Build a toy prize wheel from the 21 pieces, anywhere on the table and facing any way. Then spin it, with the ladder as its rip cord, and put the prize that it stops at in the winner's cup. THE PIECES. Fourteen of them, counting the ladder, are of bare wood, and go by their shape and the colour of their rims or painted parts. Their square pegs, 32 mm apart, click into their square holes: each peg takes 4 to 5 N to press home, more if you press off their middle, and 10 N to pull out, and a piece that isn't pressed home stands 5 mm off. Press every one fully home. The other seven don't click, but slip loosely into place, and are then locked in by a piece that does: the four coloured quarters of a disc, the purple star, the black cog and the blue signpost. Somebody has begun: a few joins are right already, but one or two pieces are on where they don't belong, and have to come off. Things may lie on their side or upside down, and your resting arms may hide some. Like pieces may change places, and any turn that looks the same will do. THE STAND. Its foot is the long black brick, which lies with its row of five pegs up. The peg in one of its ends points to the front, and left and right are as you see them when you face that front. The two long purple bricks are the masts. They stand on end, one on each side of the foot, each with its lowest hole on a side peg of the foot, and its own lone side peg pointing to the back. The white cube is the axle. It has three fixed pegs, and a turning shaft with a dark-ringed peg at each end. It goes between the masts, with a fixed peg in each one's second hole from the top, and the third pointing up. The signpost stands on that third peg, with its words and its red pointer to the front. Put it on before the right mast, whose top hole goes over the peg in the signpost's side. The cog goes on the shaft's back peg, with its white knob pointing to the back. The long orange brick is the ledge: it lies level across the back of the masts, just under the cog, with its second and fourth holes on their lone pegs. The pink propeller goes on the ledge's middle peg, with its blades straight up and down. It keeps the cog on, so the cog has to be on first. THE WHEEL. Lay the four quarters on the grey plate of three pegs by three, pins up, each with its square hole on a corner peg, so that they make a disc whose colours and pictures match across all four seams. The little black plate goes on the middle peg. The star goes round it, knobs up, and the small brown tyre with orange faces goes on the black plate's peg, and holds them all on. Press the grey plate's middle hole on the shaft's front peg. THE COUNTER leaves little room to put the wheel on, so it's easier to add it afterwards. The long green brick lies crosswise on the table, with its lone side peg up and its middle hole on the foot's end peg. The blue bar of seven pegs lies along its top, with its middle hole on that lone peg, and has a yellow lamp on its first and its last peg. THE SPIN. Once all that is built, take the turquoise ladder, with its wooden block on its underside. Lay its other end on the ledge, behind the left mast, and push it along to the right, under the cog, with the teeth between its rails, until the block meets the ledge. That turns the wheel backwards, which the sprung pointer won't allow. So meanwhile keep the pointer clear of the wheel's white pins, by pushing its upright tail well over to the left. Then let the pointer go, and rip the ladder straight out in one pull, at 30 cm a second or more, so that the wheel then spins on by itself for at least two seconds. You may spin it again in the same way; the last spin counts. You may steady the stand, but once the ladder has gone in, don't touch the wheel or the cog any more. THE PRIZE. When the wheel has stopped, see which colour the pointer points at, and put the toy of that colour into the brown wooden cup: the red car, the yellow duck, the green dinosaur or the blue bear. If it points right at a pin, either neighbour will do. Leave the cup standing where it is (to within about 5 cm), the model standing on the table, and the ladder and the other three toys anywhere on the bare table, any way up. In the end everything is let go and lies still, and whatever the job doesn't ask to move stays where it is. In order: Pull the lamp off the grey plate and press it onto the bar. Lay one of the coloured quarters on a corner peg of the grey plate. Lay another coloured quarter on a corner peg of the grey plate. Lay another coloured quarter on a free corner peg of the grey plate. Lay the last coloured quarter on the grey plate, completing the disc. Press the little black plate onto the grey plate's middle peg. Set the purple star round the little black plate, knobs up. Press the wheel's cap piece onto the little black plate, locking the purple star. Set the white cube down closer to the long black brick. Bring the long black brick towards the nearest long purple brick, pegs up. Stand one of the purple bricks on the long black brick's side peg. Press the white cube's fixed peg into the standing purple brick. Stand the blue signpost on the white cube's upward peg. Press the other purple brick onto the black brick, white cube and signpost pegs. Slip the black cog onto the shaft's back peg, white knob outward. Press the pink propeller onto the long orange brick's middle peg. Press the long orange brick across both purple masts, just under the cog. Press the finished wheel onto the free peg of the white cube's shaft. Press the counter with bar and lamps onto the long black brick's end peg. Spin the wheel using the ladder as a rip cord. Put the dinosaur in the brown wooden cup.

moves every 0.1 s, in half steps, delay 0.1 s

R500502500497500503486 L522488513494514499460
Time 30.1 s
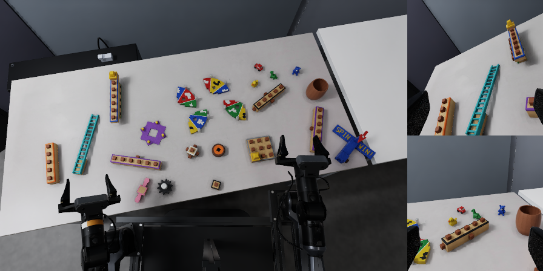C570 R568682310499511599600504501100 L401688279464519591583551522100

R500504500495502505486 L545476526489528496460
R502504502490502508492 L577460543480544496460
R502504502488502510500 L599452552477554493469
R502500502487502512500 L615452556473558494482
R502496502489504512500 L622456553472556496494
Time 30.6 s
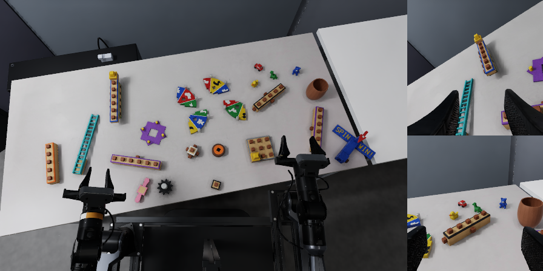C570 R567684310499516599600507500087 L414682286488529595586551495039

R501496504487504514500 L625462547472552498500
R501498504487504514500 L628466542473550500500
R501498504486506515500 L631474537473548502500
R501498504484506515500 L634480533472546504500
R501498504484506517500 L637490530472544504500
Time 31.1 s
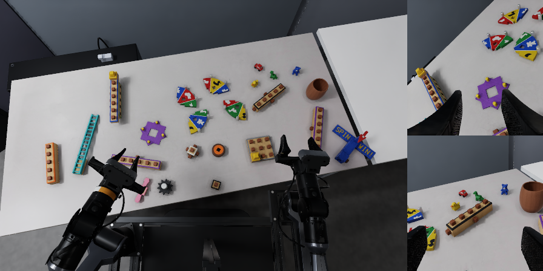C570 R567686310499526597599515497087 L440674296523546586576546455036

R501498504484506517500 L638496526472540504500
R501500504484506515500 L641504520474538507500
R501500504484506515500 L640508516474536507500
R499500504484506515500 L638516513476534507500
R499500506484506517500 L639524510476534507500
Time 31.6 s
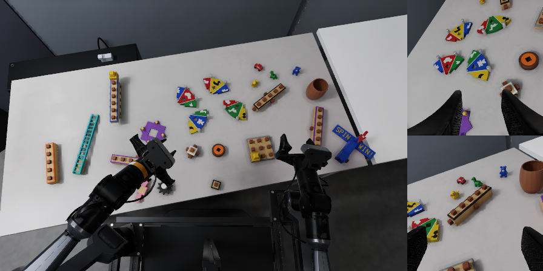C570 R567688311499537593597525491087 L468674302542562567558539428036

R499500506484506517500 L638534505476532507500
R499500506484508517500 L636538503476530507500
R499500506482508517500 L631548502476526507500
R499502506482508517500 L629554501478526508500
R498502508482508519500 L625564500478524508500
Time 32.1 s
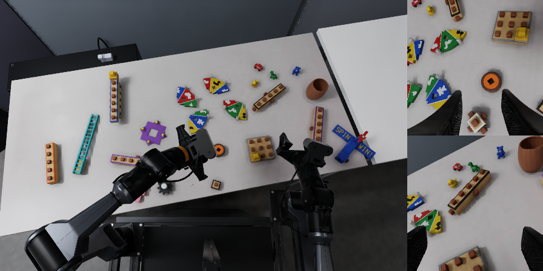C570 R567690311498548588593533484087 L496682304550574546539529412036

R498504508479510520500 L621570499478522508500
R496506507475510523500 L615580498476520507500
R494510509472512525500 L609586499476520507500
R492514509467514530500 L600592499478518506500
R492516510462518535500 L594596500478516506500
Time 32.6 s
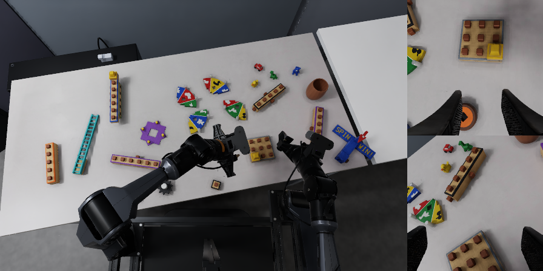C570 R566693312496562578586543471087 L519698305550582527525516404036

R489520512457520538500 L578590500481514504500
R485524513452522541500 L564580499483510502500
R483528513448526542500 L547564500485508501500
R483532513446528542500 L537552498487506501500
R483534513444528541500 L524530495492504500500
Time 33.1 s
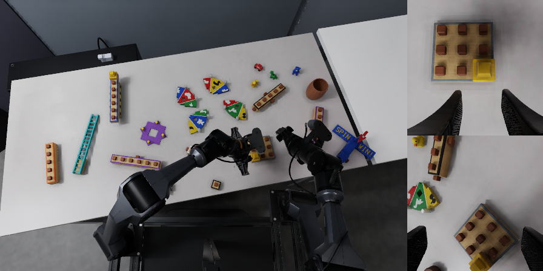C570 R563698314487582555567548444087 L532716307549586514518506402036

R483536513444528541500 L513514495
R481536512444528541500 L508502493
R479538512442530541500 L508498493
R479540512443530539500 L508500493
R479540510441530538500 L506500493
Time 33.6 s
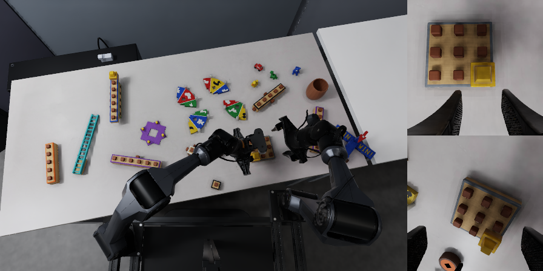C570 R560708316470593522541534415087 L534719307549586512517504402036

R482536508448528534500 L506500493
R482532506452524531500 L506502493
R484524507462520525500 L506502493
R489520506467516520500 L506502493
R493510505479510512500 L506500493
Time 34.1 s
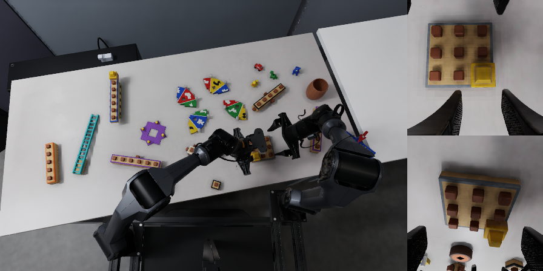C570 R557716317454589498521509403087 L534719307549586512517504402036

R495502503488506508500 L506502493
R497498503495504505500 L506500493
R499496504497502503500 L504502493
R499496504 L504502493
R499496504 L504502493
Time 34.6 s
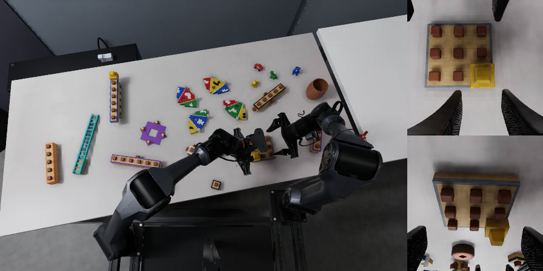C570 R556717317452587494518504402087 L534719307549586512517504402036

R499496504 L503502495
R499496504 L503502495
R499496504 L503500495
L503502495
L503502495
L503502497
L503500497
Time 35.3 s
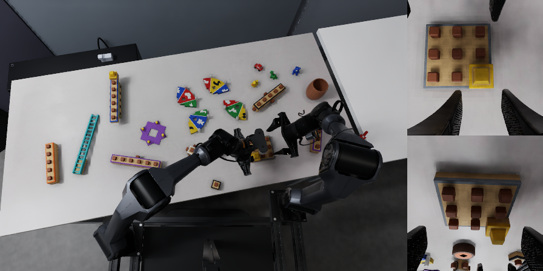C570 R556717318451587494518503402087 L534719306550586511517503401036

L503500497
L503500497
hold
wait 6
R489518496500500502500 L512520503
R479534493 L521536507
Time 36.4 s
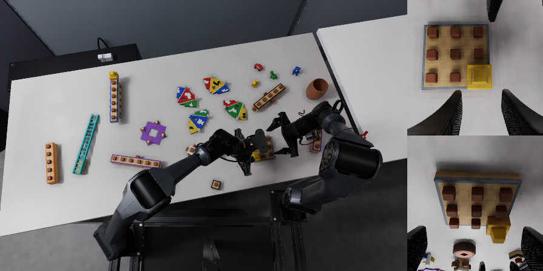C570 R556716318450587494518503402087 L535719306550586511516503401036

R479534493 L519534506
R479536491 L517526508
R479534491 L514514509
R483528492 L514504509
R486526491 L510500508
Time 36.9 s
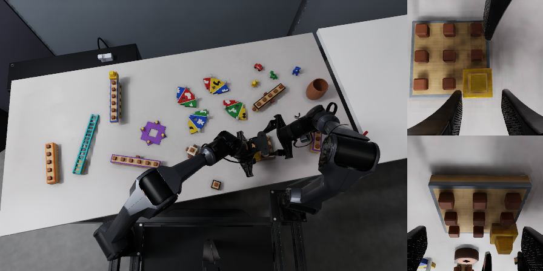C570 R553722318449586494515503401087 L537725306548587509516501401036

R486524491 L507496508
R486526491 L505496507
R488522491 L505496507
R490520492 L504496509
R490520490 L505496507
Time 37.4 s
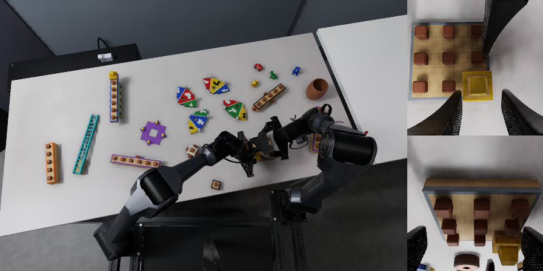C570 R551726318449586495515503401087 L538726306548587509516502401036

R488522489 L505496507
R490518490 L505496507
R492514490 L505496507
R494512490 L505496507
R494512490 L503496507
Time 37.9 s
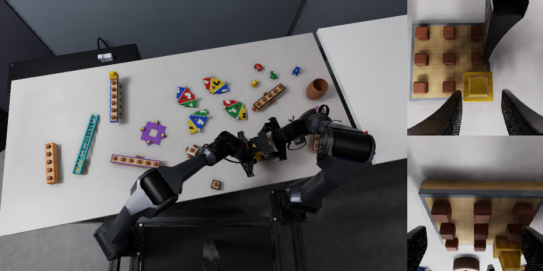C570 R550727318449586495516503401087 L538726306549587510516502401036

R494512490 L501498504
R494512490
R494512490
R494512490
R494512490
R494512490 L504506501
R494512490 L508512502
R494512490 L510518502
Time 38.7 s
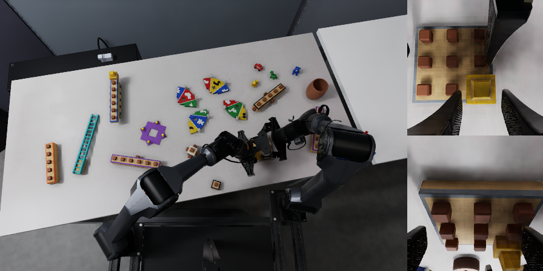C570 R550727318449586495516503401087 L539726307549586511516503401036

R494512490 L512520503
R494512490 L512518503
R494512490 L512514503
R494512490 L510510500
R494512490 L510512500
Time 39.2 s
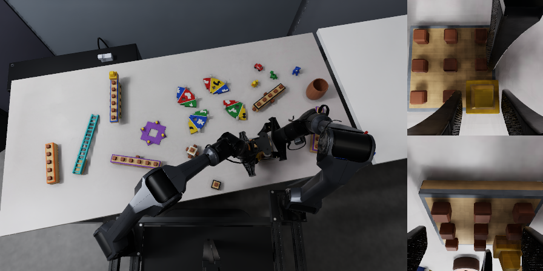C570 R550727318449586495516503401087 L540729307549586511516503401036

R494512490 L512512501
R494512490 L510512502
R494512490 L506506501
R494512490 L504502501
R494512490
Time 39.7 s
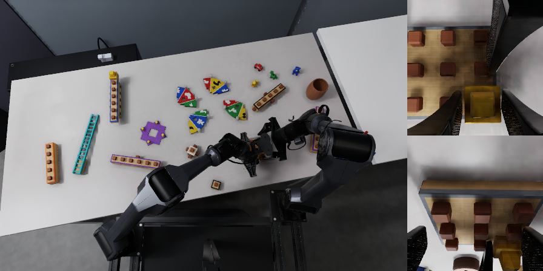C570 R550727318449586495516503401087 L542732307549587510516503401036

R494512490
R494512490
R494512490
R494512490
R494512490
R494512490
R494512490
R500502492
R504494491
R504496491
R502496492
R502496492
R501496494
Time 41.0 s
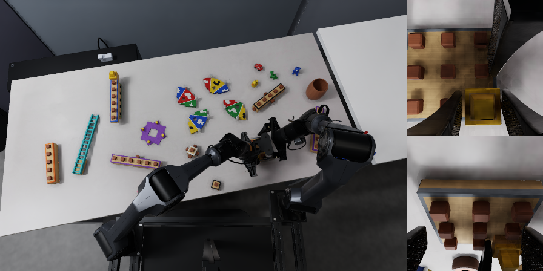C570 R550727317449586494516503401087 L542732307549586511516503401036

R501496494
R501496494
R501496494
R501498494
R501498494
R501498494
R501498494
R499498494
R499498494
R499500494
R499500494
R499500494
R499500494
R499500494
R499500494
R499500496
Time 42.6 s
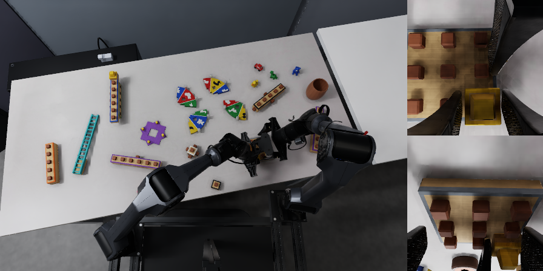C570 R550727317449586494517503401087 L542732307549586511516503401036

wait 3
R498504498
R497508497
R495512497
R492516498
R494512501
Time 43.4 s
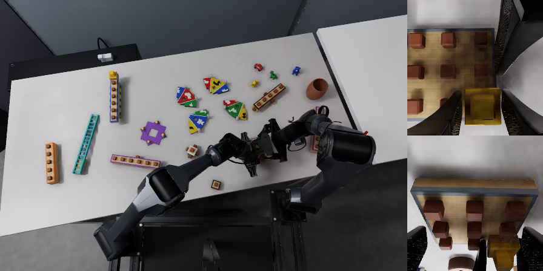C570 R550727316450586494517503402087 L542732307549586511516503401036

R496510501
R498508502
R498508502
R498508502
R498508500
R500506500
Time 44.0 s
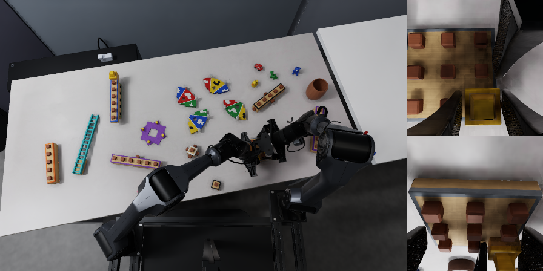C570 R549728316450586494517503402087 L542732307549586511516503401036

hold
hold
hold
R500502502498500500460 L500500500500500500464
R500502502498500500460 L500500500500500500464
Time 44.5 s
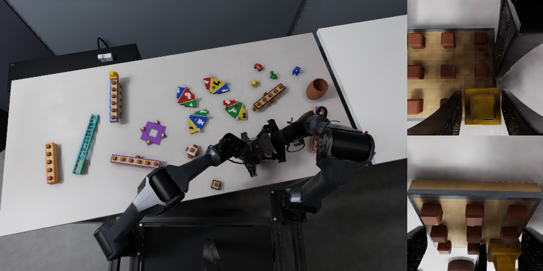C570 R549729316450586494517503402082 L542732307549586511516503401034

R500500502500500500460 L500500500500500500470
R500500502500500500460 L500500500500500500470
R500500502500500500460 L500500500500500500470
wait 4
R508508502501498496490
R514516501502498492490
R520524500503498488490 L503490503500500498490
R526530502503496486490 L507480506503498495490
R531536500504496482490 L509470508504498493490
R539544500505496478490 L512460509504498491490
R537542500505496478490 L516452512507498487490
R536540502505496478490 L519442514507496485490
R536540504505496478490 L521434517510496484490
R536540504505496478490 L524424520510496482490
R536540502504496480490 L528414520511494478490
R536540502504494480490 L530404523513494476490
R536540502505494478490 L533396526514494474490
R536540502505496478490 L537386528514494472490
R536540502507496479490 L537388528514494472490
R536540502506496481490 L538380531517492471490
R536540502505496478490 L540374531517492469490
R538540504507496479490 L542370532517492467490
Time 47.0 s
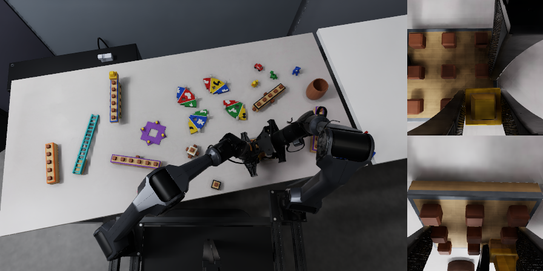C570 R549729316450586493517503402077 L542732307549586510517502401031

R538540504507496479490 L542370532519494467490
R538540504505496478490 L544366534519492467490
R536540504505496478490 L544366534519492467490
R536540504504496480490 L542366534519492467490
R536540502504494480490 L544366534519494467490
R536540502505494478490 L542366534519494467490
R536540502507496479490 L542366534519494467490
R536540502506496481490 L542366534519492467490
R536540502504496480490 L542366534519494467490
R538540504507496479490 L542366534519494467490
R536538504507496479490 L542368534519494467490
R536540504506496481490 L542368534519494467490
R538540504506496481490 L542368534519494467490
R538540504507496479490 L542368534519494467490
R536540504507496479490 L542368534519494467490
R500500500500500500490 L500500500500500500490
L500500500500500500490
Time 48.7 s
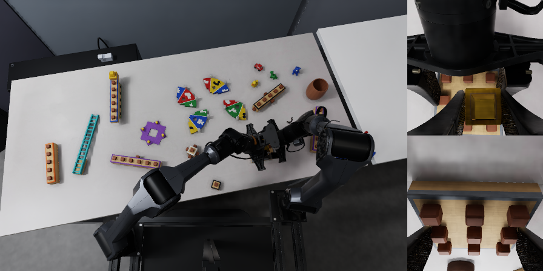C570 R550729316450587494517503402077 L549713313562576519521508403031

R501502496 L490548488494502511490
R503504497 L486552487493504513490
R503506497 L485556486493504515490
R503506497 L485556486493504515490
R503506497500498498523 L460546485493502515490
R503506497500498498523 L434536484493502515490
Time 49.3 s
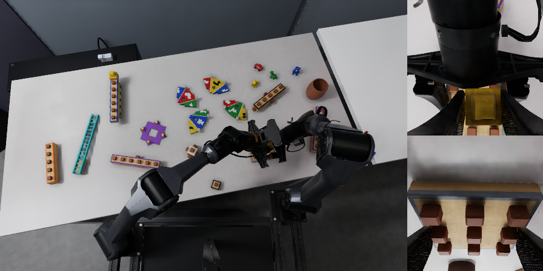C570 R550729316450587494517503402078 L550710313564574521522508403031

R503506497498498498520 L409536495490498516490
R503504495 L392554505485494521490
R503502495 L384574516482488527490
R503500495 L382586515480486528490
R503500497 L384588514478484528490
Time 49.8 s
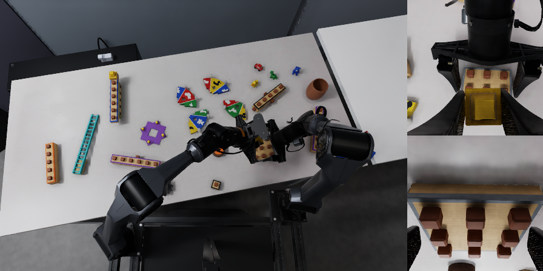C570 R550729316451587493517502402098 L538702317564572526528509404031

R503500497 L383588513478484528490
R503500497 L409586503478490526490
R511484498 L408586501478490526490
R521468498 L400588501478488528490
R526452502 L387590500476484527490
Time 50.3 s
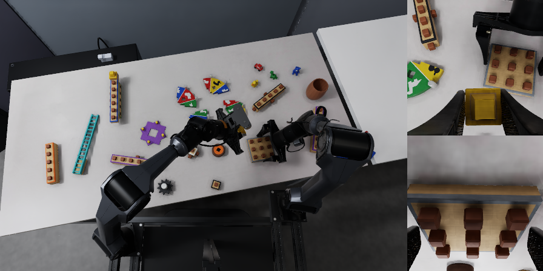C570 R550729315451587492518502402098 L523702324559575530540506409031

R523458507 L407588494476490526490
R528448510505498497500 L405588494476488526490
R536434512507494495500 L397588494474486525490
R544420514508492493500 L387588494472484525490
R535440510506494493500 L407586486475488523490
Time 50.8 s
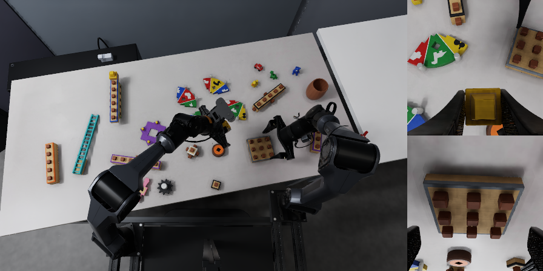C570 R555720317452587492521503402099 L509703329553578535551504414031

R523460507506488491500 L405586484475488523490
R516474510509482488500 L399588482473486523490
R514476513512478484500 L388588486473482523490
R510480510509482486500 L408586482473488523490
R506486511511482488500 L406584480473486521490
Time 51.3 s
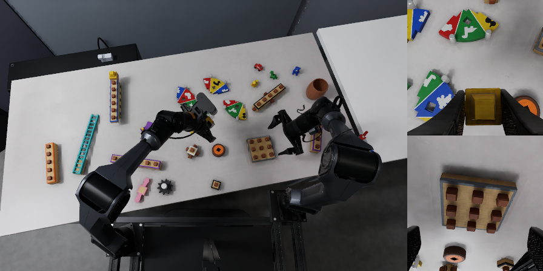C570 R559714318459591492531505405099 L495705334546580539563502422031

R501488515511480486500 L400584478473484521490
R500490520514476485500 L388586478471482520490
R502490521513482486500 L409584476473486519490
R503490523515482487500 L409582474471486518490
R501490525517480487500 L404582473472484516490
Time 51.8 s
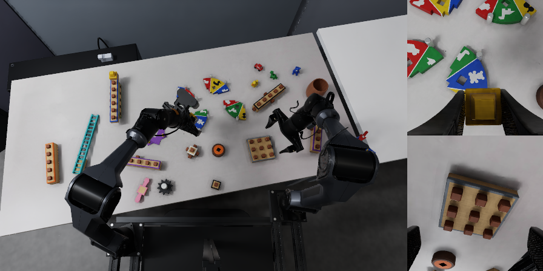C570 R558714320467594490544506410099 L480706338539582542573500432031

R500490529517476485500 L393584473472480516490
R501490525515482489500 L413582469472486516490
R498490526517480487500 L413582469472484516490
R496492528517478487500 L406580470472482514490
R495490534519472486500 L394582471470478514490
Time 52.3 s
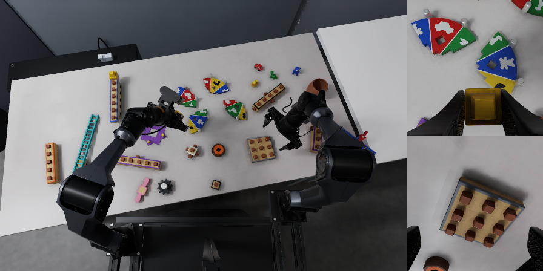C570 R557714322475597492555507417099 L466707340532584545582500443031

R498488528517480489500 L415580467471484512490
R496490530517480489500 L415578465471484512490
R493492531517478489500 L411580465471482512490
R490490535519472488500 L399580466471478512490
R494492529514478491500 L418578462473484511490
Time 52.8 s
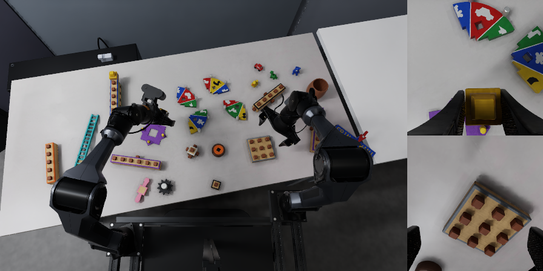C570 R555714325483598496568509427099 L451709343524585547590498457031

R491492531514478491500 L418578462473484511490
R487494532515478489500 L414578463474482509490
R484494535517474487500 L404578463472478508490
R490494528514480491500 L425578459472484508490
R487494530514480493500 L425578459472484506490
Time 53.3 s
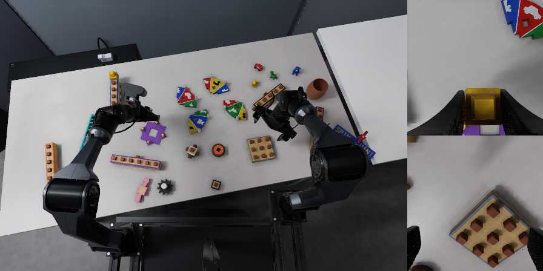C570 R552714329489599501579509439099 L435710346515585551596499473031

R483494533514476491500 L421580460472482506490
R476496536517472489500 L408580464472478504490
R483494531514478493500 L429580460472484504490
R481494531514478493500 L430584462472484504490
R477494532514476491500 L426586464472482504490
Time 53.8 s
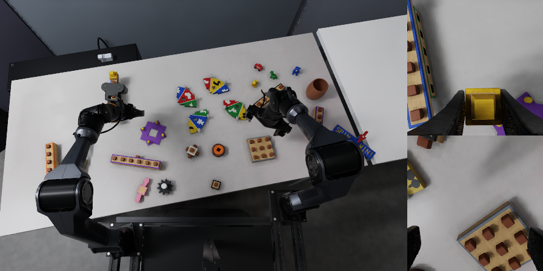C570 R548714333494600506587508452099 L421710348507584553599499489031

R470494536517472489500 L413588467473478502490
R479494530514478493500 L434586463473486502490
R470496532516474493500 L434584463473486502490
R459496536518468492500 L432584465473484502490
R464494535516472493500 L444584463473486500490
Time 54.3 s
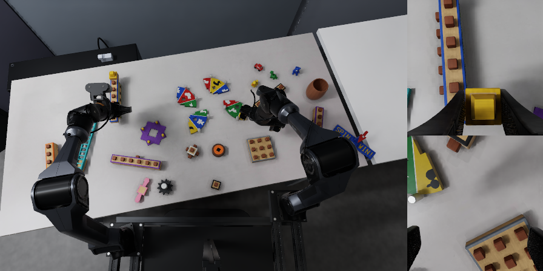C570 R543715337498599512594506467099 L407711350499584555600499503031

R458494534516470493500 L460596459473492500490
R456496531516470493500 L477606456471498500490
R458498532516470493500 L489610455471500500490
R461496528515472495500 L496604452469502500490
R468494526513478495500 L501596449470504498490
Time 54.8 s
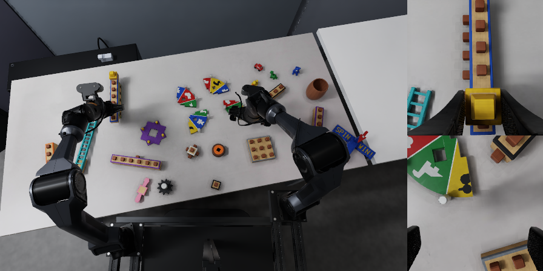C570 R534717340500598518599503486099 L399714352494583556599500511031

R473494523513482497500 L504592446468504497490
R475492521511486498500 L504590446468504497490
R477492520511488498500 L504590446468504497490
R477492520508488500500 L504590446468504497490
R478492518508488500500 L504588446470504498490
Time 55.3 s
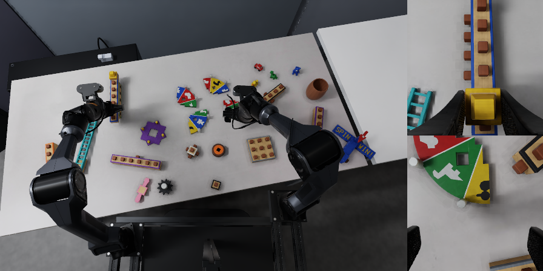C570 R530717342500598522600500497099 L399714352494583556599500511031

R480492518508488500500 L506588446470504498490
R486490515508492500500 L506590446468504497490
R490490516508494500500 L506588446468504497490
R495490515506496501500 L506588446468504497490
R495490513506498501500 L506588446468506497490
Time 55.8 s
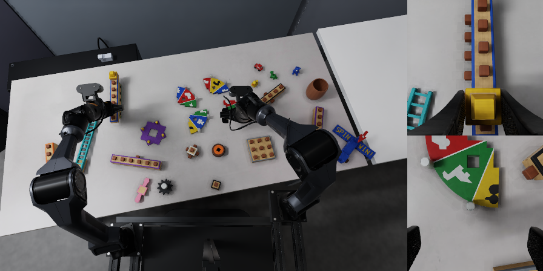C570 R528718343500597524600499502099 L399714352493582556599500511031

R495488513506498501500 L506588446468506497490
R495488513506498501500 L506588446468504497490
R495488513506498501500 L506588444468504497490
R495488513506498501500 L506588446468504497490
R495488513506498501500 L506588446468504497490
R495490513506498501500 L506588446468504497490
R495488513506498501500 L506588446468504497490
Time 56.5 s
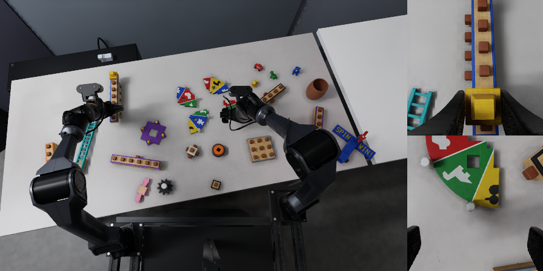C570 R528718343500597524600499502099 L399715352493582556599501511031

R496490511 L506588446468504497490
R496492509 L506588444468504497490
R496492509 L507576450472504498490
R496492509 L504550464480504498490
R496492509 L504532474486502499490
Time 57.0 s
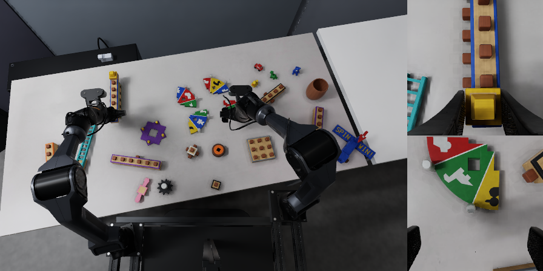C570 R527718343500597524600499502099 L399721348495587550599500510031

R496492507 L504532474486502499490
R496492507 L502532474486502499490
R496494507 L502532474486502499490
R496494507 L502532474486504499490
R497494505 L504532474486504499490
R497494505 L504532474486504499490
R497494505 L504532474486504499490
R499496506 L502532474486502499490
R499496506 L504532474486502499490
R499496506 L501534476486504499490
R499496504 L499538477486504499490
R499496504 L501534476486504499490
R499496504 L505530475486504499490
R499496504 L505532475486502499490
R499496504 L504532474486502499490
R499496504 L504532474486502499490
R499496504 L504532474486502499490
R500496502 L504532474486502499490
L502532474486502499490
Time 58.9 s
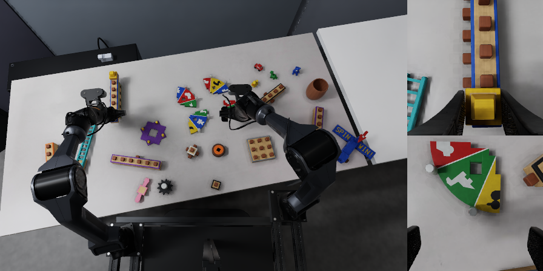C570 R527717344500597526600500503099 L399721348494587550599500511031

L504532474486504499490
L504532474486504499490
L504532474486504499490
L502532474486502499490
L502532474486502499490
L503530476488502499490
L503530476488504499490
L503530476488504499490
L503530476488504499490
L503534478488504499490
L501536478486502497490
L503532476488502499490
L505528477488502499490
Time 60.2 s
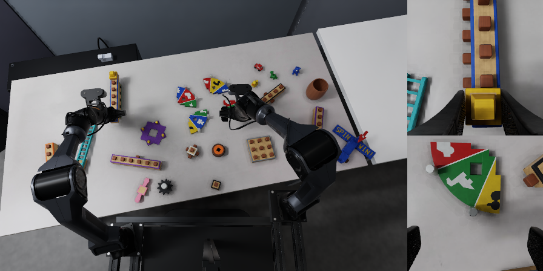C570 R527717344500597526600500503099 L399721348494587550600501510031

L505530477488502499490
L505530477488502497490
L503530476488502497490
L503530476488502499490
L505530477488502499490
L505530477488502499490
L503530476488502497490
L503530476488502497490
L501534478486502497490
L500538480486502497490
L504536474486502499490
L506536471488502499490
L509536467488500499490
L510536463487500501490
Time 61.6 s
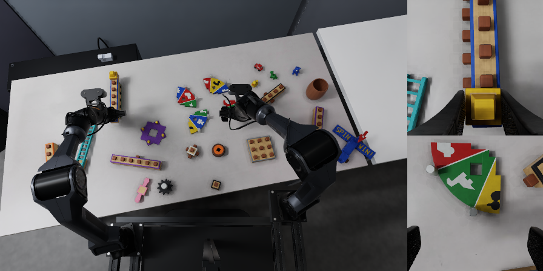C570 R527717344500597526600500503099 L399721348494586550600501510031

L508536463486500499490
L507536467486502499490
L509536469486504499490
L509536469486504499490
L509536469486504499490
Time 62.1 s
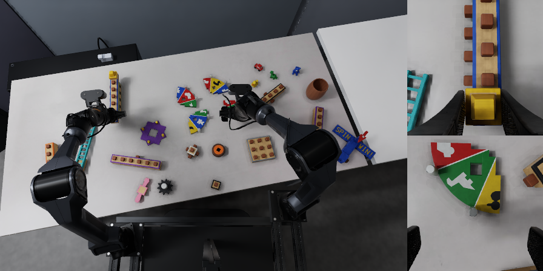C570 R527717344500597526600500503099 L399721347493586550599501511031

L509536469486504499490
L509536469486504499490
L508534473486502499490
L507532475486502499490
L507532475486502499490
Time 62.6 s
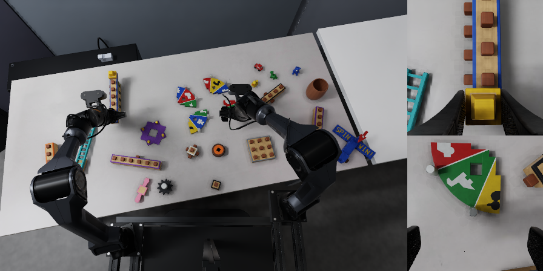C570 R527717344500597526600500503099 L399721347493586550599501511031

L507532475486504499490
L503534476486504497490
L500538480486504497490
L503536478488504499490
L507534477486502497490
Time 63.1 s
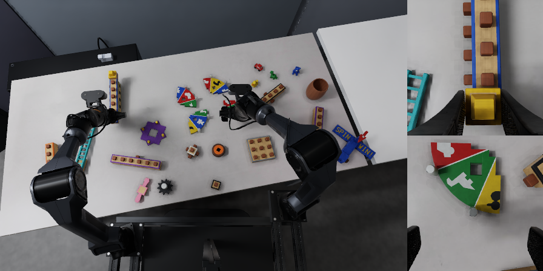C570 R527717344500597526600500503099 L399721347493586550599502510031

L509534475486502497490
L510532473486502497490
L507532475486500497490
L505532475486500497490
L505532475486500497490
L505532475486502497490
L505532475486502497490
L505532475486502497490
L507532475486502497490
L505532475486502497490
L505530475488502497490
L508528473488500497490
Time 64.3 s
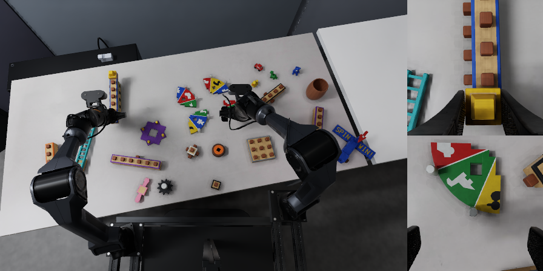C570 R527717344500597526600500503099 L399721347493586550600502510031

L512526474488500497490
L512524474488500497490
L513522476490500498490
L513520478490500498490
L512520480490502498490
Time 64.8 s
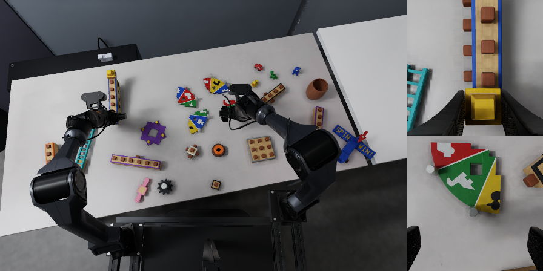C570 R527717344500597526600500503099 L399722345493587549599502511031

L512518484492502498490
L512518484492502498490
L512518484492502498490
L511516486492502498490
L511516488492502498490
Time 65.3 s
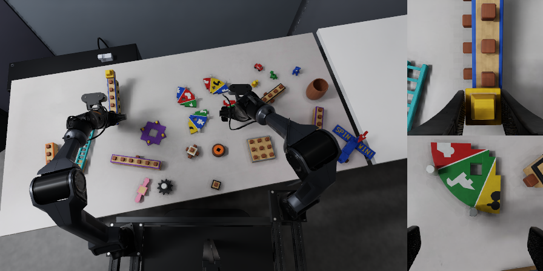C570 R527717344500597526600500503099 L400722344493587549599502511031

L511516488492502498490
L511516488494502499490
L511516488494502499490
L511516488494502499490
L510514490494502499490
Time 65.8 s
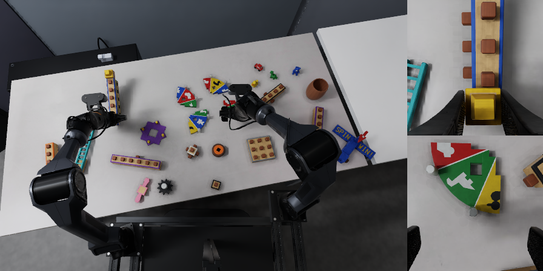C570 R527717344500597526600500503099 L400723344493587548599502511031

L510514492494502499490
L510514492494502499490
L510512492494502499490
L510508494
L511506496498502500490
L512500501
L512498503500502502490
L512498501
L512498501
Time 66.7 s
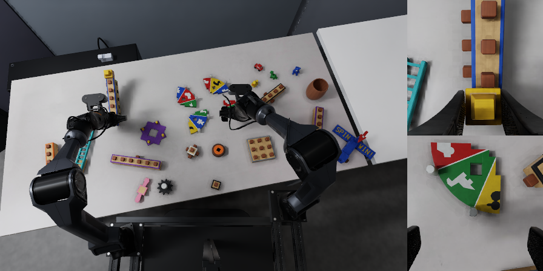C570 R527717344500597526600500503099 L400723343493588548599502511031

L512500501
L512500501
L512500501
L512500501
L512500501
L510500500
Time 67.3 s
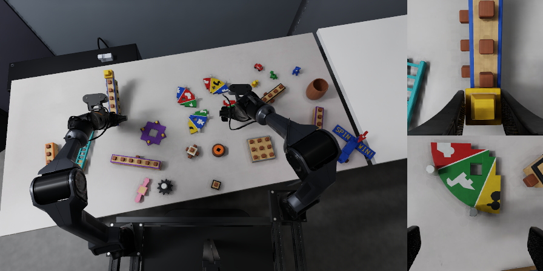C570 R527717344500597526600500503099 L400723344493588548599502511031

L504500499
hold
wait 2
L500498502502498498490
L498496502504494499490
L497494503507492497490
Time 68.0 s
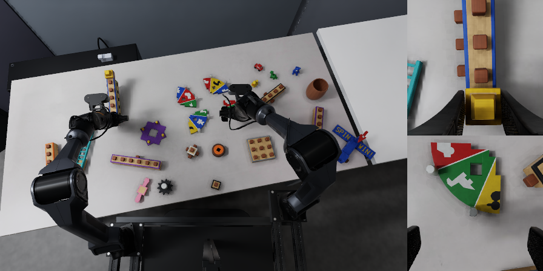C570 R527717344500597526600500503099 L401723343493588547599502510031

L497492503509490498490
L497494505508494500490
L497494505508496500490
L497496505506498501490
L497498505
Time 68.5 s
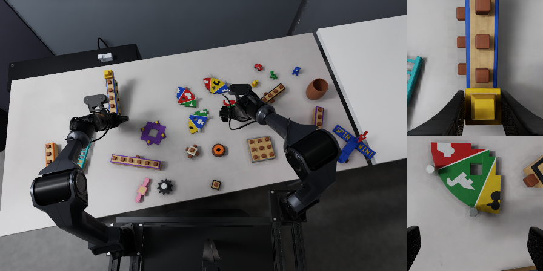C570 R527717344500597526600500503099 L402723343493587548599501514031

L497500505
L497502505
L497500505
L497500505
L497500505
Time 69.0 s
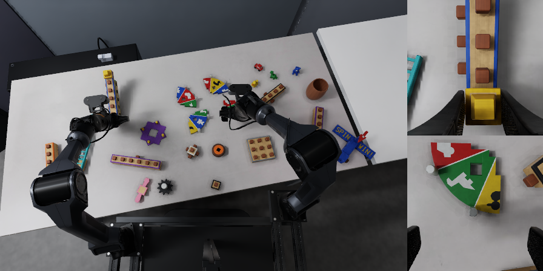C570 R527717344500597526600500503099 L402724342493587548599501514031

L496498507
L496498507
L496498509
L496498509
L496498509
L496490507
L496482507
L496480511
L495476513506500501490
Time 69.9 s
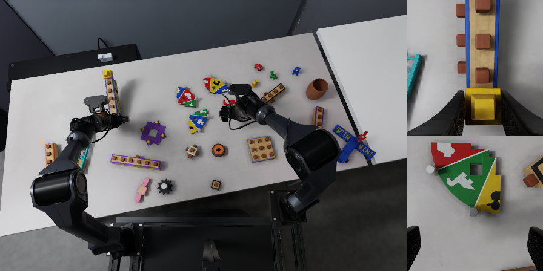C570 R527717344500597526600500503099 L402724342492588548599501514031

L495478513506500501490
L495480513506500501490
L496482509506500501490
L496484509
L496486507
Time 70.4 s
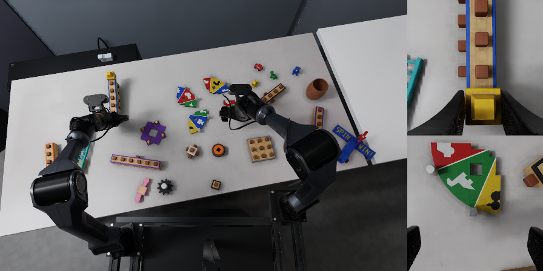C570 R527717344500597526600500503099 L402723343492587549599501514031

L495488505
L495488505
L496488507
L497488505
L494488507
L494488507
L497488505
L497488505
L494488507
L494488507
L497488505
L495488505
L495488505
L494488507
L494488507
L495488505
L495488505
L494488507
L494488507
L494486507
L495494503
L494500501500500500490
L494504501
L494508499498500500490
L494508501
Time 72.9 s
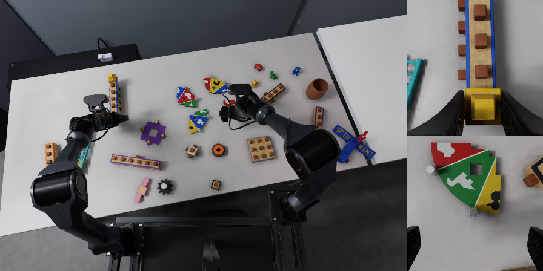C570 R527717344500597526600500503099 L402723343492587549599501514031

L492510500498500502490
L494512501
L494512501496500501490
L494512501
L494510501
L494508501
L494508501
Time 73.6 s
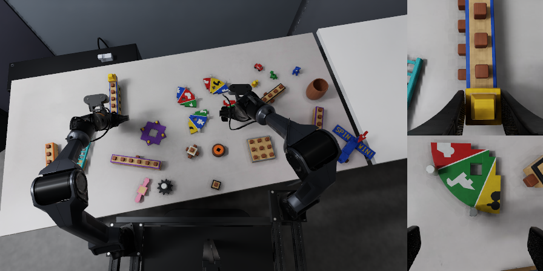C570 R527717344500597526600500503099 L402723343492587548599501513031

L494508501
L494508501
L494508501
L494508501
L494508501
L494508501
L494514499
L493518496496500499490
L493522494
L493522494
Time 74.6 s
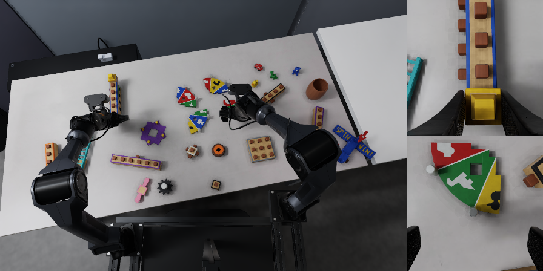C570 R527717344500597526600500503099 L401723343492588547599501513031

L495518495
L495520493498500502490
L495520493
L495520493
L493520492
L493520492
L493520492
L493520492
L493520492
L493520492
L493520492
L493518492500498502490
L496514491502498502490
L496512489
L497510487503498503490
L497508487
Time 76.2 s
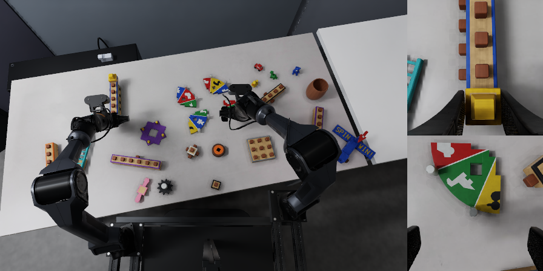C570 R527717344500597526600500503099 L401724343491587549599503513031

L496508489
L497510487
L497510487
L497508487
L497508487
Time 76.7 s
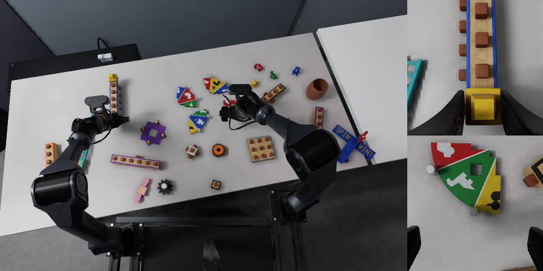C570 R527717344500597526600500503099 L401724343490586550599503513031

L496508489
L497510487
L496506489
L496502491496498499490
L493498492494496499490
L493496494496496499490
L493494494
L495496497
L495496497
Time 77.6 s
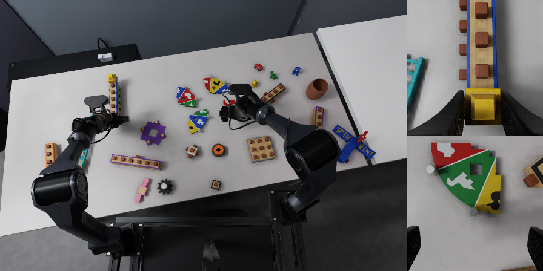C570 R527717344500597526600500503099 L401724343490587549599503514031

L495496497
L495496497
L495496497
L495496497
L497496497
L498496500
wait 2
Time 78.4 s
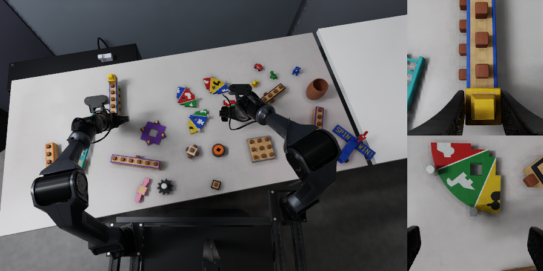C570 R527717344500597526600500503099 L401724343490587549599503514031

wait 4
L498496502
L497494503
L497496503
L499498504
L499500504
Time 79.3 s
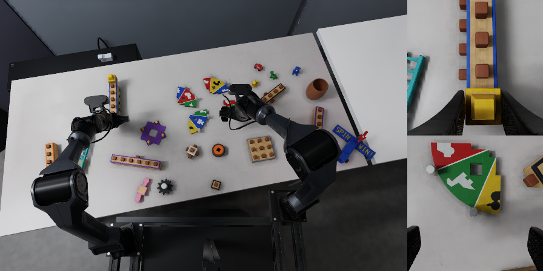C570 R527717344500597526600500503099 L401724342490587548599503514031

L500502502
L498504502
L498506502500502500490
L500508500
L498508500
L500506500
L500506502
L500506502
L500506502
L500506502
L500506502
L500506500
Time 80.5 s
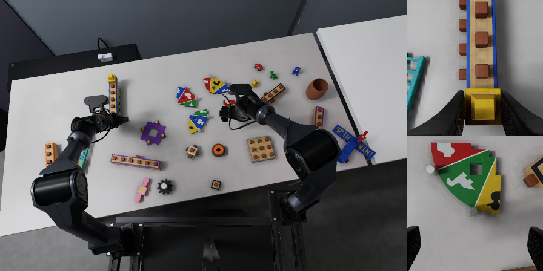C570 R527717344500597526600500503099 L401724342490587548599504513031

L500506500
L500506500
L500506500
L500506498
L500506500
L500506500
L500506500
L502506500
L502506502500498500490
L501506504
L501506504
L503508505502498498490
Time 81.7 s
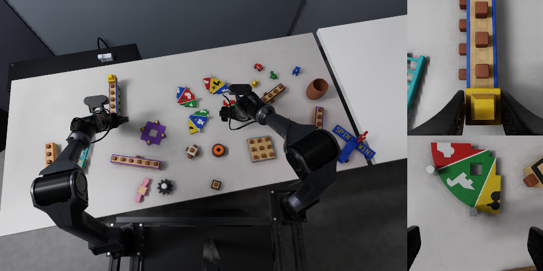C570 R527717344500597526600500503099 L401724342490587548599503514031

L501508504
L502508502
L502508502
L502506500
L500506500504500501490
L500506500
L500506500
L500506498
L500506498
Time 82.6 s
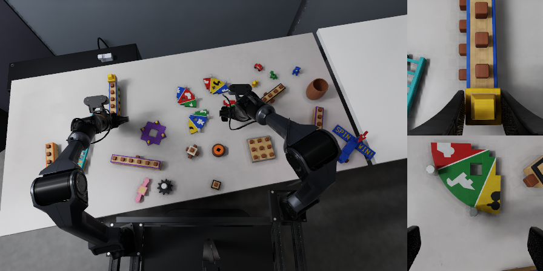C570 R527717344500597526600500503099 L401724343490587549599503514031

L502506498
L502506498
L500506498
L500506498
L500506498
L503508497
L506508493500498500490
L506508491
L506510489498496500490
L507510487
L509512486
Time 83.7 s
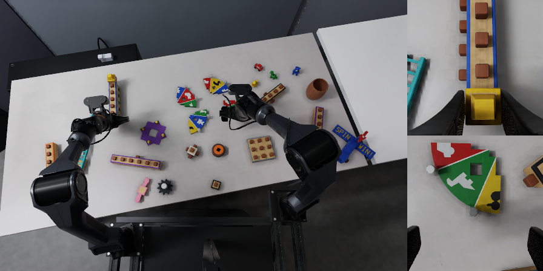C570 R527717344500597526600500503099 L401724343490586550599503515031

L504510489
L502510492498502500490
L499508496
L498506500498506500490
L501508494
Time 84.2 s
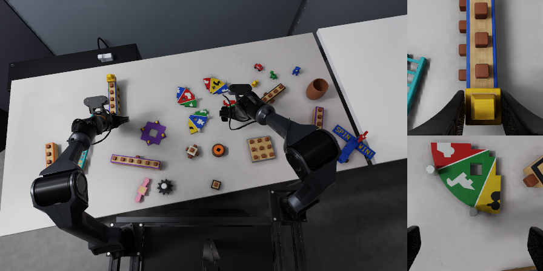C570 R527717344500597526600500503099 L401724343490586550599503515031

L503510488496500499490
L504512482
L505514478494496499490
L504512480
L505510485496498499490
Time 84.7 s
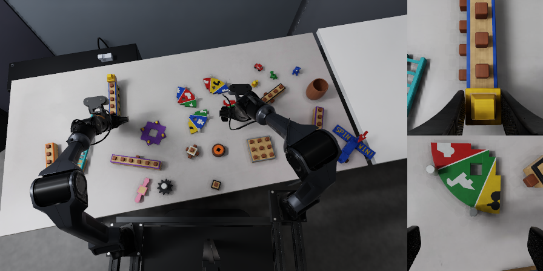C570 R527717344500597526600500503099 L401724343490586551599503515031

L504508491
L504506493500500500490
L505506495
L505506497500502500490
L505506497
L503506495
L505506497
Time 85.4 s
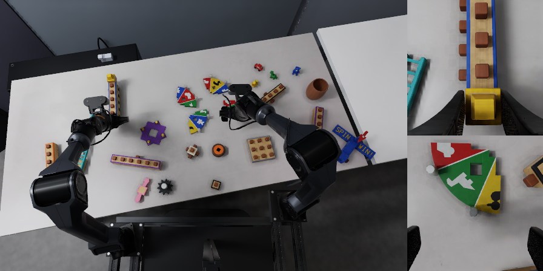C570 R527717344500597526600500503099 L401724343490586551599503514031

L505506497
L505506495
L505506497
L503506497
L503506495
L505506497
L507506497
L508506500
L508506500498502500490
L506508501
L508508502
L505508497
L504510491496496499490
L503512486496494499490
L502514482496492499490
L502512482
L501512484496500499490
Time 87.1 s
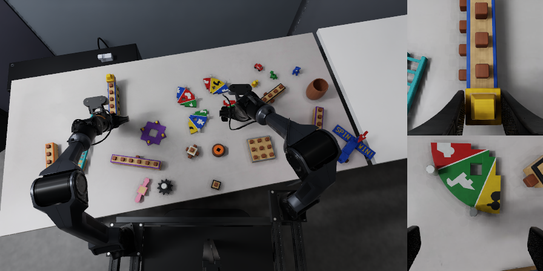C570 R527717344500597526600500503099 L401724343489585551599503517031

L503512484494504499490
L503512484494506501490
L504512489496504499490
L504508493
L505508495
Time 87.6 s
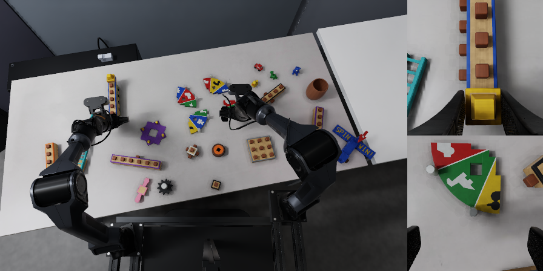C570 R527717344500597526600500503099 L401724343489585551599503515031

L505508495498500500490
L505506497
L504504501500500500490
L504506499
L504506499
L502506498
L502506498
L502506498
L502506498
L502506498
L502506498
L502506500
L502506500500496500490
L502506502
L501506504498494500490
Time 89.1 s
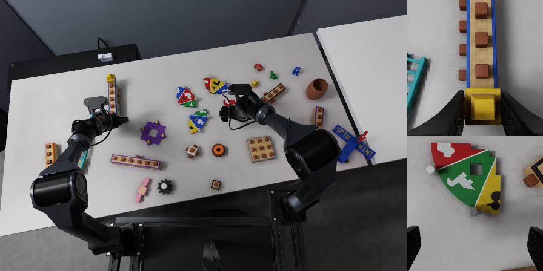C570 R527717344500597526600500503099 L401724343489585551599503516031

L501506506
L501506506498496500490
L502508500498502502490
L504510493498508502490
L503510488498512502490
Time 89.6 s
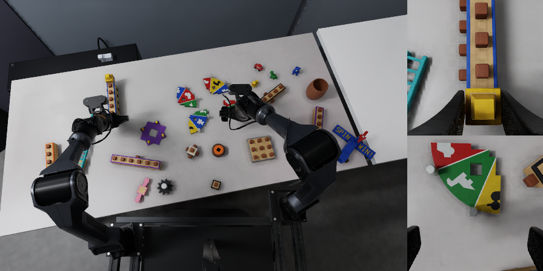C570 R527717344500597526600500503099 L400724343488586550598503518031

L504512482496514499490
L508512483496508499490
L512512484496500499490
L512512484496494499490
L512514482496492499490
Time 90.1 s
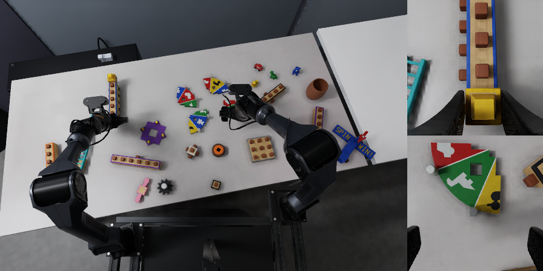C570 R527717344500597526600500503099 L400724343490585551599503513031

L509512486496494499490
L508510490
L508508493498500500490
L505508495
L505506497500502500490
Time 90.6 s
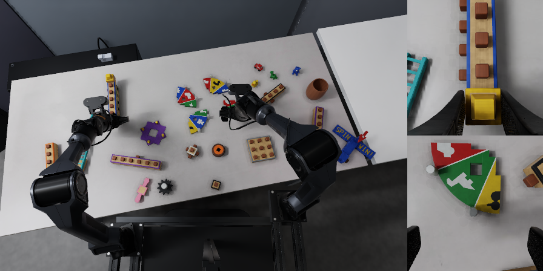C570 R527717344500597526600500503099 L400724343489585551599503517031

L504506501
L504506501
L504506499
L504506499
L504506499
L504506499
L504506499
L502506498
L502506500
L502496500
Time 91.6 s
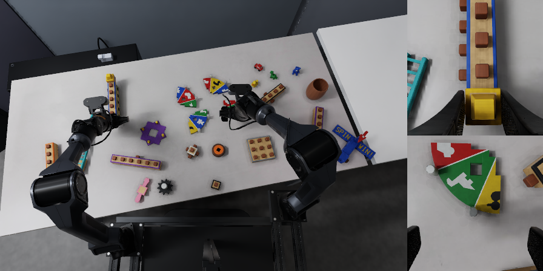C570 R527717344500597526600500503099 L400724343489585551599503516031

L504488499
L503486503502502500490
L503486507
L503486507
L503486505
L501486504
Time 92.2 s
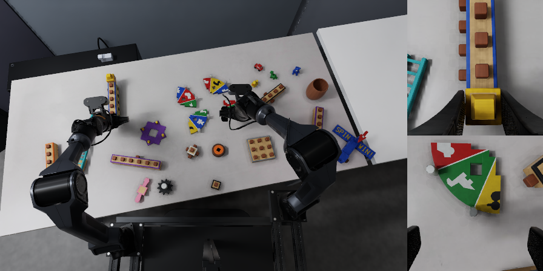C570 R527717344500597526600500503099 L400724343489585551599504515031

L501486504
L501486504
L503486505
L503486505
L501486504
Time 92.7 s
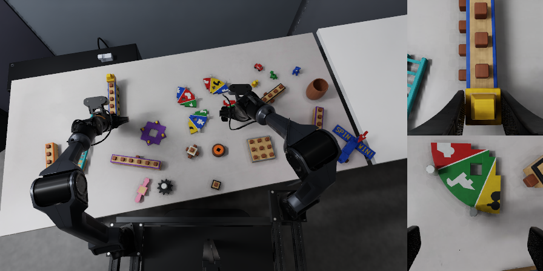C570 R527717344500597526600500503099 L400724343489585551599504515031

L501486506
L501486506
L501486506
L501486506
L501486506
L501488506
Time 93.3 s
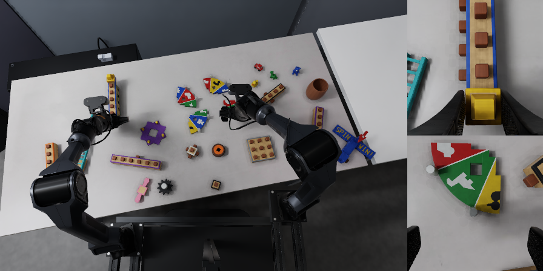C570 R527717344500597526600500503099 L400724343489586550599504515031

L501488506
L501490506
L501490506
L501488506
L501488506
L501490506
L501490506
L501488506
L501488506
L501490506
L501490506
L499494504
L500500502502500500490
L498506500500502500490
L496508499498500498490
L496508499
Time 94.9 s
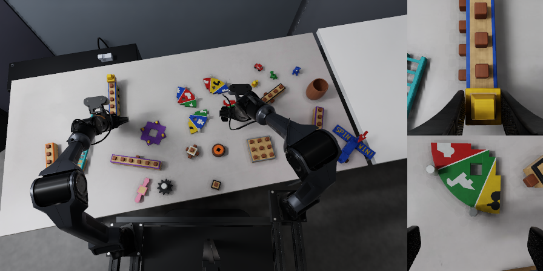C570 R527717344500597526600500503099 L401724342490586550599503514031

L494506499498500498490
L494506499
L494506499496500499490
L494508499
L494508499
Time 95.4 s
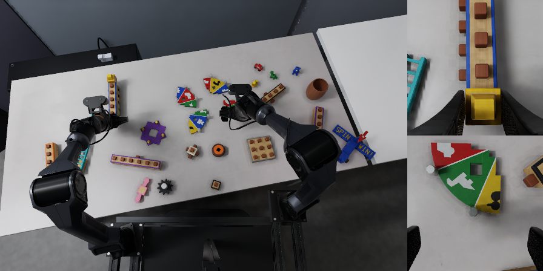C570 R527717344500597526600500503099 L400724342491586550599502513031

L494508499
L496508499
L496508499
L496506499
L496506499
L498508500
L497512497498500500490
L495518495496502499490
L495520493494502499490
L495518495
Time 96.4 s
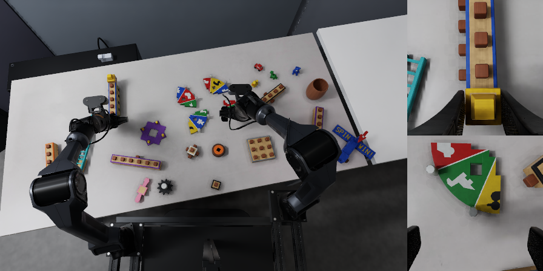C570 R527717344500597526600500503099 L400724343492587549599502513031

L495516493
L496514491496498499490
L496514491
L496514491
L496514491
L496514491
L496514491
L496514491
L496514491
L496514491
L496514491
L496512491498498500490
L495510493500498500490
L495508493
L495504493502496502490
L495506493
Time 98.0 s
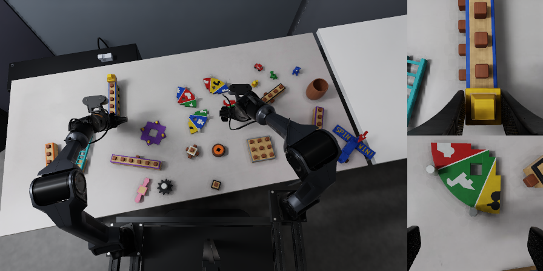C570 R527717344500597526600500503099 L400724343492587549599502512031

L495506493
L496506491
L496506491
L496506491
L498506491
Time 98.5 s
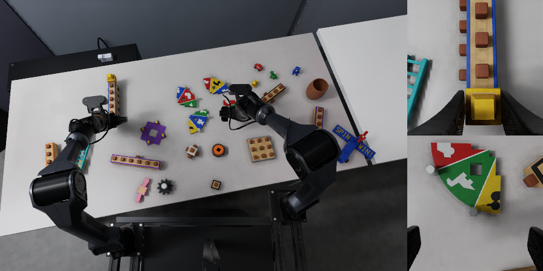C570 R527717344500597526600500503099 L400724343491586550599503513031

L498506491
L498506491
L496504491
L496502491
L496500491502498500490
L498498491
L498498491
L497498493
L497498493
L497498493
L497498493
L499498494
L497498493
L497498493
L497498493
L497498493
L497498493
L497498493
L499498494
L499498494
L499498494
L497498493
L497498493
L497498493
L499498496
L499498496
L499498496
L497498495
L497498495
L499498496
L499498496
L498496498
L500494500
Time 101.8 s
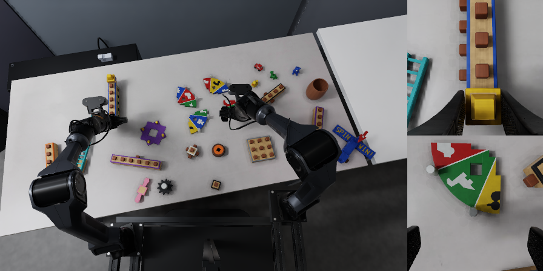C570 R527717344500597526600500503099 L400724342491586550599503513031

L500496500
L500500498498500500490
L498502498
L499504496
L501506496
L501508496
L499508496
L499506496
L499506496
L499506496
L501506496
L501506496
L499506496
L499506496
L499506496
L501508496
L501506496
L499506496
L499506496
L499506496
L501506496
L501506496
L499508496
L499506496
L499506496
L501506496
L501506496
L499506496
L499506496
L499506496
L501506496
L501508496
L500508498
L502508500
L502508500
L502510502
L503510503
L502510502
L502508500
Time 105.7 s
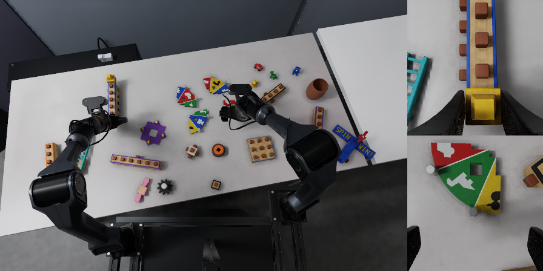C570 R527717344500597526600500503099 L400724342491586550599503514031

L502508500
L500508498
L500508498
L498508498
L500508498
L500508498
L498508498
L498508498
L498508498
L500508498
L500508498
L500508498
L498508498
L500508498
L500508498
L500508498
L498508498
L498508498
L500508498
L500508498
L500508498
L500508498
L502510500
L504510501500502502490
L503510503
L505510505
L505510505
L504512499
L504514493498500500490
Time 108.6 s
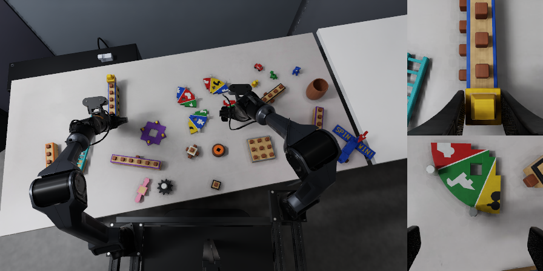C570 R527717344500597526600500503099 L400724342490586550599503514031

L501514488498498500490
L500516482496498499490
L499516484
L501516486494500499490
L501516486494500499490
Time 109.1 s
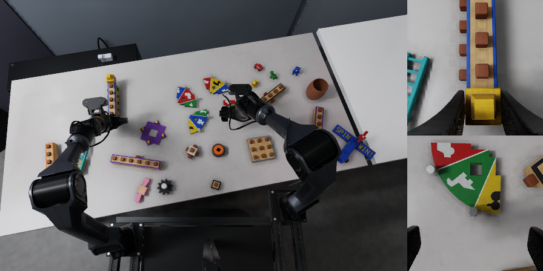C570 R527717344500597526600500503099 L400724342490585552599503514031

L501514486494502499490
L501514486494502499490
L502514490494502499490
L502514492
L501512494496502499490
L503510497
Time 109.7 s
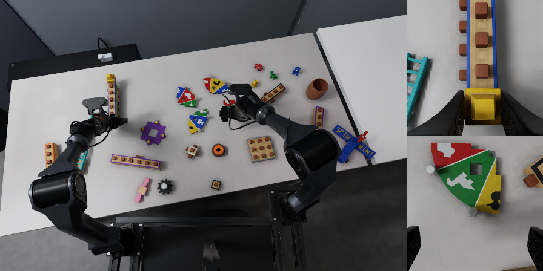C570 R527717344500597526600500503099 L400724342490585552599503514031

L502510498498500500490
L502508500
L502508500
L500508500
L500508500
L500510500
L500508500
L500508500
L500510500
L500508500
L500510502
L497510503
L497510505498496500490
L496510507
L496510507
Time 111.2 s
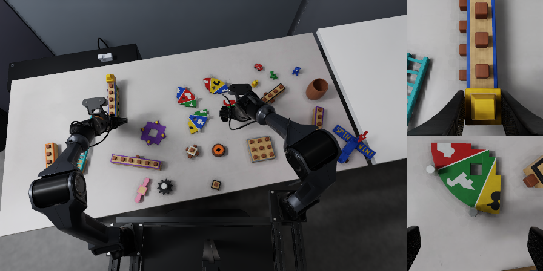C570 R527717344500597526600500503099 L400724342490585552599503515031

L496512507498496502490
L500512500496500501490
L501514494496504499490
L503516488494508499490
L504518482494510499490
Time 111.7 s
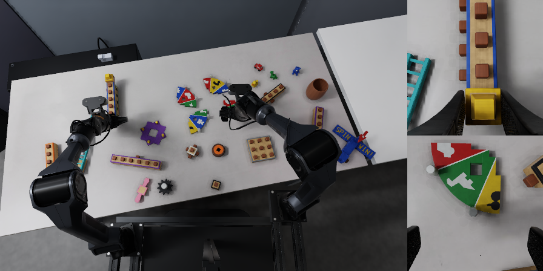C570 R527717344500597526600500503099 L399724343489585552599503515031

L508516483494506499490
L510516484494500499490
L510518484492498498490
L512518484492496498490
L509516486492498498490
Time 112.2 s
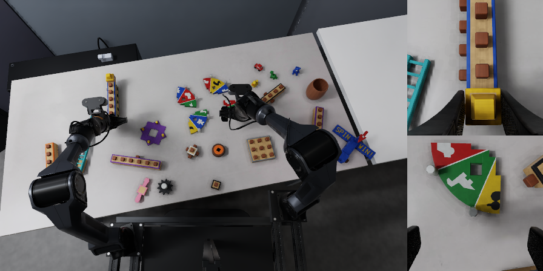C570 R527717344500597526600500503099 L399724343490585552599503514031

L508514490494500499490
L506514491
L505512495496502499490
L503512497
L502510498498502500490
L502510498
L502510498
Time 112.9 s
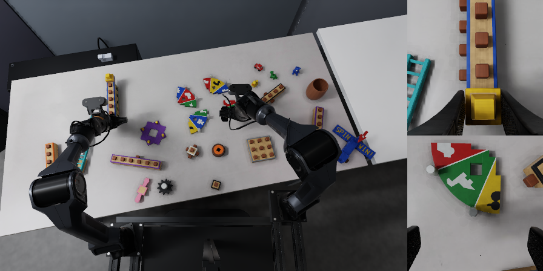C570 R527717344500597526600500503099 L399724343489585552599503515031

L502510498
L502510498
L502510498
L502510498
L502510498
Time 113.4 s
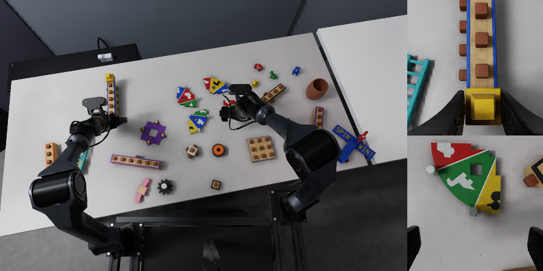C570 R527717344500597526600500503099 L399724343489585552599503514031

L502510498
L504510499498502500490
L508510500496504499490
L510512500496506499490
L512512501496506499490
L514514501494506499490
L516514501495506497490
L511514496493500496490
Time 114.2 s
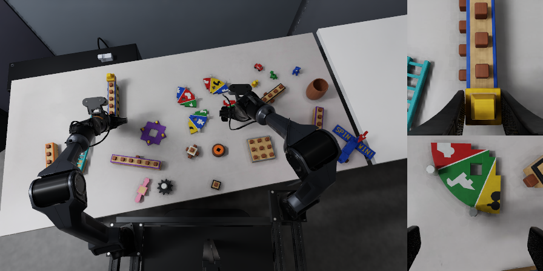C570 R527717344500597526600500503099 L399724343490584553599504512031

L506516491493496496490
L501516488493490496490
L497516485492488498490
L498516483492492500490
L499516485492498498490
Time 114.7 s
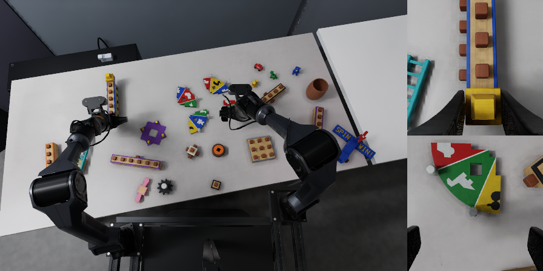C570 R527717344500597526600500503099 L399724343489585552599503516031

L503516486492504498490
L507516487492508498490
L509516488494510499490
L506514491494506499490
L506514491494504499490
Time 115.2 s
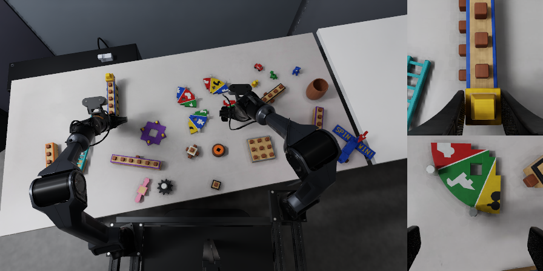C570 R527717344500597526600500503099 L399724343490585552599503514031

L506514493496500499490
L505512495
L505512497
L504510499498500500490
L506510499
L504510499
L504512499
L506512499
L506512499
L504510499
L504510499
L504512499
L504504499
L504496499
L504492501
L505490505500500500490
L505492505
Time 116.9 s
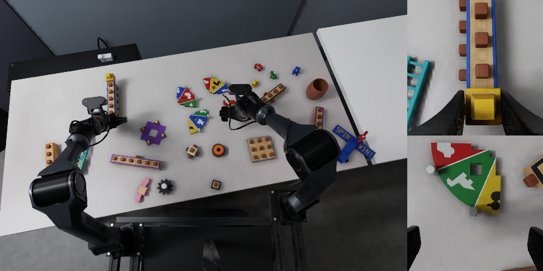C570 R527717344500597526600500503099 L399724343490585552599503514031

L503490505
L503492505
L505492505
L503492505
L503492505
L505492505
L503492505
L505492505
L505492505
L503492505
L503492505
L505492505
L505492505
L503492505
L503492505
L503492505
L505492505
L503492505
L503492503
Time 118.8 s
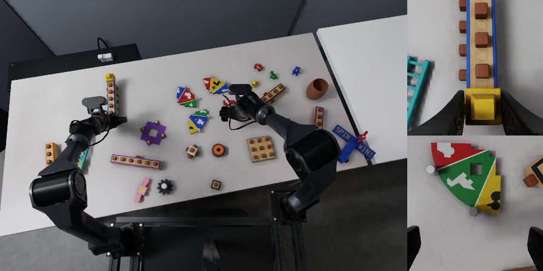C570 R527717344500597526600500503099 L399724343490585552599503514031

L503492505
L503492505
L503492503
L503492505
L503492505
L502500500
L500504500498502500490
L498508498
L498510498496502499490
L497508495
L495508493
L494508490495500497490
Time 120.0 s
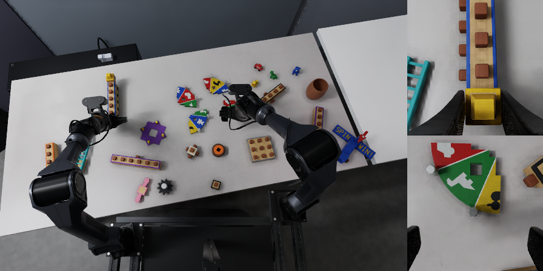C570 R527717344500597526600500503099 L399724343490585552599503513031

L494506489495500497490
L494506489
L494506490
L494506490
L496506491
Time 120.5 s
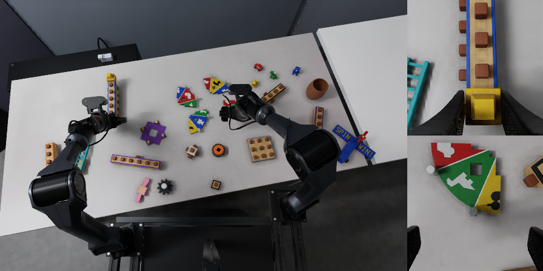C570 R527717344500597526600500503099 L399724343491585552599503512031

L496506491
L494506490
L496506491
L494506490
L494512490495498497490
L494518489493500496490
L492520488493500496490
L492518488493500496490
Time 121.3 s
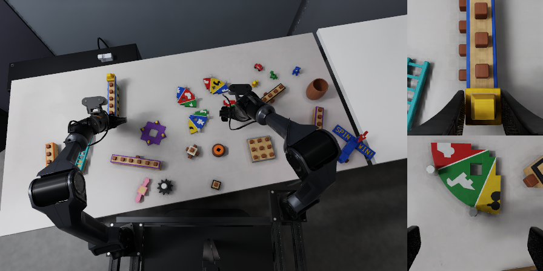C570 R527717344500597526600500503099 L399724343492585552599503511031

L493516486495498497490
L493516484495498497490
L493514484495498497490
L496516483493498496490
L496516483493498496490
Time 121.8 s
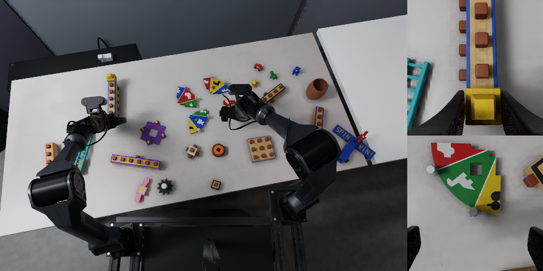C570 R527717344500597526600500503099 L399724343493585552599502511031

L495516485493498496490
L495514485495498497490
L495514485495498497490
L495516485495498497490
L495516485492498498490
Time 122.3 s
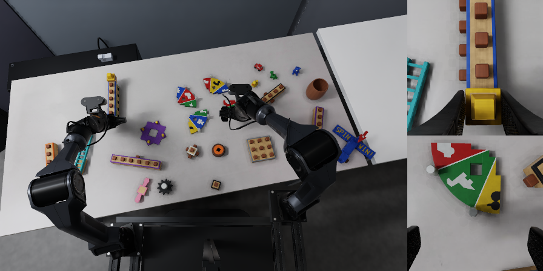C570 R527717344500597526600500503099 L399724343493585552599502511031

L495516485492498498490
L495516485492498498490
L495512485494498499490
L495508485494496499490
L496506483496496499490
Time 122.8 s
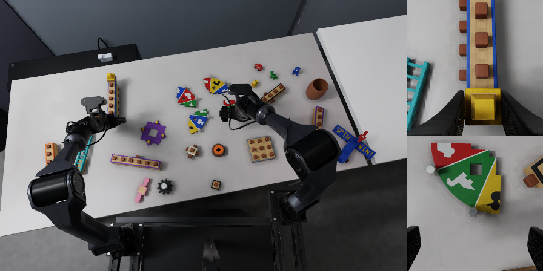C570 R527717344500597526600500503099 L399724343493585552599501511031

L498504483496496499490
L497504485
L498506483
L499506484
L499504485
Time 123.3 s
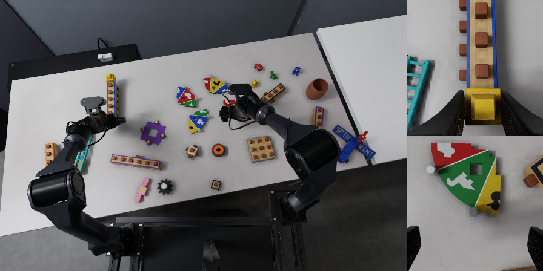C570 R527717344500597526600500503099 L399724343493585552599501512031

L499506485
L499506485
L499504485
L499506485
L499502485
L499500485
L501498486498500502490
L501494486
L501496486
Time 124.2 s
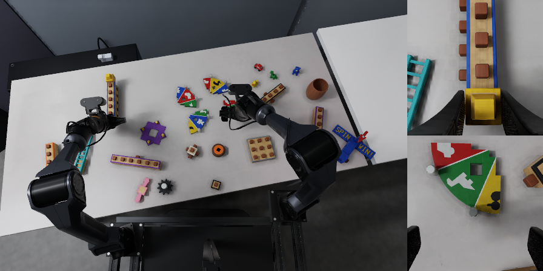C570 R527717344500597526600500503099 L398724342492585552599502512031

L501496488
L500496490
L500496490
L500496490
L500496490
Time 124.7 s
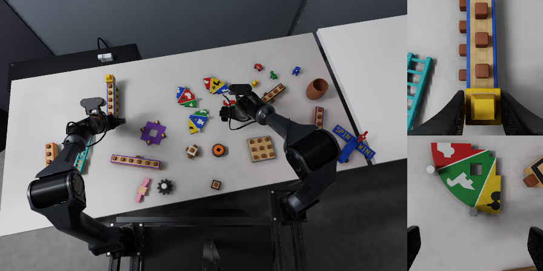C570 R527717344500597526600500503099 L398724342492585551599502512031

L499496494
L499496494
L499496494
L499496496
L499496496
L499496496
L499496496
L499496496
L501496496
L501496496
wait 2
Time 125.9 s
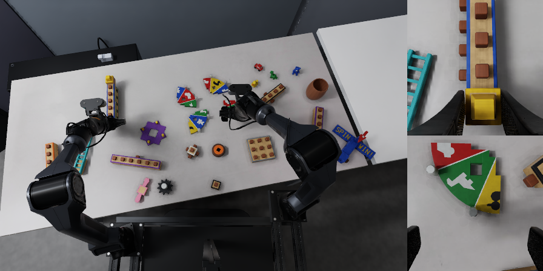C570 R527717344500597526600500503099 L398724341492586551599502513031

hold
hold
hold
hold
hold
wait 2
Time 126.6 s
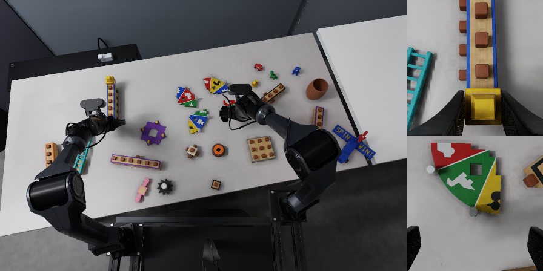C570 R527717344500597526600500503099 L398724340492586550599502513031

L501498504
L503496507
L502496509
L503494513
L503496513
L504498511
L504502511
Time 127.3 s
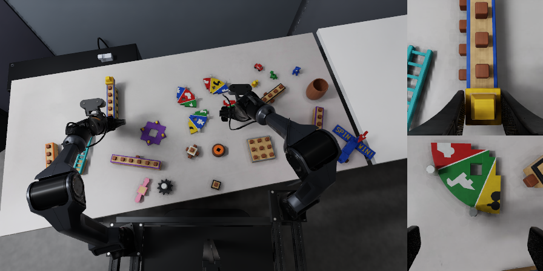C570 R527717344500597526600500503099 L399724340492587549599502513031

L504504509
L504506509
L504508509502502500490
L504506509
L504506509
L504506509
L504506509
L504506509
L504506509
L504506509
L503506507
L503506505
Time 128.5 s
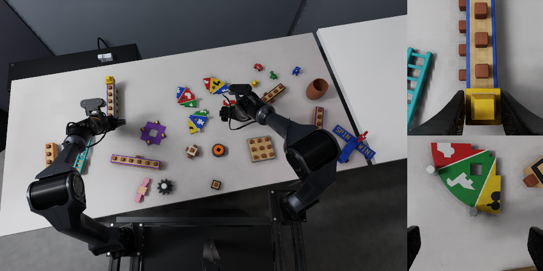C570 R527717344500597526600500503099 L399724340492586550599502513031

L503504503
L503506503
L503498503
L503490503
L503488507
L502486511502500500490
L500486508
L500486508
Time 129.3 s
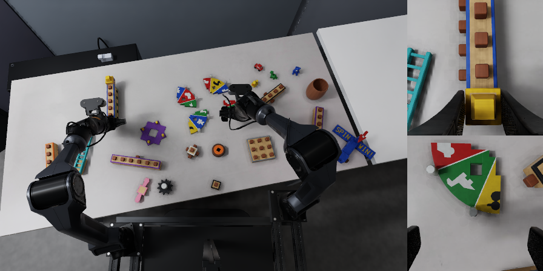C570 R527717344500597526600500503099 L399724341492586550599502513031

L500486508
L500486508
L500486508
L500486508
L500488508
L501490506
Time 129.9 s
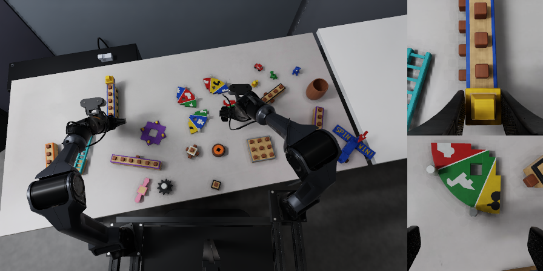C570 R527717344500597526600500503099 L399723341492587550599501513031

L499490506
L499490506
L499492506
L499492506
L499490506
L499492506
L499492506
L499492506
L499490506
L499492506
L499492506
L499492506
L499492506
L499492506
L499492506
L499492506
L499492506
L497494505
L497494503
L498496502
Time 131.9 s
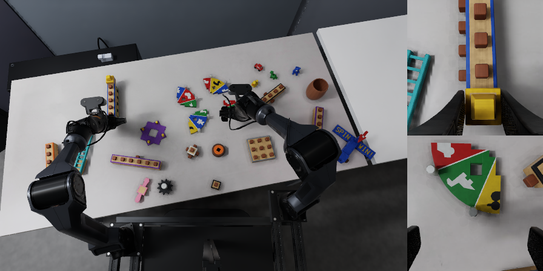C570 R527717344500597526600500503099 L399723341492586550599502513031

L498496502
L496502499500500500490
L496508499498502500490
L495512497
L495512497496500499490
L491510496
L489510494
L488510491
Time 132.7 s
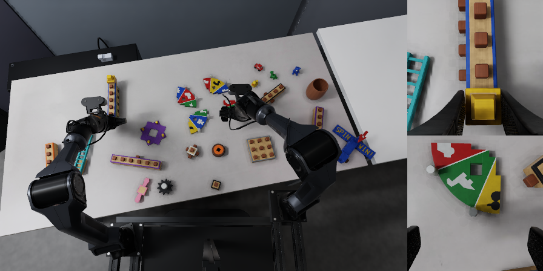C570 R527717344500597526600500503099 L399723341492587549599503510031

L486510489
L488510489497496495490
L490510490497496495490
L494510490497496495490
L493510492497496497490
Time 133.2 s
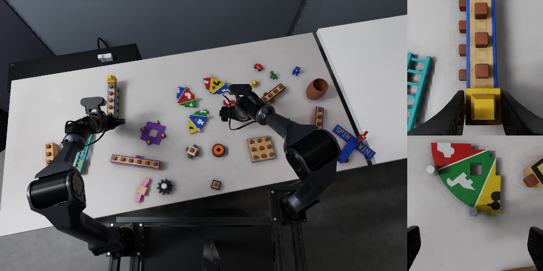C570 R527717344500597526600500503099 L398723341493587550600503509031

L494510490497496497490
L494510490497494497490
L493510492497494497490
L491510492497494497490
L492510490
L492510490
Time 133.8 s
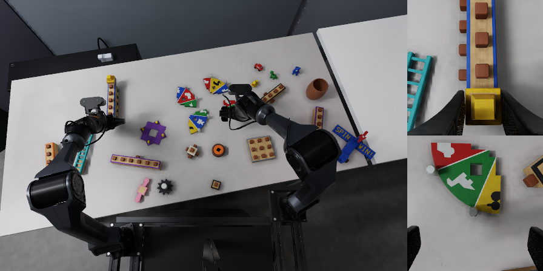C570 R527717344500597526600500503099 L398723341493587550599502510031

L491510492
L491510492
L491510492
L491510492
L492510490
L495510493
L495510493
L495510493
L495510493
L495510493
L497510493
L497508493
L499506494
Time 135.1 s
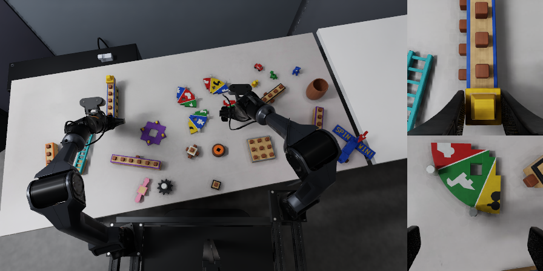C570 R527717344500597526600500503099 L398724341493587549599502511031

L499506494
L499506494
L497512493497500497490
L496518491
L496520491494502499490
L496518489
L498518489
L497516487497500497490
L497516485
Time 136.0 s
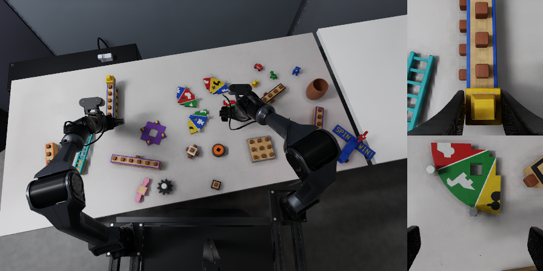C570 R527717344500597526600500503099 L397724341493587549599502510031

L499516485
L499516485
L501516486
L501516486
L501516486
L501516486
L501516486
L501516486
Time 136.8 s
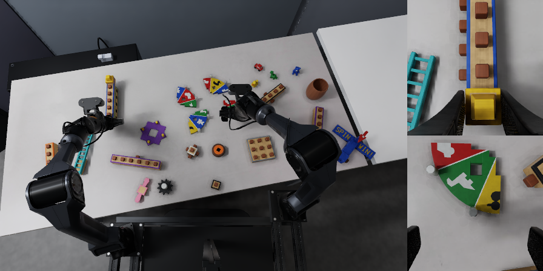C570 R527717344500597526600500503099 L397724341494586550600502510031

L501514488
L501514488
L501514488
L501512486
L503508486497498497490
L503504486
L503502486498496498490
L503504486
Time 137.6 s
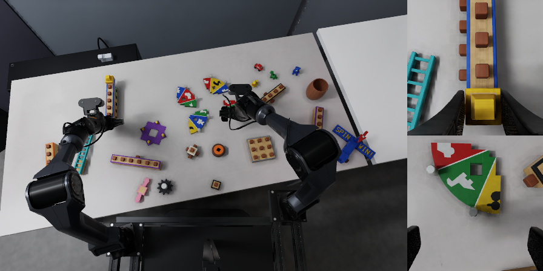C570 R527717344500597526600500503099 L397724341493586551599502510031

L504504489
L504504489
L504504489
L504504491
L504504491
L504504491
L504504491
L504504491
L504502489
L503500488
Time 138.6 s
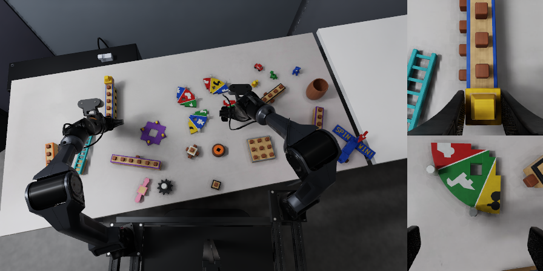C570 R527717344500597526600500503099 L397724340493586551599501512031

L503498488498502498490
L502496490
L502496492
L503496495
L505496497
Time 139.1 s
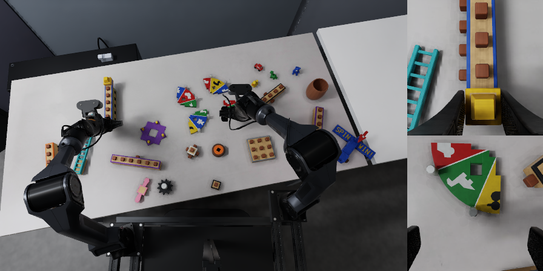C570 R527717344500597526600500503099 L396724339493586551599501512031

L505496497
L504496499
L504496499
L504496499
L504496499
L504496499
L504496499
L504496499
L502496500
L502496500
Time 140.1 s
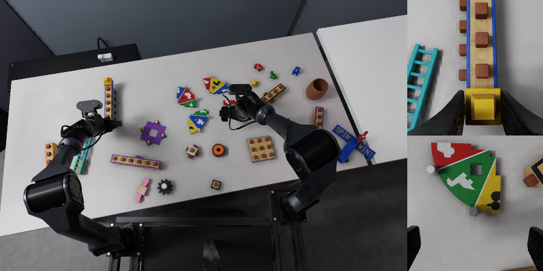C570 R527717344500597526600500503099 L396724339494586550599500512031

L504496501
L504496501
L502496500
L502496500
L504496501
L504496501
L504496501
L502496500
L502496500
hold
L502496502
hold
R490504518494502499460 L499494506504500501526
R478506536488502497460 L496490509506500501526
R463514556480502498460 L496490509504500501521
R456522562472502498460 L493488513506500501500
R457528556469502500472 L495470505505500503500
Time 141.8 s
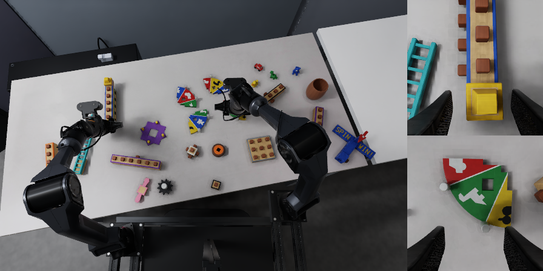C570 R522717351500598521600499503046 L397725337495587549599499512055

R464530545469500501488 L495450495507500504500
R471528531471498502500 L498424483507500504500
R476526524475498503500 L496410471507500504500
R489518512484498501500 L497412467505500503500
R497510503490500500500 L497416467
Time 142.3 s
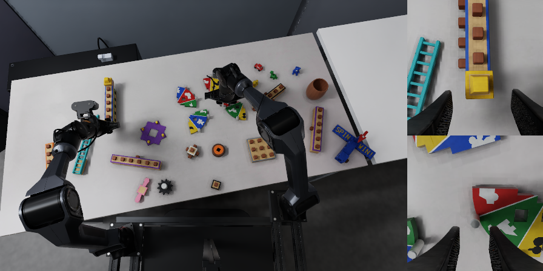C570 R513722360499600504600501503027 L397714333496587550599498511055

R504506501494500501500 L498430473
R504504501 L497438477
R504504501 L494458490505500505500
R504504501 L494472501505500505500
R506504501 L492482509505500505500
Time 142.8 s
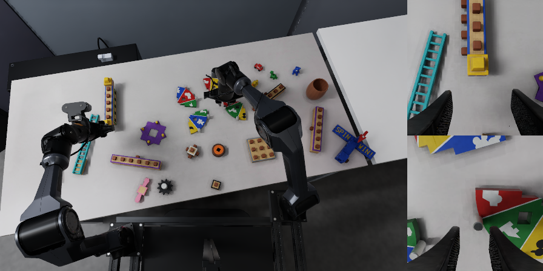C570 R513722361499600502600501504027 L398704326496587549599498511055

R506504501 L491484512505498505500
R504504501 L491482512507498504500
R504504501 L491482514507498504500
R502504500 L491482514507500506500
L493482515507500504500
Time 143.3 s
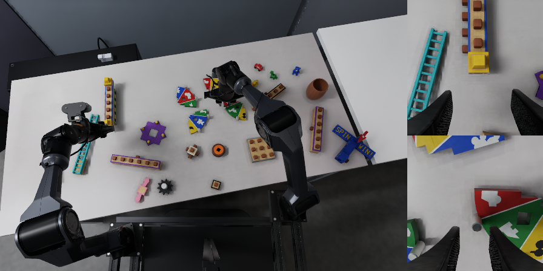C570 R513723361499600501600501504027 L398704325496588548599499511055

L493482515507500504500
L493482515509500506500
L492482517509500506500
L492482517509500504500
L490480516509500504500
L490482516509500506500
L493482515509500504500
L492480517509500504500
L492482517507500504500
L495482515507500504500
L494482517509498504500
L492482517509498504500
L492482517509500504500
L490480516509498504500
L492480517509500504500
L492482517509498504500
L492482517509500504500
R502510500 L492482517509498504500
R502520498498500500500 L492480517509500504500
R502520498 L494480517509500504500
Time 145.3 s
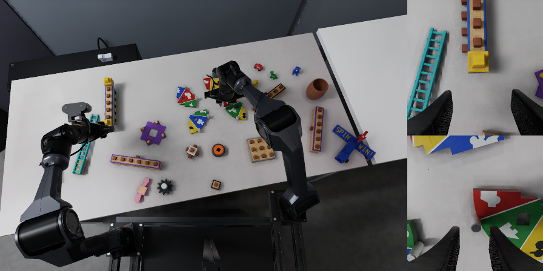C570 R514724361499600501600501503027 L398704325496588548599499511055

R503522497 L492480517509500504500
R500522498 L492482517509498504500
R500520500 L492480517509498504500
R500522498 L494482517509500504500
R500524498 L492482517509500504500
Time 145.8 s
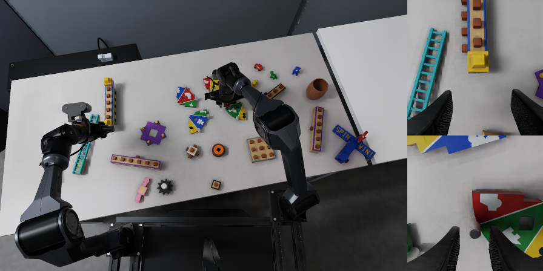C570 R514727361499600499600501503027 L398704325496588548599499511055

R500526498 L492480517509500504500
R500522498 L492480517509498504500
R501516496 L494482517509498504500
R501510496 L492482517509498504500
R501506496 L492482517509498504500
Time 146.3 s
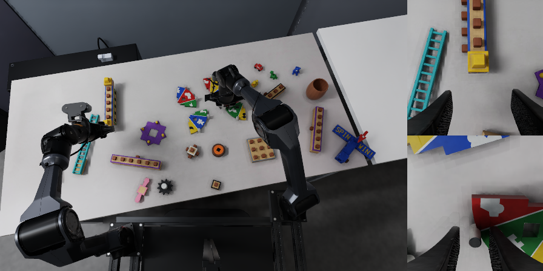C570 R514729361499600499600501503027 L398704325496588548599499511055

R501506496 L492482517509498504500
R501506496 L492482517509500504500
R501506496 L490482516509498504500
R500506498 L490482516509498504500
R500506498 L492482517509498504500
R500506498 L492480517509500504500
R498504498 L492482517509500504500
R500506498 L492482517509500504500
R501504496 L492482517509498504500
R501504496 L494482517509498504500
R501504496 L494482517509498504500
L492480517509498504500
L490482516509498504500
L490482516509498504500
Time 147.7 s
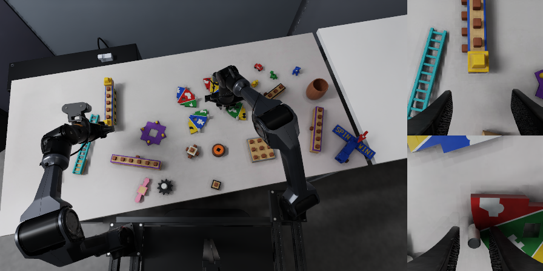C570 R514730360499600499600501503027 L398704325496588548599499511055

L490480516509500504500
L492482517509500504500
L492482517509500504500
L494480517509498504500
L494482517509498504500
L492482517509498504500
L490480516509498504500
L490482516509498504500
R498498502500500500473 L492482517509500504500
R498498500500500500473 L492482517509500504500
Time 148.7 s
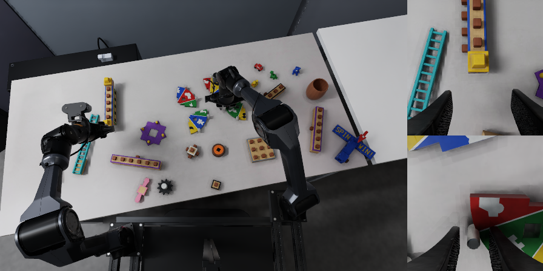C570 R514731360499600499600501503021 L398704325496588548599499511055

R498498500500500500486 L492482517509500504500
R498498500500500500490 L492482517509498504500
R498498502500500500490 L494482517509498504500
R498498502500500500490 L494482517509498504500
R498498500 L492480517509498504500
L490482516509498504500
L490482516509500504500
L490482516509500504500
L492480517509500504500
L494480517509498504500
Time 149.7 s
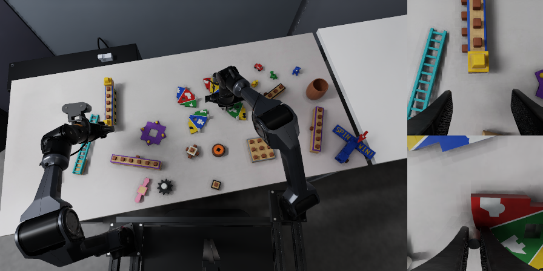C570 R514731360499600499600501503011 L398704325496588548599499511055

L494482517509498504500
L492482517509498504500
L490482516509498504500
L490482516509498504500
L492482517509498504500
L492482517509500504500
L492482517509498504500
L492480517509498504500
L492482517509498504500
L492482517509498504500
L492482517509498504500
L490482516509498504500
L490482516509498504500
L492482517509500504500
L492480517509500504500
L492482517509500504500
L492482517509498504500
L494482517509498504500
L494482517509498504500
R500478492 L492480517509498504500
R499456484 L492482517509498504500
R499446459500498500490 L490482516509500504500
R500452433498494500490 L490482516509500504500
R503466419497494497490 L492482517509500504500
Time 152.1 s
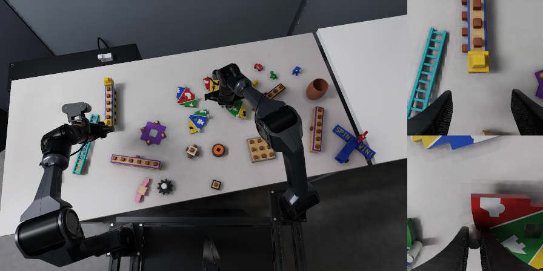C570 R513723358498600501600502504011 L398704325496588548599499511055

R506478413497494497490 L494480517509498504500
R511484412498494498490 L494482517509498504500
R512486417 L492482517509498504500
R516488416500496500490 L490482516509498504500
R518492416500494500490 L490482516509498504500
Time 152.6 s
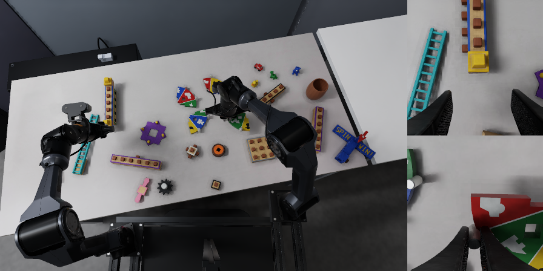C570 R514717340499600499600501509011 L398704325496588548599499511055

R522496417 L492482517509498504500
R524500417498494500490 L492482517509500504500
R528502416 L492482517509500504500
R530504417498496500490 L492482517509500504500
R532510417498496500490 L492482517509498504500
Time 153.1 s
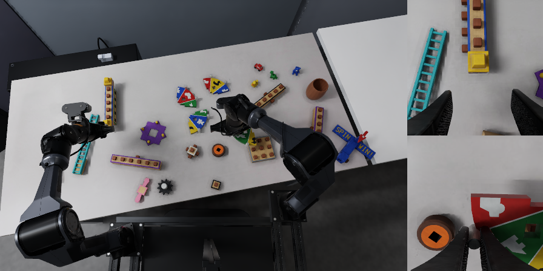C570 R519715324499600499599501514011 L398704325496588548599499511055

R534514419498494500490 L492482517509498504500
R534516426 L494480517509498504500
R525514450 L492482517509498504500
R521512458500498500490 L492482517509498504500
R521512461 L490482516509498504500
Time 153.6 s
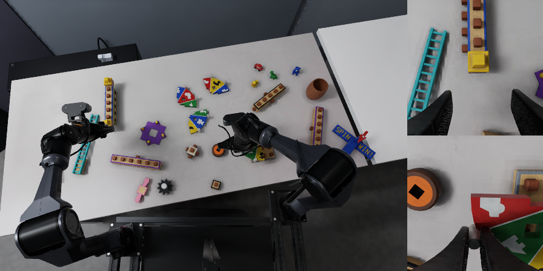C570 R525716310499600499598501518011 L398704325496588548599499511055

R523512460 L490482516509498504500
R522512466 L492482517509498504500
R516510475498500498490 L492482517509500504500
R512514482 L492482517509500504500
R509520488 L492482517509498504500
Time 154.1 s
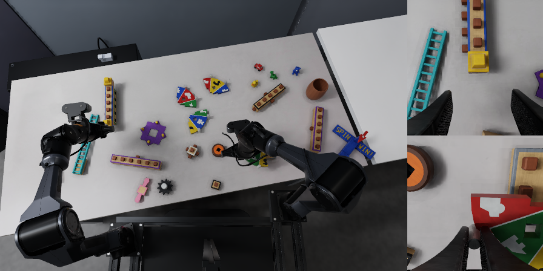C570 R527717304499600499598501519011 L398704325496588548599499511055

R508524490 L492482517509498504500
R508526490 L492482517509498504500
R511528488 L492482517509498504500
R511526488 L492482517509498504500
R510522490 L492482517509498504500
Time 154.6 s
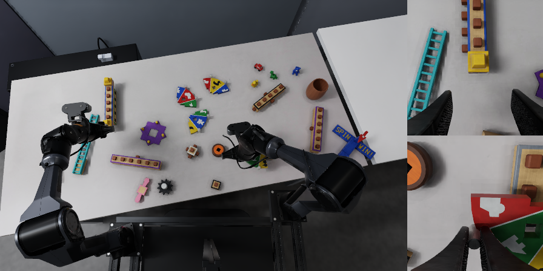C570 R528719303498600501598502519011 L398704325496588548599499511055

R508516491 L490482516509498504500
R508514491 L490482516509498504500
R508514491 L493482515507500504500
R510514490 L493482515507500504500
R510514492 L493482515507500504500
R508512491 L493482515507500504500
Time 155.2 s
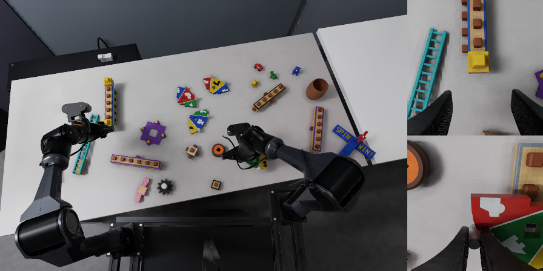C570 R528720303498600500598502519011 L398704325496588548599499511055

R508510493 L493482515507500504500
R508508493 L493482515507500504500
R508508493 L493482515507500504500
R506508493 L493486513507500504500
R505508495 L496490509505500503500
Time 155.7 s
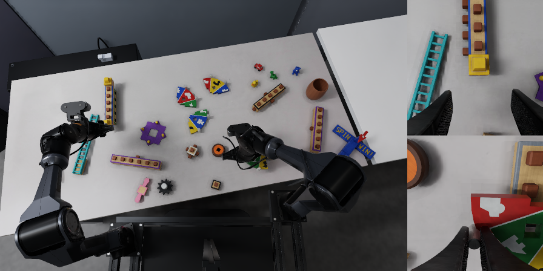C570 R528721303498600500598502519011 L397703326495587549599499511055

R507508495 L496494507
R507508495 L497496505
R507508495 L497496503
R507508495 L497496503
R507508495 L497496503
R505508495 L497496503
R503506497 L497496503
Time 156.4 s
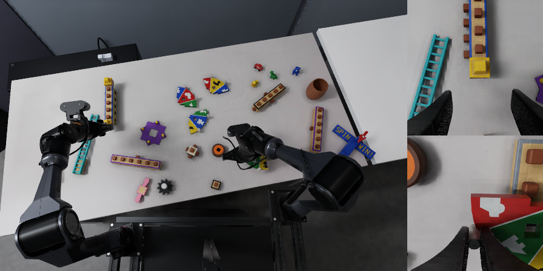C570 R528721302499600499598501519011 L397702327495586550599499511055

L497496503
L497498503
hold
hold
hold
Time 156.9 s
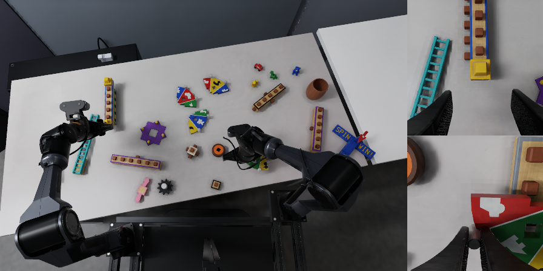C570 R529722302499600499598501519011 L397702327495586551599500511055

hold
R502502500500498502490
R504506501
R504508501
R503508503
R503504505
R502502502
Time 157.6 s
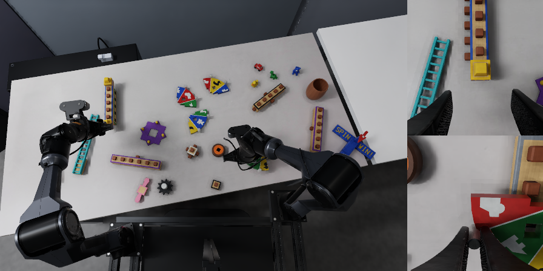C570 R529723302499600499598501519011 L397702327494586551599500511055

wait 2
R502504502
R503508505500500502490
R503508505
R502506502
R500504502
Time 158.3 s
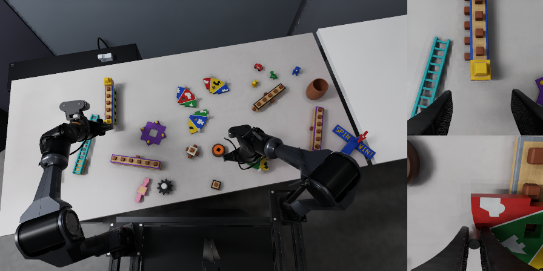C570 R529724302498600499598502519011 L397702327494586551599500511055

R502504502
R502504502
R502504502
R502504502
hold
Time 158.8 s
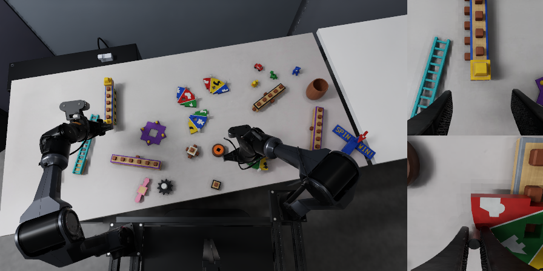C570 R529725303498600499598502519011 L397702327494586551599500511055

hold
hold
hold
R502502500
R502504498
R500506498
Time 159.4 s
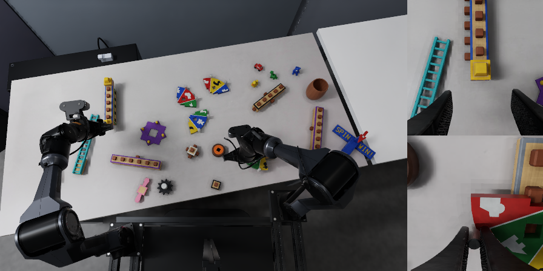C570 R529725303498600499598503519011 L397702327494586551599500511055

R500508498
R500508498
R501508496
R500504498
hold
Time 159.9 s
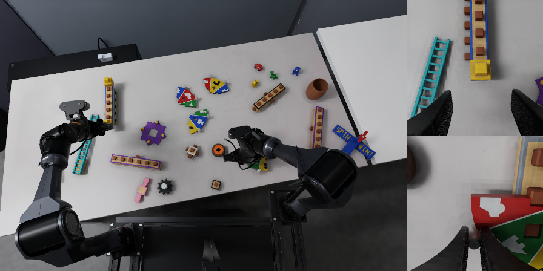C570 R529727303498600499598503519011 L397702327494586551599500511055

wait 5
R500500500
hold
hold
hold
hold
R500500500500500500517
R502500500500500500517
R502500500500500500514
hold
R497474503
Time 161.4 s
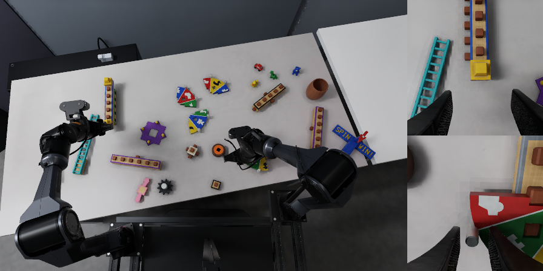C570 R530727302498600499598502519027 L397702327494586551599500511055

R497450505
R475432531
R455424558504498501500
R437436583
R433456594
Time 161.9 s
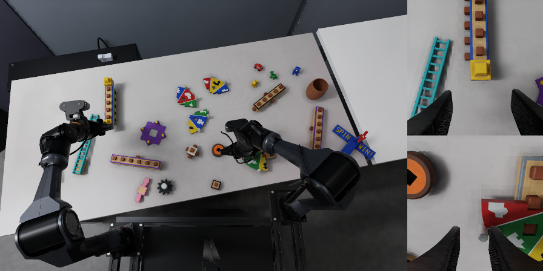C570 R525718308497600499598503520027 L397702327494586551599500511055

R433476600500496498500
R433486602501494496500
R435496603503494497500
R437502603503494497500
R441510602
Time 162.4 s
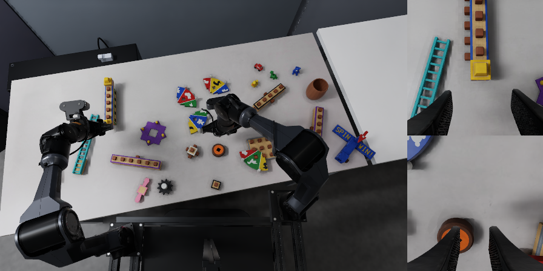C570 R509716328497600499597503522027 L397702327494586551599500511055

R444514600
R455514586502496498500
R464514574
R475510560
R479508551502496498500
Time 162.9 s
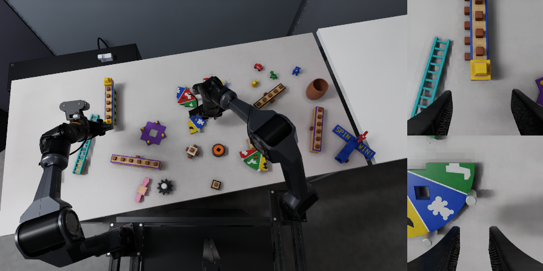C570 R498722345498600499597502524027 L397702327494586551599500511055

R489500532
R498492518
R502486509
R502484509
R502484509
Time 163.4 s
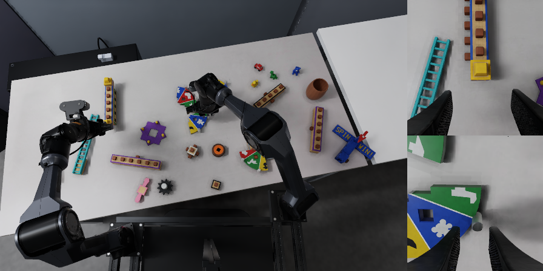C570 R496725349498600499597502526027 L397702327494586551599500511055

R502484509
R502484509
R502484509
R502484509
R502484509
R502484509
R502484509
R502486509
R501490506
R499492504
R500494502
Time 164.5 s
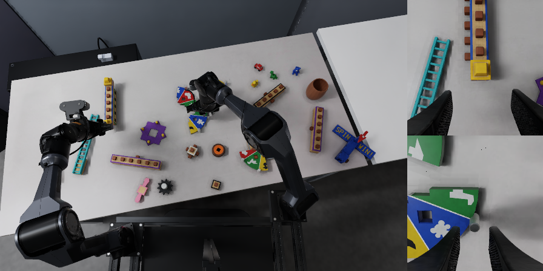C570 R496724350499600499597501526027 L397702327494586551599500511055

R500494502
R500494502
R500494500
R500494500
R500494502
R500494502
R500494502
R500494502
R500494502
R500506500
R500516500
R500516500
R500522498
R500526498
R500528498
R503530497
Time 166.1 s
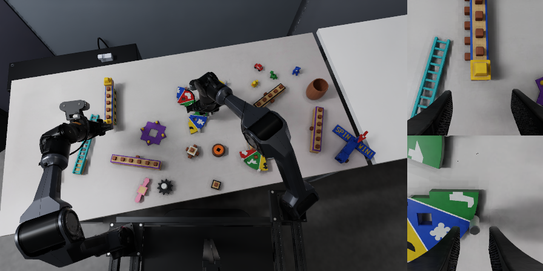C570 R496724351498600500597501526027 L397702327494586551599500511055

R503532497
R503534497
R503530497
R503524495
R501518494
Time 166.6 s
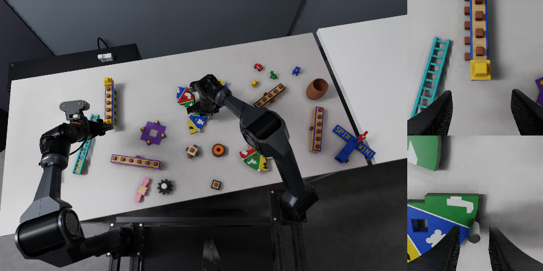C570 R496728351499600500597501526027 L397702327494586551599500511055

R501516496
R501516496
R501516494
R501516496
R501514496
R501514494
R501514494
R501514496
R501514496
R501514496
R501514494
R501514496
R501512494
R501512496
R501510496
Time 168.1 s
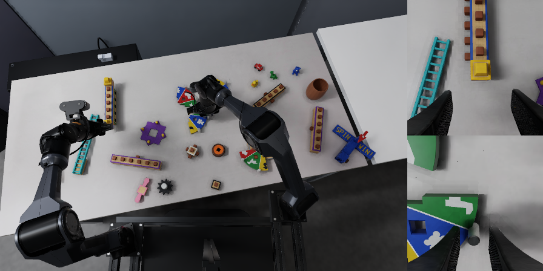C570 R496729351499600500597501526027 L397702327494586551599500511055

R501510496
R501510496
R501510496
R501510496
R501508496
R501506496
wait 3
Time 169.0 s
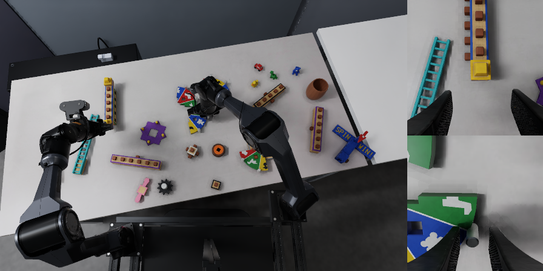C570 R497730350499600499597501526027 L397702327494586551599500511055

hold
R498500500500500500473
R498498500500500500473
R498500500500500500486
R498500500500500500490
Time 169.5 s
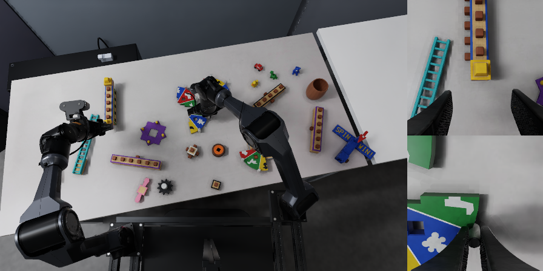C570 R497730350499600499597501526011 L397702327494586551599500511055

R498498500500500500490
R498500500500500500490
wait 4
R510476500
R522452503
R550444505
R574442508
R589450507502502500490
R564464506
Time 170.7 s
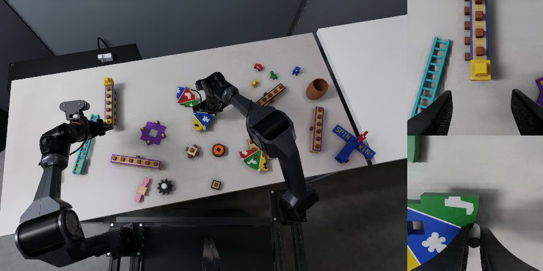C570 R504724351499600499597501526011 L397702327494586551599500511055

R563468501
R568470496502502500490
R583468495
R564472499
R564474495
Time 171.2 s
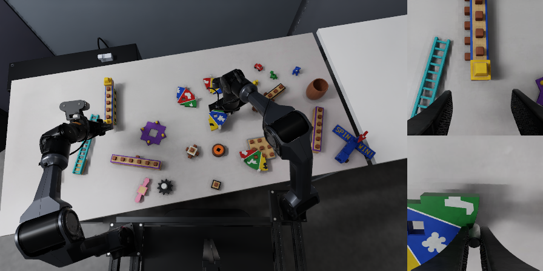C570 R519720349501600498597500524011 L397702327494586551599500511055

R570474490
R581474485
R561476491
R559478484
R564480477504502501490
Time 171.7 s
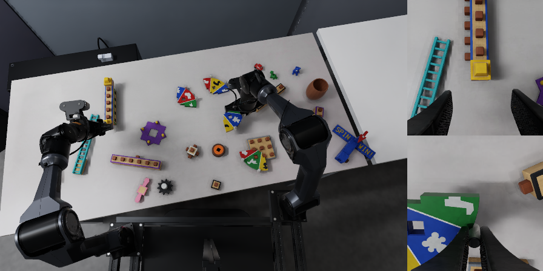C570 R533717346500600498597500524011 L397702327494586551599500511055

R576480469
R558482480
R556484475
R560486468
R572488458
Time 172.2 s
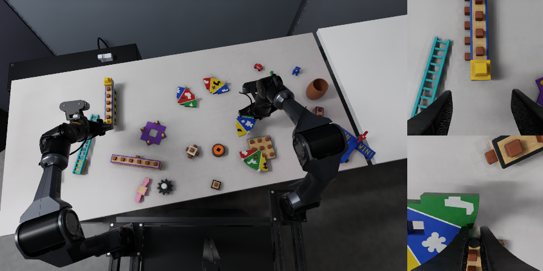C570 R545715340500600498597500523011 L397702327494586551599500511055

R554490469
R551492464504502501490
R552492458
R561494446
R547494461
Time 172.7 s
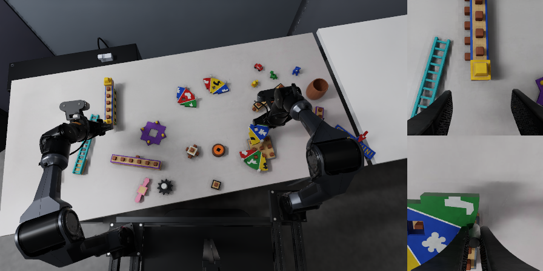C570 R557714331500600498598500522011 L397702327494586551599500511055

R542498458
R544502450504502501490
R548506439
R537504453
R529504459
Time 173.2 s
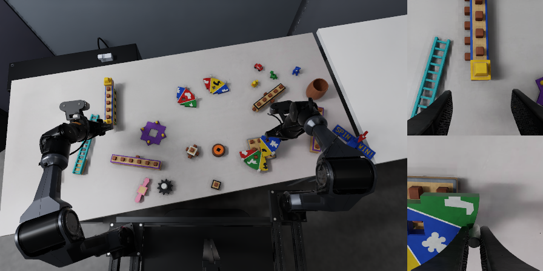C570 R566716320500600498598500521011 L397702327494586551599500511055

R524502464
R520504463
R517502469
R513500478
R509504488
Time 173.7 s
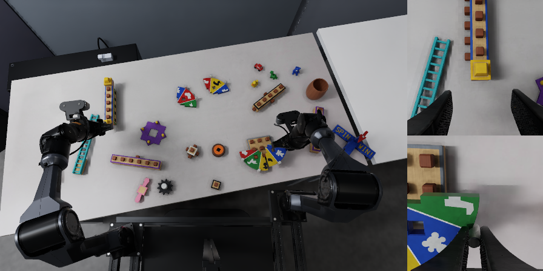C570 R571717312500600498598500522011 L397702327494586551599500511055

R506510493
R503512497
R503514497504504501490
R503514497
R503516497
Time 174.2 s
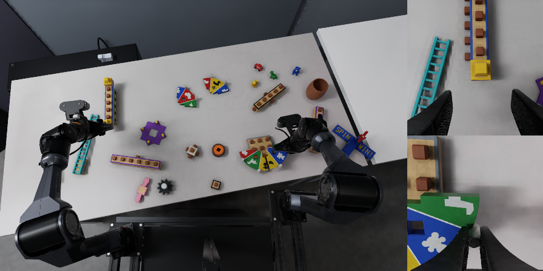C570 R572719310500600500598500522011 L397702327494586551599500511055

R501510496
R500506498
hold
hold
R500506500
R498508500
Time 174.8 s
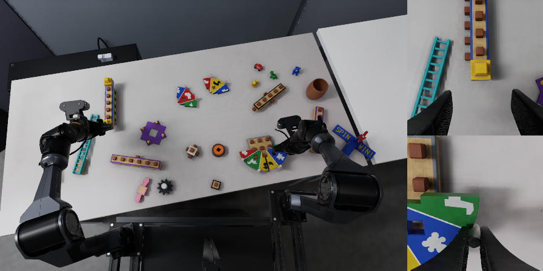C570 R572721310500600501598500521011 L397702327494586551599500511055

R496510501
R496512501
R496508501
R496506499
R496502499
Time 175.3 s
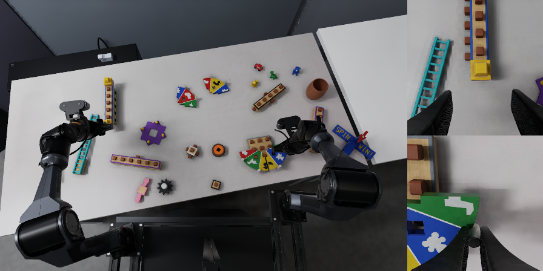C570 R572722310500600500598500521011 L397702327494586551599500511055

hold
hold
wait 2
R496502499498504502490
R496502499
R496502499
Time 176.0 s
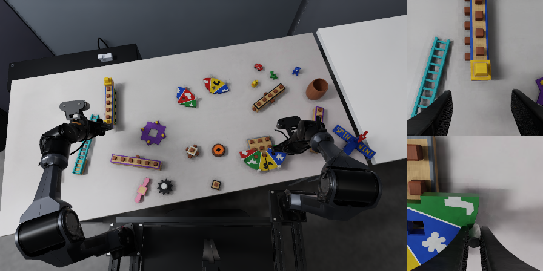C570 R572723310500600500598500520011 L397702327494586551599500511055

R496500501
R496498501
hold
hold
hold
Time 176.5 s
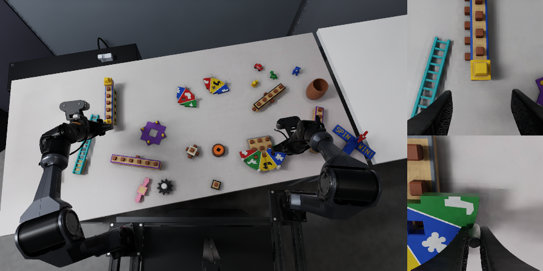C570 R572723310500600499598500519011 L397702327494586551599500511055

R498500502
R498504502
R497504503
R499504504
R499504504
R499504504
R499504504
R499506504
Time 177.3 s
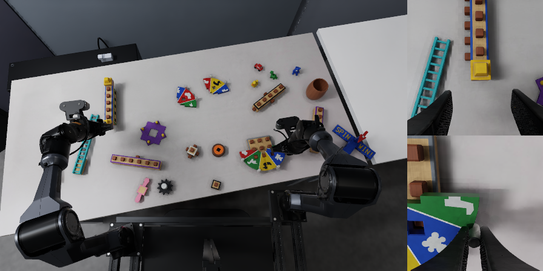C570 R571724310500600499598501519011 L397702327494586551599500511055

R499506504
R499504504
R499504504
R499504504
R499504504
R499504504
R499504504
R499504504
R499504504
R499504504
R499502506
R498500508502498502490
R498500508
R498498510
R498498510
R498498508
R499498506
R499500504
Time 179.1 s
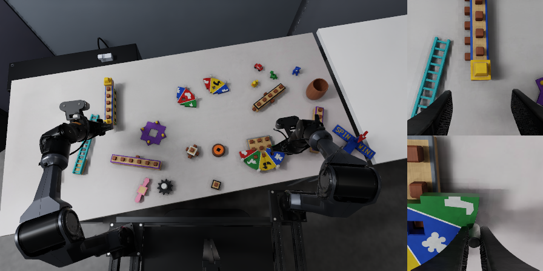C570 R571724310499600499598501520011 L397702327494586551599500511055

hold
R500502502
hold
hold
hold
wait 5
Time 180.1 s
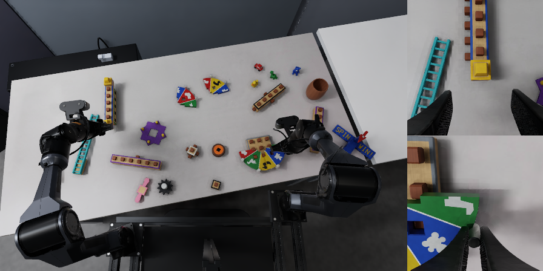C570 R571724311499600500598501520011 L397702327494586551599500511055

R500502498
R500504498
R501506496
R501506496
R501506496
R501504496
R501504496
R501504496
R501504496
R501504496
R501504496
R501504496
R499504494
R500502492
R498502489
R499500487
R497500487
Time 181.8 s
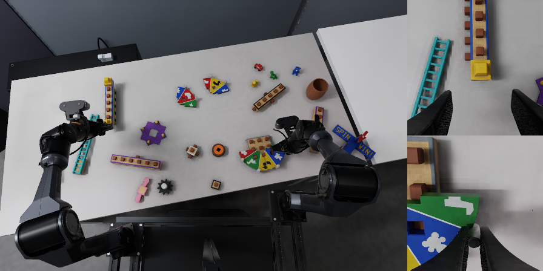C570 R571724311499600500598501521011 L397702327494586551599500511055

R497498485
R499500487
R500500490
R500502492
R499502494
R501502496
R500502498
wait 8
R499502494
R500500492
R498500489496502499490
R499498487
R498498483494504499490
R498496481494504499490
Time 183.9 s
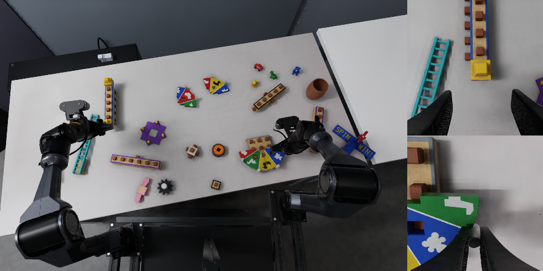C570 R571724311499600501598501520011 L397702327494586551599500511055

R498496489
R500496498498500500490
R501496504
R502496511500496500490
R503496505
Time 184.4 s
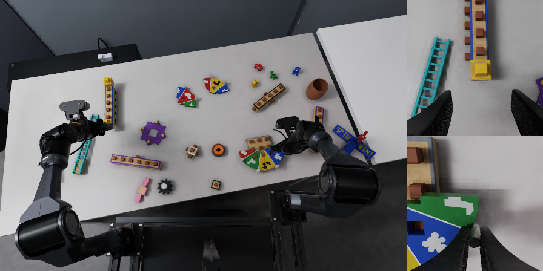C570 R571724311499600501598501519011 L397702327494586551599500511055

R505496495498498500490
R505496487
R506496483496500499490
R506496483
R504498489
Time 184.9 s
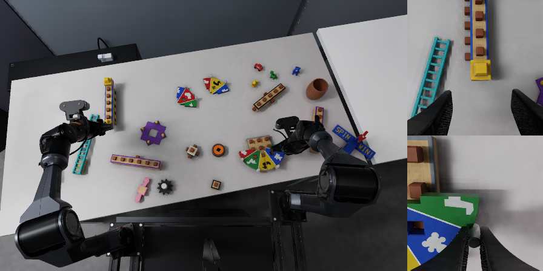C570 R571724311499600500598501520011 L397702327494586551599500511055

R504498493
R501498496
R501498496
R500500498
R500500500498500500490
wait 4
R500504498
R500506498
R500508498
R500508498
R501508496
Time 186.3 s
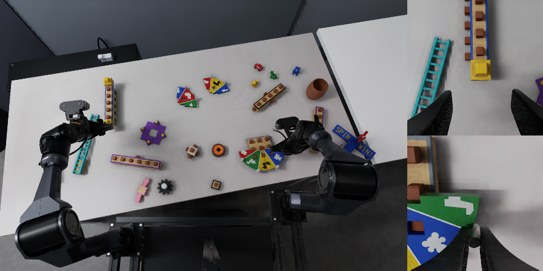C570 R571725310498600499598502519011 L397702327494586551599500511055

R501508496
R501504496
R500502498
hold
hold
hold
R500500498
R500500500502498498490
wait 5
R500500500502500500525
R500500500500500500525
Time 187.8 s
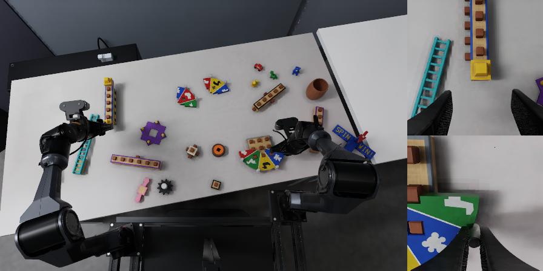C570 R571726310498600500598502519013 L397702327494586551599500511055

R500498498500500500519
hold
R500472500
R499446504
R484428535498496498500
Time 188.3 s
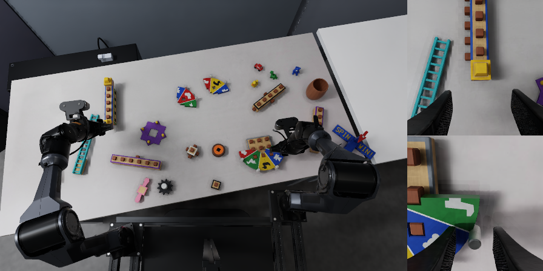C570 R571725311498600500598502519034 L397702327494586551599500511055

R472420565498494498500
R457430593501492496500
R454442600501492496500
R449458604501492496500
R447464605503494497500
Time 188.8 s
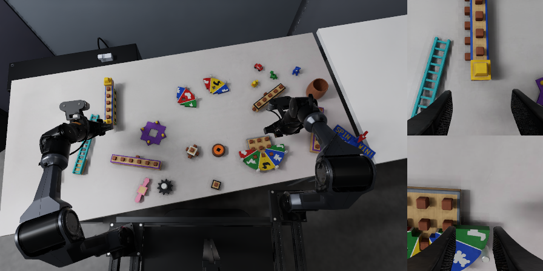C570 R563713327498600500597502523034 L397702327494586551599500511055

R444472607505494495500
R442474608507494495500
R438480607509494498500
R436482605511496498500
R434486605513496499500
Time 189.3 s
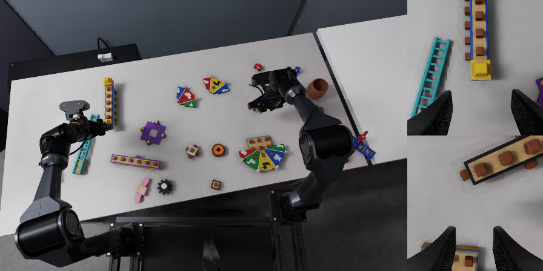C570 R549710350497600505596501527034 L397702327494586551599500511055

R431488604515496499500
R427492601514496501500
R424494598516496501500
R423496592516496501500
R421500589518496504500
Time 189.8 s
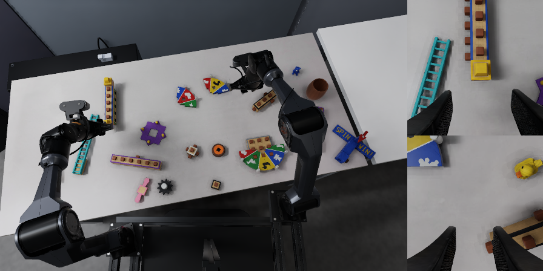C570 R533712371495599513596501530034 L397702327494586551599500511055

R431500575516496503500
R439498563514496503500
R451496547512498501500
R461492539510498500500
R478488524508500500500
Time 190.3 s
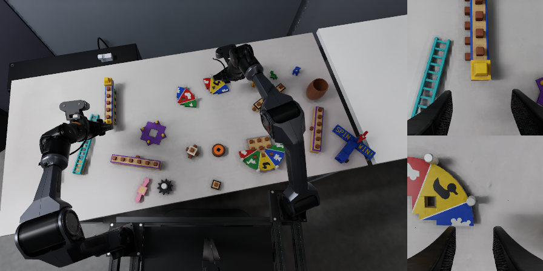C570 R518716385491597521594502533034 L397702327494586551599500511055

R493484513
R503480507
R505478507
R505478507
R505480505
R505480505
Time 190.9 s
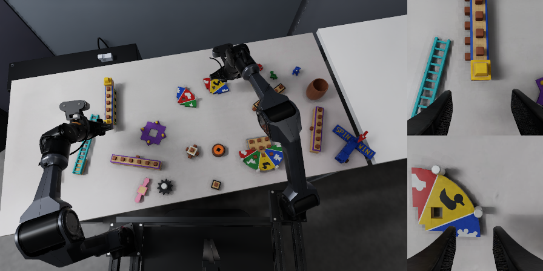C570 R516717386490597522594502533034 L397702327494586551599500511055

R503482503
R503482503
R503482503
R502482502
R502482502
R502484502
R502484502
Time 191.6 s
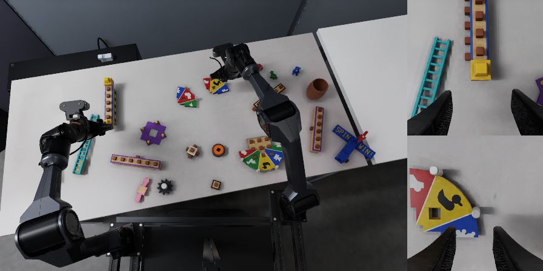C570 R516716387491597523595501533034 L397702327494586551599500511055

R502484502
R500484502
R500488502
R500490500
R500494500
R500496500
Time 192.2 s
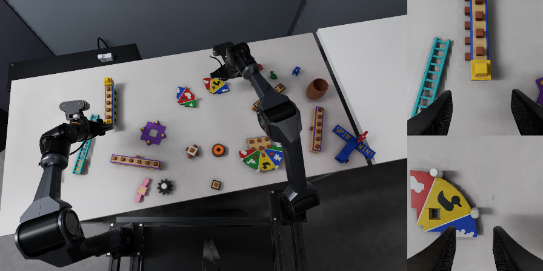C570 R517715387491597523594501533034 L397702327494586551599500511055

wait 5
R496518507500500500492
R495538513500500498491
R495538513500500498494
R497546512
R497546514
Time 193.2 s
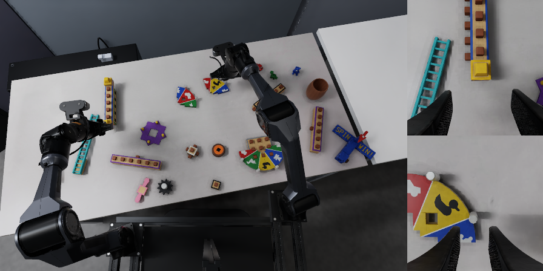C570 R517718388492597524595500532026 L397702327494586551599500511055

R496536511
R496536511
R496534509
R496532509
R496530509
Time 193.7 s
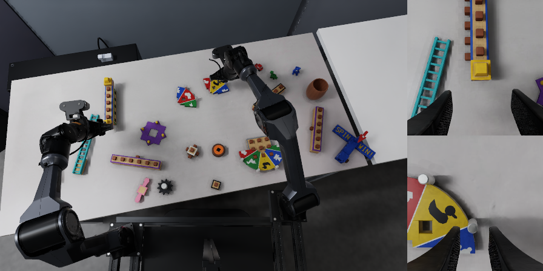C570 R516723390492597524595500532026 L397702327494586551599500511055

R496528509
R496528509
R496530507
R496528507
R497522505
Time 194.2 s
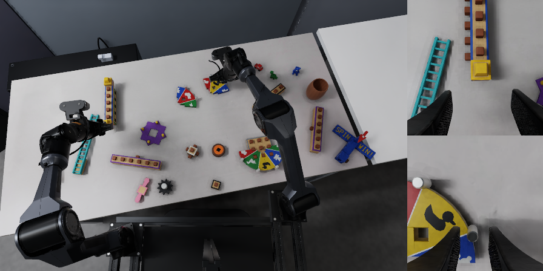C570 R516726391492597524595500532026 L397702327494586551599500511055

R497516503
R497514503
R497512503
R499512504
R499514504
R497514503
R497512503
R497512503
R497514503
R498514502
R500514502
R500514502
R500516502
R498516502
R498514502
R498514502
R500516502
R500514502
R500514502
R498516502
R498516502
R498514502
R500514502
R500516502
R500518502
R498522502
R498522502
R500520502
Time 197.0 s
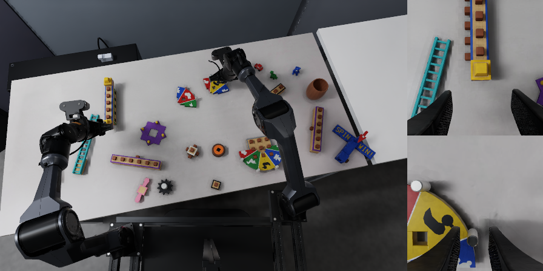C570 R516727391492597524595500532026 L397702327494586551599500511055

R500520500
R498518500
R498516500
R500516500
R500516500
R500518500
R498518500
R498518500
R500516500
R500516500
R500518500
R500518500
R500518500
R498516500
R498516500
R500514500
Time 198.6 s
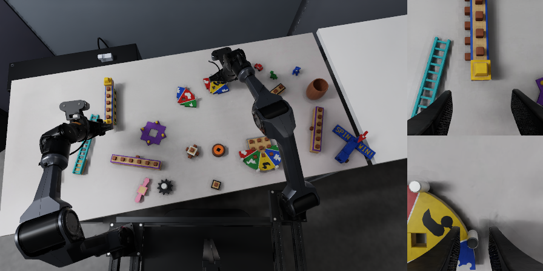C570 R516728391492597524595500532026 L397702327494586551599500511055

R500512500
R500512500
R500512500
R500512500
R500512500
R498512500
R498512500
R500510500
R500510500
R500510500
R498510500500500500473
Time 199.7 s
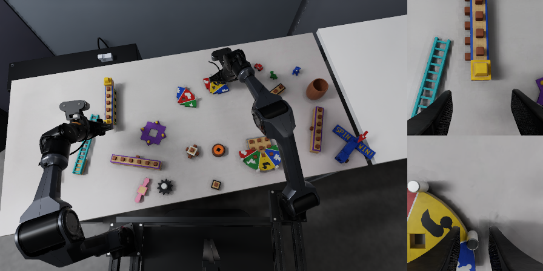C570 R516728391492597524595500532026 L397702327494586551599500511055

R498510500500500502473
R500510500500500500487
R500510498498500500490
R498510498498500500490
R498510498498500500490
R498510498
R500510498
R500510498
R500508498
R500508498
R500510498
R500508498
R500510498
R500510498
R498508498
R498508498
R498508498
R500510498
R500508498
R500508498
R500508498
R500510498
R500510498
R498508498
R498508498
R500508498
R500508498
R500510498
R500508498
R500508498
R502486492498494500490
R505462487496490499490
R510454472495474497490
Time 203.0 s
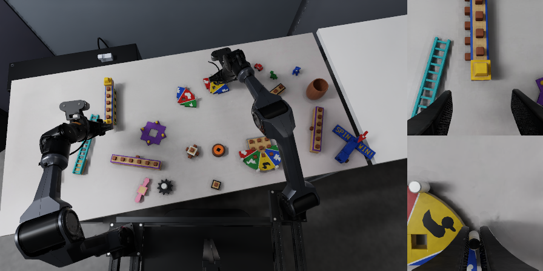C570 R516728391492597524594499533010 L397702327494586551599500511055

R517450461495462495490
R522458456495456495490
R527472451493454494490
R527480449493454496490
R528482447494452499490
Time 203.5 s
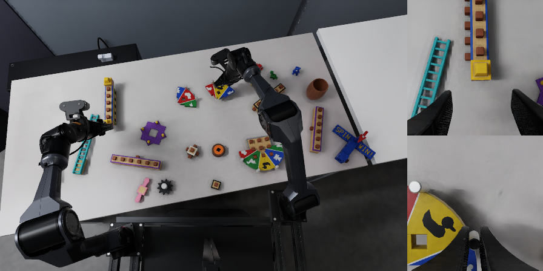C570 R519721383491598518582497557010 L397702327494586551599500511055

R526484446496452501490
R524482446498452502490
R524484444498452502490
R523484442498452502490
R523486440499452504490
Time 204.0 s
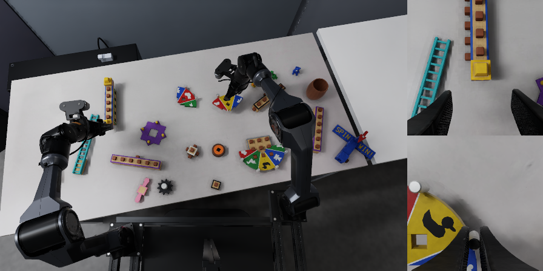C570 R524718371488599509558500582010 L397702327494586551599500511055

R524488438499454504490
R522490435501454506490
R523490433501454506490
R521492431503452507490
R521494429503452507490
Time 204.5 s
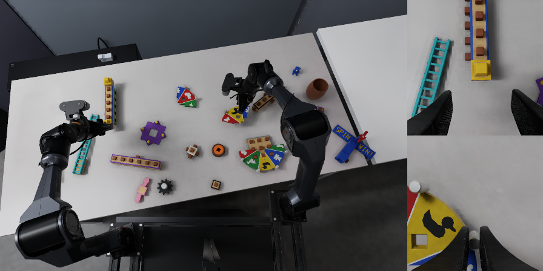C570 R528716357484599502527503596010 L397702327494586551599500511055

R520496427502452509490
R520498429502456509490
R513498448503470507490
R510500455503474507490
R508502461503478507490
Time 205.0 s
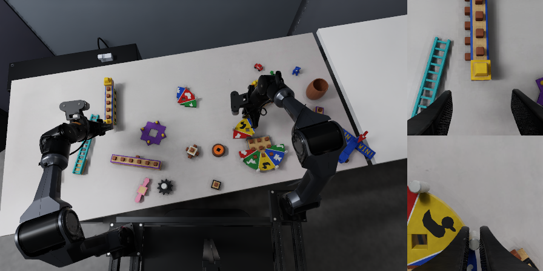C570 R532715343480598497497502600010 L397702327494586551599500511055

R510502461503478507490
R510502465501482506490
R505500475501488504490
R504506482501494504490
R503512488
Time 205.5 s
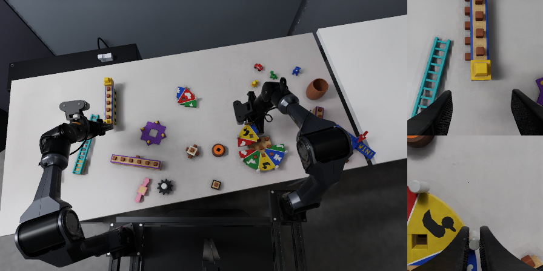C570 R534716337478598495483501599010 L397702327494586551599500511055

R502516490
R502516492499500504490
R504518493
R504518493497498503490
R504514493
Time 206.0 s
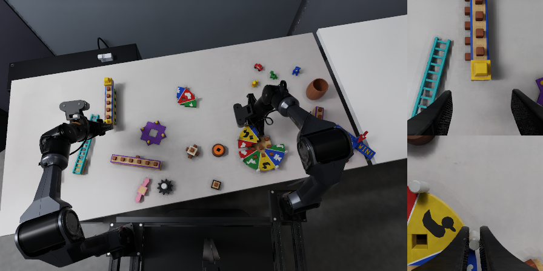C570 R534718336478597497481499598010 L397702327494586551599500511055

R504512493
R502510492
R502510492
R504510493
R504510493
R502510492
R502510492
R502510492
R502510492
R502510492
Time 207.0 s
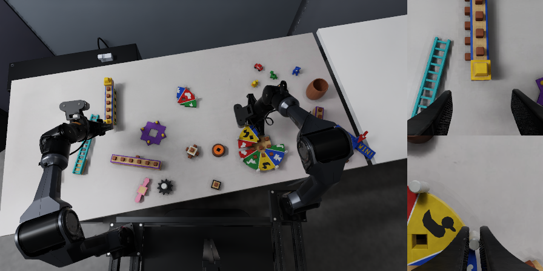C570 R534718336477597497480498598010 L397702327494586551599500511055

R504508493
R503504497
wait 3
R502502498
R505504497502502502490
R505506495
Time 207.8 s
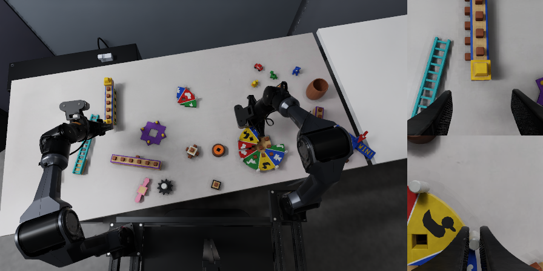C570 R534720335476597495481500598010 L397702327494586551599500511055

R505506495
R503502497
hold
R502496500
R502496502
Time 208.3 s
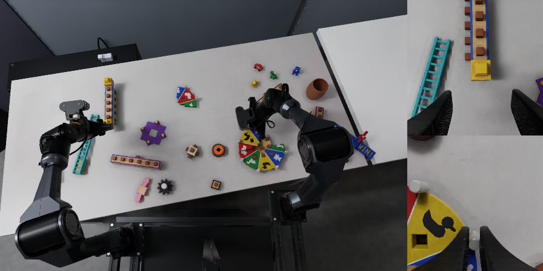C570 R535721334476597496482500598010 L397702327494586551599500511055

R500494502
R500494500
R500494500
R500494500
R500494502
R500494500
R500496500
R500496500
R500496500
R500494502
R500494502
R500494502
R500494502
R500494502
R500496502
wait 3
R500502500
R500506502500502502490
R498506502
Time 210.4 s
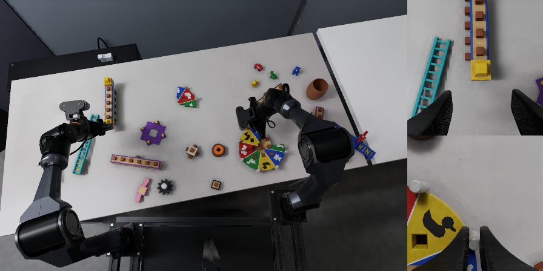C570 R535721334475597496482499598010 L397702327494586551599500511055

R498508500
R500510498
R500512498
R498512498
R498512498
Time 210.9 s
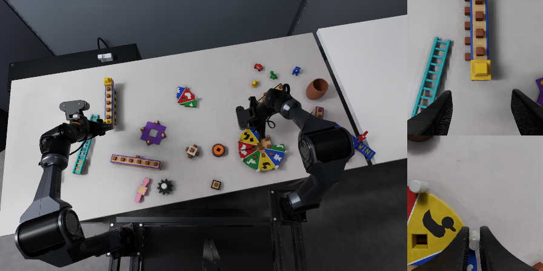C570 R535721335474597497483498598010 L397702327494586551599500511055

R499512496
R499512496
R499512496
R499510496
R499510496
R499512496
R499512496
R499510496
R499510496
R499510496
R499510496
R499510496
R499510496
R498506498
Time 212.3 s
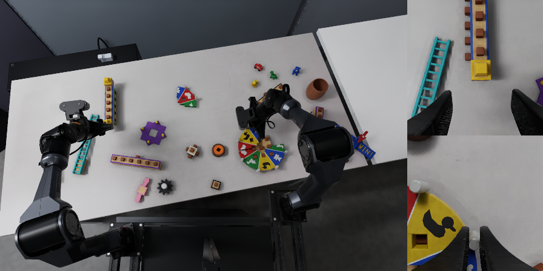C570 R535721335474597497483498599010 L397702327494586551599500511055

R498506498
R498506498
R498506498
R498506498
R498504498
R500504498
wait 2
R500506498
R500510498
R502512498
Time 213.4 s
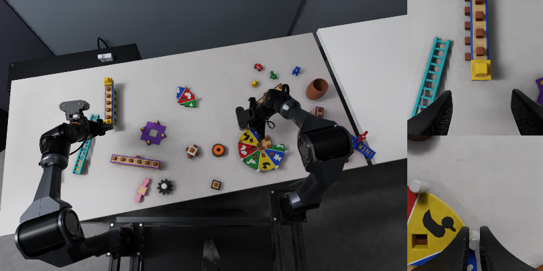C570 R535722335474597496483499599010 L397702327494586551599500511055

R503516497
R502514498498500498490
R502510500
R500506500
R502504500
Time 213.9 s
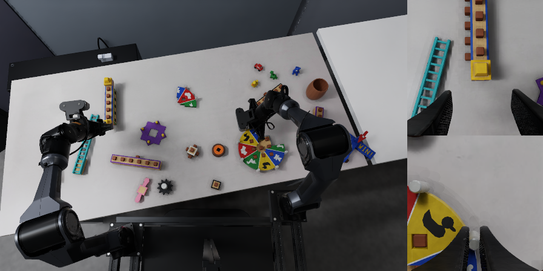C570 R535724334475597496483499599010 L397702327494586551599500511055

R502504498
R502506498
R500504498
hold
R500502498
R500500498498500502490
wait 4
R500500500500500500525
R500500500500500500525
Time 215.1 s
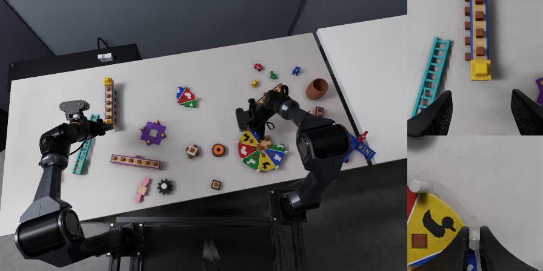C570 R535724334475597496482499598013 L397702327494586551599500511055

R500498500500500500519
hold
R507472508502502498500
R512448513502504498500
R504438550506520491500
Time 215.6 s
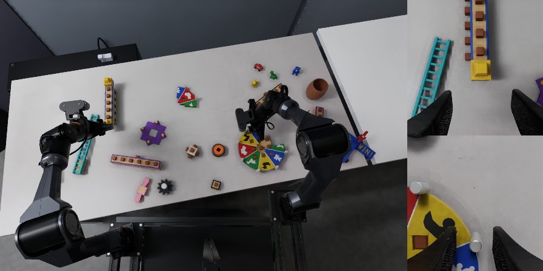C570 R535724334474596495483501599033 L397702327494586551599500511055

R496434585511534486500
R478444610518550481500
R463456615518558481500
R450466610519564486500
R444468609523566491500
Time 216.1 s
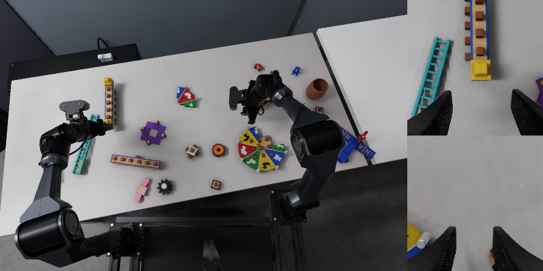C570 R531715352484598508510493599033 L397702327494586551599500511055

R438468599524568495500
R433468592527568498500
R427470580528568504500
R423472571529568506500
R419476562532568513500
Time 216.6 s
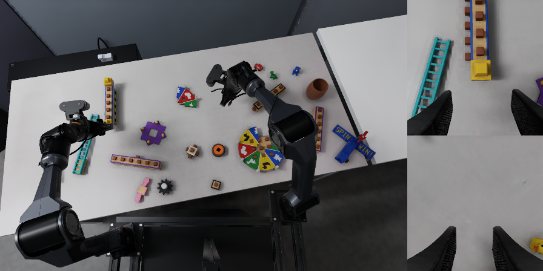C570 R516712370495596527553480582033 L397702327494586551599500511055

R415478553533566515500
R413482543535564520500
R410482536534564524500
R409486523535562528500
R408490517536560530500
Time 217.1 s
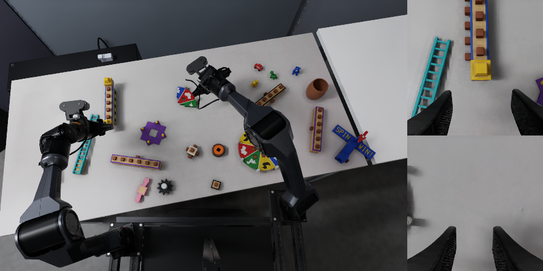C570 R498714378502589546585474546033 L397702327494586551599500511055

R408494507536556532500
R410496501538554535500
R419494495534546534500
R428492491532540533500
R442488492527532528500
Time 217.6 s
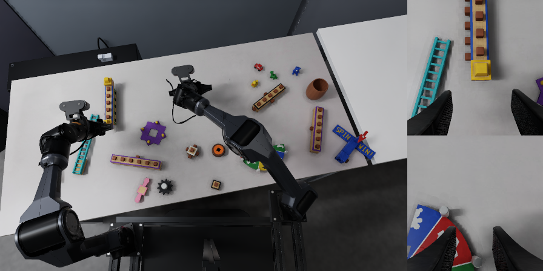C570 R479719377505579561599488508033 L397702327494586551599500511055

R452484494526526524500
R471478502519516516500
R487474505514508509500
R496470509509504504500
R497470512508502502500
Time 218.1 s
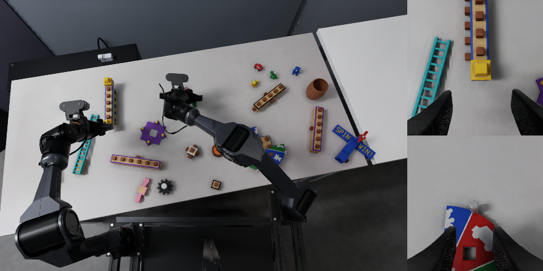C570 R472721374504573568600500494033 L397702327494586551599500511055

R498470510508500502500
R498472510508500502500
R498474508508500502500
R498472508508500502500
R498472508508500502500
R498474508506500501500
R498474508506500501500
R498474508506500501500
R498474508506500501500
R498474508506500501500
R498474508506500501500
R498474508506500501500
R496474507506500501500
R498474508506500501500
R499478506
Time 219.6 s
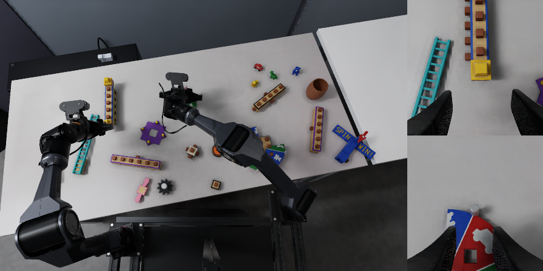C570 R472720375505572569600500493033 L397702327494586551599500511055

R499482504
R499482504
R499482504
R499482504
R499482504
R499484504
R500486502
R500490502
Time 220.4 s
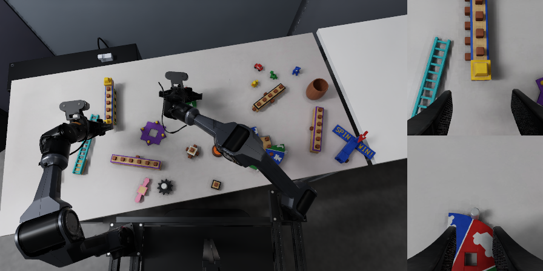C570 R472718375504571570600500494033 L397702327494586551599500511055

R500496500
hold
hold
R502514517500502500492
R504528529500502500492
R506530530500502500495
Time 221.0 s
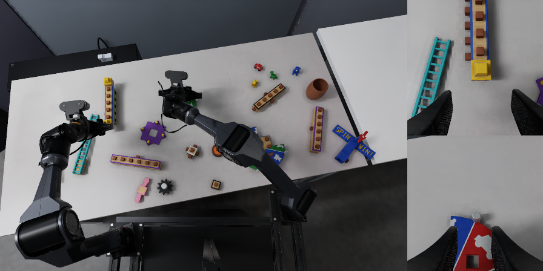C570 R471717376504570571600501494029 L397702327494586551599500511055

R512540529
R510540529
R506532522
R506530520
R504530519
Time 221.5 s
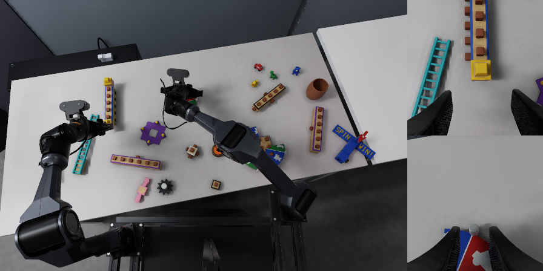C570 R472722381506570571600500492027 L397702327494586551599500511055

R504528519
R504528517
R503528515
R501528515
R501528515
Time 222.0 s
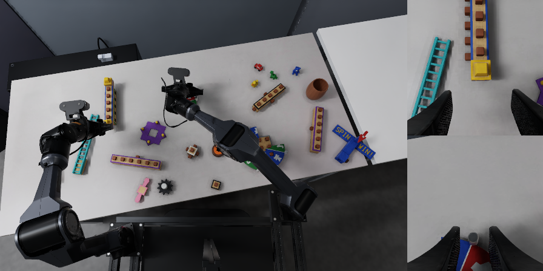C570 R473724384506570571600500492027 L397702327494586551599500511055

R503526513
R504522509
R505520505
R503518503
R503516503
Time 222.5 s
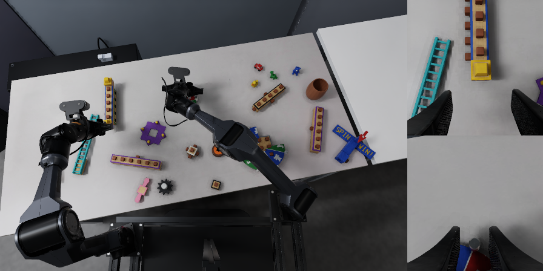C570 R473726386505570571600500492027 L397702327494586551599500511055

R503518503
R503518503
R503516503
R503516503
R503518503
R503516503
R503516503
R503516503
R503518503
R503518503
R502514500
R500510500
R500510500
R500510500
R500510500
R500510502
R500510502
R500510500
R500510500
R500510500
R500510500
R502512502
R502514502
R502514502
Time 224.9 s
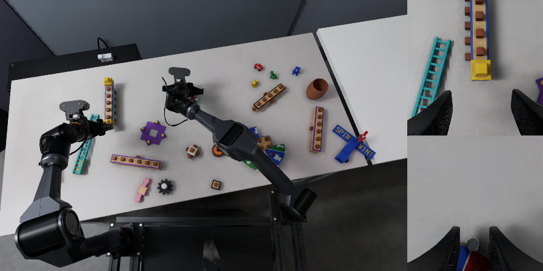C570 R473727386506570571600500492027 L397702327494586551599500511055

R502512502
R500510500
R502508500
R502508500
R502508500
R502508500
R502508500
R502508500
R502508500
R502508500
R502508500
R502508500
R502506500
R500504500
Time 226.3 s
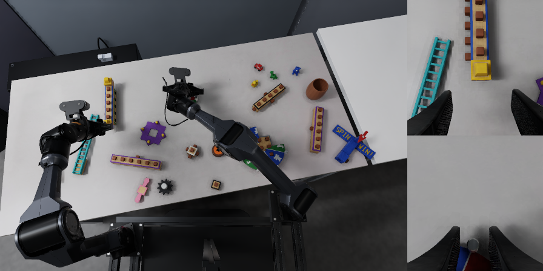C570 R473728386505571571600500492027 L397702327494586551599500511055

R500504498
hold
hold
hold
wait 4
R498496500
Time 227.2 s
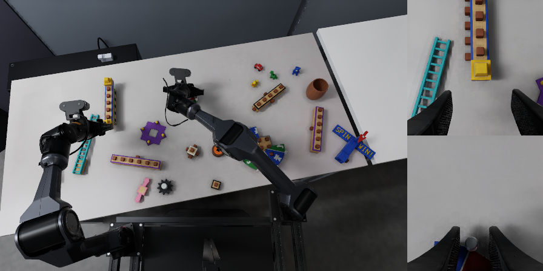C570 R473729386506571570600500492027 L397702327494586551599500511055

R498496500500500500473
R500496500500500500473
R500496500500500500487
R498496500500500500490
R500496502500500500490
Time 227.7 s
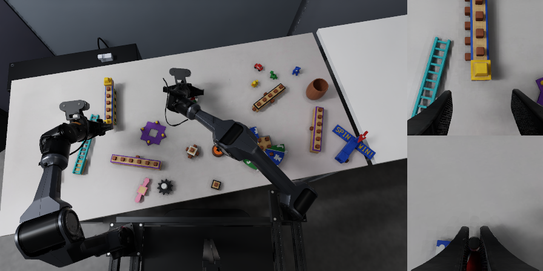C570 R473729386505571570600500492011 L397702327494586551599500511055

R500496500500500500490
R498496500
hold
hold
hold
R498496502
hold
hold
R500496500
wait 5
R506470501500498500490
R510444502498496502490
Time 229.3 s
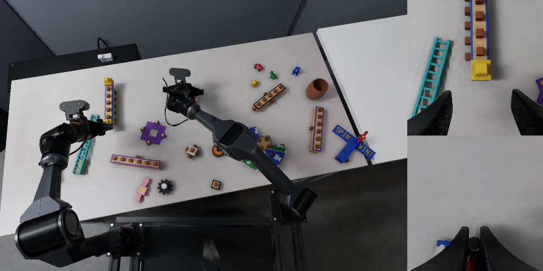C570 R473729386505571570600500493011 L397702327494586551599500511055

R538418502491484502490
R565402504487472503490
R580420501487468505490
R581442495490470508490
R577462486490472506490
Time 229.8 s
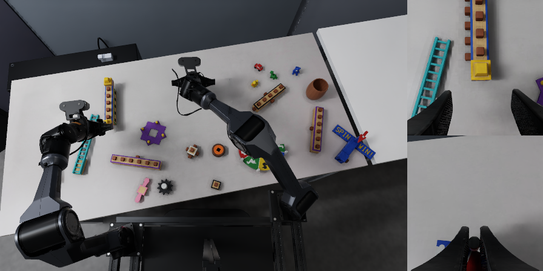C570 R484714385496577564600500505011 L397702327494586551599500511055

R544480487495480505490
R543484483497482505490
R548484476500482508490
R566484469500482508490
R547484483500488508490
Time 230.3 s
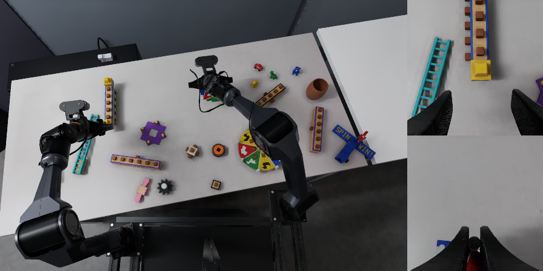C570 R498711380486580558598503518011 L397702327494586551599500511055

R547484481505490507490
R551486474507490508490
R564488467507490508490
R547488480505494507490
R545488479507496508490
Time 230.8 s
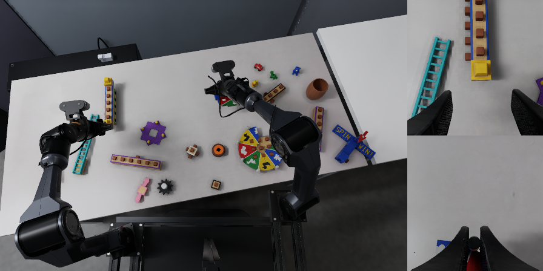C570 R511710374481580557597506525011 L397702327494586551599500511055

R551488472511496506490
R565488465513496507490
R546490477509498504490
R546490475509500504490
R549492470511500504490
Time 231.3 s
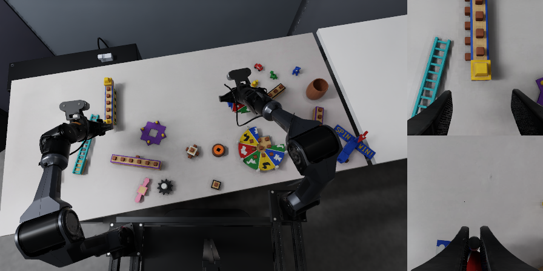C570 R523710367478578559596507527011 L397702327494586551599500511055

R564494461514500503490
R545494473512500503490
R543496472512500501490
R546498465512500501490
R559504455513502499490
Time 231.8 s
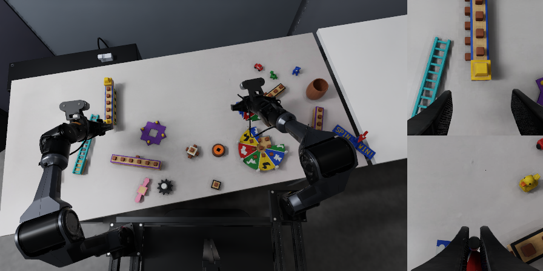C570 R534710359478575562596506526011 L397702327494586551599500511055

R542502468510504500490
R540506468510504500490
R544510465511506498490
R552516456511506496490
R539510470509504498490
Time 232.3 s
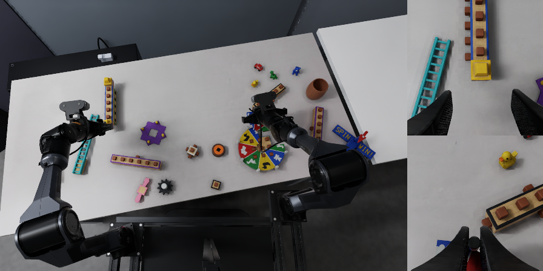C570 R544713349481573565597503525011 L397702327494586551599500511055

R534506477509504498490
R529504480509504498490
R527506477507504497490
R527504481507504497490
R521500490506504499490
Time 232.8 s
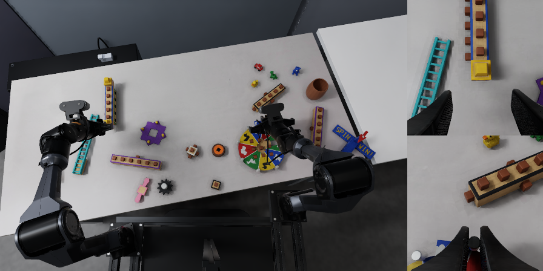C570 R551717341484573567597500523011 L397702327494586551599500511055

R513504497506504499490
R508506502506502499490
R505510503
R506516501
R506520501
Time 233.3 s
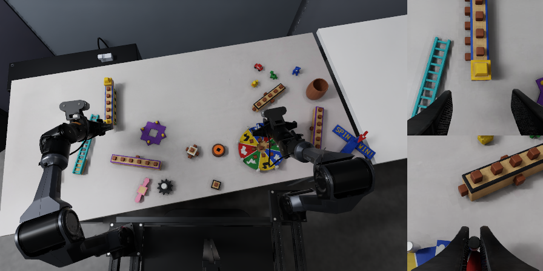C570 R552718340485571569598499522011 L397702327494586551599500511055

R506520499
R504514501
R503508503
R503504503
R503502503
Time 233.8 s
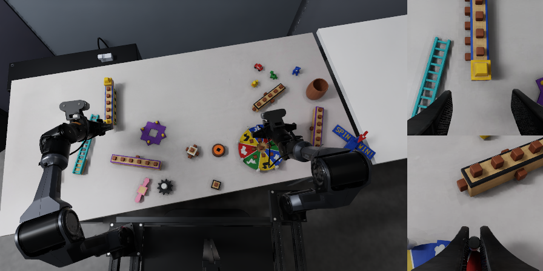C570 R553720339485571569598499522011 L397702327494586551599500511055

R503504503
R503504503
R503504503
R503502503
R503504503
R503502503
R503502503
R504502501
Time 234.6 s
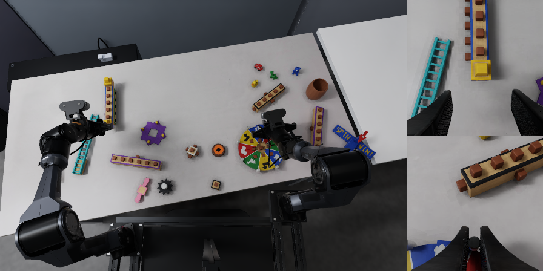C570 R553720340485571569598499522011 L397702327494586551599500511055

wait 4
R502504500500502500490
R502508498
R503510497498502500490
R501510496
R499506496
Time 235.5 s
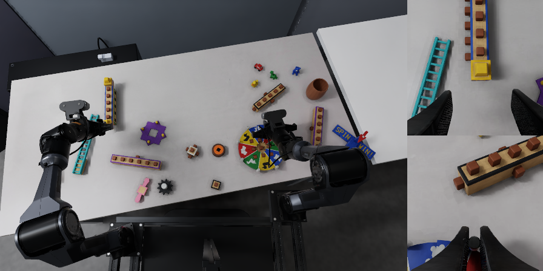C570 R554721339486571569598499521011 L397702327494586551599500511055

hold
hold
hold
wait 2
R496500501
R496500501498500500490
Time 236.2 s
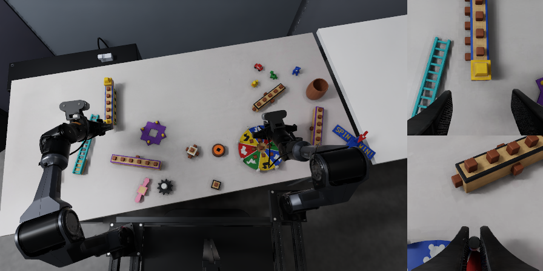C570 R554722339487571569598499520011 L397702327494586551599500511055

R496500501
hold
hold
hold
hold
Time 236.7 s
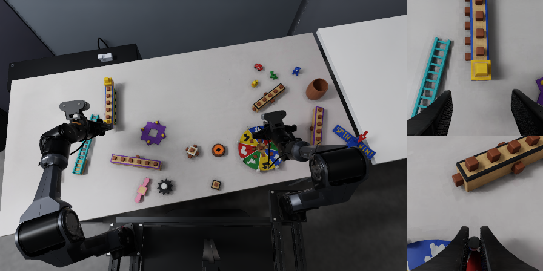C570 R554722339487572569598499519011 L397702327494586551599500511055

hold
hold
hold
hold
hold
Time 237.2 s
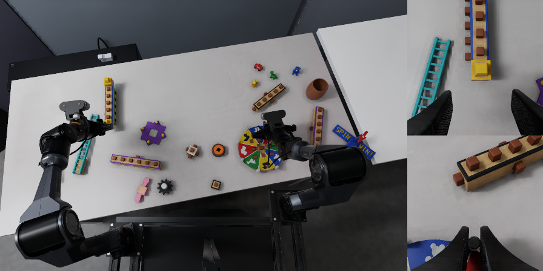C570 R554722339487572568598499520011 L397702327494586551599500511055

hold
R500500502
R498504502
R498506500500498500490
R500506500
R500508498
R500510498
R501512496
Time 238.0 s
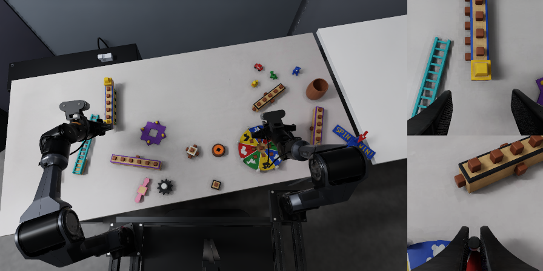C570 R553722339487571569598499520011 L397702327494586551599500511055

R501514494
R502514492
R502514490
R502514490494500499490
R500514490494500499490
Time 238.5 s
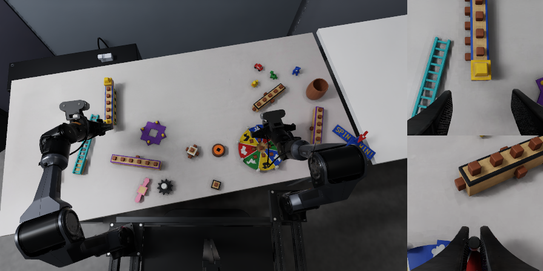C570 R553722340486570570598499520011 L397702327494586551599500511055

R502514490494500499490
R502514490494500499490
R502514490494500499490
R502514490494500499490
R502514490494500499490
R503514488494500499490
R502514490494500499490
R504512489494500499490
R504512489492500498490
R505512487493500496490
R507512485490500498490
R508512483491500496490
R508512483491500496490
R505510485493498496490
R505510485493498496490
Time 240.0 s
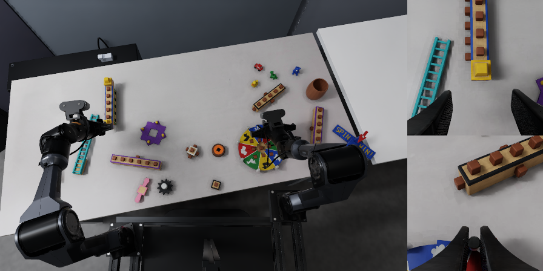C570 R553722340487571569598499520011 L397702327494586551599500511055

R503510486495498497490
R503512486495498497490
R503510488
R502510490
R504510491
R504510489
R504510491
R504510491
R504510489
R504510489
R504510491
R504510491
R504510489
R504510489
R504510491
R504510491
R504510489
R504510489
R504510491
R504510491
R504510489
R504510489
R504510491
R504510491
R504510489
R504510489
R504510491
R504510491
R504510491
R505510487
R505510485
R505510485495500497490
R506510483495500497490
R508510481493500496490
R509510479493500496490
R506510483495500497490
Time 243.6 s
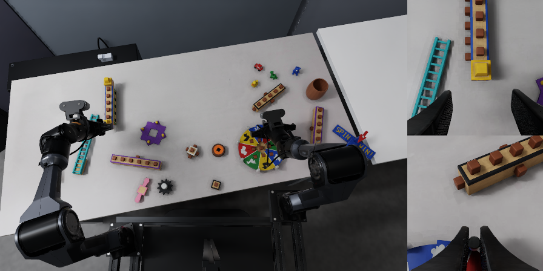C570 R553722340487572568598499520011 L397702327494586551599500511055

R501508488495498497490
R500506492497496497490
R497506495497494497490
R502506492496496499490
R504508489494498499490
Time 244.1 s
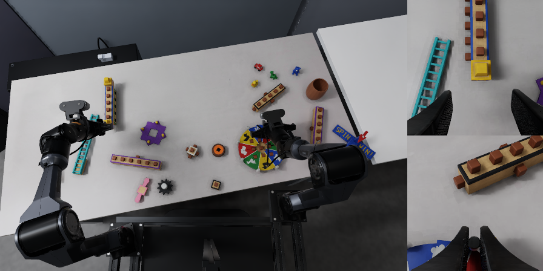C570 R553722340487572568598498521011 L397702327494586551599500511055

R507508485
R510510482494502499490
R510510484
R507510485
R507510485
R507510487
R504510489496500499490
R504510489
R504510489
R504510489
R504510489
R504510489
R504510489
R504510489
R504510489
R504510491
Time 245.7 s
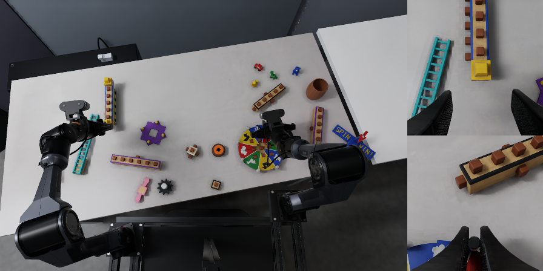C570 R553722340486572568598498521011 L397702327494586551599500511055

R504508491
R504510491
R504510489
R507508487
R507508487
R507508487495498497490
R509506488495496497490
R509506486495496497490
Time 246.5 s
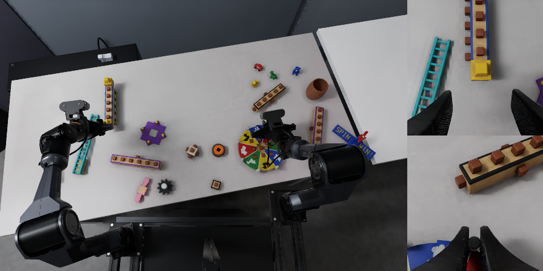C570 R553722340486572568598499521011 L397702327494586551599500511055

R507506487495500497490
R505502495497504497490
R500502498498506498490
R500500502498508498490
R499500496498504500490
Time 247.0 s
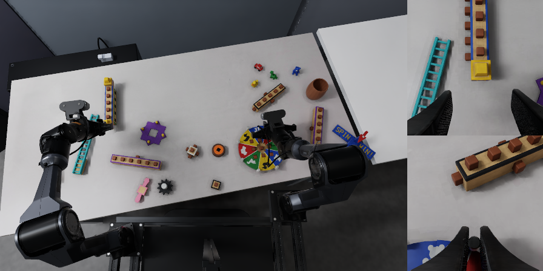C570 R554723339488573568598498520011 L397702327494586551599500511055

R498502491496500499490
R497504487496496501490
R498504481496494501490
R497504485
R500502490
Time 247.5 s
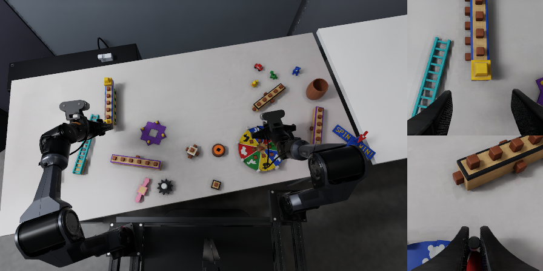C570 R553723339488573567598497521011 L397702327494586551599500511055

R501502494498502500490
R501502494
R503502497
R505504497500502500490
R503504497
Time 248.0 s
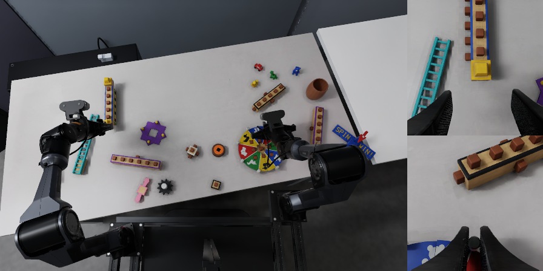C570 R553723339488573567598498521011 L397702327494586551599500511055

R501502496
R501502496
R501504496
R501504496
R501502496
R501502496
R501504496
R501504496
R501504496
R501504496
R500502498
R498500498
R498500500498504502490
hold
R498498500498506502490
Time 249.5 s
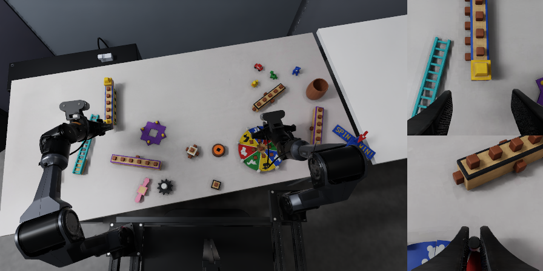C570 R554723339488572568598498520011 L397702327494586551599500511055

R498498502
R498498500498500500490
R498498498498494500490
R501498496498490500490
R501498496498488500490
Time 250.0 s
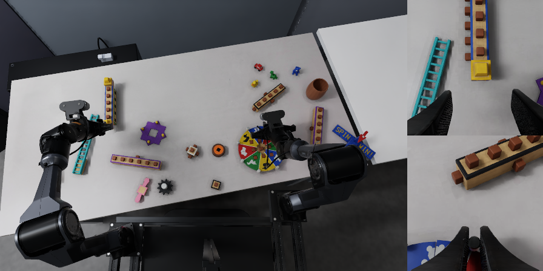C570 R553723339488573567598497520011 L397702327494586551599500511055

R504500493498494502490
R504500489498500500490
R503500486498506500490
R504500482498508500490
R503500488
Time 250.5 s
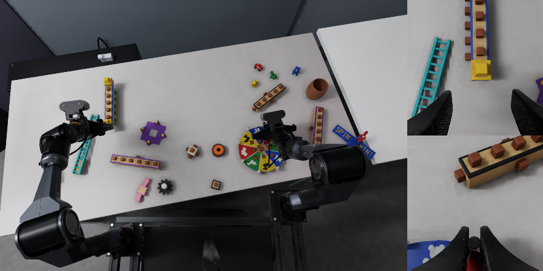C570 R554723338487573567598498521011 L397702327494586551599500511055

R501498494
R498498498500500500490
R498500498
R498500500500498500490
R497500503
R497500503
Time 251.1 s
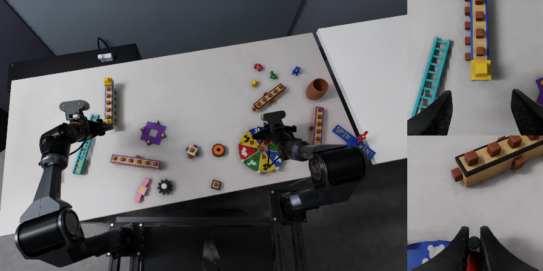C570 R554723338488573567598498520011 L397702327494586551599500511055

R496500501
R496500501
R496500501
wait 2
R498504500
R498508498
R499512494
R500514492
R503518488496500499490
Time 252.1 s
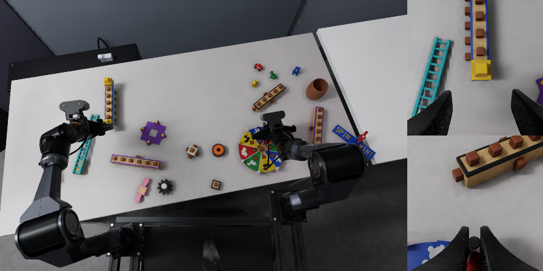C570 R554724338488573567598498520011 L397702327494586551599500511055

R502510492
R499506496
R499504496
R501504496
R501504496
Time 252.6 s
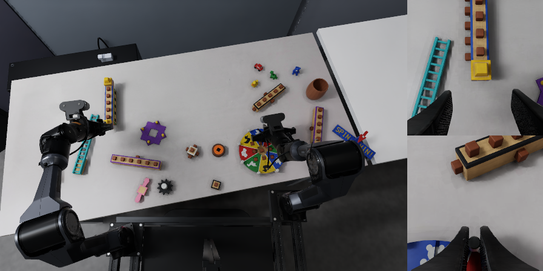C570 R554726337488573567598498520011 L397702327494586551599500511055

R500504498
R498502500500500500490
R498498502
R499498504502500500490
R499498504
R499498504
R497498503
R497498503
R499498504
R499498504
R499498504
R497498503
R500498500502500500514
R500500498500500500510
R500500498500500500508
R499492504
R494462507
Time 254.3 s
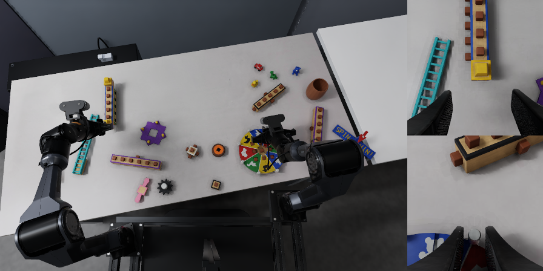C570 R554727336488575565598498520020 L397702327494586551599500511055

R490432506506498501500
R464420478502486500500
R436420454496474501500
R418442427488462499500
R413462412482456496500
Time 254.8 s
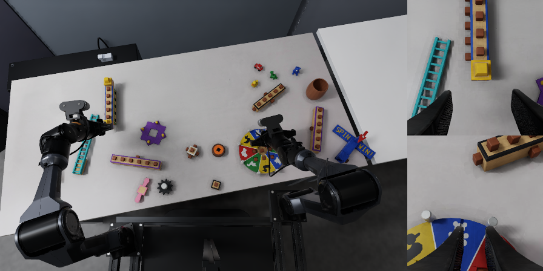C570 R549719328483579559596498530020 L397702327494586551599500511055

R412472403479452493500
R413476399477448491500
R412474403476446487500
R414472406475444484500
R410470413476444480500
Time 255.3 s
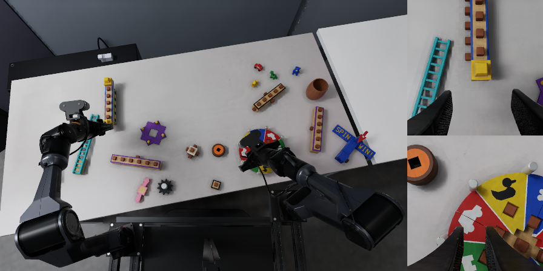C570 R533718305475591532578500563020 L397702327494586551599500511055

R409468417476444476500
R404474422477448473500
R402480426478450471500
R408488435482458471500
R414492443487464477500
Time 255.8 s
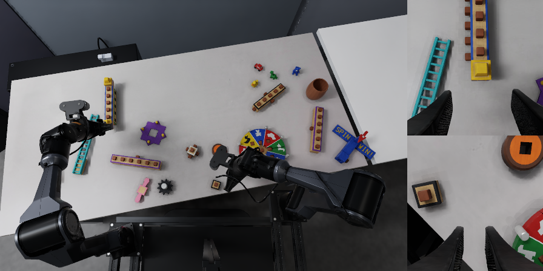C570 R516715288488599506547500588020 L397702327494586551599500511055

R430496454492474482500
R441498463495480487500
R460494477497488495500
R473490490
R480486498
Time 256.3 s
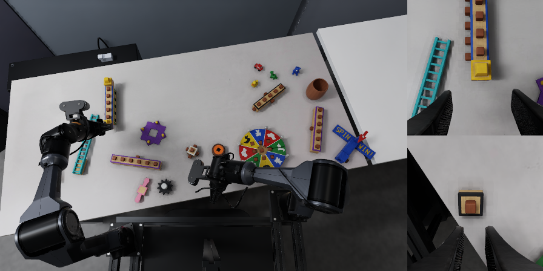C570 R506717280503600498530501595020 L397702327494586551599500511055

R482486500501502506500
R484486501501502506500
R484486501501502506500
R482486500500502508500
R481486502502502509500
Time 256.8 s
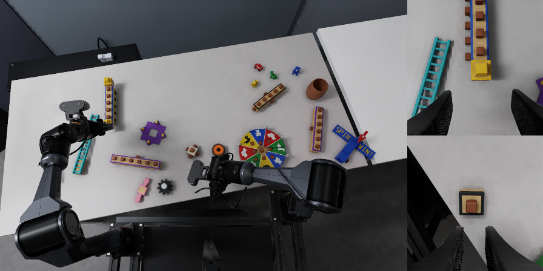C570 R506717280503600498530501595020 L397702327494586551599500511055

R481486502502502509500
R481486502502502509500
R482486500500502508500
R482486500500502508500
R481486502500502508500
R481486502502502509500
R481486502502502509500
R481486502502502509500
R482486500500502508500
R482486500500502508500
R484488501501500506500
R485488501501500506500
R485488501501502506500
R487490501501502506500
R487490501501502506500
R487490501501500506500
R487490501501500506500
R482512498502502509508
R480532498502502509508
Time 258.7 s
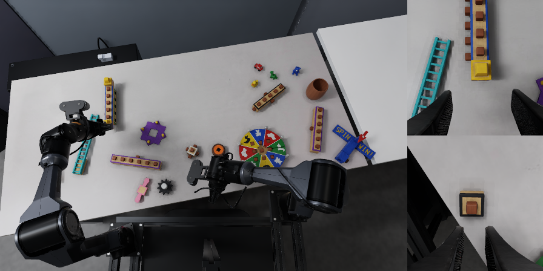C570 R505716280503600498530501595022 L397702327494586551599500511055

R482532498502502509505
R488534497501502506500
R492530498
R494530499
R494526499
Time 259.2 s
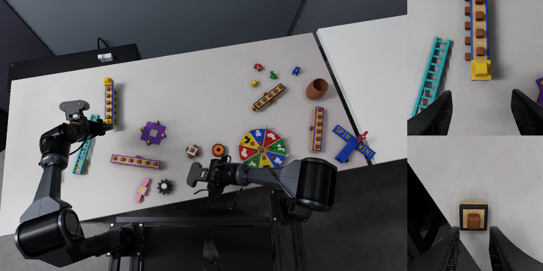C570 R504723280501600499530501595027 L397702327494586551599500511055

R494522499
R494516499
R494514499
R494514499500500502500
R494514499
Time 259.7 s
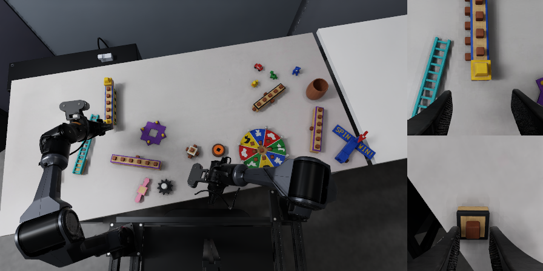C570 R504728280501600499530501595027 L397702327494586551599500511055

R494512499
R492508498
R492502498
R494500499
R495498497
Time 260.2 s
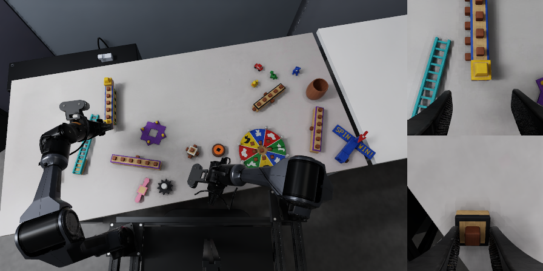C570 R504730280502600499530501595027 L397702327494586551599500511055

R494498499
R494498499
R492498498
R494498499
R492498498
R492498498
R494498499
R492498498
R492498498
R494498499
R492498498
R492498498
R492498498
R494498499
R492498498
R494498499
R497498497
R497498497
R496498499
R496498499
R496498499
R496496499501500504472
R496498499502500502472
R496496499500502502485
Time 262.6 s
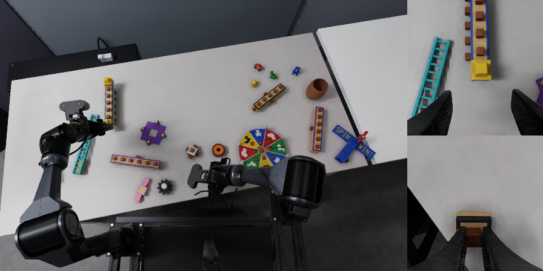C570 R504730280501600499530501595014 L397702327494586551599500511055

R496496499500500502488
R496496499500500502488
R496496499500500502488
R496496499
R496496499
R496496499
R496496499
R496496499
R496496499
R496498501
R498498502
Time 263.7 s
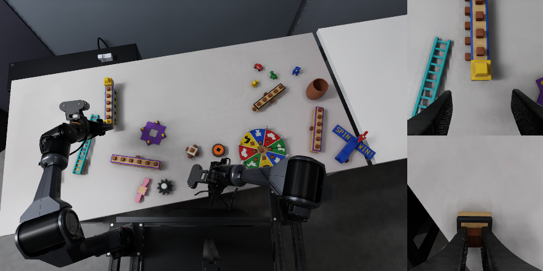C570 R504730279501600498530501595013 L397702327494586551599500511055

R498498502
R498498502
R498498502
R498498502
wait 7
R502472509502504502490
R505446515501508504490
R519428537504522509490
R536424559504534509490
R549436568504542509490
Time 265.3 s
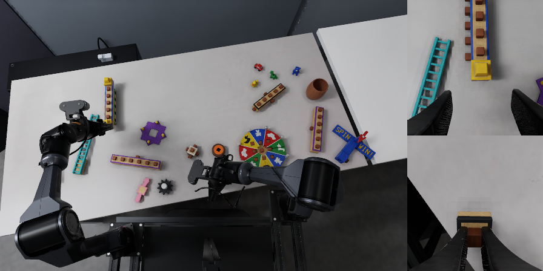C570 R504721283495600500535502594013 L397702327494586551599500511055

R557448568505542507490
R549468547503534505490
R556478543502534502490
R564482546500538500490
R554488536500530498490
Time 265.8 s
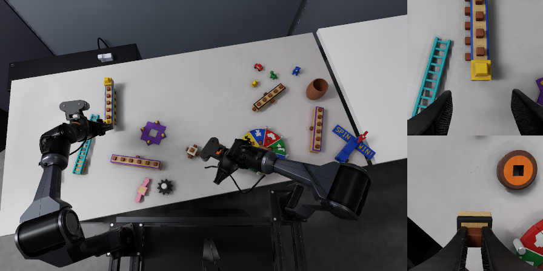C570 R512711295488599506558502582013 L397702327494586551599500511055

R560492535498534498490
R567494539498540498490
R557498529497532497490
R562502528495534495490
R569506529495538495490
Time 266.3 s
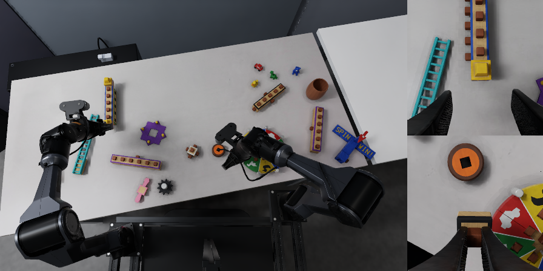C570 R522708303488599509575503566013 L397702327494586551599500511055

R581514532491546494490
R586520529490548492490
R585528522486548491490
R583534516484546490490
R562532505484532490490
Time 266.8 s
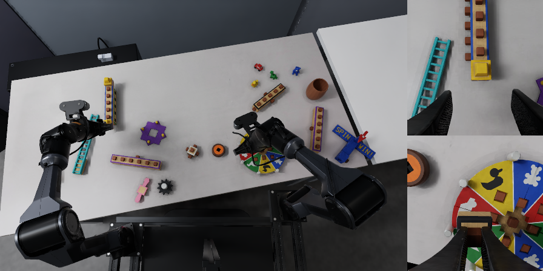C570 R536709311493599509591503541013 L397702327494586551599500511055

R553532499483528492490
R548532496483524492490
R546532496483524492490
R541532492485522495490
R529524490487516495490
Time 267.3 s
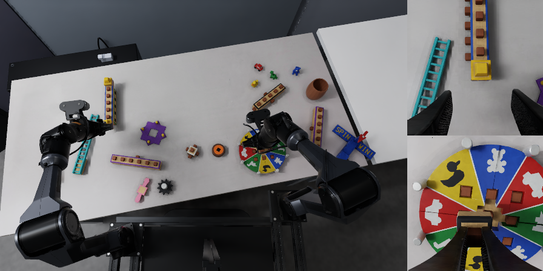C570 R545714313497600503597502524013 L397702327494586551599500511055

R521526488491512496490
R515526489493508496490
R512530490493506496490
R510530492493506496490
R511530494495506497490
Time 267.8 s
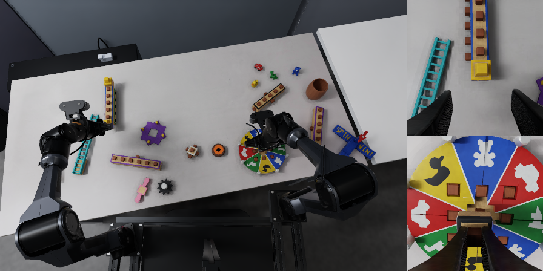C570 R547717313498600500598502520013 L397702327494586551599500511055

R512528492494506499490
R510522492494504499490
R508516491494504499490
R508512491495502497490
R508512491495502497490
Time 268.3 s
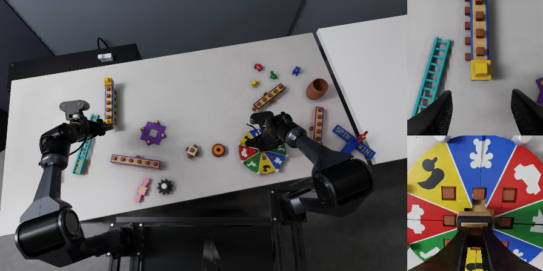C570 R548719313499600500598501518013 L397702327494586551599500511055

R508512491495504497490
R506512491494504499490
R506512491494502499490
R506512491494502499490
R508512491495502497490
R508512491495502497490
R508512491495504497490
R506512491494502499490
R506512491
R506510491
R508510491
R508510491495502497490
R508512491495502497490
R506512491495502497490
R506510491494502499490
R506510491
R506510491
R506510491
R508510491
R506510493
R506508493
R506508493
R504508493
R504508493
R506512493
R506516491497502497490
R506520491
R506520491
R504516491
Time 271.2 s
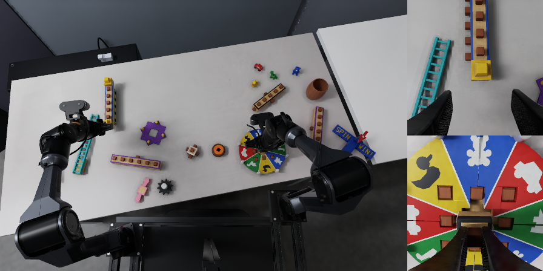C570 R548721313499600499598501518013 L397702327494586551599500511055

R504512493
R504510493
R504508493
R504508493
R504508493
R504508493
R504508493
R503506495
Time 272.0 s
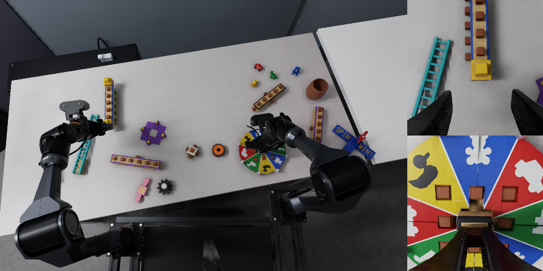C570 R549722312499600499599501517013 L397702327494586551599500511055

R500504498
R500502500
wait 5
R500500502
hold
hold
R499498504
R499498504
hold
R499498504
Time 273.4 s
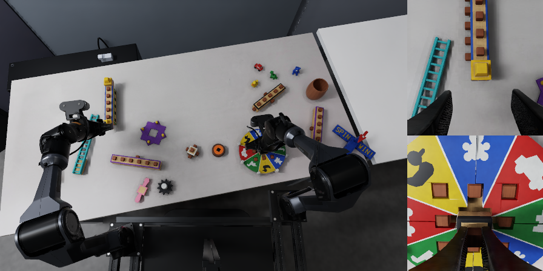C570 R549723312500600497599501517013 L397702327494586551599500511055

R499498504
R499498504
R499498504
R497498503
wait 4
R500502502
R500504502
R500506502
R500504502
R500504502
R500506500
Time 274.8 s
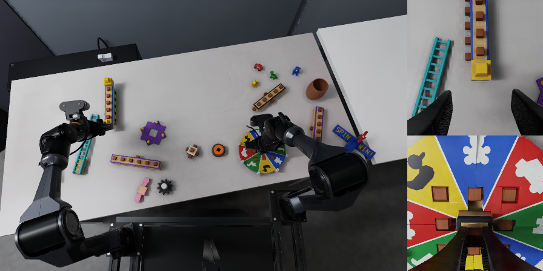C570 R549724312500600497599501517013 L397702327494586551599500511055

R500506500
R500506500
R498504500
hold
hold
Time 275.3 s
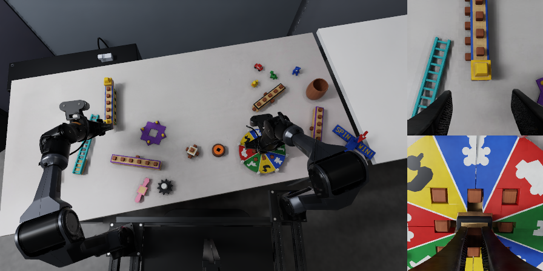C570 R549724312500600497599500517013 L397702327494586551599500511055

hold
R501508496
R502512490498502500490
R503516488496500499490
R505518485
R506522481494500499490
R507524477492500498490
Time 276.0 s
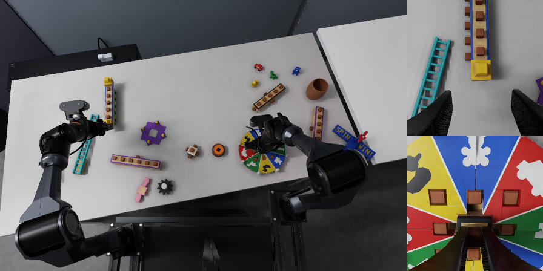C570 R549725312500600498599500516013 L397702327494586551599500511055

R507520477493500496490
R507516477492500498490
R505516477492500498490
R507516477492500498490
R504512482494502499490
R503508488496500499490
R499504494498500500490
R498500498500500500490
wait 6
R498500498500500500514 L496470507506498501500
R498500498500500500511 L491442514513498505500
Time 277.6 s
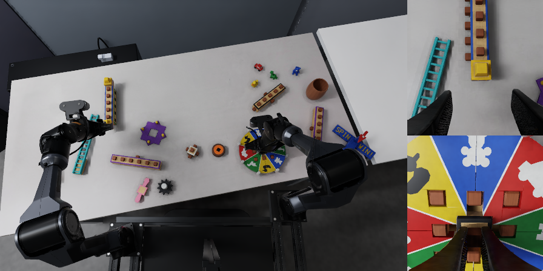C570 R549726312500600498599500516013 L397702327494586551599500511055

R500500498500500500508 L491402504515498505500
L492374490515500505500
R498474498 L503376460504500501500
R494446499500498500500 L510390437492500498500
R458434513502482500500 L516424426485500495500
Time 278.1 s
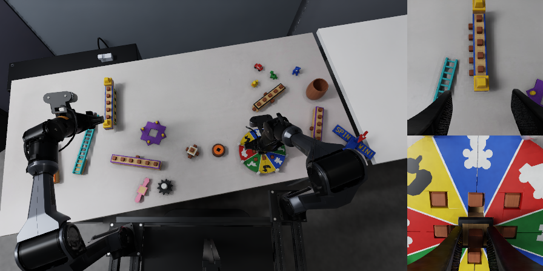C570 R548725313500600499599501517023 L396682327492581558599501511055

R427434523502466500500 L516448426480500496500
R396448527502454500500 L509474451484500497500
R384462526502450502500 L504488472492500498500
R378476517500450500500 L501494488
R375480510500450502500 L499496494
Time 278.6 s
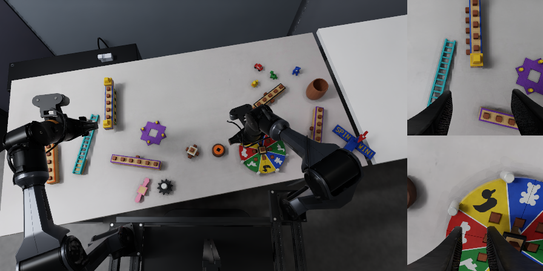C570 R530714319498600502591501540023 L398673317495586551599500510055

R371482503502454502500 L501496496
R371484499502454502500 L501496496
R371486493501458504500 L501496496
R372488489501458504500 L501496496
R370490486501460504500 L501496496
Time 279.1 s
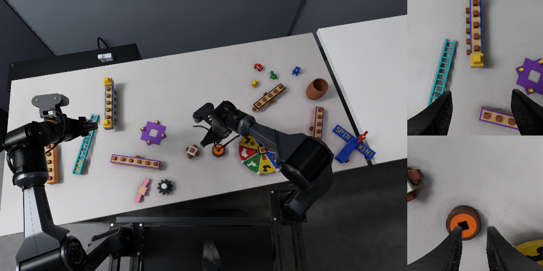C570 R503712321495600504574501568023 L398673317495586551599500511055

R369492482501462504500 L501496496
R369494480501464506500 L500496498
R371496480503464507500
R371498482502466509500
R372500487504466509500
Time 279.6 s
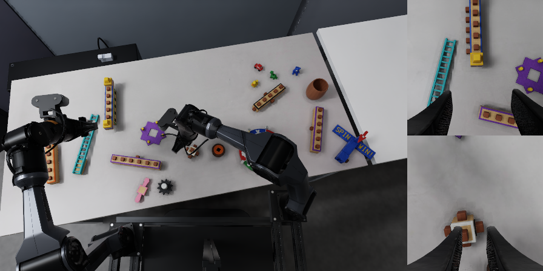C570 R475711319489599505553502585023 L398673316495586551599500510055

R375506493504470511500
R377508500506472511500
R392512505504476511500
R410512509504480511500
R434510512504484509500
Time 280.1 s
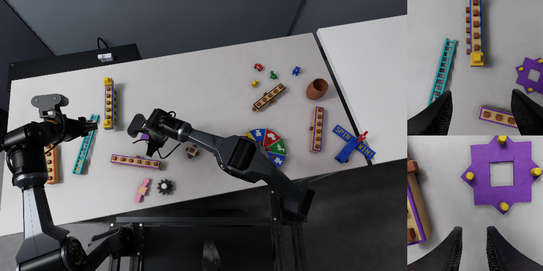C570 R449715319480598506536501593023 L398672316494586551599500511055

R450510516503488507500
R472502508501492504500
R490496500
R499492496
R499490496
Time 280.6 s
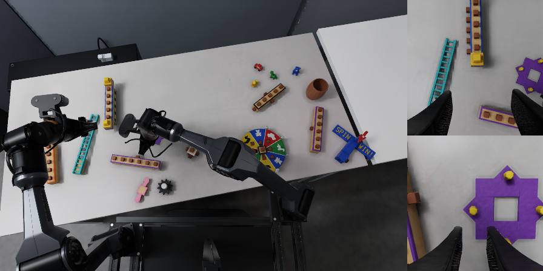C570 R441718321477597507531500595023 L398672316494586551599500511055

R499490496
R499488496
R499490496
R501490496
R501492496
R501492496
R501492496
R501492496
R501492496
R501492496
R501492496
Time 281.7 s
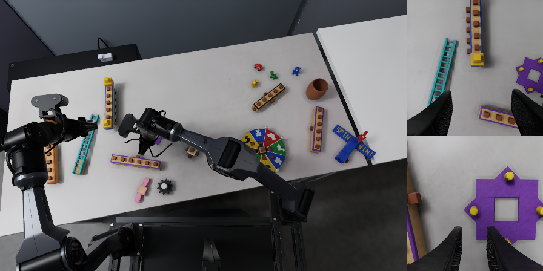C570 R441718321476597507530500595023 L398672316494586551599500511055

R500492498
R500492500
R500492500
R500492500
R500492500
R500492500
R500492500
R500492500
R500492500
R500494500
R493514503
R487534505
R487534505
R487542505
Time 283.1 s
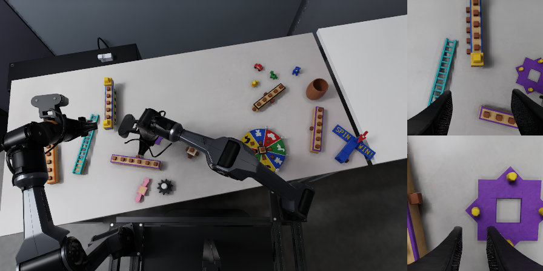C570 R440719321476597506530501596023 L398672316494586551599500511055

R487540503
R487528503
R487526503
R487526501
R487526501
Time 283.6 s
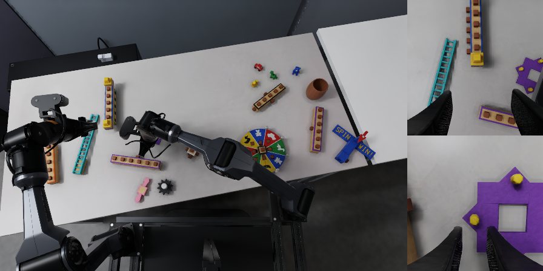C570 R439725322477597506530501595023 L398672316494586551599500511055

R488524499
R487522501
R487522501
R489524502
R492522500
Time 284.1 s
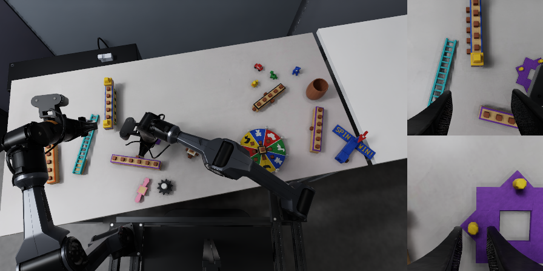C570 R438729322477597506530501595023 L398672316494586551599500511055

R492516500
R492510498
R492508498
R494506499
R494506501
R494506499
R494506499
R494508499
R494508499
R494508499
R494508499
R496508499
R496508499
R496508499
R497508497
R497508497
R497508497
R497508497
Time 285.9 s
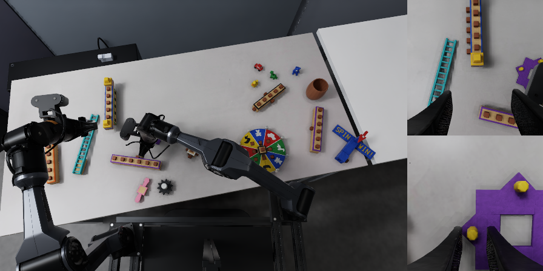C570 R437730323476597506530501595023 L398672316494586551599500511055

R497508497
R498508500
R498508498
R498508500
R498508498
R498508498
R498508500
R498510500
R498512498
R497510497
R498510500
R498510498
R498508500
R498510500
R498508500
R498508498
R498506500
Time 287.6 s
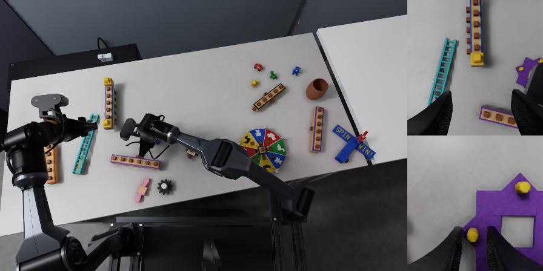C570 R437731323476597506530501595023 L398672316494586551599500511055

R498506500
R498506500
R498506498
R498506498
R498506500
R498506500
R498506498
R498506498
R498506498
R498506500
R498506500
R498506500
R498506500
R498506500
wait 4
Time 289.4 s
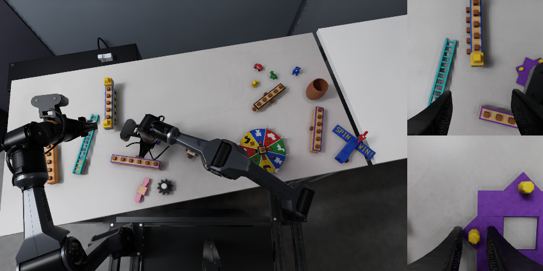C570 R437732323476597506530501595023 L398672316494586551599500511055

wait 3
R500498500502500500477
R500498500502500500477
R502500500500500500490
R504500499500500500492
R504500499500500498492
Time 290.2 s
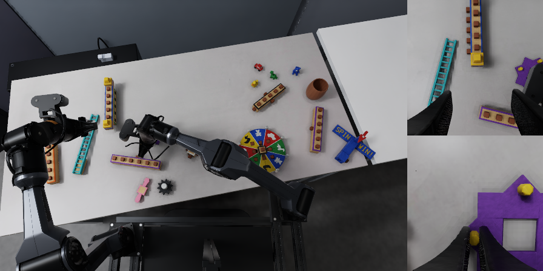C570 R436731323475597507529501596009 L398672316494586551599500511055

R505502497500500498492
R504500499
R506500499
R506500499
R504500499
R504500499
R506500499
R506502499
R506500499
R504500499
R505502497
R505502497
R506500499
R506500499
R506500499
R506502499
R506500499
R504502499
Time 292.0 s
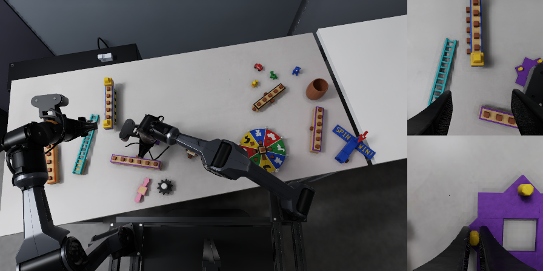C570 R436731322475597507529501596009 L398672316494586551599500511055

R504502499
R504500499
R506500499
R506500499
R504500499
R504502499
R504502499
R504500499
R514476501498502498491
R522452503499506496491
R555432510496516491491
R586420519496528489491
R603434524496532489491
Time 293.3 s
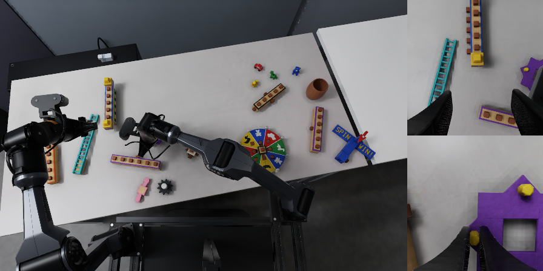C570 R440725322477597506533502594009 L398672316494586551599500511055

R605448527498530489491
R597460523498528489491
R595466516500526492491
R594470512500526492491
R596472510501526494491
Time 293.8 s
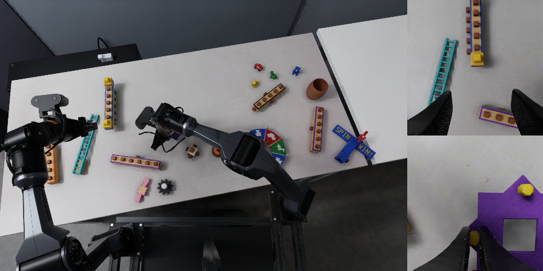C570 R459715324485599508550501586009 L398672316494586551599500511055

R565480510501518496491
R566482508503518497491
R574482506501520494491
R591482503501524494492
R568484507501520496491
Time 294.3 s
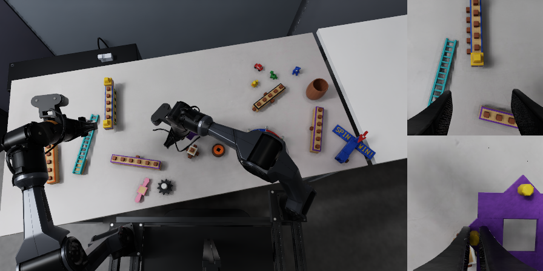C570 R473711324490599509561499579009 L398672316494586551599500511055

R569488505503520497491
R576490500503520497491
R593490496503524497491
R569492501503518497491
R570494499503520497491
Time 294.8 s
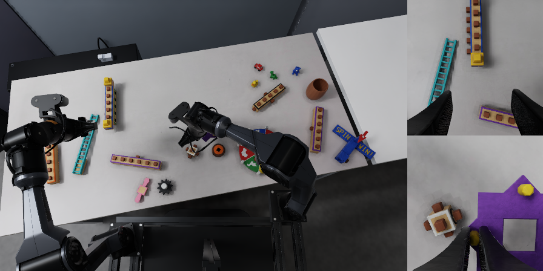C570 R487709322493599511572497570009 L398672316494586551599500511055

R577496496505522497491
R592496491503526497491
R568496496502518498491
R569500494504520499491
R576502490504522499491
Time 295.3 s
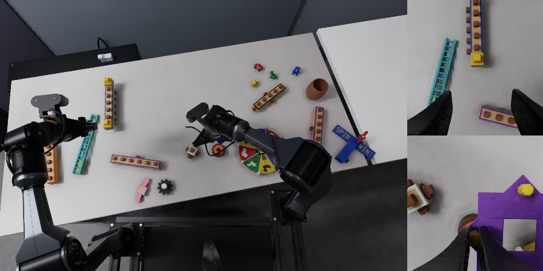C570 R501708320496599513580496560009 L398672316494586551599500511055

R591504487504528499491
R569502492504520499491
R568506490506522501491
R574510487506524501491
R588512482506530501491
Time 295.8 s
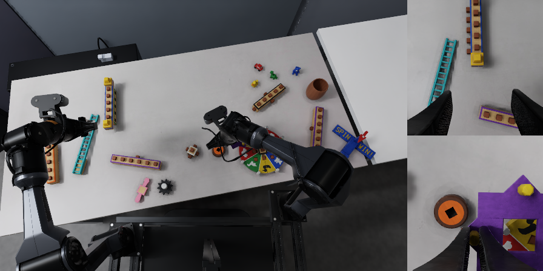C570 R514708317497599516588495547009 L398672316494586551599500511055

R592518481507532504491
R590524481509534506491
R579524484509530506491
R564528487509526506491
R549530490507522504491
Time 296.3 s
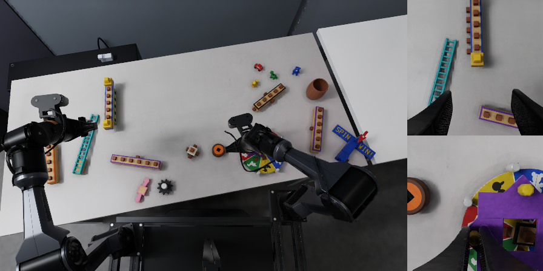C570 R530712313497598521596497527009 L398672316494586551599500511055

R541528492507518504491
R534524493505514503491
R525516497504510501491
R516516499
R512516501
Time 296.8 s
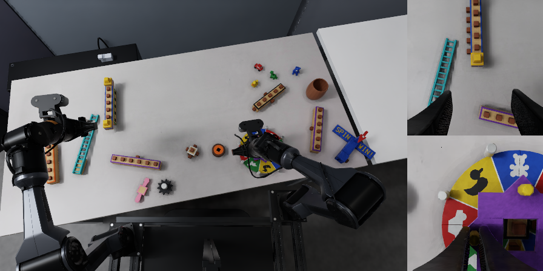C570 R536717311496597525598499517009 L398672316494586551599500511055

R511520498
R511524496
R511528496
R511526496
R511520496
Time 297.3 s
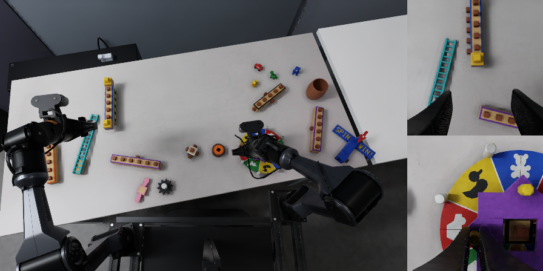C570 R536720312496596527599500516009 L398672316494586551599500511055

R511514496
R511512496
R511510494
R511510494
R511510494
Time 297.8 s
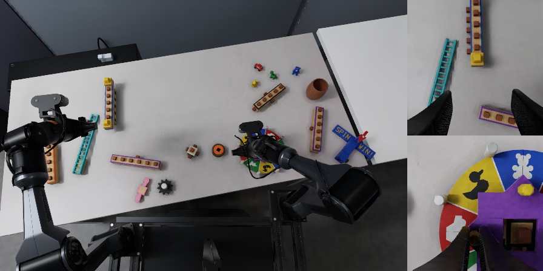C570 R536721312495596527599500516009 L398672316494586551599500511055

R511510494
R511510494
R511510494
R509508496
R507504497
R504502499
R504500499
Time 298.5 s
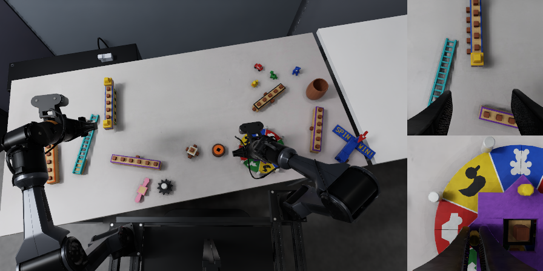C570 R537722311497597526599499516009 L398672316494586551599500511055

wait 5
R504504501
R504508501
R503510503
R502510502
R500506502
R498504502
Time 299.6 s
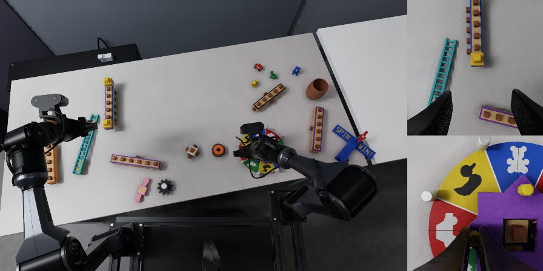C570 R538723311498597525599498516009 L398672316494586551599500511055

R498502502
R497502503
hold
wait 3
R498502502
R498504502
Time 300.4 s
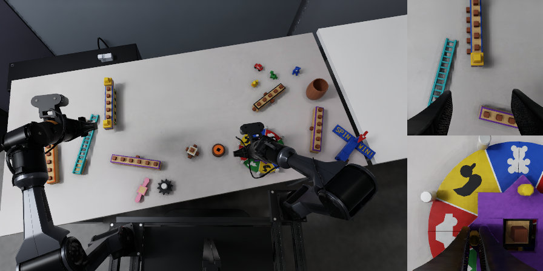C570 R538723311498597525599498516009 L398672316494586551599500511055

R498506502
R498508500
R500506498
R500506498
R500506498
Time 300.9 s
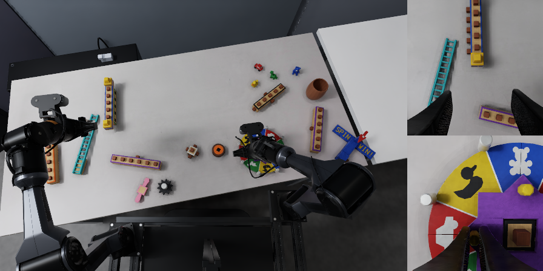C570 R538724312497597526599498516009 L398672316494586551599500511055

R500506498
R500504498
R500504498
R500504498
R500504498
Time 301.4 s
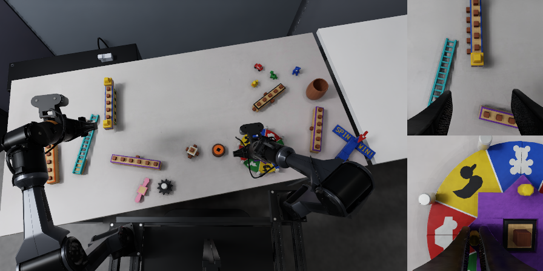C570 R538725312497597526599498516009 L398672316494586551599500511055

R500504498
R498504498
R500504498
R500504498
R498504498
R499504496
R501504496
R501506496498500500491
R501506494
R502506492
R502506492
R502508492
R502508492
R502506492
R502506492
R502508492
R502506492
R501506494
R501504494
R501504496
R501504496
R501504496
R501504496
R501504496
R501504496
R501504496
R501504496
R501504496
R501504494
R501504494
R502506492
R502506492
R504508491496500499491
R504508491
R504508491
R504508491
R504508491
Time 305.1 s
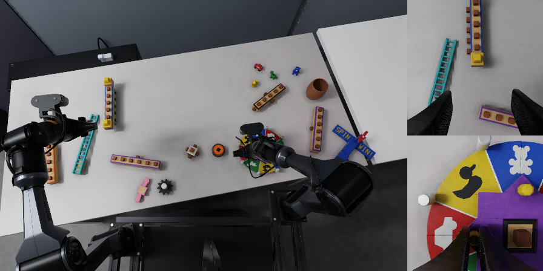C570 R538725312497597526599499515009 L398672316494586551599500511055

R504508491
R504508493
R502506492
R501504494
R501504496498498498491
R501504496
R501504496
R501504496
R501504494
R501504494
R501504496
R501504496
R501504496
R501502496500500500526
R498498498500500500525
R498498498500500500519
R498496502
R495470497
R490444492
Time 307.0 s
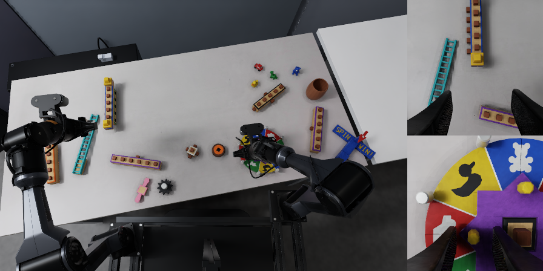C570 R538725311497597525599499515033 L398672316494586551599500511055

R451434502492500500500
R413438514482498498500
R383458520475496501500
R376480516471492500500
R388494507471492500500
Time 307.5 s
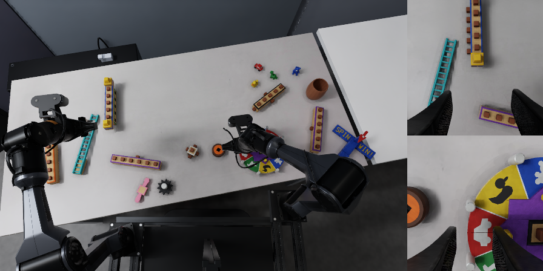C570 R525717314499599516599499515033 L398672316494586551599500511055

R402500499476492499500
R424500494480494500500
R436500492484494501500
R459494493489496502500
R477492493496496501500
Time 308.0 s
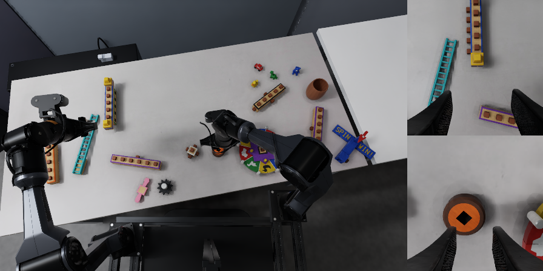C570 R509719315499600500598501518033 L398672316494586551599500511055

R487488495
R491488496
R492488498
R490488498
R492488498
R492488498
R492488498
R492488498
R492488498
R492490498
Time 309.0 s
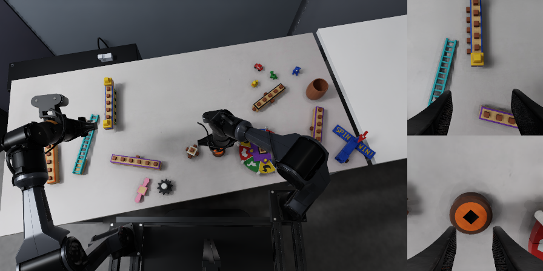C570 R507719314499600499598501519033 L398672316494586551599500511055

R494492499
R496494499
R498494500
R498494500
R498494500
R498494502
R498494502
R498496502
R498496500
R498496500
R498496502
R498496502
R498496502
R498496500500500502534
R498496500500500502534
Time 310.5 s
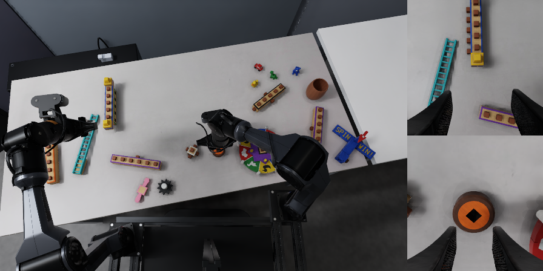C570 R507718314499600499598501520040 L398672316494586551599500511055

R500496500500500500521
hold
hold
hold
hold
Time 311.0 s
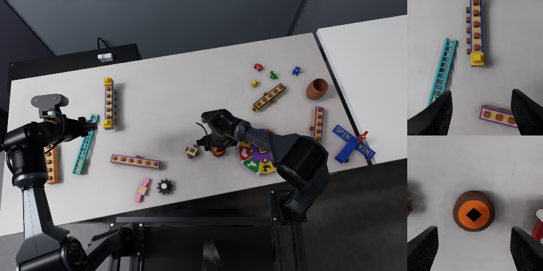C570 R507718314499600498598501520066 L398672316494586551599500511055

R498520502
R498540500
R498540500
R503548497
R505548497
R505540497
R505538495
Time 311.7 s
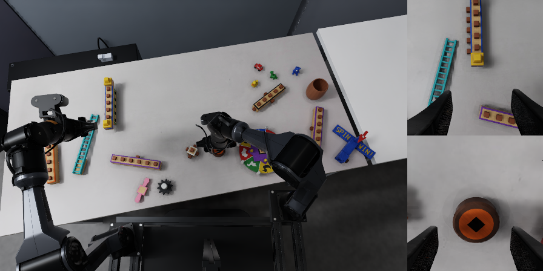C570 R506723314499600499598502521066 L398672316494586551599500511055

R505536495
R505536495
R505534495
R505532495
R506532493
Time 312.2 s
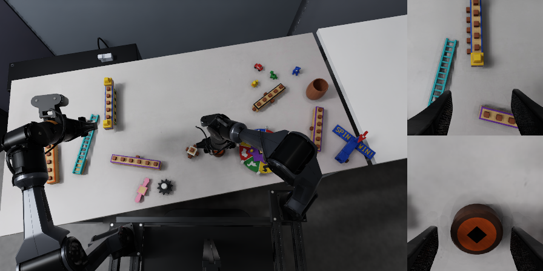C570 R506728315498600499598502521066 L398672316494586551599500511055

R508534493
R508530493
R508524493
R508518493
R508516493
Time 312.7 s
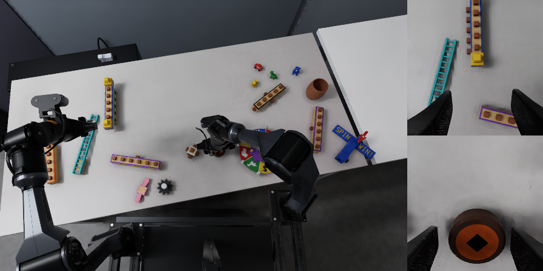C570 R506730315498600499598502521066 L398672316494586551599500511055

R508516493
R505512495
R503506497
hold
hold
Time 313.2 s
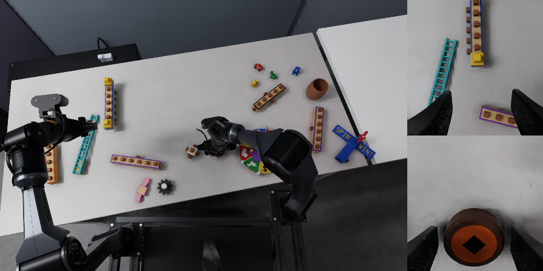C570 R506732314500600499598501521066 L398672316494586551599500511055

hold
R500502500500500502460
R500502500500500502460
R500502500500500500460
R500500500500500500460
R500500500500500500460
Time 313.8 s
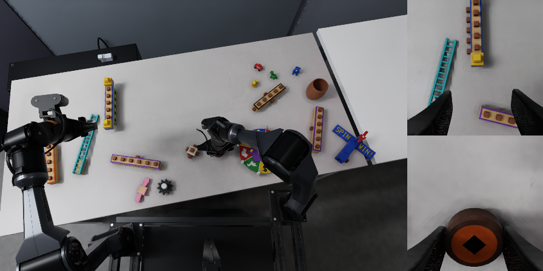C570 R506732314499600499598501521051 L398672316494586551599500511055

R500500500500500500460
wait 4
R505474503502502502490
R509448504502506502490
R532416511507516508490
R555398520510528510490
R579400523510538510490
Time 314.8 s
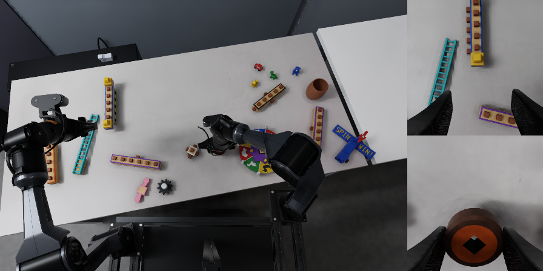C570 R508725315496600501598504517051 L398672316494586551599500511055

R592412518508544510490
R596436509507544508490
R594452502505544505490
R567470500502532502490
R568484496498534500490
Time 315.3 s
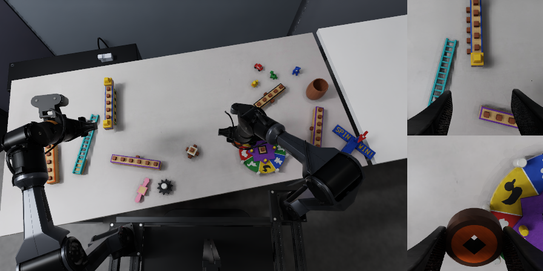C570 R525710318491599509599510489051 L398672316494586551599500511055

R577492494496538499490
R587506486492544498490
R581514483491544496490
R558512486491532496490
R546512487491526496490
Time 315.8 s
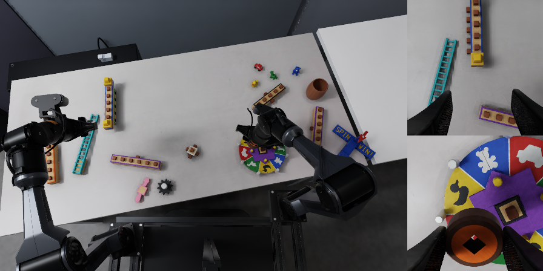C570 R539712316495600506593507464051 L398672316494586551599500511055

R539512488493522496490
R539516488491522496490
R536516487491520496490
R526510493494514499490
R516512493494508499490
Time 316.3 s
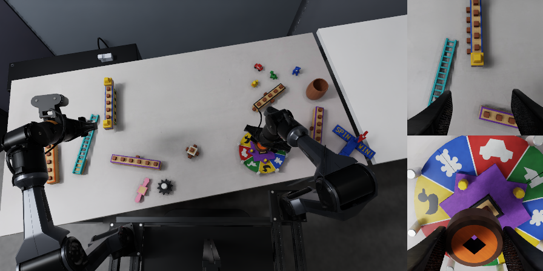C570 R546714314497600502587503451051 L398672316494586551599500511055

R511516496496506499490
R509518498
R508520500
R506518501
R506516501
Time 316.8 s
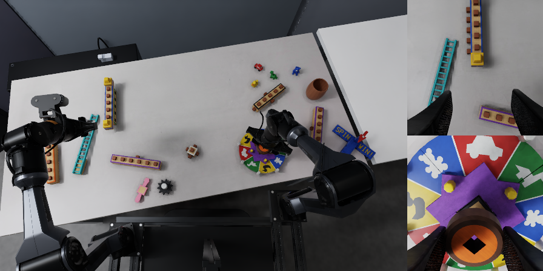C570 R548718313498600499586501449051 L398672316494586551599500511055

R504510501
R504504501
R504502501
R504502501
R504502501
R504502501
R504502501
hold
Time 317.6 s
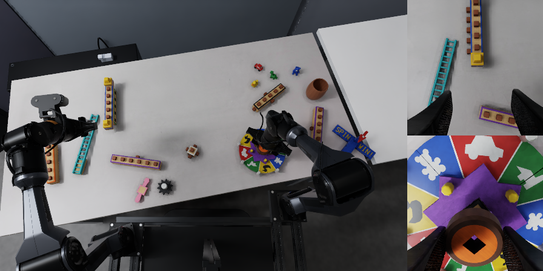C570 R548719313498600499586501449051 L398672316494586551599500511055

hold
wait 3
R502502500
R502506500498502500490
R502508500
R502510500
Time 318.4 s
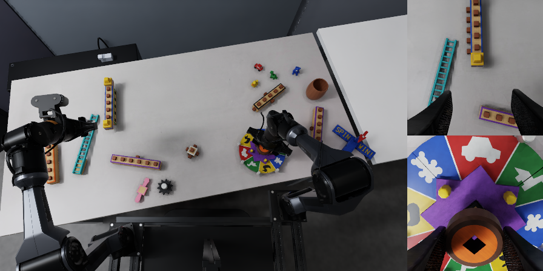C570 R549720313498600499585501448051 L398672316494586551599500511055

R502506500
hold
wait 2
R500504502
R500508502
R500508502
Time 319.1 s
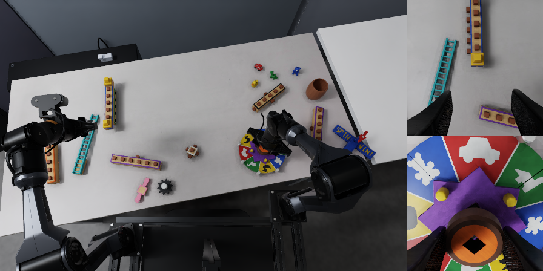C570 R549721313498600498585501447051 L398672316494586551599500511055

R500506502
R500506500
R500506500
R498506500
R498508500
R500508500
R500508500
R500508500
R498508500
R498508500
R500508500
R500508500
R500508500
R500506498
R501506496
R501506494
R502504492498500500490
R502504490
R503502486
R502504490
R502504492
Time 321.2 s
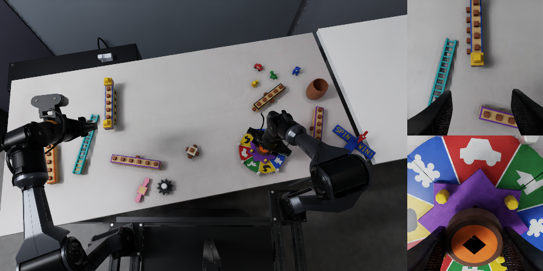C570 R549722313498600499585501447051 L398672316494586551599500511055

R501504494
R501506496
R500506498
R498506502
R498506502
R500506500
R500506500
R498506500
R498506500
R498506500
R498506500
R500506500
R498506498
R499504496498502500490
R500504492
R500502490498504500490
R501502488496506499490
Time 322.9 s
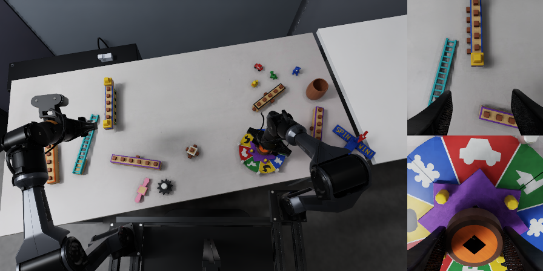C570 R549722313498600499584501446051 L398672316494586551599500511055

R501502486496506499490
R500500492498498500490
R498500500500492502490
R495500505500488502490
R494500509500484500490
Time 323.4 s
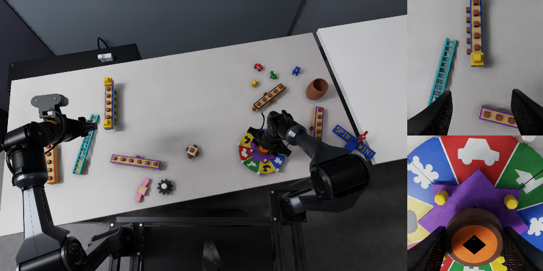C570 R549722313498600499584501445051 L398672316494586551599500511055

R498500502500488500490
R501500496498494500490
R504502493498500500490
R507502487496504499490
R506502491
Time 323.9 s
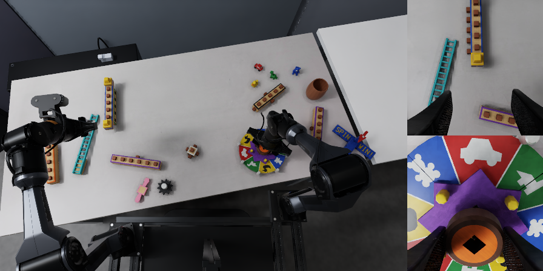C570 R549722313497600498585501447051 L398672316494586551599500511055

R504502493498502500490
R501504496
R500504498500498498490
R498504500
R498504502
R498504502
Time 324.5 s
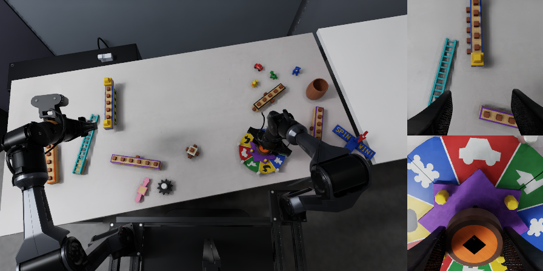C570 R549722313497600498584502446051 L398672316494586551599500511055

R498504502
R500504502
R500504502
R500504502
R500504502
R500504502
R500504502
R500504498500492498490
R501502496498490498490
R503502495498486498490
R504500493498484498490
R504500491498480498490
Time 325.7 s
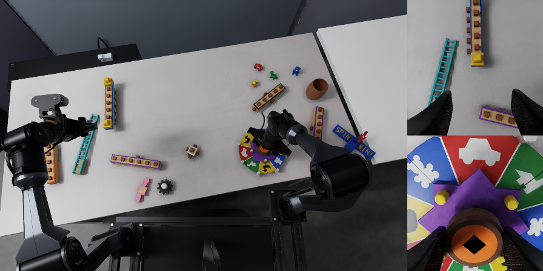C570 R549722313497600498584502446051 L398672316494586551599500511055

R505500487497480497490
R504500493498494498490
R500500500500508498490
R499500506502518498490
R496500509502524498490
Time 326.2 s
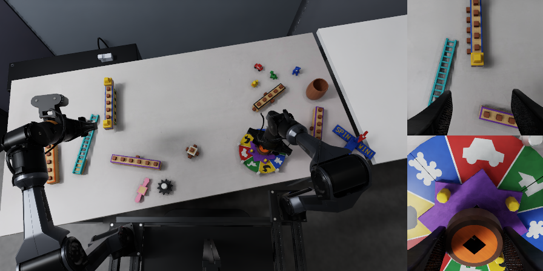C570 R549722313497600498586502449051 L398672316494586551599500511055

R498500502500510498490
R499498496498496498490
R500498490498484498490
R499498485498478498490
R500500490500484498490
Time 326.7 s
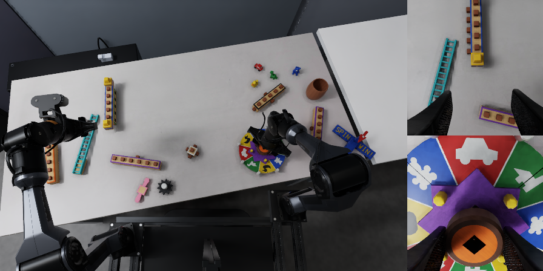C570 R549722313497600498583501444051 L398672316494586551599500511055

R499500496500488498490
R498500498500492500490
R500500500500492498490
R499500504500494498490
R499502504
R499502504
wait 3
R500500500500498498490
R501500496498502498490
R501498494498506498490
R502498492498508498490
R502498490498510498490
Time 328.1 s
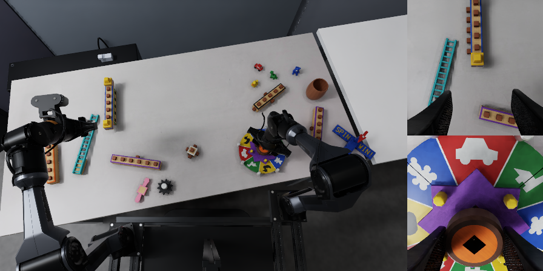C570 R549722313497600498582502443051 L398672316494586551599500511055

R503496488498510498490
R499496496498492498490
R498496502500474498490
R494496507500460498490
R493494513502454498490
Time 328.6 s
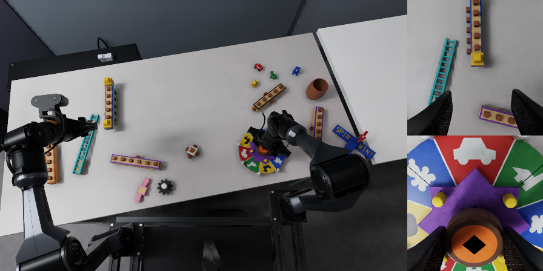C570 R549722313497600498583502444051 L398672316494586551599500511055

R496496507500474498490
R502496500500494498490
R505496495500510498490
R508496490498518498490
R508496490498514498490
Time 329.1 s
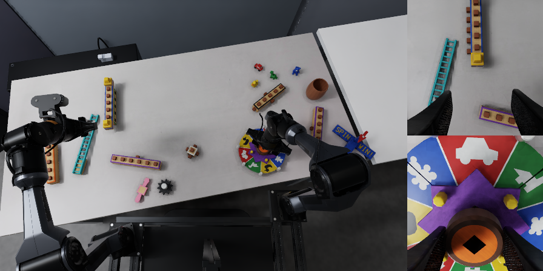C570 R549722313497600498587501451051 L398672316494586551599500511055

R506498493498506498490
R503498495
R502498498500496498490
R500498500
R500500502
R497500503500494498490
R497500503500494498490
R497498503500494498490
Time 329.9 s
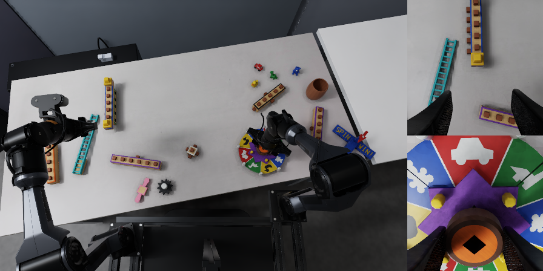C570 R549722313497600498585501447051 L398672316494586551599500511055

R499498504
R499498504
R499498504
R499498504
R499498504
R499498504
R499498504
R499496504
R499496504
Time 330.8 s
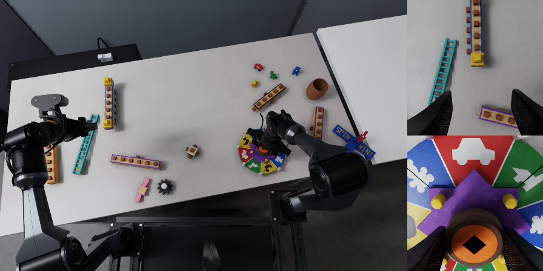C570 R549723313498600498586501448051 L398672316494586551599500511055

R499498504
R499498504
R499498504
R499498504
R499498504
R499498504
R499498504
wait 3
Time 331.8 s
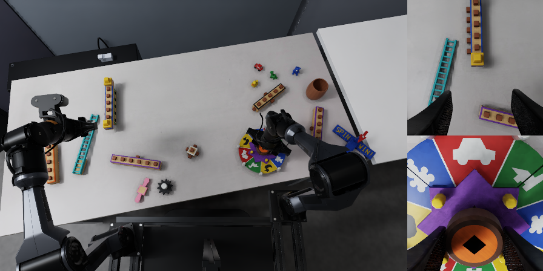C570 R549722313498600498586500449051 L398672316494586551599500511055

R501504496500498500490
R502510492498496500490
R504516489498494500490
R505522485496494499490
R506524481494494499490
R507528479494494499490
R507526479494496499490
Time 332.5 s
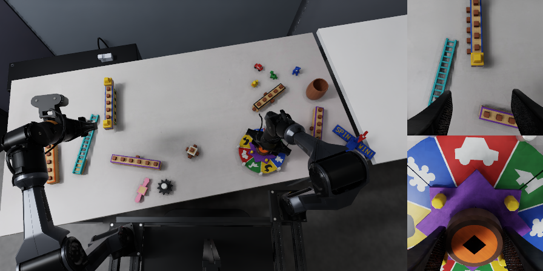C570 R549723313498600498587500452051 L398672316494586551599500511055

R507524479494496499490
R507524479494496499490
R507524479494496499490
R507524479494496499490
R505520485496496499490
R503514488
R501510494500496502490
R500506498
R498508498
R498508498
R498508498
R498508498
R499508496
R499508496
R498508498
R498508498
R500512492
R503516488498494500490
R503520486496494499490
R506524483494494499490
R507526479492494498490
R509530475490494498490
R507530475497494495490
R507528475504494493490
R509528477497496495490
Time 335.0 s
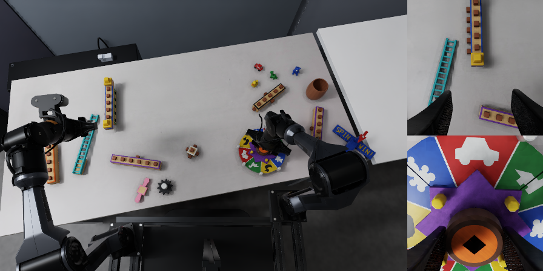C570 R549724313499600499588501452051 L398672316494586551599500511055

R509526479487494501490
R509526479479494504490
R509526477472492506490
R507522477484492501490
R507522477497492495490
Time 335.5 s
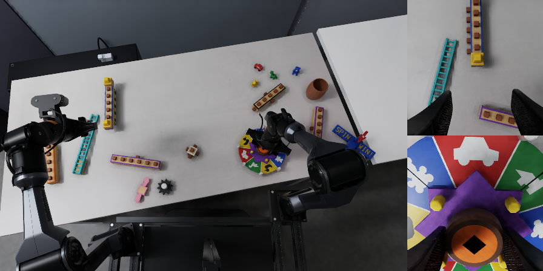C570 R549724313496600495587501451051 L398672316494586551599500511055

R507524477497492487490
R507524477492492482490
R509524477493494492490
R509524475495492503490
R509524475497492512490
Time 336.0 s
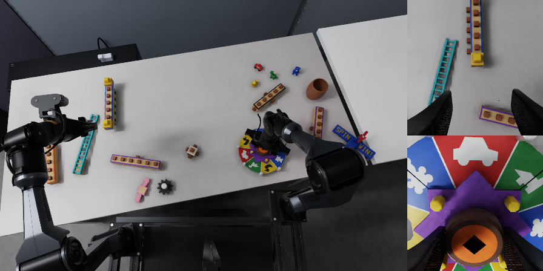C570 R549724313501600496587497451051 L398672316494586551599500511055

R509522477501492516490
R507522477497494505490
R505522478491494492490
R504518482492494490490
R503512488495496493490
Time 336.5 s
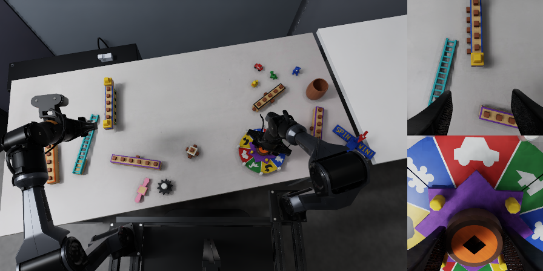C570 R549724313496600498588503452051 L398672316494586551599500511055

R501506494497496497490
R500502500500496500490
hold
hold
hold
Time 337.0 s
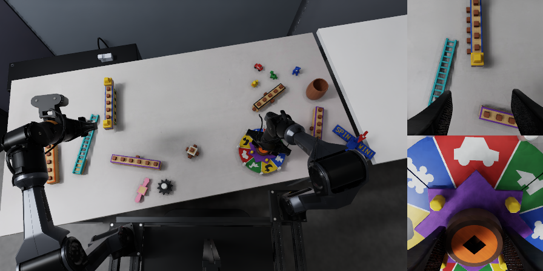C570 R549724313497600498588501453051 L398672316494586551599500511055

hold
hold
hold
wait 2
R500502500500500500525
R500500500500500500525
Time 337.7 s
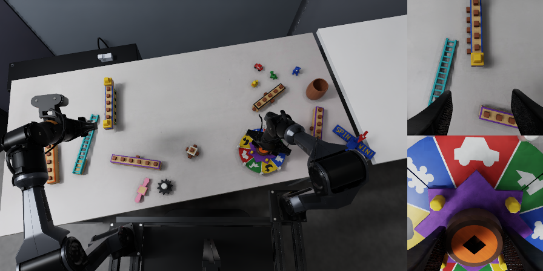C570 R549724313497600498588501453053 L398672316494586551599500511055

R498500500500500500521
R500498498500504500505
R497472495
R491444492498504500500
R453432482491504494500
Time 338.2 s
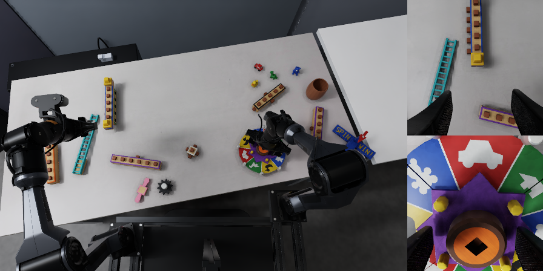C570 R549723314497600499589502455075 L398672316494586551599500511055

R417434466482504490500
R388452468482506488500
R378470478486508487500
R373486491492508490500
R371494499497508493500
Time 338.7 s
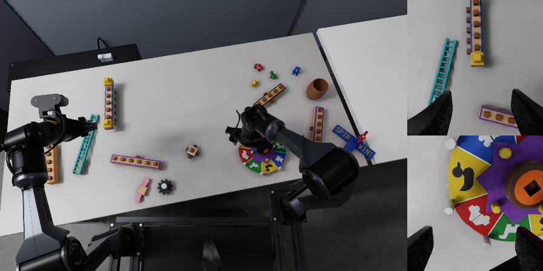C570 R528713312503600493591495459075 L398672316494586551599500511055

R372500503501506496500
R370504505502506498500
R373508501503506503500
R375510500505506503500
R391510495505506505500
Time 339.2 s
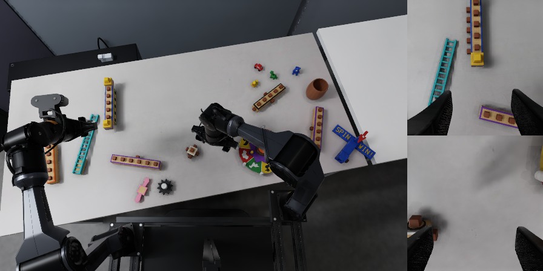C570 R500715314502600496592496460075 L398672316494586551599500511055

R406508492503506505500
R428508491502508502500
R443506490502508502500
R469502491500508500500
R489498494498508498500
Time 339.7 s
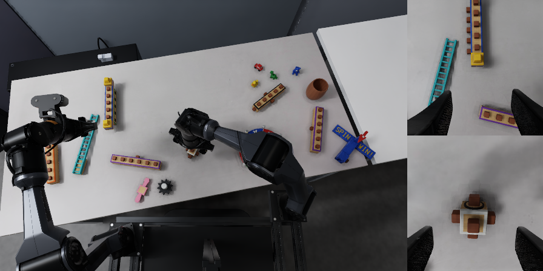C570 R481718314498600499592502461075 L398672316494586551599500511055

R501494494498506498500
R506494493498506498500
R506494493498506498500
R505494495498506498500
R507494495498508498500
R507494495498506498500
R506494493498506498500
R506494493498506498500
R505494495498506498500
R507494495498506498500
R507494495498506498500
R506494493498506498500
R506494493498506498500
R507494495498506498500
R507494495498506498500
R508494493498506498500
R506494493498506498500
R506494493498506498500
R507494495498506498500
R507494495498506498500
R507494495498506498500
R506494493498506498500
R506494493498506498500
R508518491498508498494
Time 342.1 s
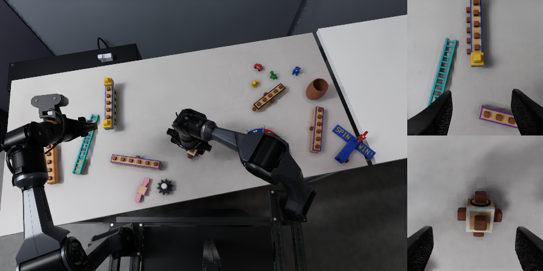C570 R480718314497600499592502460075 L398672316494586551599500511055

R510536490499510496494
R510538490498508498500
R508540493500506498500
R505536495
R503528497
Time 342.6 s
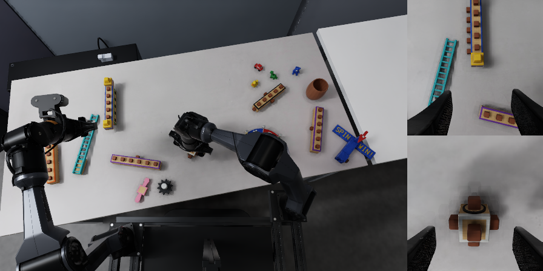C570 R481723313499600499591501458071 L398672316494586551599500511055

R503526497
R503524495
R505524495
R505522495
R505520495
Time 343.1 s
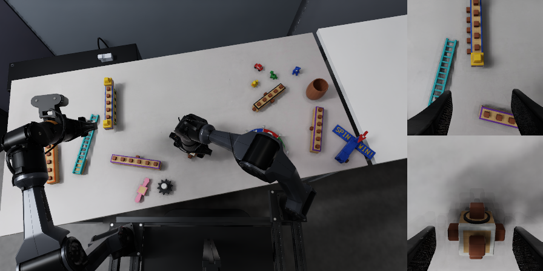C570 R481728313498600499591501458071 L398672316494586551599500511055

R505520495
R505522495
R505520495
R506514493
R508508493
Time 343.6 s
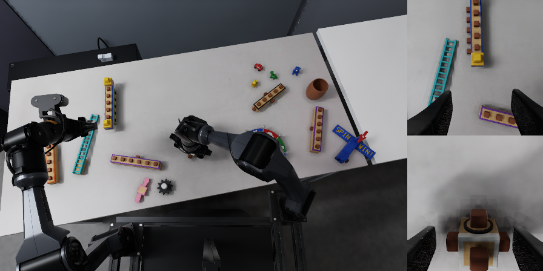C570 R481731314499600499591501458071 L398672316494586551599500511055

R508504493
R508504493
R505502495
R505502495
R505502495
R505502495
R505502495
R505502495
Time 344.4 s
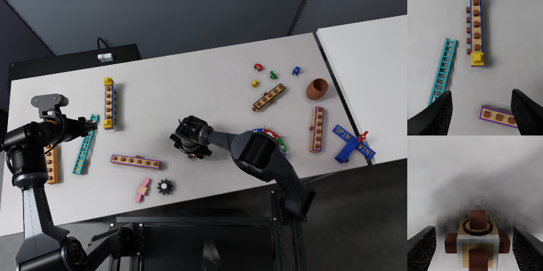C570 R481732313499600499591501458071 L398672316494586551599500511055

R503502495
R503500497
hold
hold
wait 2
R500498500500498502460
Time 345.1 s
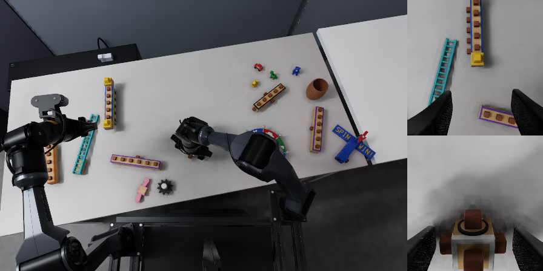C570 R481733313500600499590500457071 L398672316494586551599500511055

R500498502500498502460
R498498502500498502460
R498496500500498502460
R498496500500498502460
R498496500500498502460
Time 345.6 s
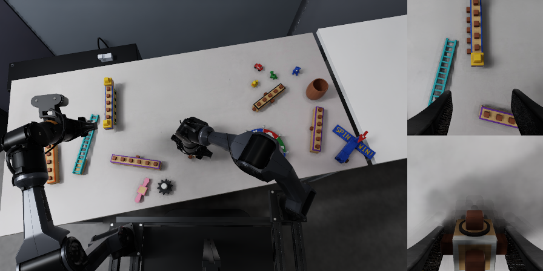C570 R482733313500600499590500457053 L398672316494586551599500511055

R496496499
R496496499
R496496499
R498496500
R498498500
R496498499
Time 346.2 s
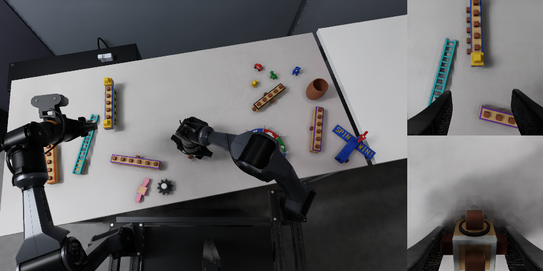C570 R482733313500600499591500457053 L398672316494586551599500511055

R496498499
R496496499
R496496499
R498498500
R498498500
R496496499
R496498499
R498498500
R498498500
R498498500
R496498499
R497498497
R498498500
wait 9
R506478510
R510458521
R523460546502496500490
R537470567500494498490
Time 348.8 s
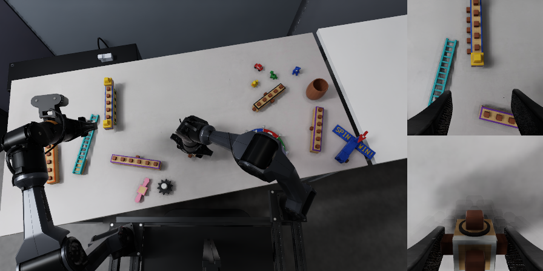C570 R482730314498600499591501458053 L398672316494586551599500511055

R542482579500494498490
R548488580500494498490
R553494579500492498490
R555500575500492498490
R560504574500492498490
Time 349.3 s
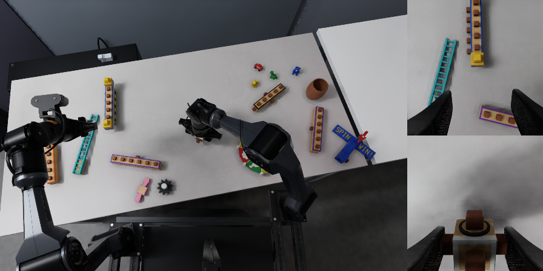C570 R490726328497600500593502462053 L398672316494586551599500511055

R562506573499492496490
R562506571499492496490
R565506569499492496490
R570506566498492498490
R570508564500492498490
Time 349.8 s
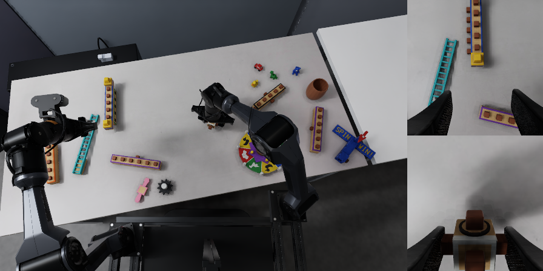C570 R502726342497600500594503467053 L398672316494586551599500511055

R571508560500492498490
R564510553498492498490
R555510547498494498490
R540510533
R532514523
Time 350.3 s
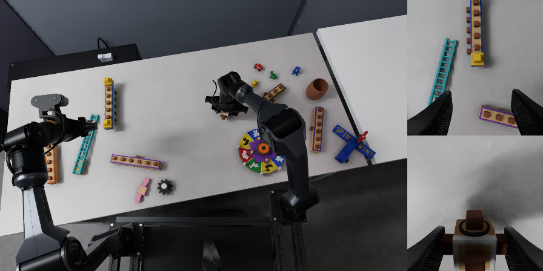C570 R514727352497600500596503472053 L398672316494586551599500511055

R526516520498498498490
R524518520
R522518519
R517512516
R512514513
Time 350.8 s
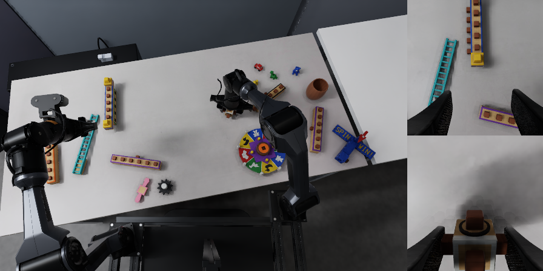C570 R519729354498600498596501473053 L398672316494586551599500511055

R506518511
R506524510
R506526510
R507522508
R507518504
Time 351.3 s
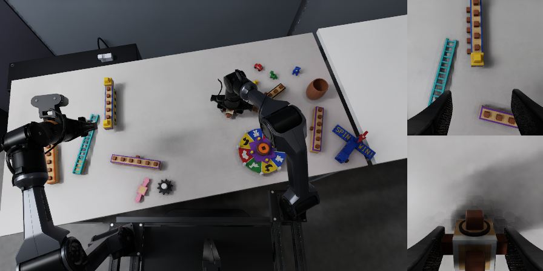C570 R519731355498600499596502473053 L398672316494586551599500511055

R509514504
R510512502
R510512502
R508512502
R508512502
R508512502
R508512502
R508512502
R508512502
R508510502
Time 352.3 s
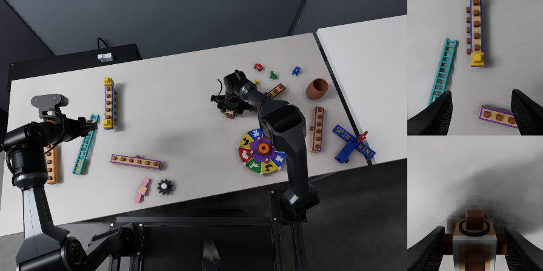C570 R519732356498600499596502473053 L398672316494586551599500511055

R505506503
R503502503
hold
R503500503
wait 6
R500500500500500500525 L507518495492512509492
R500500500500500500525 L516536493484524517492
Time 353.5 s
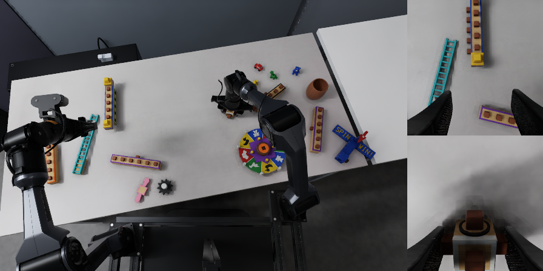C570 R520733356498600498596501473055 L398672316494586551599500511054

R498500500500500500522 L523558489476538527500
R496498499500500500505 L530576486468550534500
R497472497 L530586484465556538500
R497444497 L528588484463558539500
R506424501501514506500 L524584483465558539500
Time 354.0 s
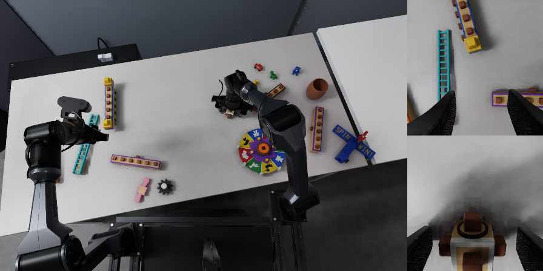C570 R520732356498600497596501472077 L402682314490591540597519482048

R515410505503528513500 L522580484465558538500
R527426508502548519500 L522578484466560536500
R533444507501560525500 L521576486466560536500
R536464502498568526500 L520574484466562536500
R539474500496570528500 L518572483466562536500
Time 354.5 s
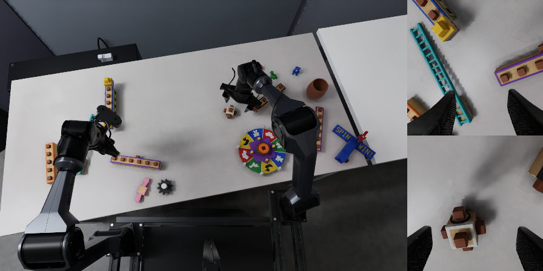C570 R527720358490599500586509450077 L406696311480595524574531440048

R538476506498570528500 L516568483466562534500
R537476508500570527500 L514568483466562534500
R537476510500570527500 L514566483466562534500
R539478508498572526500 L512564482464562533500
R541480509498572526500 L512562482465562531500
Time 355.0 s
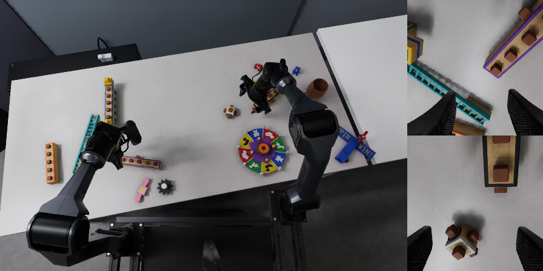C570 R537717359476597506550518415077 L409707308467593515536527411048

R543482509496572526500 L510560482463562531500
R543484509496570526500 L508552481467556528500
R545486510496570526500 L506546483470550524500
R547488508496572526500 L505538487475540521500
R550490507496572526500 L504532489478536518500
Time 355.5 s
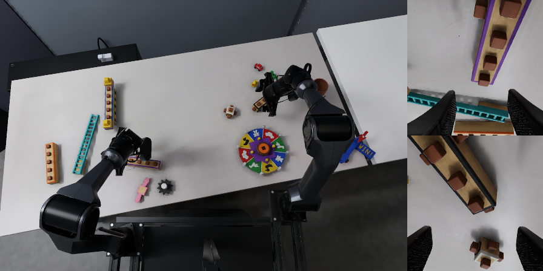C570 R549716361467593517501519402077 L411716306456589511497510401048

R552492505496572526500 L503524488483524513500
R554494504496572526500 L500516490488514508500
R554496504495570523500 L500512492493508505500
R555496502495570523500 L499510494495506505500
R549496500495562522500 L499510494495506505500
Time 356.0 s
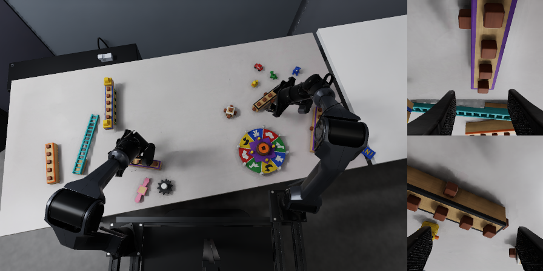C570 R562717361465589530452511413077 L412718306452587510486504401048

R543496499496556520500 L499510494495504503500
R533496499497546516500 L500510492493504503500
R525496497497538514500 L500510492493504503500
R513494499500524510500 L500510492493504503500
R502492500501514506500 L500510492495504503500
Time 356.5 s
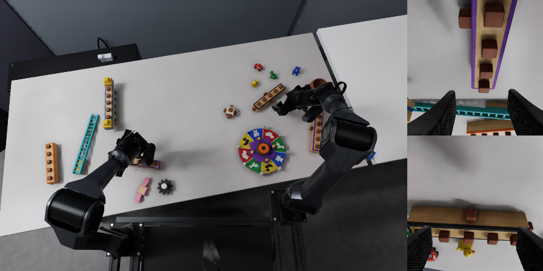C570 R571719360468587538426502433077 L412718306452587511486504401048

R496490501503506505500 L500510492495504503500
R493490503 L500510492495504503500
R494490501 L500510492493504503500
R494490501 L500510492493504503500
R492490500 L499508494495504503500
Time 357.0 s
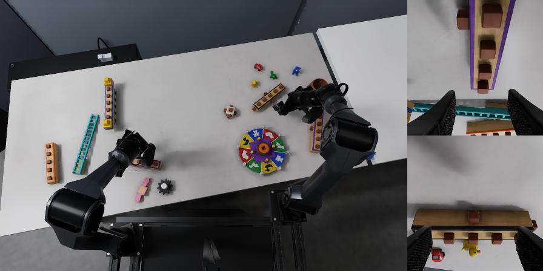C570 R571719360468587539424501436077 L412719306452587510485504401048

R492490500 L499508494
R492490500 L499508496
R492490500 L499506496
R494490501 L499506496
R494492501 L499506496
R494496501 L499506496
R494498501 L499506496
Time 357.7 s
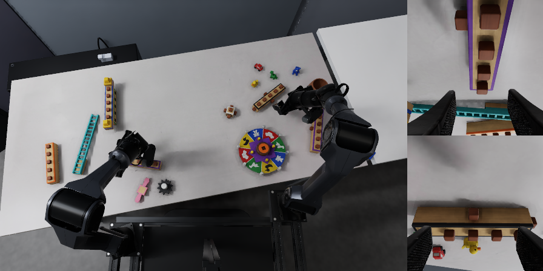C570 R571718360468586540423501436077 L412719305452587510485503401048

R496498501 L499506496
R496496501 L500504498
R496498501
R496498501
R496496501
R496498501
R496498501
R496496501
R496496501
R496498501
R496496501
R496496501500500500460
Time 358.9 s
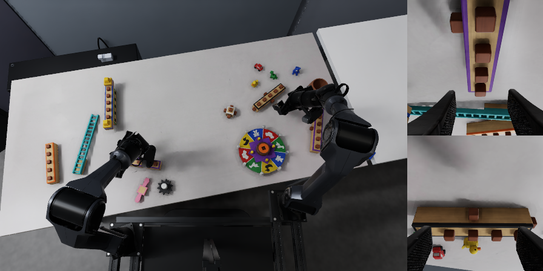C570 R571718360468586540423501436077 L412720305451587509484502401048

R496498501500500500460
R496498501500500500464
R496496501500500500483
R496496501500500500494
R496498501
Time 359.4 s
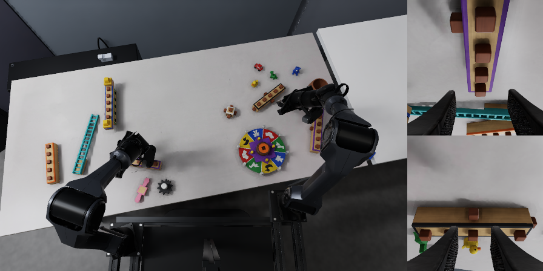C570 R571718360468586540423501436030 L412720305451587509484502401048

R496498501
R496496501
R488516510
R482532519502500498500
R484534519
R480538516
R481536512
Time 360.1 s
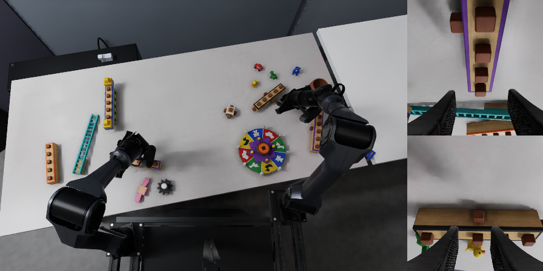C570 R571721363470586542422503438029 L412720305451587509484502401048

R484530509
R484526509
R486524509
R486524509
R488520510
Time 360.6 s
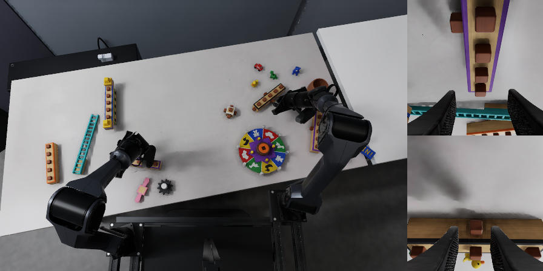C570 R569726364469586541422502438029 L412720305451587509484502401048

R487518512
R487518512
R487518514
R487514514
R489508512
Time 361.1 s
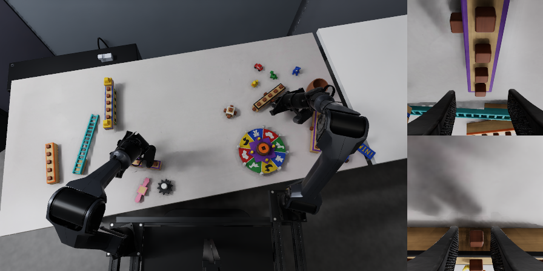C570 R568729365470586541422502438029 L412720305451587509484502401048

R492504509
R492502509
R492502509
R492502507
R492502507
R492502507
R492502507
R492502507
R494502507
R497502505
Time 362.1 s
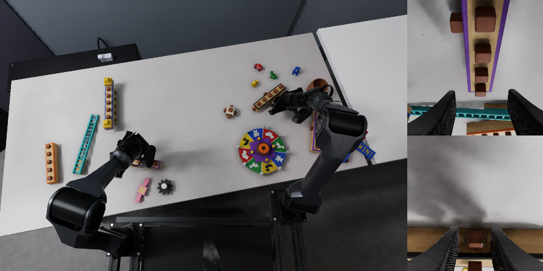C570 R567730366470586541422502437029 L412720305451587509484502401048

hold
hold
hold
R500500500500500502470
R500500500500500502470
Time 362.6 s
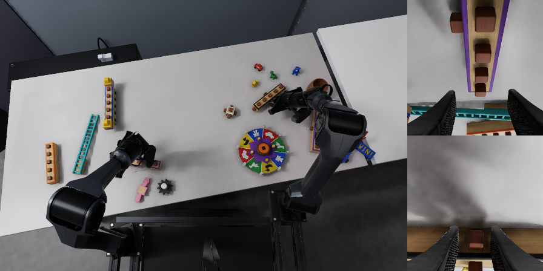C570 R567730367470586541422502437023 L412720305451587509484502401048

R500500500500500500484
R498500500500500500487
R500500498500500500487
R500500498500500500487
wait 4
R492474498500498500490
R484446497502496500490
R449422489508484500490
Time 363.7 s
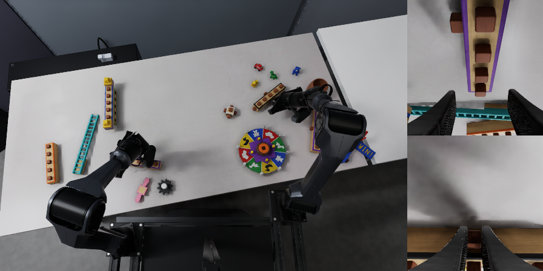C570 R566730367470586541422503437013 L412720305451587509484502401048

R418408482513472499490
R404426473513468499490
R404450463508468500490
R413466459504470501490
R439476470502478500490
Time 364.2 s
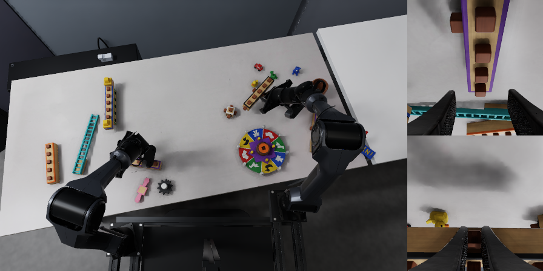C570 R551716364464583542434509425013 L412720305451587509484502401048

R441480469502478500490
R434484463502476500490
R424486455502472500490
R441488463502478500490
R439490460502478500490
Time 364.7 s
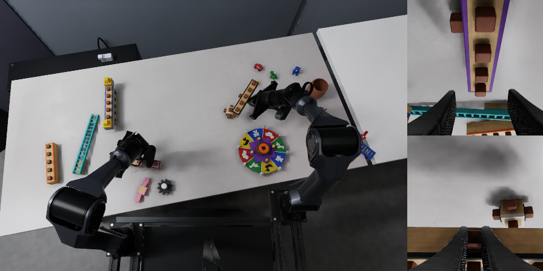C570 R538714358458583537448511415013 L412720305451587509484502401048

R436492455500474500490
R427492449500472500490
R443492459500478502490
R447494454500478502490
R444494447500474502490
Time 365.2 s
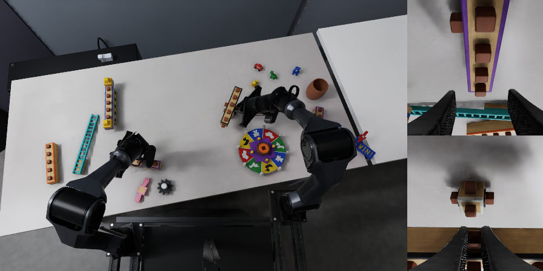C570 R525714350453583529462511408013 L412720305451587509484502401048

R435494441500472502490
R447494452500478502490
R450496448500478502490
R447498442498474502490
R443500432498470500490
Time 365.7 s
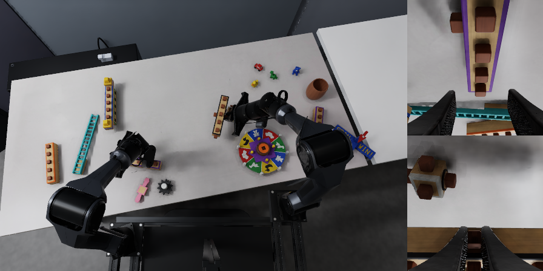C570 R515715341448583521478511403013 L412720305451587509484502401048

R454498447498478500490
R459504442498478500490
R457510435496474499490
R452516428494470499490
R465512445496478499490
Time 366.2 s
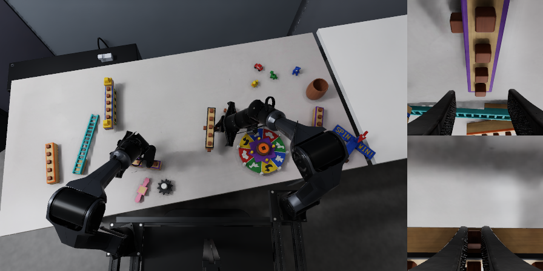C570 R505716330447584511495510401013 L412720305451587509484502401048

R469524444492480498490
R473534443491480496490
R473538443489480496490
R481528455493486496490
R489528467493490496490
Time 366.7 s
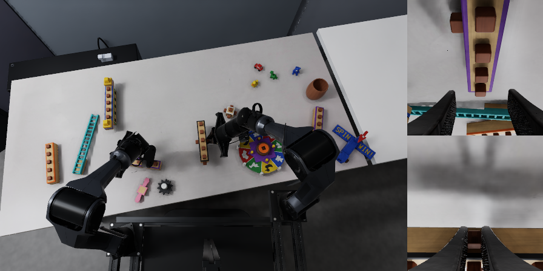C570 R498721320447585500510507401013 L412720305451587509484502401048

R492528472495492497490
R495530476495494497490
R496526479496494499490
R499518485
R500518490
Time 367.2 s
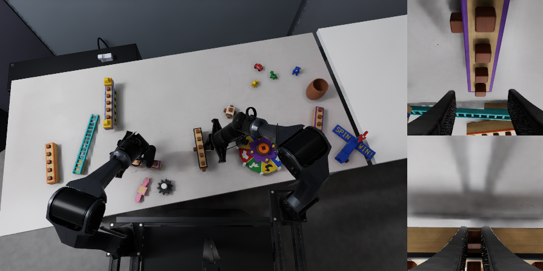C570 R496726316448586495516504401013 L412720305451587509484502401048

R500518492
R502520492
R502522492
R502518492
R502512492
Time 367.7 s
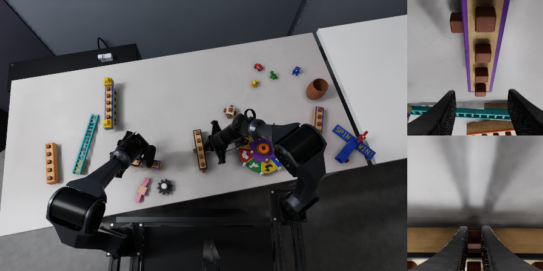C570 R496729315448585495516504401013 L412720305451587509484502401048

R502506492
R502504492
R504504493
R504504493
R504504493
R504504493
R504504493
R504504493
R504504493
R504504493
R503504495
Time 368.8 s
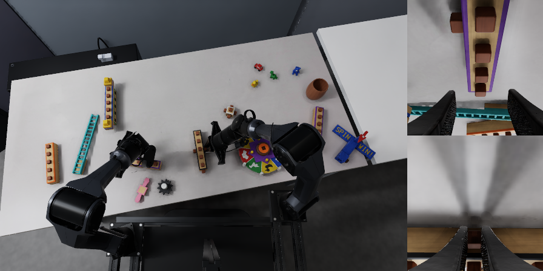C570 R496730315448585495516504401013 L412720305451587509484502401048

R501502494
R503502495
R500502498 L485522501
R498500498 L474538505
R498500500500500500490 L472542504
L473538502
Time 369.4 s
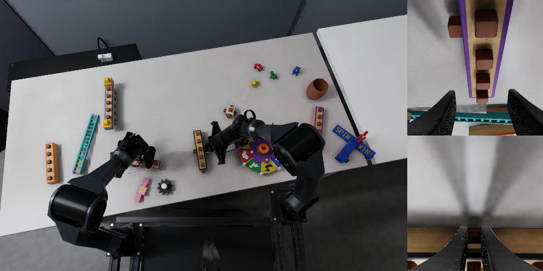C570 R496730315448585495515504401013 L410723305451587510482501402048

L477534501
L484524501
L485522501
L484520501
L484520499
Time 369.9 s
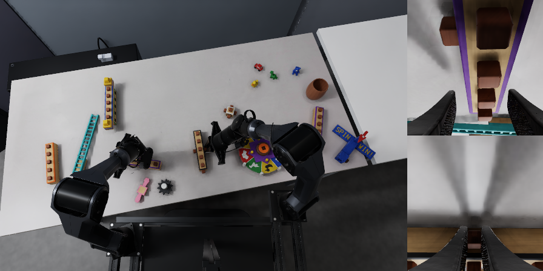C570 R496730315448585495515504401013 L407729306451587510482501402048

L486516499
L486516499
L486516499
L486516499
L488514497
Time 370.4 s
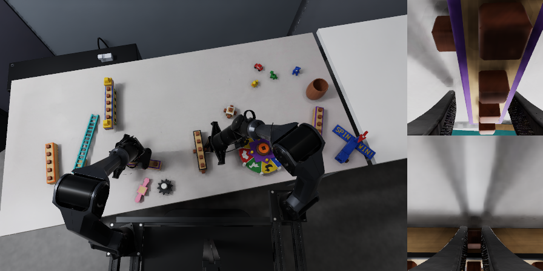C570 R496730315448585495515503401013 L405732306451587510482501402048

L490508498
L493504496
L495502497
L495502497
L495502497
L495502495
L495502495
L495502497
L495502497
L495502497
L495502497500496500460
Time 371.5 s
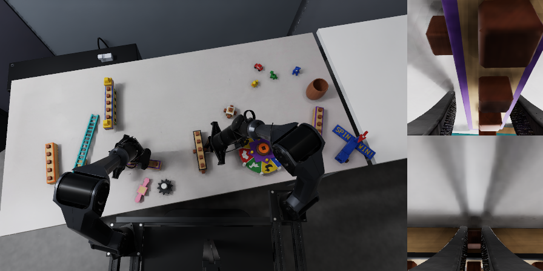C570 R496730315448585495515503401013 L405733307451587510482501402048

L495502497500496498460
L495502497500496498467
L495502497500496500470
L497500497500498500470
L497500497500498500470
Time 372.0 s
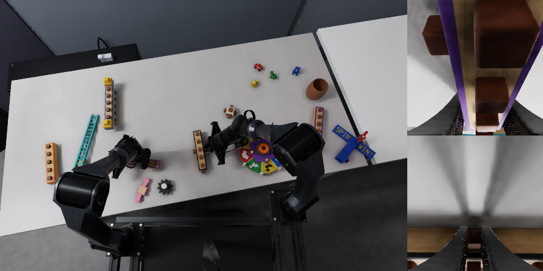C570 R496730315448585495515503401013 L404733307452587510482502402031

L495502497
L495502497
L495500497
L495500497
L495502497
L495502495
L495500497
L495502497
L496478499505496497490
L498454502509498496490
L504446509524498491490
L510446512536498487490
L513458515541498480490
L518464522546500477490
L525468526545502473490
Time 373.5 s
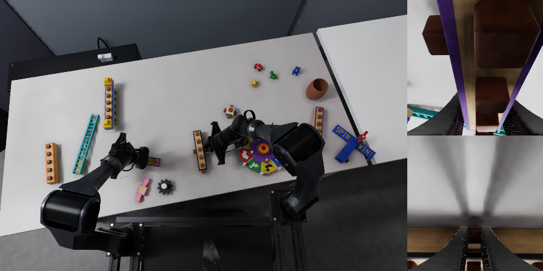C570 R496730315448585495515503401013 L406725308458587526481519404031

L531470527545502471490
L539472529542502468490
L545474528540502466490
L552476526537504461490
L558476523534506458490
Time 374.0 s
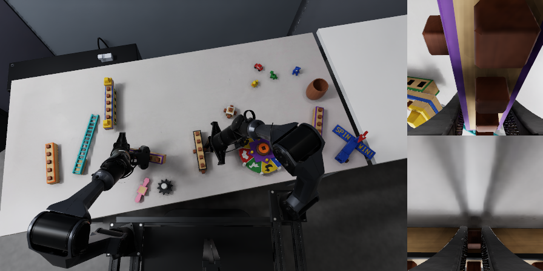C570 R496730315448585495515503401013 L414722313476584549485547413031

L567478521528506455490
L571480520525508452490
L576482518519508451490
L578482517515508450490
L581482515511508449490
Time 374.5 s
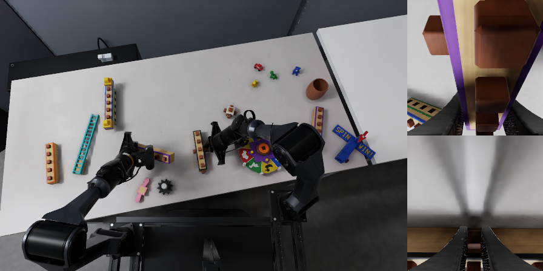C570 R496730315448585495515503401013 L428721316504579562495562422031

L581484515509508449490
L581488513501510447490
L580494509497510448490
L578496507491510449490
L578494509490510451490
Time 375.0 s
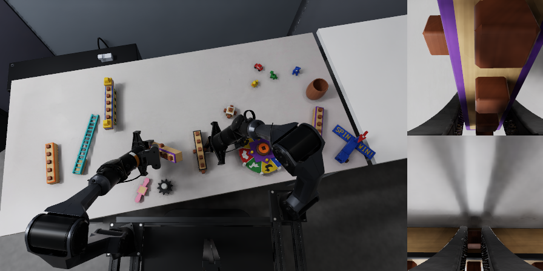C570 R496730315448585495515503401013 L444721317533572560508562422031

L572494509486510452490
L568496507482510451490
L564500506477510454490
L561502501475510456490
L557504500474508458490
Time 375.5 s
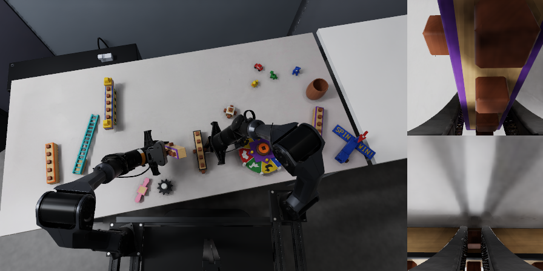C570 R496730315448585495515503401013 L458725316558567547517546413031

L551504499472508459490
L547506498470508461490
L544508497468508460490
L540508494469508465490
L534506495472506469490
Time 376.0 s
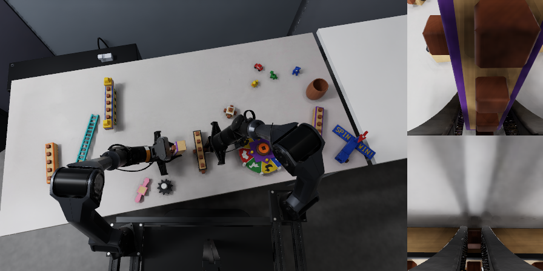C570 R496730315448585495515503401013 L469730313576559528519521404031

L527502498477506475490
L522494503486502481490
L521488507493500486490
L518488510496498491490
L522486511498498491490
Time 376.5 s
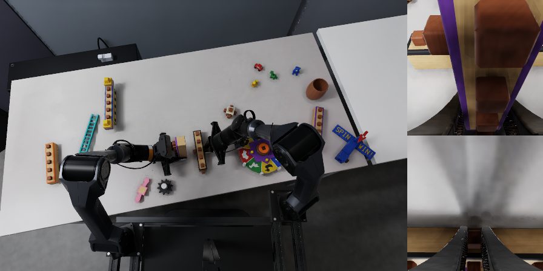C570 R496730315448585495515503401013 L473733312583553518518506402031

L524488511498498491490
L522488511500498492490
L516488512499498494490
L510488510499498494490
L506488510499496494490
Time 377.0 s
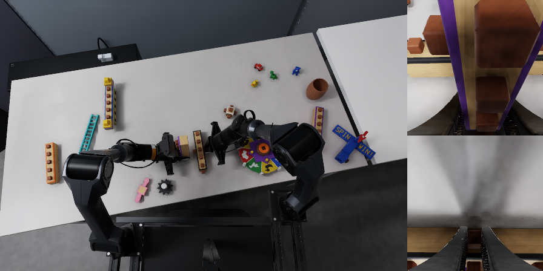C570 R496730315448585495515503401013 L476733312584552517517504402031

L506488510501496494490
L506488510501498494490
L506488510
L506488510501496494490
L504488509
L504488509
L504488509
L505488507
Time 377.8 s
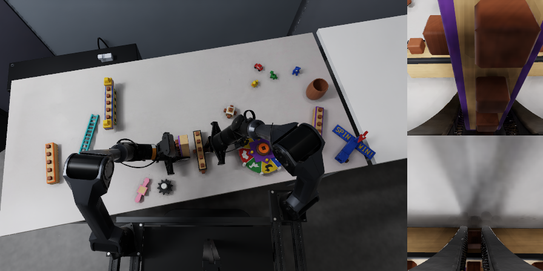C570 R496730315448585495515503401013 L476733312584552517517504402031

L505488507
L505488507
L505490505
L505490505
L505490505
L505488505
L505488505
L503490503
L503490503
L503490503
L503492503
L503490503
L503490503
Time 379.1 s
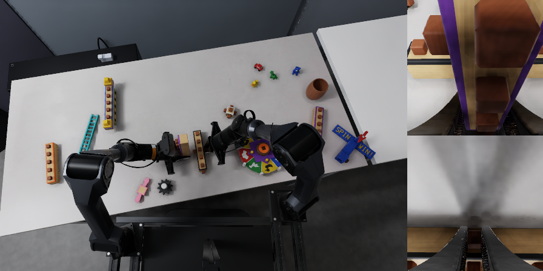C570 R496730315448585495515503401013 L476733313584552518518504402031

L503492503
L509492504
L513492505501502496490
L518494504
L517494506499502494490
L513494505
L509492506
L505492505
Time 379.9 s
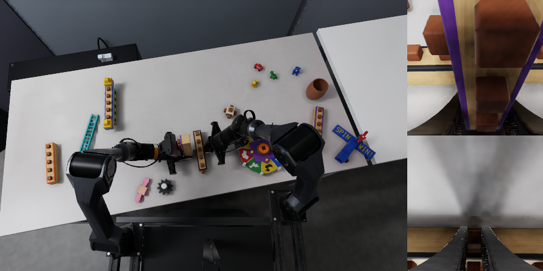C570 R496730315448585495515503401013 L479733312585551516517503401031

L505492507
L505492507
L505492507
L505492505
L505492505
L503492505
L503492505
L501492504
L501494504
L502494502
L502494502
L501494504
L501494504
L502494502
L501494504
L501494504
L501494504
L501494504
L502494502
L502494502
L502496502
L500496502
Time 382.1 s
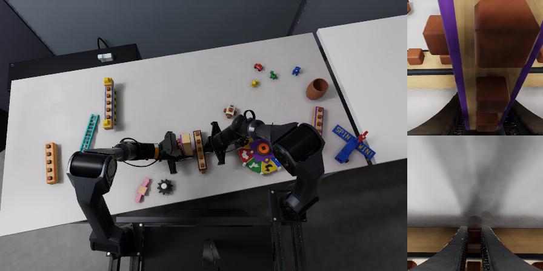C570 R496730315448585495515503401013 L479733313585550516517503401031

L503498503
L505498503500498500490
L507498504
L507498504
L505498503
L507498504
R498498498 L509498504
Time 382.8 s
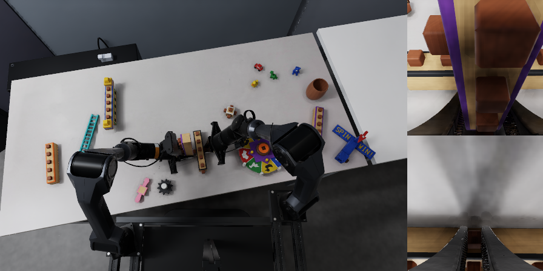C570 R496730315448585495515503401013 L480733313585549516517503402031

R495496497498500502490 L510498502
R495496497 L510498502
R495496497 L510496502
R497496497 L508494502
R497498497 L504496501
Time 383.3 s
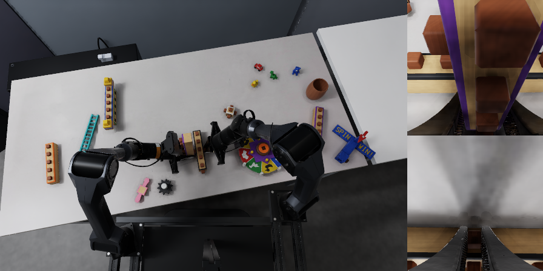C570 R495730315448585495516504401013 L481733313585550517518503402031

R498498498 L504496501
R498498498 L504496501
R498498498 L504496501
R498498498 L504496501
R498498498 L504496501
R498498498 L504496501
R498498498 L502496500
R498498498
R498498498
R497498497
R498498498
hold
R498498498
R498498498
R497498497
R498498498
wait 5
R489494494497500503490 L511492498501502496490
R482488490497498505490 L519484498502504492490
R474482486494498509490 L528478496502504490490
R467478483494498511490 L534472495501506486490
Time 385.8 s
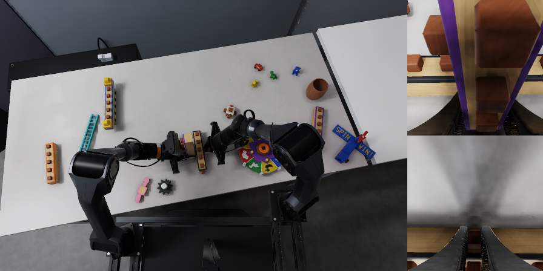C570 R495730314448585494516502401013 L482733313585550516517503402031

R461476479491498512490 L536468493501506484490
R454470476491498514490 L545462491500508482490
R456470476491498514490 L545462491500508482490
R456470476491498514490 L543462491500508482490
R456470476491498514490 L543462491500508482490
R456470476491498514490 L541462490500508482490
R465478480494498511490 L532470493501506486490
R472482486494498507490 L526478493501504488490
R476486487497498505490 L522482494500504490490
R476486489496498507490 L522482494500504490490
R480488489497500505490 L519486496500504492490
R485492493497500503490 L515488499499502494490
R489494496500500502490 L511492498499502496490
R492498498 L506496499498500498490
R498500500500500500490 L504500501
hold
L504500501
L504500501
L504500501
L504498501
L504500501
L504500501
L504500501
L504498501
R498500500500500500525 L504498501
R498500500500500500525 L504500501
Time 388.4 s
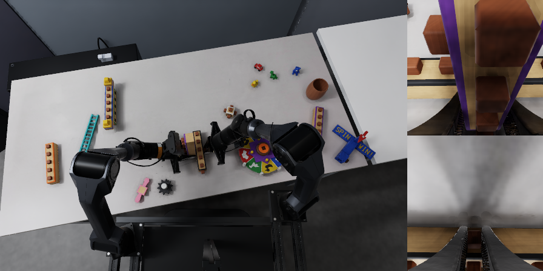C570 R495730314448585493516502401015 L482733313585550516517503402031

R500500500500500500520
R503504503 L496504499
R518482510 L497504497
R532460515502504498500 L497504497
R550442544504512501500 L497504497
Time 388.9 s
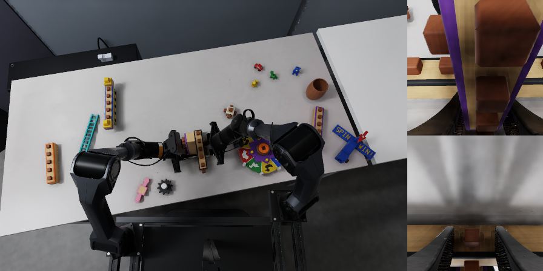C570 R495728314447584492516501401037 L483732314586549516517504401031

R566438574508520500500 L494506499
R577448597508526500500 L494508501
R586456604509528498500 L494506501
R594468604507530497500 L494506501
R599476601507532495500 L494506501
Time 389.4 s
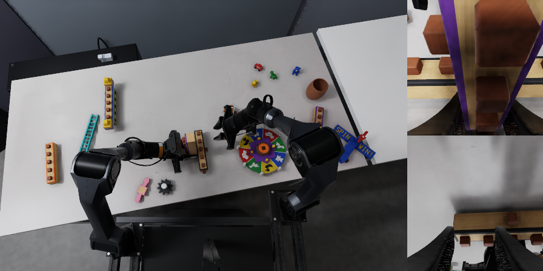C570 R506717329445584502502503400037 L484732313586549516516504401031

R604490594503532495500 L494506501
R606502586499530494500 L494506501
R599514571497526493500 L494506501
R590518556495524493500 L496504499
R575520541495518493500 L498504500
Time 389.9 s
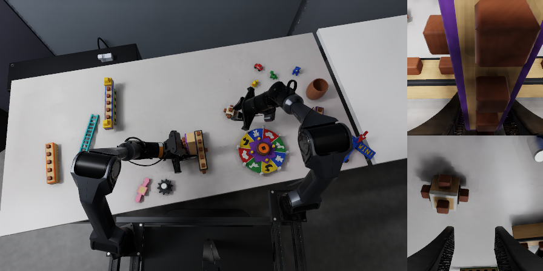C570 R524715347448584513481504402037 L484732313586549516516503401031

R565520532495516493500
R545516520497510495500
R530512511499506496500
R520510504
R518508504
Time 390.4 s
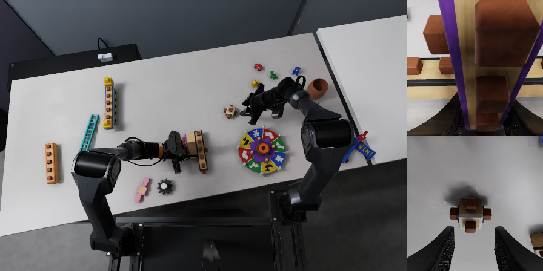C570 R532716351450585515474501404037 L483732313586549516516503401031

R518508504
R518508504
R518508504
R518510504
R518508504
R518508504
R518508504
R518508504
R518508504
R514508503
R510506502
R506504501
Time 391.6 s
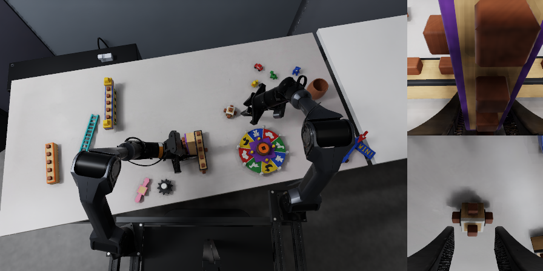C570 R533717352451586515473501404037 L483732313586549516517503401031

R504504501
R504504501
R504504501
R504504501
R504504501
R502504500
R502504498
R500504498
R501504496
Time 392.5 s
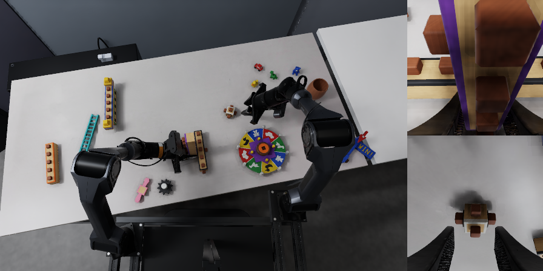C570 R533717352451586516473502404037 L483732313586549516517503401031

R501502496
R490524498500500500491
R482542498500500500491
R482540498498500500495
R477534501
R473528500
R477520501
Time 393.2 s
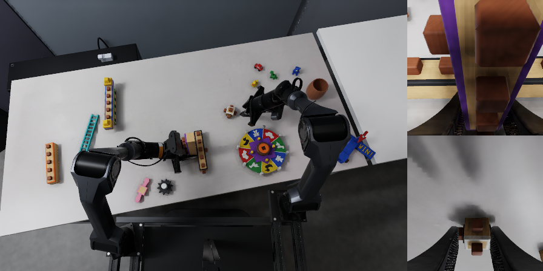C570 R533724353453587516471502404029 L483732313586549516517503401031

R477518503
R479516504
R479516504
R481512504
R481510504
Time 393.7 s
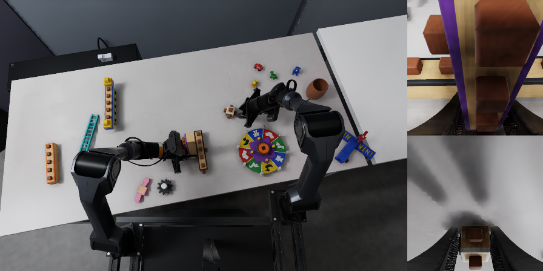C570 R530728353453587515471501404029 L483732313586549516517503401031

R481510504
R480512506
R483508504
R485502505
R487498505
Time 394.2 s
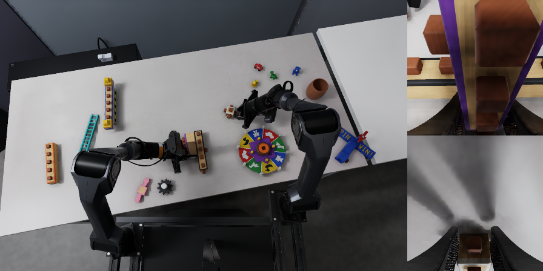C570 R529731353453587515471501404029 L483732313586549516517503401031

R489496504
R489496504
R489494504
R489496504
R489496504
R489494504
R489496504
R489496504
R489494504
R489494504
R489496504
R489496504
R489496504
R489494504
R489494504
R491496504
R493496503
R493496503
R493496503
R493496503
R493496503
R493496503
R493496503
R495496503
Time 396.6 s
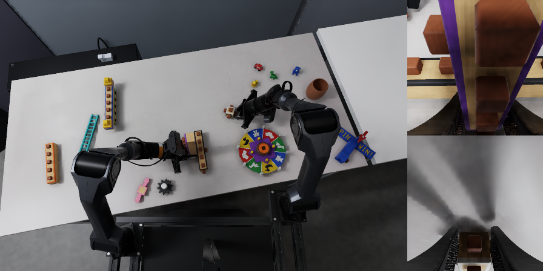C570 R528731353452587515472501404029 L483732313586549516517503401031

R496498501
hold
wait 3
R500500500502500500470
R500500500502500500470
R500500500500500500484
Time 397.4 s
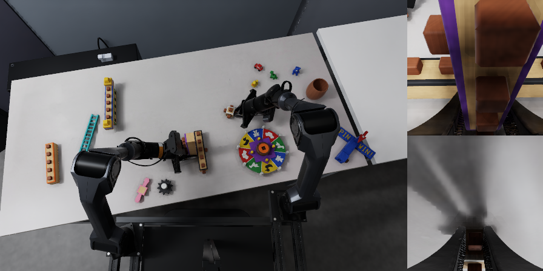C570 R527731354452586516472502404014 L483732313586549516517503401031

R500500498500500500488
R501500496498500502488
R501500496498500502488
hold
R499500496
R499500496
R499500496
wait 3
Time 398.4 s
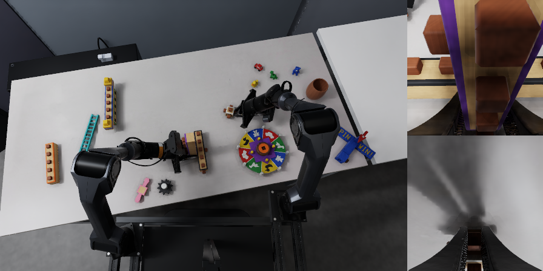C570 R527731354451586515472502404013 L483732313586549516517503401031

hold
hold
R495476495 L500500500500500500526
R490452492500496500490 L500500500500500500526
R474436476502490500490 L500500500500500500521
R463430463502484500490
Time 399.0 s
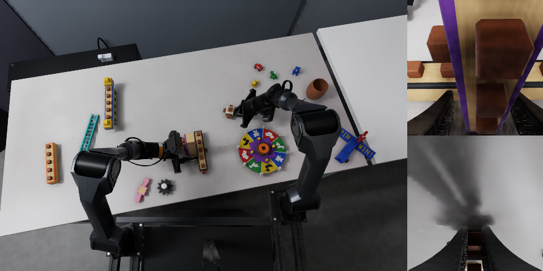C570 R526727353451586514473500404013 L483732313586548516517503401054

R456436458502482500490
R456442448502480500490 L488494499
R457444442502480500490 L476488497
R460448438500480500490 L469484493
R464450431500480500490 L462476488
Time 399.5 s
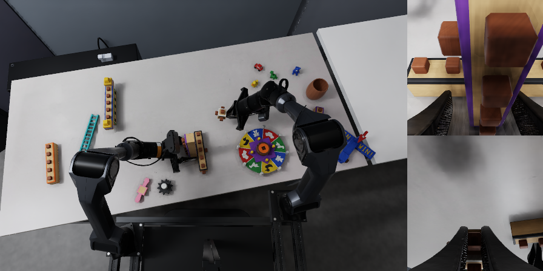C570 R517715344448585509486502401013 L481732314586548517518503402055

R467454427498480498490 L456472486
R469456428500480498490 L452470486
R469458426500480498490 L455478492501500506500
R472458422500478498490 L458484497502498511500
R475462425498480498490 L463490502503496513500
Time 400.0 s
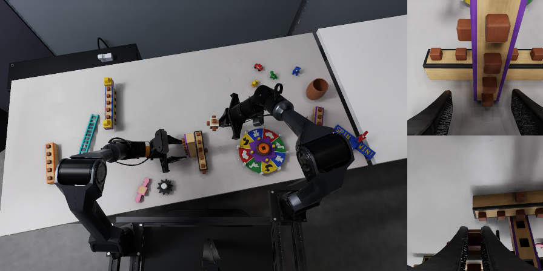C570 R508705331446584502501503400013 L472726313586548518519503402055

R481462426499480496490 L463502512506490520500
R485464425501482496490 L460512524511484527500
R478474440501486496490 L456510535514478530500
R470486459500492498490 L452504541518476532500
R478494479 L449486548522474531500
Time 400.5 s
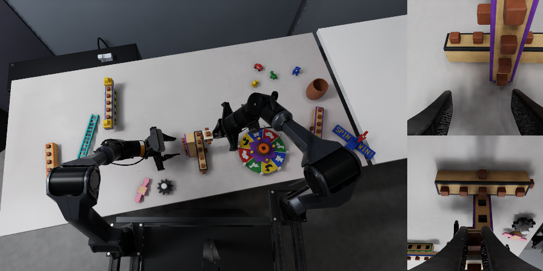C570 R503698318447585494515502401013 L465726317577557528526512404055

R491496492 L446472550526474530500
R498494502 L445456547531472529500
R501494504 L443448545531472527500
R501494506 L442442543531470527500
R501494506 L443438539531470527500
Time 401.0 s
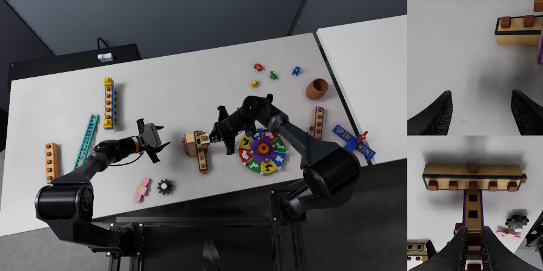C570 R500699315448585492516501401013 L454718327559562552538535415055

R501494506 L458454526522478519500
R503494507 L455452521521478519500
R503494507 L451446518521476519500
R501494506 L456454515519478518500
R501494506 L452450512519476518500
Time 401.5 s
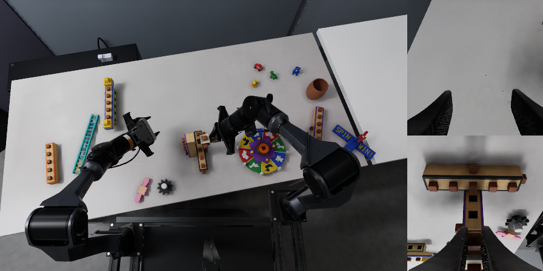C570 R501699315448585492516500401013 L444706333541558570545554429055

R501494506 L445446511519474518500
R501494506 L451452508515476516500
R501494506 L444452502513472517500
R501494506 L435450496512468519500
R499496504 L442458496508472518500
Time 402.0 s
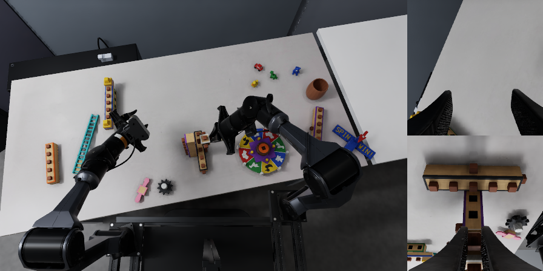C570 R501698315448585492516501401013 L434696334523552582550566444055

R500496502 L437460490504470517500
L430460483502466517500
L440464485501470515500
L435464480499466514500
L430464475495462513500
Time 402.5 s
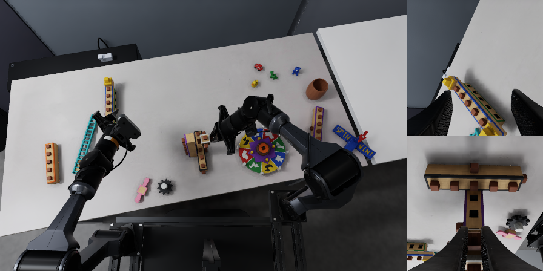C570 R501698315448585493516501401013 L421689332501551586552573456055

L445468480496470511500
L459480464486474507500
L468490450475476503500
L492500435466486497500
L516508426459496489500
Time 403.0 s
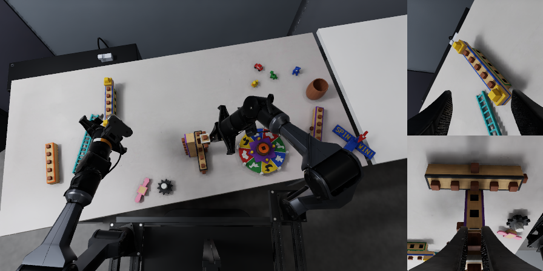C570 R501698315448585493516502401013 L411686324482559579556572459055

L547510426461512483500
L566508432463520480500
L553500454476518487500
L557494461481522484500
L566490461481528482500
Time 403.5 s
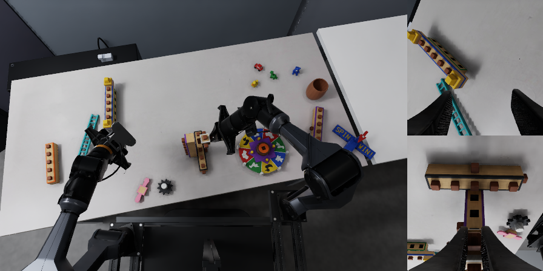C570 R501698315448585493516502401013 L420689312494577563560553440055

L554490469485524484500
L564488469487526483500
L573486467486530481500
L587480468487538477500
L593478469487542475500
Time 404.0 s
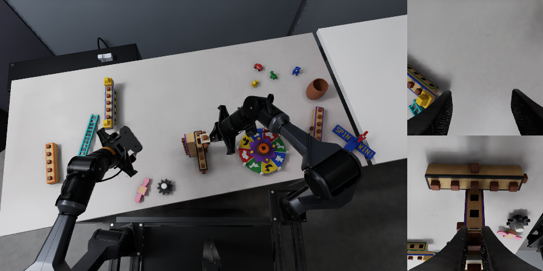C570 R501698315448585493516502401013 L432689306514583554554539426055

L593478475487544473500
L594482481486544472500
L594490492484542472500
L593492497484542470500
L588500509484540470500
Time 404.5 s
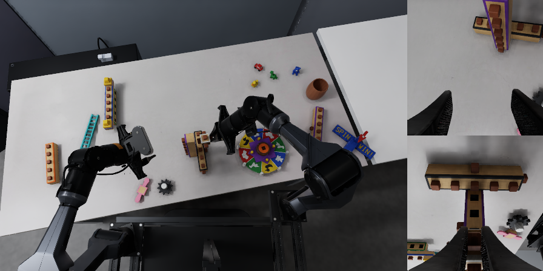C570 R501698315448585493516502401013 L450686304543581541539524411055

L579504513484536472500
L565506514486528479500
L551508511487522483500
L541510509489518485500
L534510505488516487500
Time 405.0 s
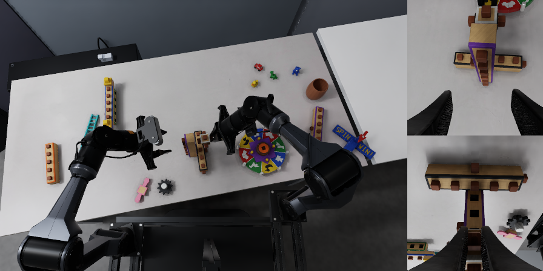C570 R501698315448585493516502401013 L463688309561575526526512404055

L530508504490514490500
L524506501491512492500
L522504501493512492500
L523504499493512492500
L523502499493512492500
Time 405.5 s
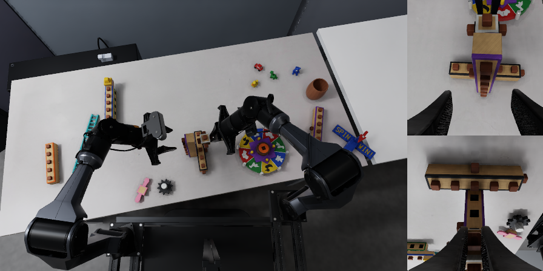C570 R501698315448585493516502401013 L466691312566572520522506403055

L521502498493512492500
L517500496495510495500
L514498493495508497500
L510496490497508497500
L511494488497508497500
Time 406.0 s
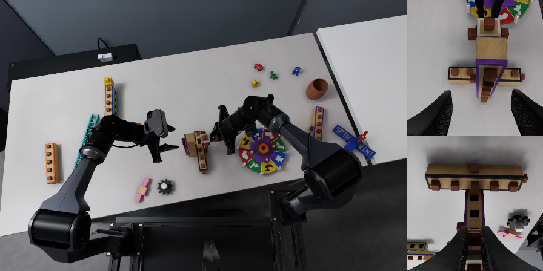C570 R501698315448585493516502401013 L468692313568571517520504402055

L511494488497508497500
L511496488497508497500
L510496490497506497500
L510496490497506497500
L508496490497506497500
L508496490496506499500
L508496490496506499500
L508496490496506499500
L508496490497508497500
L508496490497508497500
L509496488496508499500
L508496490496506499500
L508496490496506499500
L508496490496506499500
L508496490496506499500
L508496490496506499500
L508496490496506499500
L508496490496506499500
L506498491496506499500
L504500493
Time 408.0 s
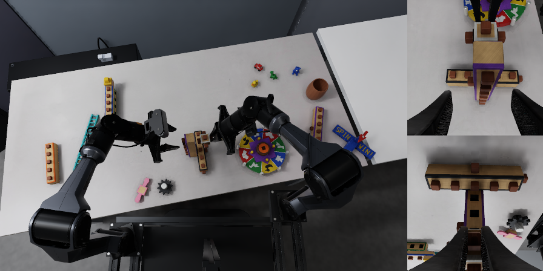C570 R501698315448585493516502401013 L469691312569570516519503402055

L501502496
hold
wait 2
L516520499502502500492
L529536500502504498492
L531540500
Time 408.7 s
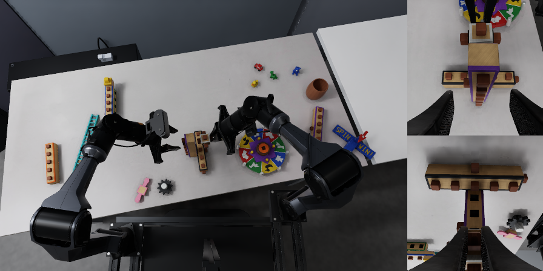C570 R501698315448585493516502401013 L471692311570571513516502401051

L527538506
L525532507
L519524506
L517522506
L515520505
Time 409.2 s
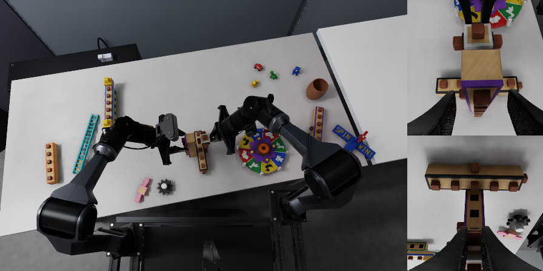C570 R501698315448585493516502401013 L476698312570570512515503401048

L513520505
L511518504
L511518504
L511518504
L511520504
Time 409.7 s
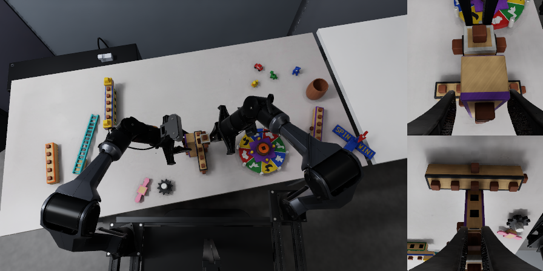C570 R501698315448585493516502401013 L479701312570570512515503401048

L510516502
L506512501
L502508502
L500508502
L498508502
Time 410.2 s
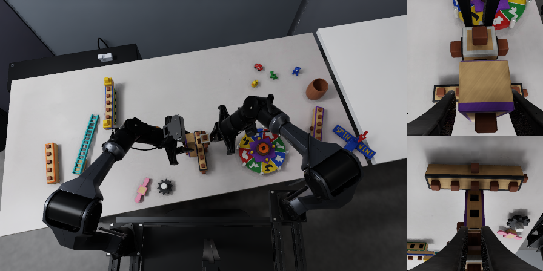C570 R501698315448585493516502401013 L481702313570570512515503401048

L498506502
L498506502
L498506502
L498506502
L498506502
L498504502
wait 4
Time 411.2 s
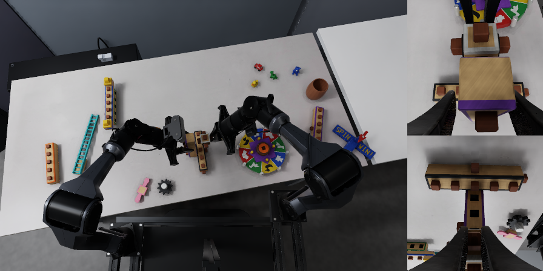C570 R501698315448585493516502401013 L480703313570570513516503401048

L500500500500500500460
L500500500500500500460
L500500500500500500467
L500500500500500500470
L500500500500500500470
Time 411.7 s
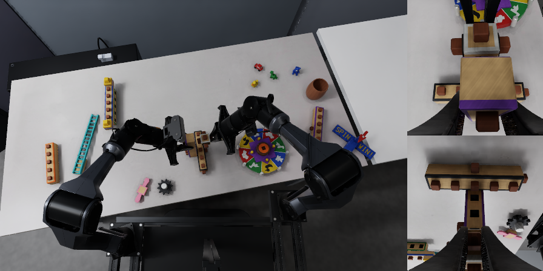C570 R501698315448585493516502401013 L480703313570570513516503401031

L500500500500500500470
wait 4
R496502499500502498490
R494504499
R492504498503502497490
R492504498503502497490
R494504499
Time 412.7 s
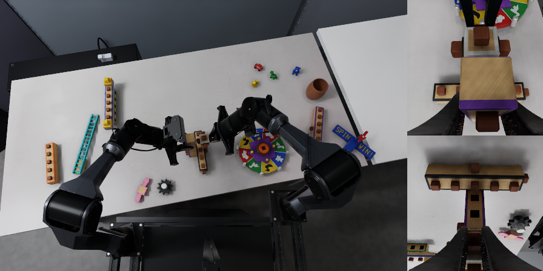C570 R500698315449586494515502401013 L480703313570570513516503401031

hold
hold
hold
hold
R497500497
R495500497
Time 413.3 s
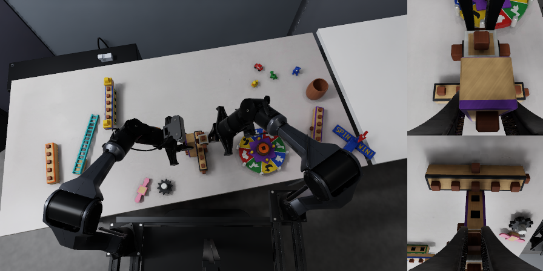C570 R499699315450586495514503401013 L480703313570570513516503401031

R492500498
R494498499
R494498501
R492500500
R492498500 L502498500
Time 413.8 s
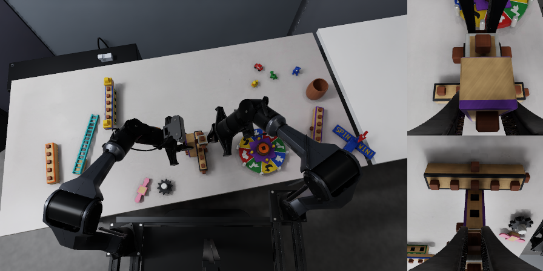C570 R499699315450587495514503401013 L480703313570570513516503401031

R490498498 L506496499
R492498498 L506496499
R492500498 L504496499
R494500501 L504496499
R494500501 L504496501
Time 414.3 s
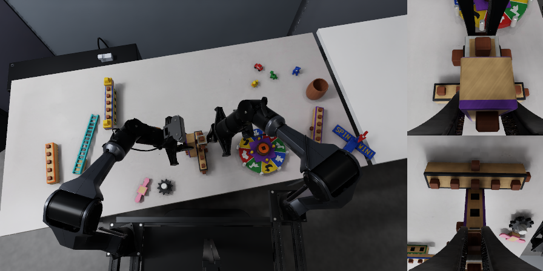C570 R498699314450587496514503401013 L481703313570570513516503401031

R494498501 L504496501
R494498501 L504496501
R494500501 L504496499
R494500501 L504496501
R494498501 L504496501
R494498501 L504496501
R496500501 L504496501
R494498501 L504496501
R494500501 L502496500
R494500501 L502496500
R496500501
R496498501
R496498501
R496500501
R496500501
R496498501
R496498501
R496500501
R496500501
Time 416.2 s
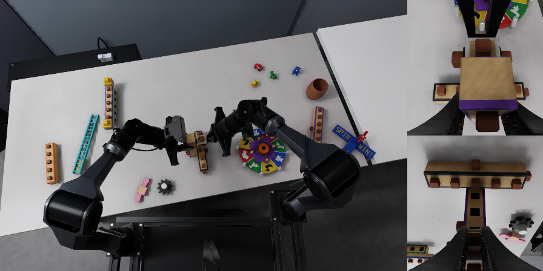C570 R498698314450587496514503401013 L481703313570570513516503401031

R496500501
R496500499
R484494499497502505490 L509494498499500496490
R474488496496504509490 L517488496497500493490
R467484493496504511490 L524484493498500491490
R457480491495504513490 L530480492496500489490
R449476489494504517490 L535478489497502487490
R443472490496504520490 L539474488495502485490
R445472490496504518490 L539474488495502487490
R447472491496504518490 L539476488495502487490
R447472489494504517490 L539476488495502487490
R447472489494504517490 L539476488495502487490
R457480491497502514490 L531482490496502489490
R467484493498502510490 L522486492497500493490
R473488494498500508490 L518490494497500493490
R471488494498502508490 L520490494497500493490
R477490495499500506490 L515492495497500495490
R480494496 L511494494
R484496497499500504490 L507498495498500498490
R490500498500498502490 L503500497498500500490
R494502499500498500490 L498502498500500502490
R494502499
R494502499
R494502499
R494502499
R494502499
R494500499
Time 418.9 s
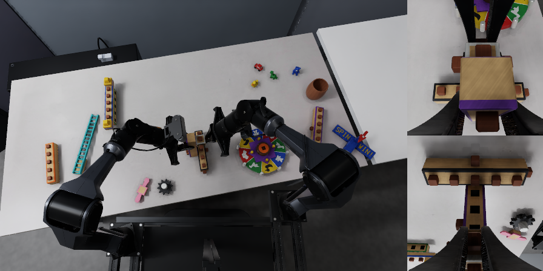C570 R497698314450586496514503401013 L481703313570570513516503401031

R494500499
R494500499
R496500499
R496500499
R496500499
R496500499
R496500499
R496500499
R496500499
R496500499
R496498499
R496498499
R498498500500500500525
R498500500500500500525
R500500500500500500520
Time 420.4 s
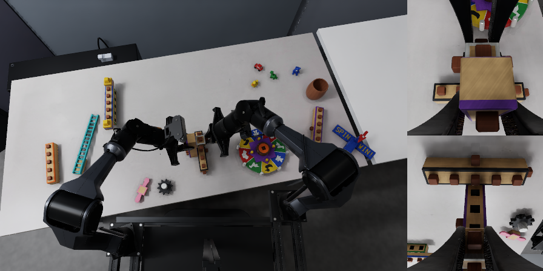C570 R496698314449586495514503401025 L481703312570571513515503401031

R508504502 L495500505
R526484504 L495498505
R541464507 L497498505
R579466521508502493500 L497500505
R614478533515500489500 L497498505
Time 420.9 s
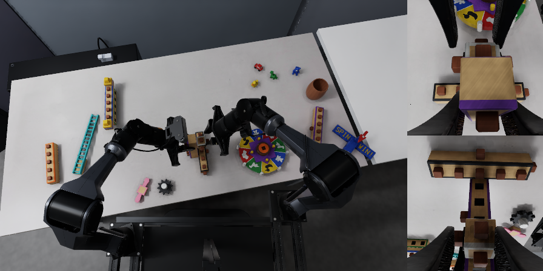C570 R497695315448585496514504401037 L482703312570571512515503401031

R639502538520498484500 L495498505
R651522533521498480500 L495498505
R653534523521496478500 L497500505
R652538516522496476500 L497500505
R651538512520494476500 L495498505
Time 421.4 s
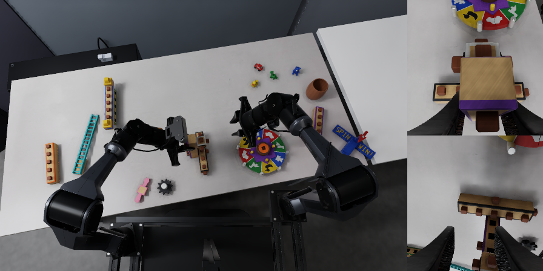C570 R521695323455589509516518403037 L482703312570571512515503401031

R651538510520492474500 L495498505
R651538504518490471500 L497498505
R650540496517490469500 L497500505
R650538489515488468500 L495500505
R649538483513488468500 L495498505
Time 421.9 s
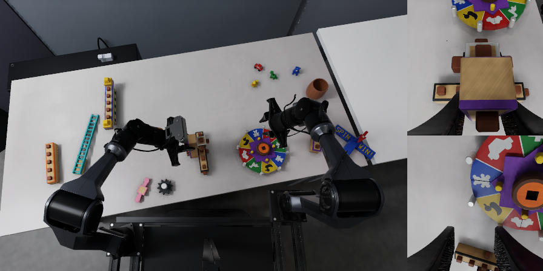C570 R549701326468593520525528407037 L482703312570571512515503401031

R648536477512486466500 L495498505
R647534472510484465500 L497500505
R646534468506482464500 L497500505
R645532464502480464500 L495498505
R644534457497478465500 L495500505
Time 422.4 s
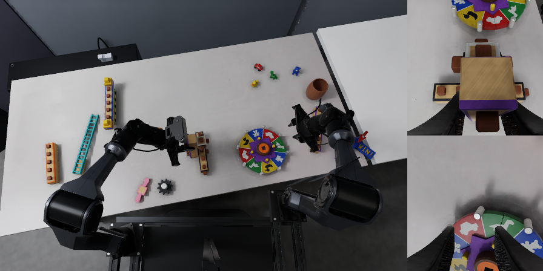C570 R576706325485595527540531414037 L482703312570571512515503401031

R642536451493478464500 L497498505
R639536446491476465500 L497498505
R637534442489476467500 L495498505
R634534439486476468500 L495500505
R630530440484476470500 L497498505
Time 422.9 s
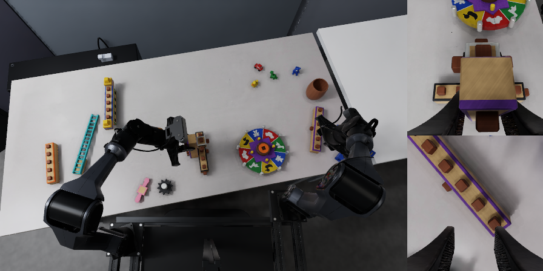C570 R603712319503597526559519421037 L482703312570571512515503401031

R616524447486478472500 L497500505
R601518450487480477500 L495498505
R581516456490484481500 L495498505
R566514459489486485500 L497500505
R542510468491492492500 L495500505
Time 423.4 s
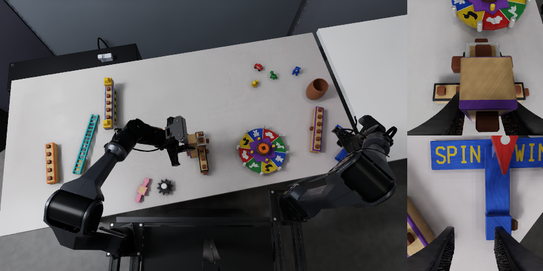C570 R623716312515597521571504430037 L482703312570571512515503401031

R524506474495496495500 L495498505
R512504480 L497498505
R508504481 L497500505
R506504481 L495500505
R506504483 L495498505
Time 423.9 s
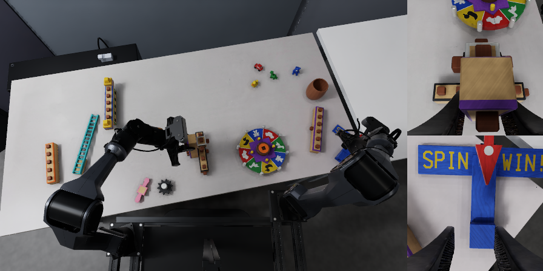C570 R627716311517596521574501433037 L482703312570571512515503401031

R506506483 L497500505
R506504483 L497500505
R504504482 L495498505
R504504482 L495498505
R504504482 L495500505
R504504482 L497500505
R504504482 L495498505
R503504484 L495498505
R501504488 L495500505
R498504491 L497500505
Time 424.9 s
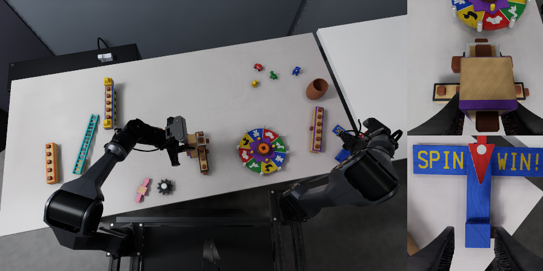C570 R627716309518596520573501432037 L482703312570571512515503401031

R498504491 L497500505
R497504493 L495500505
R497504493 L495498505
R497504493 L495500505
R497504493 L497498505
R497504493 L495500505
R497504493 L495498505
R495504493 L495500505
R497504495 L497500505
R497504497 L497498505
L495498505
L495500505
R503524503498500502509 L497500503
R511542506498500502509 L500500502
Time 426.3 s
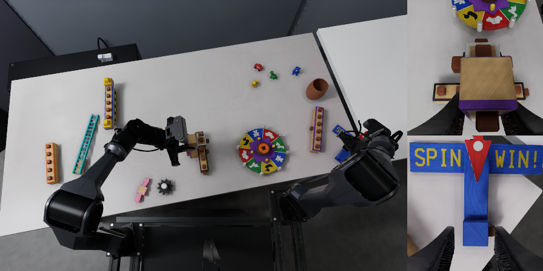C570 R628717309518596520573501432039 L482703312570571512515503401031

R509542506498500502505
R507538506
R507534508
R505526507
R503524507
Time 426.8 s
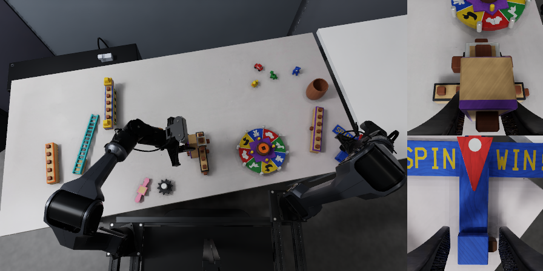C570 R630724310517597519573500432045 L482703312570571512515503401031

R501524506
R501524506
R499520504
R499518506
R499518506
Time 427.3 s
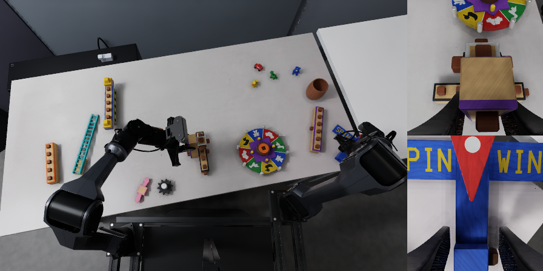C570 R631728310517597518573500432045 L482703312570570513515503401031

R499520506
R499518506
R497512503
R497506503
R495504503
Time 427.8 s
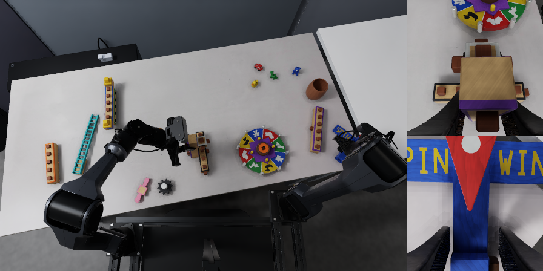C570 R631731311518597518573499432045 L482703312570570513515503401031

R495504503
R495504503
R495502503
R495502503
R495502503
R495502503
R495502503
R496502501
R496502501
R496502501
R496502501
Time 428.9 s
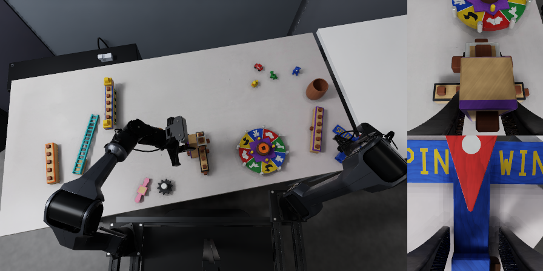C570 R631731311517597518573500432045 L482703312570570513515503401031

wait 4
R498502500500500500460
R498502500500500500460
R500502500500500500469
R500502500500500500470
R500502500500500500470
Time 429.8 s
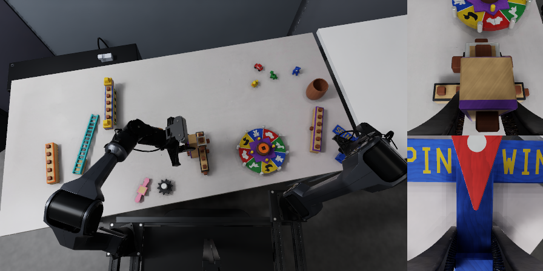C570 R631731311517597518573500432030 L482703312570570513515503401031

R500502500500500500470
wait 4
R495472503503498497490 L500500500500500500525
R490446508503496495490 L500500502500500500525
R468414526509484486490 L500500502500500500521
R450390542517476477490
R430386550523466468490 L480484498
R417388552528462467490 L459464493
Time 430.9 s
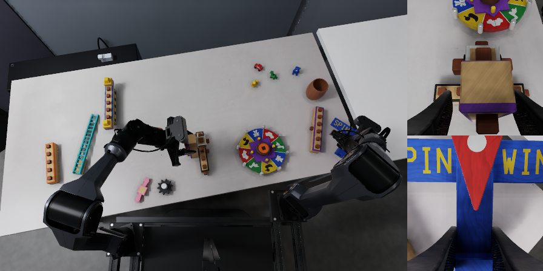C570 R624720316522594526579498439030 L482702312570570514516503401055

R409396552530458466490 L436432484503498503500
R406398555534458466490 L424410473509498508500
R402402557538454467490 L431404471525490516500
R398406556541454470490 L441408471539484521500
R394410555542452474490 L451424502546472524500
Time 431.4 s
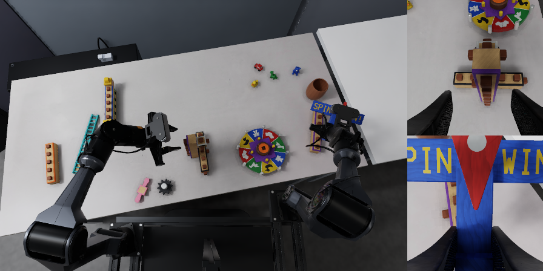C570 R604702326528581552593490466030 L469685310567570526521515403055

R391410552542450476490 L456440533550462525500
R387414551541450480490 L469448577555458522500
R383416550540450484490 L482446604558458517500
R379418550539450488490 L508430612562466507500
R377420547537452492490 L530414609566474500500
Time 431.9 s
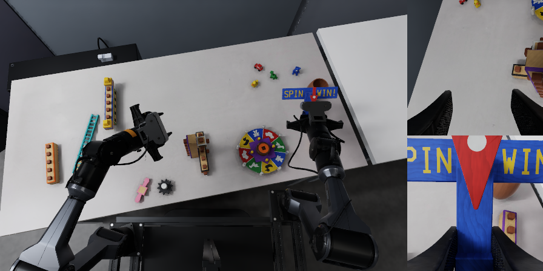C570 R580689335512563577598483498030 L462669321547560565539553424055

R374424544534452495490 L560404591563488491500
R372424544533454497490 L580400575563498485500
R369424545533456501490 L601412561557510482500
R368430545529456500490 L617424554553514481500
R379440537524462501490 L628464552542518485500
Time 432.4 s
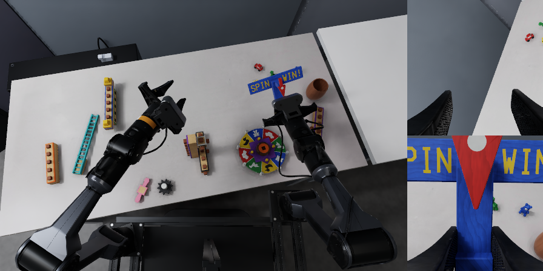C570 R553681343485549586593478529030 L475650337545523586548575455055

R393446530522468503490 L634498551531520488500
R417454523518476504490 L629540548518520492500
R432458520515482505490 L623564545511520496500
R458462515513490505490 L605574535506518501500
R477464513511494504490 L590572528504516501500
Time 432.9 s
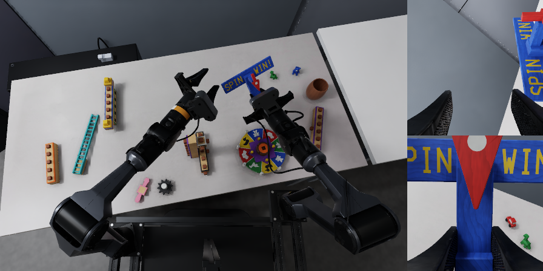C570 R535678347468544584586476545030 L499654348556506583549578461055

R492466510511498504490 L570560517502512502500
R496466509509500504490 L559550513502510500500
R496466509510500502490 L540530505502508500500
R496468509510500502490 L526516502502506500500
R496468509509500504490 L519506498
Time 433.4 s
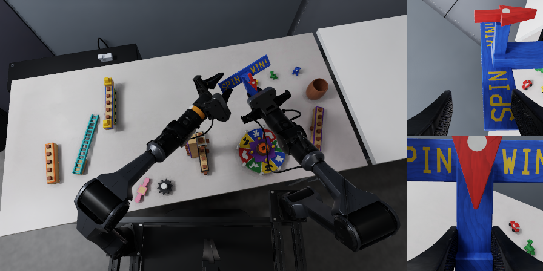C570 R533677347466543584585476546030 L509664352560507580547578458055

R496468509509500504490 L517504498
R496468509509500504490 L515506497
R496468509509500504490 L515506497
R496468507509500504490 L515506497
R496468507509500504490 L515506497
R496468507509500504490 L515506497
R496468507509500504490 L515506497
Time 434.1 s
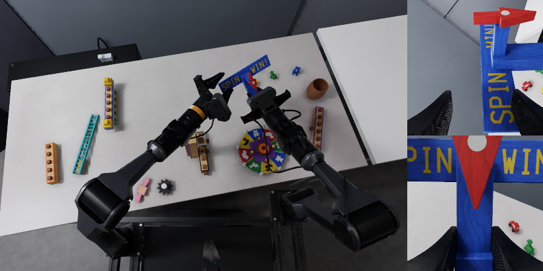C570 R533677347466543584585476546030 L510664352561507579546578458055

R496468507509500504490 L511504498
R496468507509500504490 L506502499
R496468507509500504490 L506502499
R496468507509500504490 L506502499
R496468507509500504490 L504502499
R496470507507500504490 L504502499
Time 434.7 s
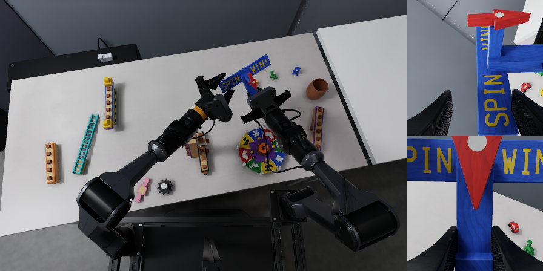C570 R533676347466542584585476546030 L511665352561507579546578458055

R499478506506500501490 L504502499
R500486502 L504502499
R500490500 L504502499
R500492500 L504502499
R500492500 L504502499
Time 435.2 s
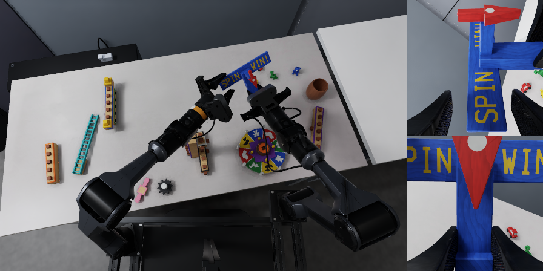C570 R533674348466540585585475546030 L511665352561506579546578458055

R500492500
R500492500
R500492500
R500492498
R500492500 L511504515500502498491
R500492500 L521508527498502498491
R500492498 L518508529498502498495
R500492498 L514508528
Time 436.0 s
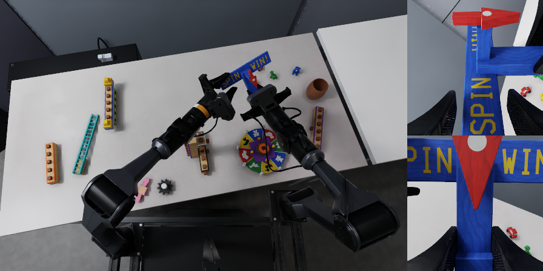C570 R533674348466540585585475546030 L514665354563505578546578457047

R500492498 L511506525
R500492500 L507506524
R500492500 L506510522
R500494498 L501512516495498503500
R500494498 L501512516495498503500
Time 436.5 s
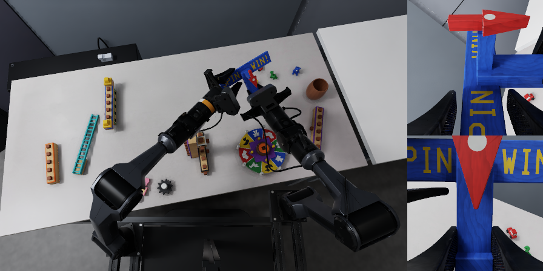C570 R533674348466540585585475546030 L518665358563504577547578458047

R500494498 L502510517495498503500
R500494498 L502510519
R500494498 L501510515
R500496500 L496510509
R500496500 L494508507
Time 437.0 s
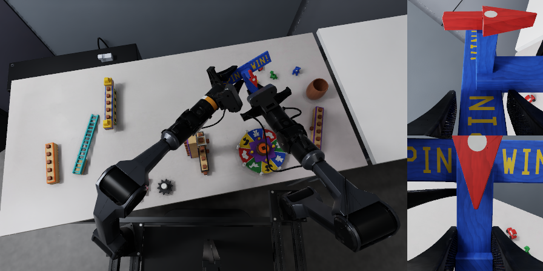C570 R533674348466540585586475545030 L519666360563504577547578458047

R500496498 L494508507
R500496498 L494508507
R500496498 L493510505
L493510505
L493510505
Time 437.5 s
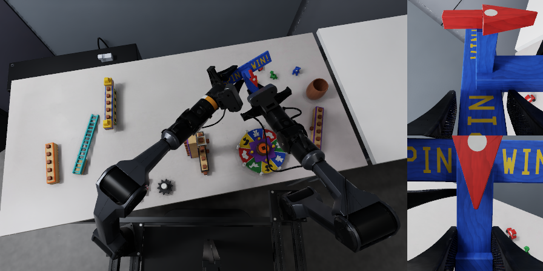C570 R533674348466539586586475545030 L519666360563505577546578457047

L493508505
L493508505
L493508505
L493508505
L493508505
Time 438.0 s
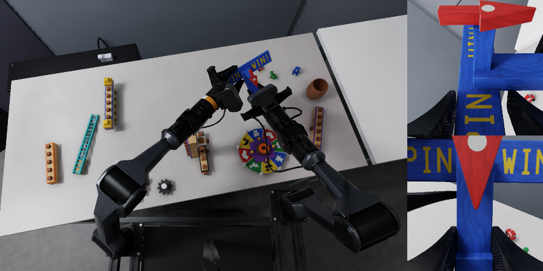C570 R533673348466539586585475545030 L519666360563505577546578457047

L493508505
L493508505
L495506505
L495504503
L498502502
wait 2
L498502502
L498502502
hold
L498502502
L498502502
hold
L498502502500500500460
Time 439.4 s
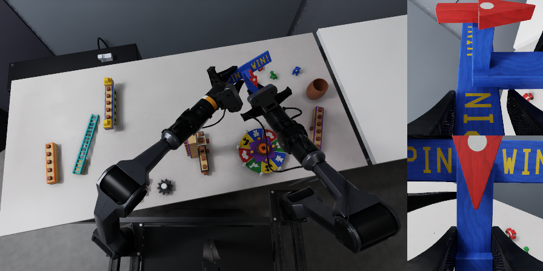C570 R533673348466539585585475545030 L519666360563506577546577457047

L498502502500500500460
R498496502 L498504500498500502463
L500504500498500500463
L500504500498500500463
L498504500
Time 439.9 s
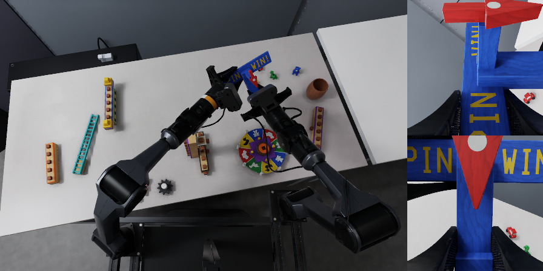C570 R533674348466540585585475546030 L519666361563506578546577457038

L498504500
L500504500
L500504500
L500504500
L498504500
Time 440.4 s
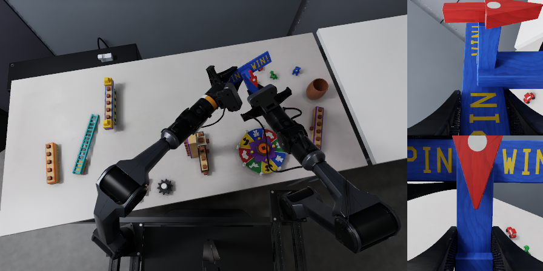C570 R533674348466540585585475545030 L519666361563506578546578457038

L498504500
L500504500
L500504500
L500504500
L498504500
L498504500
L500506500
L500504500
L500504500
L498506500
R500500500500500500525 L498506500
R500500498500500500525 L498506500
R500500498500500500521 L500506498
R507516495494502499505
R521514470491504496500 L500494498
R530506445491504496500 L498492500
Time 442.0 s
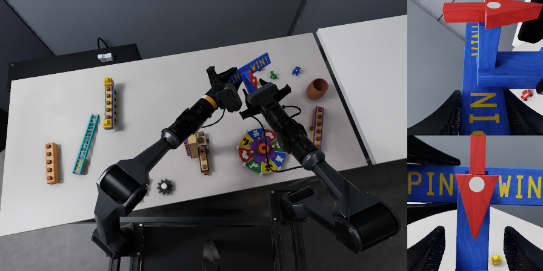C570 R532669349464534587586474545054 L519668361563507578545578456038

R533512442487504495500 L498492498
R529530451483504492500 L498494498
R524544466481504492500 L478480487511502504490
R520548476483504492500 L456466476520502512490
R516548481483502492500 L439450462531504517490
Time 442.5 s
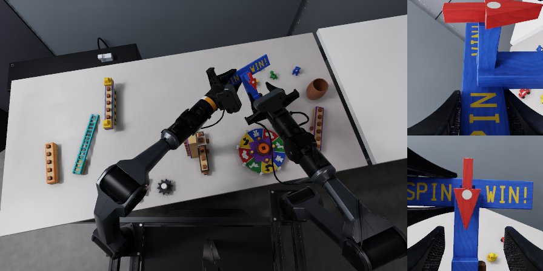C570 R535664342465532588586474544054 L518670360563510577543578455038

R514546483483502492500 L430430454539506517490
R514544485483502494500 L441428459536506512490
R512544484483502494500 L445438449534508512490
R512542484485502495500 L445448441533510515490
R512542484485502495500 L451454442532510513490
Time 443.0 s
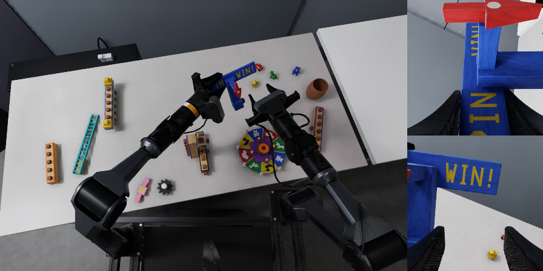C570 R535664341464533587586474545054 L505663352565505576530590469038

R510542484485502495500 L454458439532512515490
R510542484485500495500 L452464430532512515490
R510544484485500495500 L456468431530512515490
R510544484485500495500 L459474426530514515490
R510544484485500495500 L462480420530514515490
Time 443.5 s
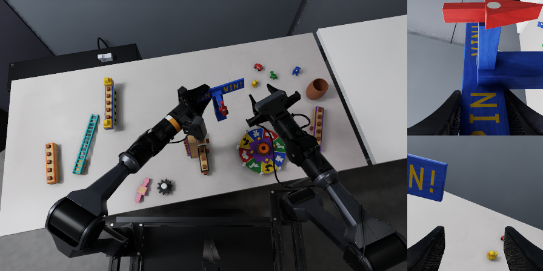C570 R535663340464532588586474544054 L495660340570502572515597483038

R510544484485500495500 L462486418528514514490
R510544484485500495500 L465490415528516512490
R510544484483500494500 L468494413526516512490
R510546484483500494500 L481490437521512507490
R510546484483500494500 L489498455516510503490
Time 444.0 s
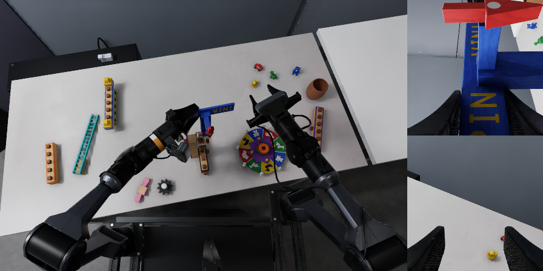C570 R535663339464532588586474545054 L487661325576501565502600496038

R512542484485502495500 L491506465514508501490
R527540477482506496500 L493502474510506500490
R541538472480512498500 L498492483509504498490
R564540477476524505500 L500484490507502495490
R583544487473534513500 L500484492507502495490
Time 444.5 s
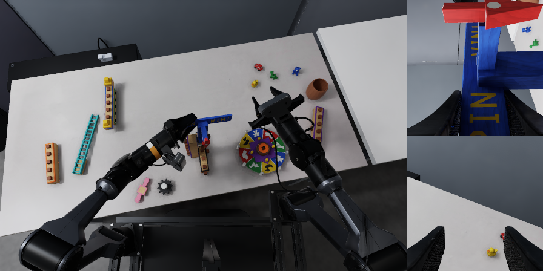C570 R538662337465532588587476543054 L486664321578501563499600500038

R565548492476528509500 L500484492505502495490
R562550495476528509500 L499484494505502495490
R560548499477528509500 L499484494505500495490
R564548499477528509500 L499484494505500495490
R548544496480520506500 L499484494505502495490
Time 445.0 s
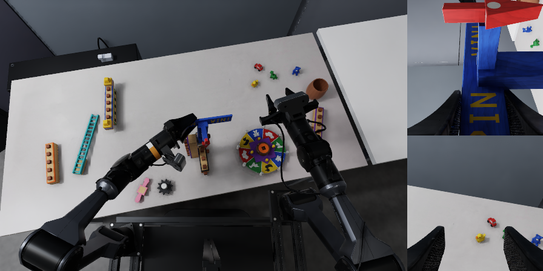C570 R549662338478535591595489528054 L486664320578501562498600501038

R542544495481518504500 L497484493503500495490
R538544494481516504500 L497484493503500495490
R538544494480516506500 L499484494503502495490
R536542493482516506500 L499486494503500495490
R534542495482516506500 L499484494503500495490
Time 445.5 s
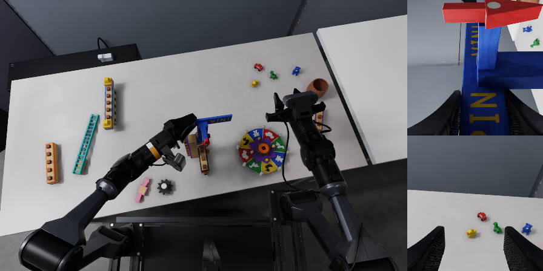C570 R555663338484536592598494519054 L486664320578501562498600501038

R532542495482514506500 L499484494503502495490
R532542495480514506500 L497486495503500495490
R530542494481512502500 L497484493503500495490
R522540492484510501500 L500484492503502495490
R518540492484506501500 L499484494503502495490
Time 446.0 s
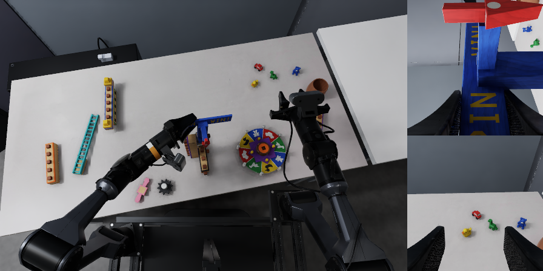C570 R558663339489537592599498513054 L486664320578501562498600501038

R516540493484506501500 L499484494503500495490
R514540493484504497500 L499484494503502495490
R514540493484504499500 L499484494505502495490
R514540491484504499500 L499484494503500495490
R514540493484504497500 L500484492503502495490
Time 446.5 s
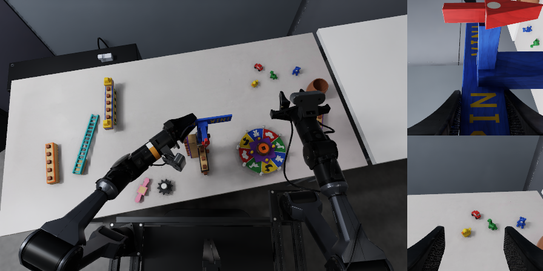C570 R559663339489537592599499512054 L486664320578501562498600501038

R512540492484504499500 L499484494505502495490
R512540492484504499500 L499484494503500495490
R512540492484504499500 L500484492505502495490
R512540492484504497500 L499484494505502495490
R512538490484504497500 L499484494503500495490
R512534492486504497500 L500484492503502495490
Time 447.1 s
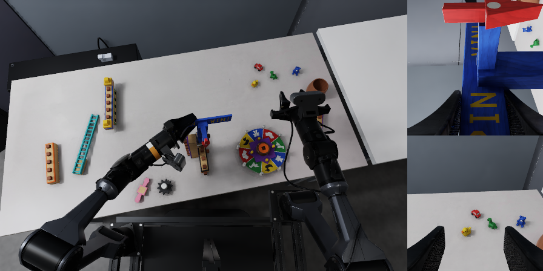C570 R559663339489537592599499512054 L486664320578501562498600501038

R512532492488504497500 L499484494505502495490
R510530494488502499500 L499484494505500495490
R510530494488502499500 L500484492505502495490
R510530494488502499500 L499484494503502495490
R508528493488502499500 L499484494503500495490
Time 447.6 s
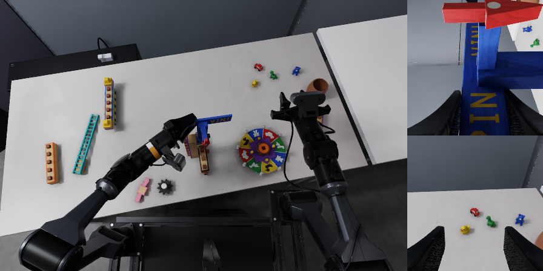C570 R559664339490538592599499512054 L486664320578501562498600501038

R508528493490502498500 L500484492503502495490
R508528493490502498500 L499484494503502495490
R508526493490504498500 L499484494503500495490
R508528493490502498500 L499484494503502495490
R508528493490502500500 L499484494505502495490
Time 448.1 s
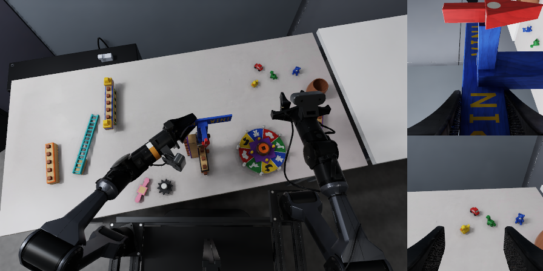C570 R559664338490539592599499511054 L486664320578501562498600501038

R508528493490502498500 L499484494503500495490
R506528493490502498500 L502484492503502495490
R505528495490502500500 L499484494505502495490
R507530495490502500500 L499484494505500495490
R508528493490502498500 L499484494503500495490
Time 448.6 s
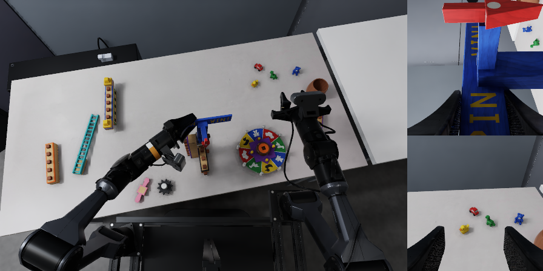C570 R560664338490539592599499511054 L486664320578501562498600501038

R506528493490502498500 L499484494503502495490
R506528493490502500500 L499486496
R505528495490502500500 L499488496503500497490
R507530495490502498500 L501486494
R506528493490502498500 L499484494503502495490
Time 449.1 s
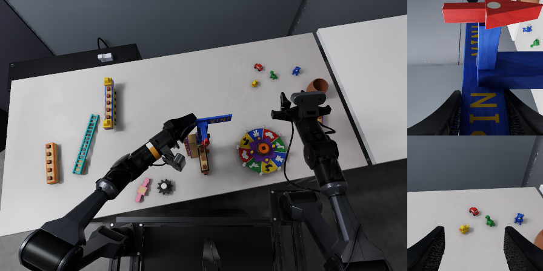C570 R560664338490539592599499511054 L486664320578501562498600501038

R506528493490502498500 L499484494503500495490
R508528493490502500500 L499484494503500495490
R505530495490502500500 L499484494505502495490
R505528495490502500500 L497484495505500495490
R505528495490502498500 L499484494505500495490
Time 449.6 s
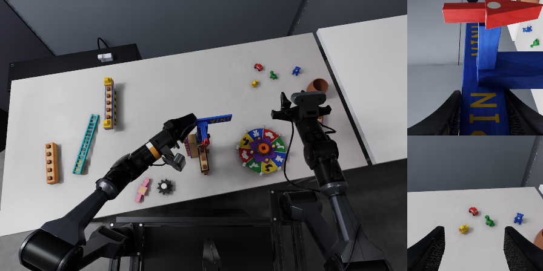C570 R560664339491539592599499510054 L486664320578501562498600501038

R506528493490502498500 L502484492503502495490
R506528493490502500500 L499484494
R506528493490502500500 L497484495
R505528495490500498500 L499484494503500495490
R505528495490500500500 L499484494503502495490
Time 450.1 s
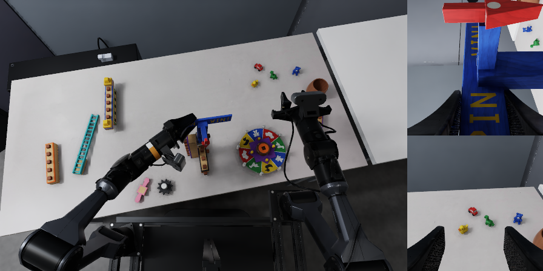C570 R560664339491539592599499510054 L486664320578501562499600501038

R505528495490500498500 L499484494505502495490
R506528493490502500500 L499484494505500495490
R506528493490502500500 L502484492505502495490
R508528493490502500500 L499484494505502495490
R508528493490502498500 L499484494503500495490
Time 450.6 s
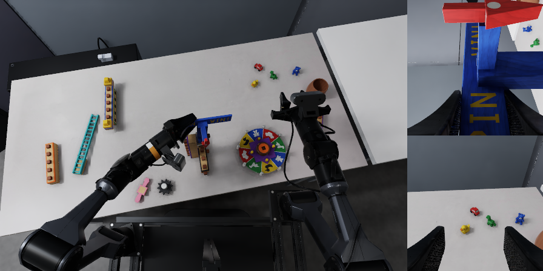C570 R559664338490539592599500511054 L485664320578501562498600501038

R508528493490502498500 L499484494
R508528493490502498500 L499484494
R507530495488502499500 L499484496
R507530495488502499500 L499484494
R508528493490502500500 L497484495503500495490
R508526493490502498500 L499484494
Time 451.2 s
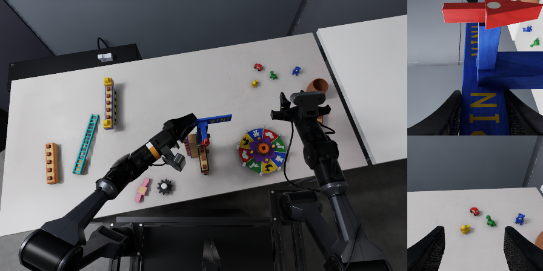C570 R559664338490539592599499512054 L485664320578501562498600501038

R508528493490502498500 L499484496
R508528493490504498500 L499484496
R508528493490504500500 L499484494
R508528493490502500500 L499484496
R507528495490502498500 L499486496
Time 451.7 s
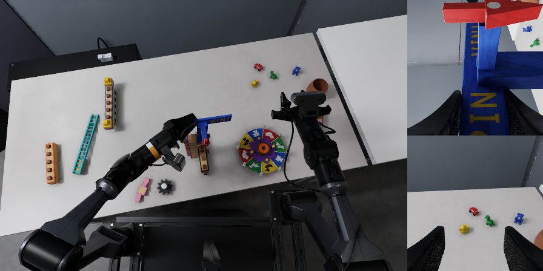C570 R560664339490539592599500511054 L485664320578501562498600501038

R505528495488502497500 L499484494
R506528493490502498500 L499484494
R508528493490502498500 L499486496
R506528493490502498500 L499484496
R505528495490502500500 L499484494
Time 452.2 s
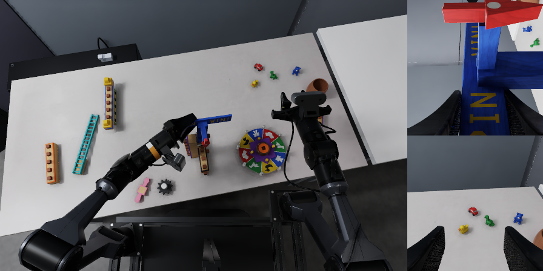C570 R560664339491539592599499510054 L485664320578501562498600501038

R505528495490502500500 L499484496
R505528495490500498500 L499488496
R506528493490500498500 L499490496
R506528493490502498500 L499486496
R506528493490502500500 L499484494
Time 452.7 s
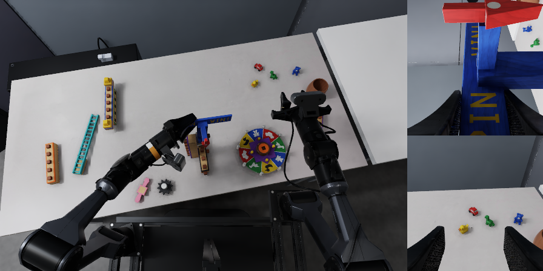C570 R560664339490539592599499511054 L485664320578500562498600501038

R505528495490502500500 L499484496
R505528495490502500500 L499484496
R506528493490502498500 L499484496
R506528493490502498500 L499484496
R508528493490502498500 L499484494
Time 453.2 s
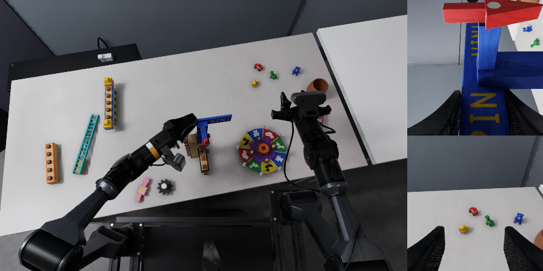C570 R560664339491539592599499510054 L485664320578500562498600501038

R505528495490502500500 L499484496
R505528495490502500500 L499486496
R505528495490502500500 L499488496
R506528493490502500500 L499488496
R506528493490502500500 L499486496
R504526493490500500500 L499488496
R504526493490500500500 L499488496
R503526495490500498500 L499486496
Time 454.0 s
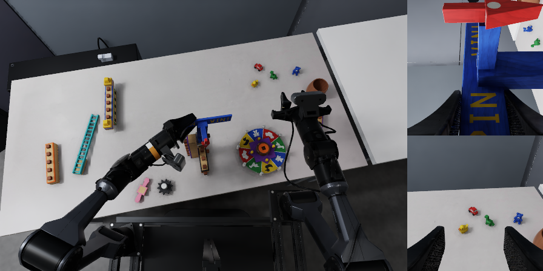C570 R560664338491539592599499511054 L485664320578500562498600502038

R505524495492502498500 L499486496
R505524495492502498500 L499488496
R505524495492502498500 L499488496
R505524495492502498500 L499488496
R505524495492502498500 L499488496
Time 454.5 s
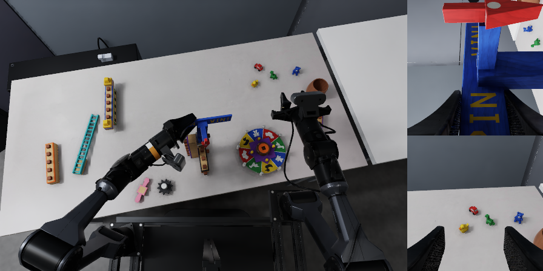C570 R560664338491539592599499510054 L485664320578500562498600502038

R505524495492500498500 L499488496
R505524495492500498500 L499488496
R503524495492500498500 L501490496
R503524495492500500500 L500494498
R505524495492502500500
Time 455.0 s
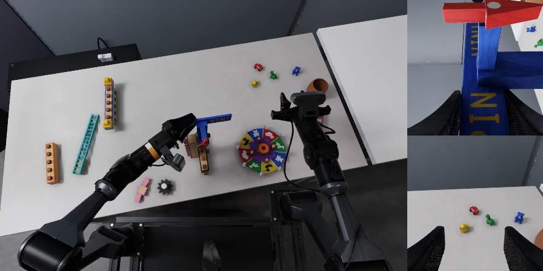C570 R560664338490539591599499511054 L485662320578498563500600502038

R505524495492502498500
R507522495492502498500
R507524495492502498500
R505524495492502498500
R505524495492502498500
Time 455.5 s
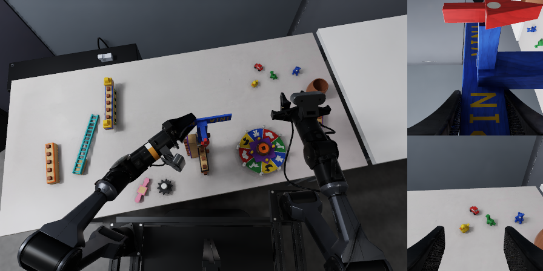C570 R560664338490539591599499511054 L485662320578498563500600502038

R505524495492502498500
R505524495492502498500
R505524495492502498500
R505522495492502498500
R505524495492500498500
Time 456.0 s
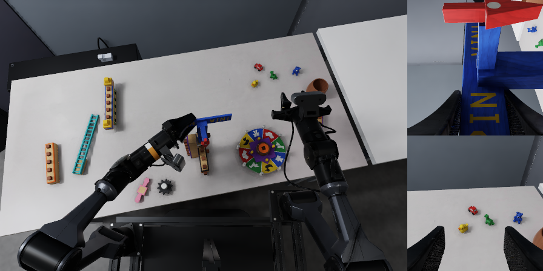C570 R560664338491539592599499510054 L485662320578498562501600503038

R503524495492500498500
R503524495492500498500
R503524495492500500500
R503524495492502500500
R503524495492500498500
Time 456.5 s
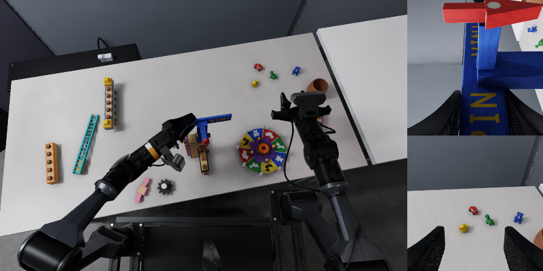C570 R560664338490539592599499511054 L485662320578498562500600503038

R505524495492502498500
R505524495492502498500
R505524495492502498500 L496504499
R505524495492500498500 L494506499
R505524495492500498500 L490506498500502498490
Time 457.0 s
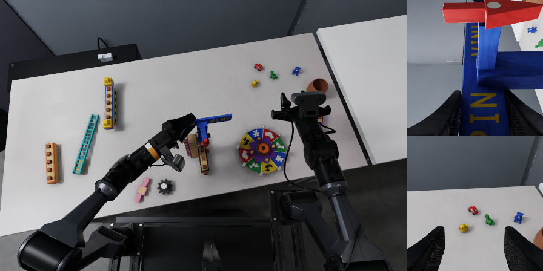C570 R560664338491539592599499510054 L485662320578498562501600503038

R503524495492500498500 L488508499
R503524495492502500500 L490506500
R505524495492502500500 L496506501
R505524495492502498500 L498506502
R505524495492502498500 L498506502
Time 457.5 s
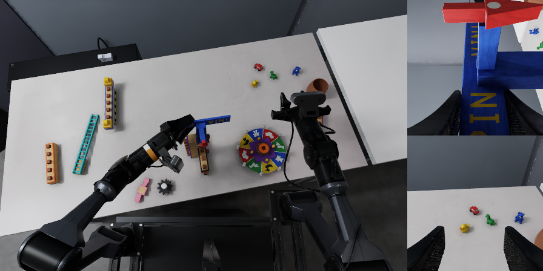C570 R560664338490539591599500511054 L484662319579496562503600503038

R505524495492502498500 L498506502
R505524495492502498500 L498506502
R505524495492500498500 L498506502
R505524495492500498500 L498506502
R503524495492500498500 L500506502
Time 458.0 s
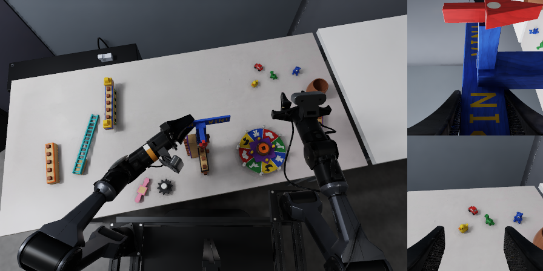C570 R560664338491539592599499510054 L484662319579496562502600503038

R503524495492500498500 L500504500
R505524495492502498500
R505524495492502498500
R505524495492502498500
R505524495492502498500
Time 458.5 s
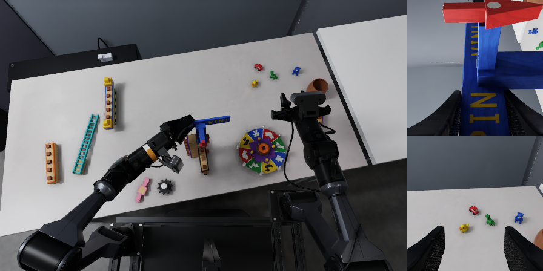C570 R560664338490539592599499511054 L484662319579497561502600503038

R505524495492502498500
R505524495492502498500
R505524495492500498500
R503524495492500498500
R503524495492500498500
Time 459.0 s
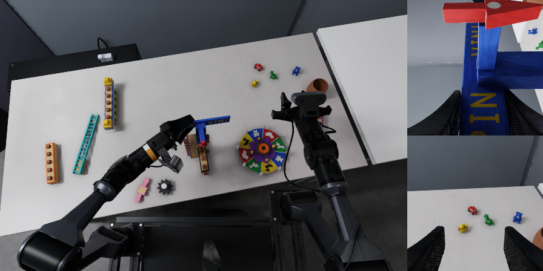C570 R560664338491539592599499510054 L484662319579497561502600503038

R503524495492500500500
R503524495492502500500
R503524495492500498500
R505524495492502498500
R505524495492502498500
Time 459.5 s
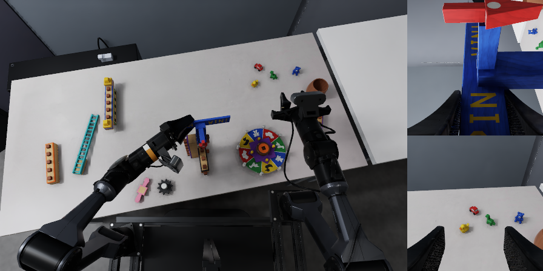C570 R560664338490539592599499511054 L484663319579497561502600503038

R505524495492502498500
R505524495492502498500
R505524495492500498500
R505524495492500498500
R503524495492500498500
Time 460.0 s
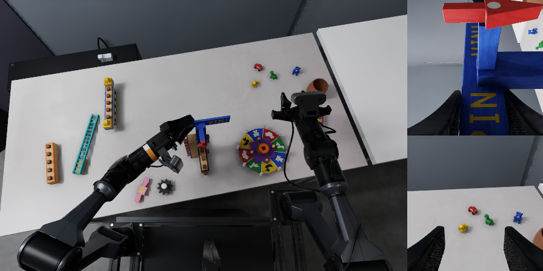C570 R560664338491539592599499510054 L484663319579497561502600503038

R503524495492500500500
R505524495492502500500
R505524495492502498500
R507524495492502498500
R505524495492502498500
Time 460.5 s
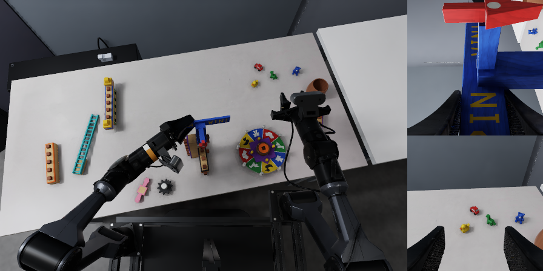C570 R559664338490539591599499511054 L484663319579497561502600503038

R505524495492502498500
R505524495492502498500
R505524495492502498500
R505524495492502498500
R505524495492500498500
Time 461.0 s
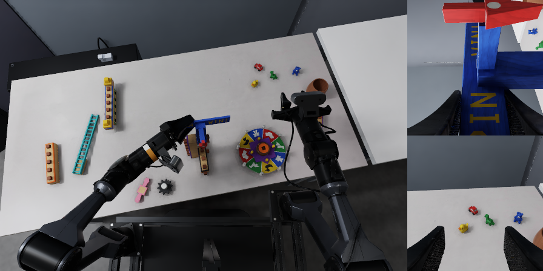C570 R560664338491539592599499510054 L484663319579497561502600503038

R505524495492500498500
R503524495492500498500
R503524495492500500500
R505524495492502500500
R505524495492502498500 L500504502
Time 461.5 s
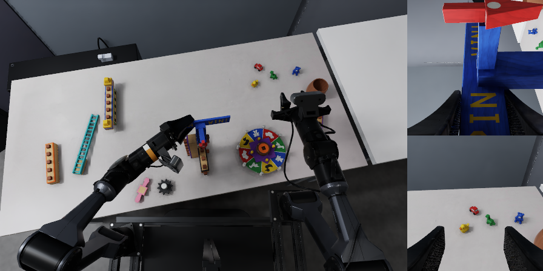C570 R559664338490539591599499511054 L484663319579497561502600503038

R505524495492502498500 L500508502
R505524495492502498500 L500510502
R505524495492502498500 L500510502
R505524495492502498500 L500508502
R505524495492502498500 L500506502
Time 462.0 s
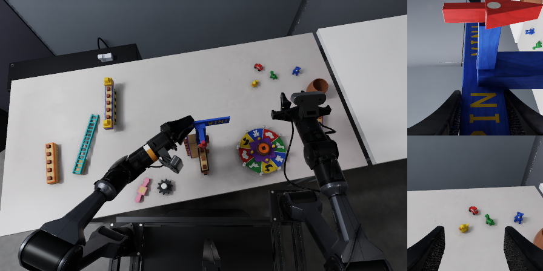C570 R560664338491539592599499510054 L484664319579498561501600502038

R505524495492502498500 L500508502500500500490
R505524495492500498500 L500510502
R503524495492500498500 L500512502
R503524495492500498500 L502514502498500502490
R503524495492500500500 L500508502
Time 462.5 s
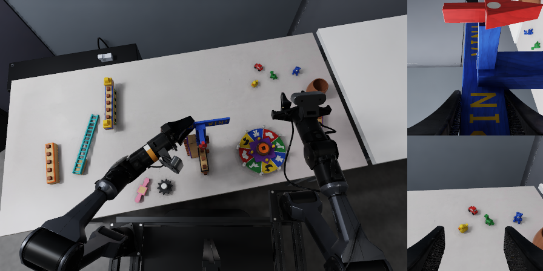C570 R560664338491539592599499510054 L484666319579498561501600502038

R503524495492500500500
R503524495492500498500
R505524495492502498500
R507524495492502498500
R507524495492502498500
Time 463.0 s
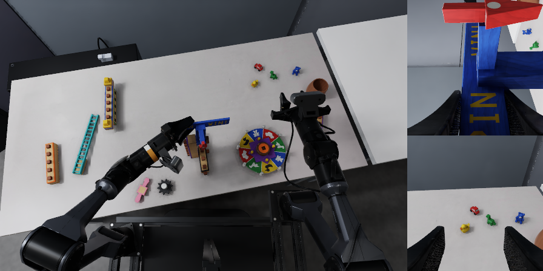C570 R559664338490539591599499511054 L484666319579499561500600502038

R505524495492502498500
R505524495492502498500
R505522495492502498500
R505524495492502498500
R505524495492502498500
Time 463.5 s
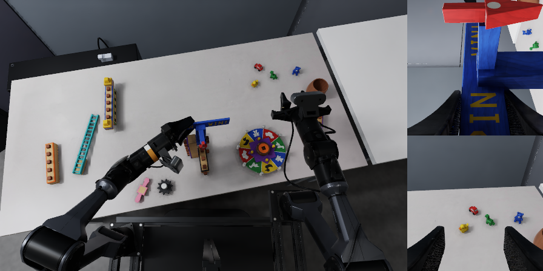C570 R560664338491539592599499511054 L484666319579498561501600502038

R505524495492502498500
R505524495492500498500
R503524495492500498500
R503524495492500498500
R503524495492500500500
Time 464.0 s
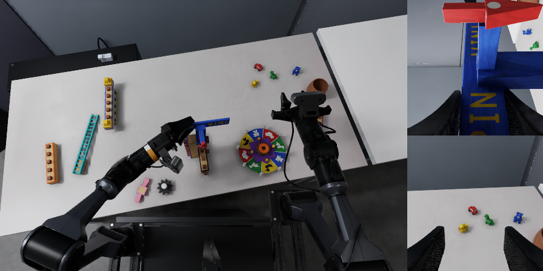C570 R560664338491539592599499510054 L484666319579498561501600502038

R505524495492502500500
R503524495492500498500
R505524495492502498500
R505524495492502498500
R505524495492502498500
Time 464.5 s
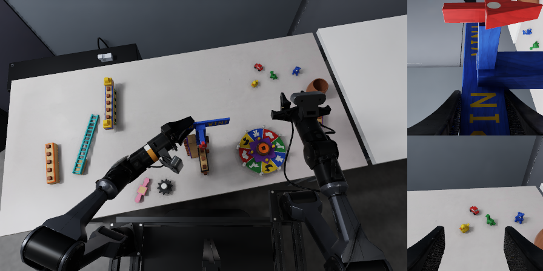C570 R560664338490539591599499511054 L484666319579498561501600502038

R505524495492502498500
R505524495492500498500
R505524495492500498500
R503524495492500498500
R503524495492502500500
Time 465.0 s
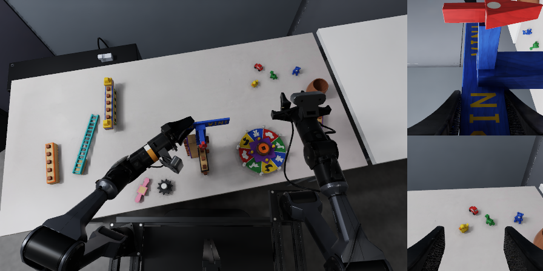C570 R560664338490539591599499511054 L484666319579498561501600502038

R505524495492502500500
R505524495492502498500
R505524495492502498500
R505524495492502498500 L500506500500500502490
R505524495492502498500 L500512500497498503490
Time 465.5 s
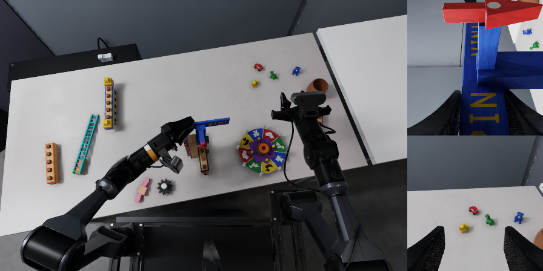C570 R560664338491539592599500510054 L484666319579498561501600502038

R505524495492500498500 L498516500
R505524495492500498500 L498522502497498505490
R503524495492500498500 L498526502496498507490
R503524495492500498500 L498532500496500509490
R505524495492502498500 L498530500496500509490
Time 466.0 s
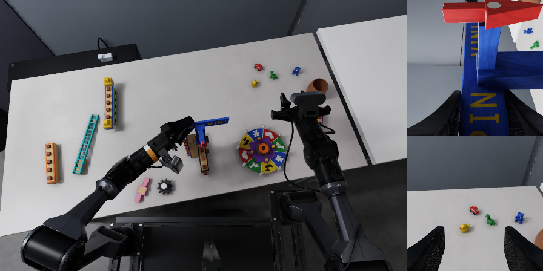C570 R560664338490539591599500511054 L484667319579498562502600502038

R505524495492502498500 L498530500494500509490
R505524495492502498500 L498530500494498509490
R505524495492502498500 L498530500494498509490
R505524495492502498500 L500524500496500507490
R505522495492500498500 L500518500497500505490
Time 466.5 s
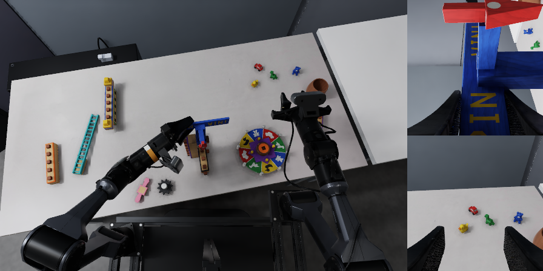C570 R560664338491539592599499510054 L484667319579497561502600502038

R505524495492500498500 L500512500499500504490
R503524495492500498500 L500508500
R503524495492500500500 L500508500
R505524495492502500500 L500508500
R505524495492502498500 L500508500
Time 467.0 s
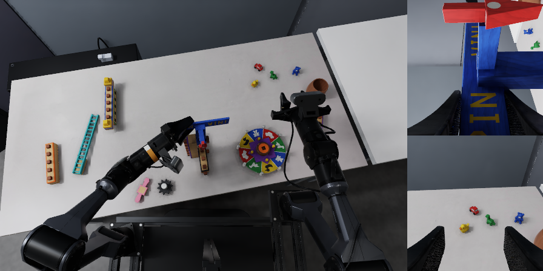C570 R559664338490539591599499511054 L484667319579497561502600502038

R507524495492502498500 L500508500
R505524495492502498500 L500508500
R505524495492502498500 L500508500
R505524495492502498500 L500508500
R505524495492502498500 L500508500
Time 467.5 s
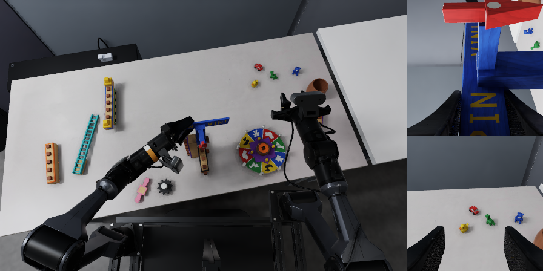C570 R560664338490539592599499511054 L484667319579497561502600502038

R505524495492502498500 L500508500
R505522495492502498500 L500508500
R505524495492500498500 L500508500
R503524495492500498500 L500508500
R503522495492500498500 L500508500
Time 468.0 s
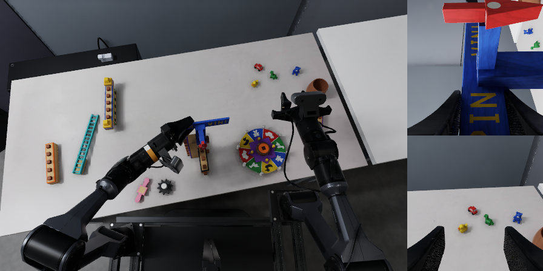C570 R560664338491539592599499510054 L484667319579497561502600502038

R503522495492500500500 L500508500
R503522495492500500500 L500508500
R503524495492502498500 L500508500
R505524495492502498500 L500506500
R505524495492502498500 L500506500
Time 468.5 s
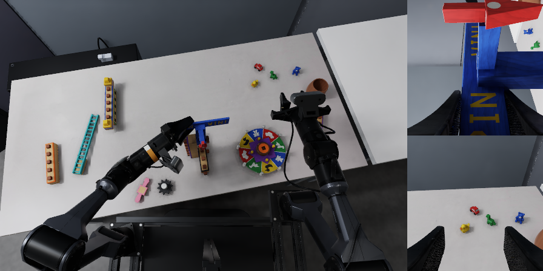C570 R560664338490539591599499511054 L484667319579497561502600502038

R505522495492502498500 L500506500
R505524495492502498500 L500504502
R505524495492502498500 L500506502
R505524495492500498500 L500506502
R503524495492500498500 L500506500
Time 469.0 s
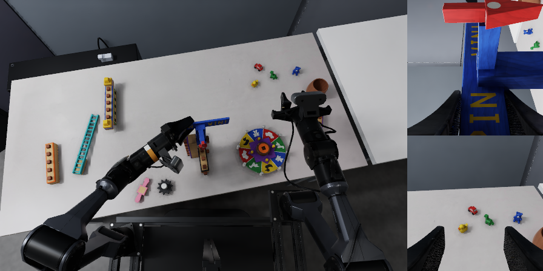C570 R560664338491539592599499510054 L484667319579498561502600502038

R503524495492500498500 L500506500
R503524495492500500500 L500506502
R503524495492502500500 L498506502
R503524495492500498500 L498506502
R505524495492502498500 L500506500
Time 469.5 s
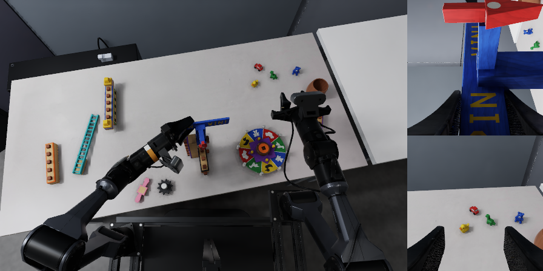C570 R560664338490539591599500511054 L484667319579498561502600502038

R505524495492502498500 L500506500
R526538483493508496493 L500502500500500500514
R547552473493514492493 L500500500500500500510
R572574460493522486495 L500500500500500500509
R590580452494526482500 L502494498
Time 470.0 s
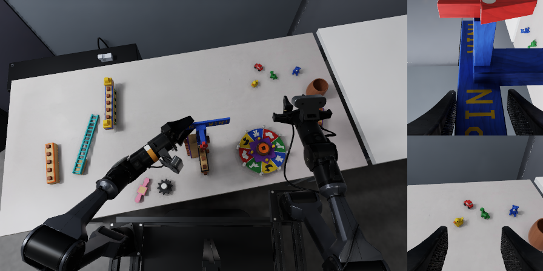C570 R564669337495542591600498506048 L484668320579499562500600501047

R599586450492530482500 L493492492
R603588451490532481500 L486492487
R603590457486532481500 L480492479
R607590462482532480500 L479492473
R602596475474526488500 L478492471
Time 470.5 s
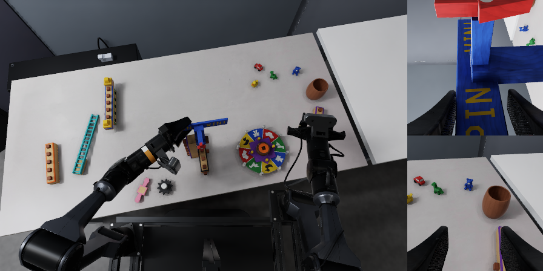C570 R584684328520544587598486484048 L481668319578500562499600501047

R595610486468520497500 L478492469
R580620499464510515500 L474492468
R564624508463502527500 L475492466
R545612510470498532500 L471492463
R535596510477498532500 L469492463501504496500
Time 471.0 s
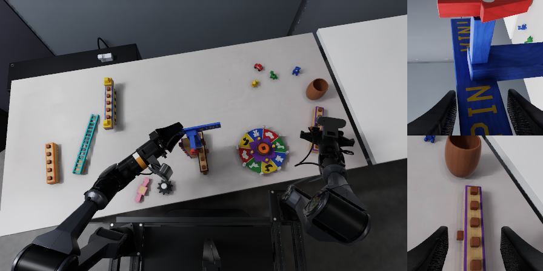C570 R601706328526564573597486478048 L475667314578500563499600501047

R525576505482500527500 L470490461501504494500
R518566500484500525500 L470486459503504495500
R511544494490502516500 L470478459503504495500
R506526491494502509500 L472470461503504495500
R504512491 L477458464503506495500
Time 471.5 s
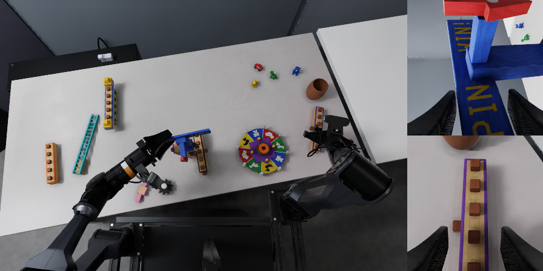C570 R605719330513573567598500480048 L467667308577500563499600500048

R504508491 L482444468506506493500
R504508491 L486432470508506493500
R504510491 L490424471508506493500
R504510491 L496434479510506494500
R504508491 L504448482510508492500
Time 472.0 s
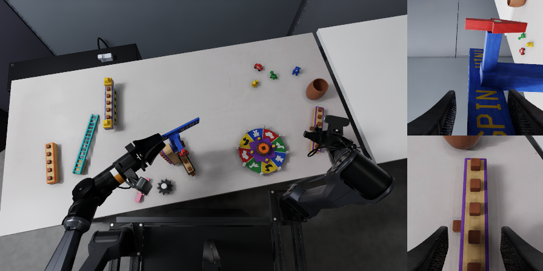C570 R605719330513573567598500480048 L462663304577503564498600497048

R504508491 L507456487510508492500
R504508491 L509464488510506492500
R504508491 L509464488510506492500
R504508491 L508464490510506494500
R504510491 L506464489510506494500
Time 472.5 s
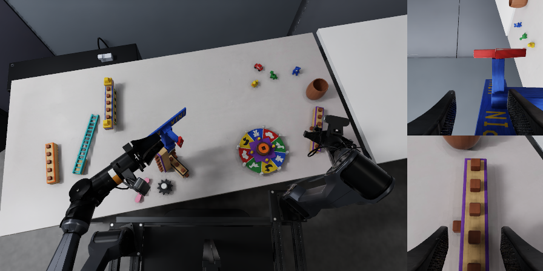C570 R605719330513573567598500480048 L462661304577503564498600497048

R504508491 L506464489510506492500
R504508491 L508464490510506492500
R502506492 L508464490510506492500
R502506492 L508464490510506494500
R502506492 L508464490510506492500
R502506492 L508464490510506492500
R501506494 L508464490511506494500
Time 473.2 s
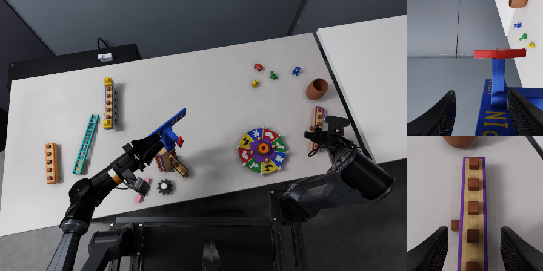C570 R605719330513574566598501480048 L462661303577503564498600497048

R501506494 L508464490511506494500
R501506494 L508464490512506492500
R501506494 L508464490512506492500
R501506494 L508464490511506494500
R501506494 L508464490510506492500
R501506494 L506464489510506492500
R501506494 L506464489510506492500
R501506494 L508464490510506492500
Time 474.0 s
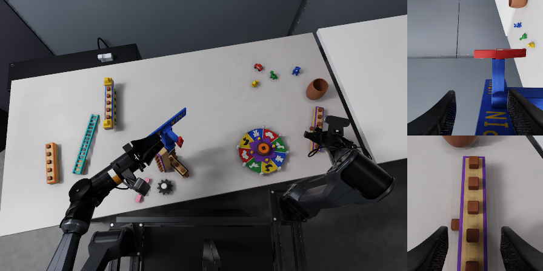C570 R605719330513574566598500480048 L462661303577503564498600497048

R499504496 L508464490510506492500
R499502496 L508464490510506492500
R501502496 L508466490510506492500
R503514515502500498500 L508466490510506492500
R505524532505500497500 L508468491510506494500
R507520534505500495500 L506470493510504494500
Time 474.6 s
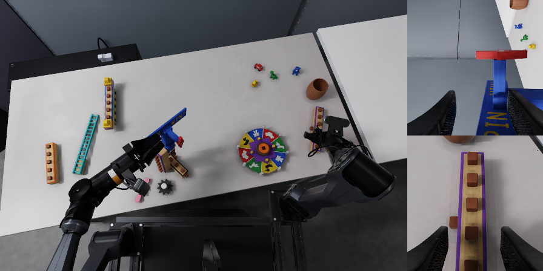C570 R606722330513575565598501479048 L462661303578503563499600498048

R507516536507500495500 L506468493510504494500
R505514532 L506470493510504494500
R504516529 L506470493510504494500
R502512527 L506470493510504494500
R501510523 L506470493510504494500
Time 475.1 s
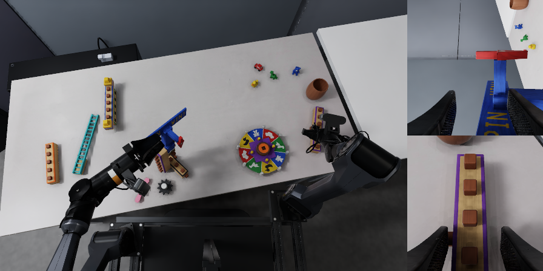C570 R607727335515574566598500478048 L462661303578502563499600498048

R500504518 L506470493510504494500
R501504516 L503474495507504495500
R502506517 L500490498
R502508519
R499506514 L500506502
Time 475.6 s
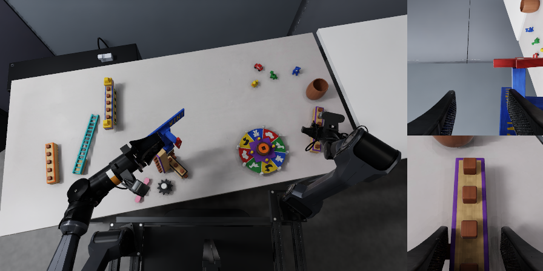C570 R608729338515573567598500478048 L463656302579497561502600503048

R498504510 L500508502
R497502503 L500508502
R497502503 L498508502
R496502501 L498508502
R496502501 L500508502
R496502501 L500508502
R496502501 L500508502
R496502501 L498508502
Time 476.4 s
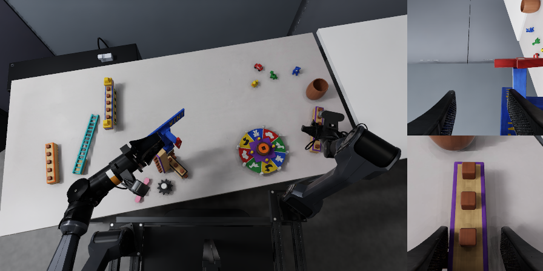C570 R608729340515572567598500478048 L463656302579497561502600503048

R496502501 L498508502
L500508502
L500508502
L500508502
L498508502
L498508502
L500508502
L500508502
L500508502
L498508502
L498508502
L500506502
L500506502
L500508502
L498508502
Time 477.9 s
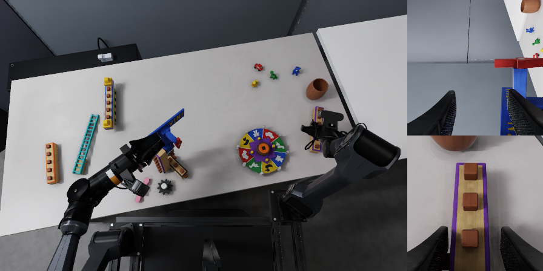C570 R608729340515572567598499479048 L463656302579497561502600503048

L498508502
L500508502
R498498500 L500508502
R498496500 L500508502
L500508502
L498508502
L498506502
L500506500
L500506500
L500506502
L498506502
L498506502
L500506502
L500506500
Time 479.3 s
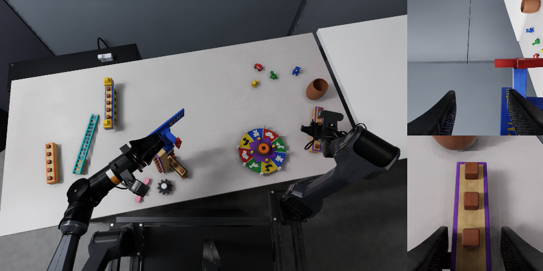C570 R608729340515573567598499479048 L463656302579497561502600503048

L500506500
L498506502
L498506502
L500506502
L500506502
L500506500
L498506502
L498506502
L500506502
L500506500
L500506502
L498506502
L498506502
L500506500
L500506500
R501496504 L500506502
R501492506 L498506502
R501494506 L498506502
R501496504 L500506502
R503498505 L500506500
R503498505 L500506500
R503498505 L498506502
R503498505 L498506502
R503498505 L500506502
R503498505 L500506500
R503498505 L500506502
R503498505 L498506502
R503498505 L498506502
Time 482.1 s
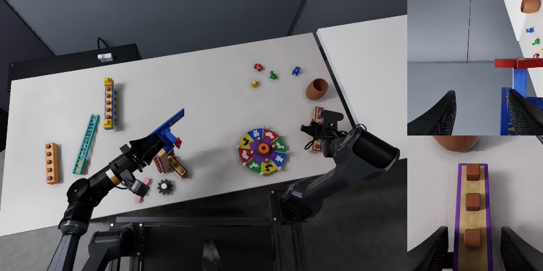C570 R607728340515573567598500479048 L463656302579497561502600503048

R503498505 L500506502
L500506500
L500506500
L498506502
L498506502
L500506502
L500506500
L500506500
L498506502
L498506502
L500506502
L500506500
L500506500
L498506502
R500500500500500500460 L498506502
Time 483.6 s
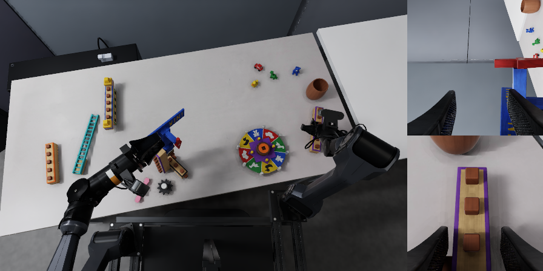C570 R608728341515572567598499479048 L463656302579497561502600503048

R500500500500500500460 L500506502
R500500500500500500466 L500506500
R500500500500500500469 L500506500
R500500498498500500469 L498506502
R500500498498500500469 L498506502
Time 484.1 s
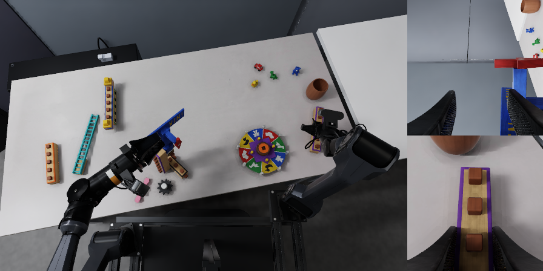C570 R608728341515572567598499479031 L463656302579497561502600503048

L500506502
L500506500
L500506500
L498506502
L498506502
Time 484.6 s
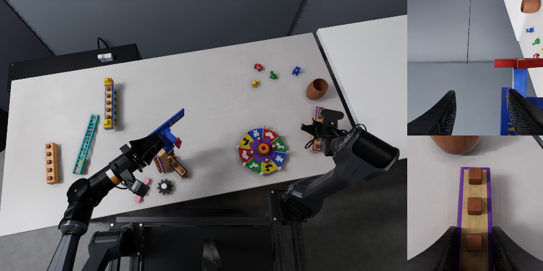C570 R608728341515573567598499479031 L463656302579497561502600503048

L500506502
L500506502
L500506502
L498506502
L498506502
L500506502
L500506502
L500506500
L498506502
L498506502
L500506502
L500506500
L500506502
L498506502
L498506502
L500506502
L500506500
L500506502
L498506502
L498506502
R501480496499506504490 L489526485490494498500
R504460491497510505490 L480546469483490494500
R510448482500524510490 L478566460470488489500
R515444479503534513490 L480578461462490486500
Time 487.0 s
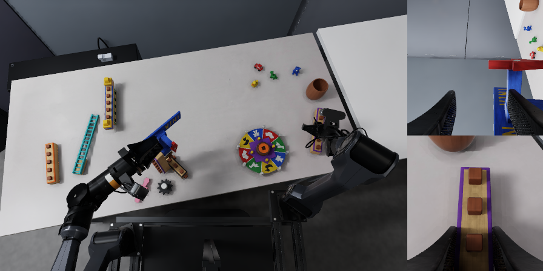C570 R608725338516575564597500475031 L461659300577498564504600498048

R517440479507542514490 L488574471457494482500
R513438476511546515490 L496568481455498482500
R507432475515544514490 L504558491455502482500
R502426474519544514490 L507554497453504482500
R492424472523544517490 L507562504448506485500
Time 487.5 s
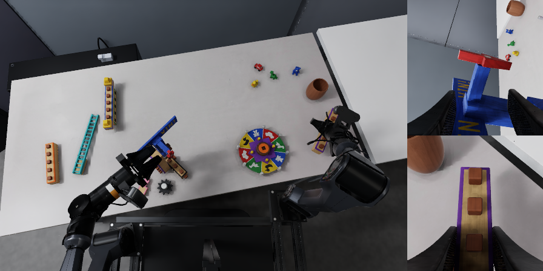C570 R611713333529574561586509449031 L458668296574504567517596476048

R486426472525542516490 L507574508442506485500
R480432471525538518490 L506588510433506488500
R477440473526536520490 L504602509427504488500
R471452473525536526490 L502618509420500491500
R464464476522534531490 L501632506415498494500
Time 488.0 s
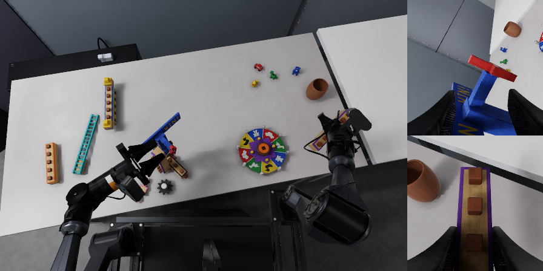C570 R609698327539568562566526430031 L461666299580504559526587459049

R453480480517532536490 L499648504409498497500
R465492490513520527490 L495650497418496503500
R482496498509510516490 L492650490428494509500
R493494505505502505490 L489654485433492514500
R495494505 L487654485435490517500
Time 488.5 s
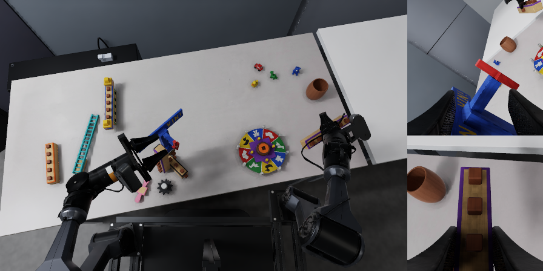C570 R603696323538570560547541422031 L463665301584503554532579447050

R499492506 L487654485435490517500
R498492508 L487656485437490517500
R498492508 L487656485437490517500
R498490508 L487656483437490519500
R498492508 L487656483437490519500
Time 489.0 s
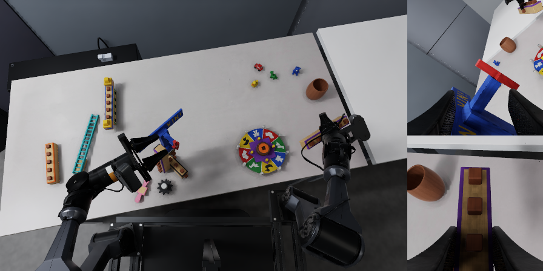C570 R603696322538571560547541422031 L463665301584503554532578447050

R500492508 L487654485437490517500
R500492510 L487656485437490517500
R498492510 L487656485437490519500
R498492508 L487656483437490519500
R500500500500500500490 L500500500500500500500
hold
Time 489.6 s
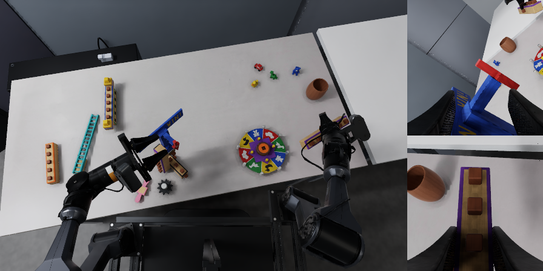C570 R603696322538571560547541422031 L463665301584503554532578447050

L500516500493500503500
R499496504 L498526500491498504500
R499496506 L498526500489498504500
R499496506 L498528502489500504500
R499496506 L494524499489496502526
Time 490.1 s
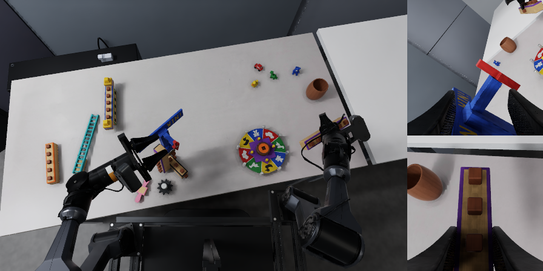C570 R603696322538571559546540421031 L463665302584503554532579447049

R499496506 L491518496489492502526
R499496506 L488512491490490500515
R499496506 L486502489494488501500
R499496506 L483498486496486499500
R499496506 L481496486497484497500
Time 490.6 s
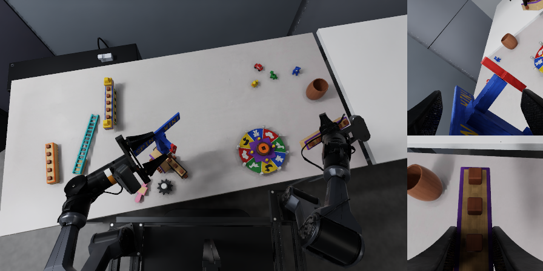C570 R603696322538571559546541421031 L461664300582504558534577446075

R499496506 L479494483497482495500
R499496506 L478492481497480495500
R499496506 L476490480497476493500
R499496506 L474488478496474491500
R499496506 L476492480496476489500
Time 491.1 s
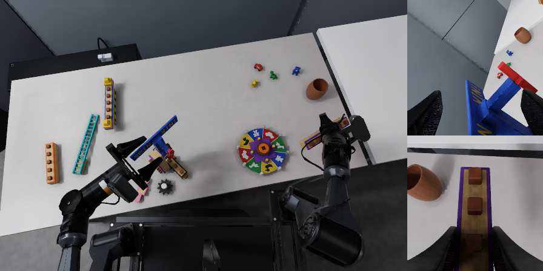C570 R603696322538571559546541421031 L457660296574501567543577453075

R499496506 L479496485496480489500
R499496506 L482498490498484491500
R499496506 L485500495497486493500
R499496506 L485502495497488493500
R499496506 L485502493497486493500
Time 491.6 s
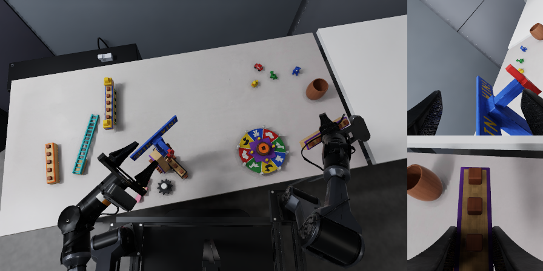C570 R603696322538571559546541421031 L454657293566496575551576459075

R499496506 L484502490498486491500
R499496504 L487502493497488493500
R499496504 L490506500497492495500
R499498504 L493508503497496497500
R500498502 L495510503
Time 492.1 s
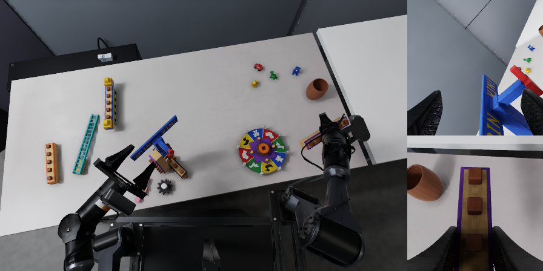C570 R603696322538571559546541421031 L452656291562494578555575462075

L495510503
L495510503
L495510503
L496510501
L498510502
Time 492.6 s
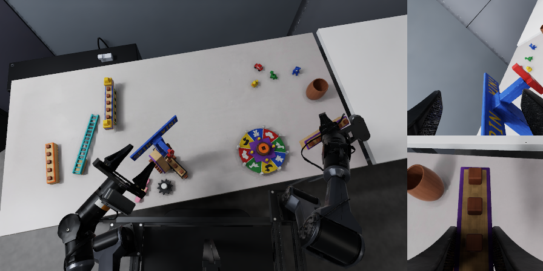C570 R603696322538571559547541422031 L451656291561494579555575463075

L500510502
L500510500
L498510502
L498510502
L500510500
L500510500
L500510500
L500510500
L500510500
L498510502
L498510502
L498510502
L500510500
L500510500
L500510500
L500510500
L500510500
L500508500
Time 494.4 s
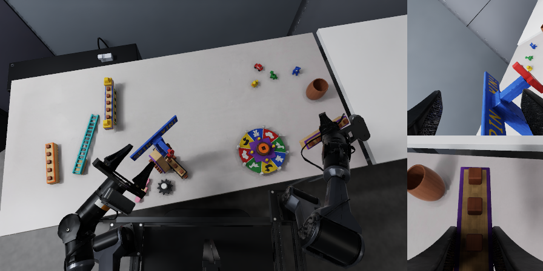C570 R602696322538571560547541422031 L451656291561494579556574463075

L500506502
L498506502
L497486493513494497473
L497464485528492494473
L488446479539486492485
L482436478543482489500
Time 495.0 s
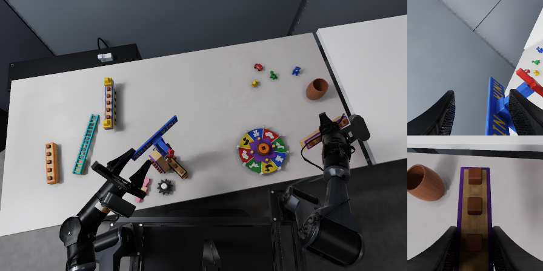C570 R602696322538571560547541422031 L451653289560486579558576470050

L470438477541478482500
L461440479535476479500
L449446481529474471500
L443450481525474469500
L435460488516474463500
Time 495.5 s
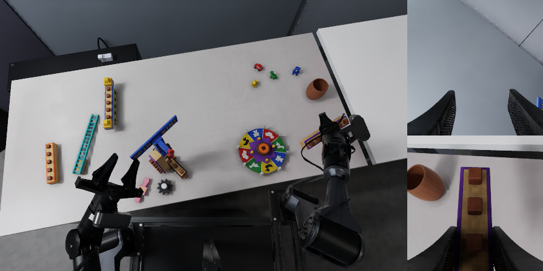C570 R602696322538571560547541422031 L445639284545457579570572500049

L430468493511476457500
L425480498504478454500
L424490500500480453500
L430500503496486452500
L433508508492488451500
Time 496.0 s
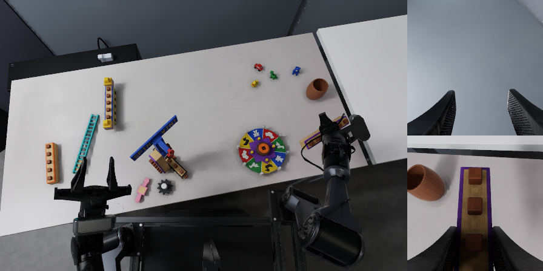C570 R602696322538571560547541422031 L431632282518442579586548515049

L434516510488492450500
L436522513486492450500
L441528516484496450500
L445532517484498452500
L451536518484498452500
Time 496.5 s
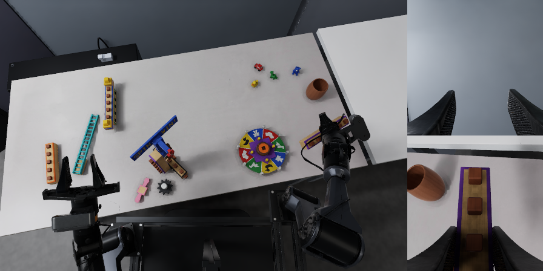C570 R602696322538571560547541422031 L419635284496445584597519517049

L453540519484500452500
L459544520482502451500
L462546523482502451500
L466550523480504451500
L472552525480506453500
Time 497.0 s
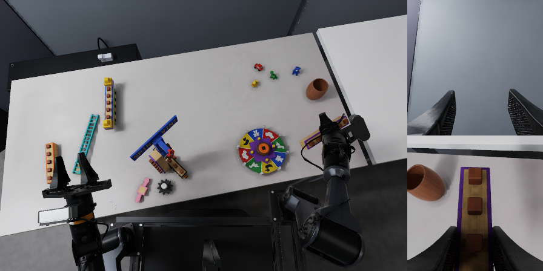C570 R602696322538571560547541422031 L411642286480457588598488516049

L476552526480506453500
L480552526481506453500
L484550525481508453500
L489548522481508453500
L494534517486506468500
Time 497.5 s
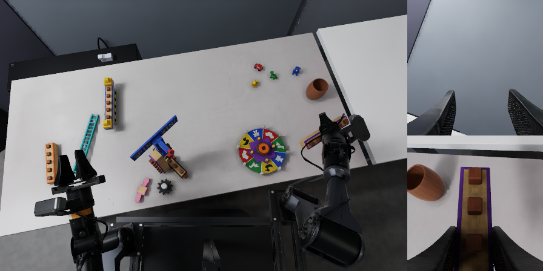C570 R602696322538571560547541422031 L407652290473476593590458515049

L497530516488506471500
L499526514489506473500
L501526515489506473500
L502520511492504482500
L502516511493504486500
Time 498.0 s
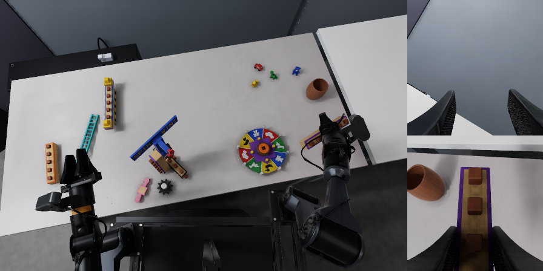C570 R602696322538571560547541422031 L406658292472488595579441516049

L504516511493504486500
L504518511491504484500
L504518511492504482500
L504518511492504482500
L504512509492504488500
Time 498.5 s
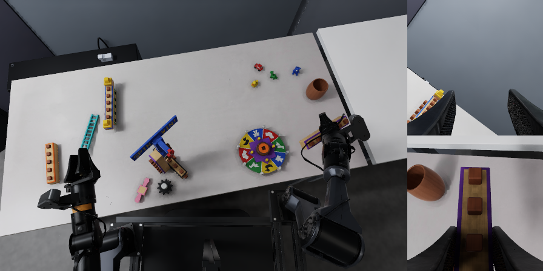C570 R602696322538571560547541422031 L407662293473495596573434518049

L503506507495502493500
L503502505
L503502505
L503502505
L503500505
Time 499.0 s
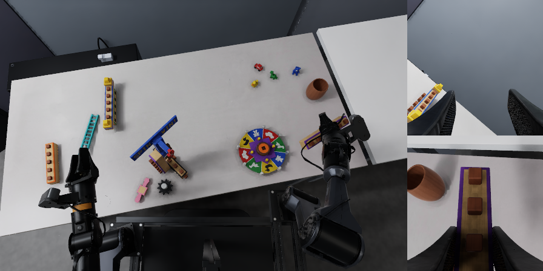C570 R602696322538571560547541422031 L407663294473498596569430518049

L503502505
L503502505
L503502505
L503502505
L503502505
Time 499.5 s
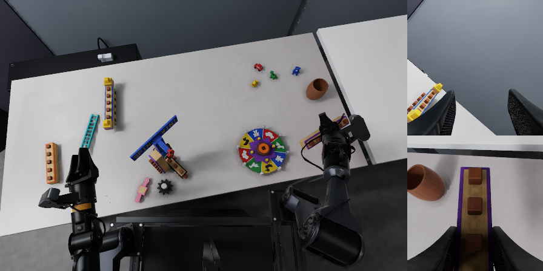C570 R602696322538571560547541422031 L407663294473498596569429518049

L501500504
hold
hold
hold
L505512505495502487500
L509528508490506471500
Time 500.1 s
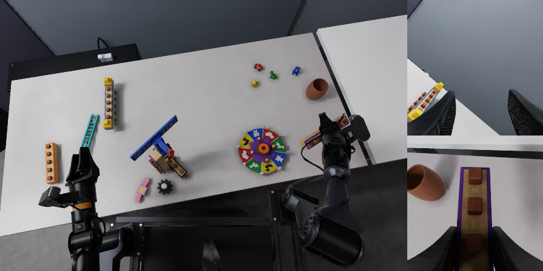C570 R602696322538571560547541422031 L407663294474499596569430518049

L512540511486506460500
L514544511483506453500
L514544511484506452500
L516544510484504452500
L517542508484502452500
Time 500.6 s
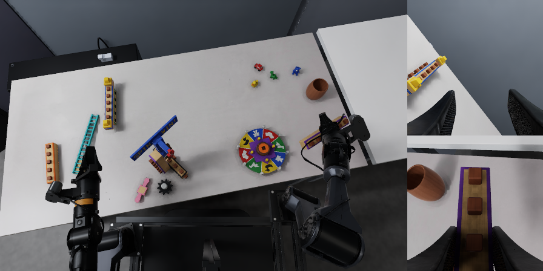C570 R602696322538571560547541422031 L411671296479516597550417524049

L517542506484502452500
L518542504481500453500
L518542502481500453500
L520540502481500453500
L520540500481498453500
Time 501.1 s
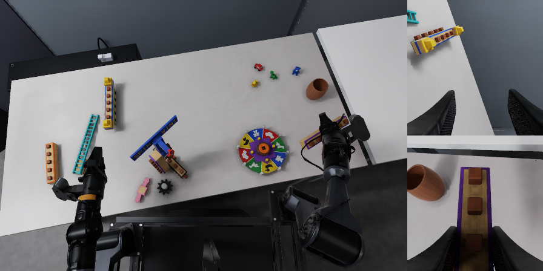C570 R602696322538571560547541422031 L415679297487533593522409535049

L523538499480498453500
L525538497480498453500
L525536497479498455500
L526536495479496457500
L528534496479496457500
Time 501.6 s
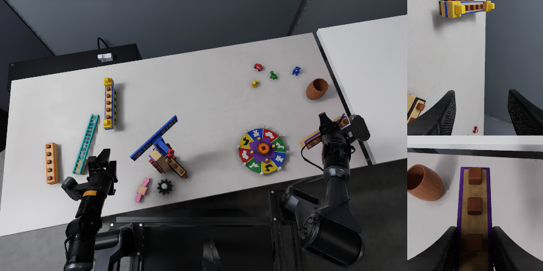C570 R602696322538571560547541422031 L421686297500548588492413548049

L530532494477494456500
L530530492477492456500
L533528491475492456500
L535528489474492458500
L537528490474494458500
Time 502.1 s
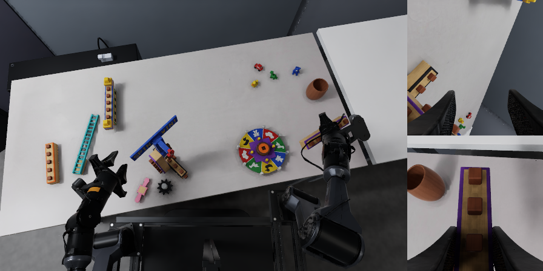C570 R602696322538571560547541422031 L427692296512560579465428560049

L539524488474494458500
L539522488474494460500
L542518487472492457500
L542518487470492457500
L544516485470492457500
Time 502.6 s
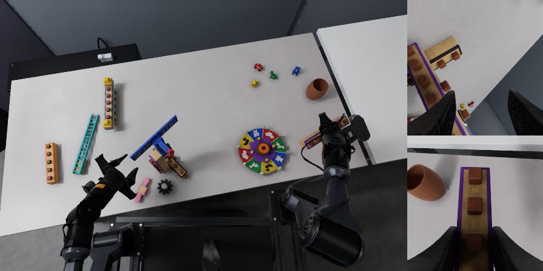C570 R602696322538571560547541422031 L435696294527568568446452569049

L544512485470492459500
L531508488480494471500
L529506490479494473500
L529506490481496475500
L529504490479494475500
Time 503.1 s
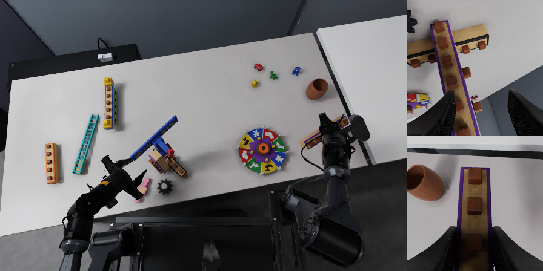C570 R602696322538571560547541422031 L441697292539571559435476572049

L521504490486496481500
L519502490487496483500
L519502490487498483500
L521502490483496482500
L521502490484496480500
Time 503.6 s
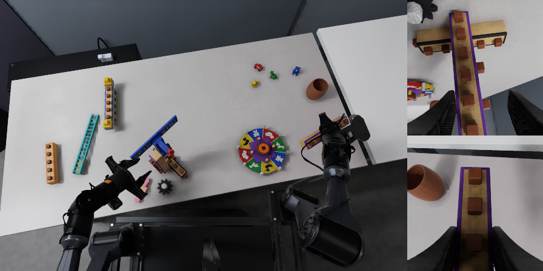C570 R602696322538571560547541422031 L445697291546571554431490572049

L518502492485494483500
L514502493490496488500
L507502495493498492500
L505502495495500495500
L505502495
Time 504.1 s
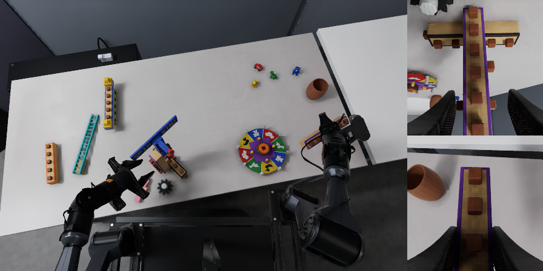C570 R602696322538571560547541422031 L447697290550570551429499571049

L503500497
hold
hold
L501500496
L501502496
hold
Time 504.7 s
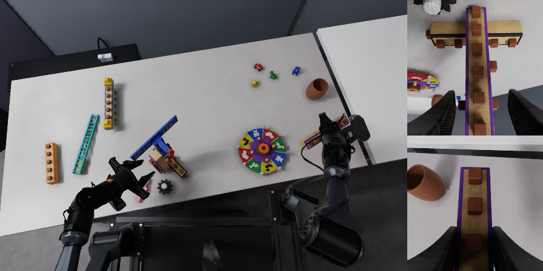C570 R602696322538571560547541422031 L448697290551570550430501571049

hold
hold
L512516509496498499500
L525528518
L521526519
L514528519
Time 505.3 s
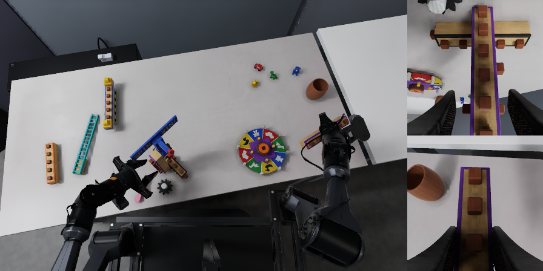C570 R602696322538571560547541422031 L451699291552571547431503572049

L513530517
L510524510
L508522510
L508522510
L509524508
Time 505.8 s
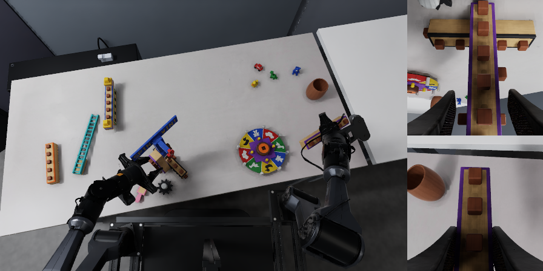C570 R602696322538571560547541422031 L453703295552570548430504571049

L505520505
L505518505
L505520505
L505520505
L503518503
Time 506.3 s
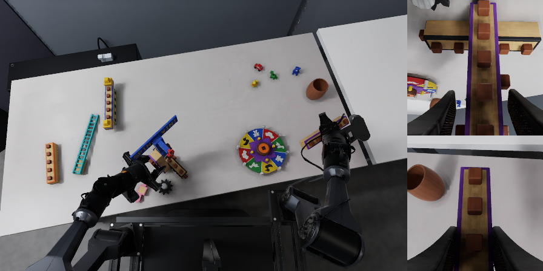C570 R602696322538571560547541422031 L455706297552570548430504571049

L500514498
L499510496
L497510493
L497510493
L497510493
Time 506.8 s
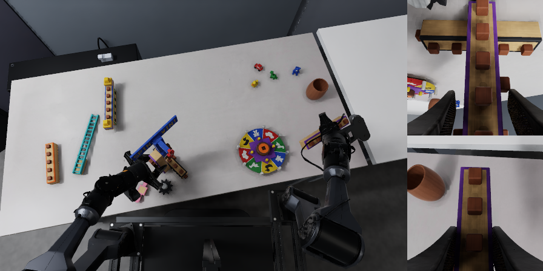C570 R602696322538571560547541422031 L456707298552570548429504571049

L497508495
L497508493
L497508493
L497510493
L497512493
L497512493
L497510493
L497510493
L497510493
L497508493
L497508493
L497508493
L497508495
L497508495499500504460
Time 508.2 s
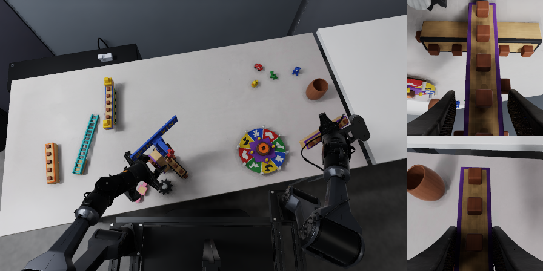C570 R602696322538571560547541422031 L456707298552570549429504571049

L497508495499500504460
L497508495499500504466
L495508495499500504470
L495508495499500504470
L495508495499500504470
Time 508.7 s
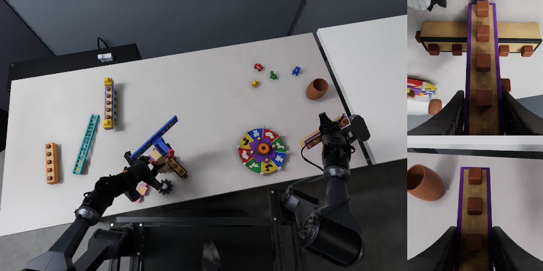C570 R602696322538571560547541422031 L456707298552570549429503571031

L497508495
L497508495
L497508495
L497508493
L497508493
L497508493
L497508493
L497508493
R477488511504500509490 L502490498500504502490
R453476520508498518490 L506472501500506500490
R429472526510496529490 L517462506500516500490
R418472527507494534490 L528454510500528498490
R426478523504494529490 L532454513503530497490
R424484518500492531490 L532468515503532497490
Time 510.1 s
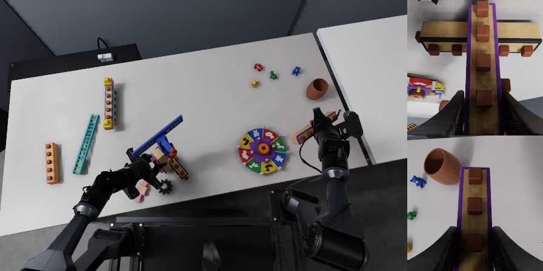C570 R592693326526573564541551425031 L458704298556572542437504577031

R419488517497490532490 L533482515504536499490
R427492515496490528490 L530488515504532499490
R422496512492488529490 L530498515506532499490
R418500511489486530490 L531508517505532497490
R427504509488488526490 L528508514505528497490
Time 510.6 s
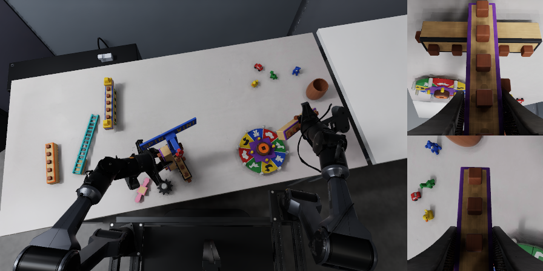C570 R577691329507577563535558426031 L464705299563573528455505589031

R423508508486488528490 L522508513505518495490
R417510507484486527490 L514508509505510495490
R427508505484488525490 L509508506503504495490
R424508502482488527490 L505506503
R418510499480486528490 L504504501
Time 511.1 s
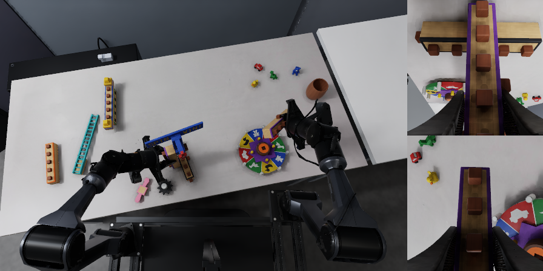C570 R562692330487581557531558424031 L467707301567571523465503594031

R429510499481486522490 L502504498
R423512496478486524490 L500504498
R417514494476484526490 L500504498
R428512493479486522490 L500504498
R424514490477486522490 L500504498
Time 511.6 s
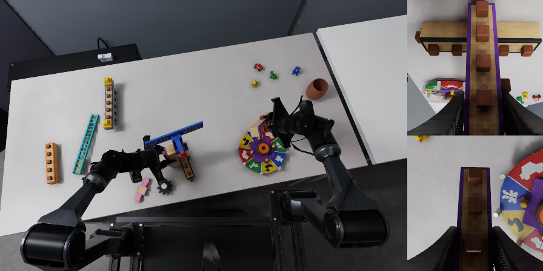C570 R547694329469584544529552420031 L467707302567571523465503594031

R419516487475484523490 L500504498
R431514489477486520490 L500504498
R428516484475486521490 L501504496
R420518483471486522490 L501502496
R432514483475488519490 L501504496
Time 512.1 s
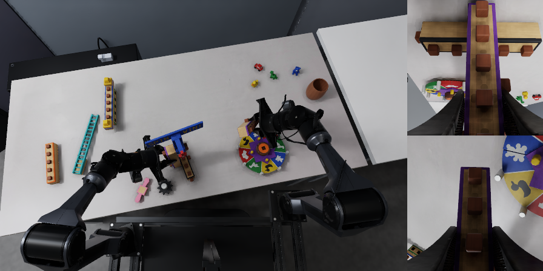C570 R534697327455584529529545415031 L467707302567570523465503594031

R427516480471488520490 L501504496
R422520475469486520490 L501504496
R433518477472488516490 L501504496
R430520475470488518490 L499504496
R424524471467488520490 L499502496
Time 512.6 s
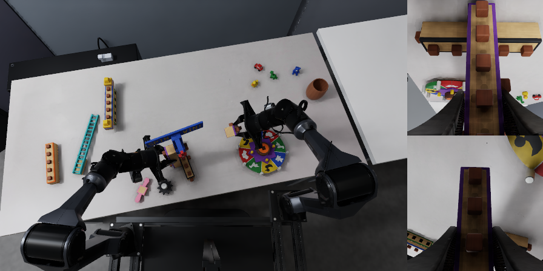C570 R520702325444582512530533411031 L467707302567570523465503594031

R436520474472490516490 L500502498
R436520472470490516490
R440520473470492514490 L498502498
R441522471470492514490 L498502498
R456516476477492511490
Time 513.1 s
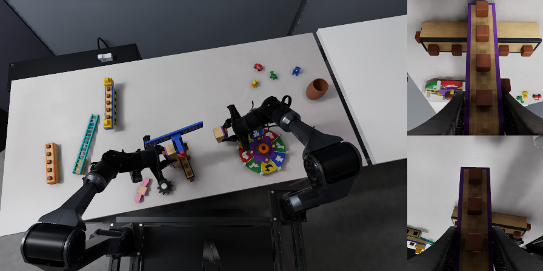C570 R509707321437577495532520407031 L467707302567570523465503594031

R464512478479494510490 L501502496
R467510481482494508490 L500502498
R467510481482494508490
R471508482484494507490
R475506482484496507490
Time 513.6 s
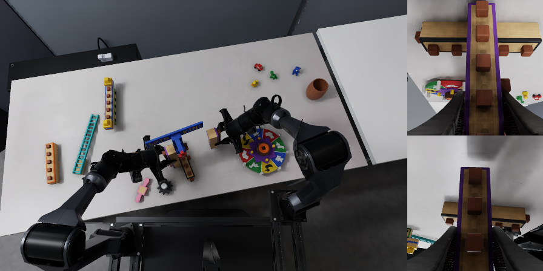C570 R503711318434574486533511406031 L467707302567570523465503594031

R477504483486496507490
R477504483486496507490
R477504483486494507490
R479502483487496505490
R485500486489496506490
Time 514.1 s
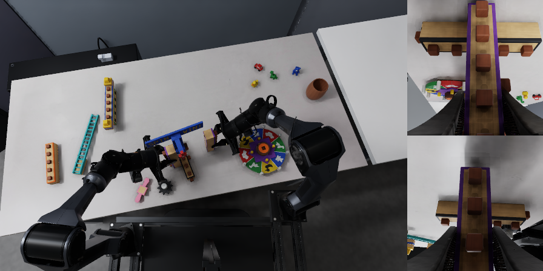C570 R500713317433572481534507406031 L467707302567570523465503594031

R488496489491496504490
R490496490493496505490
R492496490493498505490
R492496488493498505490
R492496488493496505490
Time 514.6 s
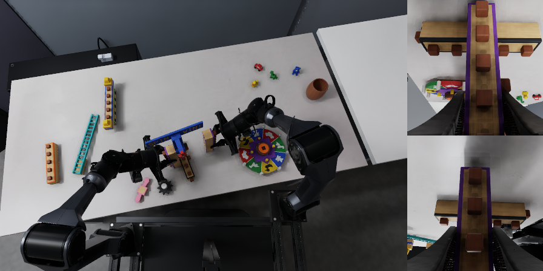C570 R499713317433572481534506406031 L467707302567570523465503594031

R492496488493496505490
R494496489493496503490
R494496489493496503490
R492496488493498505490
R494496489493498505490
R494498489493496503490
R494498489493496503490
R494498489493496503490
R494498489493496503490
R494498489493496503490
R494498489493496503490
R494496489493498503490
R495498493
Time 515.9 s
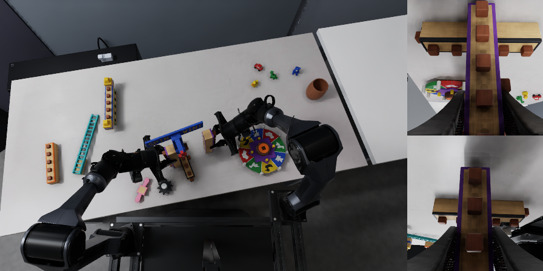C570 R499713316433571479535505406031 L467707302567570523465503594031

R497498497
hold
hold
R480500500498502502490
R464500498497504503490
R467500499497506503490
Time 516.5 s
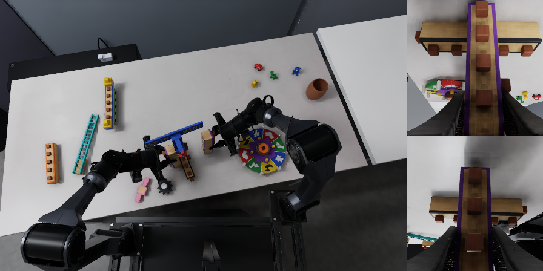C570 R497713315432570477536504407031 L467707302567570523465503594031

R470504498500504502490
R474506496
R474506496500502498490
R476506497
R485504501
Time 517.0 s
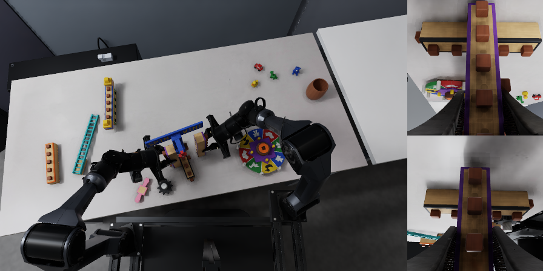C570 R491713313432569476536504407031 L467707302567570523465503594031

R487504501500502500490
R488504499
R484504497500500500490
R484504497
R488504499
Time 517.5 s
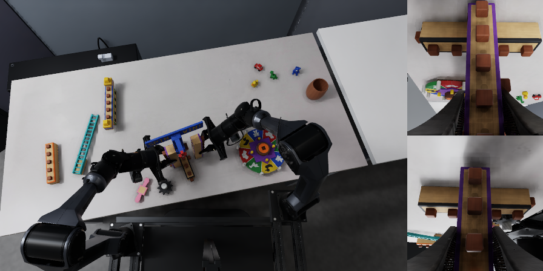C570 R489714311432569475538503407031 L467707302567570523465503594031

R493502505
R497502505
R498500508
R499500506
R499502506
R499500506
R499500506
R499500506
R499500506
R499502506
R499500506
hold
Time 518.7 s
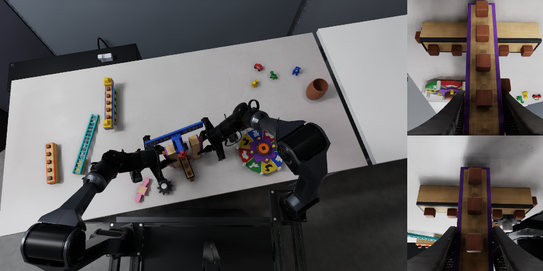C570 R488715311432569475537503407031 L467707302567570523465503594031

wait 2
R498504500
R496506499
R493508496498498500490
R493510494
R495506497
R498504498
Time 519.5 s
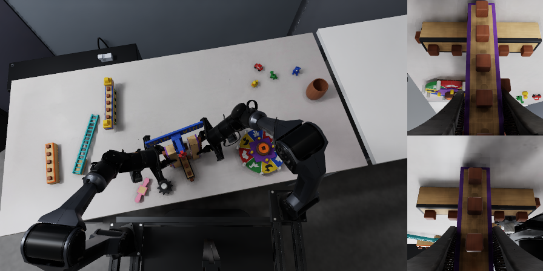C570 R487716311432569475537502407031 L467707302567570523465503594031

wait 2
R498500498
R498500498
R497500495500500502490
R497502495
R499502496
R501504496
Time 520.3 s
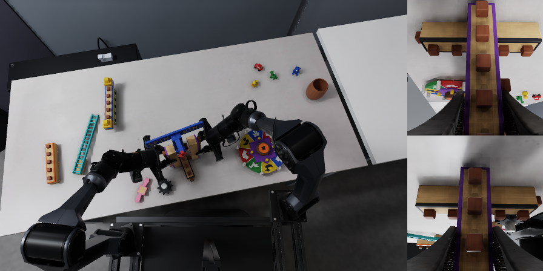C570 R486716311432568475537502407031 L467707302567570523465503594031

R503504497
R503504495
R503504497
R503504497
R503504497
R503504497
R503504497
R503504497
R503504497
R503502497
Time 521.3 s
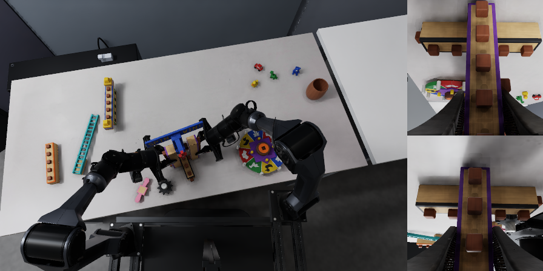C570 R485716311431568475537503407031 L467707302567570523465503594031

R503502497
R503502497
R503502497
R503502497
hold
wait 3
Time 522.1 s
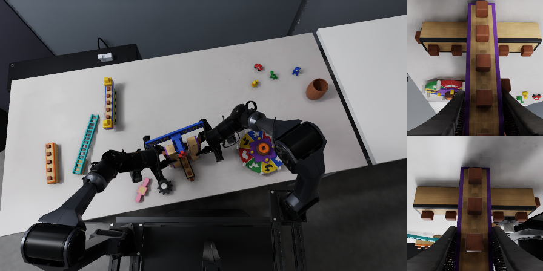C570 R486716310432569475537502407031 L467707302567570523465503594031

hold
R496500499
R492500498
R493500496
R492498498500498502490
R494498499
R493498496
R493496496 L502498498
R491496496 L504496499498500498490
R491496496 L504498499
R491496496 L504498499
R491496496 L502498498
R491496496 L502498498
R493496496 L504498499
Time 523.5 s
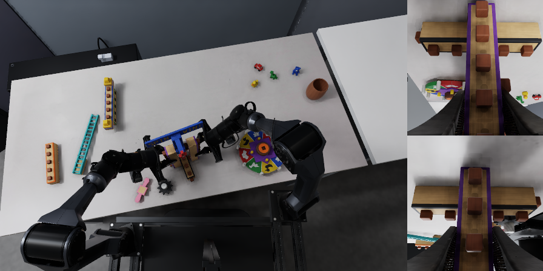C570 R485716310432568475537502407031 L467707302567570523465503594031

R496498499 L504498499
L502498498
L502498498
L502498498
L504498499
L502498498
L502498498
R488488489497496503490 L513490499499502494490
R478480479494496507490 L521482498498502489490
R469472471492494510490 L529474498497502485490
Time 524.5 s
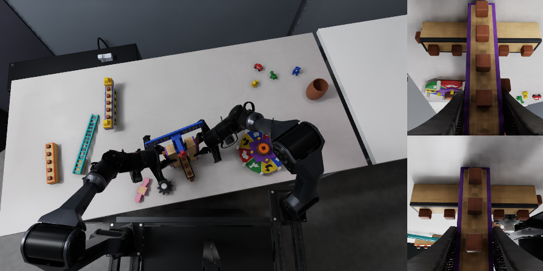C570 R484716309432568474537502407031 L467707302567570523465503594031

R461466463489494512490 L535468497498502481490
R451458453486492515490 L544460497497504477490
R444450445484492519490 L550454494496504472490
R449452450484486517490 L548456496495504474490
R451452453484480517490 L548456496497504475490
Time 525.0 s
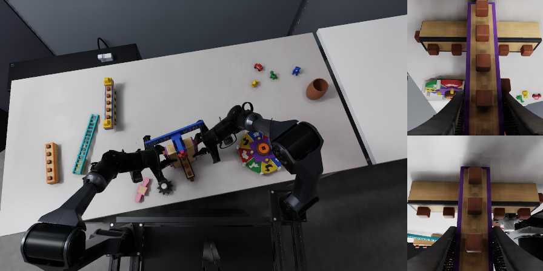C570 R483716309432568473538501407031 L467707302568570523465503593031

R451452451484486517490 L548456496497504477490
R452454447486494517490 L548458494497506477490
R453454445488502518490 L547458492497508477490
R453454443488506518490 L547458492497508477490
R452454447486498515490 L546458494497506477490
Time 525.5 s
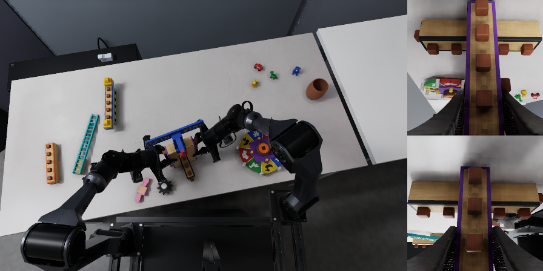C570 R483716309431568473538502407031 L467707302568569524464503593031

R452452449484490515490 L548458494495504476490
R461462461489490512490 L538468494496504483490
R470470469492492509490 L528476496495502487490
R476474476494494507490 L523482497496502489490
R474474476494494507490 L523480497496502489490
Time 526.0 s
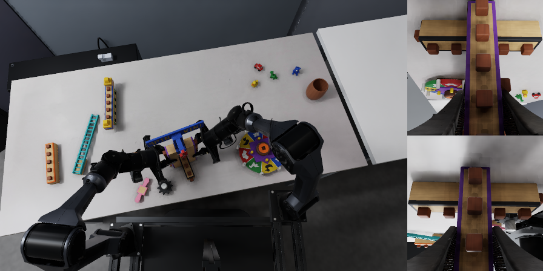C570 R483716309431568474537502407031 L467707302568569524465503594031

R479478481495496505490 L519486496496502491490
R483482486497498503490 L515490497497500493490
R486486489 L511492496497500495490
R490488492500498502490 L509496498
R493492496 L505498497497500497490
R496494499502500500490 L502502498498500500490
R498496502 L500504498
R498496502
R496496501
R496496501
R498496502
R498496502
R496496501
R496496501
R498496502
R498496502
R498496502
R498496502
R496496501
R498496502
R498496502
R498496502
R496496501
R498496502
R498496502
R498496502
R498496502
R498496502
R498496502
R498496502
R498496502
R498496502
R499496504502502500525
R501496504502502498525
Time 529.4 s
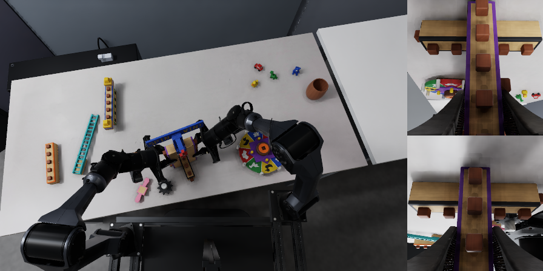C570 R483716309432568474537502407033 L467707302568569524464503593031

R501496504502502498521
R507502506
R530490515497506497500
R552474524497506495500
R570460534509506496500
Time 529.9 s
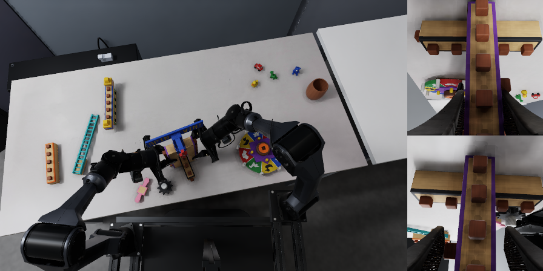C570 R482713309431568475539505408055 L467707302568569524464503593031

R579456542520508494500
R569472540530510492500
R557494531535510489500
R549506521541510490500
R548510516543510489500
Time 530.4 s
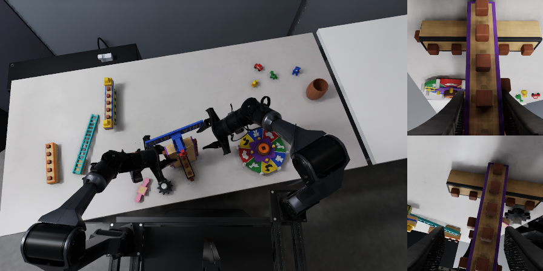C570 R492703316431571490536523410055 L467707302568569524464503593031

R548506504545508489500
R548504496545506491500
R548504488545504491500
R550504486545504489500
R550506486544502487500
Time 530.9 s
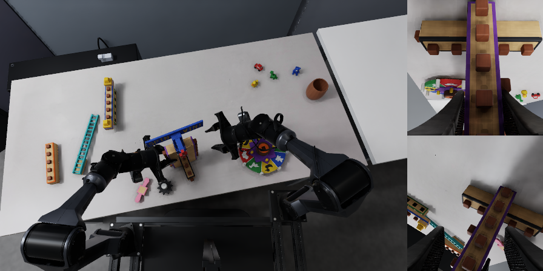C570 R500701315433573515536550421055 L467707302568569524464503593031

R550508486544502485500
R550512488544500485500
R549514492545500483500
R546516498543498481500
R543516501542498478500
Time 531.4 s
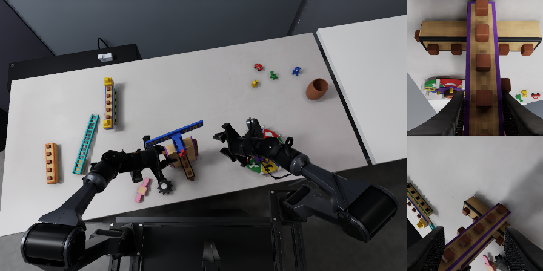C570 R506700312437569536543569442055 L467707302568569524464503593031

R540516505542496476500
R538514506542494474500
R533512509540494474500
R529510508540492474500
R527510508541490472500
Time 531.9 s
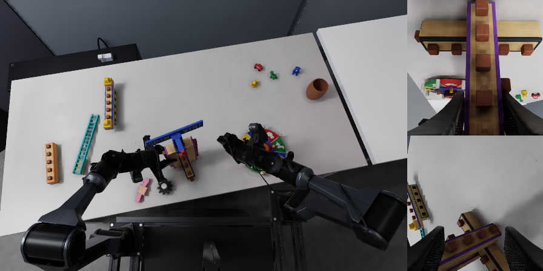C570 R510700311443564551555576466055 L467707302568569524464503593031

R525508505541490470500
R525508505540490468500
R528508504540490468500
R530508502538490465500
R531508500536490465500
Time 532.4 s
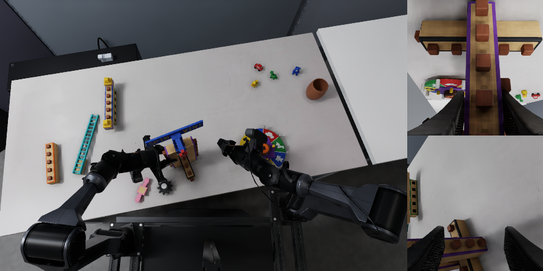C570 R511699310447558561570571494055 L467707302568569524464503593031

R529508498535490462500
R529510498533490462500
R523510499533490460500
R516510499532490458500
R498512500532492456500
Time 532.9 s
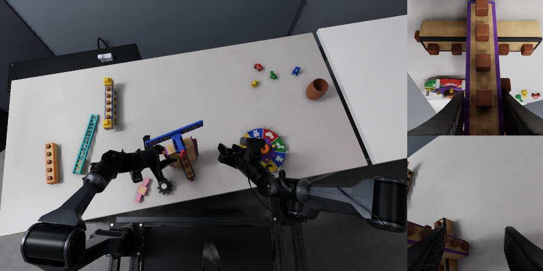C570 R512699308451554568583554517055 L467707302568569524464503593031

R482510500530492455500
R458508497529492459500
R442510496527492461500
R453512498521494470500
R454518496518496471500
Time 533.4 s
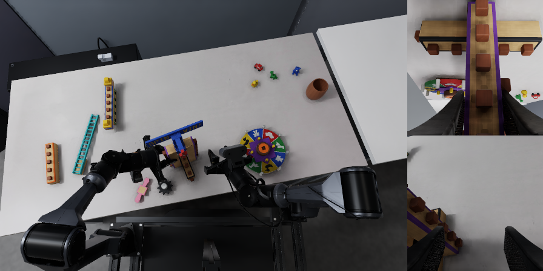C570 R503700304457554573590527533055 L467707302568569524464503593031

R454522494518498475500
R452524494517498477500
R467518499514500481500
R477518503514500485500
R485518505511502486500
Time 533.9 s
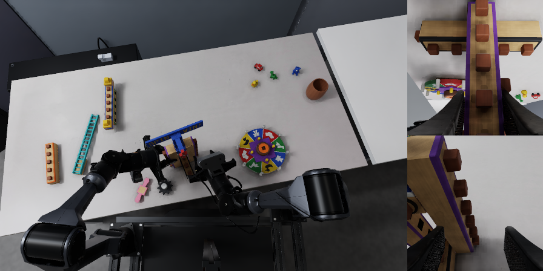C570 R491704301460553575591513539055 L467707302568569524464503593031

R487520505511502488500
R491516504508502490500
R494514507508502490500
R496514507508502490500
R498514508510502490500
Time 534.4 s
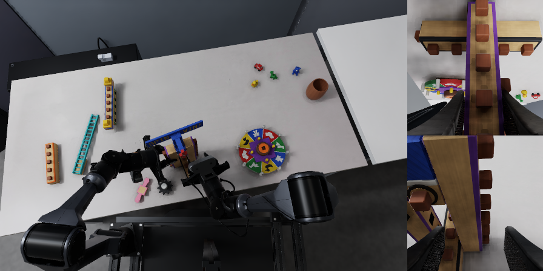C570 R486706299462553576591508541055 L467707302568569524464503593031

R498512508510502492500
R498512510508504491500
R502508511508504493500
R508506512508504493500
R512506513508504493500
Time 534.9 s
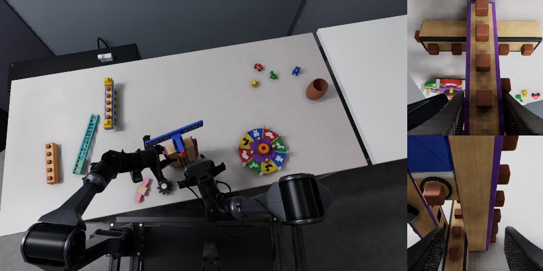C570 R483708298462553576591505542055 L467707302568569524464503593031

R513504515507504495500
R513504515507504495500
R513504515505504495500
R513504515505504495500
R511504515507504495500
R511506515505504495500
R511504515505504495500
R513504515507504495500
R513506515507504495500
R513506515505504495500
R513506515505504495500
R513506515505504495500
R514506513505504495500
R512504513505504495500
R512504513505502497500
R510504510505502497500
R510504510505502497500
R510504510505502497500
R510504510505502497500
R510504510505502497500
R510504510505502495500
R510504510505502495500
R510504510505502497500
R508504510
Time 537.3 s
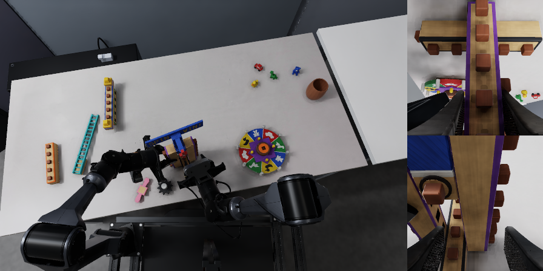C570 R484708298463552577591504541055 L467707302568569524464503593031

R509504508
R510504508 L500502498498500500526
R510504508 L500504500498498500526
R510504508 L500502500500498500521
R509504508
R510504508 L497500503506502501500
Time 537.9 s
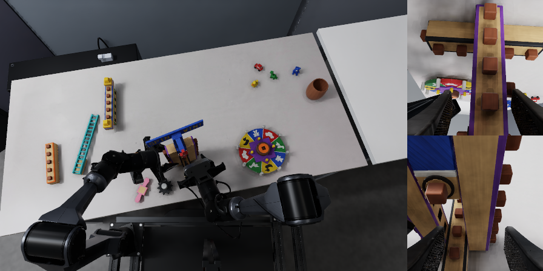C570 R484708298463552577591503541055 L468708301568569523463507592055

R510504508 L497500503506502501500
R509504508 L476478497505504503500
R510504508 L457458489507504504500
R510504508 L440446477508510510500
R509504508 L429440468515516516500
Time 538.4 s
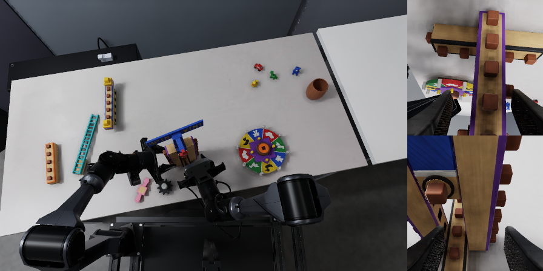C570 R484708298463552577591503541055 L464707299568570521462510592056

R509504508 L442448477515516514500
R510504508 L455482474518524522500
R510504508 L466512468516532528500
R510504508 L474530460516538530500
R509504508 L480536453513538527500
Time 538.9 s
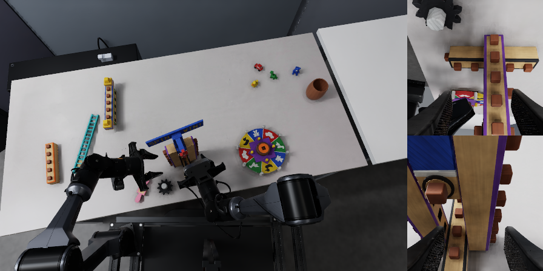C570 R484708298463552577591503541055 L455705292562577514471506596056

R510504508 L485532458511536523500
R509504508 L490516479513524515500
R507502508 L490510488516520512500
R507502508 L490508490514520511500
R507502508 L490508488514520511500
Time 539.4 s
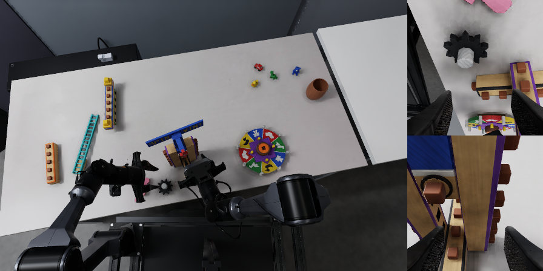C570 R484708299463552577591503542055 L453713282555583502486507599056

R507502506 L491506492514518509500
R507502506 L493502496515516507500
R507502508 L492500498515516507500
R507502508 L492500500515516507500
R507502506 L492500500513516507500
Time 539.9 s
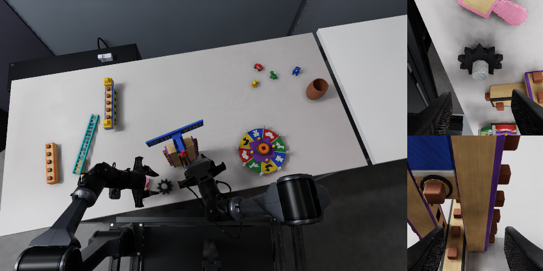C570 R484708299463552577591503541055 L453716278552585497493508599056

R507502506 L494502501513514507500
R507502506 L495498505515512505500
R507502508 L494496509515510505500
R507502508 L493492513516510503500
R505502505 L495490513516508503500
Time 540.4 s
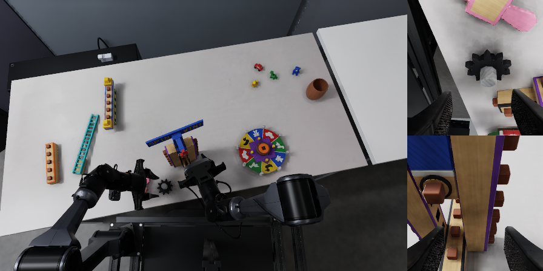C570 R484708299463552577591503541055 L452718275550586495496508600056

R505502505 L495490515514508503500
R505502505 L495490515514508503500
R505504505 L495490515516508503500
R505502505 L495490515516508501500
R505502505 L495490515514508501500
R505502505 L495490515514508501500
R503502505 L495490515514506501500
R503500505 L495490515514506503500
R503500505 L495490515514506503500
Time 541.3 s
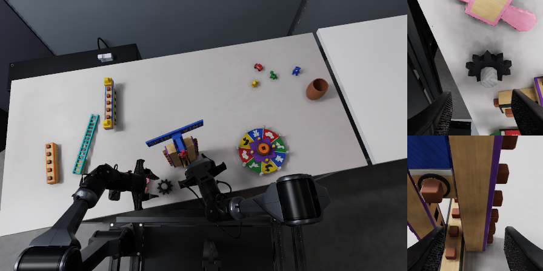C570 R484708299464552578591502541055 L452718275550586495497508600056

R503500505 L495490515514506501500
R503500505 L495490515514506501500
R503500505 L495490515514506501500
R503500505 L495490515514506503500
L495490515514506503500
L495490515514506501500
L495490515514506501500
L495490515514506501500
R497512516500502498500 L495490515514506503500
R496522530501504496500 L495490515514506503500
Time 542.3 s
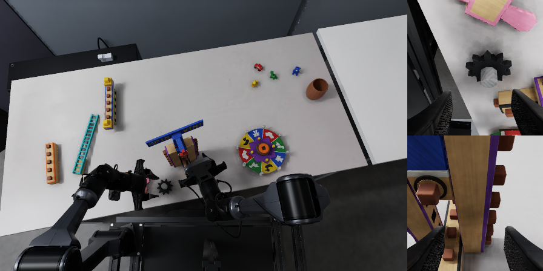C570 R485708300464551578591501541055 L452718275550586495497508600056

R494520527 L495490515514506501500
R487516522 L495490515514506501500
R480512518 L495490515514506501500
R478512518 L495490515514506503500
R480510518 L495490515514506503500
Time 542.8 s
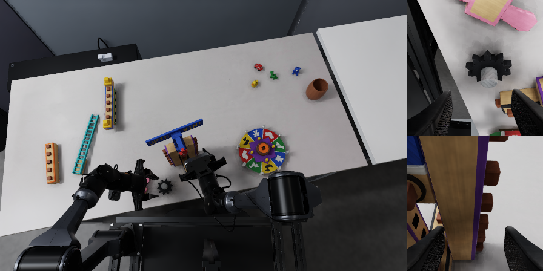C570 R485712305467551579592498539055 L452718275550586495497508600056

R483508513 L495490515514506501500
R483506511 L495490515514506501500
R483506511 L495490515514506501500
R483508513 L495490515514506503500
R484506509499498504500 L495490515514506503500
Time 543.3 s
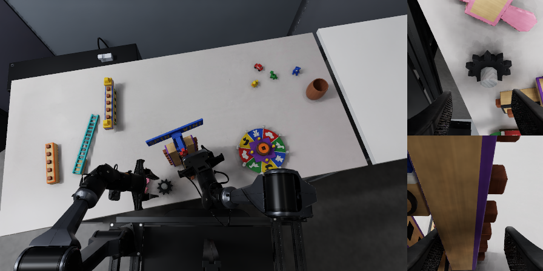C570 R484714309467551579592498539055 L452718275550586495497508600056

R485504505 L495490515514506501500
R488500499 L495490515514506501500
R488498497 L495490515514506503500
R488498497 L495490515514506503500
R490498498 L495490515514506501500
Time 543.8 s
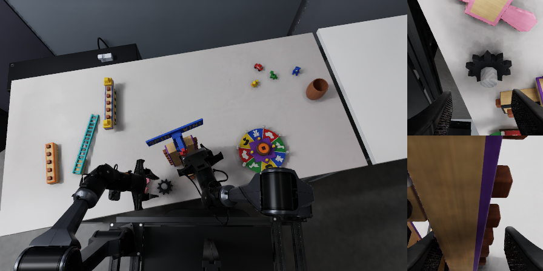C570 R483715310467551579592498540055 L452718275550586495497508600056

R490498498 L495490515514506501500
R490498498 L495490515514506501500
R490498498 L495490515514506503500
R490498498 L495490515514506503500
R490498498 L495490515514506501500
R492500498 L495490515514506501500
R497500497 L495490515514506501500
L495490515514506503500
L495490515514506503500
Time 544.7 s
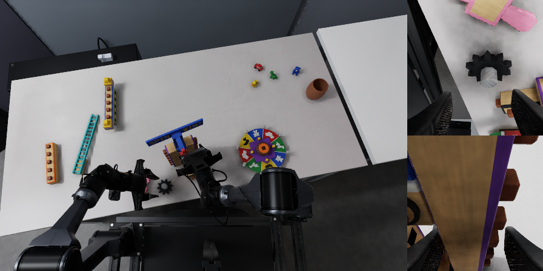C570 R482715310466551579592499540055 L452718275550586495497508600056

L495490515514506501500
R498500500500500500460 L495490515514506501500
R500500500500500500460 L495490515514506501500
R500500500500500500460 L495490515514506501500
R500500500500502500460 L495490515514506503500
R500500498500500502460 L495490515514506503500
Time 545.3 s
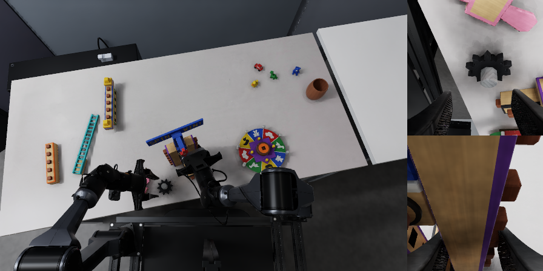C570 R482715310466551579592499540043 L452718275550586495497508600056

R500500498 L495490515514506501500
R500500500 L495490515514506501500
R500502500 L495490515514506501500
L495490515514506503500
L495490515514506503500
L495490515514506501500
L495490515514506501500
L495490515514506501500
L495490515514506503500
L495490515514506503500
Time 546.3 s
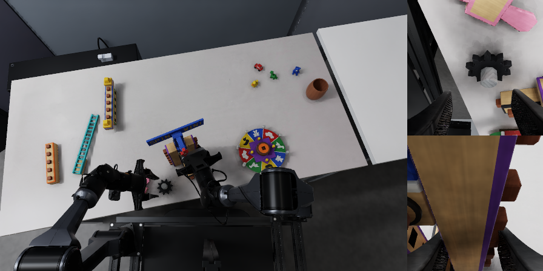C570 R482715310466551579592500540043 L452718275550586495497508600056

R502484502500498500490 L495490515514506501500
R503468505500494500490 L495490515514506501500
R505464515502478500490 L495490515514506501500
R507460526506464501490 L495490515514506501500
R505460534509456504490 L495490515514506503500
R501460533509454506490 L495490515514506503500
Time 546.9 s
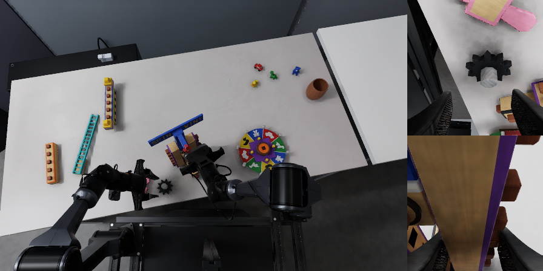C570 R484714312457554573586499551043 L452718275550586495497508600056

R496460528509458508490 L495490515514506501500
R493458525508460510490 L495490515514506501500
R491458523510462510490 L495490515514506501500
R491456523510464510490 L495490515514506503500
R489456522510466510490 L495490515514506503500
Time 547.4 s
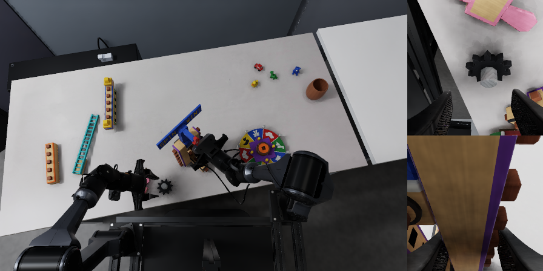C570 R486714316439555557568500574043 L452718275550586495497508600056

R489456522510468512490 L495490515514506501500
R488458520510468512490 L495490515514506501500
R488458520510466512490 L495490515514506501500
R488458520512466513490 L495490515514506503500
R485458523512464513490 L495490515514506503500
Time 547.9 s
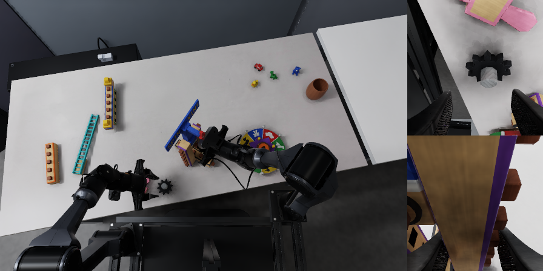C570 R487714319428556541549500587043 L452718275550586495497508600056

R480458524511460515490 L495490515514506501500
R478460524509458514490 L495490515514506501500
R479462522507454514490 L495490515514506501500
R481464521507452514490 L495490515514506501500
R482466519507450514490 L495490515514506503500
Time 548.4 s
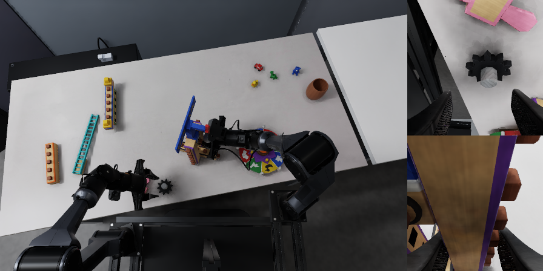C570 R488714323419556520524500597043 L452718275550586495497508600056

R484468517505450513490 L495490515514506503500
R485474513505450513490 L495490515514506501500
R488480510504456511490 L495490515514506501500
R489480506504466511490 L495490515514506501500
R487484501502480511490 L495490515514506501500
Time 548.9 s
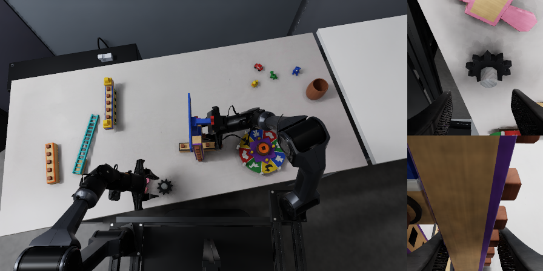C570 R487714326416554494493500600043 L452718275550586495497508600056

R488490499502490511490 L495490515514506503500
R488494497502494509490 L495490515514506503500
R490498500502496509490 L495490515514506501500
R490496500503496507490 L495490515514506501500
R490496500503496507490 L495490515514506501500
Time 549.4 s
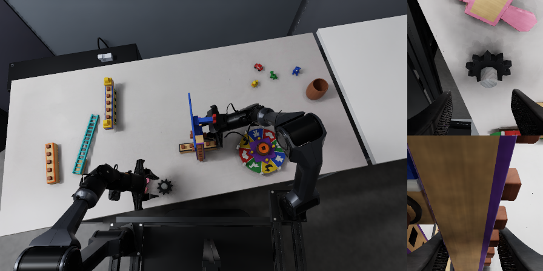C570 R487715326415552489487500599043 L452718275550586495497508600056

R490494500503498505490 L495490515514506503500
R490494500503498505490 L495490515514506503500
R490494500 L495490515514506501500
R491494502 L495490515514506501500
R491494502 L495490515514506501500
R491494502 L495490515514506503500
R491494502 L495490515514506503500
R492494500 L495490515514506501500
R491496502 L495490515514506501500
R493496503 L495490515514506501500
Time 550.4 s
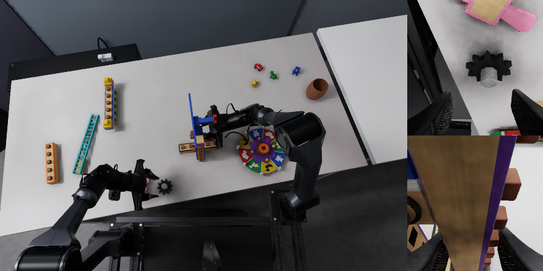C570 R487715326415551488487500599043 L452718275550586495497508600056

R493496503 L495490515514506501500
R497496503 L506510518514506501480
R501498506500498502490 L516526522516508501480
R501498506 L518526522516508501489
L518524522514506501500
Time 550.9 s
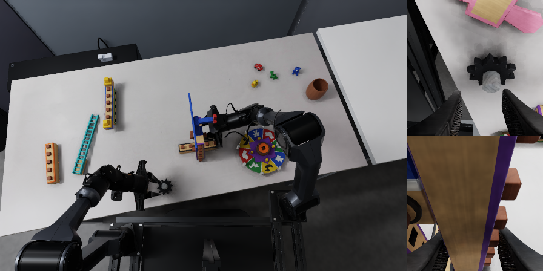C570 R487715326415551488486500599043 L454721275550587495498507600037

L517520518512504501500
L515520516510504500500
L513516517513504499500
L510512519513504499500
L506506518512506501500
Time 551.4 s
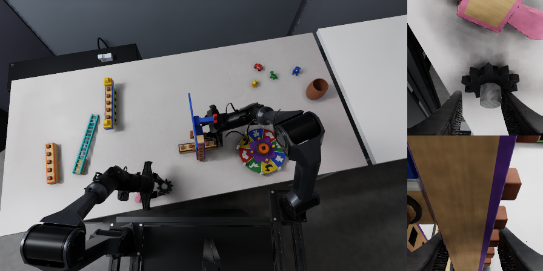C570 R487715326415550487485500599043 L457727276550587495497507600036

L506504518512506501500
L507506516512506501500
L509508516512506501500
L506504518512504501500
L501502515512504501500
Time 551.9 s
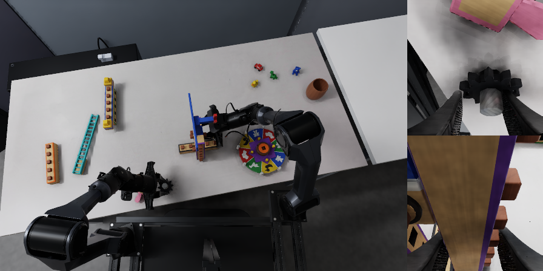C570 R487715326415550487485500599043 L459729276550586495498507600036

L497502512510506502500
L496502511510506502500
L496502511510506502500
L496502511509506504500
L496502511509506504500
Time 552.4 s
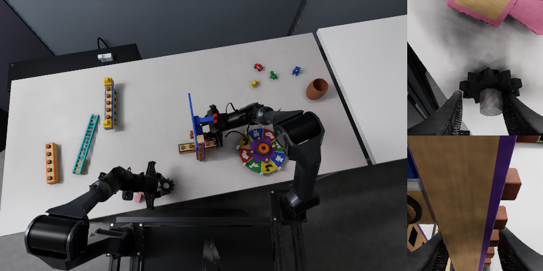C570 R487715326415550487485500599043 L460729276551586496498506600036

L496502511509506504500
L496502511509506504500
L494502511510504502500
L493500513510504502500
L493502513509506504500
L493502513509506504500
L493502513509506504500
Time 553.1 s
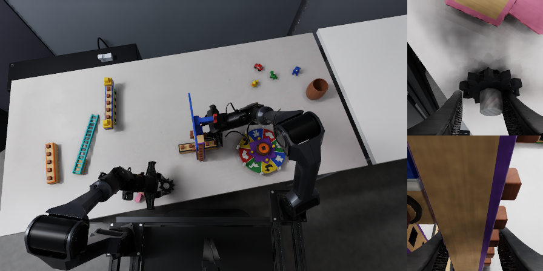C570 R487715326415550487485500599043 L460729276551586496498506600036

L493502513509506504500
L493500513509506504500
L493502513509506504500
L493502513509506504500
L493500513509504504500
L492500517509506504500
L489500520509506504500
L489500520509506504500
L489502520509504504500
L490502518509504504500
L490502518509504504500
L490500518509504504500
L490500518509504504500
L490502518509504504500
L490502518511506504500
L490502518511506504464
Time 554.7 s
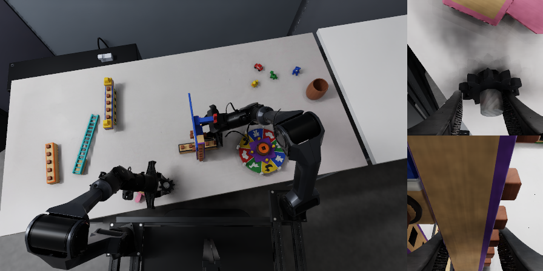C570 R487715326415550487485500599043 L460729277551586496498506600036

L490502518511506504464
L490502516509506504479
L491502514509506504481
L491502514509504504481
L491502514509504504481
L491502514509504504490
L491502514509506504490
L491502514509506504490
L491502514509506504490
L491502514509504504490
L491502514509504504490
L491502514509504504490
L491502514509506504490
L489480506507504506490
L488458497504504509490
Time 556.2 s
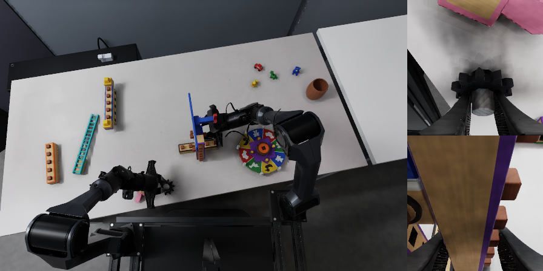C570 R487715326415550487485500599043 L460729277551586496497506600020

L476454499514510521490
L469452503525520528490
L459460520536524532490
L456464531542526534490
L460464544547526531490
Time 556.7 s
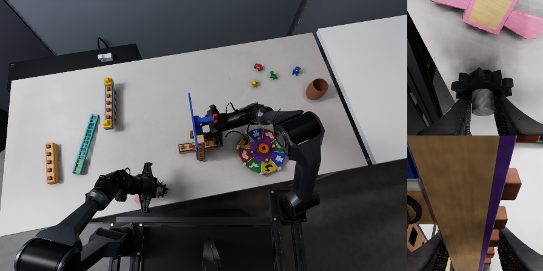C570 R487715326415550487485500599043 L454725274535593498503501600020

L461462557549526529490
L467458569552526526490
L470454573554526524490
L475448577557530522490
L479444577555530522490
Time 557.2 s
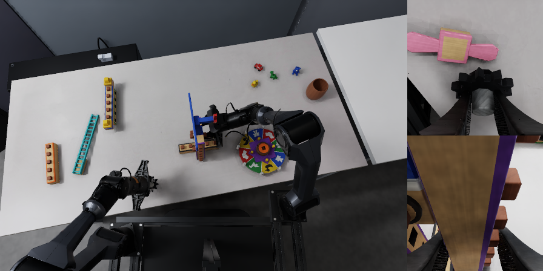C570 R487715326415550487485500599043 L445722279518597515519482597020

L483440578555532522490
L487436579553534522490
L493432580553536520490
L499428580553536520490
L504426577553538520490
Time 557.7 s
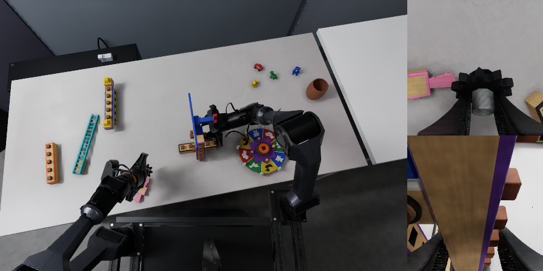C570 R487715326415550487485500599043 L441718290508593536538463585020

L506424575553540520490
L511422574551540521490
L513420570551542521490
L516420567550544523490
L519420563548544523490
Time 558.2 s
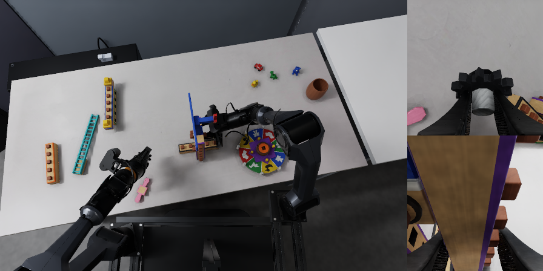C570 R487715326415550487485500599043 L440711300506583555560453564020

L522420560546544522490
L524422558546544524490
L525426553544546524490
L528428551544546526490
L529432547541546527490
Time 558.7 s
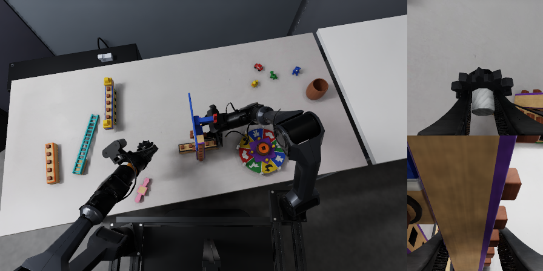C570 R487715326415550487485500599043 L443704307512572569580452535020

L529436545539544527490
L527436545541544527490
L528438543541544527490
L526438542541542529490
L526438540541542529490
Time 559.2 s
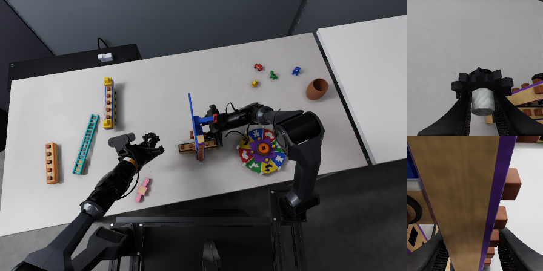C570 R487715326415550487485500599043 L447700313521562575592462506020

L526438540543540530490
L526440538543540530490
L525442536544540532490
L525442536543538528490
L526444532541540527490
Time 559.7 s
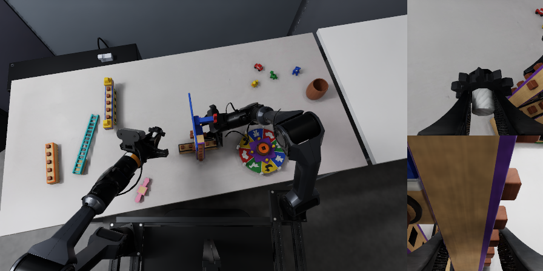C570 R487715326415550487485500599043 L451697318530554579595482476020

L526444530541540527490
L529450527541542529490
L529454525543542530490
L528456522541542527490
L526458520541542527490
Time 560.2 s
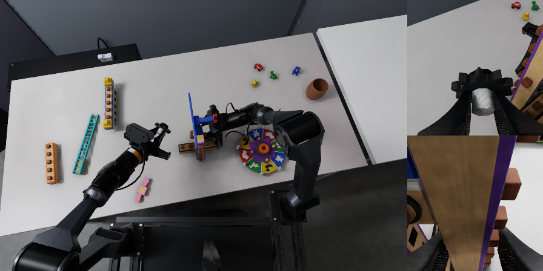C570 R487715326415550487485500599043 L456696322541548578588503452020

L527462516541544527490
L528464514541544527490
L526468512539544527490
L527470510540546525490
L525474507540546523490
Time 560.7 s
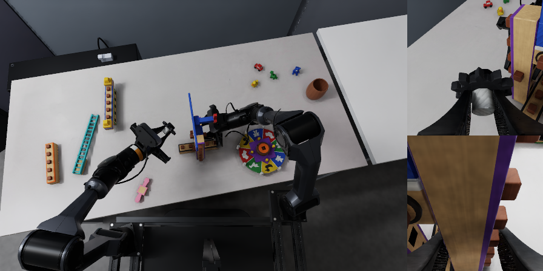C570 R487715326415550487485500599043 L460697323554544572570524432020

L524476503540546523490
L522478501540546521490
L519480498539548519490
L517484496539548517490
L518486494539548517490
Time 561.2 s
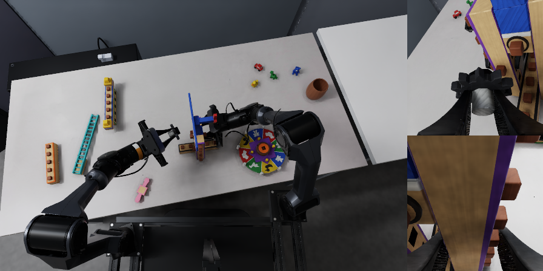C570 R487715326415550487485500599043 L465700321568543560543542420020

L516486491538548514490
L514486491537544510490
L511482494533536507490
L512476501528524504490
L515470507524516501490
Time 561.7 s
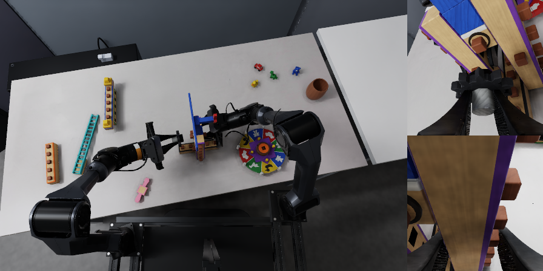C570 R487715326415550487485500599043 L468704318579542545518555418020

L518468510521512498490
L520468512521510498490
L524466511519510498490
L518464512519508498490
L511464515519506498490
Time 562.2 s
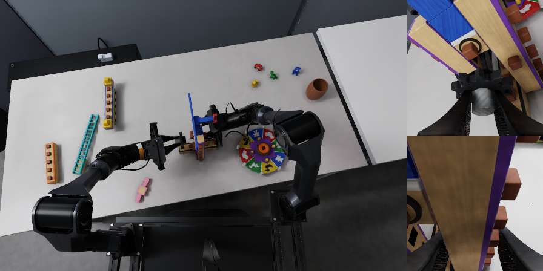C570 R487715326415550487485500599043 L470705317581542542513557419020

L507466516517504498490
L505466515517504498490
L505466515517504498490
L503466515517504498490
L503466515517504498490
L503466515517504498490
L503466515517504498490
L503466515517504498490
L504470511515502497490
L503476507511502498490
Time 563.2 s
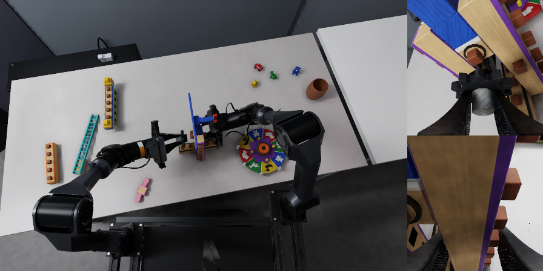C570 R487715326415550487485500599043 L471703318582540542512560421020

L501484504507500497490
L500486502
L500486502
L500488502
L500488502
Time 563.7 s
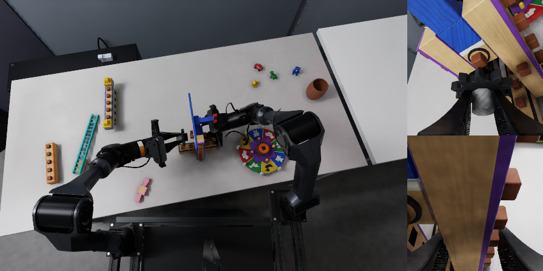C570 R487715326415550487485500599043 L472702319582538542512561422020

L500488502
L500488502
L500488502
L500488502
L500490502
L500492500
L498496500
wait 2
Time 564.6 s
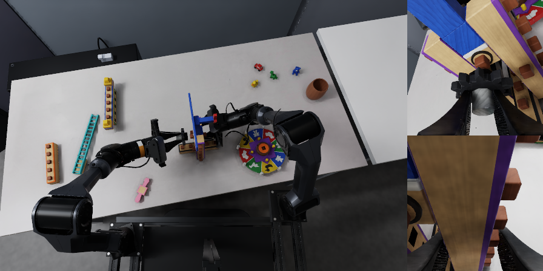C570 R487715326415550487485500599043 L472701319582537543512562423020

hold
L502498498503498503490
L505498497505496503490
L507500495505496505490
L508506493505494507490
L505510495501496506490
L501512496499496506490
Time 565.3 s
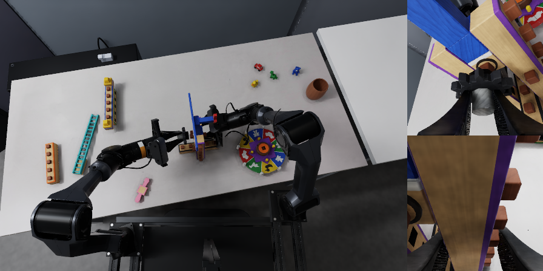C570 R487715326415550487485500599043 L473698319581535546513566426020

L499512496
L499512496
L501512496
L501512496
L499512496
L499512496
L499512496
L499512496
L499512496
L499512496
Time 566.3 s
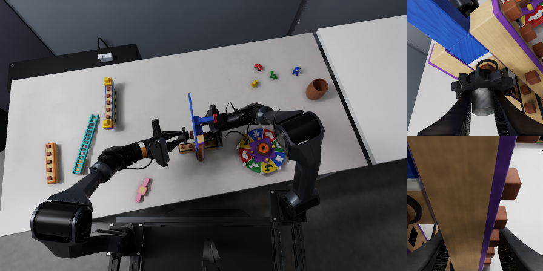C570 R487715326415550487485500599043 L473699319581536547513566426020

L499510496
L500506498
hold
hold
hold
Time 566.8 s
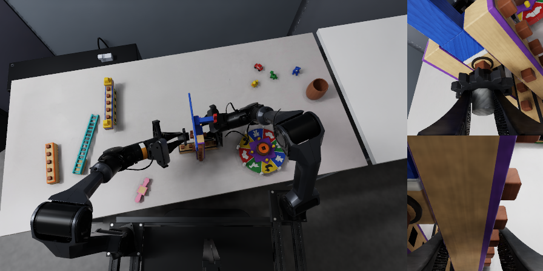C570 R487715326415550487485500599043 L473700319580538547513566426020

L504500499
L506502499
L508500500
L506500499
L506500499
L504500501
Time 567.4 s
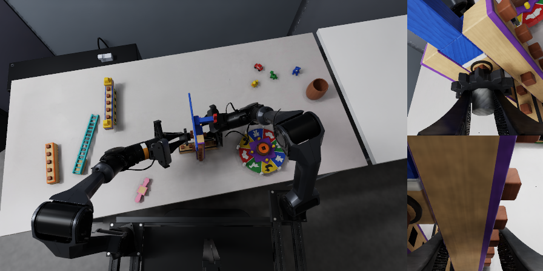C570 R487715326415550487485500599043 L474700318580538547513566426020

L504500499
L506498499500502498490
L506498499
L504498499
L504498499
L504498499
L504498499
L504498499
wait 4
L506498499
R498498500 L508498500
R498496502 L513498499
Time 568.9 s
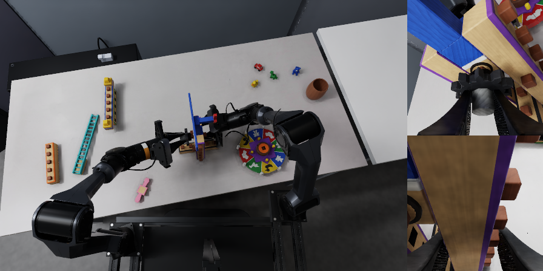C570 R487715326415550487485500599043 L475700319580538547513565426020

R498496502500500502490 L515496499
R496496501 L515496499
R495494503499498504490 L515496499502504500490
R495494503 L513496499
R495494503 L509496498
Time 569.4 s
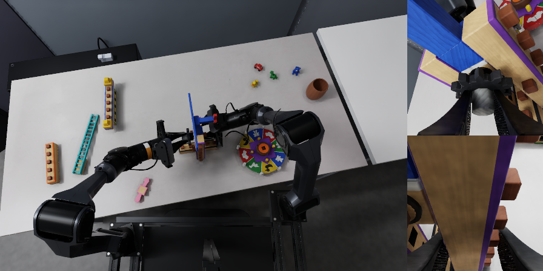C570 R486715327414550487484500599043 L477700319580537547513565425020

R496494501 L507496495
R496494501 L507496495
R498496500 L505498497
R500496502 L504500499500502502490
R500498502 L502500498
R502498502500500500490 L500502500500500502490
hold
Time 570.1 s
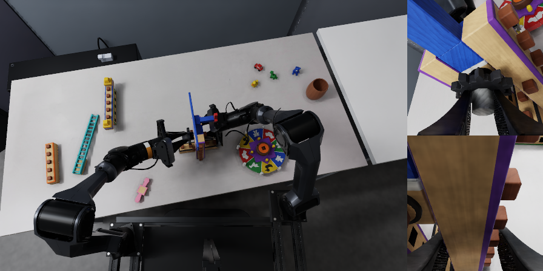C570 R486715327414549486484500599043 L477700319580537547513565426020

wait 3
R502498502 L500502502500500502525
R503498507500498502490 L497502503498500500525
R501498504 L497502503498500500520
L495504503
R498496491 L493508505
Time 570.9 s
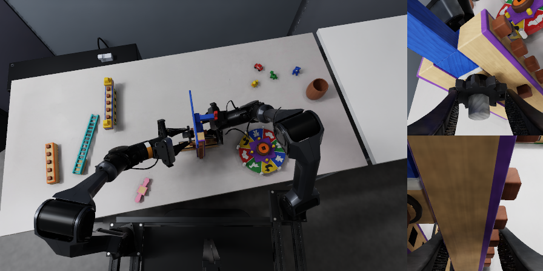C570 R487715329414550487485500599043 L478699319581536546513565426043

R498496491 L491508504
R498496491 L469498491
R498496491 L447488480
R498496491 L433502488492486509500
R498496491 L431520499484474515500
R498498491 L433542514477458522500
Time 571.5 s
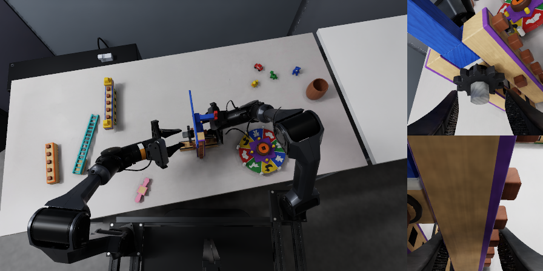C570 R487715329414550487485500599043 L472697317580538547514565425044

R498498491 L431556524474446527500
R498498491 L431556524475436531500
R498498491 L433548518477430530500
R497498493 L422540512480424528500
R498498491 L411536505478424528500
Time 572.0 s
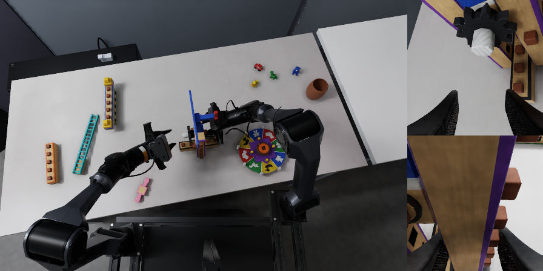C570 R487715329414550487484500599043 L462705320553557563529557424044

R498498491 L398532500478422526500
R498498491 L388528496478422524500
R498498491 L385526483476424524500
R498498491 L387524474473426523500
R497498493 L401528448463430521500
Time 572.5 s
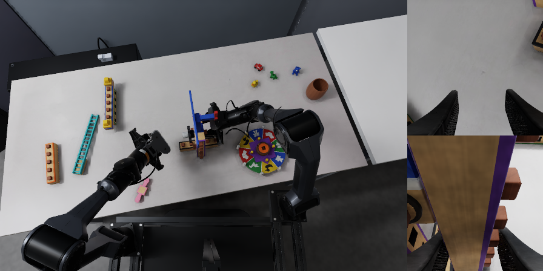C570 R487715329414550487484499599043 L444712318509573568555553436044

R497498493 L414532424455436519500
R499498494 L436536398445448517500
R499498496 L456536380438454513500
R499498496 L476530372431462506500
R499498496 L491526369428468501500
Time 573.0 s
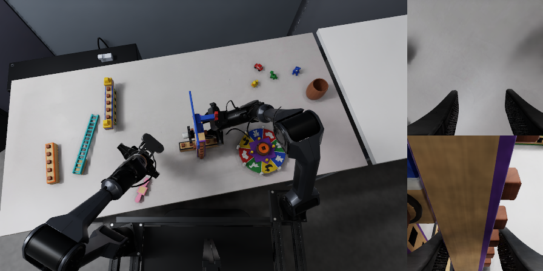C570 R487715328414549486484499599043 L433717302481590540573540445044

R499498496 L497520381429470495500
R499498496 L500516394432470492500
R499498496 L497510420441470489500
R499498496 L493504439447470489500
L488502459457472489500
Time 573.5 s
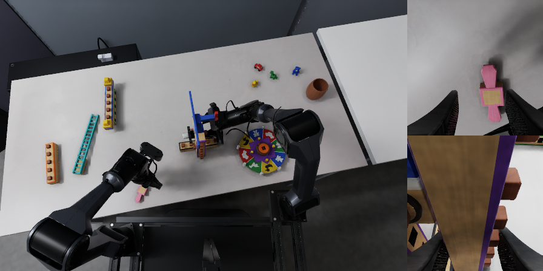C570 R487715328414549486483499599043 L435720283484599498585513450044

L488500469463476490500
L489500475475484495500
L490498479482492498500
L489498483487496501500
L489498483489498502500
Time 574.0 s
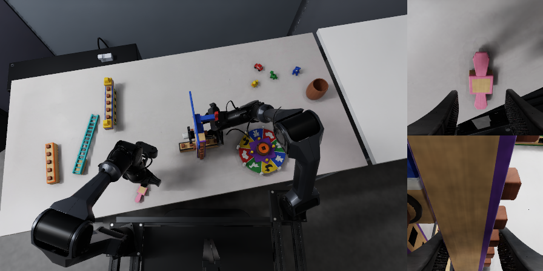C570 R487715328414549486483499599043 L435720280491598483591501460044

L489500483489498502500
L489500483489498502500
L489500483489498502500
L489500483489498502500
L491500484489498502500
L493498486491500502500
L496498491
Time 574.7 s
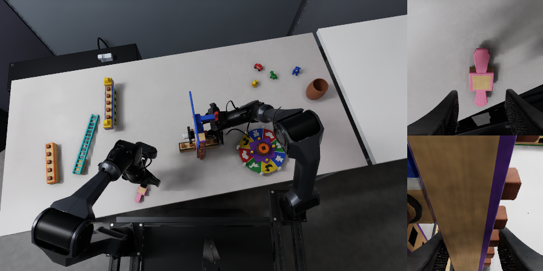C570 R487715328414549485483500599043 L434720279490598480592501460044

L495498493
L495500495
L497500495
L497500495
L497500495
L497500495
L497500495
L497500495
L497498497
hold
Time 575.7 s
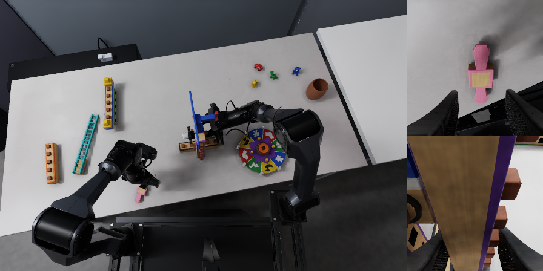C570 R487715328414549485483500599043 L434720278490597479592501460044

hold
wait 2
L499522494
L499540487502498502500
L499540487
L498540491
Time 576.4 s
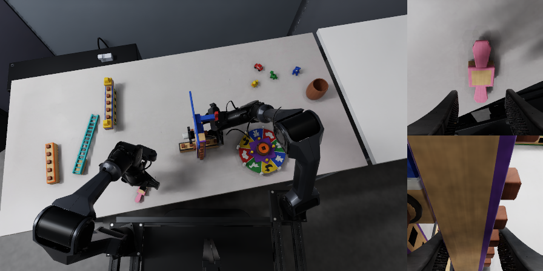C570 R487715328414549485483500599043 L433723276490597477592500460044

L499538496
L497528495
L497528495
L497526495
L497526495
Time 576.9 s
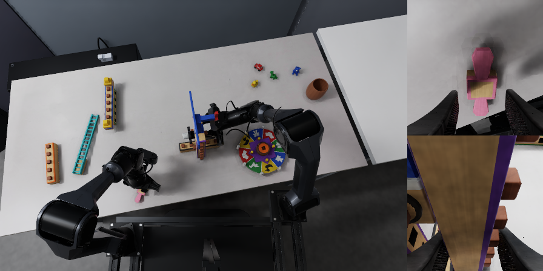C570 R487715328414549485483500599043 L433728275490597477592500461044

L497522497
L497522497
L497522497
L497524495
L497520497
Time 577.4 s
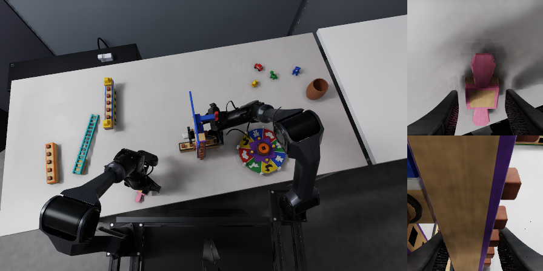C570 R487715328414549485483500599043 L433732274490597477592500461044

L497514497
L496508499
L498506500
L498506500
L498506500
L496506499
L496506499
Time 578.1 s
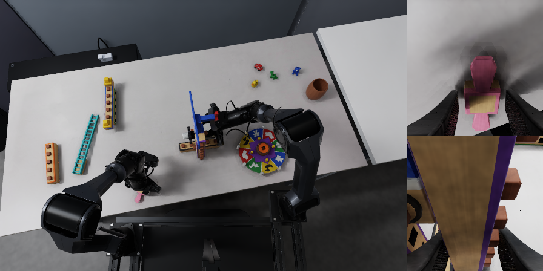C570 R487715328414549485483500599043 L433733274490597478592500461044

L496504499
L498504498
L498504498
L496504499
L496502499
L496502499
L498504500
L498504500
L498502500
L496502499
L496502499
L498502500
hold
L498502500
L496502499
L496502499
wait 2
L498502500500500502460
L498502500500500502460
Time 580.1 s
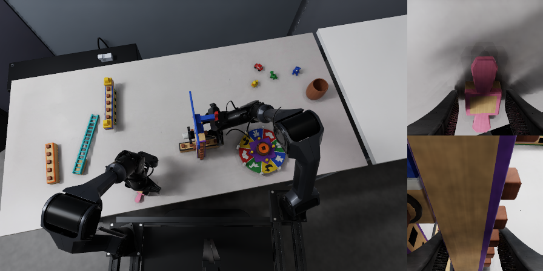C570 R487715328414549485483500599043 L433734274490597478592501461037

L500502500500500500470
L500502500500500500471
L500502500500500500471
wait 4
L491480502500506500490
L481458504498510498490
L457452511497524495490
L437452519496538491490
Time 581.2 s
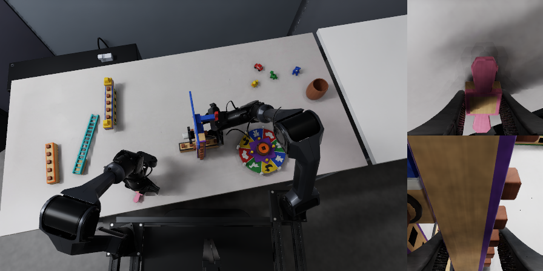C570 R487715328414549485483500599043 L431732274489597477591500459030

L424462529496546489490
L419466534498548489490
L441474528500536492490
L441476528501534494490
L436478533501532494490
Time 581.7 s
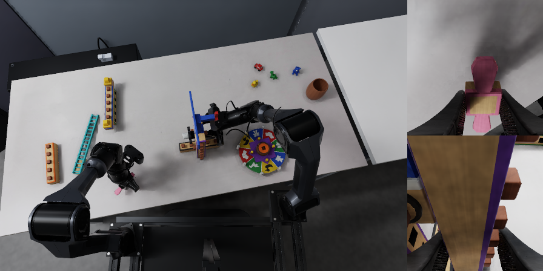C570 R487715328414549485483500599043 L417727280490597478577494437030

L431478534501534494490
L427480535501532496490
L425480535500532498490
L420480538500532498490
L441484526500524498490
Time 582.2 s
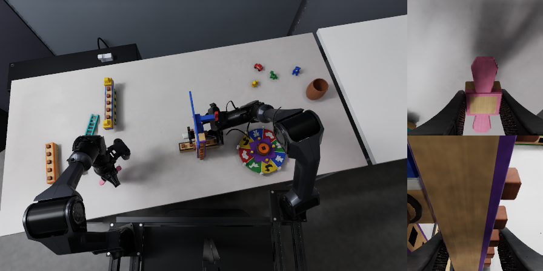C570 R487715328414549485483500599043 L402724288490598483563493423030

L440484524500522498490
L435484525500520500490
L424482531502524500490
L442484520502518500490
L439484519502518502490
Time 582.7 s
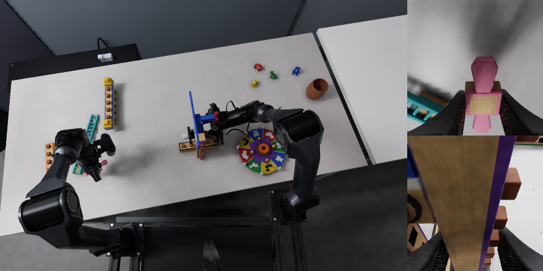C570 R487715328414549485483500599043 L389723294488598487551495414030

L430484520502518502490
L419482525501520504490
L439484518502516502490
L437484515501516504490
L429484515501516504490
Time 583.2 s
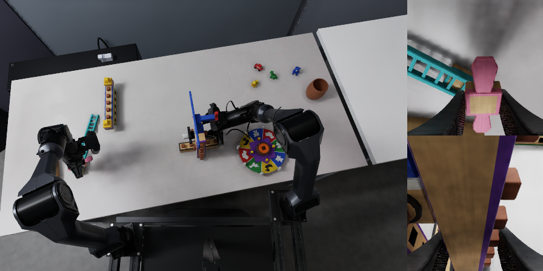C570 R487715328414549485483500599043 L375721298486598490542497409030

L416482519501518506490
L436484513501512504490
L435484508501512504490
L429484507501514506490
L420484509500516508490
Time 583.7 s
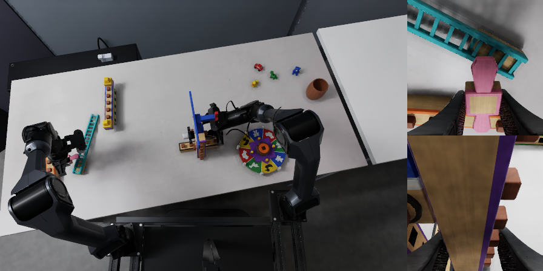C570 R487715328414549485483500599043 L362720301482598493534500406030

L437486507501512506490
L444486504501510506490
L450486506503510507490
L452486506503510507490
L456486505503508507490
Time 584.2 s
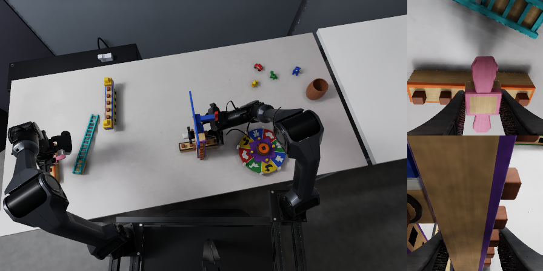C570 R487715328414549485483500599043 L350719301479598494528500404030

L464486507501506504490
L472492506501506504490
L480498506
L485504505
L485506505
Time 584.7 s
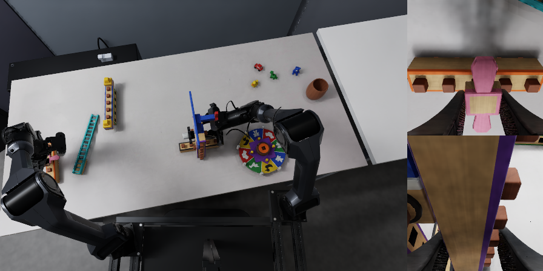C570 R487715328414549485483500599043 L345720301477597494526500403030

L485506505
L487502503
L491498502
L493494503
L495492503
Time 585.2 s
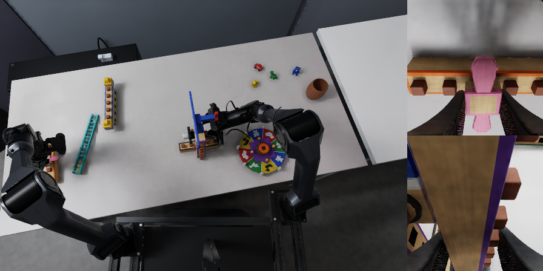C570 R487715328414549485483500599043 L343722301477597495525501403030

L495492503
L496492501
L496492501
L495492503
L495492503
L495492503
L494494501502504502490
L494496501
L492498500501504504490
L494502499
hold
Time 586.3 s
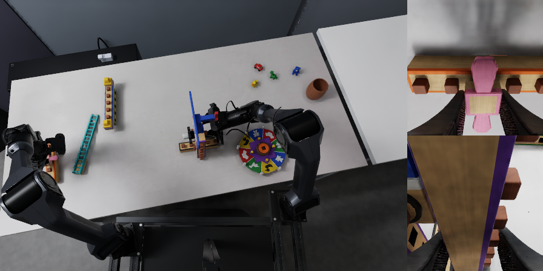C570 R487715328414549485483500599043 L342723302476597496524502403030

hold
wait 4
L500500498
L500500498500502500490
hold
hold
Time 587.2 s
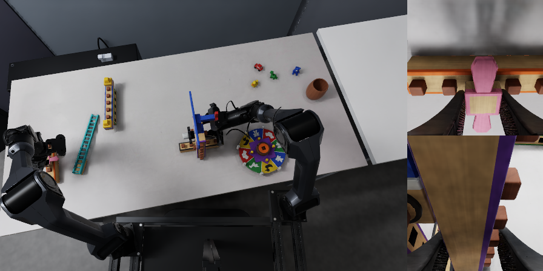C570 R487715328414549485483500599043 L342723301475597495523501403030

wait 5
L500498500
L502500502
L502502502
L500504500
L502506500
L502506500
L502508500
L500508500
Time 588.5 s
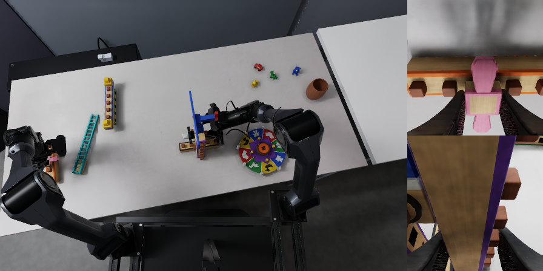C570 R487715328414549485483500599043 L342724301475597496522502402030

L500506500
L500506500
L500506500
L500506500
L500504500
L500504500
hold
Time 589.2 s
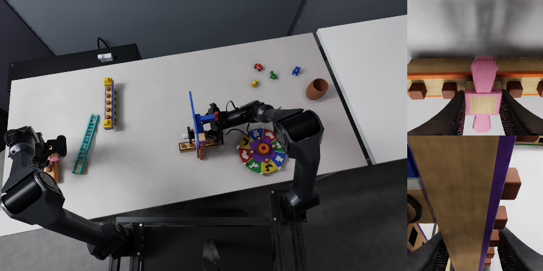C570 R487715328414549485483500599043 L342724301475597496522502402030

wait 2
L505512495499498496490
L512524492495496493490
L515534489494496490490
L519542486492496490490
L522550482490496488490
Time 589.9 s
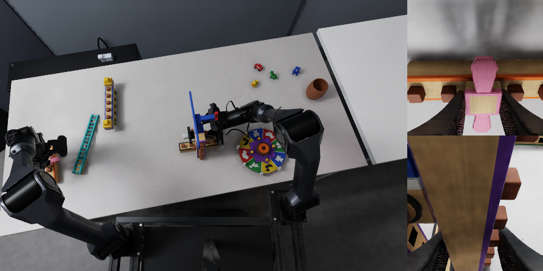C570 R487715328414549485483500599043 L342726301476597495522501403030

L525554479491496486490
L527552479491496486490
L525550479488498487490
L525548481490498488490
L525548481490498488490
L517536485494498490490
L508522493497500495490
L502512498498500500490
L495502503500502502490
L498504502
L500506502
L500506502
L498506502
L498506502
L500506502
L500506500
L500506500
R500502500 L498504502500500500514
L498502502500500500508
R498504500500500498490 L498502502500500500506
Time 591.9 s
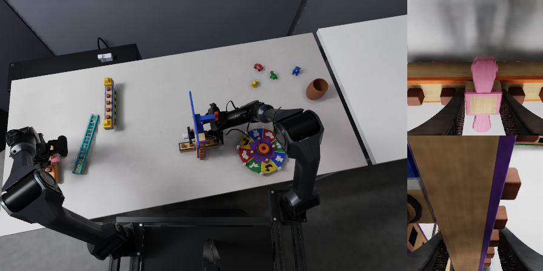C570 R487715328414549485483500599043 L342726301476597495523501403035

R498504500
R500506502501502496490
R500506502
R500506502 L507474504
R502506500 L515450505499498504500
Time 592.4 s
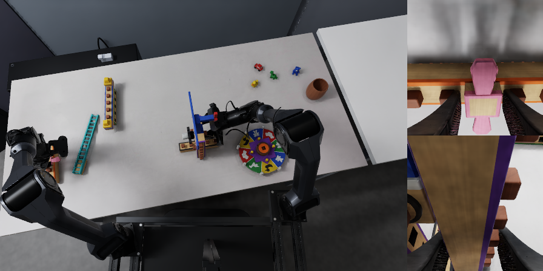C570 R487715328414550486483499599043 L342727301476597495523501403038

R502506500 L526434502492496517500
R502506500 L538424496486494528500
R502506502 L538440494482494543500
R502506500 L537460490480494553500
R502506500 L529478496484498554500
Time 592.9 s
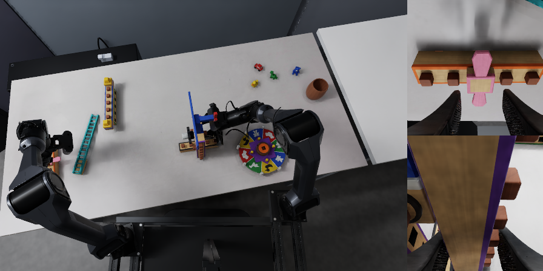C570 R487715328414550486483499599043 L347717302460591489525499403038

R502506500 L523486505489502551500
R502506500 L516490510495504542500
R502506500 L516498512497506534500
R502504500 L511502504495504522500
R502504500 L506502499496502511500
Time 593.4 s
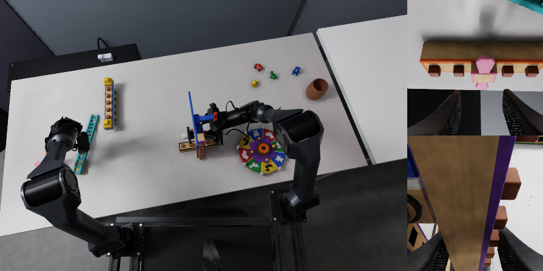C570 R487715328414550486484499599043 L351715305435574487522502403038

R502504500 L503498495495500505500
R502504500 L504498493
R502504500 L506498491
R502504500 L506498491
R502504500 L506498491
R502504500 L506498493
R502504500 L506498493
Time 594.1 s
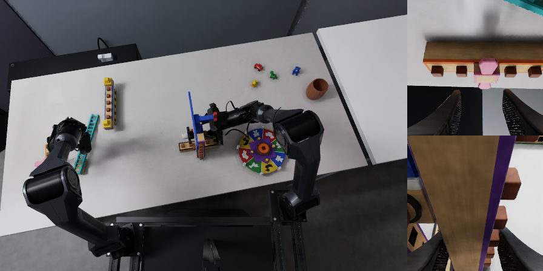C570 R487715328414550486484499599043 L351715305432572487522502402038

L504500493
L503500495
L503500495
L503500495
L503500495
L503500495
L503500495
L503500495498500502540
L503498497498500500540
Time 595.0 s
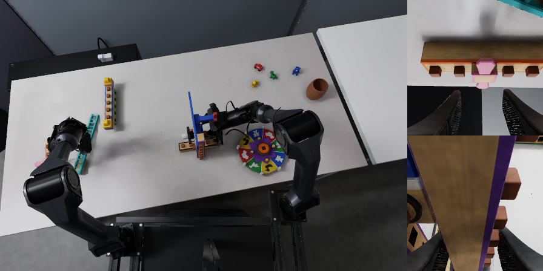C570 R487715328414550486484499599043 L351715304432572486522501402045

L500498498498500500540
L500498498498500500521
L500498498500500500509
hold
hold
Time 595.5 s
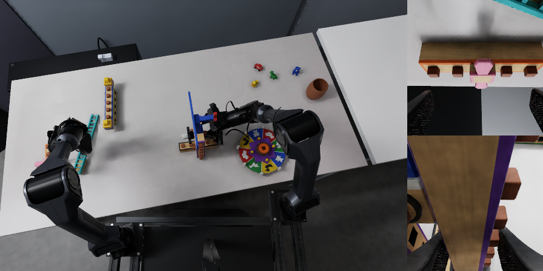C570 R487715328414550486484499599043 L351715304432572485522501402092

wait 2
L485514493498500502500
L472526486
L472526488
L471530492
L472528496
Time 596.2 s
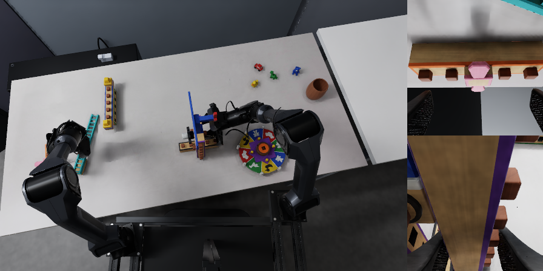C570 R487715328414550486484499599043 L348717302431571484522499402093

L480524500
L482522500
L482522500
L482522500
L484518501
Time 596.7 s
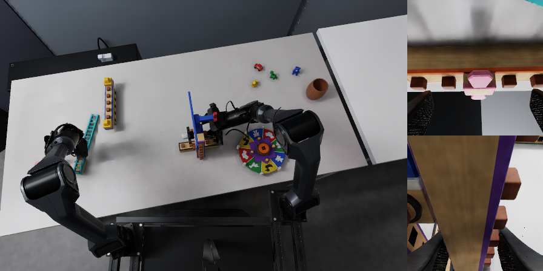C570 R487715328414550486484499599043 L345721301431571484522499402093

L485516501
L485516501
L484518501
L485516503
L489512504
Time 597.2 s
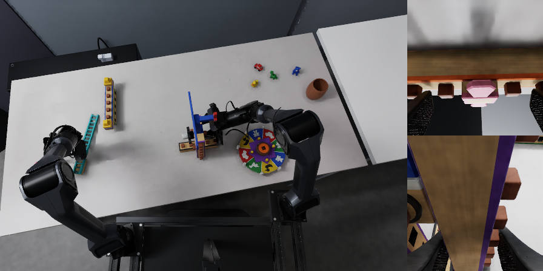C570 R487715328414550486484499599043 L342724300431571484522499402093

L493508505
L495504505
L495504505
L495502503
L495502503
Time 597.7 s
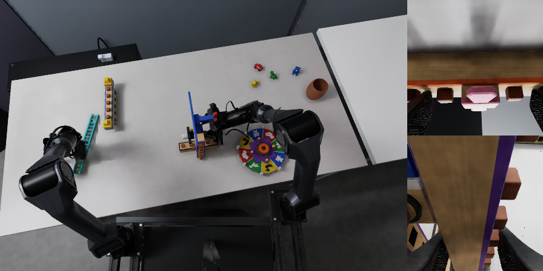C570 R487715328414550486484499599043 L342725300432571484522499402093

L497502503
L497502503
L497502503502498498460
L497502503502498498460
L497502503502500498460
L497502503502500498460
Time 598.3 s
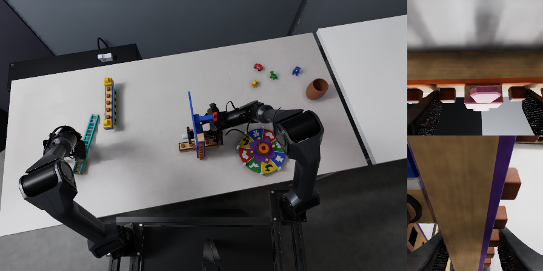C570 R487715328414550486484499599043 L341725300431571484522499402077

L497502503502498498460
L497502503502498498460
L497502503
L497502503
L497502503
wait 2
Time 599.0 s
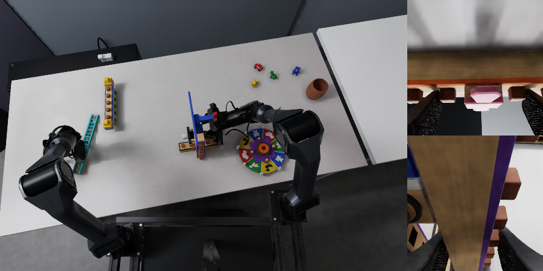C570 R487715328414550486484499599043 L341725301432571484522499402077

hold
hold
hold
L503474503502502500490
L507446506504502501490
L532416511512504501490
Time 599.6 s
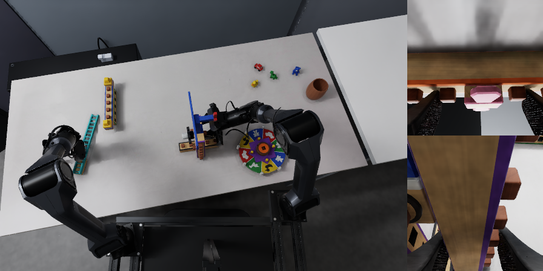C570 R487715328414550486484499599043 L341724301432572484523500403077

L555388518518508500490
L575400514517508496490
L587428503513508488490
L590452493508508483490
L592472489505508478490
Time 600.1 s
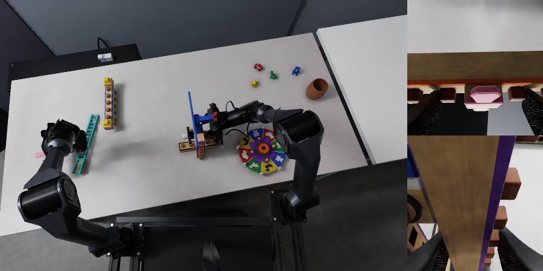C570 R487715328414550486484499599043 L352708306435576498519513403077

L596484490504510474490
L594492490504510472490
L596500490500510469490
L596506490499510469490
L588510490498510471490
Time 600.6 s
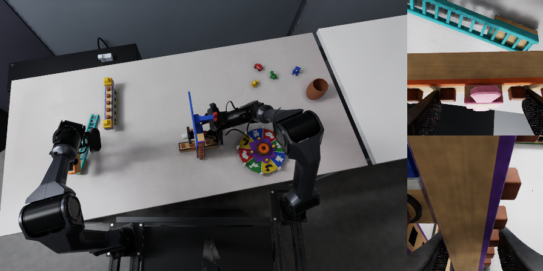C570 R487715328414550486484499599043 L371707307451587505516515402077

L588514490498510471490
L590514491499510469490
L584512491498510471490
L588512492499510469490
L592514493497512467490
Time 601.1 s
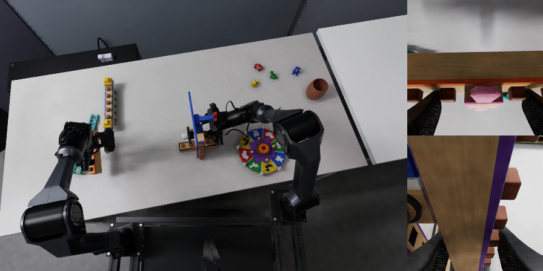C570 R487715328414550486484499599043 L387711307470595507514512402077

L586512492497510469490
L590510493497510469490
L594512492497510467490
L586510492496510471490
L590510491497512469490
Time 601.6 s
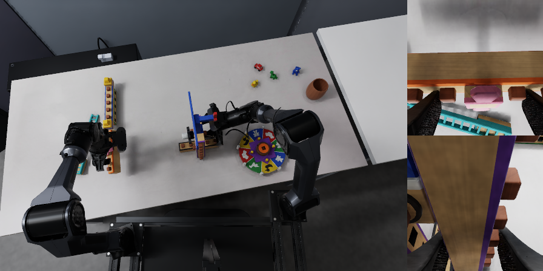C570 R487715328414550486484499599043 L404714308492599509512509401077

L594510492497510467490
L586512492497510469490
L590512493497510467490
L593510496497510465490
L585508494497508467490
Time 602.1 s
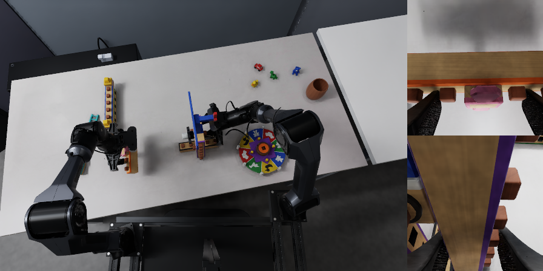C570 R487715328414550486484499599043 L420716309514599508510507401077

L589504497497506467490
L592502499497506465490
L582502497499506469490
L585498502499504465490
L591496505502504464490
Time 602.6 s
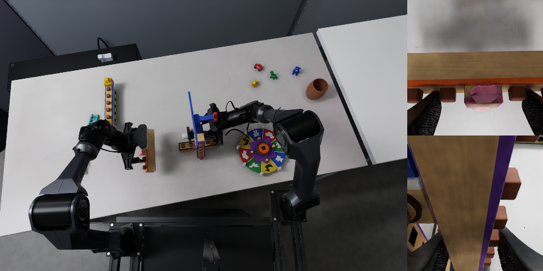C570 R487715328414550486484499599043 L436717310536593507509504400077

L579496503501502467490
L583494506501500465490
L584492508500500463490
L576492506501500467490
L570490509502498472490
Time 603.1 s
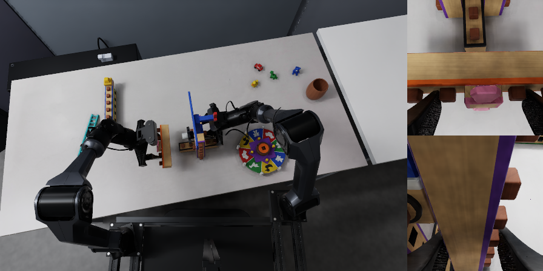C570 R487715328414550486484499599043 L451717314556582510512504401077

L561490509502498474490
L556492506501498478490
L548492504500498480490
L537492500501500486490
L533494497500502490490
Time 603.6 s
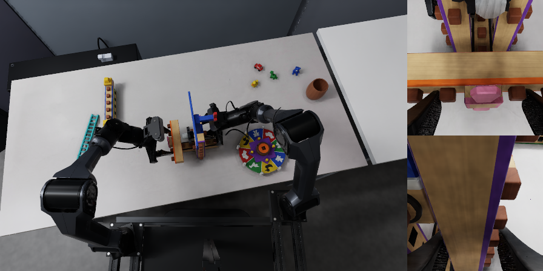C570 R487715328414550486484499599043 L461716318567573513516503401077

L530496492499502494490
L530496492499502494490
L530494494
L530494494
L528496494
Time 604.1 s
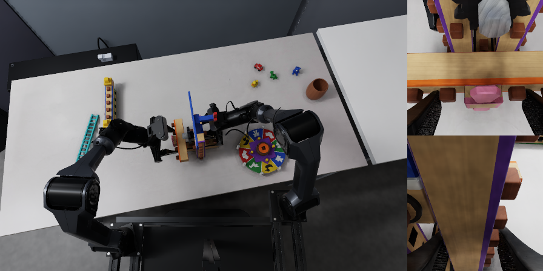C570 R487715328414550486484499599043 L465716318569571514517503401077

L522494494
L517492496
L513492495
L513490495
L511490494
L511492494
L511492494
L511490494
L511490494
L511492494
L511492494
L511492494
L511492494
L511492494
L510492494
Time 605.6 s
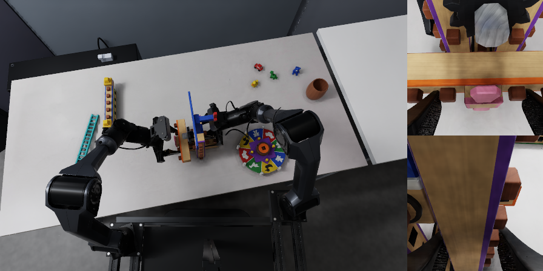C570 R487715328414550486484499599043 L467716318569571514516503401077

L507494495
L505494495
L503494495
L503494497
L503494497
L503494497
L503496497
L503494497
L503496497
L503496497
L505492495
L509488496
L511484496498504498490
L511480496
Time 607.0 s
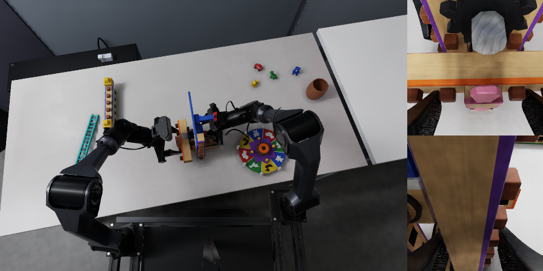C570 R487715328414550486484499599043 L468716318569571513516503401077

L509484496
L506490493
L502492492
L501492494
L501492494
L501492494
L499492494
L499492494
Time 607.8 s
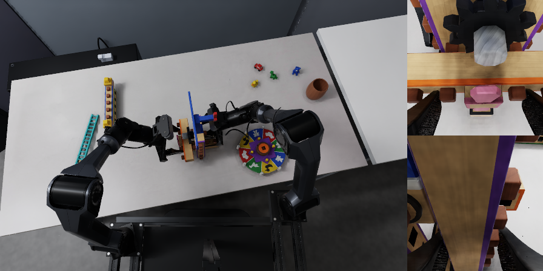C570 R487715328414550486484499599043 L470715318570570513516502401077

L499494496
L499494496
L499494496
L499494496
L499494496
L499494496
L498496498
hold
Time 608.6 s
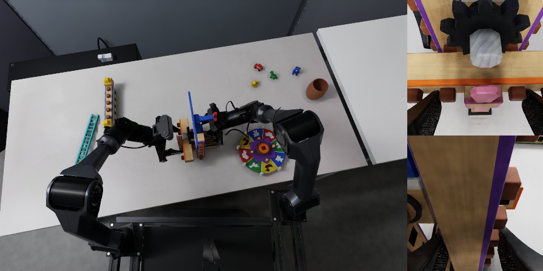C570 R487715328414550486484499599043 L470714318570570512515502401077

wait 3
L504500501
L507500504
L508500502
L508500502
L508502502
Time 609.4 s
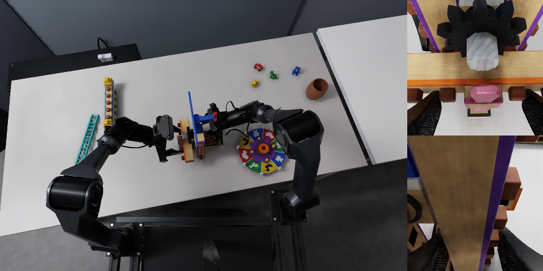C570 R487715328414550486484499599043 L470714317570570512514502401077

L507500504
R496498499 L509500504
R494496499 L510500502
R496496499 L510500502
R496496499 L510500502
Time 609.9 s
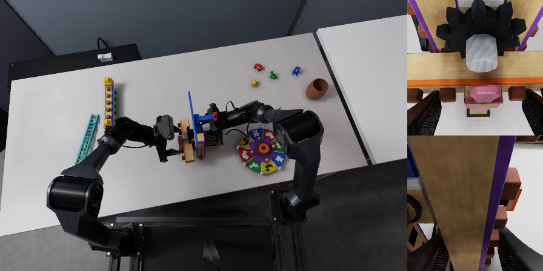C570 R487715328415550487484499599043 L471714317570570511515501401077

R496496499 L510500502
R496496499 L510500502
R496496499 L510500502
R496496499 L510500502
R496496499 L510500502
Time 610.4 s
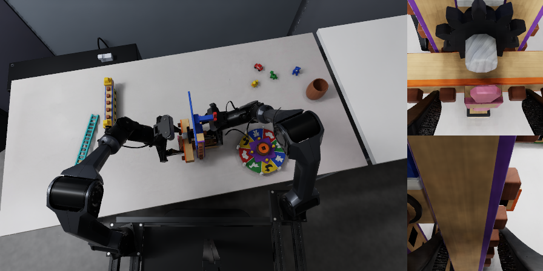C570 R487715328415550487484500599043 L470714317570571512514502401077

R496496499 L510500502
R496496499 L510500502
R496496499 L510500502
R496498499 L507500504
R496498499 L507500506
R496498499 L507500506501498496490
R497498497 L505500507
R496498499 L504502509
R496498499 L504502509
R497498497 L505502507
R497498497 L505500507
R497498497 L505500505
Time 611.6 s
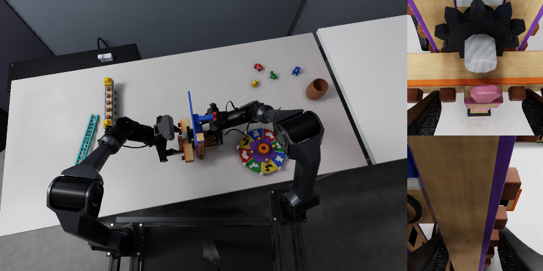C570 R487715328415551487485500599043 L470714318570571512514503401077

R497498497 L505500503
R497498497 L505500503
R496498499 L508500502
R497498497 L508500502
R497498497 L507500504
R497498497 L506500501
R497498497 L506500501
R496498499 L508500502
R497498497 L508500502
R497498497 L506500501
R497498497 L508500502
R497498497 L505500503
R497498497 L505500505
R497498497 L505500507501498496490
R497498497 L504500509
R496498499 L502498511501498494490
R497498497 L501498513501498494490
R497498497 L505498507499498494490
R497498497 L504498499497500495490
R497498497 L506496493497500495490
R497498497 L506494489495502495490
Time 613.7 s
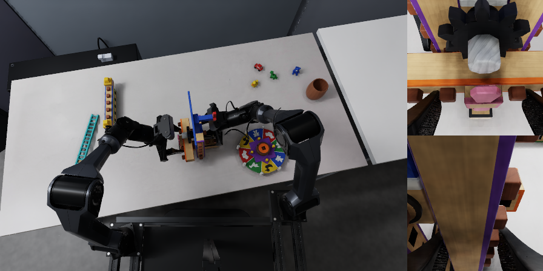C570 R487715328415551487485500599043 L471714318570570512515503401077

L506494491497502495490
L502496492
L502496492
L501496494501502496490
L503496495
L501498496
L500498498
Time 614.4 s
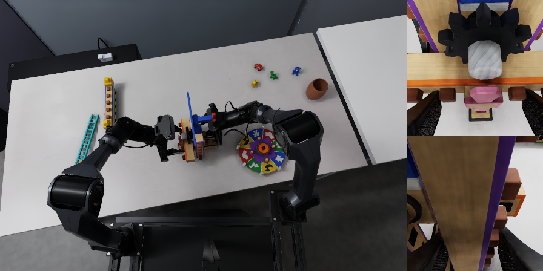C570 R486715328415551487485499599043 L471714318570570512514503401077

L500498500498500498490
L502500500
L502500502
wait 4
R491490496499498506490 L515492497499500494490
R483482494496498509490 L528484494496502489490
R475474491495496513490 L541476488495502487490
R466466487493496515490 L552470485496504483490
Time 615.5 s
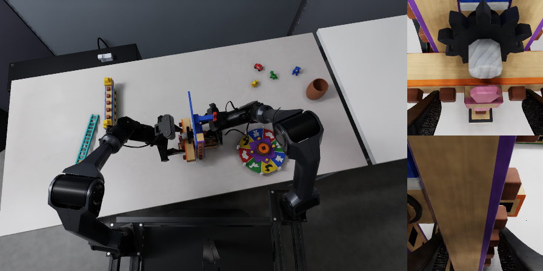C570 R486715328414550487484500599043 L472714318571569512514502401077

R459460483492496517490 L563464481494506480490
R449454479492496519490 L574458477492508478490
R451454479492496519490 L571458476493508484490
R453454480492496519490 L568456478492508490490
R451454479492496517490 L566460477493508484490
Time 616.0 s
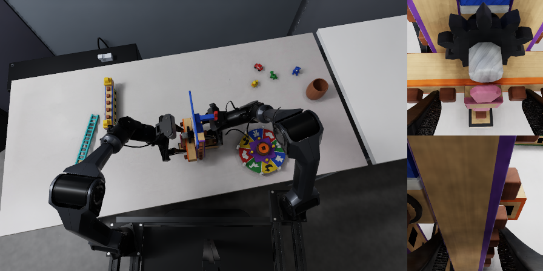C570 R487714328414548486484501599043 L473714318571569511515501401077

R451456479492494517490 L563464475495508476490
R449456479494494517490 L561468474496510471490
R449456479494496517490 L561470474497510467490
R450456477494496517490 L561466474497510475490
R450456477494494517490 L561464474495510487490
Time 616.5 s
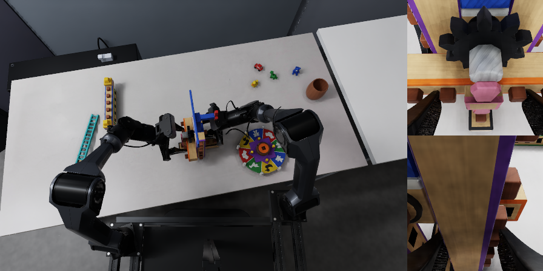C570 R487715328414548486484501599043 L474713319574566512516501401077

R461464481495496513490 L546472477495508493490
R468472485496496509490 L535480481497508497490
R474478488499496506490 L526486483498506500490
R474478488499496506490 L526486483498506498490
R477482491499498504490 L519490486498506500490
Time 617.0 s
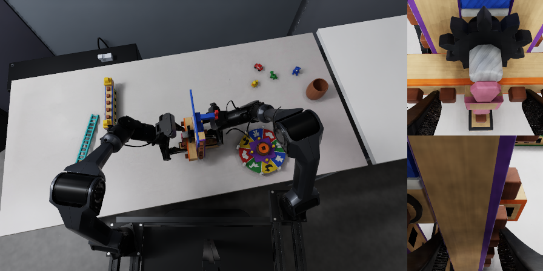C570 R487714329413548486485501599043 L474713319573567512515500401077

R481486492 L515494487500504502490
R485488495502498502490 L510496490
R487492495502498500490 L506500491501504504490
R490494498502498498490 L502502492501504504490
R494496499 L497504493503502507490
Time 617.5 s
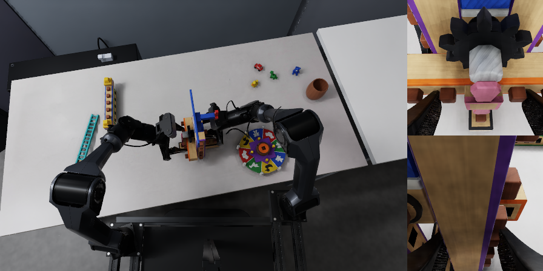C570 R487714329413548486485501599043 L474713319573567512515500401077

R496498501503498497490 L495508495503502507490
R496498501 L495506495503502507490
R496498501 L495506495503502507490
R494498501 L495506495503502507490
R494498501 L495506495503502507490
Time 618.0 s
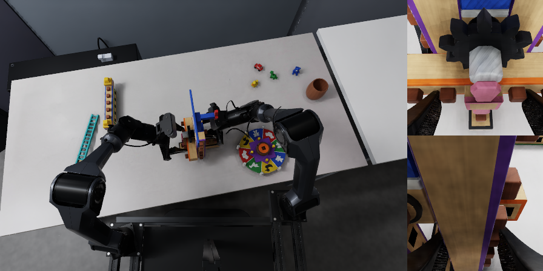C570 R487715329414548486484501599043 L474713319573568512516500401077

R494498501 L495506495503504507490
R494498501 L495506495503504507490
R494498501 L495506495503502505490
R496498501 L497506495503502505490
R496496501 L497506495503502505490
R496498501 L497506495503504505490
R496498501 L498504498502502502515
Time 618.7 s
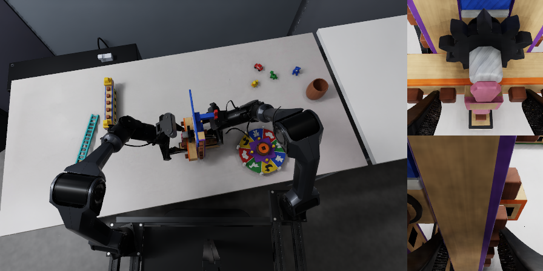C570 R487715329414549485484502599043 L474713319572568512516500401077

R496498499 L500502500500500500515
R496498499 L500502500500500500513
hold
L478484499
L456466497500498500500
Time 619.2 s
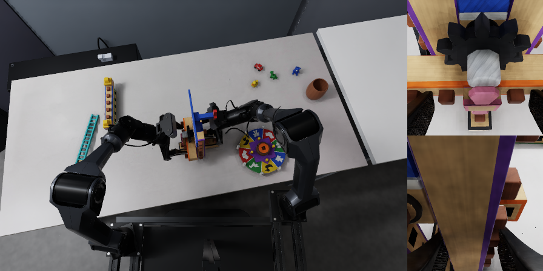C570 R487715329414549486484501599043 L474713319573568511515500401091

L436454505498488502500
L420452511495480505500
R502498502 L417462515492474507500
R502498502 L425472533492470509500
R502498502 L434478551494468509500
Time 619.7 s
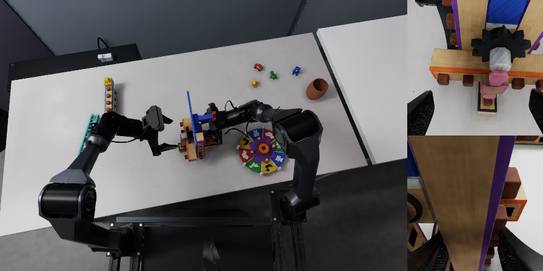C570 R486715328414550485483500599043 L464703322572567518525498403091

L440484561494470509500
R503488505 L448490571496470509500
R503478507500504500490 L454500578496470511500
R504470509500506502490 L455506584496468511500
R504472509 L463512559496476509500
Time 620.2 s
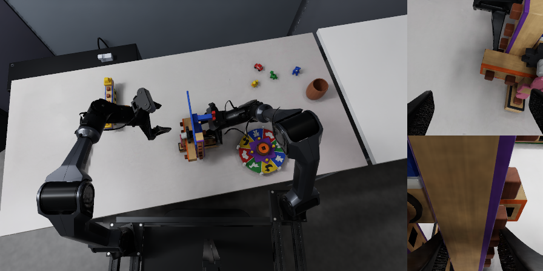C570 R486715328415551486484500599043 L457697335567569529542498409091

R505470526499512504490 L466512562498476508500
R507466542499520506490 L468510573500476508500
R510464559501528506490 L468506589502472509500
R512462578502536509490 L471504594505470507500
R513460591502540509490 L477504595505470507500
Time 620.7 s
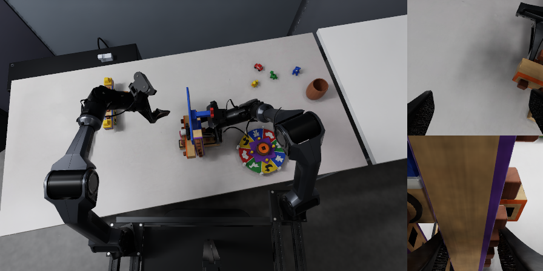C570 R487714332415553492491502600043 L454695349561570538554499416091

R512460585502538509490 L479506579505474505500
R513458591504542509490 L479512551503482507500
R512456597504544511490 L480516526501490506500
R514456607506550510490 L481516512501494506500
R515456612506552510490 L480516508501494506500
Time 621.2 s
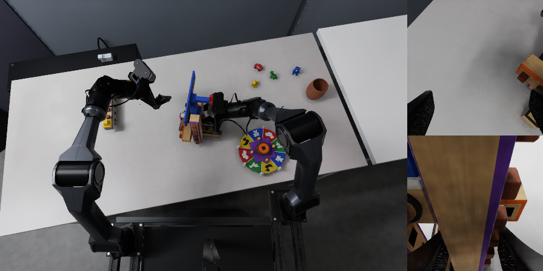C570 R489714346417554513517501599043 L454694360556569546563500422091

R515460610504552511490 L480516508501494506500
R512462605504552511490 L480516508501494506500
R509466602506550511490 L480516506501494506500
R507466600506550510490 L480516506501494506500
R504466595508546510490 L480516506501494506500
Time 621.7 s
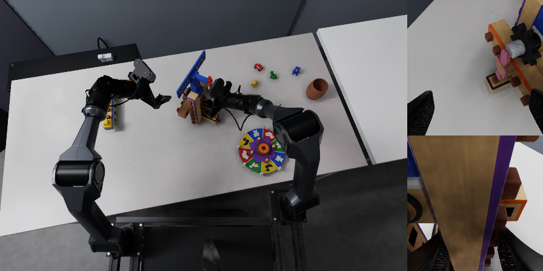C570 R492714365427554542550500587043 L454694361556569546563501422091

R506468587509542508490 L482516506499494506500
R505470573509534508490 L482516506499496506500
R505472562509528508490 L483514504499496506500
R505476554507522506490 L485514503499496504500
R506478546507518506490 L485512503
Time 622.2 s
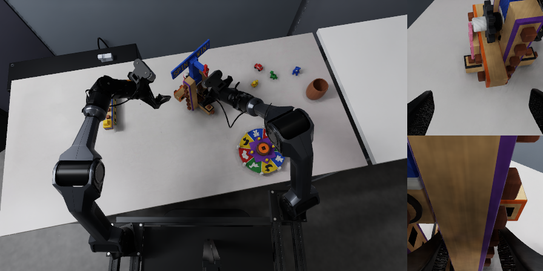C570 R492714377439553559569500572043 L453694361555569546563501423091

R506480540507516504490 L485512503
R505480532507512504490 L485512503
R507484526507508504490 L485512505
R506490522505504503490 L487512503
R506496520505502503490 L487512503
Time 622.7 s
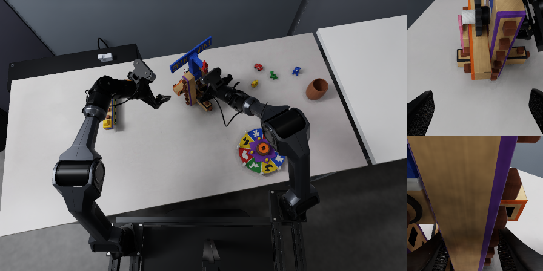C570 R492714380444552564575499566043 L453694361555569547564501423091

R506500520505502503490 L487512501
R508498518506502501490 L487512501
R509496516 L487512501
R509496514 L487510501
R509496514 L487510501
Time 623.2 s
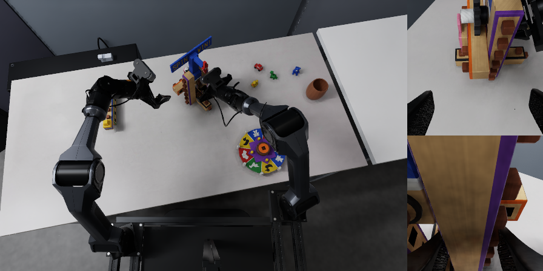C570 R492715381443551565575500566043 L453694361555569547564501423091

R509496514 L487510501
R509496514 L487510501
R509496514 L487510501
R509496514 L489510502
R509496514 L491508502
R510496512 L493504503
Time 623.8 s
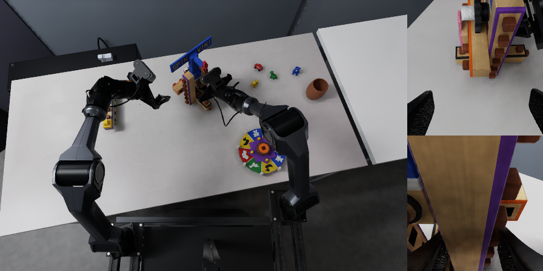C570 R492715382443551565575499566043 L452695361554570547564502423091

R510498510 L496504501
R509498508 L496504501
R509498508 L496502501
R509498508 L498504502
R509498506 L498504502
R509498506 L498504502
R509498506 L498502502
R507498506
R507498506
R507498506
R507498506
R507498506
R507498504
R505498503
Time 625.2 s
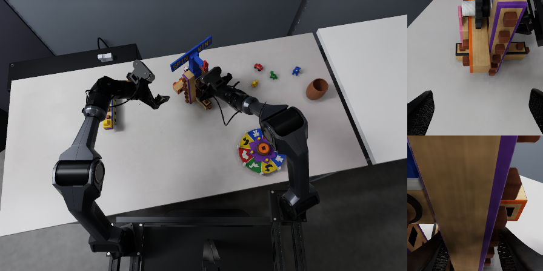C570 R492715383443550565575499566043 L452696361554570547565502424091

R504498501
R504498501
R504498501
R503498503500500500518 L510512510502500502468
R501498504502498502518 L520526523502498502468
R501498504502498502515 L534542534502498502481
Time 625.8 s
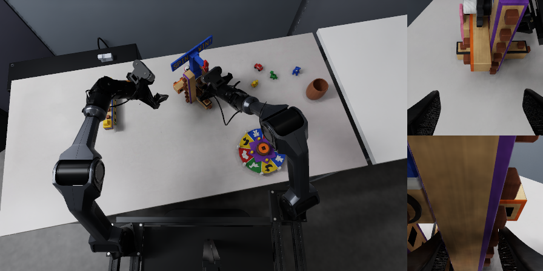C570 R493714383444550566576499565050 L452697362553570547565502424070

R493500496 L547550537
R491500494 L538534525
R491502494 L524514511
R508488473 L511498504
R522476454 L507490504
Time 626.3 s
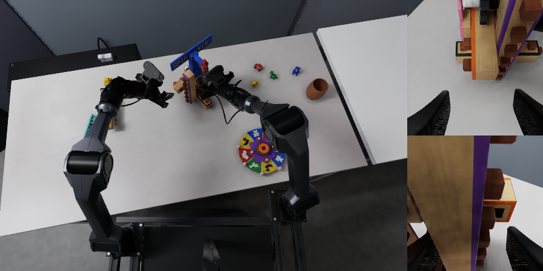C570 R494714384443549566575498566059 L456705367552571547566502425060

R529468431493500492500 L510492502
R528468416491500486500 L510494502
R524474407488500481500 L508494500
R520490398481500475500 L508494500
R519504394478502471500 L508494500
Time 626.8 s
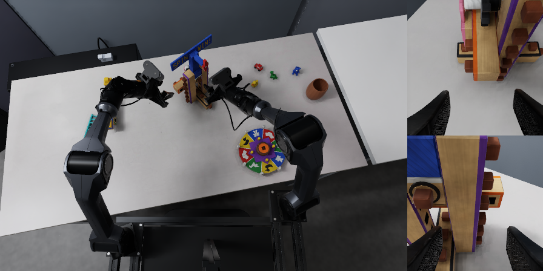C570 R500705374447552567577497564059 L456705367552571548566503425060

R517512401476502470500 L508494500
R529520404472504467500 L510494500
R541526405468508467500 L508494500
R537526422473506472500 L508496500
R547530424471508471500 L506496501
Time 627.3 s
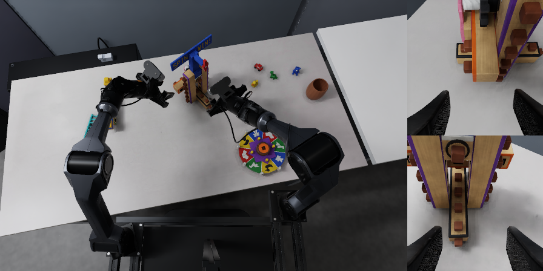C570 R505703359460569561579491561059 L457705367552571548566503425060

R556534422468508470500 L506496501
R550530431473506476500 L506496501
R554534430471508473500 L506496499
R561534427467510472500 L506496499
R553530436472508478500 L504496499
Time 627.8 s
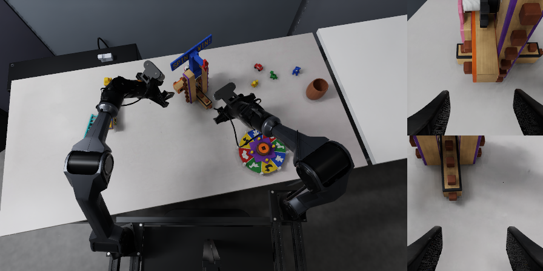C570 R515706349475582551582489557059 L457705367552571548565503424060

R558532433468510477500 L502496500
R563534428464512476500 L502496500
R554530438470510479500 L502496500
R561528435465512480500 L502496500
R566528430461514479500 L502498498
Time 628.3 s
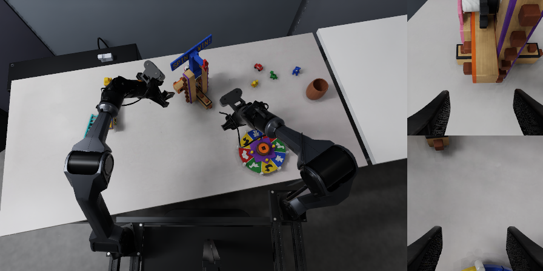C570 R524710340489592537585489552059 L457705367552571548565503424060

R554522440469510483500
R554518438467510485500
R558518433462512486500
R565518424454516484500
R562514423454518486500
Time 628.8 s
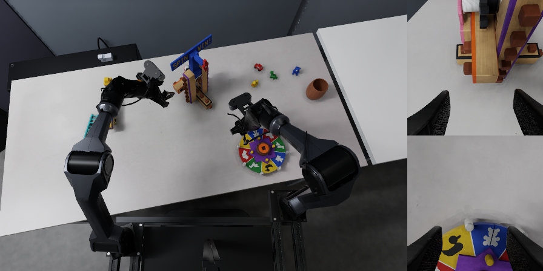C570 R535713331500598517589492545059 L457705367552571548565503424060

R544510440466512488500
R536508446467510491500
R532508448467510493500
R532508448467510493500
R527508453471506494500
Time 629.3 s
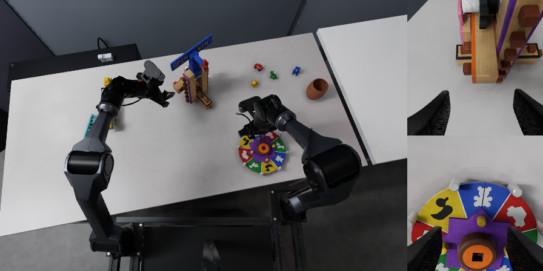C570 R543713324504600498593497537059 L457705367552571548565503424060

R521508458475506495500
R519506461477504495500
R519504461477506495500
R517504461477504495500
R517504461477504495500
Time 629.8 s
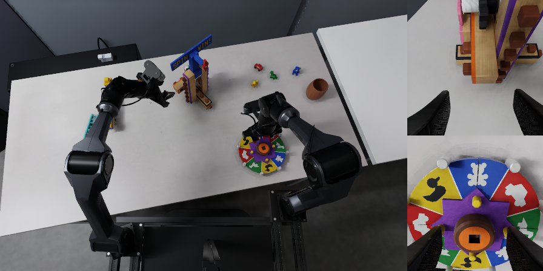C570 R546713320504599487595500531059 L457705367552571548565503424060

R516504463477504495500
R513504466478502495500
R509504469482500496500
R505502475487498495500
R505502477489498496500
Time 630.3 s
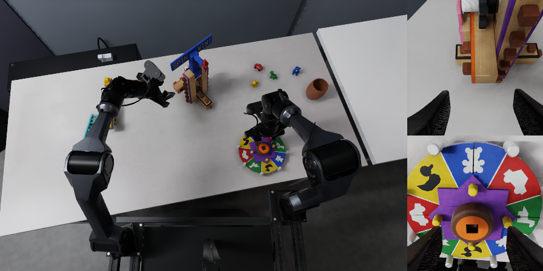C570 R548713318504598480596502528059 L457705367552571548565503424060

R505504477489498496500
R505504477489498496500
R505504477489498496500
R505504477489498496500
R505504477489498496500
R505504477489498496500
R505502478491498496500
R503502484495498497500
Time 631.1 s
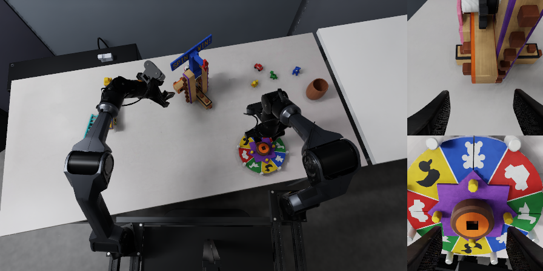C570 R548713317504597477596502528059 L457705367552571548565503424060

R502502490
R500504490
R500504492
R502502492
R502502492
R502504490
R500504490
R500502492
R502502492
R502504492
R502504492
R500502492
R500504490
R502504492
R502522482 L514516513
R504538474495498497500 L526528524500498500500
R503536476 L526528524
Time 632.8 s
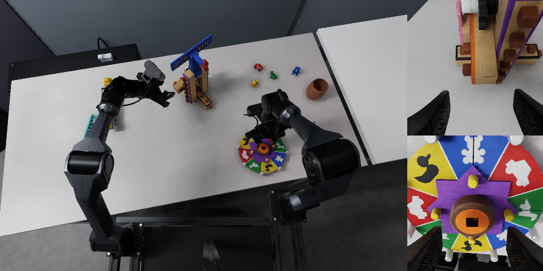C570 R549715315505597475596502528059 L458705368552571548565504424060

R501538484 L522534521
R501540488 L516532520
R500536490 L512526519
R500530492 L512524519
R500524492 L513524517
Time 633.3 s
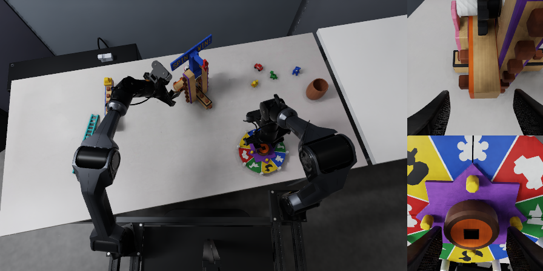C570 R549721313506596474596502528059 L462710371552571548565504424060

R500522492 L511522515
R500518492502498500500 L509522514
R500514492 L510520512
R499508494 L509520514
R499506494 L509520514
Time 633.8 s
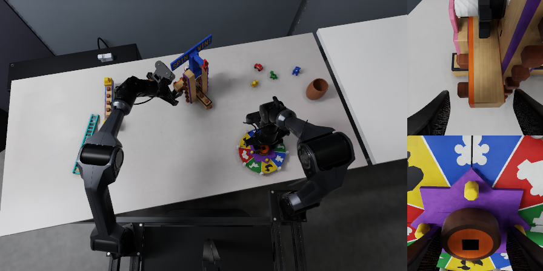C570 R550724313506597475596502528059 L464713373552571548566504425060

R499504494 L508518512
R499504494 L504516509
R499504494 L503512507
R499504494 L501510506
R499504494 L501508506
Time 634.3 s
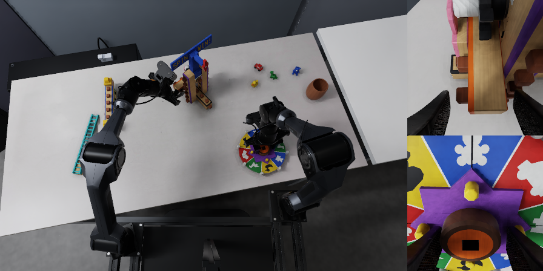C570 R550724313505597475596502528059 L466714374552571548566504425060

R499504494 L501510504
R499502496 L499510504
L499510504
L499510504
L499510504
L499510504
L499510504
L499510504
L499508504
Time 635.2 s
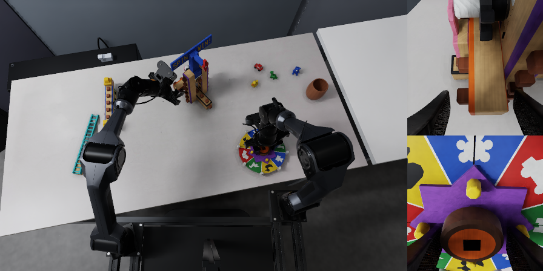C570 R550725312506597474596502529059 L466714374552571548566503425060

L500506502
hold
hold
hold
hold
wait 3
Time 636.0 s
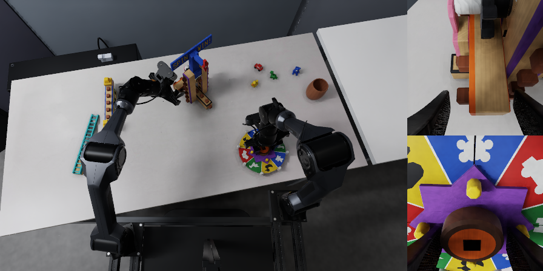C570 R550725312506597474596502529059 L466715374552571548566503425060

hold
hold
R500500500500500500460 L500500500500500498460
R500500500500500500460 L500500500500500500460
R502500500500500498460 L500500500500500500460
R502500500500500500460 L500500500500500500460
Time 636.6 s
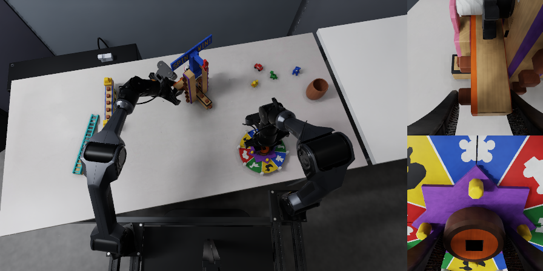C570 R549725312506597474596502529051 L466715374552571548566503425043

R500500500500502500460 L500500500500500500460
L500500500500500500460
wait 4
R498474498504496499490
R495448495508494500490
R486434489518484500490
R479432483527476500490
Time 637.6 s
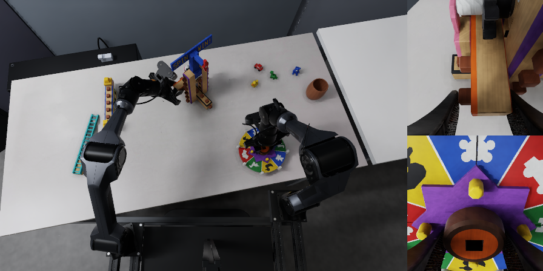C570 R548721311505597478595502531051 L466715374552571548566503425043

R476446489535474501490
R474458496538476504490
R470470514541478509490
R463474527544478514490
R456476542545480518490
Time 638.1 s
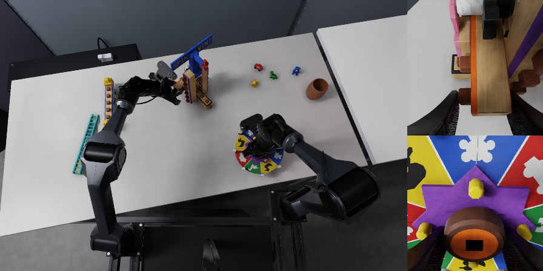C570 R543712308504600501589496546051 L466715374552571548566503425043

R451476549547482520490
R445476558546482522490
R439474565546484524490
R434470570545484526490
R429468573547484531490
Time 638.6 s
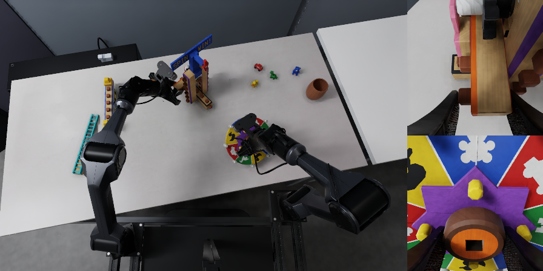C570 R534711316490596527583493555051 L466715374552571548566503425043

R426464576546484532490
R422464577546484534490
R422464579544484534490
R421462581544484534490
R442466561531490525490
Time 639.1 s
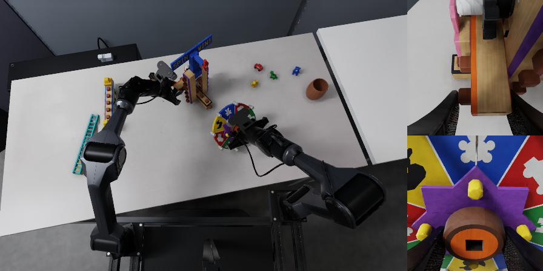C570 R522708328468582548579495561051 L466715374552571548566503425043

R446464562531492529490
R442462569534490532490
R436460580538490541490
R440456579540490541490
R456456562532494533490
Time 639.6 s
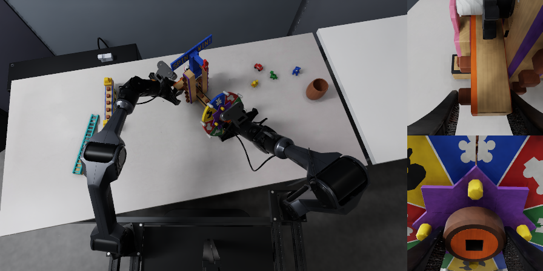C570 R512706339452565559576497564051 L466715374552571548566503425043

R465458556530494531490
R472460555529494529490
R472460553529496529490
R476460546526496524490
R479458542526496524490
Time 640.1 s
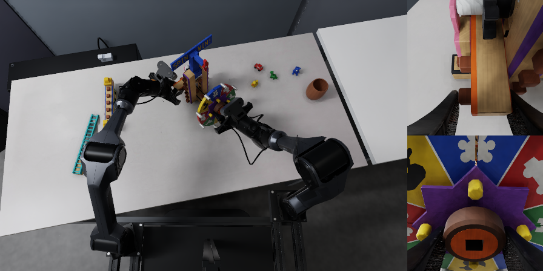C570 R507706347442549565575502566051 L466715374552571548566503425043

R483456541524498522490
R485454542524498524490
R485454540526496522490
R485454540526496524490
R485452540526498522490
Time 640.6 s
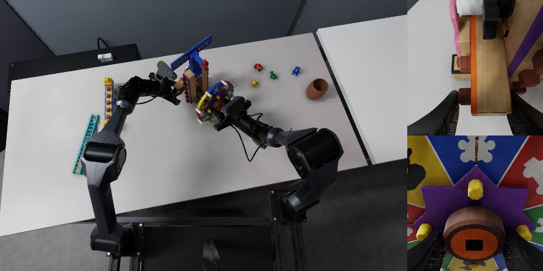C570 R506706351437540567575505566051 L466715374552571548566503425043

R487452534521498519490
R488452528519498514490
R489454522516498512490
R489456520516498510490
R489458520514498509490
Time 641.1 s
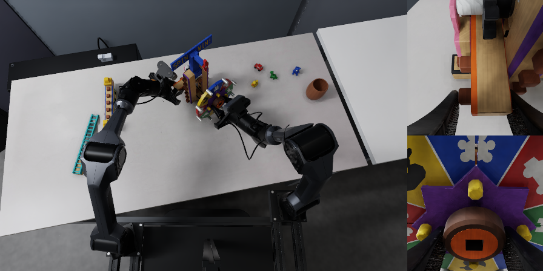C570 R506706353435535568574506567051 L466715374552571548566503425043

R489458520514498509490
R489458520514498509490
R491458521514500509490
R491458521514500509490
R492464517512500509490
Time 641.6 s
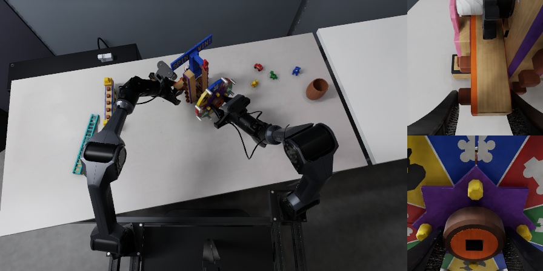C570 R505705353435533568574506567051 L466715374552571548566503425043

R495468513510500508490
R495470513510500508490
R495470513511500506490
R495472513511500506490
R495472513509500506490
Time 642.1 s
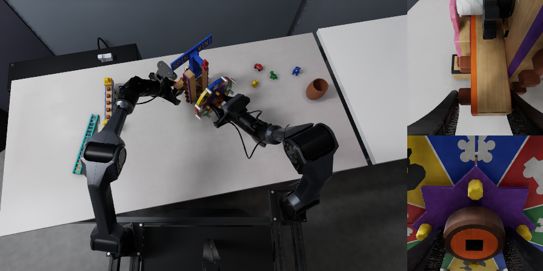C570 R505704353435532568573506568051 L466715374552571548566503425043

R495472513509500506490
R495472513509500506490
R495472513509500506490
R495472513509500506490
R496476509509500506490
R497482505507500506490
R497488503
R500494502
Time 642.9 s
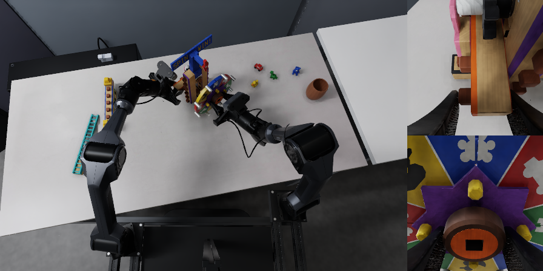C570 R504701355434528569573505568051 L466715374552571548566503425043

R500496502
R500496502
R502494502
R502492502506502501490
R494492511
R486494517
R479498522
R476502524
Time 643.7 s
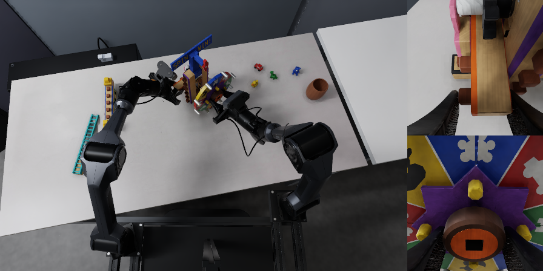C570 R504700357434525571574505567051 L466715374552571548566503425043

R477504522
R478506518
R483506515
R486508507
R489506506
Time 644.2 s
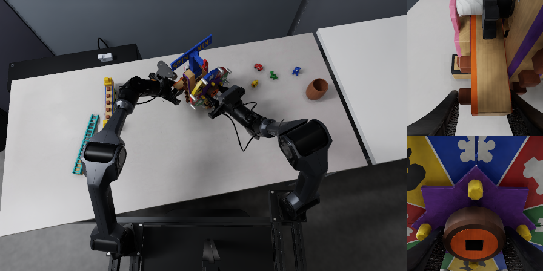C570 R500699362434525571574504567051 L466715374552571548566503425043

R486506507
R483506511
R485506511
R489504506
R494506501
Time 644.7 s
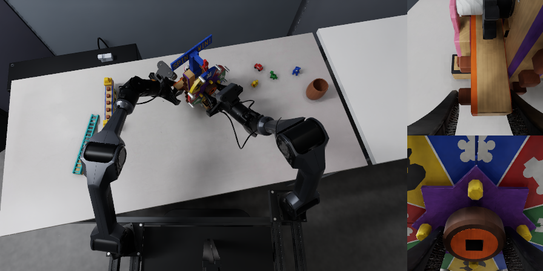C570 R498700364434525571574504567051 L466715374552571548566503425043

R494504499
R494504499
R495504497
R495504497
R495504497
R495504497
R496504499
R496504499
hold
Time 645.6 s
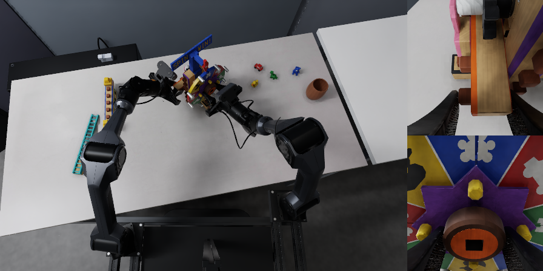C570 R498700364434525571574504567051 L466715374552571548566503425043

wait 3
R498498500
R498496500
R498494498498500502490
R498490498
R498490500
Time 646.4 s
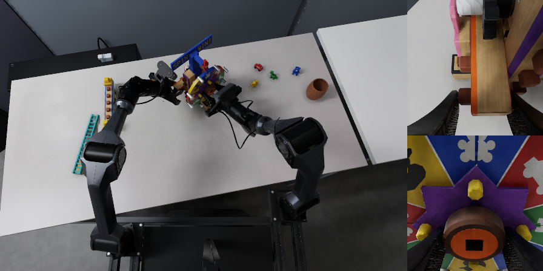C570 R498701364435527571574504567051 L466715374552571548566503425043

R498488500
R498484500
R498486500
R498486500
R498486498
R498486498
R498486498
R498486498
R498486498
R498486498
R498488498
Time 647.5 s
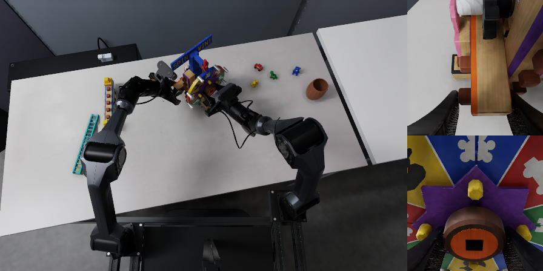C570 R498701364435527571574505567051 L466715374552571548566503425043

R500494500
R500498500
hold
hold
R498500500
hold
hold
R498498500500498500490
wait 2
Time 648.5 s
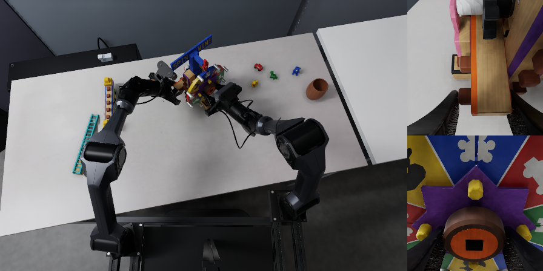C570 R497699364434526571574505567051 L466715374552571548566503425043

hold
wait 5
R498502502
R497500505
R497500505
R497502505
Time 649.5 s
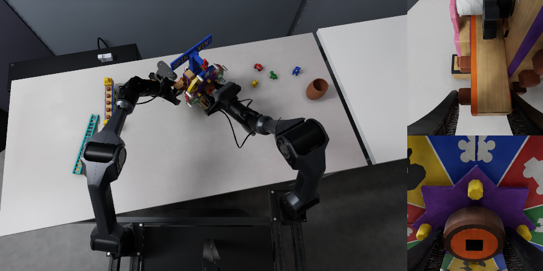C570 R497699364434526570574505568051 L466715374552571548566503425043

R497504503
R497502505
R497502505502500500490 L505502495498502500490
R497502505 L510504492498504500490
R497502505 L513504488498506500490
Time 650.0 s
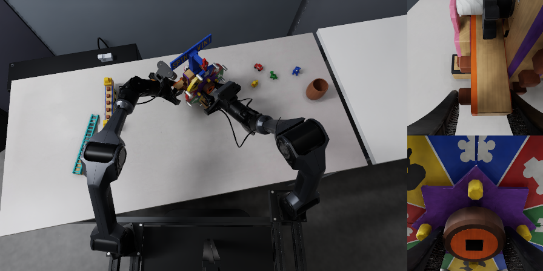C570 R497699364434526570574505567051 L466715375551571548567503425043

R497502505 L515504487496508499490
R497502505 L513504486498508500490
R497502505 L513504488498506500490
R497502505 L512504490498506500490
R497500505 L513504488498506500490
R497500503 L513504486498508500490
L515504487498508500490
L515504487498508500490
L515504487498508500490
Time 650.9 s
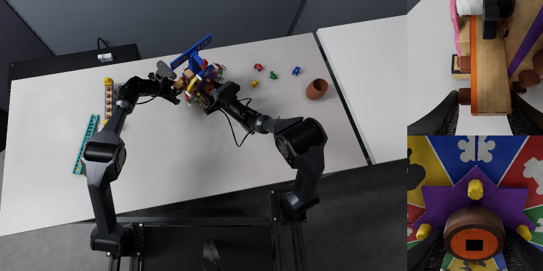C570 R496699365434526570574505568051 L465715375551571549567503426043

R500496500 L515504487498508500490
R502496500 L515504487498506500490
R502496500 L515504487498506500490
R500496498 L515504487498506500490
R500496498 L516504485496508499490
L516504485496508499490
R500496500 L513504486496506499490
L513504488498506500490
R500496498 L513504488498506500490
R502496500 L513504488498506500490
R502496500 L513504488496506499490
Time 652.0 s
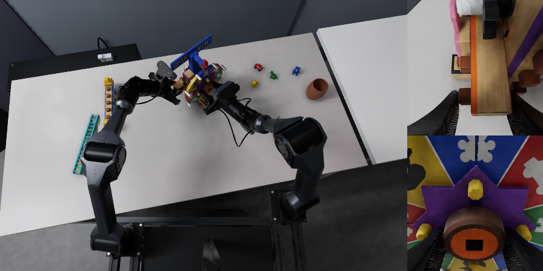C570 R496699365434526570573505568051 L465715375552570549566503425043

R502496500 L513504488496506499490
R500496498 L513504488
R500496498 L513504488
L513502488
L513502488
R502496500 L513504488
R497490503503500503490 L526506475494510499490
R492484507505498503490 L539510461490518498490
R487478512507498506490 L550514447486522499490
R484472515509498508490 L559516437484526499490
R482466517510498508490 L571520425480532498490
R480460518512498511490 L582522413476538497490
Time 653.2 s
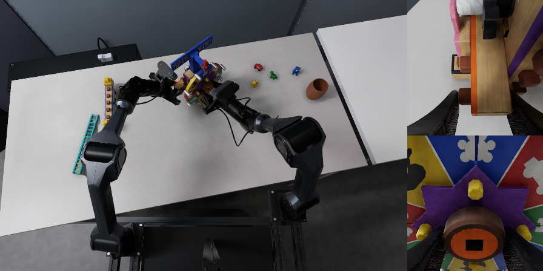C570 R495699366433525570573505568051 L466715375552570548566503425043

R483460515512498509490 L580522415478538497490
R484462515512498509490 L577522416480538498490
R485462513510498508490 L579522417480538498490
R485462513510498508490 L579522417480540500490
R487470512509498508490 L561518435485532501490
R492478510507500506490 L548514449488524499490
R492482509505500505490 L539512459492520500490
R492480509505500505490 L539512459492520500490
R494484507 L531510468494516501490
R496488507503500503490 L526508475496514501490
R496490507 L521508478496512501490
R497492505 L516506483498510502490
R497494505502500502490 L513506486498508502490
R497494505 L510504490500506502490
R499496504500500500490 L508502493500504502490
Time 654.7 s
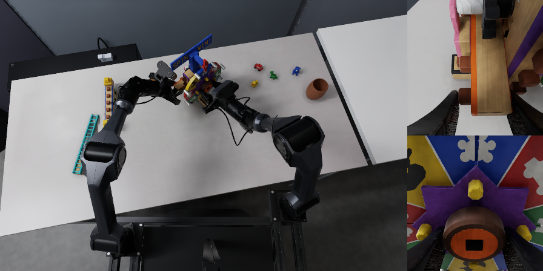C570 R495699366433525570573504568051 L466715375552570548566502425043

R499498504 L502502498500502502490
R499498504
R497498503 L502502498
R497498503
R497498503 L502502498
R497498503 L502502498
R498498502 L502502498
R498498502 L503502497
R498498502 L503502497
R498496502 L503502497
R498498502 L503502497
L503502497
L503502497
R498498502 L503502497
R498498502 L503502497
L503500497
L503502497
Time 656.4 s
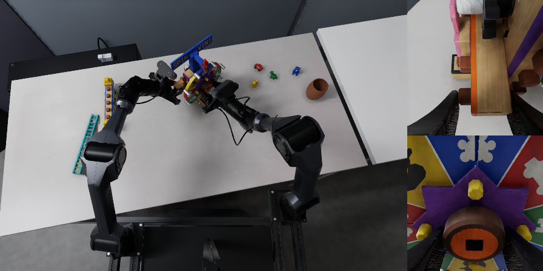C570 R495699367433525570573505568051 L466715375552570548566502425043

L503502497
L503502497
L503502497
L503502497
L503502497
L503502497
L503500497
L503502497
L503500497
L503500497
R500498502500500500514 L502502498500500500525
R501498504502500500510 L500500500500500500525
R502500502502500500508 L500500500500500500521
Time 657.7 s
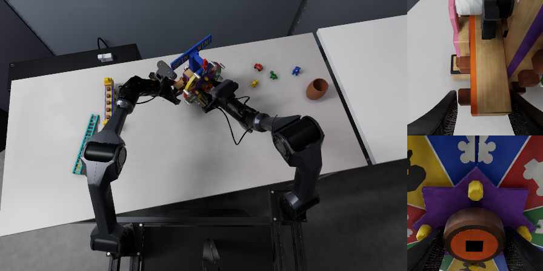C570 R494698367433523570573505568056 L466715374553571547565502424054

R510522494495500495500 L490500508
R531526472491502492500 L488498510500492498500
R549522451490502492500 L488498510500492498500
R556514430492498480500 L488498510500492498500
R554518422491496465500 L485498511500492498500
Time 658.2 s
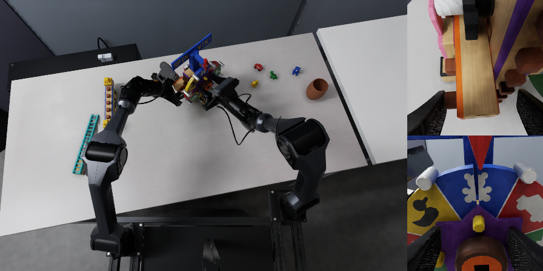C570 R495690365431514571572503570061 L468716374553571546564502423066

R541532435489498465500 L485498511500492498500
R532538437491496457500 L470478496500492498500
R524542436491494449500 L455458482500492498500
R520548435491494445500 L433448471500486502500
R518554436491494447500 L419442468499480504500
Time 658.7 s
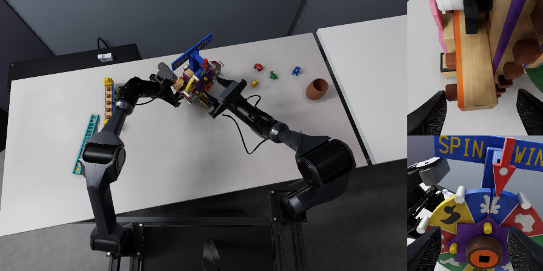C570 R499680355430520568567486573061 L465714371553572546564502423066

R521562441490494451500 L408444470499476506500
R524568456486498462500 L428462482499478504500
R524568454486498460500 L424476482499472504500
R525568450489496457500 L415484478498466508500
R526568446489496455500 L405486475500462510500
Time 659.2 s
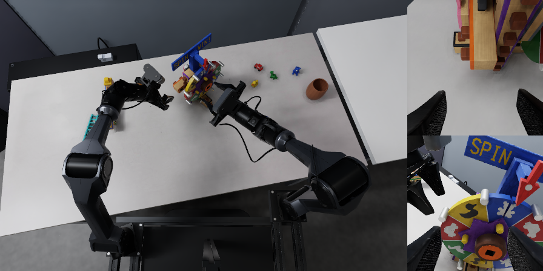C570 R498677347430529566558469575061 L454707363546575547570502429067

R526570444492494451500 L396484478504458511500
R529572443492494451500 L394486477506456511500
R532572446492496451500 L398488480506458510500
R534572446492496451500 L398492478508458510500
R534574448492496451500 L397492474510456510500
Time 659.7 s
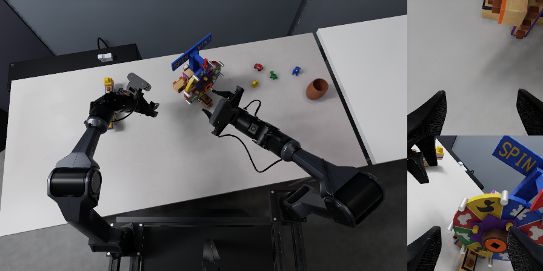C570 R497676338432538563545454577061 L439707355529580553583507444067

R535574450492496451500 L400492472512458511500
R538576449492494451500 L402492471514458511500
R540576449493494449500 L400492470516458510500
R541576452492496451500 L402492469516458510500
R543576454492496451500 L403492467519460508500
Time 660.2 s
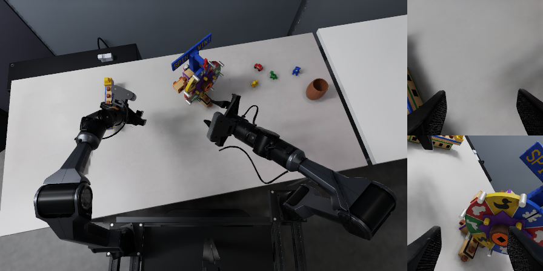C570 R497677329435548560527441576061 L423709346510580559592515464067

R545576454494494452500 L403494465523460507500
R545576454492492451500 L409494466525462505500
R544576450492492451500 L411496465528462504500
R542578446493490449500 L410496464532462505500
R541574452492492453500 L419494468530466504500
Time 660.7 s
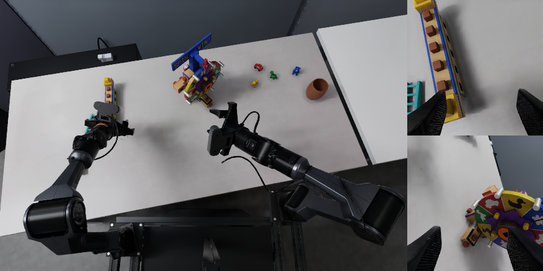C570 R499678321440556557508433574061 L408712337492574566597522487067

R545572450497490448500 L424498471535468497500
R548572447500486445500 L427502470542468493500
R551570445502484441500 L453506482547476481500
R552568448505482440500 L479506493549484474500
R554566450507482438500 L495514522542492468500
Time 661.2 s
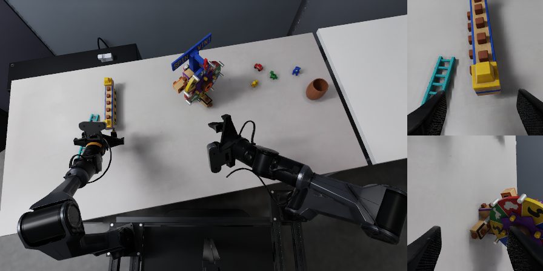C570 R500682311446566553483430569061 L396717329481561577598519509067

R553562452509482439500 L504522540533498470500
R554556457511482441500 L501512535523498480500
R554550458513482441500 L495496522517496489500
R553548462515482442500 L489482514513496495500
R555546465517482442500 L489480512511496496500
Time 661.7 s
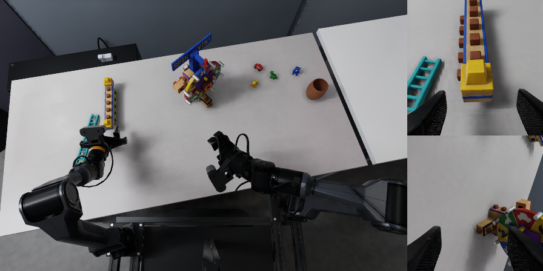C570 R502685301455574551452432556061 L398723333488554583599505511067

R556542469519482443500 L487482512511496496500
R555538471520482443500 L488482510511494496500
R552536485516490454500 L488484510511496496500
R551534491516492456500 L488484510511496496500
R549534492515494458500 L488484508511496496500
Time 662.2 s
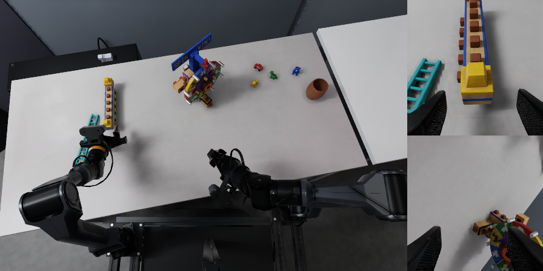C570 R504685292462576552430439538061 L398723333488553584599505511067

R547534492517492459500 L488482508511496496500
R547534500514498462500 L488482508511494496500
R546534504514500464500 L488482508509494496500
R547534502516498463500 L488482508509494498500
R545532500517496461500 L486484507509496498500
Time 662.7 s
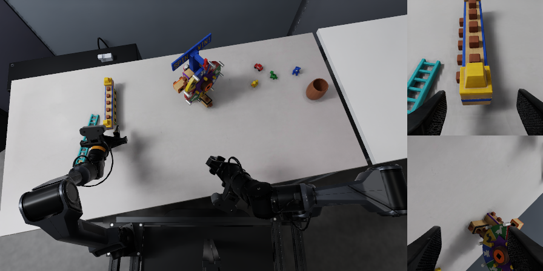C570 R505685288463576553422444527061 L399723333488553584599504511067

R545530500519496461500 L486484507509496498500
R545532508516500465500 L486482507509496498500
R544532514513504468500 L486482507509494496500
R543532518512508472500 L486484507509494496500
R543530518510508473500 L486484507509494498500
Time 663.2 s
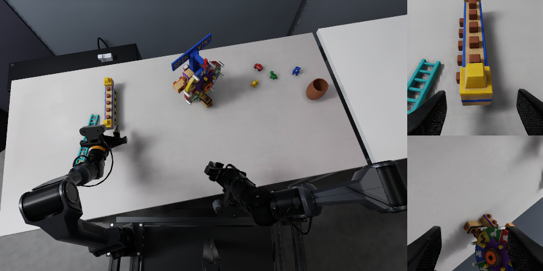C570 R505685286465576554417448518061 L399723334488553584599504511067

R543530519509510475500 L486484507509494498500
R543532519509510475500 L486484507509496498500
R543532519509510475500 L486484507509496498500
R543532519509510475500 L486484507509496498500
R543532519509510475500 L486484507509494498500
R543532519509510475500 L486484507509494498500
R543532519509510475500 L486484507509494498500
R543532518509510475500 L486484507509496498500
R539528517507508477500 L486484507509496498500
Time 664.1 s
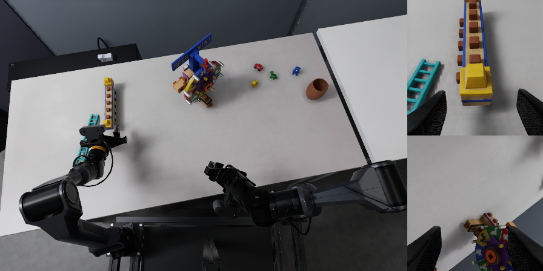C570 R506686286467576556415450518061 L399723334488553584599504511067

R530520513505506485500 L486484507509496498500
R525516509504506489500 L486484507509494498500
R525516509504506489500 L487484505509494498500
R525516509504504489500 L487484505509496498500
R525516509503506488500 L487484505509496498500
R523516509503506488500 L487484505509496498500
R523514509503504488500 L487484505509494498500
R523514509503504488500 L488484508509494498500
R523514509503504488500 L486484507509496498500
R523514507502506490500 L487484505509496498500
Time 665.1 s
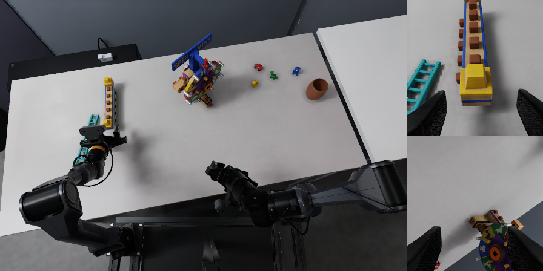C570 R507687287470576557413453518061 L399723334488553584599504511067

R521514507502506490500 L487484505509496498500
R523514507502506490500 L486484507509494498500
R523514509502506490500 L488484508509494498500
R523514509502506490500 L480490528513494497481
R523514509502506490500 L476496546515494495481
R523514509502506490500 L476494544515492495490
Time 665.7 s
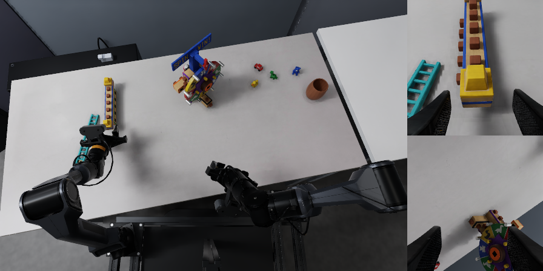C570 R507687287470576557413453517061 L398723335488553584599504511054

R523514509502506490500 L481494541513494497500
R519512506502504490500 L484496537511494498500
R517512506502504492500 L487494530509496498500
R517512506502504492500 L490496528509496498500
R517512506502504492500 L490496527509496498500
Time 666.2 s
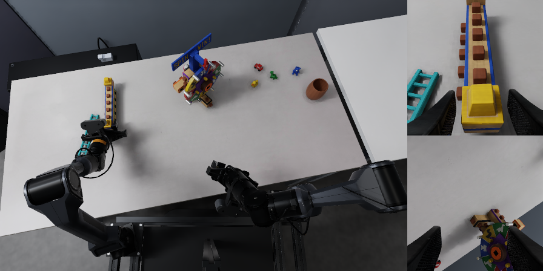C570 R508687287471576558413454518061 L397726341488552585599503512049

R515510505502504492500 L490498527507496497500
R515510505502504492500 L489496522509496498500
R515510505502504492500 L489496520507496497500
R515510505502504492500 L489496520507496497500
R515510505502504492500 L489496522507496497500
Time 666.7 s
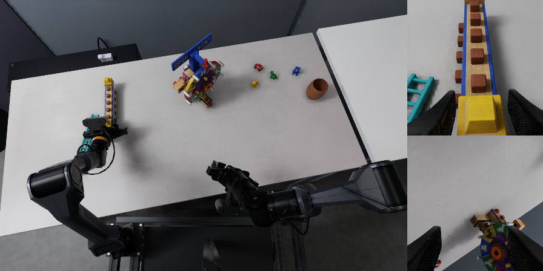C570 R508687287472576558413454518061 L397728345489552585599503511049

R514510503501504494500 L490496518507496497500
R510508502 L489494512507494497500
R506504501 L490490508507494497500
L488488508507494497500
L488488508507496497500
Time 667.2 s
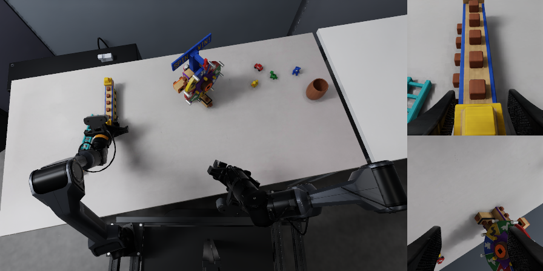C570 R510688288475577559412457518061 L397730347489552585599503511049

L489488506507496497500
L489488506507496497500
L489488506506496499500
L489490506506496499500
L489488506506496499500
L489488506507496497500
L489488506507496497500
L489488506507494497500
L489488506507496497500
L489488506507496497500
L489488506507496497500
L489488506507496497500
L489488506507496497500
L489488506507496497500
L489488506507496497500
L490488506507496497500
L490490506507496497500
L491490504506496499500
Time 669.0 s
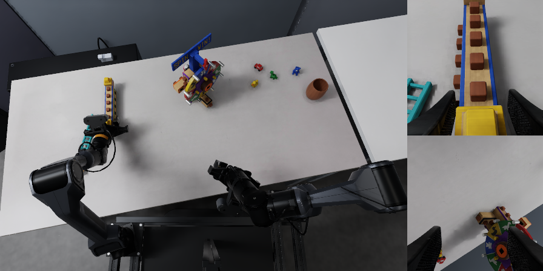C570 R510689288475577559412457519061 L397729347488552585599503512049

L491490504506496499500
L491490504506496499500
L491490504506496499500
L491490504504498499500
L491488504
L491488504
L491490502
L493492503
L493492503
L493492503
L493492503
L494492501
L494492501
L493492503
L494492501
L494492501
L494492501
L494492501
L494492501
L494492501
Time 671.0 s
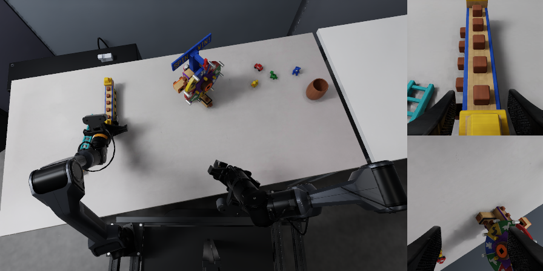C570 R510689288475577559412457519061 L396729347488551585599503513049

L496494501
L498494502
L500492502
L500494502
L500494502
L500494502
L500492502
L500494502
L500494502
L500494502
L500494502504500501460
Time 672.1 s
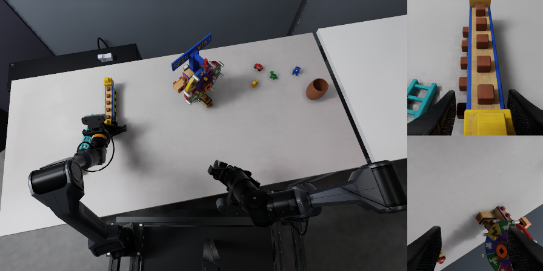C570 R510689288475577559412457519061 L395729347487551585599502513049

L500494502504500501460
L500494502502500500466
L500496502502500500470
L500496502502500500470
L500496502502500500470
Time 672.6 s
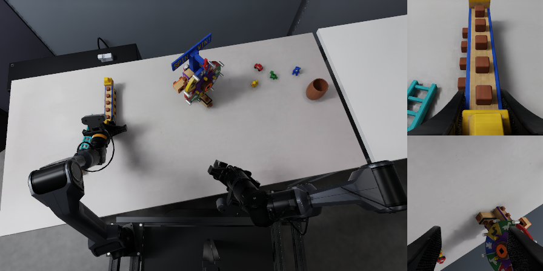C570 R510689288475577559412457519061 L395729347487550585599502513031

L500496502
L500496502
L500496502
L500494502
L500496502
L500496502
L500496502
L500496502
L500496502
L500496502
L500496502
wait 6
R494512509500500500525 L504474499501504504490
R490524516500500500525 L509452498502508509490
R487538524500500500514 L518448492502516519490
R482544529 L528458484500526529490
R483530521 L536476477497532534490
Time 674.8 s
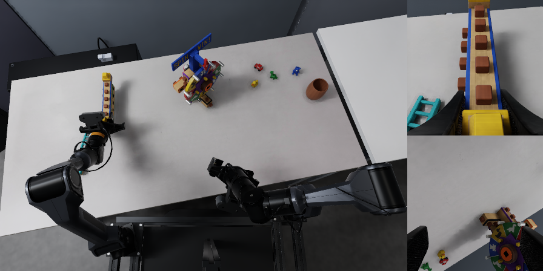C570 R510693290477577559411458521085 L396721348488547588599507509031

R487514512 L543484472496534538490
R491502504 L546484469498534538490
R495498505 L550482466500536537490
R495500503 L553480464502536537490
R495500503 L557478463505536536490
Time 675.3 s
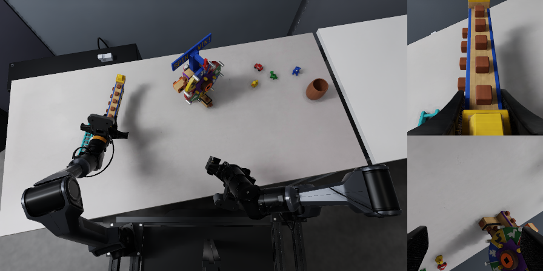C570 R509696292476577559412458520085 L402716343497545589594532487031

R495500503 L561476464507538536490
R495500503 L561476462509538535490
R495500503 L563478463509538533490
R497498503 L565482463509538533490
L567484465509538533490
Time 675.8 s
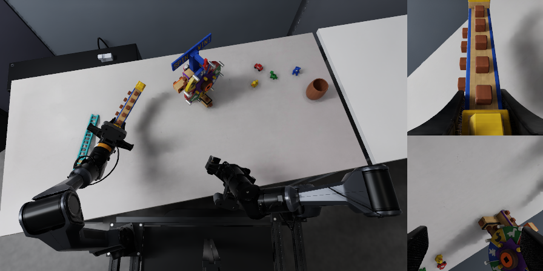C570 R508696292476577559412458520085 L413711336510541591577554467031

L566486467509538533490
L568488468512538531490
L569488466512538531490
L571490466512538529490
L569492466512538529490
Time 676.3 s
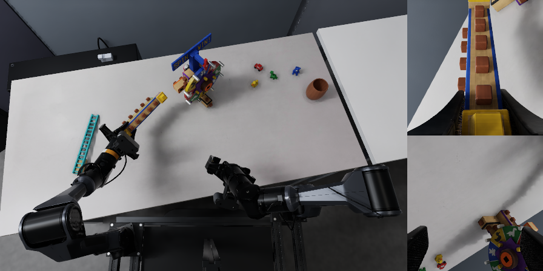C570 R508696292476577559412457520085 L425707331525538589553572454031

L569494466513538527490
L569494466513538527490
L569494464515540526490
L570494462515540526490
L570496458515540526490
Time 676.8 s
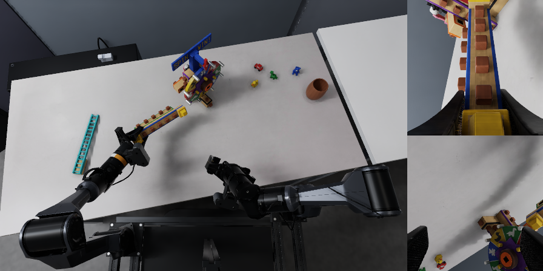C570 R508696292476577559412457520085 L439705325541536584524584452031

L569498456515540524490
L568498451515540524490
L568498449518540522490
L567498447518540522490
L565500446518540520490
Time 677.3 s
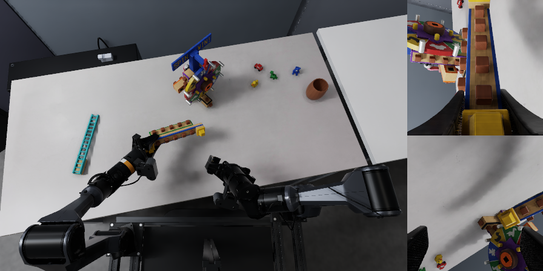C570 R508696292476577559412457520085 L452703317558535574497591460031

L561500444518540520490
L562502442518540520490
L562502442519540518490
L561502444519540518490
L560504450519542516490
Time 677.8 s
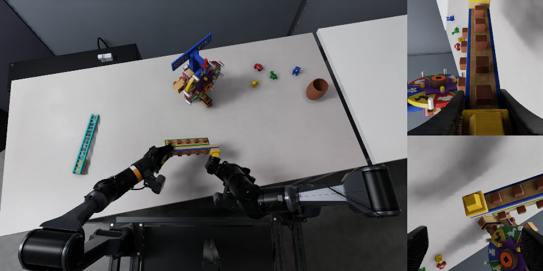C570 R508696292476577559412457520085 L465701307572534560474594477031

L559504453519542516490
L561506464519540514490
L560506478518536512490
L549508490512528509490
L542508497509522506490
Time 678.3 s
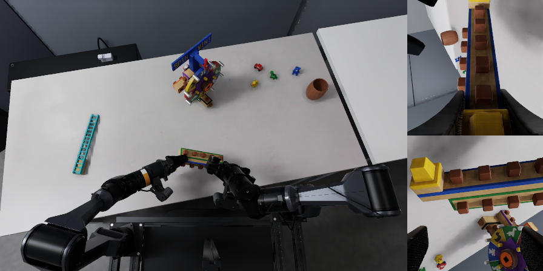C570 R508696292476577559412457520085 L478701299583534544462592500031

L535510499505518505490
L531512500503516505490
L526512502503512505490
L522512501502512502490
L522510501502510502490
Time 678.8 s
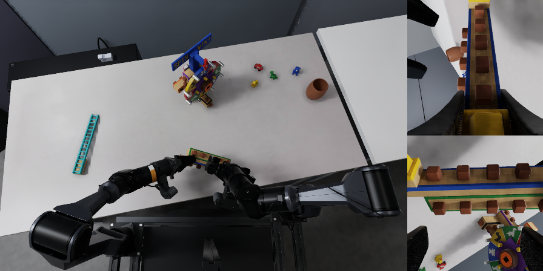C570 R508696292476577559412457520085 L484701300587535536459591510031

L522510501502510502490
L520510500502510502490
L515510499500506502490
L509508498
L507508497
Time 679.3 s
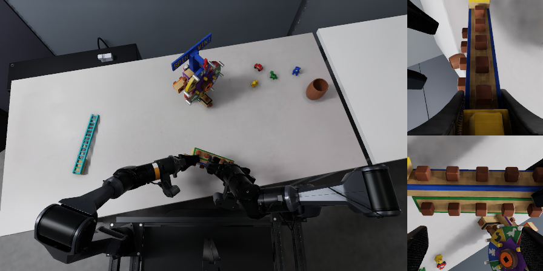C570 R508696292476577559412457520085 L487702300588535532459590514031

L504508499
L504508499
L504508499
L504508499
L504508499
L504508501
L502506500
L502506500
L502506500
L502506500
L502506500
L502504500
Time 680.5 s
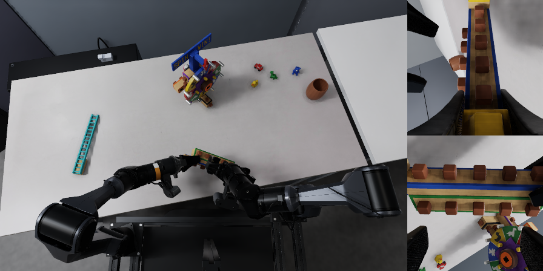C570 R508696292476577559412457520085 L487702299588535531459590515031

hold
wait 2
R490514506500502502500
R485526513
R485526511
R491528512
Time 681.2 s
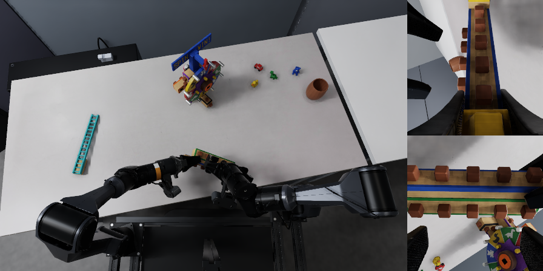C570 R506697293475577559412456520085 L488703299588535531459590515031

R497528514
R501530516
R503528515
R504524509
R502522509
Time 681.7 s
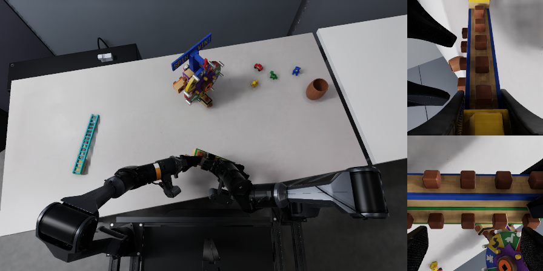C570 R504700296475576559413456520085 L488703299588535531459590514031

R504522509
R504524511
R505522507
R505516505
R508514502
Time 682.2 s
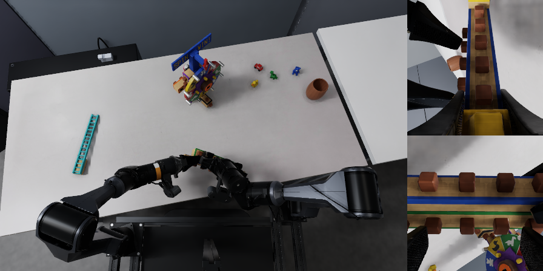C570 R503703298474576559413455520085 L487703300588536531458590513031

R508512502
R508512500
R510512500
R510512500
R508512500
R508512500
R508512500
R508512500
R508512500
R508510500
R508508500
R506508499
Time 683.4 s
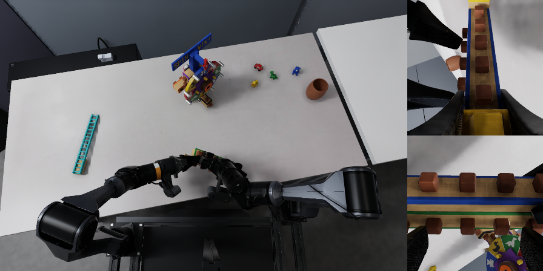C570 R503703298474576559413455520085 L487704300588537531458590513031

R506506499
R506506499
R506506499
R506506499
R504506499
R504506501
R504506501
R504506501
R504504501
R504504501
R504504501
R504506501
R506508501
R506508501
R506506501
R506506501
R506506501
R506506501
R506506501
R506506501
R504506501
R504506501500502498460
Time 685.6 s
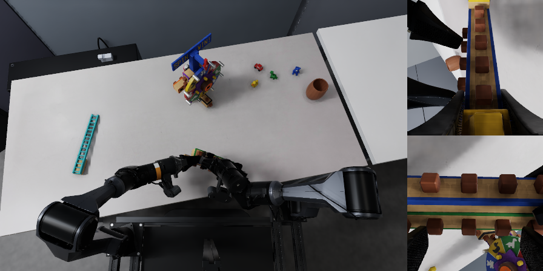C570 R503704298474576559413455519085 L487704300588537531458590513031

R506506501500502498460
R502502500500502500460
R508504502499504496460
R508504502499504496460
R508504502501504496475
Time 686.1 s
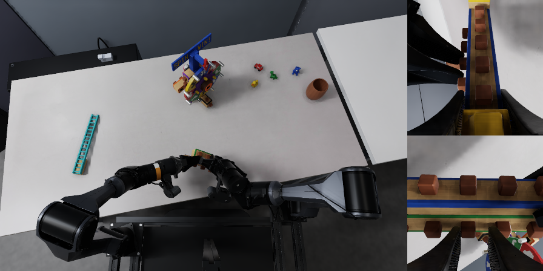C570 R504704298474577559413456520019 L488703299588536531459590513031

R500496500500500500487 L497508503
R500496500500500500487 L497508503
R500496500500500500487 L497506503
L497506503
L497506503
L497506503
L497506503
L497506503
L497506503
L498506502
L498506502
L497506503
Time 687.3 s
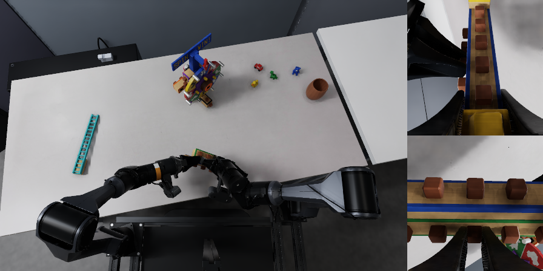C570 R504705298475577559412457520013 L488703299589535530460590513031

L497506503
L497506503
L497506503
L497506503
L497506503
L497506503
L498506502
L496506501
L496506501
L496506501
L496506501
L498506502
L498506502
L498504502
L498504502
L498506502
R508504512492512509490 L498504502500500502525
R519506527486522517490 L500502500500500500525
R525508534480532524490 L500502500498500500521
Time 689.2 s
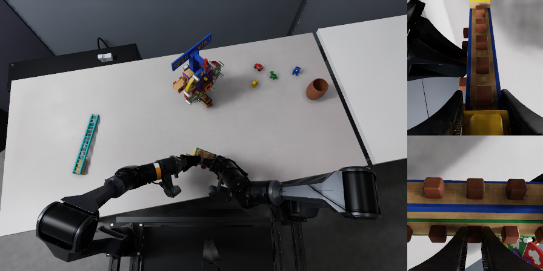C570 R505705299476578558414456524013 L488702300589534531460591515043

R524508532478530526490 L497510497
R520508529480528528490 L494514499495498505500
R517508526479526530490 L493516496495498505500
R513506525481526531490 L468506487495498505500
R511504525483526533490 L443498478495498505500
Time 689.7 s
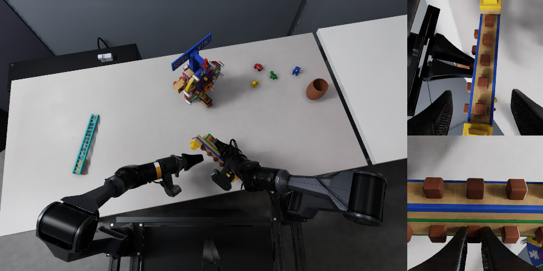C570 R512707307477582553431448551013 L489700300590532531462591517055

R506502522485524530490 L421494467492498507500
R502500517488520528490 L415496457490500508500
R499500514488518526490 L414496453490500508500
R496500507492510519490 L443506463490500506500
R495498513493512523490 L455516474481494502500
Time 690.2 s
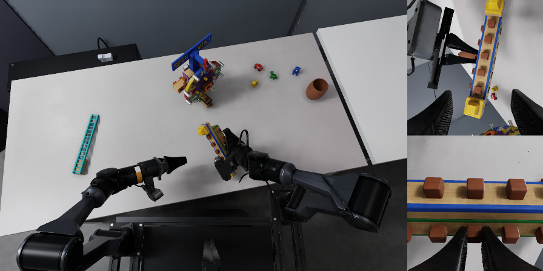C570 R514708312473583549452444567013 L475693296590531532462591519055

R496498520490518528490 L458520485472486498500
R496498528488524534490 L462520496463476492500
R496500530488526536490 L469524501457474489500
R494502529488524538490 L474526509454472486500
R491504531488524538490 L475524513454470484500
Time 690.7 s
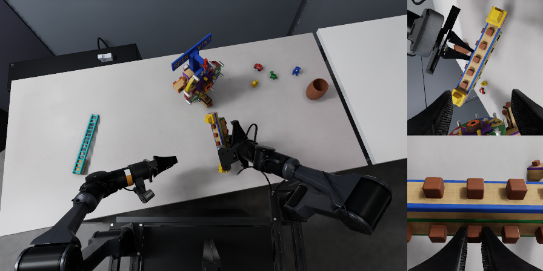C570 R516708317466580549476442577013 L468693296588531536467594502055

R489504530486524538490 L473524519452468484500
R487504532485524540490 L475526523453468482500
R487506534485524540490 L474528527453468482500
R485506533485522542490 L472526533453468482500
R483508533485520540490 L471524539453468480500
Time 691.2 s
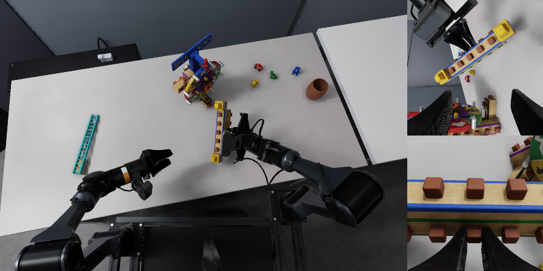C570 R516709325458575551508447585013 L465693300586528543482595474055

R480506535487518540490 L470524545453466480500
R481508539489520541490 L469526549453466480500
R480508545489522543490 L468526552453468480500
R479510549490522545490 L465528558453468480500
R478510553490522545490 L467528560456468478500
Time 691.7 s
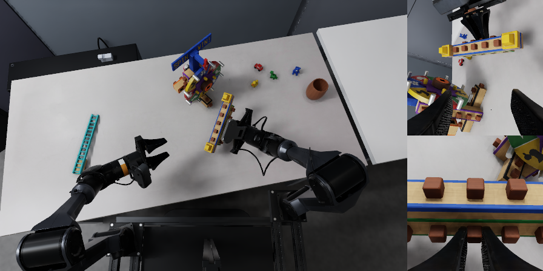C570 R515713332449570551534462586013 L461693309582526551504586450055

R478512557492524545490 L468530563456468478500
R477514558492524545490 L467530567456468478500
R479524561495524544490 L468532573454468478500
R481532561495524544490 L469534575454470476500
R483542558495524542490 L471536580455470474500
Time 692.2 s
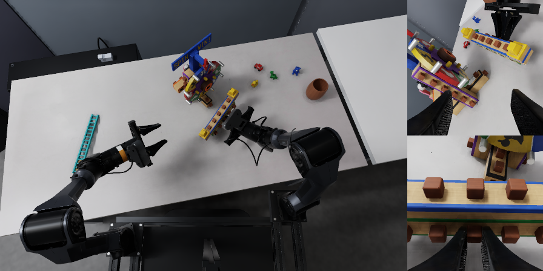C570 R513721342443561555558483580013 L457694322577525558528570434055

R484548554495524540490 L472538582455472474500
R477530550500518531490 L475542587456472474500
R467510548504510521490 L481544588456474474500
R470492534505504513490 L487542561465480482500
R476490517507498508490 L491544561467482483500
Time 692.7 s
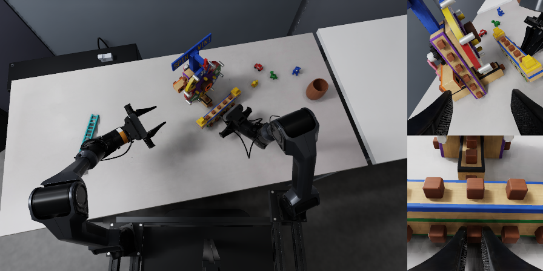C570 R512731352441554561572500570013 L453696339573524564550546427055

R481490504505496505490 L493548568465482480500
R484492501505496503490 L493546560469484483500
R484490501505496505490 L496550565469484483500
R484490501505496503490 L499552563469484483500
R484492501505496503490 L501552564469484483500
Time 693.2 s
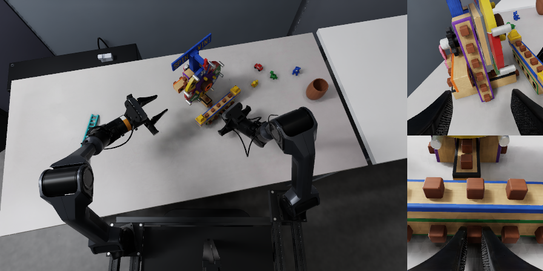C570 R511731353441553561572500569013 L454700352571522567561527426055

R484490501505496503490 L497548542474488488500
R484490501505496503490 L499546535477490491500
R484492501505494503490 L500546531479490493500
R484492501505494503490 L502544529481490494500
R484492501505494503490 L498544526480490496500
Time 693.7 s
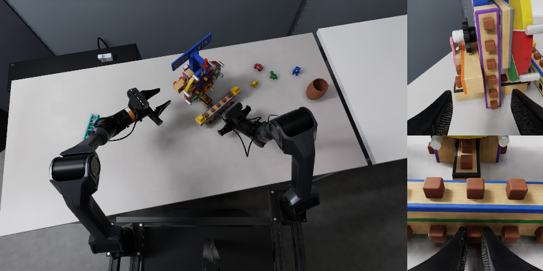C570 R511731354441553561573500569013 L456704360570522568567513427055

R482490498505494503490 L497542522482492498500
R482492498505494503490 L496540520484492499500
R486492499505496503490 L496540518484492499500
R486492499505496503490 L497540516484492499500
R486490499503496503490 L497540516484492499500
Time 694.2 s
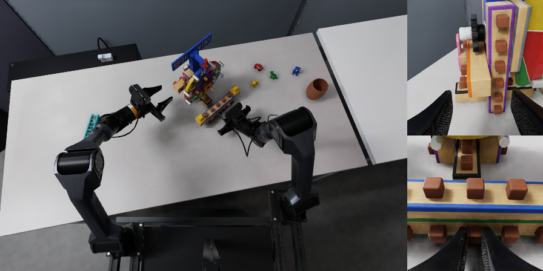C570 R511731354441553561572500569013 L457706365570521568569507428055

R488492499503496503490 L496538511485494501500
R488492499503496503490 L494536507487494501500
R488492499503496503490 L493534503487494503500
R488490499503496503490 L492534500489496504500
R488492499503496503490 L492534500489496504500
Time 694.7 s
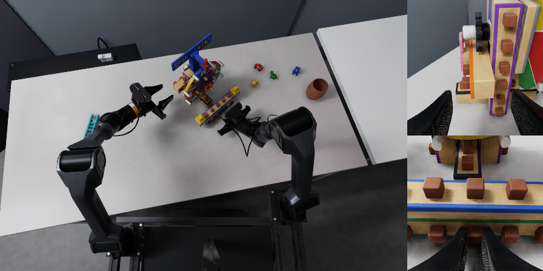C570 R511731354441553561572500569013 L457707366570521568569504428055

R488492499503496503490 L492534500489496504500
R488492499503496503490 L492534500489496504500
R488492499503496503490 L492532500489496504500
R488492499503496503490 L492532500489496504500
R490492500 L492532498489496504500
R492492500 L492532498489496504500
R496494501 L492532498489496504500
R496494501 L492532498489496506500
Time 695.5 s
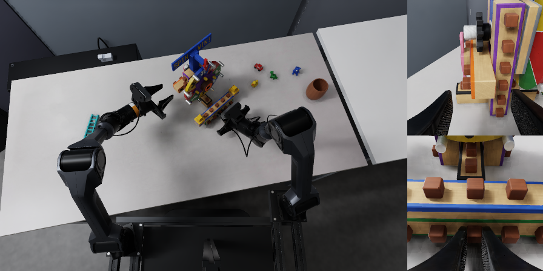C570 R510730354440552561571500570013 L457707366570521568569504428055

R496494501 L492534498489496506500
R498494502 L492534498489496504500
R498494502 L492532498490496506500
R498496502 L492532498490496506500
R498494502 L492532498490496506500
R498494502 L492532498490496506500
R498494502 L492532498490496506500
R498494502 L494530499491496504500
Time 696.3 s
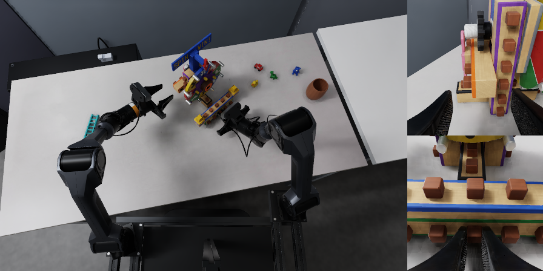C570 R509730353440552561571500570013 L457707367569522569570504429055

R498496502 L497524497493498503500
R498496502 L499516496
L499512494
L499510494
L501510494
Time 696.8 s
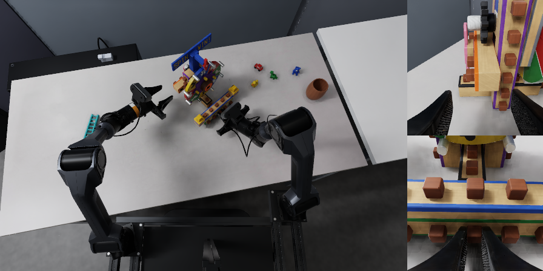C570 R509730354440551561571500570013 L456709367568525569571503429055

L501510496
L501510496
L499510496
L499510496
L501510496
L516518510
L530526521494500501500
L528522520
L526514524
L521506525
L514504521
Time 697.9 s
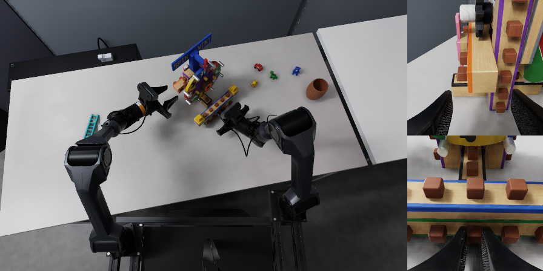C570 R509730354439551561571500570013 L461714369568527568570503428055

L514504519
L514504519
L514504519500498498500
L511502517
L511502515
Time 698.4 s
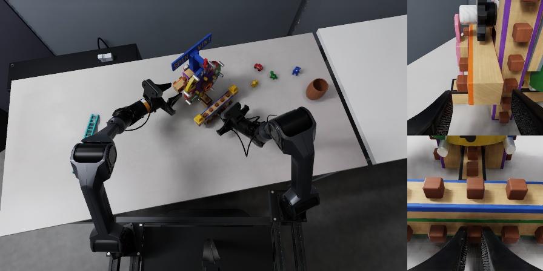C570 R509730354439551561571500570013 L464715373568527568570503429055

L511502517
L511502517
L509502514
L504500509
L501500506
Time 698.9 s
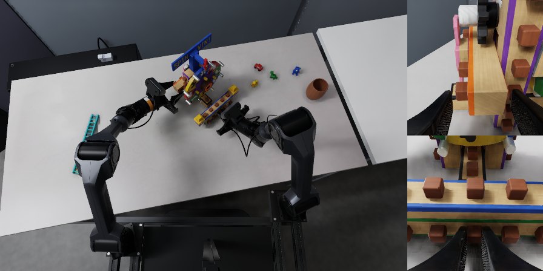C570 R509730354439551561571500570013 L467715375568527568570503428055

L499498504
L499498504
L499500504
L499500504
L499498504
L499498504
L499498504
L499498504
L499498504
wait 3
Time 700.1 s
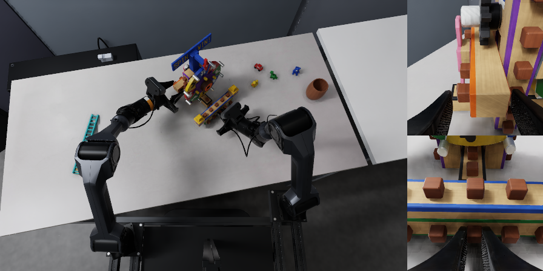C570 R509730354439551561571500570013 L467715376568527568570502429055

hold
hold
L500502500500500500460
L500500500500500498460
L500500500500500500460
L500500500500500500460
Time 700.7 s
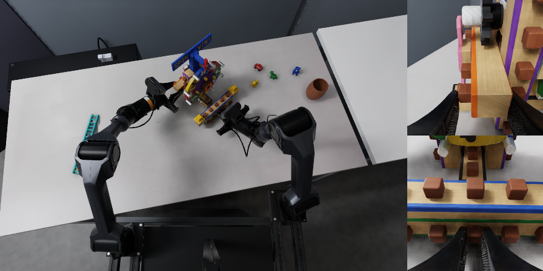C570 R509730354439551561571500570013 L467715376568527569571502429043

L500500500500500500460
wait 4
R498502502
R495504503
R493508503502498498490
R493510503
R497506503
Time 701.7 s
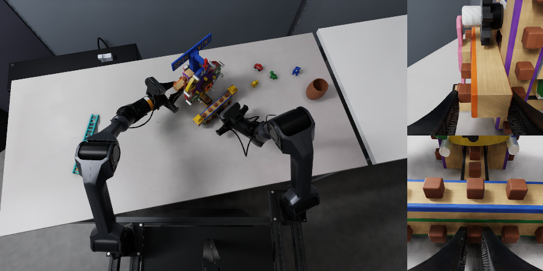C570 R508730354439551561571500571013 L467715376568527569571502429043

R499502504
hold
hold
hold
hold
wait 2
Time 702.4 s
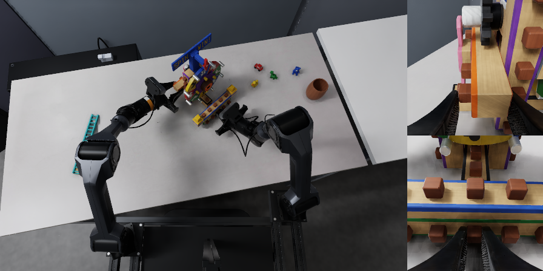C570 R508731354439551561570500571013 L467715376568527569571502429043

hold
R500502502
R497502503
R497502503
R495502503
R497502503
R497500503
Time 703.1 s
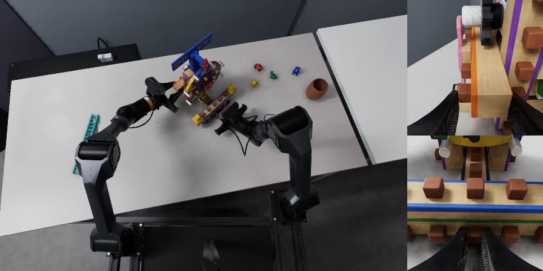C570 R507731355439550561570499571013 L467715376568527569571502429043

R497498503
R497498503
R497498503 L507500495500502498490
R497496503500500502490 L512500492
R497496503 L516500491500506498490
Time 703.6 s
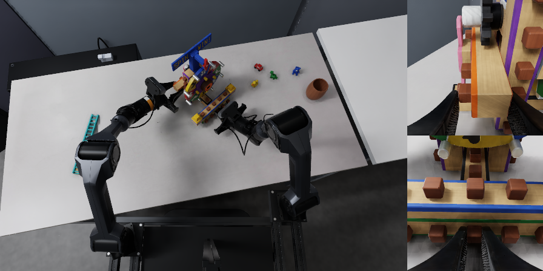C570 R507731356439551561570499571013 L467715376568526569571502429043

R498496502 L517500489500506498490
R498496502 L517500489500506498490
R498496502 L517500489500506498490
R498496502 L517500489500506498490
R498496502 L517500489500506498490
R498496502 L514500491500506498490
L514500491
L514500491
L514500491
L514500491
L514500491
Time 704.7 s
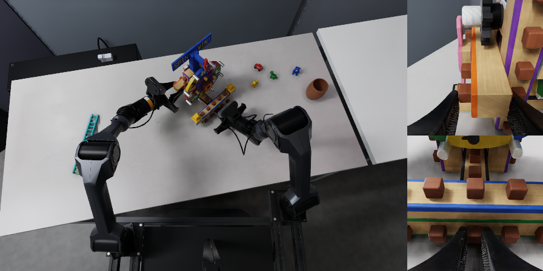C570 R506731356439551561570499571013 L467715376568526569571502429043

L514500491
L512500492
L512500492
R492486507505500503490 L524500483500510498490
R485476513509500506490 L537500473501514496490
R481466521512498509490 L548500465501520496490
R474456525516498512490 L560500458501524496490
R469446532519496514490 L570500450503528497490
R463436537521496517490 L582500442503534495490
R466438534521496517490 L577500445503532497490
R466438534521496517490 L575498445501530496490
R468438534521496517490 L575498445501530496490
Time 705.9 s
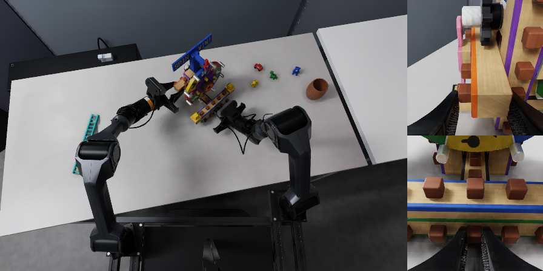C570 R506731356439550561570500571013 L467715376568526568570502429043

R468438534521496517490 L575500445501532496490
R474452527518498512490 L558500457501524496490
R479462522514498509490 L546500467500518498490
R484468519510498508490 L538500474500514498490
R482468519510498508490 L538500474500516498490
R486474517509498506490 L531500478500512498490
R488480516507500506490 L524502483500510498490
R491482514507500504490 L521502486500508500490
R491486512505500503490 L517500489500506500490
R494490511 L512502492500504500490
R494492509504500501490 L507502495500502500490
R496496507502500500490 L503502497500500500490
R496496507 L502502498
R496496507 L505502497
R496496507 L505502497
R496496507 L503502497
R496496507 L503502497
R496496507 L505502497
R496496507 L505502497
R496496507 L503502497
R496496507 L505502497
R496496507 L505502497
R496496507 L505502497
R496496507 L503502497
R496496507 L503502497
R496496507 L503502497
R496496507 L503502497
R496496507 L503502497
R496496507 L505502497
R496496507 L503502497
R496496507 L503502497
R496496507 L502502498
R497496505 L505502497
R496496507 L503502497
R496496507 L503502497
R499498504500500500515 L502502498498500500525
R502500502500500500515 L500502500500500500525
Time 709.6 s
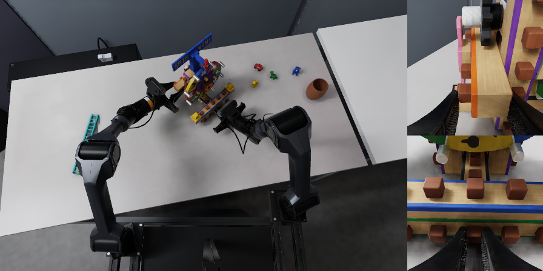C570 R506731357439551561570500571014 L467715376568526568570502429044

R502500502500500502512 L500502500500500500522
L484504507
R519484488500502498500 L482502508
R536468475 L480502508
R546448485502506490500 L480502508
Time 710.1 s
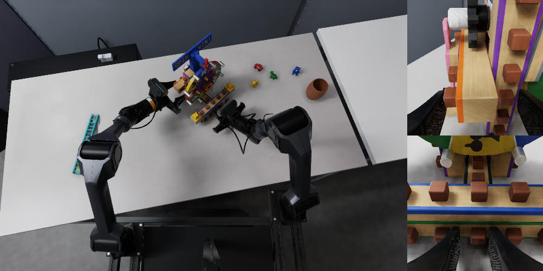C570 R505728356438549561570500571026 L470715374570525567568501427067

R552448495499512484500 L480502508
R553452503496516479500 L480504508
R552456507492518478500 L466498497500494502500
R550458513491520477500 L452494484498494502500
R549452519492522480500 L442488475498494502500
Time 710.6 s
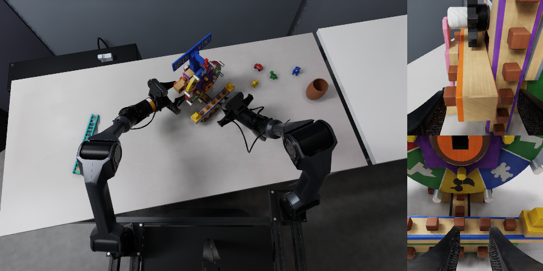C570 R511712358444549567574492567026 L469716373571525566568501427067

R542444521491524484500 L433484479494488501500
R539442521489524485500 L429482489489482502500
R533444519486522487500 L425480496487478501500
R527444516486520489500 L427482509484472499500
R522444511483518492500 L429490517480468500500
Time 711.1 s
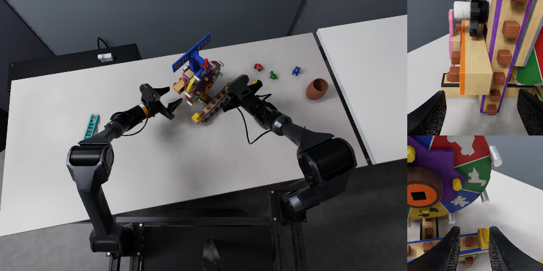C570 R517695365458553574581486556026 L463714367569528567571494430067

R520444511483518494500 L431494524478466499500
R516442510480518496500 L431486526478462497500
R510442510478516495500 L429478526480460496500
R505442507476514497500 L429474524483460494500
R497444505476512497500 L428468521485458493500
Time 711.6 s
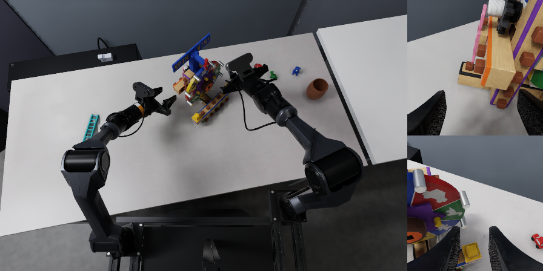C570 R518677370468557575588488547026 L457713368558536573581483444067

R491444504474510498500 L427464517487458493500
R487450503473510500500 L427460515487458493500
R479460502469508501500 L422458510488458491500
R471468502465504501500 L419456507488456491500
R472482498467502501500 L423462506490460492500
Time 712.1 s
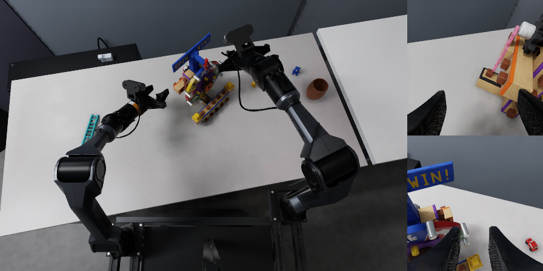C570 R515657374471563572591494542026 L449707369545539580589473464067

R483508492474500498500 L414462502488454489500
R492530490480500496500 L402462497488450487500
R497540493485500495500 L390464490485446484500
R499540494487500495500 L382466487485444484500
R501536496487500495500 L378474480483444484500
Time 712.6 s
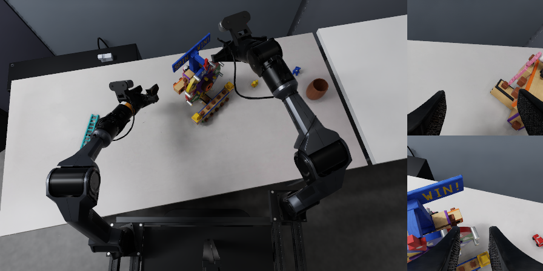C570 R512652374470567568591499541026 L439701367528542586592463488067

R501536494487500495500 L374482475483444482500
R501536494487500495500 L376490469483444482500
R501536494489498496500 L377494465482446480500
R501534496489498496500 L383498463481448482500
R499534496489500496500 L396502461483454484500
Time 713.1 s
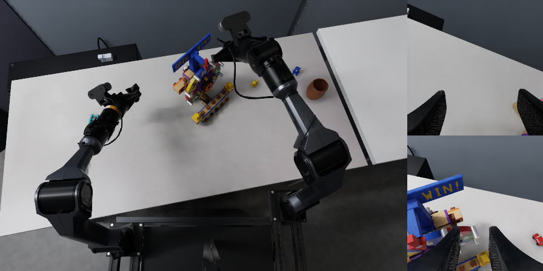C570 R512652374470568567591500541026 L422699362507550587585452521067

R499534496489500496500 L408502464486462487500
R501534496489500496500 L430500475490472492500
R501534496489500496500 L438498476491476494500
R501534496489498496500 L442498477493478496500
R501534496489498496500 L440498477493478496500
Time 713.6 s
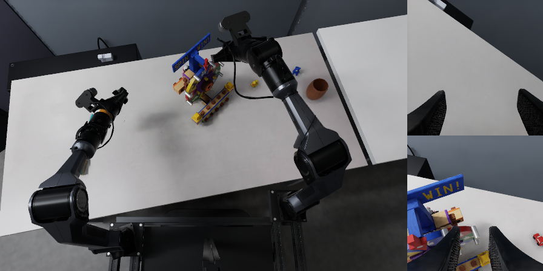C570 R512652374470568567591500541026 L413700357497555583575446538067

R501534496489500496500 L443498478493480496500
R499534496489498494500 L445498478493480496500
R499534496489500494500 L447498478493480496500
R501534496489500496500 L447498480494482499500
R503536495489500496500 L447498480494482501500
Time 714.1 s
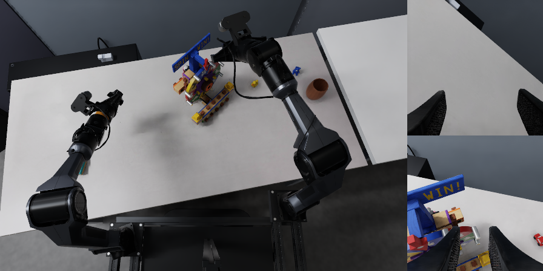C570 R512652374470568567591500541026 L409701354493558581570445545067

R503536495489500494500 L453496482494484501500
R501536494489498494500 L458494485496486501500
R503534495489500494500 L462494488496488501500
R503534497489500494500 L464494488496490501500
R503536497489500496500 L464494488498490502500
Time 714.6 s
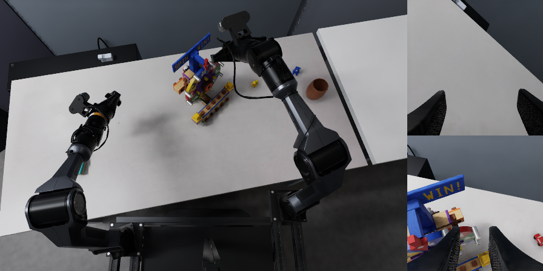C570 R512652374470568567591500541026 L407702353491559580568445548067

R503534495489500494500 L464494488498490502500
R503534495489500494500 L463492490497490503500
R503536495489500494500 L465490490497490503500
R503536497489500494500 L465490490497490503500
R503534497489500494500 L463490490497490503500
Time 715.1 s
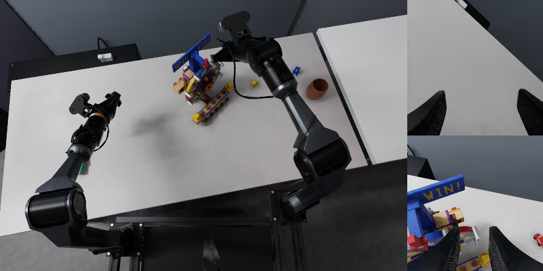C570 R512652374470568567591500541026 L407702353491559580568445548067

R503536497489500494500 L463490492497490503500
R503536495489500494500 L463490492497490503500
R503536495489500494500 L463490492497490503500
R503534497489500494500 L463490492497490503500
R503536497489500494500 L463490492497490503500
R503534495489500494500 L471490494500492502500
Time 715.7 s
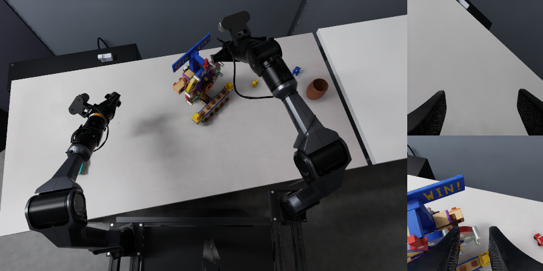C570 R512652374470568567591500541026 L406702352490560579568446550067

R503534495489500494500 L482490498
R503536497489500494500 L492492500
R503536497489500494500 L498494502
R503534497489500494500 L498494502
R503534495489500494500 L498494502
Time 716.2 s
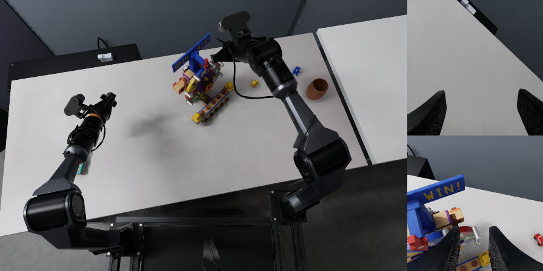C570 R512652374470568567591500541026 L403702352487561579566446552067

R503534495489500494500 L498494502
R503534497489500494500 L498494502
R503536497489500494500 L498496502
R503534495489500494500
R503536497489500494500
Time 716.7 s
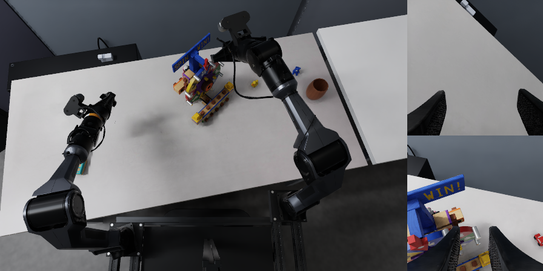C570 R512652374470568567591500541026 L403701352487560579566446552067

R503536497489500494500
R503534497489500494500 L475506482495486493500
R503534497489500494500 L453514463491474486500
R503536497489500494500 L458514466490476488500
R503534495489500494500 L454524455489472485500
R503534497489500494500 L450530446488468481500
R503534497489500494500 L462528457489474485500
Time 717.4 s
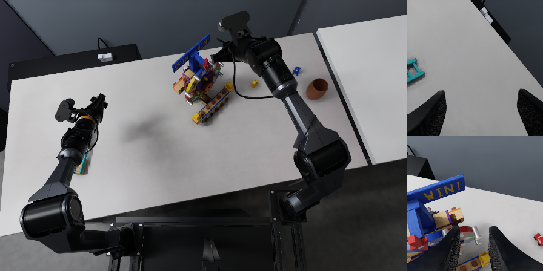C570 R512652374470568567591500541026 L395701347480564574555445563067

R503536497489500494500 L460530450489470483500
R503536495489500494500 L455530443487468483500
R503536497489500494500 L467526452488476487500
R503536497489500494500 L463528445489474485500
R503536497489500494500 L461532436487470483500
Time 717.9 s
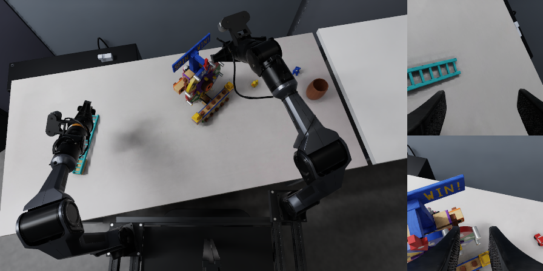C570 R512652374470568567591500541026 L386705338473571565534444575067

R503534495489500494500 L472528449489476485500
R503534497489500494500 L473530443487472483500
R503532497491500496500 L471532434488468479500
R503528497491500496500 L472536420487462473500
R503526497493500496500 L475540415486460470500
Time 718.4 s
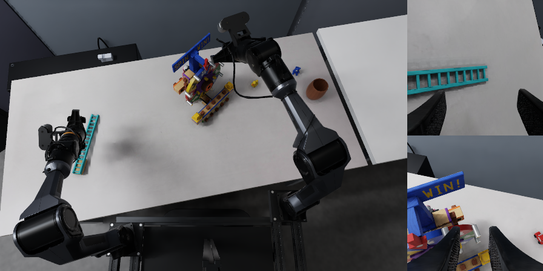C570 R512654374470569566591500541026 L379708327469578555512446583067

R503526497493498496500 L486540415486462468500
R503526497493498496500 L491540416489464467500
R501526496493498496500 L501538418489466465500
R499526494493498496500 L507534422491466465500
R501526494493500496500 L514532425493468464500
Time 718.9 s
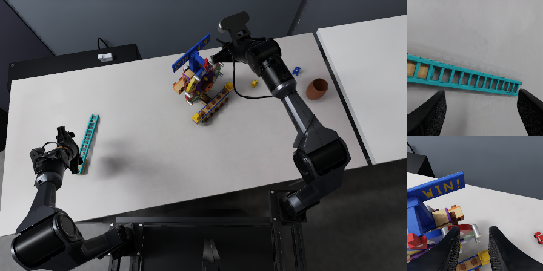C570 R512654374470569566591500541026 L376713312474587542478452585067

R501526496493500496500 L520530429494468462500
R501526496493500496500 L527528434496470460500
R501524496493500496500 L532526439498470461500
R503524497493500496500 L534524448503470460500
R503524497493500496500 L532522454505470460500
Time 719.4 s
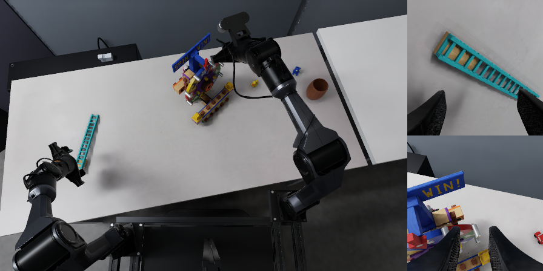C570 R512654374470569566591500541026 L379716299487592537448462576067

R503524497493500496500 L531518462506472460500
R503526497493500496500 L530516466508472461500
R503524497493500496500 L526514473510472461500
R503524497493500496500 L522512476512470462500
R503524497493500496500 L514512481514470462500
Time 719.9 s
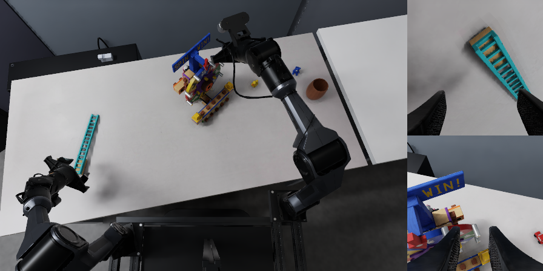C570 R512654374470569566591500541026 L381717294501590543425472560067

R501522496493498496500 L510512484514470462500
R501522496493498496500 L501516486516470465500
R501520496495500497500 L495522487514468464500
R501514496 L487526485514468464500
R501514496 L485526484511470468500
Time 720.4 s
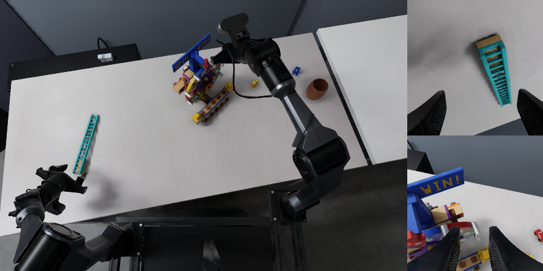C570 R512655374471570565591500541026 L378716291507584555409483537067

R500510498 L491524486510478473500
R500512498 L496522489507482477500
R500510498 L500522492506486481500
R502510498 L502522492504488482500
R502510498 L504520493504490482500
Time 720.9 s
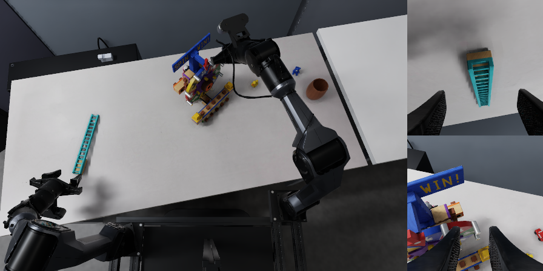C570 R512655374471570565591500541026 L372718289506579561403492521067

R502510498 L504520491504490482500
R500510498 L504520493504490482500
R500510498 L505518495503492484500
R500510498 L509514498503496488500
R502510498 L513512499502500490500
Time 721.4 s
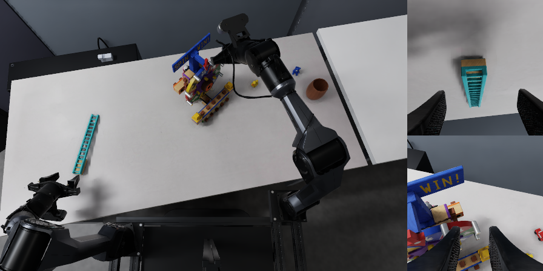C570 R512656374471570565591500541026 L370720288506577564401497513067

R500510498 L515512499500502490500
R500508498 L516512499500502490500
R500508498 L514512501500500492500
R500508498 L514510501500502492500
R500508498 L514510501500502492500
R500506498 L513512499500500492500
R502506498 L513512499500500492500
R502506498 L515510499500500492500
R502506498 L514510501500500492500
R500506500 L514512501500500492500
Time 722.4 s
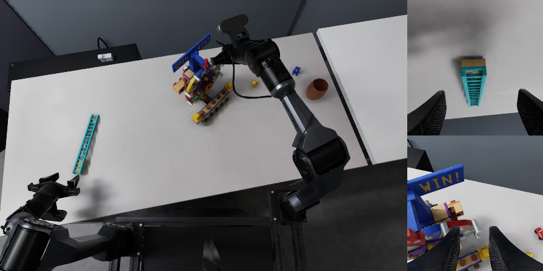C570 R512656374471571564591500541026 L370720288506577564401497513067

R500504500 L515512499500502492500
L513512499500500492500
L513512499500500492500
L515512499500502492500
L514512501500502492500
L514512501500500492500
L515510499500500492500
L515510499500500492500
L515510499500500492500
L517530514500500490480
L521544527500500490480
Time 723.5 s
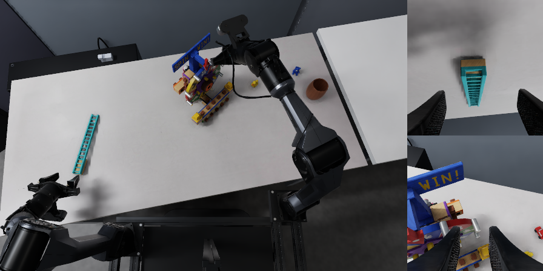C570 R512657373471571564591500541026 L370720288506576564401497513063

L521546525498500489490
L517544524497500493500
L514542521497500495500
L515534514
L516534512497500493500
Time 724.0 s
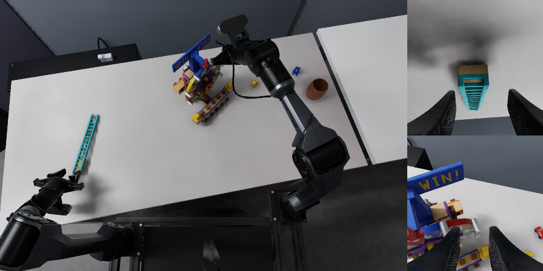C570 R512657373471571564591500541026 L370725293507576565401498512049

L518534510497502493500
L520534512495502493500
L518530510495502493500
L517530508495500493500
L517528508497500495500
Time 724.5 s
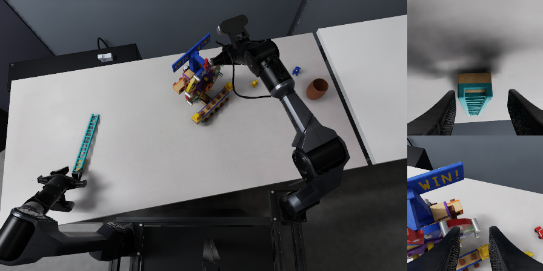C570 R512657373471571564591500541026 L371728296507576565401499513049

L514528509
L515526507497502495500
L518524502495502493500
L517520498495502493500
L517516498497500493500
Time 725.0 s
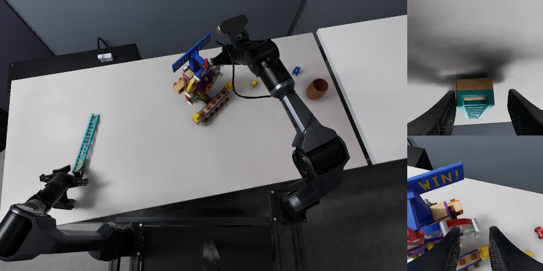C570 R512657373471571564591500541026 L371730298507576565401498512049

L515516497497500493500
L515516497497500493500
L517516498495502493500
L517516498495502493500
L517516498497502493500
L519520496497502495500
L521522496497502495500
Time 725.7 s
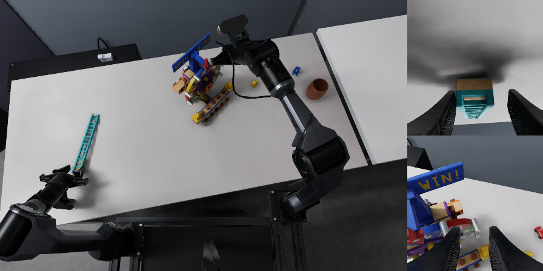C570 R512657373471571564591500541026 L370730298507575565401498512049

L521520496495502493500
L522520494495500493500
L522520494495502493500
L522518494495502493500
L521518496495502493500
L521518496495502493500
L522518494495502493500
L520518494495500493500
L520518494495500493500
L524522493495502493500
L530524494495502493500
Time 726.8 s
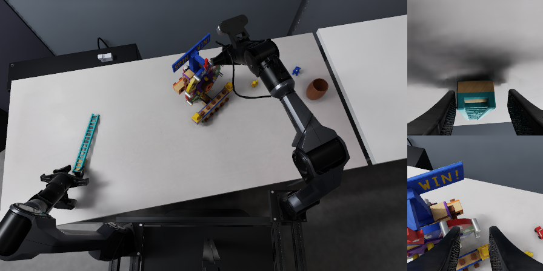C570 R512657373471571564591500541026 L371731298506576565401498512049

L530526494495502493500
L526522493495500493500
L524520495495500493500
L522518494495502493500
L522518494497502493500
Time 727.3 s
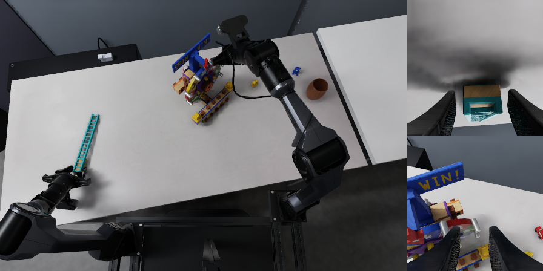C570 R512657373471571564591500541026 L372732298506576565401498512049

L522518494497502493500
L520518494496502491500
L520516494496500491500
L520516494496500491500
L519516496497502493500
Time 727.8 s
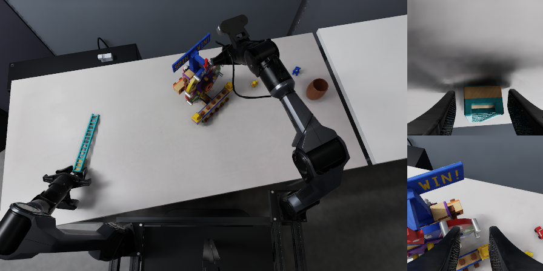C570 R512657373471571564591500541026 L372732298506576565401498512049

L520516494497502493500
L520516494495502493460
L520516494496502491460
L520516494496500491467
L519516496497502493470
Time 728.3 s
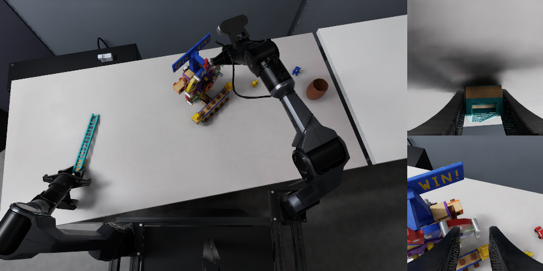C570 R512657373471571564591500541027 L372732298506576565401498512031

L519516496497502493470
L520516494495502493470
L520516494496502491490
L520516494496500491490
L519516496497502493490
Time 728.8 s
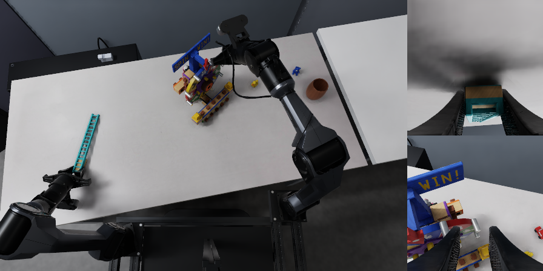C570 R512657373471571564591500541027 L372732298506576565401498512031

L519516496497502493490
L520516494495502493490
L520516494496502491490
L520516494496502491490
L519516496497502493490
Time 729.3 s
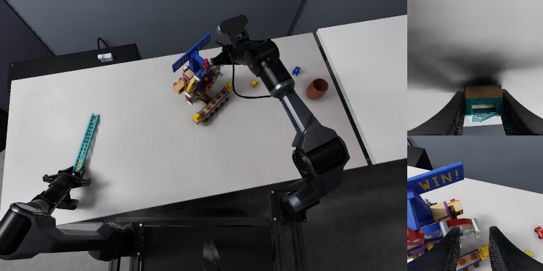C570 R512657373471571564591500541027 L372732298506576565401498512031

R483504513500496500473 L514488503499502496490
R465508527500492502473 L512460509500504498490
R452512524500492502486 L523444527504510499490
R446516513500490502500 L535438546508518502490
R449512501500492502500 L543446554508522502490
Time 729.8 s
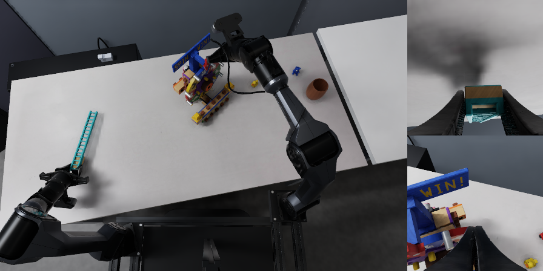C570 R507659377470572563590499544000 L373726300506575566401496514031

R459508493 L555452557508524500490
R466504487 L561458558507526497490
R473500484 L564462555505526495490
R484500488 L570464554505528495490
R493494494 L575466551503528495490
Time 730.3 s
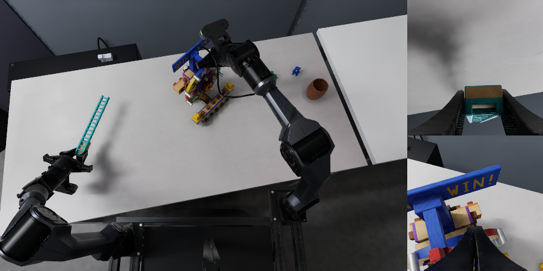C570 R500663375468573560588500547000 L381716311514572568404492528031

R498488498 L575470549503528495490
R500484500 L580472546501528494490
R500486500 L583472542501528494490
R500486500 L582474538501526494490
R500486500 L585476535499526494490
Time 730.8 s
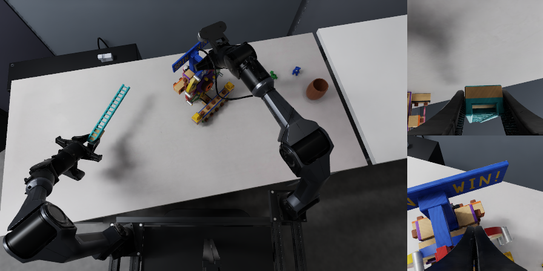C570 R499664374468573560588500547000 L395709321527569567411492544031

R500486498 L589478534499528494490
R500486498 L588478529497528493490
R500486498 L591484526495526493490
R500488500 L593492524493526492490
R500488500 L590498521493524492490
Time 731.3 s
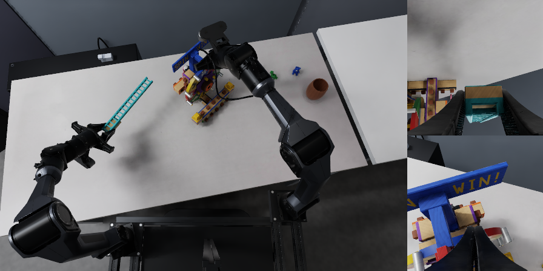C570 R499664374468573561588500547000 L411704329539568562419493558031

R500488500 L580506517493522494490
R500488500 L569514511491518494490
R500488500 L558518506489514494490
R500490500 L548520504491510496490
R500492500 L536518502491508496490
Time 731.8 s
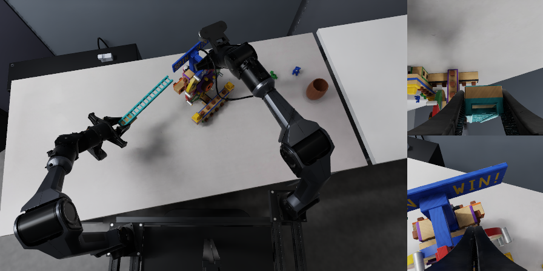C570 R499663374468573561588500547000 L424702333548568556426496567031

R500494500 L528520504493506496490
L522522505494504499490
L522522505494502499490
L521522507
L521520509
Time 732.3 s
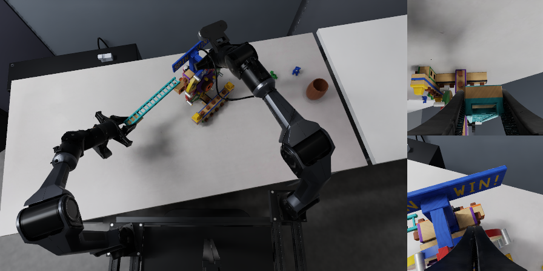C570 R499662374467572561588500547000 L429704333550568553429498570031

L520520511
L515518507
L509516504
L506514501
L506514501
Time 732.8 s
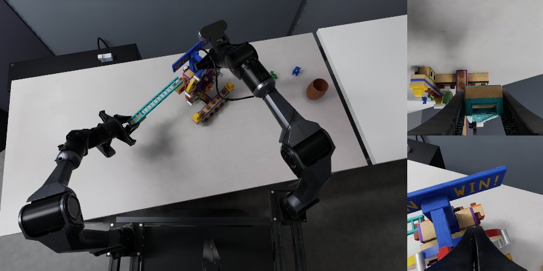C570 R499662374467572561588500547000 L431705335550569553429498570031

L506514501
L506514501
L506514501
L506512501
L504510501
L502506500
L502504500
hold
R497500497 L504506499
R495500495 L506508499498500502490
R493500494 L508510500
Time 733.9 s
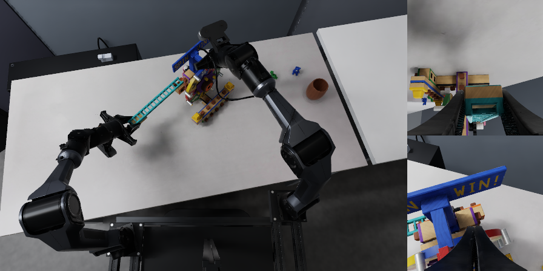C570 R499662374467572562589500546000 L431706335550569552429499570031

R491502494 L510510500495498503490
R493502494 L507510497
R495502495 L505508497
R497502497 L501508496
R497504497 L501508496
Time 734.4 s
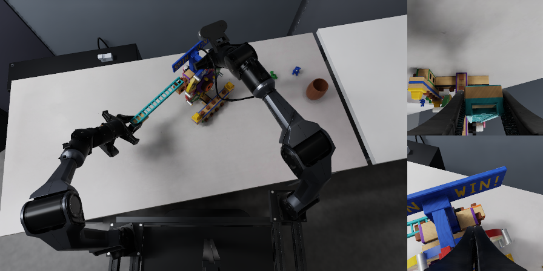C570 R499662374468572562589500546000 L433707336549570552428499569031

R497504497 L501506496
R497504497 L501506496
R497504497 L501506496
R497504497 L501506496
R497504497 L501506496
R497504497 L501506496
R497504497 L500504498
R498504498 L500504498
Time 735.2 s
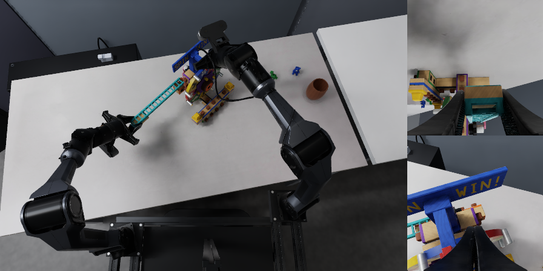C570 R498662374468571562589500546000 L433707335549570552428499569031

L500504498
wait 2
L500504498
R497500495 L500506498
R493498492 L499506496
R488498487 L499508496
R487500485 L499508494500500502490
R485500483 L499508496
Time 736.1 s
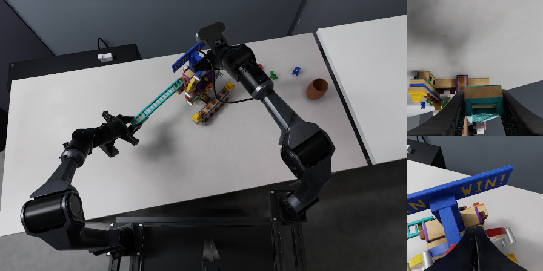C570 R497662372468572562589500546000 L432708335548571552428499569031

R485500483 L499506496
R487500485 L501504496
R487502485 L501504496
R490502488 L501504496
R490502488 L501504496
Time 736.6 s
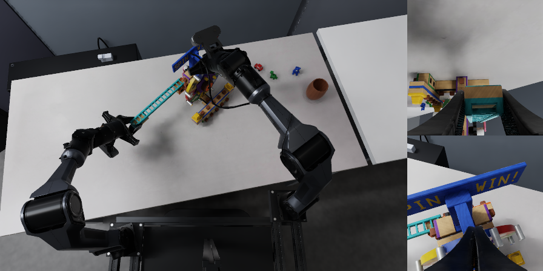C570 R494662369467571562589500546000 L432708335548571552428498569031

R490502488 L501504496
R492502488 L501504496
R496504491 L501504496
R501504496 L501504496
R502502498 L501504496
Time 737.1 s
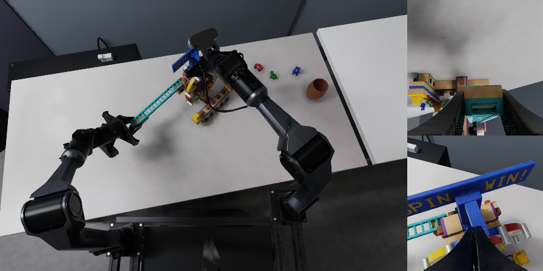C570 R492662367467571562589500546000 L432708335548571552428498569031

L501504496
L501502496
hold
hold
hold
L502502500
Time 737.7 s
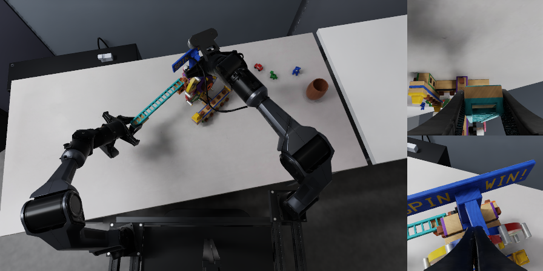C570 R492662367467571562589500546000 L432708335548571552428499569031

L505502503
L509502506
L510502508
L515502516
L520500523
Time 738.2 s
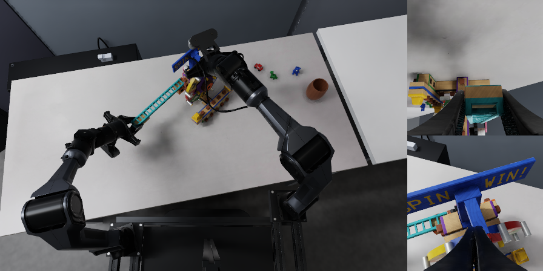C570 R492662367468572562589500546000 L433708335547571552428498569031

L524498530
L523496534
L522494531
L518494529
L515494526
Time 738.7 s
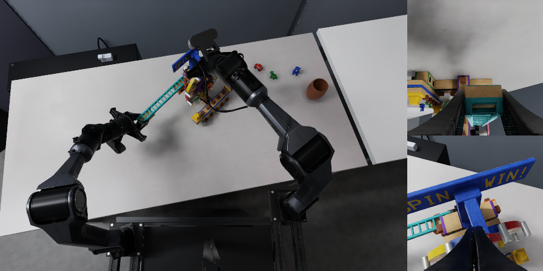C570 R492662367468572562589500546000 L438709339548571551428499569031

L508494520
L508494520
L512492521
L512492521
L512492521
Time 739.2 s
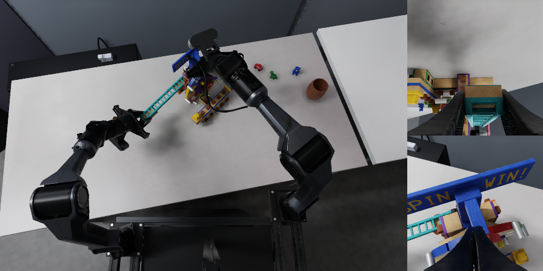C570 R492662367468572562589500546000 L440709342548572551428499569031

L506492518
L503492513
L502492511
L502492511
L502492511
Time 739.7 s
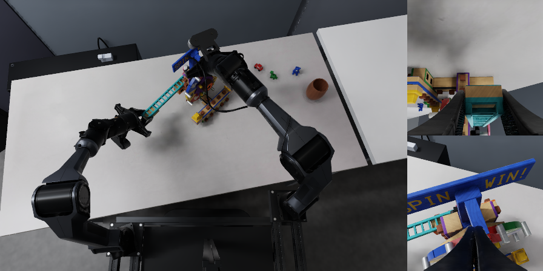C570 R492662367468572562589500546000 L441709343548572551428499569031

L502492511
L502492511
L500492510
L500494508
L501494506
L501494506
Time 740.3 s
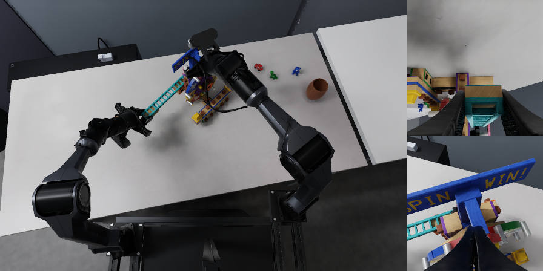C570 R492662367468572562589500546000 L442709344548572551428498570031

L499494504
L499494504
L499494504
L499494504
L500494508502500500490
L503492513
L505492513500502500490
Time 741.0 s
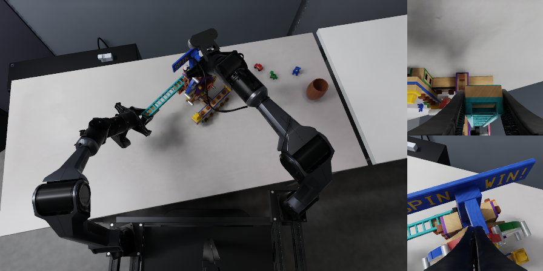C570 R492662367468572562589500546000 L442709344548572551428498570031

L507490516
L512492519
L520494521
L526494524
L527494526
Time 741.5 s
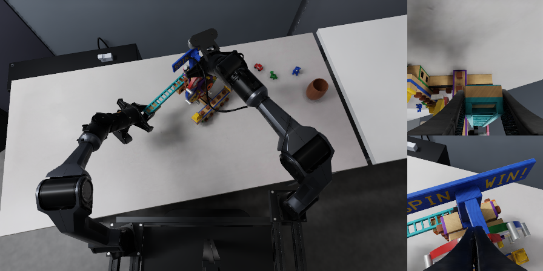C570 R492662367468572562589500546000 L444709348548572550429498570031

L529494527
L527494526
L527494526
L525494528
L523494527
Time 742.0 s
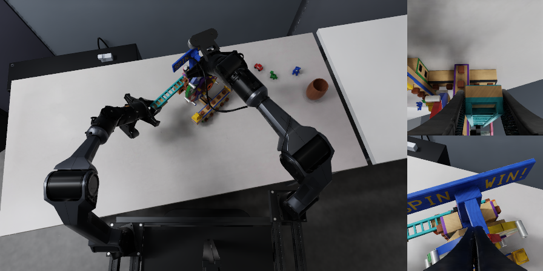C570 R492662367468572562589500546000 L450709353549572549429499571031

L523494527
L521496527
L519496525
L514496519
L508496512
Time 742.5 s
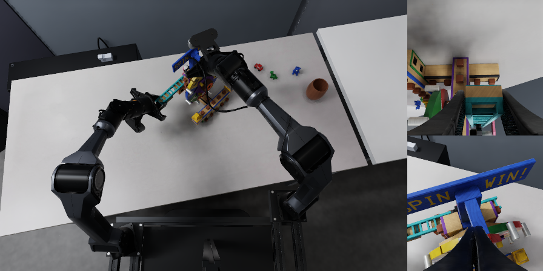C570 R492662367468572562589500546000 L454709358549572549429499571031

L508496512
L507496514
L509496514
L509498514
L506498511
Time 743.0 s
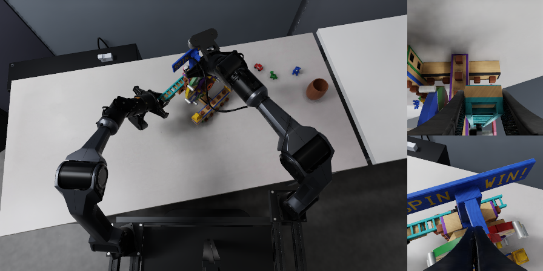C570 R492662367468572562589500546000 L457709360549572549429499571031

L503498507
L499498504
hold
hold
L500498502
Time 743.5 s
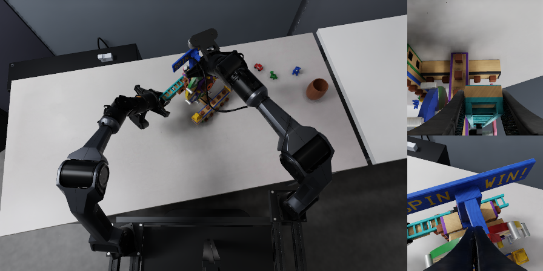C570 R492662367468572562589500546000 L457709361549572549429500571031

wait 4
L499498504
L501496506500500502490
L502496509
L503498507497500503490
L505498505
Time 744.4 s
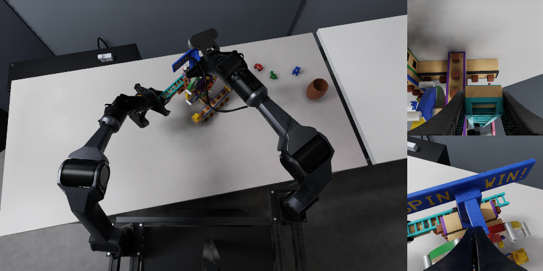C570 R492662367468572562589500546000 L457708362547573550429498571031

L507498504
L507500504
L509502504
L508502500
L505502497
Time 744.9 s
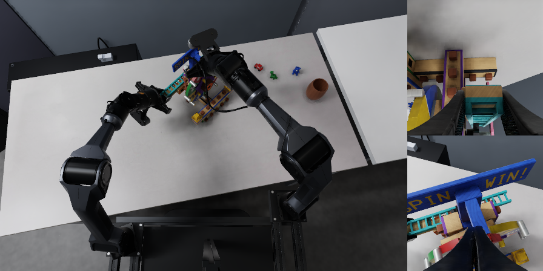C570 R492662367468572562589500546000 L458708364546574550429497570031

L505502497
L505502497
L505502497
L505502497
L507502497
L505502497
R507500508 L505502497
R515500516 L507502497
R520502521 L507502497
R527502528 L507502495
R528504531 L507502495
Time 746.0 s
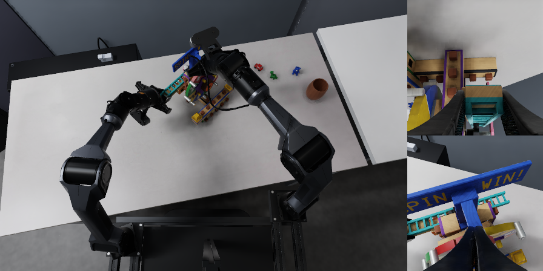C570 R494661368467572562588500547000 L458708364546574550429497570031

R528504533 L507502495
R528500533 L507502495
R526496530 L507502495
R523494525 L507502495
R517498516 L507502495
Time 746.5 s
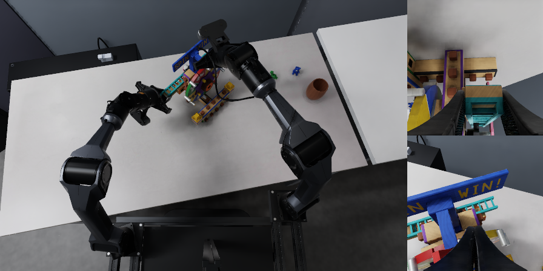C570 R499660374467571562588500547000 L458708364546574550429497570031

R515502514 L505502497
R514502513 L505502497
R517502516 L505502497
R517500516 L505500497
R517500516 L505500497
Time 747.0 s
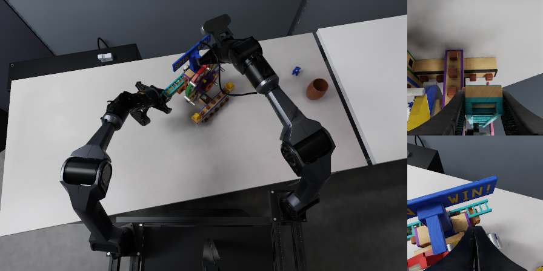C570 R501659376467571562588500547000 L458708364546574549429498570031

R514502513 L505502497
R510506510 L505502497
R509506506 L505502497
R507508506 L505500497
R505506505 L505502497
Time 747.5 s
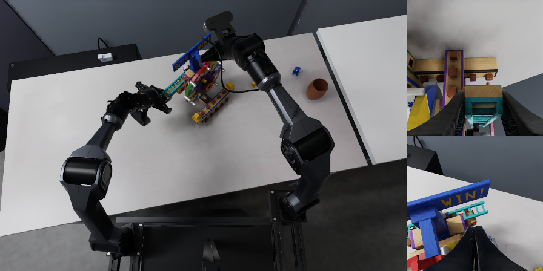C570 R502658378467571562588500547000 L458708364546574549429498570031

R505506503 L505502497
R505506503 L502500498
R505506503 L504500499
R505506503 L504502499
R505506503 L502500498
R505506503
R505506503
R505506503
R505506503
R505506503
R503506503
R503506503
R503506503
R503506503
R502504502
R502504502
R502504500
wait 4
R522504505498502500540
R539508508498506500540
R561512511498508500540
R572512509498508498540
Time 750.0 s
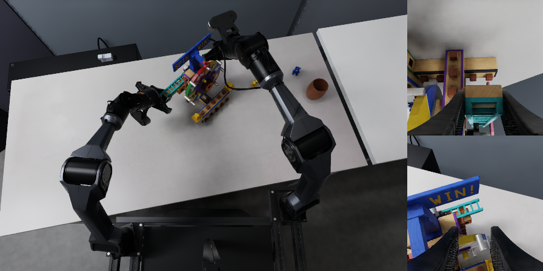C570 R506660379469573561589500545036 L458708364546574549429498570031

R580518507498506500540
R585526502498506500535
R570556490495498497518
R551580480493490496506
R525600469491482496500
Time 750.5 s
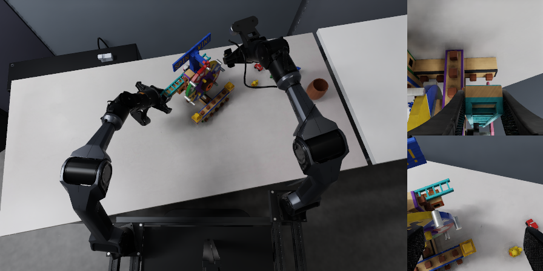C570 R523669379473576558591501542091 L458708364546574549429498570031

R508608461490478498500
R502608451492478498500
R503608447495480497500
R502604443495482495500
R499602440495484495500
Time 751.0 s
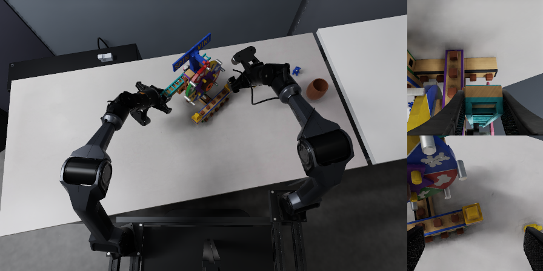C570 R525694369467583546584503555091 L458708364546574549429498570031

R479594438497480493500
R455588435497474493500
R441570442497474493500
R437562450497476493500
R446550458497480493500
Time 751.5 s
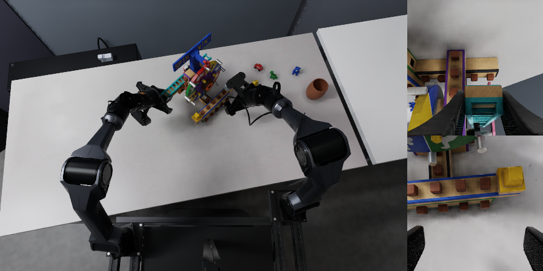C570 R520711357464585538575502566091 L459708364546574549429498570031

R451542463497482495500
R469528475497488497500
R485518484498494498500
R494510490
R498508491
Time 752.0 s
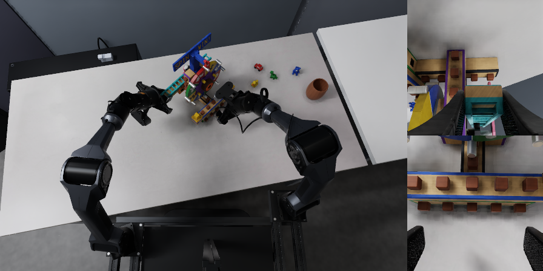C570 R513716352463587533568501573091 L459708364546574549429498570031

R500508492
R500508492
R499508494
R497508493
R499508494
R499508494
R499508494
R498508491
R498508491
R497508493
R499508494
R499508494
R500508492
R498508491
R498508491
R499508494
R499508494
R499508494
R497508493
R497508493
R497508493
R490528498
R483546502
R483546502
R484538507
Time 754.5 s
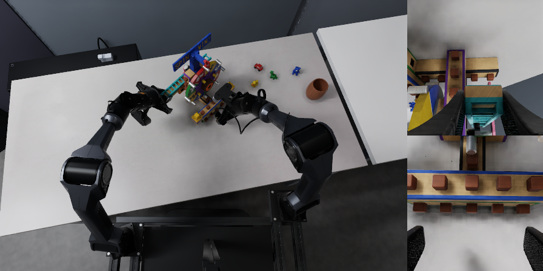C570 R512721353463587533568501573091 L459708364546574549429498570031

R483530511
R485520511
R485516513
R485512513
R485512511
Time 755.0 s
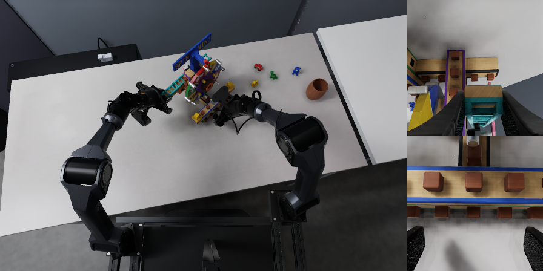C570 R510727354464587532568501573091 L459708364546574549429498570031

R486510509
R488510510
R488510510
R485512511
R488508510
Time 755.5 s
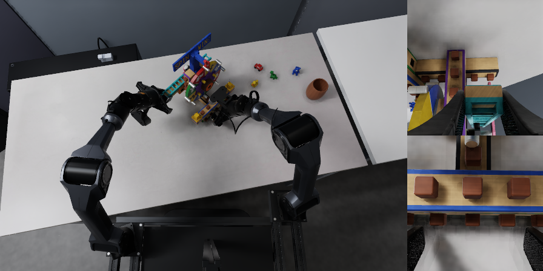C570 R509730355464587532568501573091 L459708364546574549429498570031

R489504506
R491498504
R493498503
R493496503
R493498503
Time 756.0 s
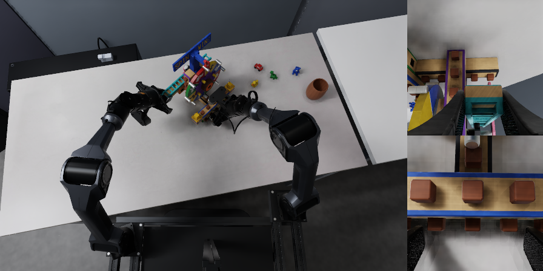C570 R508731356464587532568501573091 L459708364546574549429498570031

R493498503
R493498503
R493498503
R493498503
R493496503
R496498501
R496498501
R496498501
R496498501
R496498501
R496498501
R496498501
R496498501
hold
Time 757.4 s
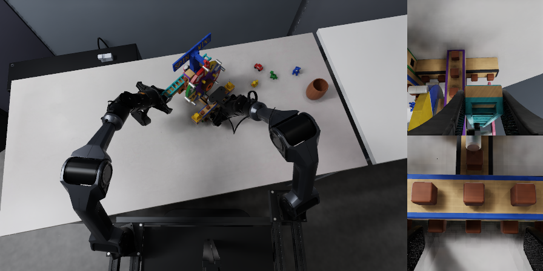C570 R508731356463587533568501573091 L459708364546574549429498570031

hold
hold
hold
R500500500500500500460
R500500500500500500460
R500500500500500500460
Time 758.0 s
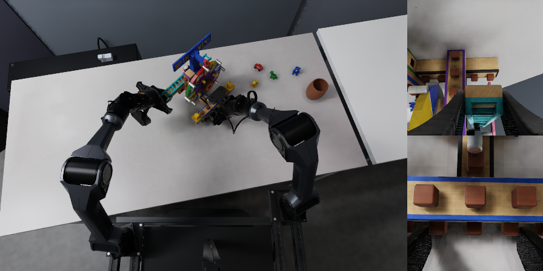C570 R507731356463587533568501573078 L459708364546574549429498570031

R500500500500500500460
R500500500500500500460
R500500500500500500460
hold
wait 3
L439504434
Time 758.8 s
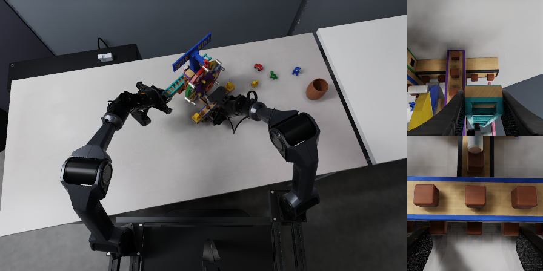C570 R507731356463587533568501573077 L459708364546574549429498570031

L375508369
L309508303
R504502501495506503490 L272508267
R509502504495510503490 L312506308501502504490
R509502504495510503490 L368504363
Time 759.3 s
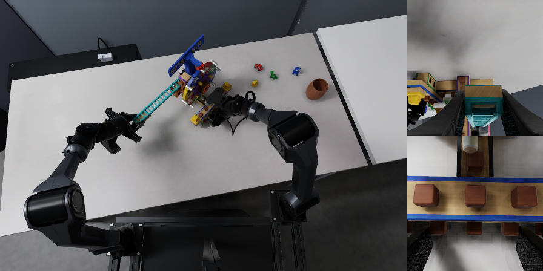C570 R506731355463587532565500576077 L429708333547573549428499570031

R509500506500506500490 L443498430
R509500506500506500490 L483498464
R511500506500506500490 L501500484
R509500506500506500490 L503500488
R509500506500506502490 L503500488
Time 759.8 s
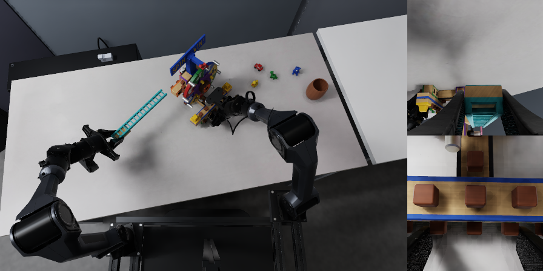C570 R506731355463587531565501576077 L417708322546573550428498569031

R511500506500506502490 L503500488
R511500506 L503500488
R511500506500506500490 L503502488
R511500506500506500490 L503502488
R511500506500506500490 L502502492
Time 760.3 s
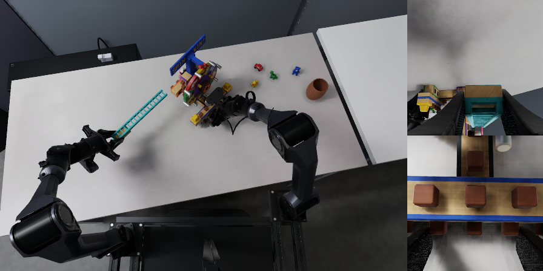C570 R506731355463587531565501576077 L417708321546573550428498570031

R509500506500506500490 L499500494
R509500506500506500490 L499500494
R511500506500506502490 L501500494
R511500506500506502490 L501500494
R511500506 L499500494
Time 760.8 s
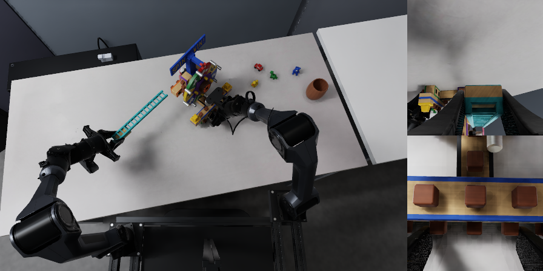C570 R506731355463587531565501576077 L417708321547573550428498570031

R511500506500506500490 L499500494
R511500506500506500490 L499500494
R509500506500506500490 L501500494
R509500506500506500490 L501500494
R511500506500506500490 L501500494
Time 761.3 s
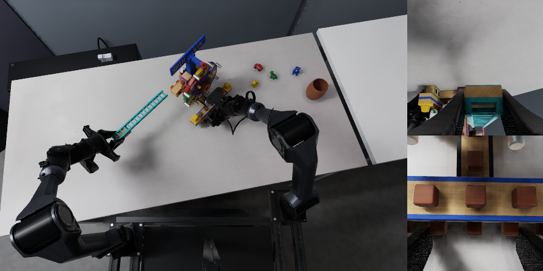C570 R506731355463587531565501576077 L417708321547573550428498570031

R511500506500506500490 L499500494
R509500506500506502490 L499500494
R511500506500506502490 L501500496
R511500506 L501500496
R511500506500506500490 L501500496
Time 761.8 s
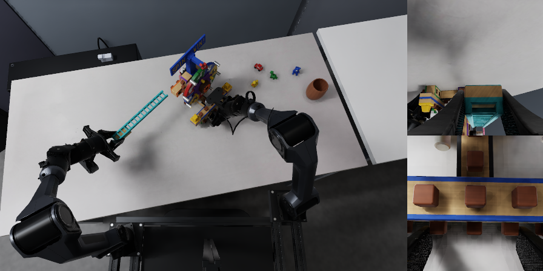C570 R506731355462587531565501576077 L417708321547573550429498570031

R509500506500506500490 L501500496
R509500506500506500490 L501500496
R511500506500506500490 L499500496
R511500506500506500490 L499502496
R511500506500506500490
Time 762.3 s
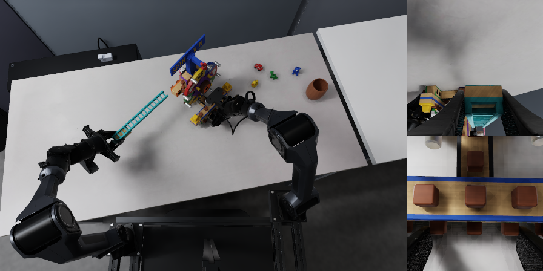C570 R506731355463587531565501576077 L417708321547573549429498570031

R511500506500506502490
R509500506500506502490
R509500506500506500490
R511500506500506500490
R509500506500506500490
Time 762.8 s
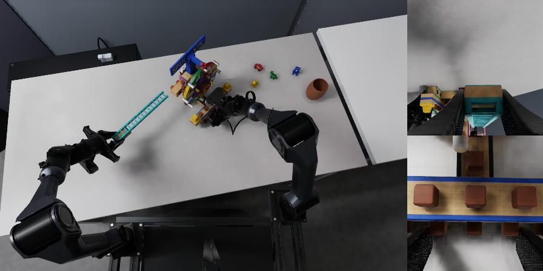C570 R506731355463587531565501576077 L417708320547573549429498570031

R509500506500506500490
R511500506500506502490
R509500506500506502490
R511500506500506500490
R511500506500506500490
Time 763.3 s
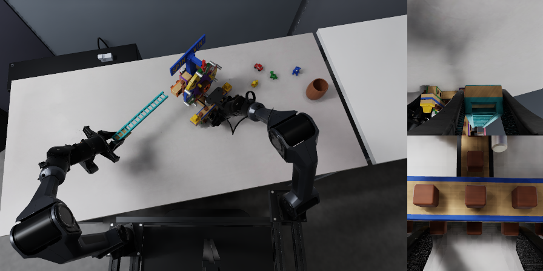C570 R506731355462587531565501576077 L417708320547573549429498570031

R511500506500506500490
R511500506500506500490
R511500506500506500490
R505500503500504500514 L501516476495494497490
R500500500500500500513 L500532453489490496490
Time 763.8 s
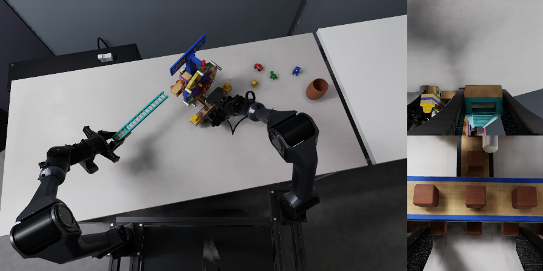C570 R506731355463587531565501576077 L417709320547574549429498570031

R502500500500500500512 L491554474488490499490
L482566508489492504490
L475566531490494506490
R508486493 L480560555494498507490
R515470487 L484548574500502510490
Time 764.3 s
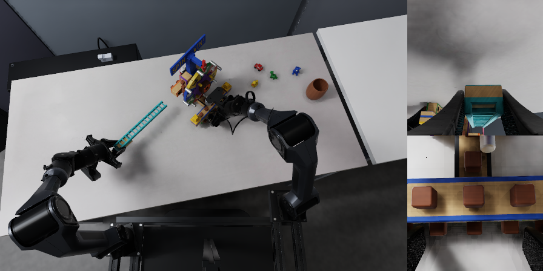C570 R506731355463587532567501575089 L416719316546577544427505568031

R518464483 L487538577504504511490
R526446473 L490536565504502509490
R530440468 L495534552503502507490
R531440468 L497532542
R524460476 L498522530
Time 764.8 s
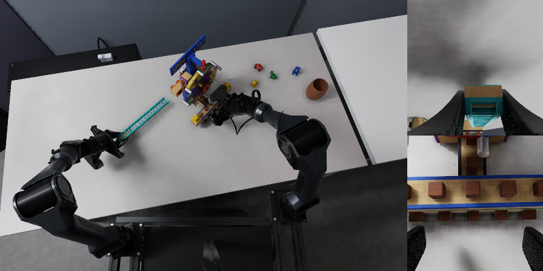C570 R509721353462587533566501575089 L415727327544579543429501571031

R522470476 L495518522
R522474476 L496516518
R522472476 L497516516
R521474480 L497514514
R518480481 L497514514
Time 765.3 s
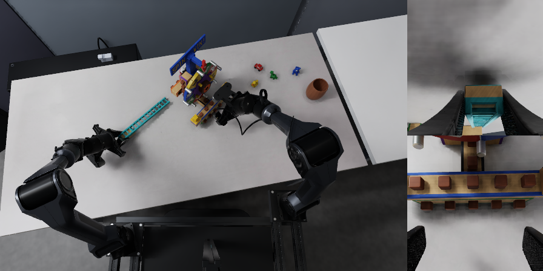C570 R512714350462587533566501575089 L415730329544579542430501571031

R516484481 L497514512
R516486483 L497514512
R516486483 L497512512
R516484483 L498514510
R514488485 L498512510
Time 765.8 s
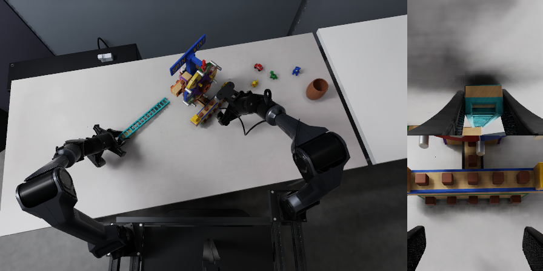C570 R513711349462587533566501575089 L414731329543579543430500571031

R511494488 L498510510
R510498490 L498508510
R508500490 L498508508
R508500490 L496506507
R508500491 L496506507
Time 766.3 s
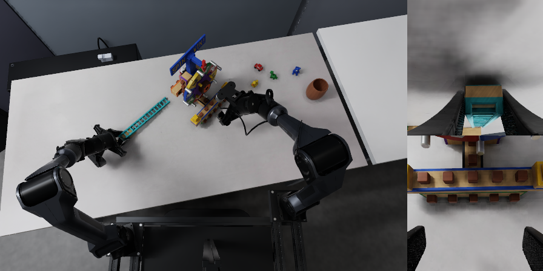C570 R514710348462587532566501575089 L415732330544579543429500571031

R508500491 L496506507
R508500491 L496506507
R508500491 L496506507
R508500491 L496506507
R506500491 L497506505
R503500495 L495506503
L495506503
L495506503
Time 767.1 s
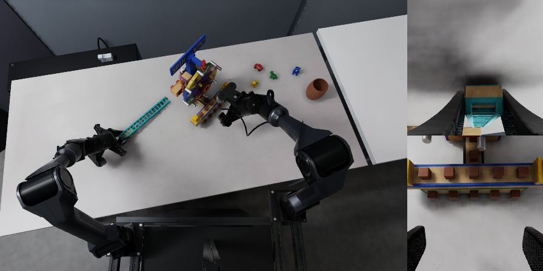C570 R515710347463587532566501575089 L415732330543579543429500571031

L495506503
R524506503492498498460 L498504502500498502525
R547512508487496495460 L502502498500500500525
R576514529480492496460 L504502499500500498521
R588514546478490497475 L507500497
R592512565482488500488 L497482485
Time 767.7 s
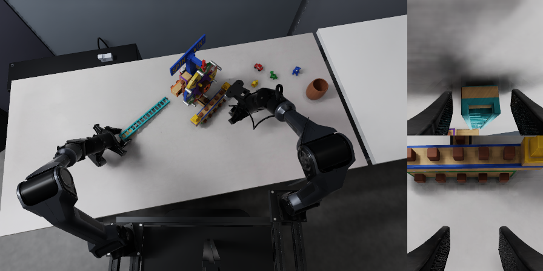C570 R524711349464590524565505576040 L414732330542579544429499570055

R588510576485486503500 L489466475
R582508585491484504500 L476440460
R577508590496484507500 L468420450
R576510592501484506500 L467418446
R574514592505484507500 L469422444497504495500
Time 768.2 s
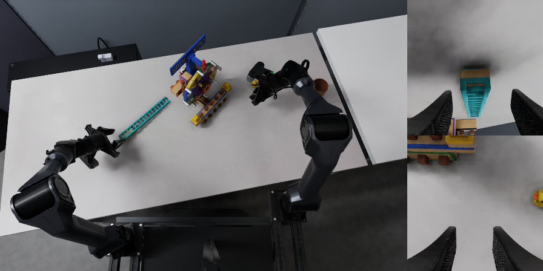C570 R544712366462591515559511580034 L409724326542579545428498570055

R576516592509486506500 L474434451
R577520590511486506500 L478442458
R578522586511486504500 L490462471
R576526582514486503500 L498476483
R565526569514488503500 L500486490
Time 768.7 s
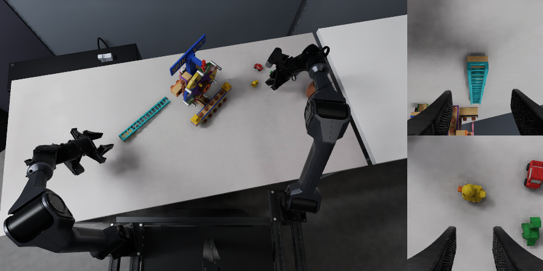C570 R561716385459589517551507586034 L404714319543579544429500570055

R557526557512490503500 L500488492
R542522544510490502500 L499488494
R533518536510492502500 L501488494
R516512522506494501500 L501488494
R503506513503496503500 L501488494
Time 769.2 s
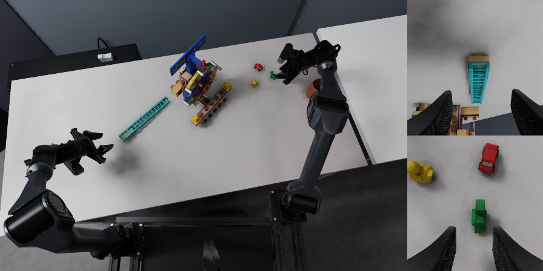C570 R573721395458588521546500589034 L404714319544579543429501570055

R494502507 L499488494
R493502505 L499488494
R495502505 L499488494
R493502505 L501488494
R493502505 L501488494
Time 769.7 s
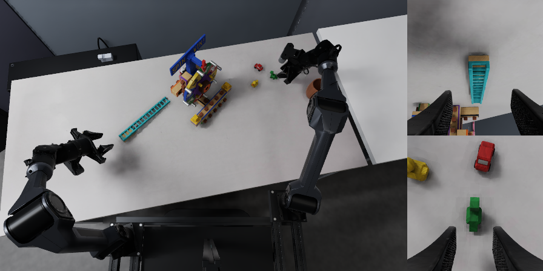C570 R574721396458588522546500589034 L404713319544579543429501570055

R493502505 L501492494
R495502505 L501492496
R495502505 L501494496
R495502505 L501494496
R495502503 L499494496
R493502503 L499494496
R495502503 L501492496
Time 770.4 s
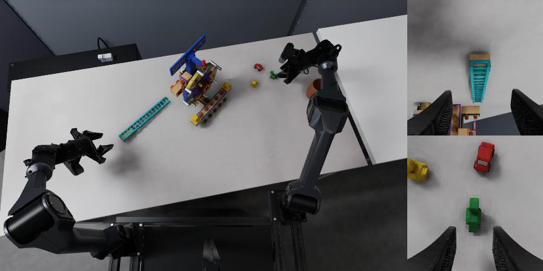C570 R574721396458588522546500589033 L404713319544579543429501571055

R495502503 L501492496
R495502503 L501494496
R495502503 L501494496
R495502503 L501494496
R496502501 L501494496
R495500503 L501494496
L501494496
L500496498
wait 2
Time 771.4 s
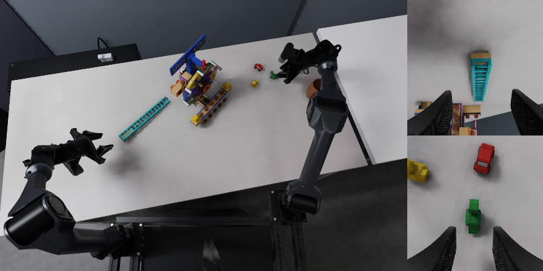C570 R573722397457588522545500589034 L404712318544579543430501571055

hold
hold
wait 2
R492516500500508500500
R485528501500514500500
R485528501500514500500
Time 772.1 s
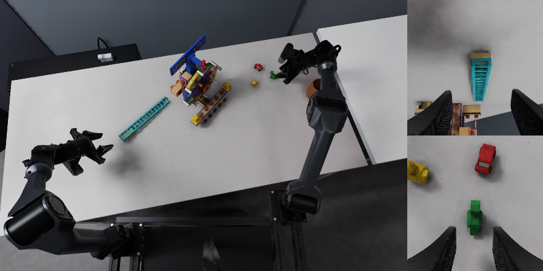C570 R573723396457588521546501589033 L404712318544579543430501571055

R486520509502510498500
R485512513504506499500
R485512513
R486516509
R489518506
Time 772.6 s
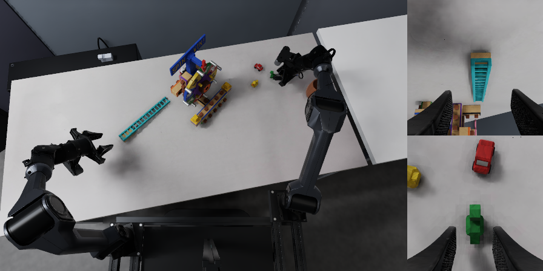C570 R571727397458587524550500587033 L404712318544579543430501571055

R489520504
R489522504
R489522506
R490518506
R492512507
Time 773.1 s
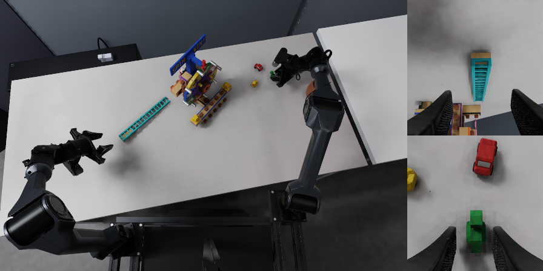C570 R569730398458587524550501586033 L404712318544579543430501571055

R495506505
R497502505
R496500507
R497500505
R497500505
R497500505
R497500505
R497500505
R497500505
R497500505
R497500505
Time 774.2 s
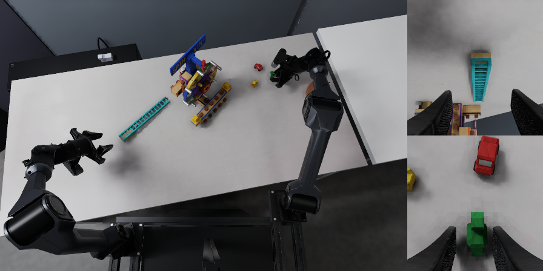C570 R569731398458587524550501586033 L404712318544579543430501571055

hold
hold
hold
hold
R500500500500500500466
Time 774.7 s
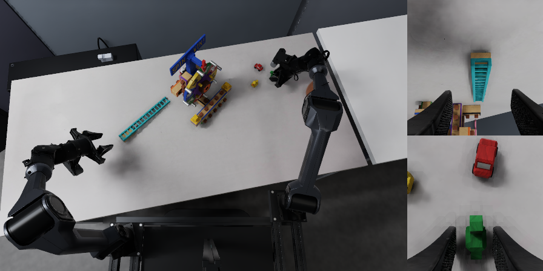C570 R569731398458587524551500586033 L404712318544579543430501571055

R500500500500500500466
R500500500500500500480
R500500500500500500483
R500500500500500500483
R500500500500500500483
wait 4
R507472497
R511446496501500496490
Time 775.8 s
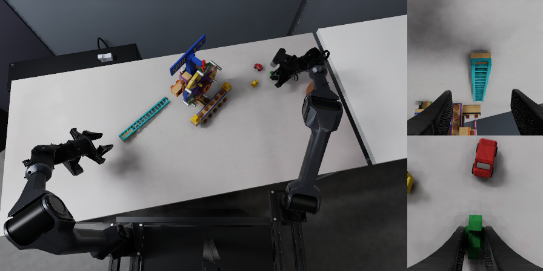C570 R569731398458587525551500586017 L404712318544579543430501571055

R538416486503504486490
R564392477503506476490
R592390463502510470490
R609406450497514467490
R608436444493516468490
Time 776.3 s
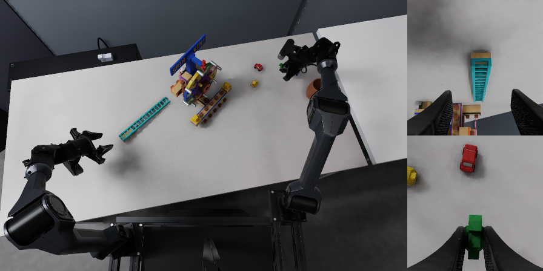C570 R577714397470591529554491584017 L404712318544579543430501571055

R601458442490516469490
R592470444489516473490
R564482459492510482490
R564488459490510481490
R565494457490510481490
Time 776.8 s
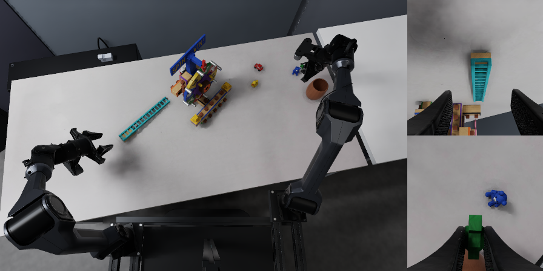C570 R593707389488596527559485579017 L404712318544579543430501571055

R565496455488512481490
R562494458489512483490
R548494469492508488490
R539496472492506490490
R533498472493506492490
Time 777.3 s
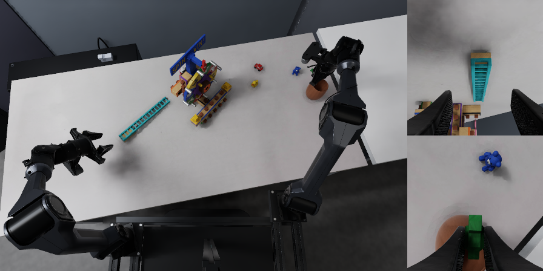C570 R603706384499597523562483577017 L404712318544579543430501571055

R531500472493506492490
R530500474493506492490
R531498478493504492490
R529498480496504491490
R529498480495504493490
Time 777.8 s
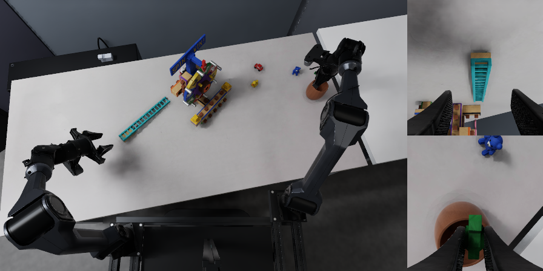C570 R606707381503598520563483576017 L404712318544579543430501571055

R527498481495504493490
R522496484497504495490
R517496487
R515496489
R513496488
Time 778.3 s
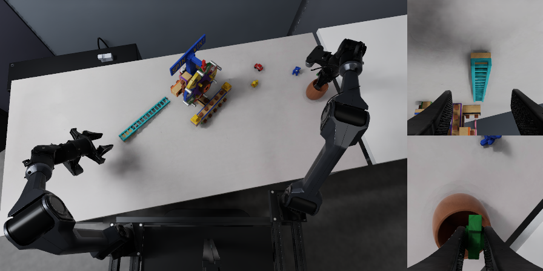C570 R608707380506598518563482575017 L404712318544579543430501571055

R513496488
R513494488
R513496488
R513496488
R515494489
R515496489
R513496488
R513494488
R513496488
R513496488
R513496488
R513496488
R513496488
R510496490
R508496491
R503498495
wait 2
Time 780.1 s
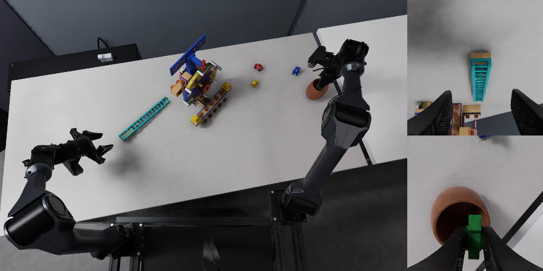C570 R610707379507598518564482575017 L404712318544579543430501571055

hold
R500506498
R502510498
R504520501
R503526503
R503532507
R503536507
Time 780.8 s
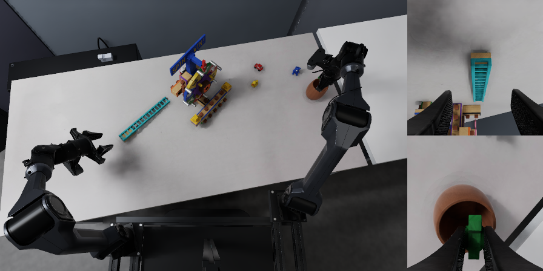C570 R610709377507598517564483575017 L404712318544579543430501571055

R503538507
R501542506
R501542506
R501540504
R501534506
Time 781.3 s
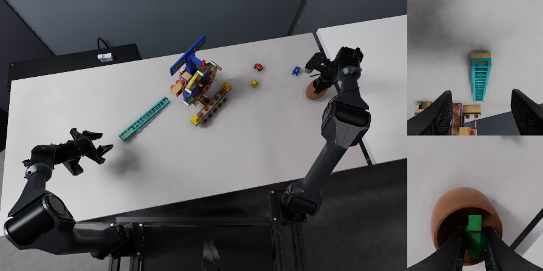C570 R610715377507598517564482574017 L404712318544579543430501571055

R501532506
R501532506
R499532504
R499530504
R499524504
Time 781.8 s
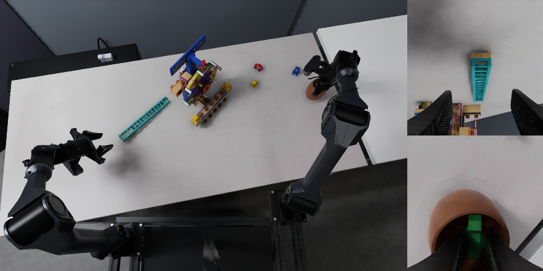C570 R610719377507598517564482574017 L404712318544579543430501571055

R499518506
R499514506
R499514506
R499514506
R499514506
R499510504
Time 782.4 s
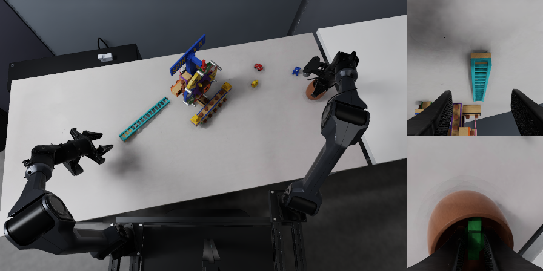C570 R610720377507598517564482574017 L404712318544579543430501571055

R499504504
hold
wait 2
R498500502500498500514
R498500502500500500506
hold
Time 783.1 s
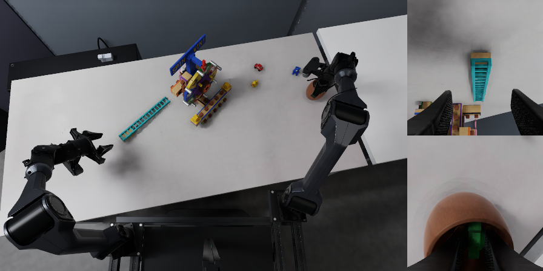C570 R610721378507598517564482575021 L404712318544579543430501571055

hold
hold
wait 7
R500480498
R500456498
R498422498
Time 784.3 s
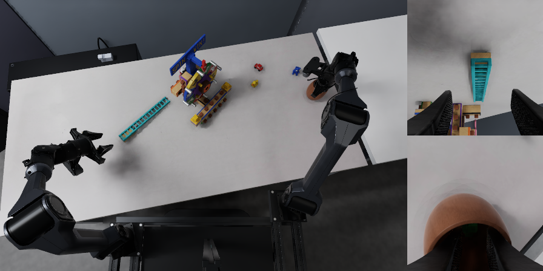C570 R611720378507598518564482574023 L404712318544579543430501571055

R498392498
R497378493
R495376487
R495414487
R498448491
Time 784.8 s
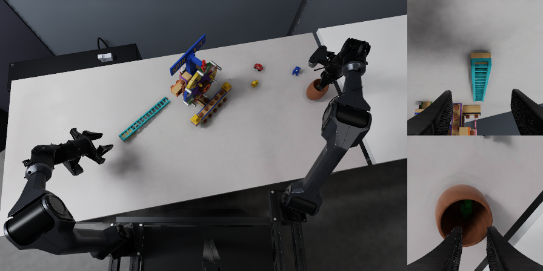C570 R610704377506598517564483575023 L404712318544579543430501571055

R501472496
R500480498
R502480500
R502484500
R502488500
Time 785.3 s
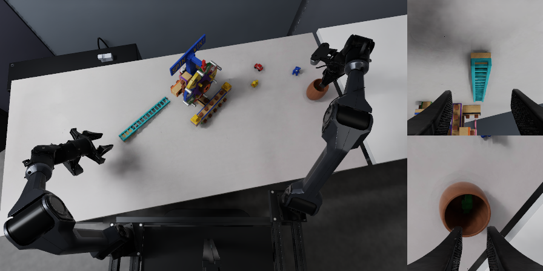C570 R609700376507598517564483575023 L404712318544579543430501571055

R502490500
R502490500
R502490500
R502490500
R502490500
R502492500
R502494500
hold
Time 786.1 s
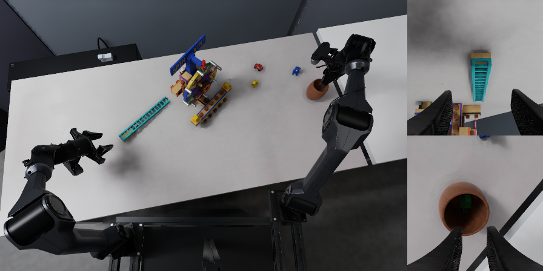C570 R609699376507598518564482575023 L404712318544579543430501571055

hold
hold
hold
hold
hold
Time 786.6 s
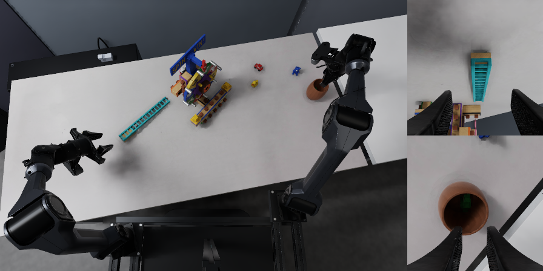C570 R609699376507598518564482575023 L404712318544579543430501571055

hold
hold
hold
hold
hold
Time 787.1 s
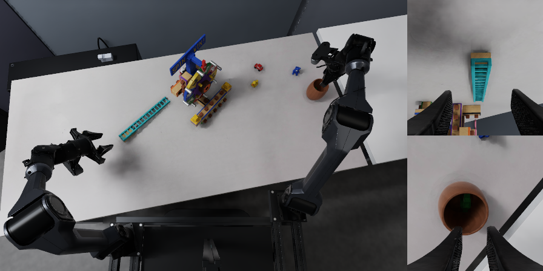C570 R609699376507598518564482575023 L404712318544579543430501571055

hold
hold
hold
hold
hold
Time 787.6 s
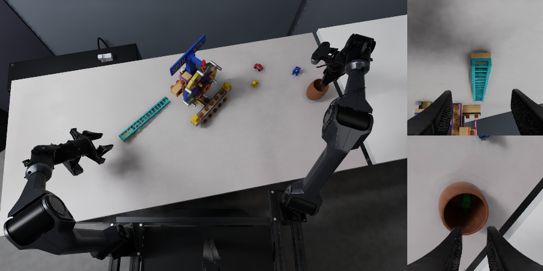C570 R609699376507598518564482575023 L404712318544579543430501571055

done
